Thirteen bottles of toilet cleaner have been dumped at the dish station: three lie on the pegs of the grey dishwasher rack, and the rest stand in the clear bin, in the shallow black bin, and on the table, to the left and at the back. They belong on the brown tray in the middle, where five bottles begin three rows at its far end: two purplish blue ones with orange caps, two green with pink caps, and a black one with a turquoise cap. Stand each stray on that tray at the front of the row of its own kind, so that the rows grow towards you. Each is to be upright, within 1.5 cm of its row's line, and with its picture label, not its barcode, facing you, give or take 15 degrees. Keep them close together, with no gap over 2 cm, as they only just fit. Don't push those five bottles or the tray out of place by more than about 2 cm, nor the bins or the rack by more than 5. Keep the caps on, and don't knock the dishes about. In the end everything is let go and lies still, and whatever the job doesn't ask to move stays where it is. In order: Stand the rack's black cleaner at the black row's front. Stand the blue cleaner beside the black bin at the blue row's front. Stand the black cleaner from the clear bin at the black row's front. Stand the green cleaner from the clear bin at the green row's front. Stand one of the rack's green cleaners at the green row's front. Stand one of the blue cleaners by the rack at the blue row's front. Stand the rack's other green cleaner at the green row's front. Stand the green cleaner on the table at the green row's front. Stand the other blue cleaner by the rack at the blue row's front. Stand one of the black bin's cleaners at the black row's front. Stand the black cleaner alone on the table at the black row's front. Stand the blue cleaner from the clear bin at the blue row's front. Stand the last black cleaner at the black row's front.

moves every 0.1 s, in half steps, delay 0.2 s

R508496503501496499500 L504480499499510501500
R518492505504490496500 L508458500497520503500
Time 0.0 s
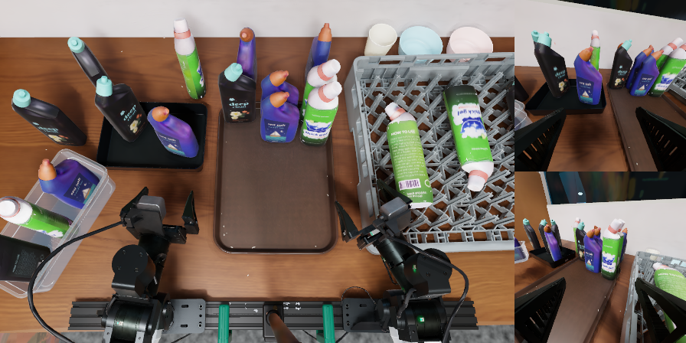C571 R553677306458506591591496542094 L457681309514520597599491487093

R538502512493492493500 L514438498497532505500
R543518512482492489500 L524422494498544507500
R548510511477496486500 L523414493498548510492
R550486511480500480500 L519404494499552511492
R553474514480506475500 L517394495508556512490
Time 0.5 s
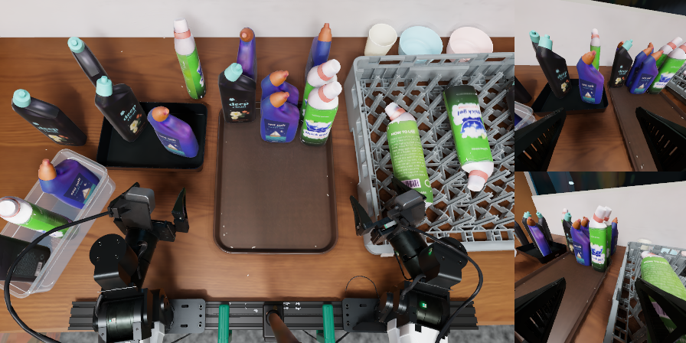C571 R564682309464516592593499536094 L454676309519528594598491483092

R560468519480510472500 L517392495516562512494
R568460525481512469500 L512394495521562511500
R579460532478516466500 L503394497525558510500
R583460536481514466500 L491390505528550510500
R587462538481514466500 L481390512530540513500
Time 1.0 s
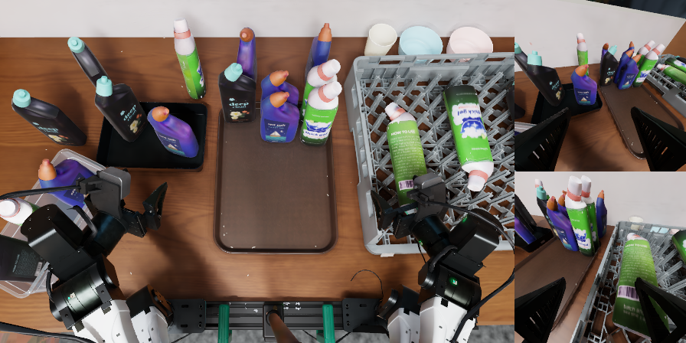C571 R575682311474542587596500529094 L451662308540535584591489461080

R587468538482512471500 L472390517532528517500
R586472536483510472500 L468392521533518519500
R561476526491506478500 L479418516529512517500
R561478526490504480500 L493450507522508513500
R568474528488506481500 L503472500515506505500
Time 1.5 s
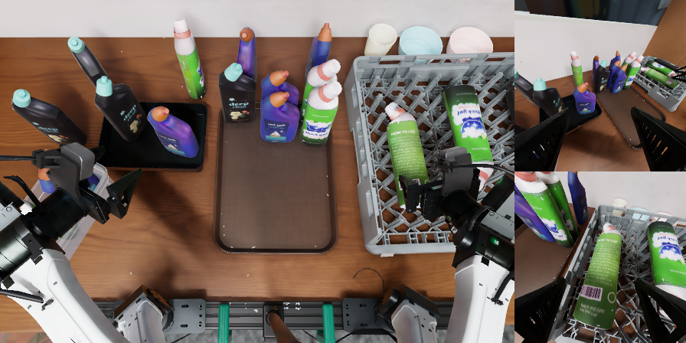C571 R590679317488560579597492521094 L444646310553532578584492446080

R580472536484506479500 L501478499511504501500
R584476535484506479500 L501478499510504499500
R584478535484506479500 L501478499508504500500
R586480533484506479500 L503482500508504500500
R587480532481506479500 L501488501
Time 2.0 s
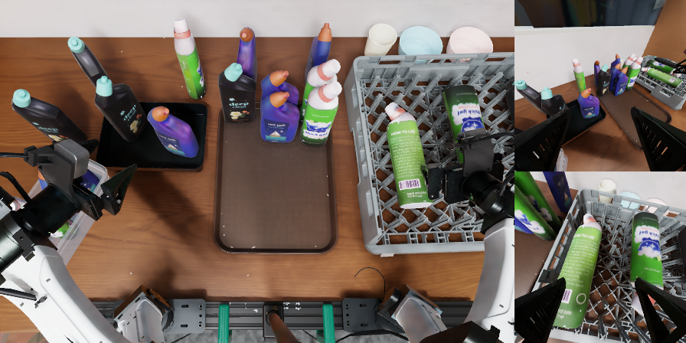C571 R602678322496572570597488519094 L444643311554530579583498444080

R589480531481506479500 L500494500
R589482531480508478500
R590482529479510479500
R590482529476512479500
R592482528474514480500
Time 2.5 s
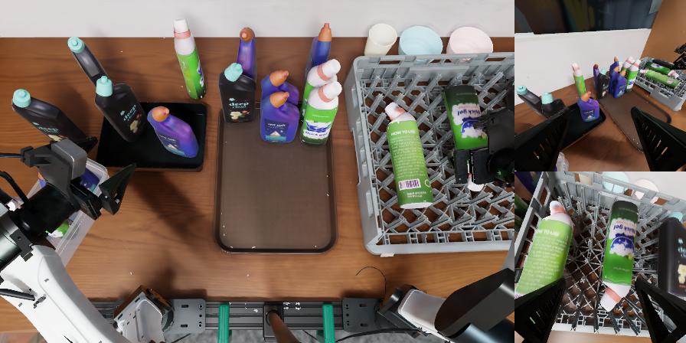C571 R617677327505582557597482517094 L444641311555527579582499443080

R590484529474516480500
R589484531474516480500
R589488533477516480500
R587490535478516482500
R584494535481514485500
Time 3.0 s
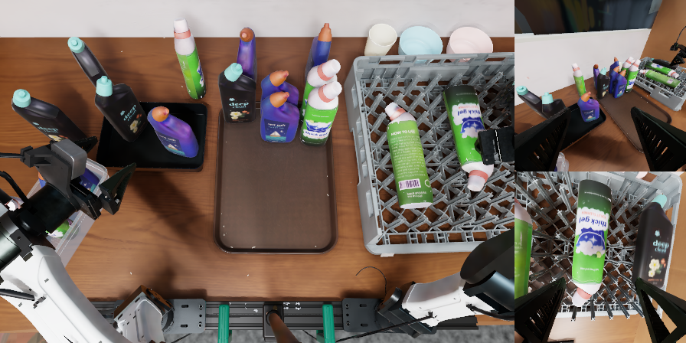C571 R633676333517591538596477513094 L444641311555527579582499443080

R583498536485512486500
R584502535489510488500
R586506533491510490500
R582512529494508490500
R572516524496506490500
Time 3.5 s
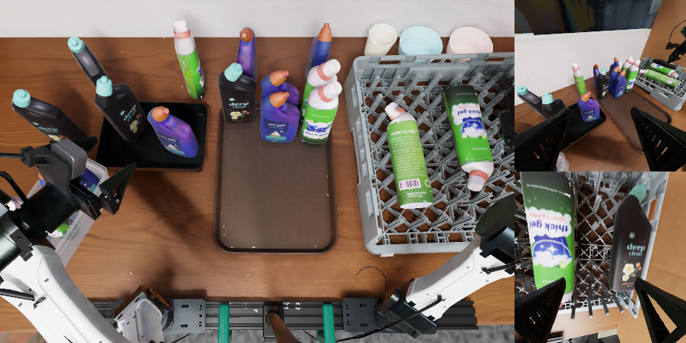C571 R647676340525594525595472510094 L444641311555527579582499443080

R558514518496504493500
R542506511498502494500
R535508509
R529512506
R528516507
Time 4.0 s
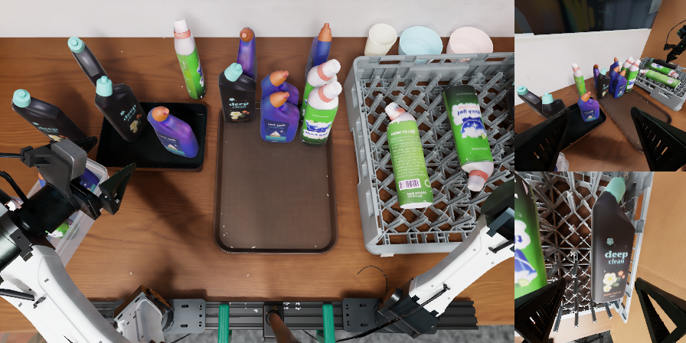C571 R658679345529593521595469508094 L444641311555527579582499443080

R527516506
R528514507
R528512507
R528510507
R525510507
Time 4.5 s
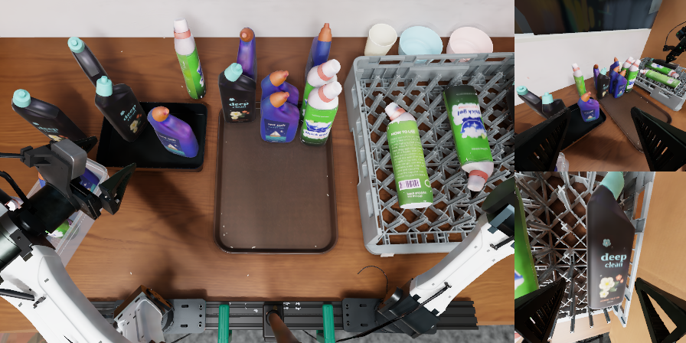C571 R660683345529594520595469508094 L444641311555527579582500443080

R521506508503500495500
R518502508503500495500
R514502504
R510504499
R510504499
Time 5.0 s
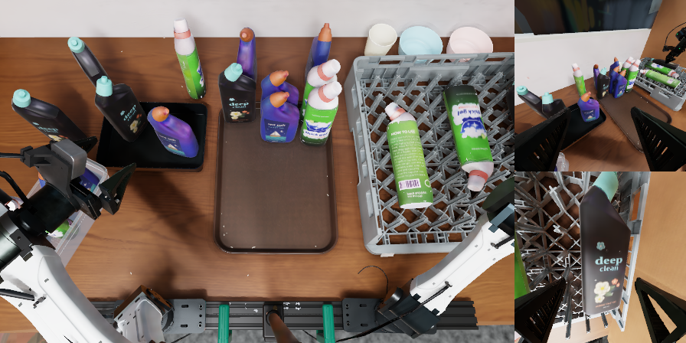C571 R662683346530593522594468507094 L444641311555527579582499443080

R510504499
R507504499
R507504499
R506504500
R504504502
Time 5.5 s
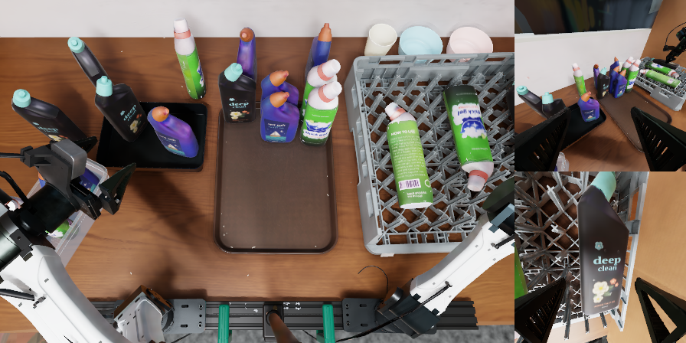C571 R663683346531593522594467507094 L444641311555528579582500443080

R503502503
R503498503
R503494503
R501494501
R501496501
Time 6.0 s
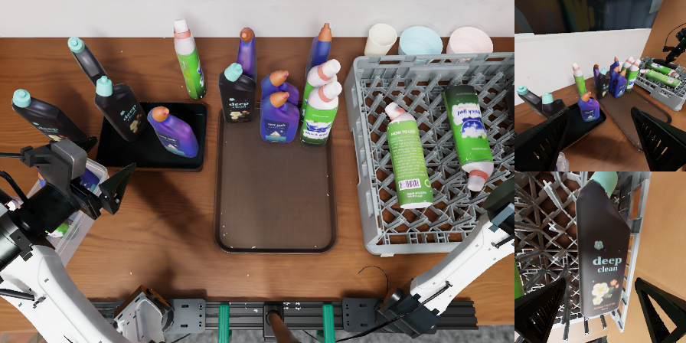C571 R664685346531593521594467508094 L444641311555528579582500443080

hold
hold
R507518499497504500500
R513534499496506498500
R517544498494508500500
R509542492491508502500
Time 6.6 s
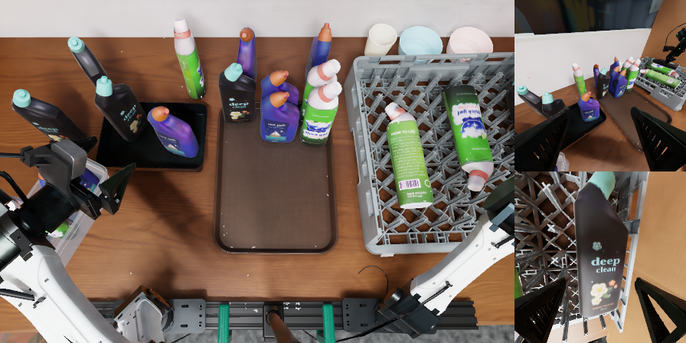C571 R664684346531593521594467507094 L444641311555528579582500443080

R503542489491508505500
R503536492494508505500
R502530493496506504500
R503528495497506503500
R502526496497506503500
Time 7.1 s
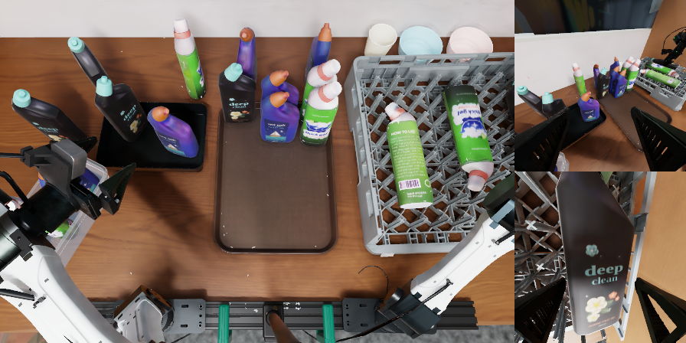C571 R667691346532593518594466507094 L444641311555528579582500443080

R499532493494506505500
R498538491493506507500
R498532491494506505500
R499516493497506503500
R498506494
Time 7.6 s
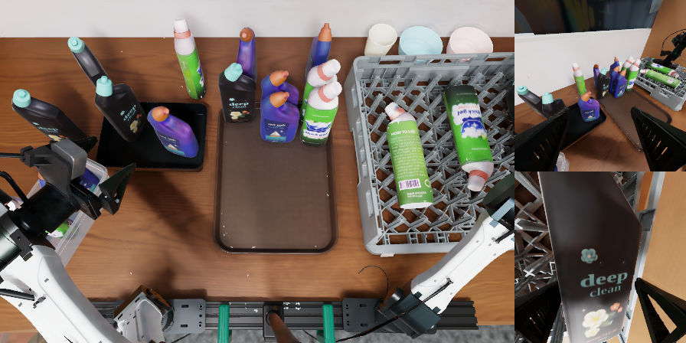C571 R668695347532593516594467507094 L444641311555528579582500443080

R498504494
R498506494
R498504494
R496504496
R496504496
R496504496
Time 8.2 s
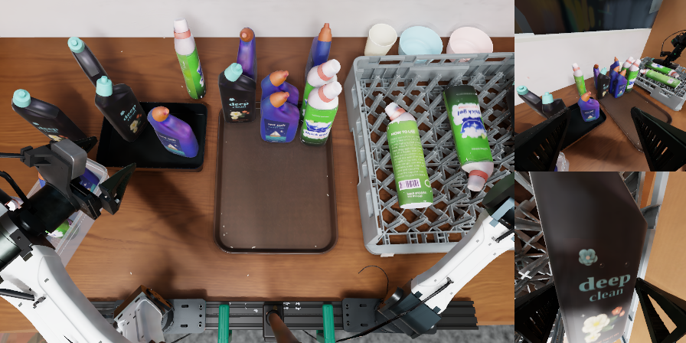C571 R668696346532594515594467505094 L444641311555528579582500443080

R496504496
R497504497
hold
hold
hold
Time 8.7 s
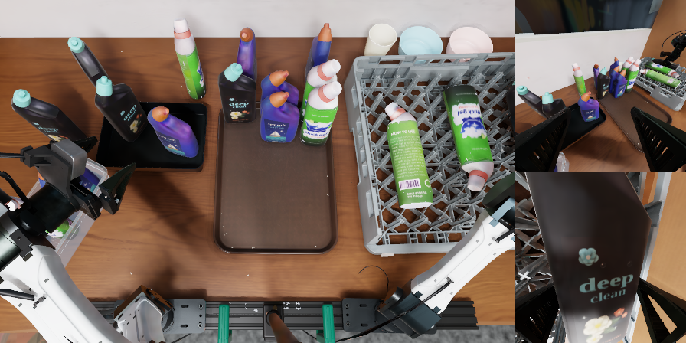C571 R668696346531594515595468504094 L444641311555528579582500443080

R499498499500498500460
R500498500500498500460
R499498499500498500460
R497498500500498500460
R497498500500498500460
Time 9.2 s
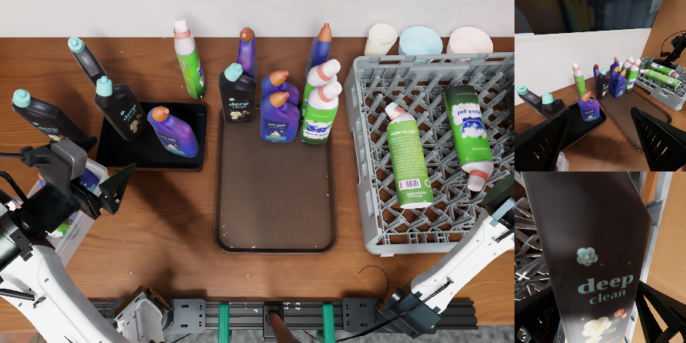C571 R668697346531594514595468504083 L444641311555528579582500443080

R505480509504500496490
R512464516510500491490
R517434522518498484490
R522406528524496479490
R512390516522496480490
R501374504519494483490
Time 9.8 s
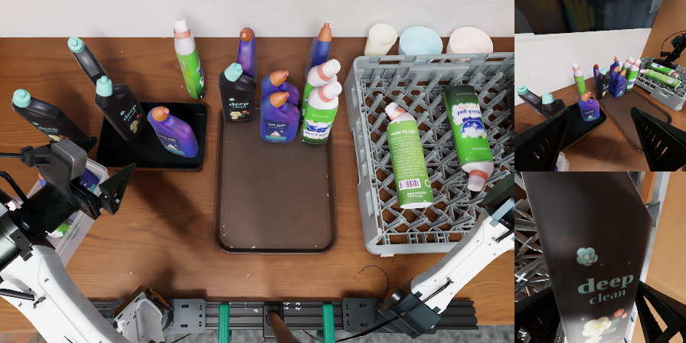C571 R669697346533593515594467504082 L444641311555528579582500443080

R501376504519494483490
R505382509519496483490
R509394513521498484490
R508408515519498486490
R509408516521498484490
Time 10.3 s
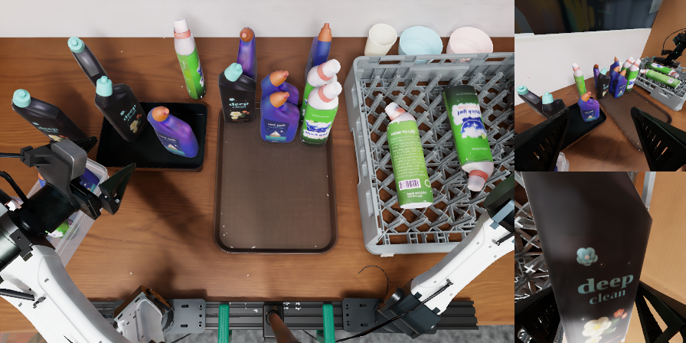C571 R668692346534593516594465505082 L444641311555528579582500443080

R510408518521498484490
R510412515519498486490
R508430512515498487490
R506456510509500492490
R504484504
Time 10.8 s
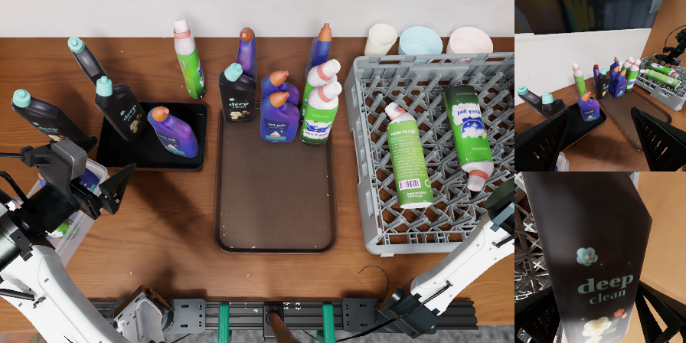C571 R668684346537590522592461504082 L444641311555528579582500443080

R501504501
R499518499
R499518499
R501516501
R500516500
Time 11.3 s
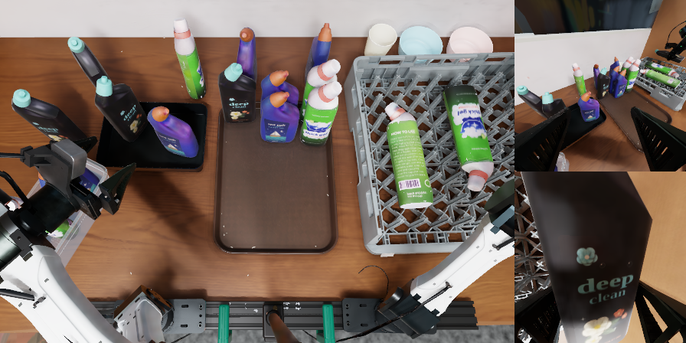C571 R669678347540588525591458502082 L444641311555528579582500443080

R501514501
R501516501
R501516501
R501518501
R501516501
R501510501
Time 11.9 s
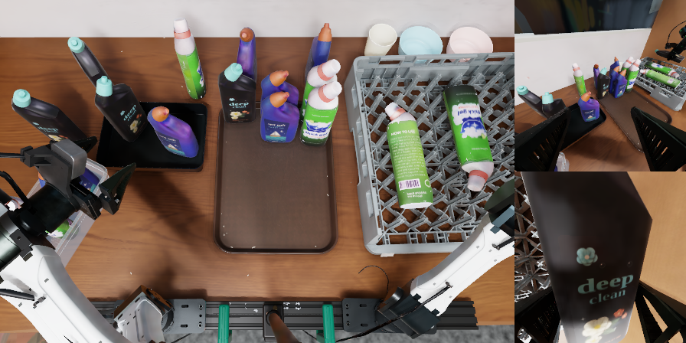C571 R669678347540588525591458502082 L444641311555528579582500443080

hold
hold
R500494500
hold
hold
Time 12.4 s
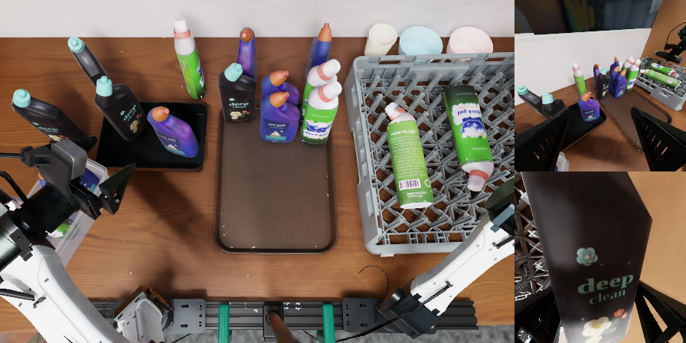C571 R669681347539589524591459503082 L444641311555528579582500443080

hold
R480484499504500499490
R462470496507500499490
R434462489508500500490
R412442485510500499490
R424434493513500497490
R421438490513502497490
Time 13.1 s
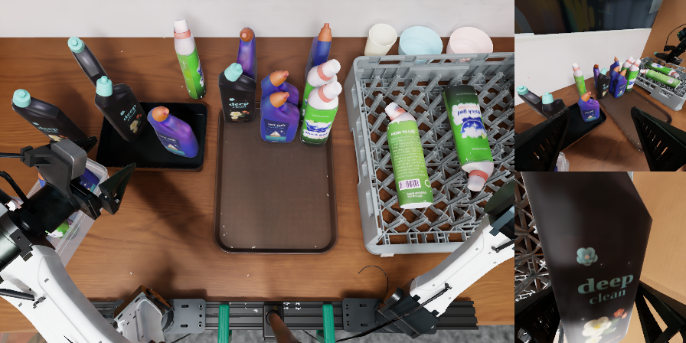C571 R665682346538590523592461503082 L444641311555528579582500443080

R420456483513504499490
R429474477507504502490
R425476479507504502490
R419472481510502502490
R428474479508504500490
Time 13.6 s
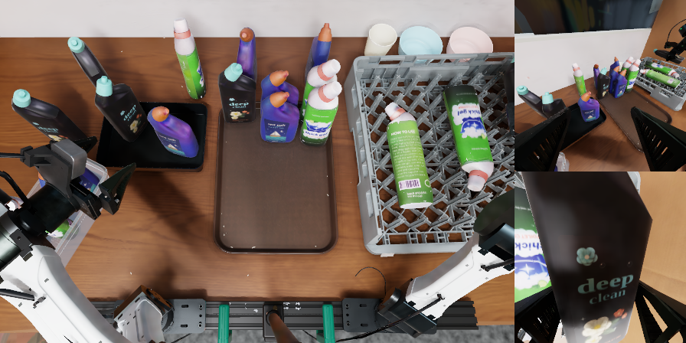C571 R650675345538588529592460502082 L444641311555528579582500443080

R425470479510504499490
R422472478510504499490
R431480476507504502490
R428480479508504500490
R424482474508506500490
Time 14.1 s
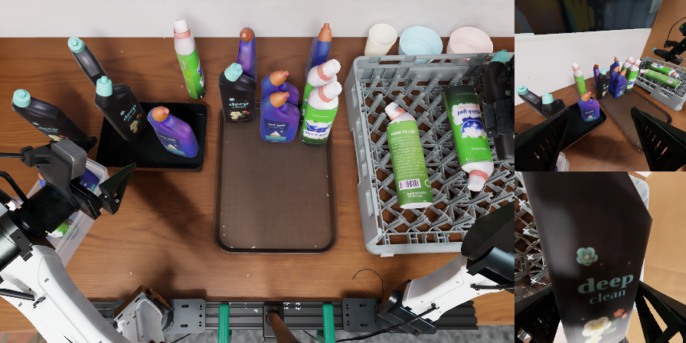C571 R636671342536587533592461501082 L444641311555528579582500443080

R433486476508506500490
R429484477510504499490
R428486476511506501490
R438490475508506500490
R433488476508506500490
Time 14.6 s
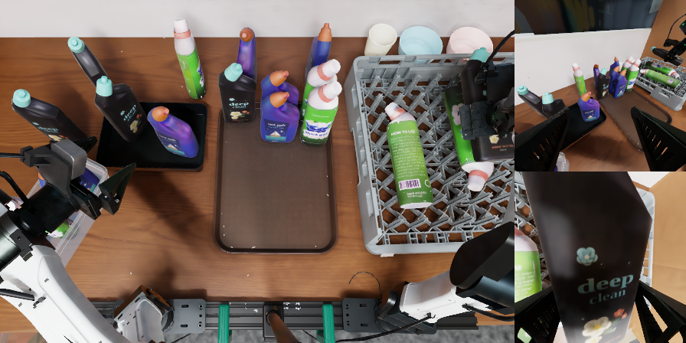C571 R621668340535586537593462500082 L444641311555528579582500443080

R429490475510508499490
R439494477508506500490
R436494476511506501490
R433494476514508501490
R446498476510508499490
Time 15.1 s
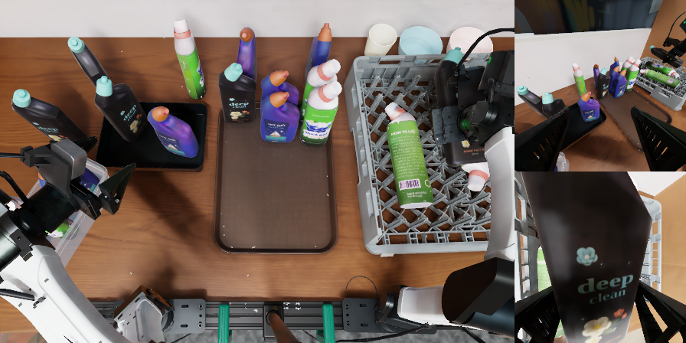C571 R607666338533585542593463500082 L444641311555528579582500443080

R439494479513508502490
R435494481517508501490
R447498480514508501490
R442498482518508502490
R439498485523510501490
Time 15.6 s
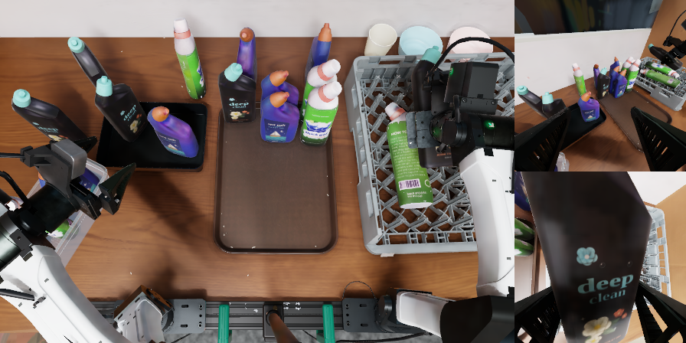C571 R591664336531581550594465498082 L444641311555528579582500443080

R450500483518510500490
R444498485527508503490
R444496491538510504490
R462500488528510502490
R464504484530510503490
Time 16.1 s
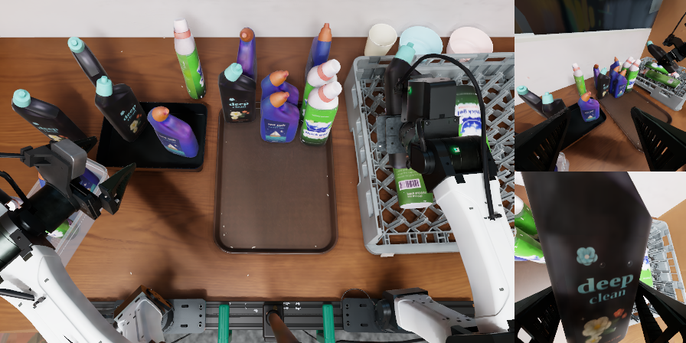C571 R576662335527573563595469494082 L444641311555528579582500443080

R462504488537512505490
R447510480542512505490
R439514474542512505490
R467516475528514502490
R474520477525516501490
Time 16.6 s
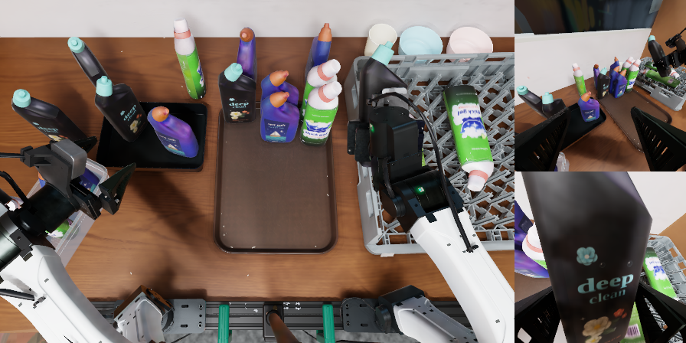C571 R561661335521555581597478489082 L444641311555528579582500443080

R467518481528518502490
R469516480525516501490
R464524484523516501490
R461534489521518500490
R468540491516516497490
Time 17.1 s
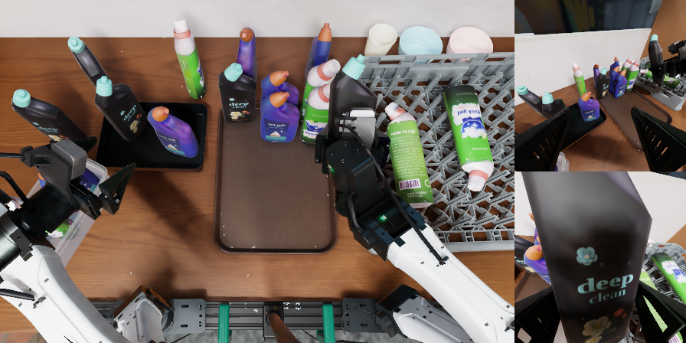C571 R547662332518539590598485487082 L444641311555528579582500443080

R465546491513514494490
R462540494517516495490
R468536494514516495490
R465544494512514492490
R463542498515514492490
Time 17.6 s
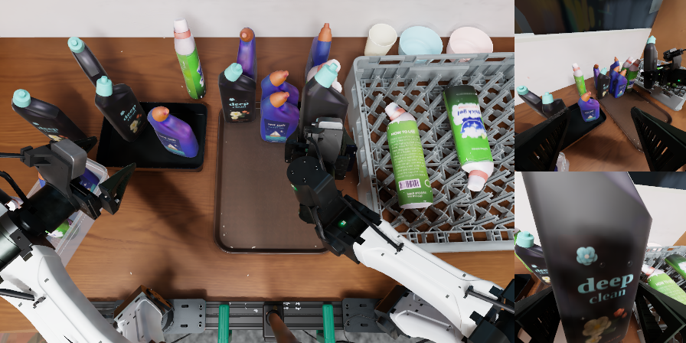C571 R533666333517527595598491484082 L444641311555528579582500443080

R468538497513514494490
R463538498510512491490
R457530506515512492490
R460520506515510492490
R453518510513508491490
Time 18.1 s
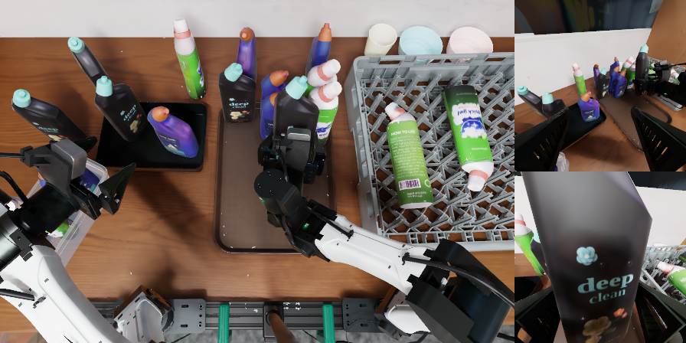C571 R521673334519518597598495482082 L444641311555528579582500443080

R448518514516508491490
R453518513513508491490
R453528513509506486490
R448532517511506488490
R452526518512504489490
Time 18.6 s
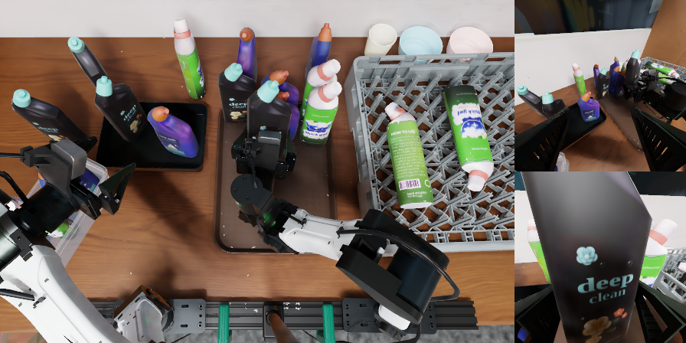C571 R508677338519507598598499481082 L444641311555528579582500443080

R449536521509502486490
R448540525509502484490
R452536524508500485490
R456544529504498483490
R463542530505498488490
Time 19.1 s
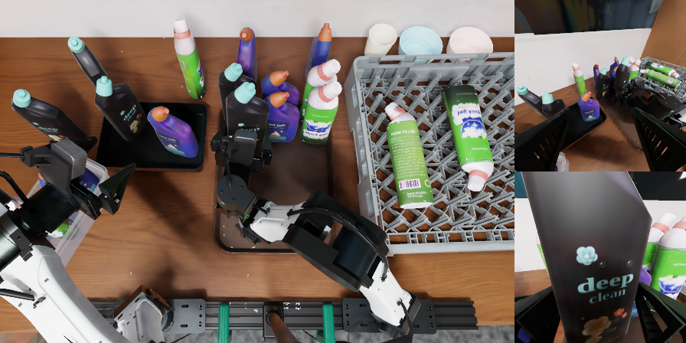C571 R497682345521496598598502479082 L444641311555528579582500443080

R464538532508498491490
R472532525505496490490
R484530525501498489490
R496522525502498493490
R500518524
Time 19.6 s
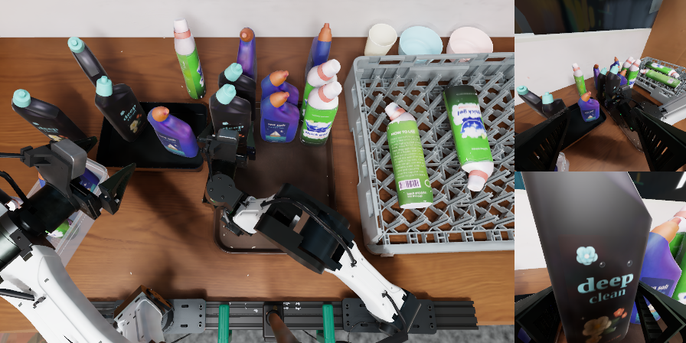C571 R489690350522491597597500478082 L444641311555528579582500443080

R502518520502498496490
R499518517
R496516517
R496516517502496496490
R498518518
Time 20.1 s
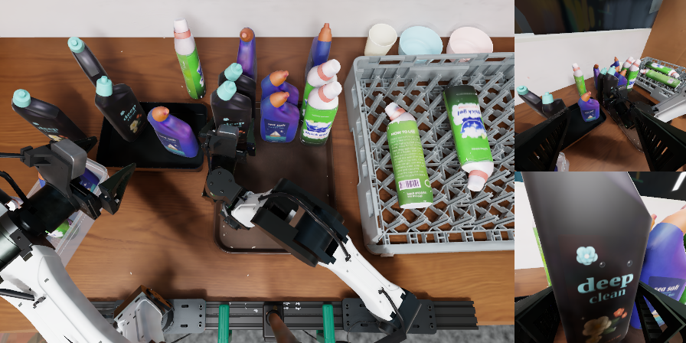C571 R490693354525491596597499475082 L444641311555528579582500443080

R497514511
R497510508
R496506504
R494504502
R494506502
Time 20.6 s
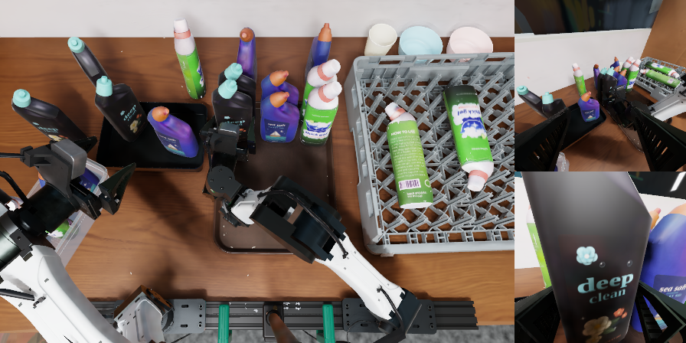C571 R490694355526491596597499474082 L444641311555528579582500443080

R494506502
R496506504
R499506501
hold
hold
R501504499
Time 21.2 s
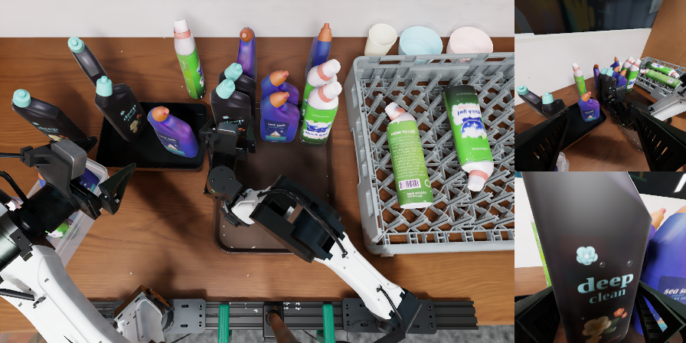C571 R489695356523490597597498477082 L444641311555528579582500443080

R501504499
R501504499
R501504499
R501504499
R501504499
R501504499
hold
R507512505500502503490
R512520511
R515526514500502506490
R513522515500502506490
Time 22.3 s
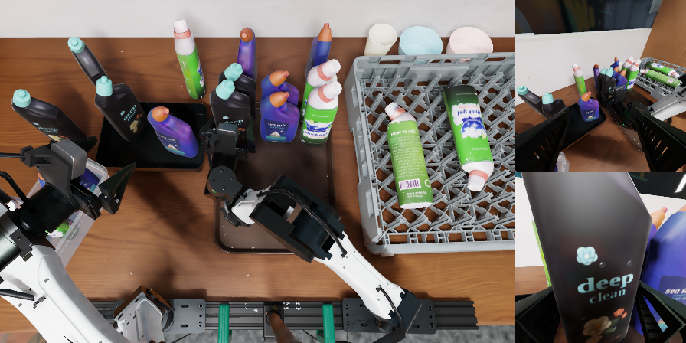C571 R489695356522489597597498477082 L444641311555528579582500443080

R508514512502500509490
R498504507502498509490
R494502505502498509490
R494502505504498507490
R495506507504498507490
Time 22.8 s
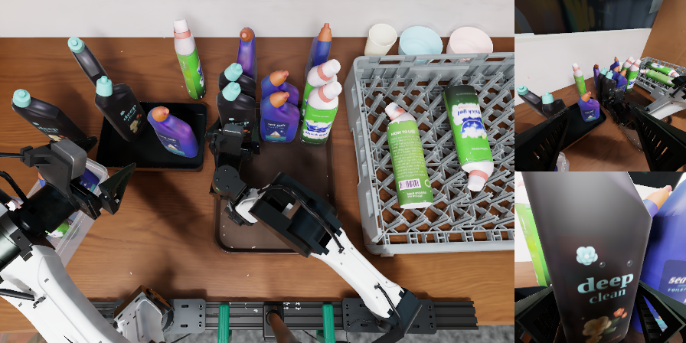C571 R492701358524491597597496476082 L444641311555528579582500443080

R495508507502500506490
R495506507
R497506505
R497506505
R497506505
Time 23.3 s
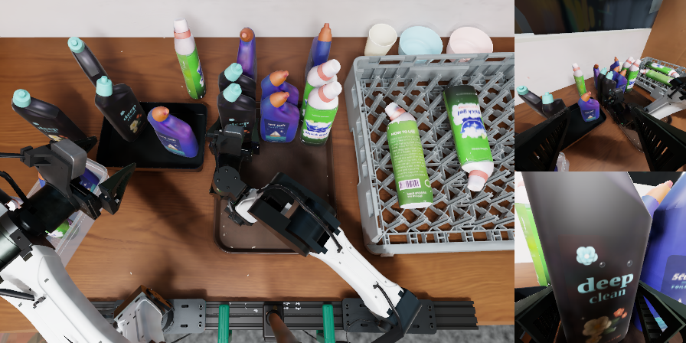C571 R492702358524490597597498476082 L444641311555528579582500443080

R497506505
R498506504
R499504501
R500504500
R500504500
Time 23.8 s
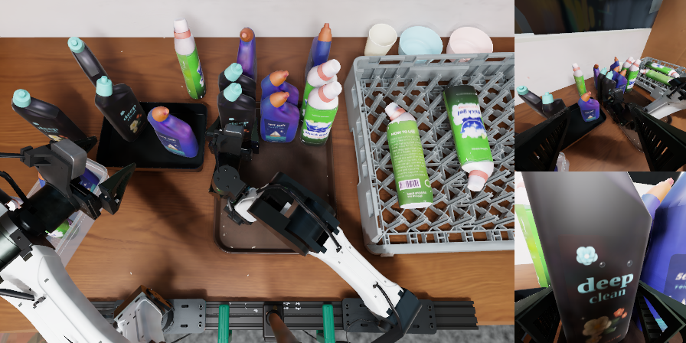C571 R492702359524490597597500476082 L444641311555528579582500443080

R500504500
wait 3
R500504500
hold
hold
R501520499495500494490 L489500494
R504538499489502488490 L477500489500498500500
R506536498491502490490 L448490493504486504500
R507534496491502490490 L429480499509474510500
R507534493491502490490 L434478489508474509500
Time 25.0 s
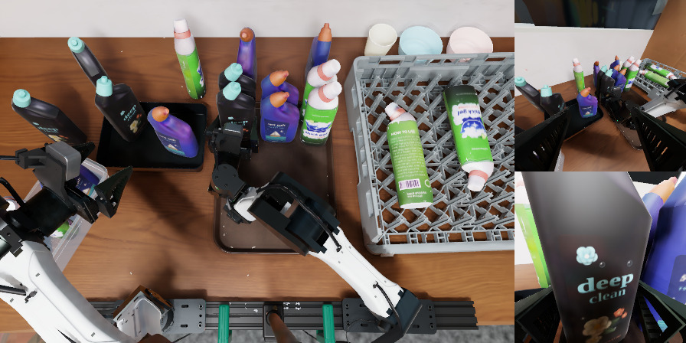C571 R491702359524491597597500476082 L441643309553529579584493446080

R507534493492502491490 L446484478505476503500
R509534492492502491514 L446484478504480502500
R509534492492502491510 L437484484507486505500
R508510488495500491510 L424480490507482507500
R507470481502500496500 L417480494509478510500
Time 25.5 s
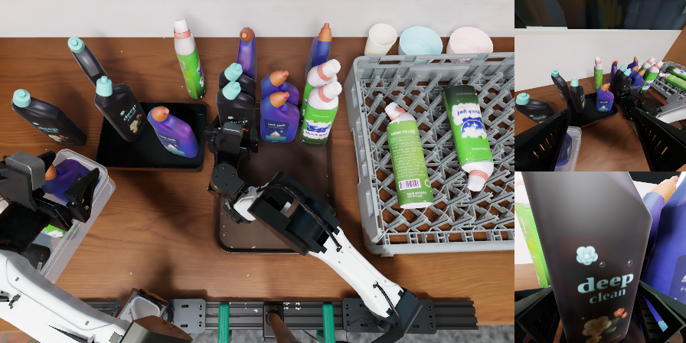C571 R491704360524492597597498476087 L427641307536530588593495463080

R502454485 L444480497507482507500
R498426483507500499500 L450482491503478500500
R498400480511502501500 L444484488502472496500
R496374474514502501500 L446488484500474494500
R493360471514500501500 L460496482498478489500
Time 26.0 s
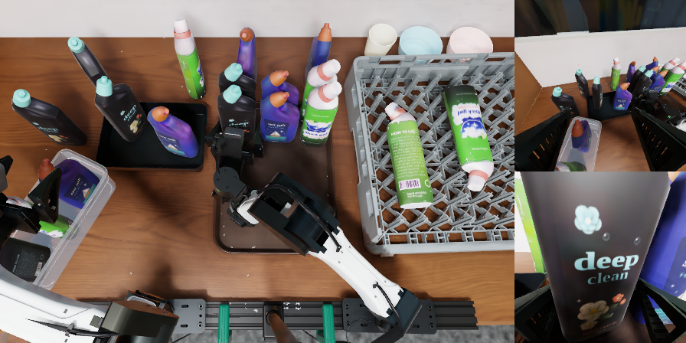C571 R492706358522494597597492478092 L411639306520528594597504478080

R495368470511500501500 L465500485498484491500
R488374465504500499500 L457500485498486494500
R482380462497498497500 L447498486499488496500
R484392464 L451496490499490499500
R478388460498496507500 L452494489500490500500
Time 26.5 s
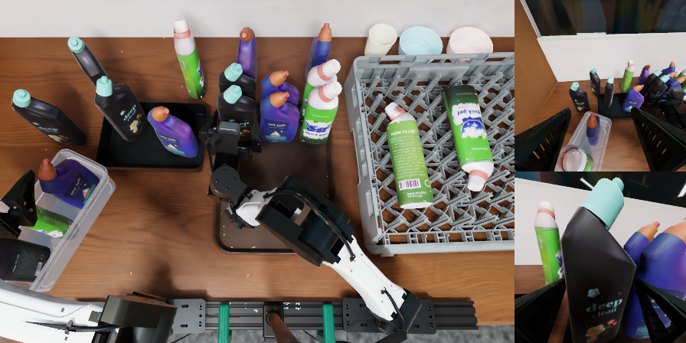C571 R490689354520491598597490479092 L401638303508527596600501491080

R471398459492492509500 L448490487499488501500
R477408462496494514500 L452490489500490503500
R467398460499490523500 L447492488500492500500
R458402459495488521500 L440492487500494500500
R465406470500490524500 L454494490
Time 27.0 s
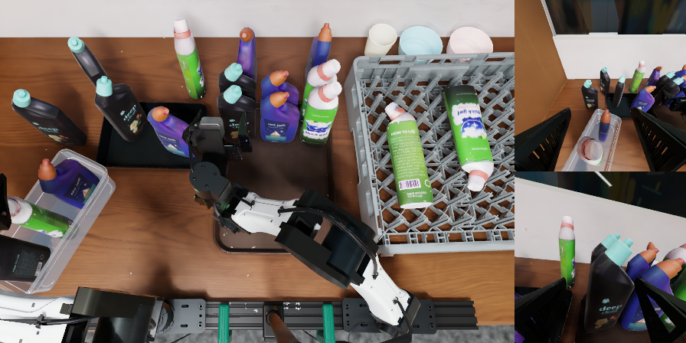C571 R483678348514499599597482486092 L391637301502528596600500498080

R455390468501486531500 L479496495
R447394467496482525500 L497492500
R436396464494482524500 L500490500
R426392462494482527500 L500492500
R423400467496484525500 L500492500
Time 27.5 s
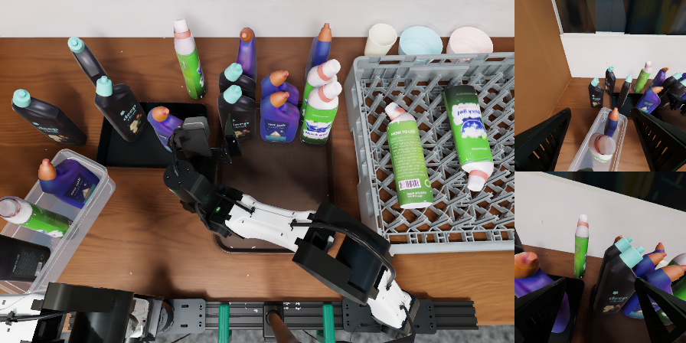C571 R475673343506512599598479497092 L384637299499528596600498501080

R424408474496486525500 L500494500
R444424483500492521500
R447454491500494518500
R449482497498494510500
R448488498498494507500
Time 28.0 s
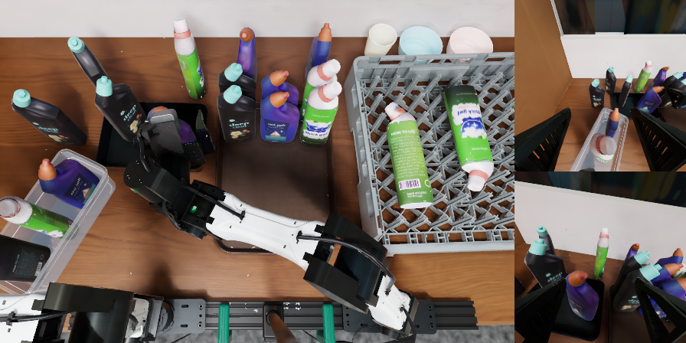C571 R462662339495519598599486507092 L384636299499528596600500501080

R459480496501494507500
R469474498504496510500
R477478502504498507500
R480482504504498507500
R483486505504498504500
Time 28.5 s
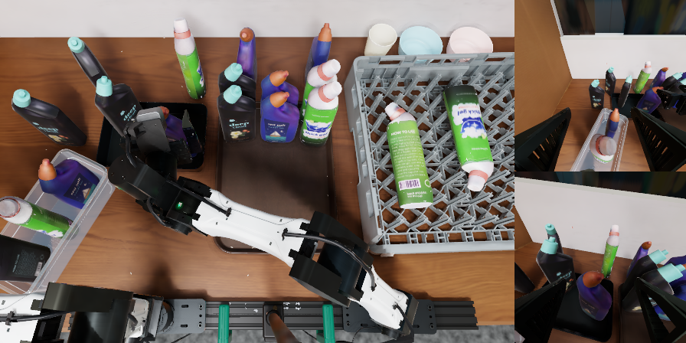C571 R455665340492522597599488510092 L384636299500528596600500500080

R484486506504498504500
R484480506505500506500
R483478507505500506500
R487474506505500506500
R493472504505500506500
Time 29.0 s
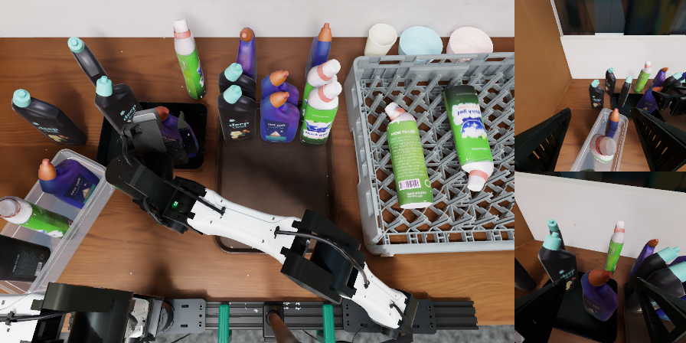C571 R452669341491523597599488512092 L384636299500528596600500500080

R496468501505500506500
R497468503505500506500
R497468503505502506500
R497468503505502506500
R499470501505502506500
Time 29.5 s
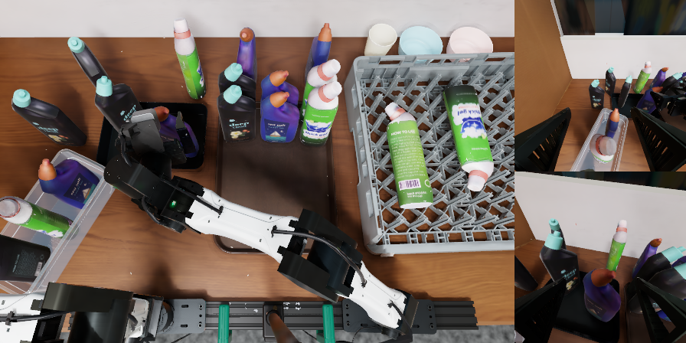C571 R451669341490523597598488513092 L384636299500528596600500500080

R501480501
R503488500
R503488500
R503490500
R501492499
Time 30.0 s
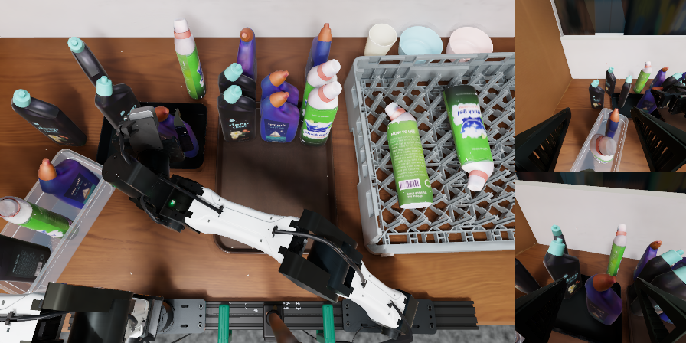C571 R451667342490521597599491512092 L384636299500528596600500500080

R501494499
R501494499
R500496500
R500496500
R500496500
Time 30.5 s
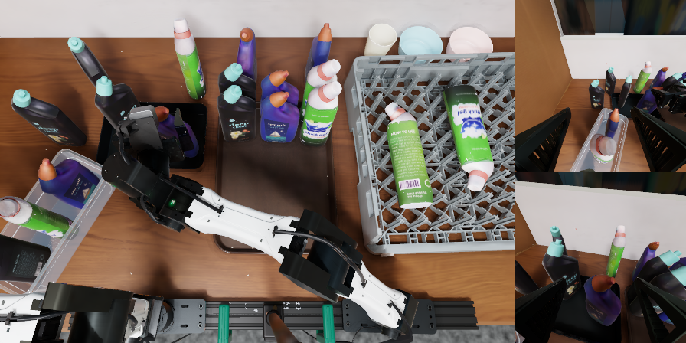C571 R451666342491521597599491511092 L384636299500528596600500500080

R500496500
hold
R499496499
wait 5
R496512520
R493526541499500501500
R494530538
R496564541495502494500
R491578535492500491500
R488580532492500494500
R493568525492500494500
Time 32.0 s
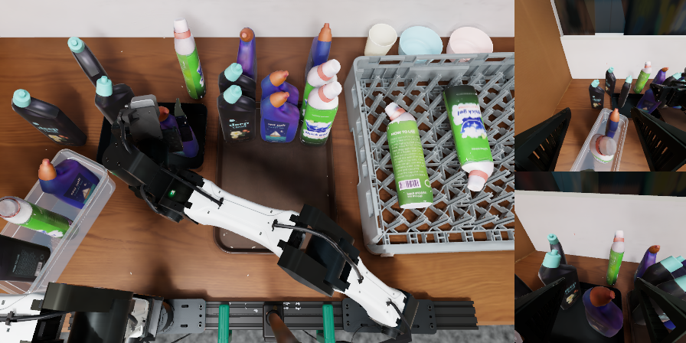C571 R451665347492519598599494509092 L384636299500528596600500500080

R496562520493500495500
R495558515495500497500
R494558514495500497500
R494560514495500497500
R496558514495500497500
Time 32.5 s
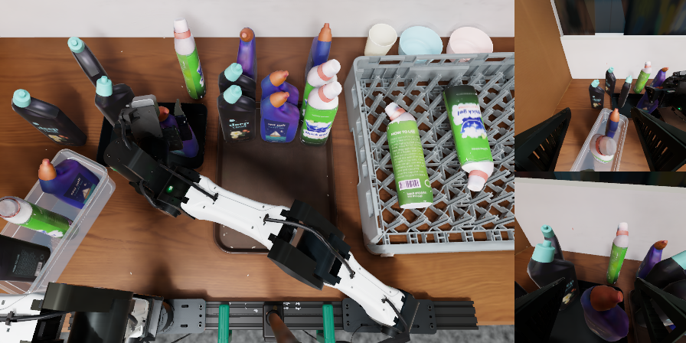C571 R449671350493521598599492509092 L384636299500528596600500500080

R498556515495500497500
R498554515493500498500
R498550513
R498546510
R500544508
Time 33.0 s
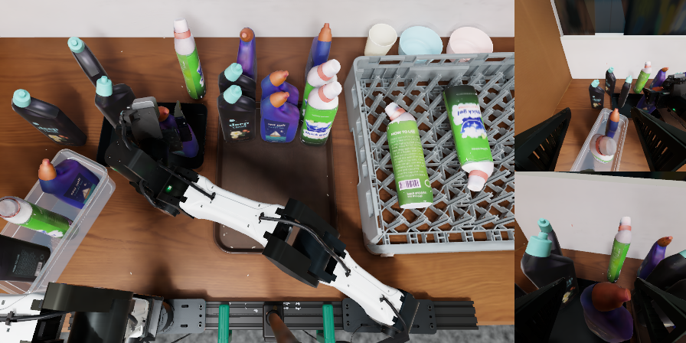C571 R449674351493521597599491509092 L384636299500528596600500500080

R500544508
R500544508
R500544508
R501540507
R501526504
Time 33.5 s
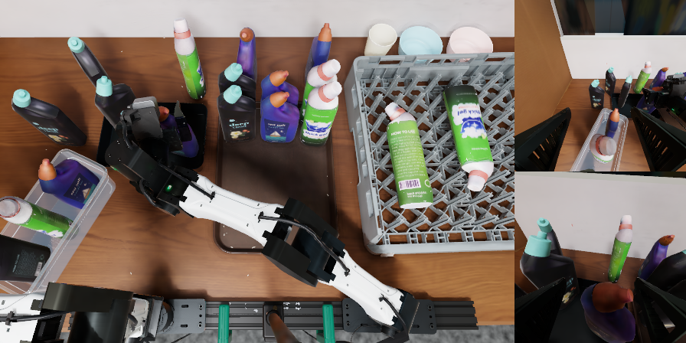C571 R448676351493522597599492509092 L384636299500528596600500500080

R501510501
hold
hold
R501502499501500499460
R501502499501500499460
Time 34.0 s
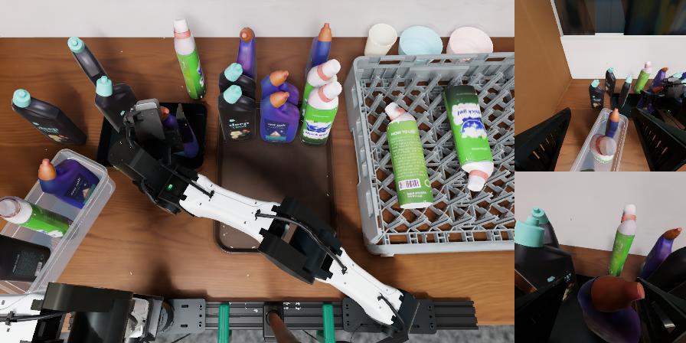C571 R448680352493524597599491509092 L384636299500528596600500500080

R501502499501500499460
R501504499500500497460
R500504497500500497460
R500504497500500497460
R500504497500500497460
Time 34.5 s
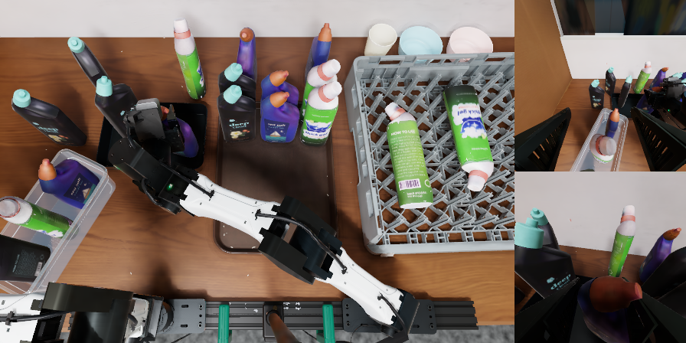C571 R449679352493524597599492509053 L384636299500528596600500500080

R500476500505502506490
R500448503510504515490
R501418501513506518490
R504390502514506519490
R506380498515506514490
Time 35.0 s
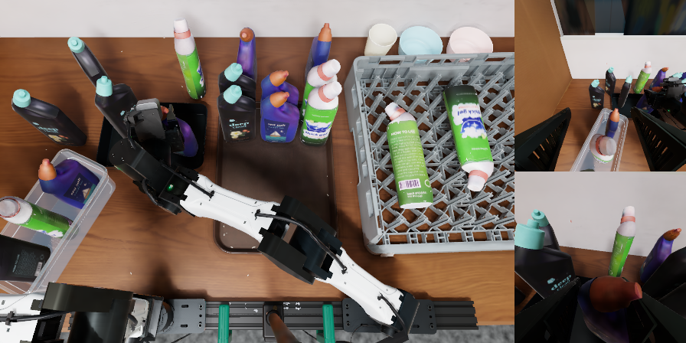C571 R448679352493522597599493509053 L384636299500528596600500500080

R506370495514506509490
R506350492514504509490
R506350495513506515490
R507352496516506521490
R507358496518506524490
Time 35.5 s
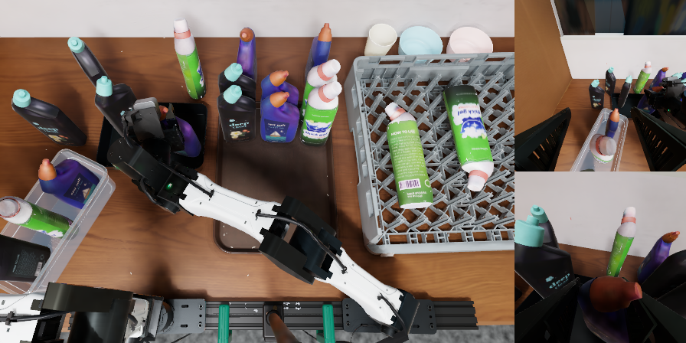C571 R449678352494524597599487510053 L384636299500528596600500500080

R507344493517506522490
R507346493517506522490
R507348493517506522490
R507354493518506524490
R509358492517506522490
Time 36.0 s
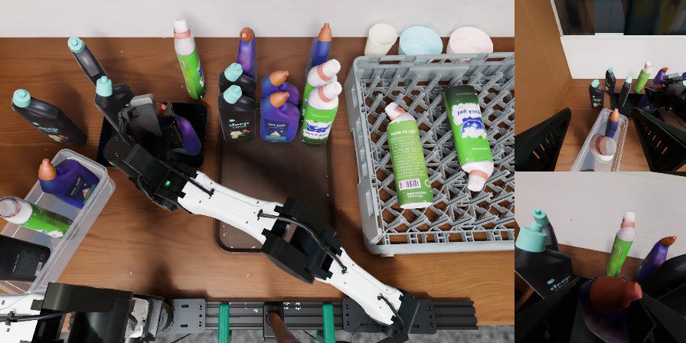C571 R448676352494524597599486510053 L384636299500528596600500500080

R509358492517506522490
R509358492517506522490
R509368492514504522490
R512390492512504519490
R510418496508502515490
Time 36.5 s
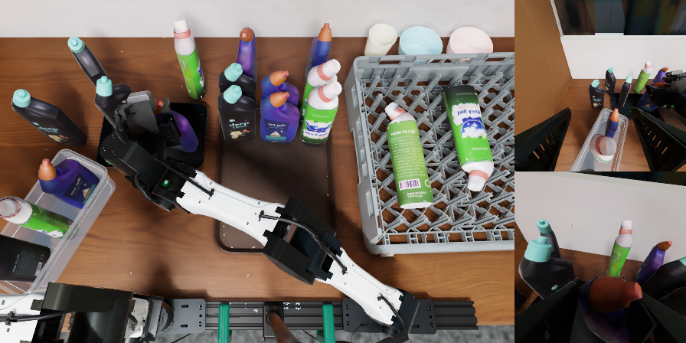C571 R448672352494522597599488509053 L384636299500528596600500500080

R507458499504502507490
hold
R496526501
R494530502496498496490
R494528502
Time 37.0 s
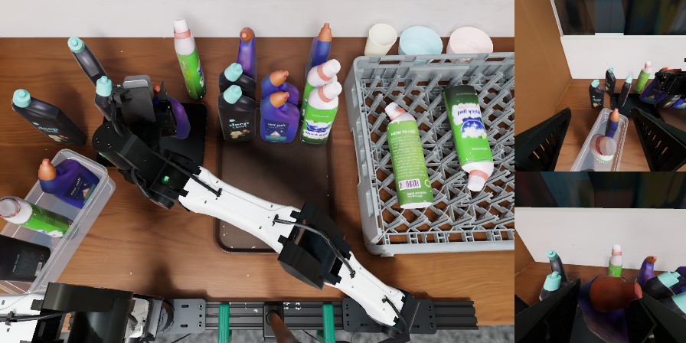C571 R450655351495515599600498506053 L384636299500528596600500500080

R494528502
R494526502
R494526502
R494524502
R496524501
R496524501
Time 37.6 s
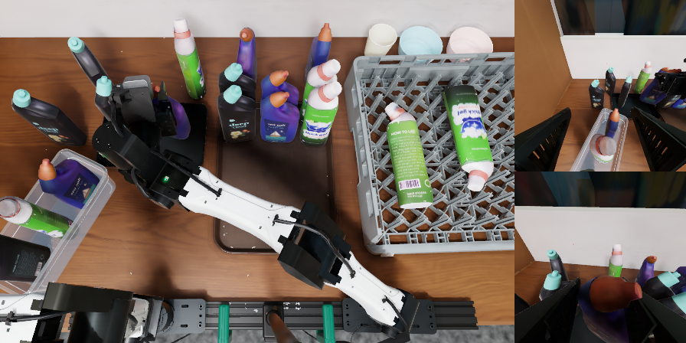C571 R450655351494515599600497506053 L384636299500528596600500500080

R497522503
R497520503
R499516501
R500508500
hold
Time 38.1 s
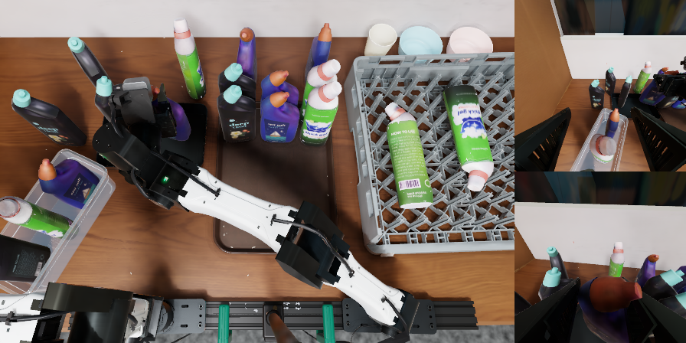C571 R449657351494516598600496507053 L384636299500528596600500500080

hold
hold
hold
hold
R501496499
R501496499
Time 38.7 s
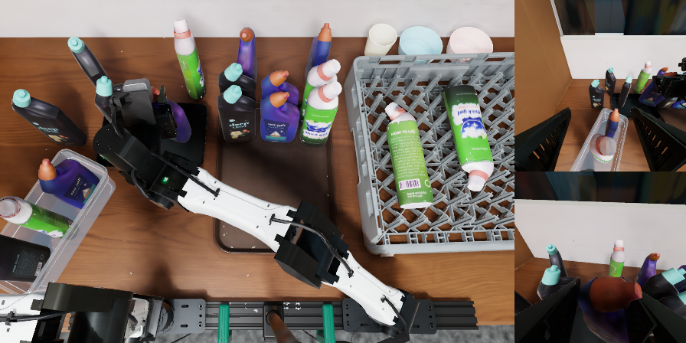C571 R449658351494517598600496507053 L384636299500528596600500500080

R503494500
R501494501
R500492500
R510468494501498501490
R522444489501496501490
R542432478500494503490
R558408469502490509490
R570396462503488513490
R574402463505486514490
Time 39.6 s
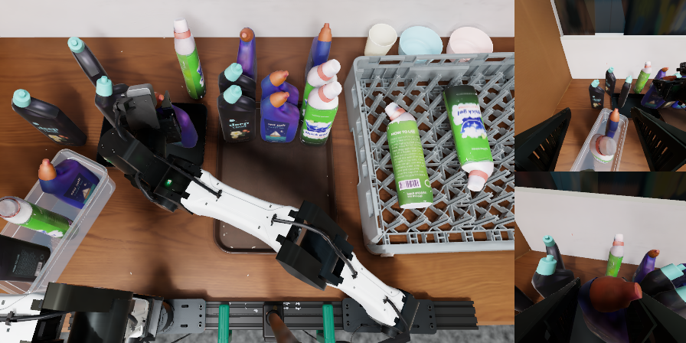C571 R452661349493520598599491509053 L384636299500528596600500500080

R576428468502484509490
R572456473500482503490
R572476476500480497490
R569482476500478497490
R571480477501478499490
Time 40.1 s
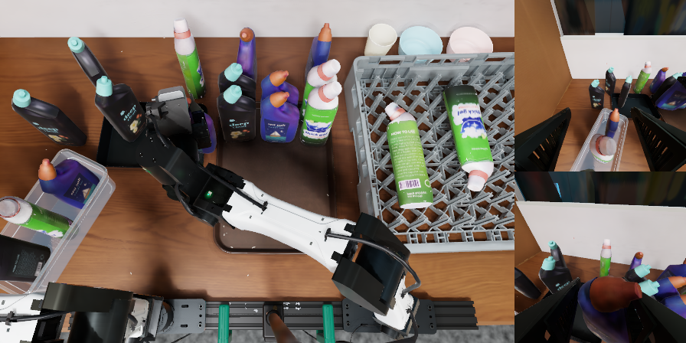C571 R466653342484521597598495517053 L384636299500528596600500500080

R569478479503480500490
R568480483504482502490
R567486486506482500490
R564496488504482499490
R564502491504482499490
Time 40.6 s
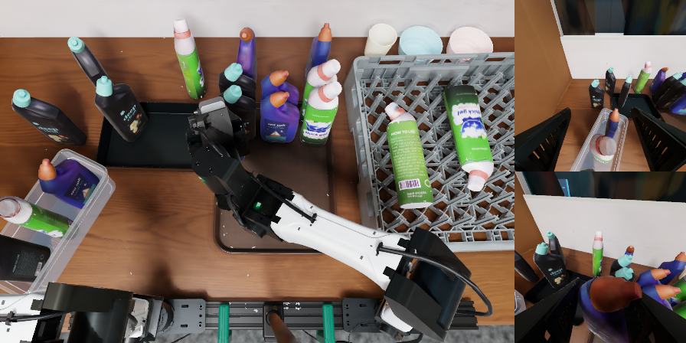C571 R481656339475523594596494526053 L384636299500528596600500500080

R563504492504482499490
R560504492506482500490
R558506496506482500490
R555510499507482499490
R549514507506484498490
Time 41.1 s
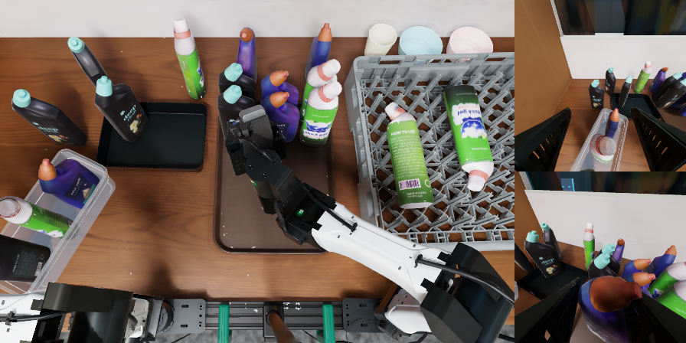C571 R497662338470523593595494532053 L384636299500528596600500500080

R538516509504486496490
R528512510504488499490
R513496502506488500490
R505494506506490500490
R502494509504490499490
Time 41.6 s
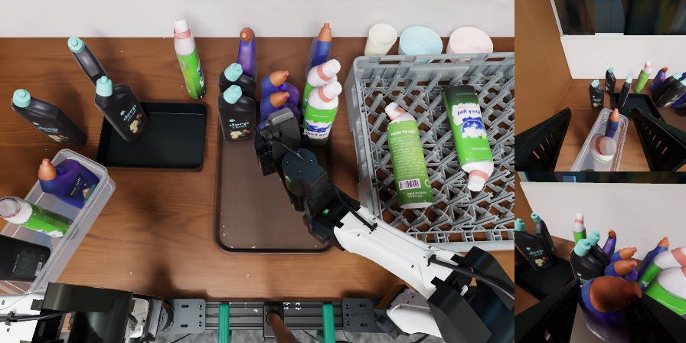C571 R508669340468524592594493535053 L384636299500528596600500500080

R503496513504492499490
R503502513503494497490
R502506511503494497490
R501514510502494496490
R499520511499494496490
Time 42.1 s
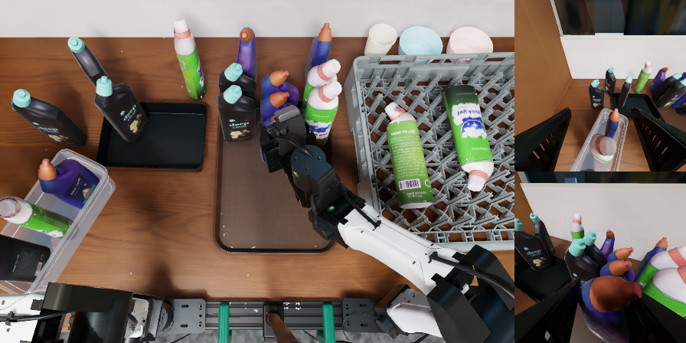C571 R510669342467523592593493535053 L384636299500528596600500500080

R501524513498496494490
R498516510499496496490
R497508505502494496490
R496504504503494497490
R496504504503494497490
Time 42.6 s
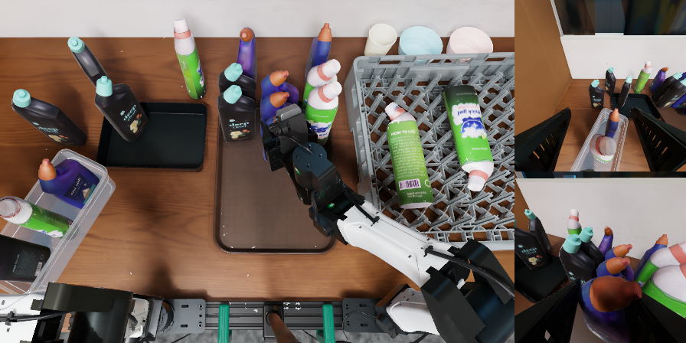C571 R512671344468524591593493535053 L384636299500528596600500500080

R496506504500494497490
R496506504500494497490
R496504501
R496502501
hold
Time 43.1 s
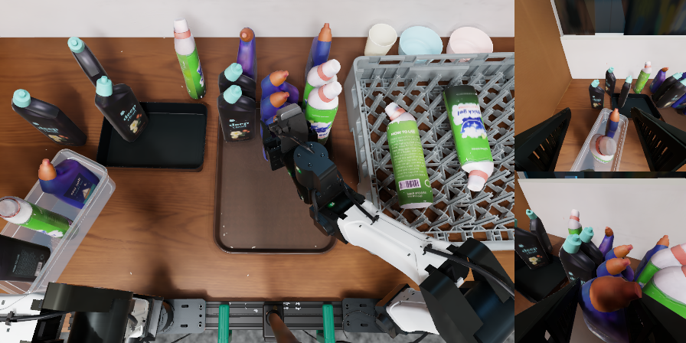C571 R511672344466524591593492536053 L384636299500528596600500500080

hold
hold
hold
hold
R500504508
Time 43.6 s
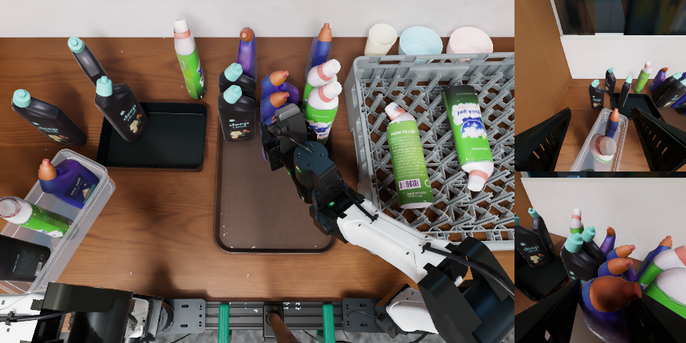C571 R511672344465524591592492538053 L384636299500528596600500500080

R499510514504500502490
R498518515
R499524511
R500526506
R501524501
R500520500
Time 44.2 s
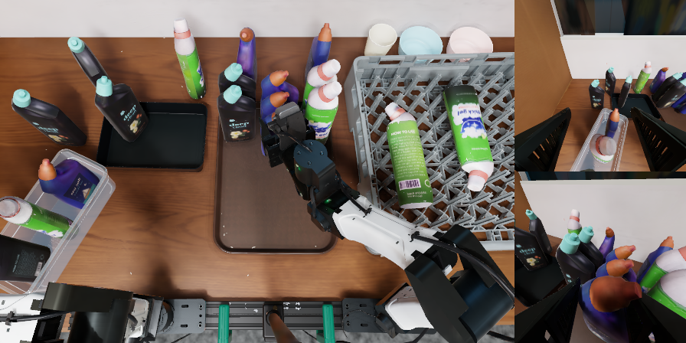C571 R511674347465521591592492537053 L384636299500528596600500500080

R499520499499500499490
R500522500
R501520499496500498490
R500514497
R500506497
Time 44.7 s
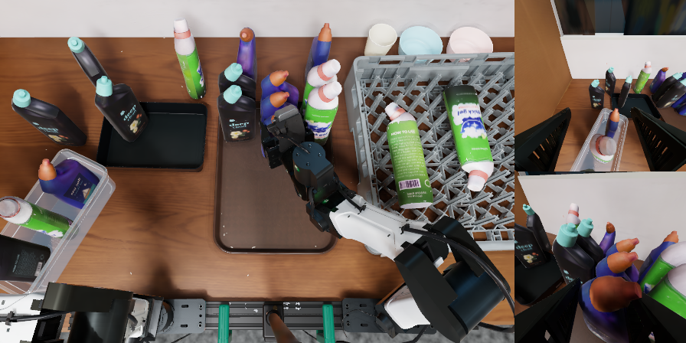C571 R511678348465522591592492537053 L384636299500528596600500500080

R500506497
R500504497
R501504499
R501504499
R500504497
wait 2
R502520496495500497490 L499514484
R505536493488500492490 L498526467498500504500
R503536495489500494514 L485530450497496508500
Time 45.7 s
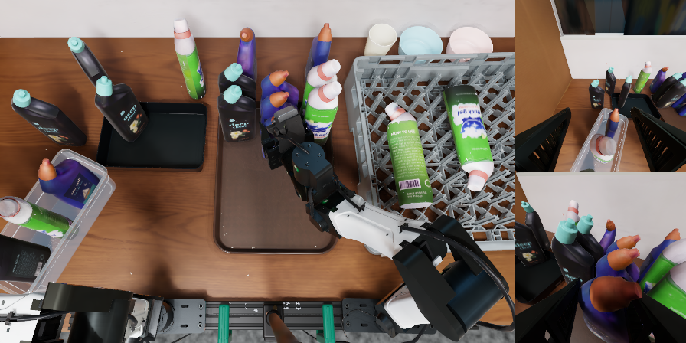C571 R511679348465523591592492538053 L384636299500528596600499501080

R503534495489500494514 L474524440496492520500
R506510489495500494530 L466516434496486525500
R509484486501498499518 L464514433496480525500
R514458482507498502511 L471522435492478518500
R520452480510496502500 L482536438491478511500
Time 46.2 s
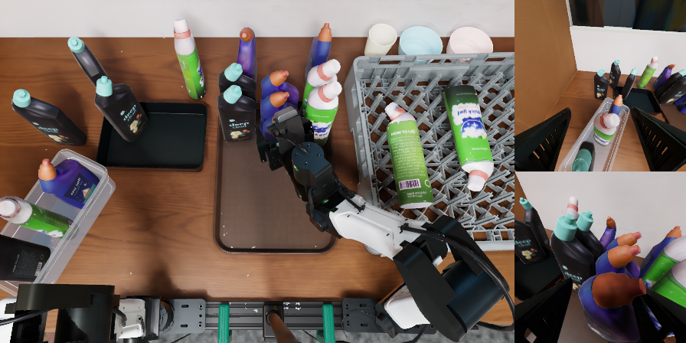C571 R511679347465524591592491538079 L380642287491531595599498510080

R526462475503494497500 L491546441491482508500
R529472469496492493500 L493548444491484508500
R533468465495488494500 L493550458494488508500
R538458464497486497500 L492554473495492507500
R535466467497486500500 L495550483497494503500
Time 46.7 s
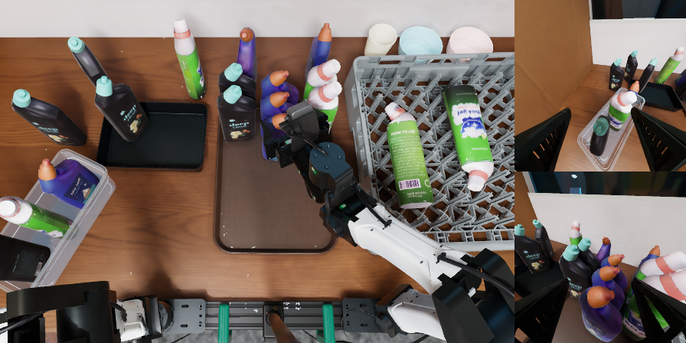C571 R516664344463516591592492539085 L374650274475533591597503526080

R536482462494482500500 L501552499
R541498458490478498500 L508558512500498497500
R548508455489476497500 L513540515502498493500
R548508452489474499500 L516516512502498490500
R547512450489474499496 L513502512
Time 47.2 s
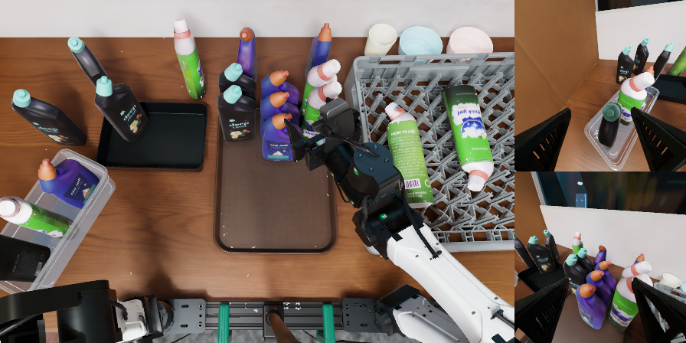C571 R527652338458514589590494544085 L371661271470534589595507530080

R544516450489474499500 L512500511
R541524450489476499495 L512502511
R541530447486476499500 L512502511
R539534444485472498500 L508502506
R537534443483468496500 L504502504
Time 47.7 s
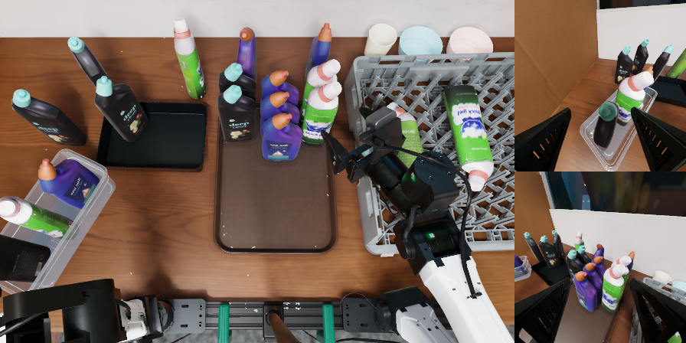C571 R542649330451515586587496550080 L372662272470534589595504531080

R536528441483464496500
R536516444486462496500
R538488450497464497500
R541470456507466496500
R543468461512472495500
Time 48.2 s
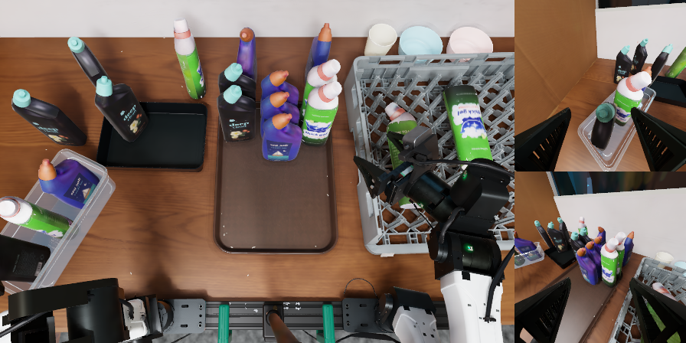C571 R556655321445528578582503557080 L373662273470534589595504530080

R541472471516480497500
R529472482520484496500
R524474484516486497500
R522476486511490498500
R522476491514492498500
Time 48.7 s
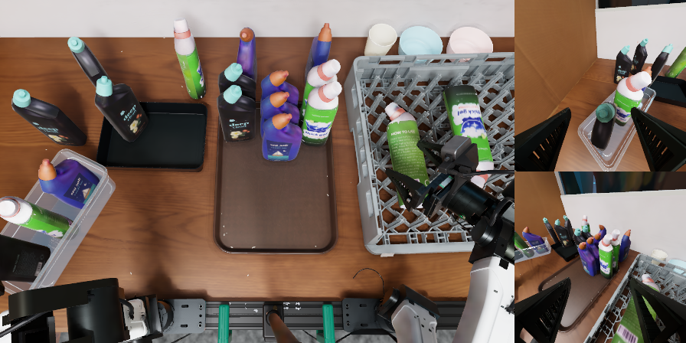C571 R568652315440529575579504562080 L373662273470534589595504530080

R517480493514492498500
R509484495510492499500
R509484498508494500500
R510484499507496502500
R513486499504496504500
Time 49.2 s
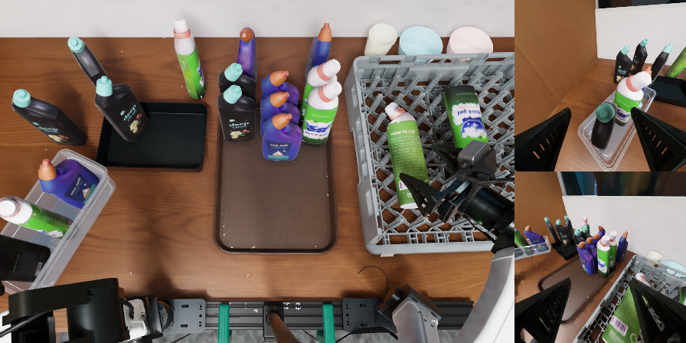C571 R572649313440528575578500562080 L373662273470534589595504530080

R513486499504496504500
R513486502505496503500
R507486502505496503500
R501490501504496504500
R499492501502498506500
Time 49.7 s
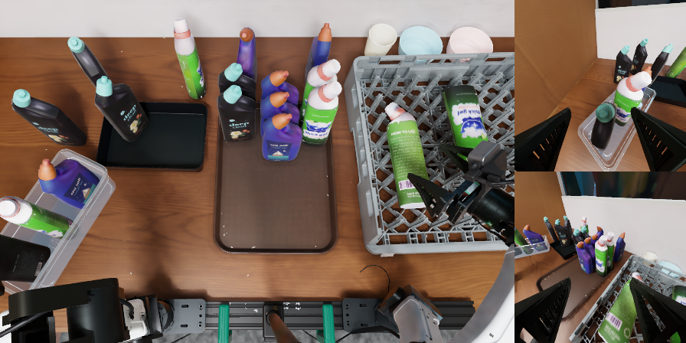C571 R575648312441528576578498562080 L373662273470534589595504530080

R499492501501498507500
R497492500500498508500
R497494500500498508500
R499494501498498507500
R499496501
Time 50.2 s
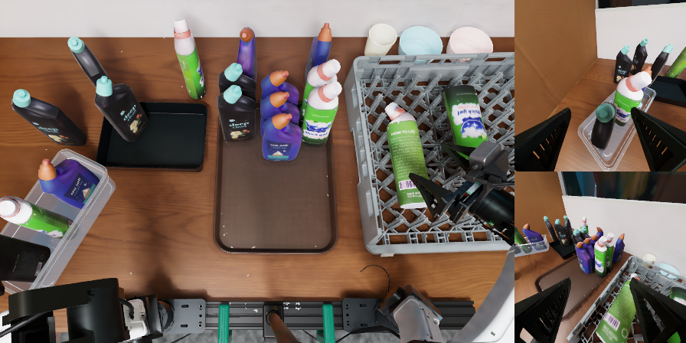C571 R575647312441527576578497562080 L373662273470534589595504530080

hold
hold
hold
hold
hold
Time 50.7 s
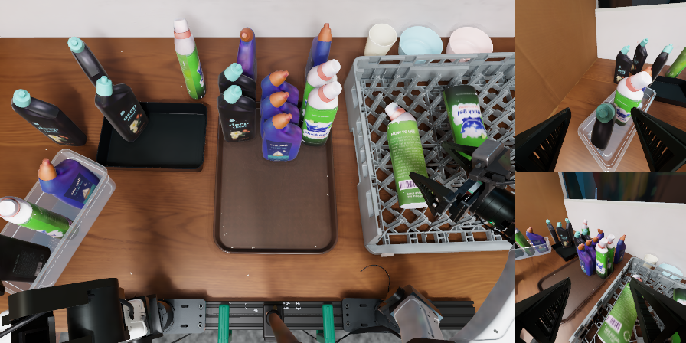C571 R575647312439526575578499563080 L373662273470534589595504530080

L501512516499510501500
L498524531497518503500
L496542538497522503500
L494554535497522500500
L495544521497516497500
L496544514497514497500
L497542511499512499500
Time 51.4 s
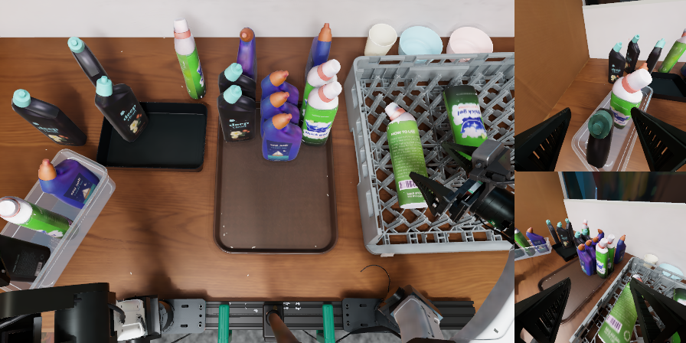C571 R575647312439526575578499563080 L374667279481535592598505519080

L497542511499512499500
L498534507497510497500
L498532504499508496500
L497528503497506497500
L496528504499506496500
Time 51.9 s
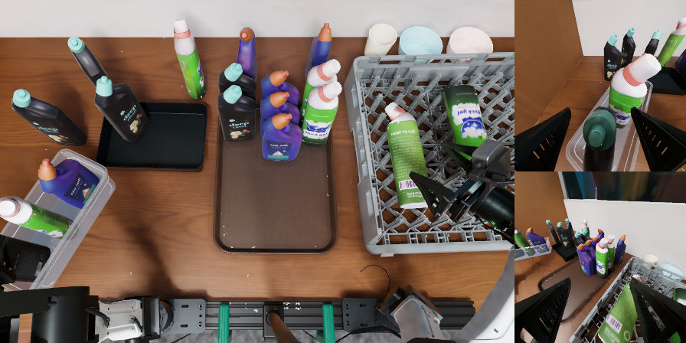C571 R575647312439526575578499563080 L374673282488536593599505512080

L497526503499506496500
L497528503499506496500
L496526501499506496500
L496520501
L494516500
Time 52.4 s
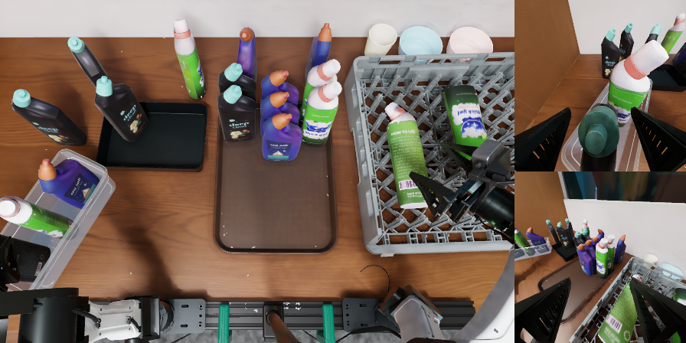C571 R575647312439526575578499563080 L374677282491536593600504508080

L494508500
L494508500
L494508500
L494508500
L494504500
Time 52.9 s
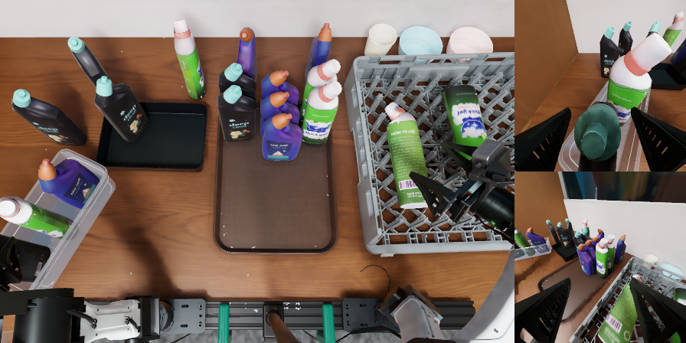C571 R575647312439526575578499563080 L374679282492537593600503507080

L496500498
L496496498
L496496498
L496498498
hold
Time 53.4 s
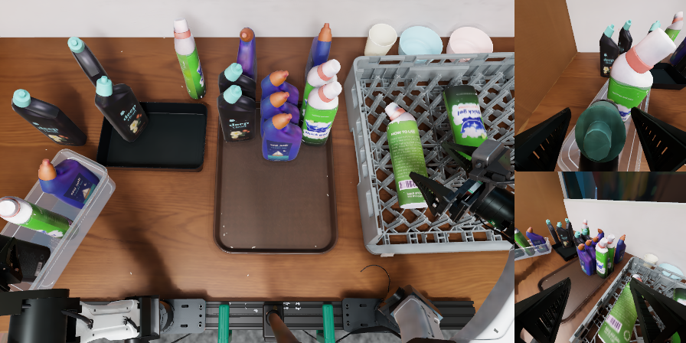C571 R575647312439526575578499563080 L374679282493537593600502506080

hold
hold
L500500500500498500460
L500500500500498500460
L503500500500498497460
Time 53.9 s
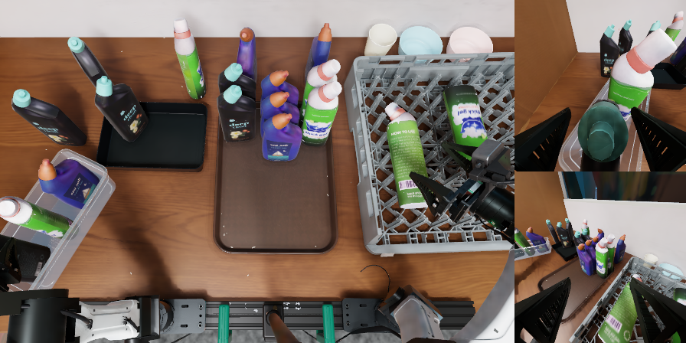C571 R575647312439526575578499563080 L373679282493537593600502506070

L503500500500498500460
L503500500500498500460
L503500500500500500460
L506500500500500500460
L503486503505500503490
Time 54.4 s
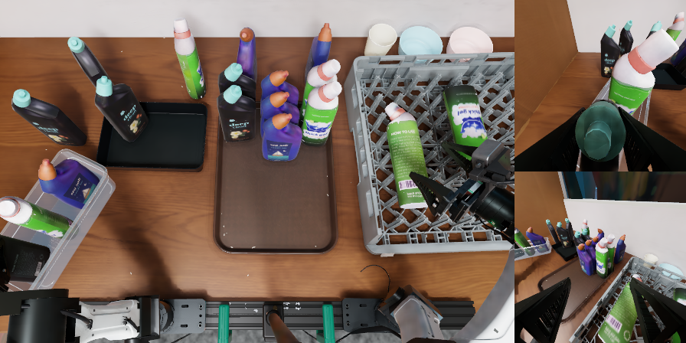C571 R575647312439526575578499563080 L373679282493537593600501507041

L500474506511500506490
L501442507514498504490
L501412510517496501490
L502374511514494498490
L495340512513492499490
L489318512509492508490
L491358514511494512490
L492362512511494512490
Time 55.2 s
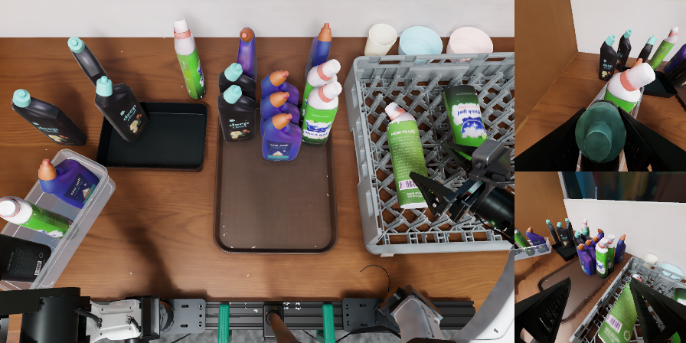C571 R575647312439526575578499563080 L375668282493539592599494510041

L492356512508496512490
L486332515507498520490
L489366515511500522490
L496414514513502515490
L503452513514502504490
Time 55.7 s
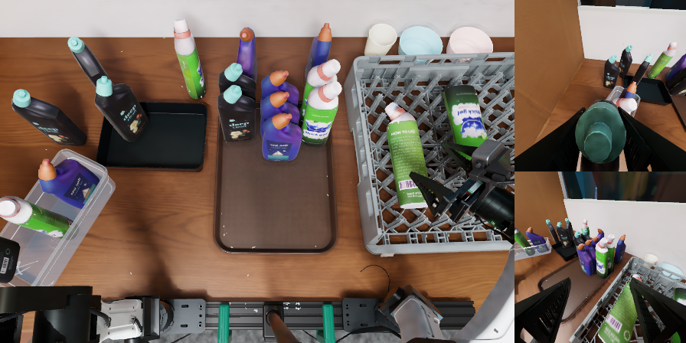C571 R575647312439526575578499563080 L372646283487543590599500515040

L503456513514502506490
L503454513515504508490
L503454513514504509490
L503454513515504511490
L504464510514504506490
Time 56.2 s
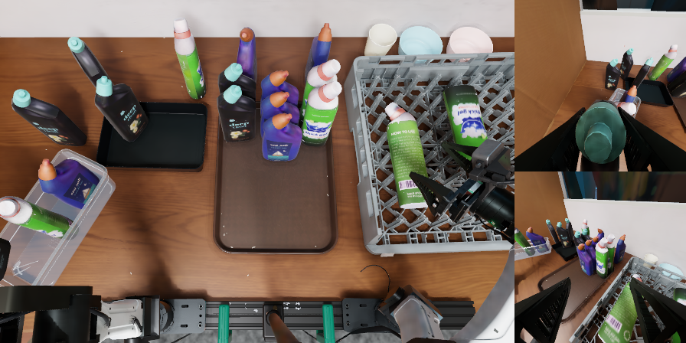C571 R575647312439526575578499563080 L372642283486543589599500516040

L505476509511504503490
L502482506508502503490
L503492503
hold
hold
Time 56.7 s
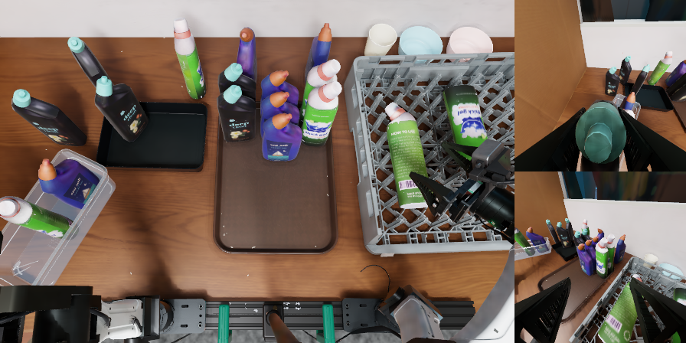C571 R575647312439526575578499563080 L372637284486537592599502514040

hold
hold
L508482491495490497490
L515460484491482492490
L531448478486470496490
L544444471483462499490
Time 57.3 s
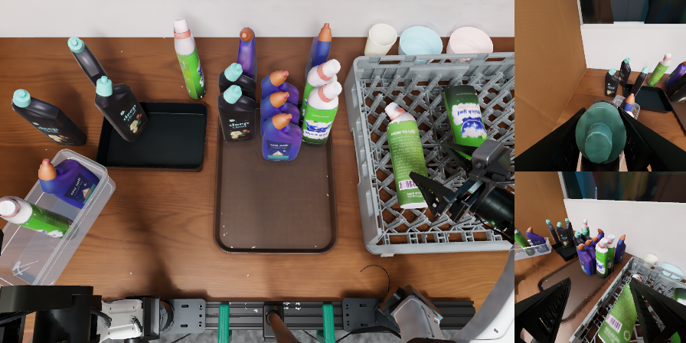C571 R575647312439526575578499563080 L372636285485537592599501515040

L554460471483456496490
L555484472486452491490
L548512482490454485490
L542528487491454481490
L536538495494456481490
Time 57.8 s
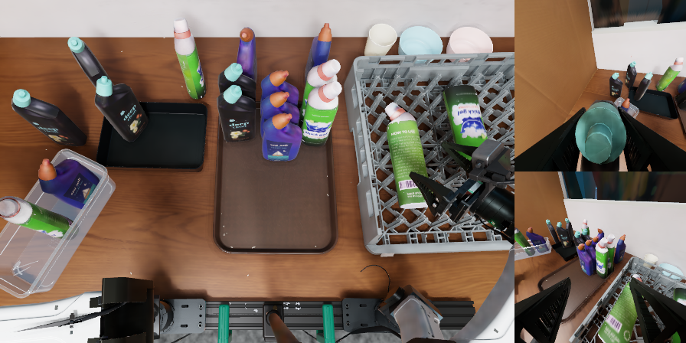C571 R575647312439526575578499563080 L385622283465539585594512533040

L534540502497458484490
L527542506498458486490
L519544507499458484490
L508548506501458486490
L498552507501456486490
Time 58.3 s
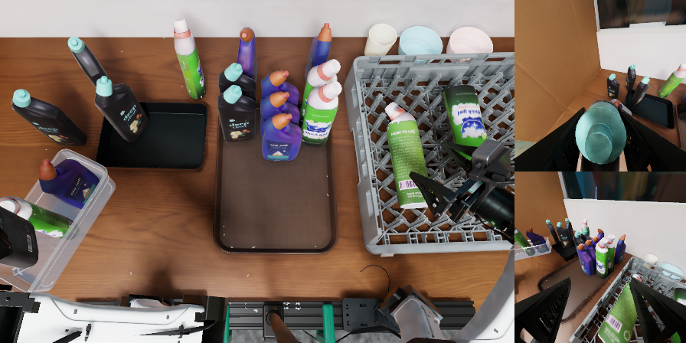C571 R575647312439526575578499563080 L400623289454537581589512545040

L491554508502456487490
L485552508502454490490
L480554507500452492490
L476552506502450493490
L473552503502446496490
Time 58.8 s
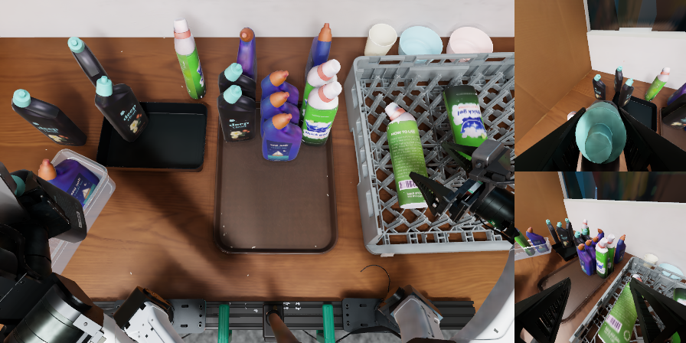C571 R575647312439526575578499563080 L414629298458535584590505543040

L471552504500444497490
L474552501500442500490
L477548502503440503490
L458526492504442507490
L459524493505442512490
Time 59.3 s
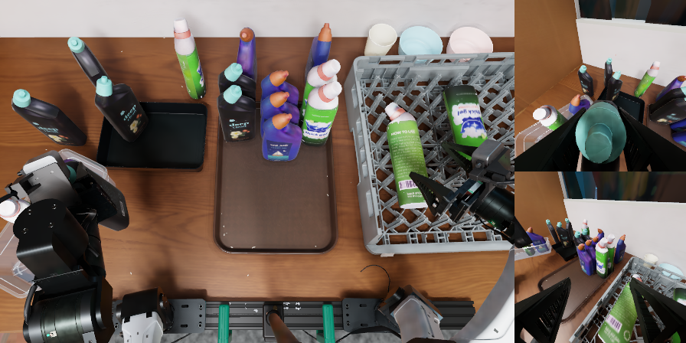C571 R575647312439526575578499563080 L426641306461539584590498543040

L473526500505444514490
L475522499505452514490
L476524503505452514490
L483526505506452519490
L498528513509454519490
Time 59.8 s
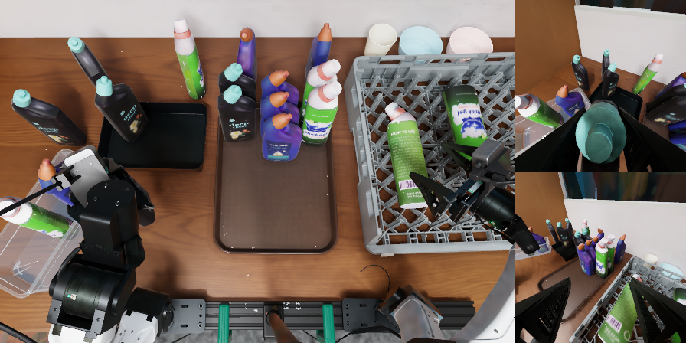C571 R575647312439526575578499563080 L433649310457542580587497549040

L501532516507454520490
L496532514510456523490
L496526514514458525490
L491522514517462525490
L485520510518466527490
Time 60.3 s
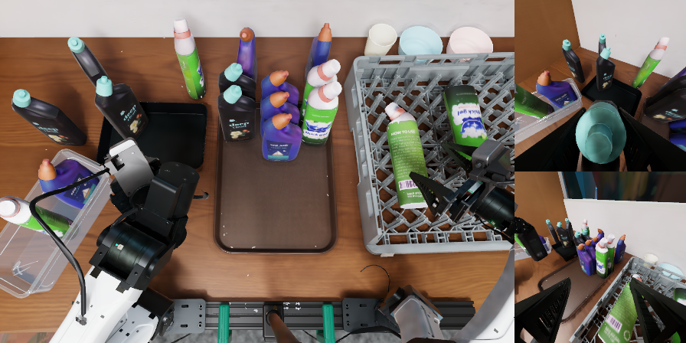C571 R575647312439526575578499563080 L444661317454548575585499553040

L477512507518470527490
L467494502520470528490
L462490499518472529490
L462492499518476529490
L463494498517478531490
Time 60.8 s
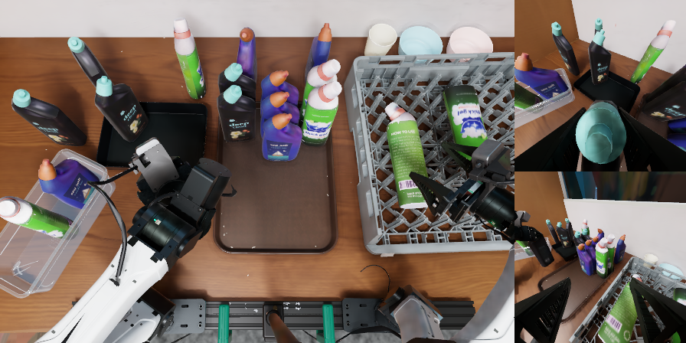C571 R575647312439526575578499563080 L450670320452550572583498556040

L462494496514478531490
L461494495514478531490
L462492496514478531490
L462492496512478529490
L462492496512478529490
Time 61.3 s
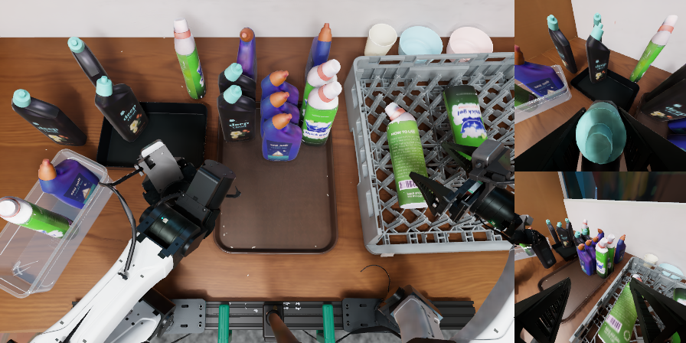C571 R575647312439526575578499563080 L451674321453550573583496556040

L462488496514480528490
L459484496514480528490
L458480495514480531490
L456478493514480531490
L456478493514480531490
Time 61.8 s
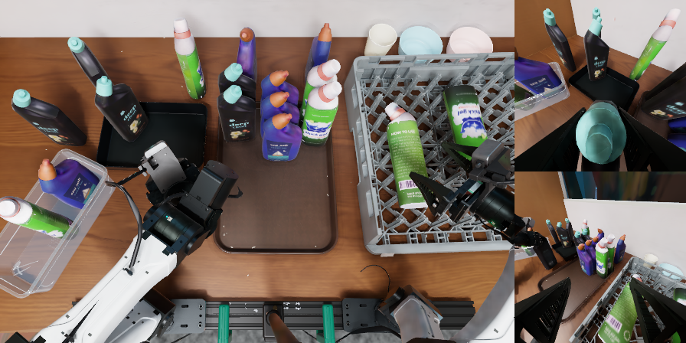C571 R575647312439526575578499563080 L452676321453551572583496556040

L456476493514480531490
L456472493514480531490
L459468496514480528490
L462466496515482526490
L468466497514484522490
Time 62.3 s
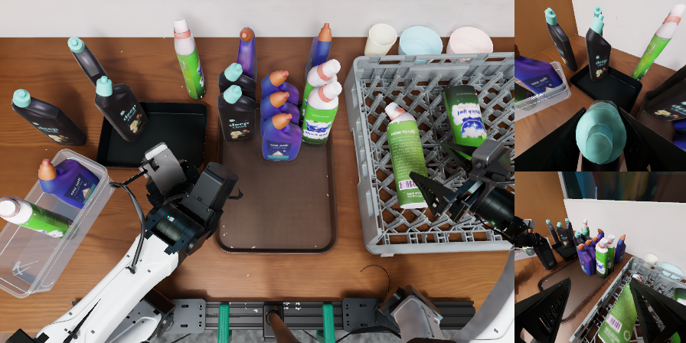C571 R575647312439526575578499563080 L451678321451550572582498557040

L470468497513486521490
L475472496510488518490
L480478496508490515490
L485482498506492510490
L490488498504494507490
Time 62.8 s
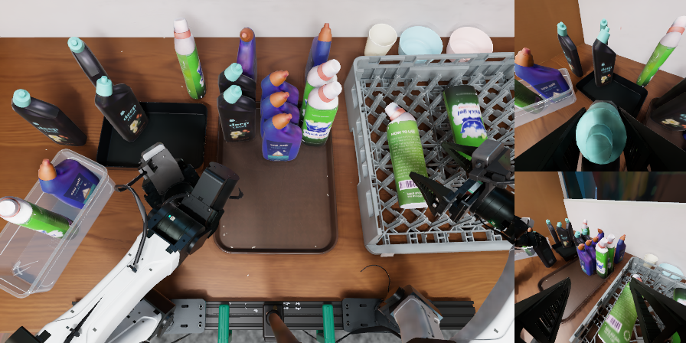C571 R575647312439526575578499563080 L448675321445543571579501561040

L493492498503496503490
L496494498
L500496500
hold
hold
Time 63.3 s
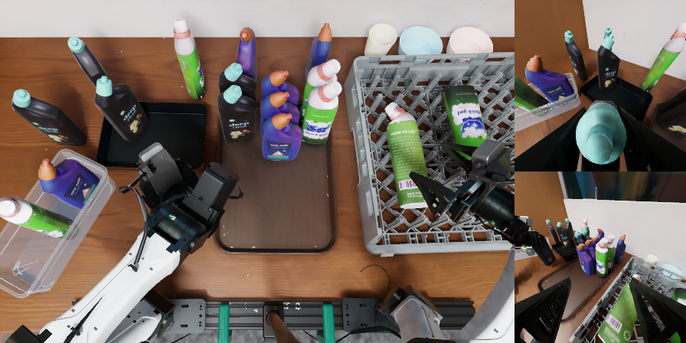C571 R575647312439526575578499563080 L446674321441540570577504563040

L501496501
L501496501
L501496501
L501496501
L501496501
L501496501
L505502506501504499490
L509508508502506496490
L508518506502508496490
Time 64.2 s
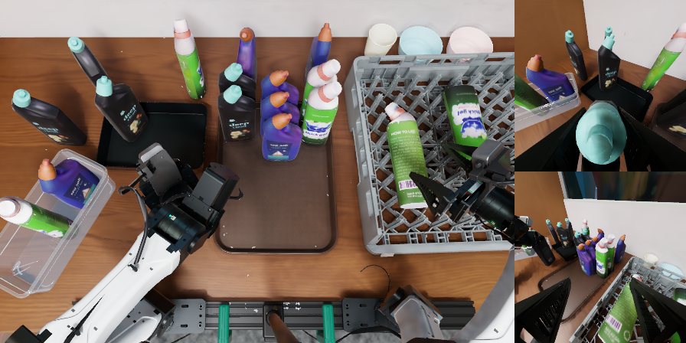C571 R575647312439526575578499563080 L446674321441540570577503564040

L503530500496508498490
L500536494493508501490
L498538491491506502490
L498536491491506502490
L498534491493504501490
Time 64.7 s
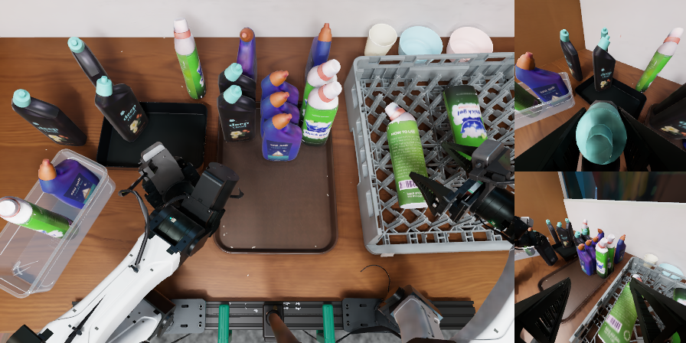C571 R575647312439526575578499563080 L448675323444539573579499562040

L498536491491504502490
L496532493494504502490
L498528494494504502490
L499524493493504501490
L498520494493502501490
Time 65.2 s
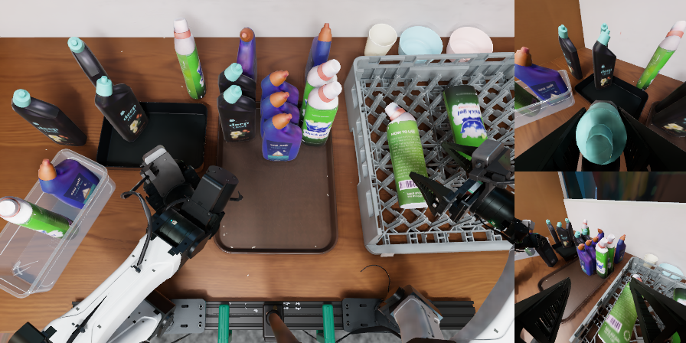C571 R575647312439526575578499563080 L448677322444539573579499561040

L498520494493502501490
L498520494493502501490
L498520494494502502490
L498514494
L499506499
hold
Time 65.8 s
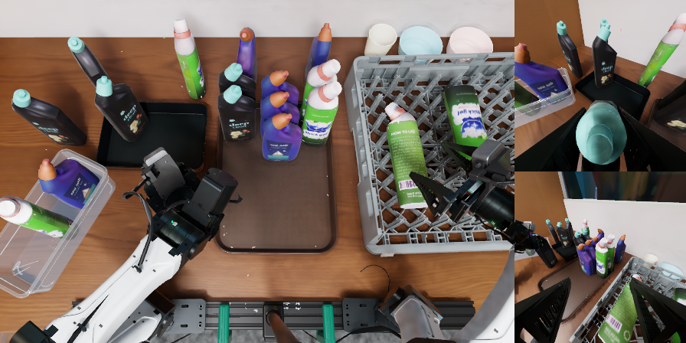C571 R575647312439526575578499563080 L447680321444540573580501560040

hold
L500512497494502500490
L502524493490504501490
L502524493490504501520
L500524494490504501520
L500524494490504501518
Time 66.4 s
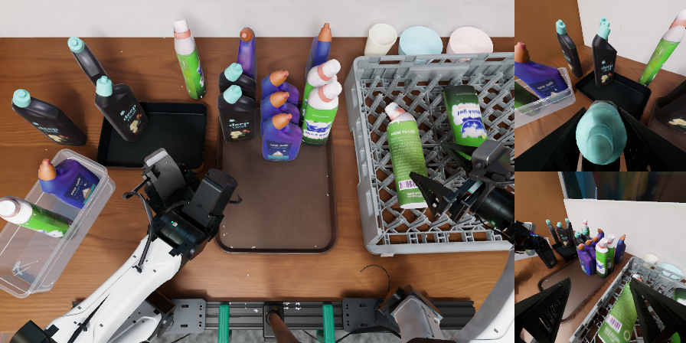C571 R575647312439526575578499563080 L448680321445541573580502560040

L502524493489504499500
L500524492489504499500
L502524493489504499500
L502524493490504498500
L506498492494508502506
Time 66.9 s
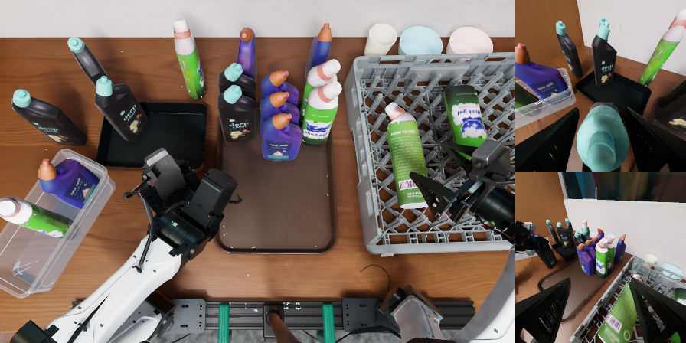C571 R575647312439526575578499563080 L447680321444540573580503560059

L510470491498510504506
L515444492505512506505
L520428496510514505500
L528402499515518505500
L531384496517522507500
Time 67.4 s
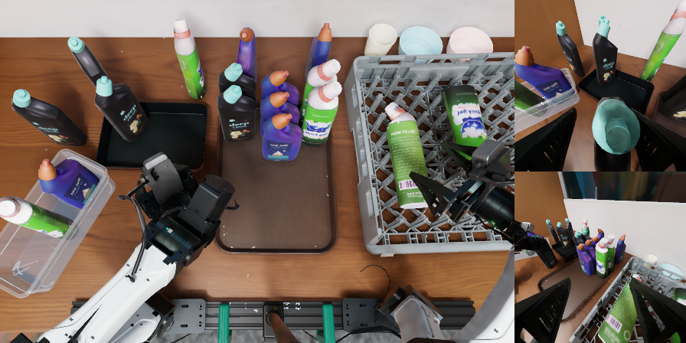C571 R575647312439526575578499563080 L447679318446542573582507556066

L538396504513530502500
L543416510507538496500
L539442508500546494500
L535456503496552493500
L528464499493556493500
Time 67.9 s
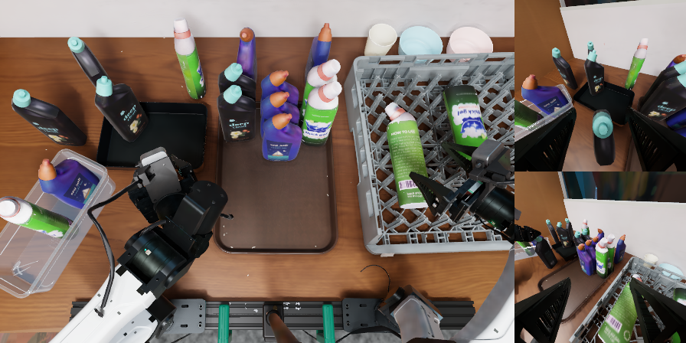C571 R575647312439526575578499563080 L452663317459536584590503542066

L530474497492560494500
L533476498493562495511
L536476495496564496511
L534476494500562497516
L536476492506562498511
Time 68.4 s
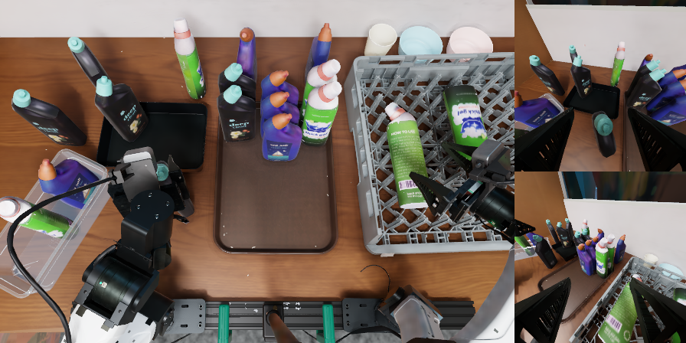C571 R575647312439526575578499563080 L452657315481539590598499521072

L537480491509562498511
L542484490510562499506
L542494490508562500500
L540498488508560500500
L539498487510562499500
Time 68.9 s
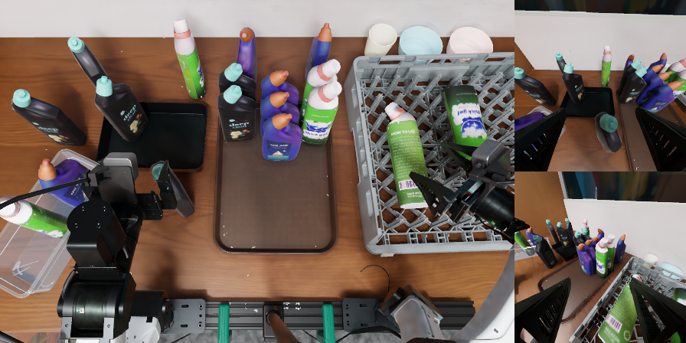C571 R575647312439526575578499563080 L450654313505536593600498496093

L539498487510564499500
L538502488513566499500
L535510491513568499500
L529514490512562495500
L527512492513554494500
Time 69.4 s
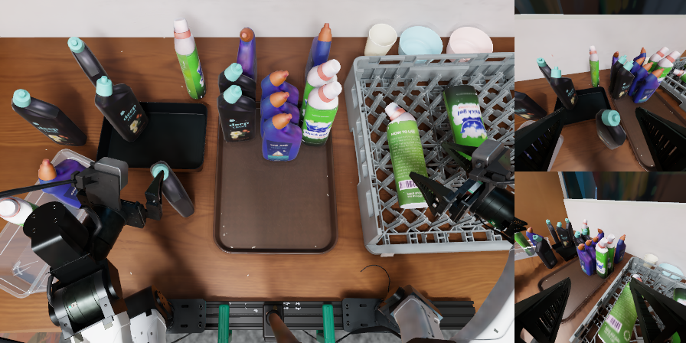C571 R575647312439526575578499563080 L449656311527534590596499472093

L523504493514546495500
L523496493514536495500
L517494498513528497500
L514490501510522496500
L510494502507518493500
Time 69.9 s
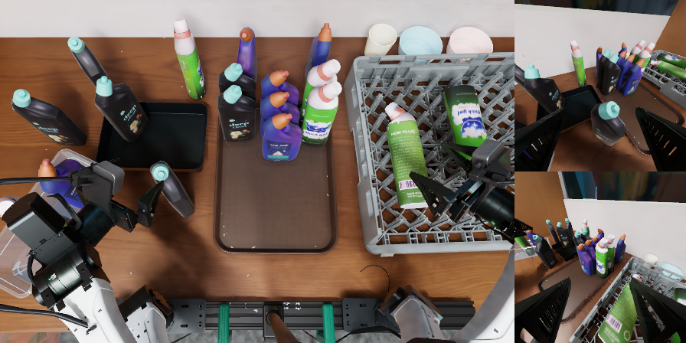C571 R575647312439526575578499563080 L449662310547532582587496451093

L505494503507516493500
L503494503507514493500
L507488502506512495500
L508482500507510496500
L508478500509510498500
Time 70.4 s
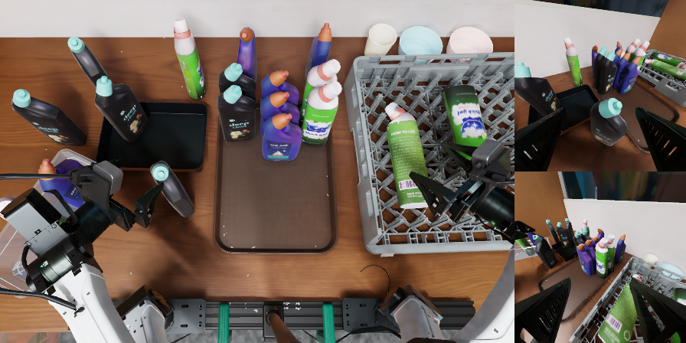C571 R575647312439526575578499563080 L449665310553531579584493446093

L508478500509508498500
L507476502509508498500
L507476502507506496500
L505478503507506496500
L504482502506504498500
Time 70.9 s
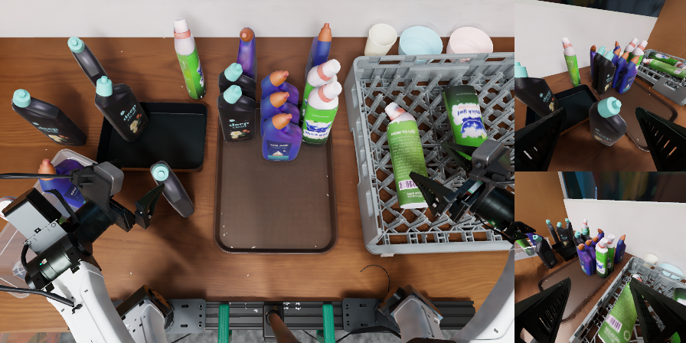C571 R575647312439526575578499563079 L449665310555531578583494444093

L501488501
L501494501
L499498501
hold
hold
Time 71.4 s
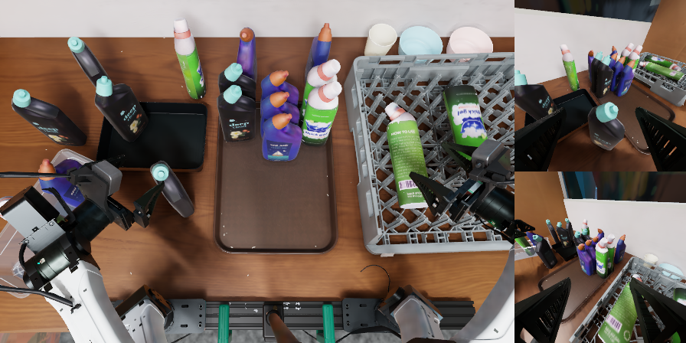C571 R575647312439526575578499563079 L450662310557527577581495442093

hold
L513518515496504504500
L527534530494510508500
L534556529487514506500
L527574519479512500500
L522578510479510500500
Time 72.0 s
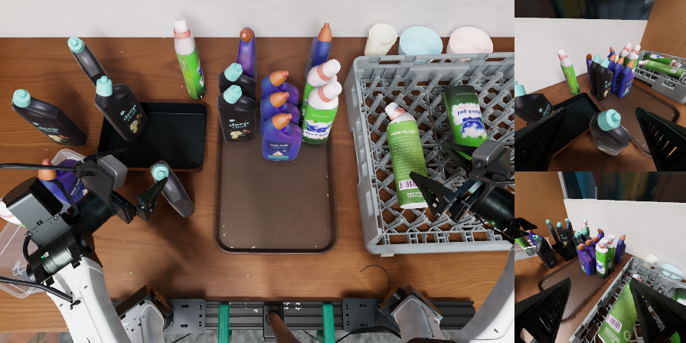C571 R575647312439526575578499563079 L452662313560527575578501437093

L515562505484506503500
L513554502490506506500
L508550500491506505500
L507550499491506505500
L509548498491506505500
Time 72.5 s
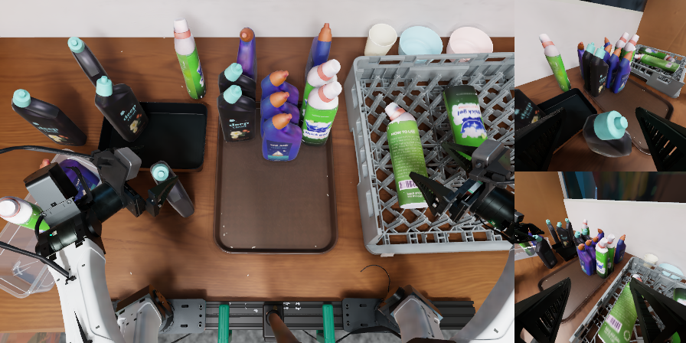C571 R575647312439526575578499563079 L455669316565533568574494433093

L510546496493506504500
L510544496493506504500
L509544495493506504500
L510540494494506505500
L509534492496504504500
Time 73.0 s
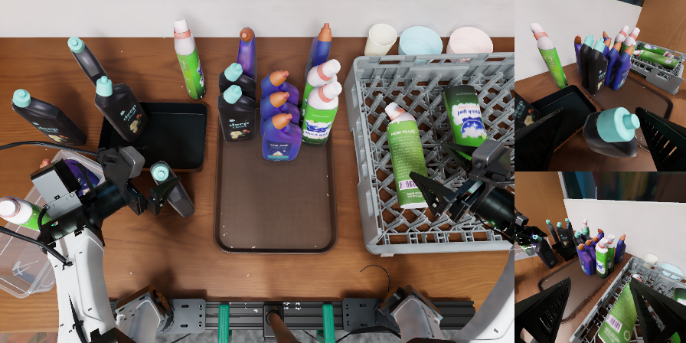C571 R575647312439526575578499563079 L456674317567535565572492431093

L509528492496504504500
L508528491494502502500
L508526491494502502500
L508524491494502502500
L506522492
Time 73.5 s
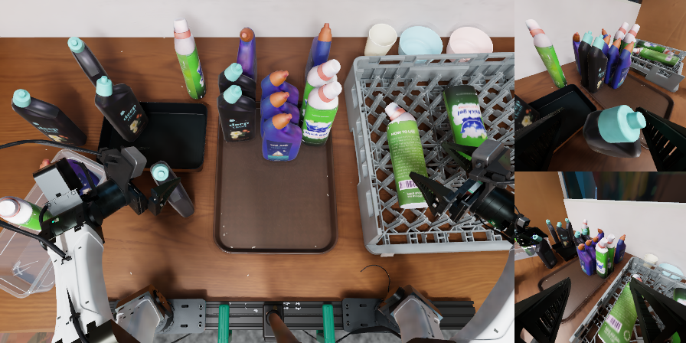C571 R575647312439526575578499563079 L456675317568535564571492430093

L505516493
L503510497
L501504499
hold
hold
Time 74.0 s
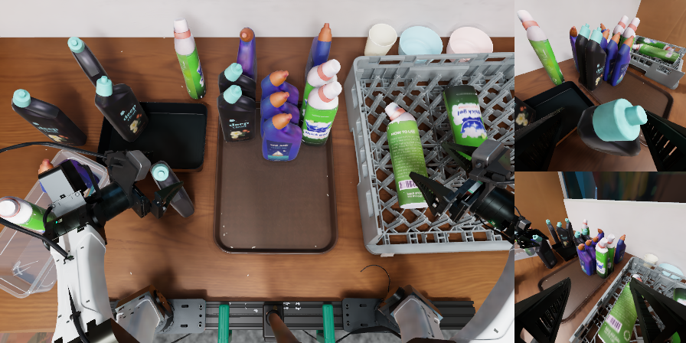C571 R575647312439526575578499563079 L457678316568538563570492429093

L500500500500500500460
L501500499500500500460
L500500500500500500460
L500500500500500500460
L500500500500500500460
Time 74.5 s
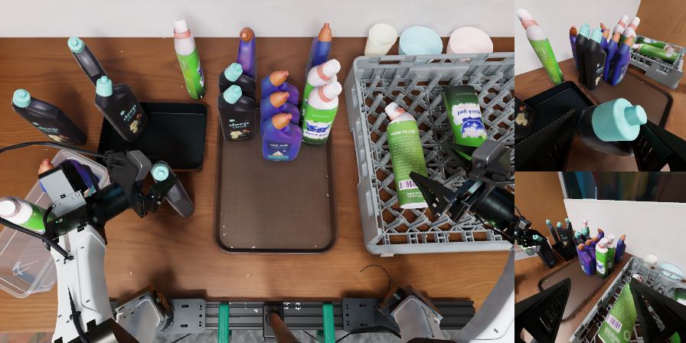C571 R575647312439526575578499563079 L457678316568538563570492429059

L500500500500500500460
L503486503506502498490
L504472504513506497490
L508446503512504495490
L510418502510504491490
L505390503512500495490
L501364510516498499490
L498372515524500503490
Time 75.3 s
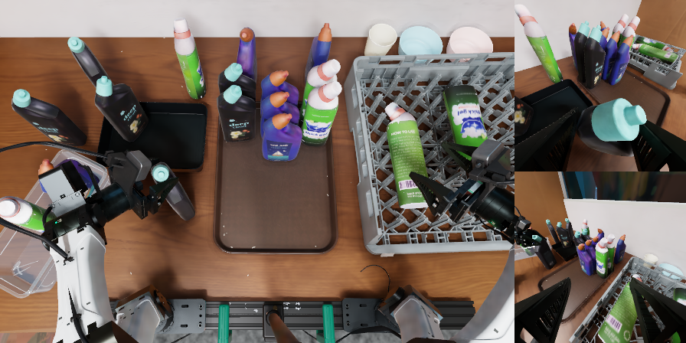C571 R575647312439526575578499563079 L457678315568540562571488430058

L503398513525502501490
L507428507519504497490
L507438505517504495490
L508436503519506497490
L510436505520506496490
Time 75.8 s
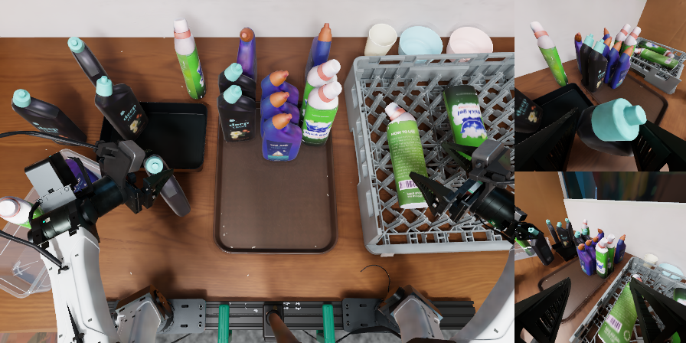C571 R575647312439526575578499563079 L456669316565541564573490433058

L508438503519506497490
L510452502514508495490
L508472500509506495490
L506490498504504496490
hold
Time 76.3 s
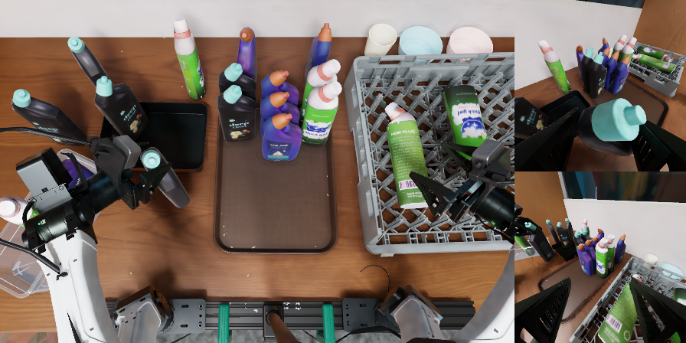C571 R575647312439526575578499563079 L457662317566536566572494431058

hold
hold
L499504501
L500506500
L499506499
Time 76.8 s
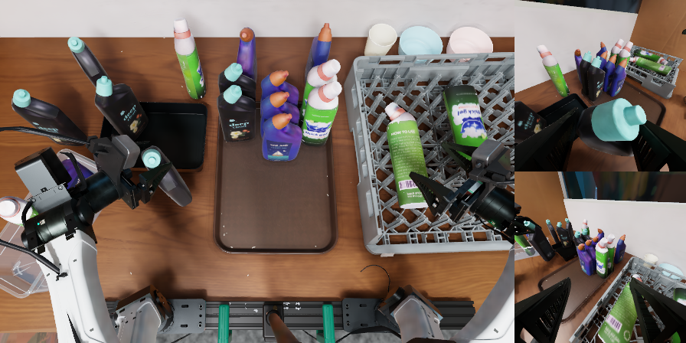C571 R575647312439526575578499563079 L457660317567534566571494430058

L499506499
L499508499
L499508499
L499508499
L495488507494488500490
L489470518493476501490
L481460527493460501490
L477460534493450501490
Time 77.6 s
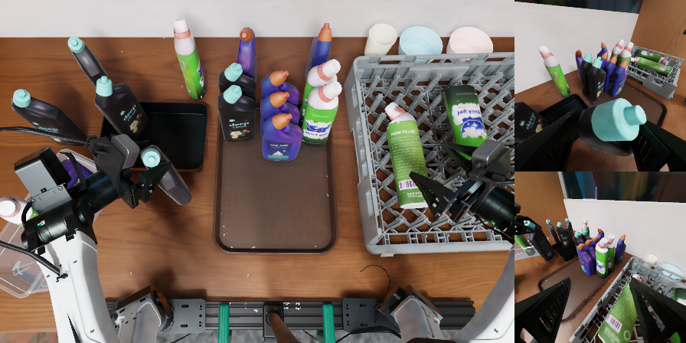C571 R575647312439526575578499563079 L457659318566534567572495431058

L478464536493442501490
L481472536493436498490
L495474542496434496490
L501476550500434492490
L500490554501430486490
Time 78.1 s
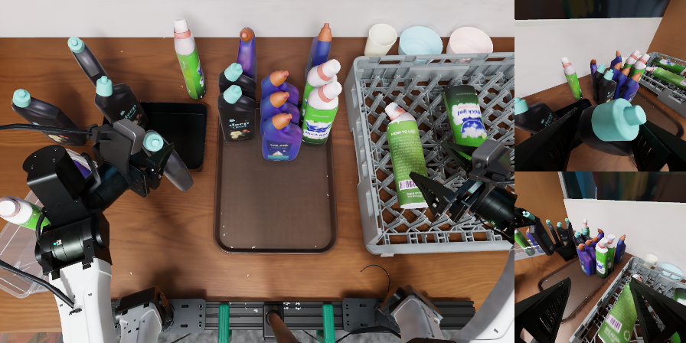C571 R575647312439526575578499563079 L460650323550533580585499448058

L490500555500424482490
L488514553500422482490
L488522556499422484490
L481536551498418489490
L473544545498414491490
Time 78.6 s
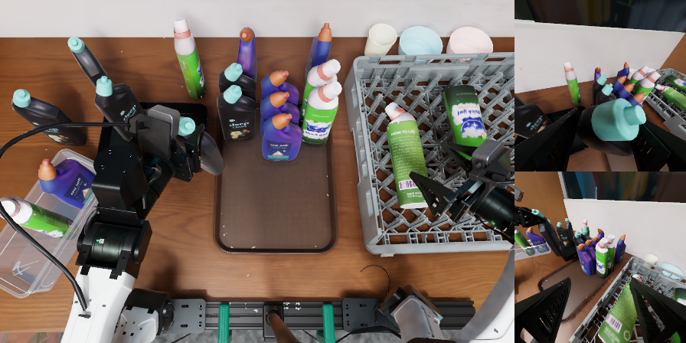C571 R575647312439526575578499563079 L473648330534529589594492467058

L468544536499410496490
L466540531501410499490
L471532531503422500490
L474512537510434502490
L479486540514446501490
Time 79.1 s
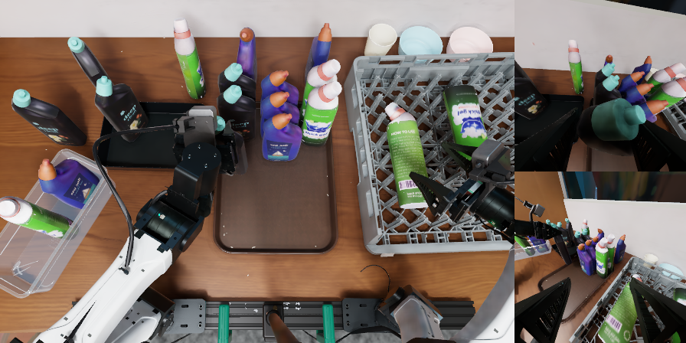C571 R575647312439526575578499563079 L481664337507539592599489497058

L478458533520456498490
L480452531521464497490
L478458530520470501490
L481466533517474501490
L480468529515476502490
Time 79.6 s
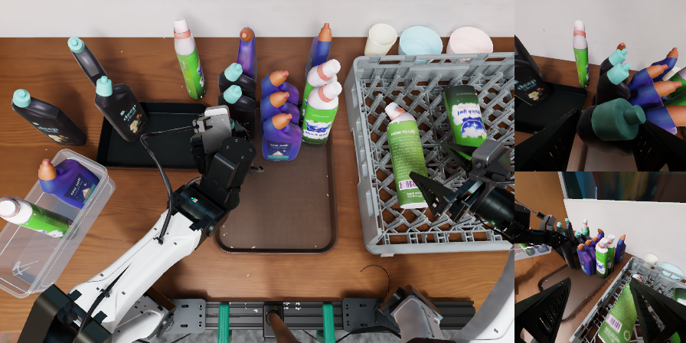C571 R575647312439526575578499563079 L483672342494543590599490511058

L481464527515476502490
L481462527515476502490
L483462529517476501490
L483464529517478501490
L481462527515478502490
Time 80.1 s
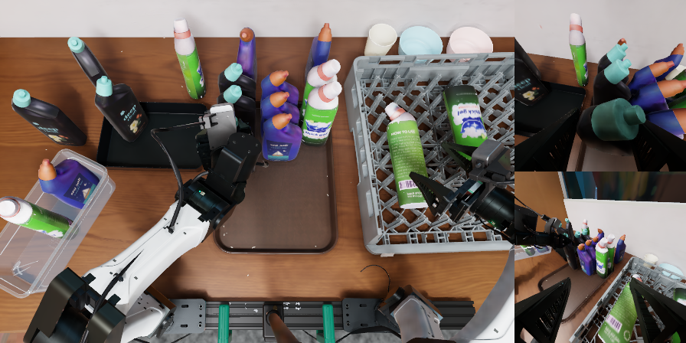C571 R575647312439526575578499563079 L485675344493544589599491512058

L479458521515478502490
L478454520517478501490
L476454518517478501490
L475456517517478501490
L475456517517478501490
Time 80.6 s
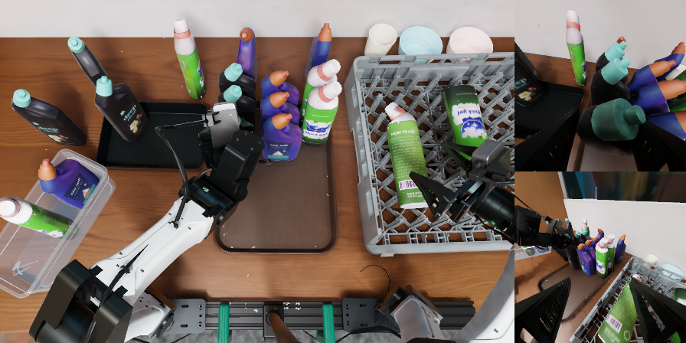C571 R575647312439526575578499563079 L486676345493545589599491512058

L474460515515478502490
L471470510512480505490
L471484504508482506490
L476492500504486507490
L482496500502490506490
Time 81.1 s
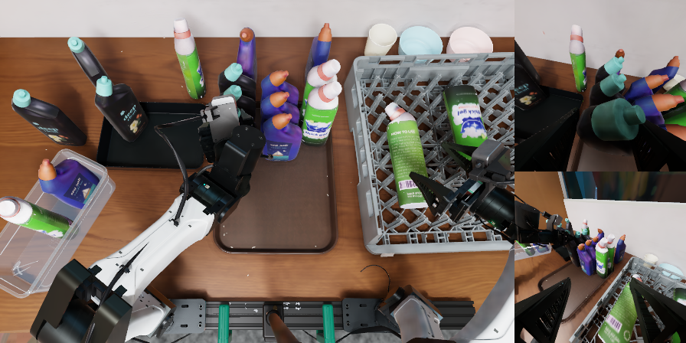C571 R575647312439526575578499563079 L485671348490540591598489515058

L489496499501492504490
L494498500
hold
hold
hold
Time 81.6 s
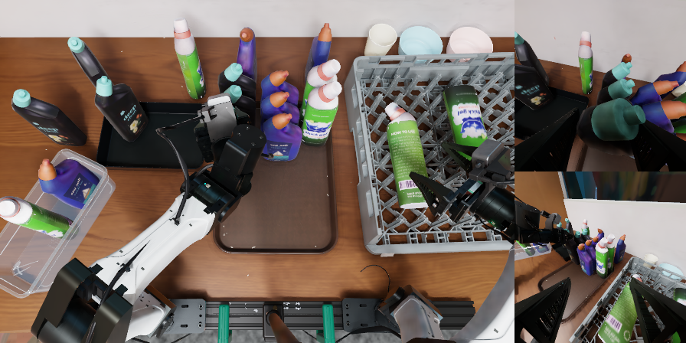C571 R575647312439526575578499563079 L482670348484537591597491521058

hold
hold
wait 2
L508506506501504499490
L516512512503506500490
L518520514503506500490
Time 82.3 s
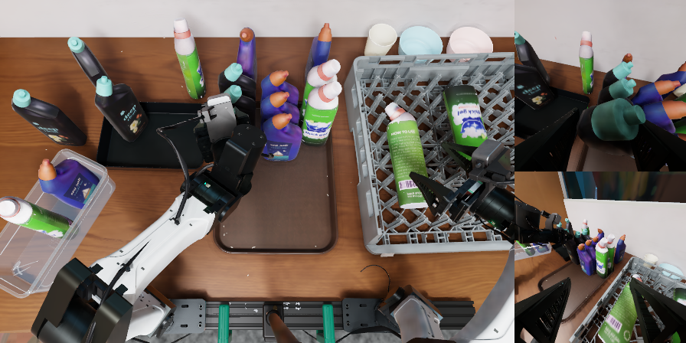C571 R575647312439526575578499563079 L482671348483538591597491522058

L515526511500506503490
L512526505498506504490
L508528500497506505490
L504528496497506505490
L505532493494506505490
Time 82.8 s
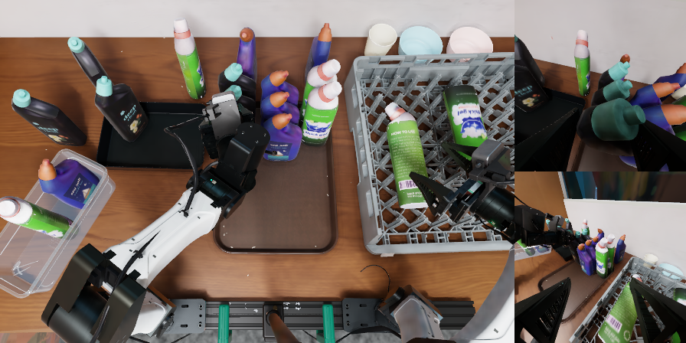C571 R575647312439526575578499563079 L485672351484535592597489521058

L503538492494506505490
L502538490493504507490
L501534489494504505490
L499530487494504505490
L498528489494504505490
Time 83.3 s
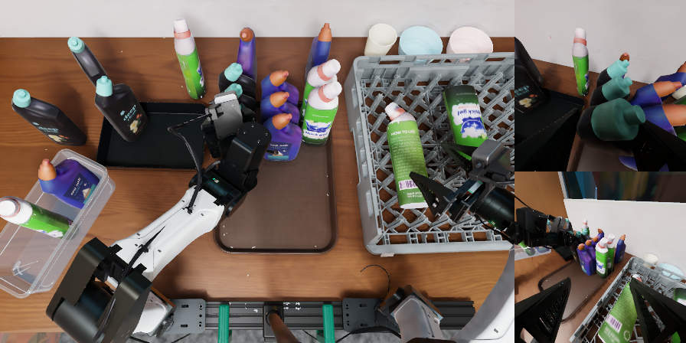C571 R575647312439526575578499563079 L485674352484535592597490521058

L498528489494504505490
L498528489494504505490
L499524490494504505490
L500516492496504504490
L503508497
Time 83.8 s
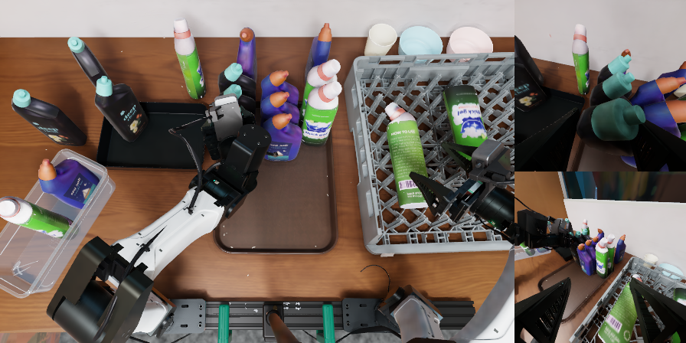C571 R575647312439526575578499563079 L485676352484536592597491521058

L503506497
L500504497
L500504497
L500504497
L500504497
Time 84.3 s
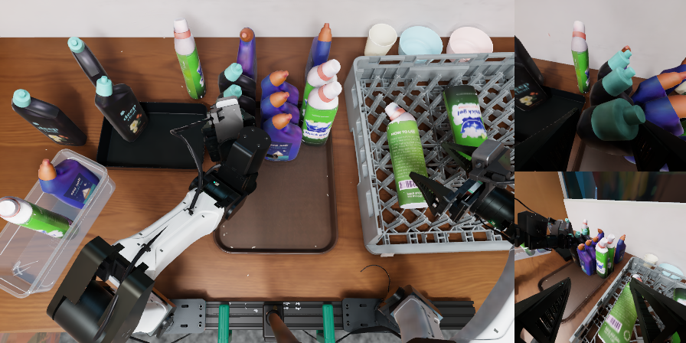C571 R575647312439526575578499563079 L485677351485537592598492520058

L500504497
L500504497
L500504497
L500504497
L500504497
L499504499
R522498504500508500500 L499520496493502504490
R545498508500516500500 L498538491487504509490
R555500502501518499500 L498536491488502508514
R553500493503518497500 L498536491488502508514
R560494495506514495500 L501512486491504508522
R569488503509510492500 L504482486498504507511
R581486513510512491500 L509456484505504506507
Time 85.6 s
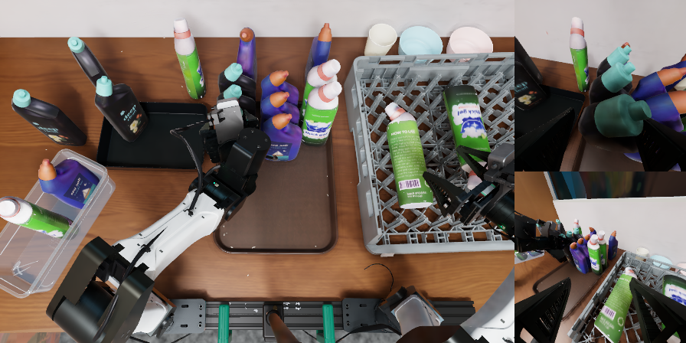C571 R583649311447527580584504554079 L485678350486538591598493518073

R586488515511516488500 L515438487510504505500
R573486507508518491500 L515428484508504506500
R565486504506516495500 L515416484508502509500
R547488501504512496500 L512418489508498506500
R530490503503506497500 L495416486511498503500
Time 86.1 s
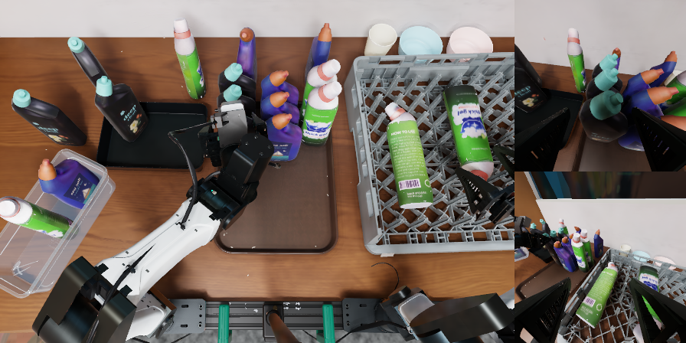C571 R599648312457527586589501545079 L489671345490537592599495513083

R515490502 L476418479508496503500
R511490501 L465412472508498503500
R508492500 L473424481508498500500
R508490500 L466430482510498499500
R508490500 L454440479508496500500
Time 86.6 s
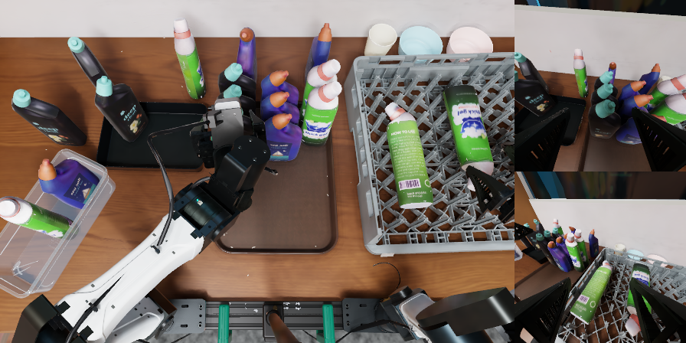C571 R603648312460527588591500542079 L487656339492533594599494510083

R506492500 L464454484507498502500
R503496500 L456464483
L447480480500498506500
L436482474498498507500
L432486472498500507500
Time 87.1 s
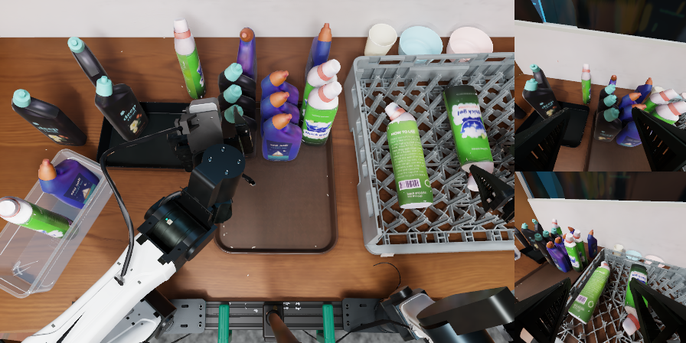C571 R604647312461526588591499541079 L480644334493527596599490510083

L434498473497502508505
L436508474492504509505
L441512472492506509500
L443512475492508509500
L445514474492508509500
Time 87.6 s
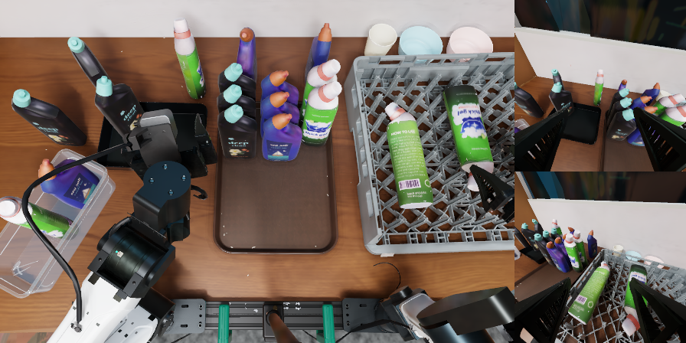C571 R604647312461526588591498541079 L464639326491524597599489512087

L448518474490510509500
L450518474490512509506
L455518476491514508506
L457516476494516508500
L462516475493520507500
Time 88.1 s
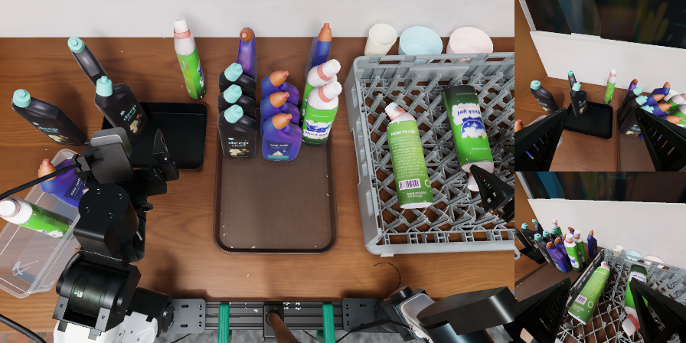C571 R604647312461526588591498541079 L448637318489523597599491513091

L465518475491520508500
L467514475493524507500
L469508474495524507500
L469504474497524508500
L470498473500524508500
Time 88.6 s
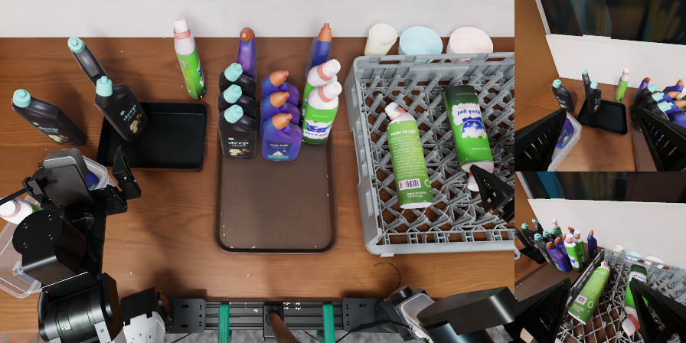C571 R604647312461526588591498541079 L433638311485524596599495516093

L465492472501522510500
L458490473501520510500
L453486472503520513500
L475480484505520512500
L473482484505518514500
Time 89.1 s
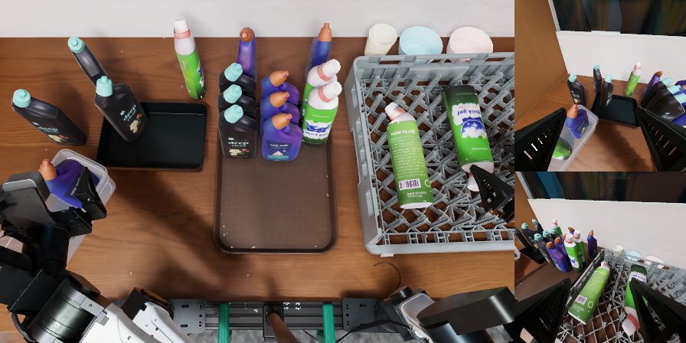C571 R604647312461526588591498541079 L420641304484527595598497518093

L459482478505512514500
L435490469505506514500
L430498466503506513500
L431500468503506516500
L430498469503506521500
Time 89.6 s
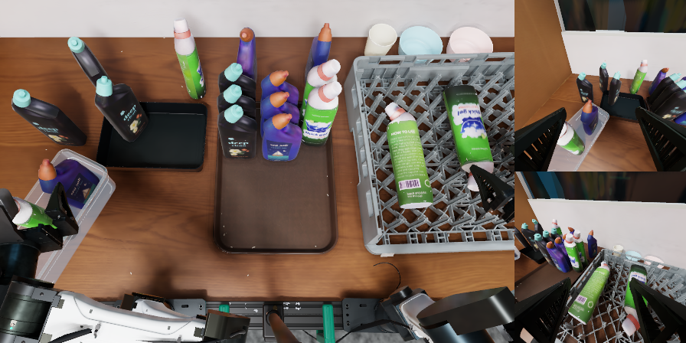C571 R604647312461526588591498541079 L408643297485527595599499516093

L427502472503506521500
L427506472504504520500
L449500481505504517500
L458504486505504512500
L459504491504502510500
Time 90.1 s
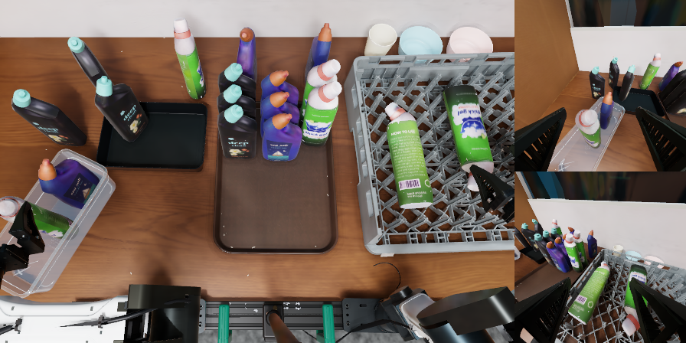C571 R604647312461526588591498541079 L394649291483528595599502517093

L455510489505500506500
L461510489
L473514494
L480518499
L487522501505500493500
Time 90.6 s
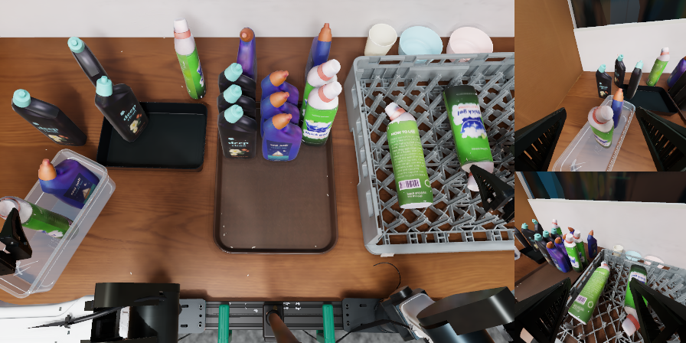C571 R604647312461526588591498541079 L387651289482527595598508516093

L491526502505500488500
L493524504504500486500
L493526504504500486500
L493526504504502486500
L494522502504502486500
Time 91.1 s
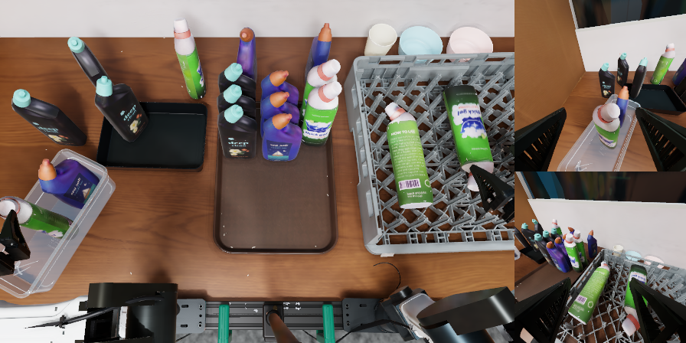C571 R604647312461526588591498541079 L385654289481526595598511517093

L494516502503500489500
L496514501502500490500
L499512501503500489500
L499510501502502490500
L499508501502502490500
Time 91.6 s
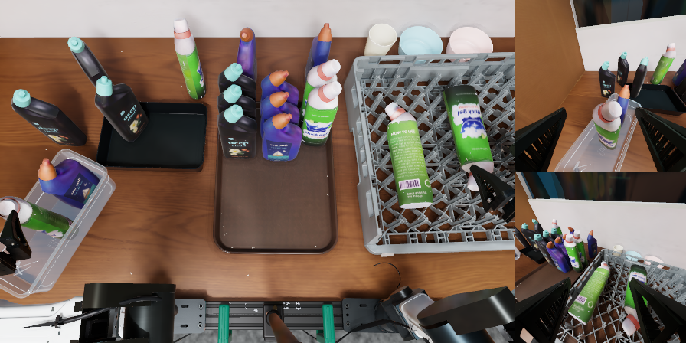C571 R604647312461526588591498541079 L384656290481525595598509517093

L497506500502502493500
hold
L499496501
L499494501
L499494501
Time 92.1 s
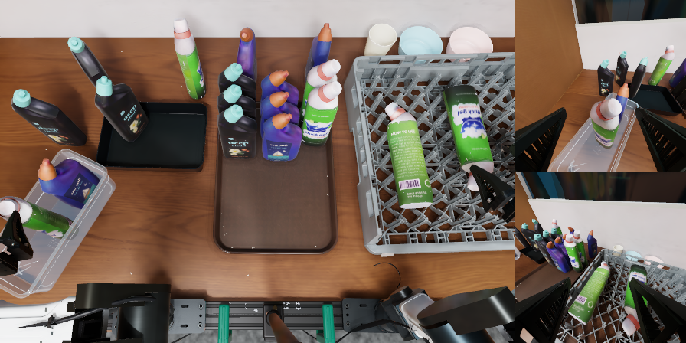C571 R604647312461526588591498541079 L384658290482526595598504517093

L499494501
L499494501
L497494500
L497494500
hold
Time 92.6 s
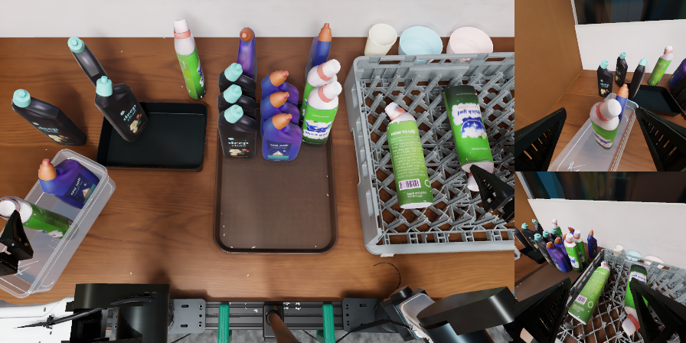C571 R604647312461526588591498541079 L384657290483525595599504517093

hold
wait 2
L500516518497506500500
L499532535496514501500
L502554541493518498500
L502570536492518494500
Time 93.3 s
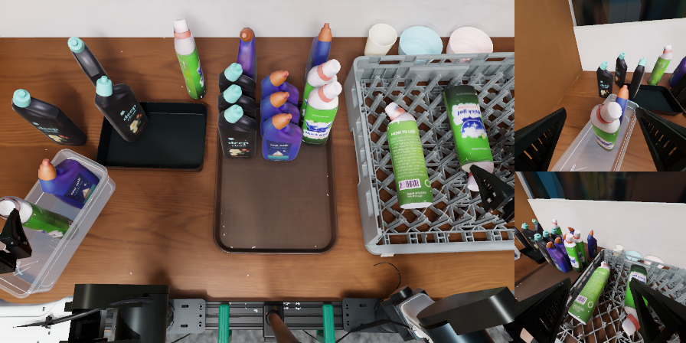C571 R604647312461526588591498541079 L384657292485525596599507514093

L502556520492510497500
L502556514492508500500
L504554510492508500500
L504562510492508497500
L504552504492506497500
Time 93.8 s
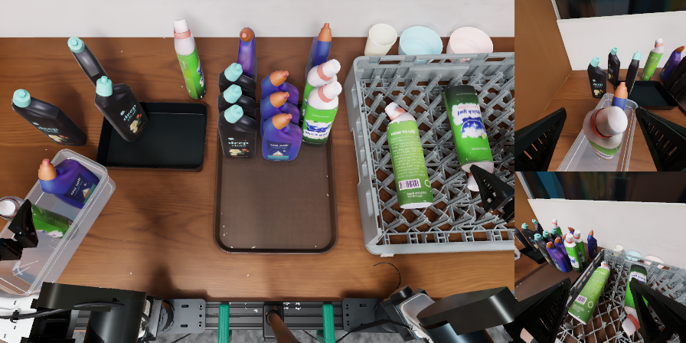C571 R604647312461526588591498541079 L385664298497527596600505502093

L505546503492504497500
L506542500493504498500
L506540500493502495500
L506538500493502495500
L506538500493502495500
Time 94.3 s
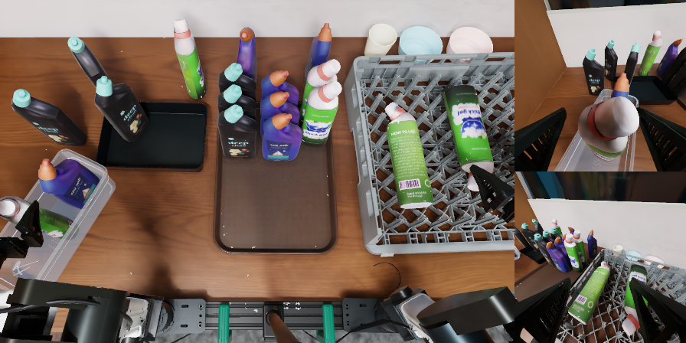C571 R604647312461526588591498541079 L385671299502529596600504497093

L506540500493502495500
L507538499493502495500
L507530499493502495500
L509526498496500496500
L506520498
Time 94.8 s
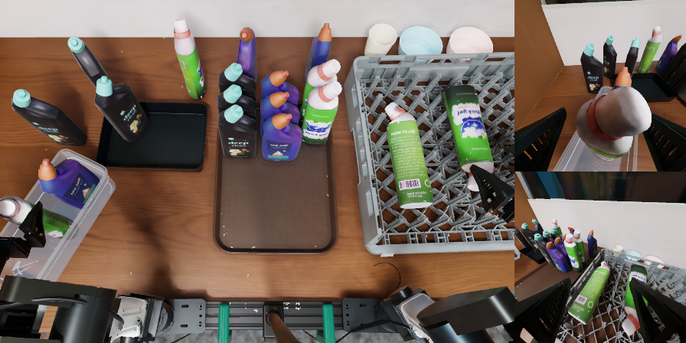C571 R604647312461526588591498541079 L385674300504530595600503494093

L506518498
L506518498
L506518498
L506518498495500497500
L506514498
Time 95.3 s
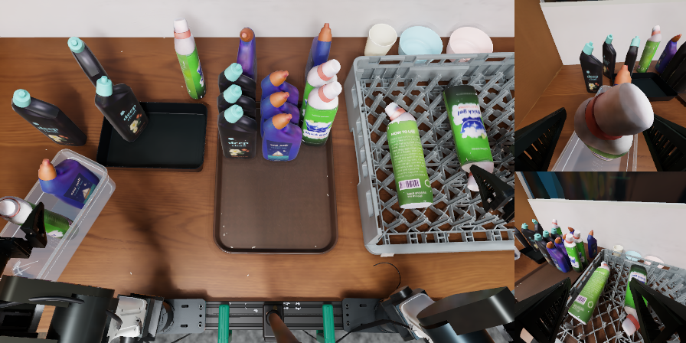C571 R604647312461526588591498541079 L385675300505530595600503494093

L503510497
L503506500
L503504500
hold
hold
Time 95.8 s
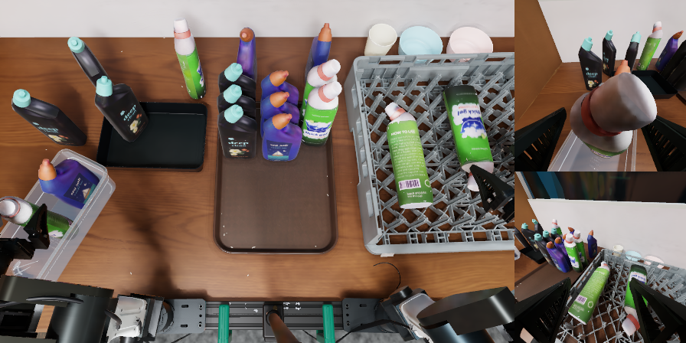C571 R604647312461526588591498541079 L385677300505532595600502494093

hold
L500500500501500499460
L500500500501500499460
L500500500501500499460
L500500500501500499460
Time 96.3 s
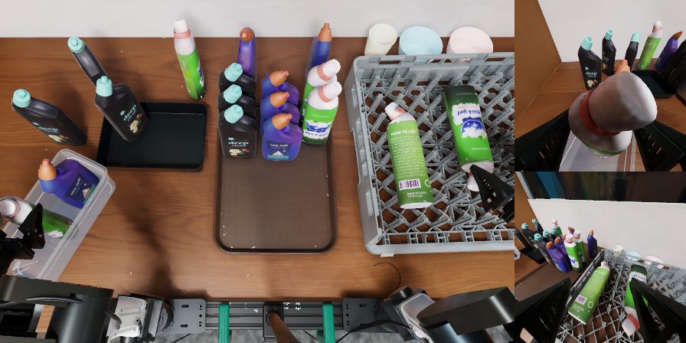C571 R604647312461526588591498541079 L385677300505532595600502494068

L500500500501500499460
L500498500501500499460
L500484503507502502490
L500470506512504505490
L502438506517504504490
L504408507520502501490
L504370507516500499490
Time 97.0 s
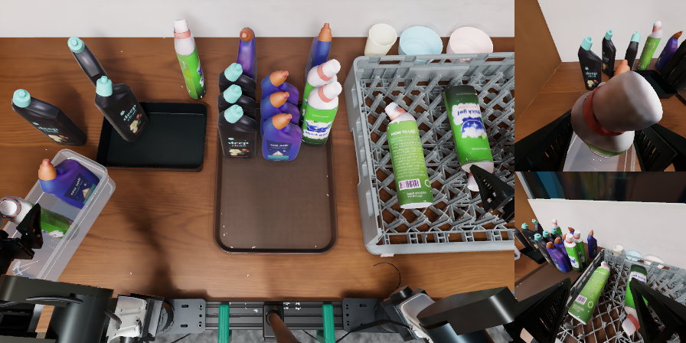C571 R604647312461526588591498541079 L386677300505532595600502494064

L502336506514496501490
L498348507518498511490
L498340507517496517490
L500332506515496514490
L502350506515498514490
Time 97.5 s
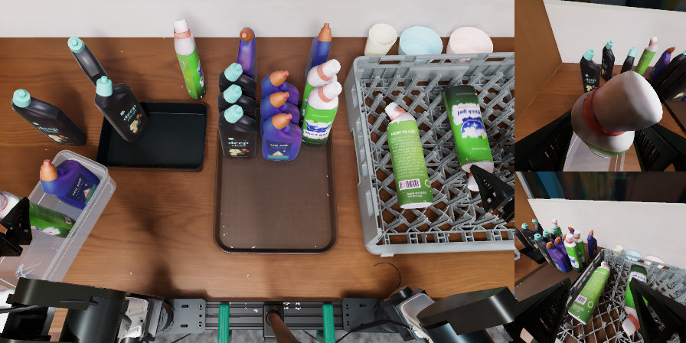C571 R604647312461526588591498541079 L386665299505533594600493497064

L501334507517500525490
L502328506515500526490
L505352506514502525490
L508388506516504524490
L515426505515504514490
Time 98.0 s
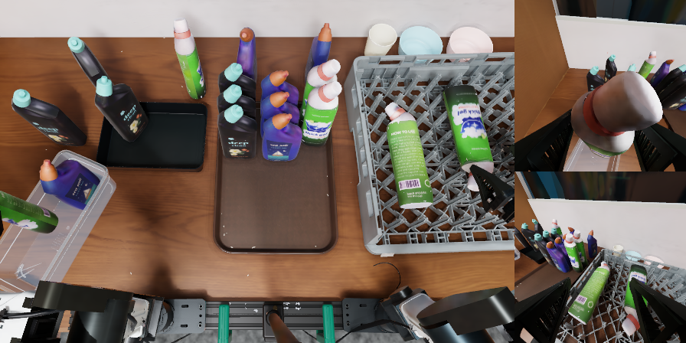C571 R604647312461526588591498541079 L383646300500534594600496502064

L517436504513504512490
L518436505515506514490
L518436505516506515490
L518438505515506514490
L517448504513506512490
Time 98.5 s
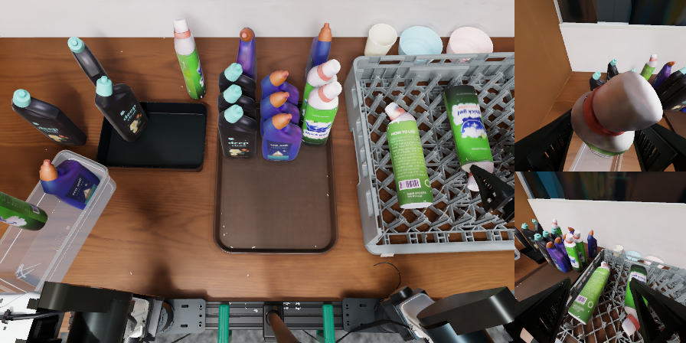C571 R604647312461526588591498541079 L383642300498534594600498503064

L511462503511504509490
L507484502505502503490
hold
L497504500
L497506500
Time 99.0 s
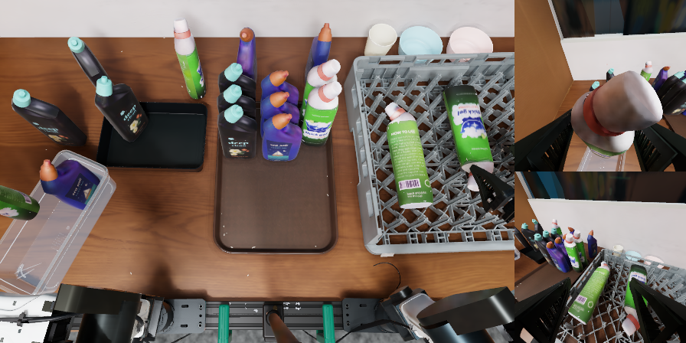C571 R604647312461526588591498541079 L385634300499527596600504500064

L497506500
L497506500
L497506500
L497506500
L497506500
L497506500
L497506500
L503484500495490497490
L507462502492480494490
L534446505490472495490
L558438508490468498490
L573450507493466498490
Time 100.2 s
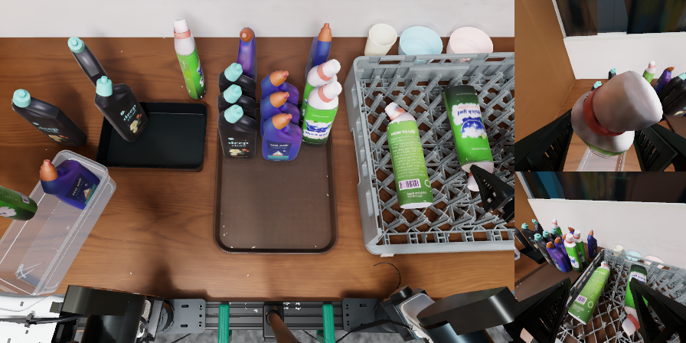C571 R604647312461526588591498541079 L385632301494530595600504505064

L570474507495466491490
L556504506492464485490
L544520507494464484490
L535528506494464487490
L531528505495464491490
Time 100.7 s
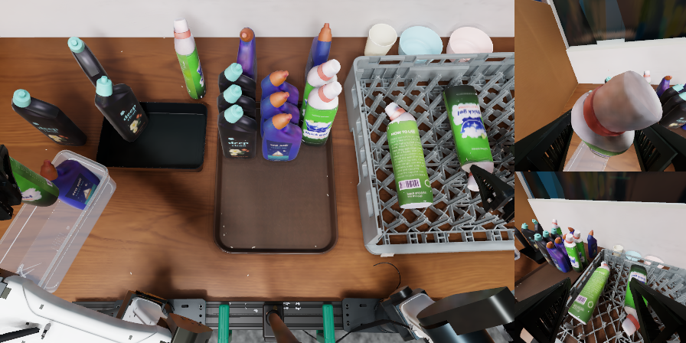C571 R604647312461526588591498541079 L406619305484529594599509514064

L529528506496464493490
L524528506499462496490
L517530504500460494490
L507532502500456494490
L501534501500454494490
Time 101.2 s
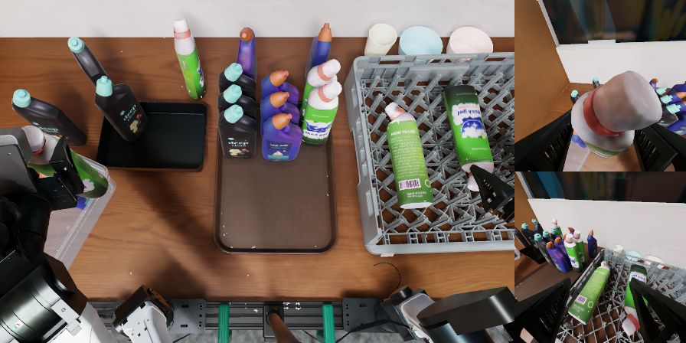C571 R604647312461526588591498541079 L425622310484528595599505515064

L497532503499454496490
L497532503500454497490
L498530504500452500490
L501530504501454501490
L501528507503454503490
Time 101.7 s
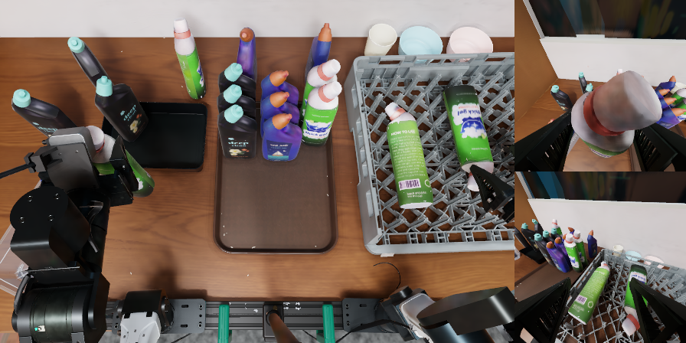C571 R604647312461526588591498541079 L441628312488531594599500512064

L480520504504452504490
L487520509504454507490
L498520510504458507490
L495516507505462509490
L500516506505462509490
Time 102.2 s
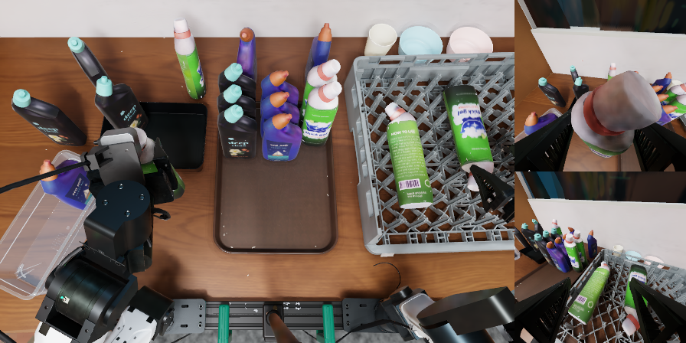C571 R604647312461526588591498541079 L455635315487534593599498515064

L507518507508462512490
L498510507509464510490
L502504509512464511490
L508500509513464512490
L500492508515468514490
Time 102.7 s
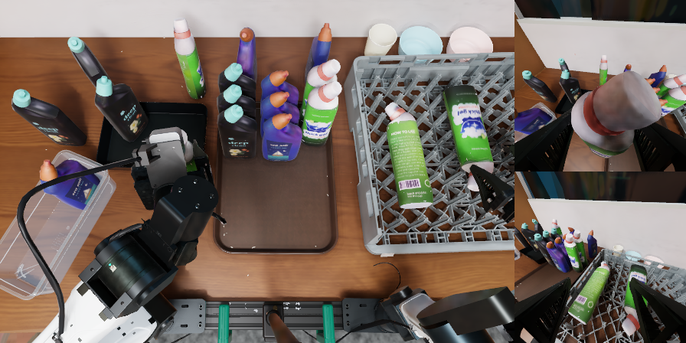C571 R604647312461526588591498541079 L468642316486538591599498516064

L506480510519468510490
L512468511524468508490
L505464512525470510490
L512466513526470509490
L517462517528472510490
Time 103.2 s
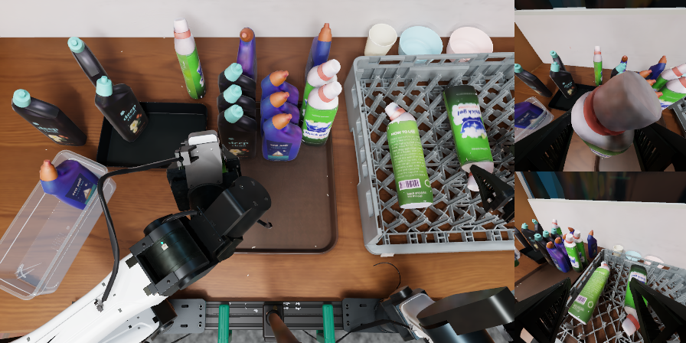C571 R604647312461526588591498541079 L479649317484542589599502517064

L508458515528472510490
L515464516528474510490
L522462518529474512490
L512458519531474510490
L519462521531476510490
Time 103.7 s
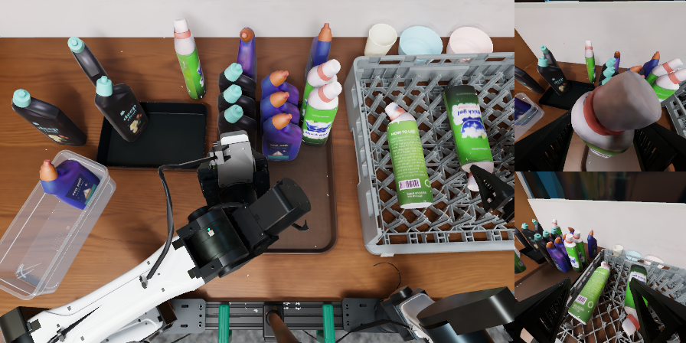C571 R604647312461526588591498541079 L490652319484544588598501518064

L524462524530476513490
L516456524532478512490
L521464524532478512490
L527462527533478513490
L520458525533480513490
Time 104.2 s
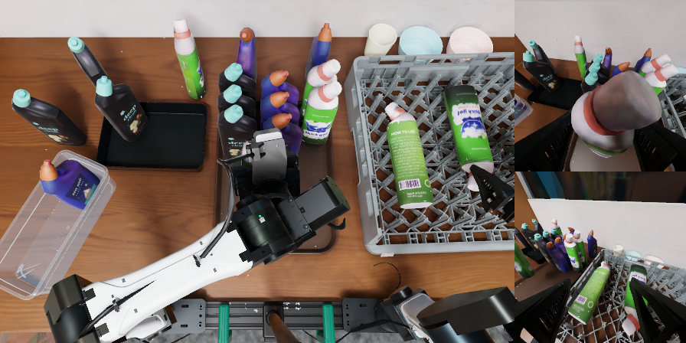C571 R604647312461526588591498541079 L502656321482545587598500519064

L524464527533480513490
L528464531532480515490
L519460531533482513490
L525466531533482513490
L531468534535482515490
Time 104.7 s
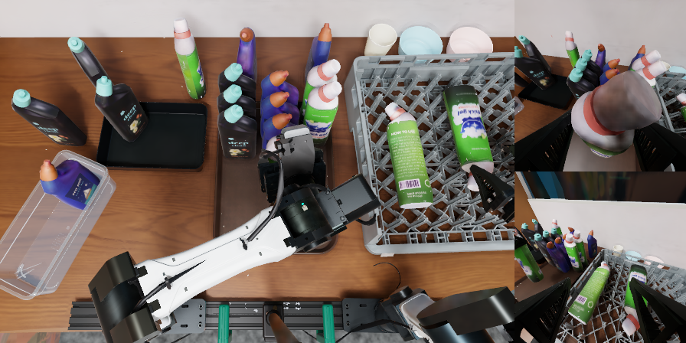C571 R604647312461526588591498541079 L514660324481546586598500522064

L524462533536484513490
L525470534535484515490
L530470540534484518490
L522462537535484515490
L522472540536486516490
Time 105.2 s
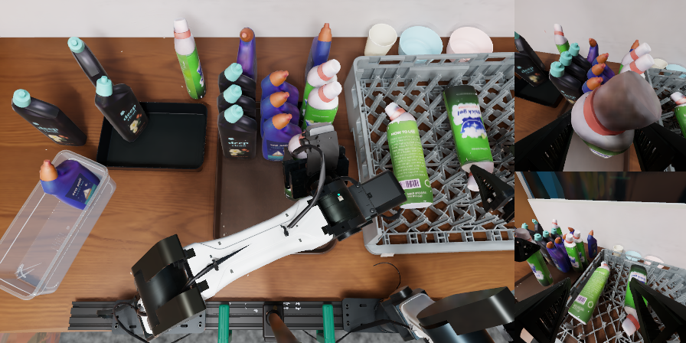C571 R604647312461526588591498541079 L524664327479547586597500524064

L527474543534486518490
L519466539536486516490
L512472543533486516490
L506472546533486516490
L509470549533486516490
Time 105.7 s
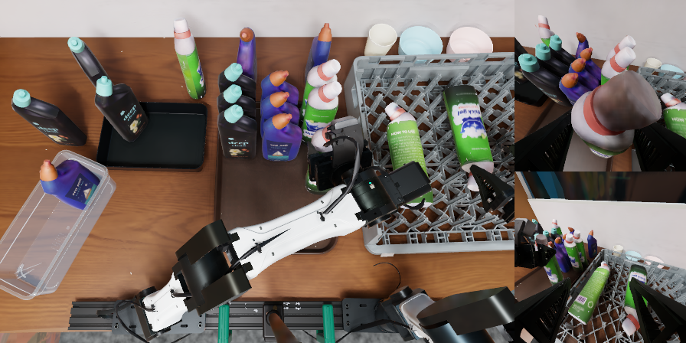C571 R604647312461526588591498541079 L535669332479547585597498525064

L500470543533486516490
L485472543532486517490
L475468544532486517490
L469466544530486519490
L465470542528486523490
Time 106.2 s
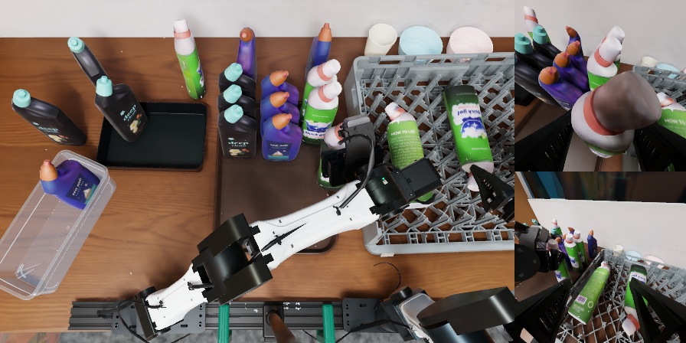C571 R604647312461526588591498541079 L542673336480547586597495525064

L464476538527486524490
L464480535524486524490
L463484533524486524490
L461484532524484524490
L459484526523484525490
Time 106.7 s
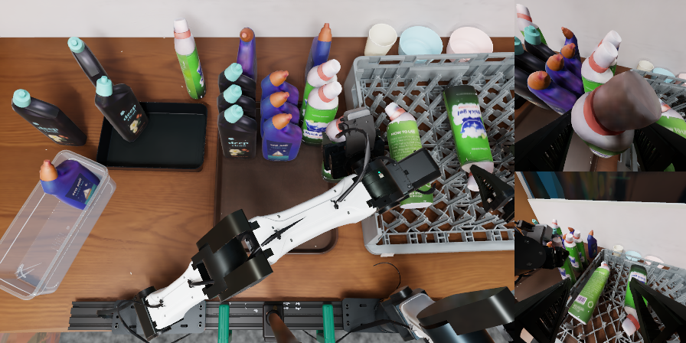C571 R604647312461526588591498541079 L544673340482546587597492525064

L456482523524484527490
L458478522524484527490
L456478520524484527490
L456478520524484527490
L458476519524484524490
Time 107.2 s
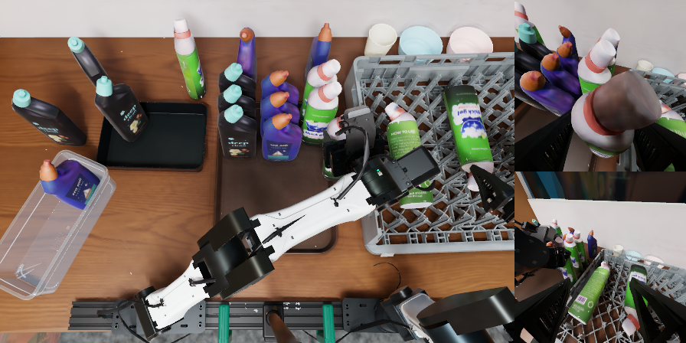C571 R604647312461526588591498541079 L544674341482546587597491524064

L461476516523484523490
L470476511522486518490
L477476507519490515490
L483476505516492509490
L486476505515494508490
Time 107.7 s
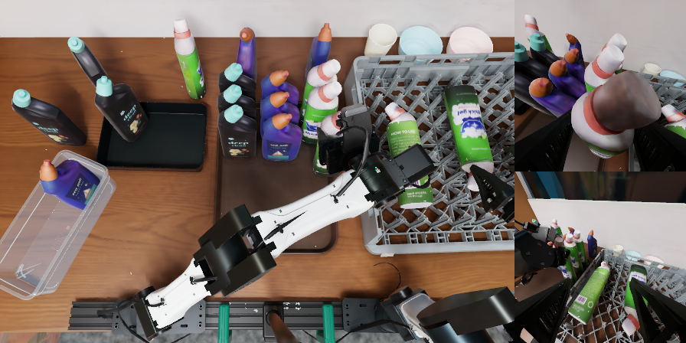C571 R604647312461526588591498541079 L541674343476542588596497527064

L490478504512494505490
L493478504510496502490
L496480501508496500490
L499484501
L500488500
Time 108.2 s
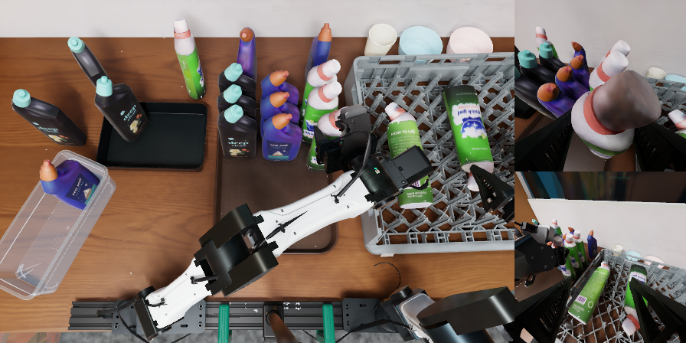C571 R604647312461526588591498541079 L539673344472535589595501530064

L503490500
L503492500
L504492499
L504492499
L504496502
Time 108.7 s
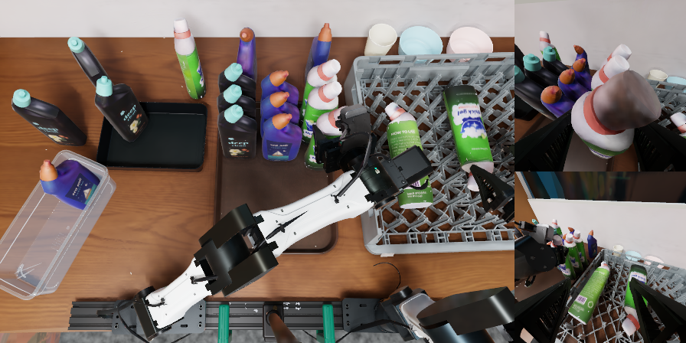C571 R604647312461526588591498541079 L538672344471534589595501531064

L503498500
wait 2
L494506505500498497490
L487514512502496496490
L482522513503494497490
L475530511500494500490
L474534507498494504490
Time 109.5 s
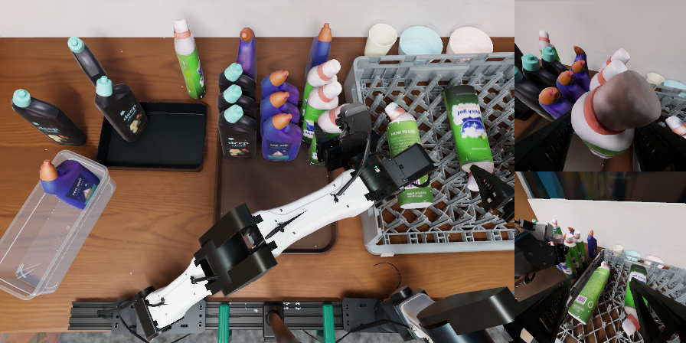C571 R604647312461526588591498541079 L538671345471533590595496532064

L479524503498496504490
L484524501
L486528499
L483530499498496507490
L483528499498496507490
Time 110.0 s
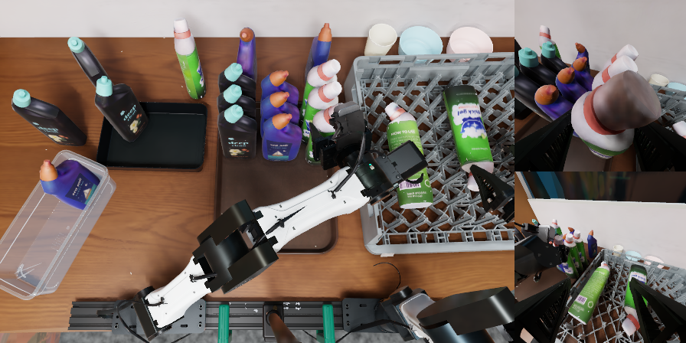C571 R604647312461526588591498541079 L536674347469533589594495534064

L483526499498496507490
L484524501498498507490
L486524499498498507490
L486524499497498508490
L487522498495500507490
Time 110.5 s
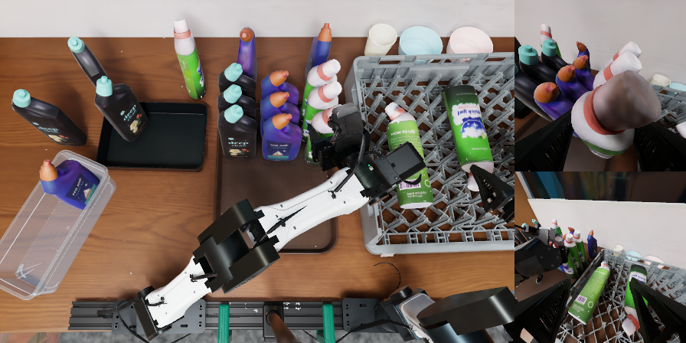C571 R604647312461526588591498541079 L536675347468532589594495535064

L487522498495500507490
L489518499497500505490
L494506500
L494506500
L496506498
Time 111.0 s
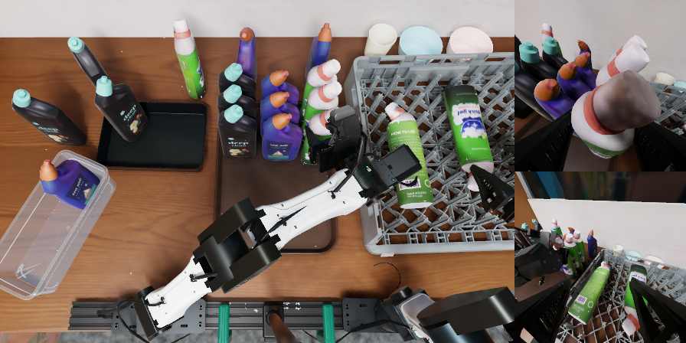C571 R604647312461526588591498541079 L535677347467531589593497535064

L497506500
L497506500
L497506500
L499506499
L500506500
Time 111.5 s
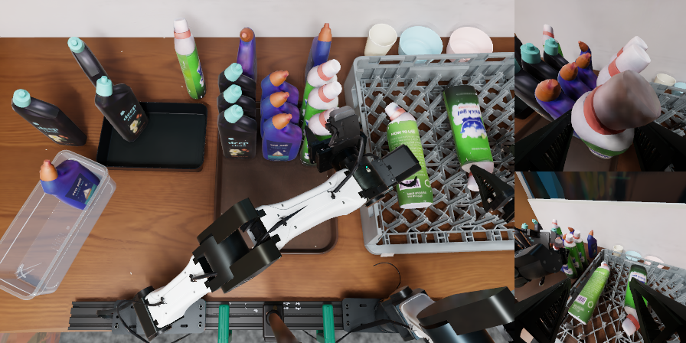C571 R604647312461526588591498541079 L534677347467531589593497536064

L501506499
L501506499
L501506499
L501506499
L501506499
L503506497
L504522496491502502490
L506538495486504505490
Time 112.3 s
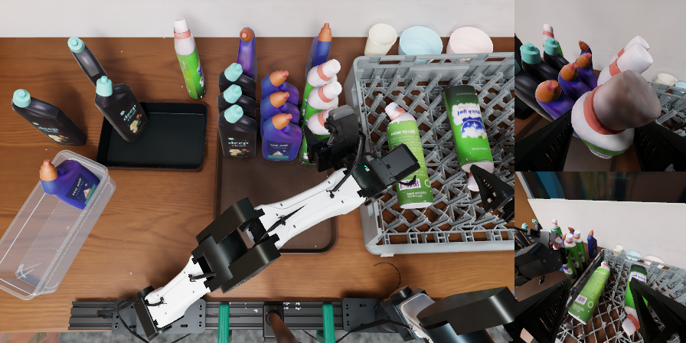C571 R604647312461526588591498541079 L534677347467531589593498536064

L507536496487504503514
L510536496487504501509
L510536496489504499507
L510528499495502497500
L510524499
L508522500
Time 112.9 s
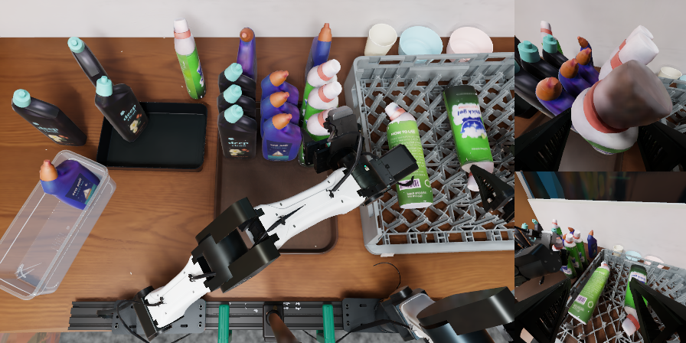C571 R604647312461526588591498541079 L533679346467535588594502534073

L508520500
R502514509493506498500 L510496496501504501513
R505530517486510494500 L515472492503506503513
R494546514468516497500 L515448487502508506512
R483554507453520502500 L516426485504508504506
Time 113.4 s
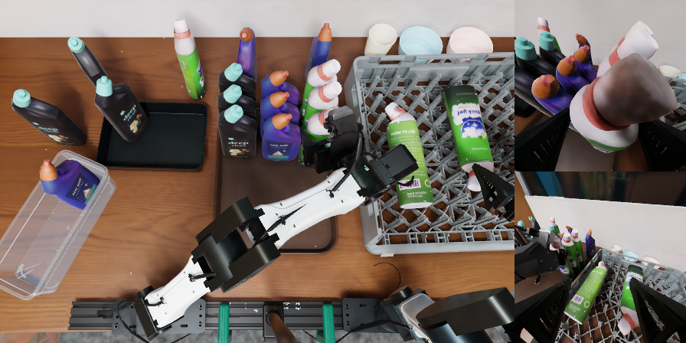C571 R606647313463527589591493540079 L534680347468536588594502534082

R487550506449524497500 L522396483508510500500
R493546507452524492500 L528374478511514498500
R500540506459524491500 L524374476511514498500
R502536509464524489504 L521362479515514492500
R502530514470526487500 L520356480516514485500
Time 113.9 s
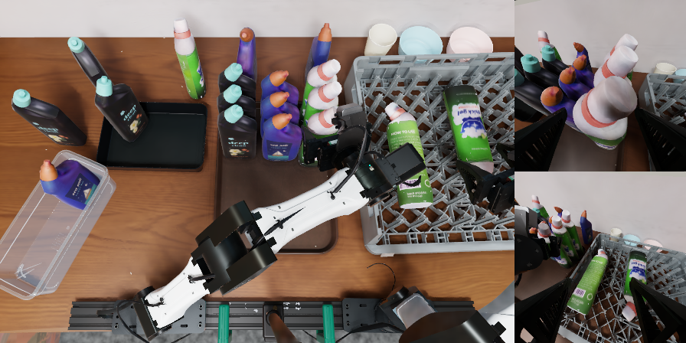C571 R602654316472548583594497534079 L536674345470536588595509529091

R500528518471528486500 L521354481517516483500
R504522510478524490500 L517380483514512485500
R497534505471522491507 L492392473512518489500
R487544506464520489507 L471398467512524489500
R487538506467516490500 L462414464506522498500
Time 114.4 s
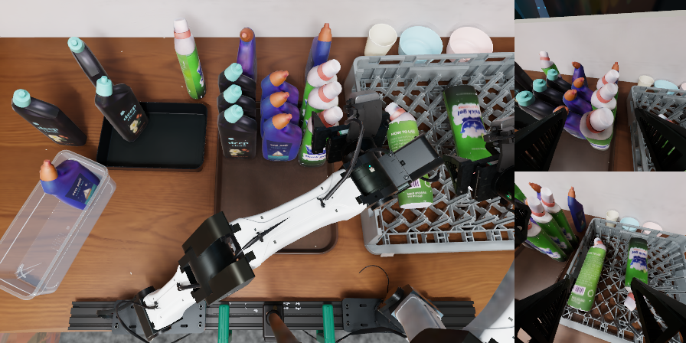C571 R600658319484564575597495525084 L539656344479532593598502521091

R495536507462520488500 L451424463503524503500
R501528513460522485500 L445444466501528504500
R497526527460526482500 L437462465501534507500
R498528537462532478500 L430460469501536507500
R496536528459532481500 L427466472500536508495
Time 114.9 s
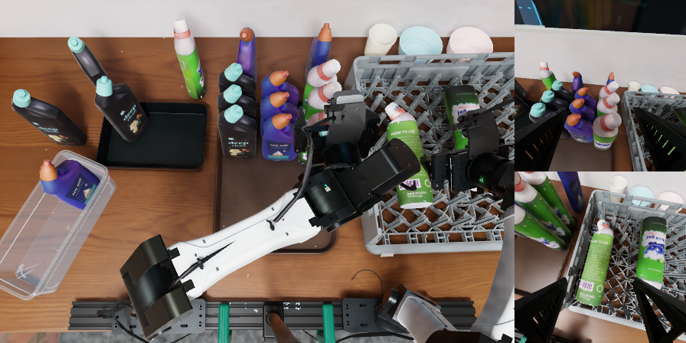C571 R593666321490581557597497522089 L531645337494528596600496507091

R496540517456532480500 L432478469498538510495
R502534511456530480500 L438488469498538507493
R503524513457526482500 L441492470498540504500
R509518522463524482500 L444492470500540503495
R508520530467520484500 L448492469499540501500
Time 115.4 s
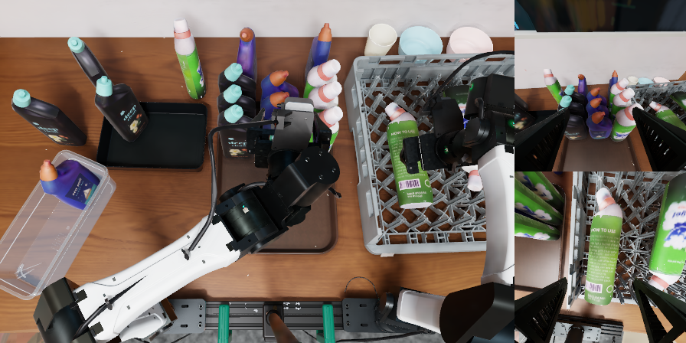C571 R588675324501596526599495512089 L514642332511529595599500489083

R508534533474516486500 L451492466500542500500
R509548535481510488500 L454492463500544500500
R509534522491506490500 L457494461500546500500
R508514515498504491500 L461496459500548500500
R505496512503502492500 L463496458501548499500
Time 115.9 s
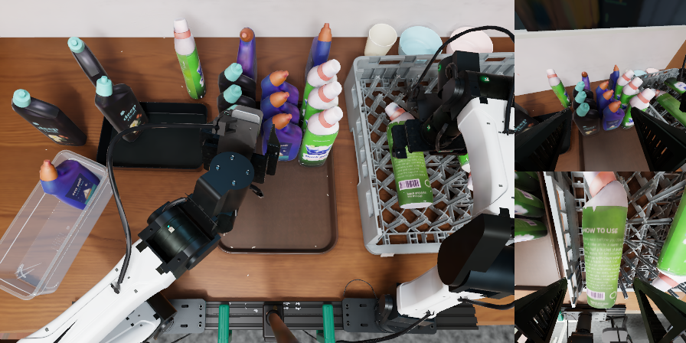C571 R588682328507600503600493505089 L498643327527531591596501471080

R505496512503502492500 L464496457501550499500
R505496512502500493500 L464494454503548497500
R505496512503500495500 L467492454504548496500
R504498510 L467492454507544496500
R502502506 L467490454507542496500
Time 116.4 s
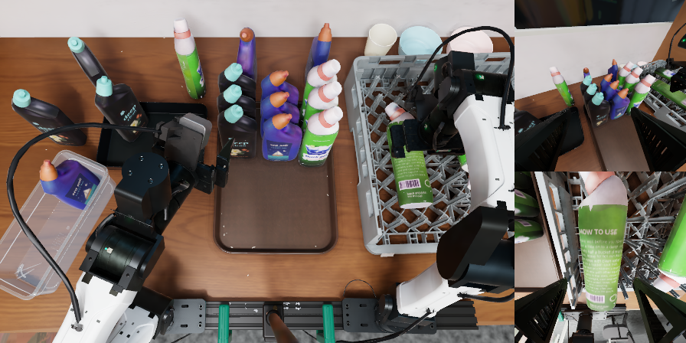C571 R588683328508600502600492504089 L481645323542532585590500456080

R501502504 L467490454507538496500
L467488457509534498500
L466484458510532499500
L464480460513528499500
L460466464517524501500
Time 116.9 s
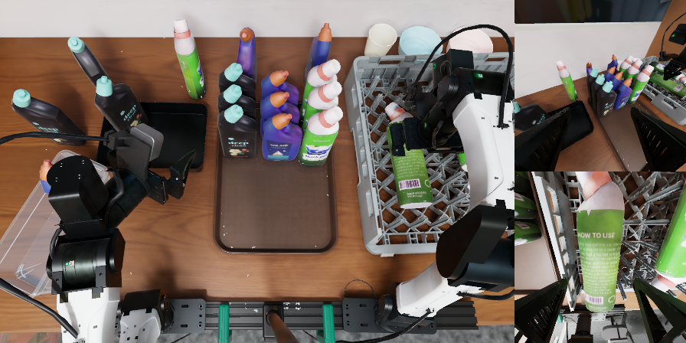C571 R588683329510599502599490504089 L466647318550533580586497448080

L461454471521522503500
L481448479524520506500
L487446482525520507500
L485450484521514505500
L478450487522512507500
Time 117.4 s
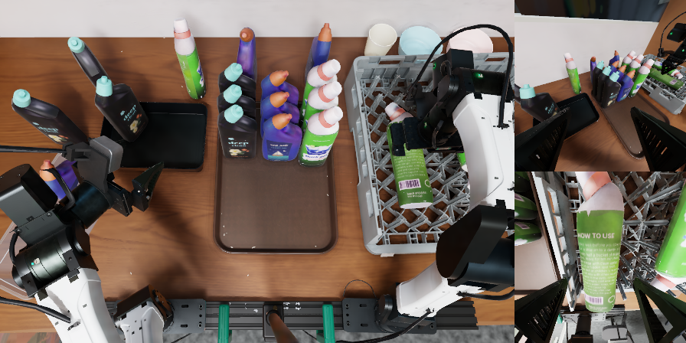C571 R588683329510599503599490504089 L453649313553533578584493446080

L485454489521512508500
L496456493521512508500
L498456494519510510500
L498458494517508507500
L495460497517506507500
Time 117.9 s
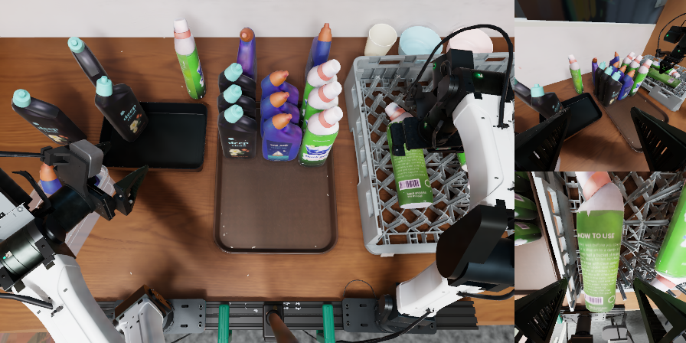C571 R588683329510599503599490504089 L448646311554532578583494445080

L493460498515506505500
L493460495514504504500
L492462497514504506500
L500464497514506506500
L504464499515506505500
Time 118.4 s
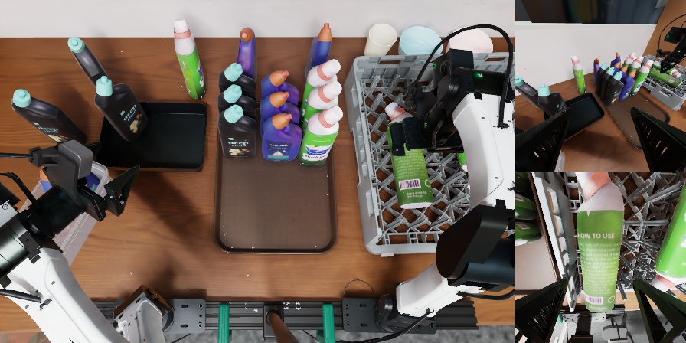C571 R588683329510599503599490504089 L444645311553532579584495445080

L507466499514506504500
L507468499513506502500
L510468499513506502500
L507468499511506501500
L507474499508504500500
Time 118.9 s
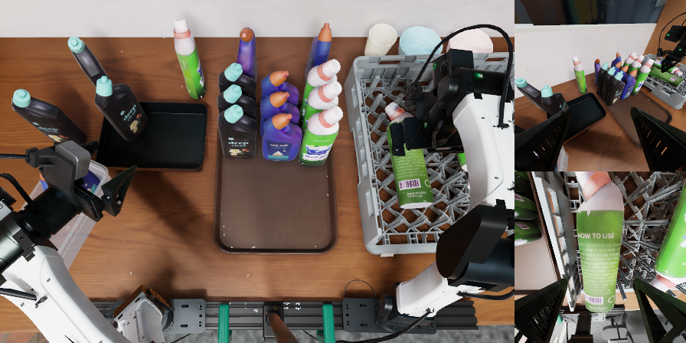C571 R588683329510599503599490504089 L444644310553531579583498445080

L506482498506502500500
L504494499
L501496499
hold
hold
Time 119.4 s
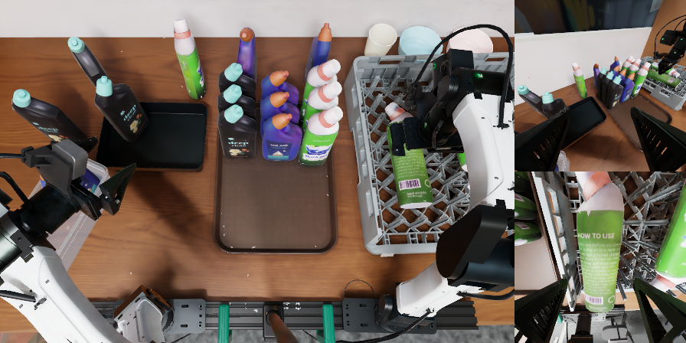C571 R588683329510599503599490504089 L444641310555528579582500443080

hold
R501520501496500498500
R503540503490502498500
R501538499489502497500
R503542492486502496500
R503540489487502498500
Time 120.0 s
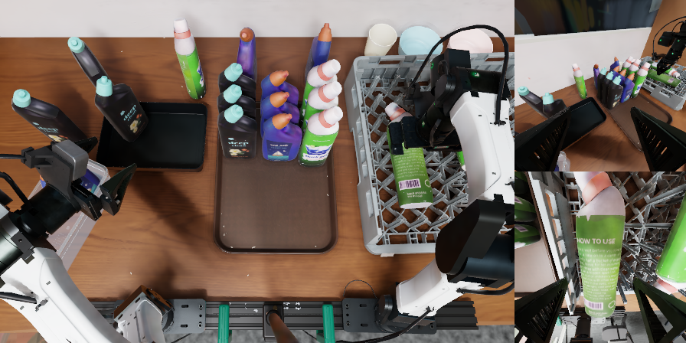C571 R588686331510599502599490504089 L445641310555528579582501443080

R504544486486502499500
R504540483486502499500
R502536482486502499500
R502532482487502498500
R502534482487502498500
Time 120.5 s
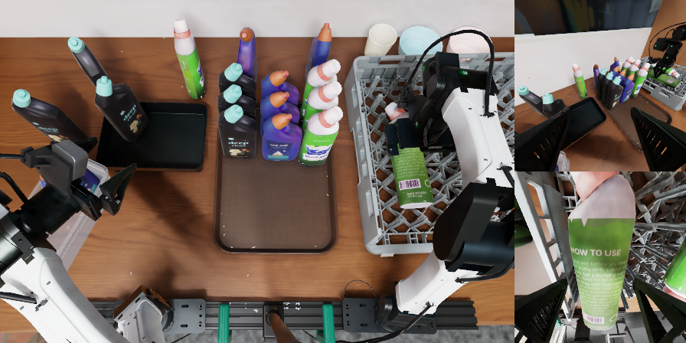C571 R589691332511599497599490505089 L445641310555528579582500443080

R503534479487502498500
R503534479487502498500
R503532479486502499500
R501526480489502499500
R501520480492502500500
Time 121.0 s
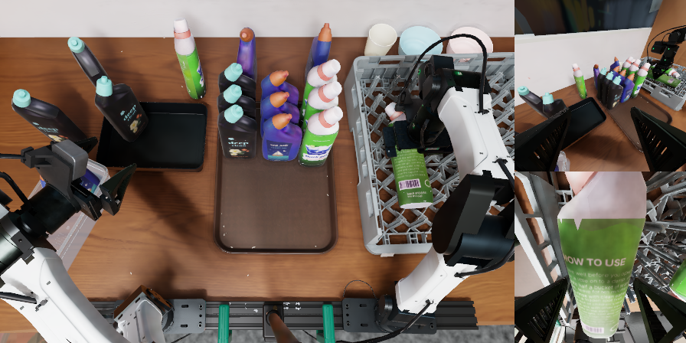C571 R589695332511599493599489505089 L445641310555528579582500443080

R501514480493502498500
R501514480493502498500
R501512480493502498500
R500512482493502498500
R501508486
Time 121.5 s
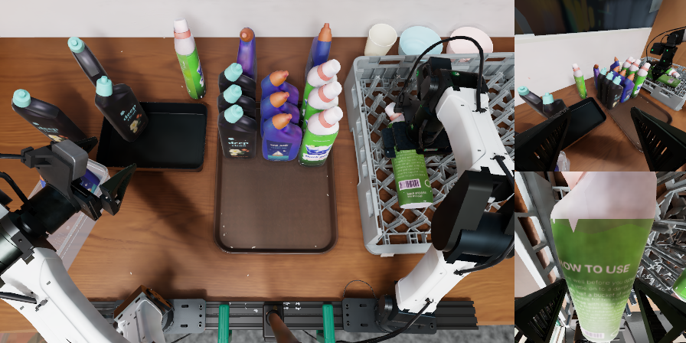C571 R589697331511599492599489505089 L445641310555528579582500443080

R500504492
R500500494
hold
hold
R500498500500500500460
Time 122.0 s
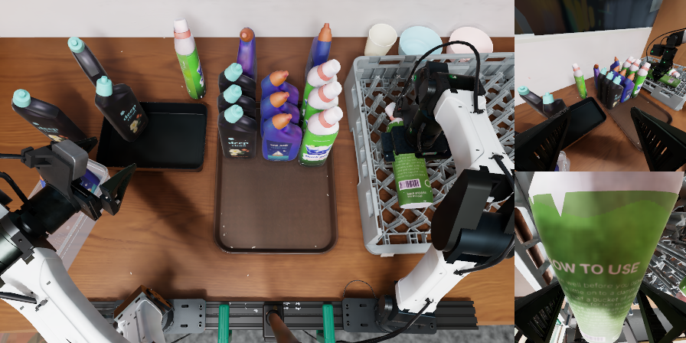C571 R589698329512599489599489504089 L445641310555528579582500443080

R500498500500500500460
R500498500500500503460
R500498500501500501460
R499498501501500501460
R500498500501500501460
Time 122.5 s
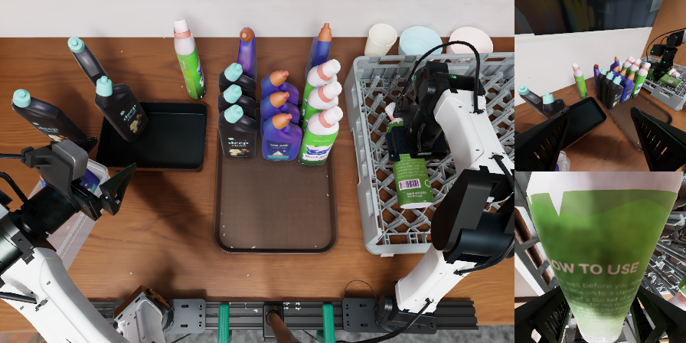C571 R589698329512599489599489504067 L445641310554528579582500443080

R500492500
R501486501
R501462501508498500490
R501436501514498501490
R501404504524498500490
R502374517538496501490
R503388527540496499490
R504416526531496499490
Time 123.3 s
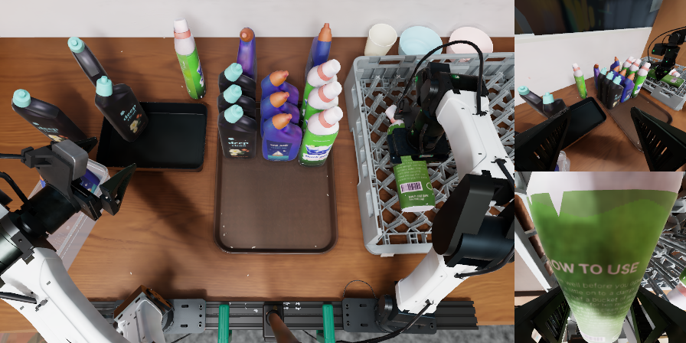C571 R589694327511599488599489504067 L444641310554528579582501443080

R506450519518498500490
R506464516513498499490
R506464516513498499490
R507464517514498498490
R508468515513498499490
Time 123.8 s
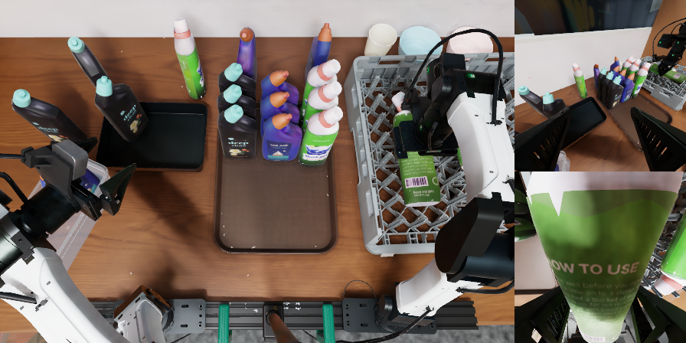C571 R588686328511599498599489504067 L444641310554528579582501443080

R504474507510500499490
R501482504507500499490
R500488503
R499496501
hold
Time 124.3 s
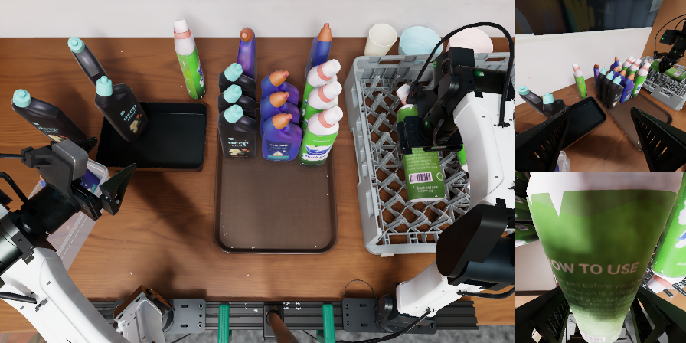C571 R589682330511599503599488504067 L444641310554528579582501443080

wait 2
R490478501508494500490
R480454502515486502490
R466440504528478504490
R456438507537472505490
R440450502538468506490
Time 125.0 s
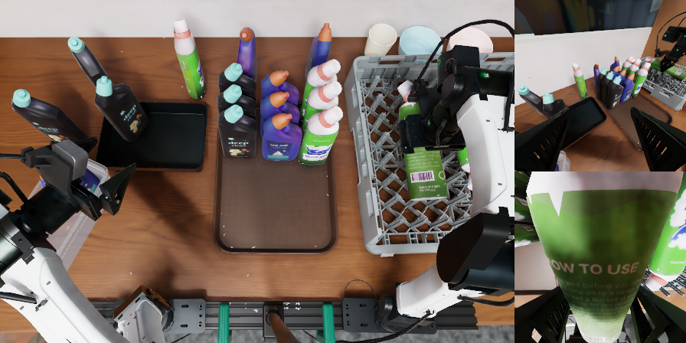C571 R588678330511599508599488506067 L444641310554528579582501443080

R436472488532466509490
R430490479526464511490
R428494479525464513490
R422494478526462514490
R418494480526462517490
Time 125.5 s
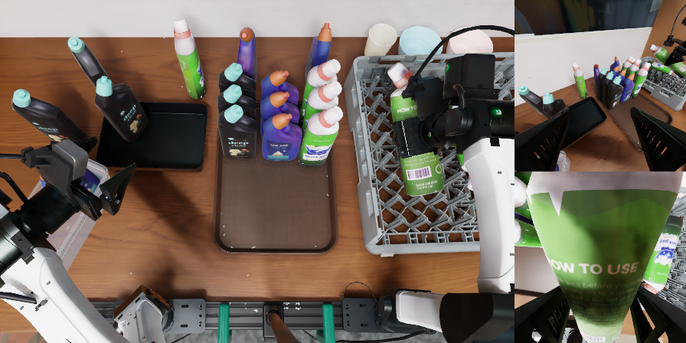C571 R578664330504592539597487521067 L444641310554528579582501443080

R415500477524460518490
R412504476522458518490
R411510475520456520490
R409514476520456520490
R408518472519454521490
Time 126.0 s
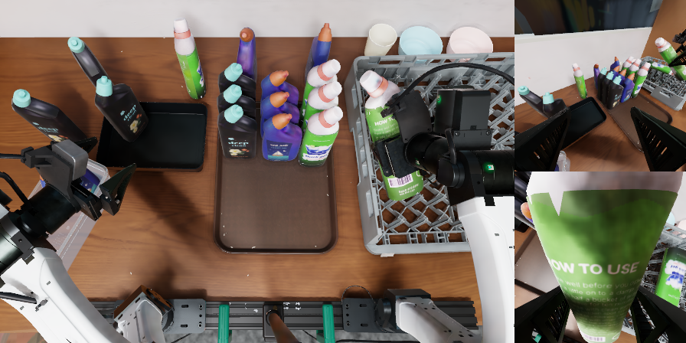C571 R564659326485581557591488541067 L444641310554528579582501443080

R407520470517452522490
R408522469516452524490
R407524468514450525490
R407526465513450526490
R407526462513448526490
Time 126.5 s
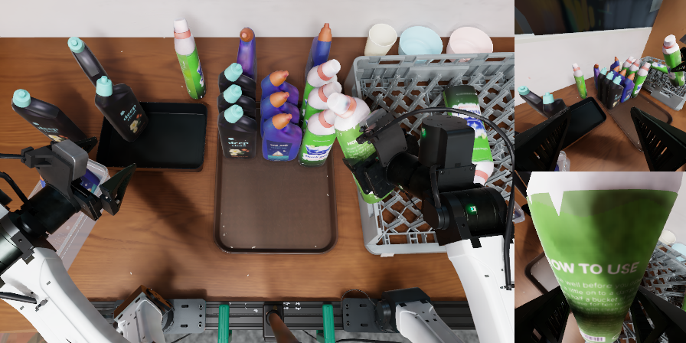C571 R548658321461567564578488561067 L444641310554528579582501443080

R407526462511448528490
R407526459508446527490
R408526456507446529490
R409524455505446530490
R411524454505446533490
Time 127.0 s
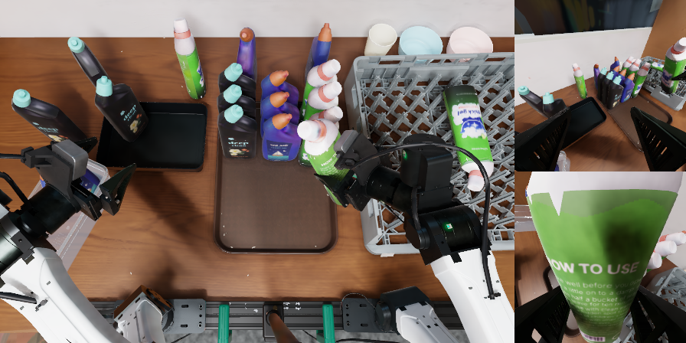C571 R533661317436551557560488579067 L444641310554528579582501443080

R412526452502446533490
R414534451495446531490
R415544450491448529490
R418546450487448528490
R421550447483448526490
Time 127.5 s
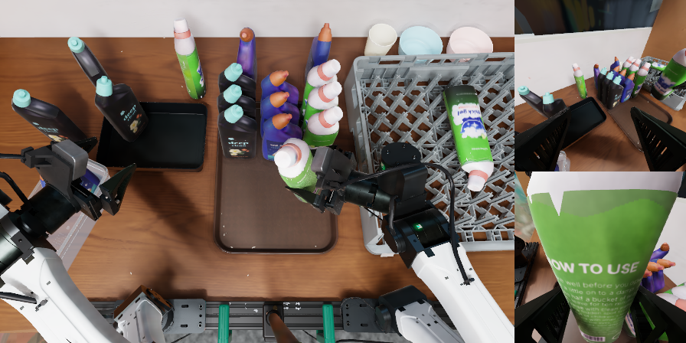C571 R516660313413529540537483592067 L444641310554528579582501443080

R425556446479446524490
R428562446476446521490
R434576447472448514490
R439584447468452509490
R452592452469460504490
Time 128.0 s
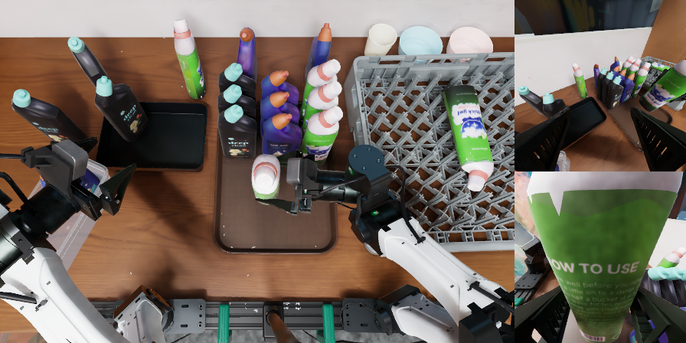C571 R499664309401510512511482598067 L444641310554528579582501443080

R466592458469468498490
R479586465470476497490
R488564471478482496490
R495558473479486495490
R497554476482488495490
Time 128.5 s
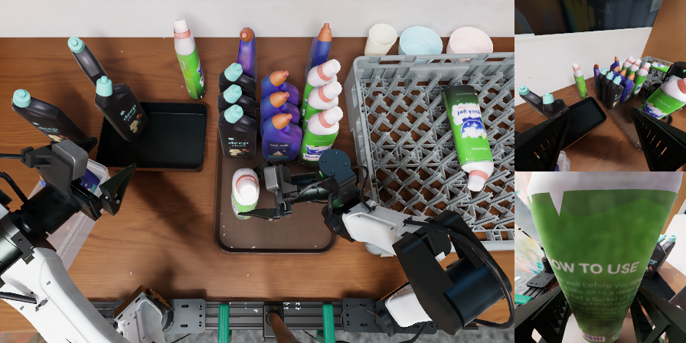C571 R489675306400505493492489599067 L444641310554528579582501443080

R497552479485490495490
R498552480485492495490
R498546480486492496490
R500546479485492495490
R498546477485492495490
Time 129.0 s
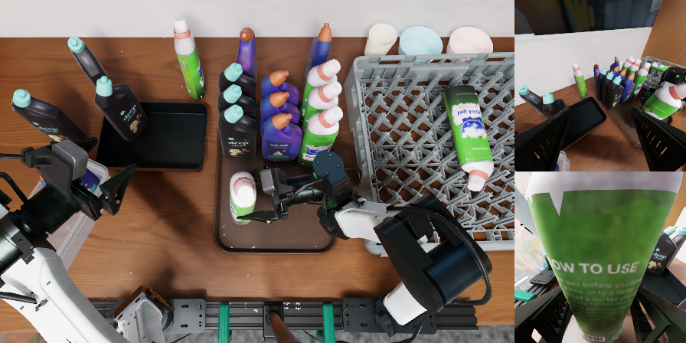C571 R487681305401505489488494599067 L444641310554528579582501443080

R498544477488492495490
R501538477488494495490
R503532479488494495490
R503528479489494497490
R503528479489494497490
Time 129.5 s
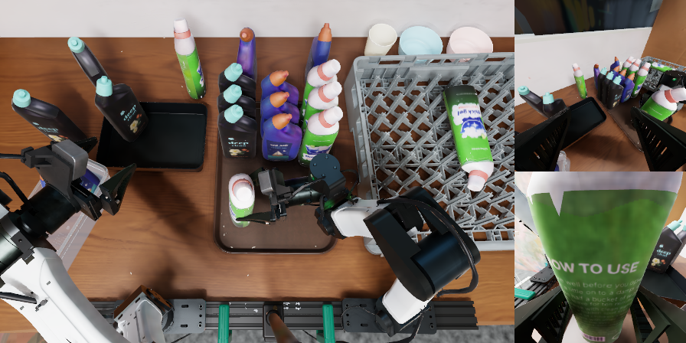C571 R487684305401505488487496599067 L444641310554528579582501443080

R504528480489494497490
R503530479488494495490
R504528480489494494490
R502518485493496495490
R503510492
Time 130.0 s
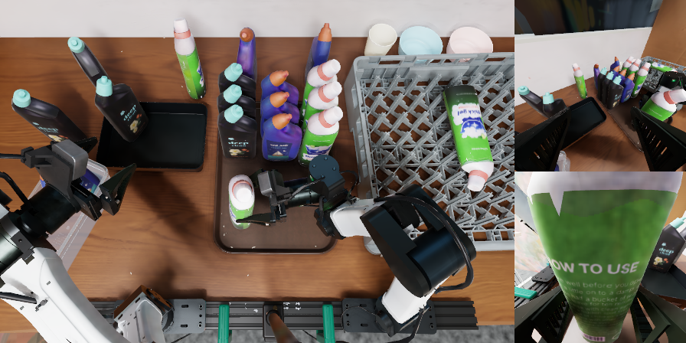C571 R487686304401506486486498599067 L444641310554528579582501443080

R502506496
R501504499
hold
hold
hold
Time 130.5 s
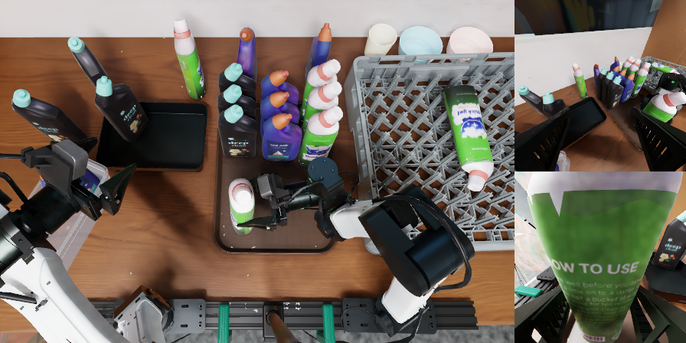C571 R487688302401507485485501599067 L444641310554528579582501443080

hold
R501512499503498500490
R501520499504498499490
R503526497506496498490
R501514499507498499490
R503512500506498500490
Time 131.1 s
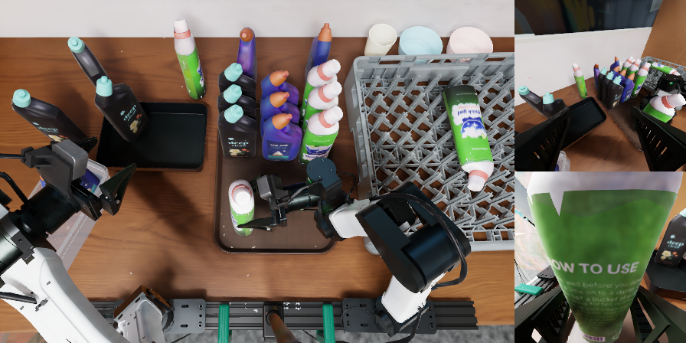C571 R487690302402508484484502599067 L444641310554528579582501443080

R501512501
R501516501
R501514501503498500490
R501512501
R501506501
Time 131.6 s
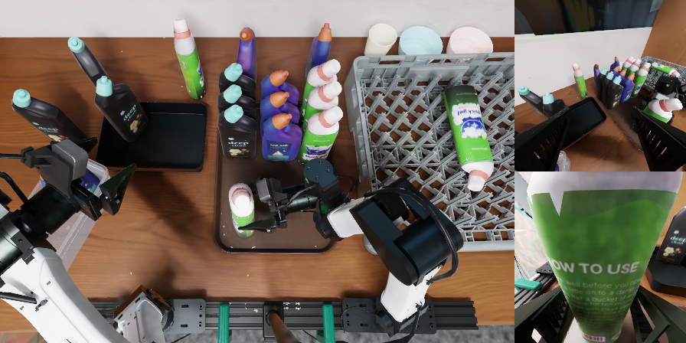C571 R487694301402509483483501599067 L444641310554528579582501443080

hold
hold
hold
hold
hold
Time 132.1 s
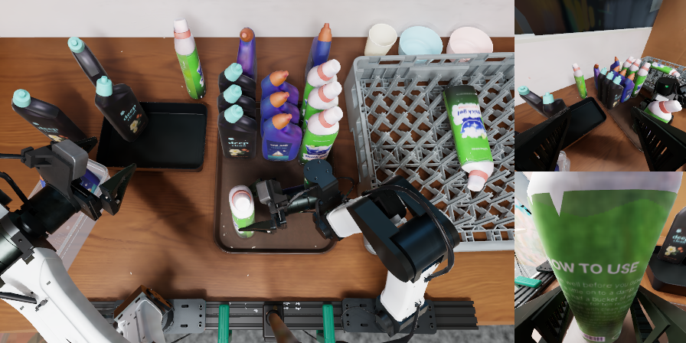C571 R487695301402509482482501598067 L444641310554528579582501443080

hold
R501510501495502497490 L526508493499506501500
R501520501489504491490 L550516485500512503500
R501520501491504492490 L568520477497520503500
R501518501491504492490 L572526473494524500500
R503520500491504492490 L572530473493528501512
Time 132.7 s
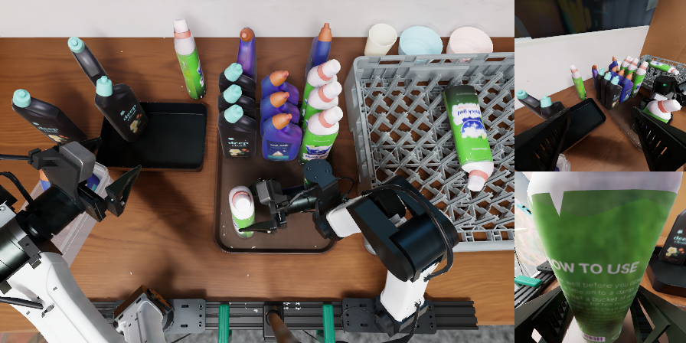C571 R487695301402509482482500598067 L447640310556528578581504441080

R503518500491506492490 L574534469496532504512
R503518500491506492520 L577532466498538507508
R504520502491506492520 L576532468501542510500
R508496503492506497517 L571528477502540509500
R514466504496506504500 L566528487501534507500
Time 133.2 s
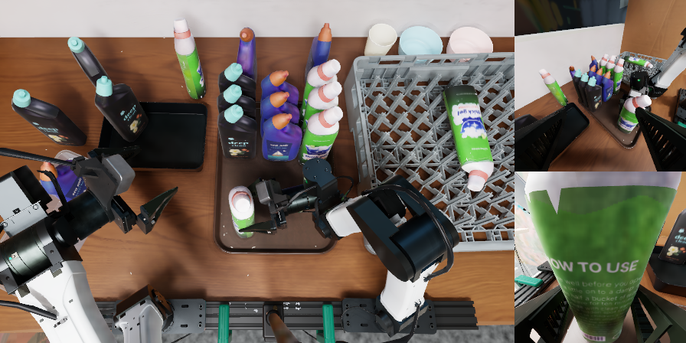C571 R487696301402510481481502598077 L464643302571530563565504424092

R521442503495508507500 L566528490498528504500
R524420506498508510500 L569532484493522501500
R528410504497508511500 L565538480487516498500
R530408503495506510500 L558548481483510496500
R528418499492504509500 L545552484480506496500
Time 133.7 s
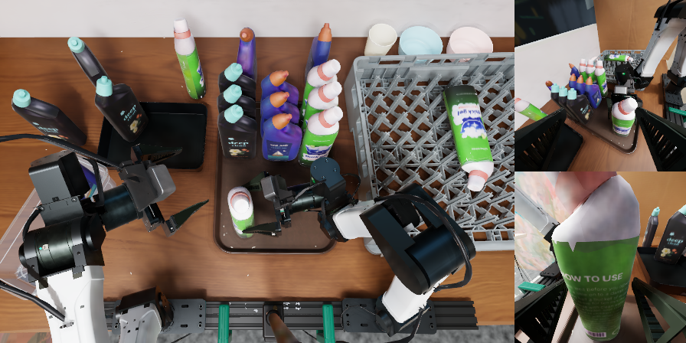C571 R489689302401507485485503599085 L478645299583530547544516412093

R537424499493506504500 L538562485478502496500
R548430500490510498500 L535568488479502497500
R548436500497510500500 L528566489480500499500
R554436500508514503500 L515548492482498500500
R562448504508518500500 L506532495484496501500
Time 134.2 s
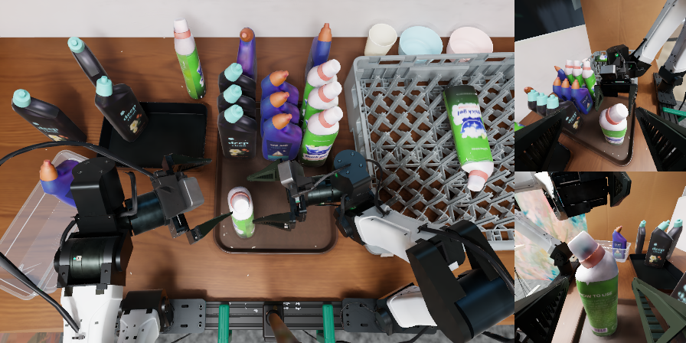C571 R496673304400505492492508599085 L487652296587530539537514408093

R552460502510516502500 L503524497490498501500
R555462502514518501500 L503522497491498502500
R562476501507524496500 L504522496493500501500
R575474503510532494500 L503520495493500501500
R576470504515536492500 L502516496
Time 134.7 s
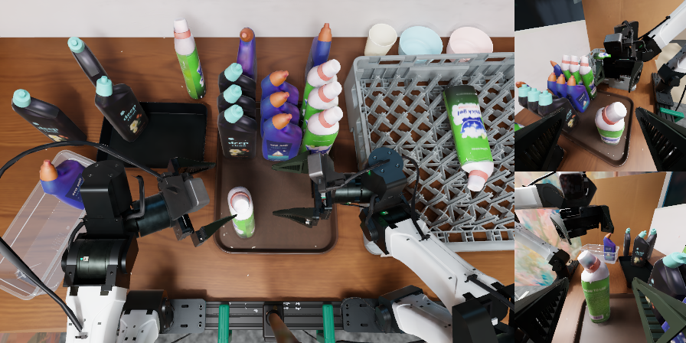C571 R508664305400506505506507600085 L488655296586532539538510408093

R579478510513540491500 L501508499
R579482513513544491500 L501506499
R579486513513544491494
R579488513510544491495
R579492513506542489500
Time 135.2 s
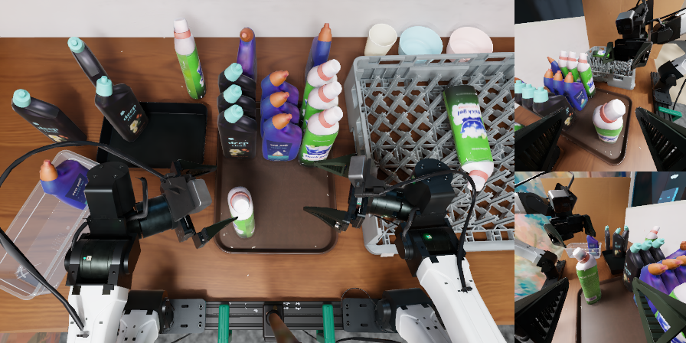C571 R524660306405511528529507596085 L489657295586533538538508408093

R580492515506542489500
R580482515511540488500
R580472515512538487500
R579466513514536485500
R579466513514534485500
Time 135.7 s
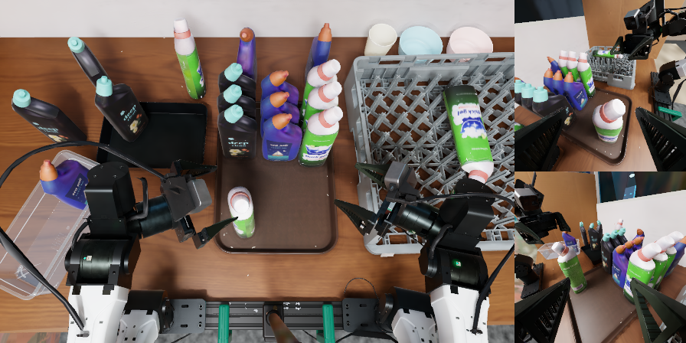C571 R544660307420518557559508580081 L489657295586533538538508408093

R577466512515530484500
R576466510514526485500
R575466509514522485500
R575468509512518487500
R573468507514514485500
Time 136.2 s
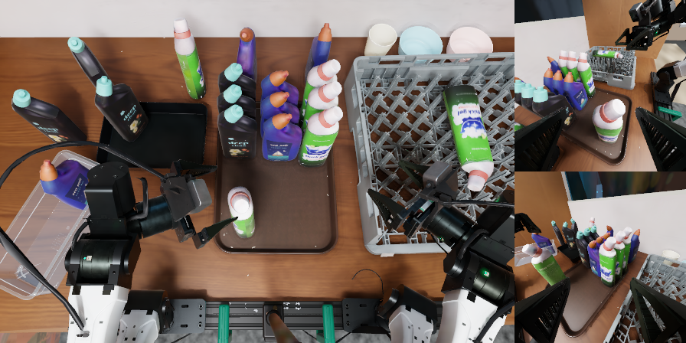C571 R562657308440523576579505561081 L489657295586533538538508408093

R573468510514512485500
R573466510515510484500
R573466510515508484500
R576464510516506485500
R576462510516506485500
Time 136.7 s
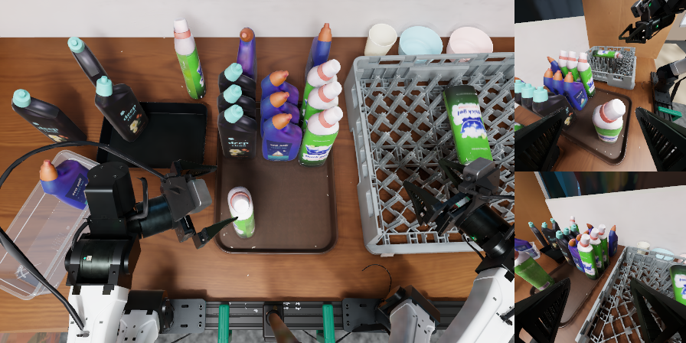C571 R579656309453527584588506548081 L489657295586533538538508408093

R572460511516504485500
R562462509515502487500
R550462509515500487500
R532468506515498487500
R527470506513498488500
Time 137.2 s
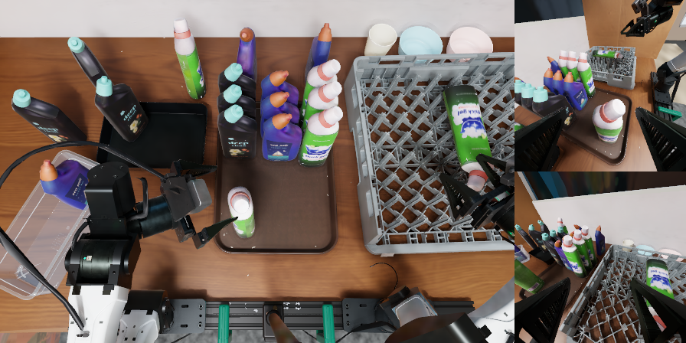C571 R594653311459529586591506541081 L489657295586533538538508408093

R524470506513500491500
R527470506512500492500
R522472504510500496500
R522472504510500496500
R521474505510500494500
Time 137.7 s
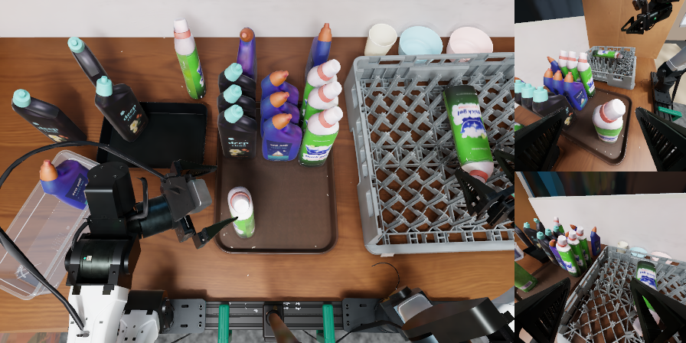C571 R600651312460528587591502541081 L489657295586533538538508408093

R521474505510500494500
R520474504510500496500
R514478504509500498500
R510478502510500496500
R504478502510500496500
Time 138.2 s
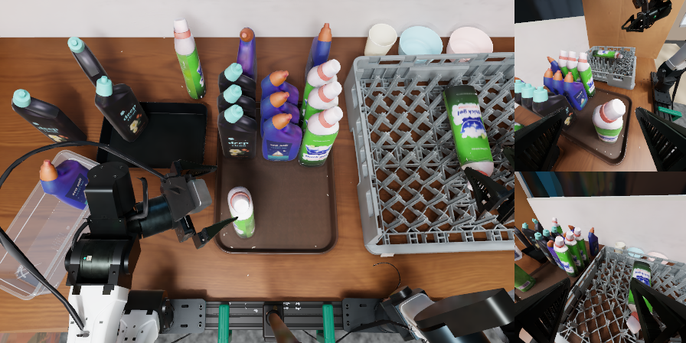C571 R603650312460528587591501541081 L489657295586533538538508408093

R504478502509500498500
R504480502509500498500
R504480502509500498500
R503484500507500499500
R501488501
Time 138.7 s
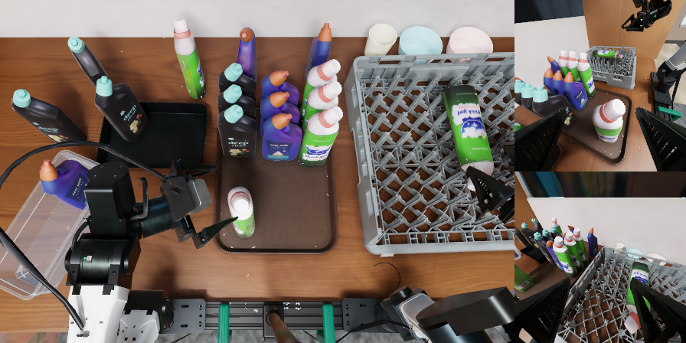C571 R604649312461527588591500541081 L489657295586533538538508408093

R501494501
hold
hold
hold
hold
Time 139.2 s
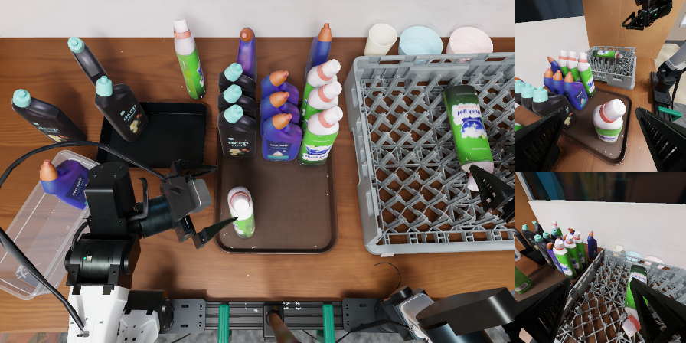C571 R604647312461525588591499541081 L489657295586533538538508408093

L514516504500504503500
L529532509497506505500
L535552506492510509500
L528566507487508512500
L514550506490502509500
L507544507492502509500
L507538507497504508500
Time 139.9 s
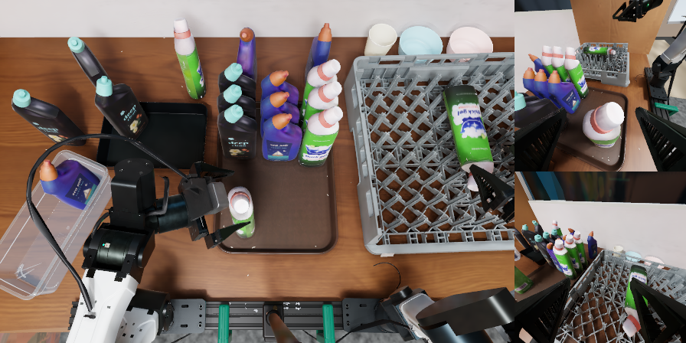C571 R604647312461525588591499541081 L495665295588537529529505404093

L508542506497506508500
L504534504500504508500
L501526504501504507500
L500522506501502507500
L501524504500502506500
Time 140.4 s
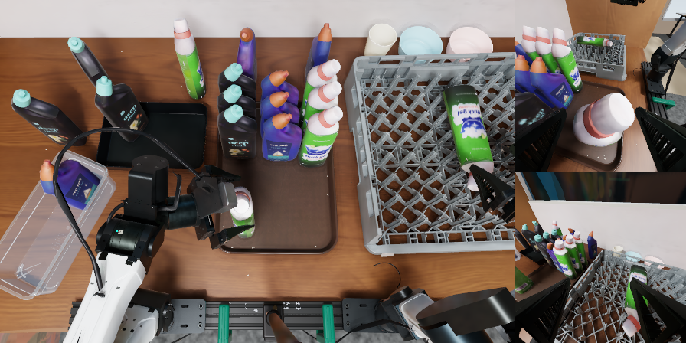C571 R604647312461525588591499541081 L497672295588541523525501403093

L501522504500502506500
L501522504500502506500
L498522504501502507500
L498520504502502506500
L498514504
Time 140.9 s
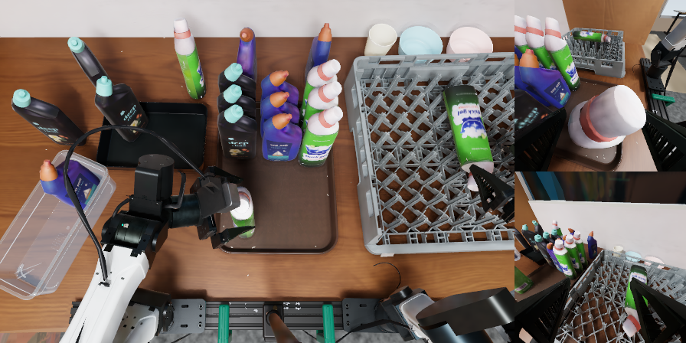C571 R604647312461525588591499541081 L497676295588544520522499403093

L498510504
L498506504
L498504504
L498504504
L498504504
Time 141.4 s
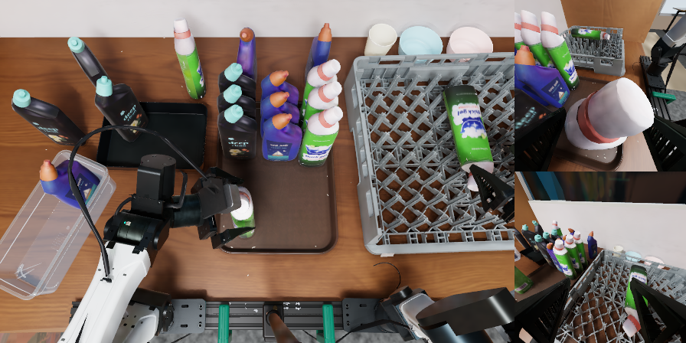C571 R604647312461525588591499541081 L497677295588544519521499402093

L498504504
L498502504
L499502501
hold
hold
L500500500500500500460
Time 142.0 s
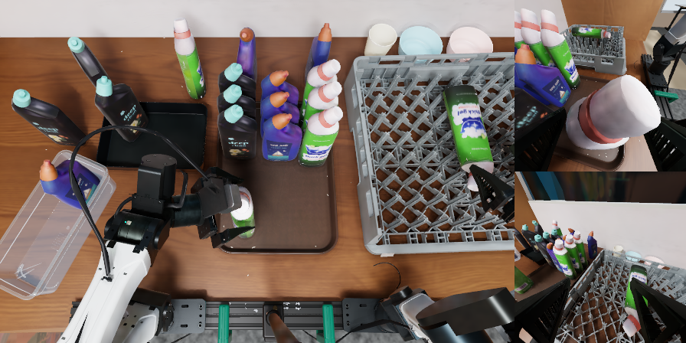C571 R604647312461525588591499541081 L497678295587545519522500402093

L500500500500500500460
L500500500500500500460
L499500499497500500460
L499500499497500500460
L500498500499500499460
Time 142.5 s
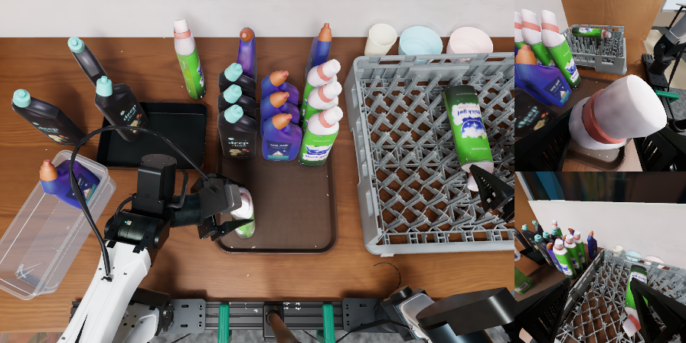C571 R604647312461525588591499541081 L497678295587546520522501402066

L504482502506504495490
L508466503512506492490
L511444501512508489490
L513422499515510487490
L510406502512508489490
L508390509512504492490
L508398512518504490490
L509418513520504490490
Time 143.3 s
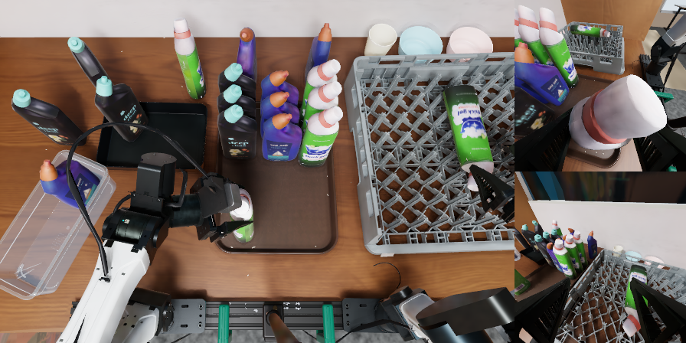C571 R604647312461525588591499541081 L497676294586547518522497402066

L509438508516506488490
L510440505515506490490
L510440505516506488490
L510438505516506488490
L510444502515506490490
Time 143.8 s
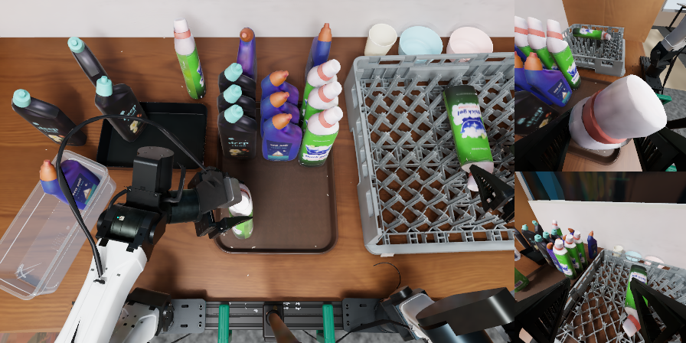C571 R604647312461525588591499541081 L497672295586548519522498403066

L509458498510506491490
L504474496506504492490
L503488497503502495490
L501496499
hold
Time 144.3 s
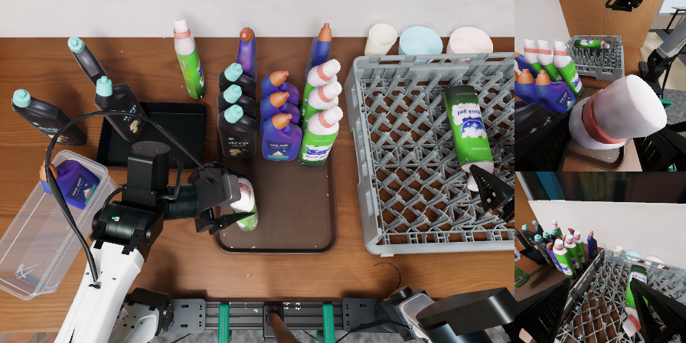C571 R604647312461525588591499541081 L498665296588543520520504402066

hold
hold
L499486511497488503490
L500468521497474505490
L498458537498460507490
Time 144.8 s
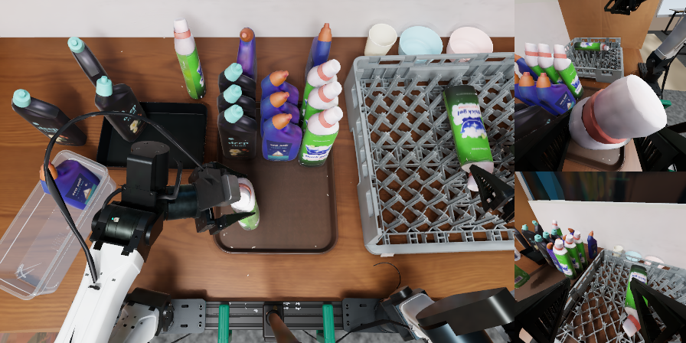C571 R604647312461525588591499541081 L498664296589542520520504402066

L499456547500450508490
L499466549498440507490
L500472551497434508490
L504470553497430503490
L508462560500426500490
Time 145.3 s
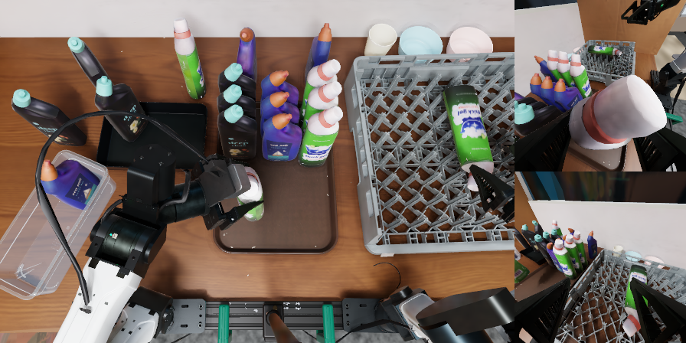C571 R604647312461525588591499541081 L502656299583542536537506407066

L517464565502424496490
L523466571502420493490
L527488575499418493490
L523504574498416494490
L519514569500414497490
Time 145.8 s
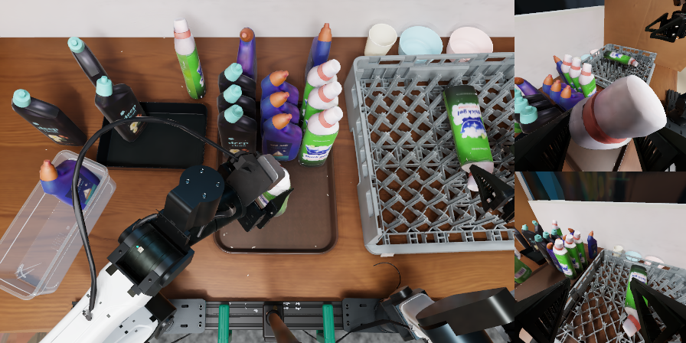C571 R604647312461525588591499541081 L512650303574541554558503419066

L517514568503414497490
L509514567507414499490
L499514565510412499490
L489514560513414502490
L483512553514414504490
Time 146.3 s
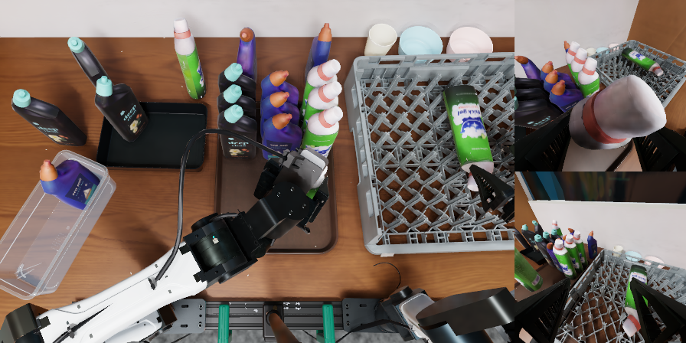C571 R604647312461525588591499541081 L527658310550547572583498444066

L479510548517418507490
L480502547522420507490
L488496553525428504490
L495490555525438501490
L493484552527450500490
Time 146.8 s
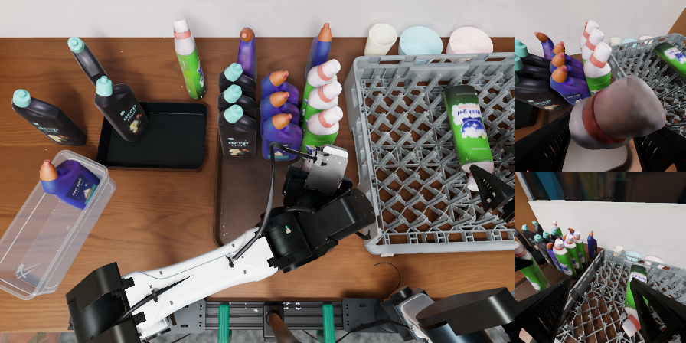C571 R604647312461525588591499541081 L533669316519554582597502476066

L487484546527462503490
L479484543525470504490
L474486540524474508490
L472486538522476510490
L472484541522476510490
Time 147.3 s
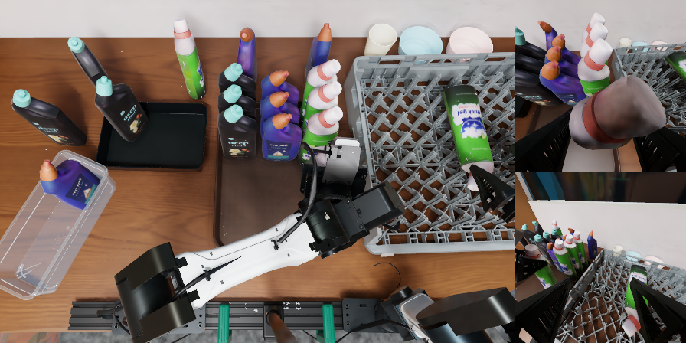C571 R604647312461525588591499541081 L539672322510555583599498490066

L472484541522478510490
L475486538522478510490
L474488537521480511490
L473488532519480512490
L468484531519480512490
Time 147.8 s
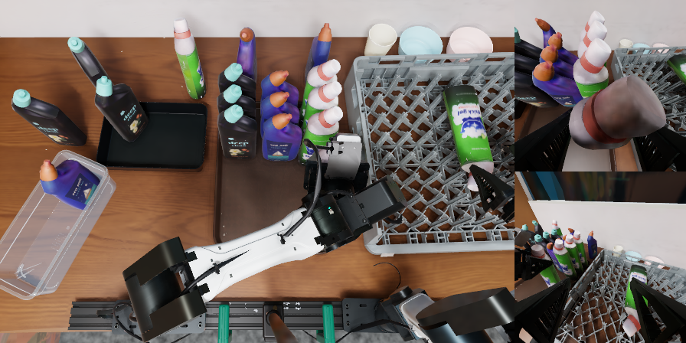C571 R604647312461525588591499541081 L540673324509554584600496492066

L466480528519480512490
L464480526520480514490
L464480526522480513490
L463480525520480514490
L463480525520480514490
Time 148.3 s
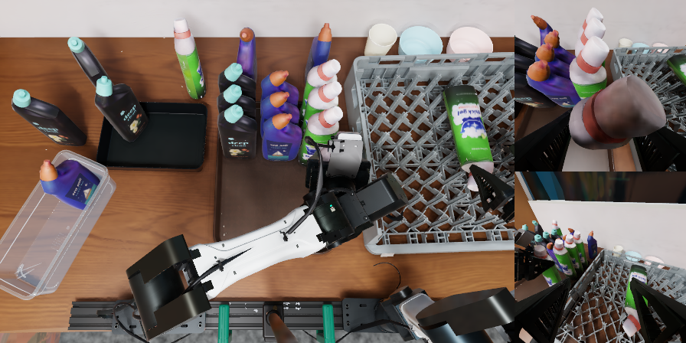C571 R604647312461525588591499541081 L541674325510555583600495491066

L466478522521480511490
L469476517519484510490
L474478513516486509490
L478480509514488506490
L483484507511490506490
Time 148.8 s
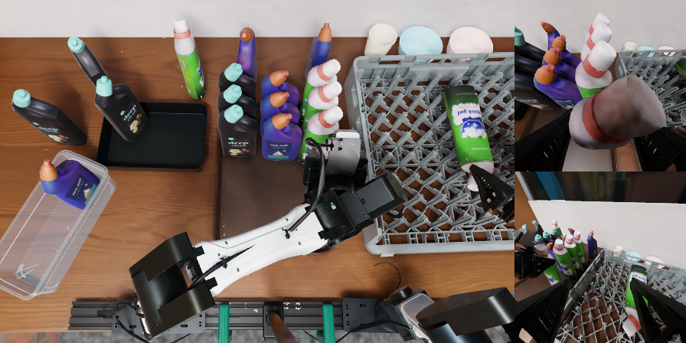C571 R604647312461525588591499541081 L539674327505552585600498495066

L488488505507494505490
L494494502505496503490
hold
hold
hold
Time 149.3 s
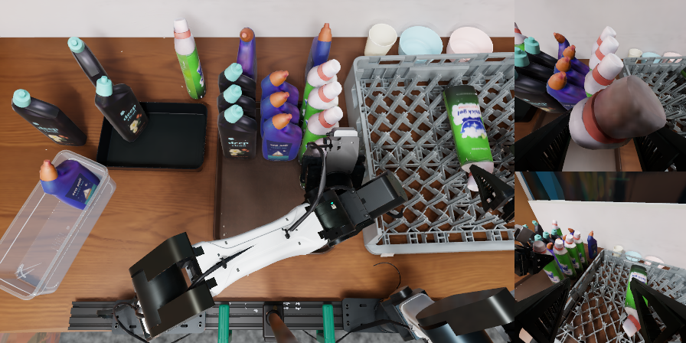C571 R604647312461525588591499541081 L537671329500547588600501500066

L501504499
L501504499
L501502499
L501502499
L501502499
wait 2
L504508504500502497490
L506516510500504494490
L502526511
L491544508495504507490
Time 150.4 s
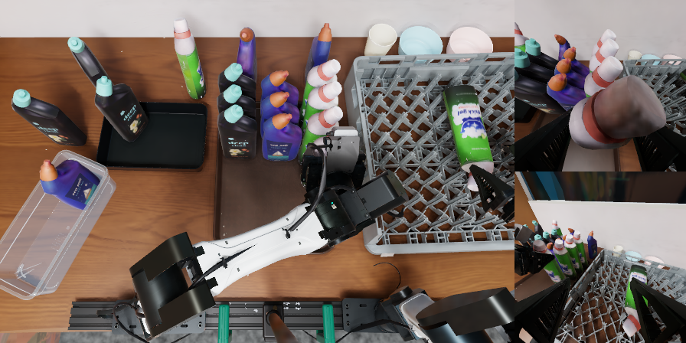C571 R604647312461525588591499541081 L538670330500545589600498501066

L487550506494502511490
L487546503492502509490
L490544501494502508490
L489540499495502507490
L489540499494502508490
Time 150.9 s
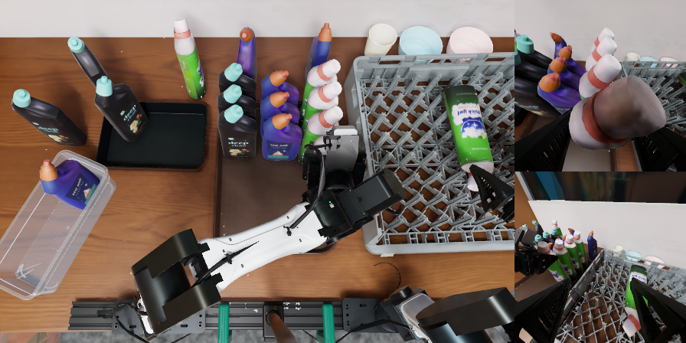C571 R604647312461525588591499541081 L538673332501544590600497500066

L486536499494502508490
L489532499494502508490
L489526499494502505490
L492524500494502505490
L490524498494502505490
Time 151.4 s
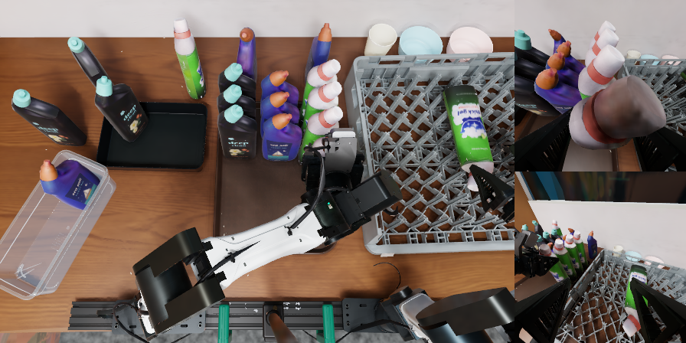C571 R604647312461525588591499541081 L538675332501544590600497500066

L489524499494500505490
L492520500496500504490
L494512500
L499506499
L499504499
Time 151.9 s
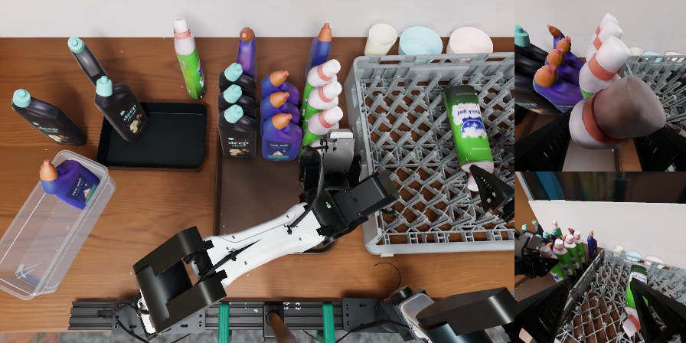C571 R604647312461525588591499541081 L537678332501546589600499500066

L499504499
L499504499
L499504499
L499504499
L499504499
L499504499
L499504499
L499504499
L499504499
R499500514 L498520494495502507490
R496500528501502499500 L495538491489506512490
R473508542498494504500 L495536491491506511520
R445518544491488514500 L498536491491506511520
R435526544488474519500 L498512486494508511523
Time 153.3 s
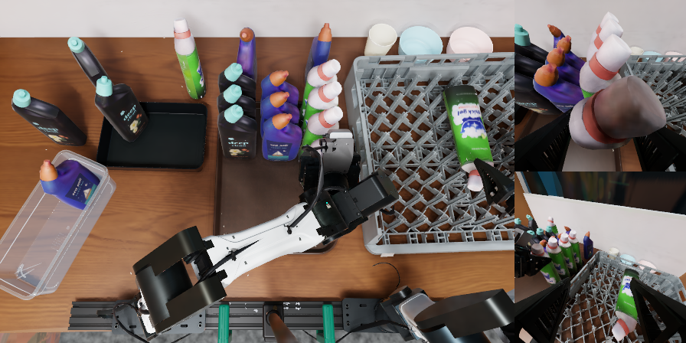C571 R605645316462524589590489541081 L537678332501546589600499500067

R435530542486466518500 L505476485500510506507
R451526557492462509500 L510450481503512503505
R465506572506462498500 L511426479507514499500
R470494569510472494500 L514404474510516496500
R471492561509480495500 L519394470512518495500
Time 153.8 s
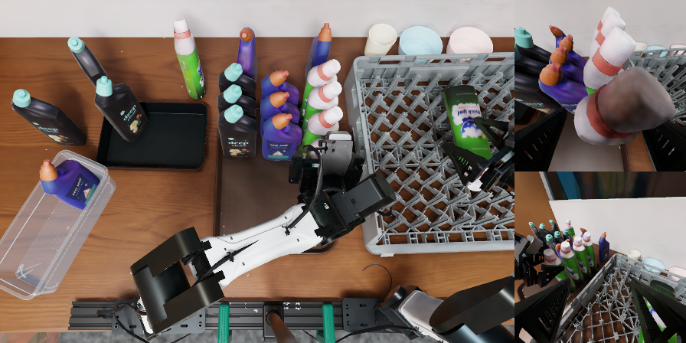C571 R594651328442526577580502560081 L535678331499547588600505498092

R473492551506486498500 L520398469510518496500
R473496548501490501500 L514396471509520495500
R473502545498492504500 L509396471507524493500
R472504544494494505500 L505392469506528492500
R480506531491498505500 L511418474503526492500
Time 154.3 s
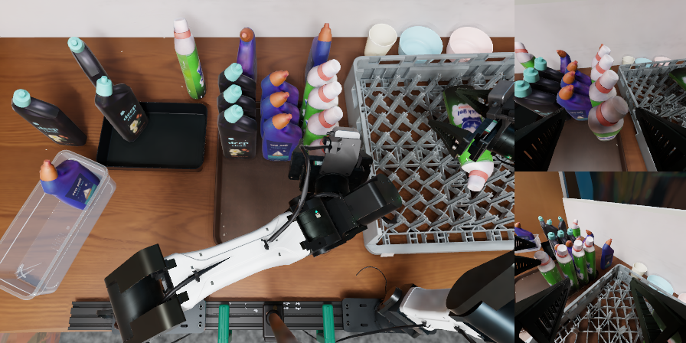C571 R588650340433523571571493570081 L535663327505541591600504492092

R477506537493496504505 L493438474502526493500
R470506548494492502505 L474452477500526494500
R473508542496492501500 L476466479499522496500
R472510547496490501500 L466474482499524499500
R468508555499488501500 L460486485499526501500
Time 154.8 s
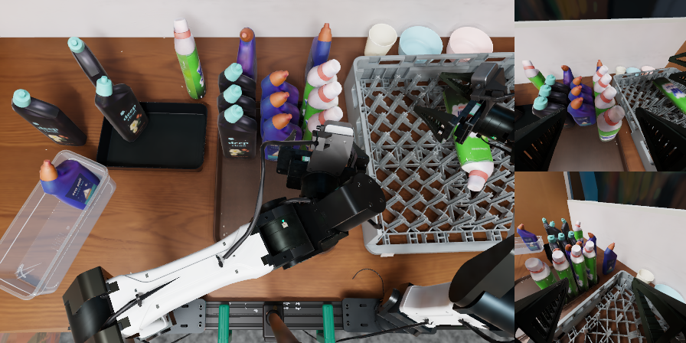C571 R581650349428523566566495575085 L529646323516535592598500482092

R461508567500486500500 L447494483499528501495
R458510570500484500500 L446488481500530500495
R459510571500486500500 L449496479500534500493
R462508574503488500500 L452504479500536503500
R460510573503490500500 L456512478498538504494
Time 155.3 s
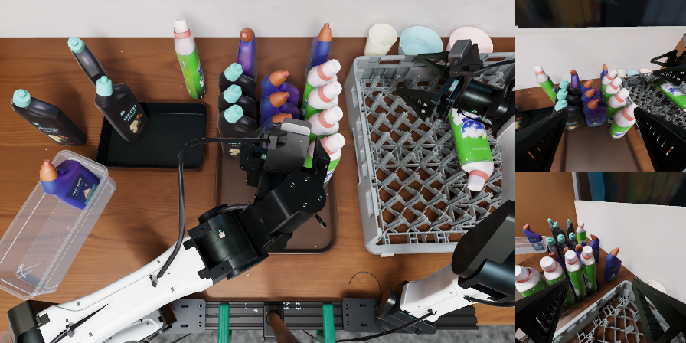C571 R574652361421522558558496581085 L514641321524533592597499476087

R460512573500492500500 L460514476500540506500
R459516571499494501500 L466514474500544503500
R456518571499496501500 L468514473501548501500
R456522568496496501500 L471514470501550501500
R456524568493498501500 L475514466503552500500
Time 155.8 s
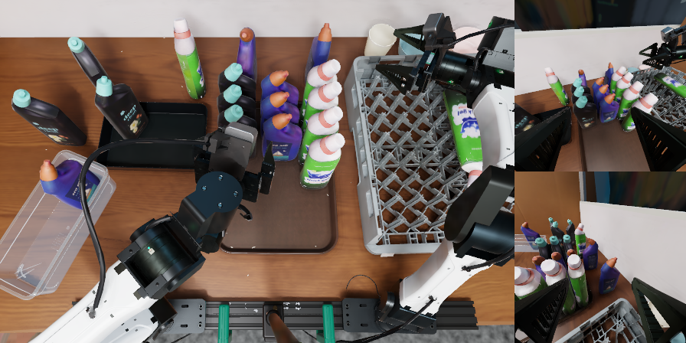C571 R565653376416519551551491586085 L496641319532531589594500466080

R456526568497498500500 L477514465501554499500
R456528568 L475514463500552500500
R454534565497500500500 L477512462500550500500
R452538564 L480508462501550499500
R452548554494500500500 L478506463503546497500
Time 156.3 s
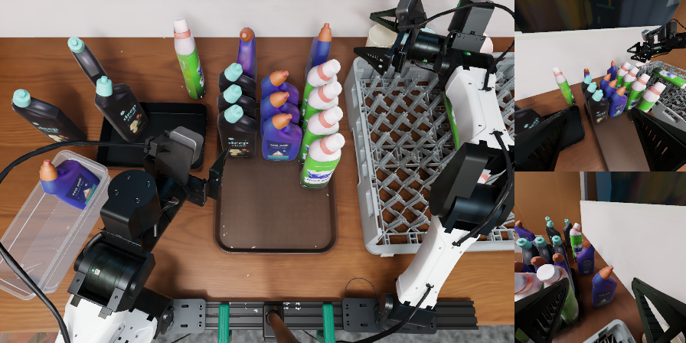C571 R555657390414519548547491588085 L479643317542530586590501456080

R449556545 L477504465504544496500
R467542529 L474500464506540498500
R483526517 L472496466507538496500
R498510513 L471484470510536496500
R501506510 L469470477514532498500
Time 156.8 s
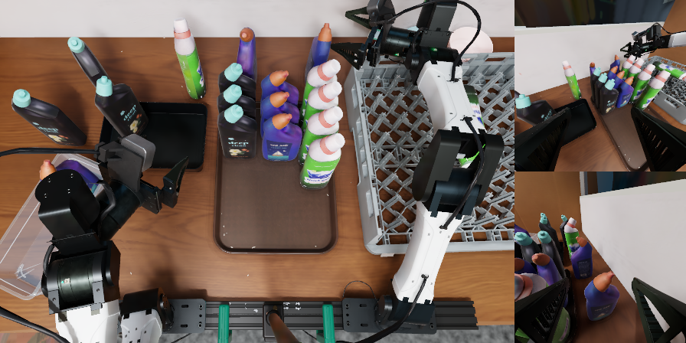C571 R546665397413519545545493589085 L464645315546532583587500451080

R501506510 L490456482521530500500
R501504510 L494450484525528501500
R502506509 L492452485521524500500
R501506507 L485450489523520501500
R500506503 L488454495521518503500
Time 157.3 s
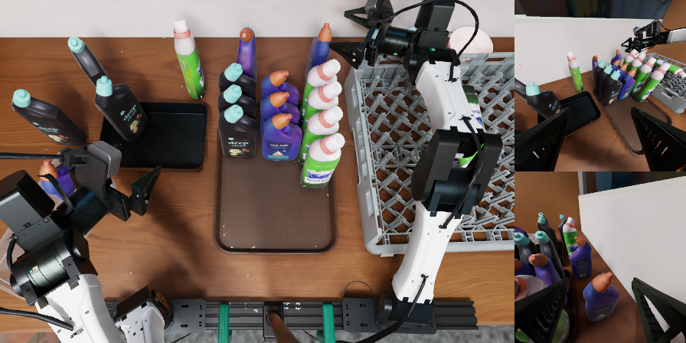C571 R546666398414520546546493589085 L452648311550534580586495448080

L493456495521518503500
L497456497521516503500
L499456499523516501500
L500458500520514498500
L500458500518512500500
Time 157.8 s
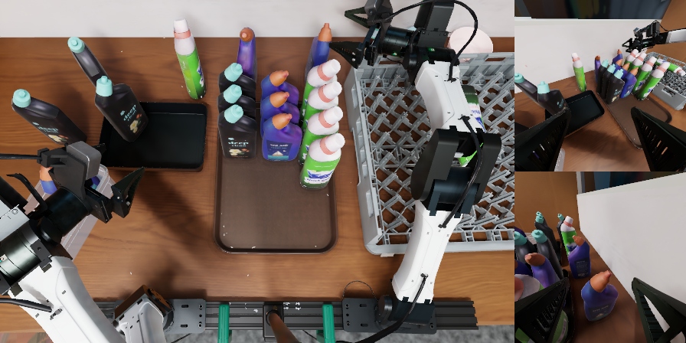C571 R546666399414520547547493588085 L446646310551535579585496447080

L499458501517512498500
L501460501517510498500
L505464503519512497500
L511464501517510495500
L511464501516510494500
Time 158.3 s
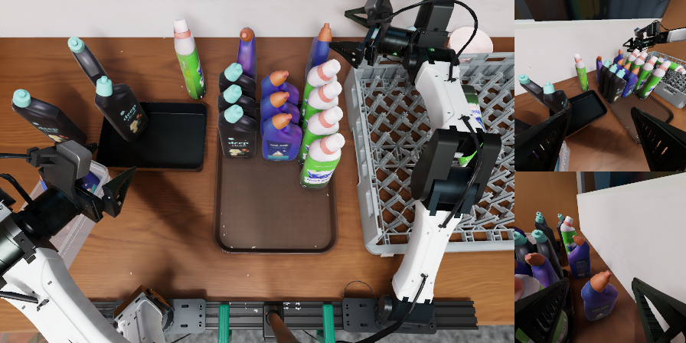C571 R546666399414520547547493588085 L443645310550535579585498447080

L511466501516510494500
L513466502516510494500
L511470501513510494500
L510478499509508495500
L507484499507506496500
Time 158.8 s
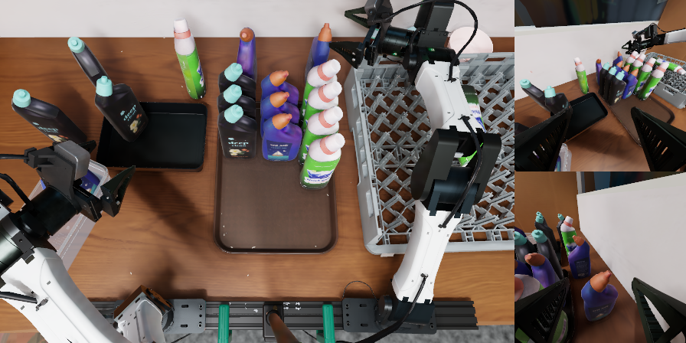C571 R546666399414520547547493588085 L443643310552532579584500445080

L504494499
hold
hold
hold
hold
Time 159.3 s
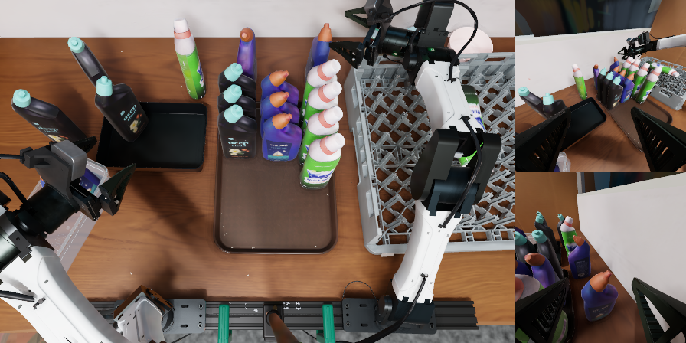C571 R546666399414520547547493588085 L444640310555527579582501442080

hold
R481514506501496499500
R462528512502494496500
R464526513502494496500
R464530513502494496500
R472526511504496496500
R480526510506496495500
R484520509506498495500
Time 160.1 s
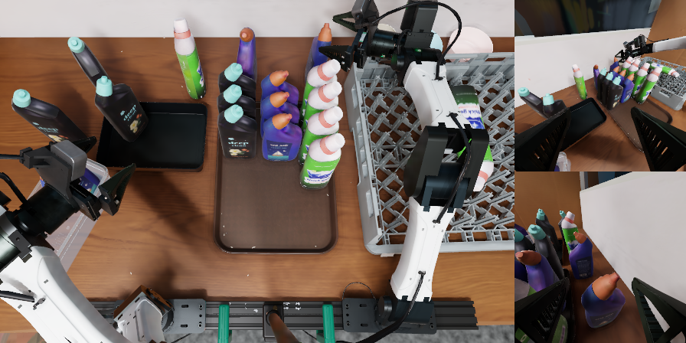C571 R540672400413521543543495590085 L444640310555527579582501442080

R485520508504498496500
R490516506504498496500
R491518505504498496500
R491520505
R491520505
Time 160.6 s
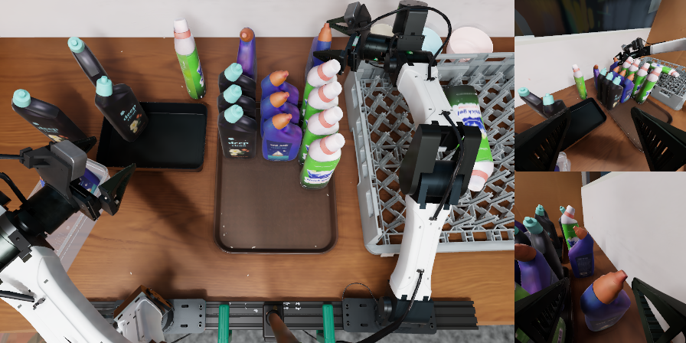C571 R538676400412522542542494591085 L444640310555527579582501442080

R490522504
R491526502500498497500
R493528501
R494526500
R494518500
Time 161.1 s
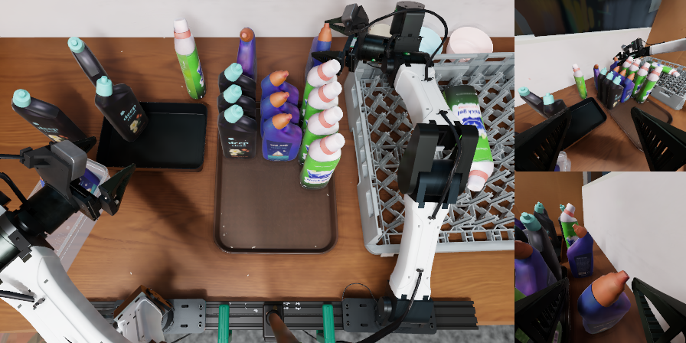C571 R537677401412522542541492591085 L444640310555528579582501443080

R494512500
R494512500
R494510500
R496510501
R499508501
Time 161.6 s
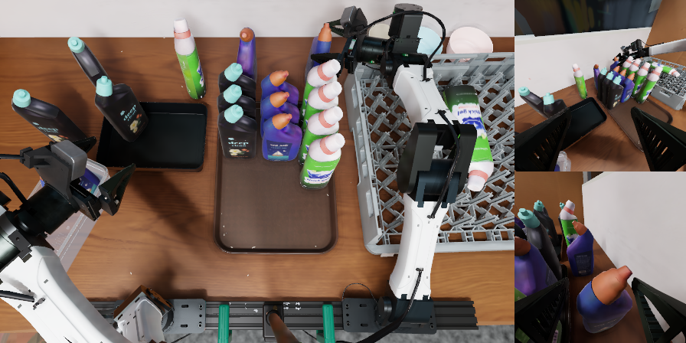C571 R537679401412522541541492591085 L444641310555528579582501443080

hold
R501496501
R501494501
R501494501
R501494501
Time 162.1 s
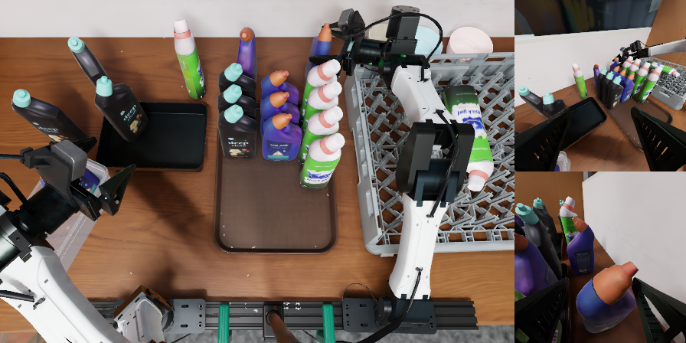C571 R536681401412523541540493591085 L444641310555528579582501443080

R501494501
R501494501
R501494501
R500496500
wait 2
R500498500500500500460
R500498500500500500460
R500498500500500500460
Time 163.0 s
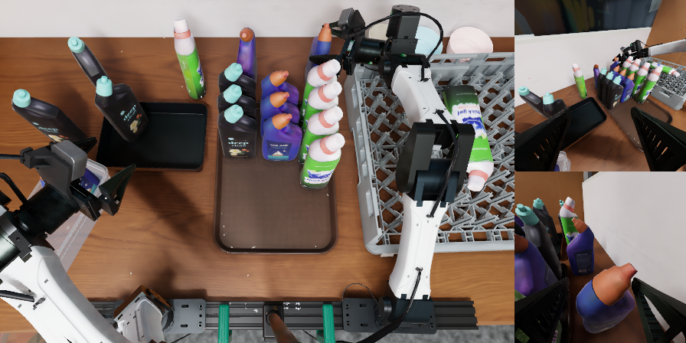C571 R536680401412523541540492591075 L444641310555528579582501443080

R499502499499500501460
R499502499497500500460
R500502497497500500460
R499502499499500501460
R499476499507498502490
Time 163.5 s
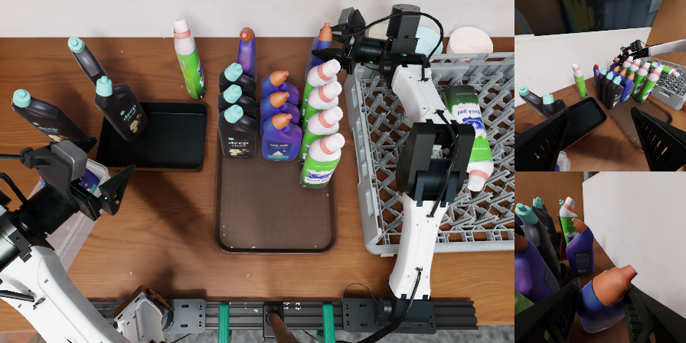C571 R536680401412523541540491591053 L444641310555528579582501443080

R496450498518494502490
R496416496524492506490
R496384493528490507490
R497364487521492508490
R495344483516494509490
R495348483521494508490
R495354483525492507490
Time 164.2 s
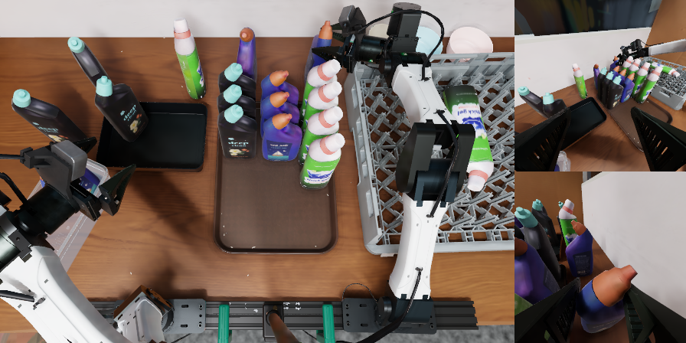C571 R536679402412523542541493591053 L444641310555528579582501443080

R495358483529492506490
R495358483532492503490
R490330477532492503490
R490330477532492503490
R491340478532494503490
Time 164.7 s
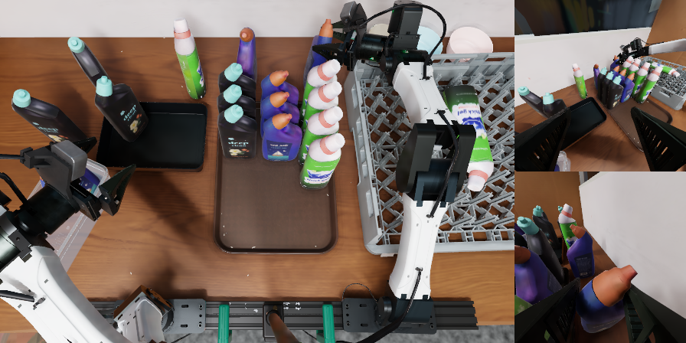C571 R536677402412523542543499591053 L444641310555528579582501443080

R489338475530496503490
R489368475524496503490
R489386478521494503490
R490398480521494503490
R491404481523494501490
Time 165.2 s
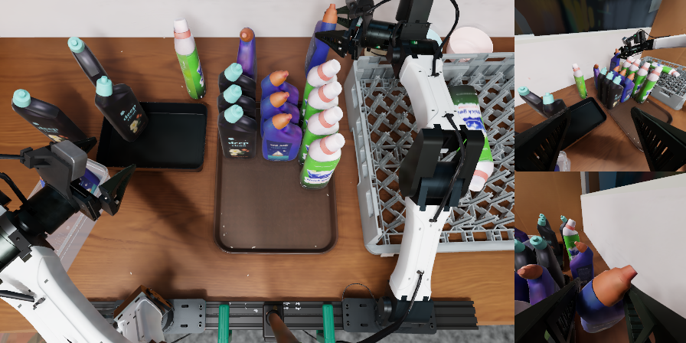C571 R536665401412521543543494590053 L444641310555528579582501443080

R493408483523494501490
R493408483523494501490
R493412483521494500490
R493428483517496501490
R495456488511496501490
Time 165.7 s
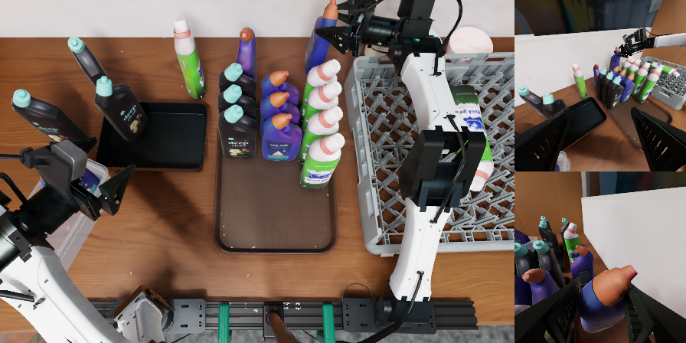C571 R536660401412519543542492590053 L444641310555528579582501443080

R497494497
R502524506
R504534510493504498490
R504534510493504498490
R504534510493504498490
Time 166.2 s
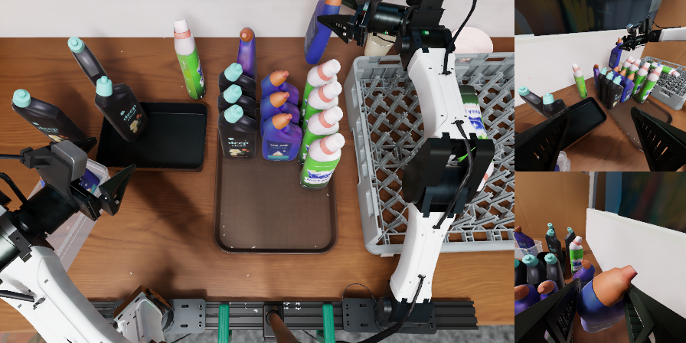C571 R534648398410514542540484590053 L444641310555528579582501443080

R504532510493504498490
R504532507494502500490
R504530507
R502530506
R502522506
R501516504
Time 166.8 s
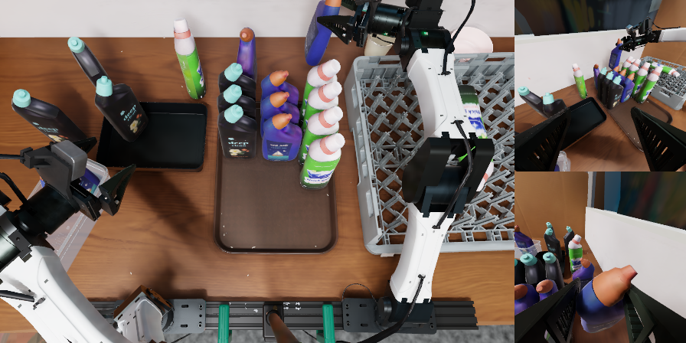C571 R534649398411515542540485590053 L444641310555528579582501443080

R501508501
hold
hold
R500496500
R500496500
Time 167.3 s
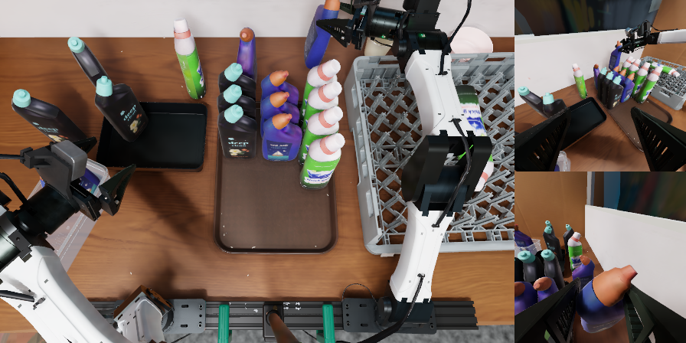C571 R534652399411516542541487590053 L444641310555528579582501443080

R499496499
R499496499
hold
R500496500
hold
R499496499
R498468504500512500490
R498440510503524500490
R497414508501540501490
R493388498503550503490
R486356478505554503490
R484336466510558505490
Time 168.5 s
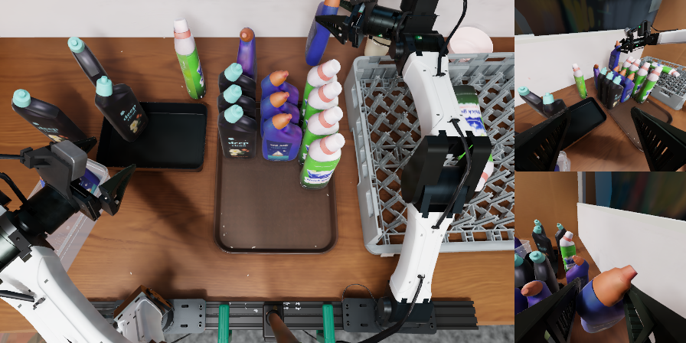C571 R535652401416517552550487586053 L444641310555528579582501443080

R496362471511546503490
R500376470510548505490
R502392469505554503490
R502398458501564504490
R500384443504568504490
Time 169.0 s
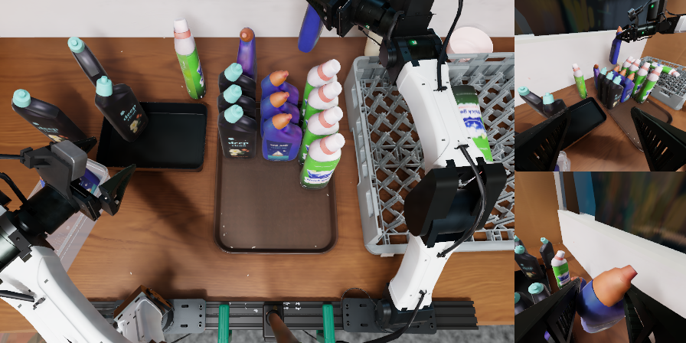C571 R529633396429515568567485573053 L444641310555528579582501443080

R496380429510560505490
R503382425512554505490
R515400436511548506490
R522424438507548505490
R519440435504550504490
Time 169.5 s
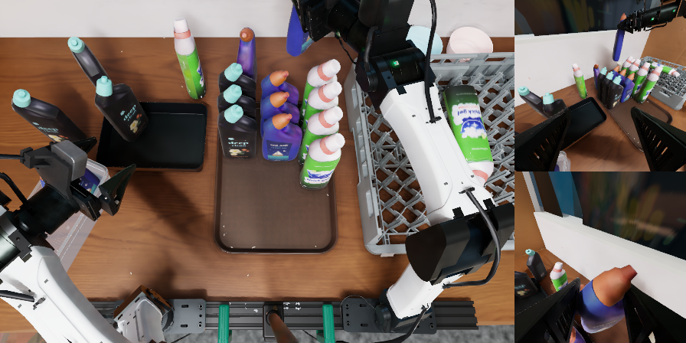C571 R521620383452518586585485551053 L444641310555528579582501443080

R519452425501554504490
R520450418501556504490
R531450414501562504490
R542452415503568503490
R549460416503574503490
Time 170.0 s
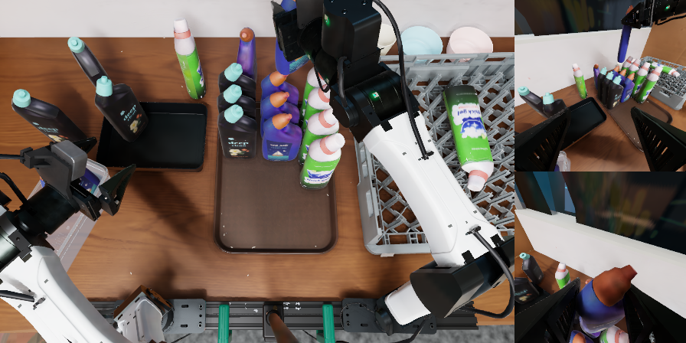C571 R515617369470523593593484534053 L444641310555528579582501443080

R551466419504576502490
R550466418508578503490
R547454418514580504490
R540454422518574505490
R531468432521570505490
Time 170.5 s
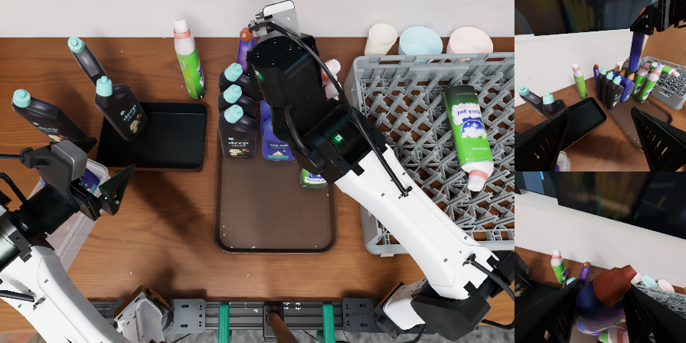C571 R511620350500533595597478508053 L444641310555528579582501443080

R523490442524562506490
R517496447527554506490
R516500451529544509490
R514498455532538509490
R518506463531534507490
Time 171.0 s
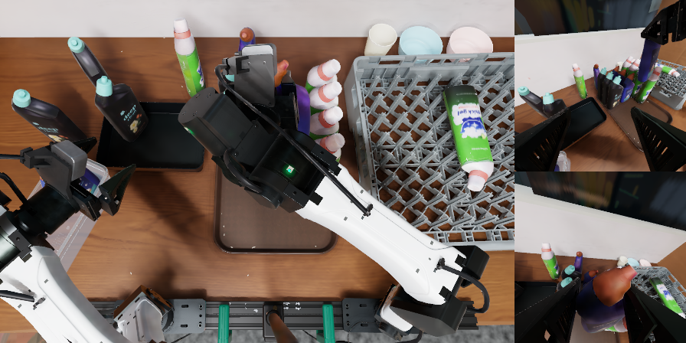C571 R507624334523533592596475485053 L444641310555528579582501443080

R519528467527530500490
R516546475524526497490
R515552478523522496490
R517548483524518494490
R521546487526518496490
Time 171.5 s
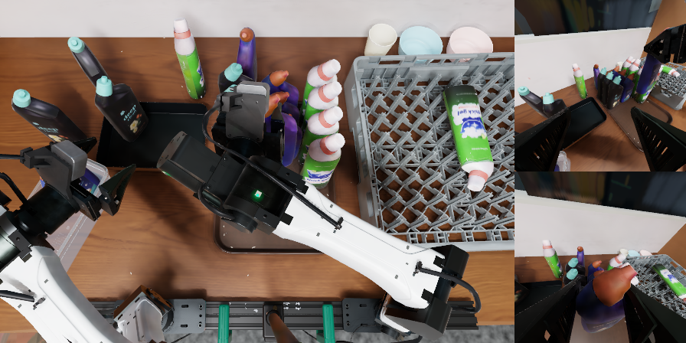C571 R504634326528532591596484476053 L444641310555528579582501443080

R528540486524516494490
R533534489526516493490
R536528492524514494490
R540524494526514493490
R546522497523512493490
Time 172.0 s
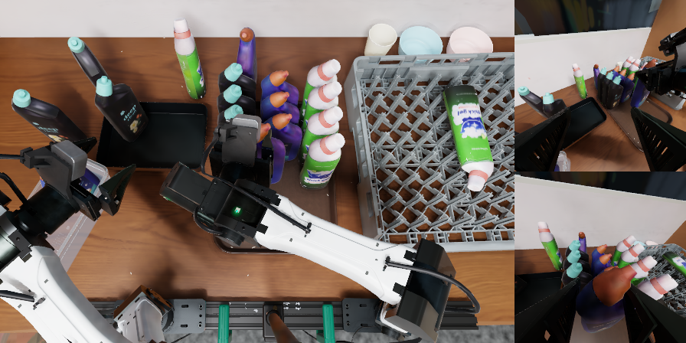C571 R501654325528533590596487475053 L444641310555528579582501443080

R547520498522512491490
R548498497521512487490
R548492503518512487490
R548488508519512488490
R550490511518514490490
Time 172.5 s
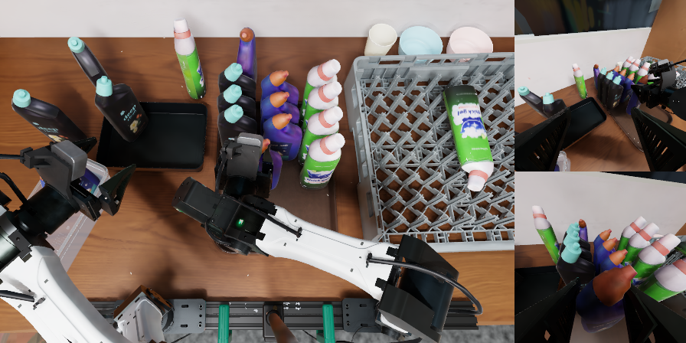C571 R501668325525532591597491477053 L444641310555528579582501443080

R555490510515514487490
R555484510514516485490
R552478510515516487490
R550474509516516488490
R550476509516516488490
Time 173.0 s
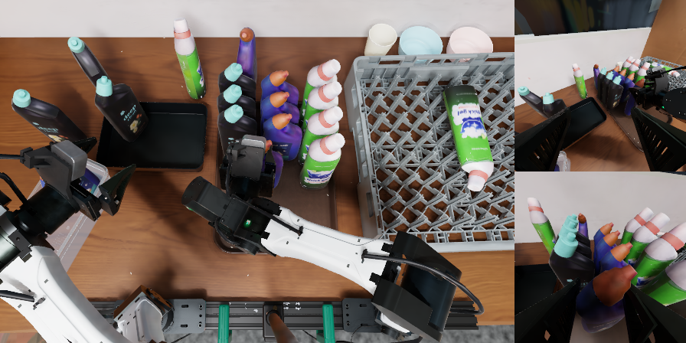C571 R503673327524532592597492478053 L444641310555528579582501443080

R552478507513516488490
R550478509513516488490
R548474506513516488490
R547470501513516488490
R545468500513516488490
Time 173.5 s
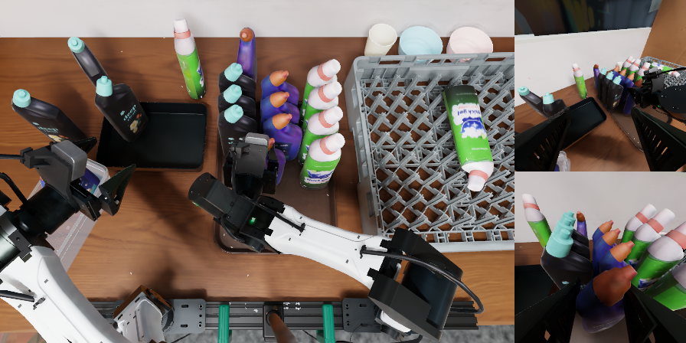C571 R504676329523531592597492478053 L444641310555528579582501443080

R544466498515518490490
R544464498516518491490
R543464500516518491490
R543466500515518492490
R535468501515516492490
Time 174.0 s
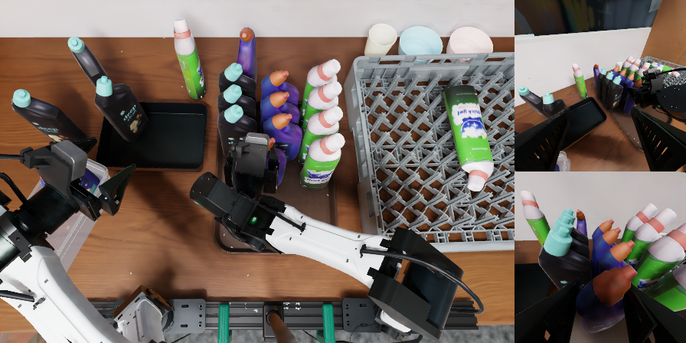C571 R505676329523532592597490479053 L444641310555528579582501443080

R528476499513514494490
R518484500509510495490
R513490499506506495490
R506494500503504497490
hold
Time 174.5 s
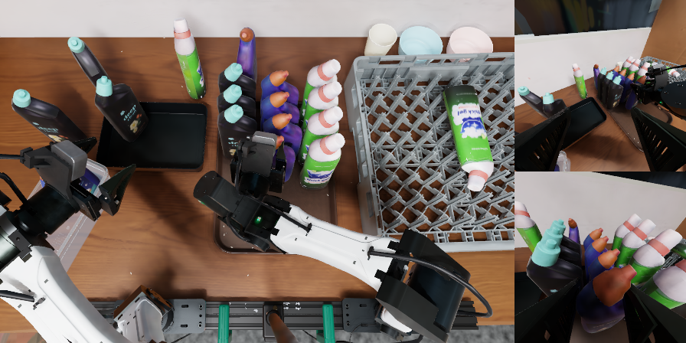C571 R509672329530526592595489472053 L444641310555528579582501443080

hold
hold
hold
hold
hold
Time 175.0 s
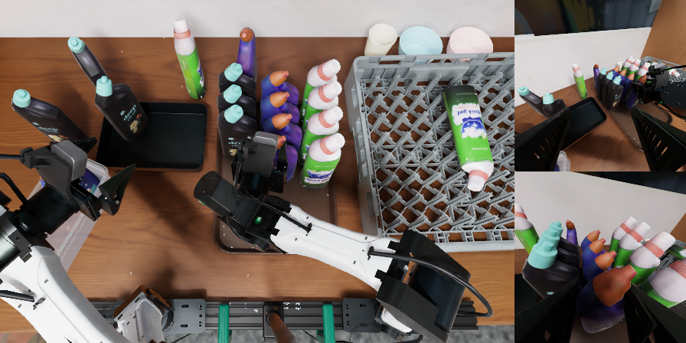C571 R510672329531524592595488471053 L444641310555528579582501443080

hold
R504508507501502504490
R511516512501504504490
R515524514501506504490
R515534508
R512538505
R507536502
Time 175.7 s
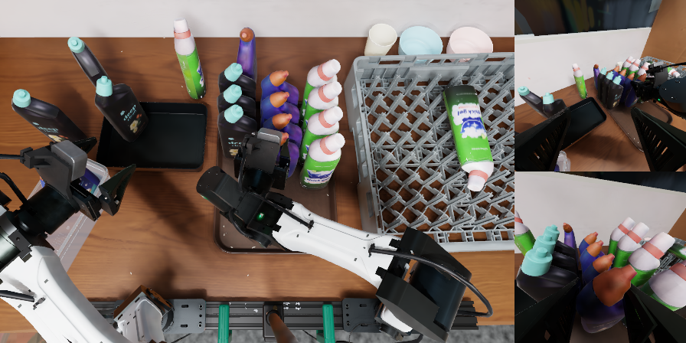C571 R511671331533524591594491468053 L444641310555528579582501443080

R506536500495502494490
R503540500496500493490
R503544500496500493490
R504548502495500491490
R506546500492500488490
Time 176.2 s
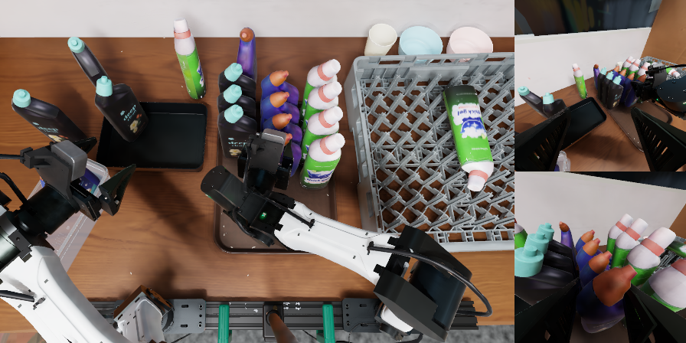C571 R513673331534523591594493467053 L444641310555528579582501443080

R504540499494500490490
R501534499495500491490
R501532499495500491490
R501532499495500491490
R501532499495500491490
R501526499495500494490
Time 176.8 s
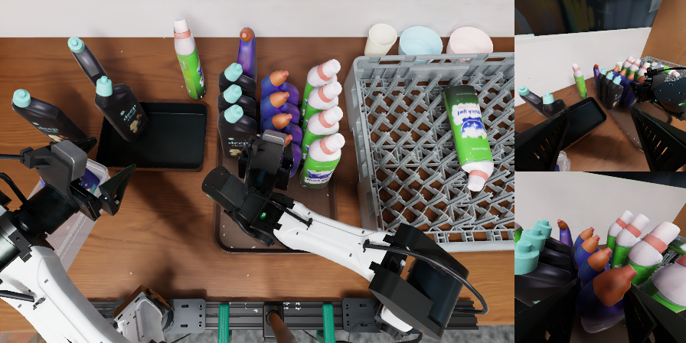C571 R513675331534524591594492467053 L444641310555528579582501443080

R503516497
R501506499
hold
hold
R499516499496496498490
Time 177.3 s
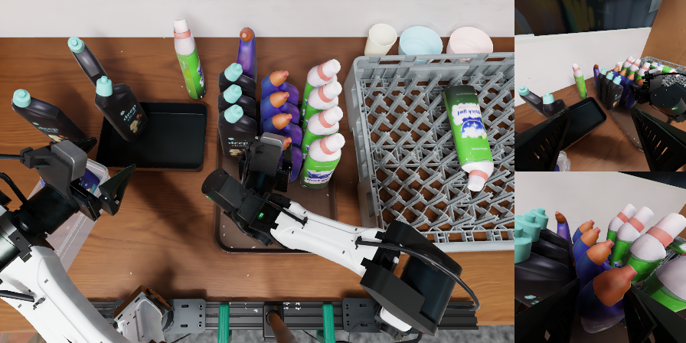C571 R513679331535524590594488467053 L444641310555528579582501443080

R497528497490494495490
R496526496490494495517
R495526497490494498517
R495526497490494498515
R493526498490492498500
R493526498490492498500
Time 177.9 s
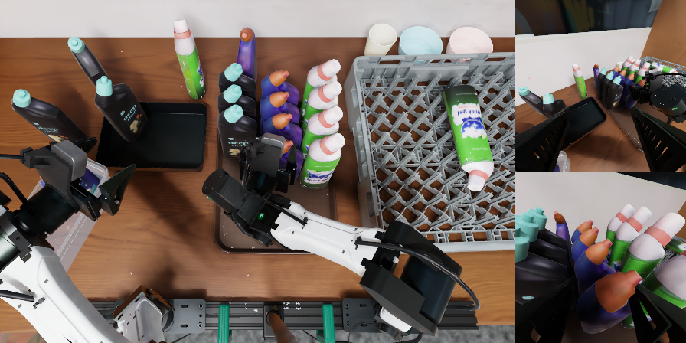C571 R514679331536524590593488466068 L444641310555528579582501443080

R493526498490492498500
R492502494492490497516
R494474490493488495516
R498448486498488494509
R502424482502486496500
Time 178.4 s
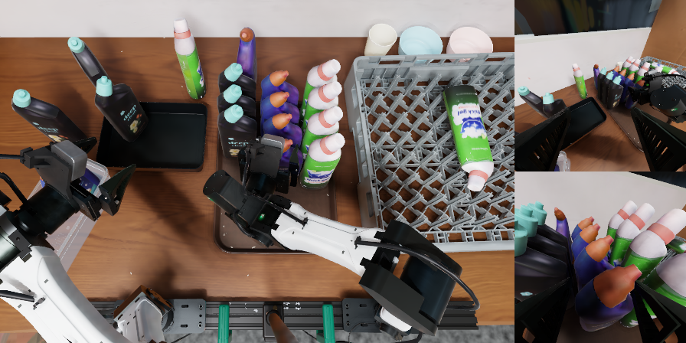C571 R514680331535525590594486468080 L444641310555528579582501443080

R513406475500486494500
R519400470496484493500
R538394480496484501500
R553386496497484511500
R561406505498486513500
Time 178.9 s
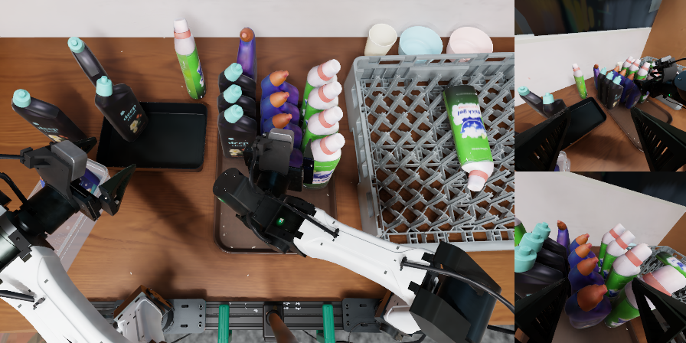C571 R519665328531525592594481473085 L444641310555528579582501443080

R563430511497490511500
R557462510493488507500
R557482510490486504500
R560490511487484503500
R557494510487482503500
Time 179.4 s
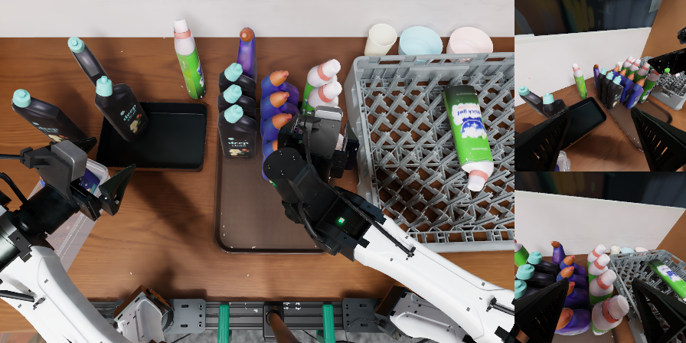C571 R534648329527527592596489475085 L444641310555528579582501443080

R555502510486482505500
R553510509486480505500
R550514509486478505505
R550516509486478505505
R548518508484476506500
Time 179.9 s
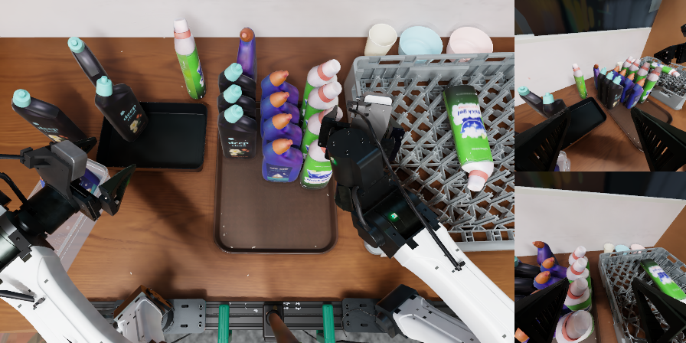C571 R551647332525534591597491477087 L444641310555528579582501443080

R545520508484476506500
R542522508484474506500
R541522509484474506500
R541520509487474506500
R541518509488474505500
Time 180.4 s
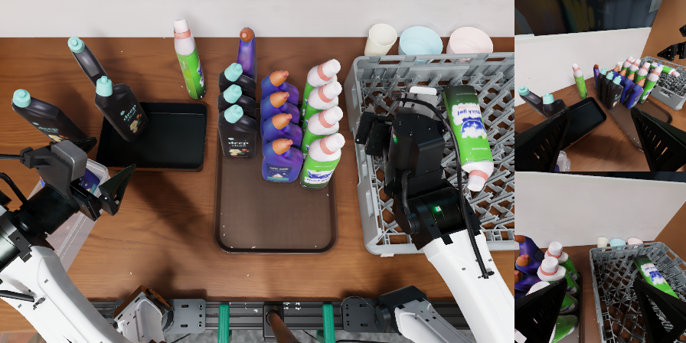C571 R568651335522544587598492480090 L444641310555528579582501443080

R540518512488476505500
R540520515488476505500
R541516519491476505500
R544506522494476505500
R544498525498478504500
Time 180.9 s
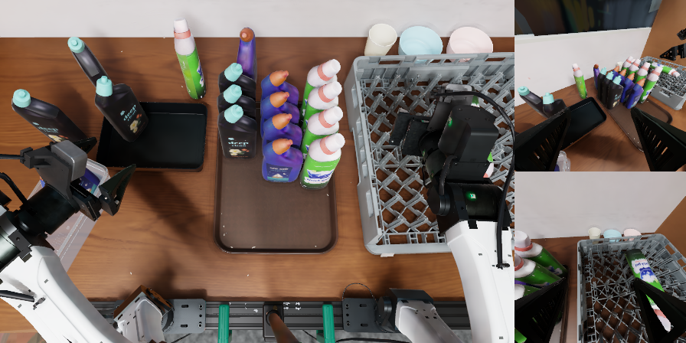C571 R585658336518553583598492483090 L444641310555528579582501443080

R545494527500478503500
R545494527500478503500
R547494528501480501500
R547498528501480501500
R548502527500480503500
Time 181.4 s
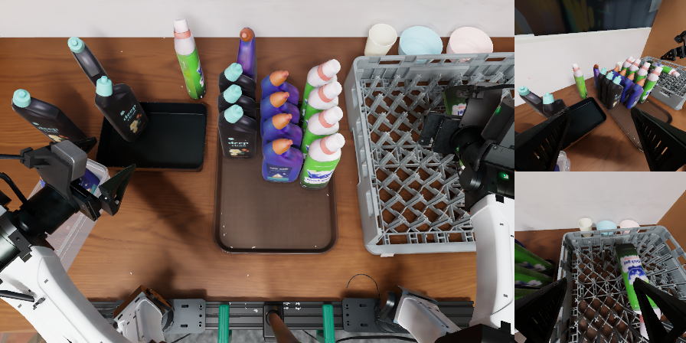C571 R600664339514560579599494487090 L444641310555528579582501443080

R549504528500480500500
R549506528500482500500
R549510528500482500500
R549512528501484501500
R527500524504484502500
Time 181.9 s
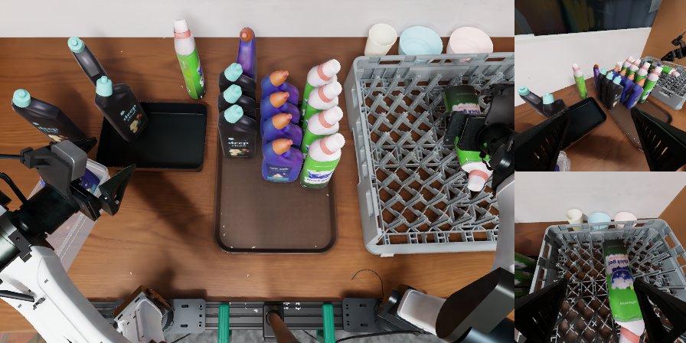C571 R615671342511565575599495490090 L444641310555528579582501443080

R523500523504486502500
R521496524506486500500
R526502523506488500500
R514498519506490500500
R509494519506490500500
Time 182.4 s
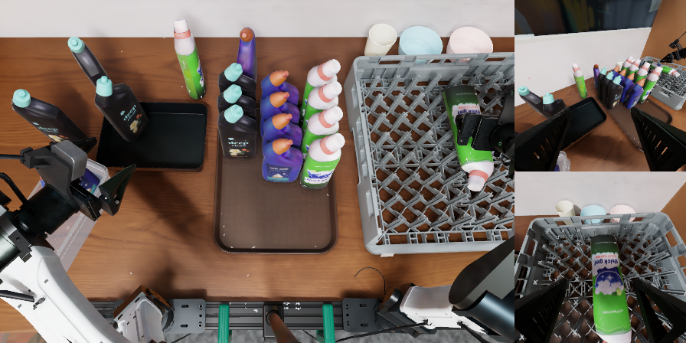C571 R623678344508569572600496493090 L444641310555528579582501443080

R507490523508490500500
R509492522508492500500
R506494519508492500500
R503492519508492500500
R503494519508492500500
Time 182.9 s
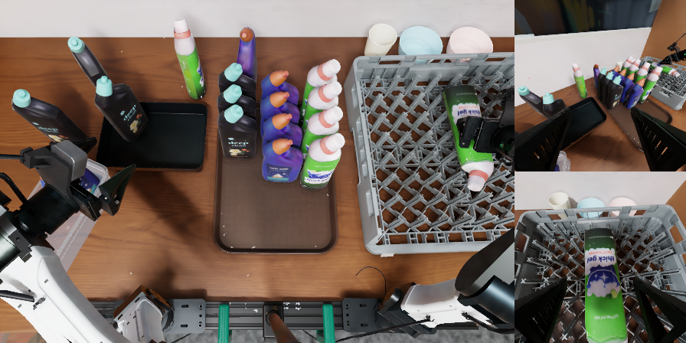C571 R626682345507570571600496494090 L444641310555528579582501443080

R502498517507492502500
R502500514507492502500
R499494514507492502500
R496492514507492502500
R495490512505492503500
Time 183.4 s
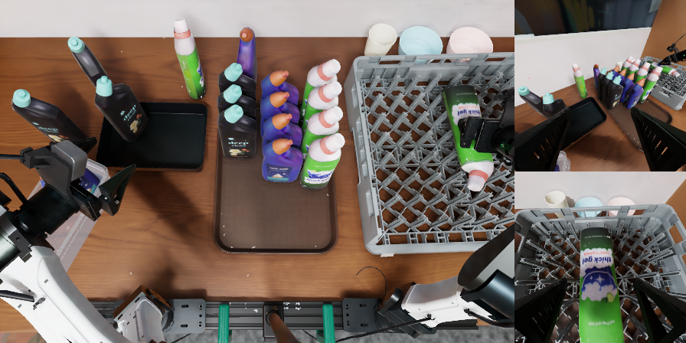C571 R628684346507570571600496494090 L444641310555528579582501443080

R495490512505492503500
R495488512507492502500
R494486514507492502500
R495486512507494502500
R498486510506496500500
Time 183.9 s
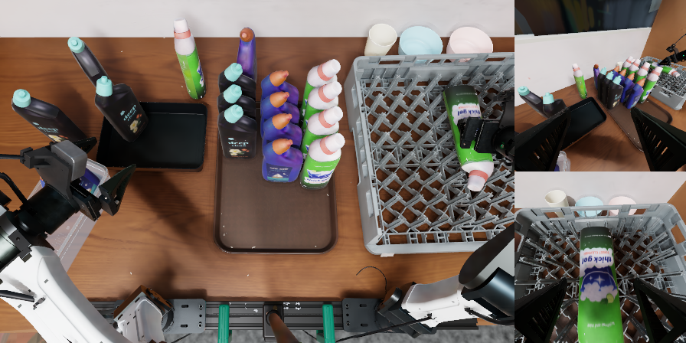C571 R628684346506570571600496495090 L444641310555528579582501443080

R500490506
R501492504
R503496503
hold
hold
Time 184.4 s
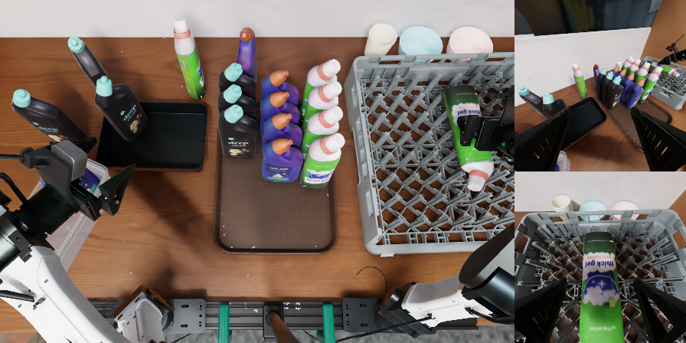C571 R627683348503568573600497498090 L444641310555528579582501443080

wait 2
R501522499494500500500
R500542500492498500500
R500538500492498500500
R497542497490498501500
R496540496490498501500
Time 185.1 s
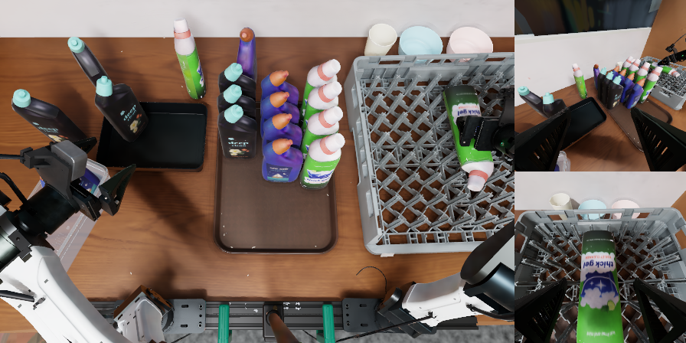C571 R628685348503569572600498499090 L444641310555528579582501443080

R496544496490498501500
R496536496490498501500
R493532495492498500500
R493528495492498500500
R493528495493498501500
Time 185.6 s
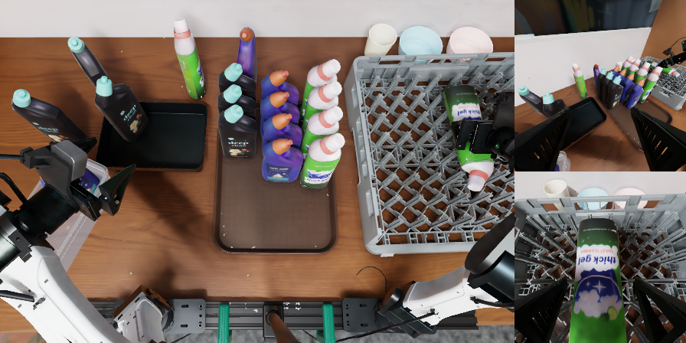C571 R628692348501572570600499500090 L444641310555528579582501443080

R493530495493500501500
R492530497493498501500
R490530495493498501500
R492524494493498501500
R492518494493500501500
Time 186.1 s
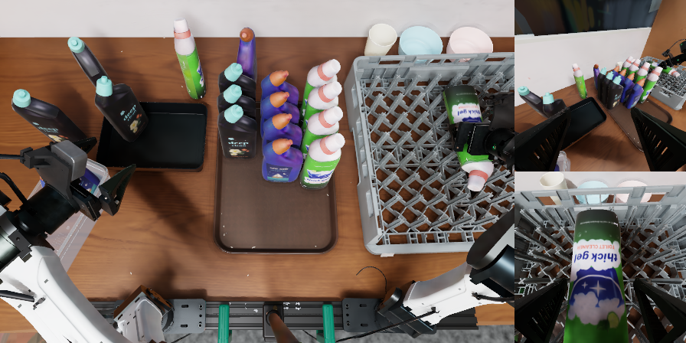C571 R628695349500573568600500501090 L444641310555528579582501443080

R490514495
R490512495
R492512494
R495512494
R495512494
R493510495
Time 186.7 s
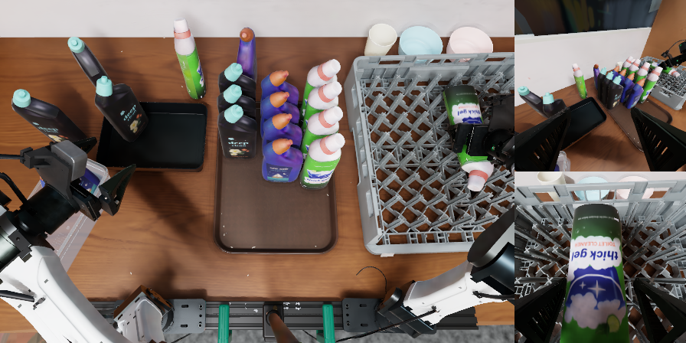C571 R628696348500574567600499501090 L444641310555528579582501443080

R493508498
R493506498
R495506497
R497504497
R497504497
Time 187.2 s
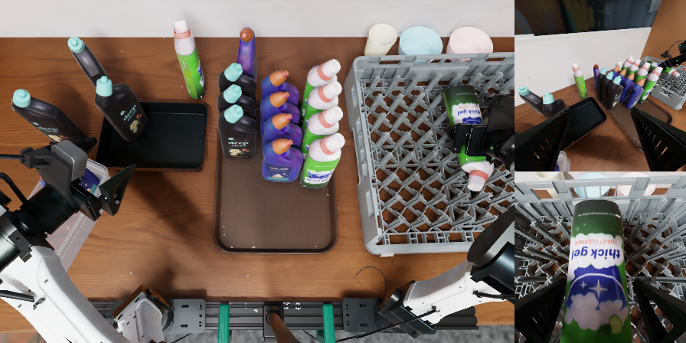C571 R628697348500575566600499501090 L444641310555528579582501443080

R497504497
R497504497
R497504497
R499504499
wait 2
R499502499500500500460
R499500499500500500460
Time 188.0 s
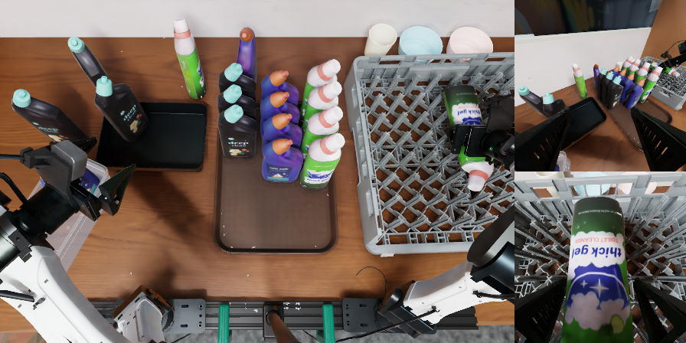C571 R628697348500575566600500501090 L444641310555528579582501443080

R500500500500500500460
R504500499501500499460
R503500497501500499460
R501500499500500500460
R505480512507498496490
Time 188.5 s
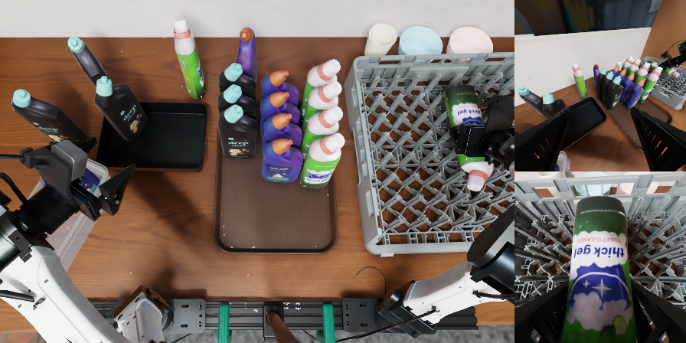C571 R627698348499575566600500501067 L444641310555528579582501443080

R510460523517498493490
R511430530525498492490
R512402535530500492490
R506390522524502494490
R504378510523504496490
R505378512524504494490
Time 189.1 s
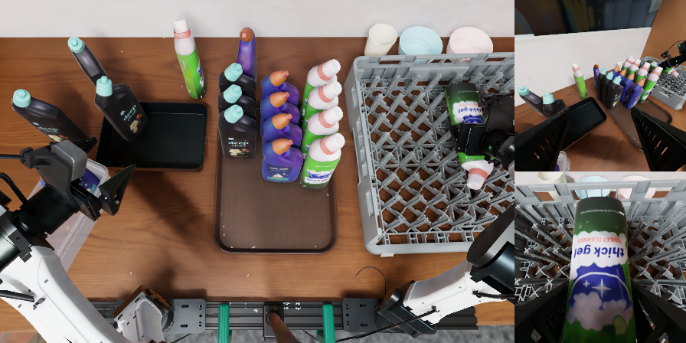C571 R627697349500574567600500501067 L444641310555528579582501443080

R510378523529502490490
R513386526528500489490
R511396525528498489490
R511396525528498489490
R511396525528498489490
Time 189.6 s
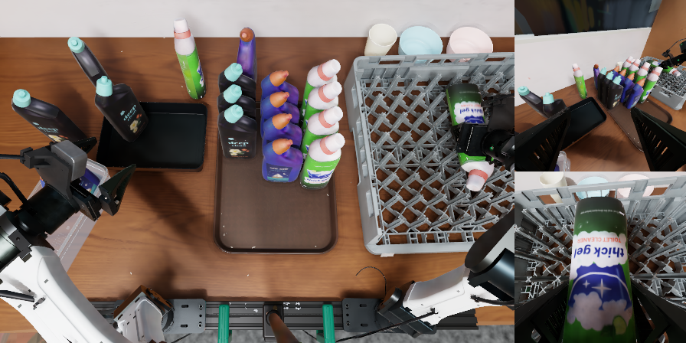C571 R626695347500575566600502498067 L444641310555528579582501443080

R511404525526498490490
R509424522520498493490
R505456514513498497490
R501488504
R500506500
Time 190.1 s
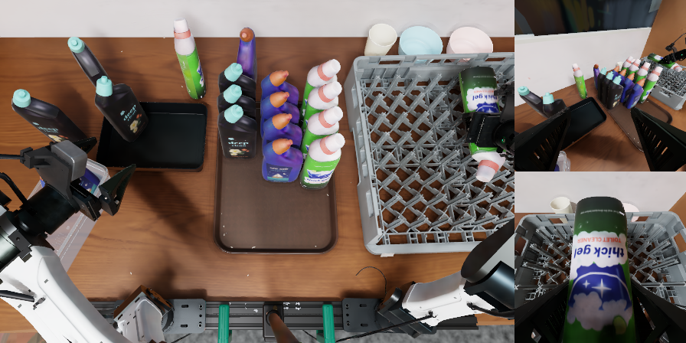C571 R628682350503567574600497498067 L444641310555528579582501443080

R501508499
R500508500
R500508500
R500508500
R500508500
R500508500
R500508500
R500508500
R500508500
R487498488489490502490
R473490476481480506490
R465478472479468503490
R464468478485458498490
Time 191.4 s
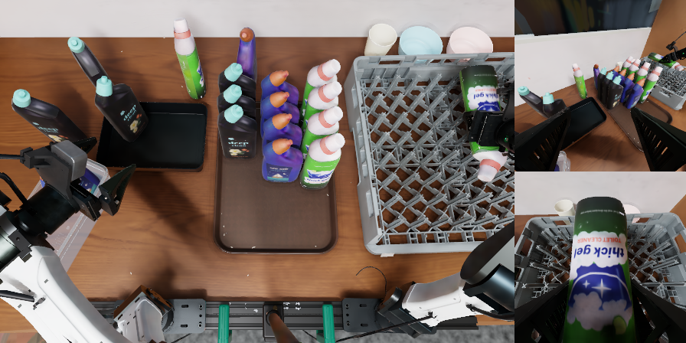C571 R626681348500570572600501500067 L444641310555528579582501443080

R466464480488450495490
R466468480486446494490
R467472478488444492490
R466476477489444491490
R462482475489442488490
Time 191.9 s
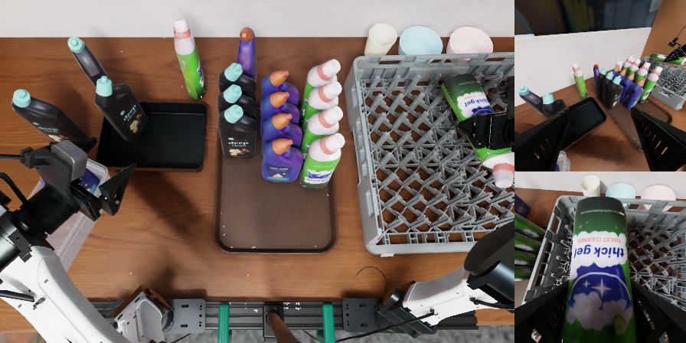C571 R619675342483580557598507519067 L444641310555528579582501443080

R459488475489442488490
R458496471487442485490
R454502466485442484490
R454506460484442482490
R454510455483444481490
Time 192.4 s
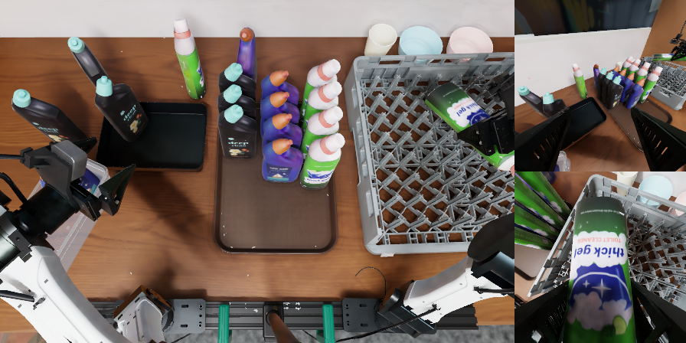C571 R611669336472588539586505550067 L444641310555528579582501443080

R455512452481444479490
R453510448483446478490
R451506442483446475490
R446504433483448475490
R443506424482448473490
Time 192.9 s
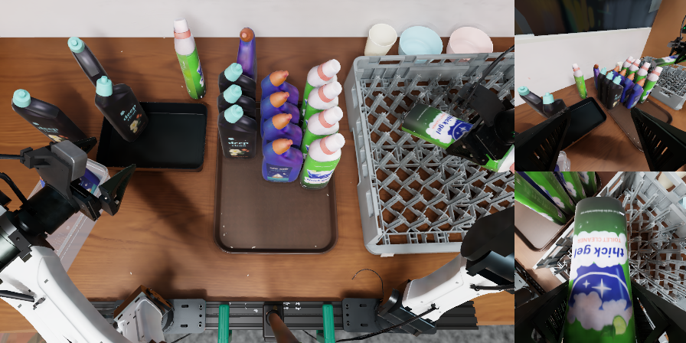C571 R602669332474594522566501575067 L444641310555528579582501443080

R446510422479450473490
R452514422478452469490
R456516424478452466490
R459516427479454465490
R464514430481456463490
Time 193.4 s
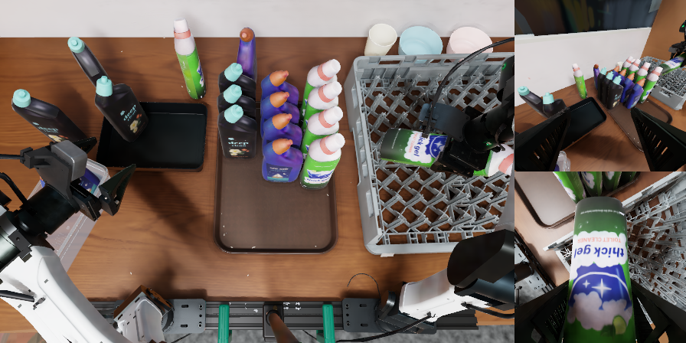C571 R589668324486598510541496591067 L444641310555528579582501443080

R467512433482456462490
R470512436483458459490
R471512440486458457490
R472512445489460454490
R473512449493462453490
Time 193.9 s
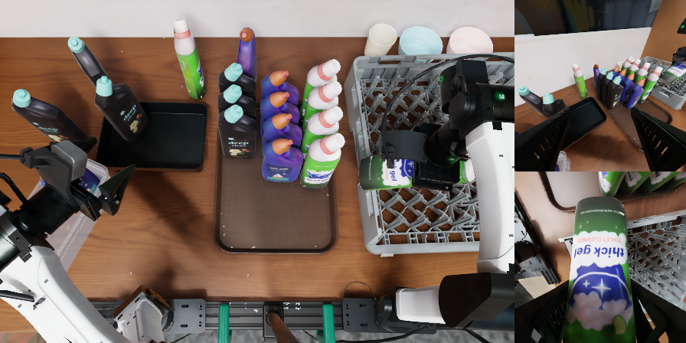C571 R576668316503600505512495599067 L444641310555528579582501443080

R473512455494464452490
R473512460499466450490
R472512466501466451490
R473512473506466449490
R474512480509468450490
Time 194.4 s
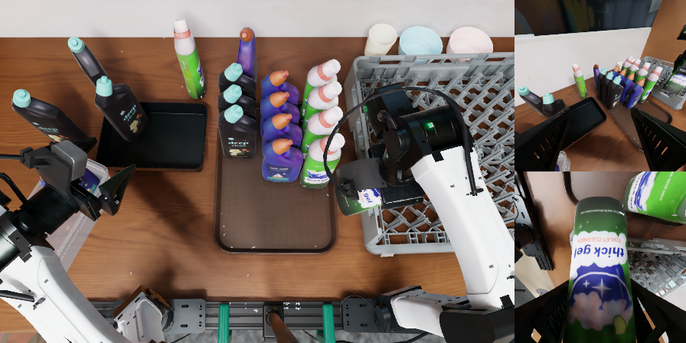C571 R560669309521597509481495598067 L444641310555528579582501443080

R475512487513468448490
R476514494516468449490
R480518502519466446490
R481520506520466445490
R482520510523464445490
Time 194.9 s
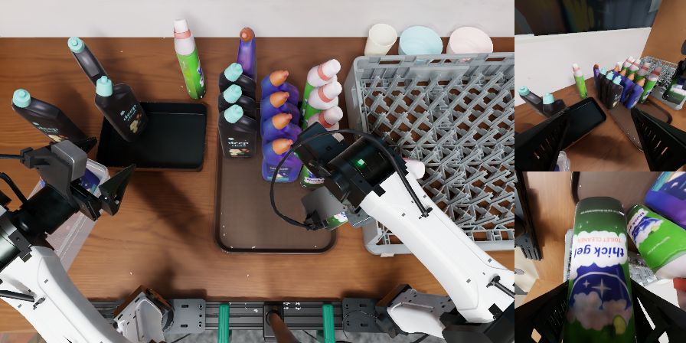C571 R546670305532592522458493590067 L444641310555528579582501443080

R484518515527464444490
R485522516532464445490
R483524517534462445490
R488532516533464449490
R495534512528468453490
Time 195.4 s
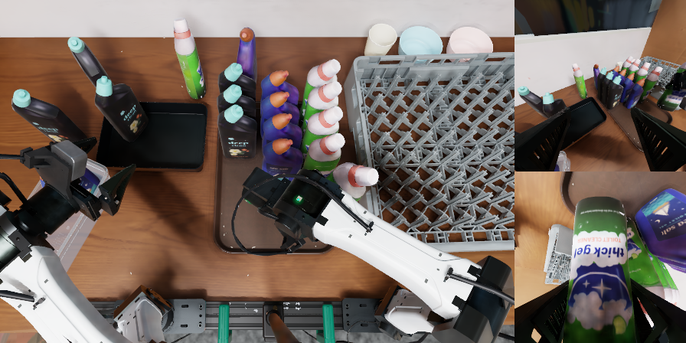C571 R532676303540581543434492575067 L444641310555528579582501443080

R505530512525474456490
R515524511522482462490
R521520511518486466490
R526516511516488470490
R526514511514490471490
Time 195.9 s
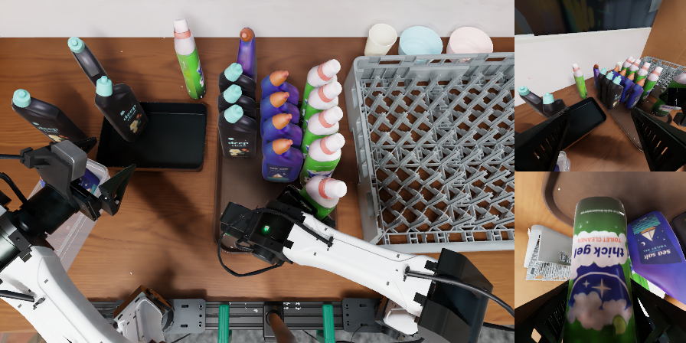C571 R524684302539574555424492564067 L444641310555528579582501443080

R526512509513490470490
R526512509513490470490
R526514509513490470490
R528514507512490471490
R529508509512490471490
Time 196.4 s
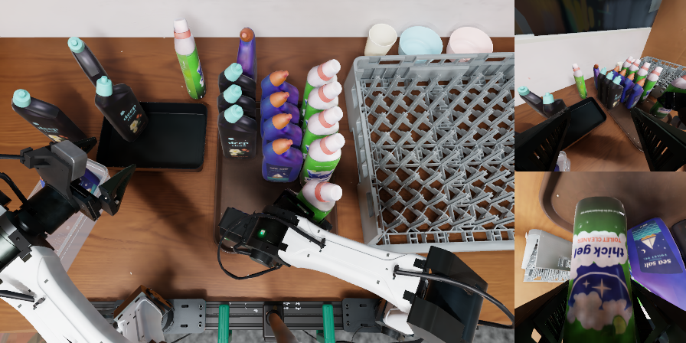C571 R523688302539573556423492563067 L444641310555528579582501443080

R532502509512490471490
R532500509512490471490
R532498509512492471490
R532498509512492471490
R529498509513492472490
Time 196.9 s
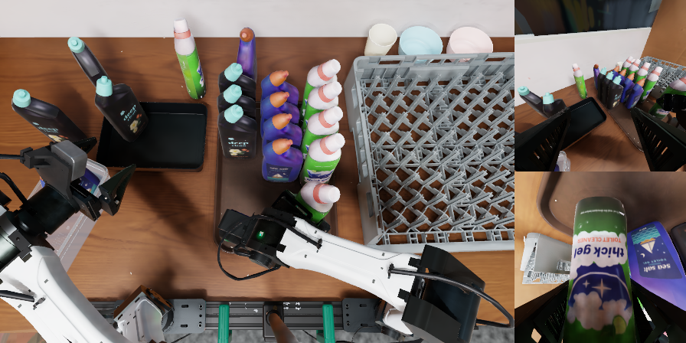C571 R523690302538573556423492563067 L444641310555528579582501443080

R526494511513492475490
R519486512512492481490
R512484513512494487490
R506486513510496491490
R504490510507496493490
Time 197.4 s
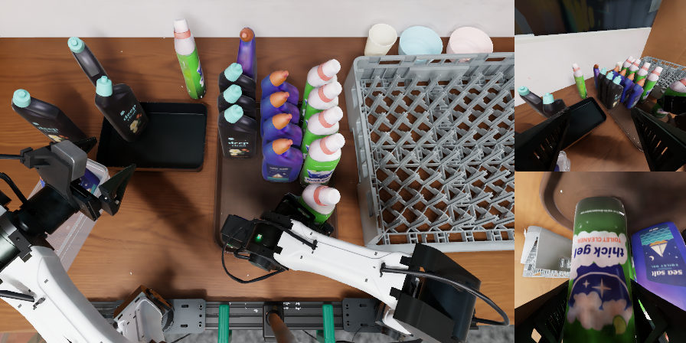C571 R526692302543569558421498561067 L444641310555528579582501443080

R502494506504498496490
hold
hold
hold
hold
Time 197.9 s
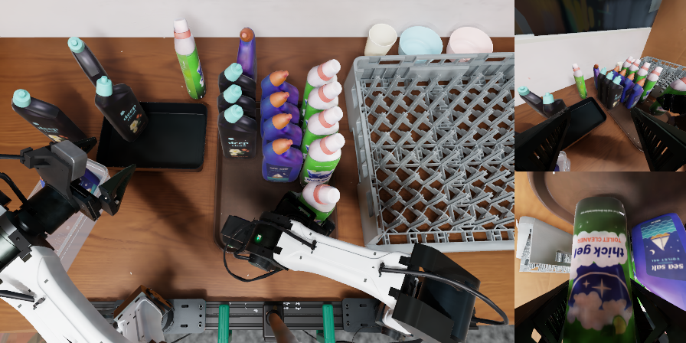C571 R526690303544565562420498560067 L444641310555528579582501443080

R499512499
R496522498
R494526500500500503490
R493520501
R494516500
R497516500
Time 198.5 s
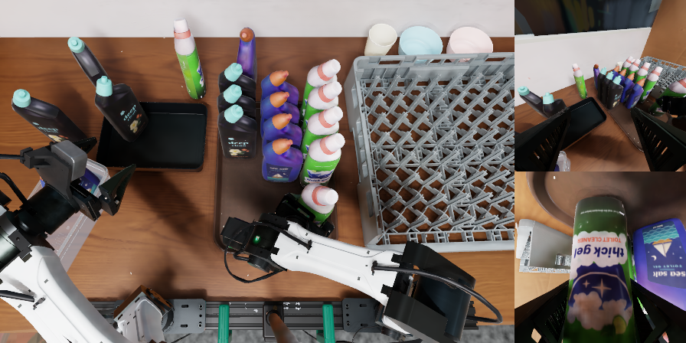C571 R526693303545564562420499560067 L444641310555528579582501443080

R499520499499500501490
R499520499
R497516500
R497510500
R496504501
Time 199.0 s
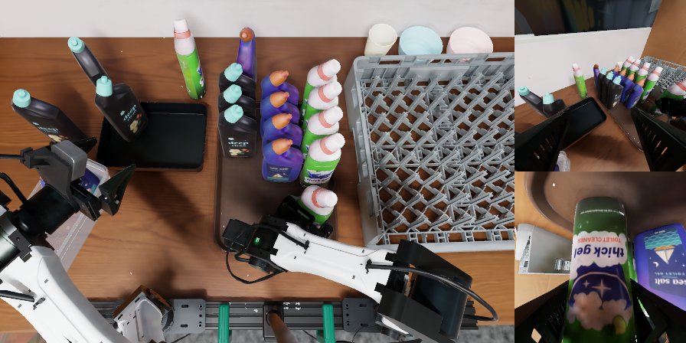C571 R527696303545564562420499559067 L444641310555528579582501443080

R496504501
R494504500
R496504501
R496504501
R497504500
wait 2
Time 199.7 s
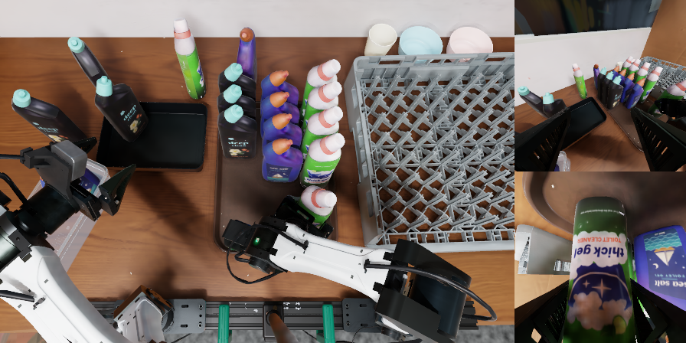C571 R527697303545564562419499559067 L444641310555528579582501443080

R499510493494502502490
R499518490491504505490
R499518490491504505490
R498518489493502504490
R498518489493502504490
R499518490493504504490
R499518490491504505520
R499518490493504504520
R498516489493502504517
R503512489492502500500
R503508492494502500500
R502506496
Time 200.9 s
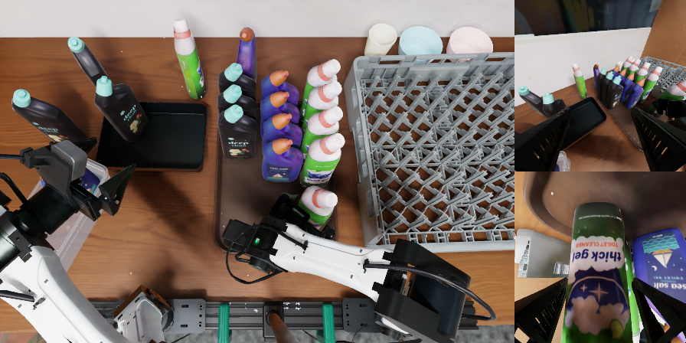C571 R526698302544566561420498560086 L444641310555528579582501443080

R499480493499496501500
R497454487500490500500
R492432485503484503500
R484416488505480509500
R479404489505478512500
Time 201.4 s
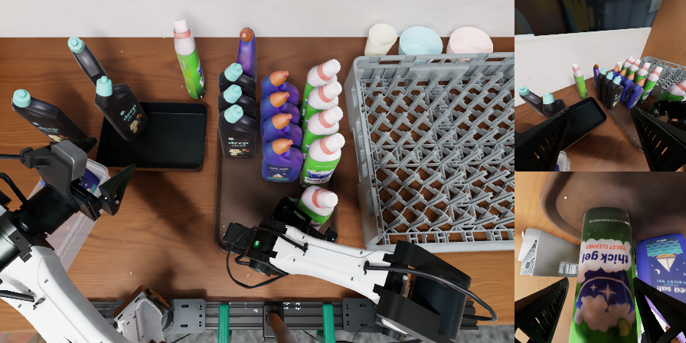C571 R527697300544567560419502558086 L444641310555528579582501443080

R478396487505476512500
R478398487505478512500
R478402485500488518500
R477406480494498524500
R474424486487512533500
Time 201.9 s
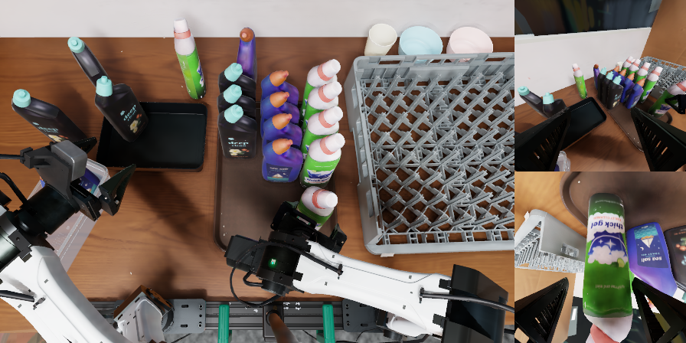C571 R525683295535568564412499548086 L444641310555528579582501443080

R475442493482522540500
R483458496478530541500
R492468500476534540500
R494474500475534538500 L517500501499498499500
R494476500475534538500 L533502500499496499500
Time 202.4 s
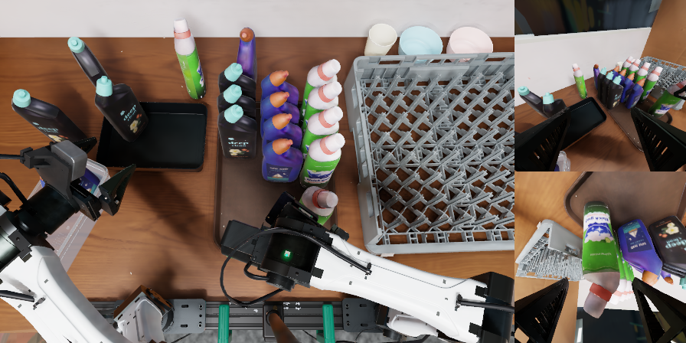C571 R521669294527580554418489556086 L444641310555528579582501443080

R497478500475534541500 L557510489493496493500
R496478498475532541500 L569518484487498488500
R499478499475532544500 L569524484484498485500
R499472499477530547500 L562524488482498486500
R503470497477528550500 L557524489484494488500
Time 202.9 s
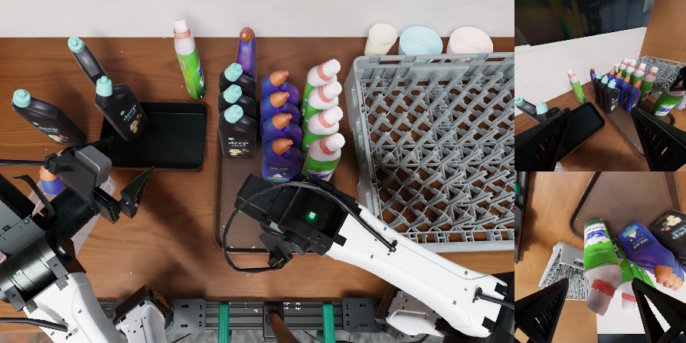C571 R523667296518592535436484575086 L454639309556525579580508440080

R503464497480528553500 L554522492486492491500
R503462500483526556500 L553522493486490491509
R503460503484524554500 L551522494488488492509
R507462502484522554500 L550522499486488494509
R507464502487520554500 L548522500489486497505
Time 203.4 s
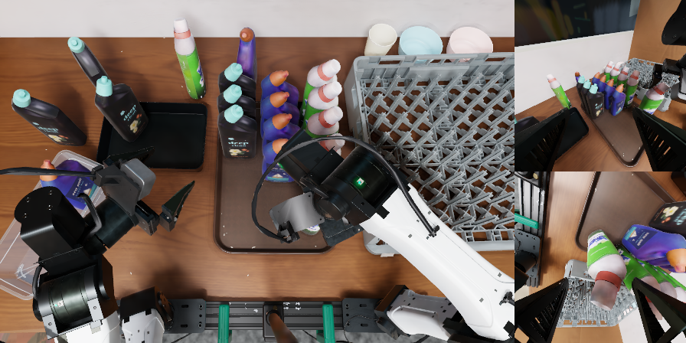C571 R528665298500598518460483590086 L471640303563524574575505434086

R510466502490520555500 L548518503492488497500
R516470499488520553500 L548516503496490498500
R520474498490520552495 L548516506496490498500
R520474501494520551495 L548516506497490500500
R521472503497522551500 L549516507497490500500
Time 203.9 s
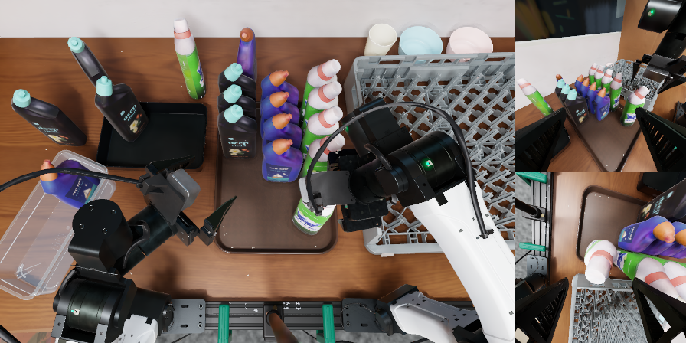C571 R535661302473596513486483598085 L487641298570524567569502428093

R522470504501524550500 L552520510496488501500
R524470506503526548500 L555524510496488501500
R527470506506526548500 L555524510496488501500
R528470507510526547500 L555524507496488501500
R528468510511526546500 L556524506497488500500
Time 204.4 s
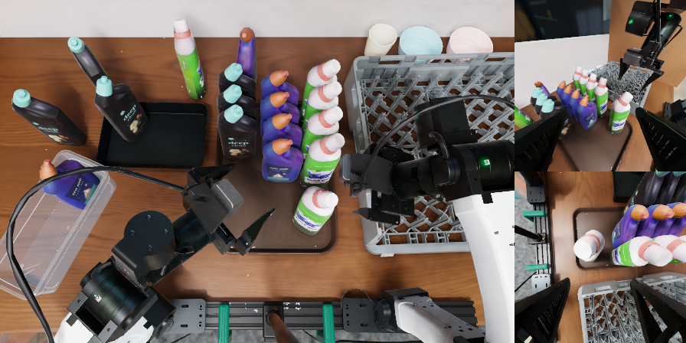C571 R545659305452586518514487598082 L503641294575522562563501422093

R529466512514526546500 L558528505499490501500
R530464516517528546500 L558534505497490503500
R530464516521528545500 L556542506497492503500
R529460517523528544500 L556550506497492503500
R529460517524528543500 L546564510497492505500
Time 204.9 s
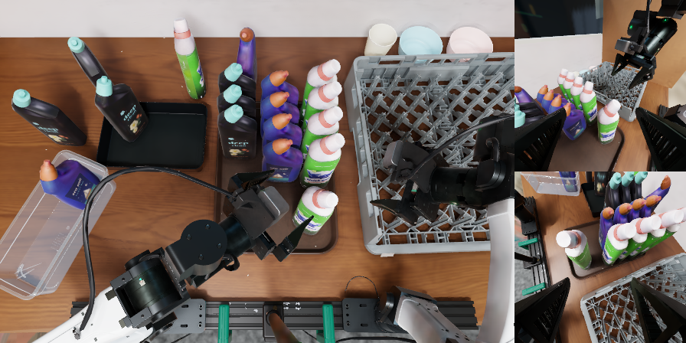C571 R557658308438571535542491590082 L519645292578522559560500420093

R526460517525526540500 L535570512497494508500
R512464511521518532500 L518560511497492508500
R511462509524518533500 L507536507497494505500
R518462511523524535500 L498514504499494501500
R522462507523528541500 L497508505500494500500
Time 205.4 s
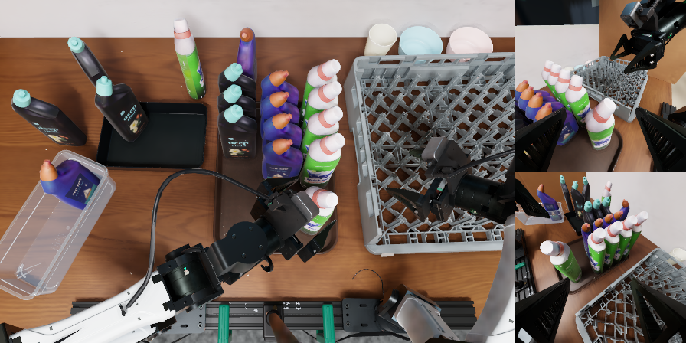C571 R566655311434552555560493579082 L529655293577526558560501420093

R518460500520526541500 L497506505500494500500
R506464495514518533500 L496508504500494500500
R502464493510510526500 L496508504500494500500
R503466495506506519500 L496510504500494500500
R509470495506506513500 L497506503
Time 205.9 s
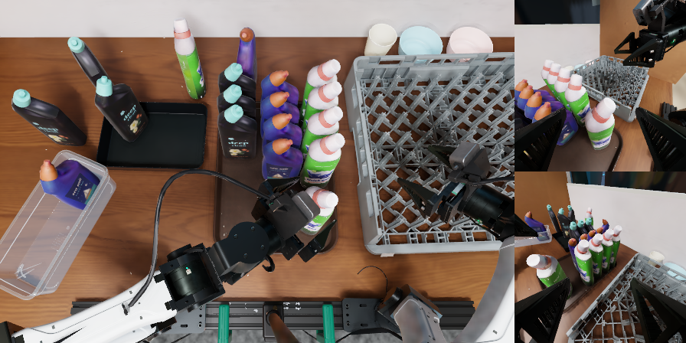C571 R572652313438533571574494567082 L529656293577526558560501420093

R510470496506504510500 L499504501
R511470498505504509500
R514466501508504506500
R511462501513502499500
R506464500514500498500
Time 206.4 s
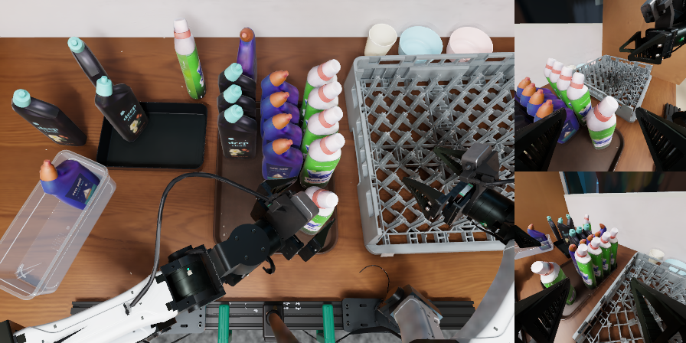C571 R574652312438529573577502564082 L528657294575526560562501422093

R501468501513500497500
R501470501511500498500
R500470500511500498500
R499472499510500499500
R499474499509500498500
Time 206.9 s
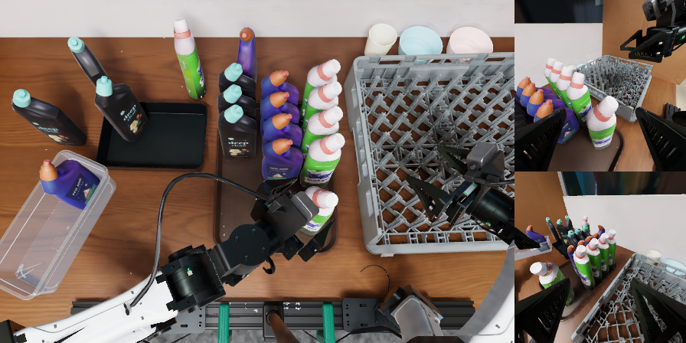C571 R575650312439528574578501563082 L528657294575526560562501422093

R499480499506500498500
R500490500
hold
hold
hold
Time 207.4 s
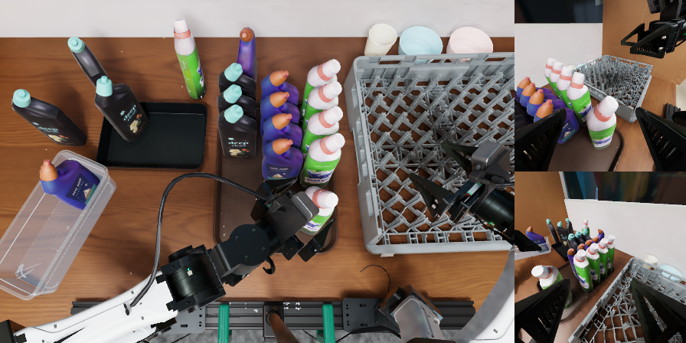C571 R575647312439525575577498563082 L528657294575526560562501422093

L512516511495498507500
L527534521491496511500
L532544527488494513500
L531532529490494509500
L521498524496494498500
L517496519497494497500
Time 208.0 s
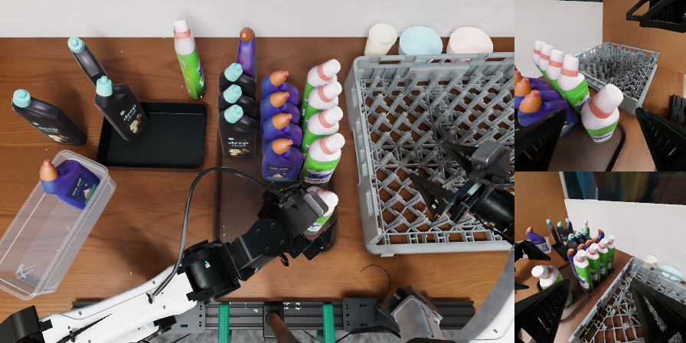C571 R575647312439525575577498563082 L532668296572538559563502422093

L516496518497494497500
L514504519497494500500
L510494518499494499500
L509488516
L509488516500494497500
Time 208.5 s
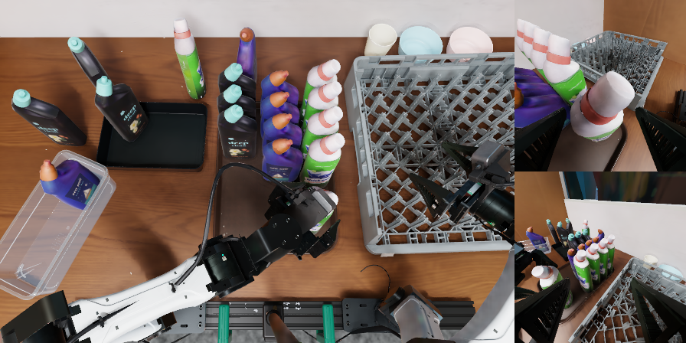C571 R575647312439525575577498563082 L534676297569544557564501423093

L506492516
L505494514500496500500
L505492514
L506494513500496500500
L505496512
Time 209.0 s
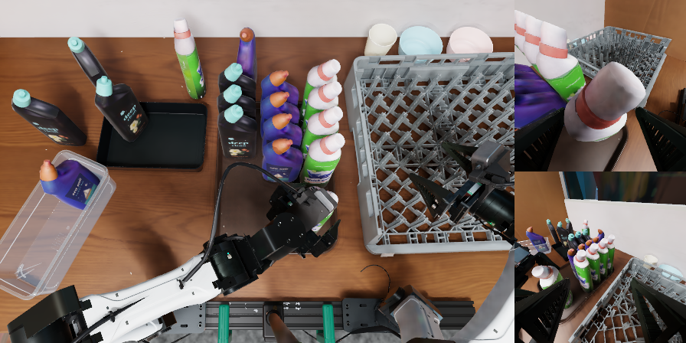C571 R575647312439525575577498563082 L535679298568546557564501423093

L505490512
L503486513
L503482513
L504482510
L504482510
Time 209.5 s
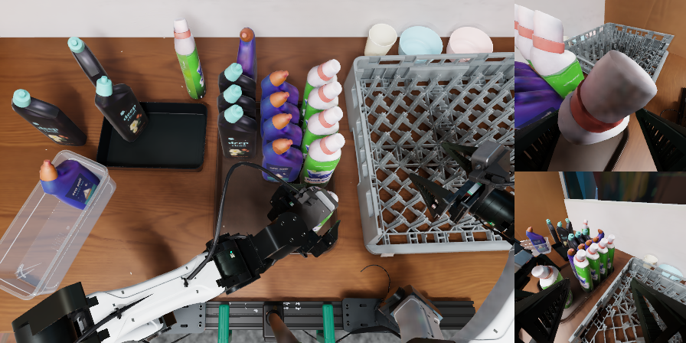C571 R575647312439526575577498563082 L535681298567548557564501424093

L502482511
L504482510
L504482510
L502486509
L500494506
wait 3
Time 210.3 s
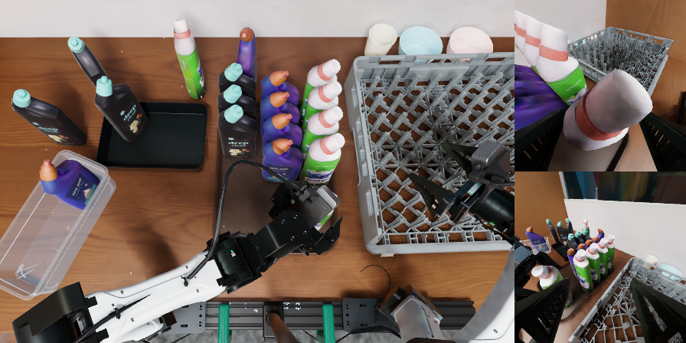C571 R575647312439526575578498563082 L536678299567546558565501424093

L500502500500500500460
L500502500500500500460
L500502500500500500460
L502502496499502499460
L502502496499502499460
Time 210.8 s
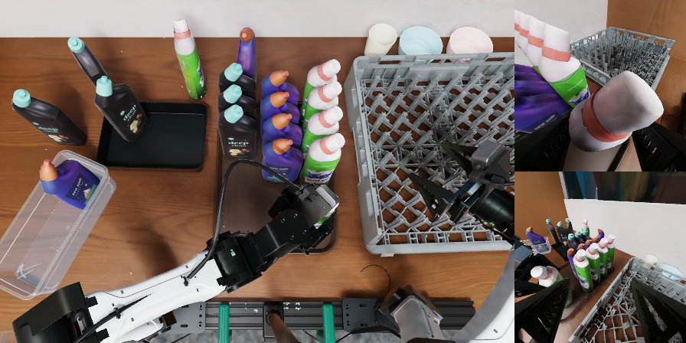C571 R575647312439526575578498563082 L535678300567546559566501425065

L500502497500502500460
L510470502505500490490
L518438508511500479490
L521412511513500475490
L521388511514500471490
L512398505510500481490
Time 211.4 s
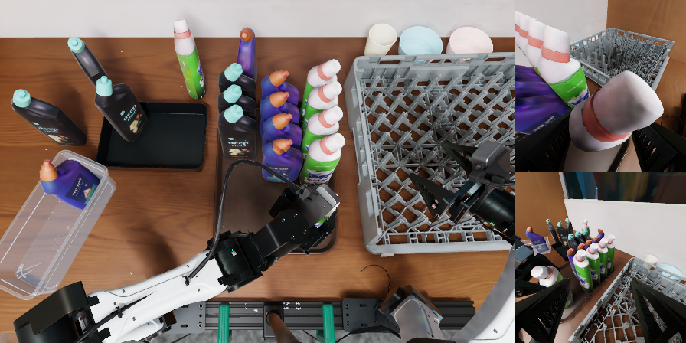C571 R575647312439526575578498563082 L536678300567545559566500425065

L504406502506500489490
L500418500506500489490
L504418502508500482490
L508410503511500479490
L508410503513500478490
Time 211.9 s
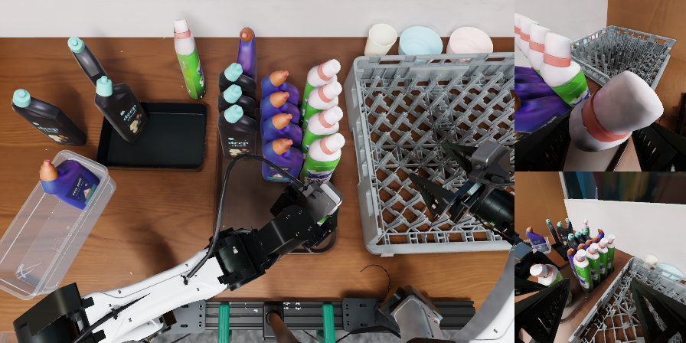C571 R575647312439526575578498563082 L536676300565548558566501425065

L508412503513500478490
L508414503513500478490
L508422503510500481490
L505448503506500486490
L501480501503500495490
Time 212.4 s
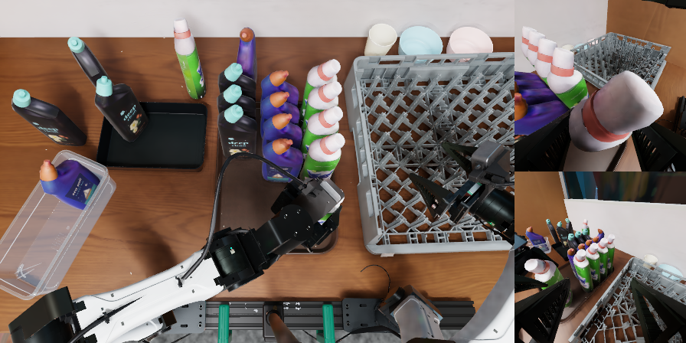C571 R575647312439526575578498563082 L537669300568543560566500425065

L500504500
L499510499
L499510499
L500510500
L499510499
L499510499
L499510499
L499510501
L499510499
L499510499
L490498504495490507490
L481484509494478511490
L478472517494464511490
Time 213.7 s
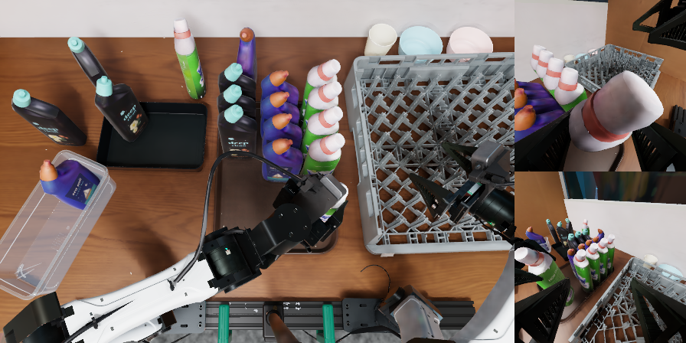C571 R575647312439526575578498563081 L537664301570539561566498425065

L486450523501454501490
L493452522503446497490
L489470521501440501490
L496484520503442500490
L504484523507446493490
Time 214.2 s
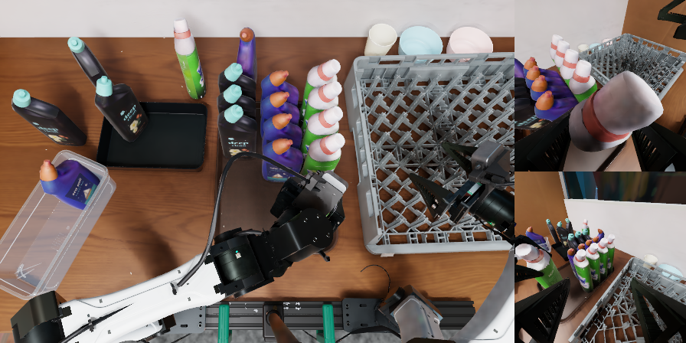C571 R575647312439526575578498563081 L534663302551549570580503440065

L494492524512444492490
L479504521513440497490
L486516526513446499490
L498514531514454495490
L504502529515464492490
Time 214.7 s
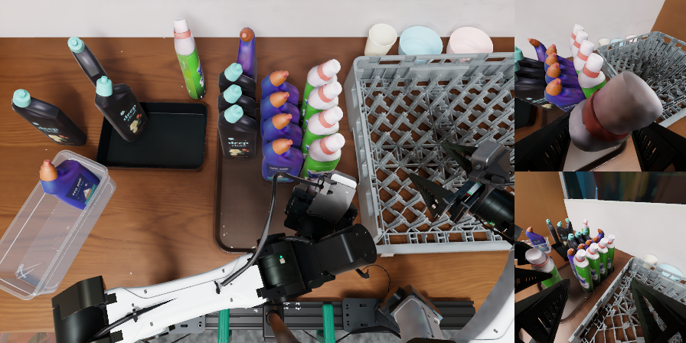C571 R575647312439526575578498563081 L534667304528551581594505465065

L499496525513474494490
L499494525512482495490
L499494525511486498490
L499496525510488499490
L494498527507488502490
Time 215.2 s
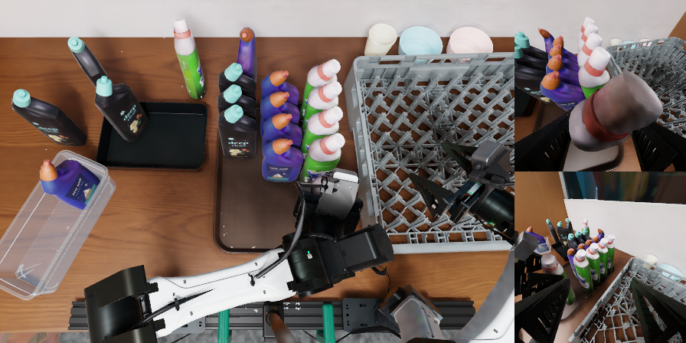C571 R575647312439526575578498563081 L537671308519549585598500478064

L494498529507488502490
L497500530507490502490
L499498525507492502490
L495496518505492503490
L494496514507494505490
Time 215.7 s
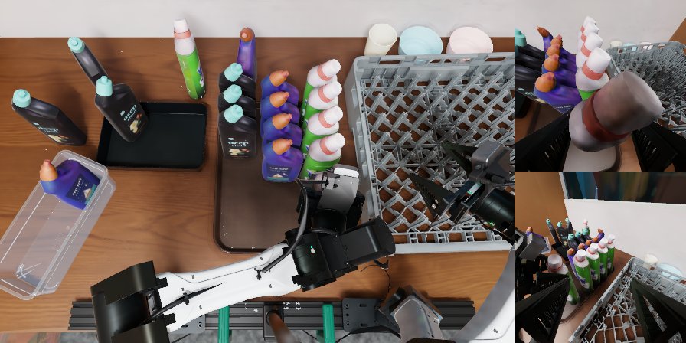C571 R575647312439526575578498563081 L538672311518548586598498480064

L492496512507494505490
L492496512505494506490
L489500512505494509490
L489498512507494507490
L491494508505494506490
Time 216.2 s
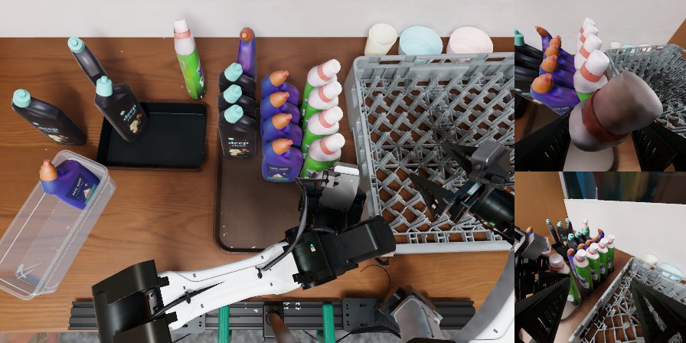C571 R575647312439526575578498563081 L539672312519548586598497481064

L493492507505494503490
L496492504
L499496501
hold
hold
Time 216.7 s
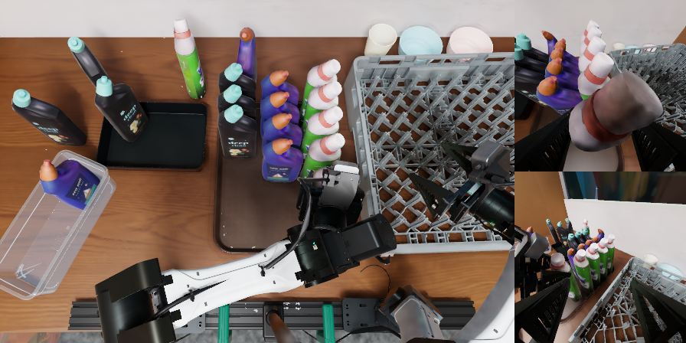C571 R575647312439526575578498563081 L537671313515546587599500483064

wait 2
L502508506499502499490
L505516512499504496490
L503526513
L497540508497504503490
L490554501494504511490
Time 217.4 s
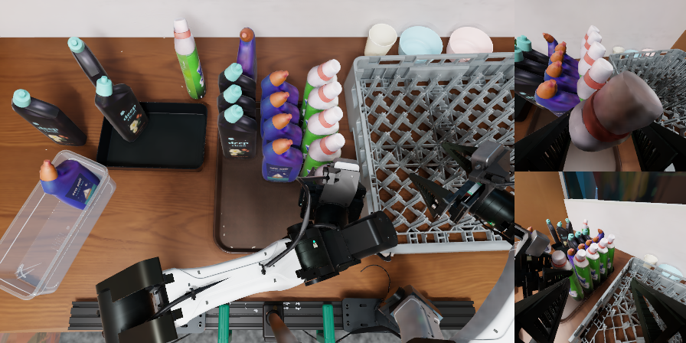C571 R575647312439526575578498563081 L538670314515544588599498484064

L490558498492506512490
L489552497492506509490
L490548495494506508490
L490548495492504509490
L492544494494504508490
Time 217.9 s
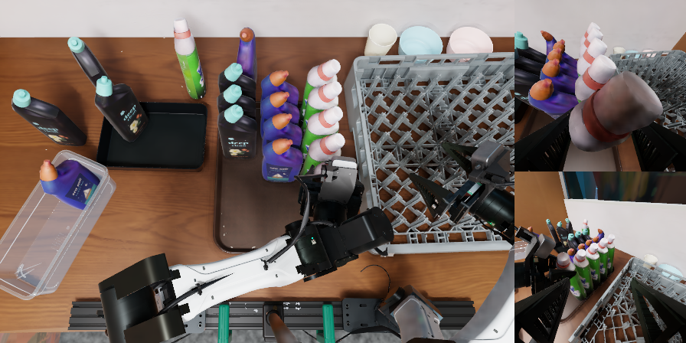C571 R575647312439526575578498563081 L538673317515543589599497485064

L492540494494504508490
L492534494493504507490
L492532494494504505490
L492532494494504505490
L492532494494504505490
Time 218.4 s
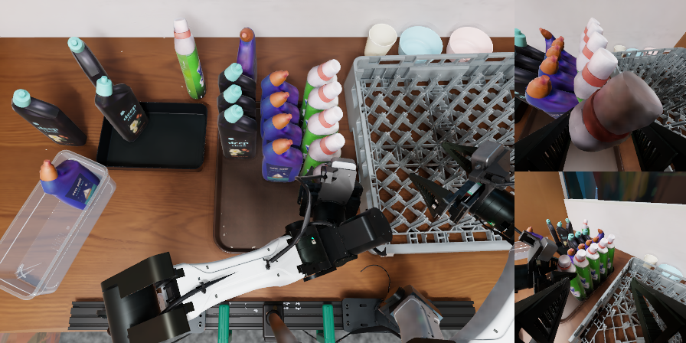C571 R575647312439526575578498563081 L538675317515544589599498484064

L493526495494504505490
L497514497
L500506497
L500506497
L500506497
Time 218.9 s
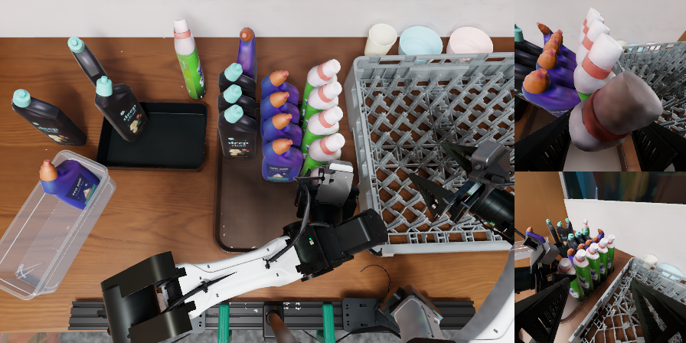C571 R575647312439526575578498563081 L537678316515546588599499483064

L500506497
L500506497
L500506497
L500506497
L499506499
L499506499
L499504499
L496522493495504507490
L494538490491506514490
L494538490491506514520
L496536490491506514520
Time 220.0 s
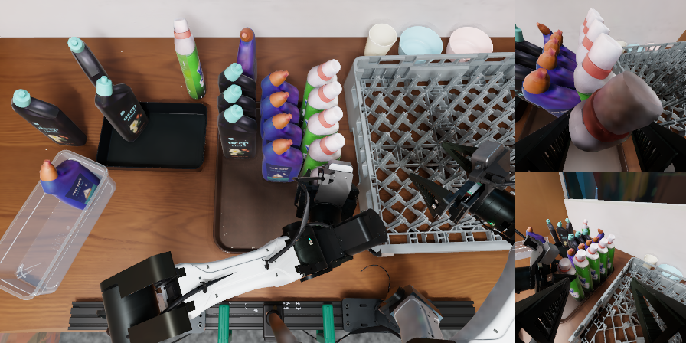C571 R575647312439526575578498563081 L537678316515545588599499483064

L496536490491504514517
L502522496495502507500
L503518497497502505500
L503516497496502504500
L503494492498504504507
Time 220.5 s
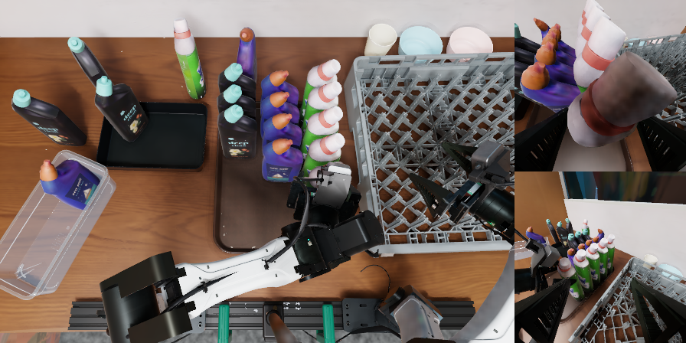C571 R575647312439526575578498563081 L536681315515548586598502482083

L505468488503506503507
L508438485509508498506
L509412484512510492500
L513374475516512488500
L513352470519514488500
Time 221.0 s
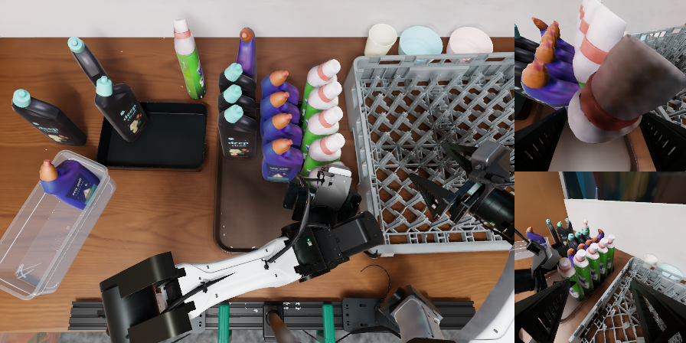C571 R575647312439526575578498563081 L535681314515550585598507480092

L498340480516508488500
L476338492512500492500
L462352520509490486500
L455366543511484479500
L444396555510480481500
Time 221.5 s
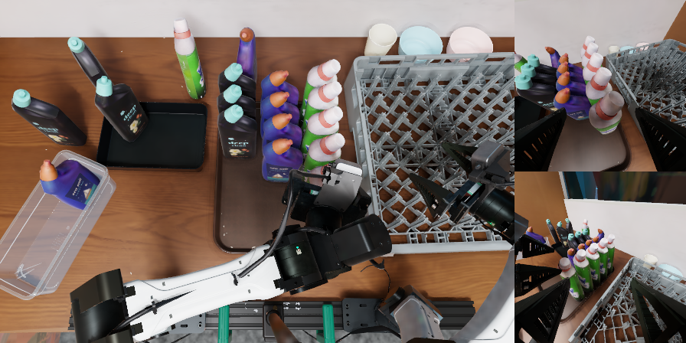C571 R575647312439526575578498563081 L534660310520546586596508473092

L442418555506482486500
L442432552506484489500
L445440552506486489500
L443448551505488490500
L443454551505490490500
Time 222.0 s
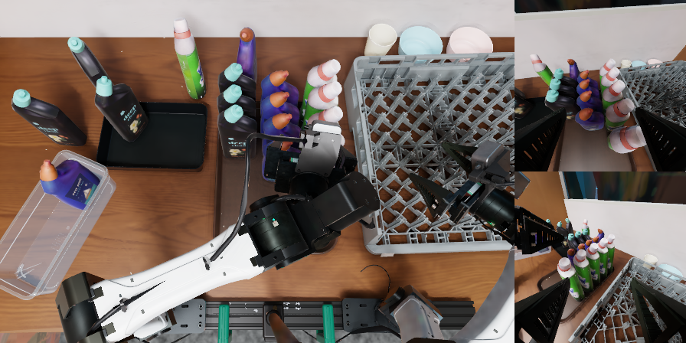C571 R575647312439526575578498563081 L524647322511543590599503487092

L446456551503490489494
L448462549503492492494
L448468549503492492495
L449468551503494492500
L449472551505494493500
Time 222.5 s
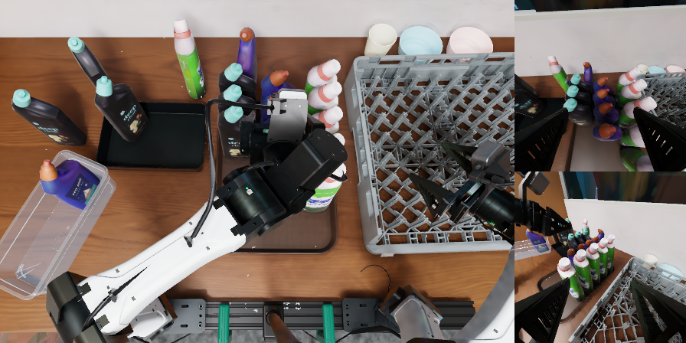C571 R575647312439526575578498563081 L511646334501544590600503497087

L450476550505494493500
L452480551503494495500
L452488551500494497500
L454492554501494499500
L457492557501496499500
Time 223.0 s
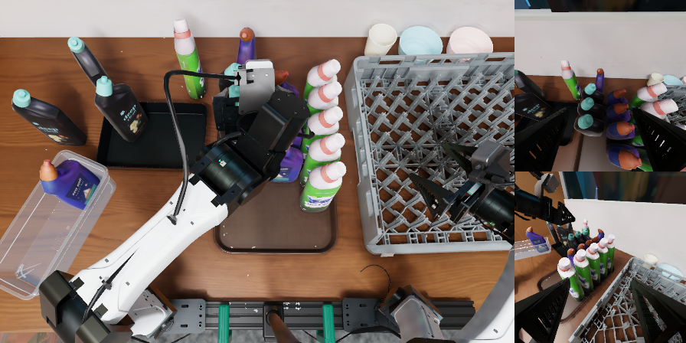C571 R575647312439526575578498563081 L498645346494544590600501506085

L458492558501496499500
L457490560503496497500
L460486563504496496500
L460486563504496496500
L460486563504496496500
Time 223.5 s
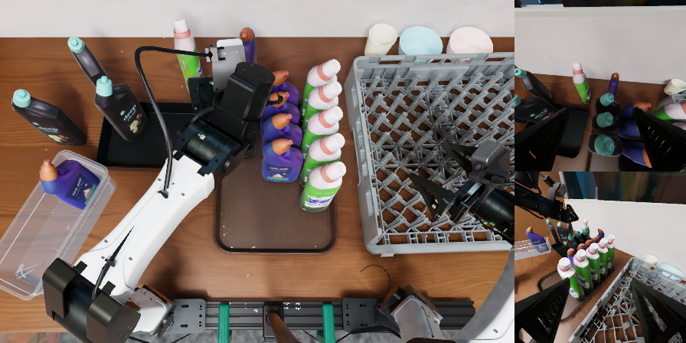C571 R575647312439526575578498563081 L485648358487546588599502513085

L461488561503496497500
L460490563506496498500
L461490564506496498500
L460494563506494498500
L461494564506496498500
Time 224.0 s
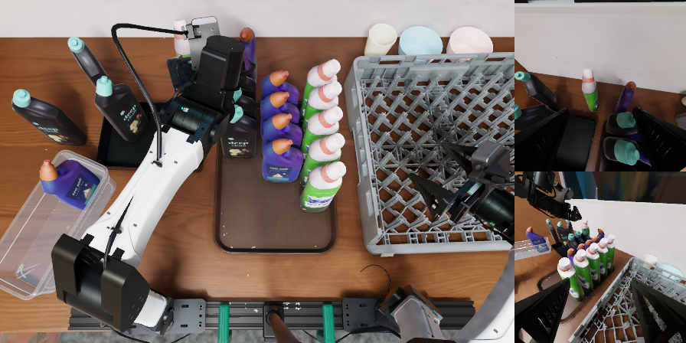C571 R575647312439526575578498563081 L474651370481547586598502520085

L479488546506498498500
L482490543506500498500
L486490542507500496500
L480492544507498496500
L488490532
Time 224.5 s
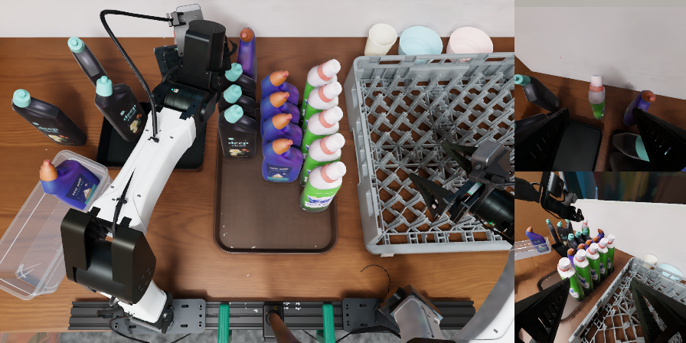C571 R575647312439526575578498563081 L466655379477547585597502524085

L494490527506500498500
L499486525506502498500
L497488527509500498500
L496490525507500499500
L497492521
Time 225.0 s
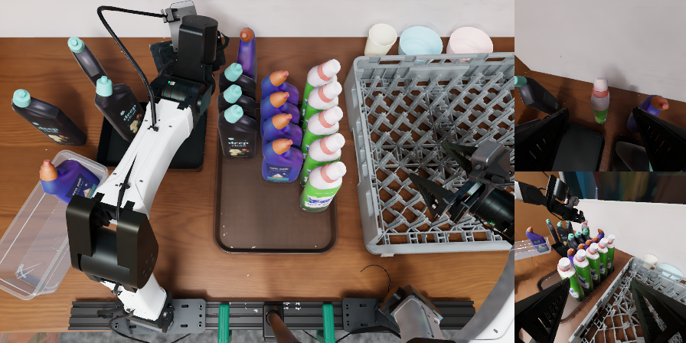C571 R575647312439526575578498563081 L463659384476548584596502526085

L496494520
L496492522
L496492520
L499490517
L502486514
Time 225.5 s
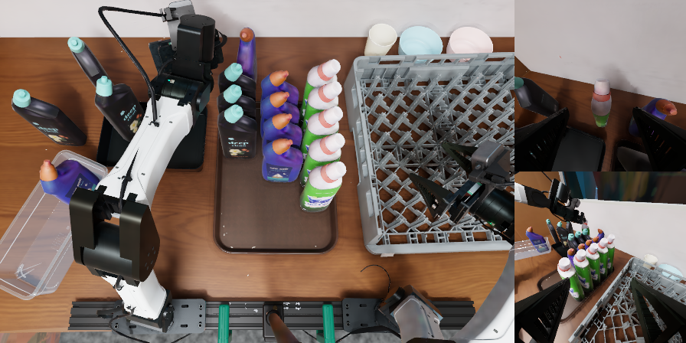C571 R575647312439526575578498563081 L461661386475548584596502527085

L505484512
L504484510
L504484510
L504484510
L504486510
L501488507
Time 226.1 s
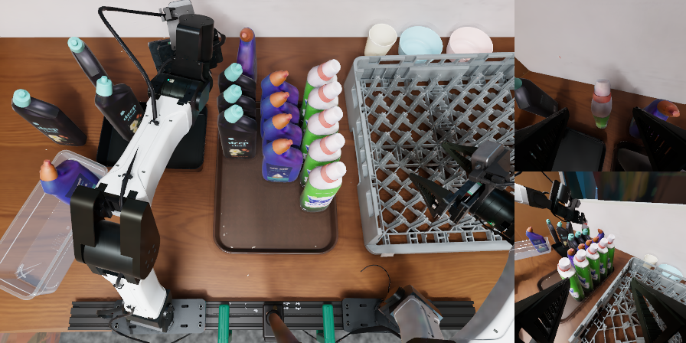C571 R575647312439526575578498563081 L461661387476547585596502527085

L501490504
L500494503
L500496500
hold
hold
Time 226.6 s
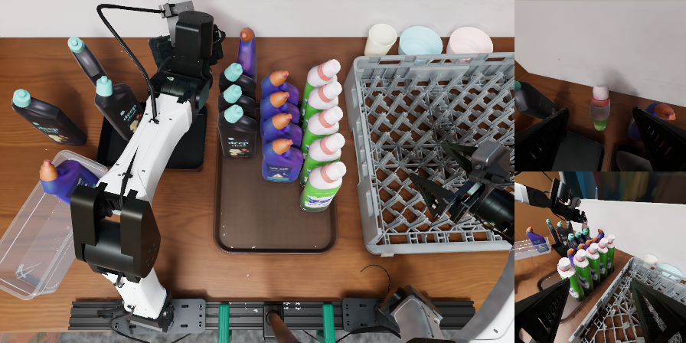C571 R575647312439526575578498563081 L462659388476546586597501526085

hold
L493516519497496497500
L486532539493494495500
L487534533493494495500
L489544526492496494500
L493538519495496494500
L495536521496496496500
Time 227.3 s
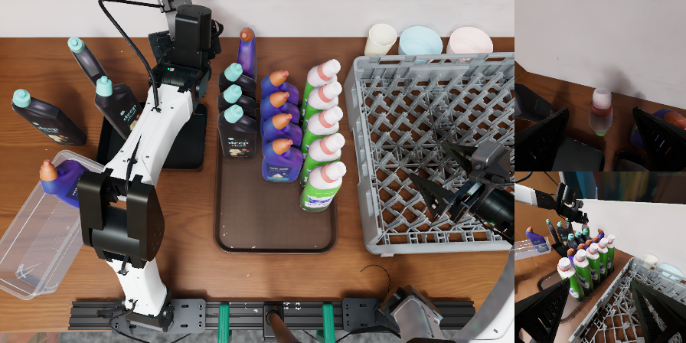C571 R575647312439526575578498563081 L460663393475548584596501528085

L496528514496496496500
L498526510499496496500
L500518506499496496500
L498520504
L497524503
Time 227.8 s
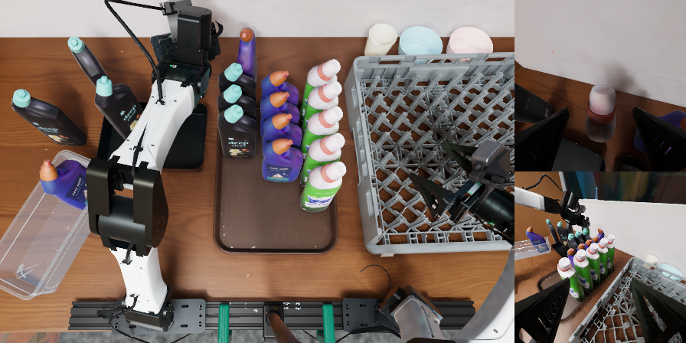C571 R575647312439526575578498563081 L459670397474550582596501529085

L497524503
L496526501497496497500
L496534498493496498500
L497534497493496498500
L497526497496496498500
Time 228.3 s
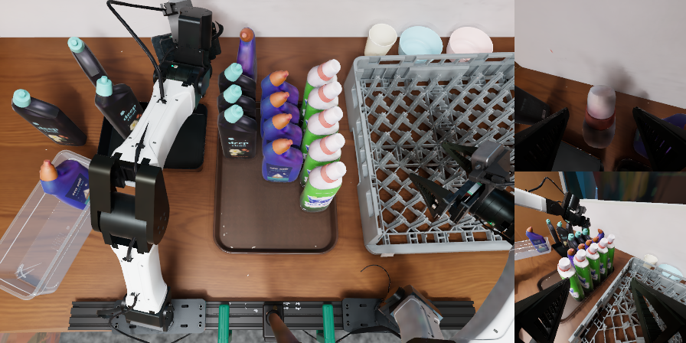C571 R575647312439526575578498563081 L459671398474550583596501530085

L496516496
L498514494
L498514494
L496514496
L496514496
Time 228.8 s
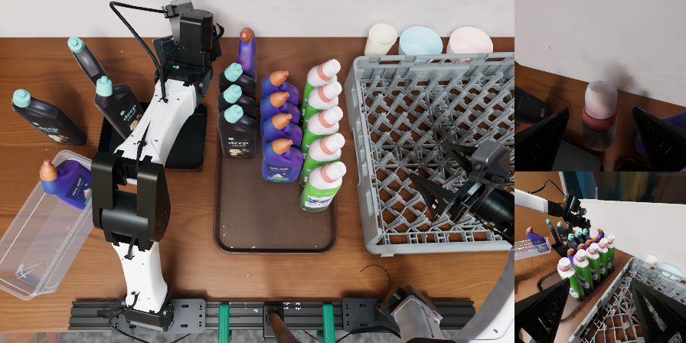C571 R575647312439526575578498563081 L459673398474551582595501530085

L496514496
L496512496
L496512496
L497510497
L497506497
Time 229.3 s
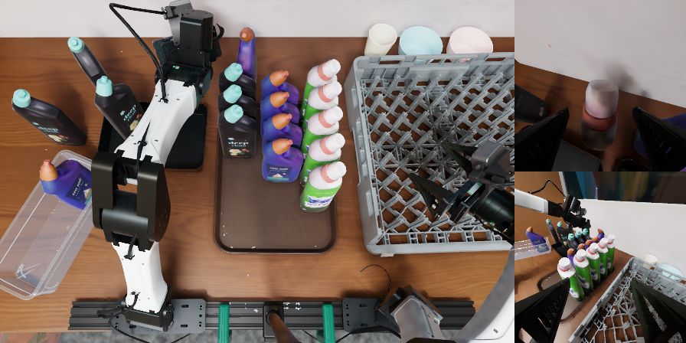C571 R575647312439526575578498563081 L458674398474552582595500531085

hold
hold
hold
hold
L500498500500502500460
L500498500500500500460
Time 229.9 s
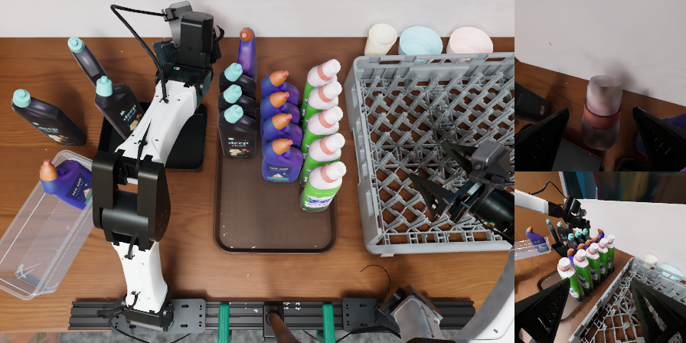C571 R575647312439526575578498563081 L458675398473552581595501531085

L500498500500502500460
L503498500500502500460
L503498500500502500460
L503498500500502500460
L503498500500502500460
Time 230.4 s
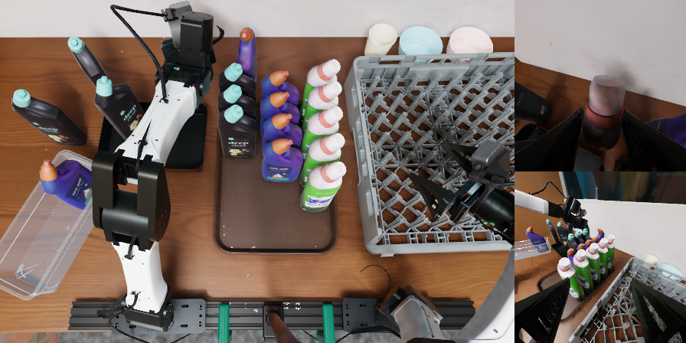C571 R575647312439526575578498563081 L458675398473552581595501532046

L502466509511500498490
L501432516523498496490
L499398517531496496490
L499364517537496496490
L498368507528496499490
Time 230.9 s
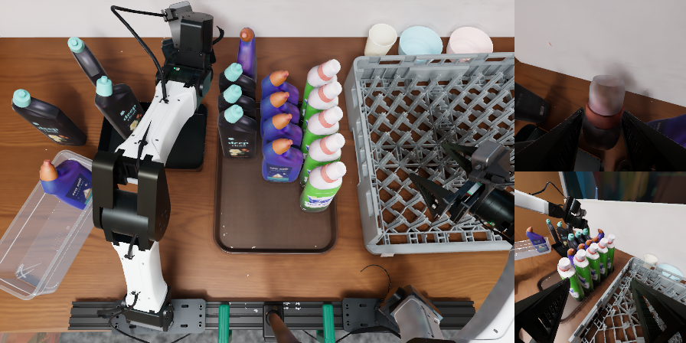C571 R575647312439526575578498563081 L458675398473551582595500531045

L501372499524496500490
L503368495521498500490
L504362499524498500490
L503362500528498499490
L503362503531498499490
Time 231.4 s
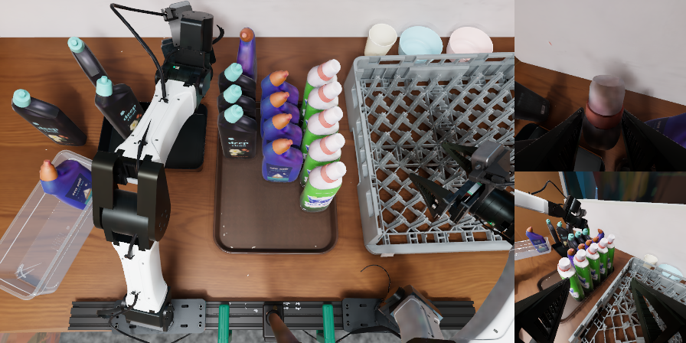C571 R575647312439526575578498563081 L458675397473553580595501531045

L502362506531498499490
L502362506531498499490
L502362506531498499490
L500370503530496497490
L499388499526496499490
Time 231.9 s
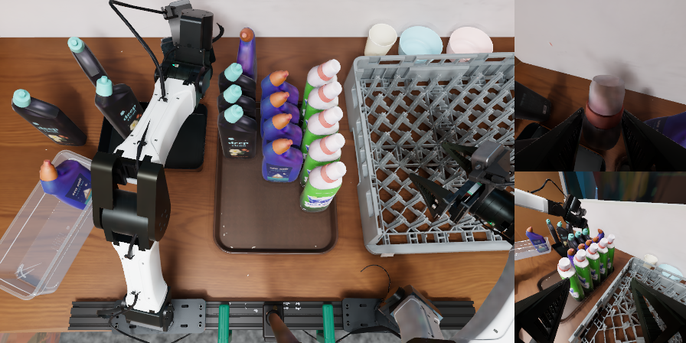C571 R575647312439526575578498563081 L458673398473553580595502531045

L500420497518498500490
L501462499510500499490
L506500500
L507524502
L505526503494502500490
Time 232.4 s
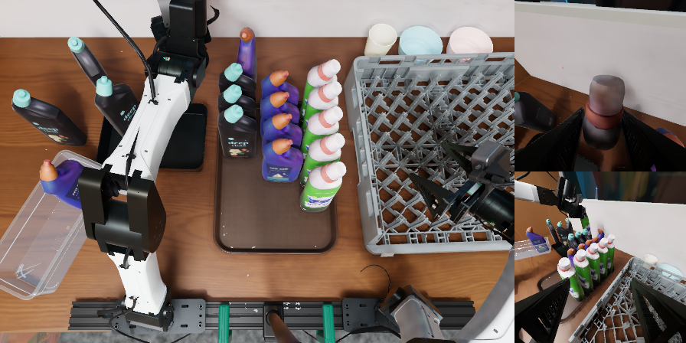C571 R575647312439526575578498563081 L457655398471541587594497533045

L504526502
L501524501
L501524501
L501524501
L501524501
L501524501
L501522501
L501522501
L500522503
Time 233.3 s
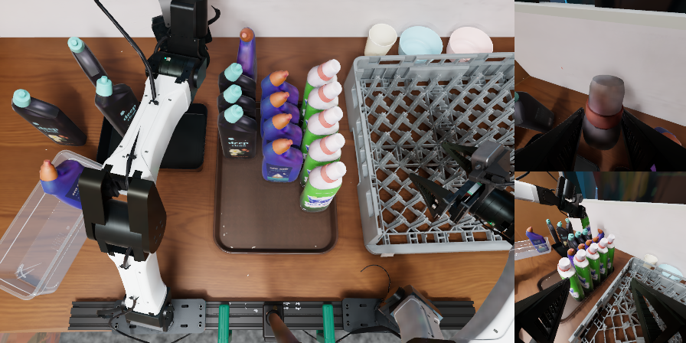C571 R575647312439526575578498563081 L458655398472541587595496532045

L499520501
L500512500
hold
L497496500
L497496500
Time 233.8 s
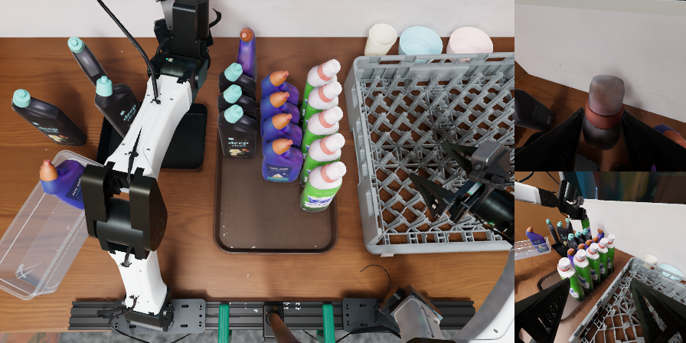C571 R575647312439526575578498563081 L458658398472543586595497532045

L497496500
L501476480497504500490
L504458459493510501490
L505440437494514500490
L506404425506518498490
L505384415513518497490
L504386414513520497490
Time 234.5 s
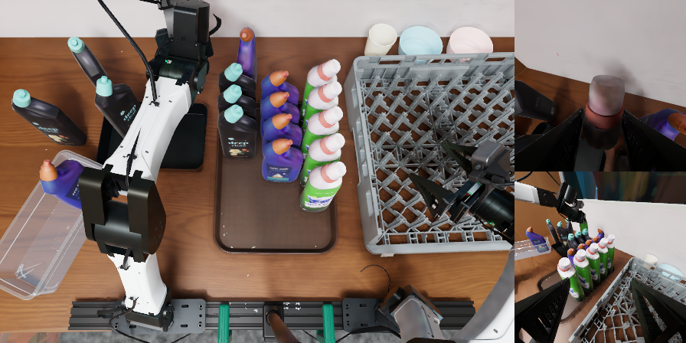C571 R575647312439526575578498563081 L459663392475552582596502528045

L505410412507522499490
L508438413503524500490
L508456413500526500490
L508460413500526500490
L508458413501528501490
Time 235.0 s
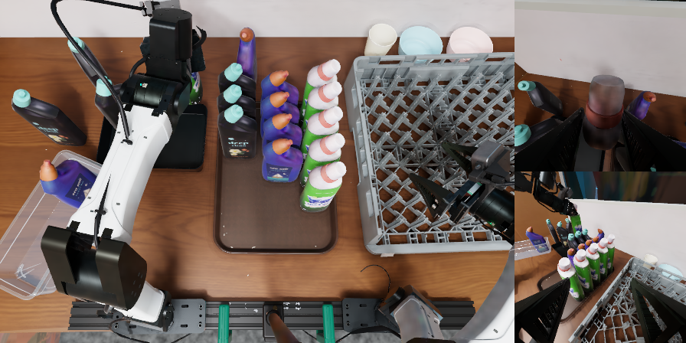C571 R575647312439526575578498563081 L460650376486551585599499516045

L508458413503530500490
L509464411503532500490
L514472410503534500490
L519480410503538500490
L524486412501542499490
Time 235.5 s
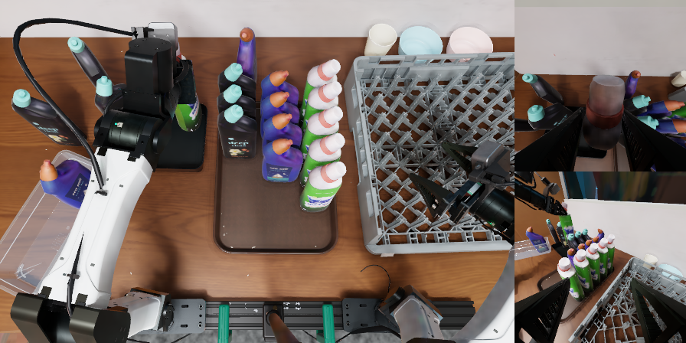C571 R575647312439526575578498563081 L462647358500554584600500500045

L531490411501546499490
L539494412501550499490
L550494415500554497490
L556494418502558496490
L563492423503558495490
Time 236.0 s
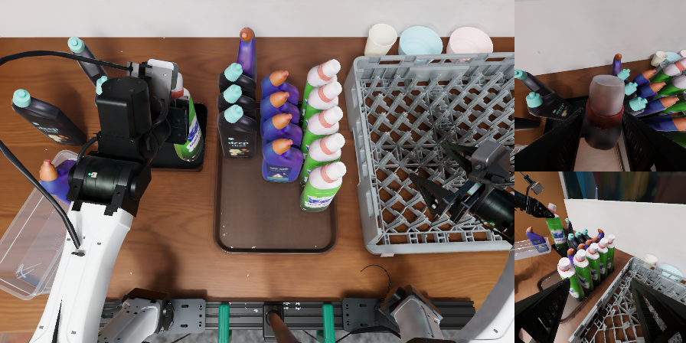C571 R575647312439526575578498563081 L465648340518557580598500478045

L568492423503558495490
L572492428503556495490
L578492431505554493490
L579492432503550492490
L582494430503548492490
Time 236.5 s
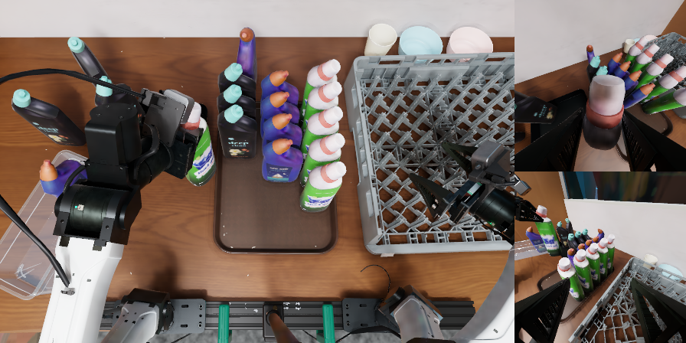C571 R575647312439526575578498563081 L474648325540558571588499452045

L581494431503546492490
L579496432502542493490
L579498435500540492490
L577500437500538492490
L576500438500536492490
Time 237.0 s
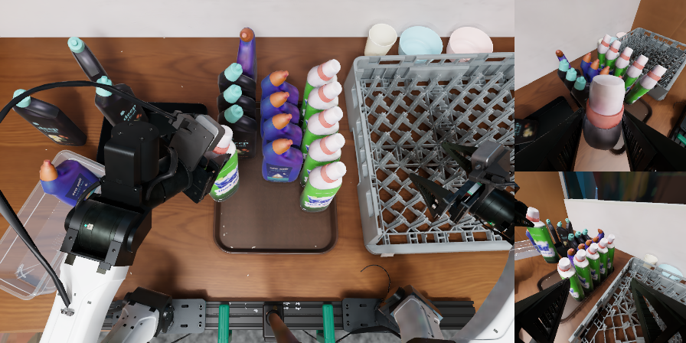C571 R575647312439526575578498563081 L487649314557556560573499432045

L577498442502534490490
L577496445502532490490
L574500448502528490490
L572506452500528492490
L571508453500526494490
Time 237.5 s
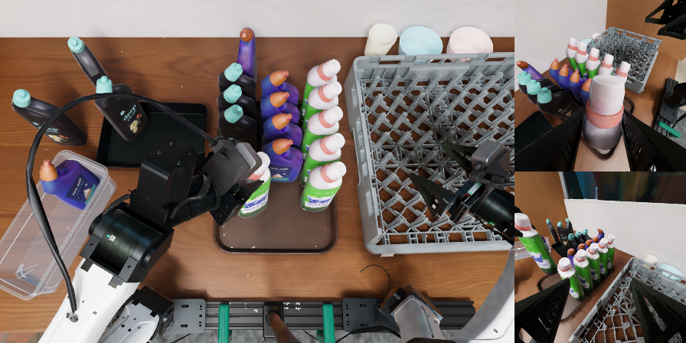C571 R575647312439526575578498563081 L503650302570554547556499417045

L572514457499526496490
L576520462499526496490
L574528466497526497490
L574532466496526498490
L574534469496528498490
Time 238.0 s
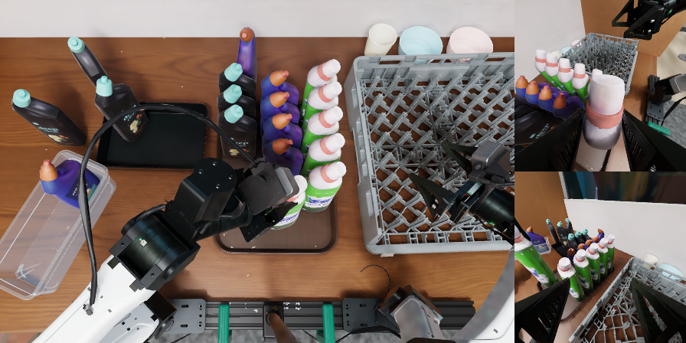C571 R575647312439526575578498563081 L517652294579551535540501408045

L575534470496528498490
L551524476496520498490
L545526479494522500490
L541524483496522498490
L546526483497524497490
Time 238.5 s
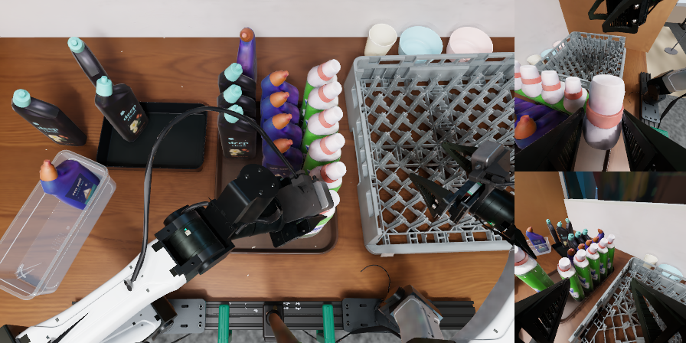C571 R575647312439526575578498563081 L530659290582552525529501404045

L535516479497522497490
L525514483497518497490
L519512488497516497490
L517514493497514497490
L516516494496514498490
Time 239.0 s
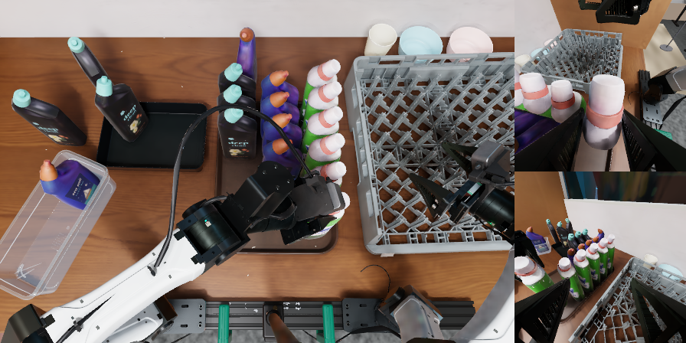C571 R575647312439526575578498563081 L535664291583553520524500403045

L515514492496514498490
L514512495497514497490
L513508497496512496490
L511506498496512496490
L507504493497512497490
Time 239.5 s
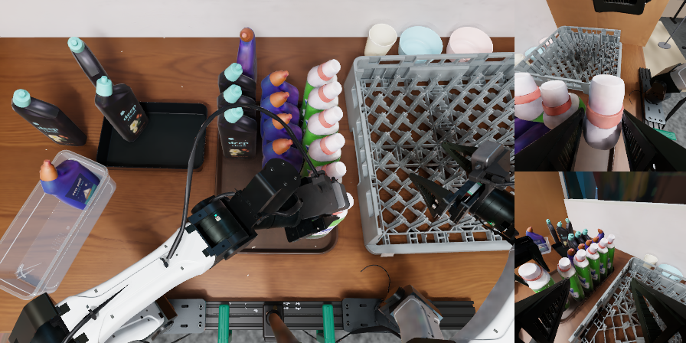C571 R575647312439526575578498563081 L537667292582554518521500402045

L506500492497512497490
L506494489498510494490
L506494489498510494490
L506494489498510494490
L506496489496510496490
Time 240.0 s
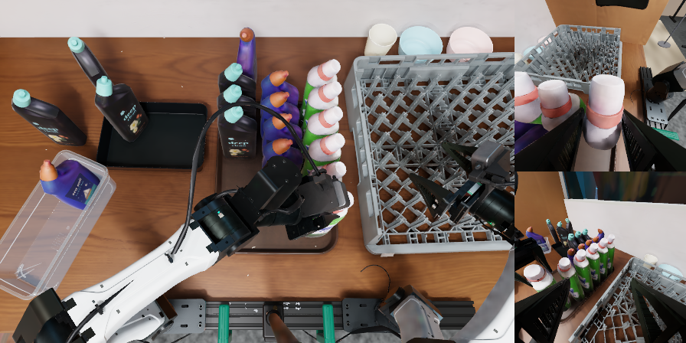C571 R575647312439526575578498563081 L537668292582554517520500402045

L505496490496508496490
L505498493497506497490
L503498497
hold
hold
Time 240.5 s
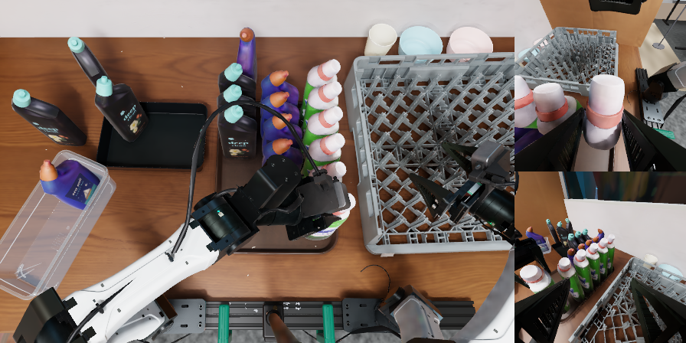C571 R575647312439526575578498563081 L538668291584553514517498401045

hold
hold
L500508508503500497490
L501516516
L498522515504498499490
L495530507
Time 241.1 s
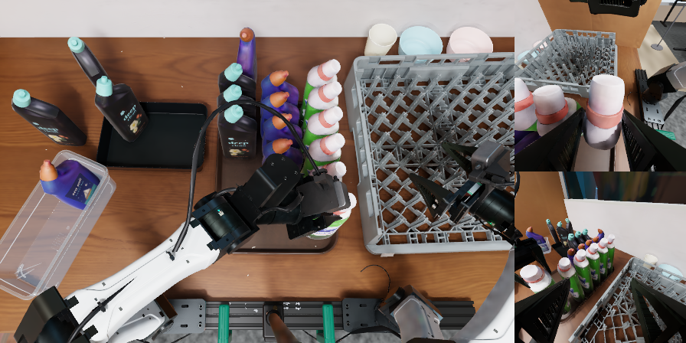C571 R575647312439526575578498563081 L539667291585552513516499401045

L494528500498500504490
L496524501
L496522501
L497522500
L496522498
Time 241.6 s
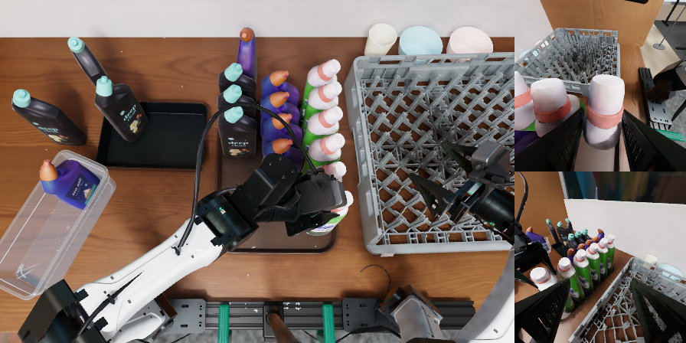C571 R575647312439526575578498563081 L538672294585551514516500401045

L496518498
L497512497
L499506499
L499504499
L499504499
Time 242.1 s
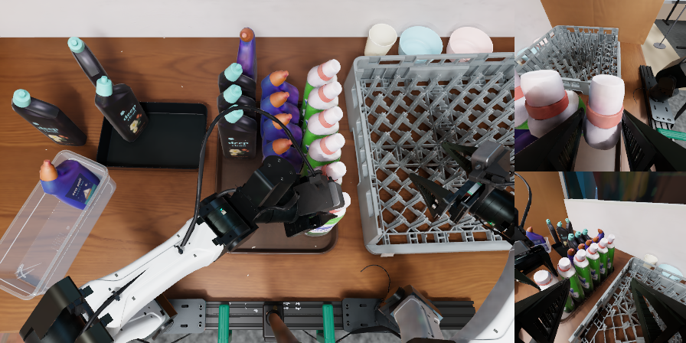C571 R575647312439526575578498563081 L538674294585552514516500401045

L499504499
L499504499
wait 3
L495520497494498505490
L489536494489498512490
L489534494491498511514
L490534495491498511509
L490534495491498511507
L489534497491496511500
L489534499492496512500
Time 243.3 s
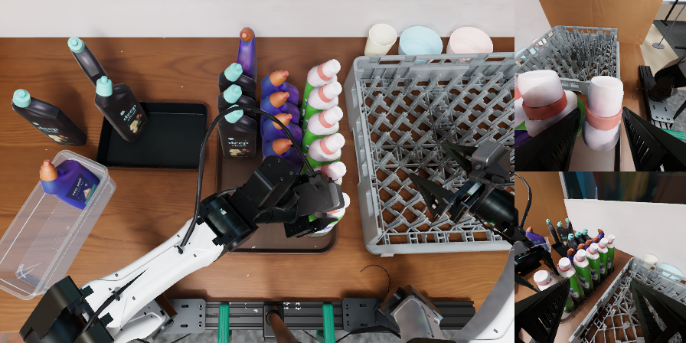C571 R575647312439526575578498563081 L538674293585551513515499401054

L489534499492496512500
L490530501494496511500
L489502497497494503515
L488472489500494497515
L485446486505492490511
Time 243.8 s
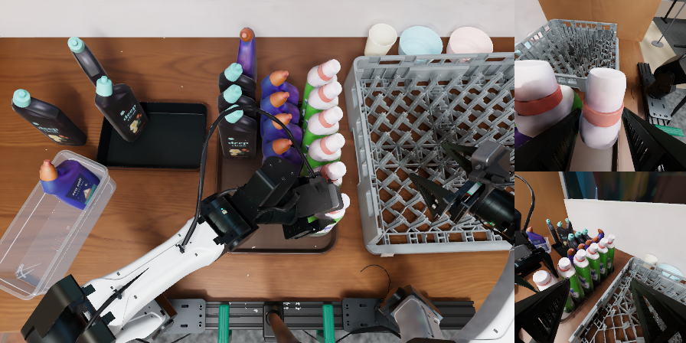C571 R575647312439526575578498563081 L537677292583554511515497401057

L485422484508492485505
L477410477506494486500
L471406467503496489500
L470380497507496483500
L473352527513498475500
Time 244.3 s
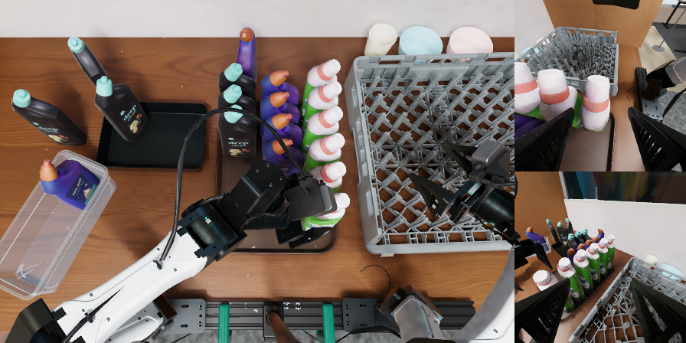C571 R575647312439526575578498563081 L533669289584552514518497402072

L471368552514498477500
L470400553511498482500
L483436532508502488500
L485452535506504489500
L480460547505504490500
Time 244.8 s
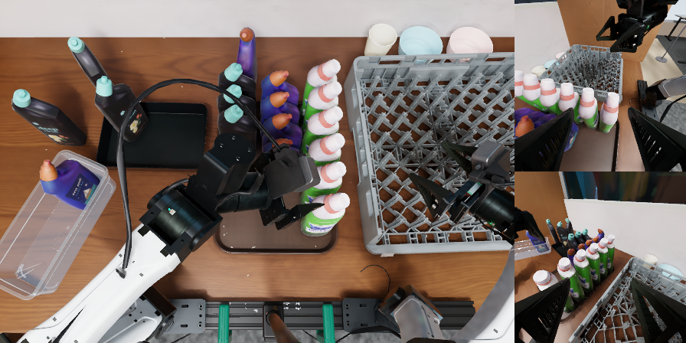C571 R575647312439526575578498563081 L526649298588543522525499403072

L474460561506502489505
L474462564508502491505
L475468562508502491505
L476472564508502491500
L476478564508504491505
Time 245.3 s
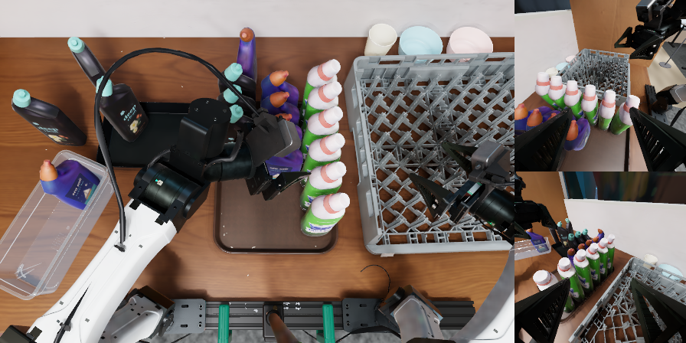C571 R575647312439526575578498563081 L520646311588539525529498404077

L478478565508502491500
L476480567509502492505
L478480565509502492500
L476482567509502492500
L476484567509502492500
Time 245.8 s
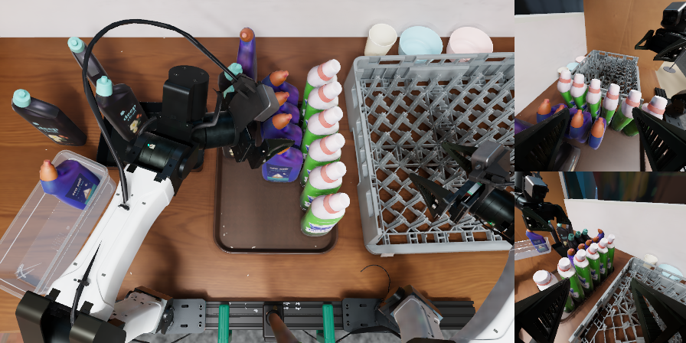C571 R575647312439526575578498563081 L513647327588537529533496406084

L475486568507502493500
L475486568507502493500
L473486566507502493500
L472486565507502493500
L472486568507504493500
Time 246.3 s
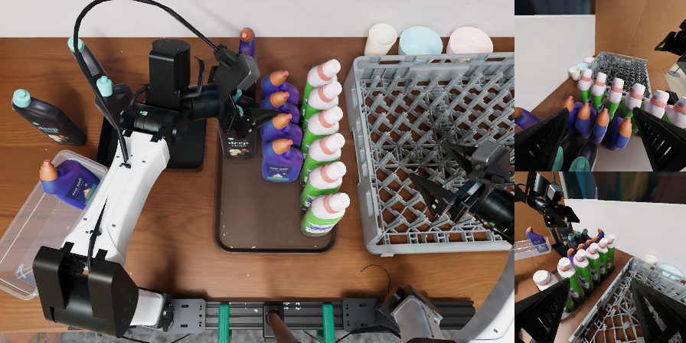C571 R575647312439526575578498563081 L507649342588535532536494407085

L472486568507504493500
L472492568507504493500
L472496565506504495500
L473500566506502495500
L476500567506502495500
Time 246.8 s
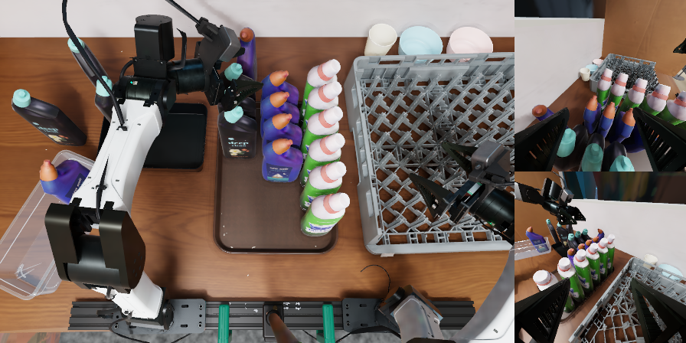C571 R575647312439526575578498563081 L499651358589532534538493408085

L478504568504502496500
L479506570504502496500
L480510571
L482512570504502496500
L485516570
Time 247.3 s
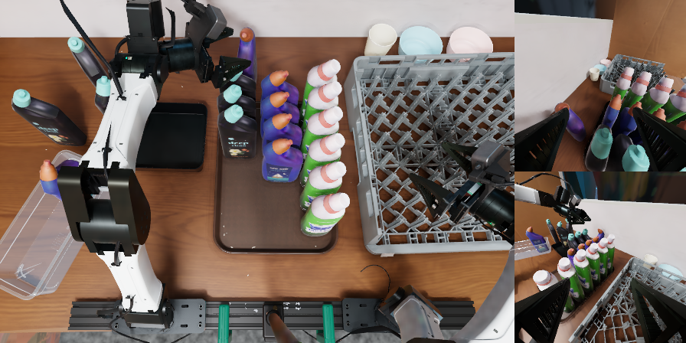C571 R575647312439526575578498563081 L494655373588530536540492408085

L486518569503500497500
L492510545
L496510538
L499506538
L499510541
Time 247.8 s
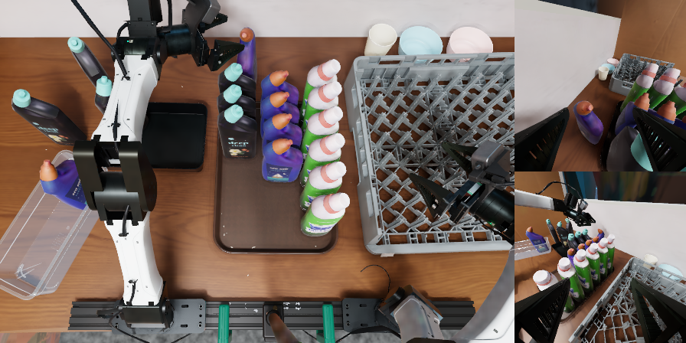C571 R575647312439526575578498563081 L490661386588530537541492409085

L498512528503500497500
L500512521
L503506519
L506512519
L506512519
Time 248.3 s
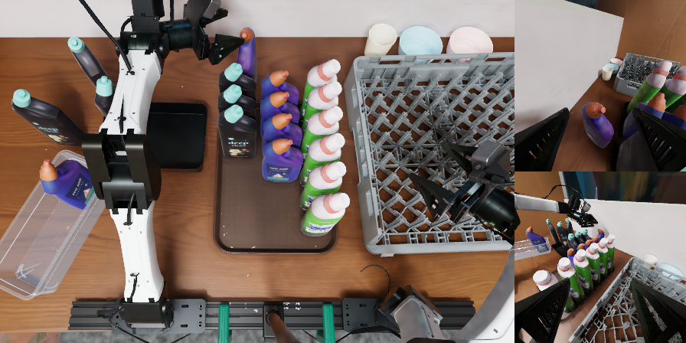C571 R575647312439526575578498563081 L490664392588529538541494409085

L507508517
L509504516
L512502516
L510502515
L509500510
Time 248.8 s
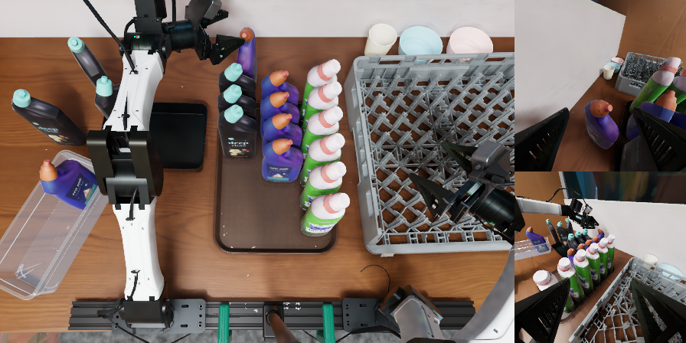C571 R575647312439526575578498563081 L490667395588529538541493409085

L509496508
L508492506
L508492506
L508494506
L507496505
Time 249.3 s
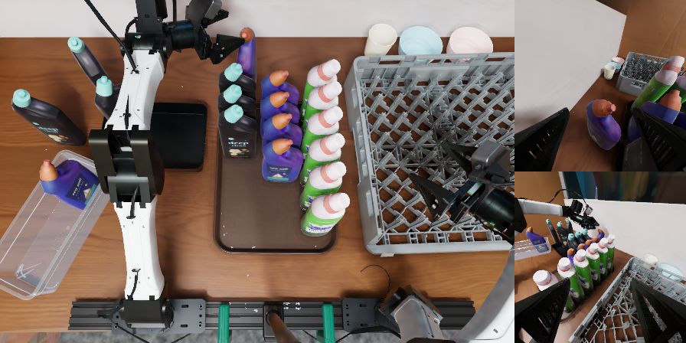C571 R575647312439526575578498563081 L490668396588528538541493409085

L505500503
L504500502
L504500499
L504500499
L504500499
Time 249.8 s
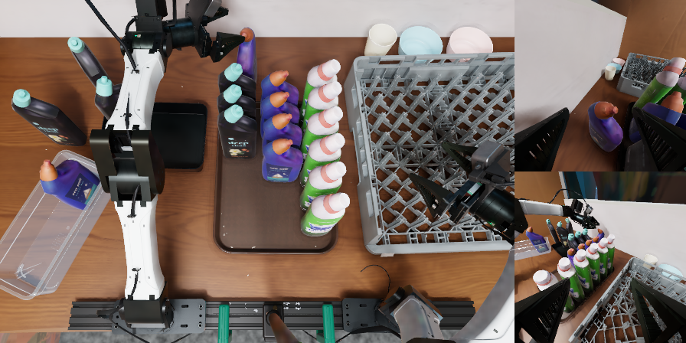C571 R575647312439526575578498563081 L490668397588528538541494409085

hold
hold
hold
hold
L519512507500502500500
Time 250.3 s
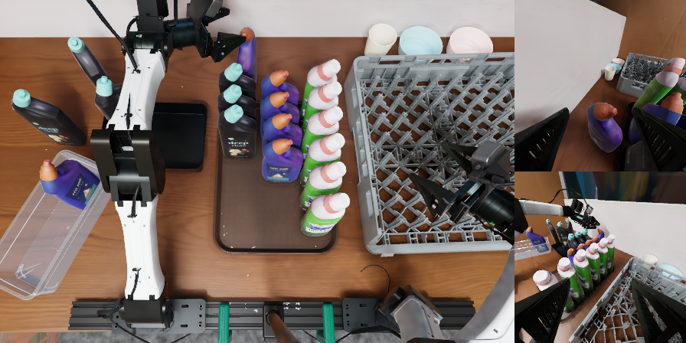C571 R575647312439526575578498563081 L491667397588528538541494409085

L539526514501506499500
L536526511
L532538509
L521534511500504500500
L516532512
L512530508
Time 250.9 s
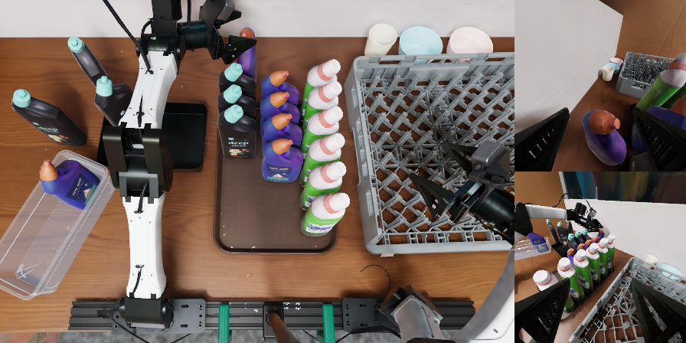C571 R575647312439526575578498563081 L497672398590527535538495407085

L510526505497504500500
L507518505
L505518503
L506520500
L506518500
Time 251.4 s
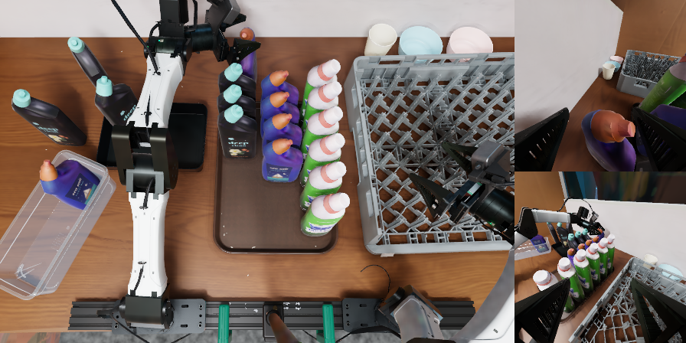C571 R575647312439526575578498563081 L499677400590527534536494407085

L506520500500504500500
L504522502
L503518500
L503510497
L503500495
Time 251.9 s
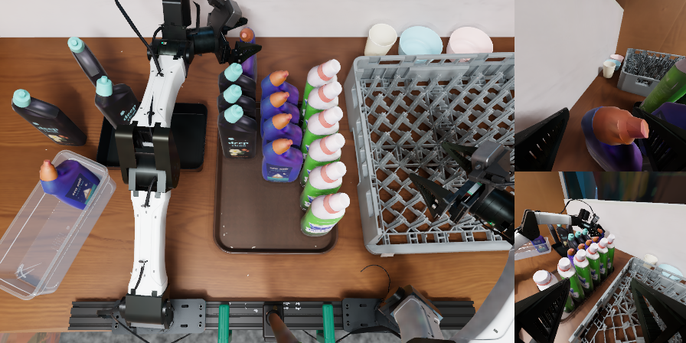C571 R575647312439526575578498563081 L500681401590527533536494407085

L503500495
L503500495
L502500496
L502500496
L502498496
hold
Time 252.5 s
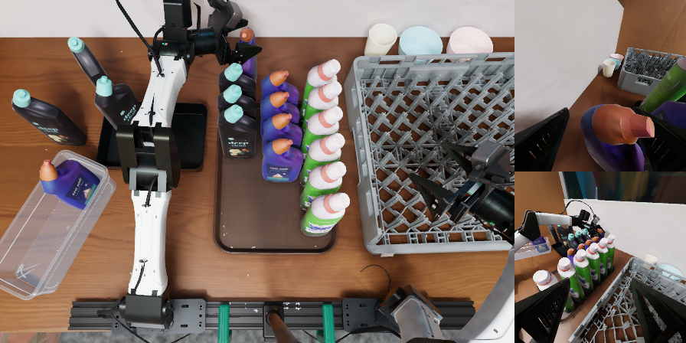C571 R575647312439526575578498563081 L500682401590527533536493407085

hold
L501500499500502500460
L500500500500500500460
L500500500501500501460
L498504504501498501460
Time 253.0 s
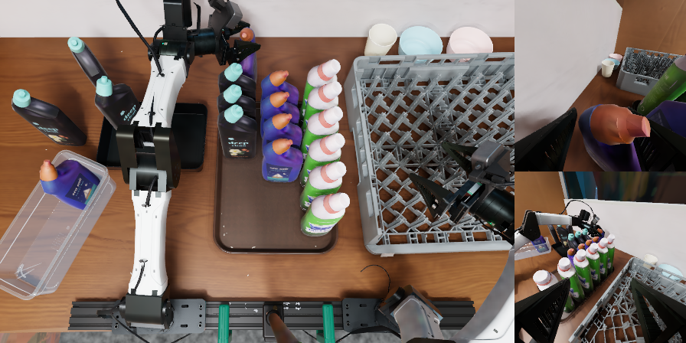C571 R575647312439526575578498563081 L500681400591527531534493406060

L498504504501498501460
L498504504501498501460
L498504504501498501460
L500480503508500500490
L503456503516502497490
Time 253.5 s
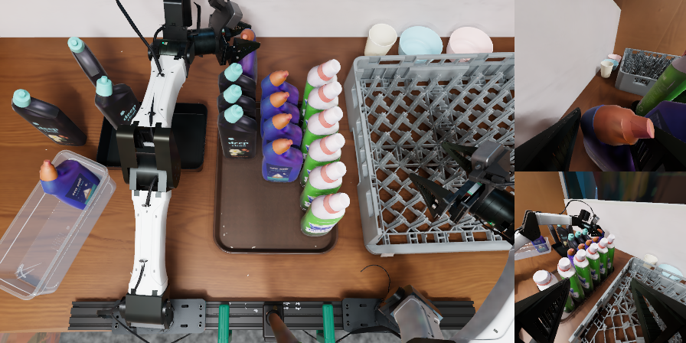C571 R575647312439526575578498563081 L501681400591527531534493406054

L501420501522502494490
L500390497522502491490
L495384488510500491490
L488378484503498489490
L490378482505498490490
L491378481508500491490
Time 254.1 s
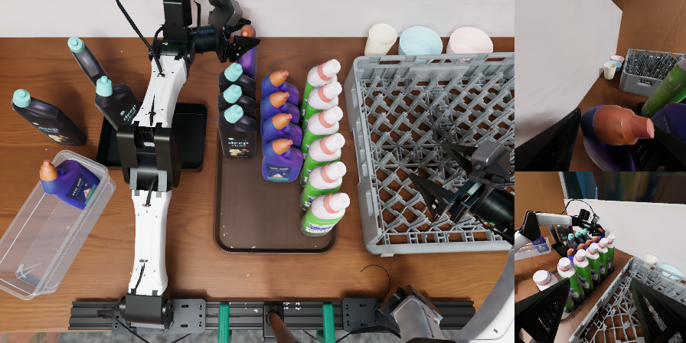C571 R575647312439526575578498563081 L501680402591525534535498407054

L496378480510502491490
L497376479512504492490
L497374479513504494490
L497374479515504492490
L500368482520504493490
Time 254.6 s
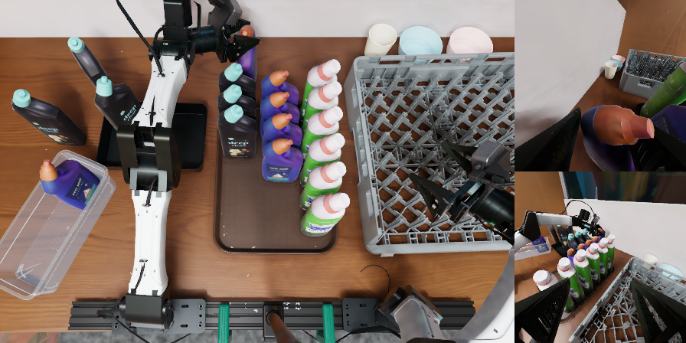C571 R575647312439526575578498563081 L500681402590527535538492408054

L498376483520504493490
L498402483516506494490
L498442489510504496490
L496484498
L494510505
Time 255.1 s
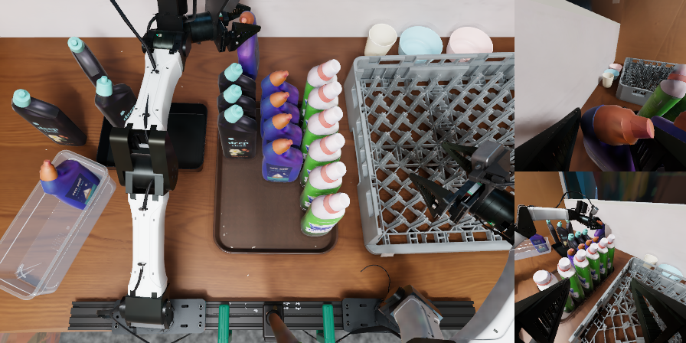C571 R575647312439526575578498563081 L501665400592521534536498407054

L494514508
L495514507
L500514506
L501514504
L501514504
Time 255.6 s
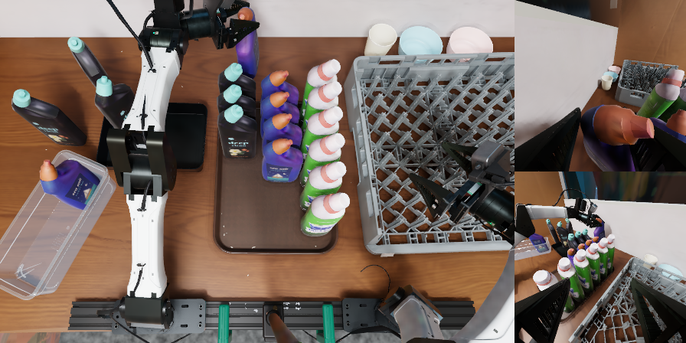C571 R575647312439526575578498563081 L500663399592520534535498406054

L501512504
L501512504
L501512504
L503512503
L501512501
L501512501
L503512500
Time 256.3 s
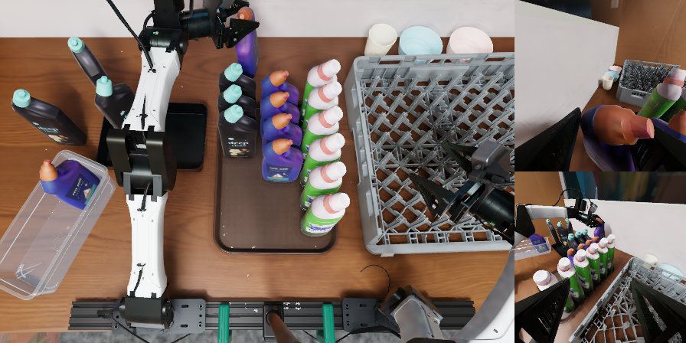C571 R575647312439526575578498563081 L500663400592520535536499407054

L503512500
L486490505500490500490
L467468508504480499490
L445456504503468500490
L421424495504460499490
L409396488509456498490
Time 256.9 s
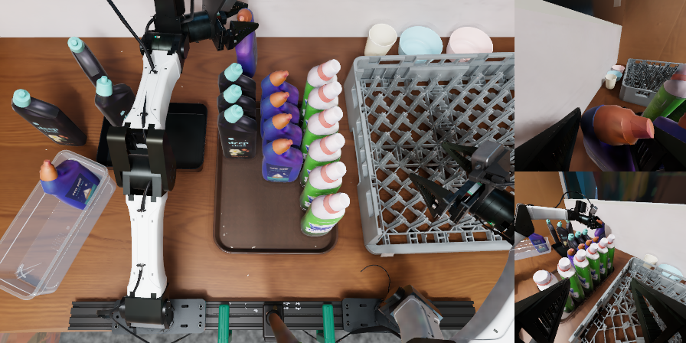C571 R575647312439526575578498563081 L499667402590520539540500408054

L403388482510454499490
L408402475507456499490
L412426474504456499490
L415446468501458499490
L416454463500460497490
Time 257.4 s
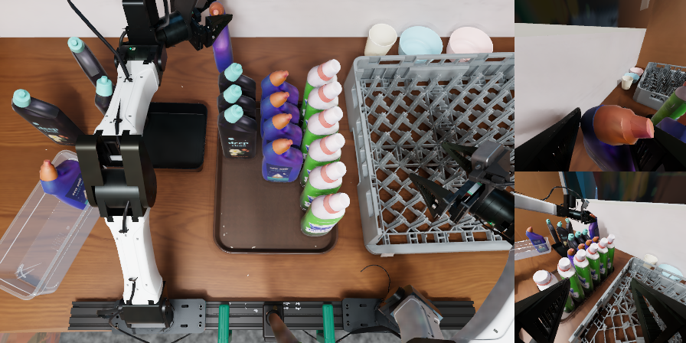C571 R575647312439526575578498563081 L483657401577519561561503421054

L422454452501464499490
L428450441504468499490
L445450429504476499490
L456456421503482500490
L468466416501488499490
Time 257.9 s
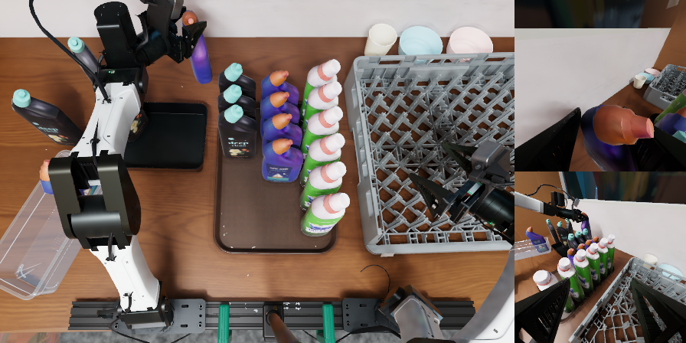C571 R575647312439526575578498563081 L470656395564521574575502434054

L477476414501490499490
L481482412500490500490
L485486414499490499490
L484486415499486499490
L482488417499482499490
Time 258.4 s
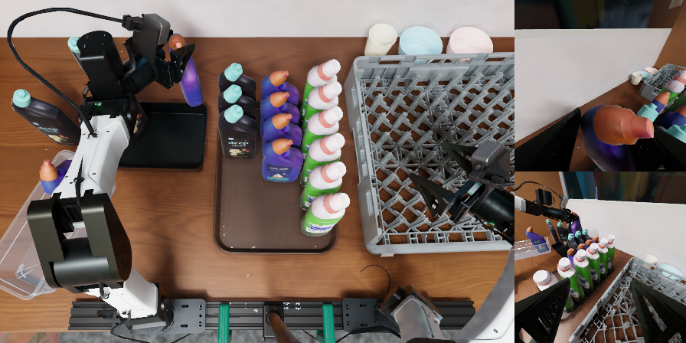C571 R575647312439526575578498563081 L465655377559523578580500439054

L481490418497476497490
L481492421497472497490
L483494424496468496490
L489498424496464496490
L496502423495462494490
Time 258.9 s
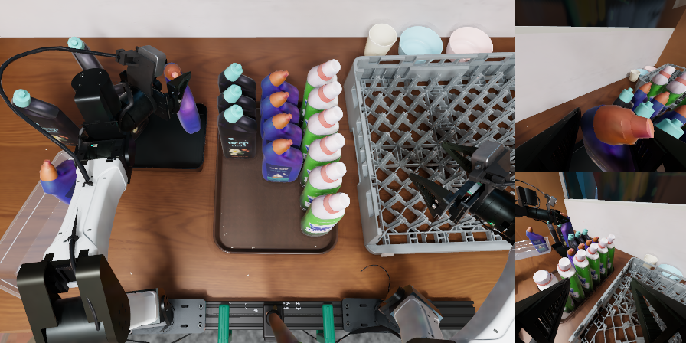C571 R575647312439526575578498563081 L463654360551524582585498447054

L504506424495462494490
L506508428496462493490
L504508432496460493490
L507512435496460493490
L506514438498460494490
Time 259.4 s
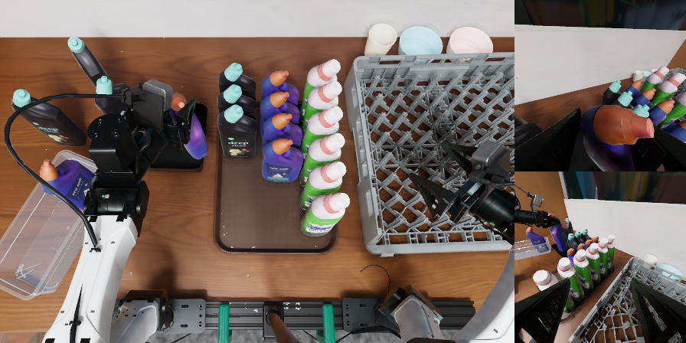C571 R575647312439526575578498563081 L467654344537524590593496462054

L505516439499462493490
L503520441499462493490
L502524442499462493490
L503526444499462493490
L502528445499462493490
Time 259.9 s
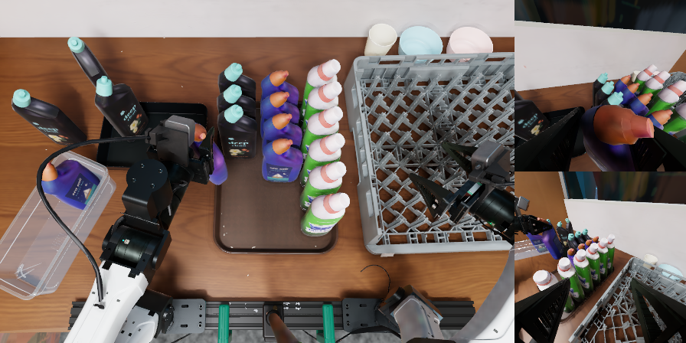C571 R575647312439526575578498563081 L476655330528524593596494472054

L497530446500462494490
L497536449500464494490
L497540449502466496490
L495544456500470497490
L491544465501472499490
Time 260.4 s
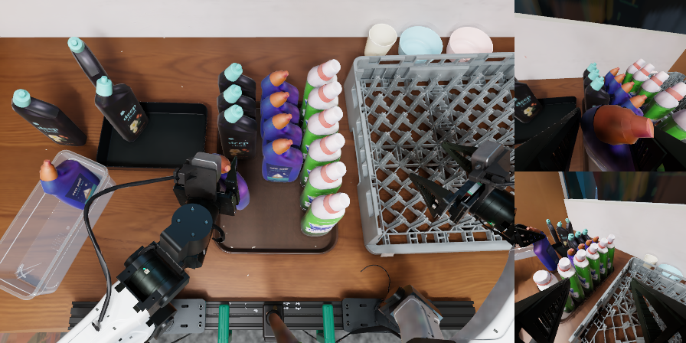C571 R575647312439526575578498563081 L487659317524524594597491478054

L487540477501474499490
L481534488503476500490
L481532493503480500490
L480530496501482501490
L483534496500486503490
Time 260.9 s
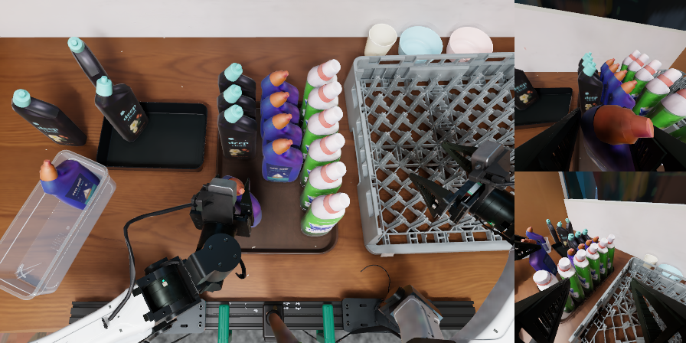C571 R575647312439526575578498563081 L491666310521524595598489481054

L485532498500488503490
L485530498501488501490
L486530496500488503490
L486532496501488504490
L485530498501488504490
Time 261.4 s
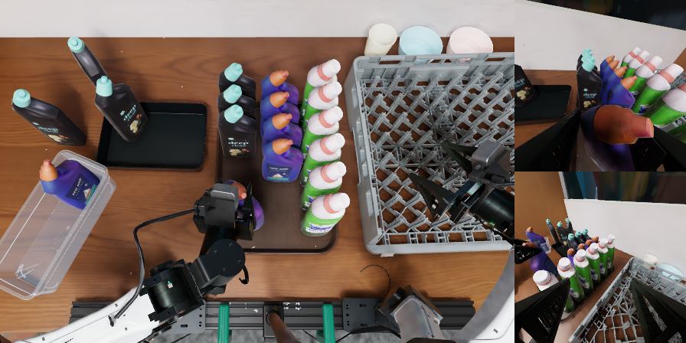C571 R575647312439526575578498563081 L492669308521524595598488481054

L482524500501488504490
L479518500501488504490
L480514502503486503490
L480514502503486503490
L479514503501486504490
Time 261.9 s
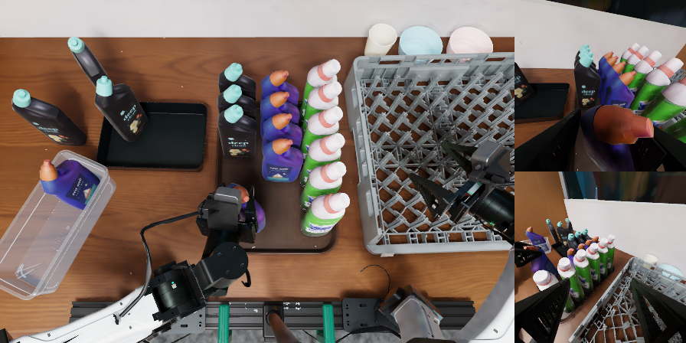C571 R575647312439526575578498563081 L493671308522524595597488480054

L477514502501486504490
L480512502501488504490
L484508501500492503490
L490504501
L496500501
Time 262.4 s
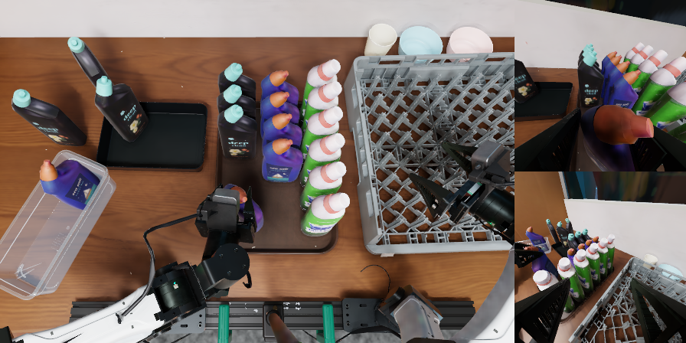C571 R575647312439526575578498563081 L492673308518524596598489484054

L497500500
hold
hold
hold
hold
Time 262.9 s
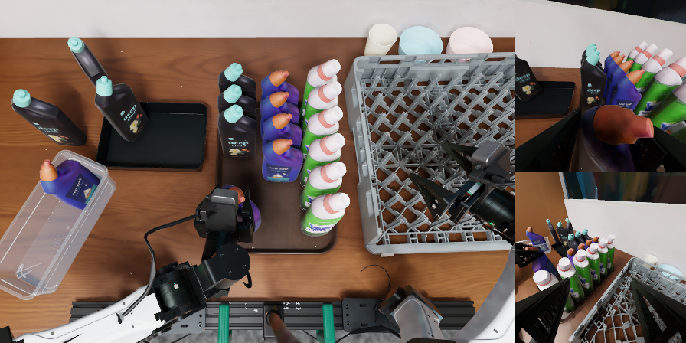C571 R575647312439526575578498563081 L491673308516524596599490486054

L501510501
L504518502497500497490
L504526502495502497490
L504526502
L506524500
L506522500
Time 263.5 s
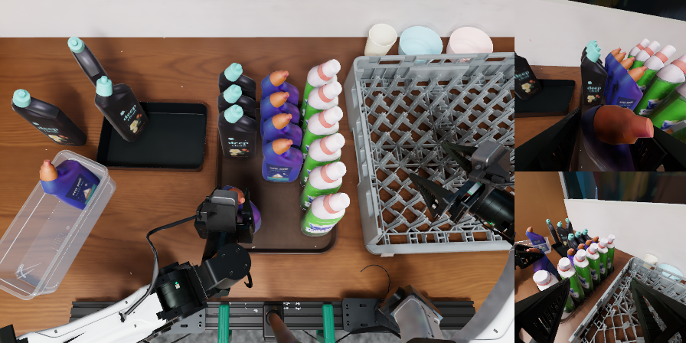C571 R575647312439526575578498563081 L491675308516525596599490486054

L506524500496502501490
L504524502
L504520502
L504514502
L504508502
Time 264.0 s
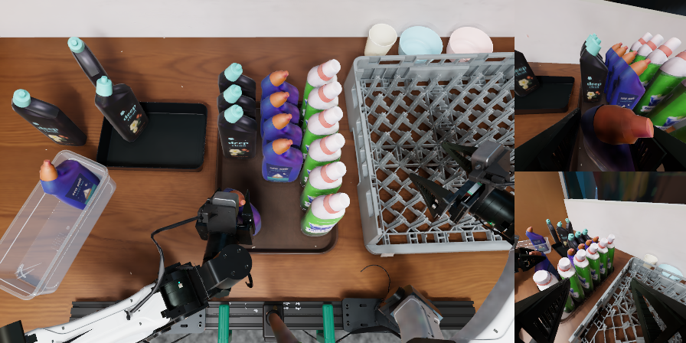C571 R575647312439526575578498563081 L491679308516526595598489486054

L504506502
L504506502
L504504502
L503504500
hold
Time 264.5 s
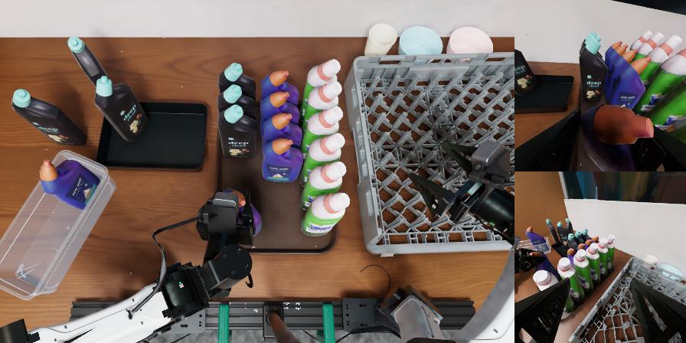C571 R575647312439526575578498563081 L491680308516526595598489486054

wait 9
L499520496495502510490
L496536493491502516490
L495536494492502515520
L495532494494502514520
L496530493494504514517
L496526493494504514500
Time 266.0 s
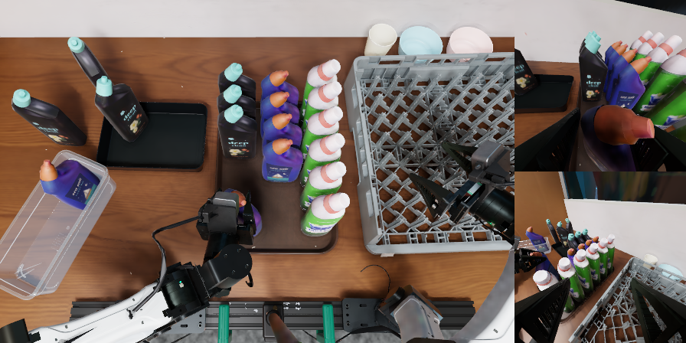C571 R575647312439526575578498563081 L491681308516527595598489486063

L495524494495504512500
L495524494495502512500
L501498489501504510508
L507476483507506507508
L510450481511506503506
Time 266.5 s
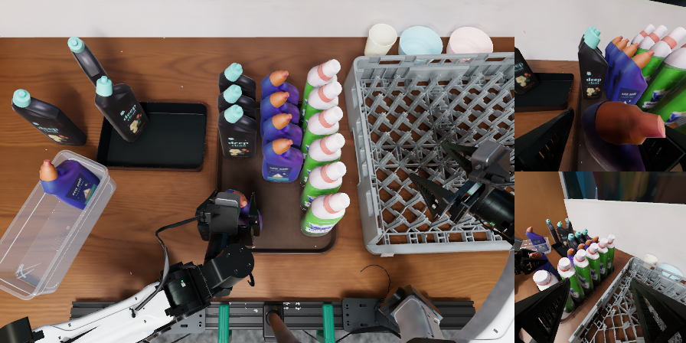C571 R575647312439526575578498563081 L491683308516529594599491486074

L514426482517504498500
L521404479521508497500
L528388475523512496500
L531410475516522497500
L534434478507530499500
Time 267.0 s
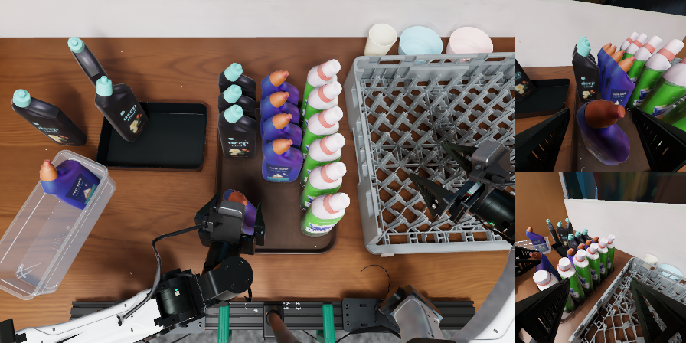C571 R575647312439526575578498563081 L494675302524524594597493477082

L530450479501540499500
L528448478500550494500
L521442479503554492500
L518442476509558492500
L513452470512558495509
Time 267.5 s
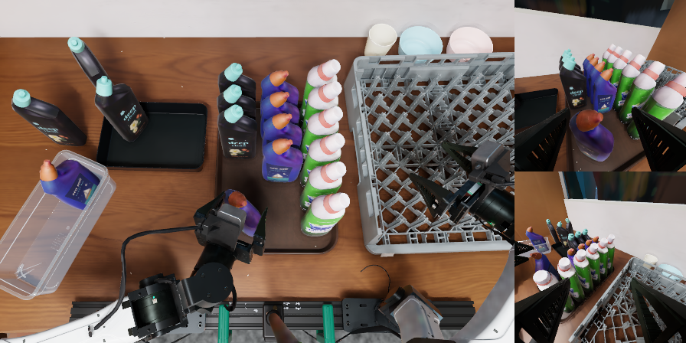C571 R575647312439526575578498563081 L497667298541521589591492459082

L509464462513558499509
L496478469515546502507
L489486475515536502500
L490498480514528504500
L500508482512530505500
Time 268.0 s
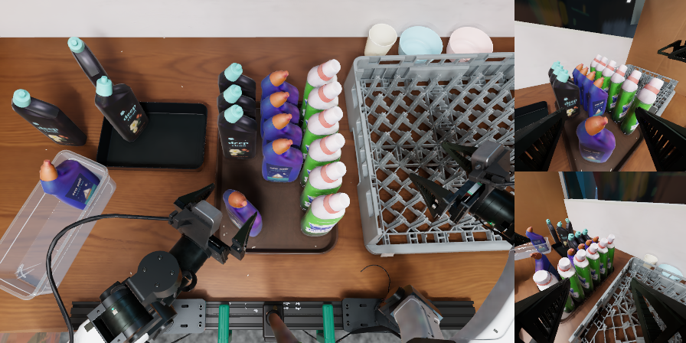C571 R575647312439526575578498563081 L492660296560514579580491440092

L505512485515534505500
L508514488512530505500
L514508485508526503500
L516504485507522502500
L507504493507514502500
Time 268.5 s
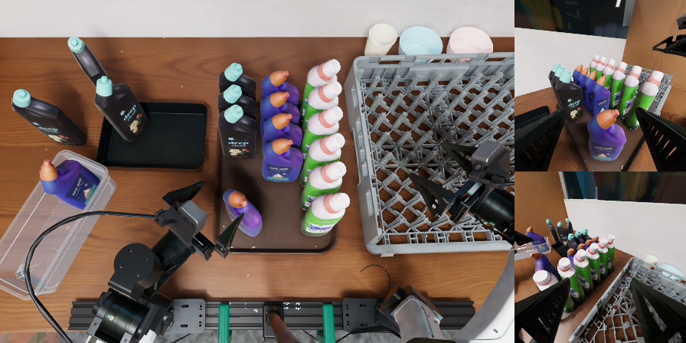C571 R575647312439526575578498563081 L488663296567511574574495433093

L503508500505508503500
L500510503503506503500
L501506501503506503500
L503504500503506503500
L506500498504506502500
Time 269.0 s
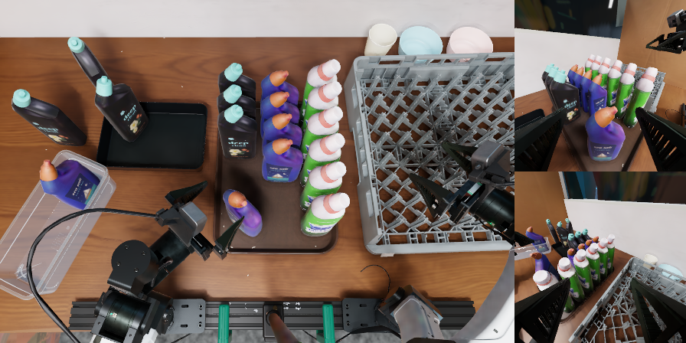C571 R575647312439526575578498563081 L488664296570510570571496430093

L503498497
hold
hold
hold
hold
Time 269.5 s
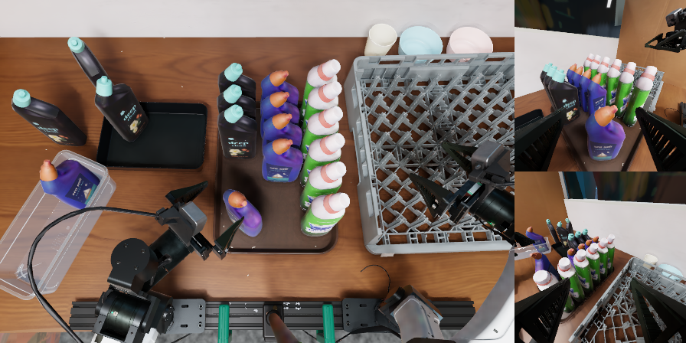C571 R575647312439526575578498563081 L488665296572510569570497428093

hold
hold
hold
L511512512494498505500
L520522525488498511500
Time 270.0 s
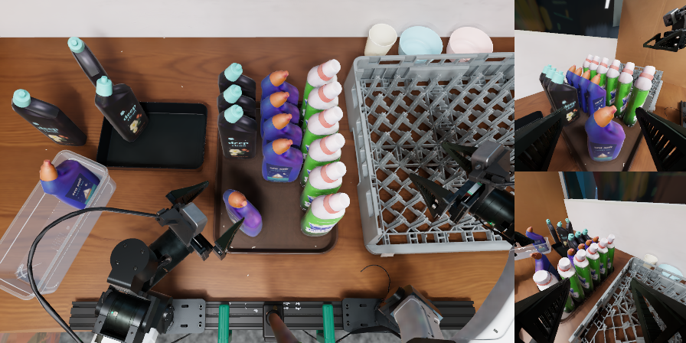C571 R575647312439526575578498563081 L488664296572509568569498428093

L527534530482500516500
L522530528483500517500
L514502519495498510500
L510488518501500507500
L509488516501500507500
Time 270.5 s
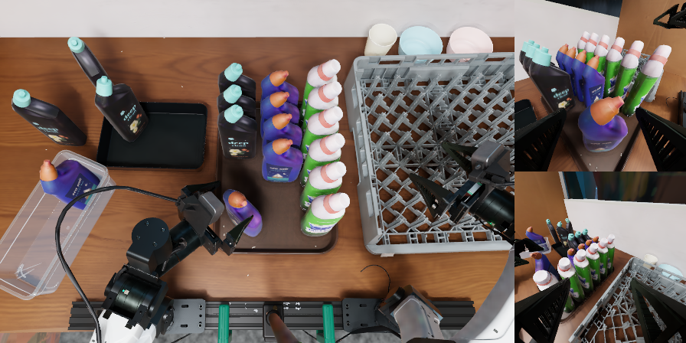C571 R575647312439526575578498563081 L493676299573526564567493426093

L510494515498502507500
L509488513501502504500
L508482512504502504500
L506478510505500503500
L505480512505502503500
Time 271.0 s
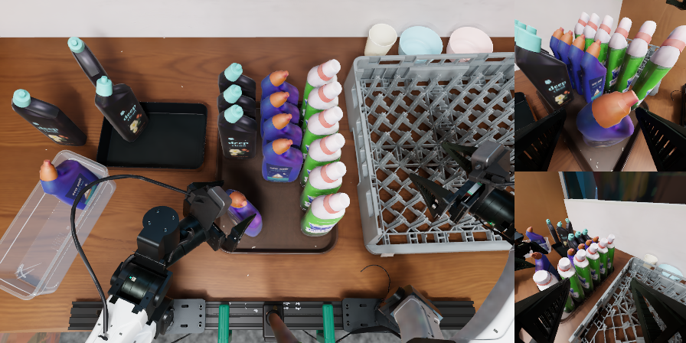C571 R575647312439526575578498563081 L494681301571535561567492426093

L505482512503502503500
L506484510503502503500
L508478509
L507474507506502500500
L507470507507502499500
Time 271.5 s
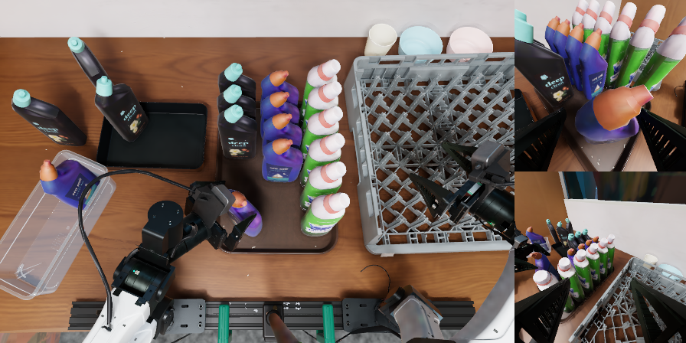C571 R575647312439526575578498563081 L494685302570540559566492426093

L507468507507502499500
L505468506506500498500
L505466506507500496500
L505468506507500496500
L504476504
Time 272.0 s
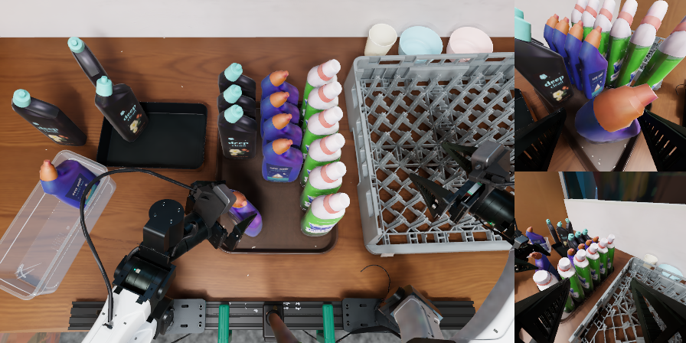C571 R575647312439526575578498563081 L494685302570540559566493425093

L503486503
L501492501
hold
hold
hold
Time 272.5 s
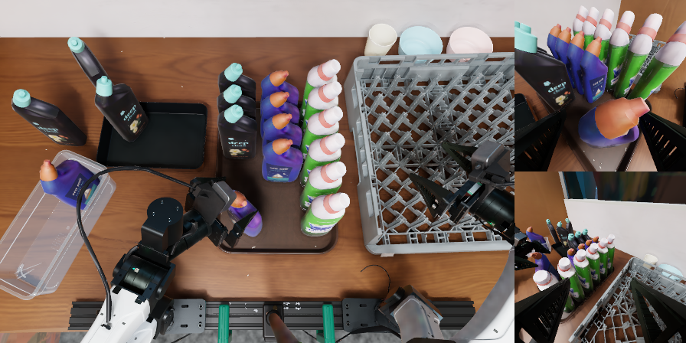C571 R575647312439526575578498563081 L494682303571538560566494425093

L499500501500500500460
L499500501500500500460
L499500501500500500460
L500500500500500500460
L499502501500500503460
L499502501501500501460
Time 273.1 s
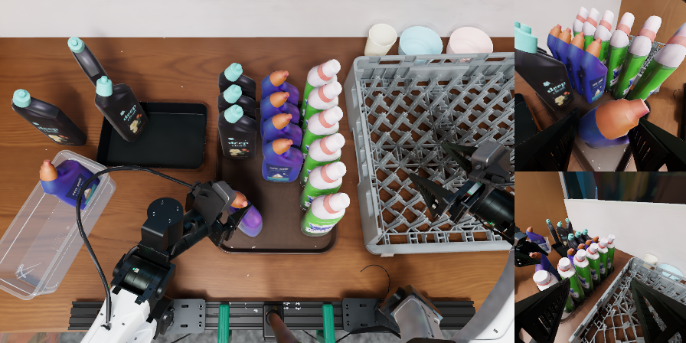C571 R575647312439526575578498563081 L495681303571538560566493425056

L499502501501500501460
L504474504510502496490
L509444510522504491490
L512420511525504489490
L513396512526504487490
L508402506516502491490
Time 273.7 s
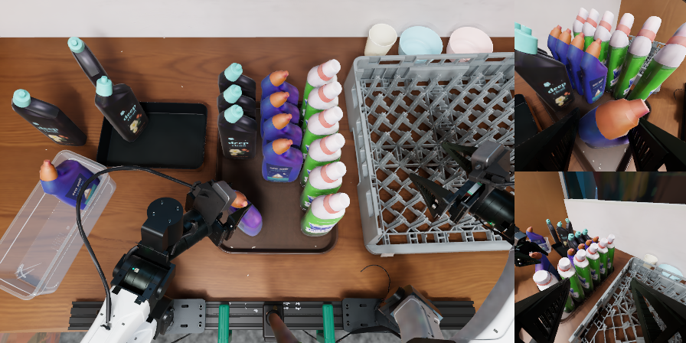C571 R575647312439526575578498563081 L495681303571537560566495425056

L503412503509500495490
L503430500509502495490
L505440503513502491490
L507444505515502490490
L507446502515502490490
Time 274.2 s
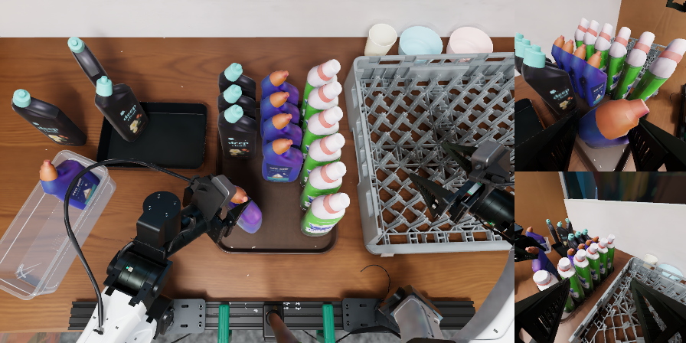C571 R575647312439526575578498563081 L495675303570538560566495425056

L507446502515502490490
L505446503515502490490
L505450503513502491490
L506464500507502493490
L506484498
L503498497
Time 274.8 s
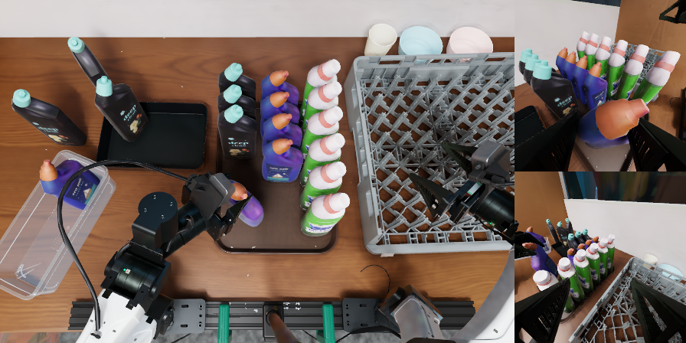C571 R575647312439526575578498563081 L495669304571533562566498425056

hold
hold
hold
hold
hold
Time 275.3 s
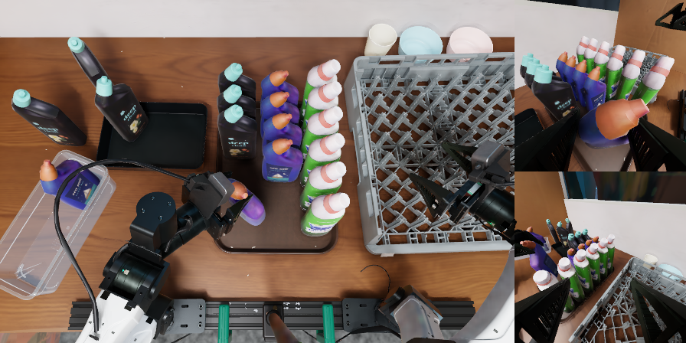C571 R575647312439526575578498563081 L495667304572531562566497424056

hold
L494488508499488501490
L486474515499476501490
L479466521500460500490
L470464529501450499490
L470472529502442496490
L471478528502436496490
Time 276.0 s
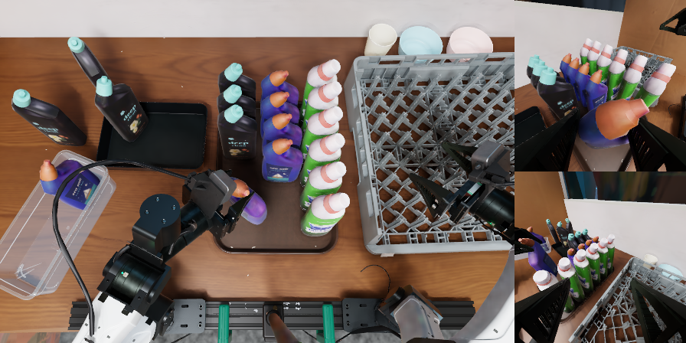C571 R575647312439526575578498563081 L496664304568532566571496429056

L480488529498436494490
L483492532493434493490
L489504536495434494490
L494510532497434497490
L488522529500434500490
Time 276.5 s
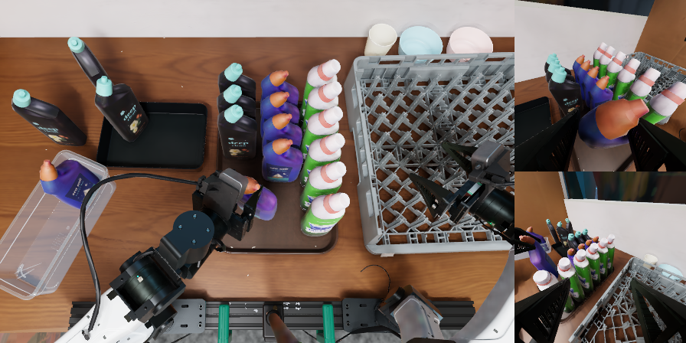C571 R575647312439526575578498563081 L499662306553532578584493446055

L479528527501432501490
L483526532503442503490
L491520535504452502490
L497512532507464502490
L493502522508472500490
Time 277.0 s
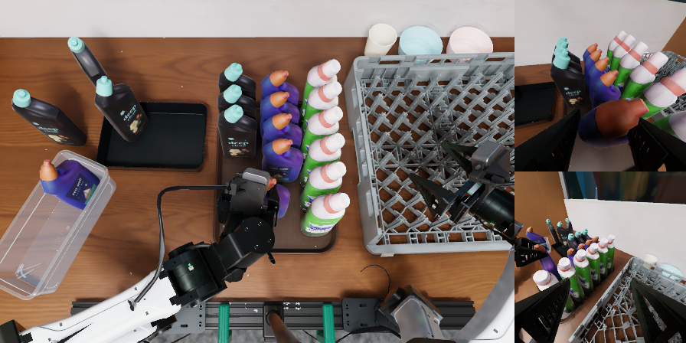C571 R575647312439526575578498563081 L505670311528539588596492473055

L489502521508478503490
L487502522507482505490
L489504523507484505490
L487506522505486506490
L486506520505486506490
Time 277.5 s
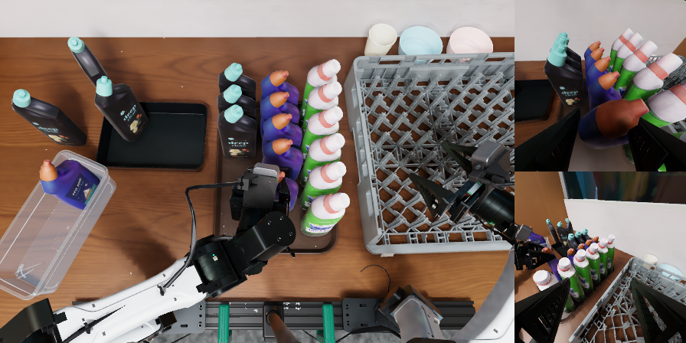C571 R575647312439526575578498563081 L508672314522539589597490480055

L485508522504486507490
L487508522504488507490
L486506520504488507490
L484504515504488507490
L481502512504488507490
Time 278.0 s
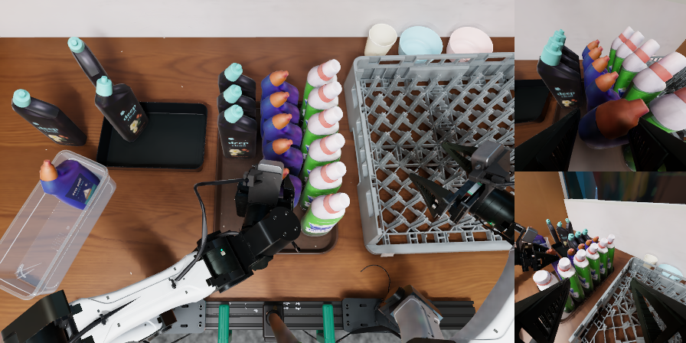C571 R575647312439526575578498563081 L510674317522539590598490481055

L480498510504488507490
L478498511504488507490
L478498511504488507490
L477502510505488509490
L478502509505488509490
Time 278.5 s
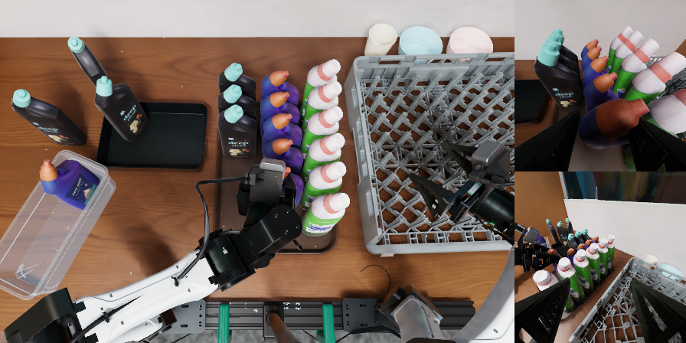C571 R575647312439526575578498563081 L511674317522539589597489480055

L481502506504490507490
L486500505502492506490
L490500504
L496500501
hold
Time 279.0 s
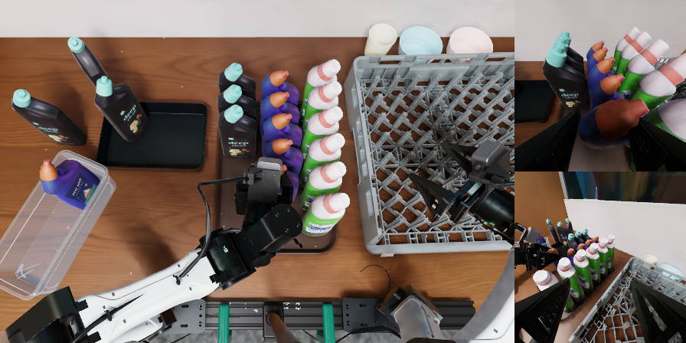C571 R575647312439526575578498563081 L509674318517538591599492485055

hold
hold
hold
L511506503501502499490
L519512510
L522520513
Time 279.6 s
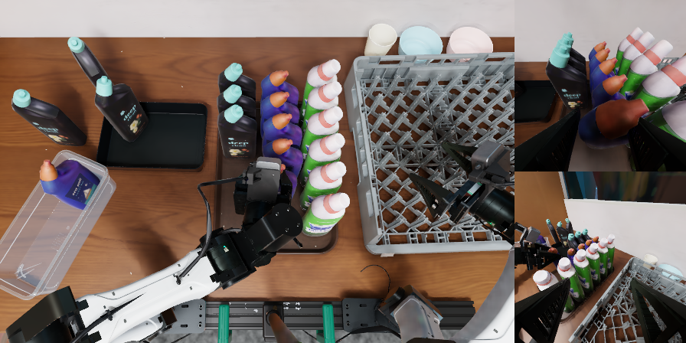C571 R575647312439526575578498563081 L508675319515538591599493486055

L516522509
L512518508
L507516505
L503518503
L500522500497502500490
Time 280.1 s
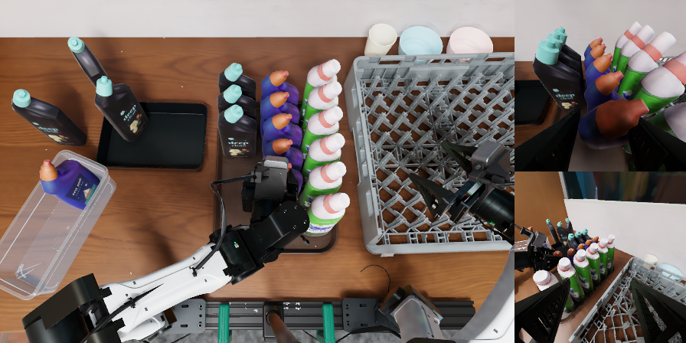C571 R575647312439526575578498563081 L512678321516537592599493486055

L497528500
L496528498
L496526496
L495524494496502504490
L495524494496502504490
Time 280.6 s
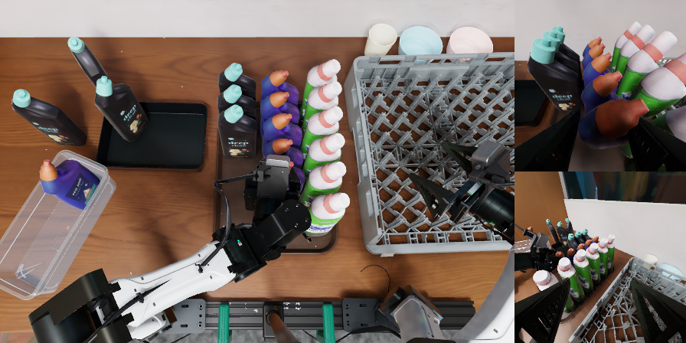C571 R575647312439526575578498563081 L512679322516536592599492486055

L495524494496502504490
L493522493
L493520493
L495518494
L496512496
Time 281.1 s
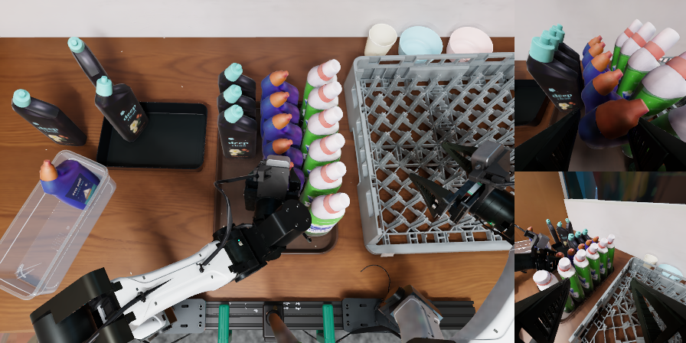C571 R575647312439526575578498563081 L512680322515537592599493486055

L500506497
L500504497
L499504499
L499504499
L499504499
L499504499
L499504499
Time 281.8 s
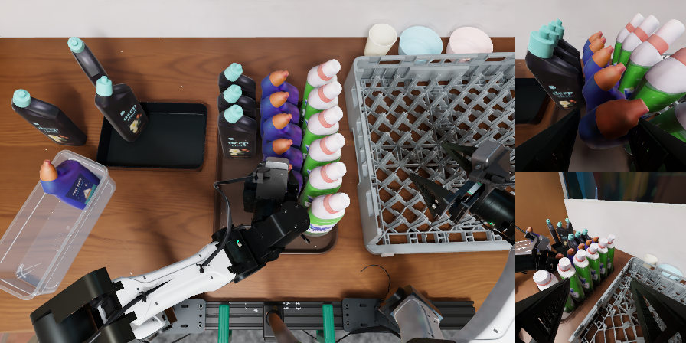C571 R575647312439526575578498563081 L512681321515538591599493486055

L499504499
L499504499
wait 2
L498520494495502507490
L494536490491504514490
L494536490491504514520
L495534491492504512520
L495534491491504511517
L498524494494504508500
L499522496494502508500
L499520496494502508500
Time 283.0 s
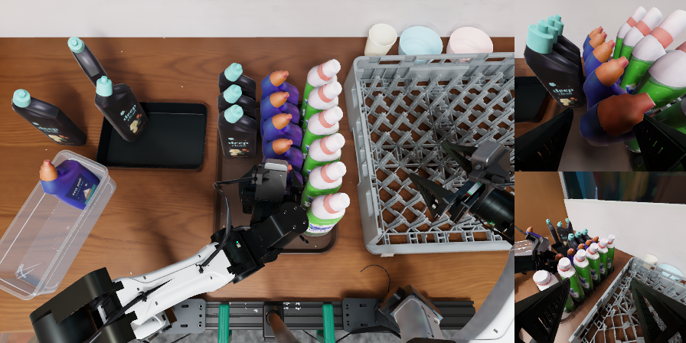C571 R575647312439526575578498563081 L511683321516539591599495485074

L498498491498504507509
L499474487502506506509
L505448485508508503506
L512428487514508498500
L514406480514508498500
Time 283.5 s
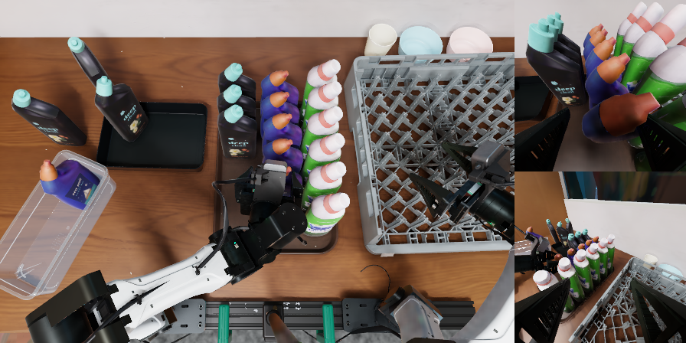C571 R575647312439526575578498563081 L510683319516541590599497484083

L513394475511506501500
L490364495513498491500
L468344518517492480500
L449360530518482478500
L441388536517478480500
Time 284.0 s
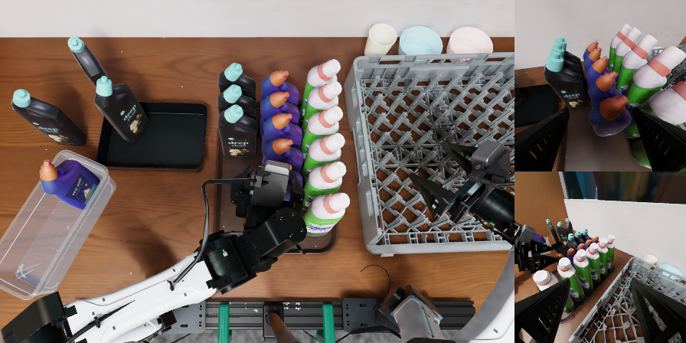C571 R575647312439526575578498563081 L509670315518540590598500480084

L441422536514474485500
L434436537512470489500
L431440537512468489500
L428440537512466489500
L428446537512468489506
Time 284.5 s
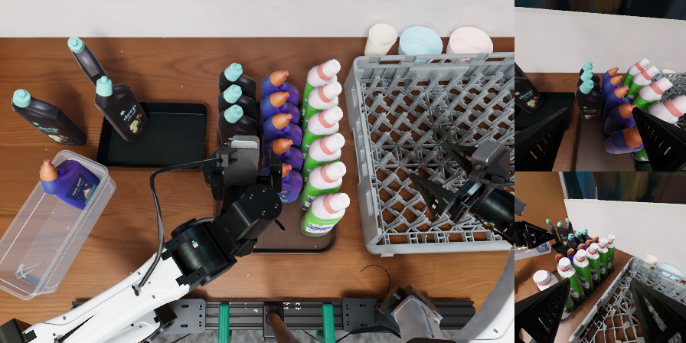C571 R575647312439526575578498563081 L496656323507533594600494495084

L428454537512470489506
L428460537510472491505
L431460537510474491500
L433462536510476491500
L437464537510480491500
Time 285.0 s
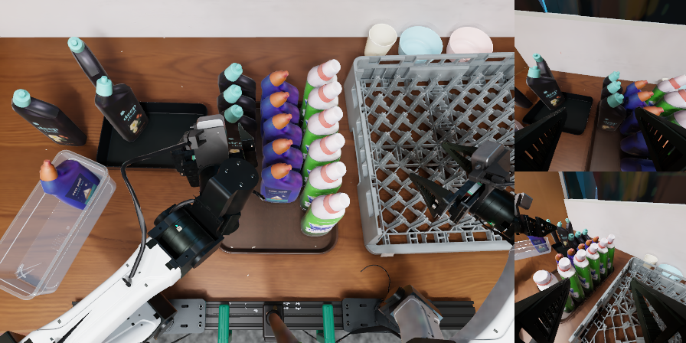C571 R575647312439526575578498563081 L480654331488532594599494515092

L438468539510482494500
L438474539509482495500
L438480539506482498500
L440486540504482499500
L441484542506482500500
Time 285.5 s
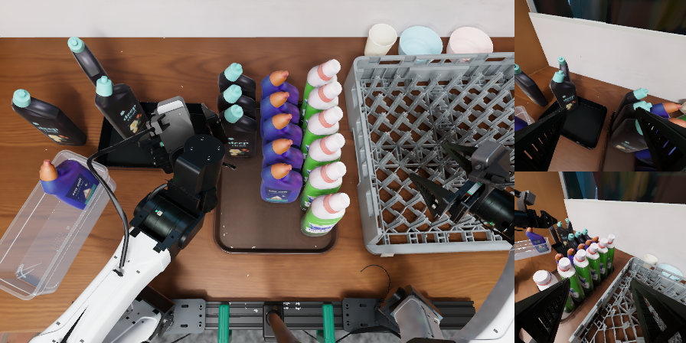C571 R575647312439526575578498563081 L463652338472530591594490532092

L441480542507482499500
L438480542506482500500
L438478542507482499500
L438478545508482500500
L438480545508482500500
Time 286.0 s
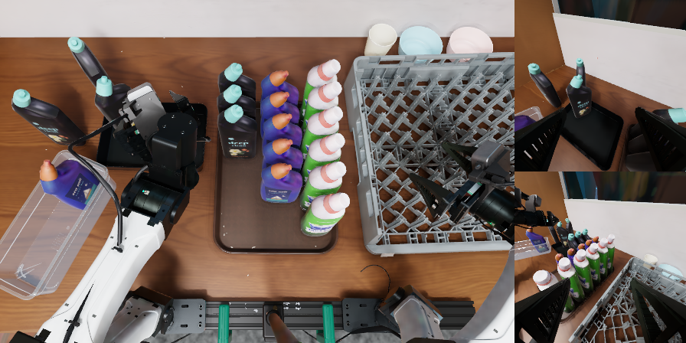C571 R575647312439526575578498563081 L447655345457531585588491547092

L438484545507482502500
L439486546507482502500
L445490544506486500500
L454492538506490500500
L464490535508492500500
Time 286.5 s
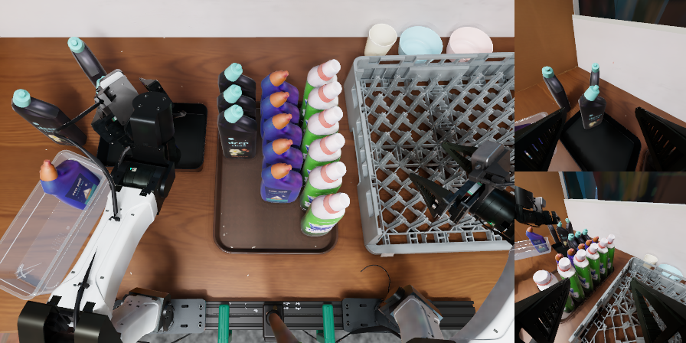C571 R575647312439526575578498563081 L431657352445530578580491560092

L481482527508496500500
L487486525506498500500
L489486523508500500500
L487488525508498500500
L489492521
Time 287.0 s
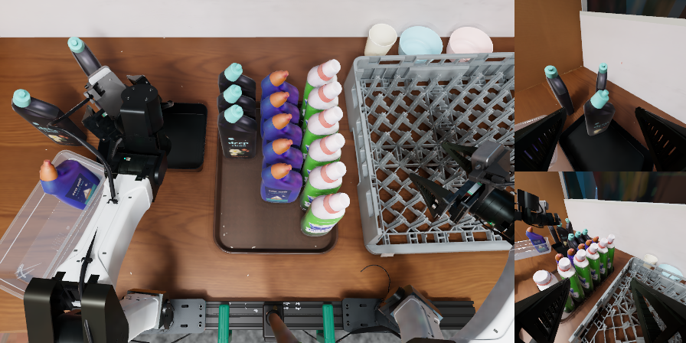C571 R575647312439526575578498563081 L425660355441530575576491564092

L490498519
L490496519
L491500516501500501500
L492502515
L495498515
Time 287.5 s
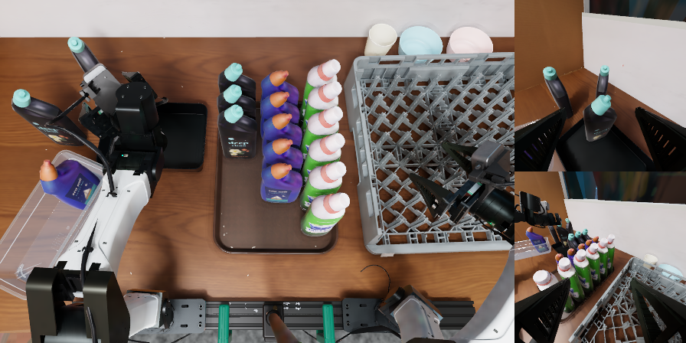C571 R575647312439526575578498563081 L422661357440529574575490565092

L498494513
L501492513
L501490513
L499490511
L501490510
L501490510
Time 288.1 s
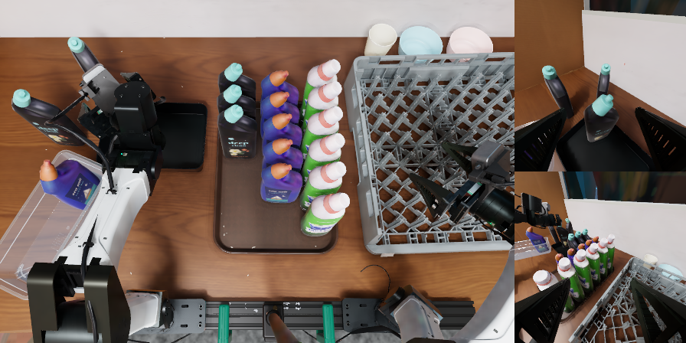C571 R575647312439526575578498563081 L421663358439530574575491565092

L501488507
L501488507
L501488504
L500492503
hold
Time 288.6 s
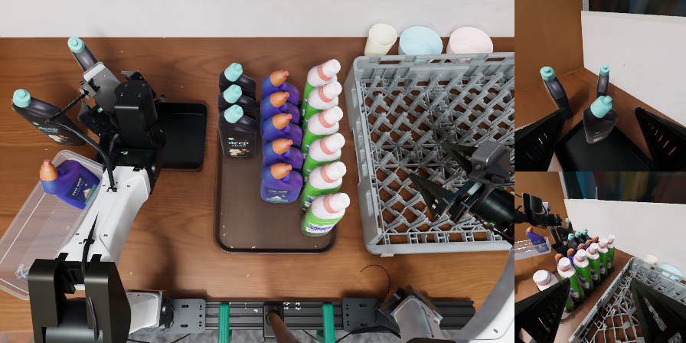C571 R575647312439526575578498563081 L421663359440529574575491565092

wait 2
L486516515497494497500
L471532528495490494500
L473532524495492494500
L477540513495490491500
L482538510498492491500
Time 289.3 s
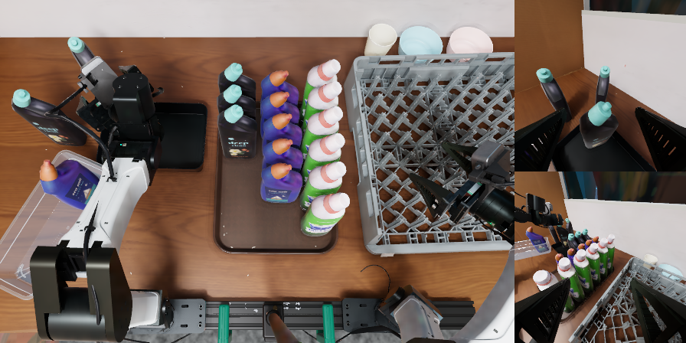C571 R575647312439526575578498563081 L418664363438530572574491567092

L481542512498492491500
L486534505496492493500
L491524502499494493500
L494518500500494494500
L493526498499494496500
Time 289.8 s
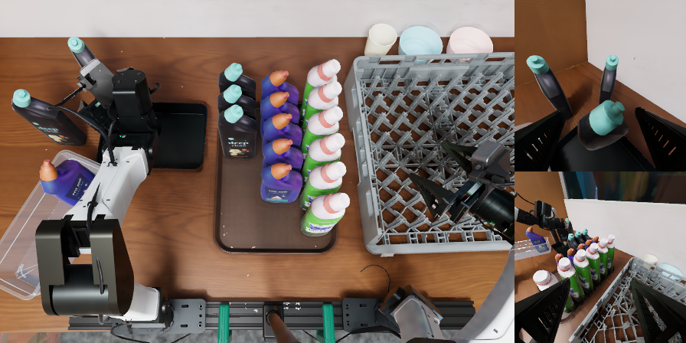C571 R575647312439526575578498563081 L415672365436535568571492570092

L492528497499494496500
L492526497499494496500
L492524494499494496500
L492526494499494496500
L495522494499496496500
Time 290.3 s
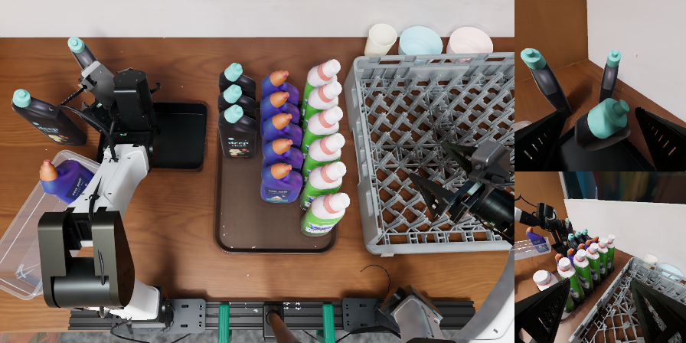C571 R575647312439526575578498563081 L414675366436537567569491571092

L495518494
L496516493
L498514494
L499514493
L499514493
L499514493
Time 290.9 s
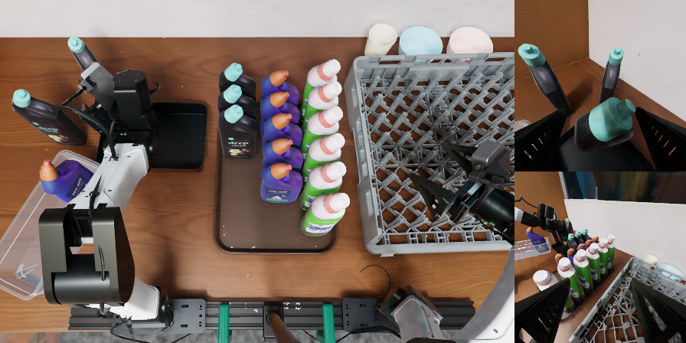C571 R575647312439526575578498563081 L413676366435537566569491572092

L499514493
L499514493
L499512493
L499508496
L499504496
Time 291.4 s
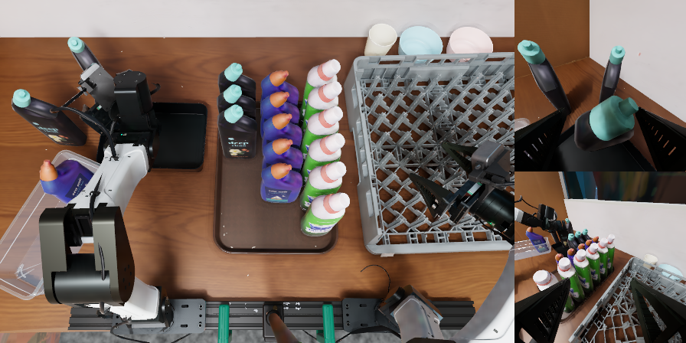C571 R575647312439526575578498563081 L413677366435538566568490573092

hold
hold
L500498500499500501460
L500498500500500500460
L500498500500500500460
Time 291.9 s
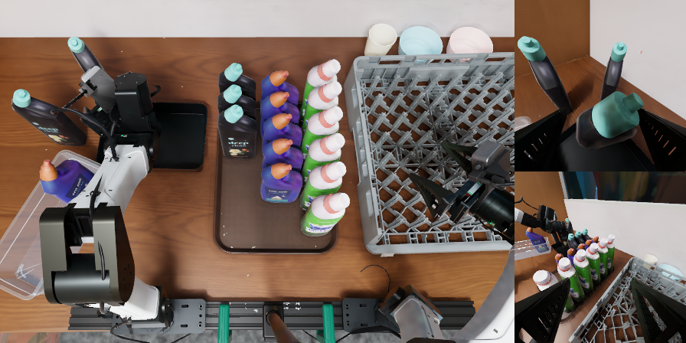C571 R575647312439526575578498563081 L413678365435538566568490573082

L500500500499500501460
L500500500497500503460
L500500500497500503460
L500500500497500503460
L498472507508498503490
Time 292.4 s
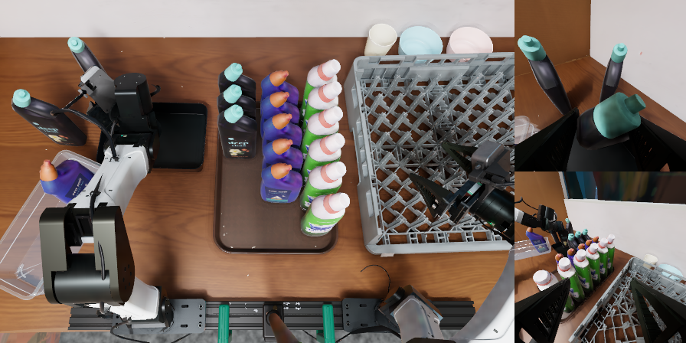C571 R575647312439526575578498563081 L413678365435538566567488573059

L495444512521498503490
L494416514527496506490
L494388514532494506490
L495378507528492504490
L499368501524492506490
L501346501527494506490
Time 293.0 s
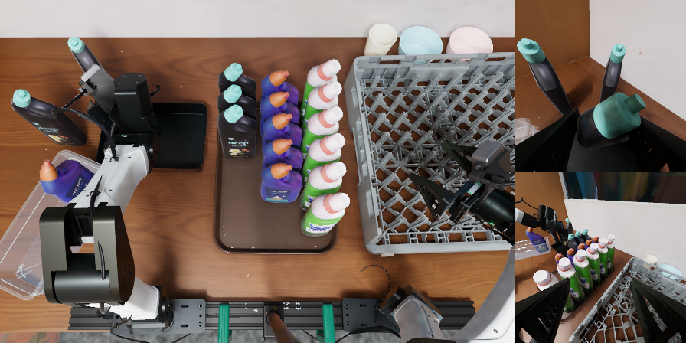C571 R575647312439526575578498563081 L413678365435538566568491572059

L500348503532494506490
L498352507539494505490
L502340506538494504490
L501352504537494502490
L502356506540494502490
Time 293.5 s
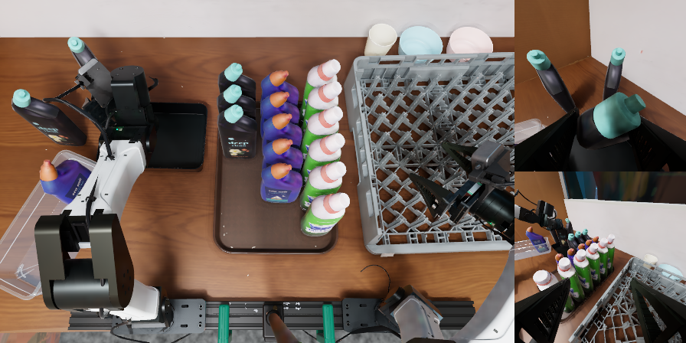C571 R575647312439526575578498563081 L413674364435541563568496573059

L501364507541494504490
L502372506540494502490
L502376506538494504490
L502376506538494504490
L501386504537494502490
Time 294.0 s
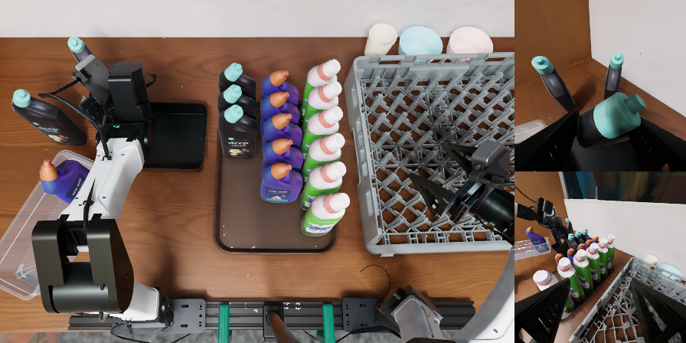C571 R575647312439526575578498563081 L413671364435541564568496573059

L499414501527494500490
L497460497513496499490
hold
L501520501
L503520503
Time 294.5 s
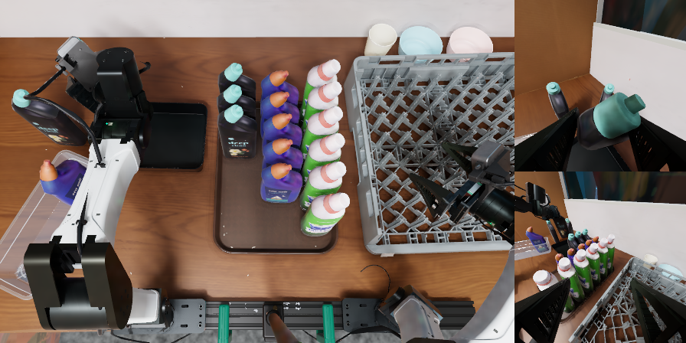C571 R575647312439526575578498563081 L412653365432528567566485573058

L503520503
L503520503
L503520503
L503518503
L503518503
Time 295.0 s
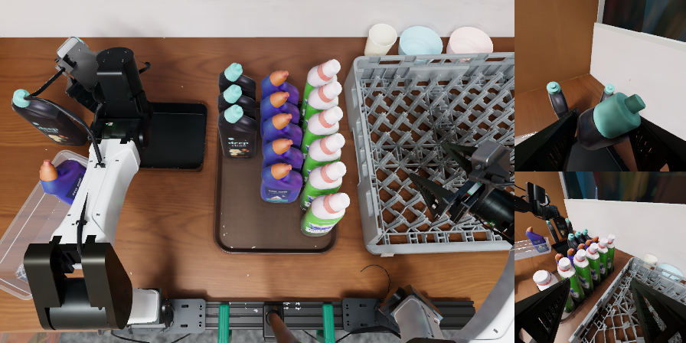C571 R575647312439526575578498563081 L412653365432528567566484573058

L503518503
L503518503
L501516501
L500512500
L500506500
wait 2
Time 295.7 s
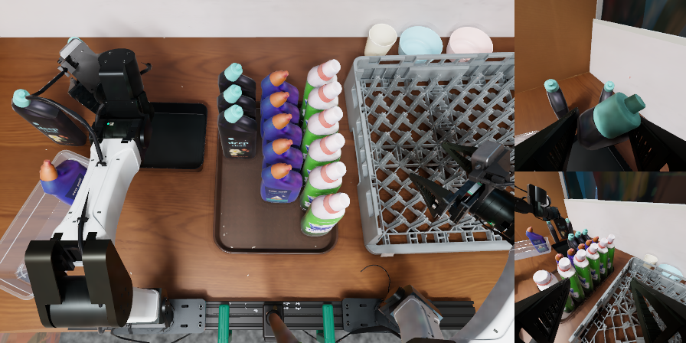C571 R575647312439526575578498563081 L413655365432529568567485573058

hold
L513482491496504501490
L527462482493510501490
L548440473500520500490
L561404470516526499490
L570394462521532500490
L571420453516536499490
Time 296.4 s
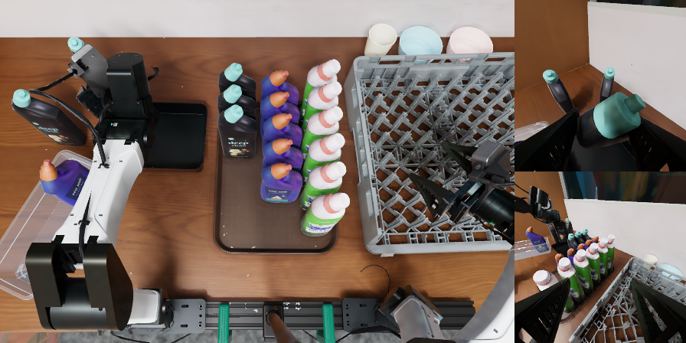C571 R575647312439526575578498563081 L418658363437537568571491570058

L571462450505540503490
L575486455501544504490
L578494458501548504490
L580490458504550502490
L579486456507554502490
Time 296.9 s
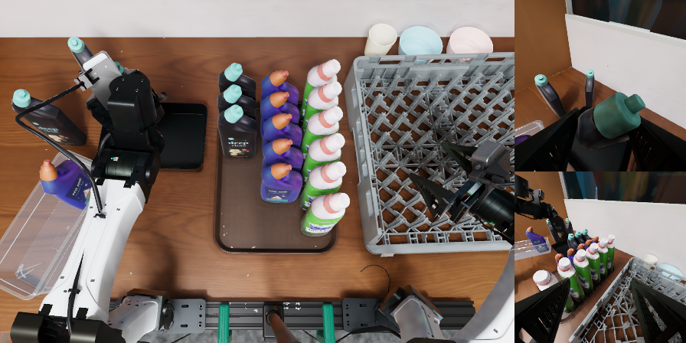C571 R575647312439526575578498563081 L433650354455533583585487551058

L582484457508556503490
L582488457507558502490
L585492457505558503490
L582496459507552502490
L577500461507546502490
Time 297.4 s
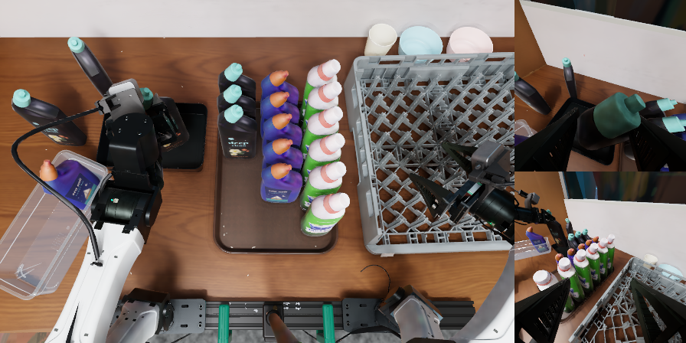C571 R575647312439526575578498563081 L448653344483535592596487523058

L574504463506538500490
L571502466507532502490
L571500469508526500490
L568500471510520499490
L568504477510516499490
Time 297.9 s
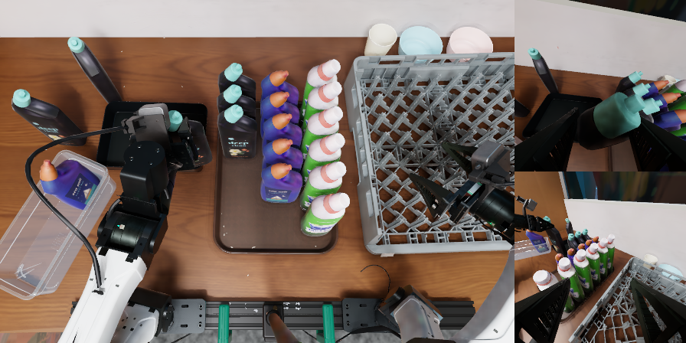C571 R575647312439526575578498563081 L462659336505536593599487500058

L563508481510512499490
L553512490509508498490
L541514498506504498490
L531516505503502500490
L520510504
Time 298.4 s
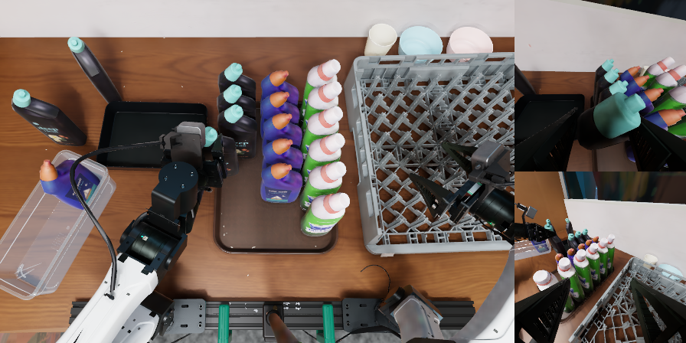C571 R575647312439526575578498563081 L478664331518533593598488485058

L514506509
L509504513
L508506515503498497490
L506508510
L508506512501500499490
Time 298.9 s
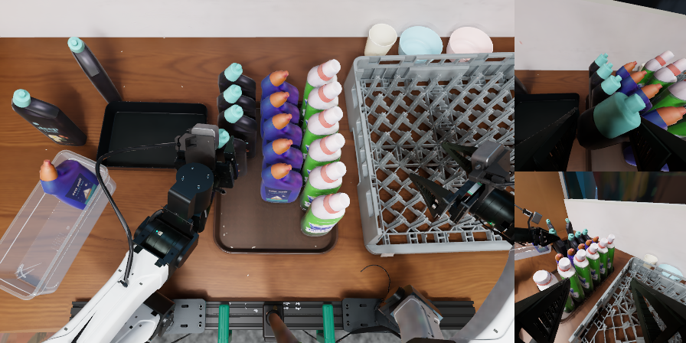C571 R575647312439526575578498563081 L483668332519534592598489484058

L509502510
L509502510
L508500509503500500490
L505496506
L504492504
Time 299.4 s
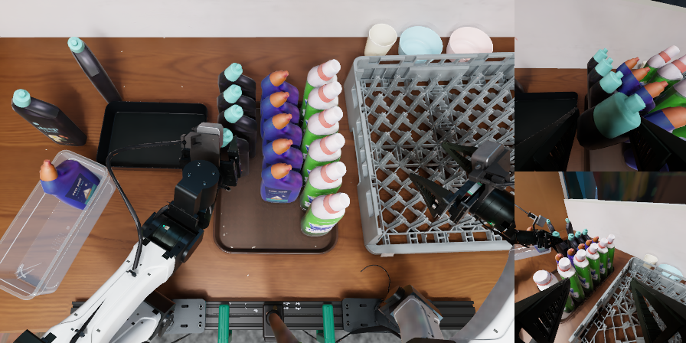C571 R575647312439526575578498563081 L484671334519535592598489484058

L501486504
L501486504
L501486504
L501486504
L501488504
L503490503
L501494501
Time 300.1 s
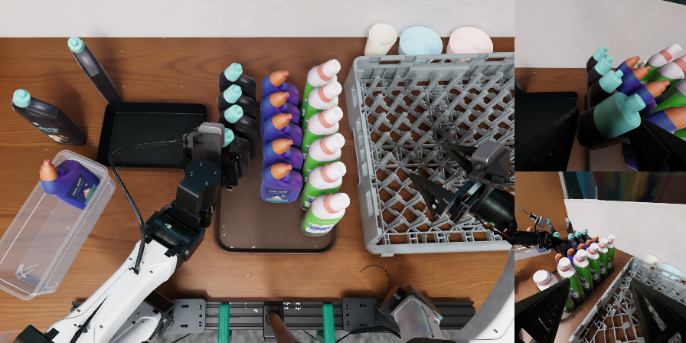C571 R575647312439526575578498563081 L484672334519535592598489484058

L501494501
L501494501
L501494501
L501494501
L501494501
L501494501
L501494501
L501494501
L501494501
L507500507499502499490
L513508515
L517514517499504499490
L516514515
L514508509499504499490
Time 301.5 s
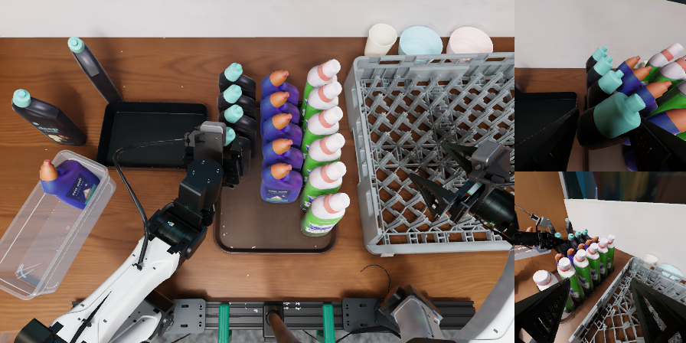C571 R575647312439526575578498563081 L485673336518535592598489485058

L511512503
L510514502497504500490
L508516500
L506520498496504501490
L504522496494504502490
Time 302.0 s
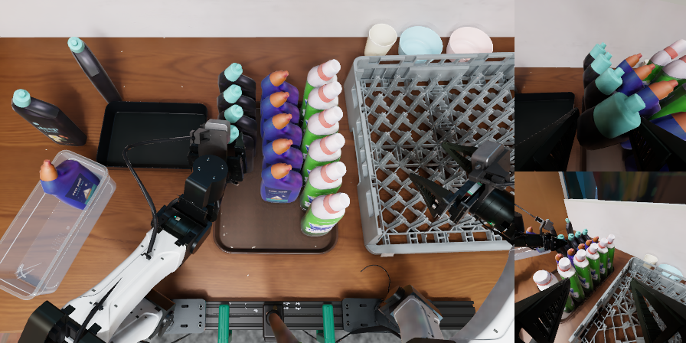C571 R575647312439526575578498563081 L487675338519535592598489484058

L503522495494504502490
L503518495496504501490
L502516493
L502516493
L502516493496504501490
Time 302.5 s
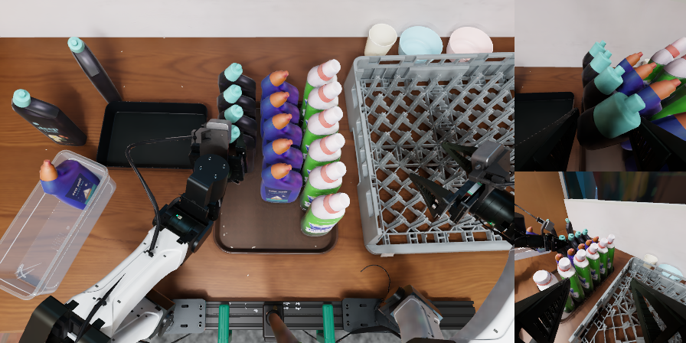C571 R575647312439526575578498563081 L487676338519536592598489484058

L502516493
L500516494
L498516494
L497512497
L499506499
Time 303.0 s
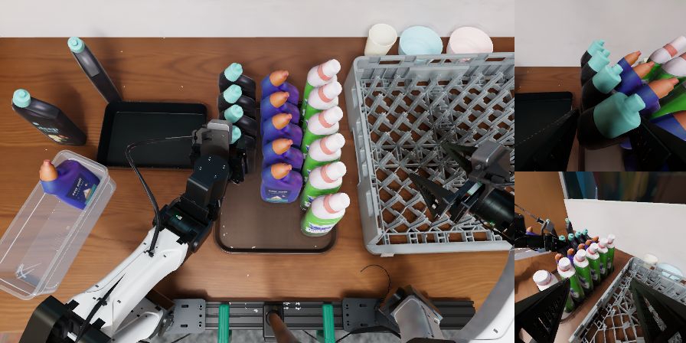C571 R575647312439526575578498563081 L488677338520536591598489483058

L497504500
L497504500
L499504499
L499504499
hold
L499504499
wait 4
L498520494493500504490
L495538491487500506490
L495536491488500508520
L496534493488500508520
L496534493488500508517
L496532493490500506500
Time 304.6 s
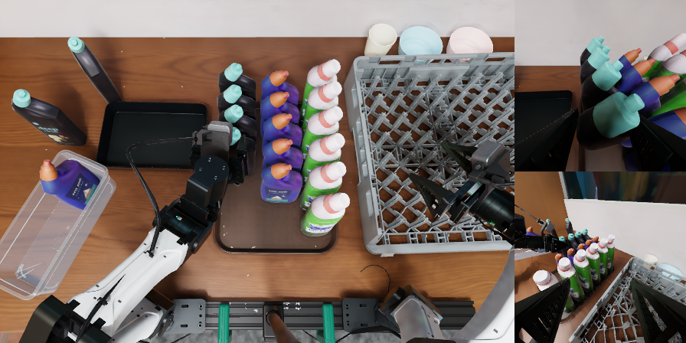C571 R575647312439526575578498563081 L488678337520537591598489482068

L495532494490500506500
L495532494490500506500
L499506490497502505507
L501476486505504503507
L505446485514504501505
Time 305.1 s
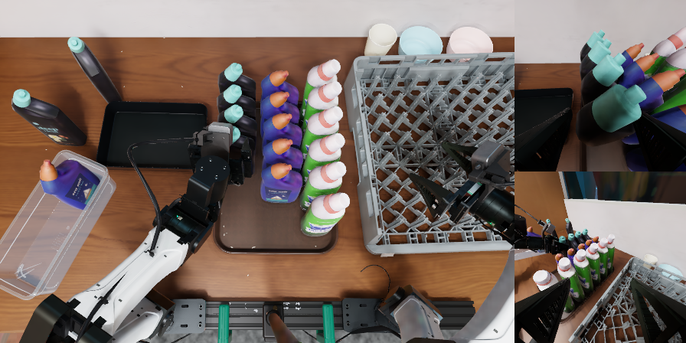C571 R575647312439526575578498563081 L487680337520540590598491483079

L509424484521504497500
L513416478520504498500
L514410474520504501500
L500392476514506498500
L483372481512510495500
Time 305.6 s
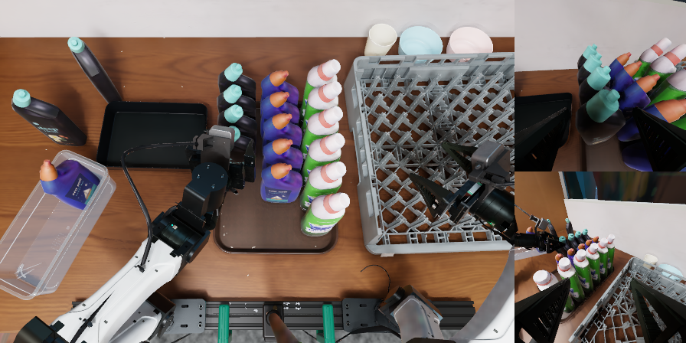C571 R575647312439526575578498563081 L489672332523535591597493478085

L459366493515506490500
L445372504519504486500
L442402507516504488500
L443426505512508492500
L446440503509510495500
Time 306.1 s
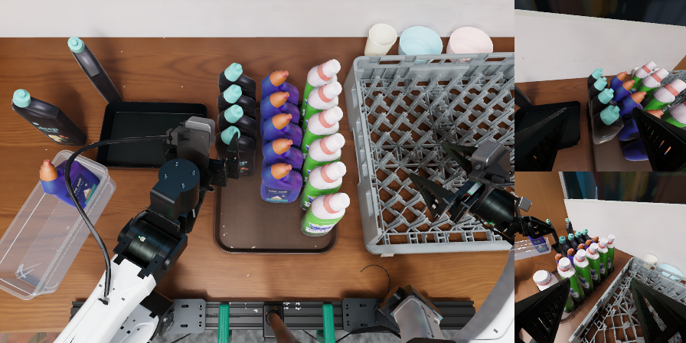C571 R575647312439526575578498563081 L480654330524530592597492478085

L446442503510512496500
L446448503510512496505
L445454501510512496505
L446460500510512499500
L448462501508512500500
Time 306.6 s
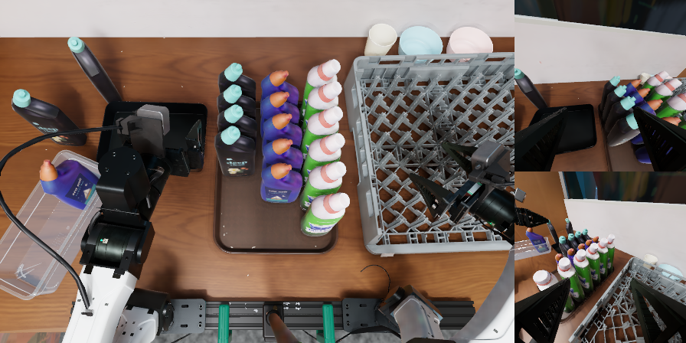C571 R575647312439526575578498563081 L464649332522529593598490480088

L446464503508512500500
L444468507507512502500
L443472505505512503500
L443472505505512503500
L443472505507512502500
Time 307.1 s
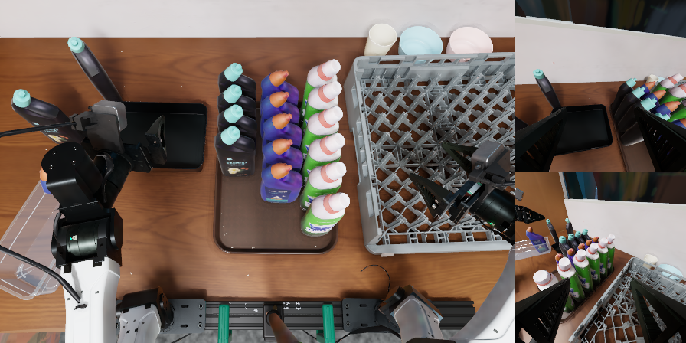C571 R575647312439526575578498563081 L447649334521529594598489482089

L443474505507512502500
L440474505505510503500
L440470505507510505500
L439470506507508505500
L436472506505508506500
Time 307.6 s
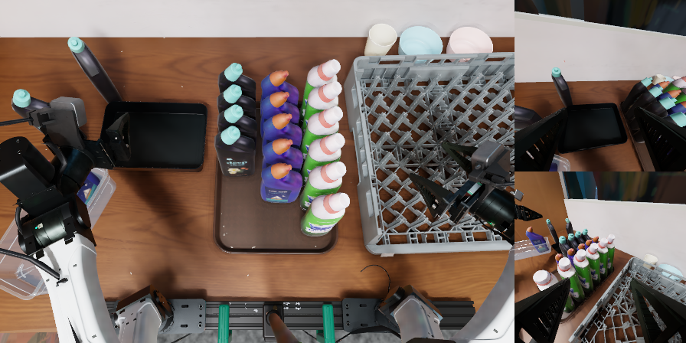C571 R575647312439526575578498563081 L433650335520530593598488483089

L434474508505508506500
L432474507507508507500
L433478509507506507500
L431480510505506506500
L431484513505506506500
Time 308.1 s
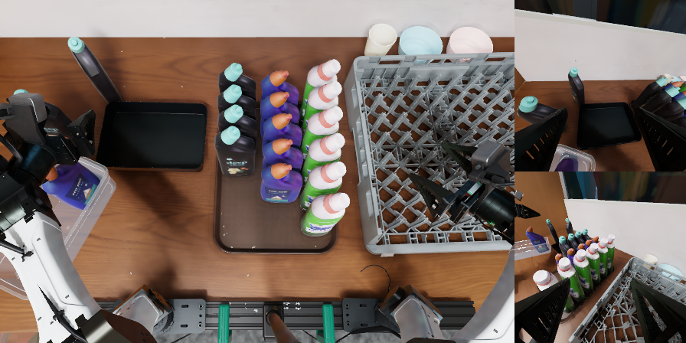C571 R575647312439526575578498563081 L415650337519532593598488484089

L430484514505506506500
L431488516505506506500
L430490517505504506500
L428494518505504506500
L428498518505504506500
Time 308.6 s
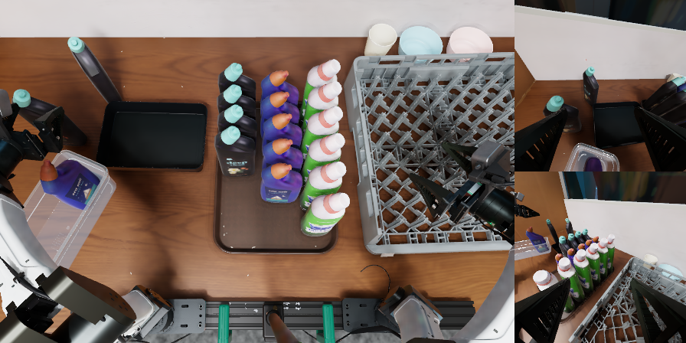C571 R575647312439526575578498563081 L401652339519533592598488484089

L429500520505504506500
L431502521504504504500
L455494516504504504500
L459496515504504504500
L464496516505504506500
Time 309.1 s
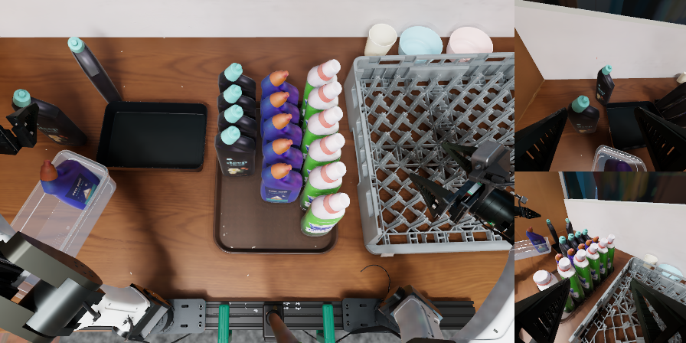C571 R575647312439526575578498563081 L385657344518534592598489485089

L456498517505502503500
L468500512
L475496511505502503500
L481492514507502505500
L481492514507502505500
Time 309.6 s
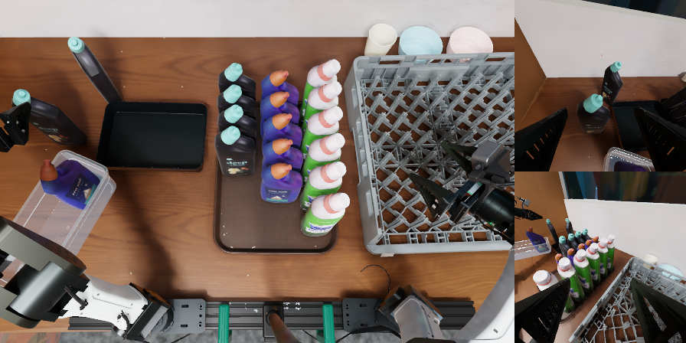C571 R575647312439526575578498563081 L379661347518536592598489485089

L484496515505502503500
L485496513
L486494515
L486494515
L488492513
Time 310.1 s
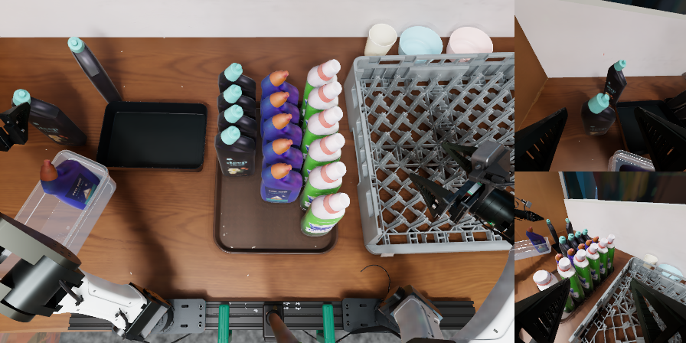C571 R575647312439526575578498563081 L376664348518535592598490485089

L489488512
L492484509
L491482508
L491482508
L491482508
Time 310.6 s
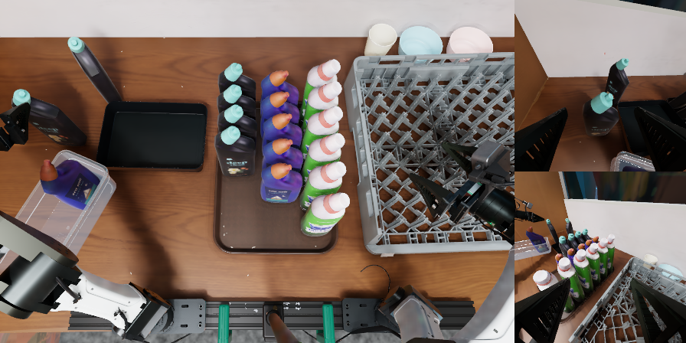C571 R575647312439526575578498563081 L375665349518535592598490485089

L497486505
L500492503
L501496501
hold
hold
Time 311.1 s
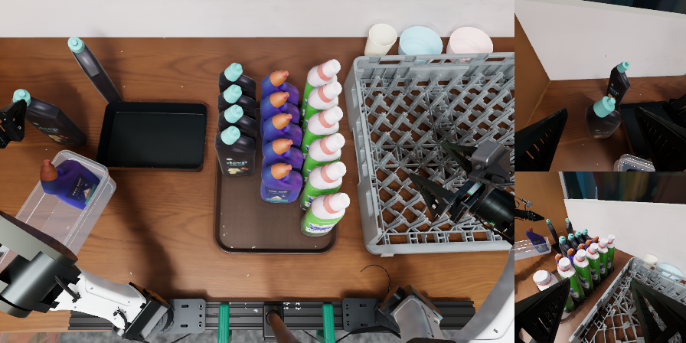C571 R575647312439526575578498563081 L374663350518534592598492484089

hold
L504514520500504500500
L510528542503508500500
L511546546500510500500
L518554538496510496500
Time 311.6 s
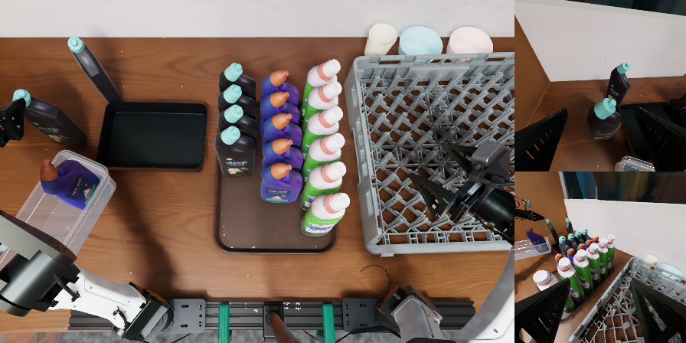C571 R575647312439526575578498563081 L374663351518532593598493483089

L513546526496508498500
L507526517
L506520513
L505518512498504504500
L505522509
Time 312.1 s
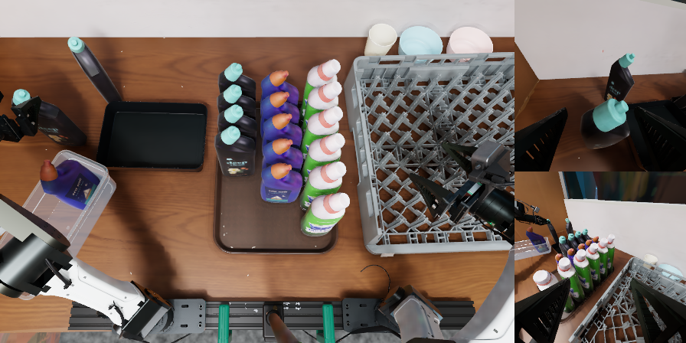C571 R575647312439526575578498563081 L375672358524533591597490479089

L504524507
L505524506497504503500
L505522506497504503500
L507522507497506503500
L508516506
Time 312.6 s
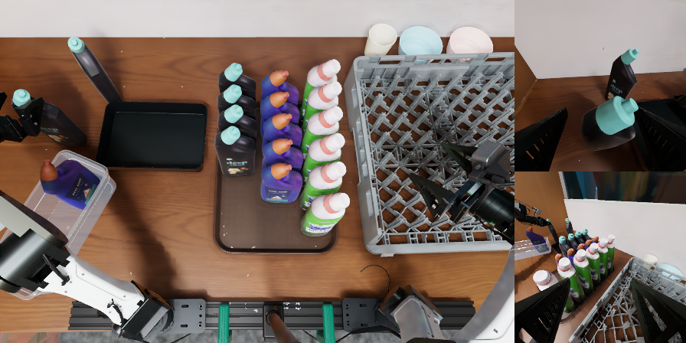C571 R575647312439526575578498563081 L375676359524534591597490478089

L508512503
L510508502
L510506502
L510506502
L508506500
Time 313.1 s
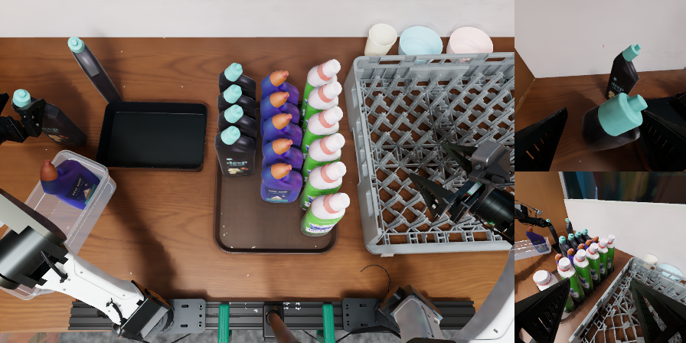C571 R575647312439526575578498563081 L375678359525535590597490477089

L507504502
L503504500
hold
hold
L500500500500500500460
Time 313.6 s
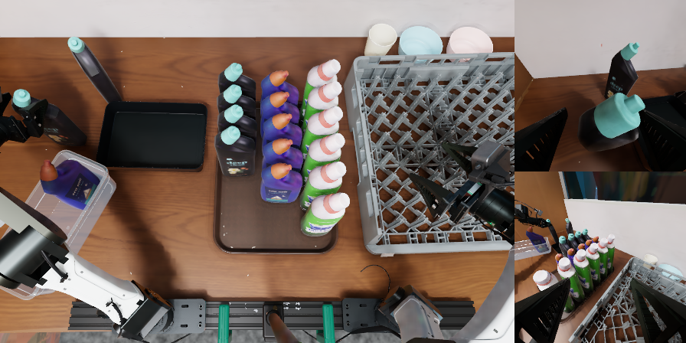C571 R575647312439526575578498563081 L376678359526535590596491476089

L500500500500498500460
L500500500500498500460
L497502500499498501460
L497502500500498500460
L497502500500498500460
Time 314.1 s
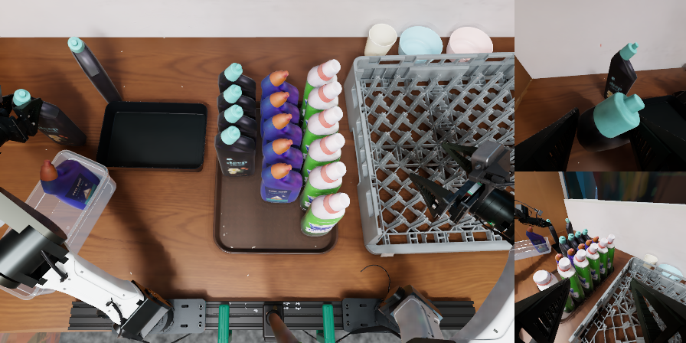C571 R575647312439526575578498563081 L376678359527535590596490475058

L500480503507500505490
L501458507514504509490
L504428504518506508490
L510398499521510505490
L509384492518508502490
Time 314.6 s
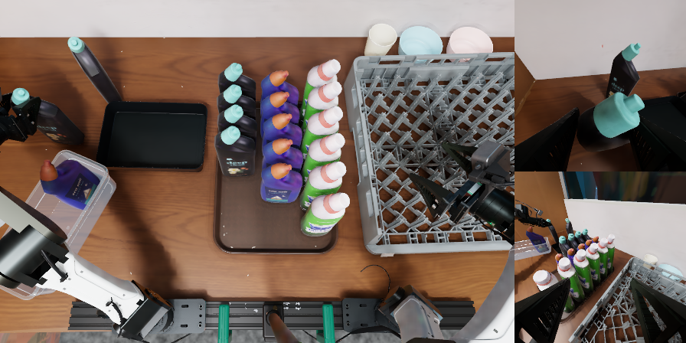C571 R575647312439526575578498563081 L375678360525535590597492476058

L505368488515506502490
L506370489517506504490
L507374493522506510490
L507380493523506511490
L509384492522506510490
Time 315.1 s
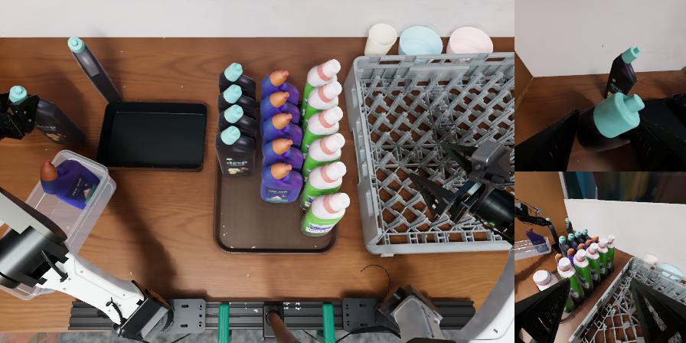C571 R575647312439526575578498563081 L375676360526536589597488477058

L508384491523508511490
L509384492523508511490
L509390492521508511490
L510412491516506509490
L510448494511504506490
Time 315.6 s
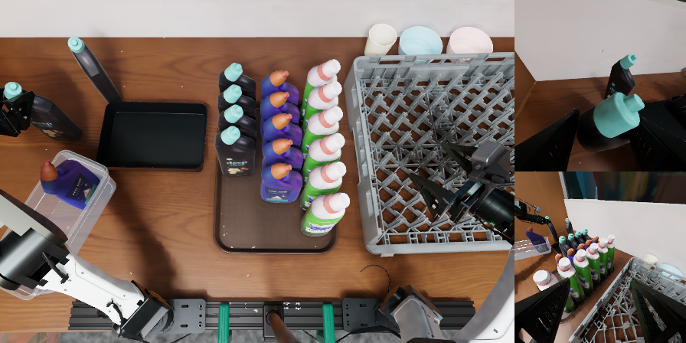C571 R575647312439526575578498563081 L375672360526534590597489476058

L507488496
L500514500
L496524501495498497490
L496524501495498497490
L496522501
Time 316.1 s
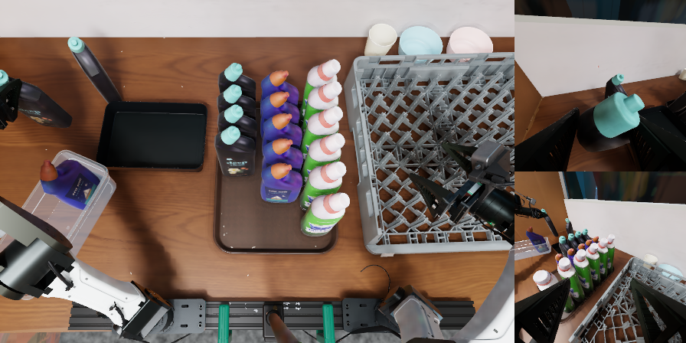C571 R575647312439526575578498563081 L377658359528527592596496472058

L496520501
L496520501
L494520502
L494518502
L496518501
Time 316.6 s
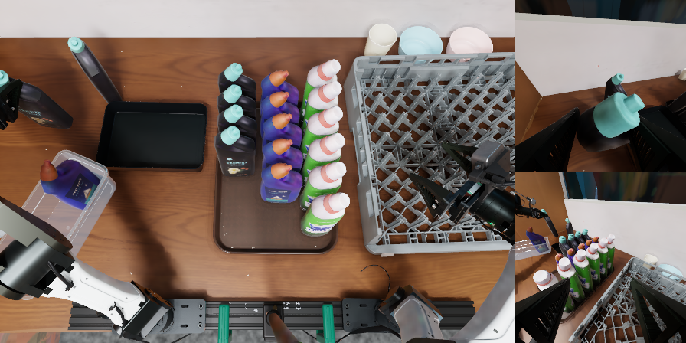C571 R575647312439526575578498563081 L377659359528527592596496473058

L496516501
L499510501
L500506500
hold
hold
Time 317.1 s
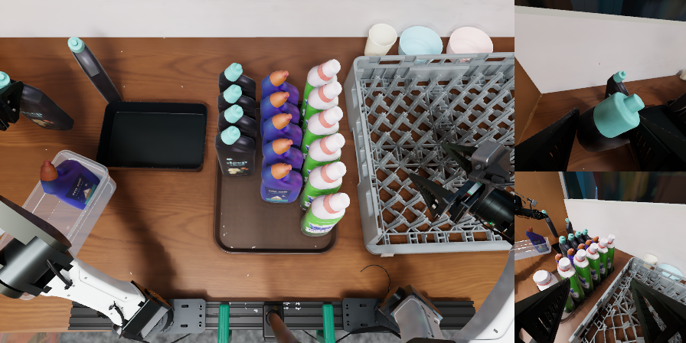C571 R575647312439526575578498563081 L376661359527529592596495474058

hold
L513478494
L526456487497498497490
L546438480500496500490
L564414473505496506490
L578406468509496508490
L588410470511498509490
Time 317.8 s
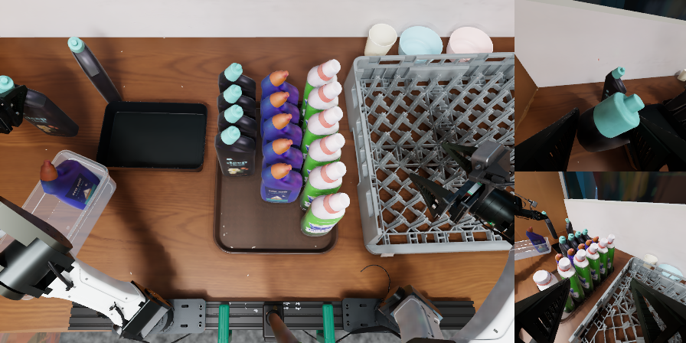C571 R575647312439526575578498563081 L378662357526532591597490476058

L590434471507500505490
L584456471504498502490
L578470471503496500490
L577474469504494502490
L578474468504492502490
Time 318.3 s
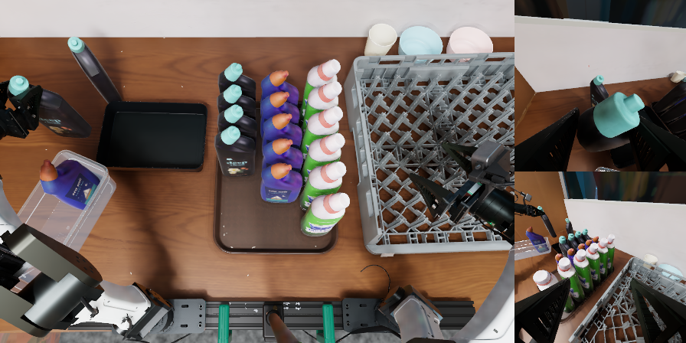C571 R575647312439526575578498563081 L392653351525530592597493476058

L578474468504492502490
L577478469503492500490
L573482470503492500490
L570488470503490500490
L568490469503490500490
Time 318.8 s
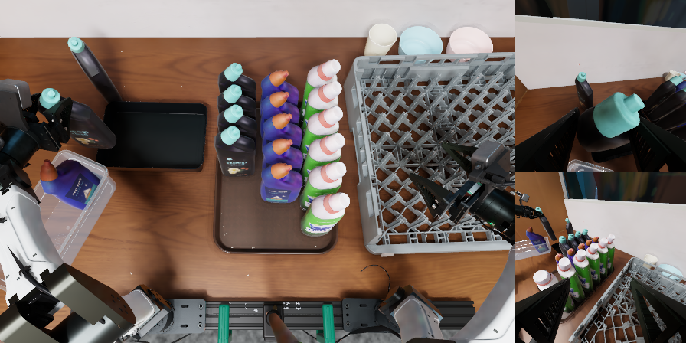C571 R575647312439526575578498563081 L409653344523530592597493478058

L566492468501488499490
L563490468501488499490
L561492470503486500490
L560494468501486499490
L557498465501484499490
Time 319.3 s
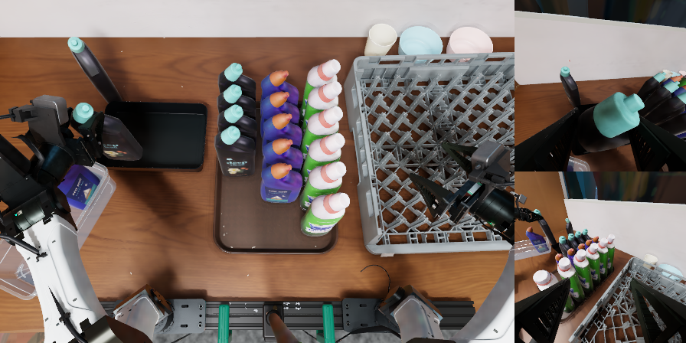C571 R575647312439526575578498563081 L424654337522531593598492480058

L552500465500484497490
L549504465500482497490
L546504467500480497490
L544504469501478499490
L541502471503478497490
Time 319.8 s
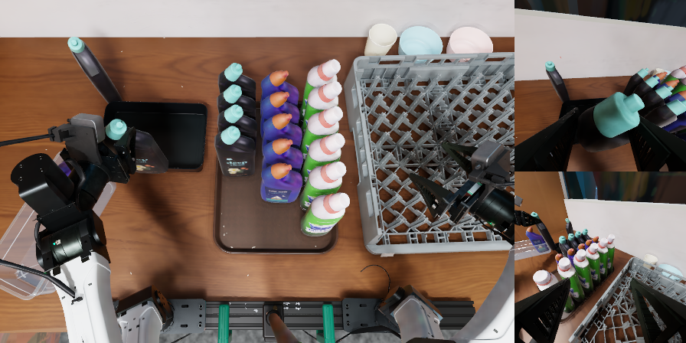C571 R575647312439526575578498563081 L439655330520531593598492481058

L537502475503476497490
L533504476504474496490
L532504479504472496490
L531504481504470496490
L529504485506470495490
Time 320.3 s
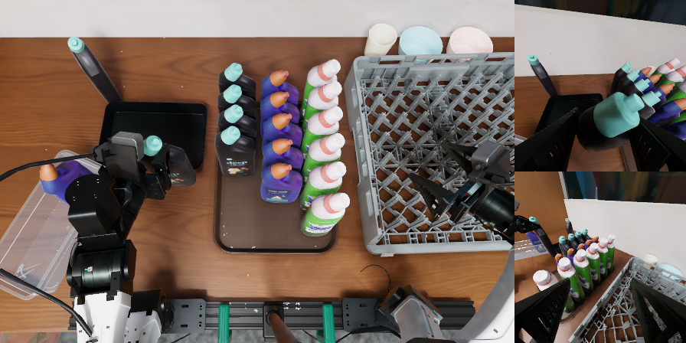C571 R575647312439526575578498563081 L455658323520531593598491482058

L526504487507468493490
L527506492507470493490
L531504496507470493490
L529506506507474493490
L521512511506474495490
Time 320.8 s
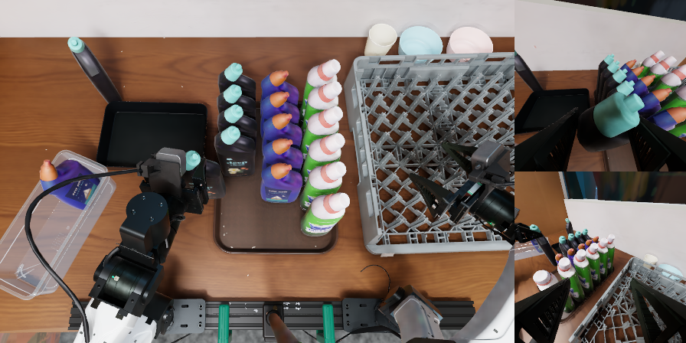C571 R575647312439526575578498563081 L472663318522532592598490480058

L509512513504476496490
L497504511506478498490
L492500512506480498490
L492500515506482498490
L495502515504484499490
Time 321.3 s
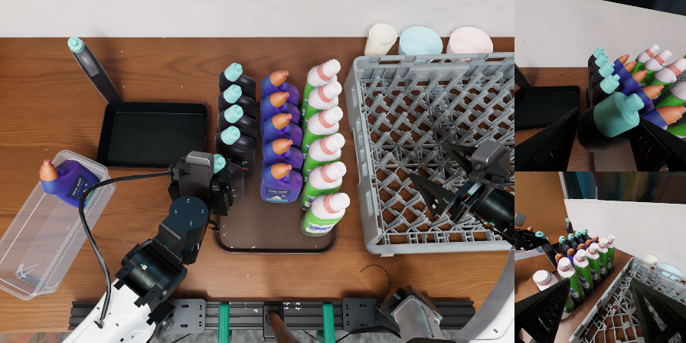C571 R575647312439526575578498563081 L481667319521534592598489481058

L495502512504486499490
L494500511506486498490
L492498512506486498490
L492498512506488498490
L494500511506488498490
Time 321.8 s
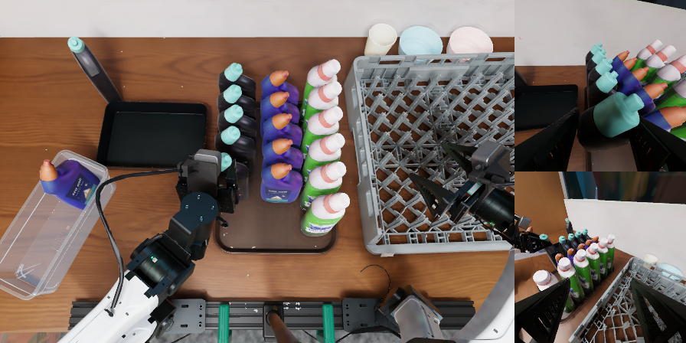C571 R575647312439526575578498563081 L484670321521535591598490481058

L492494509506488498490
L490492506506488498490
L488488505506488498490
L488486505507488496490
L488486505507488496490
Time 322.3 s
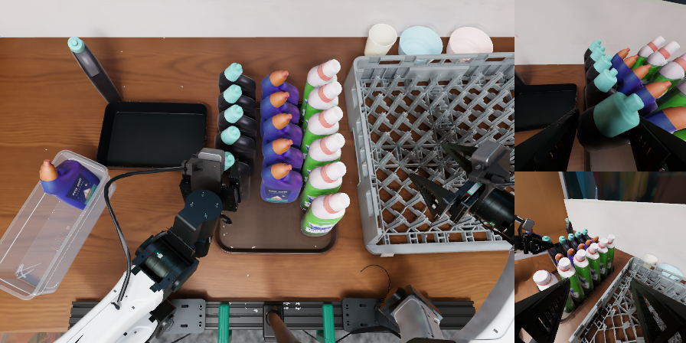C571 R575647312439526575578498563081 L485672322521536591598490481058

L488486505507488496490
L486488505506488498490
L486492505504488499490
L489494502503492500490
L493496501
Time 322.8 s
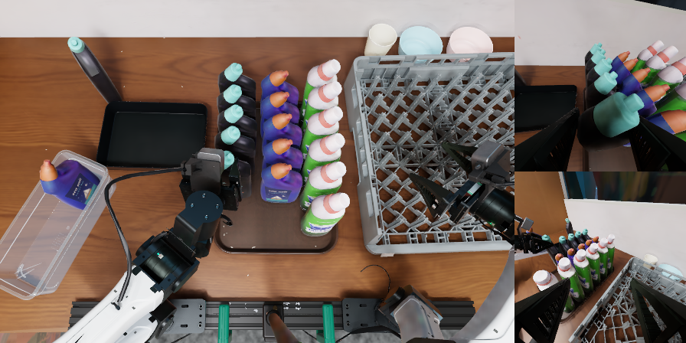C571 R575647312439526575578498563081 L485671322519534592598489483058

hold
hold
hold
hold
L509504508
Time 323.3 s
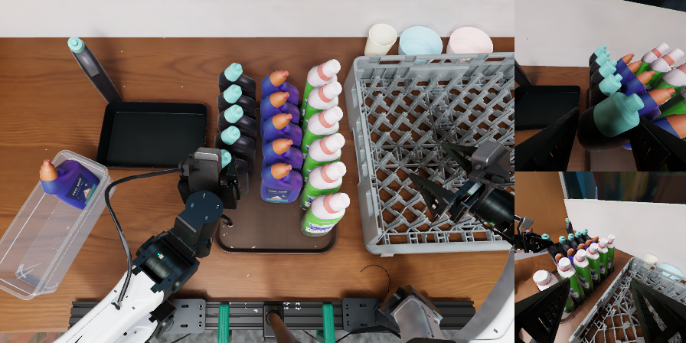C571 R575647312439526575578498563081 L483670323516533593599489487058

L518510514497502497490
L520520517
L519524512
L518516511
L512520505
L507526502494502502490
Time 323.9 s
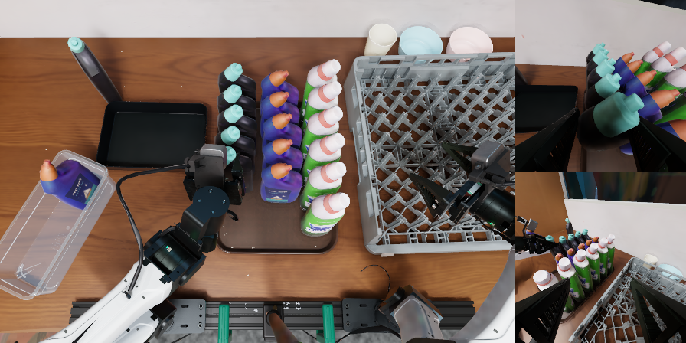C571 R575647312439526575578498563081 L486672325517533593598488487058

L504528499494502502490
L504526499494502502490
L504524499
L506518500
L506512500
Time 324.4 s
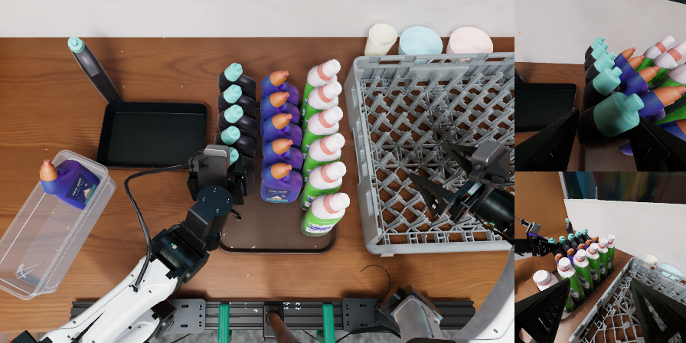C571 R575647312439526575578498563081 L487676326516535592598489487058

L504508499
L504506499
L504506499
L504506499
L504506499
L503506497
L501506499
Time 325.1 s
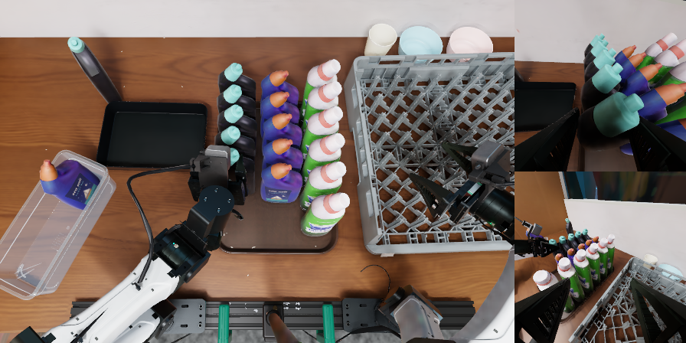C571 R575647312439526575578498563081 L487677326516535592598489487058

L501506499
L501506499
L501506499
L501506499
L501504499
L501506499
L500504500
L500504500
L500504500
L498522494494500505490
L495538491488500511490
L495538491488500511518
L496536493490500509518
L496536493490500509516
L493528493491500508500
L493524493491500508500
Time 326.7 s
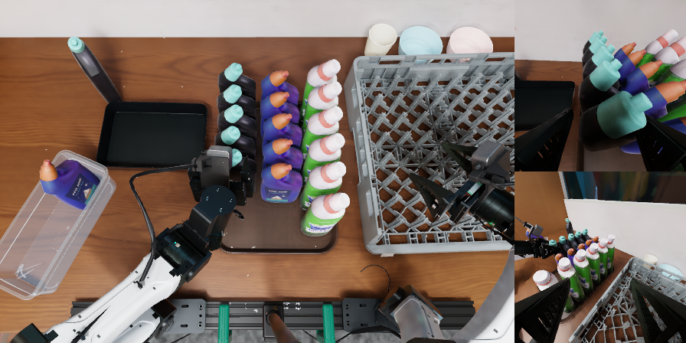C571 R575647312439526575578498563081 L488678326517536592598489486074

L493524493492500509500
L495498488501502507510
L497474484505502506510
L501446486514502501507
L503420489523500496500
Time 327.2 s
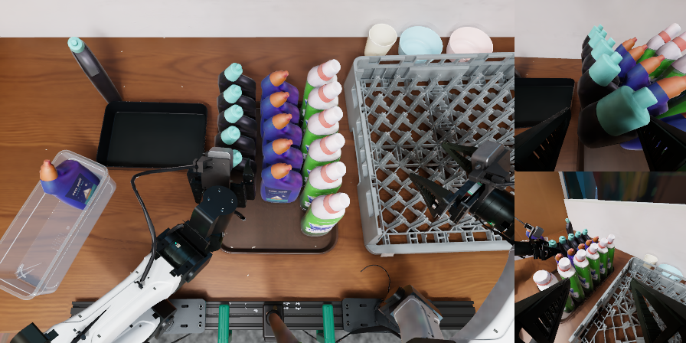C571 R575647312439526575578498563081 L488680325517538591598489486080

L506404486524500497500
L509392484526500499500
L490378477520500501500
L468372470514500504500
L449374476516496497500
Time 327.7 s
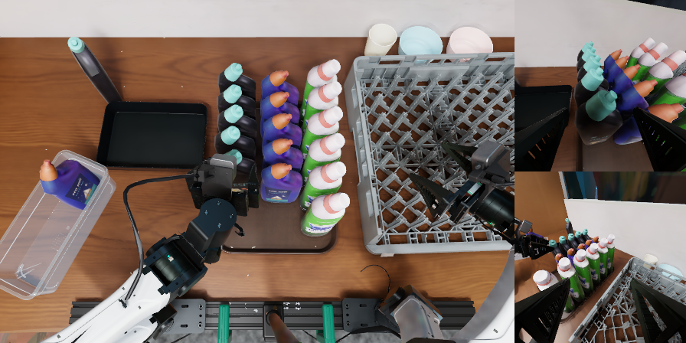C571 R575647312439526575578498563081 L490670319522533592598492480087

L446376484520496490500
L438406488517498493500
L437428486513500497500
L440440484511504498500
L443444484511508498500
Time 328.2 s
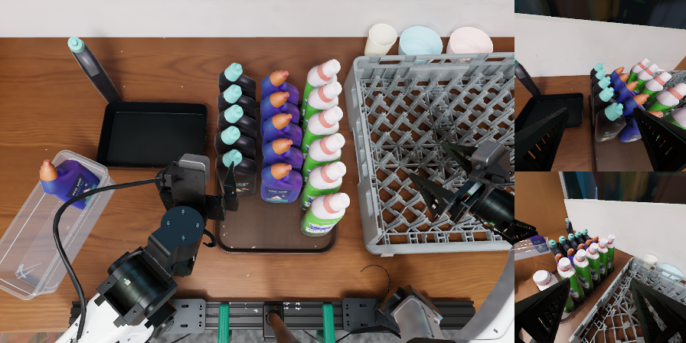C571 R575647312439526575578498563081 L479654314519528594598493482087

L444452483513510499494
L449458481511512501494
L453466480511514503493
L454470479510514505500
L457470479509514508495
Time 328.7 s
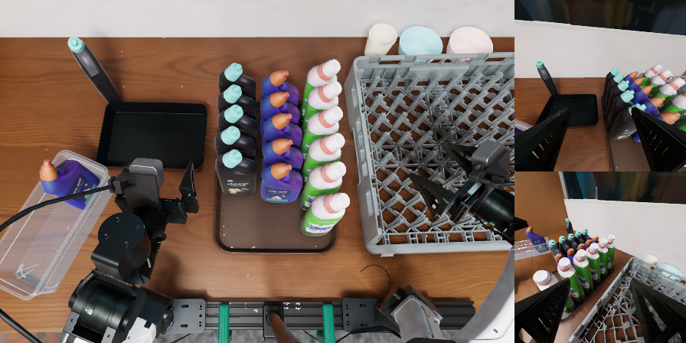C571 R575647312439526575578498563081 L462650312514526595599492488080

L462472478511516509500
L462468478512516511500
L463466477513516512500
L463468477513514515500
L460468479513514518500
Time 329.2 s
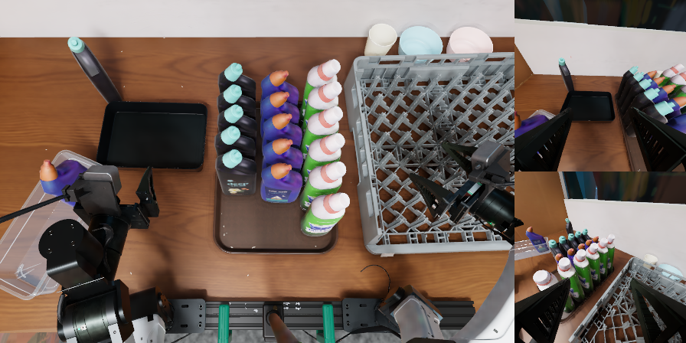C571 R575647312439526575578498563081 L444651309506527596600494495075

L454470482510512518500
L450472483512510519500
L447474486512510519500
L446478487510508520500
L443480490509508522500
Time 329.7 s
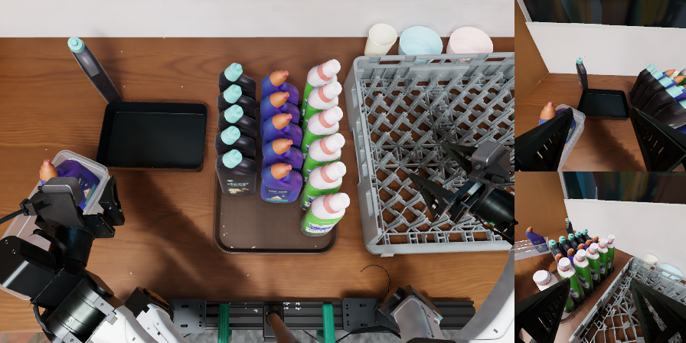C571 R575647312439526575578498563081 L430652306500527596600497501075

L438484491509506522500
L434488492509504522500
L431490495507504523500
L432492496507502523500
L432494499506502522500
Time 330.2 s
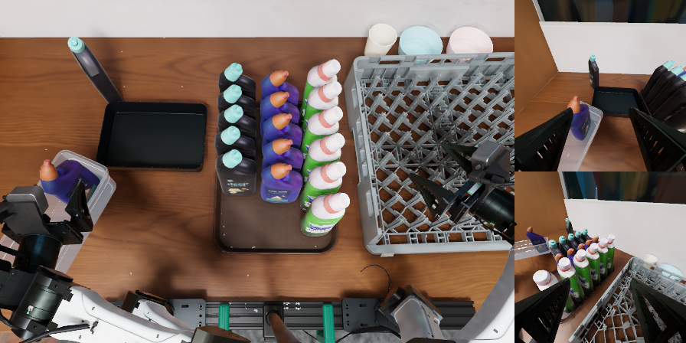C571 R575647312439526575578498563081 L413657303497527596600499504075

L455488497506502519500
L460490501506502516500
L463490504506500516500
L461500505504500510500
L472502501502500506500
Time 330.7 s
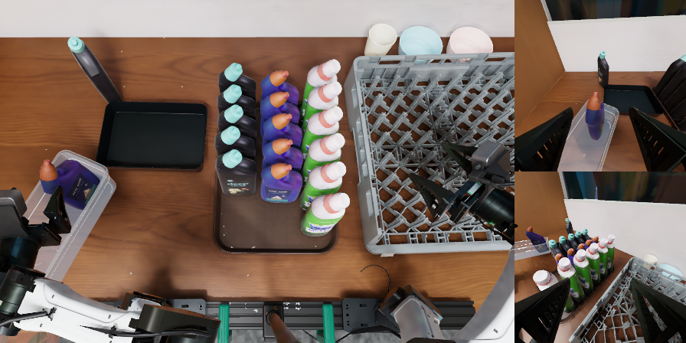C571 R575647312439526575578498563081 L401661304495526596600504504075

L480506502
L484504503502500506500
L488508505
L493514504
L493514504
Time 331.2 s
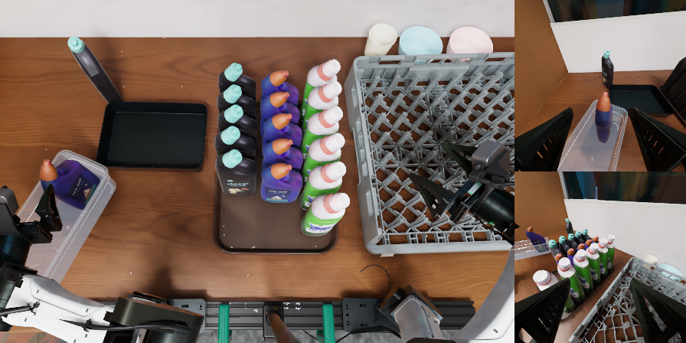C571 R575647312439526575578498563081 L396663305494526596600507504075

L494514505501498499500
L493516507
L496512504
L497506503
hold
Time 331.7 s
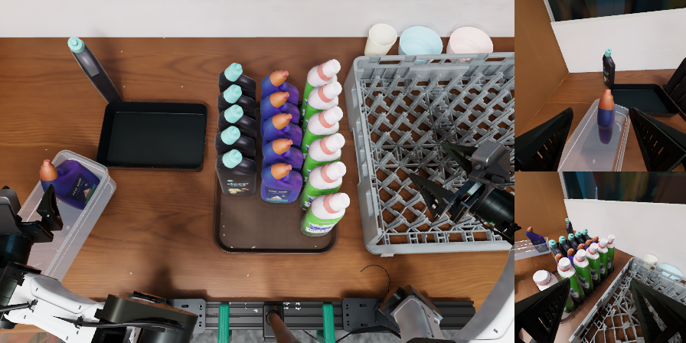C571 R575647312439526575578498563081 L395666306494525597600507505075

hold
hold
hold
hold
hold
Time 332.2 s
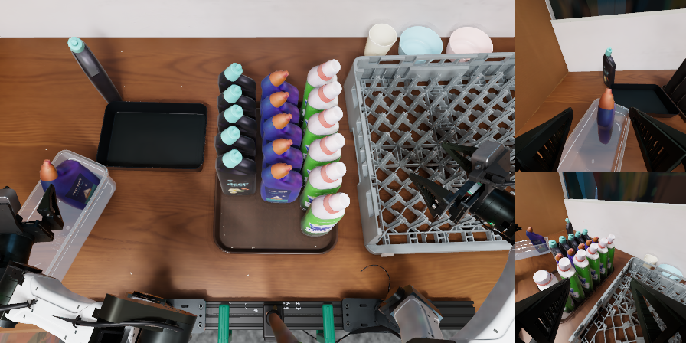C571 R575647312439526575578498563081 L395667306493525597600506505075

L500516521494502500500
L499530541489504499500
L497528532490502498500
L496534525490500498500
L496532522492504500500
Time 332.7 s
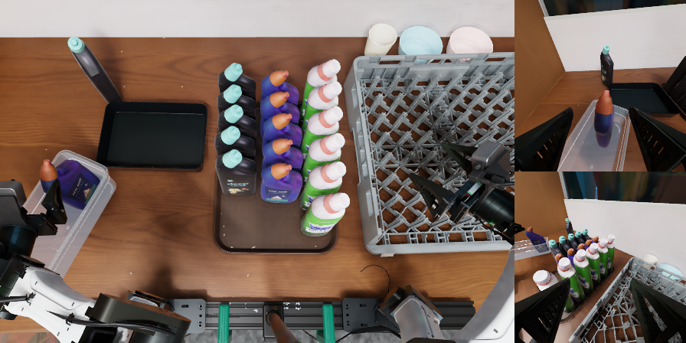C571 R575647312439526575578498563081 L396669310497527596600506502075

L502540523492506497500
L501528516493504498500
L499522511496504501500
L498520507497504503500
L498522504497504503500
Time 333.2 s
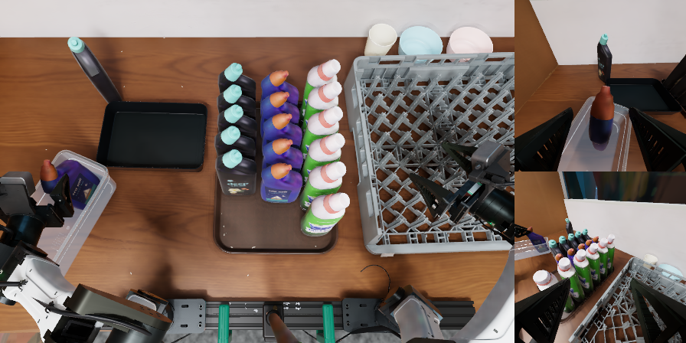C571 R575647312439526575578498563081 L396676314500533595600502499075

L501520504497506503500
L501518504497506503500
L500518506497506503500
L500516506498506504500
L500510503498504504500
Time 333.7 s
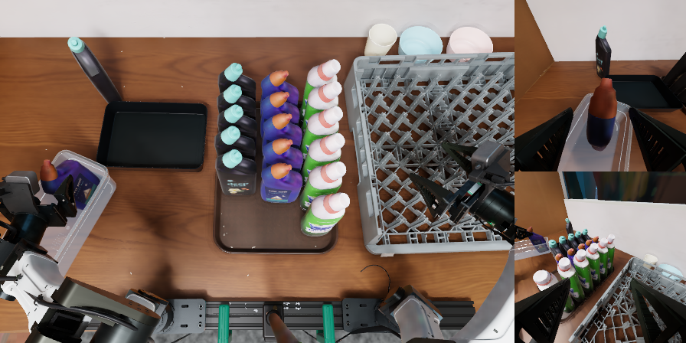C571 R575647312439526575578498563081 L396680315503535594600500497075

hold
hold
hold
hold
L499498501500502503460
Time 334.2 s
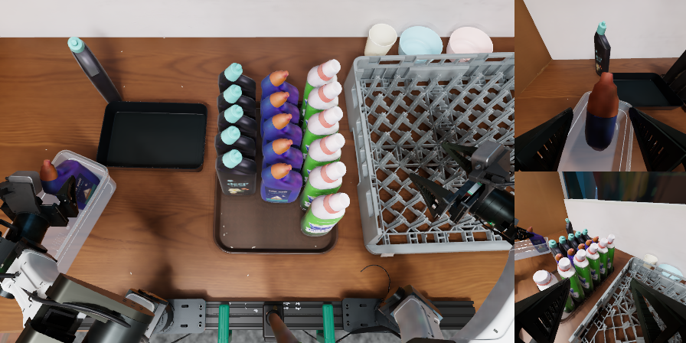C571 R575647312439526575578498563081 L396682316504536593600500496075

L500498503500502503460
L499498501500502500460
L499498501500500500461
L499496501500500500462
L499498501500500500463
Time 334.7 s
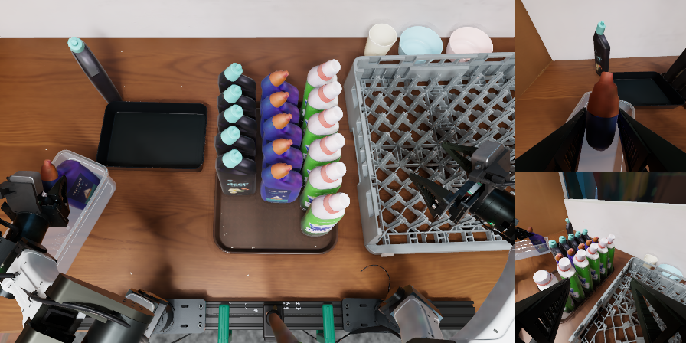C571 R575647312439526575578498563081 L397682316504536593600502495038

L499498501500500500463
L497478505507504505490
L495460510513506512490
L500430508515508511490
L504400507518510511490
L507366502519508507490
L509334498521506508490
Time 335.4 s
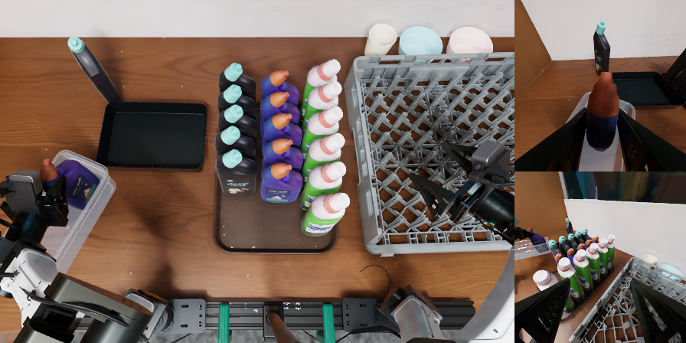C571 R575647312439526575578498563081 L396682316505537593600500495037

L507352499522506513490
L504344499525504516490
L502338493523504511490
L502316490525502516490
L502340493526504520490
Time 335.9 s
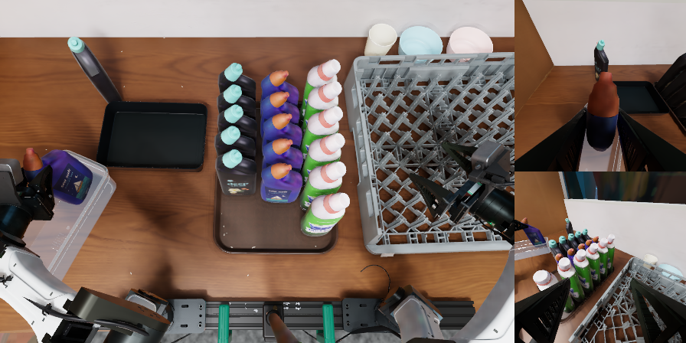C571 R575647312439526575578498563081 L397666316505536593600497496036

L509338492526504523490
L516380491520506514490
L516404494519506512490
L517424493519508512490
L519432494518508511490
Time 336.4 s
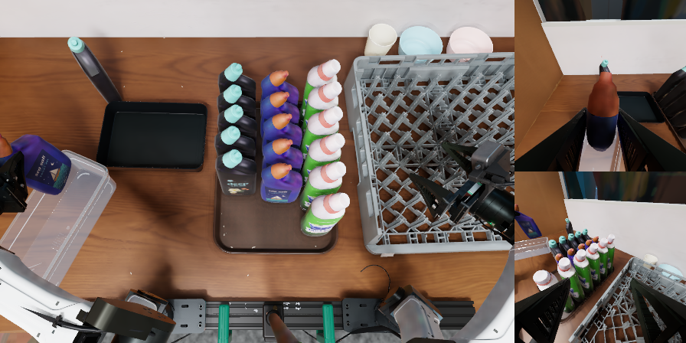C571 R575647312439526575578498563081 L394648315501533594600502499036

L519432494518508511490
L522432494518508511490
L520438496516508512490
L517454498512508511490
L510478499507506505490
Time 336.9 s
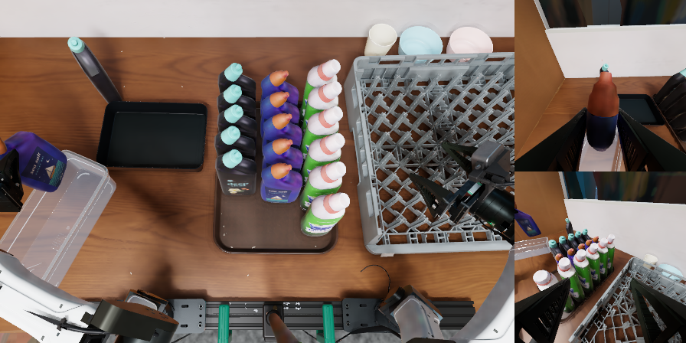C571 R575647312439526575578498563081 L394644315500529596600504499036

hold
L497504500
L496506501
L496506501
L496506501
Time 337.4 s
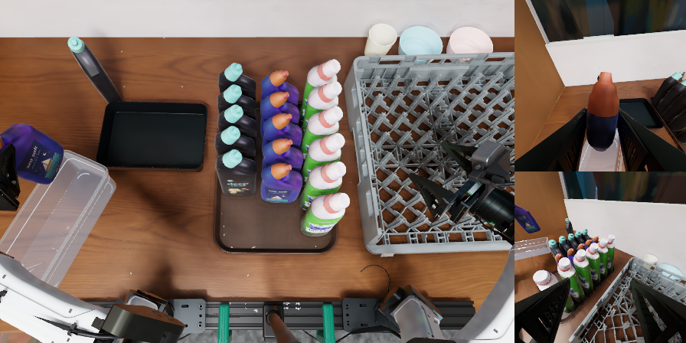C571 R575647312439526575578498563081 L397638314503525597600507495036

L496508501
L496508501
L496508501
L496508501
L496508501
L520492496496508493490
L545474490495516488490
L566458487499526493490
L579442486508534506490
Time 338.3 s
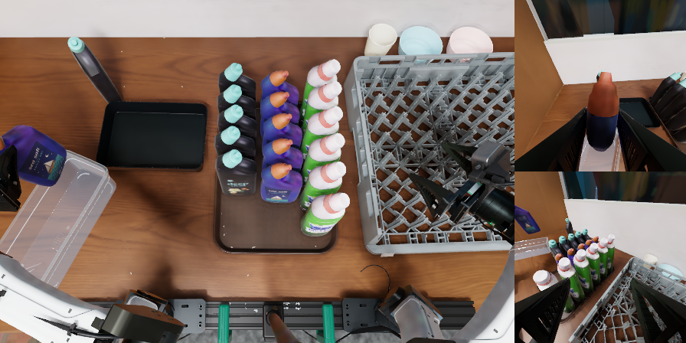C571 R575647312439526575578498563081 L398639314505528596600501495036

L560452492512530511490
L563464492515530511490
L573470489512532508490
L589478485513536502490
L589474488518538508490
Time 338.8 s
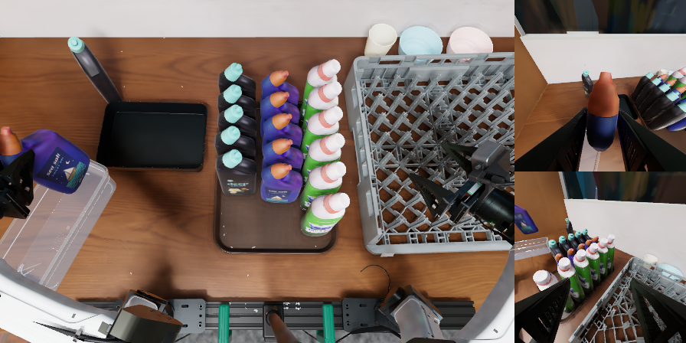C571 R575647312439526575578498563081 L409635310516530594599498484036

L586482491521540511490
L584486492522538510490
L580492493524536508490
L580496493521534505490
L581506492518534500490
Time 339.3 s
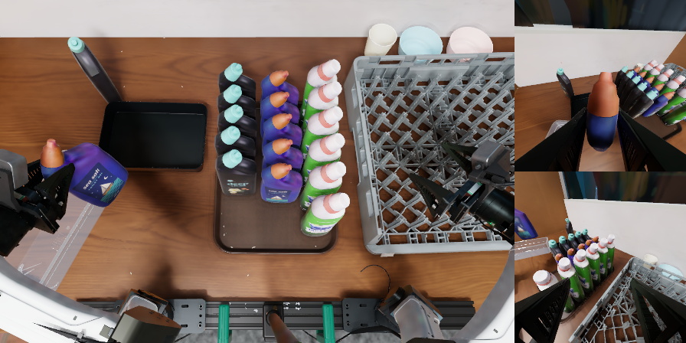C571 R575647312439526575578498563081 L427636305536533587593495464036

L583512491516532497490
L584514489515532492490
L586514485512532489490
L585518484508532488490
L582520484506532486490
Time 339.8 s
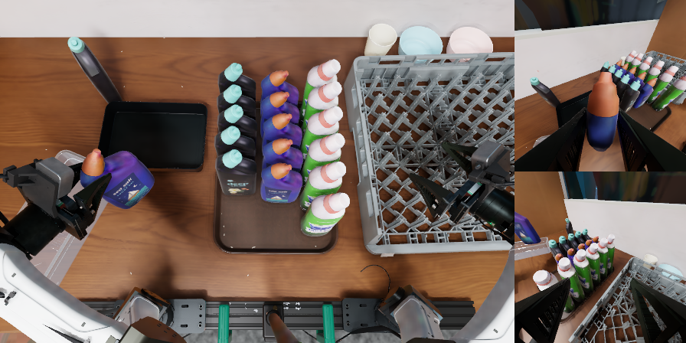C571 R575647312439526575578498563081 L441641302551533579584503445036

L582522484504534486490
L582524481502536487490
L582526481501538489490
L580526482502538490490
L579528486501536489490
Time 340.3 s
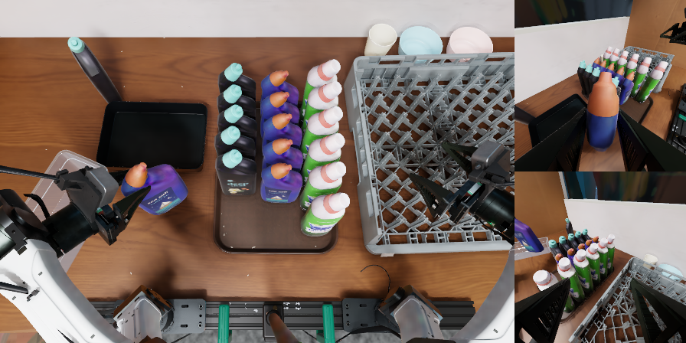C571 R575647312439526575578498563081 L455646299566534567570503429036

L577528487497532487490
L580526488491528484490
L582526486487524482490
L582526484483520481490
L583530479477518480490
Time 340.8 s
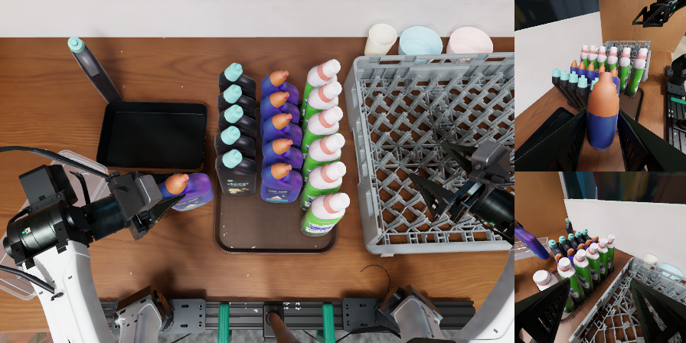C571 R575647312439526575578498563081 L470654298580536549546515413036

L583534479474516483490
L582538478474516486490
L579544481472514487490
L575548485475512490490
L573552489476510494490
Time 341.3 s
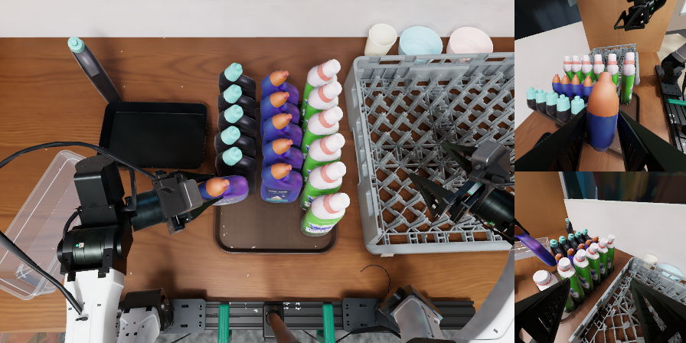C571 R575647312439526575578498563081 L487657298588531537532520407036

L570556491479510497490
L562560498477508499490
L549564501477506502490
L540560502480504504490
L524546500484500506490
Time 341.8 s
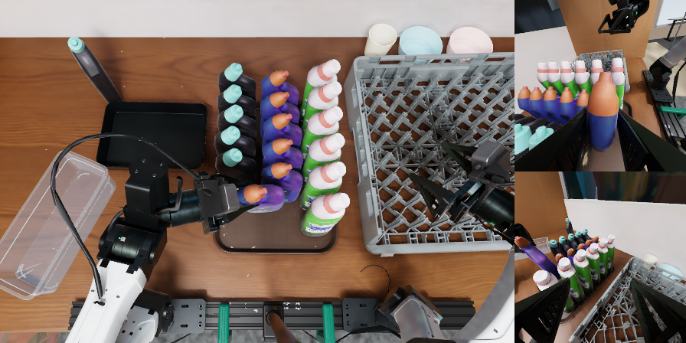C571 R575647312439526575578498563081 L502663296593528524521514403036

L517540498486500505490
L513538499487502503490
L513540499487504503490
L513540497487504503490
L512536492490504504490
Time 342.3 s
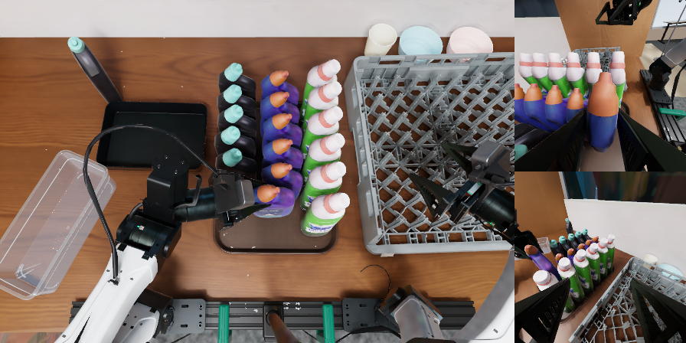C571 R575647312439526575578498563081 L507669297593531520518508402036

L512534492490504504490
L512534492490504504490
L510532494490504504490
L506528492491502502490
L505522490493502501490
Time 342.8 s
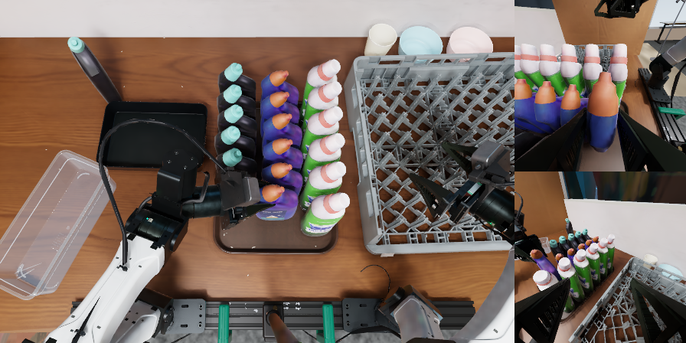C571 R575647312439526575578498563081 L509672298593532516516504401036

L503518489494502502490
L502520487494502502490
L502520487494502502490
L501518489494502502490
L500516492494500502490
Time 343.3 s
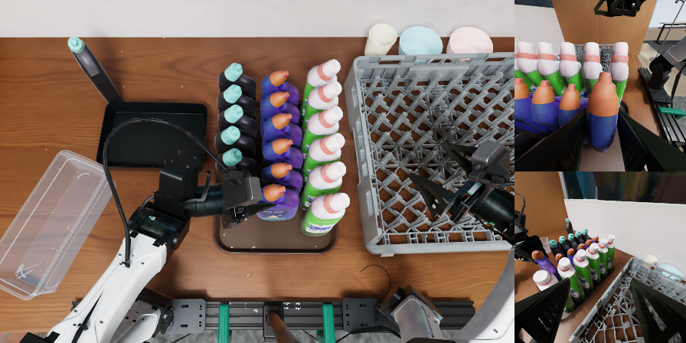C571 R575647312439526575578498563081 L510673298593532516515504401036

L500510494
L499508496
hold
hold
hold
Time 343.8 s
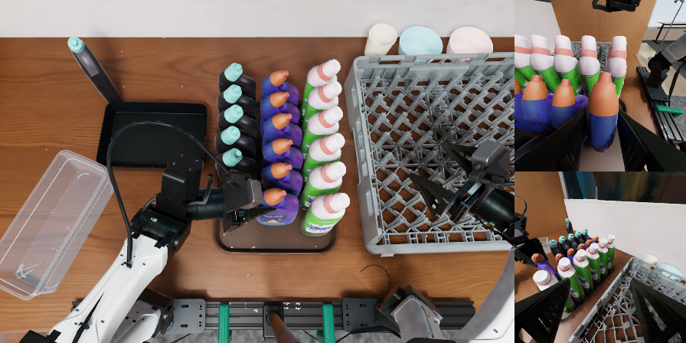C571 R575647312439526575578498563081 L510675297593534515515502401036

hold
L508506506501502501490
L515512514
L520518517503502503490
L517516517
L515512514
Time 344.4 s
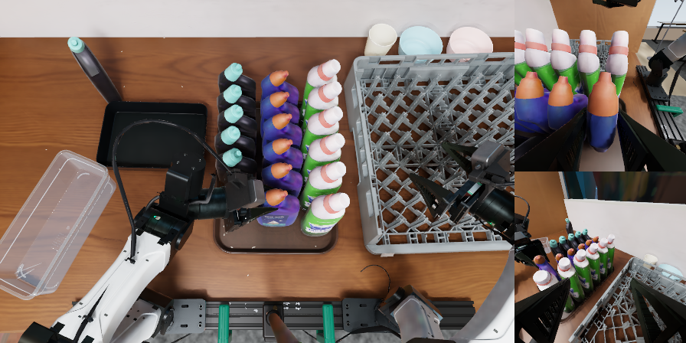C571 R575647312439526575578498563081 L511678297593535514514500401036

L509510510504502502490
L507514505
L505516503
L504516502501502501490
L504512502
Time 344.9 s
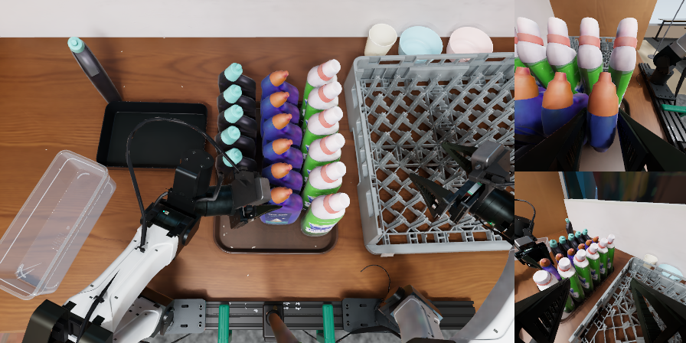C571 R575647312439526575578498563081 L513681299592536513514501401036

L503508500
L501504501
L501504501
L501504501
L501504501
L501504501
L501504501
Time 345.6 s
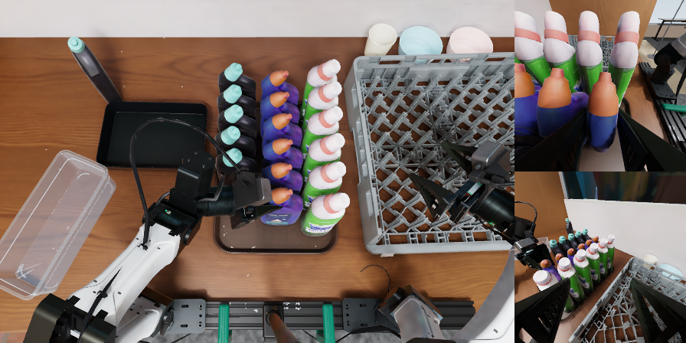C571 R575647312439526575578498563081 L513682299592536513514500401036

L500504500
hold
hold
hold
hold
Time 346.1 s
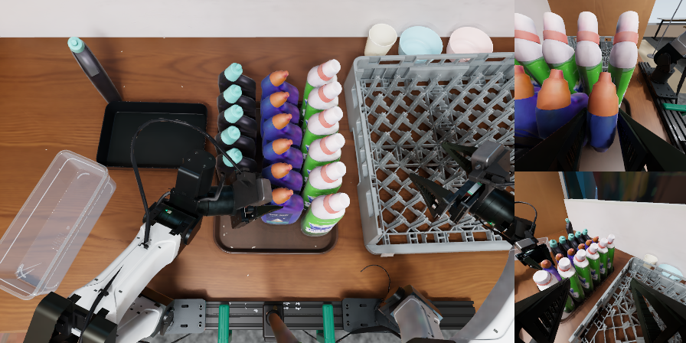C571 R575647312439526575578498563081 L513682299592536512513501401036

hold
L496520498494496505490
L492536497487494509490
L492536497487494509518
L492536497488494508518
L492534497488494508516
L492528497491496508500
L493522498493496507500
L493522498493496507500
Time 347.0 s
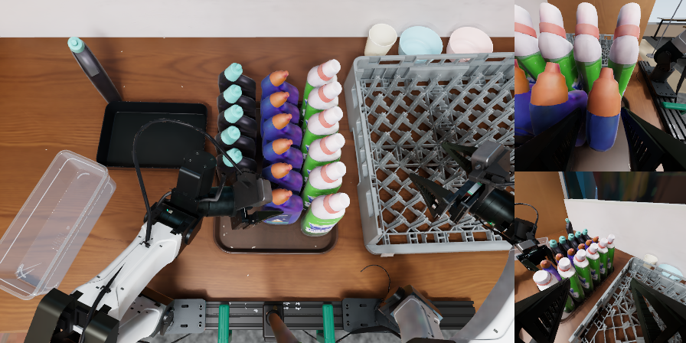C571 R575647312439526575578498563081 L513684299592537512513500401053

L490492498494492500506
L488466495496492493505
L485436492501490486500
L485420489502490482500
L474416477497492484500
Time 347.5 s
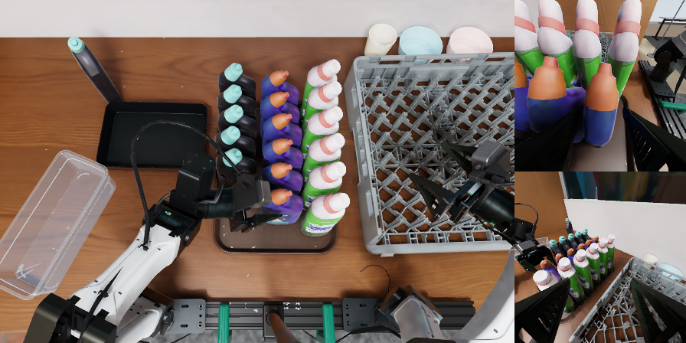C571 R575647312439526575578498563081 L513683298592538513515499401058

L468416464491496487500
L452400489499496487500
L441376521514494485500
L437380543521492487500
L441398539523494490500
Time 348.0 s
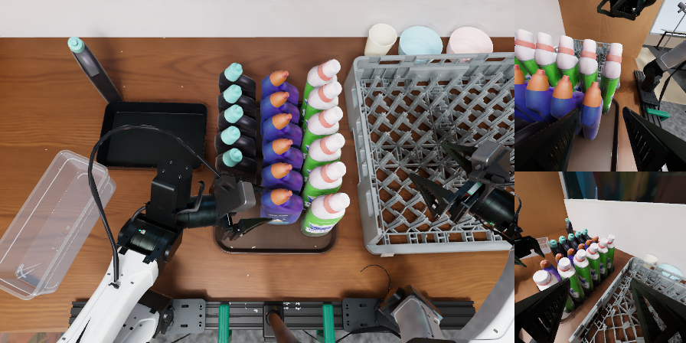C571 R575647312439526575578498563081 L507672293593534517520493402058

L441420536520496493500
L441434539519494494500
L439442543517494495506
L439444543517492495506
L438452545516490497510
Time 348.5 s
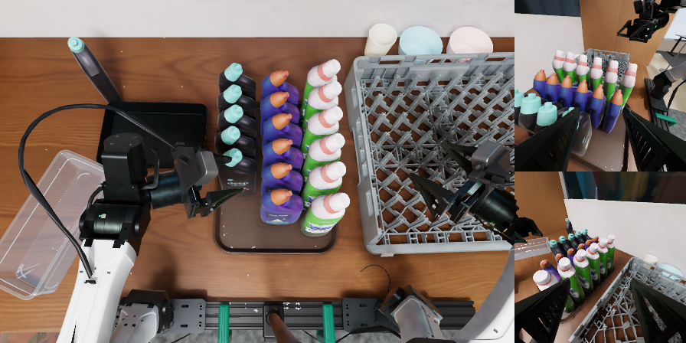C571 R575647312439526575578498563081 L492657305591530530533496406059

L437458543513490497508
L435464544511490498511
L435466547513488499508
L435468547513488499510
L435470544510488499507
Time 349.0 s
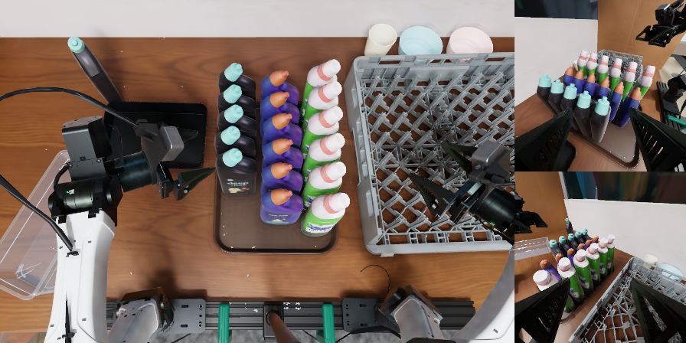C571 R575647312439526575578498563081 L479654314587530539542496410074

L434472546509488498509
L432470547510490499507
L432470547507490499506
L431470548508488500500
L431472548508488500500
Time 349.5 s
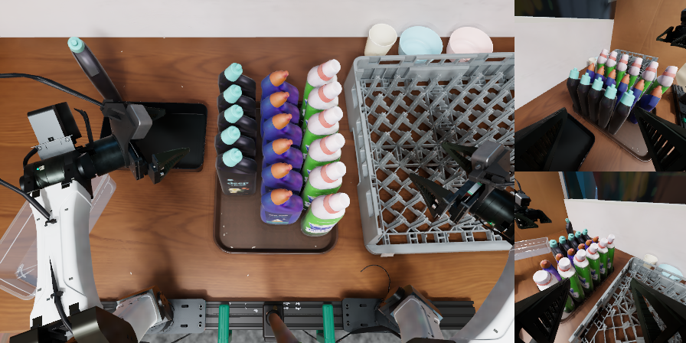C571 R575647312439526575578498563081 L464653326581531550553495416091

L429472547507488499500
L429474547504486499500
L429476547504486499500
L428474548504484499500
L423476549503484500500
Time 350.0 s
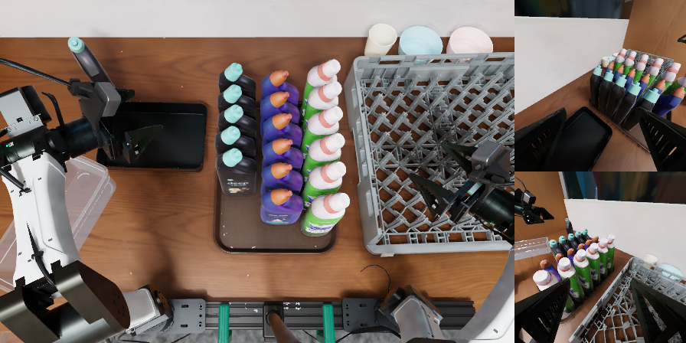C571 R575647312439526575578498563081 L450653336576532557561496421093

L423478549501482499500
L422480551499480499500
L422484551499480499500
L422484551497480497500
L422488551497480497500
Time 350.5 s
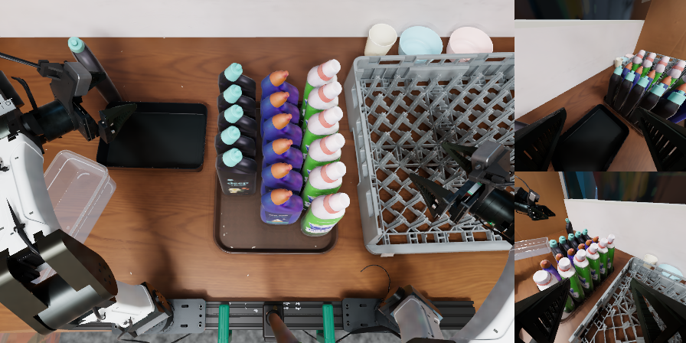C571 R575647312439526575578498563081 L436652347569532565569497428093

L422488551497480497500
L422490551497482497500
L423492552497482497500
L422494554497482497500
L425496554497484497500
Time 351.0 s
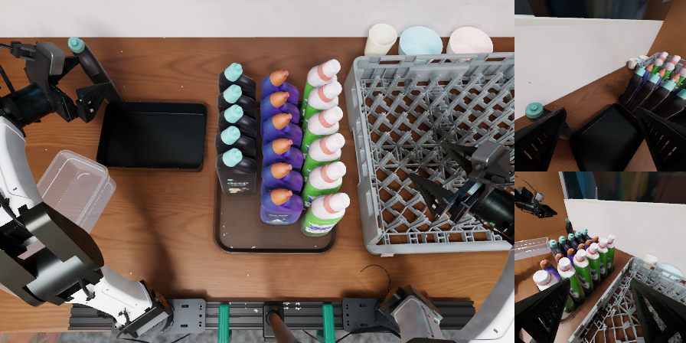C571 R575647312439526575578498563081 L423652358562533571576495436093

L425498554497484497500
L425502554499484499500
L426506555499484499500
L427506557499484499500
L447502537500488497500
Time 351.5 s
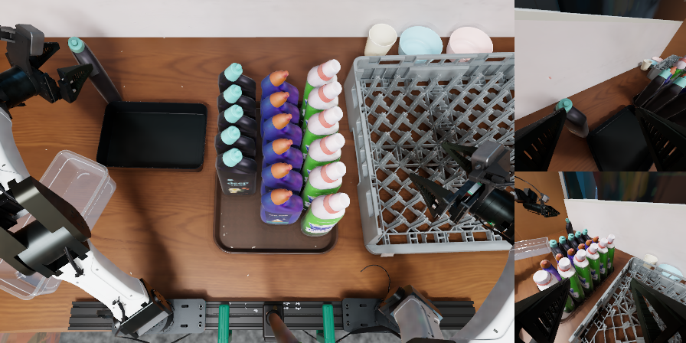C571 R575647312439526575578498563081 L410655369556534575581493442093

L454502533500490497500
L456500531501490499500
L454502536501492499500
L463502525501492499500
L472506520500494497500
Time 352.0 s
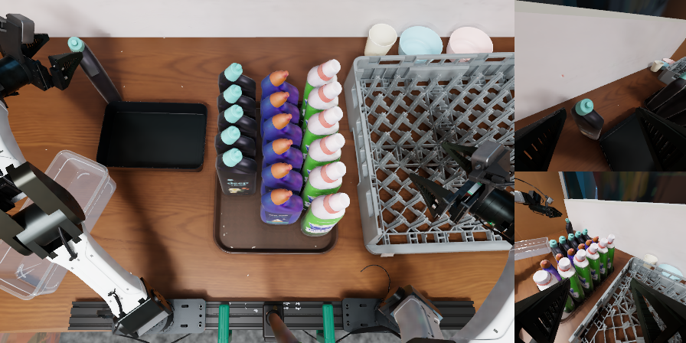C571 R575647312439526575578498563081 L402658378552534578584493447093

L478504517
L479504519
L482504519
L483502517
L485500516503496500500
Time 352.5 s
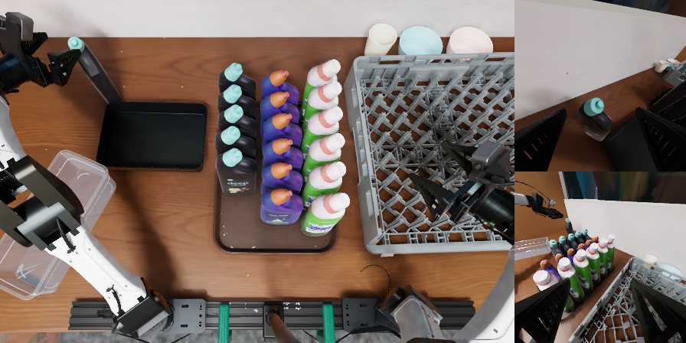C571 R575647312439526575578498563081 L399662382551535579585491448093

L486500518
L488498513
L488498511
L491494508
L491490508
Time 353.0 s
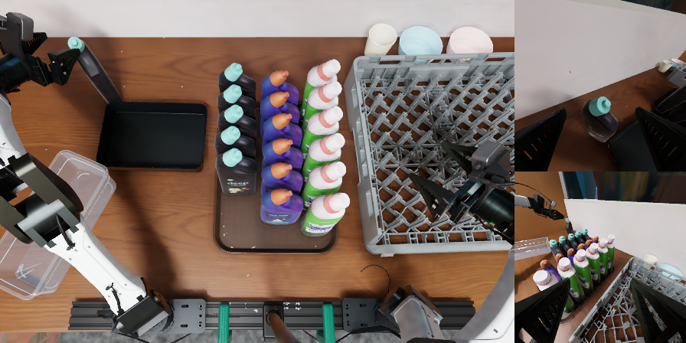C571 R575647312439526575578498563081 L398664384550535579586492449093

L493488507
L493488507
L494492505
L496496504
hold
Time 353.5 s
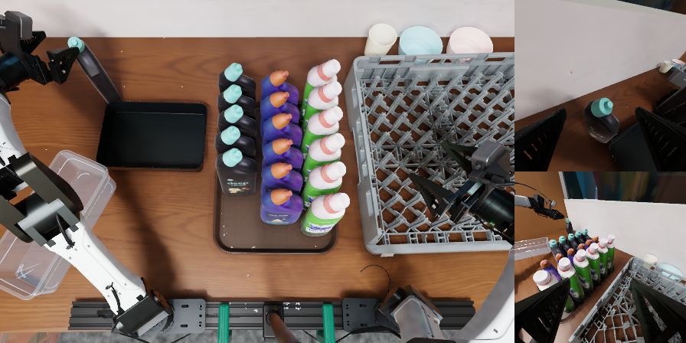C571 R575647312439526575578498563081 L397663384550534580586492450093

hold
hold
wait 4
L512516516497502503500
L524532533496506504500
L525534528494506502500
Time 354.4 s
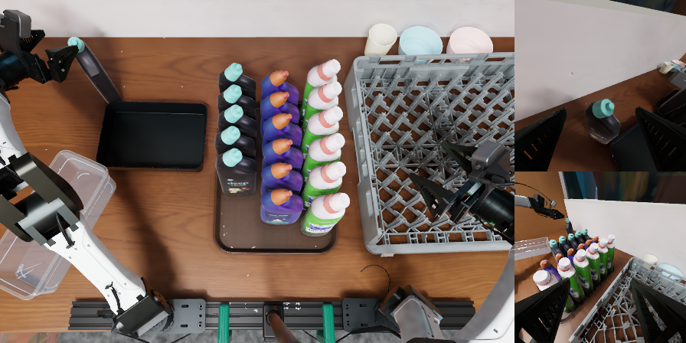C571 R575647312439526575578498563081 L396663385549534580586492450093

L528544526496508501500
L520542522497508503500
L514538522498506504500
L513530515498506504500
L514526509498506504500
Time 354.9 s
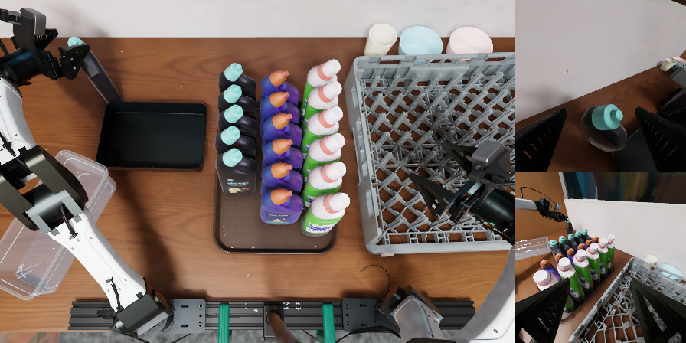C571 R575647312439526575578498563081 L400670391552536578585491447093

L511522506500506503500
L510522505
L511524506
L511522506
L511522506500506503500
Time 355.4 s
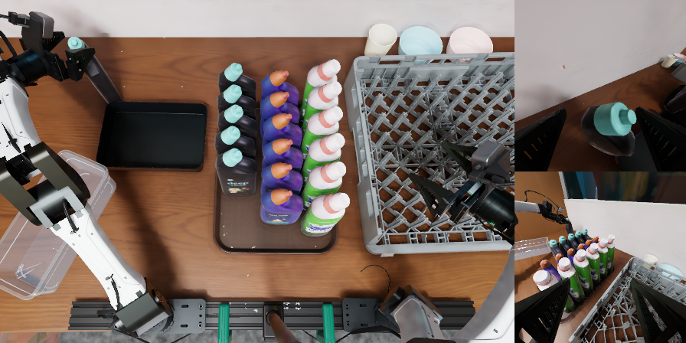C571 R575647312439526575578498563081 L400675393553537576584491446093

L511524506499506501500
L511520503
L513512502
L513504499
L513502499
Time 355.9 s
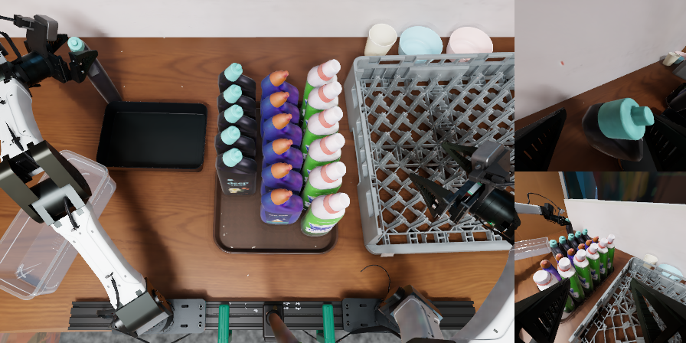C571 R575647312439526575578498563081 L400678394554537576583491445093

L513504499
L513504499
L510502499
L507502499
hold
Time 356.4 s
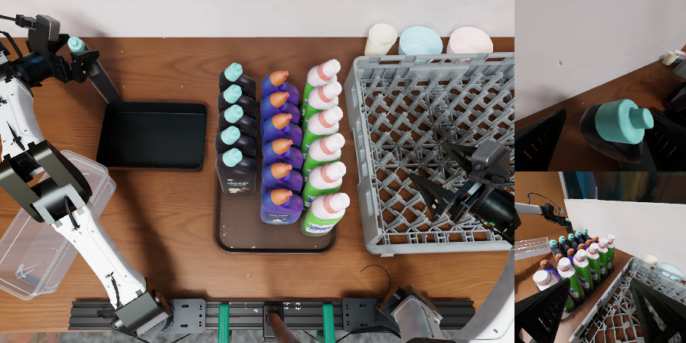C571 R575647312439526575578498563081 L401679394554537575583491445093

hold
hold
L501500499500500500460
L501500499500500500460
L501500499500500500460
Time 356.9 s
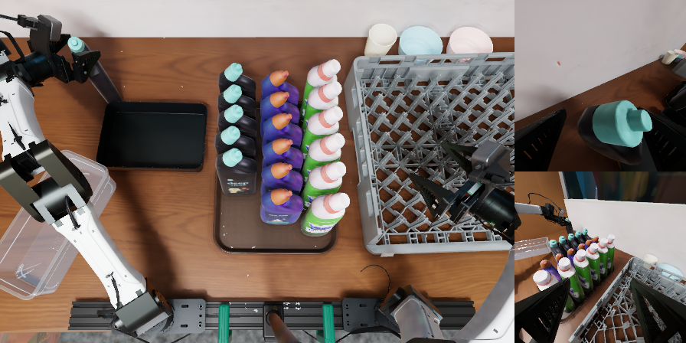C571 R575647312439526575578498563081 L401679394554538575583492444082

L499502499499500501460
L499502499499498501460
L497502500500498503460
L497502500499498501460
L501480501505502503490
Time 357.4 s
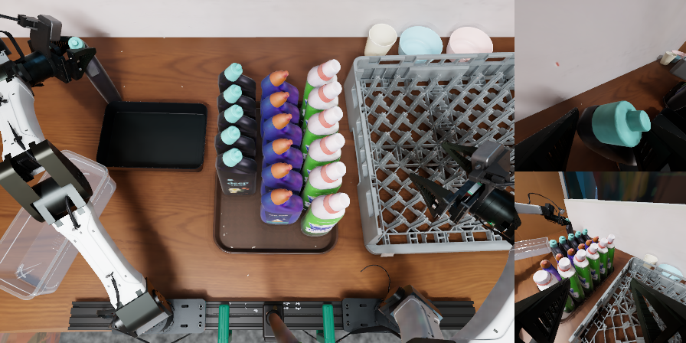C571 R575647312439526575578498563081 L402678394555537575582491443060

L503456503515504505490
L503422503520504504490
L503390500524504503490
L500380492518500500490
L497366487514496498490
L498366489517496498490
L502366490521500500490
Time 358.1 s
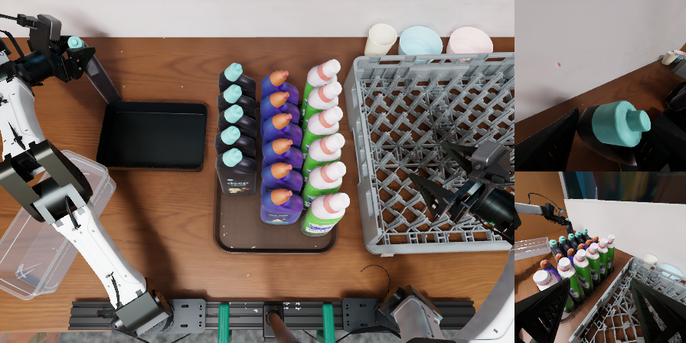C571 R575647312439526575578498563081 L401678394554537575583491445059

L506368492524502503490
L509368489524504503490
L509368489524504503490
L511368488524506503490
L511370488525506504490
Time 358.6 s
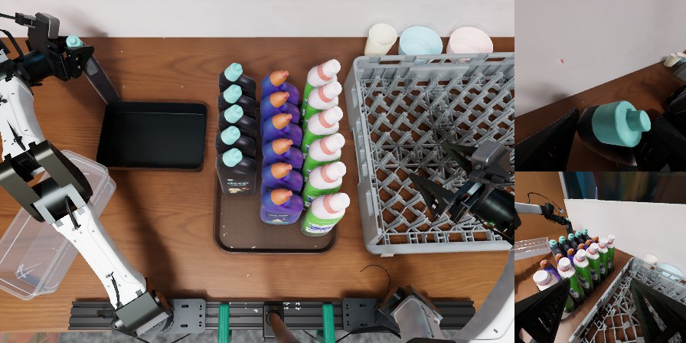C571 R575647312439526575578498563081 L401678394552539576584488448059

L511384488524506506490
L509414489518506502490
L502456493508504500490
hold
L493530501493498498490
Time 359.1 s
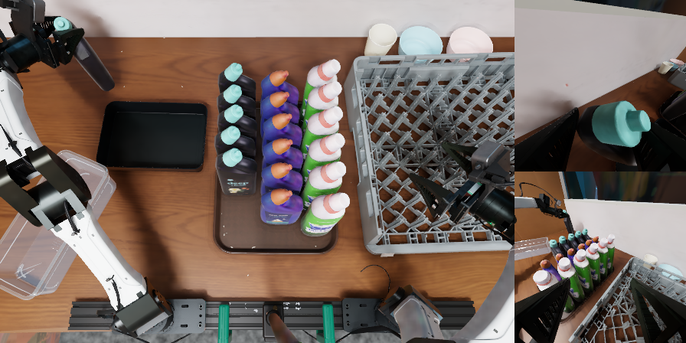C571 R575647312439526575578498563081 L403660393554530578583497444059

L493536504493496498490
L494536505494498500490
L496536504493498498490
L497530503493498498490
L497530503493498498490
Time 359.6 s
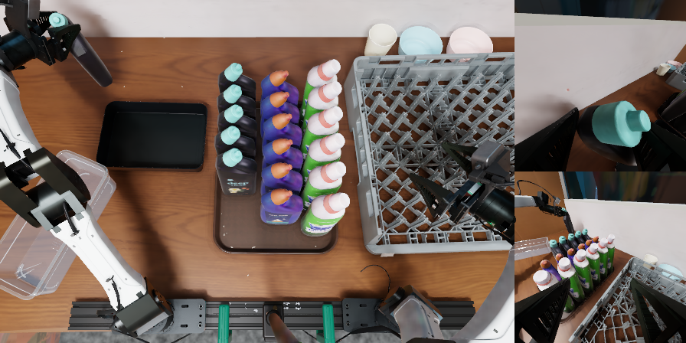C571 R575647312439526575578498563081 L402658393555529579583498444059

L497528503
L498522504
L498518504
L500516503
L500512503
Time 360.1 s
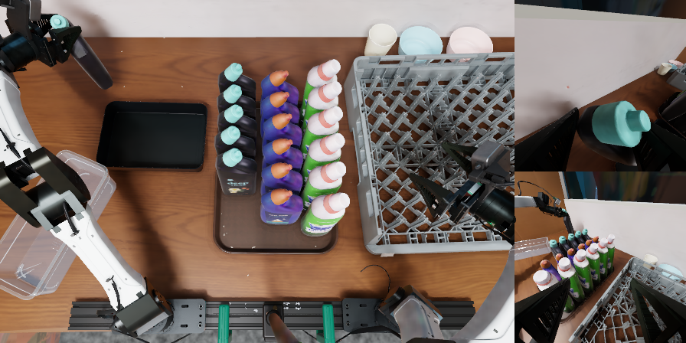C571 R575647312439526575578498563081 L402659393554531579583496445059

L501506501
hold
hold
hold
hold
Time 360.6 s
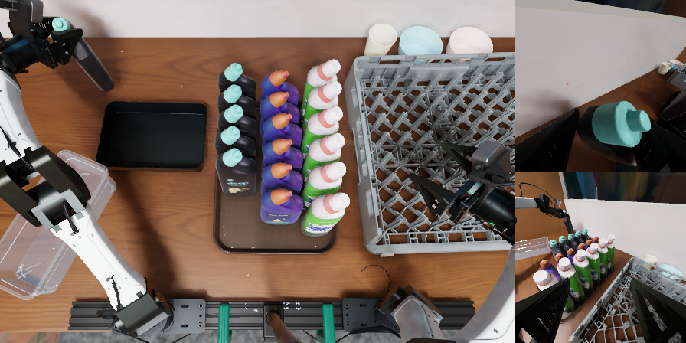C571 R575647312439526575578498563081 L402662393554531578583495445059

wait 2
L506480492503496503490
L511462485505492503490
L522442464503488503490
L534402448507484505490
L545374436512482508490
L552374432512482505490
L556398431508484503490
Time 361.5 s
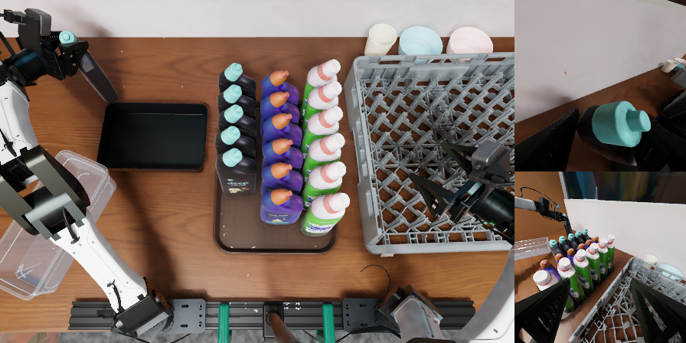C571 R575647312439526575578498563081 L403666389549534580587493450059

L555426435503482500490
L549448435500480500490
L545452436500478500490
L543448435503476500490
L542444436504476502490
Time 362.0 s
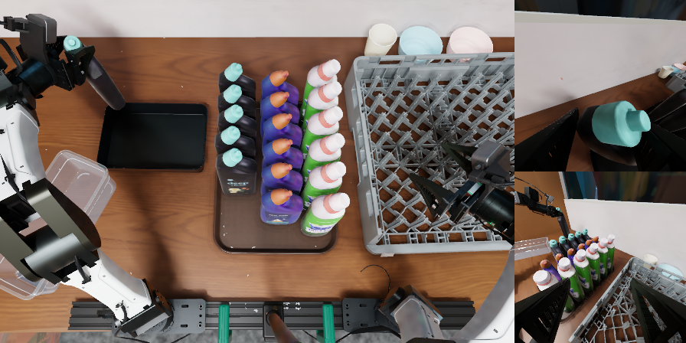C571 R575647312439526575578498563081 L414655376542533585590495458059

L543446435504476502490
L542452436504476502490
L540460437506474500490
L536468438506474500490
L533474438506472500490
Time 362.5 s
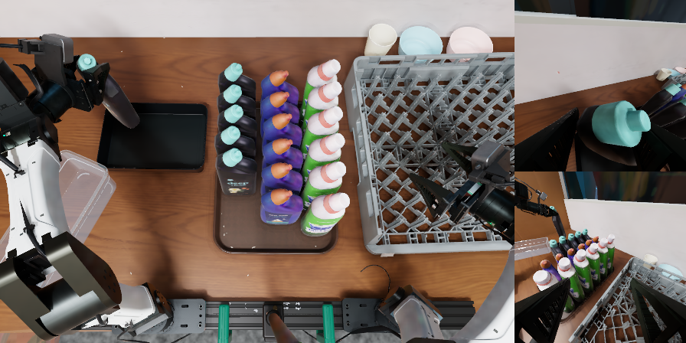C571 R575647312439526575578498563081 L424651362533534588594494467059

L532478440504470502490
L526484439503462500490
L519488440504456499490
L511490440503448497490
L503492441502440496490
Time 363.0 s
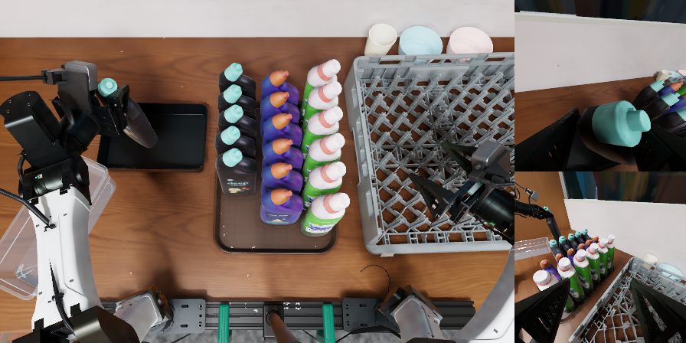C571 R575647312439526575578498563081 L435651349523535591597494478059

L504490438502442496490
L504492435504444496490
L501494435506446498490
L500496433506448498490
L498500435506450498490
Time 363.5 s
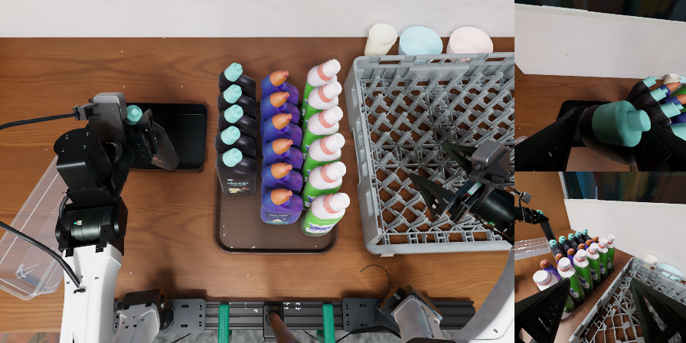C571 R575647312439526575578498563081 L444653338506537593600492496059

L494500436507448499490
L494502439509448498490
L492502440510448499490
L491504441511448498490
L490502444514448498490
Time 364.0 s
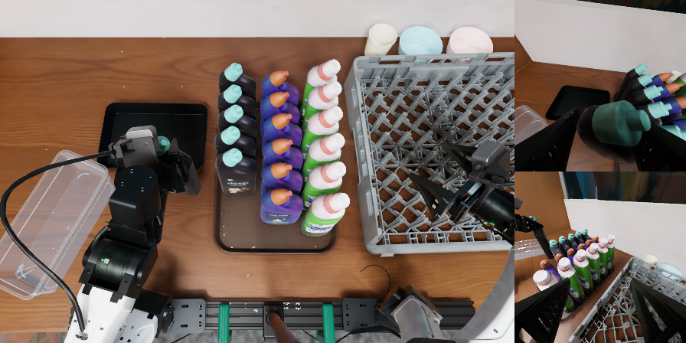C571 R575647312439526575578498563081 L456657325496540592599492508059

L492500449518448500490
L496498453521450500490
L502496463524454500490
L511484474530458497490
L520468493536462489490
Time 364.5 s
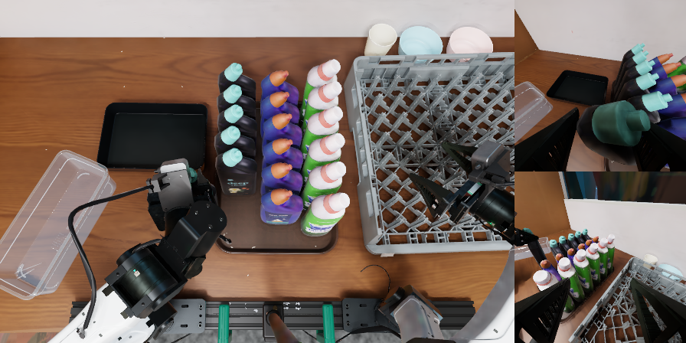C571 R575647312439526575578498563081 L467667311486546588598497517059

L525456507539468487490
L525450516541474485490
L512448516537478491490
L504452520533480495490
L503452524531484496490
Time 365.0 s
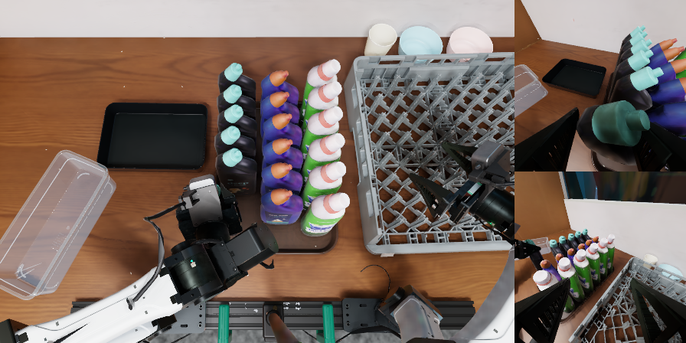C571 R575647312439526575578498563081 L476674307481547586597494525059

L504456526528486499490
L499460523525488501490
L495464521522488504490
L496464520522488504490
L493468519521488508490
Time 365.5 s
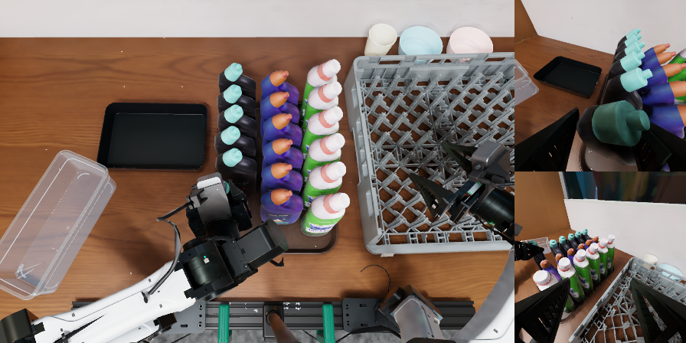C571 R575647312439526575578498563081 L481675309482546587596487526059

L493468519521488508490
L490464519522488507490
L483460517521486508490
L479460516521486508490
L478460514522484510490
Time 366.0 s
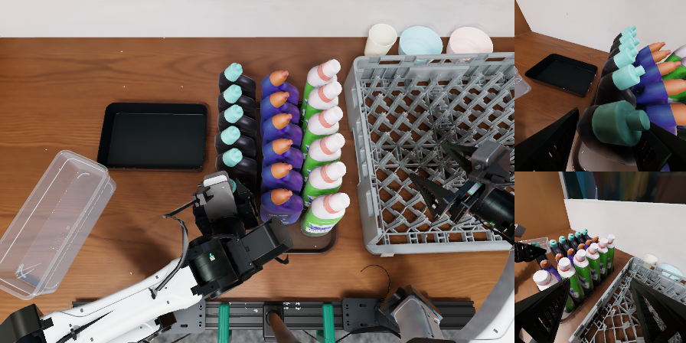C571 R575647312439526575578498563081 L484676310485547587596486525059

L476458516524484508490
L476456516524484508490
L476454516524486508490
L479456513522486507490
L481464509519488507490
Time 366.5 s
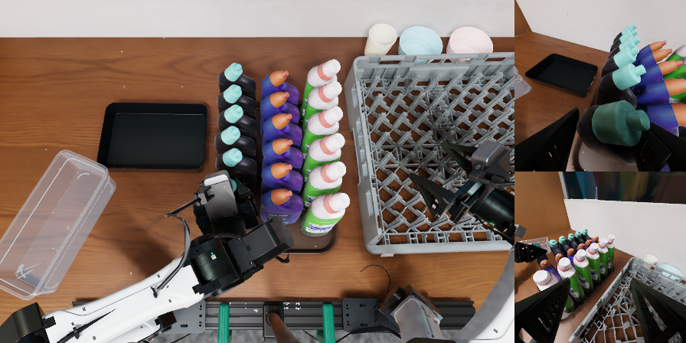C571 R575647312439526575578498563081 L484676311484546587596486525059

L483472507517490507490
L486480505512492505490
L489486502510494505490
L493492501505496503490
L496496501
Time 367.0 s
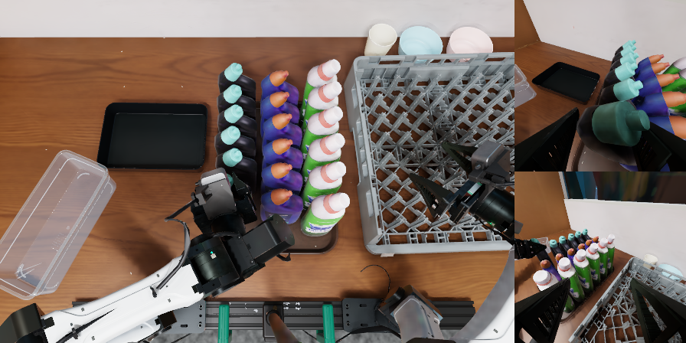C571 R575647312439526575578498563081 L482671312479539589595486528059

hold
hold
hold
L510508505
L516514512501502499490
L516512512
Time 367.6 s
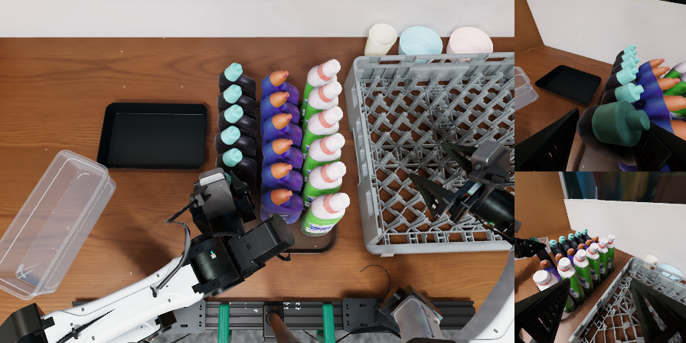C571 R575647312439526575578498563081 L481671313477537590595487529059

L509518508
L504528504497502508490
L504532504497502508490
L497534500495502510490
L492536497494502511490
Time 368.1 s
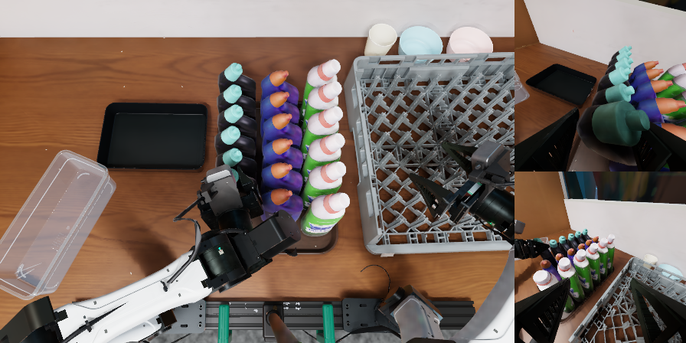C571 R575647312439526575578498563081 L485671315479536591594482529059

L489540497494502511490
L489542497494502511490
L490538495494502511490
L490530495494502511490
L490526495494502508490
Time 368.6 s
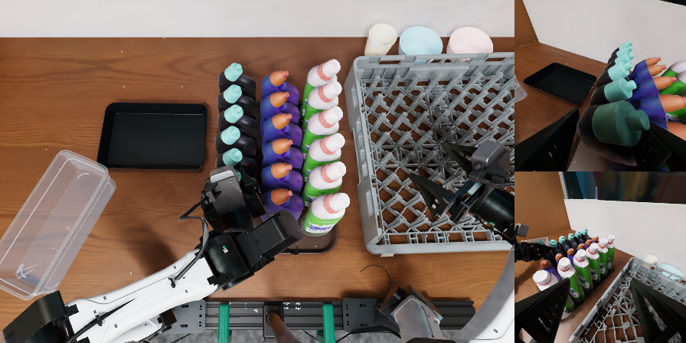C571 R575647312439526575578498563081 L485674316478536591594484529059

L490524495495502507490
L490522495495502507490
L490522495495502507490
L492518494495502507490
L497512497
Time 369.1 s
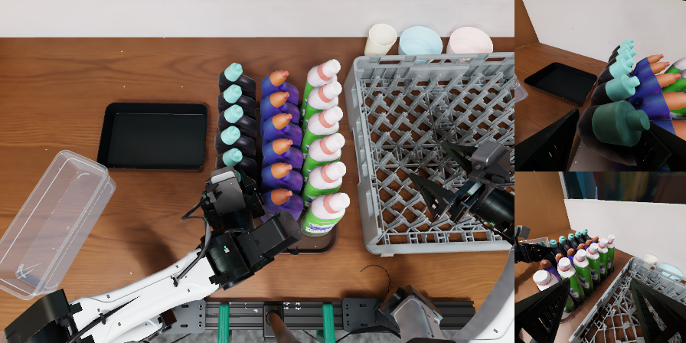C571 R575647312439526575578498563081 L485676316478536591595486529059

L499506499
L499504499
L499504499
L499504499
L499504499
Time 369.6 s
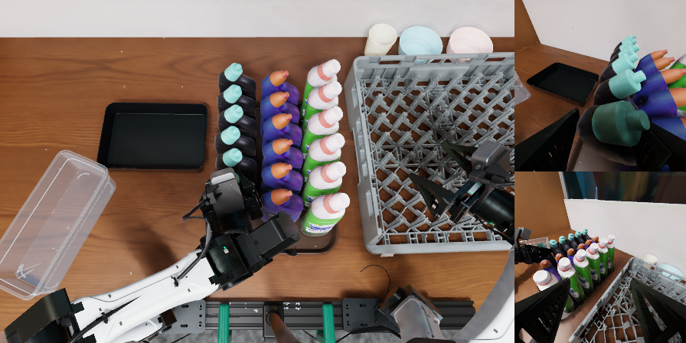C571 R575647312439526575578498563081 L484677316477536590595488529059

L499504499
L499504499
L499504499
hold
L501504499
L500516497493502504490
L499530493488506508490
L499528493488506508514
L499528493488504508509
L500528494488504508507
L503526495488504505500
L503526495487504506500
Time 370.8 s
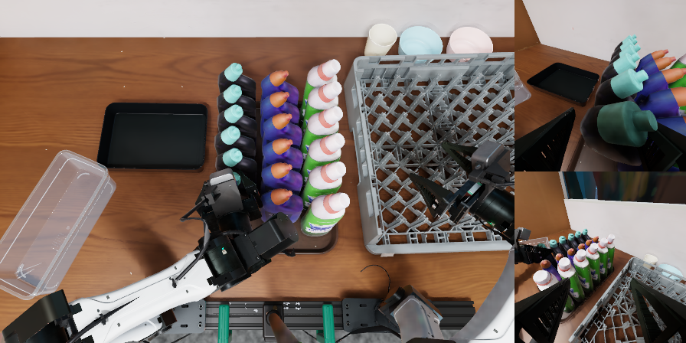C571 R575647312439526575578498563081 L484677315477536590595488529069

L503526495488504505500
L504526496488504505500
L508504491494508505520
L509482486498512507520
L514458485502514506515
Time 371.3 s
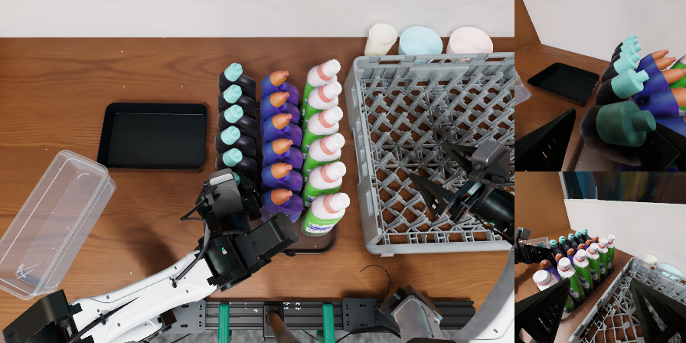C571 R575647312439526575578498563081 L483678315477536590595489529073

L518434484510516502506
L524406484519516497500
L528384483523516493500
L528364478527516492500
L526356472529514490500
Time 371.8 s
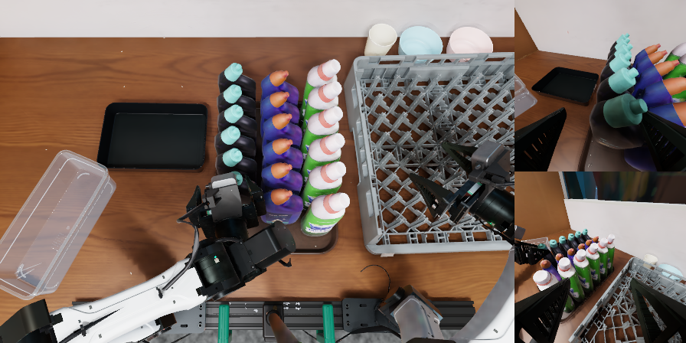C571 R575647312439526575578498563081 L484673311483537591598496520093

L522362459531520483487
L519372449533526476487
L509390447528522478493
L499408450522516483500
L496436471515506490500
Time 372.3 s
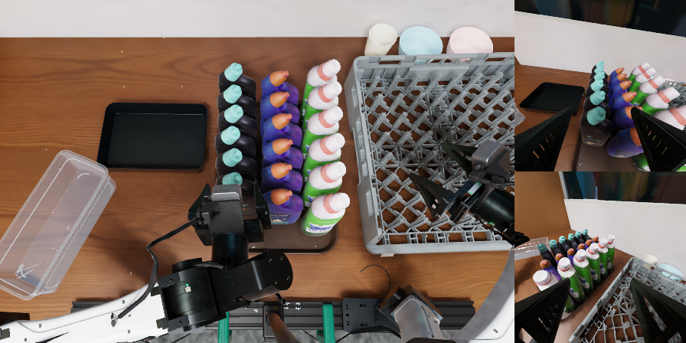C571 R575647312439526575578498563081 L491652303502525597599487501080

L495446488512500487500
L493454495511496488500
L495458497509496486500
L496460496509496486500
L496460496509496486500
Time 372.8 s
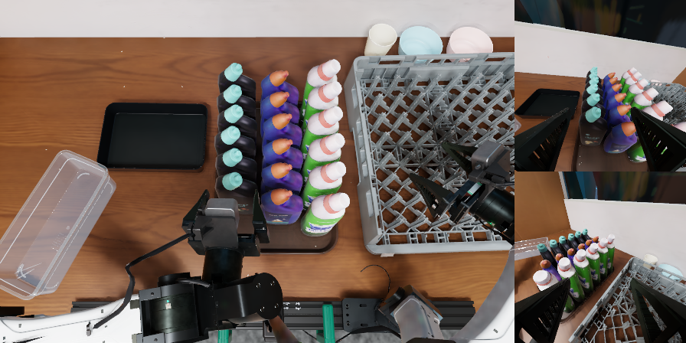C571 R575647312439526575578498563081 L492647298508520598599487494080

L496468498508498488500
L496478498505498490500
L497490500
hold
hold
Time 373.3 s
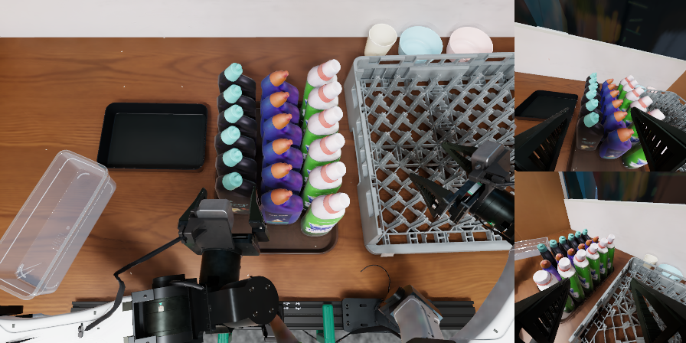C571 R575647312439526575578498563081 L491642298508516598598481495080

hold
hold
hold
hold
hold
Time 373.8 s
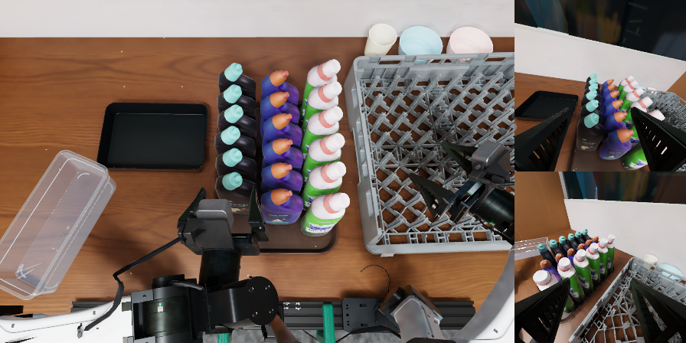C571 R575647312439526575578498563081 L491642298508516598598481495080

hold
hold
hold
hold
hold
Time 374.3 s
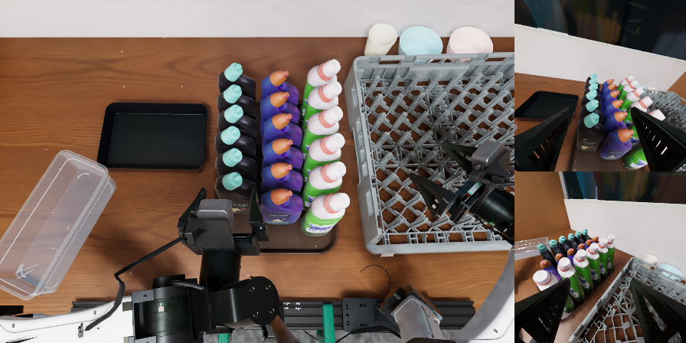C571 R575647312439526575578498563081 L491642298508516598598482495080

hold
hold
hold
hold
hold
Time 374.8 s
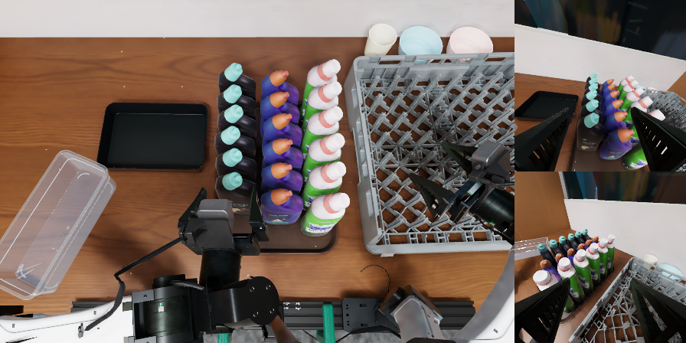C571 R575647312439526575578498563081 L491642298508516598598482495080

done
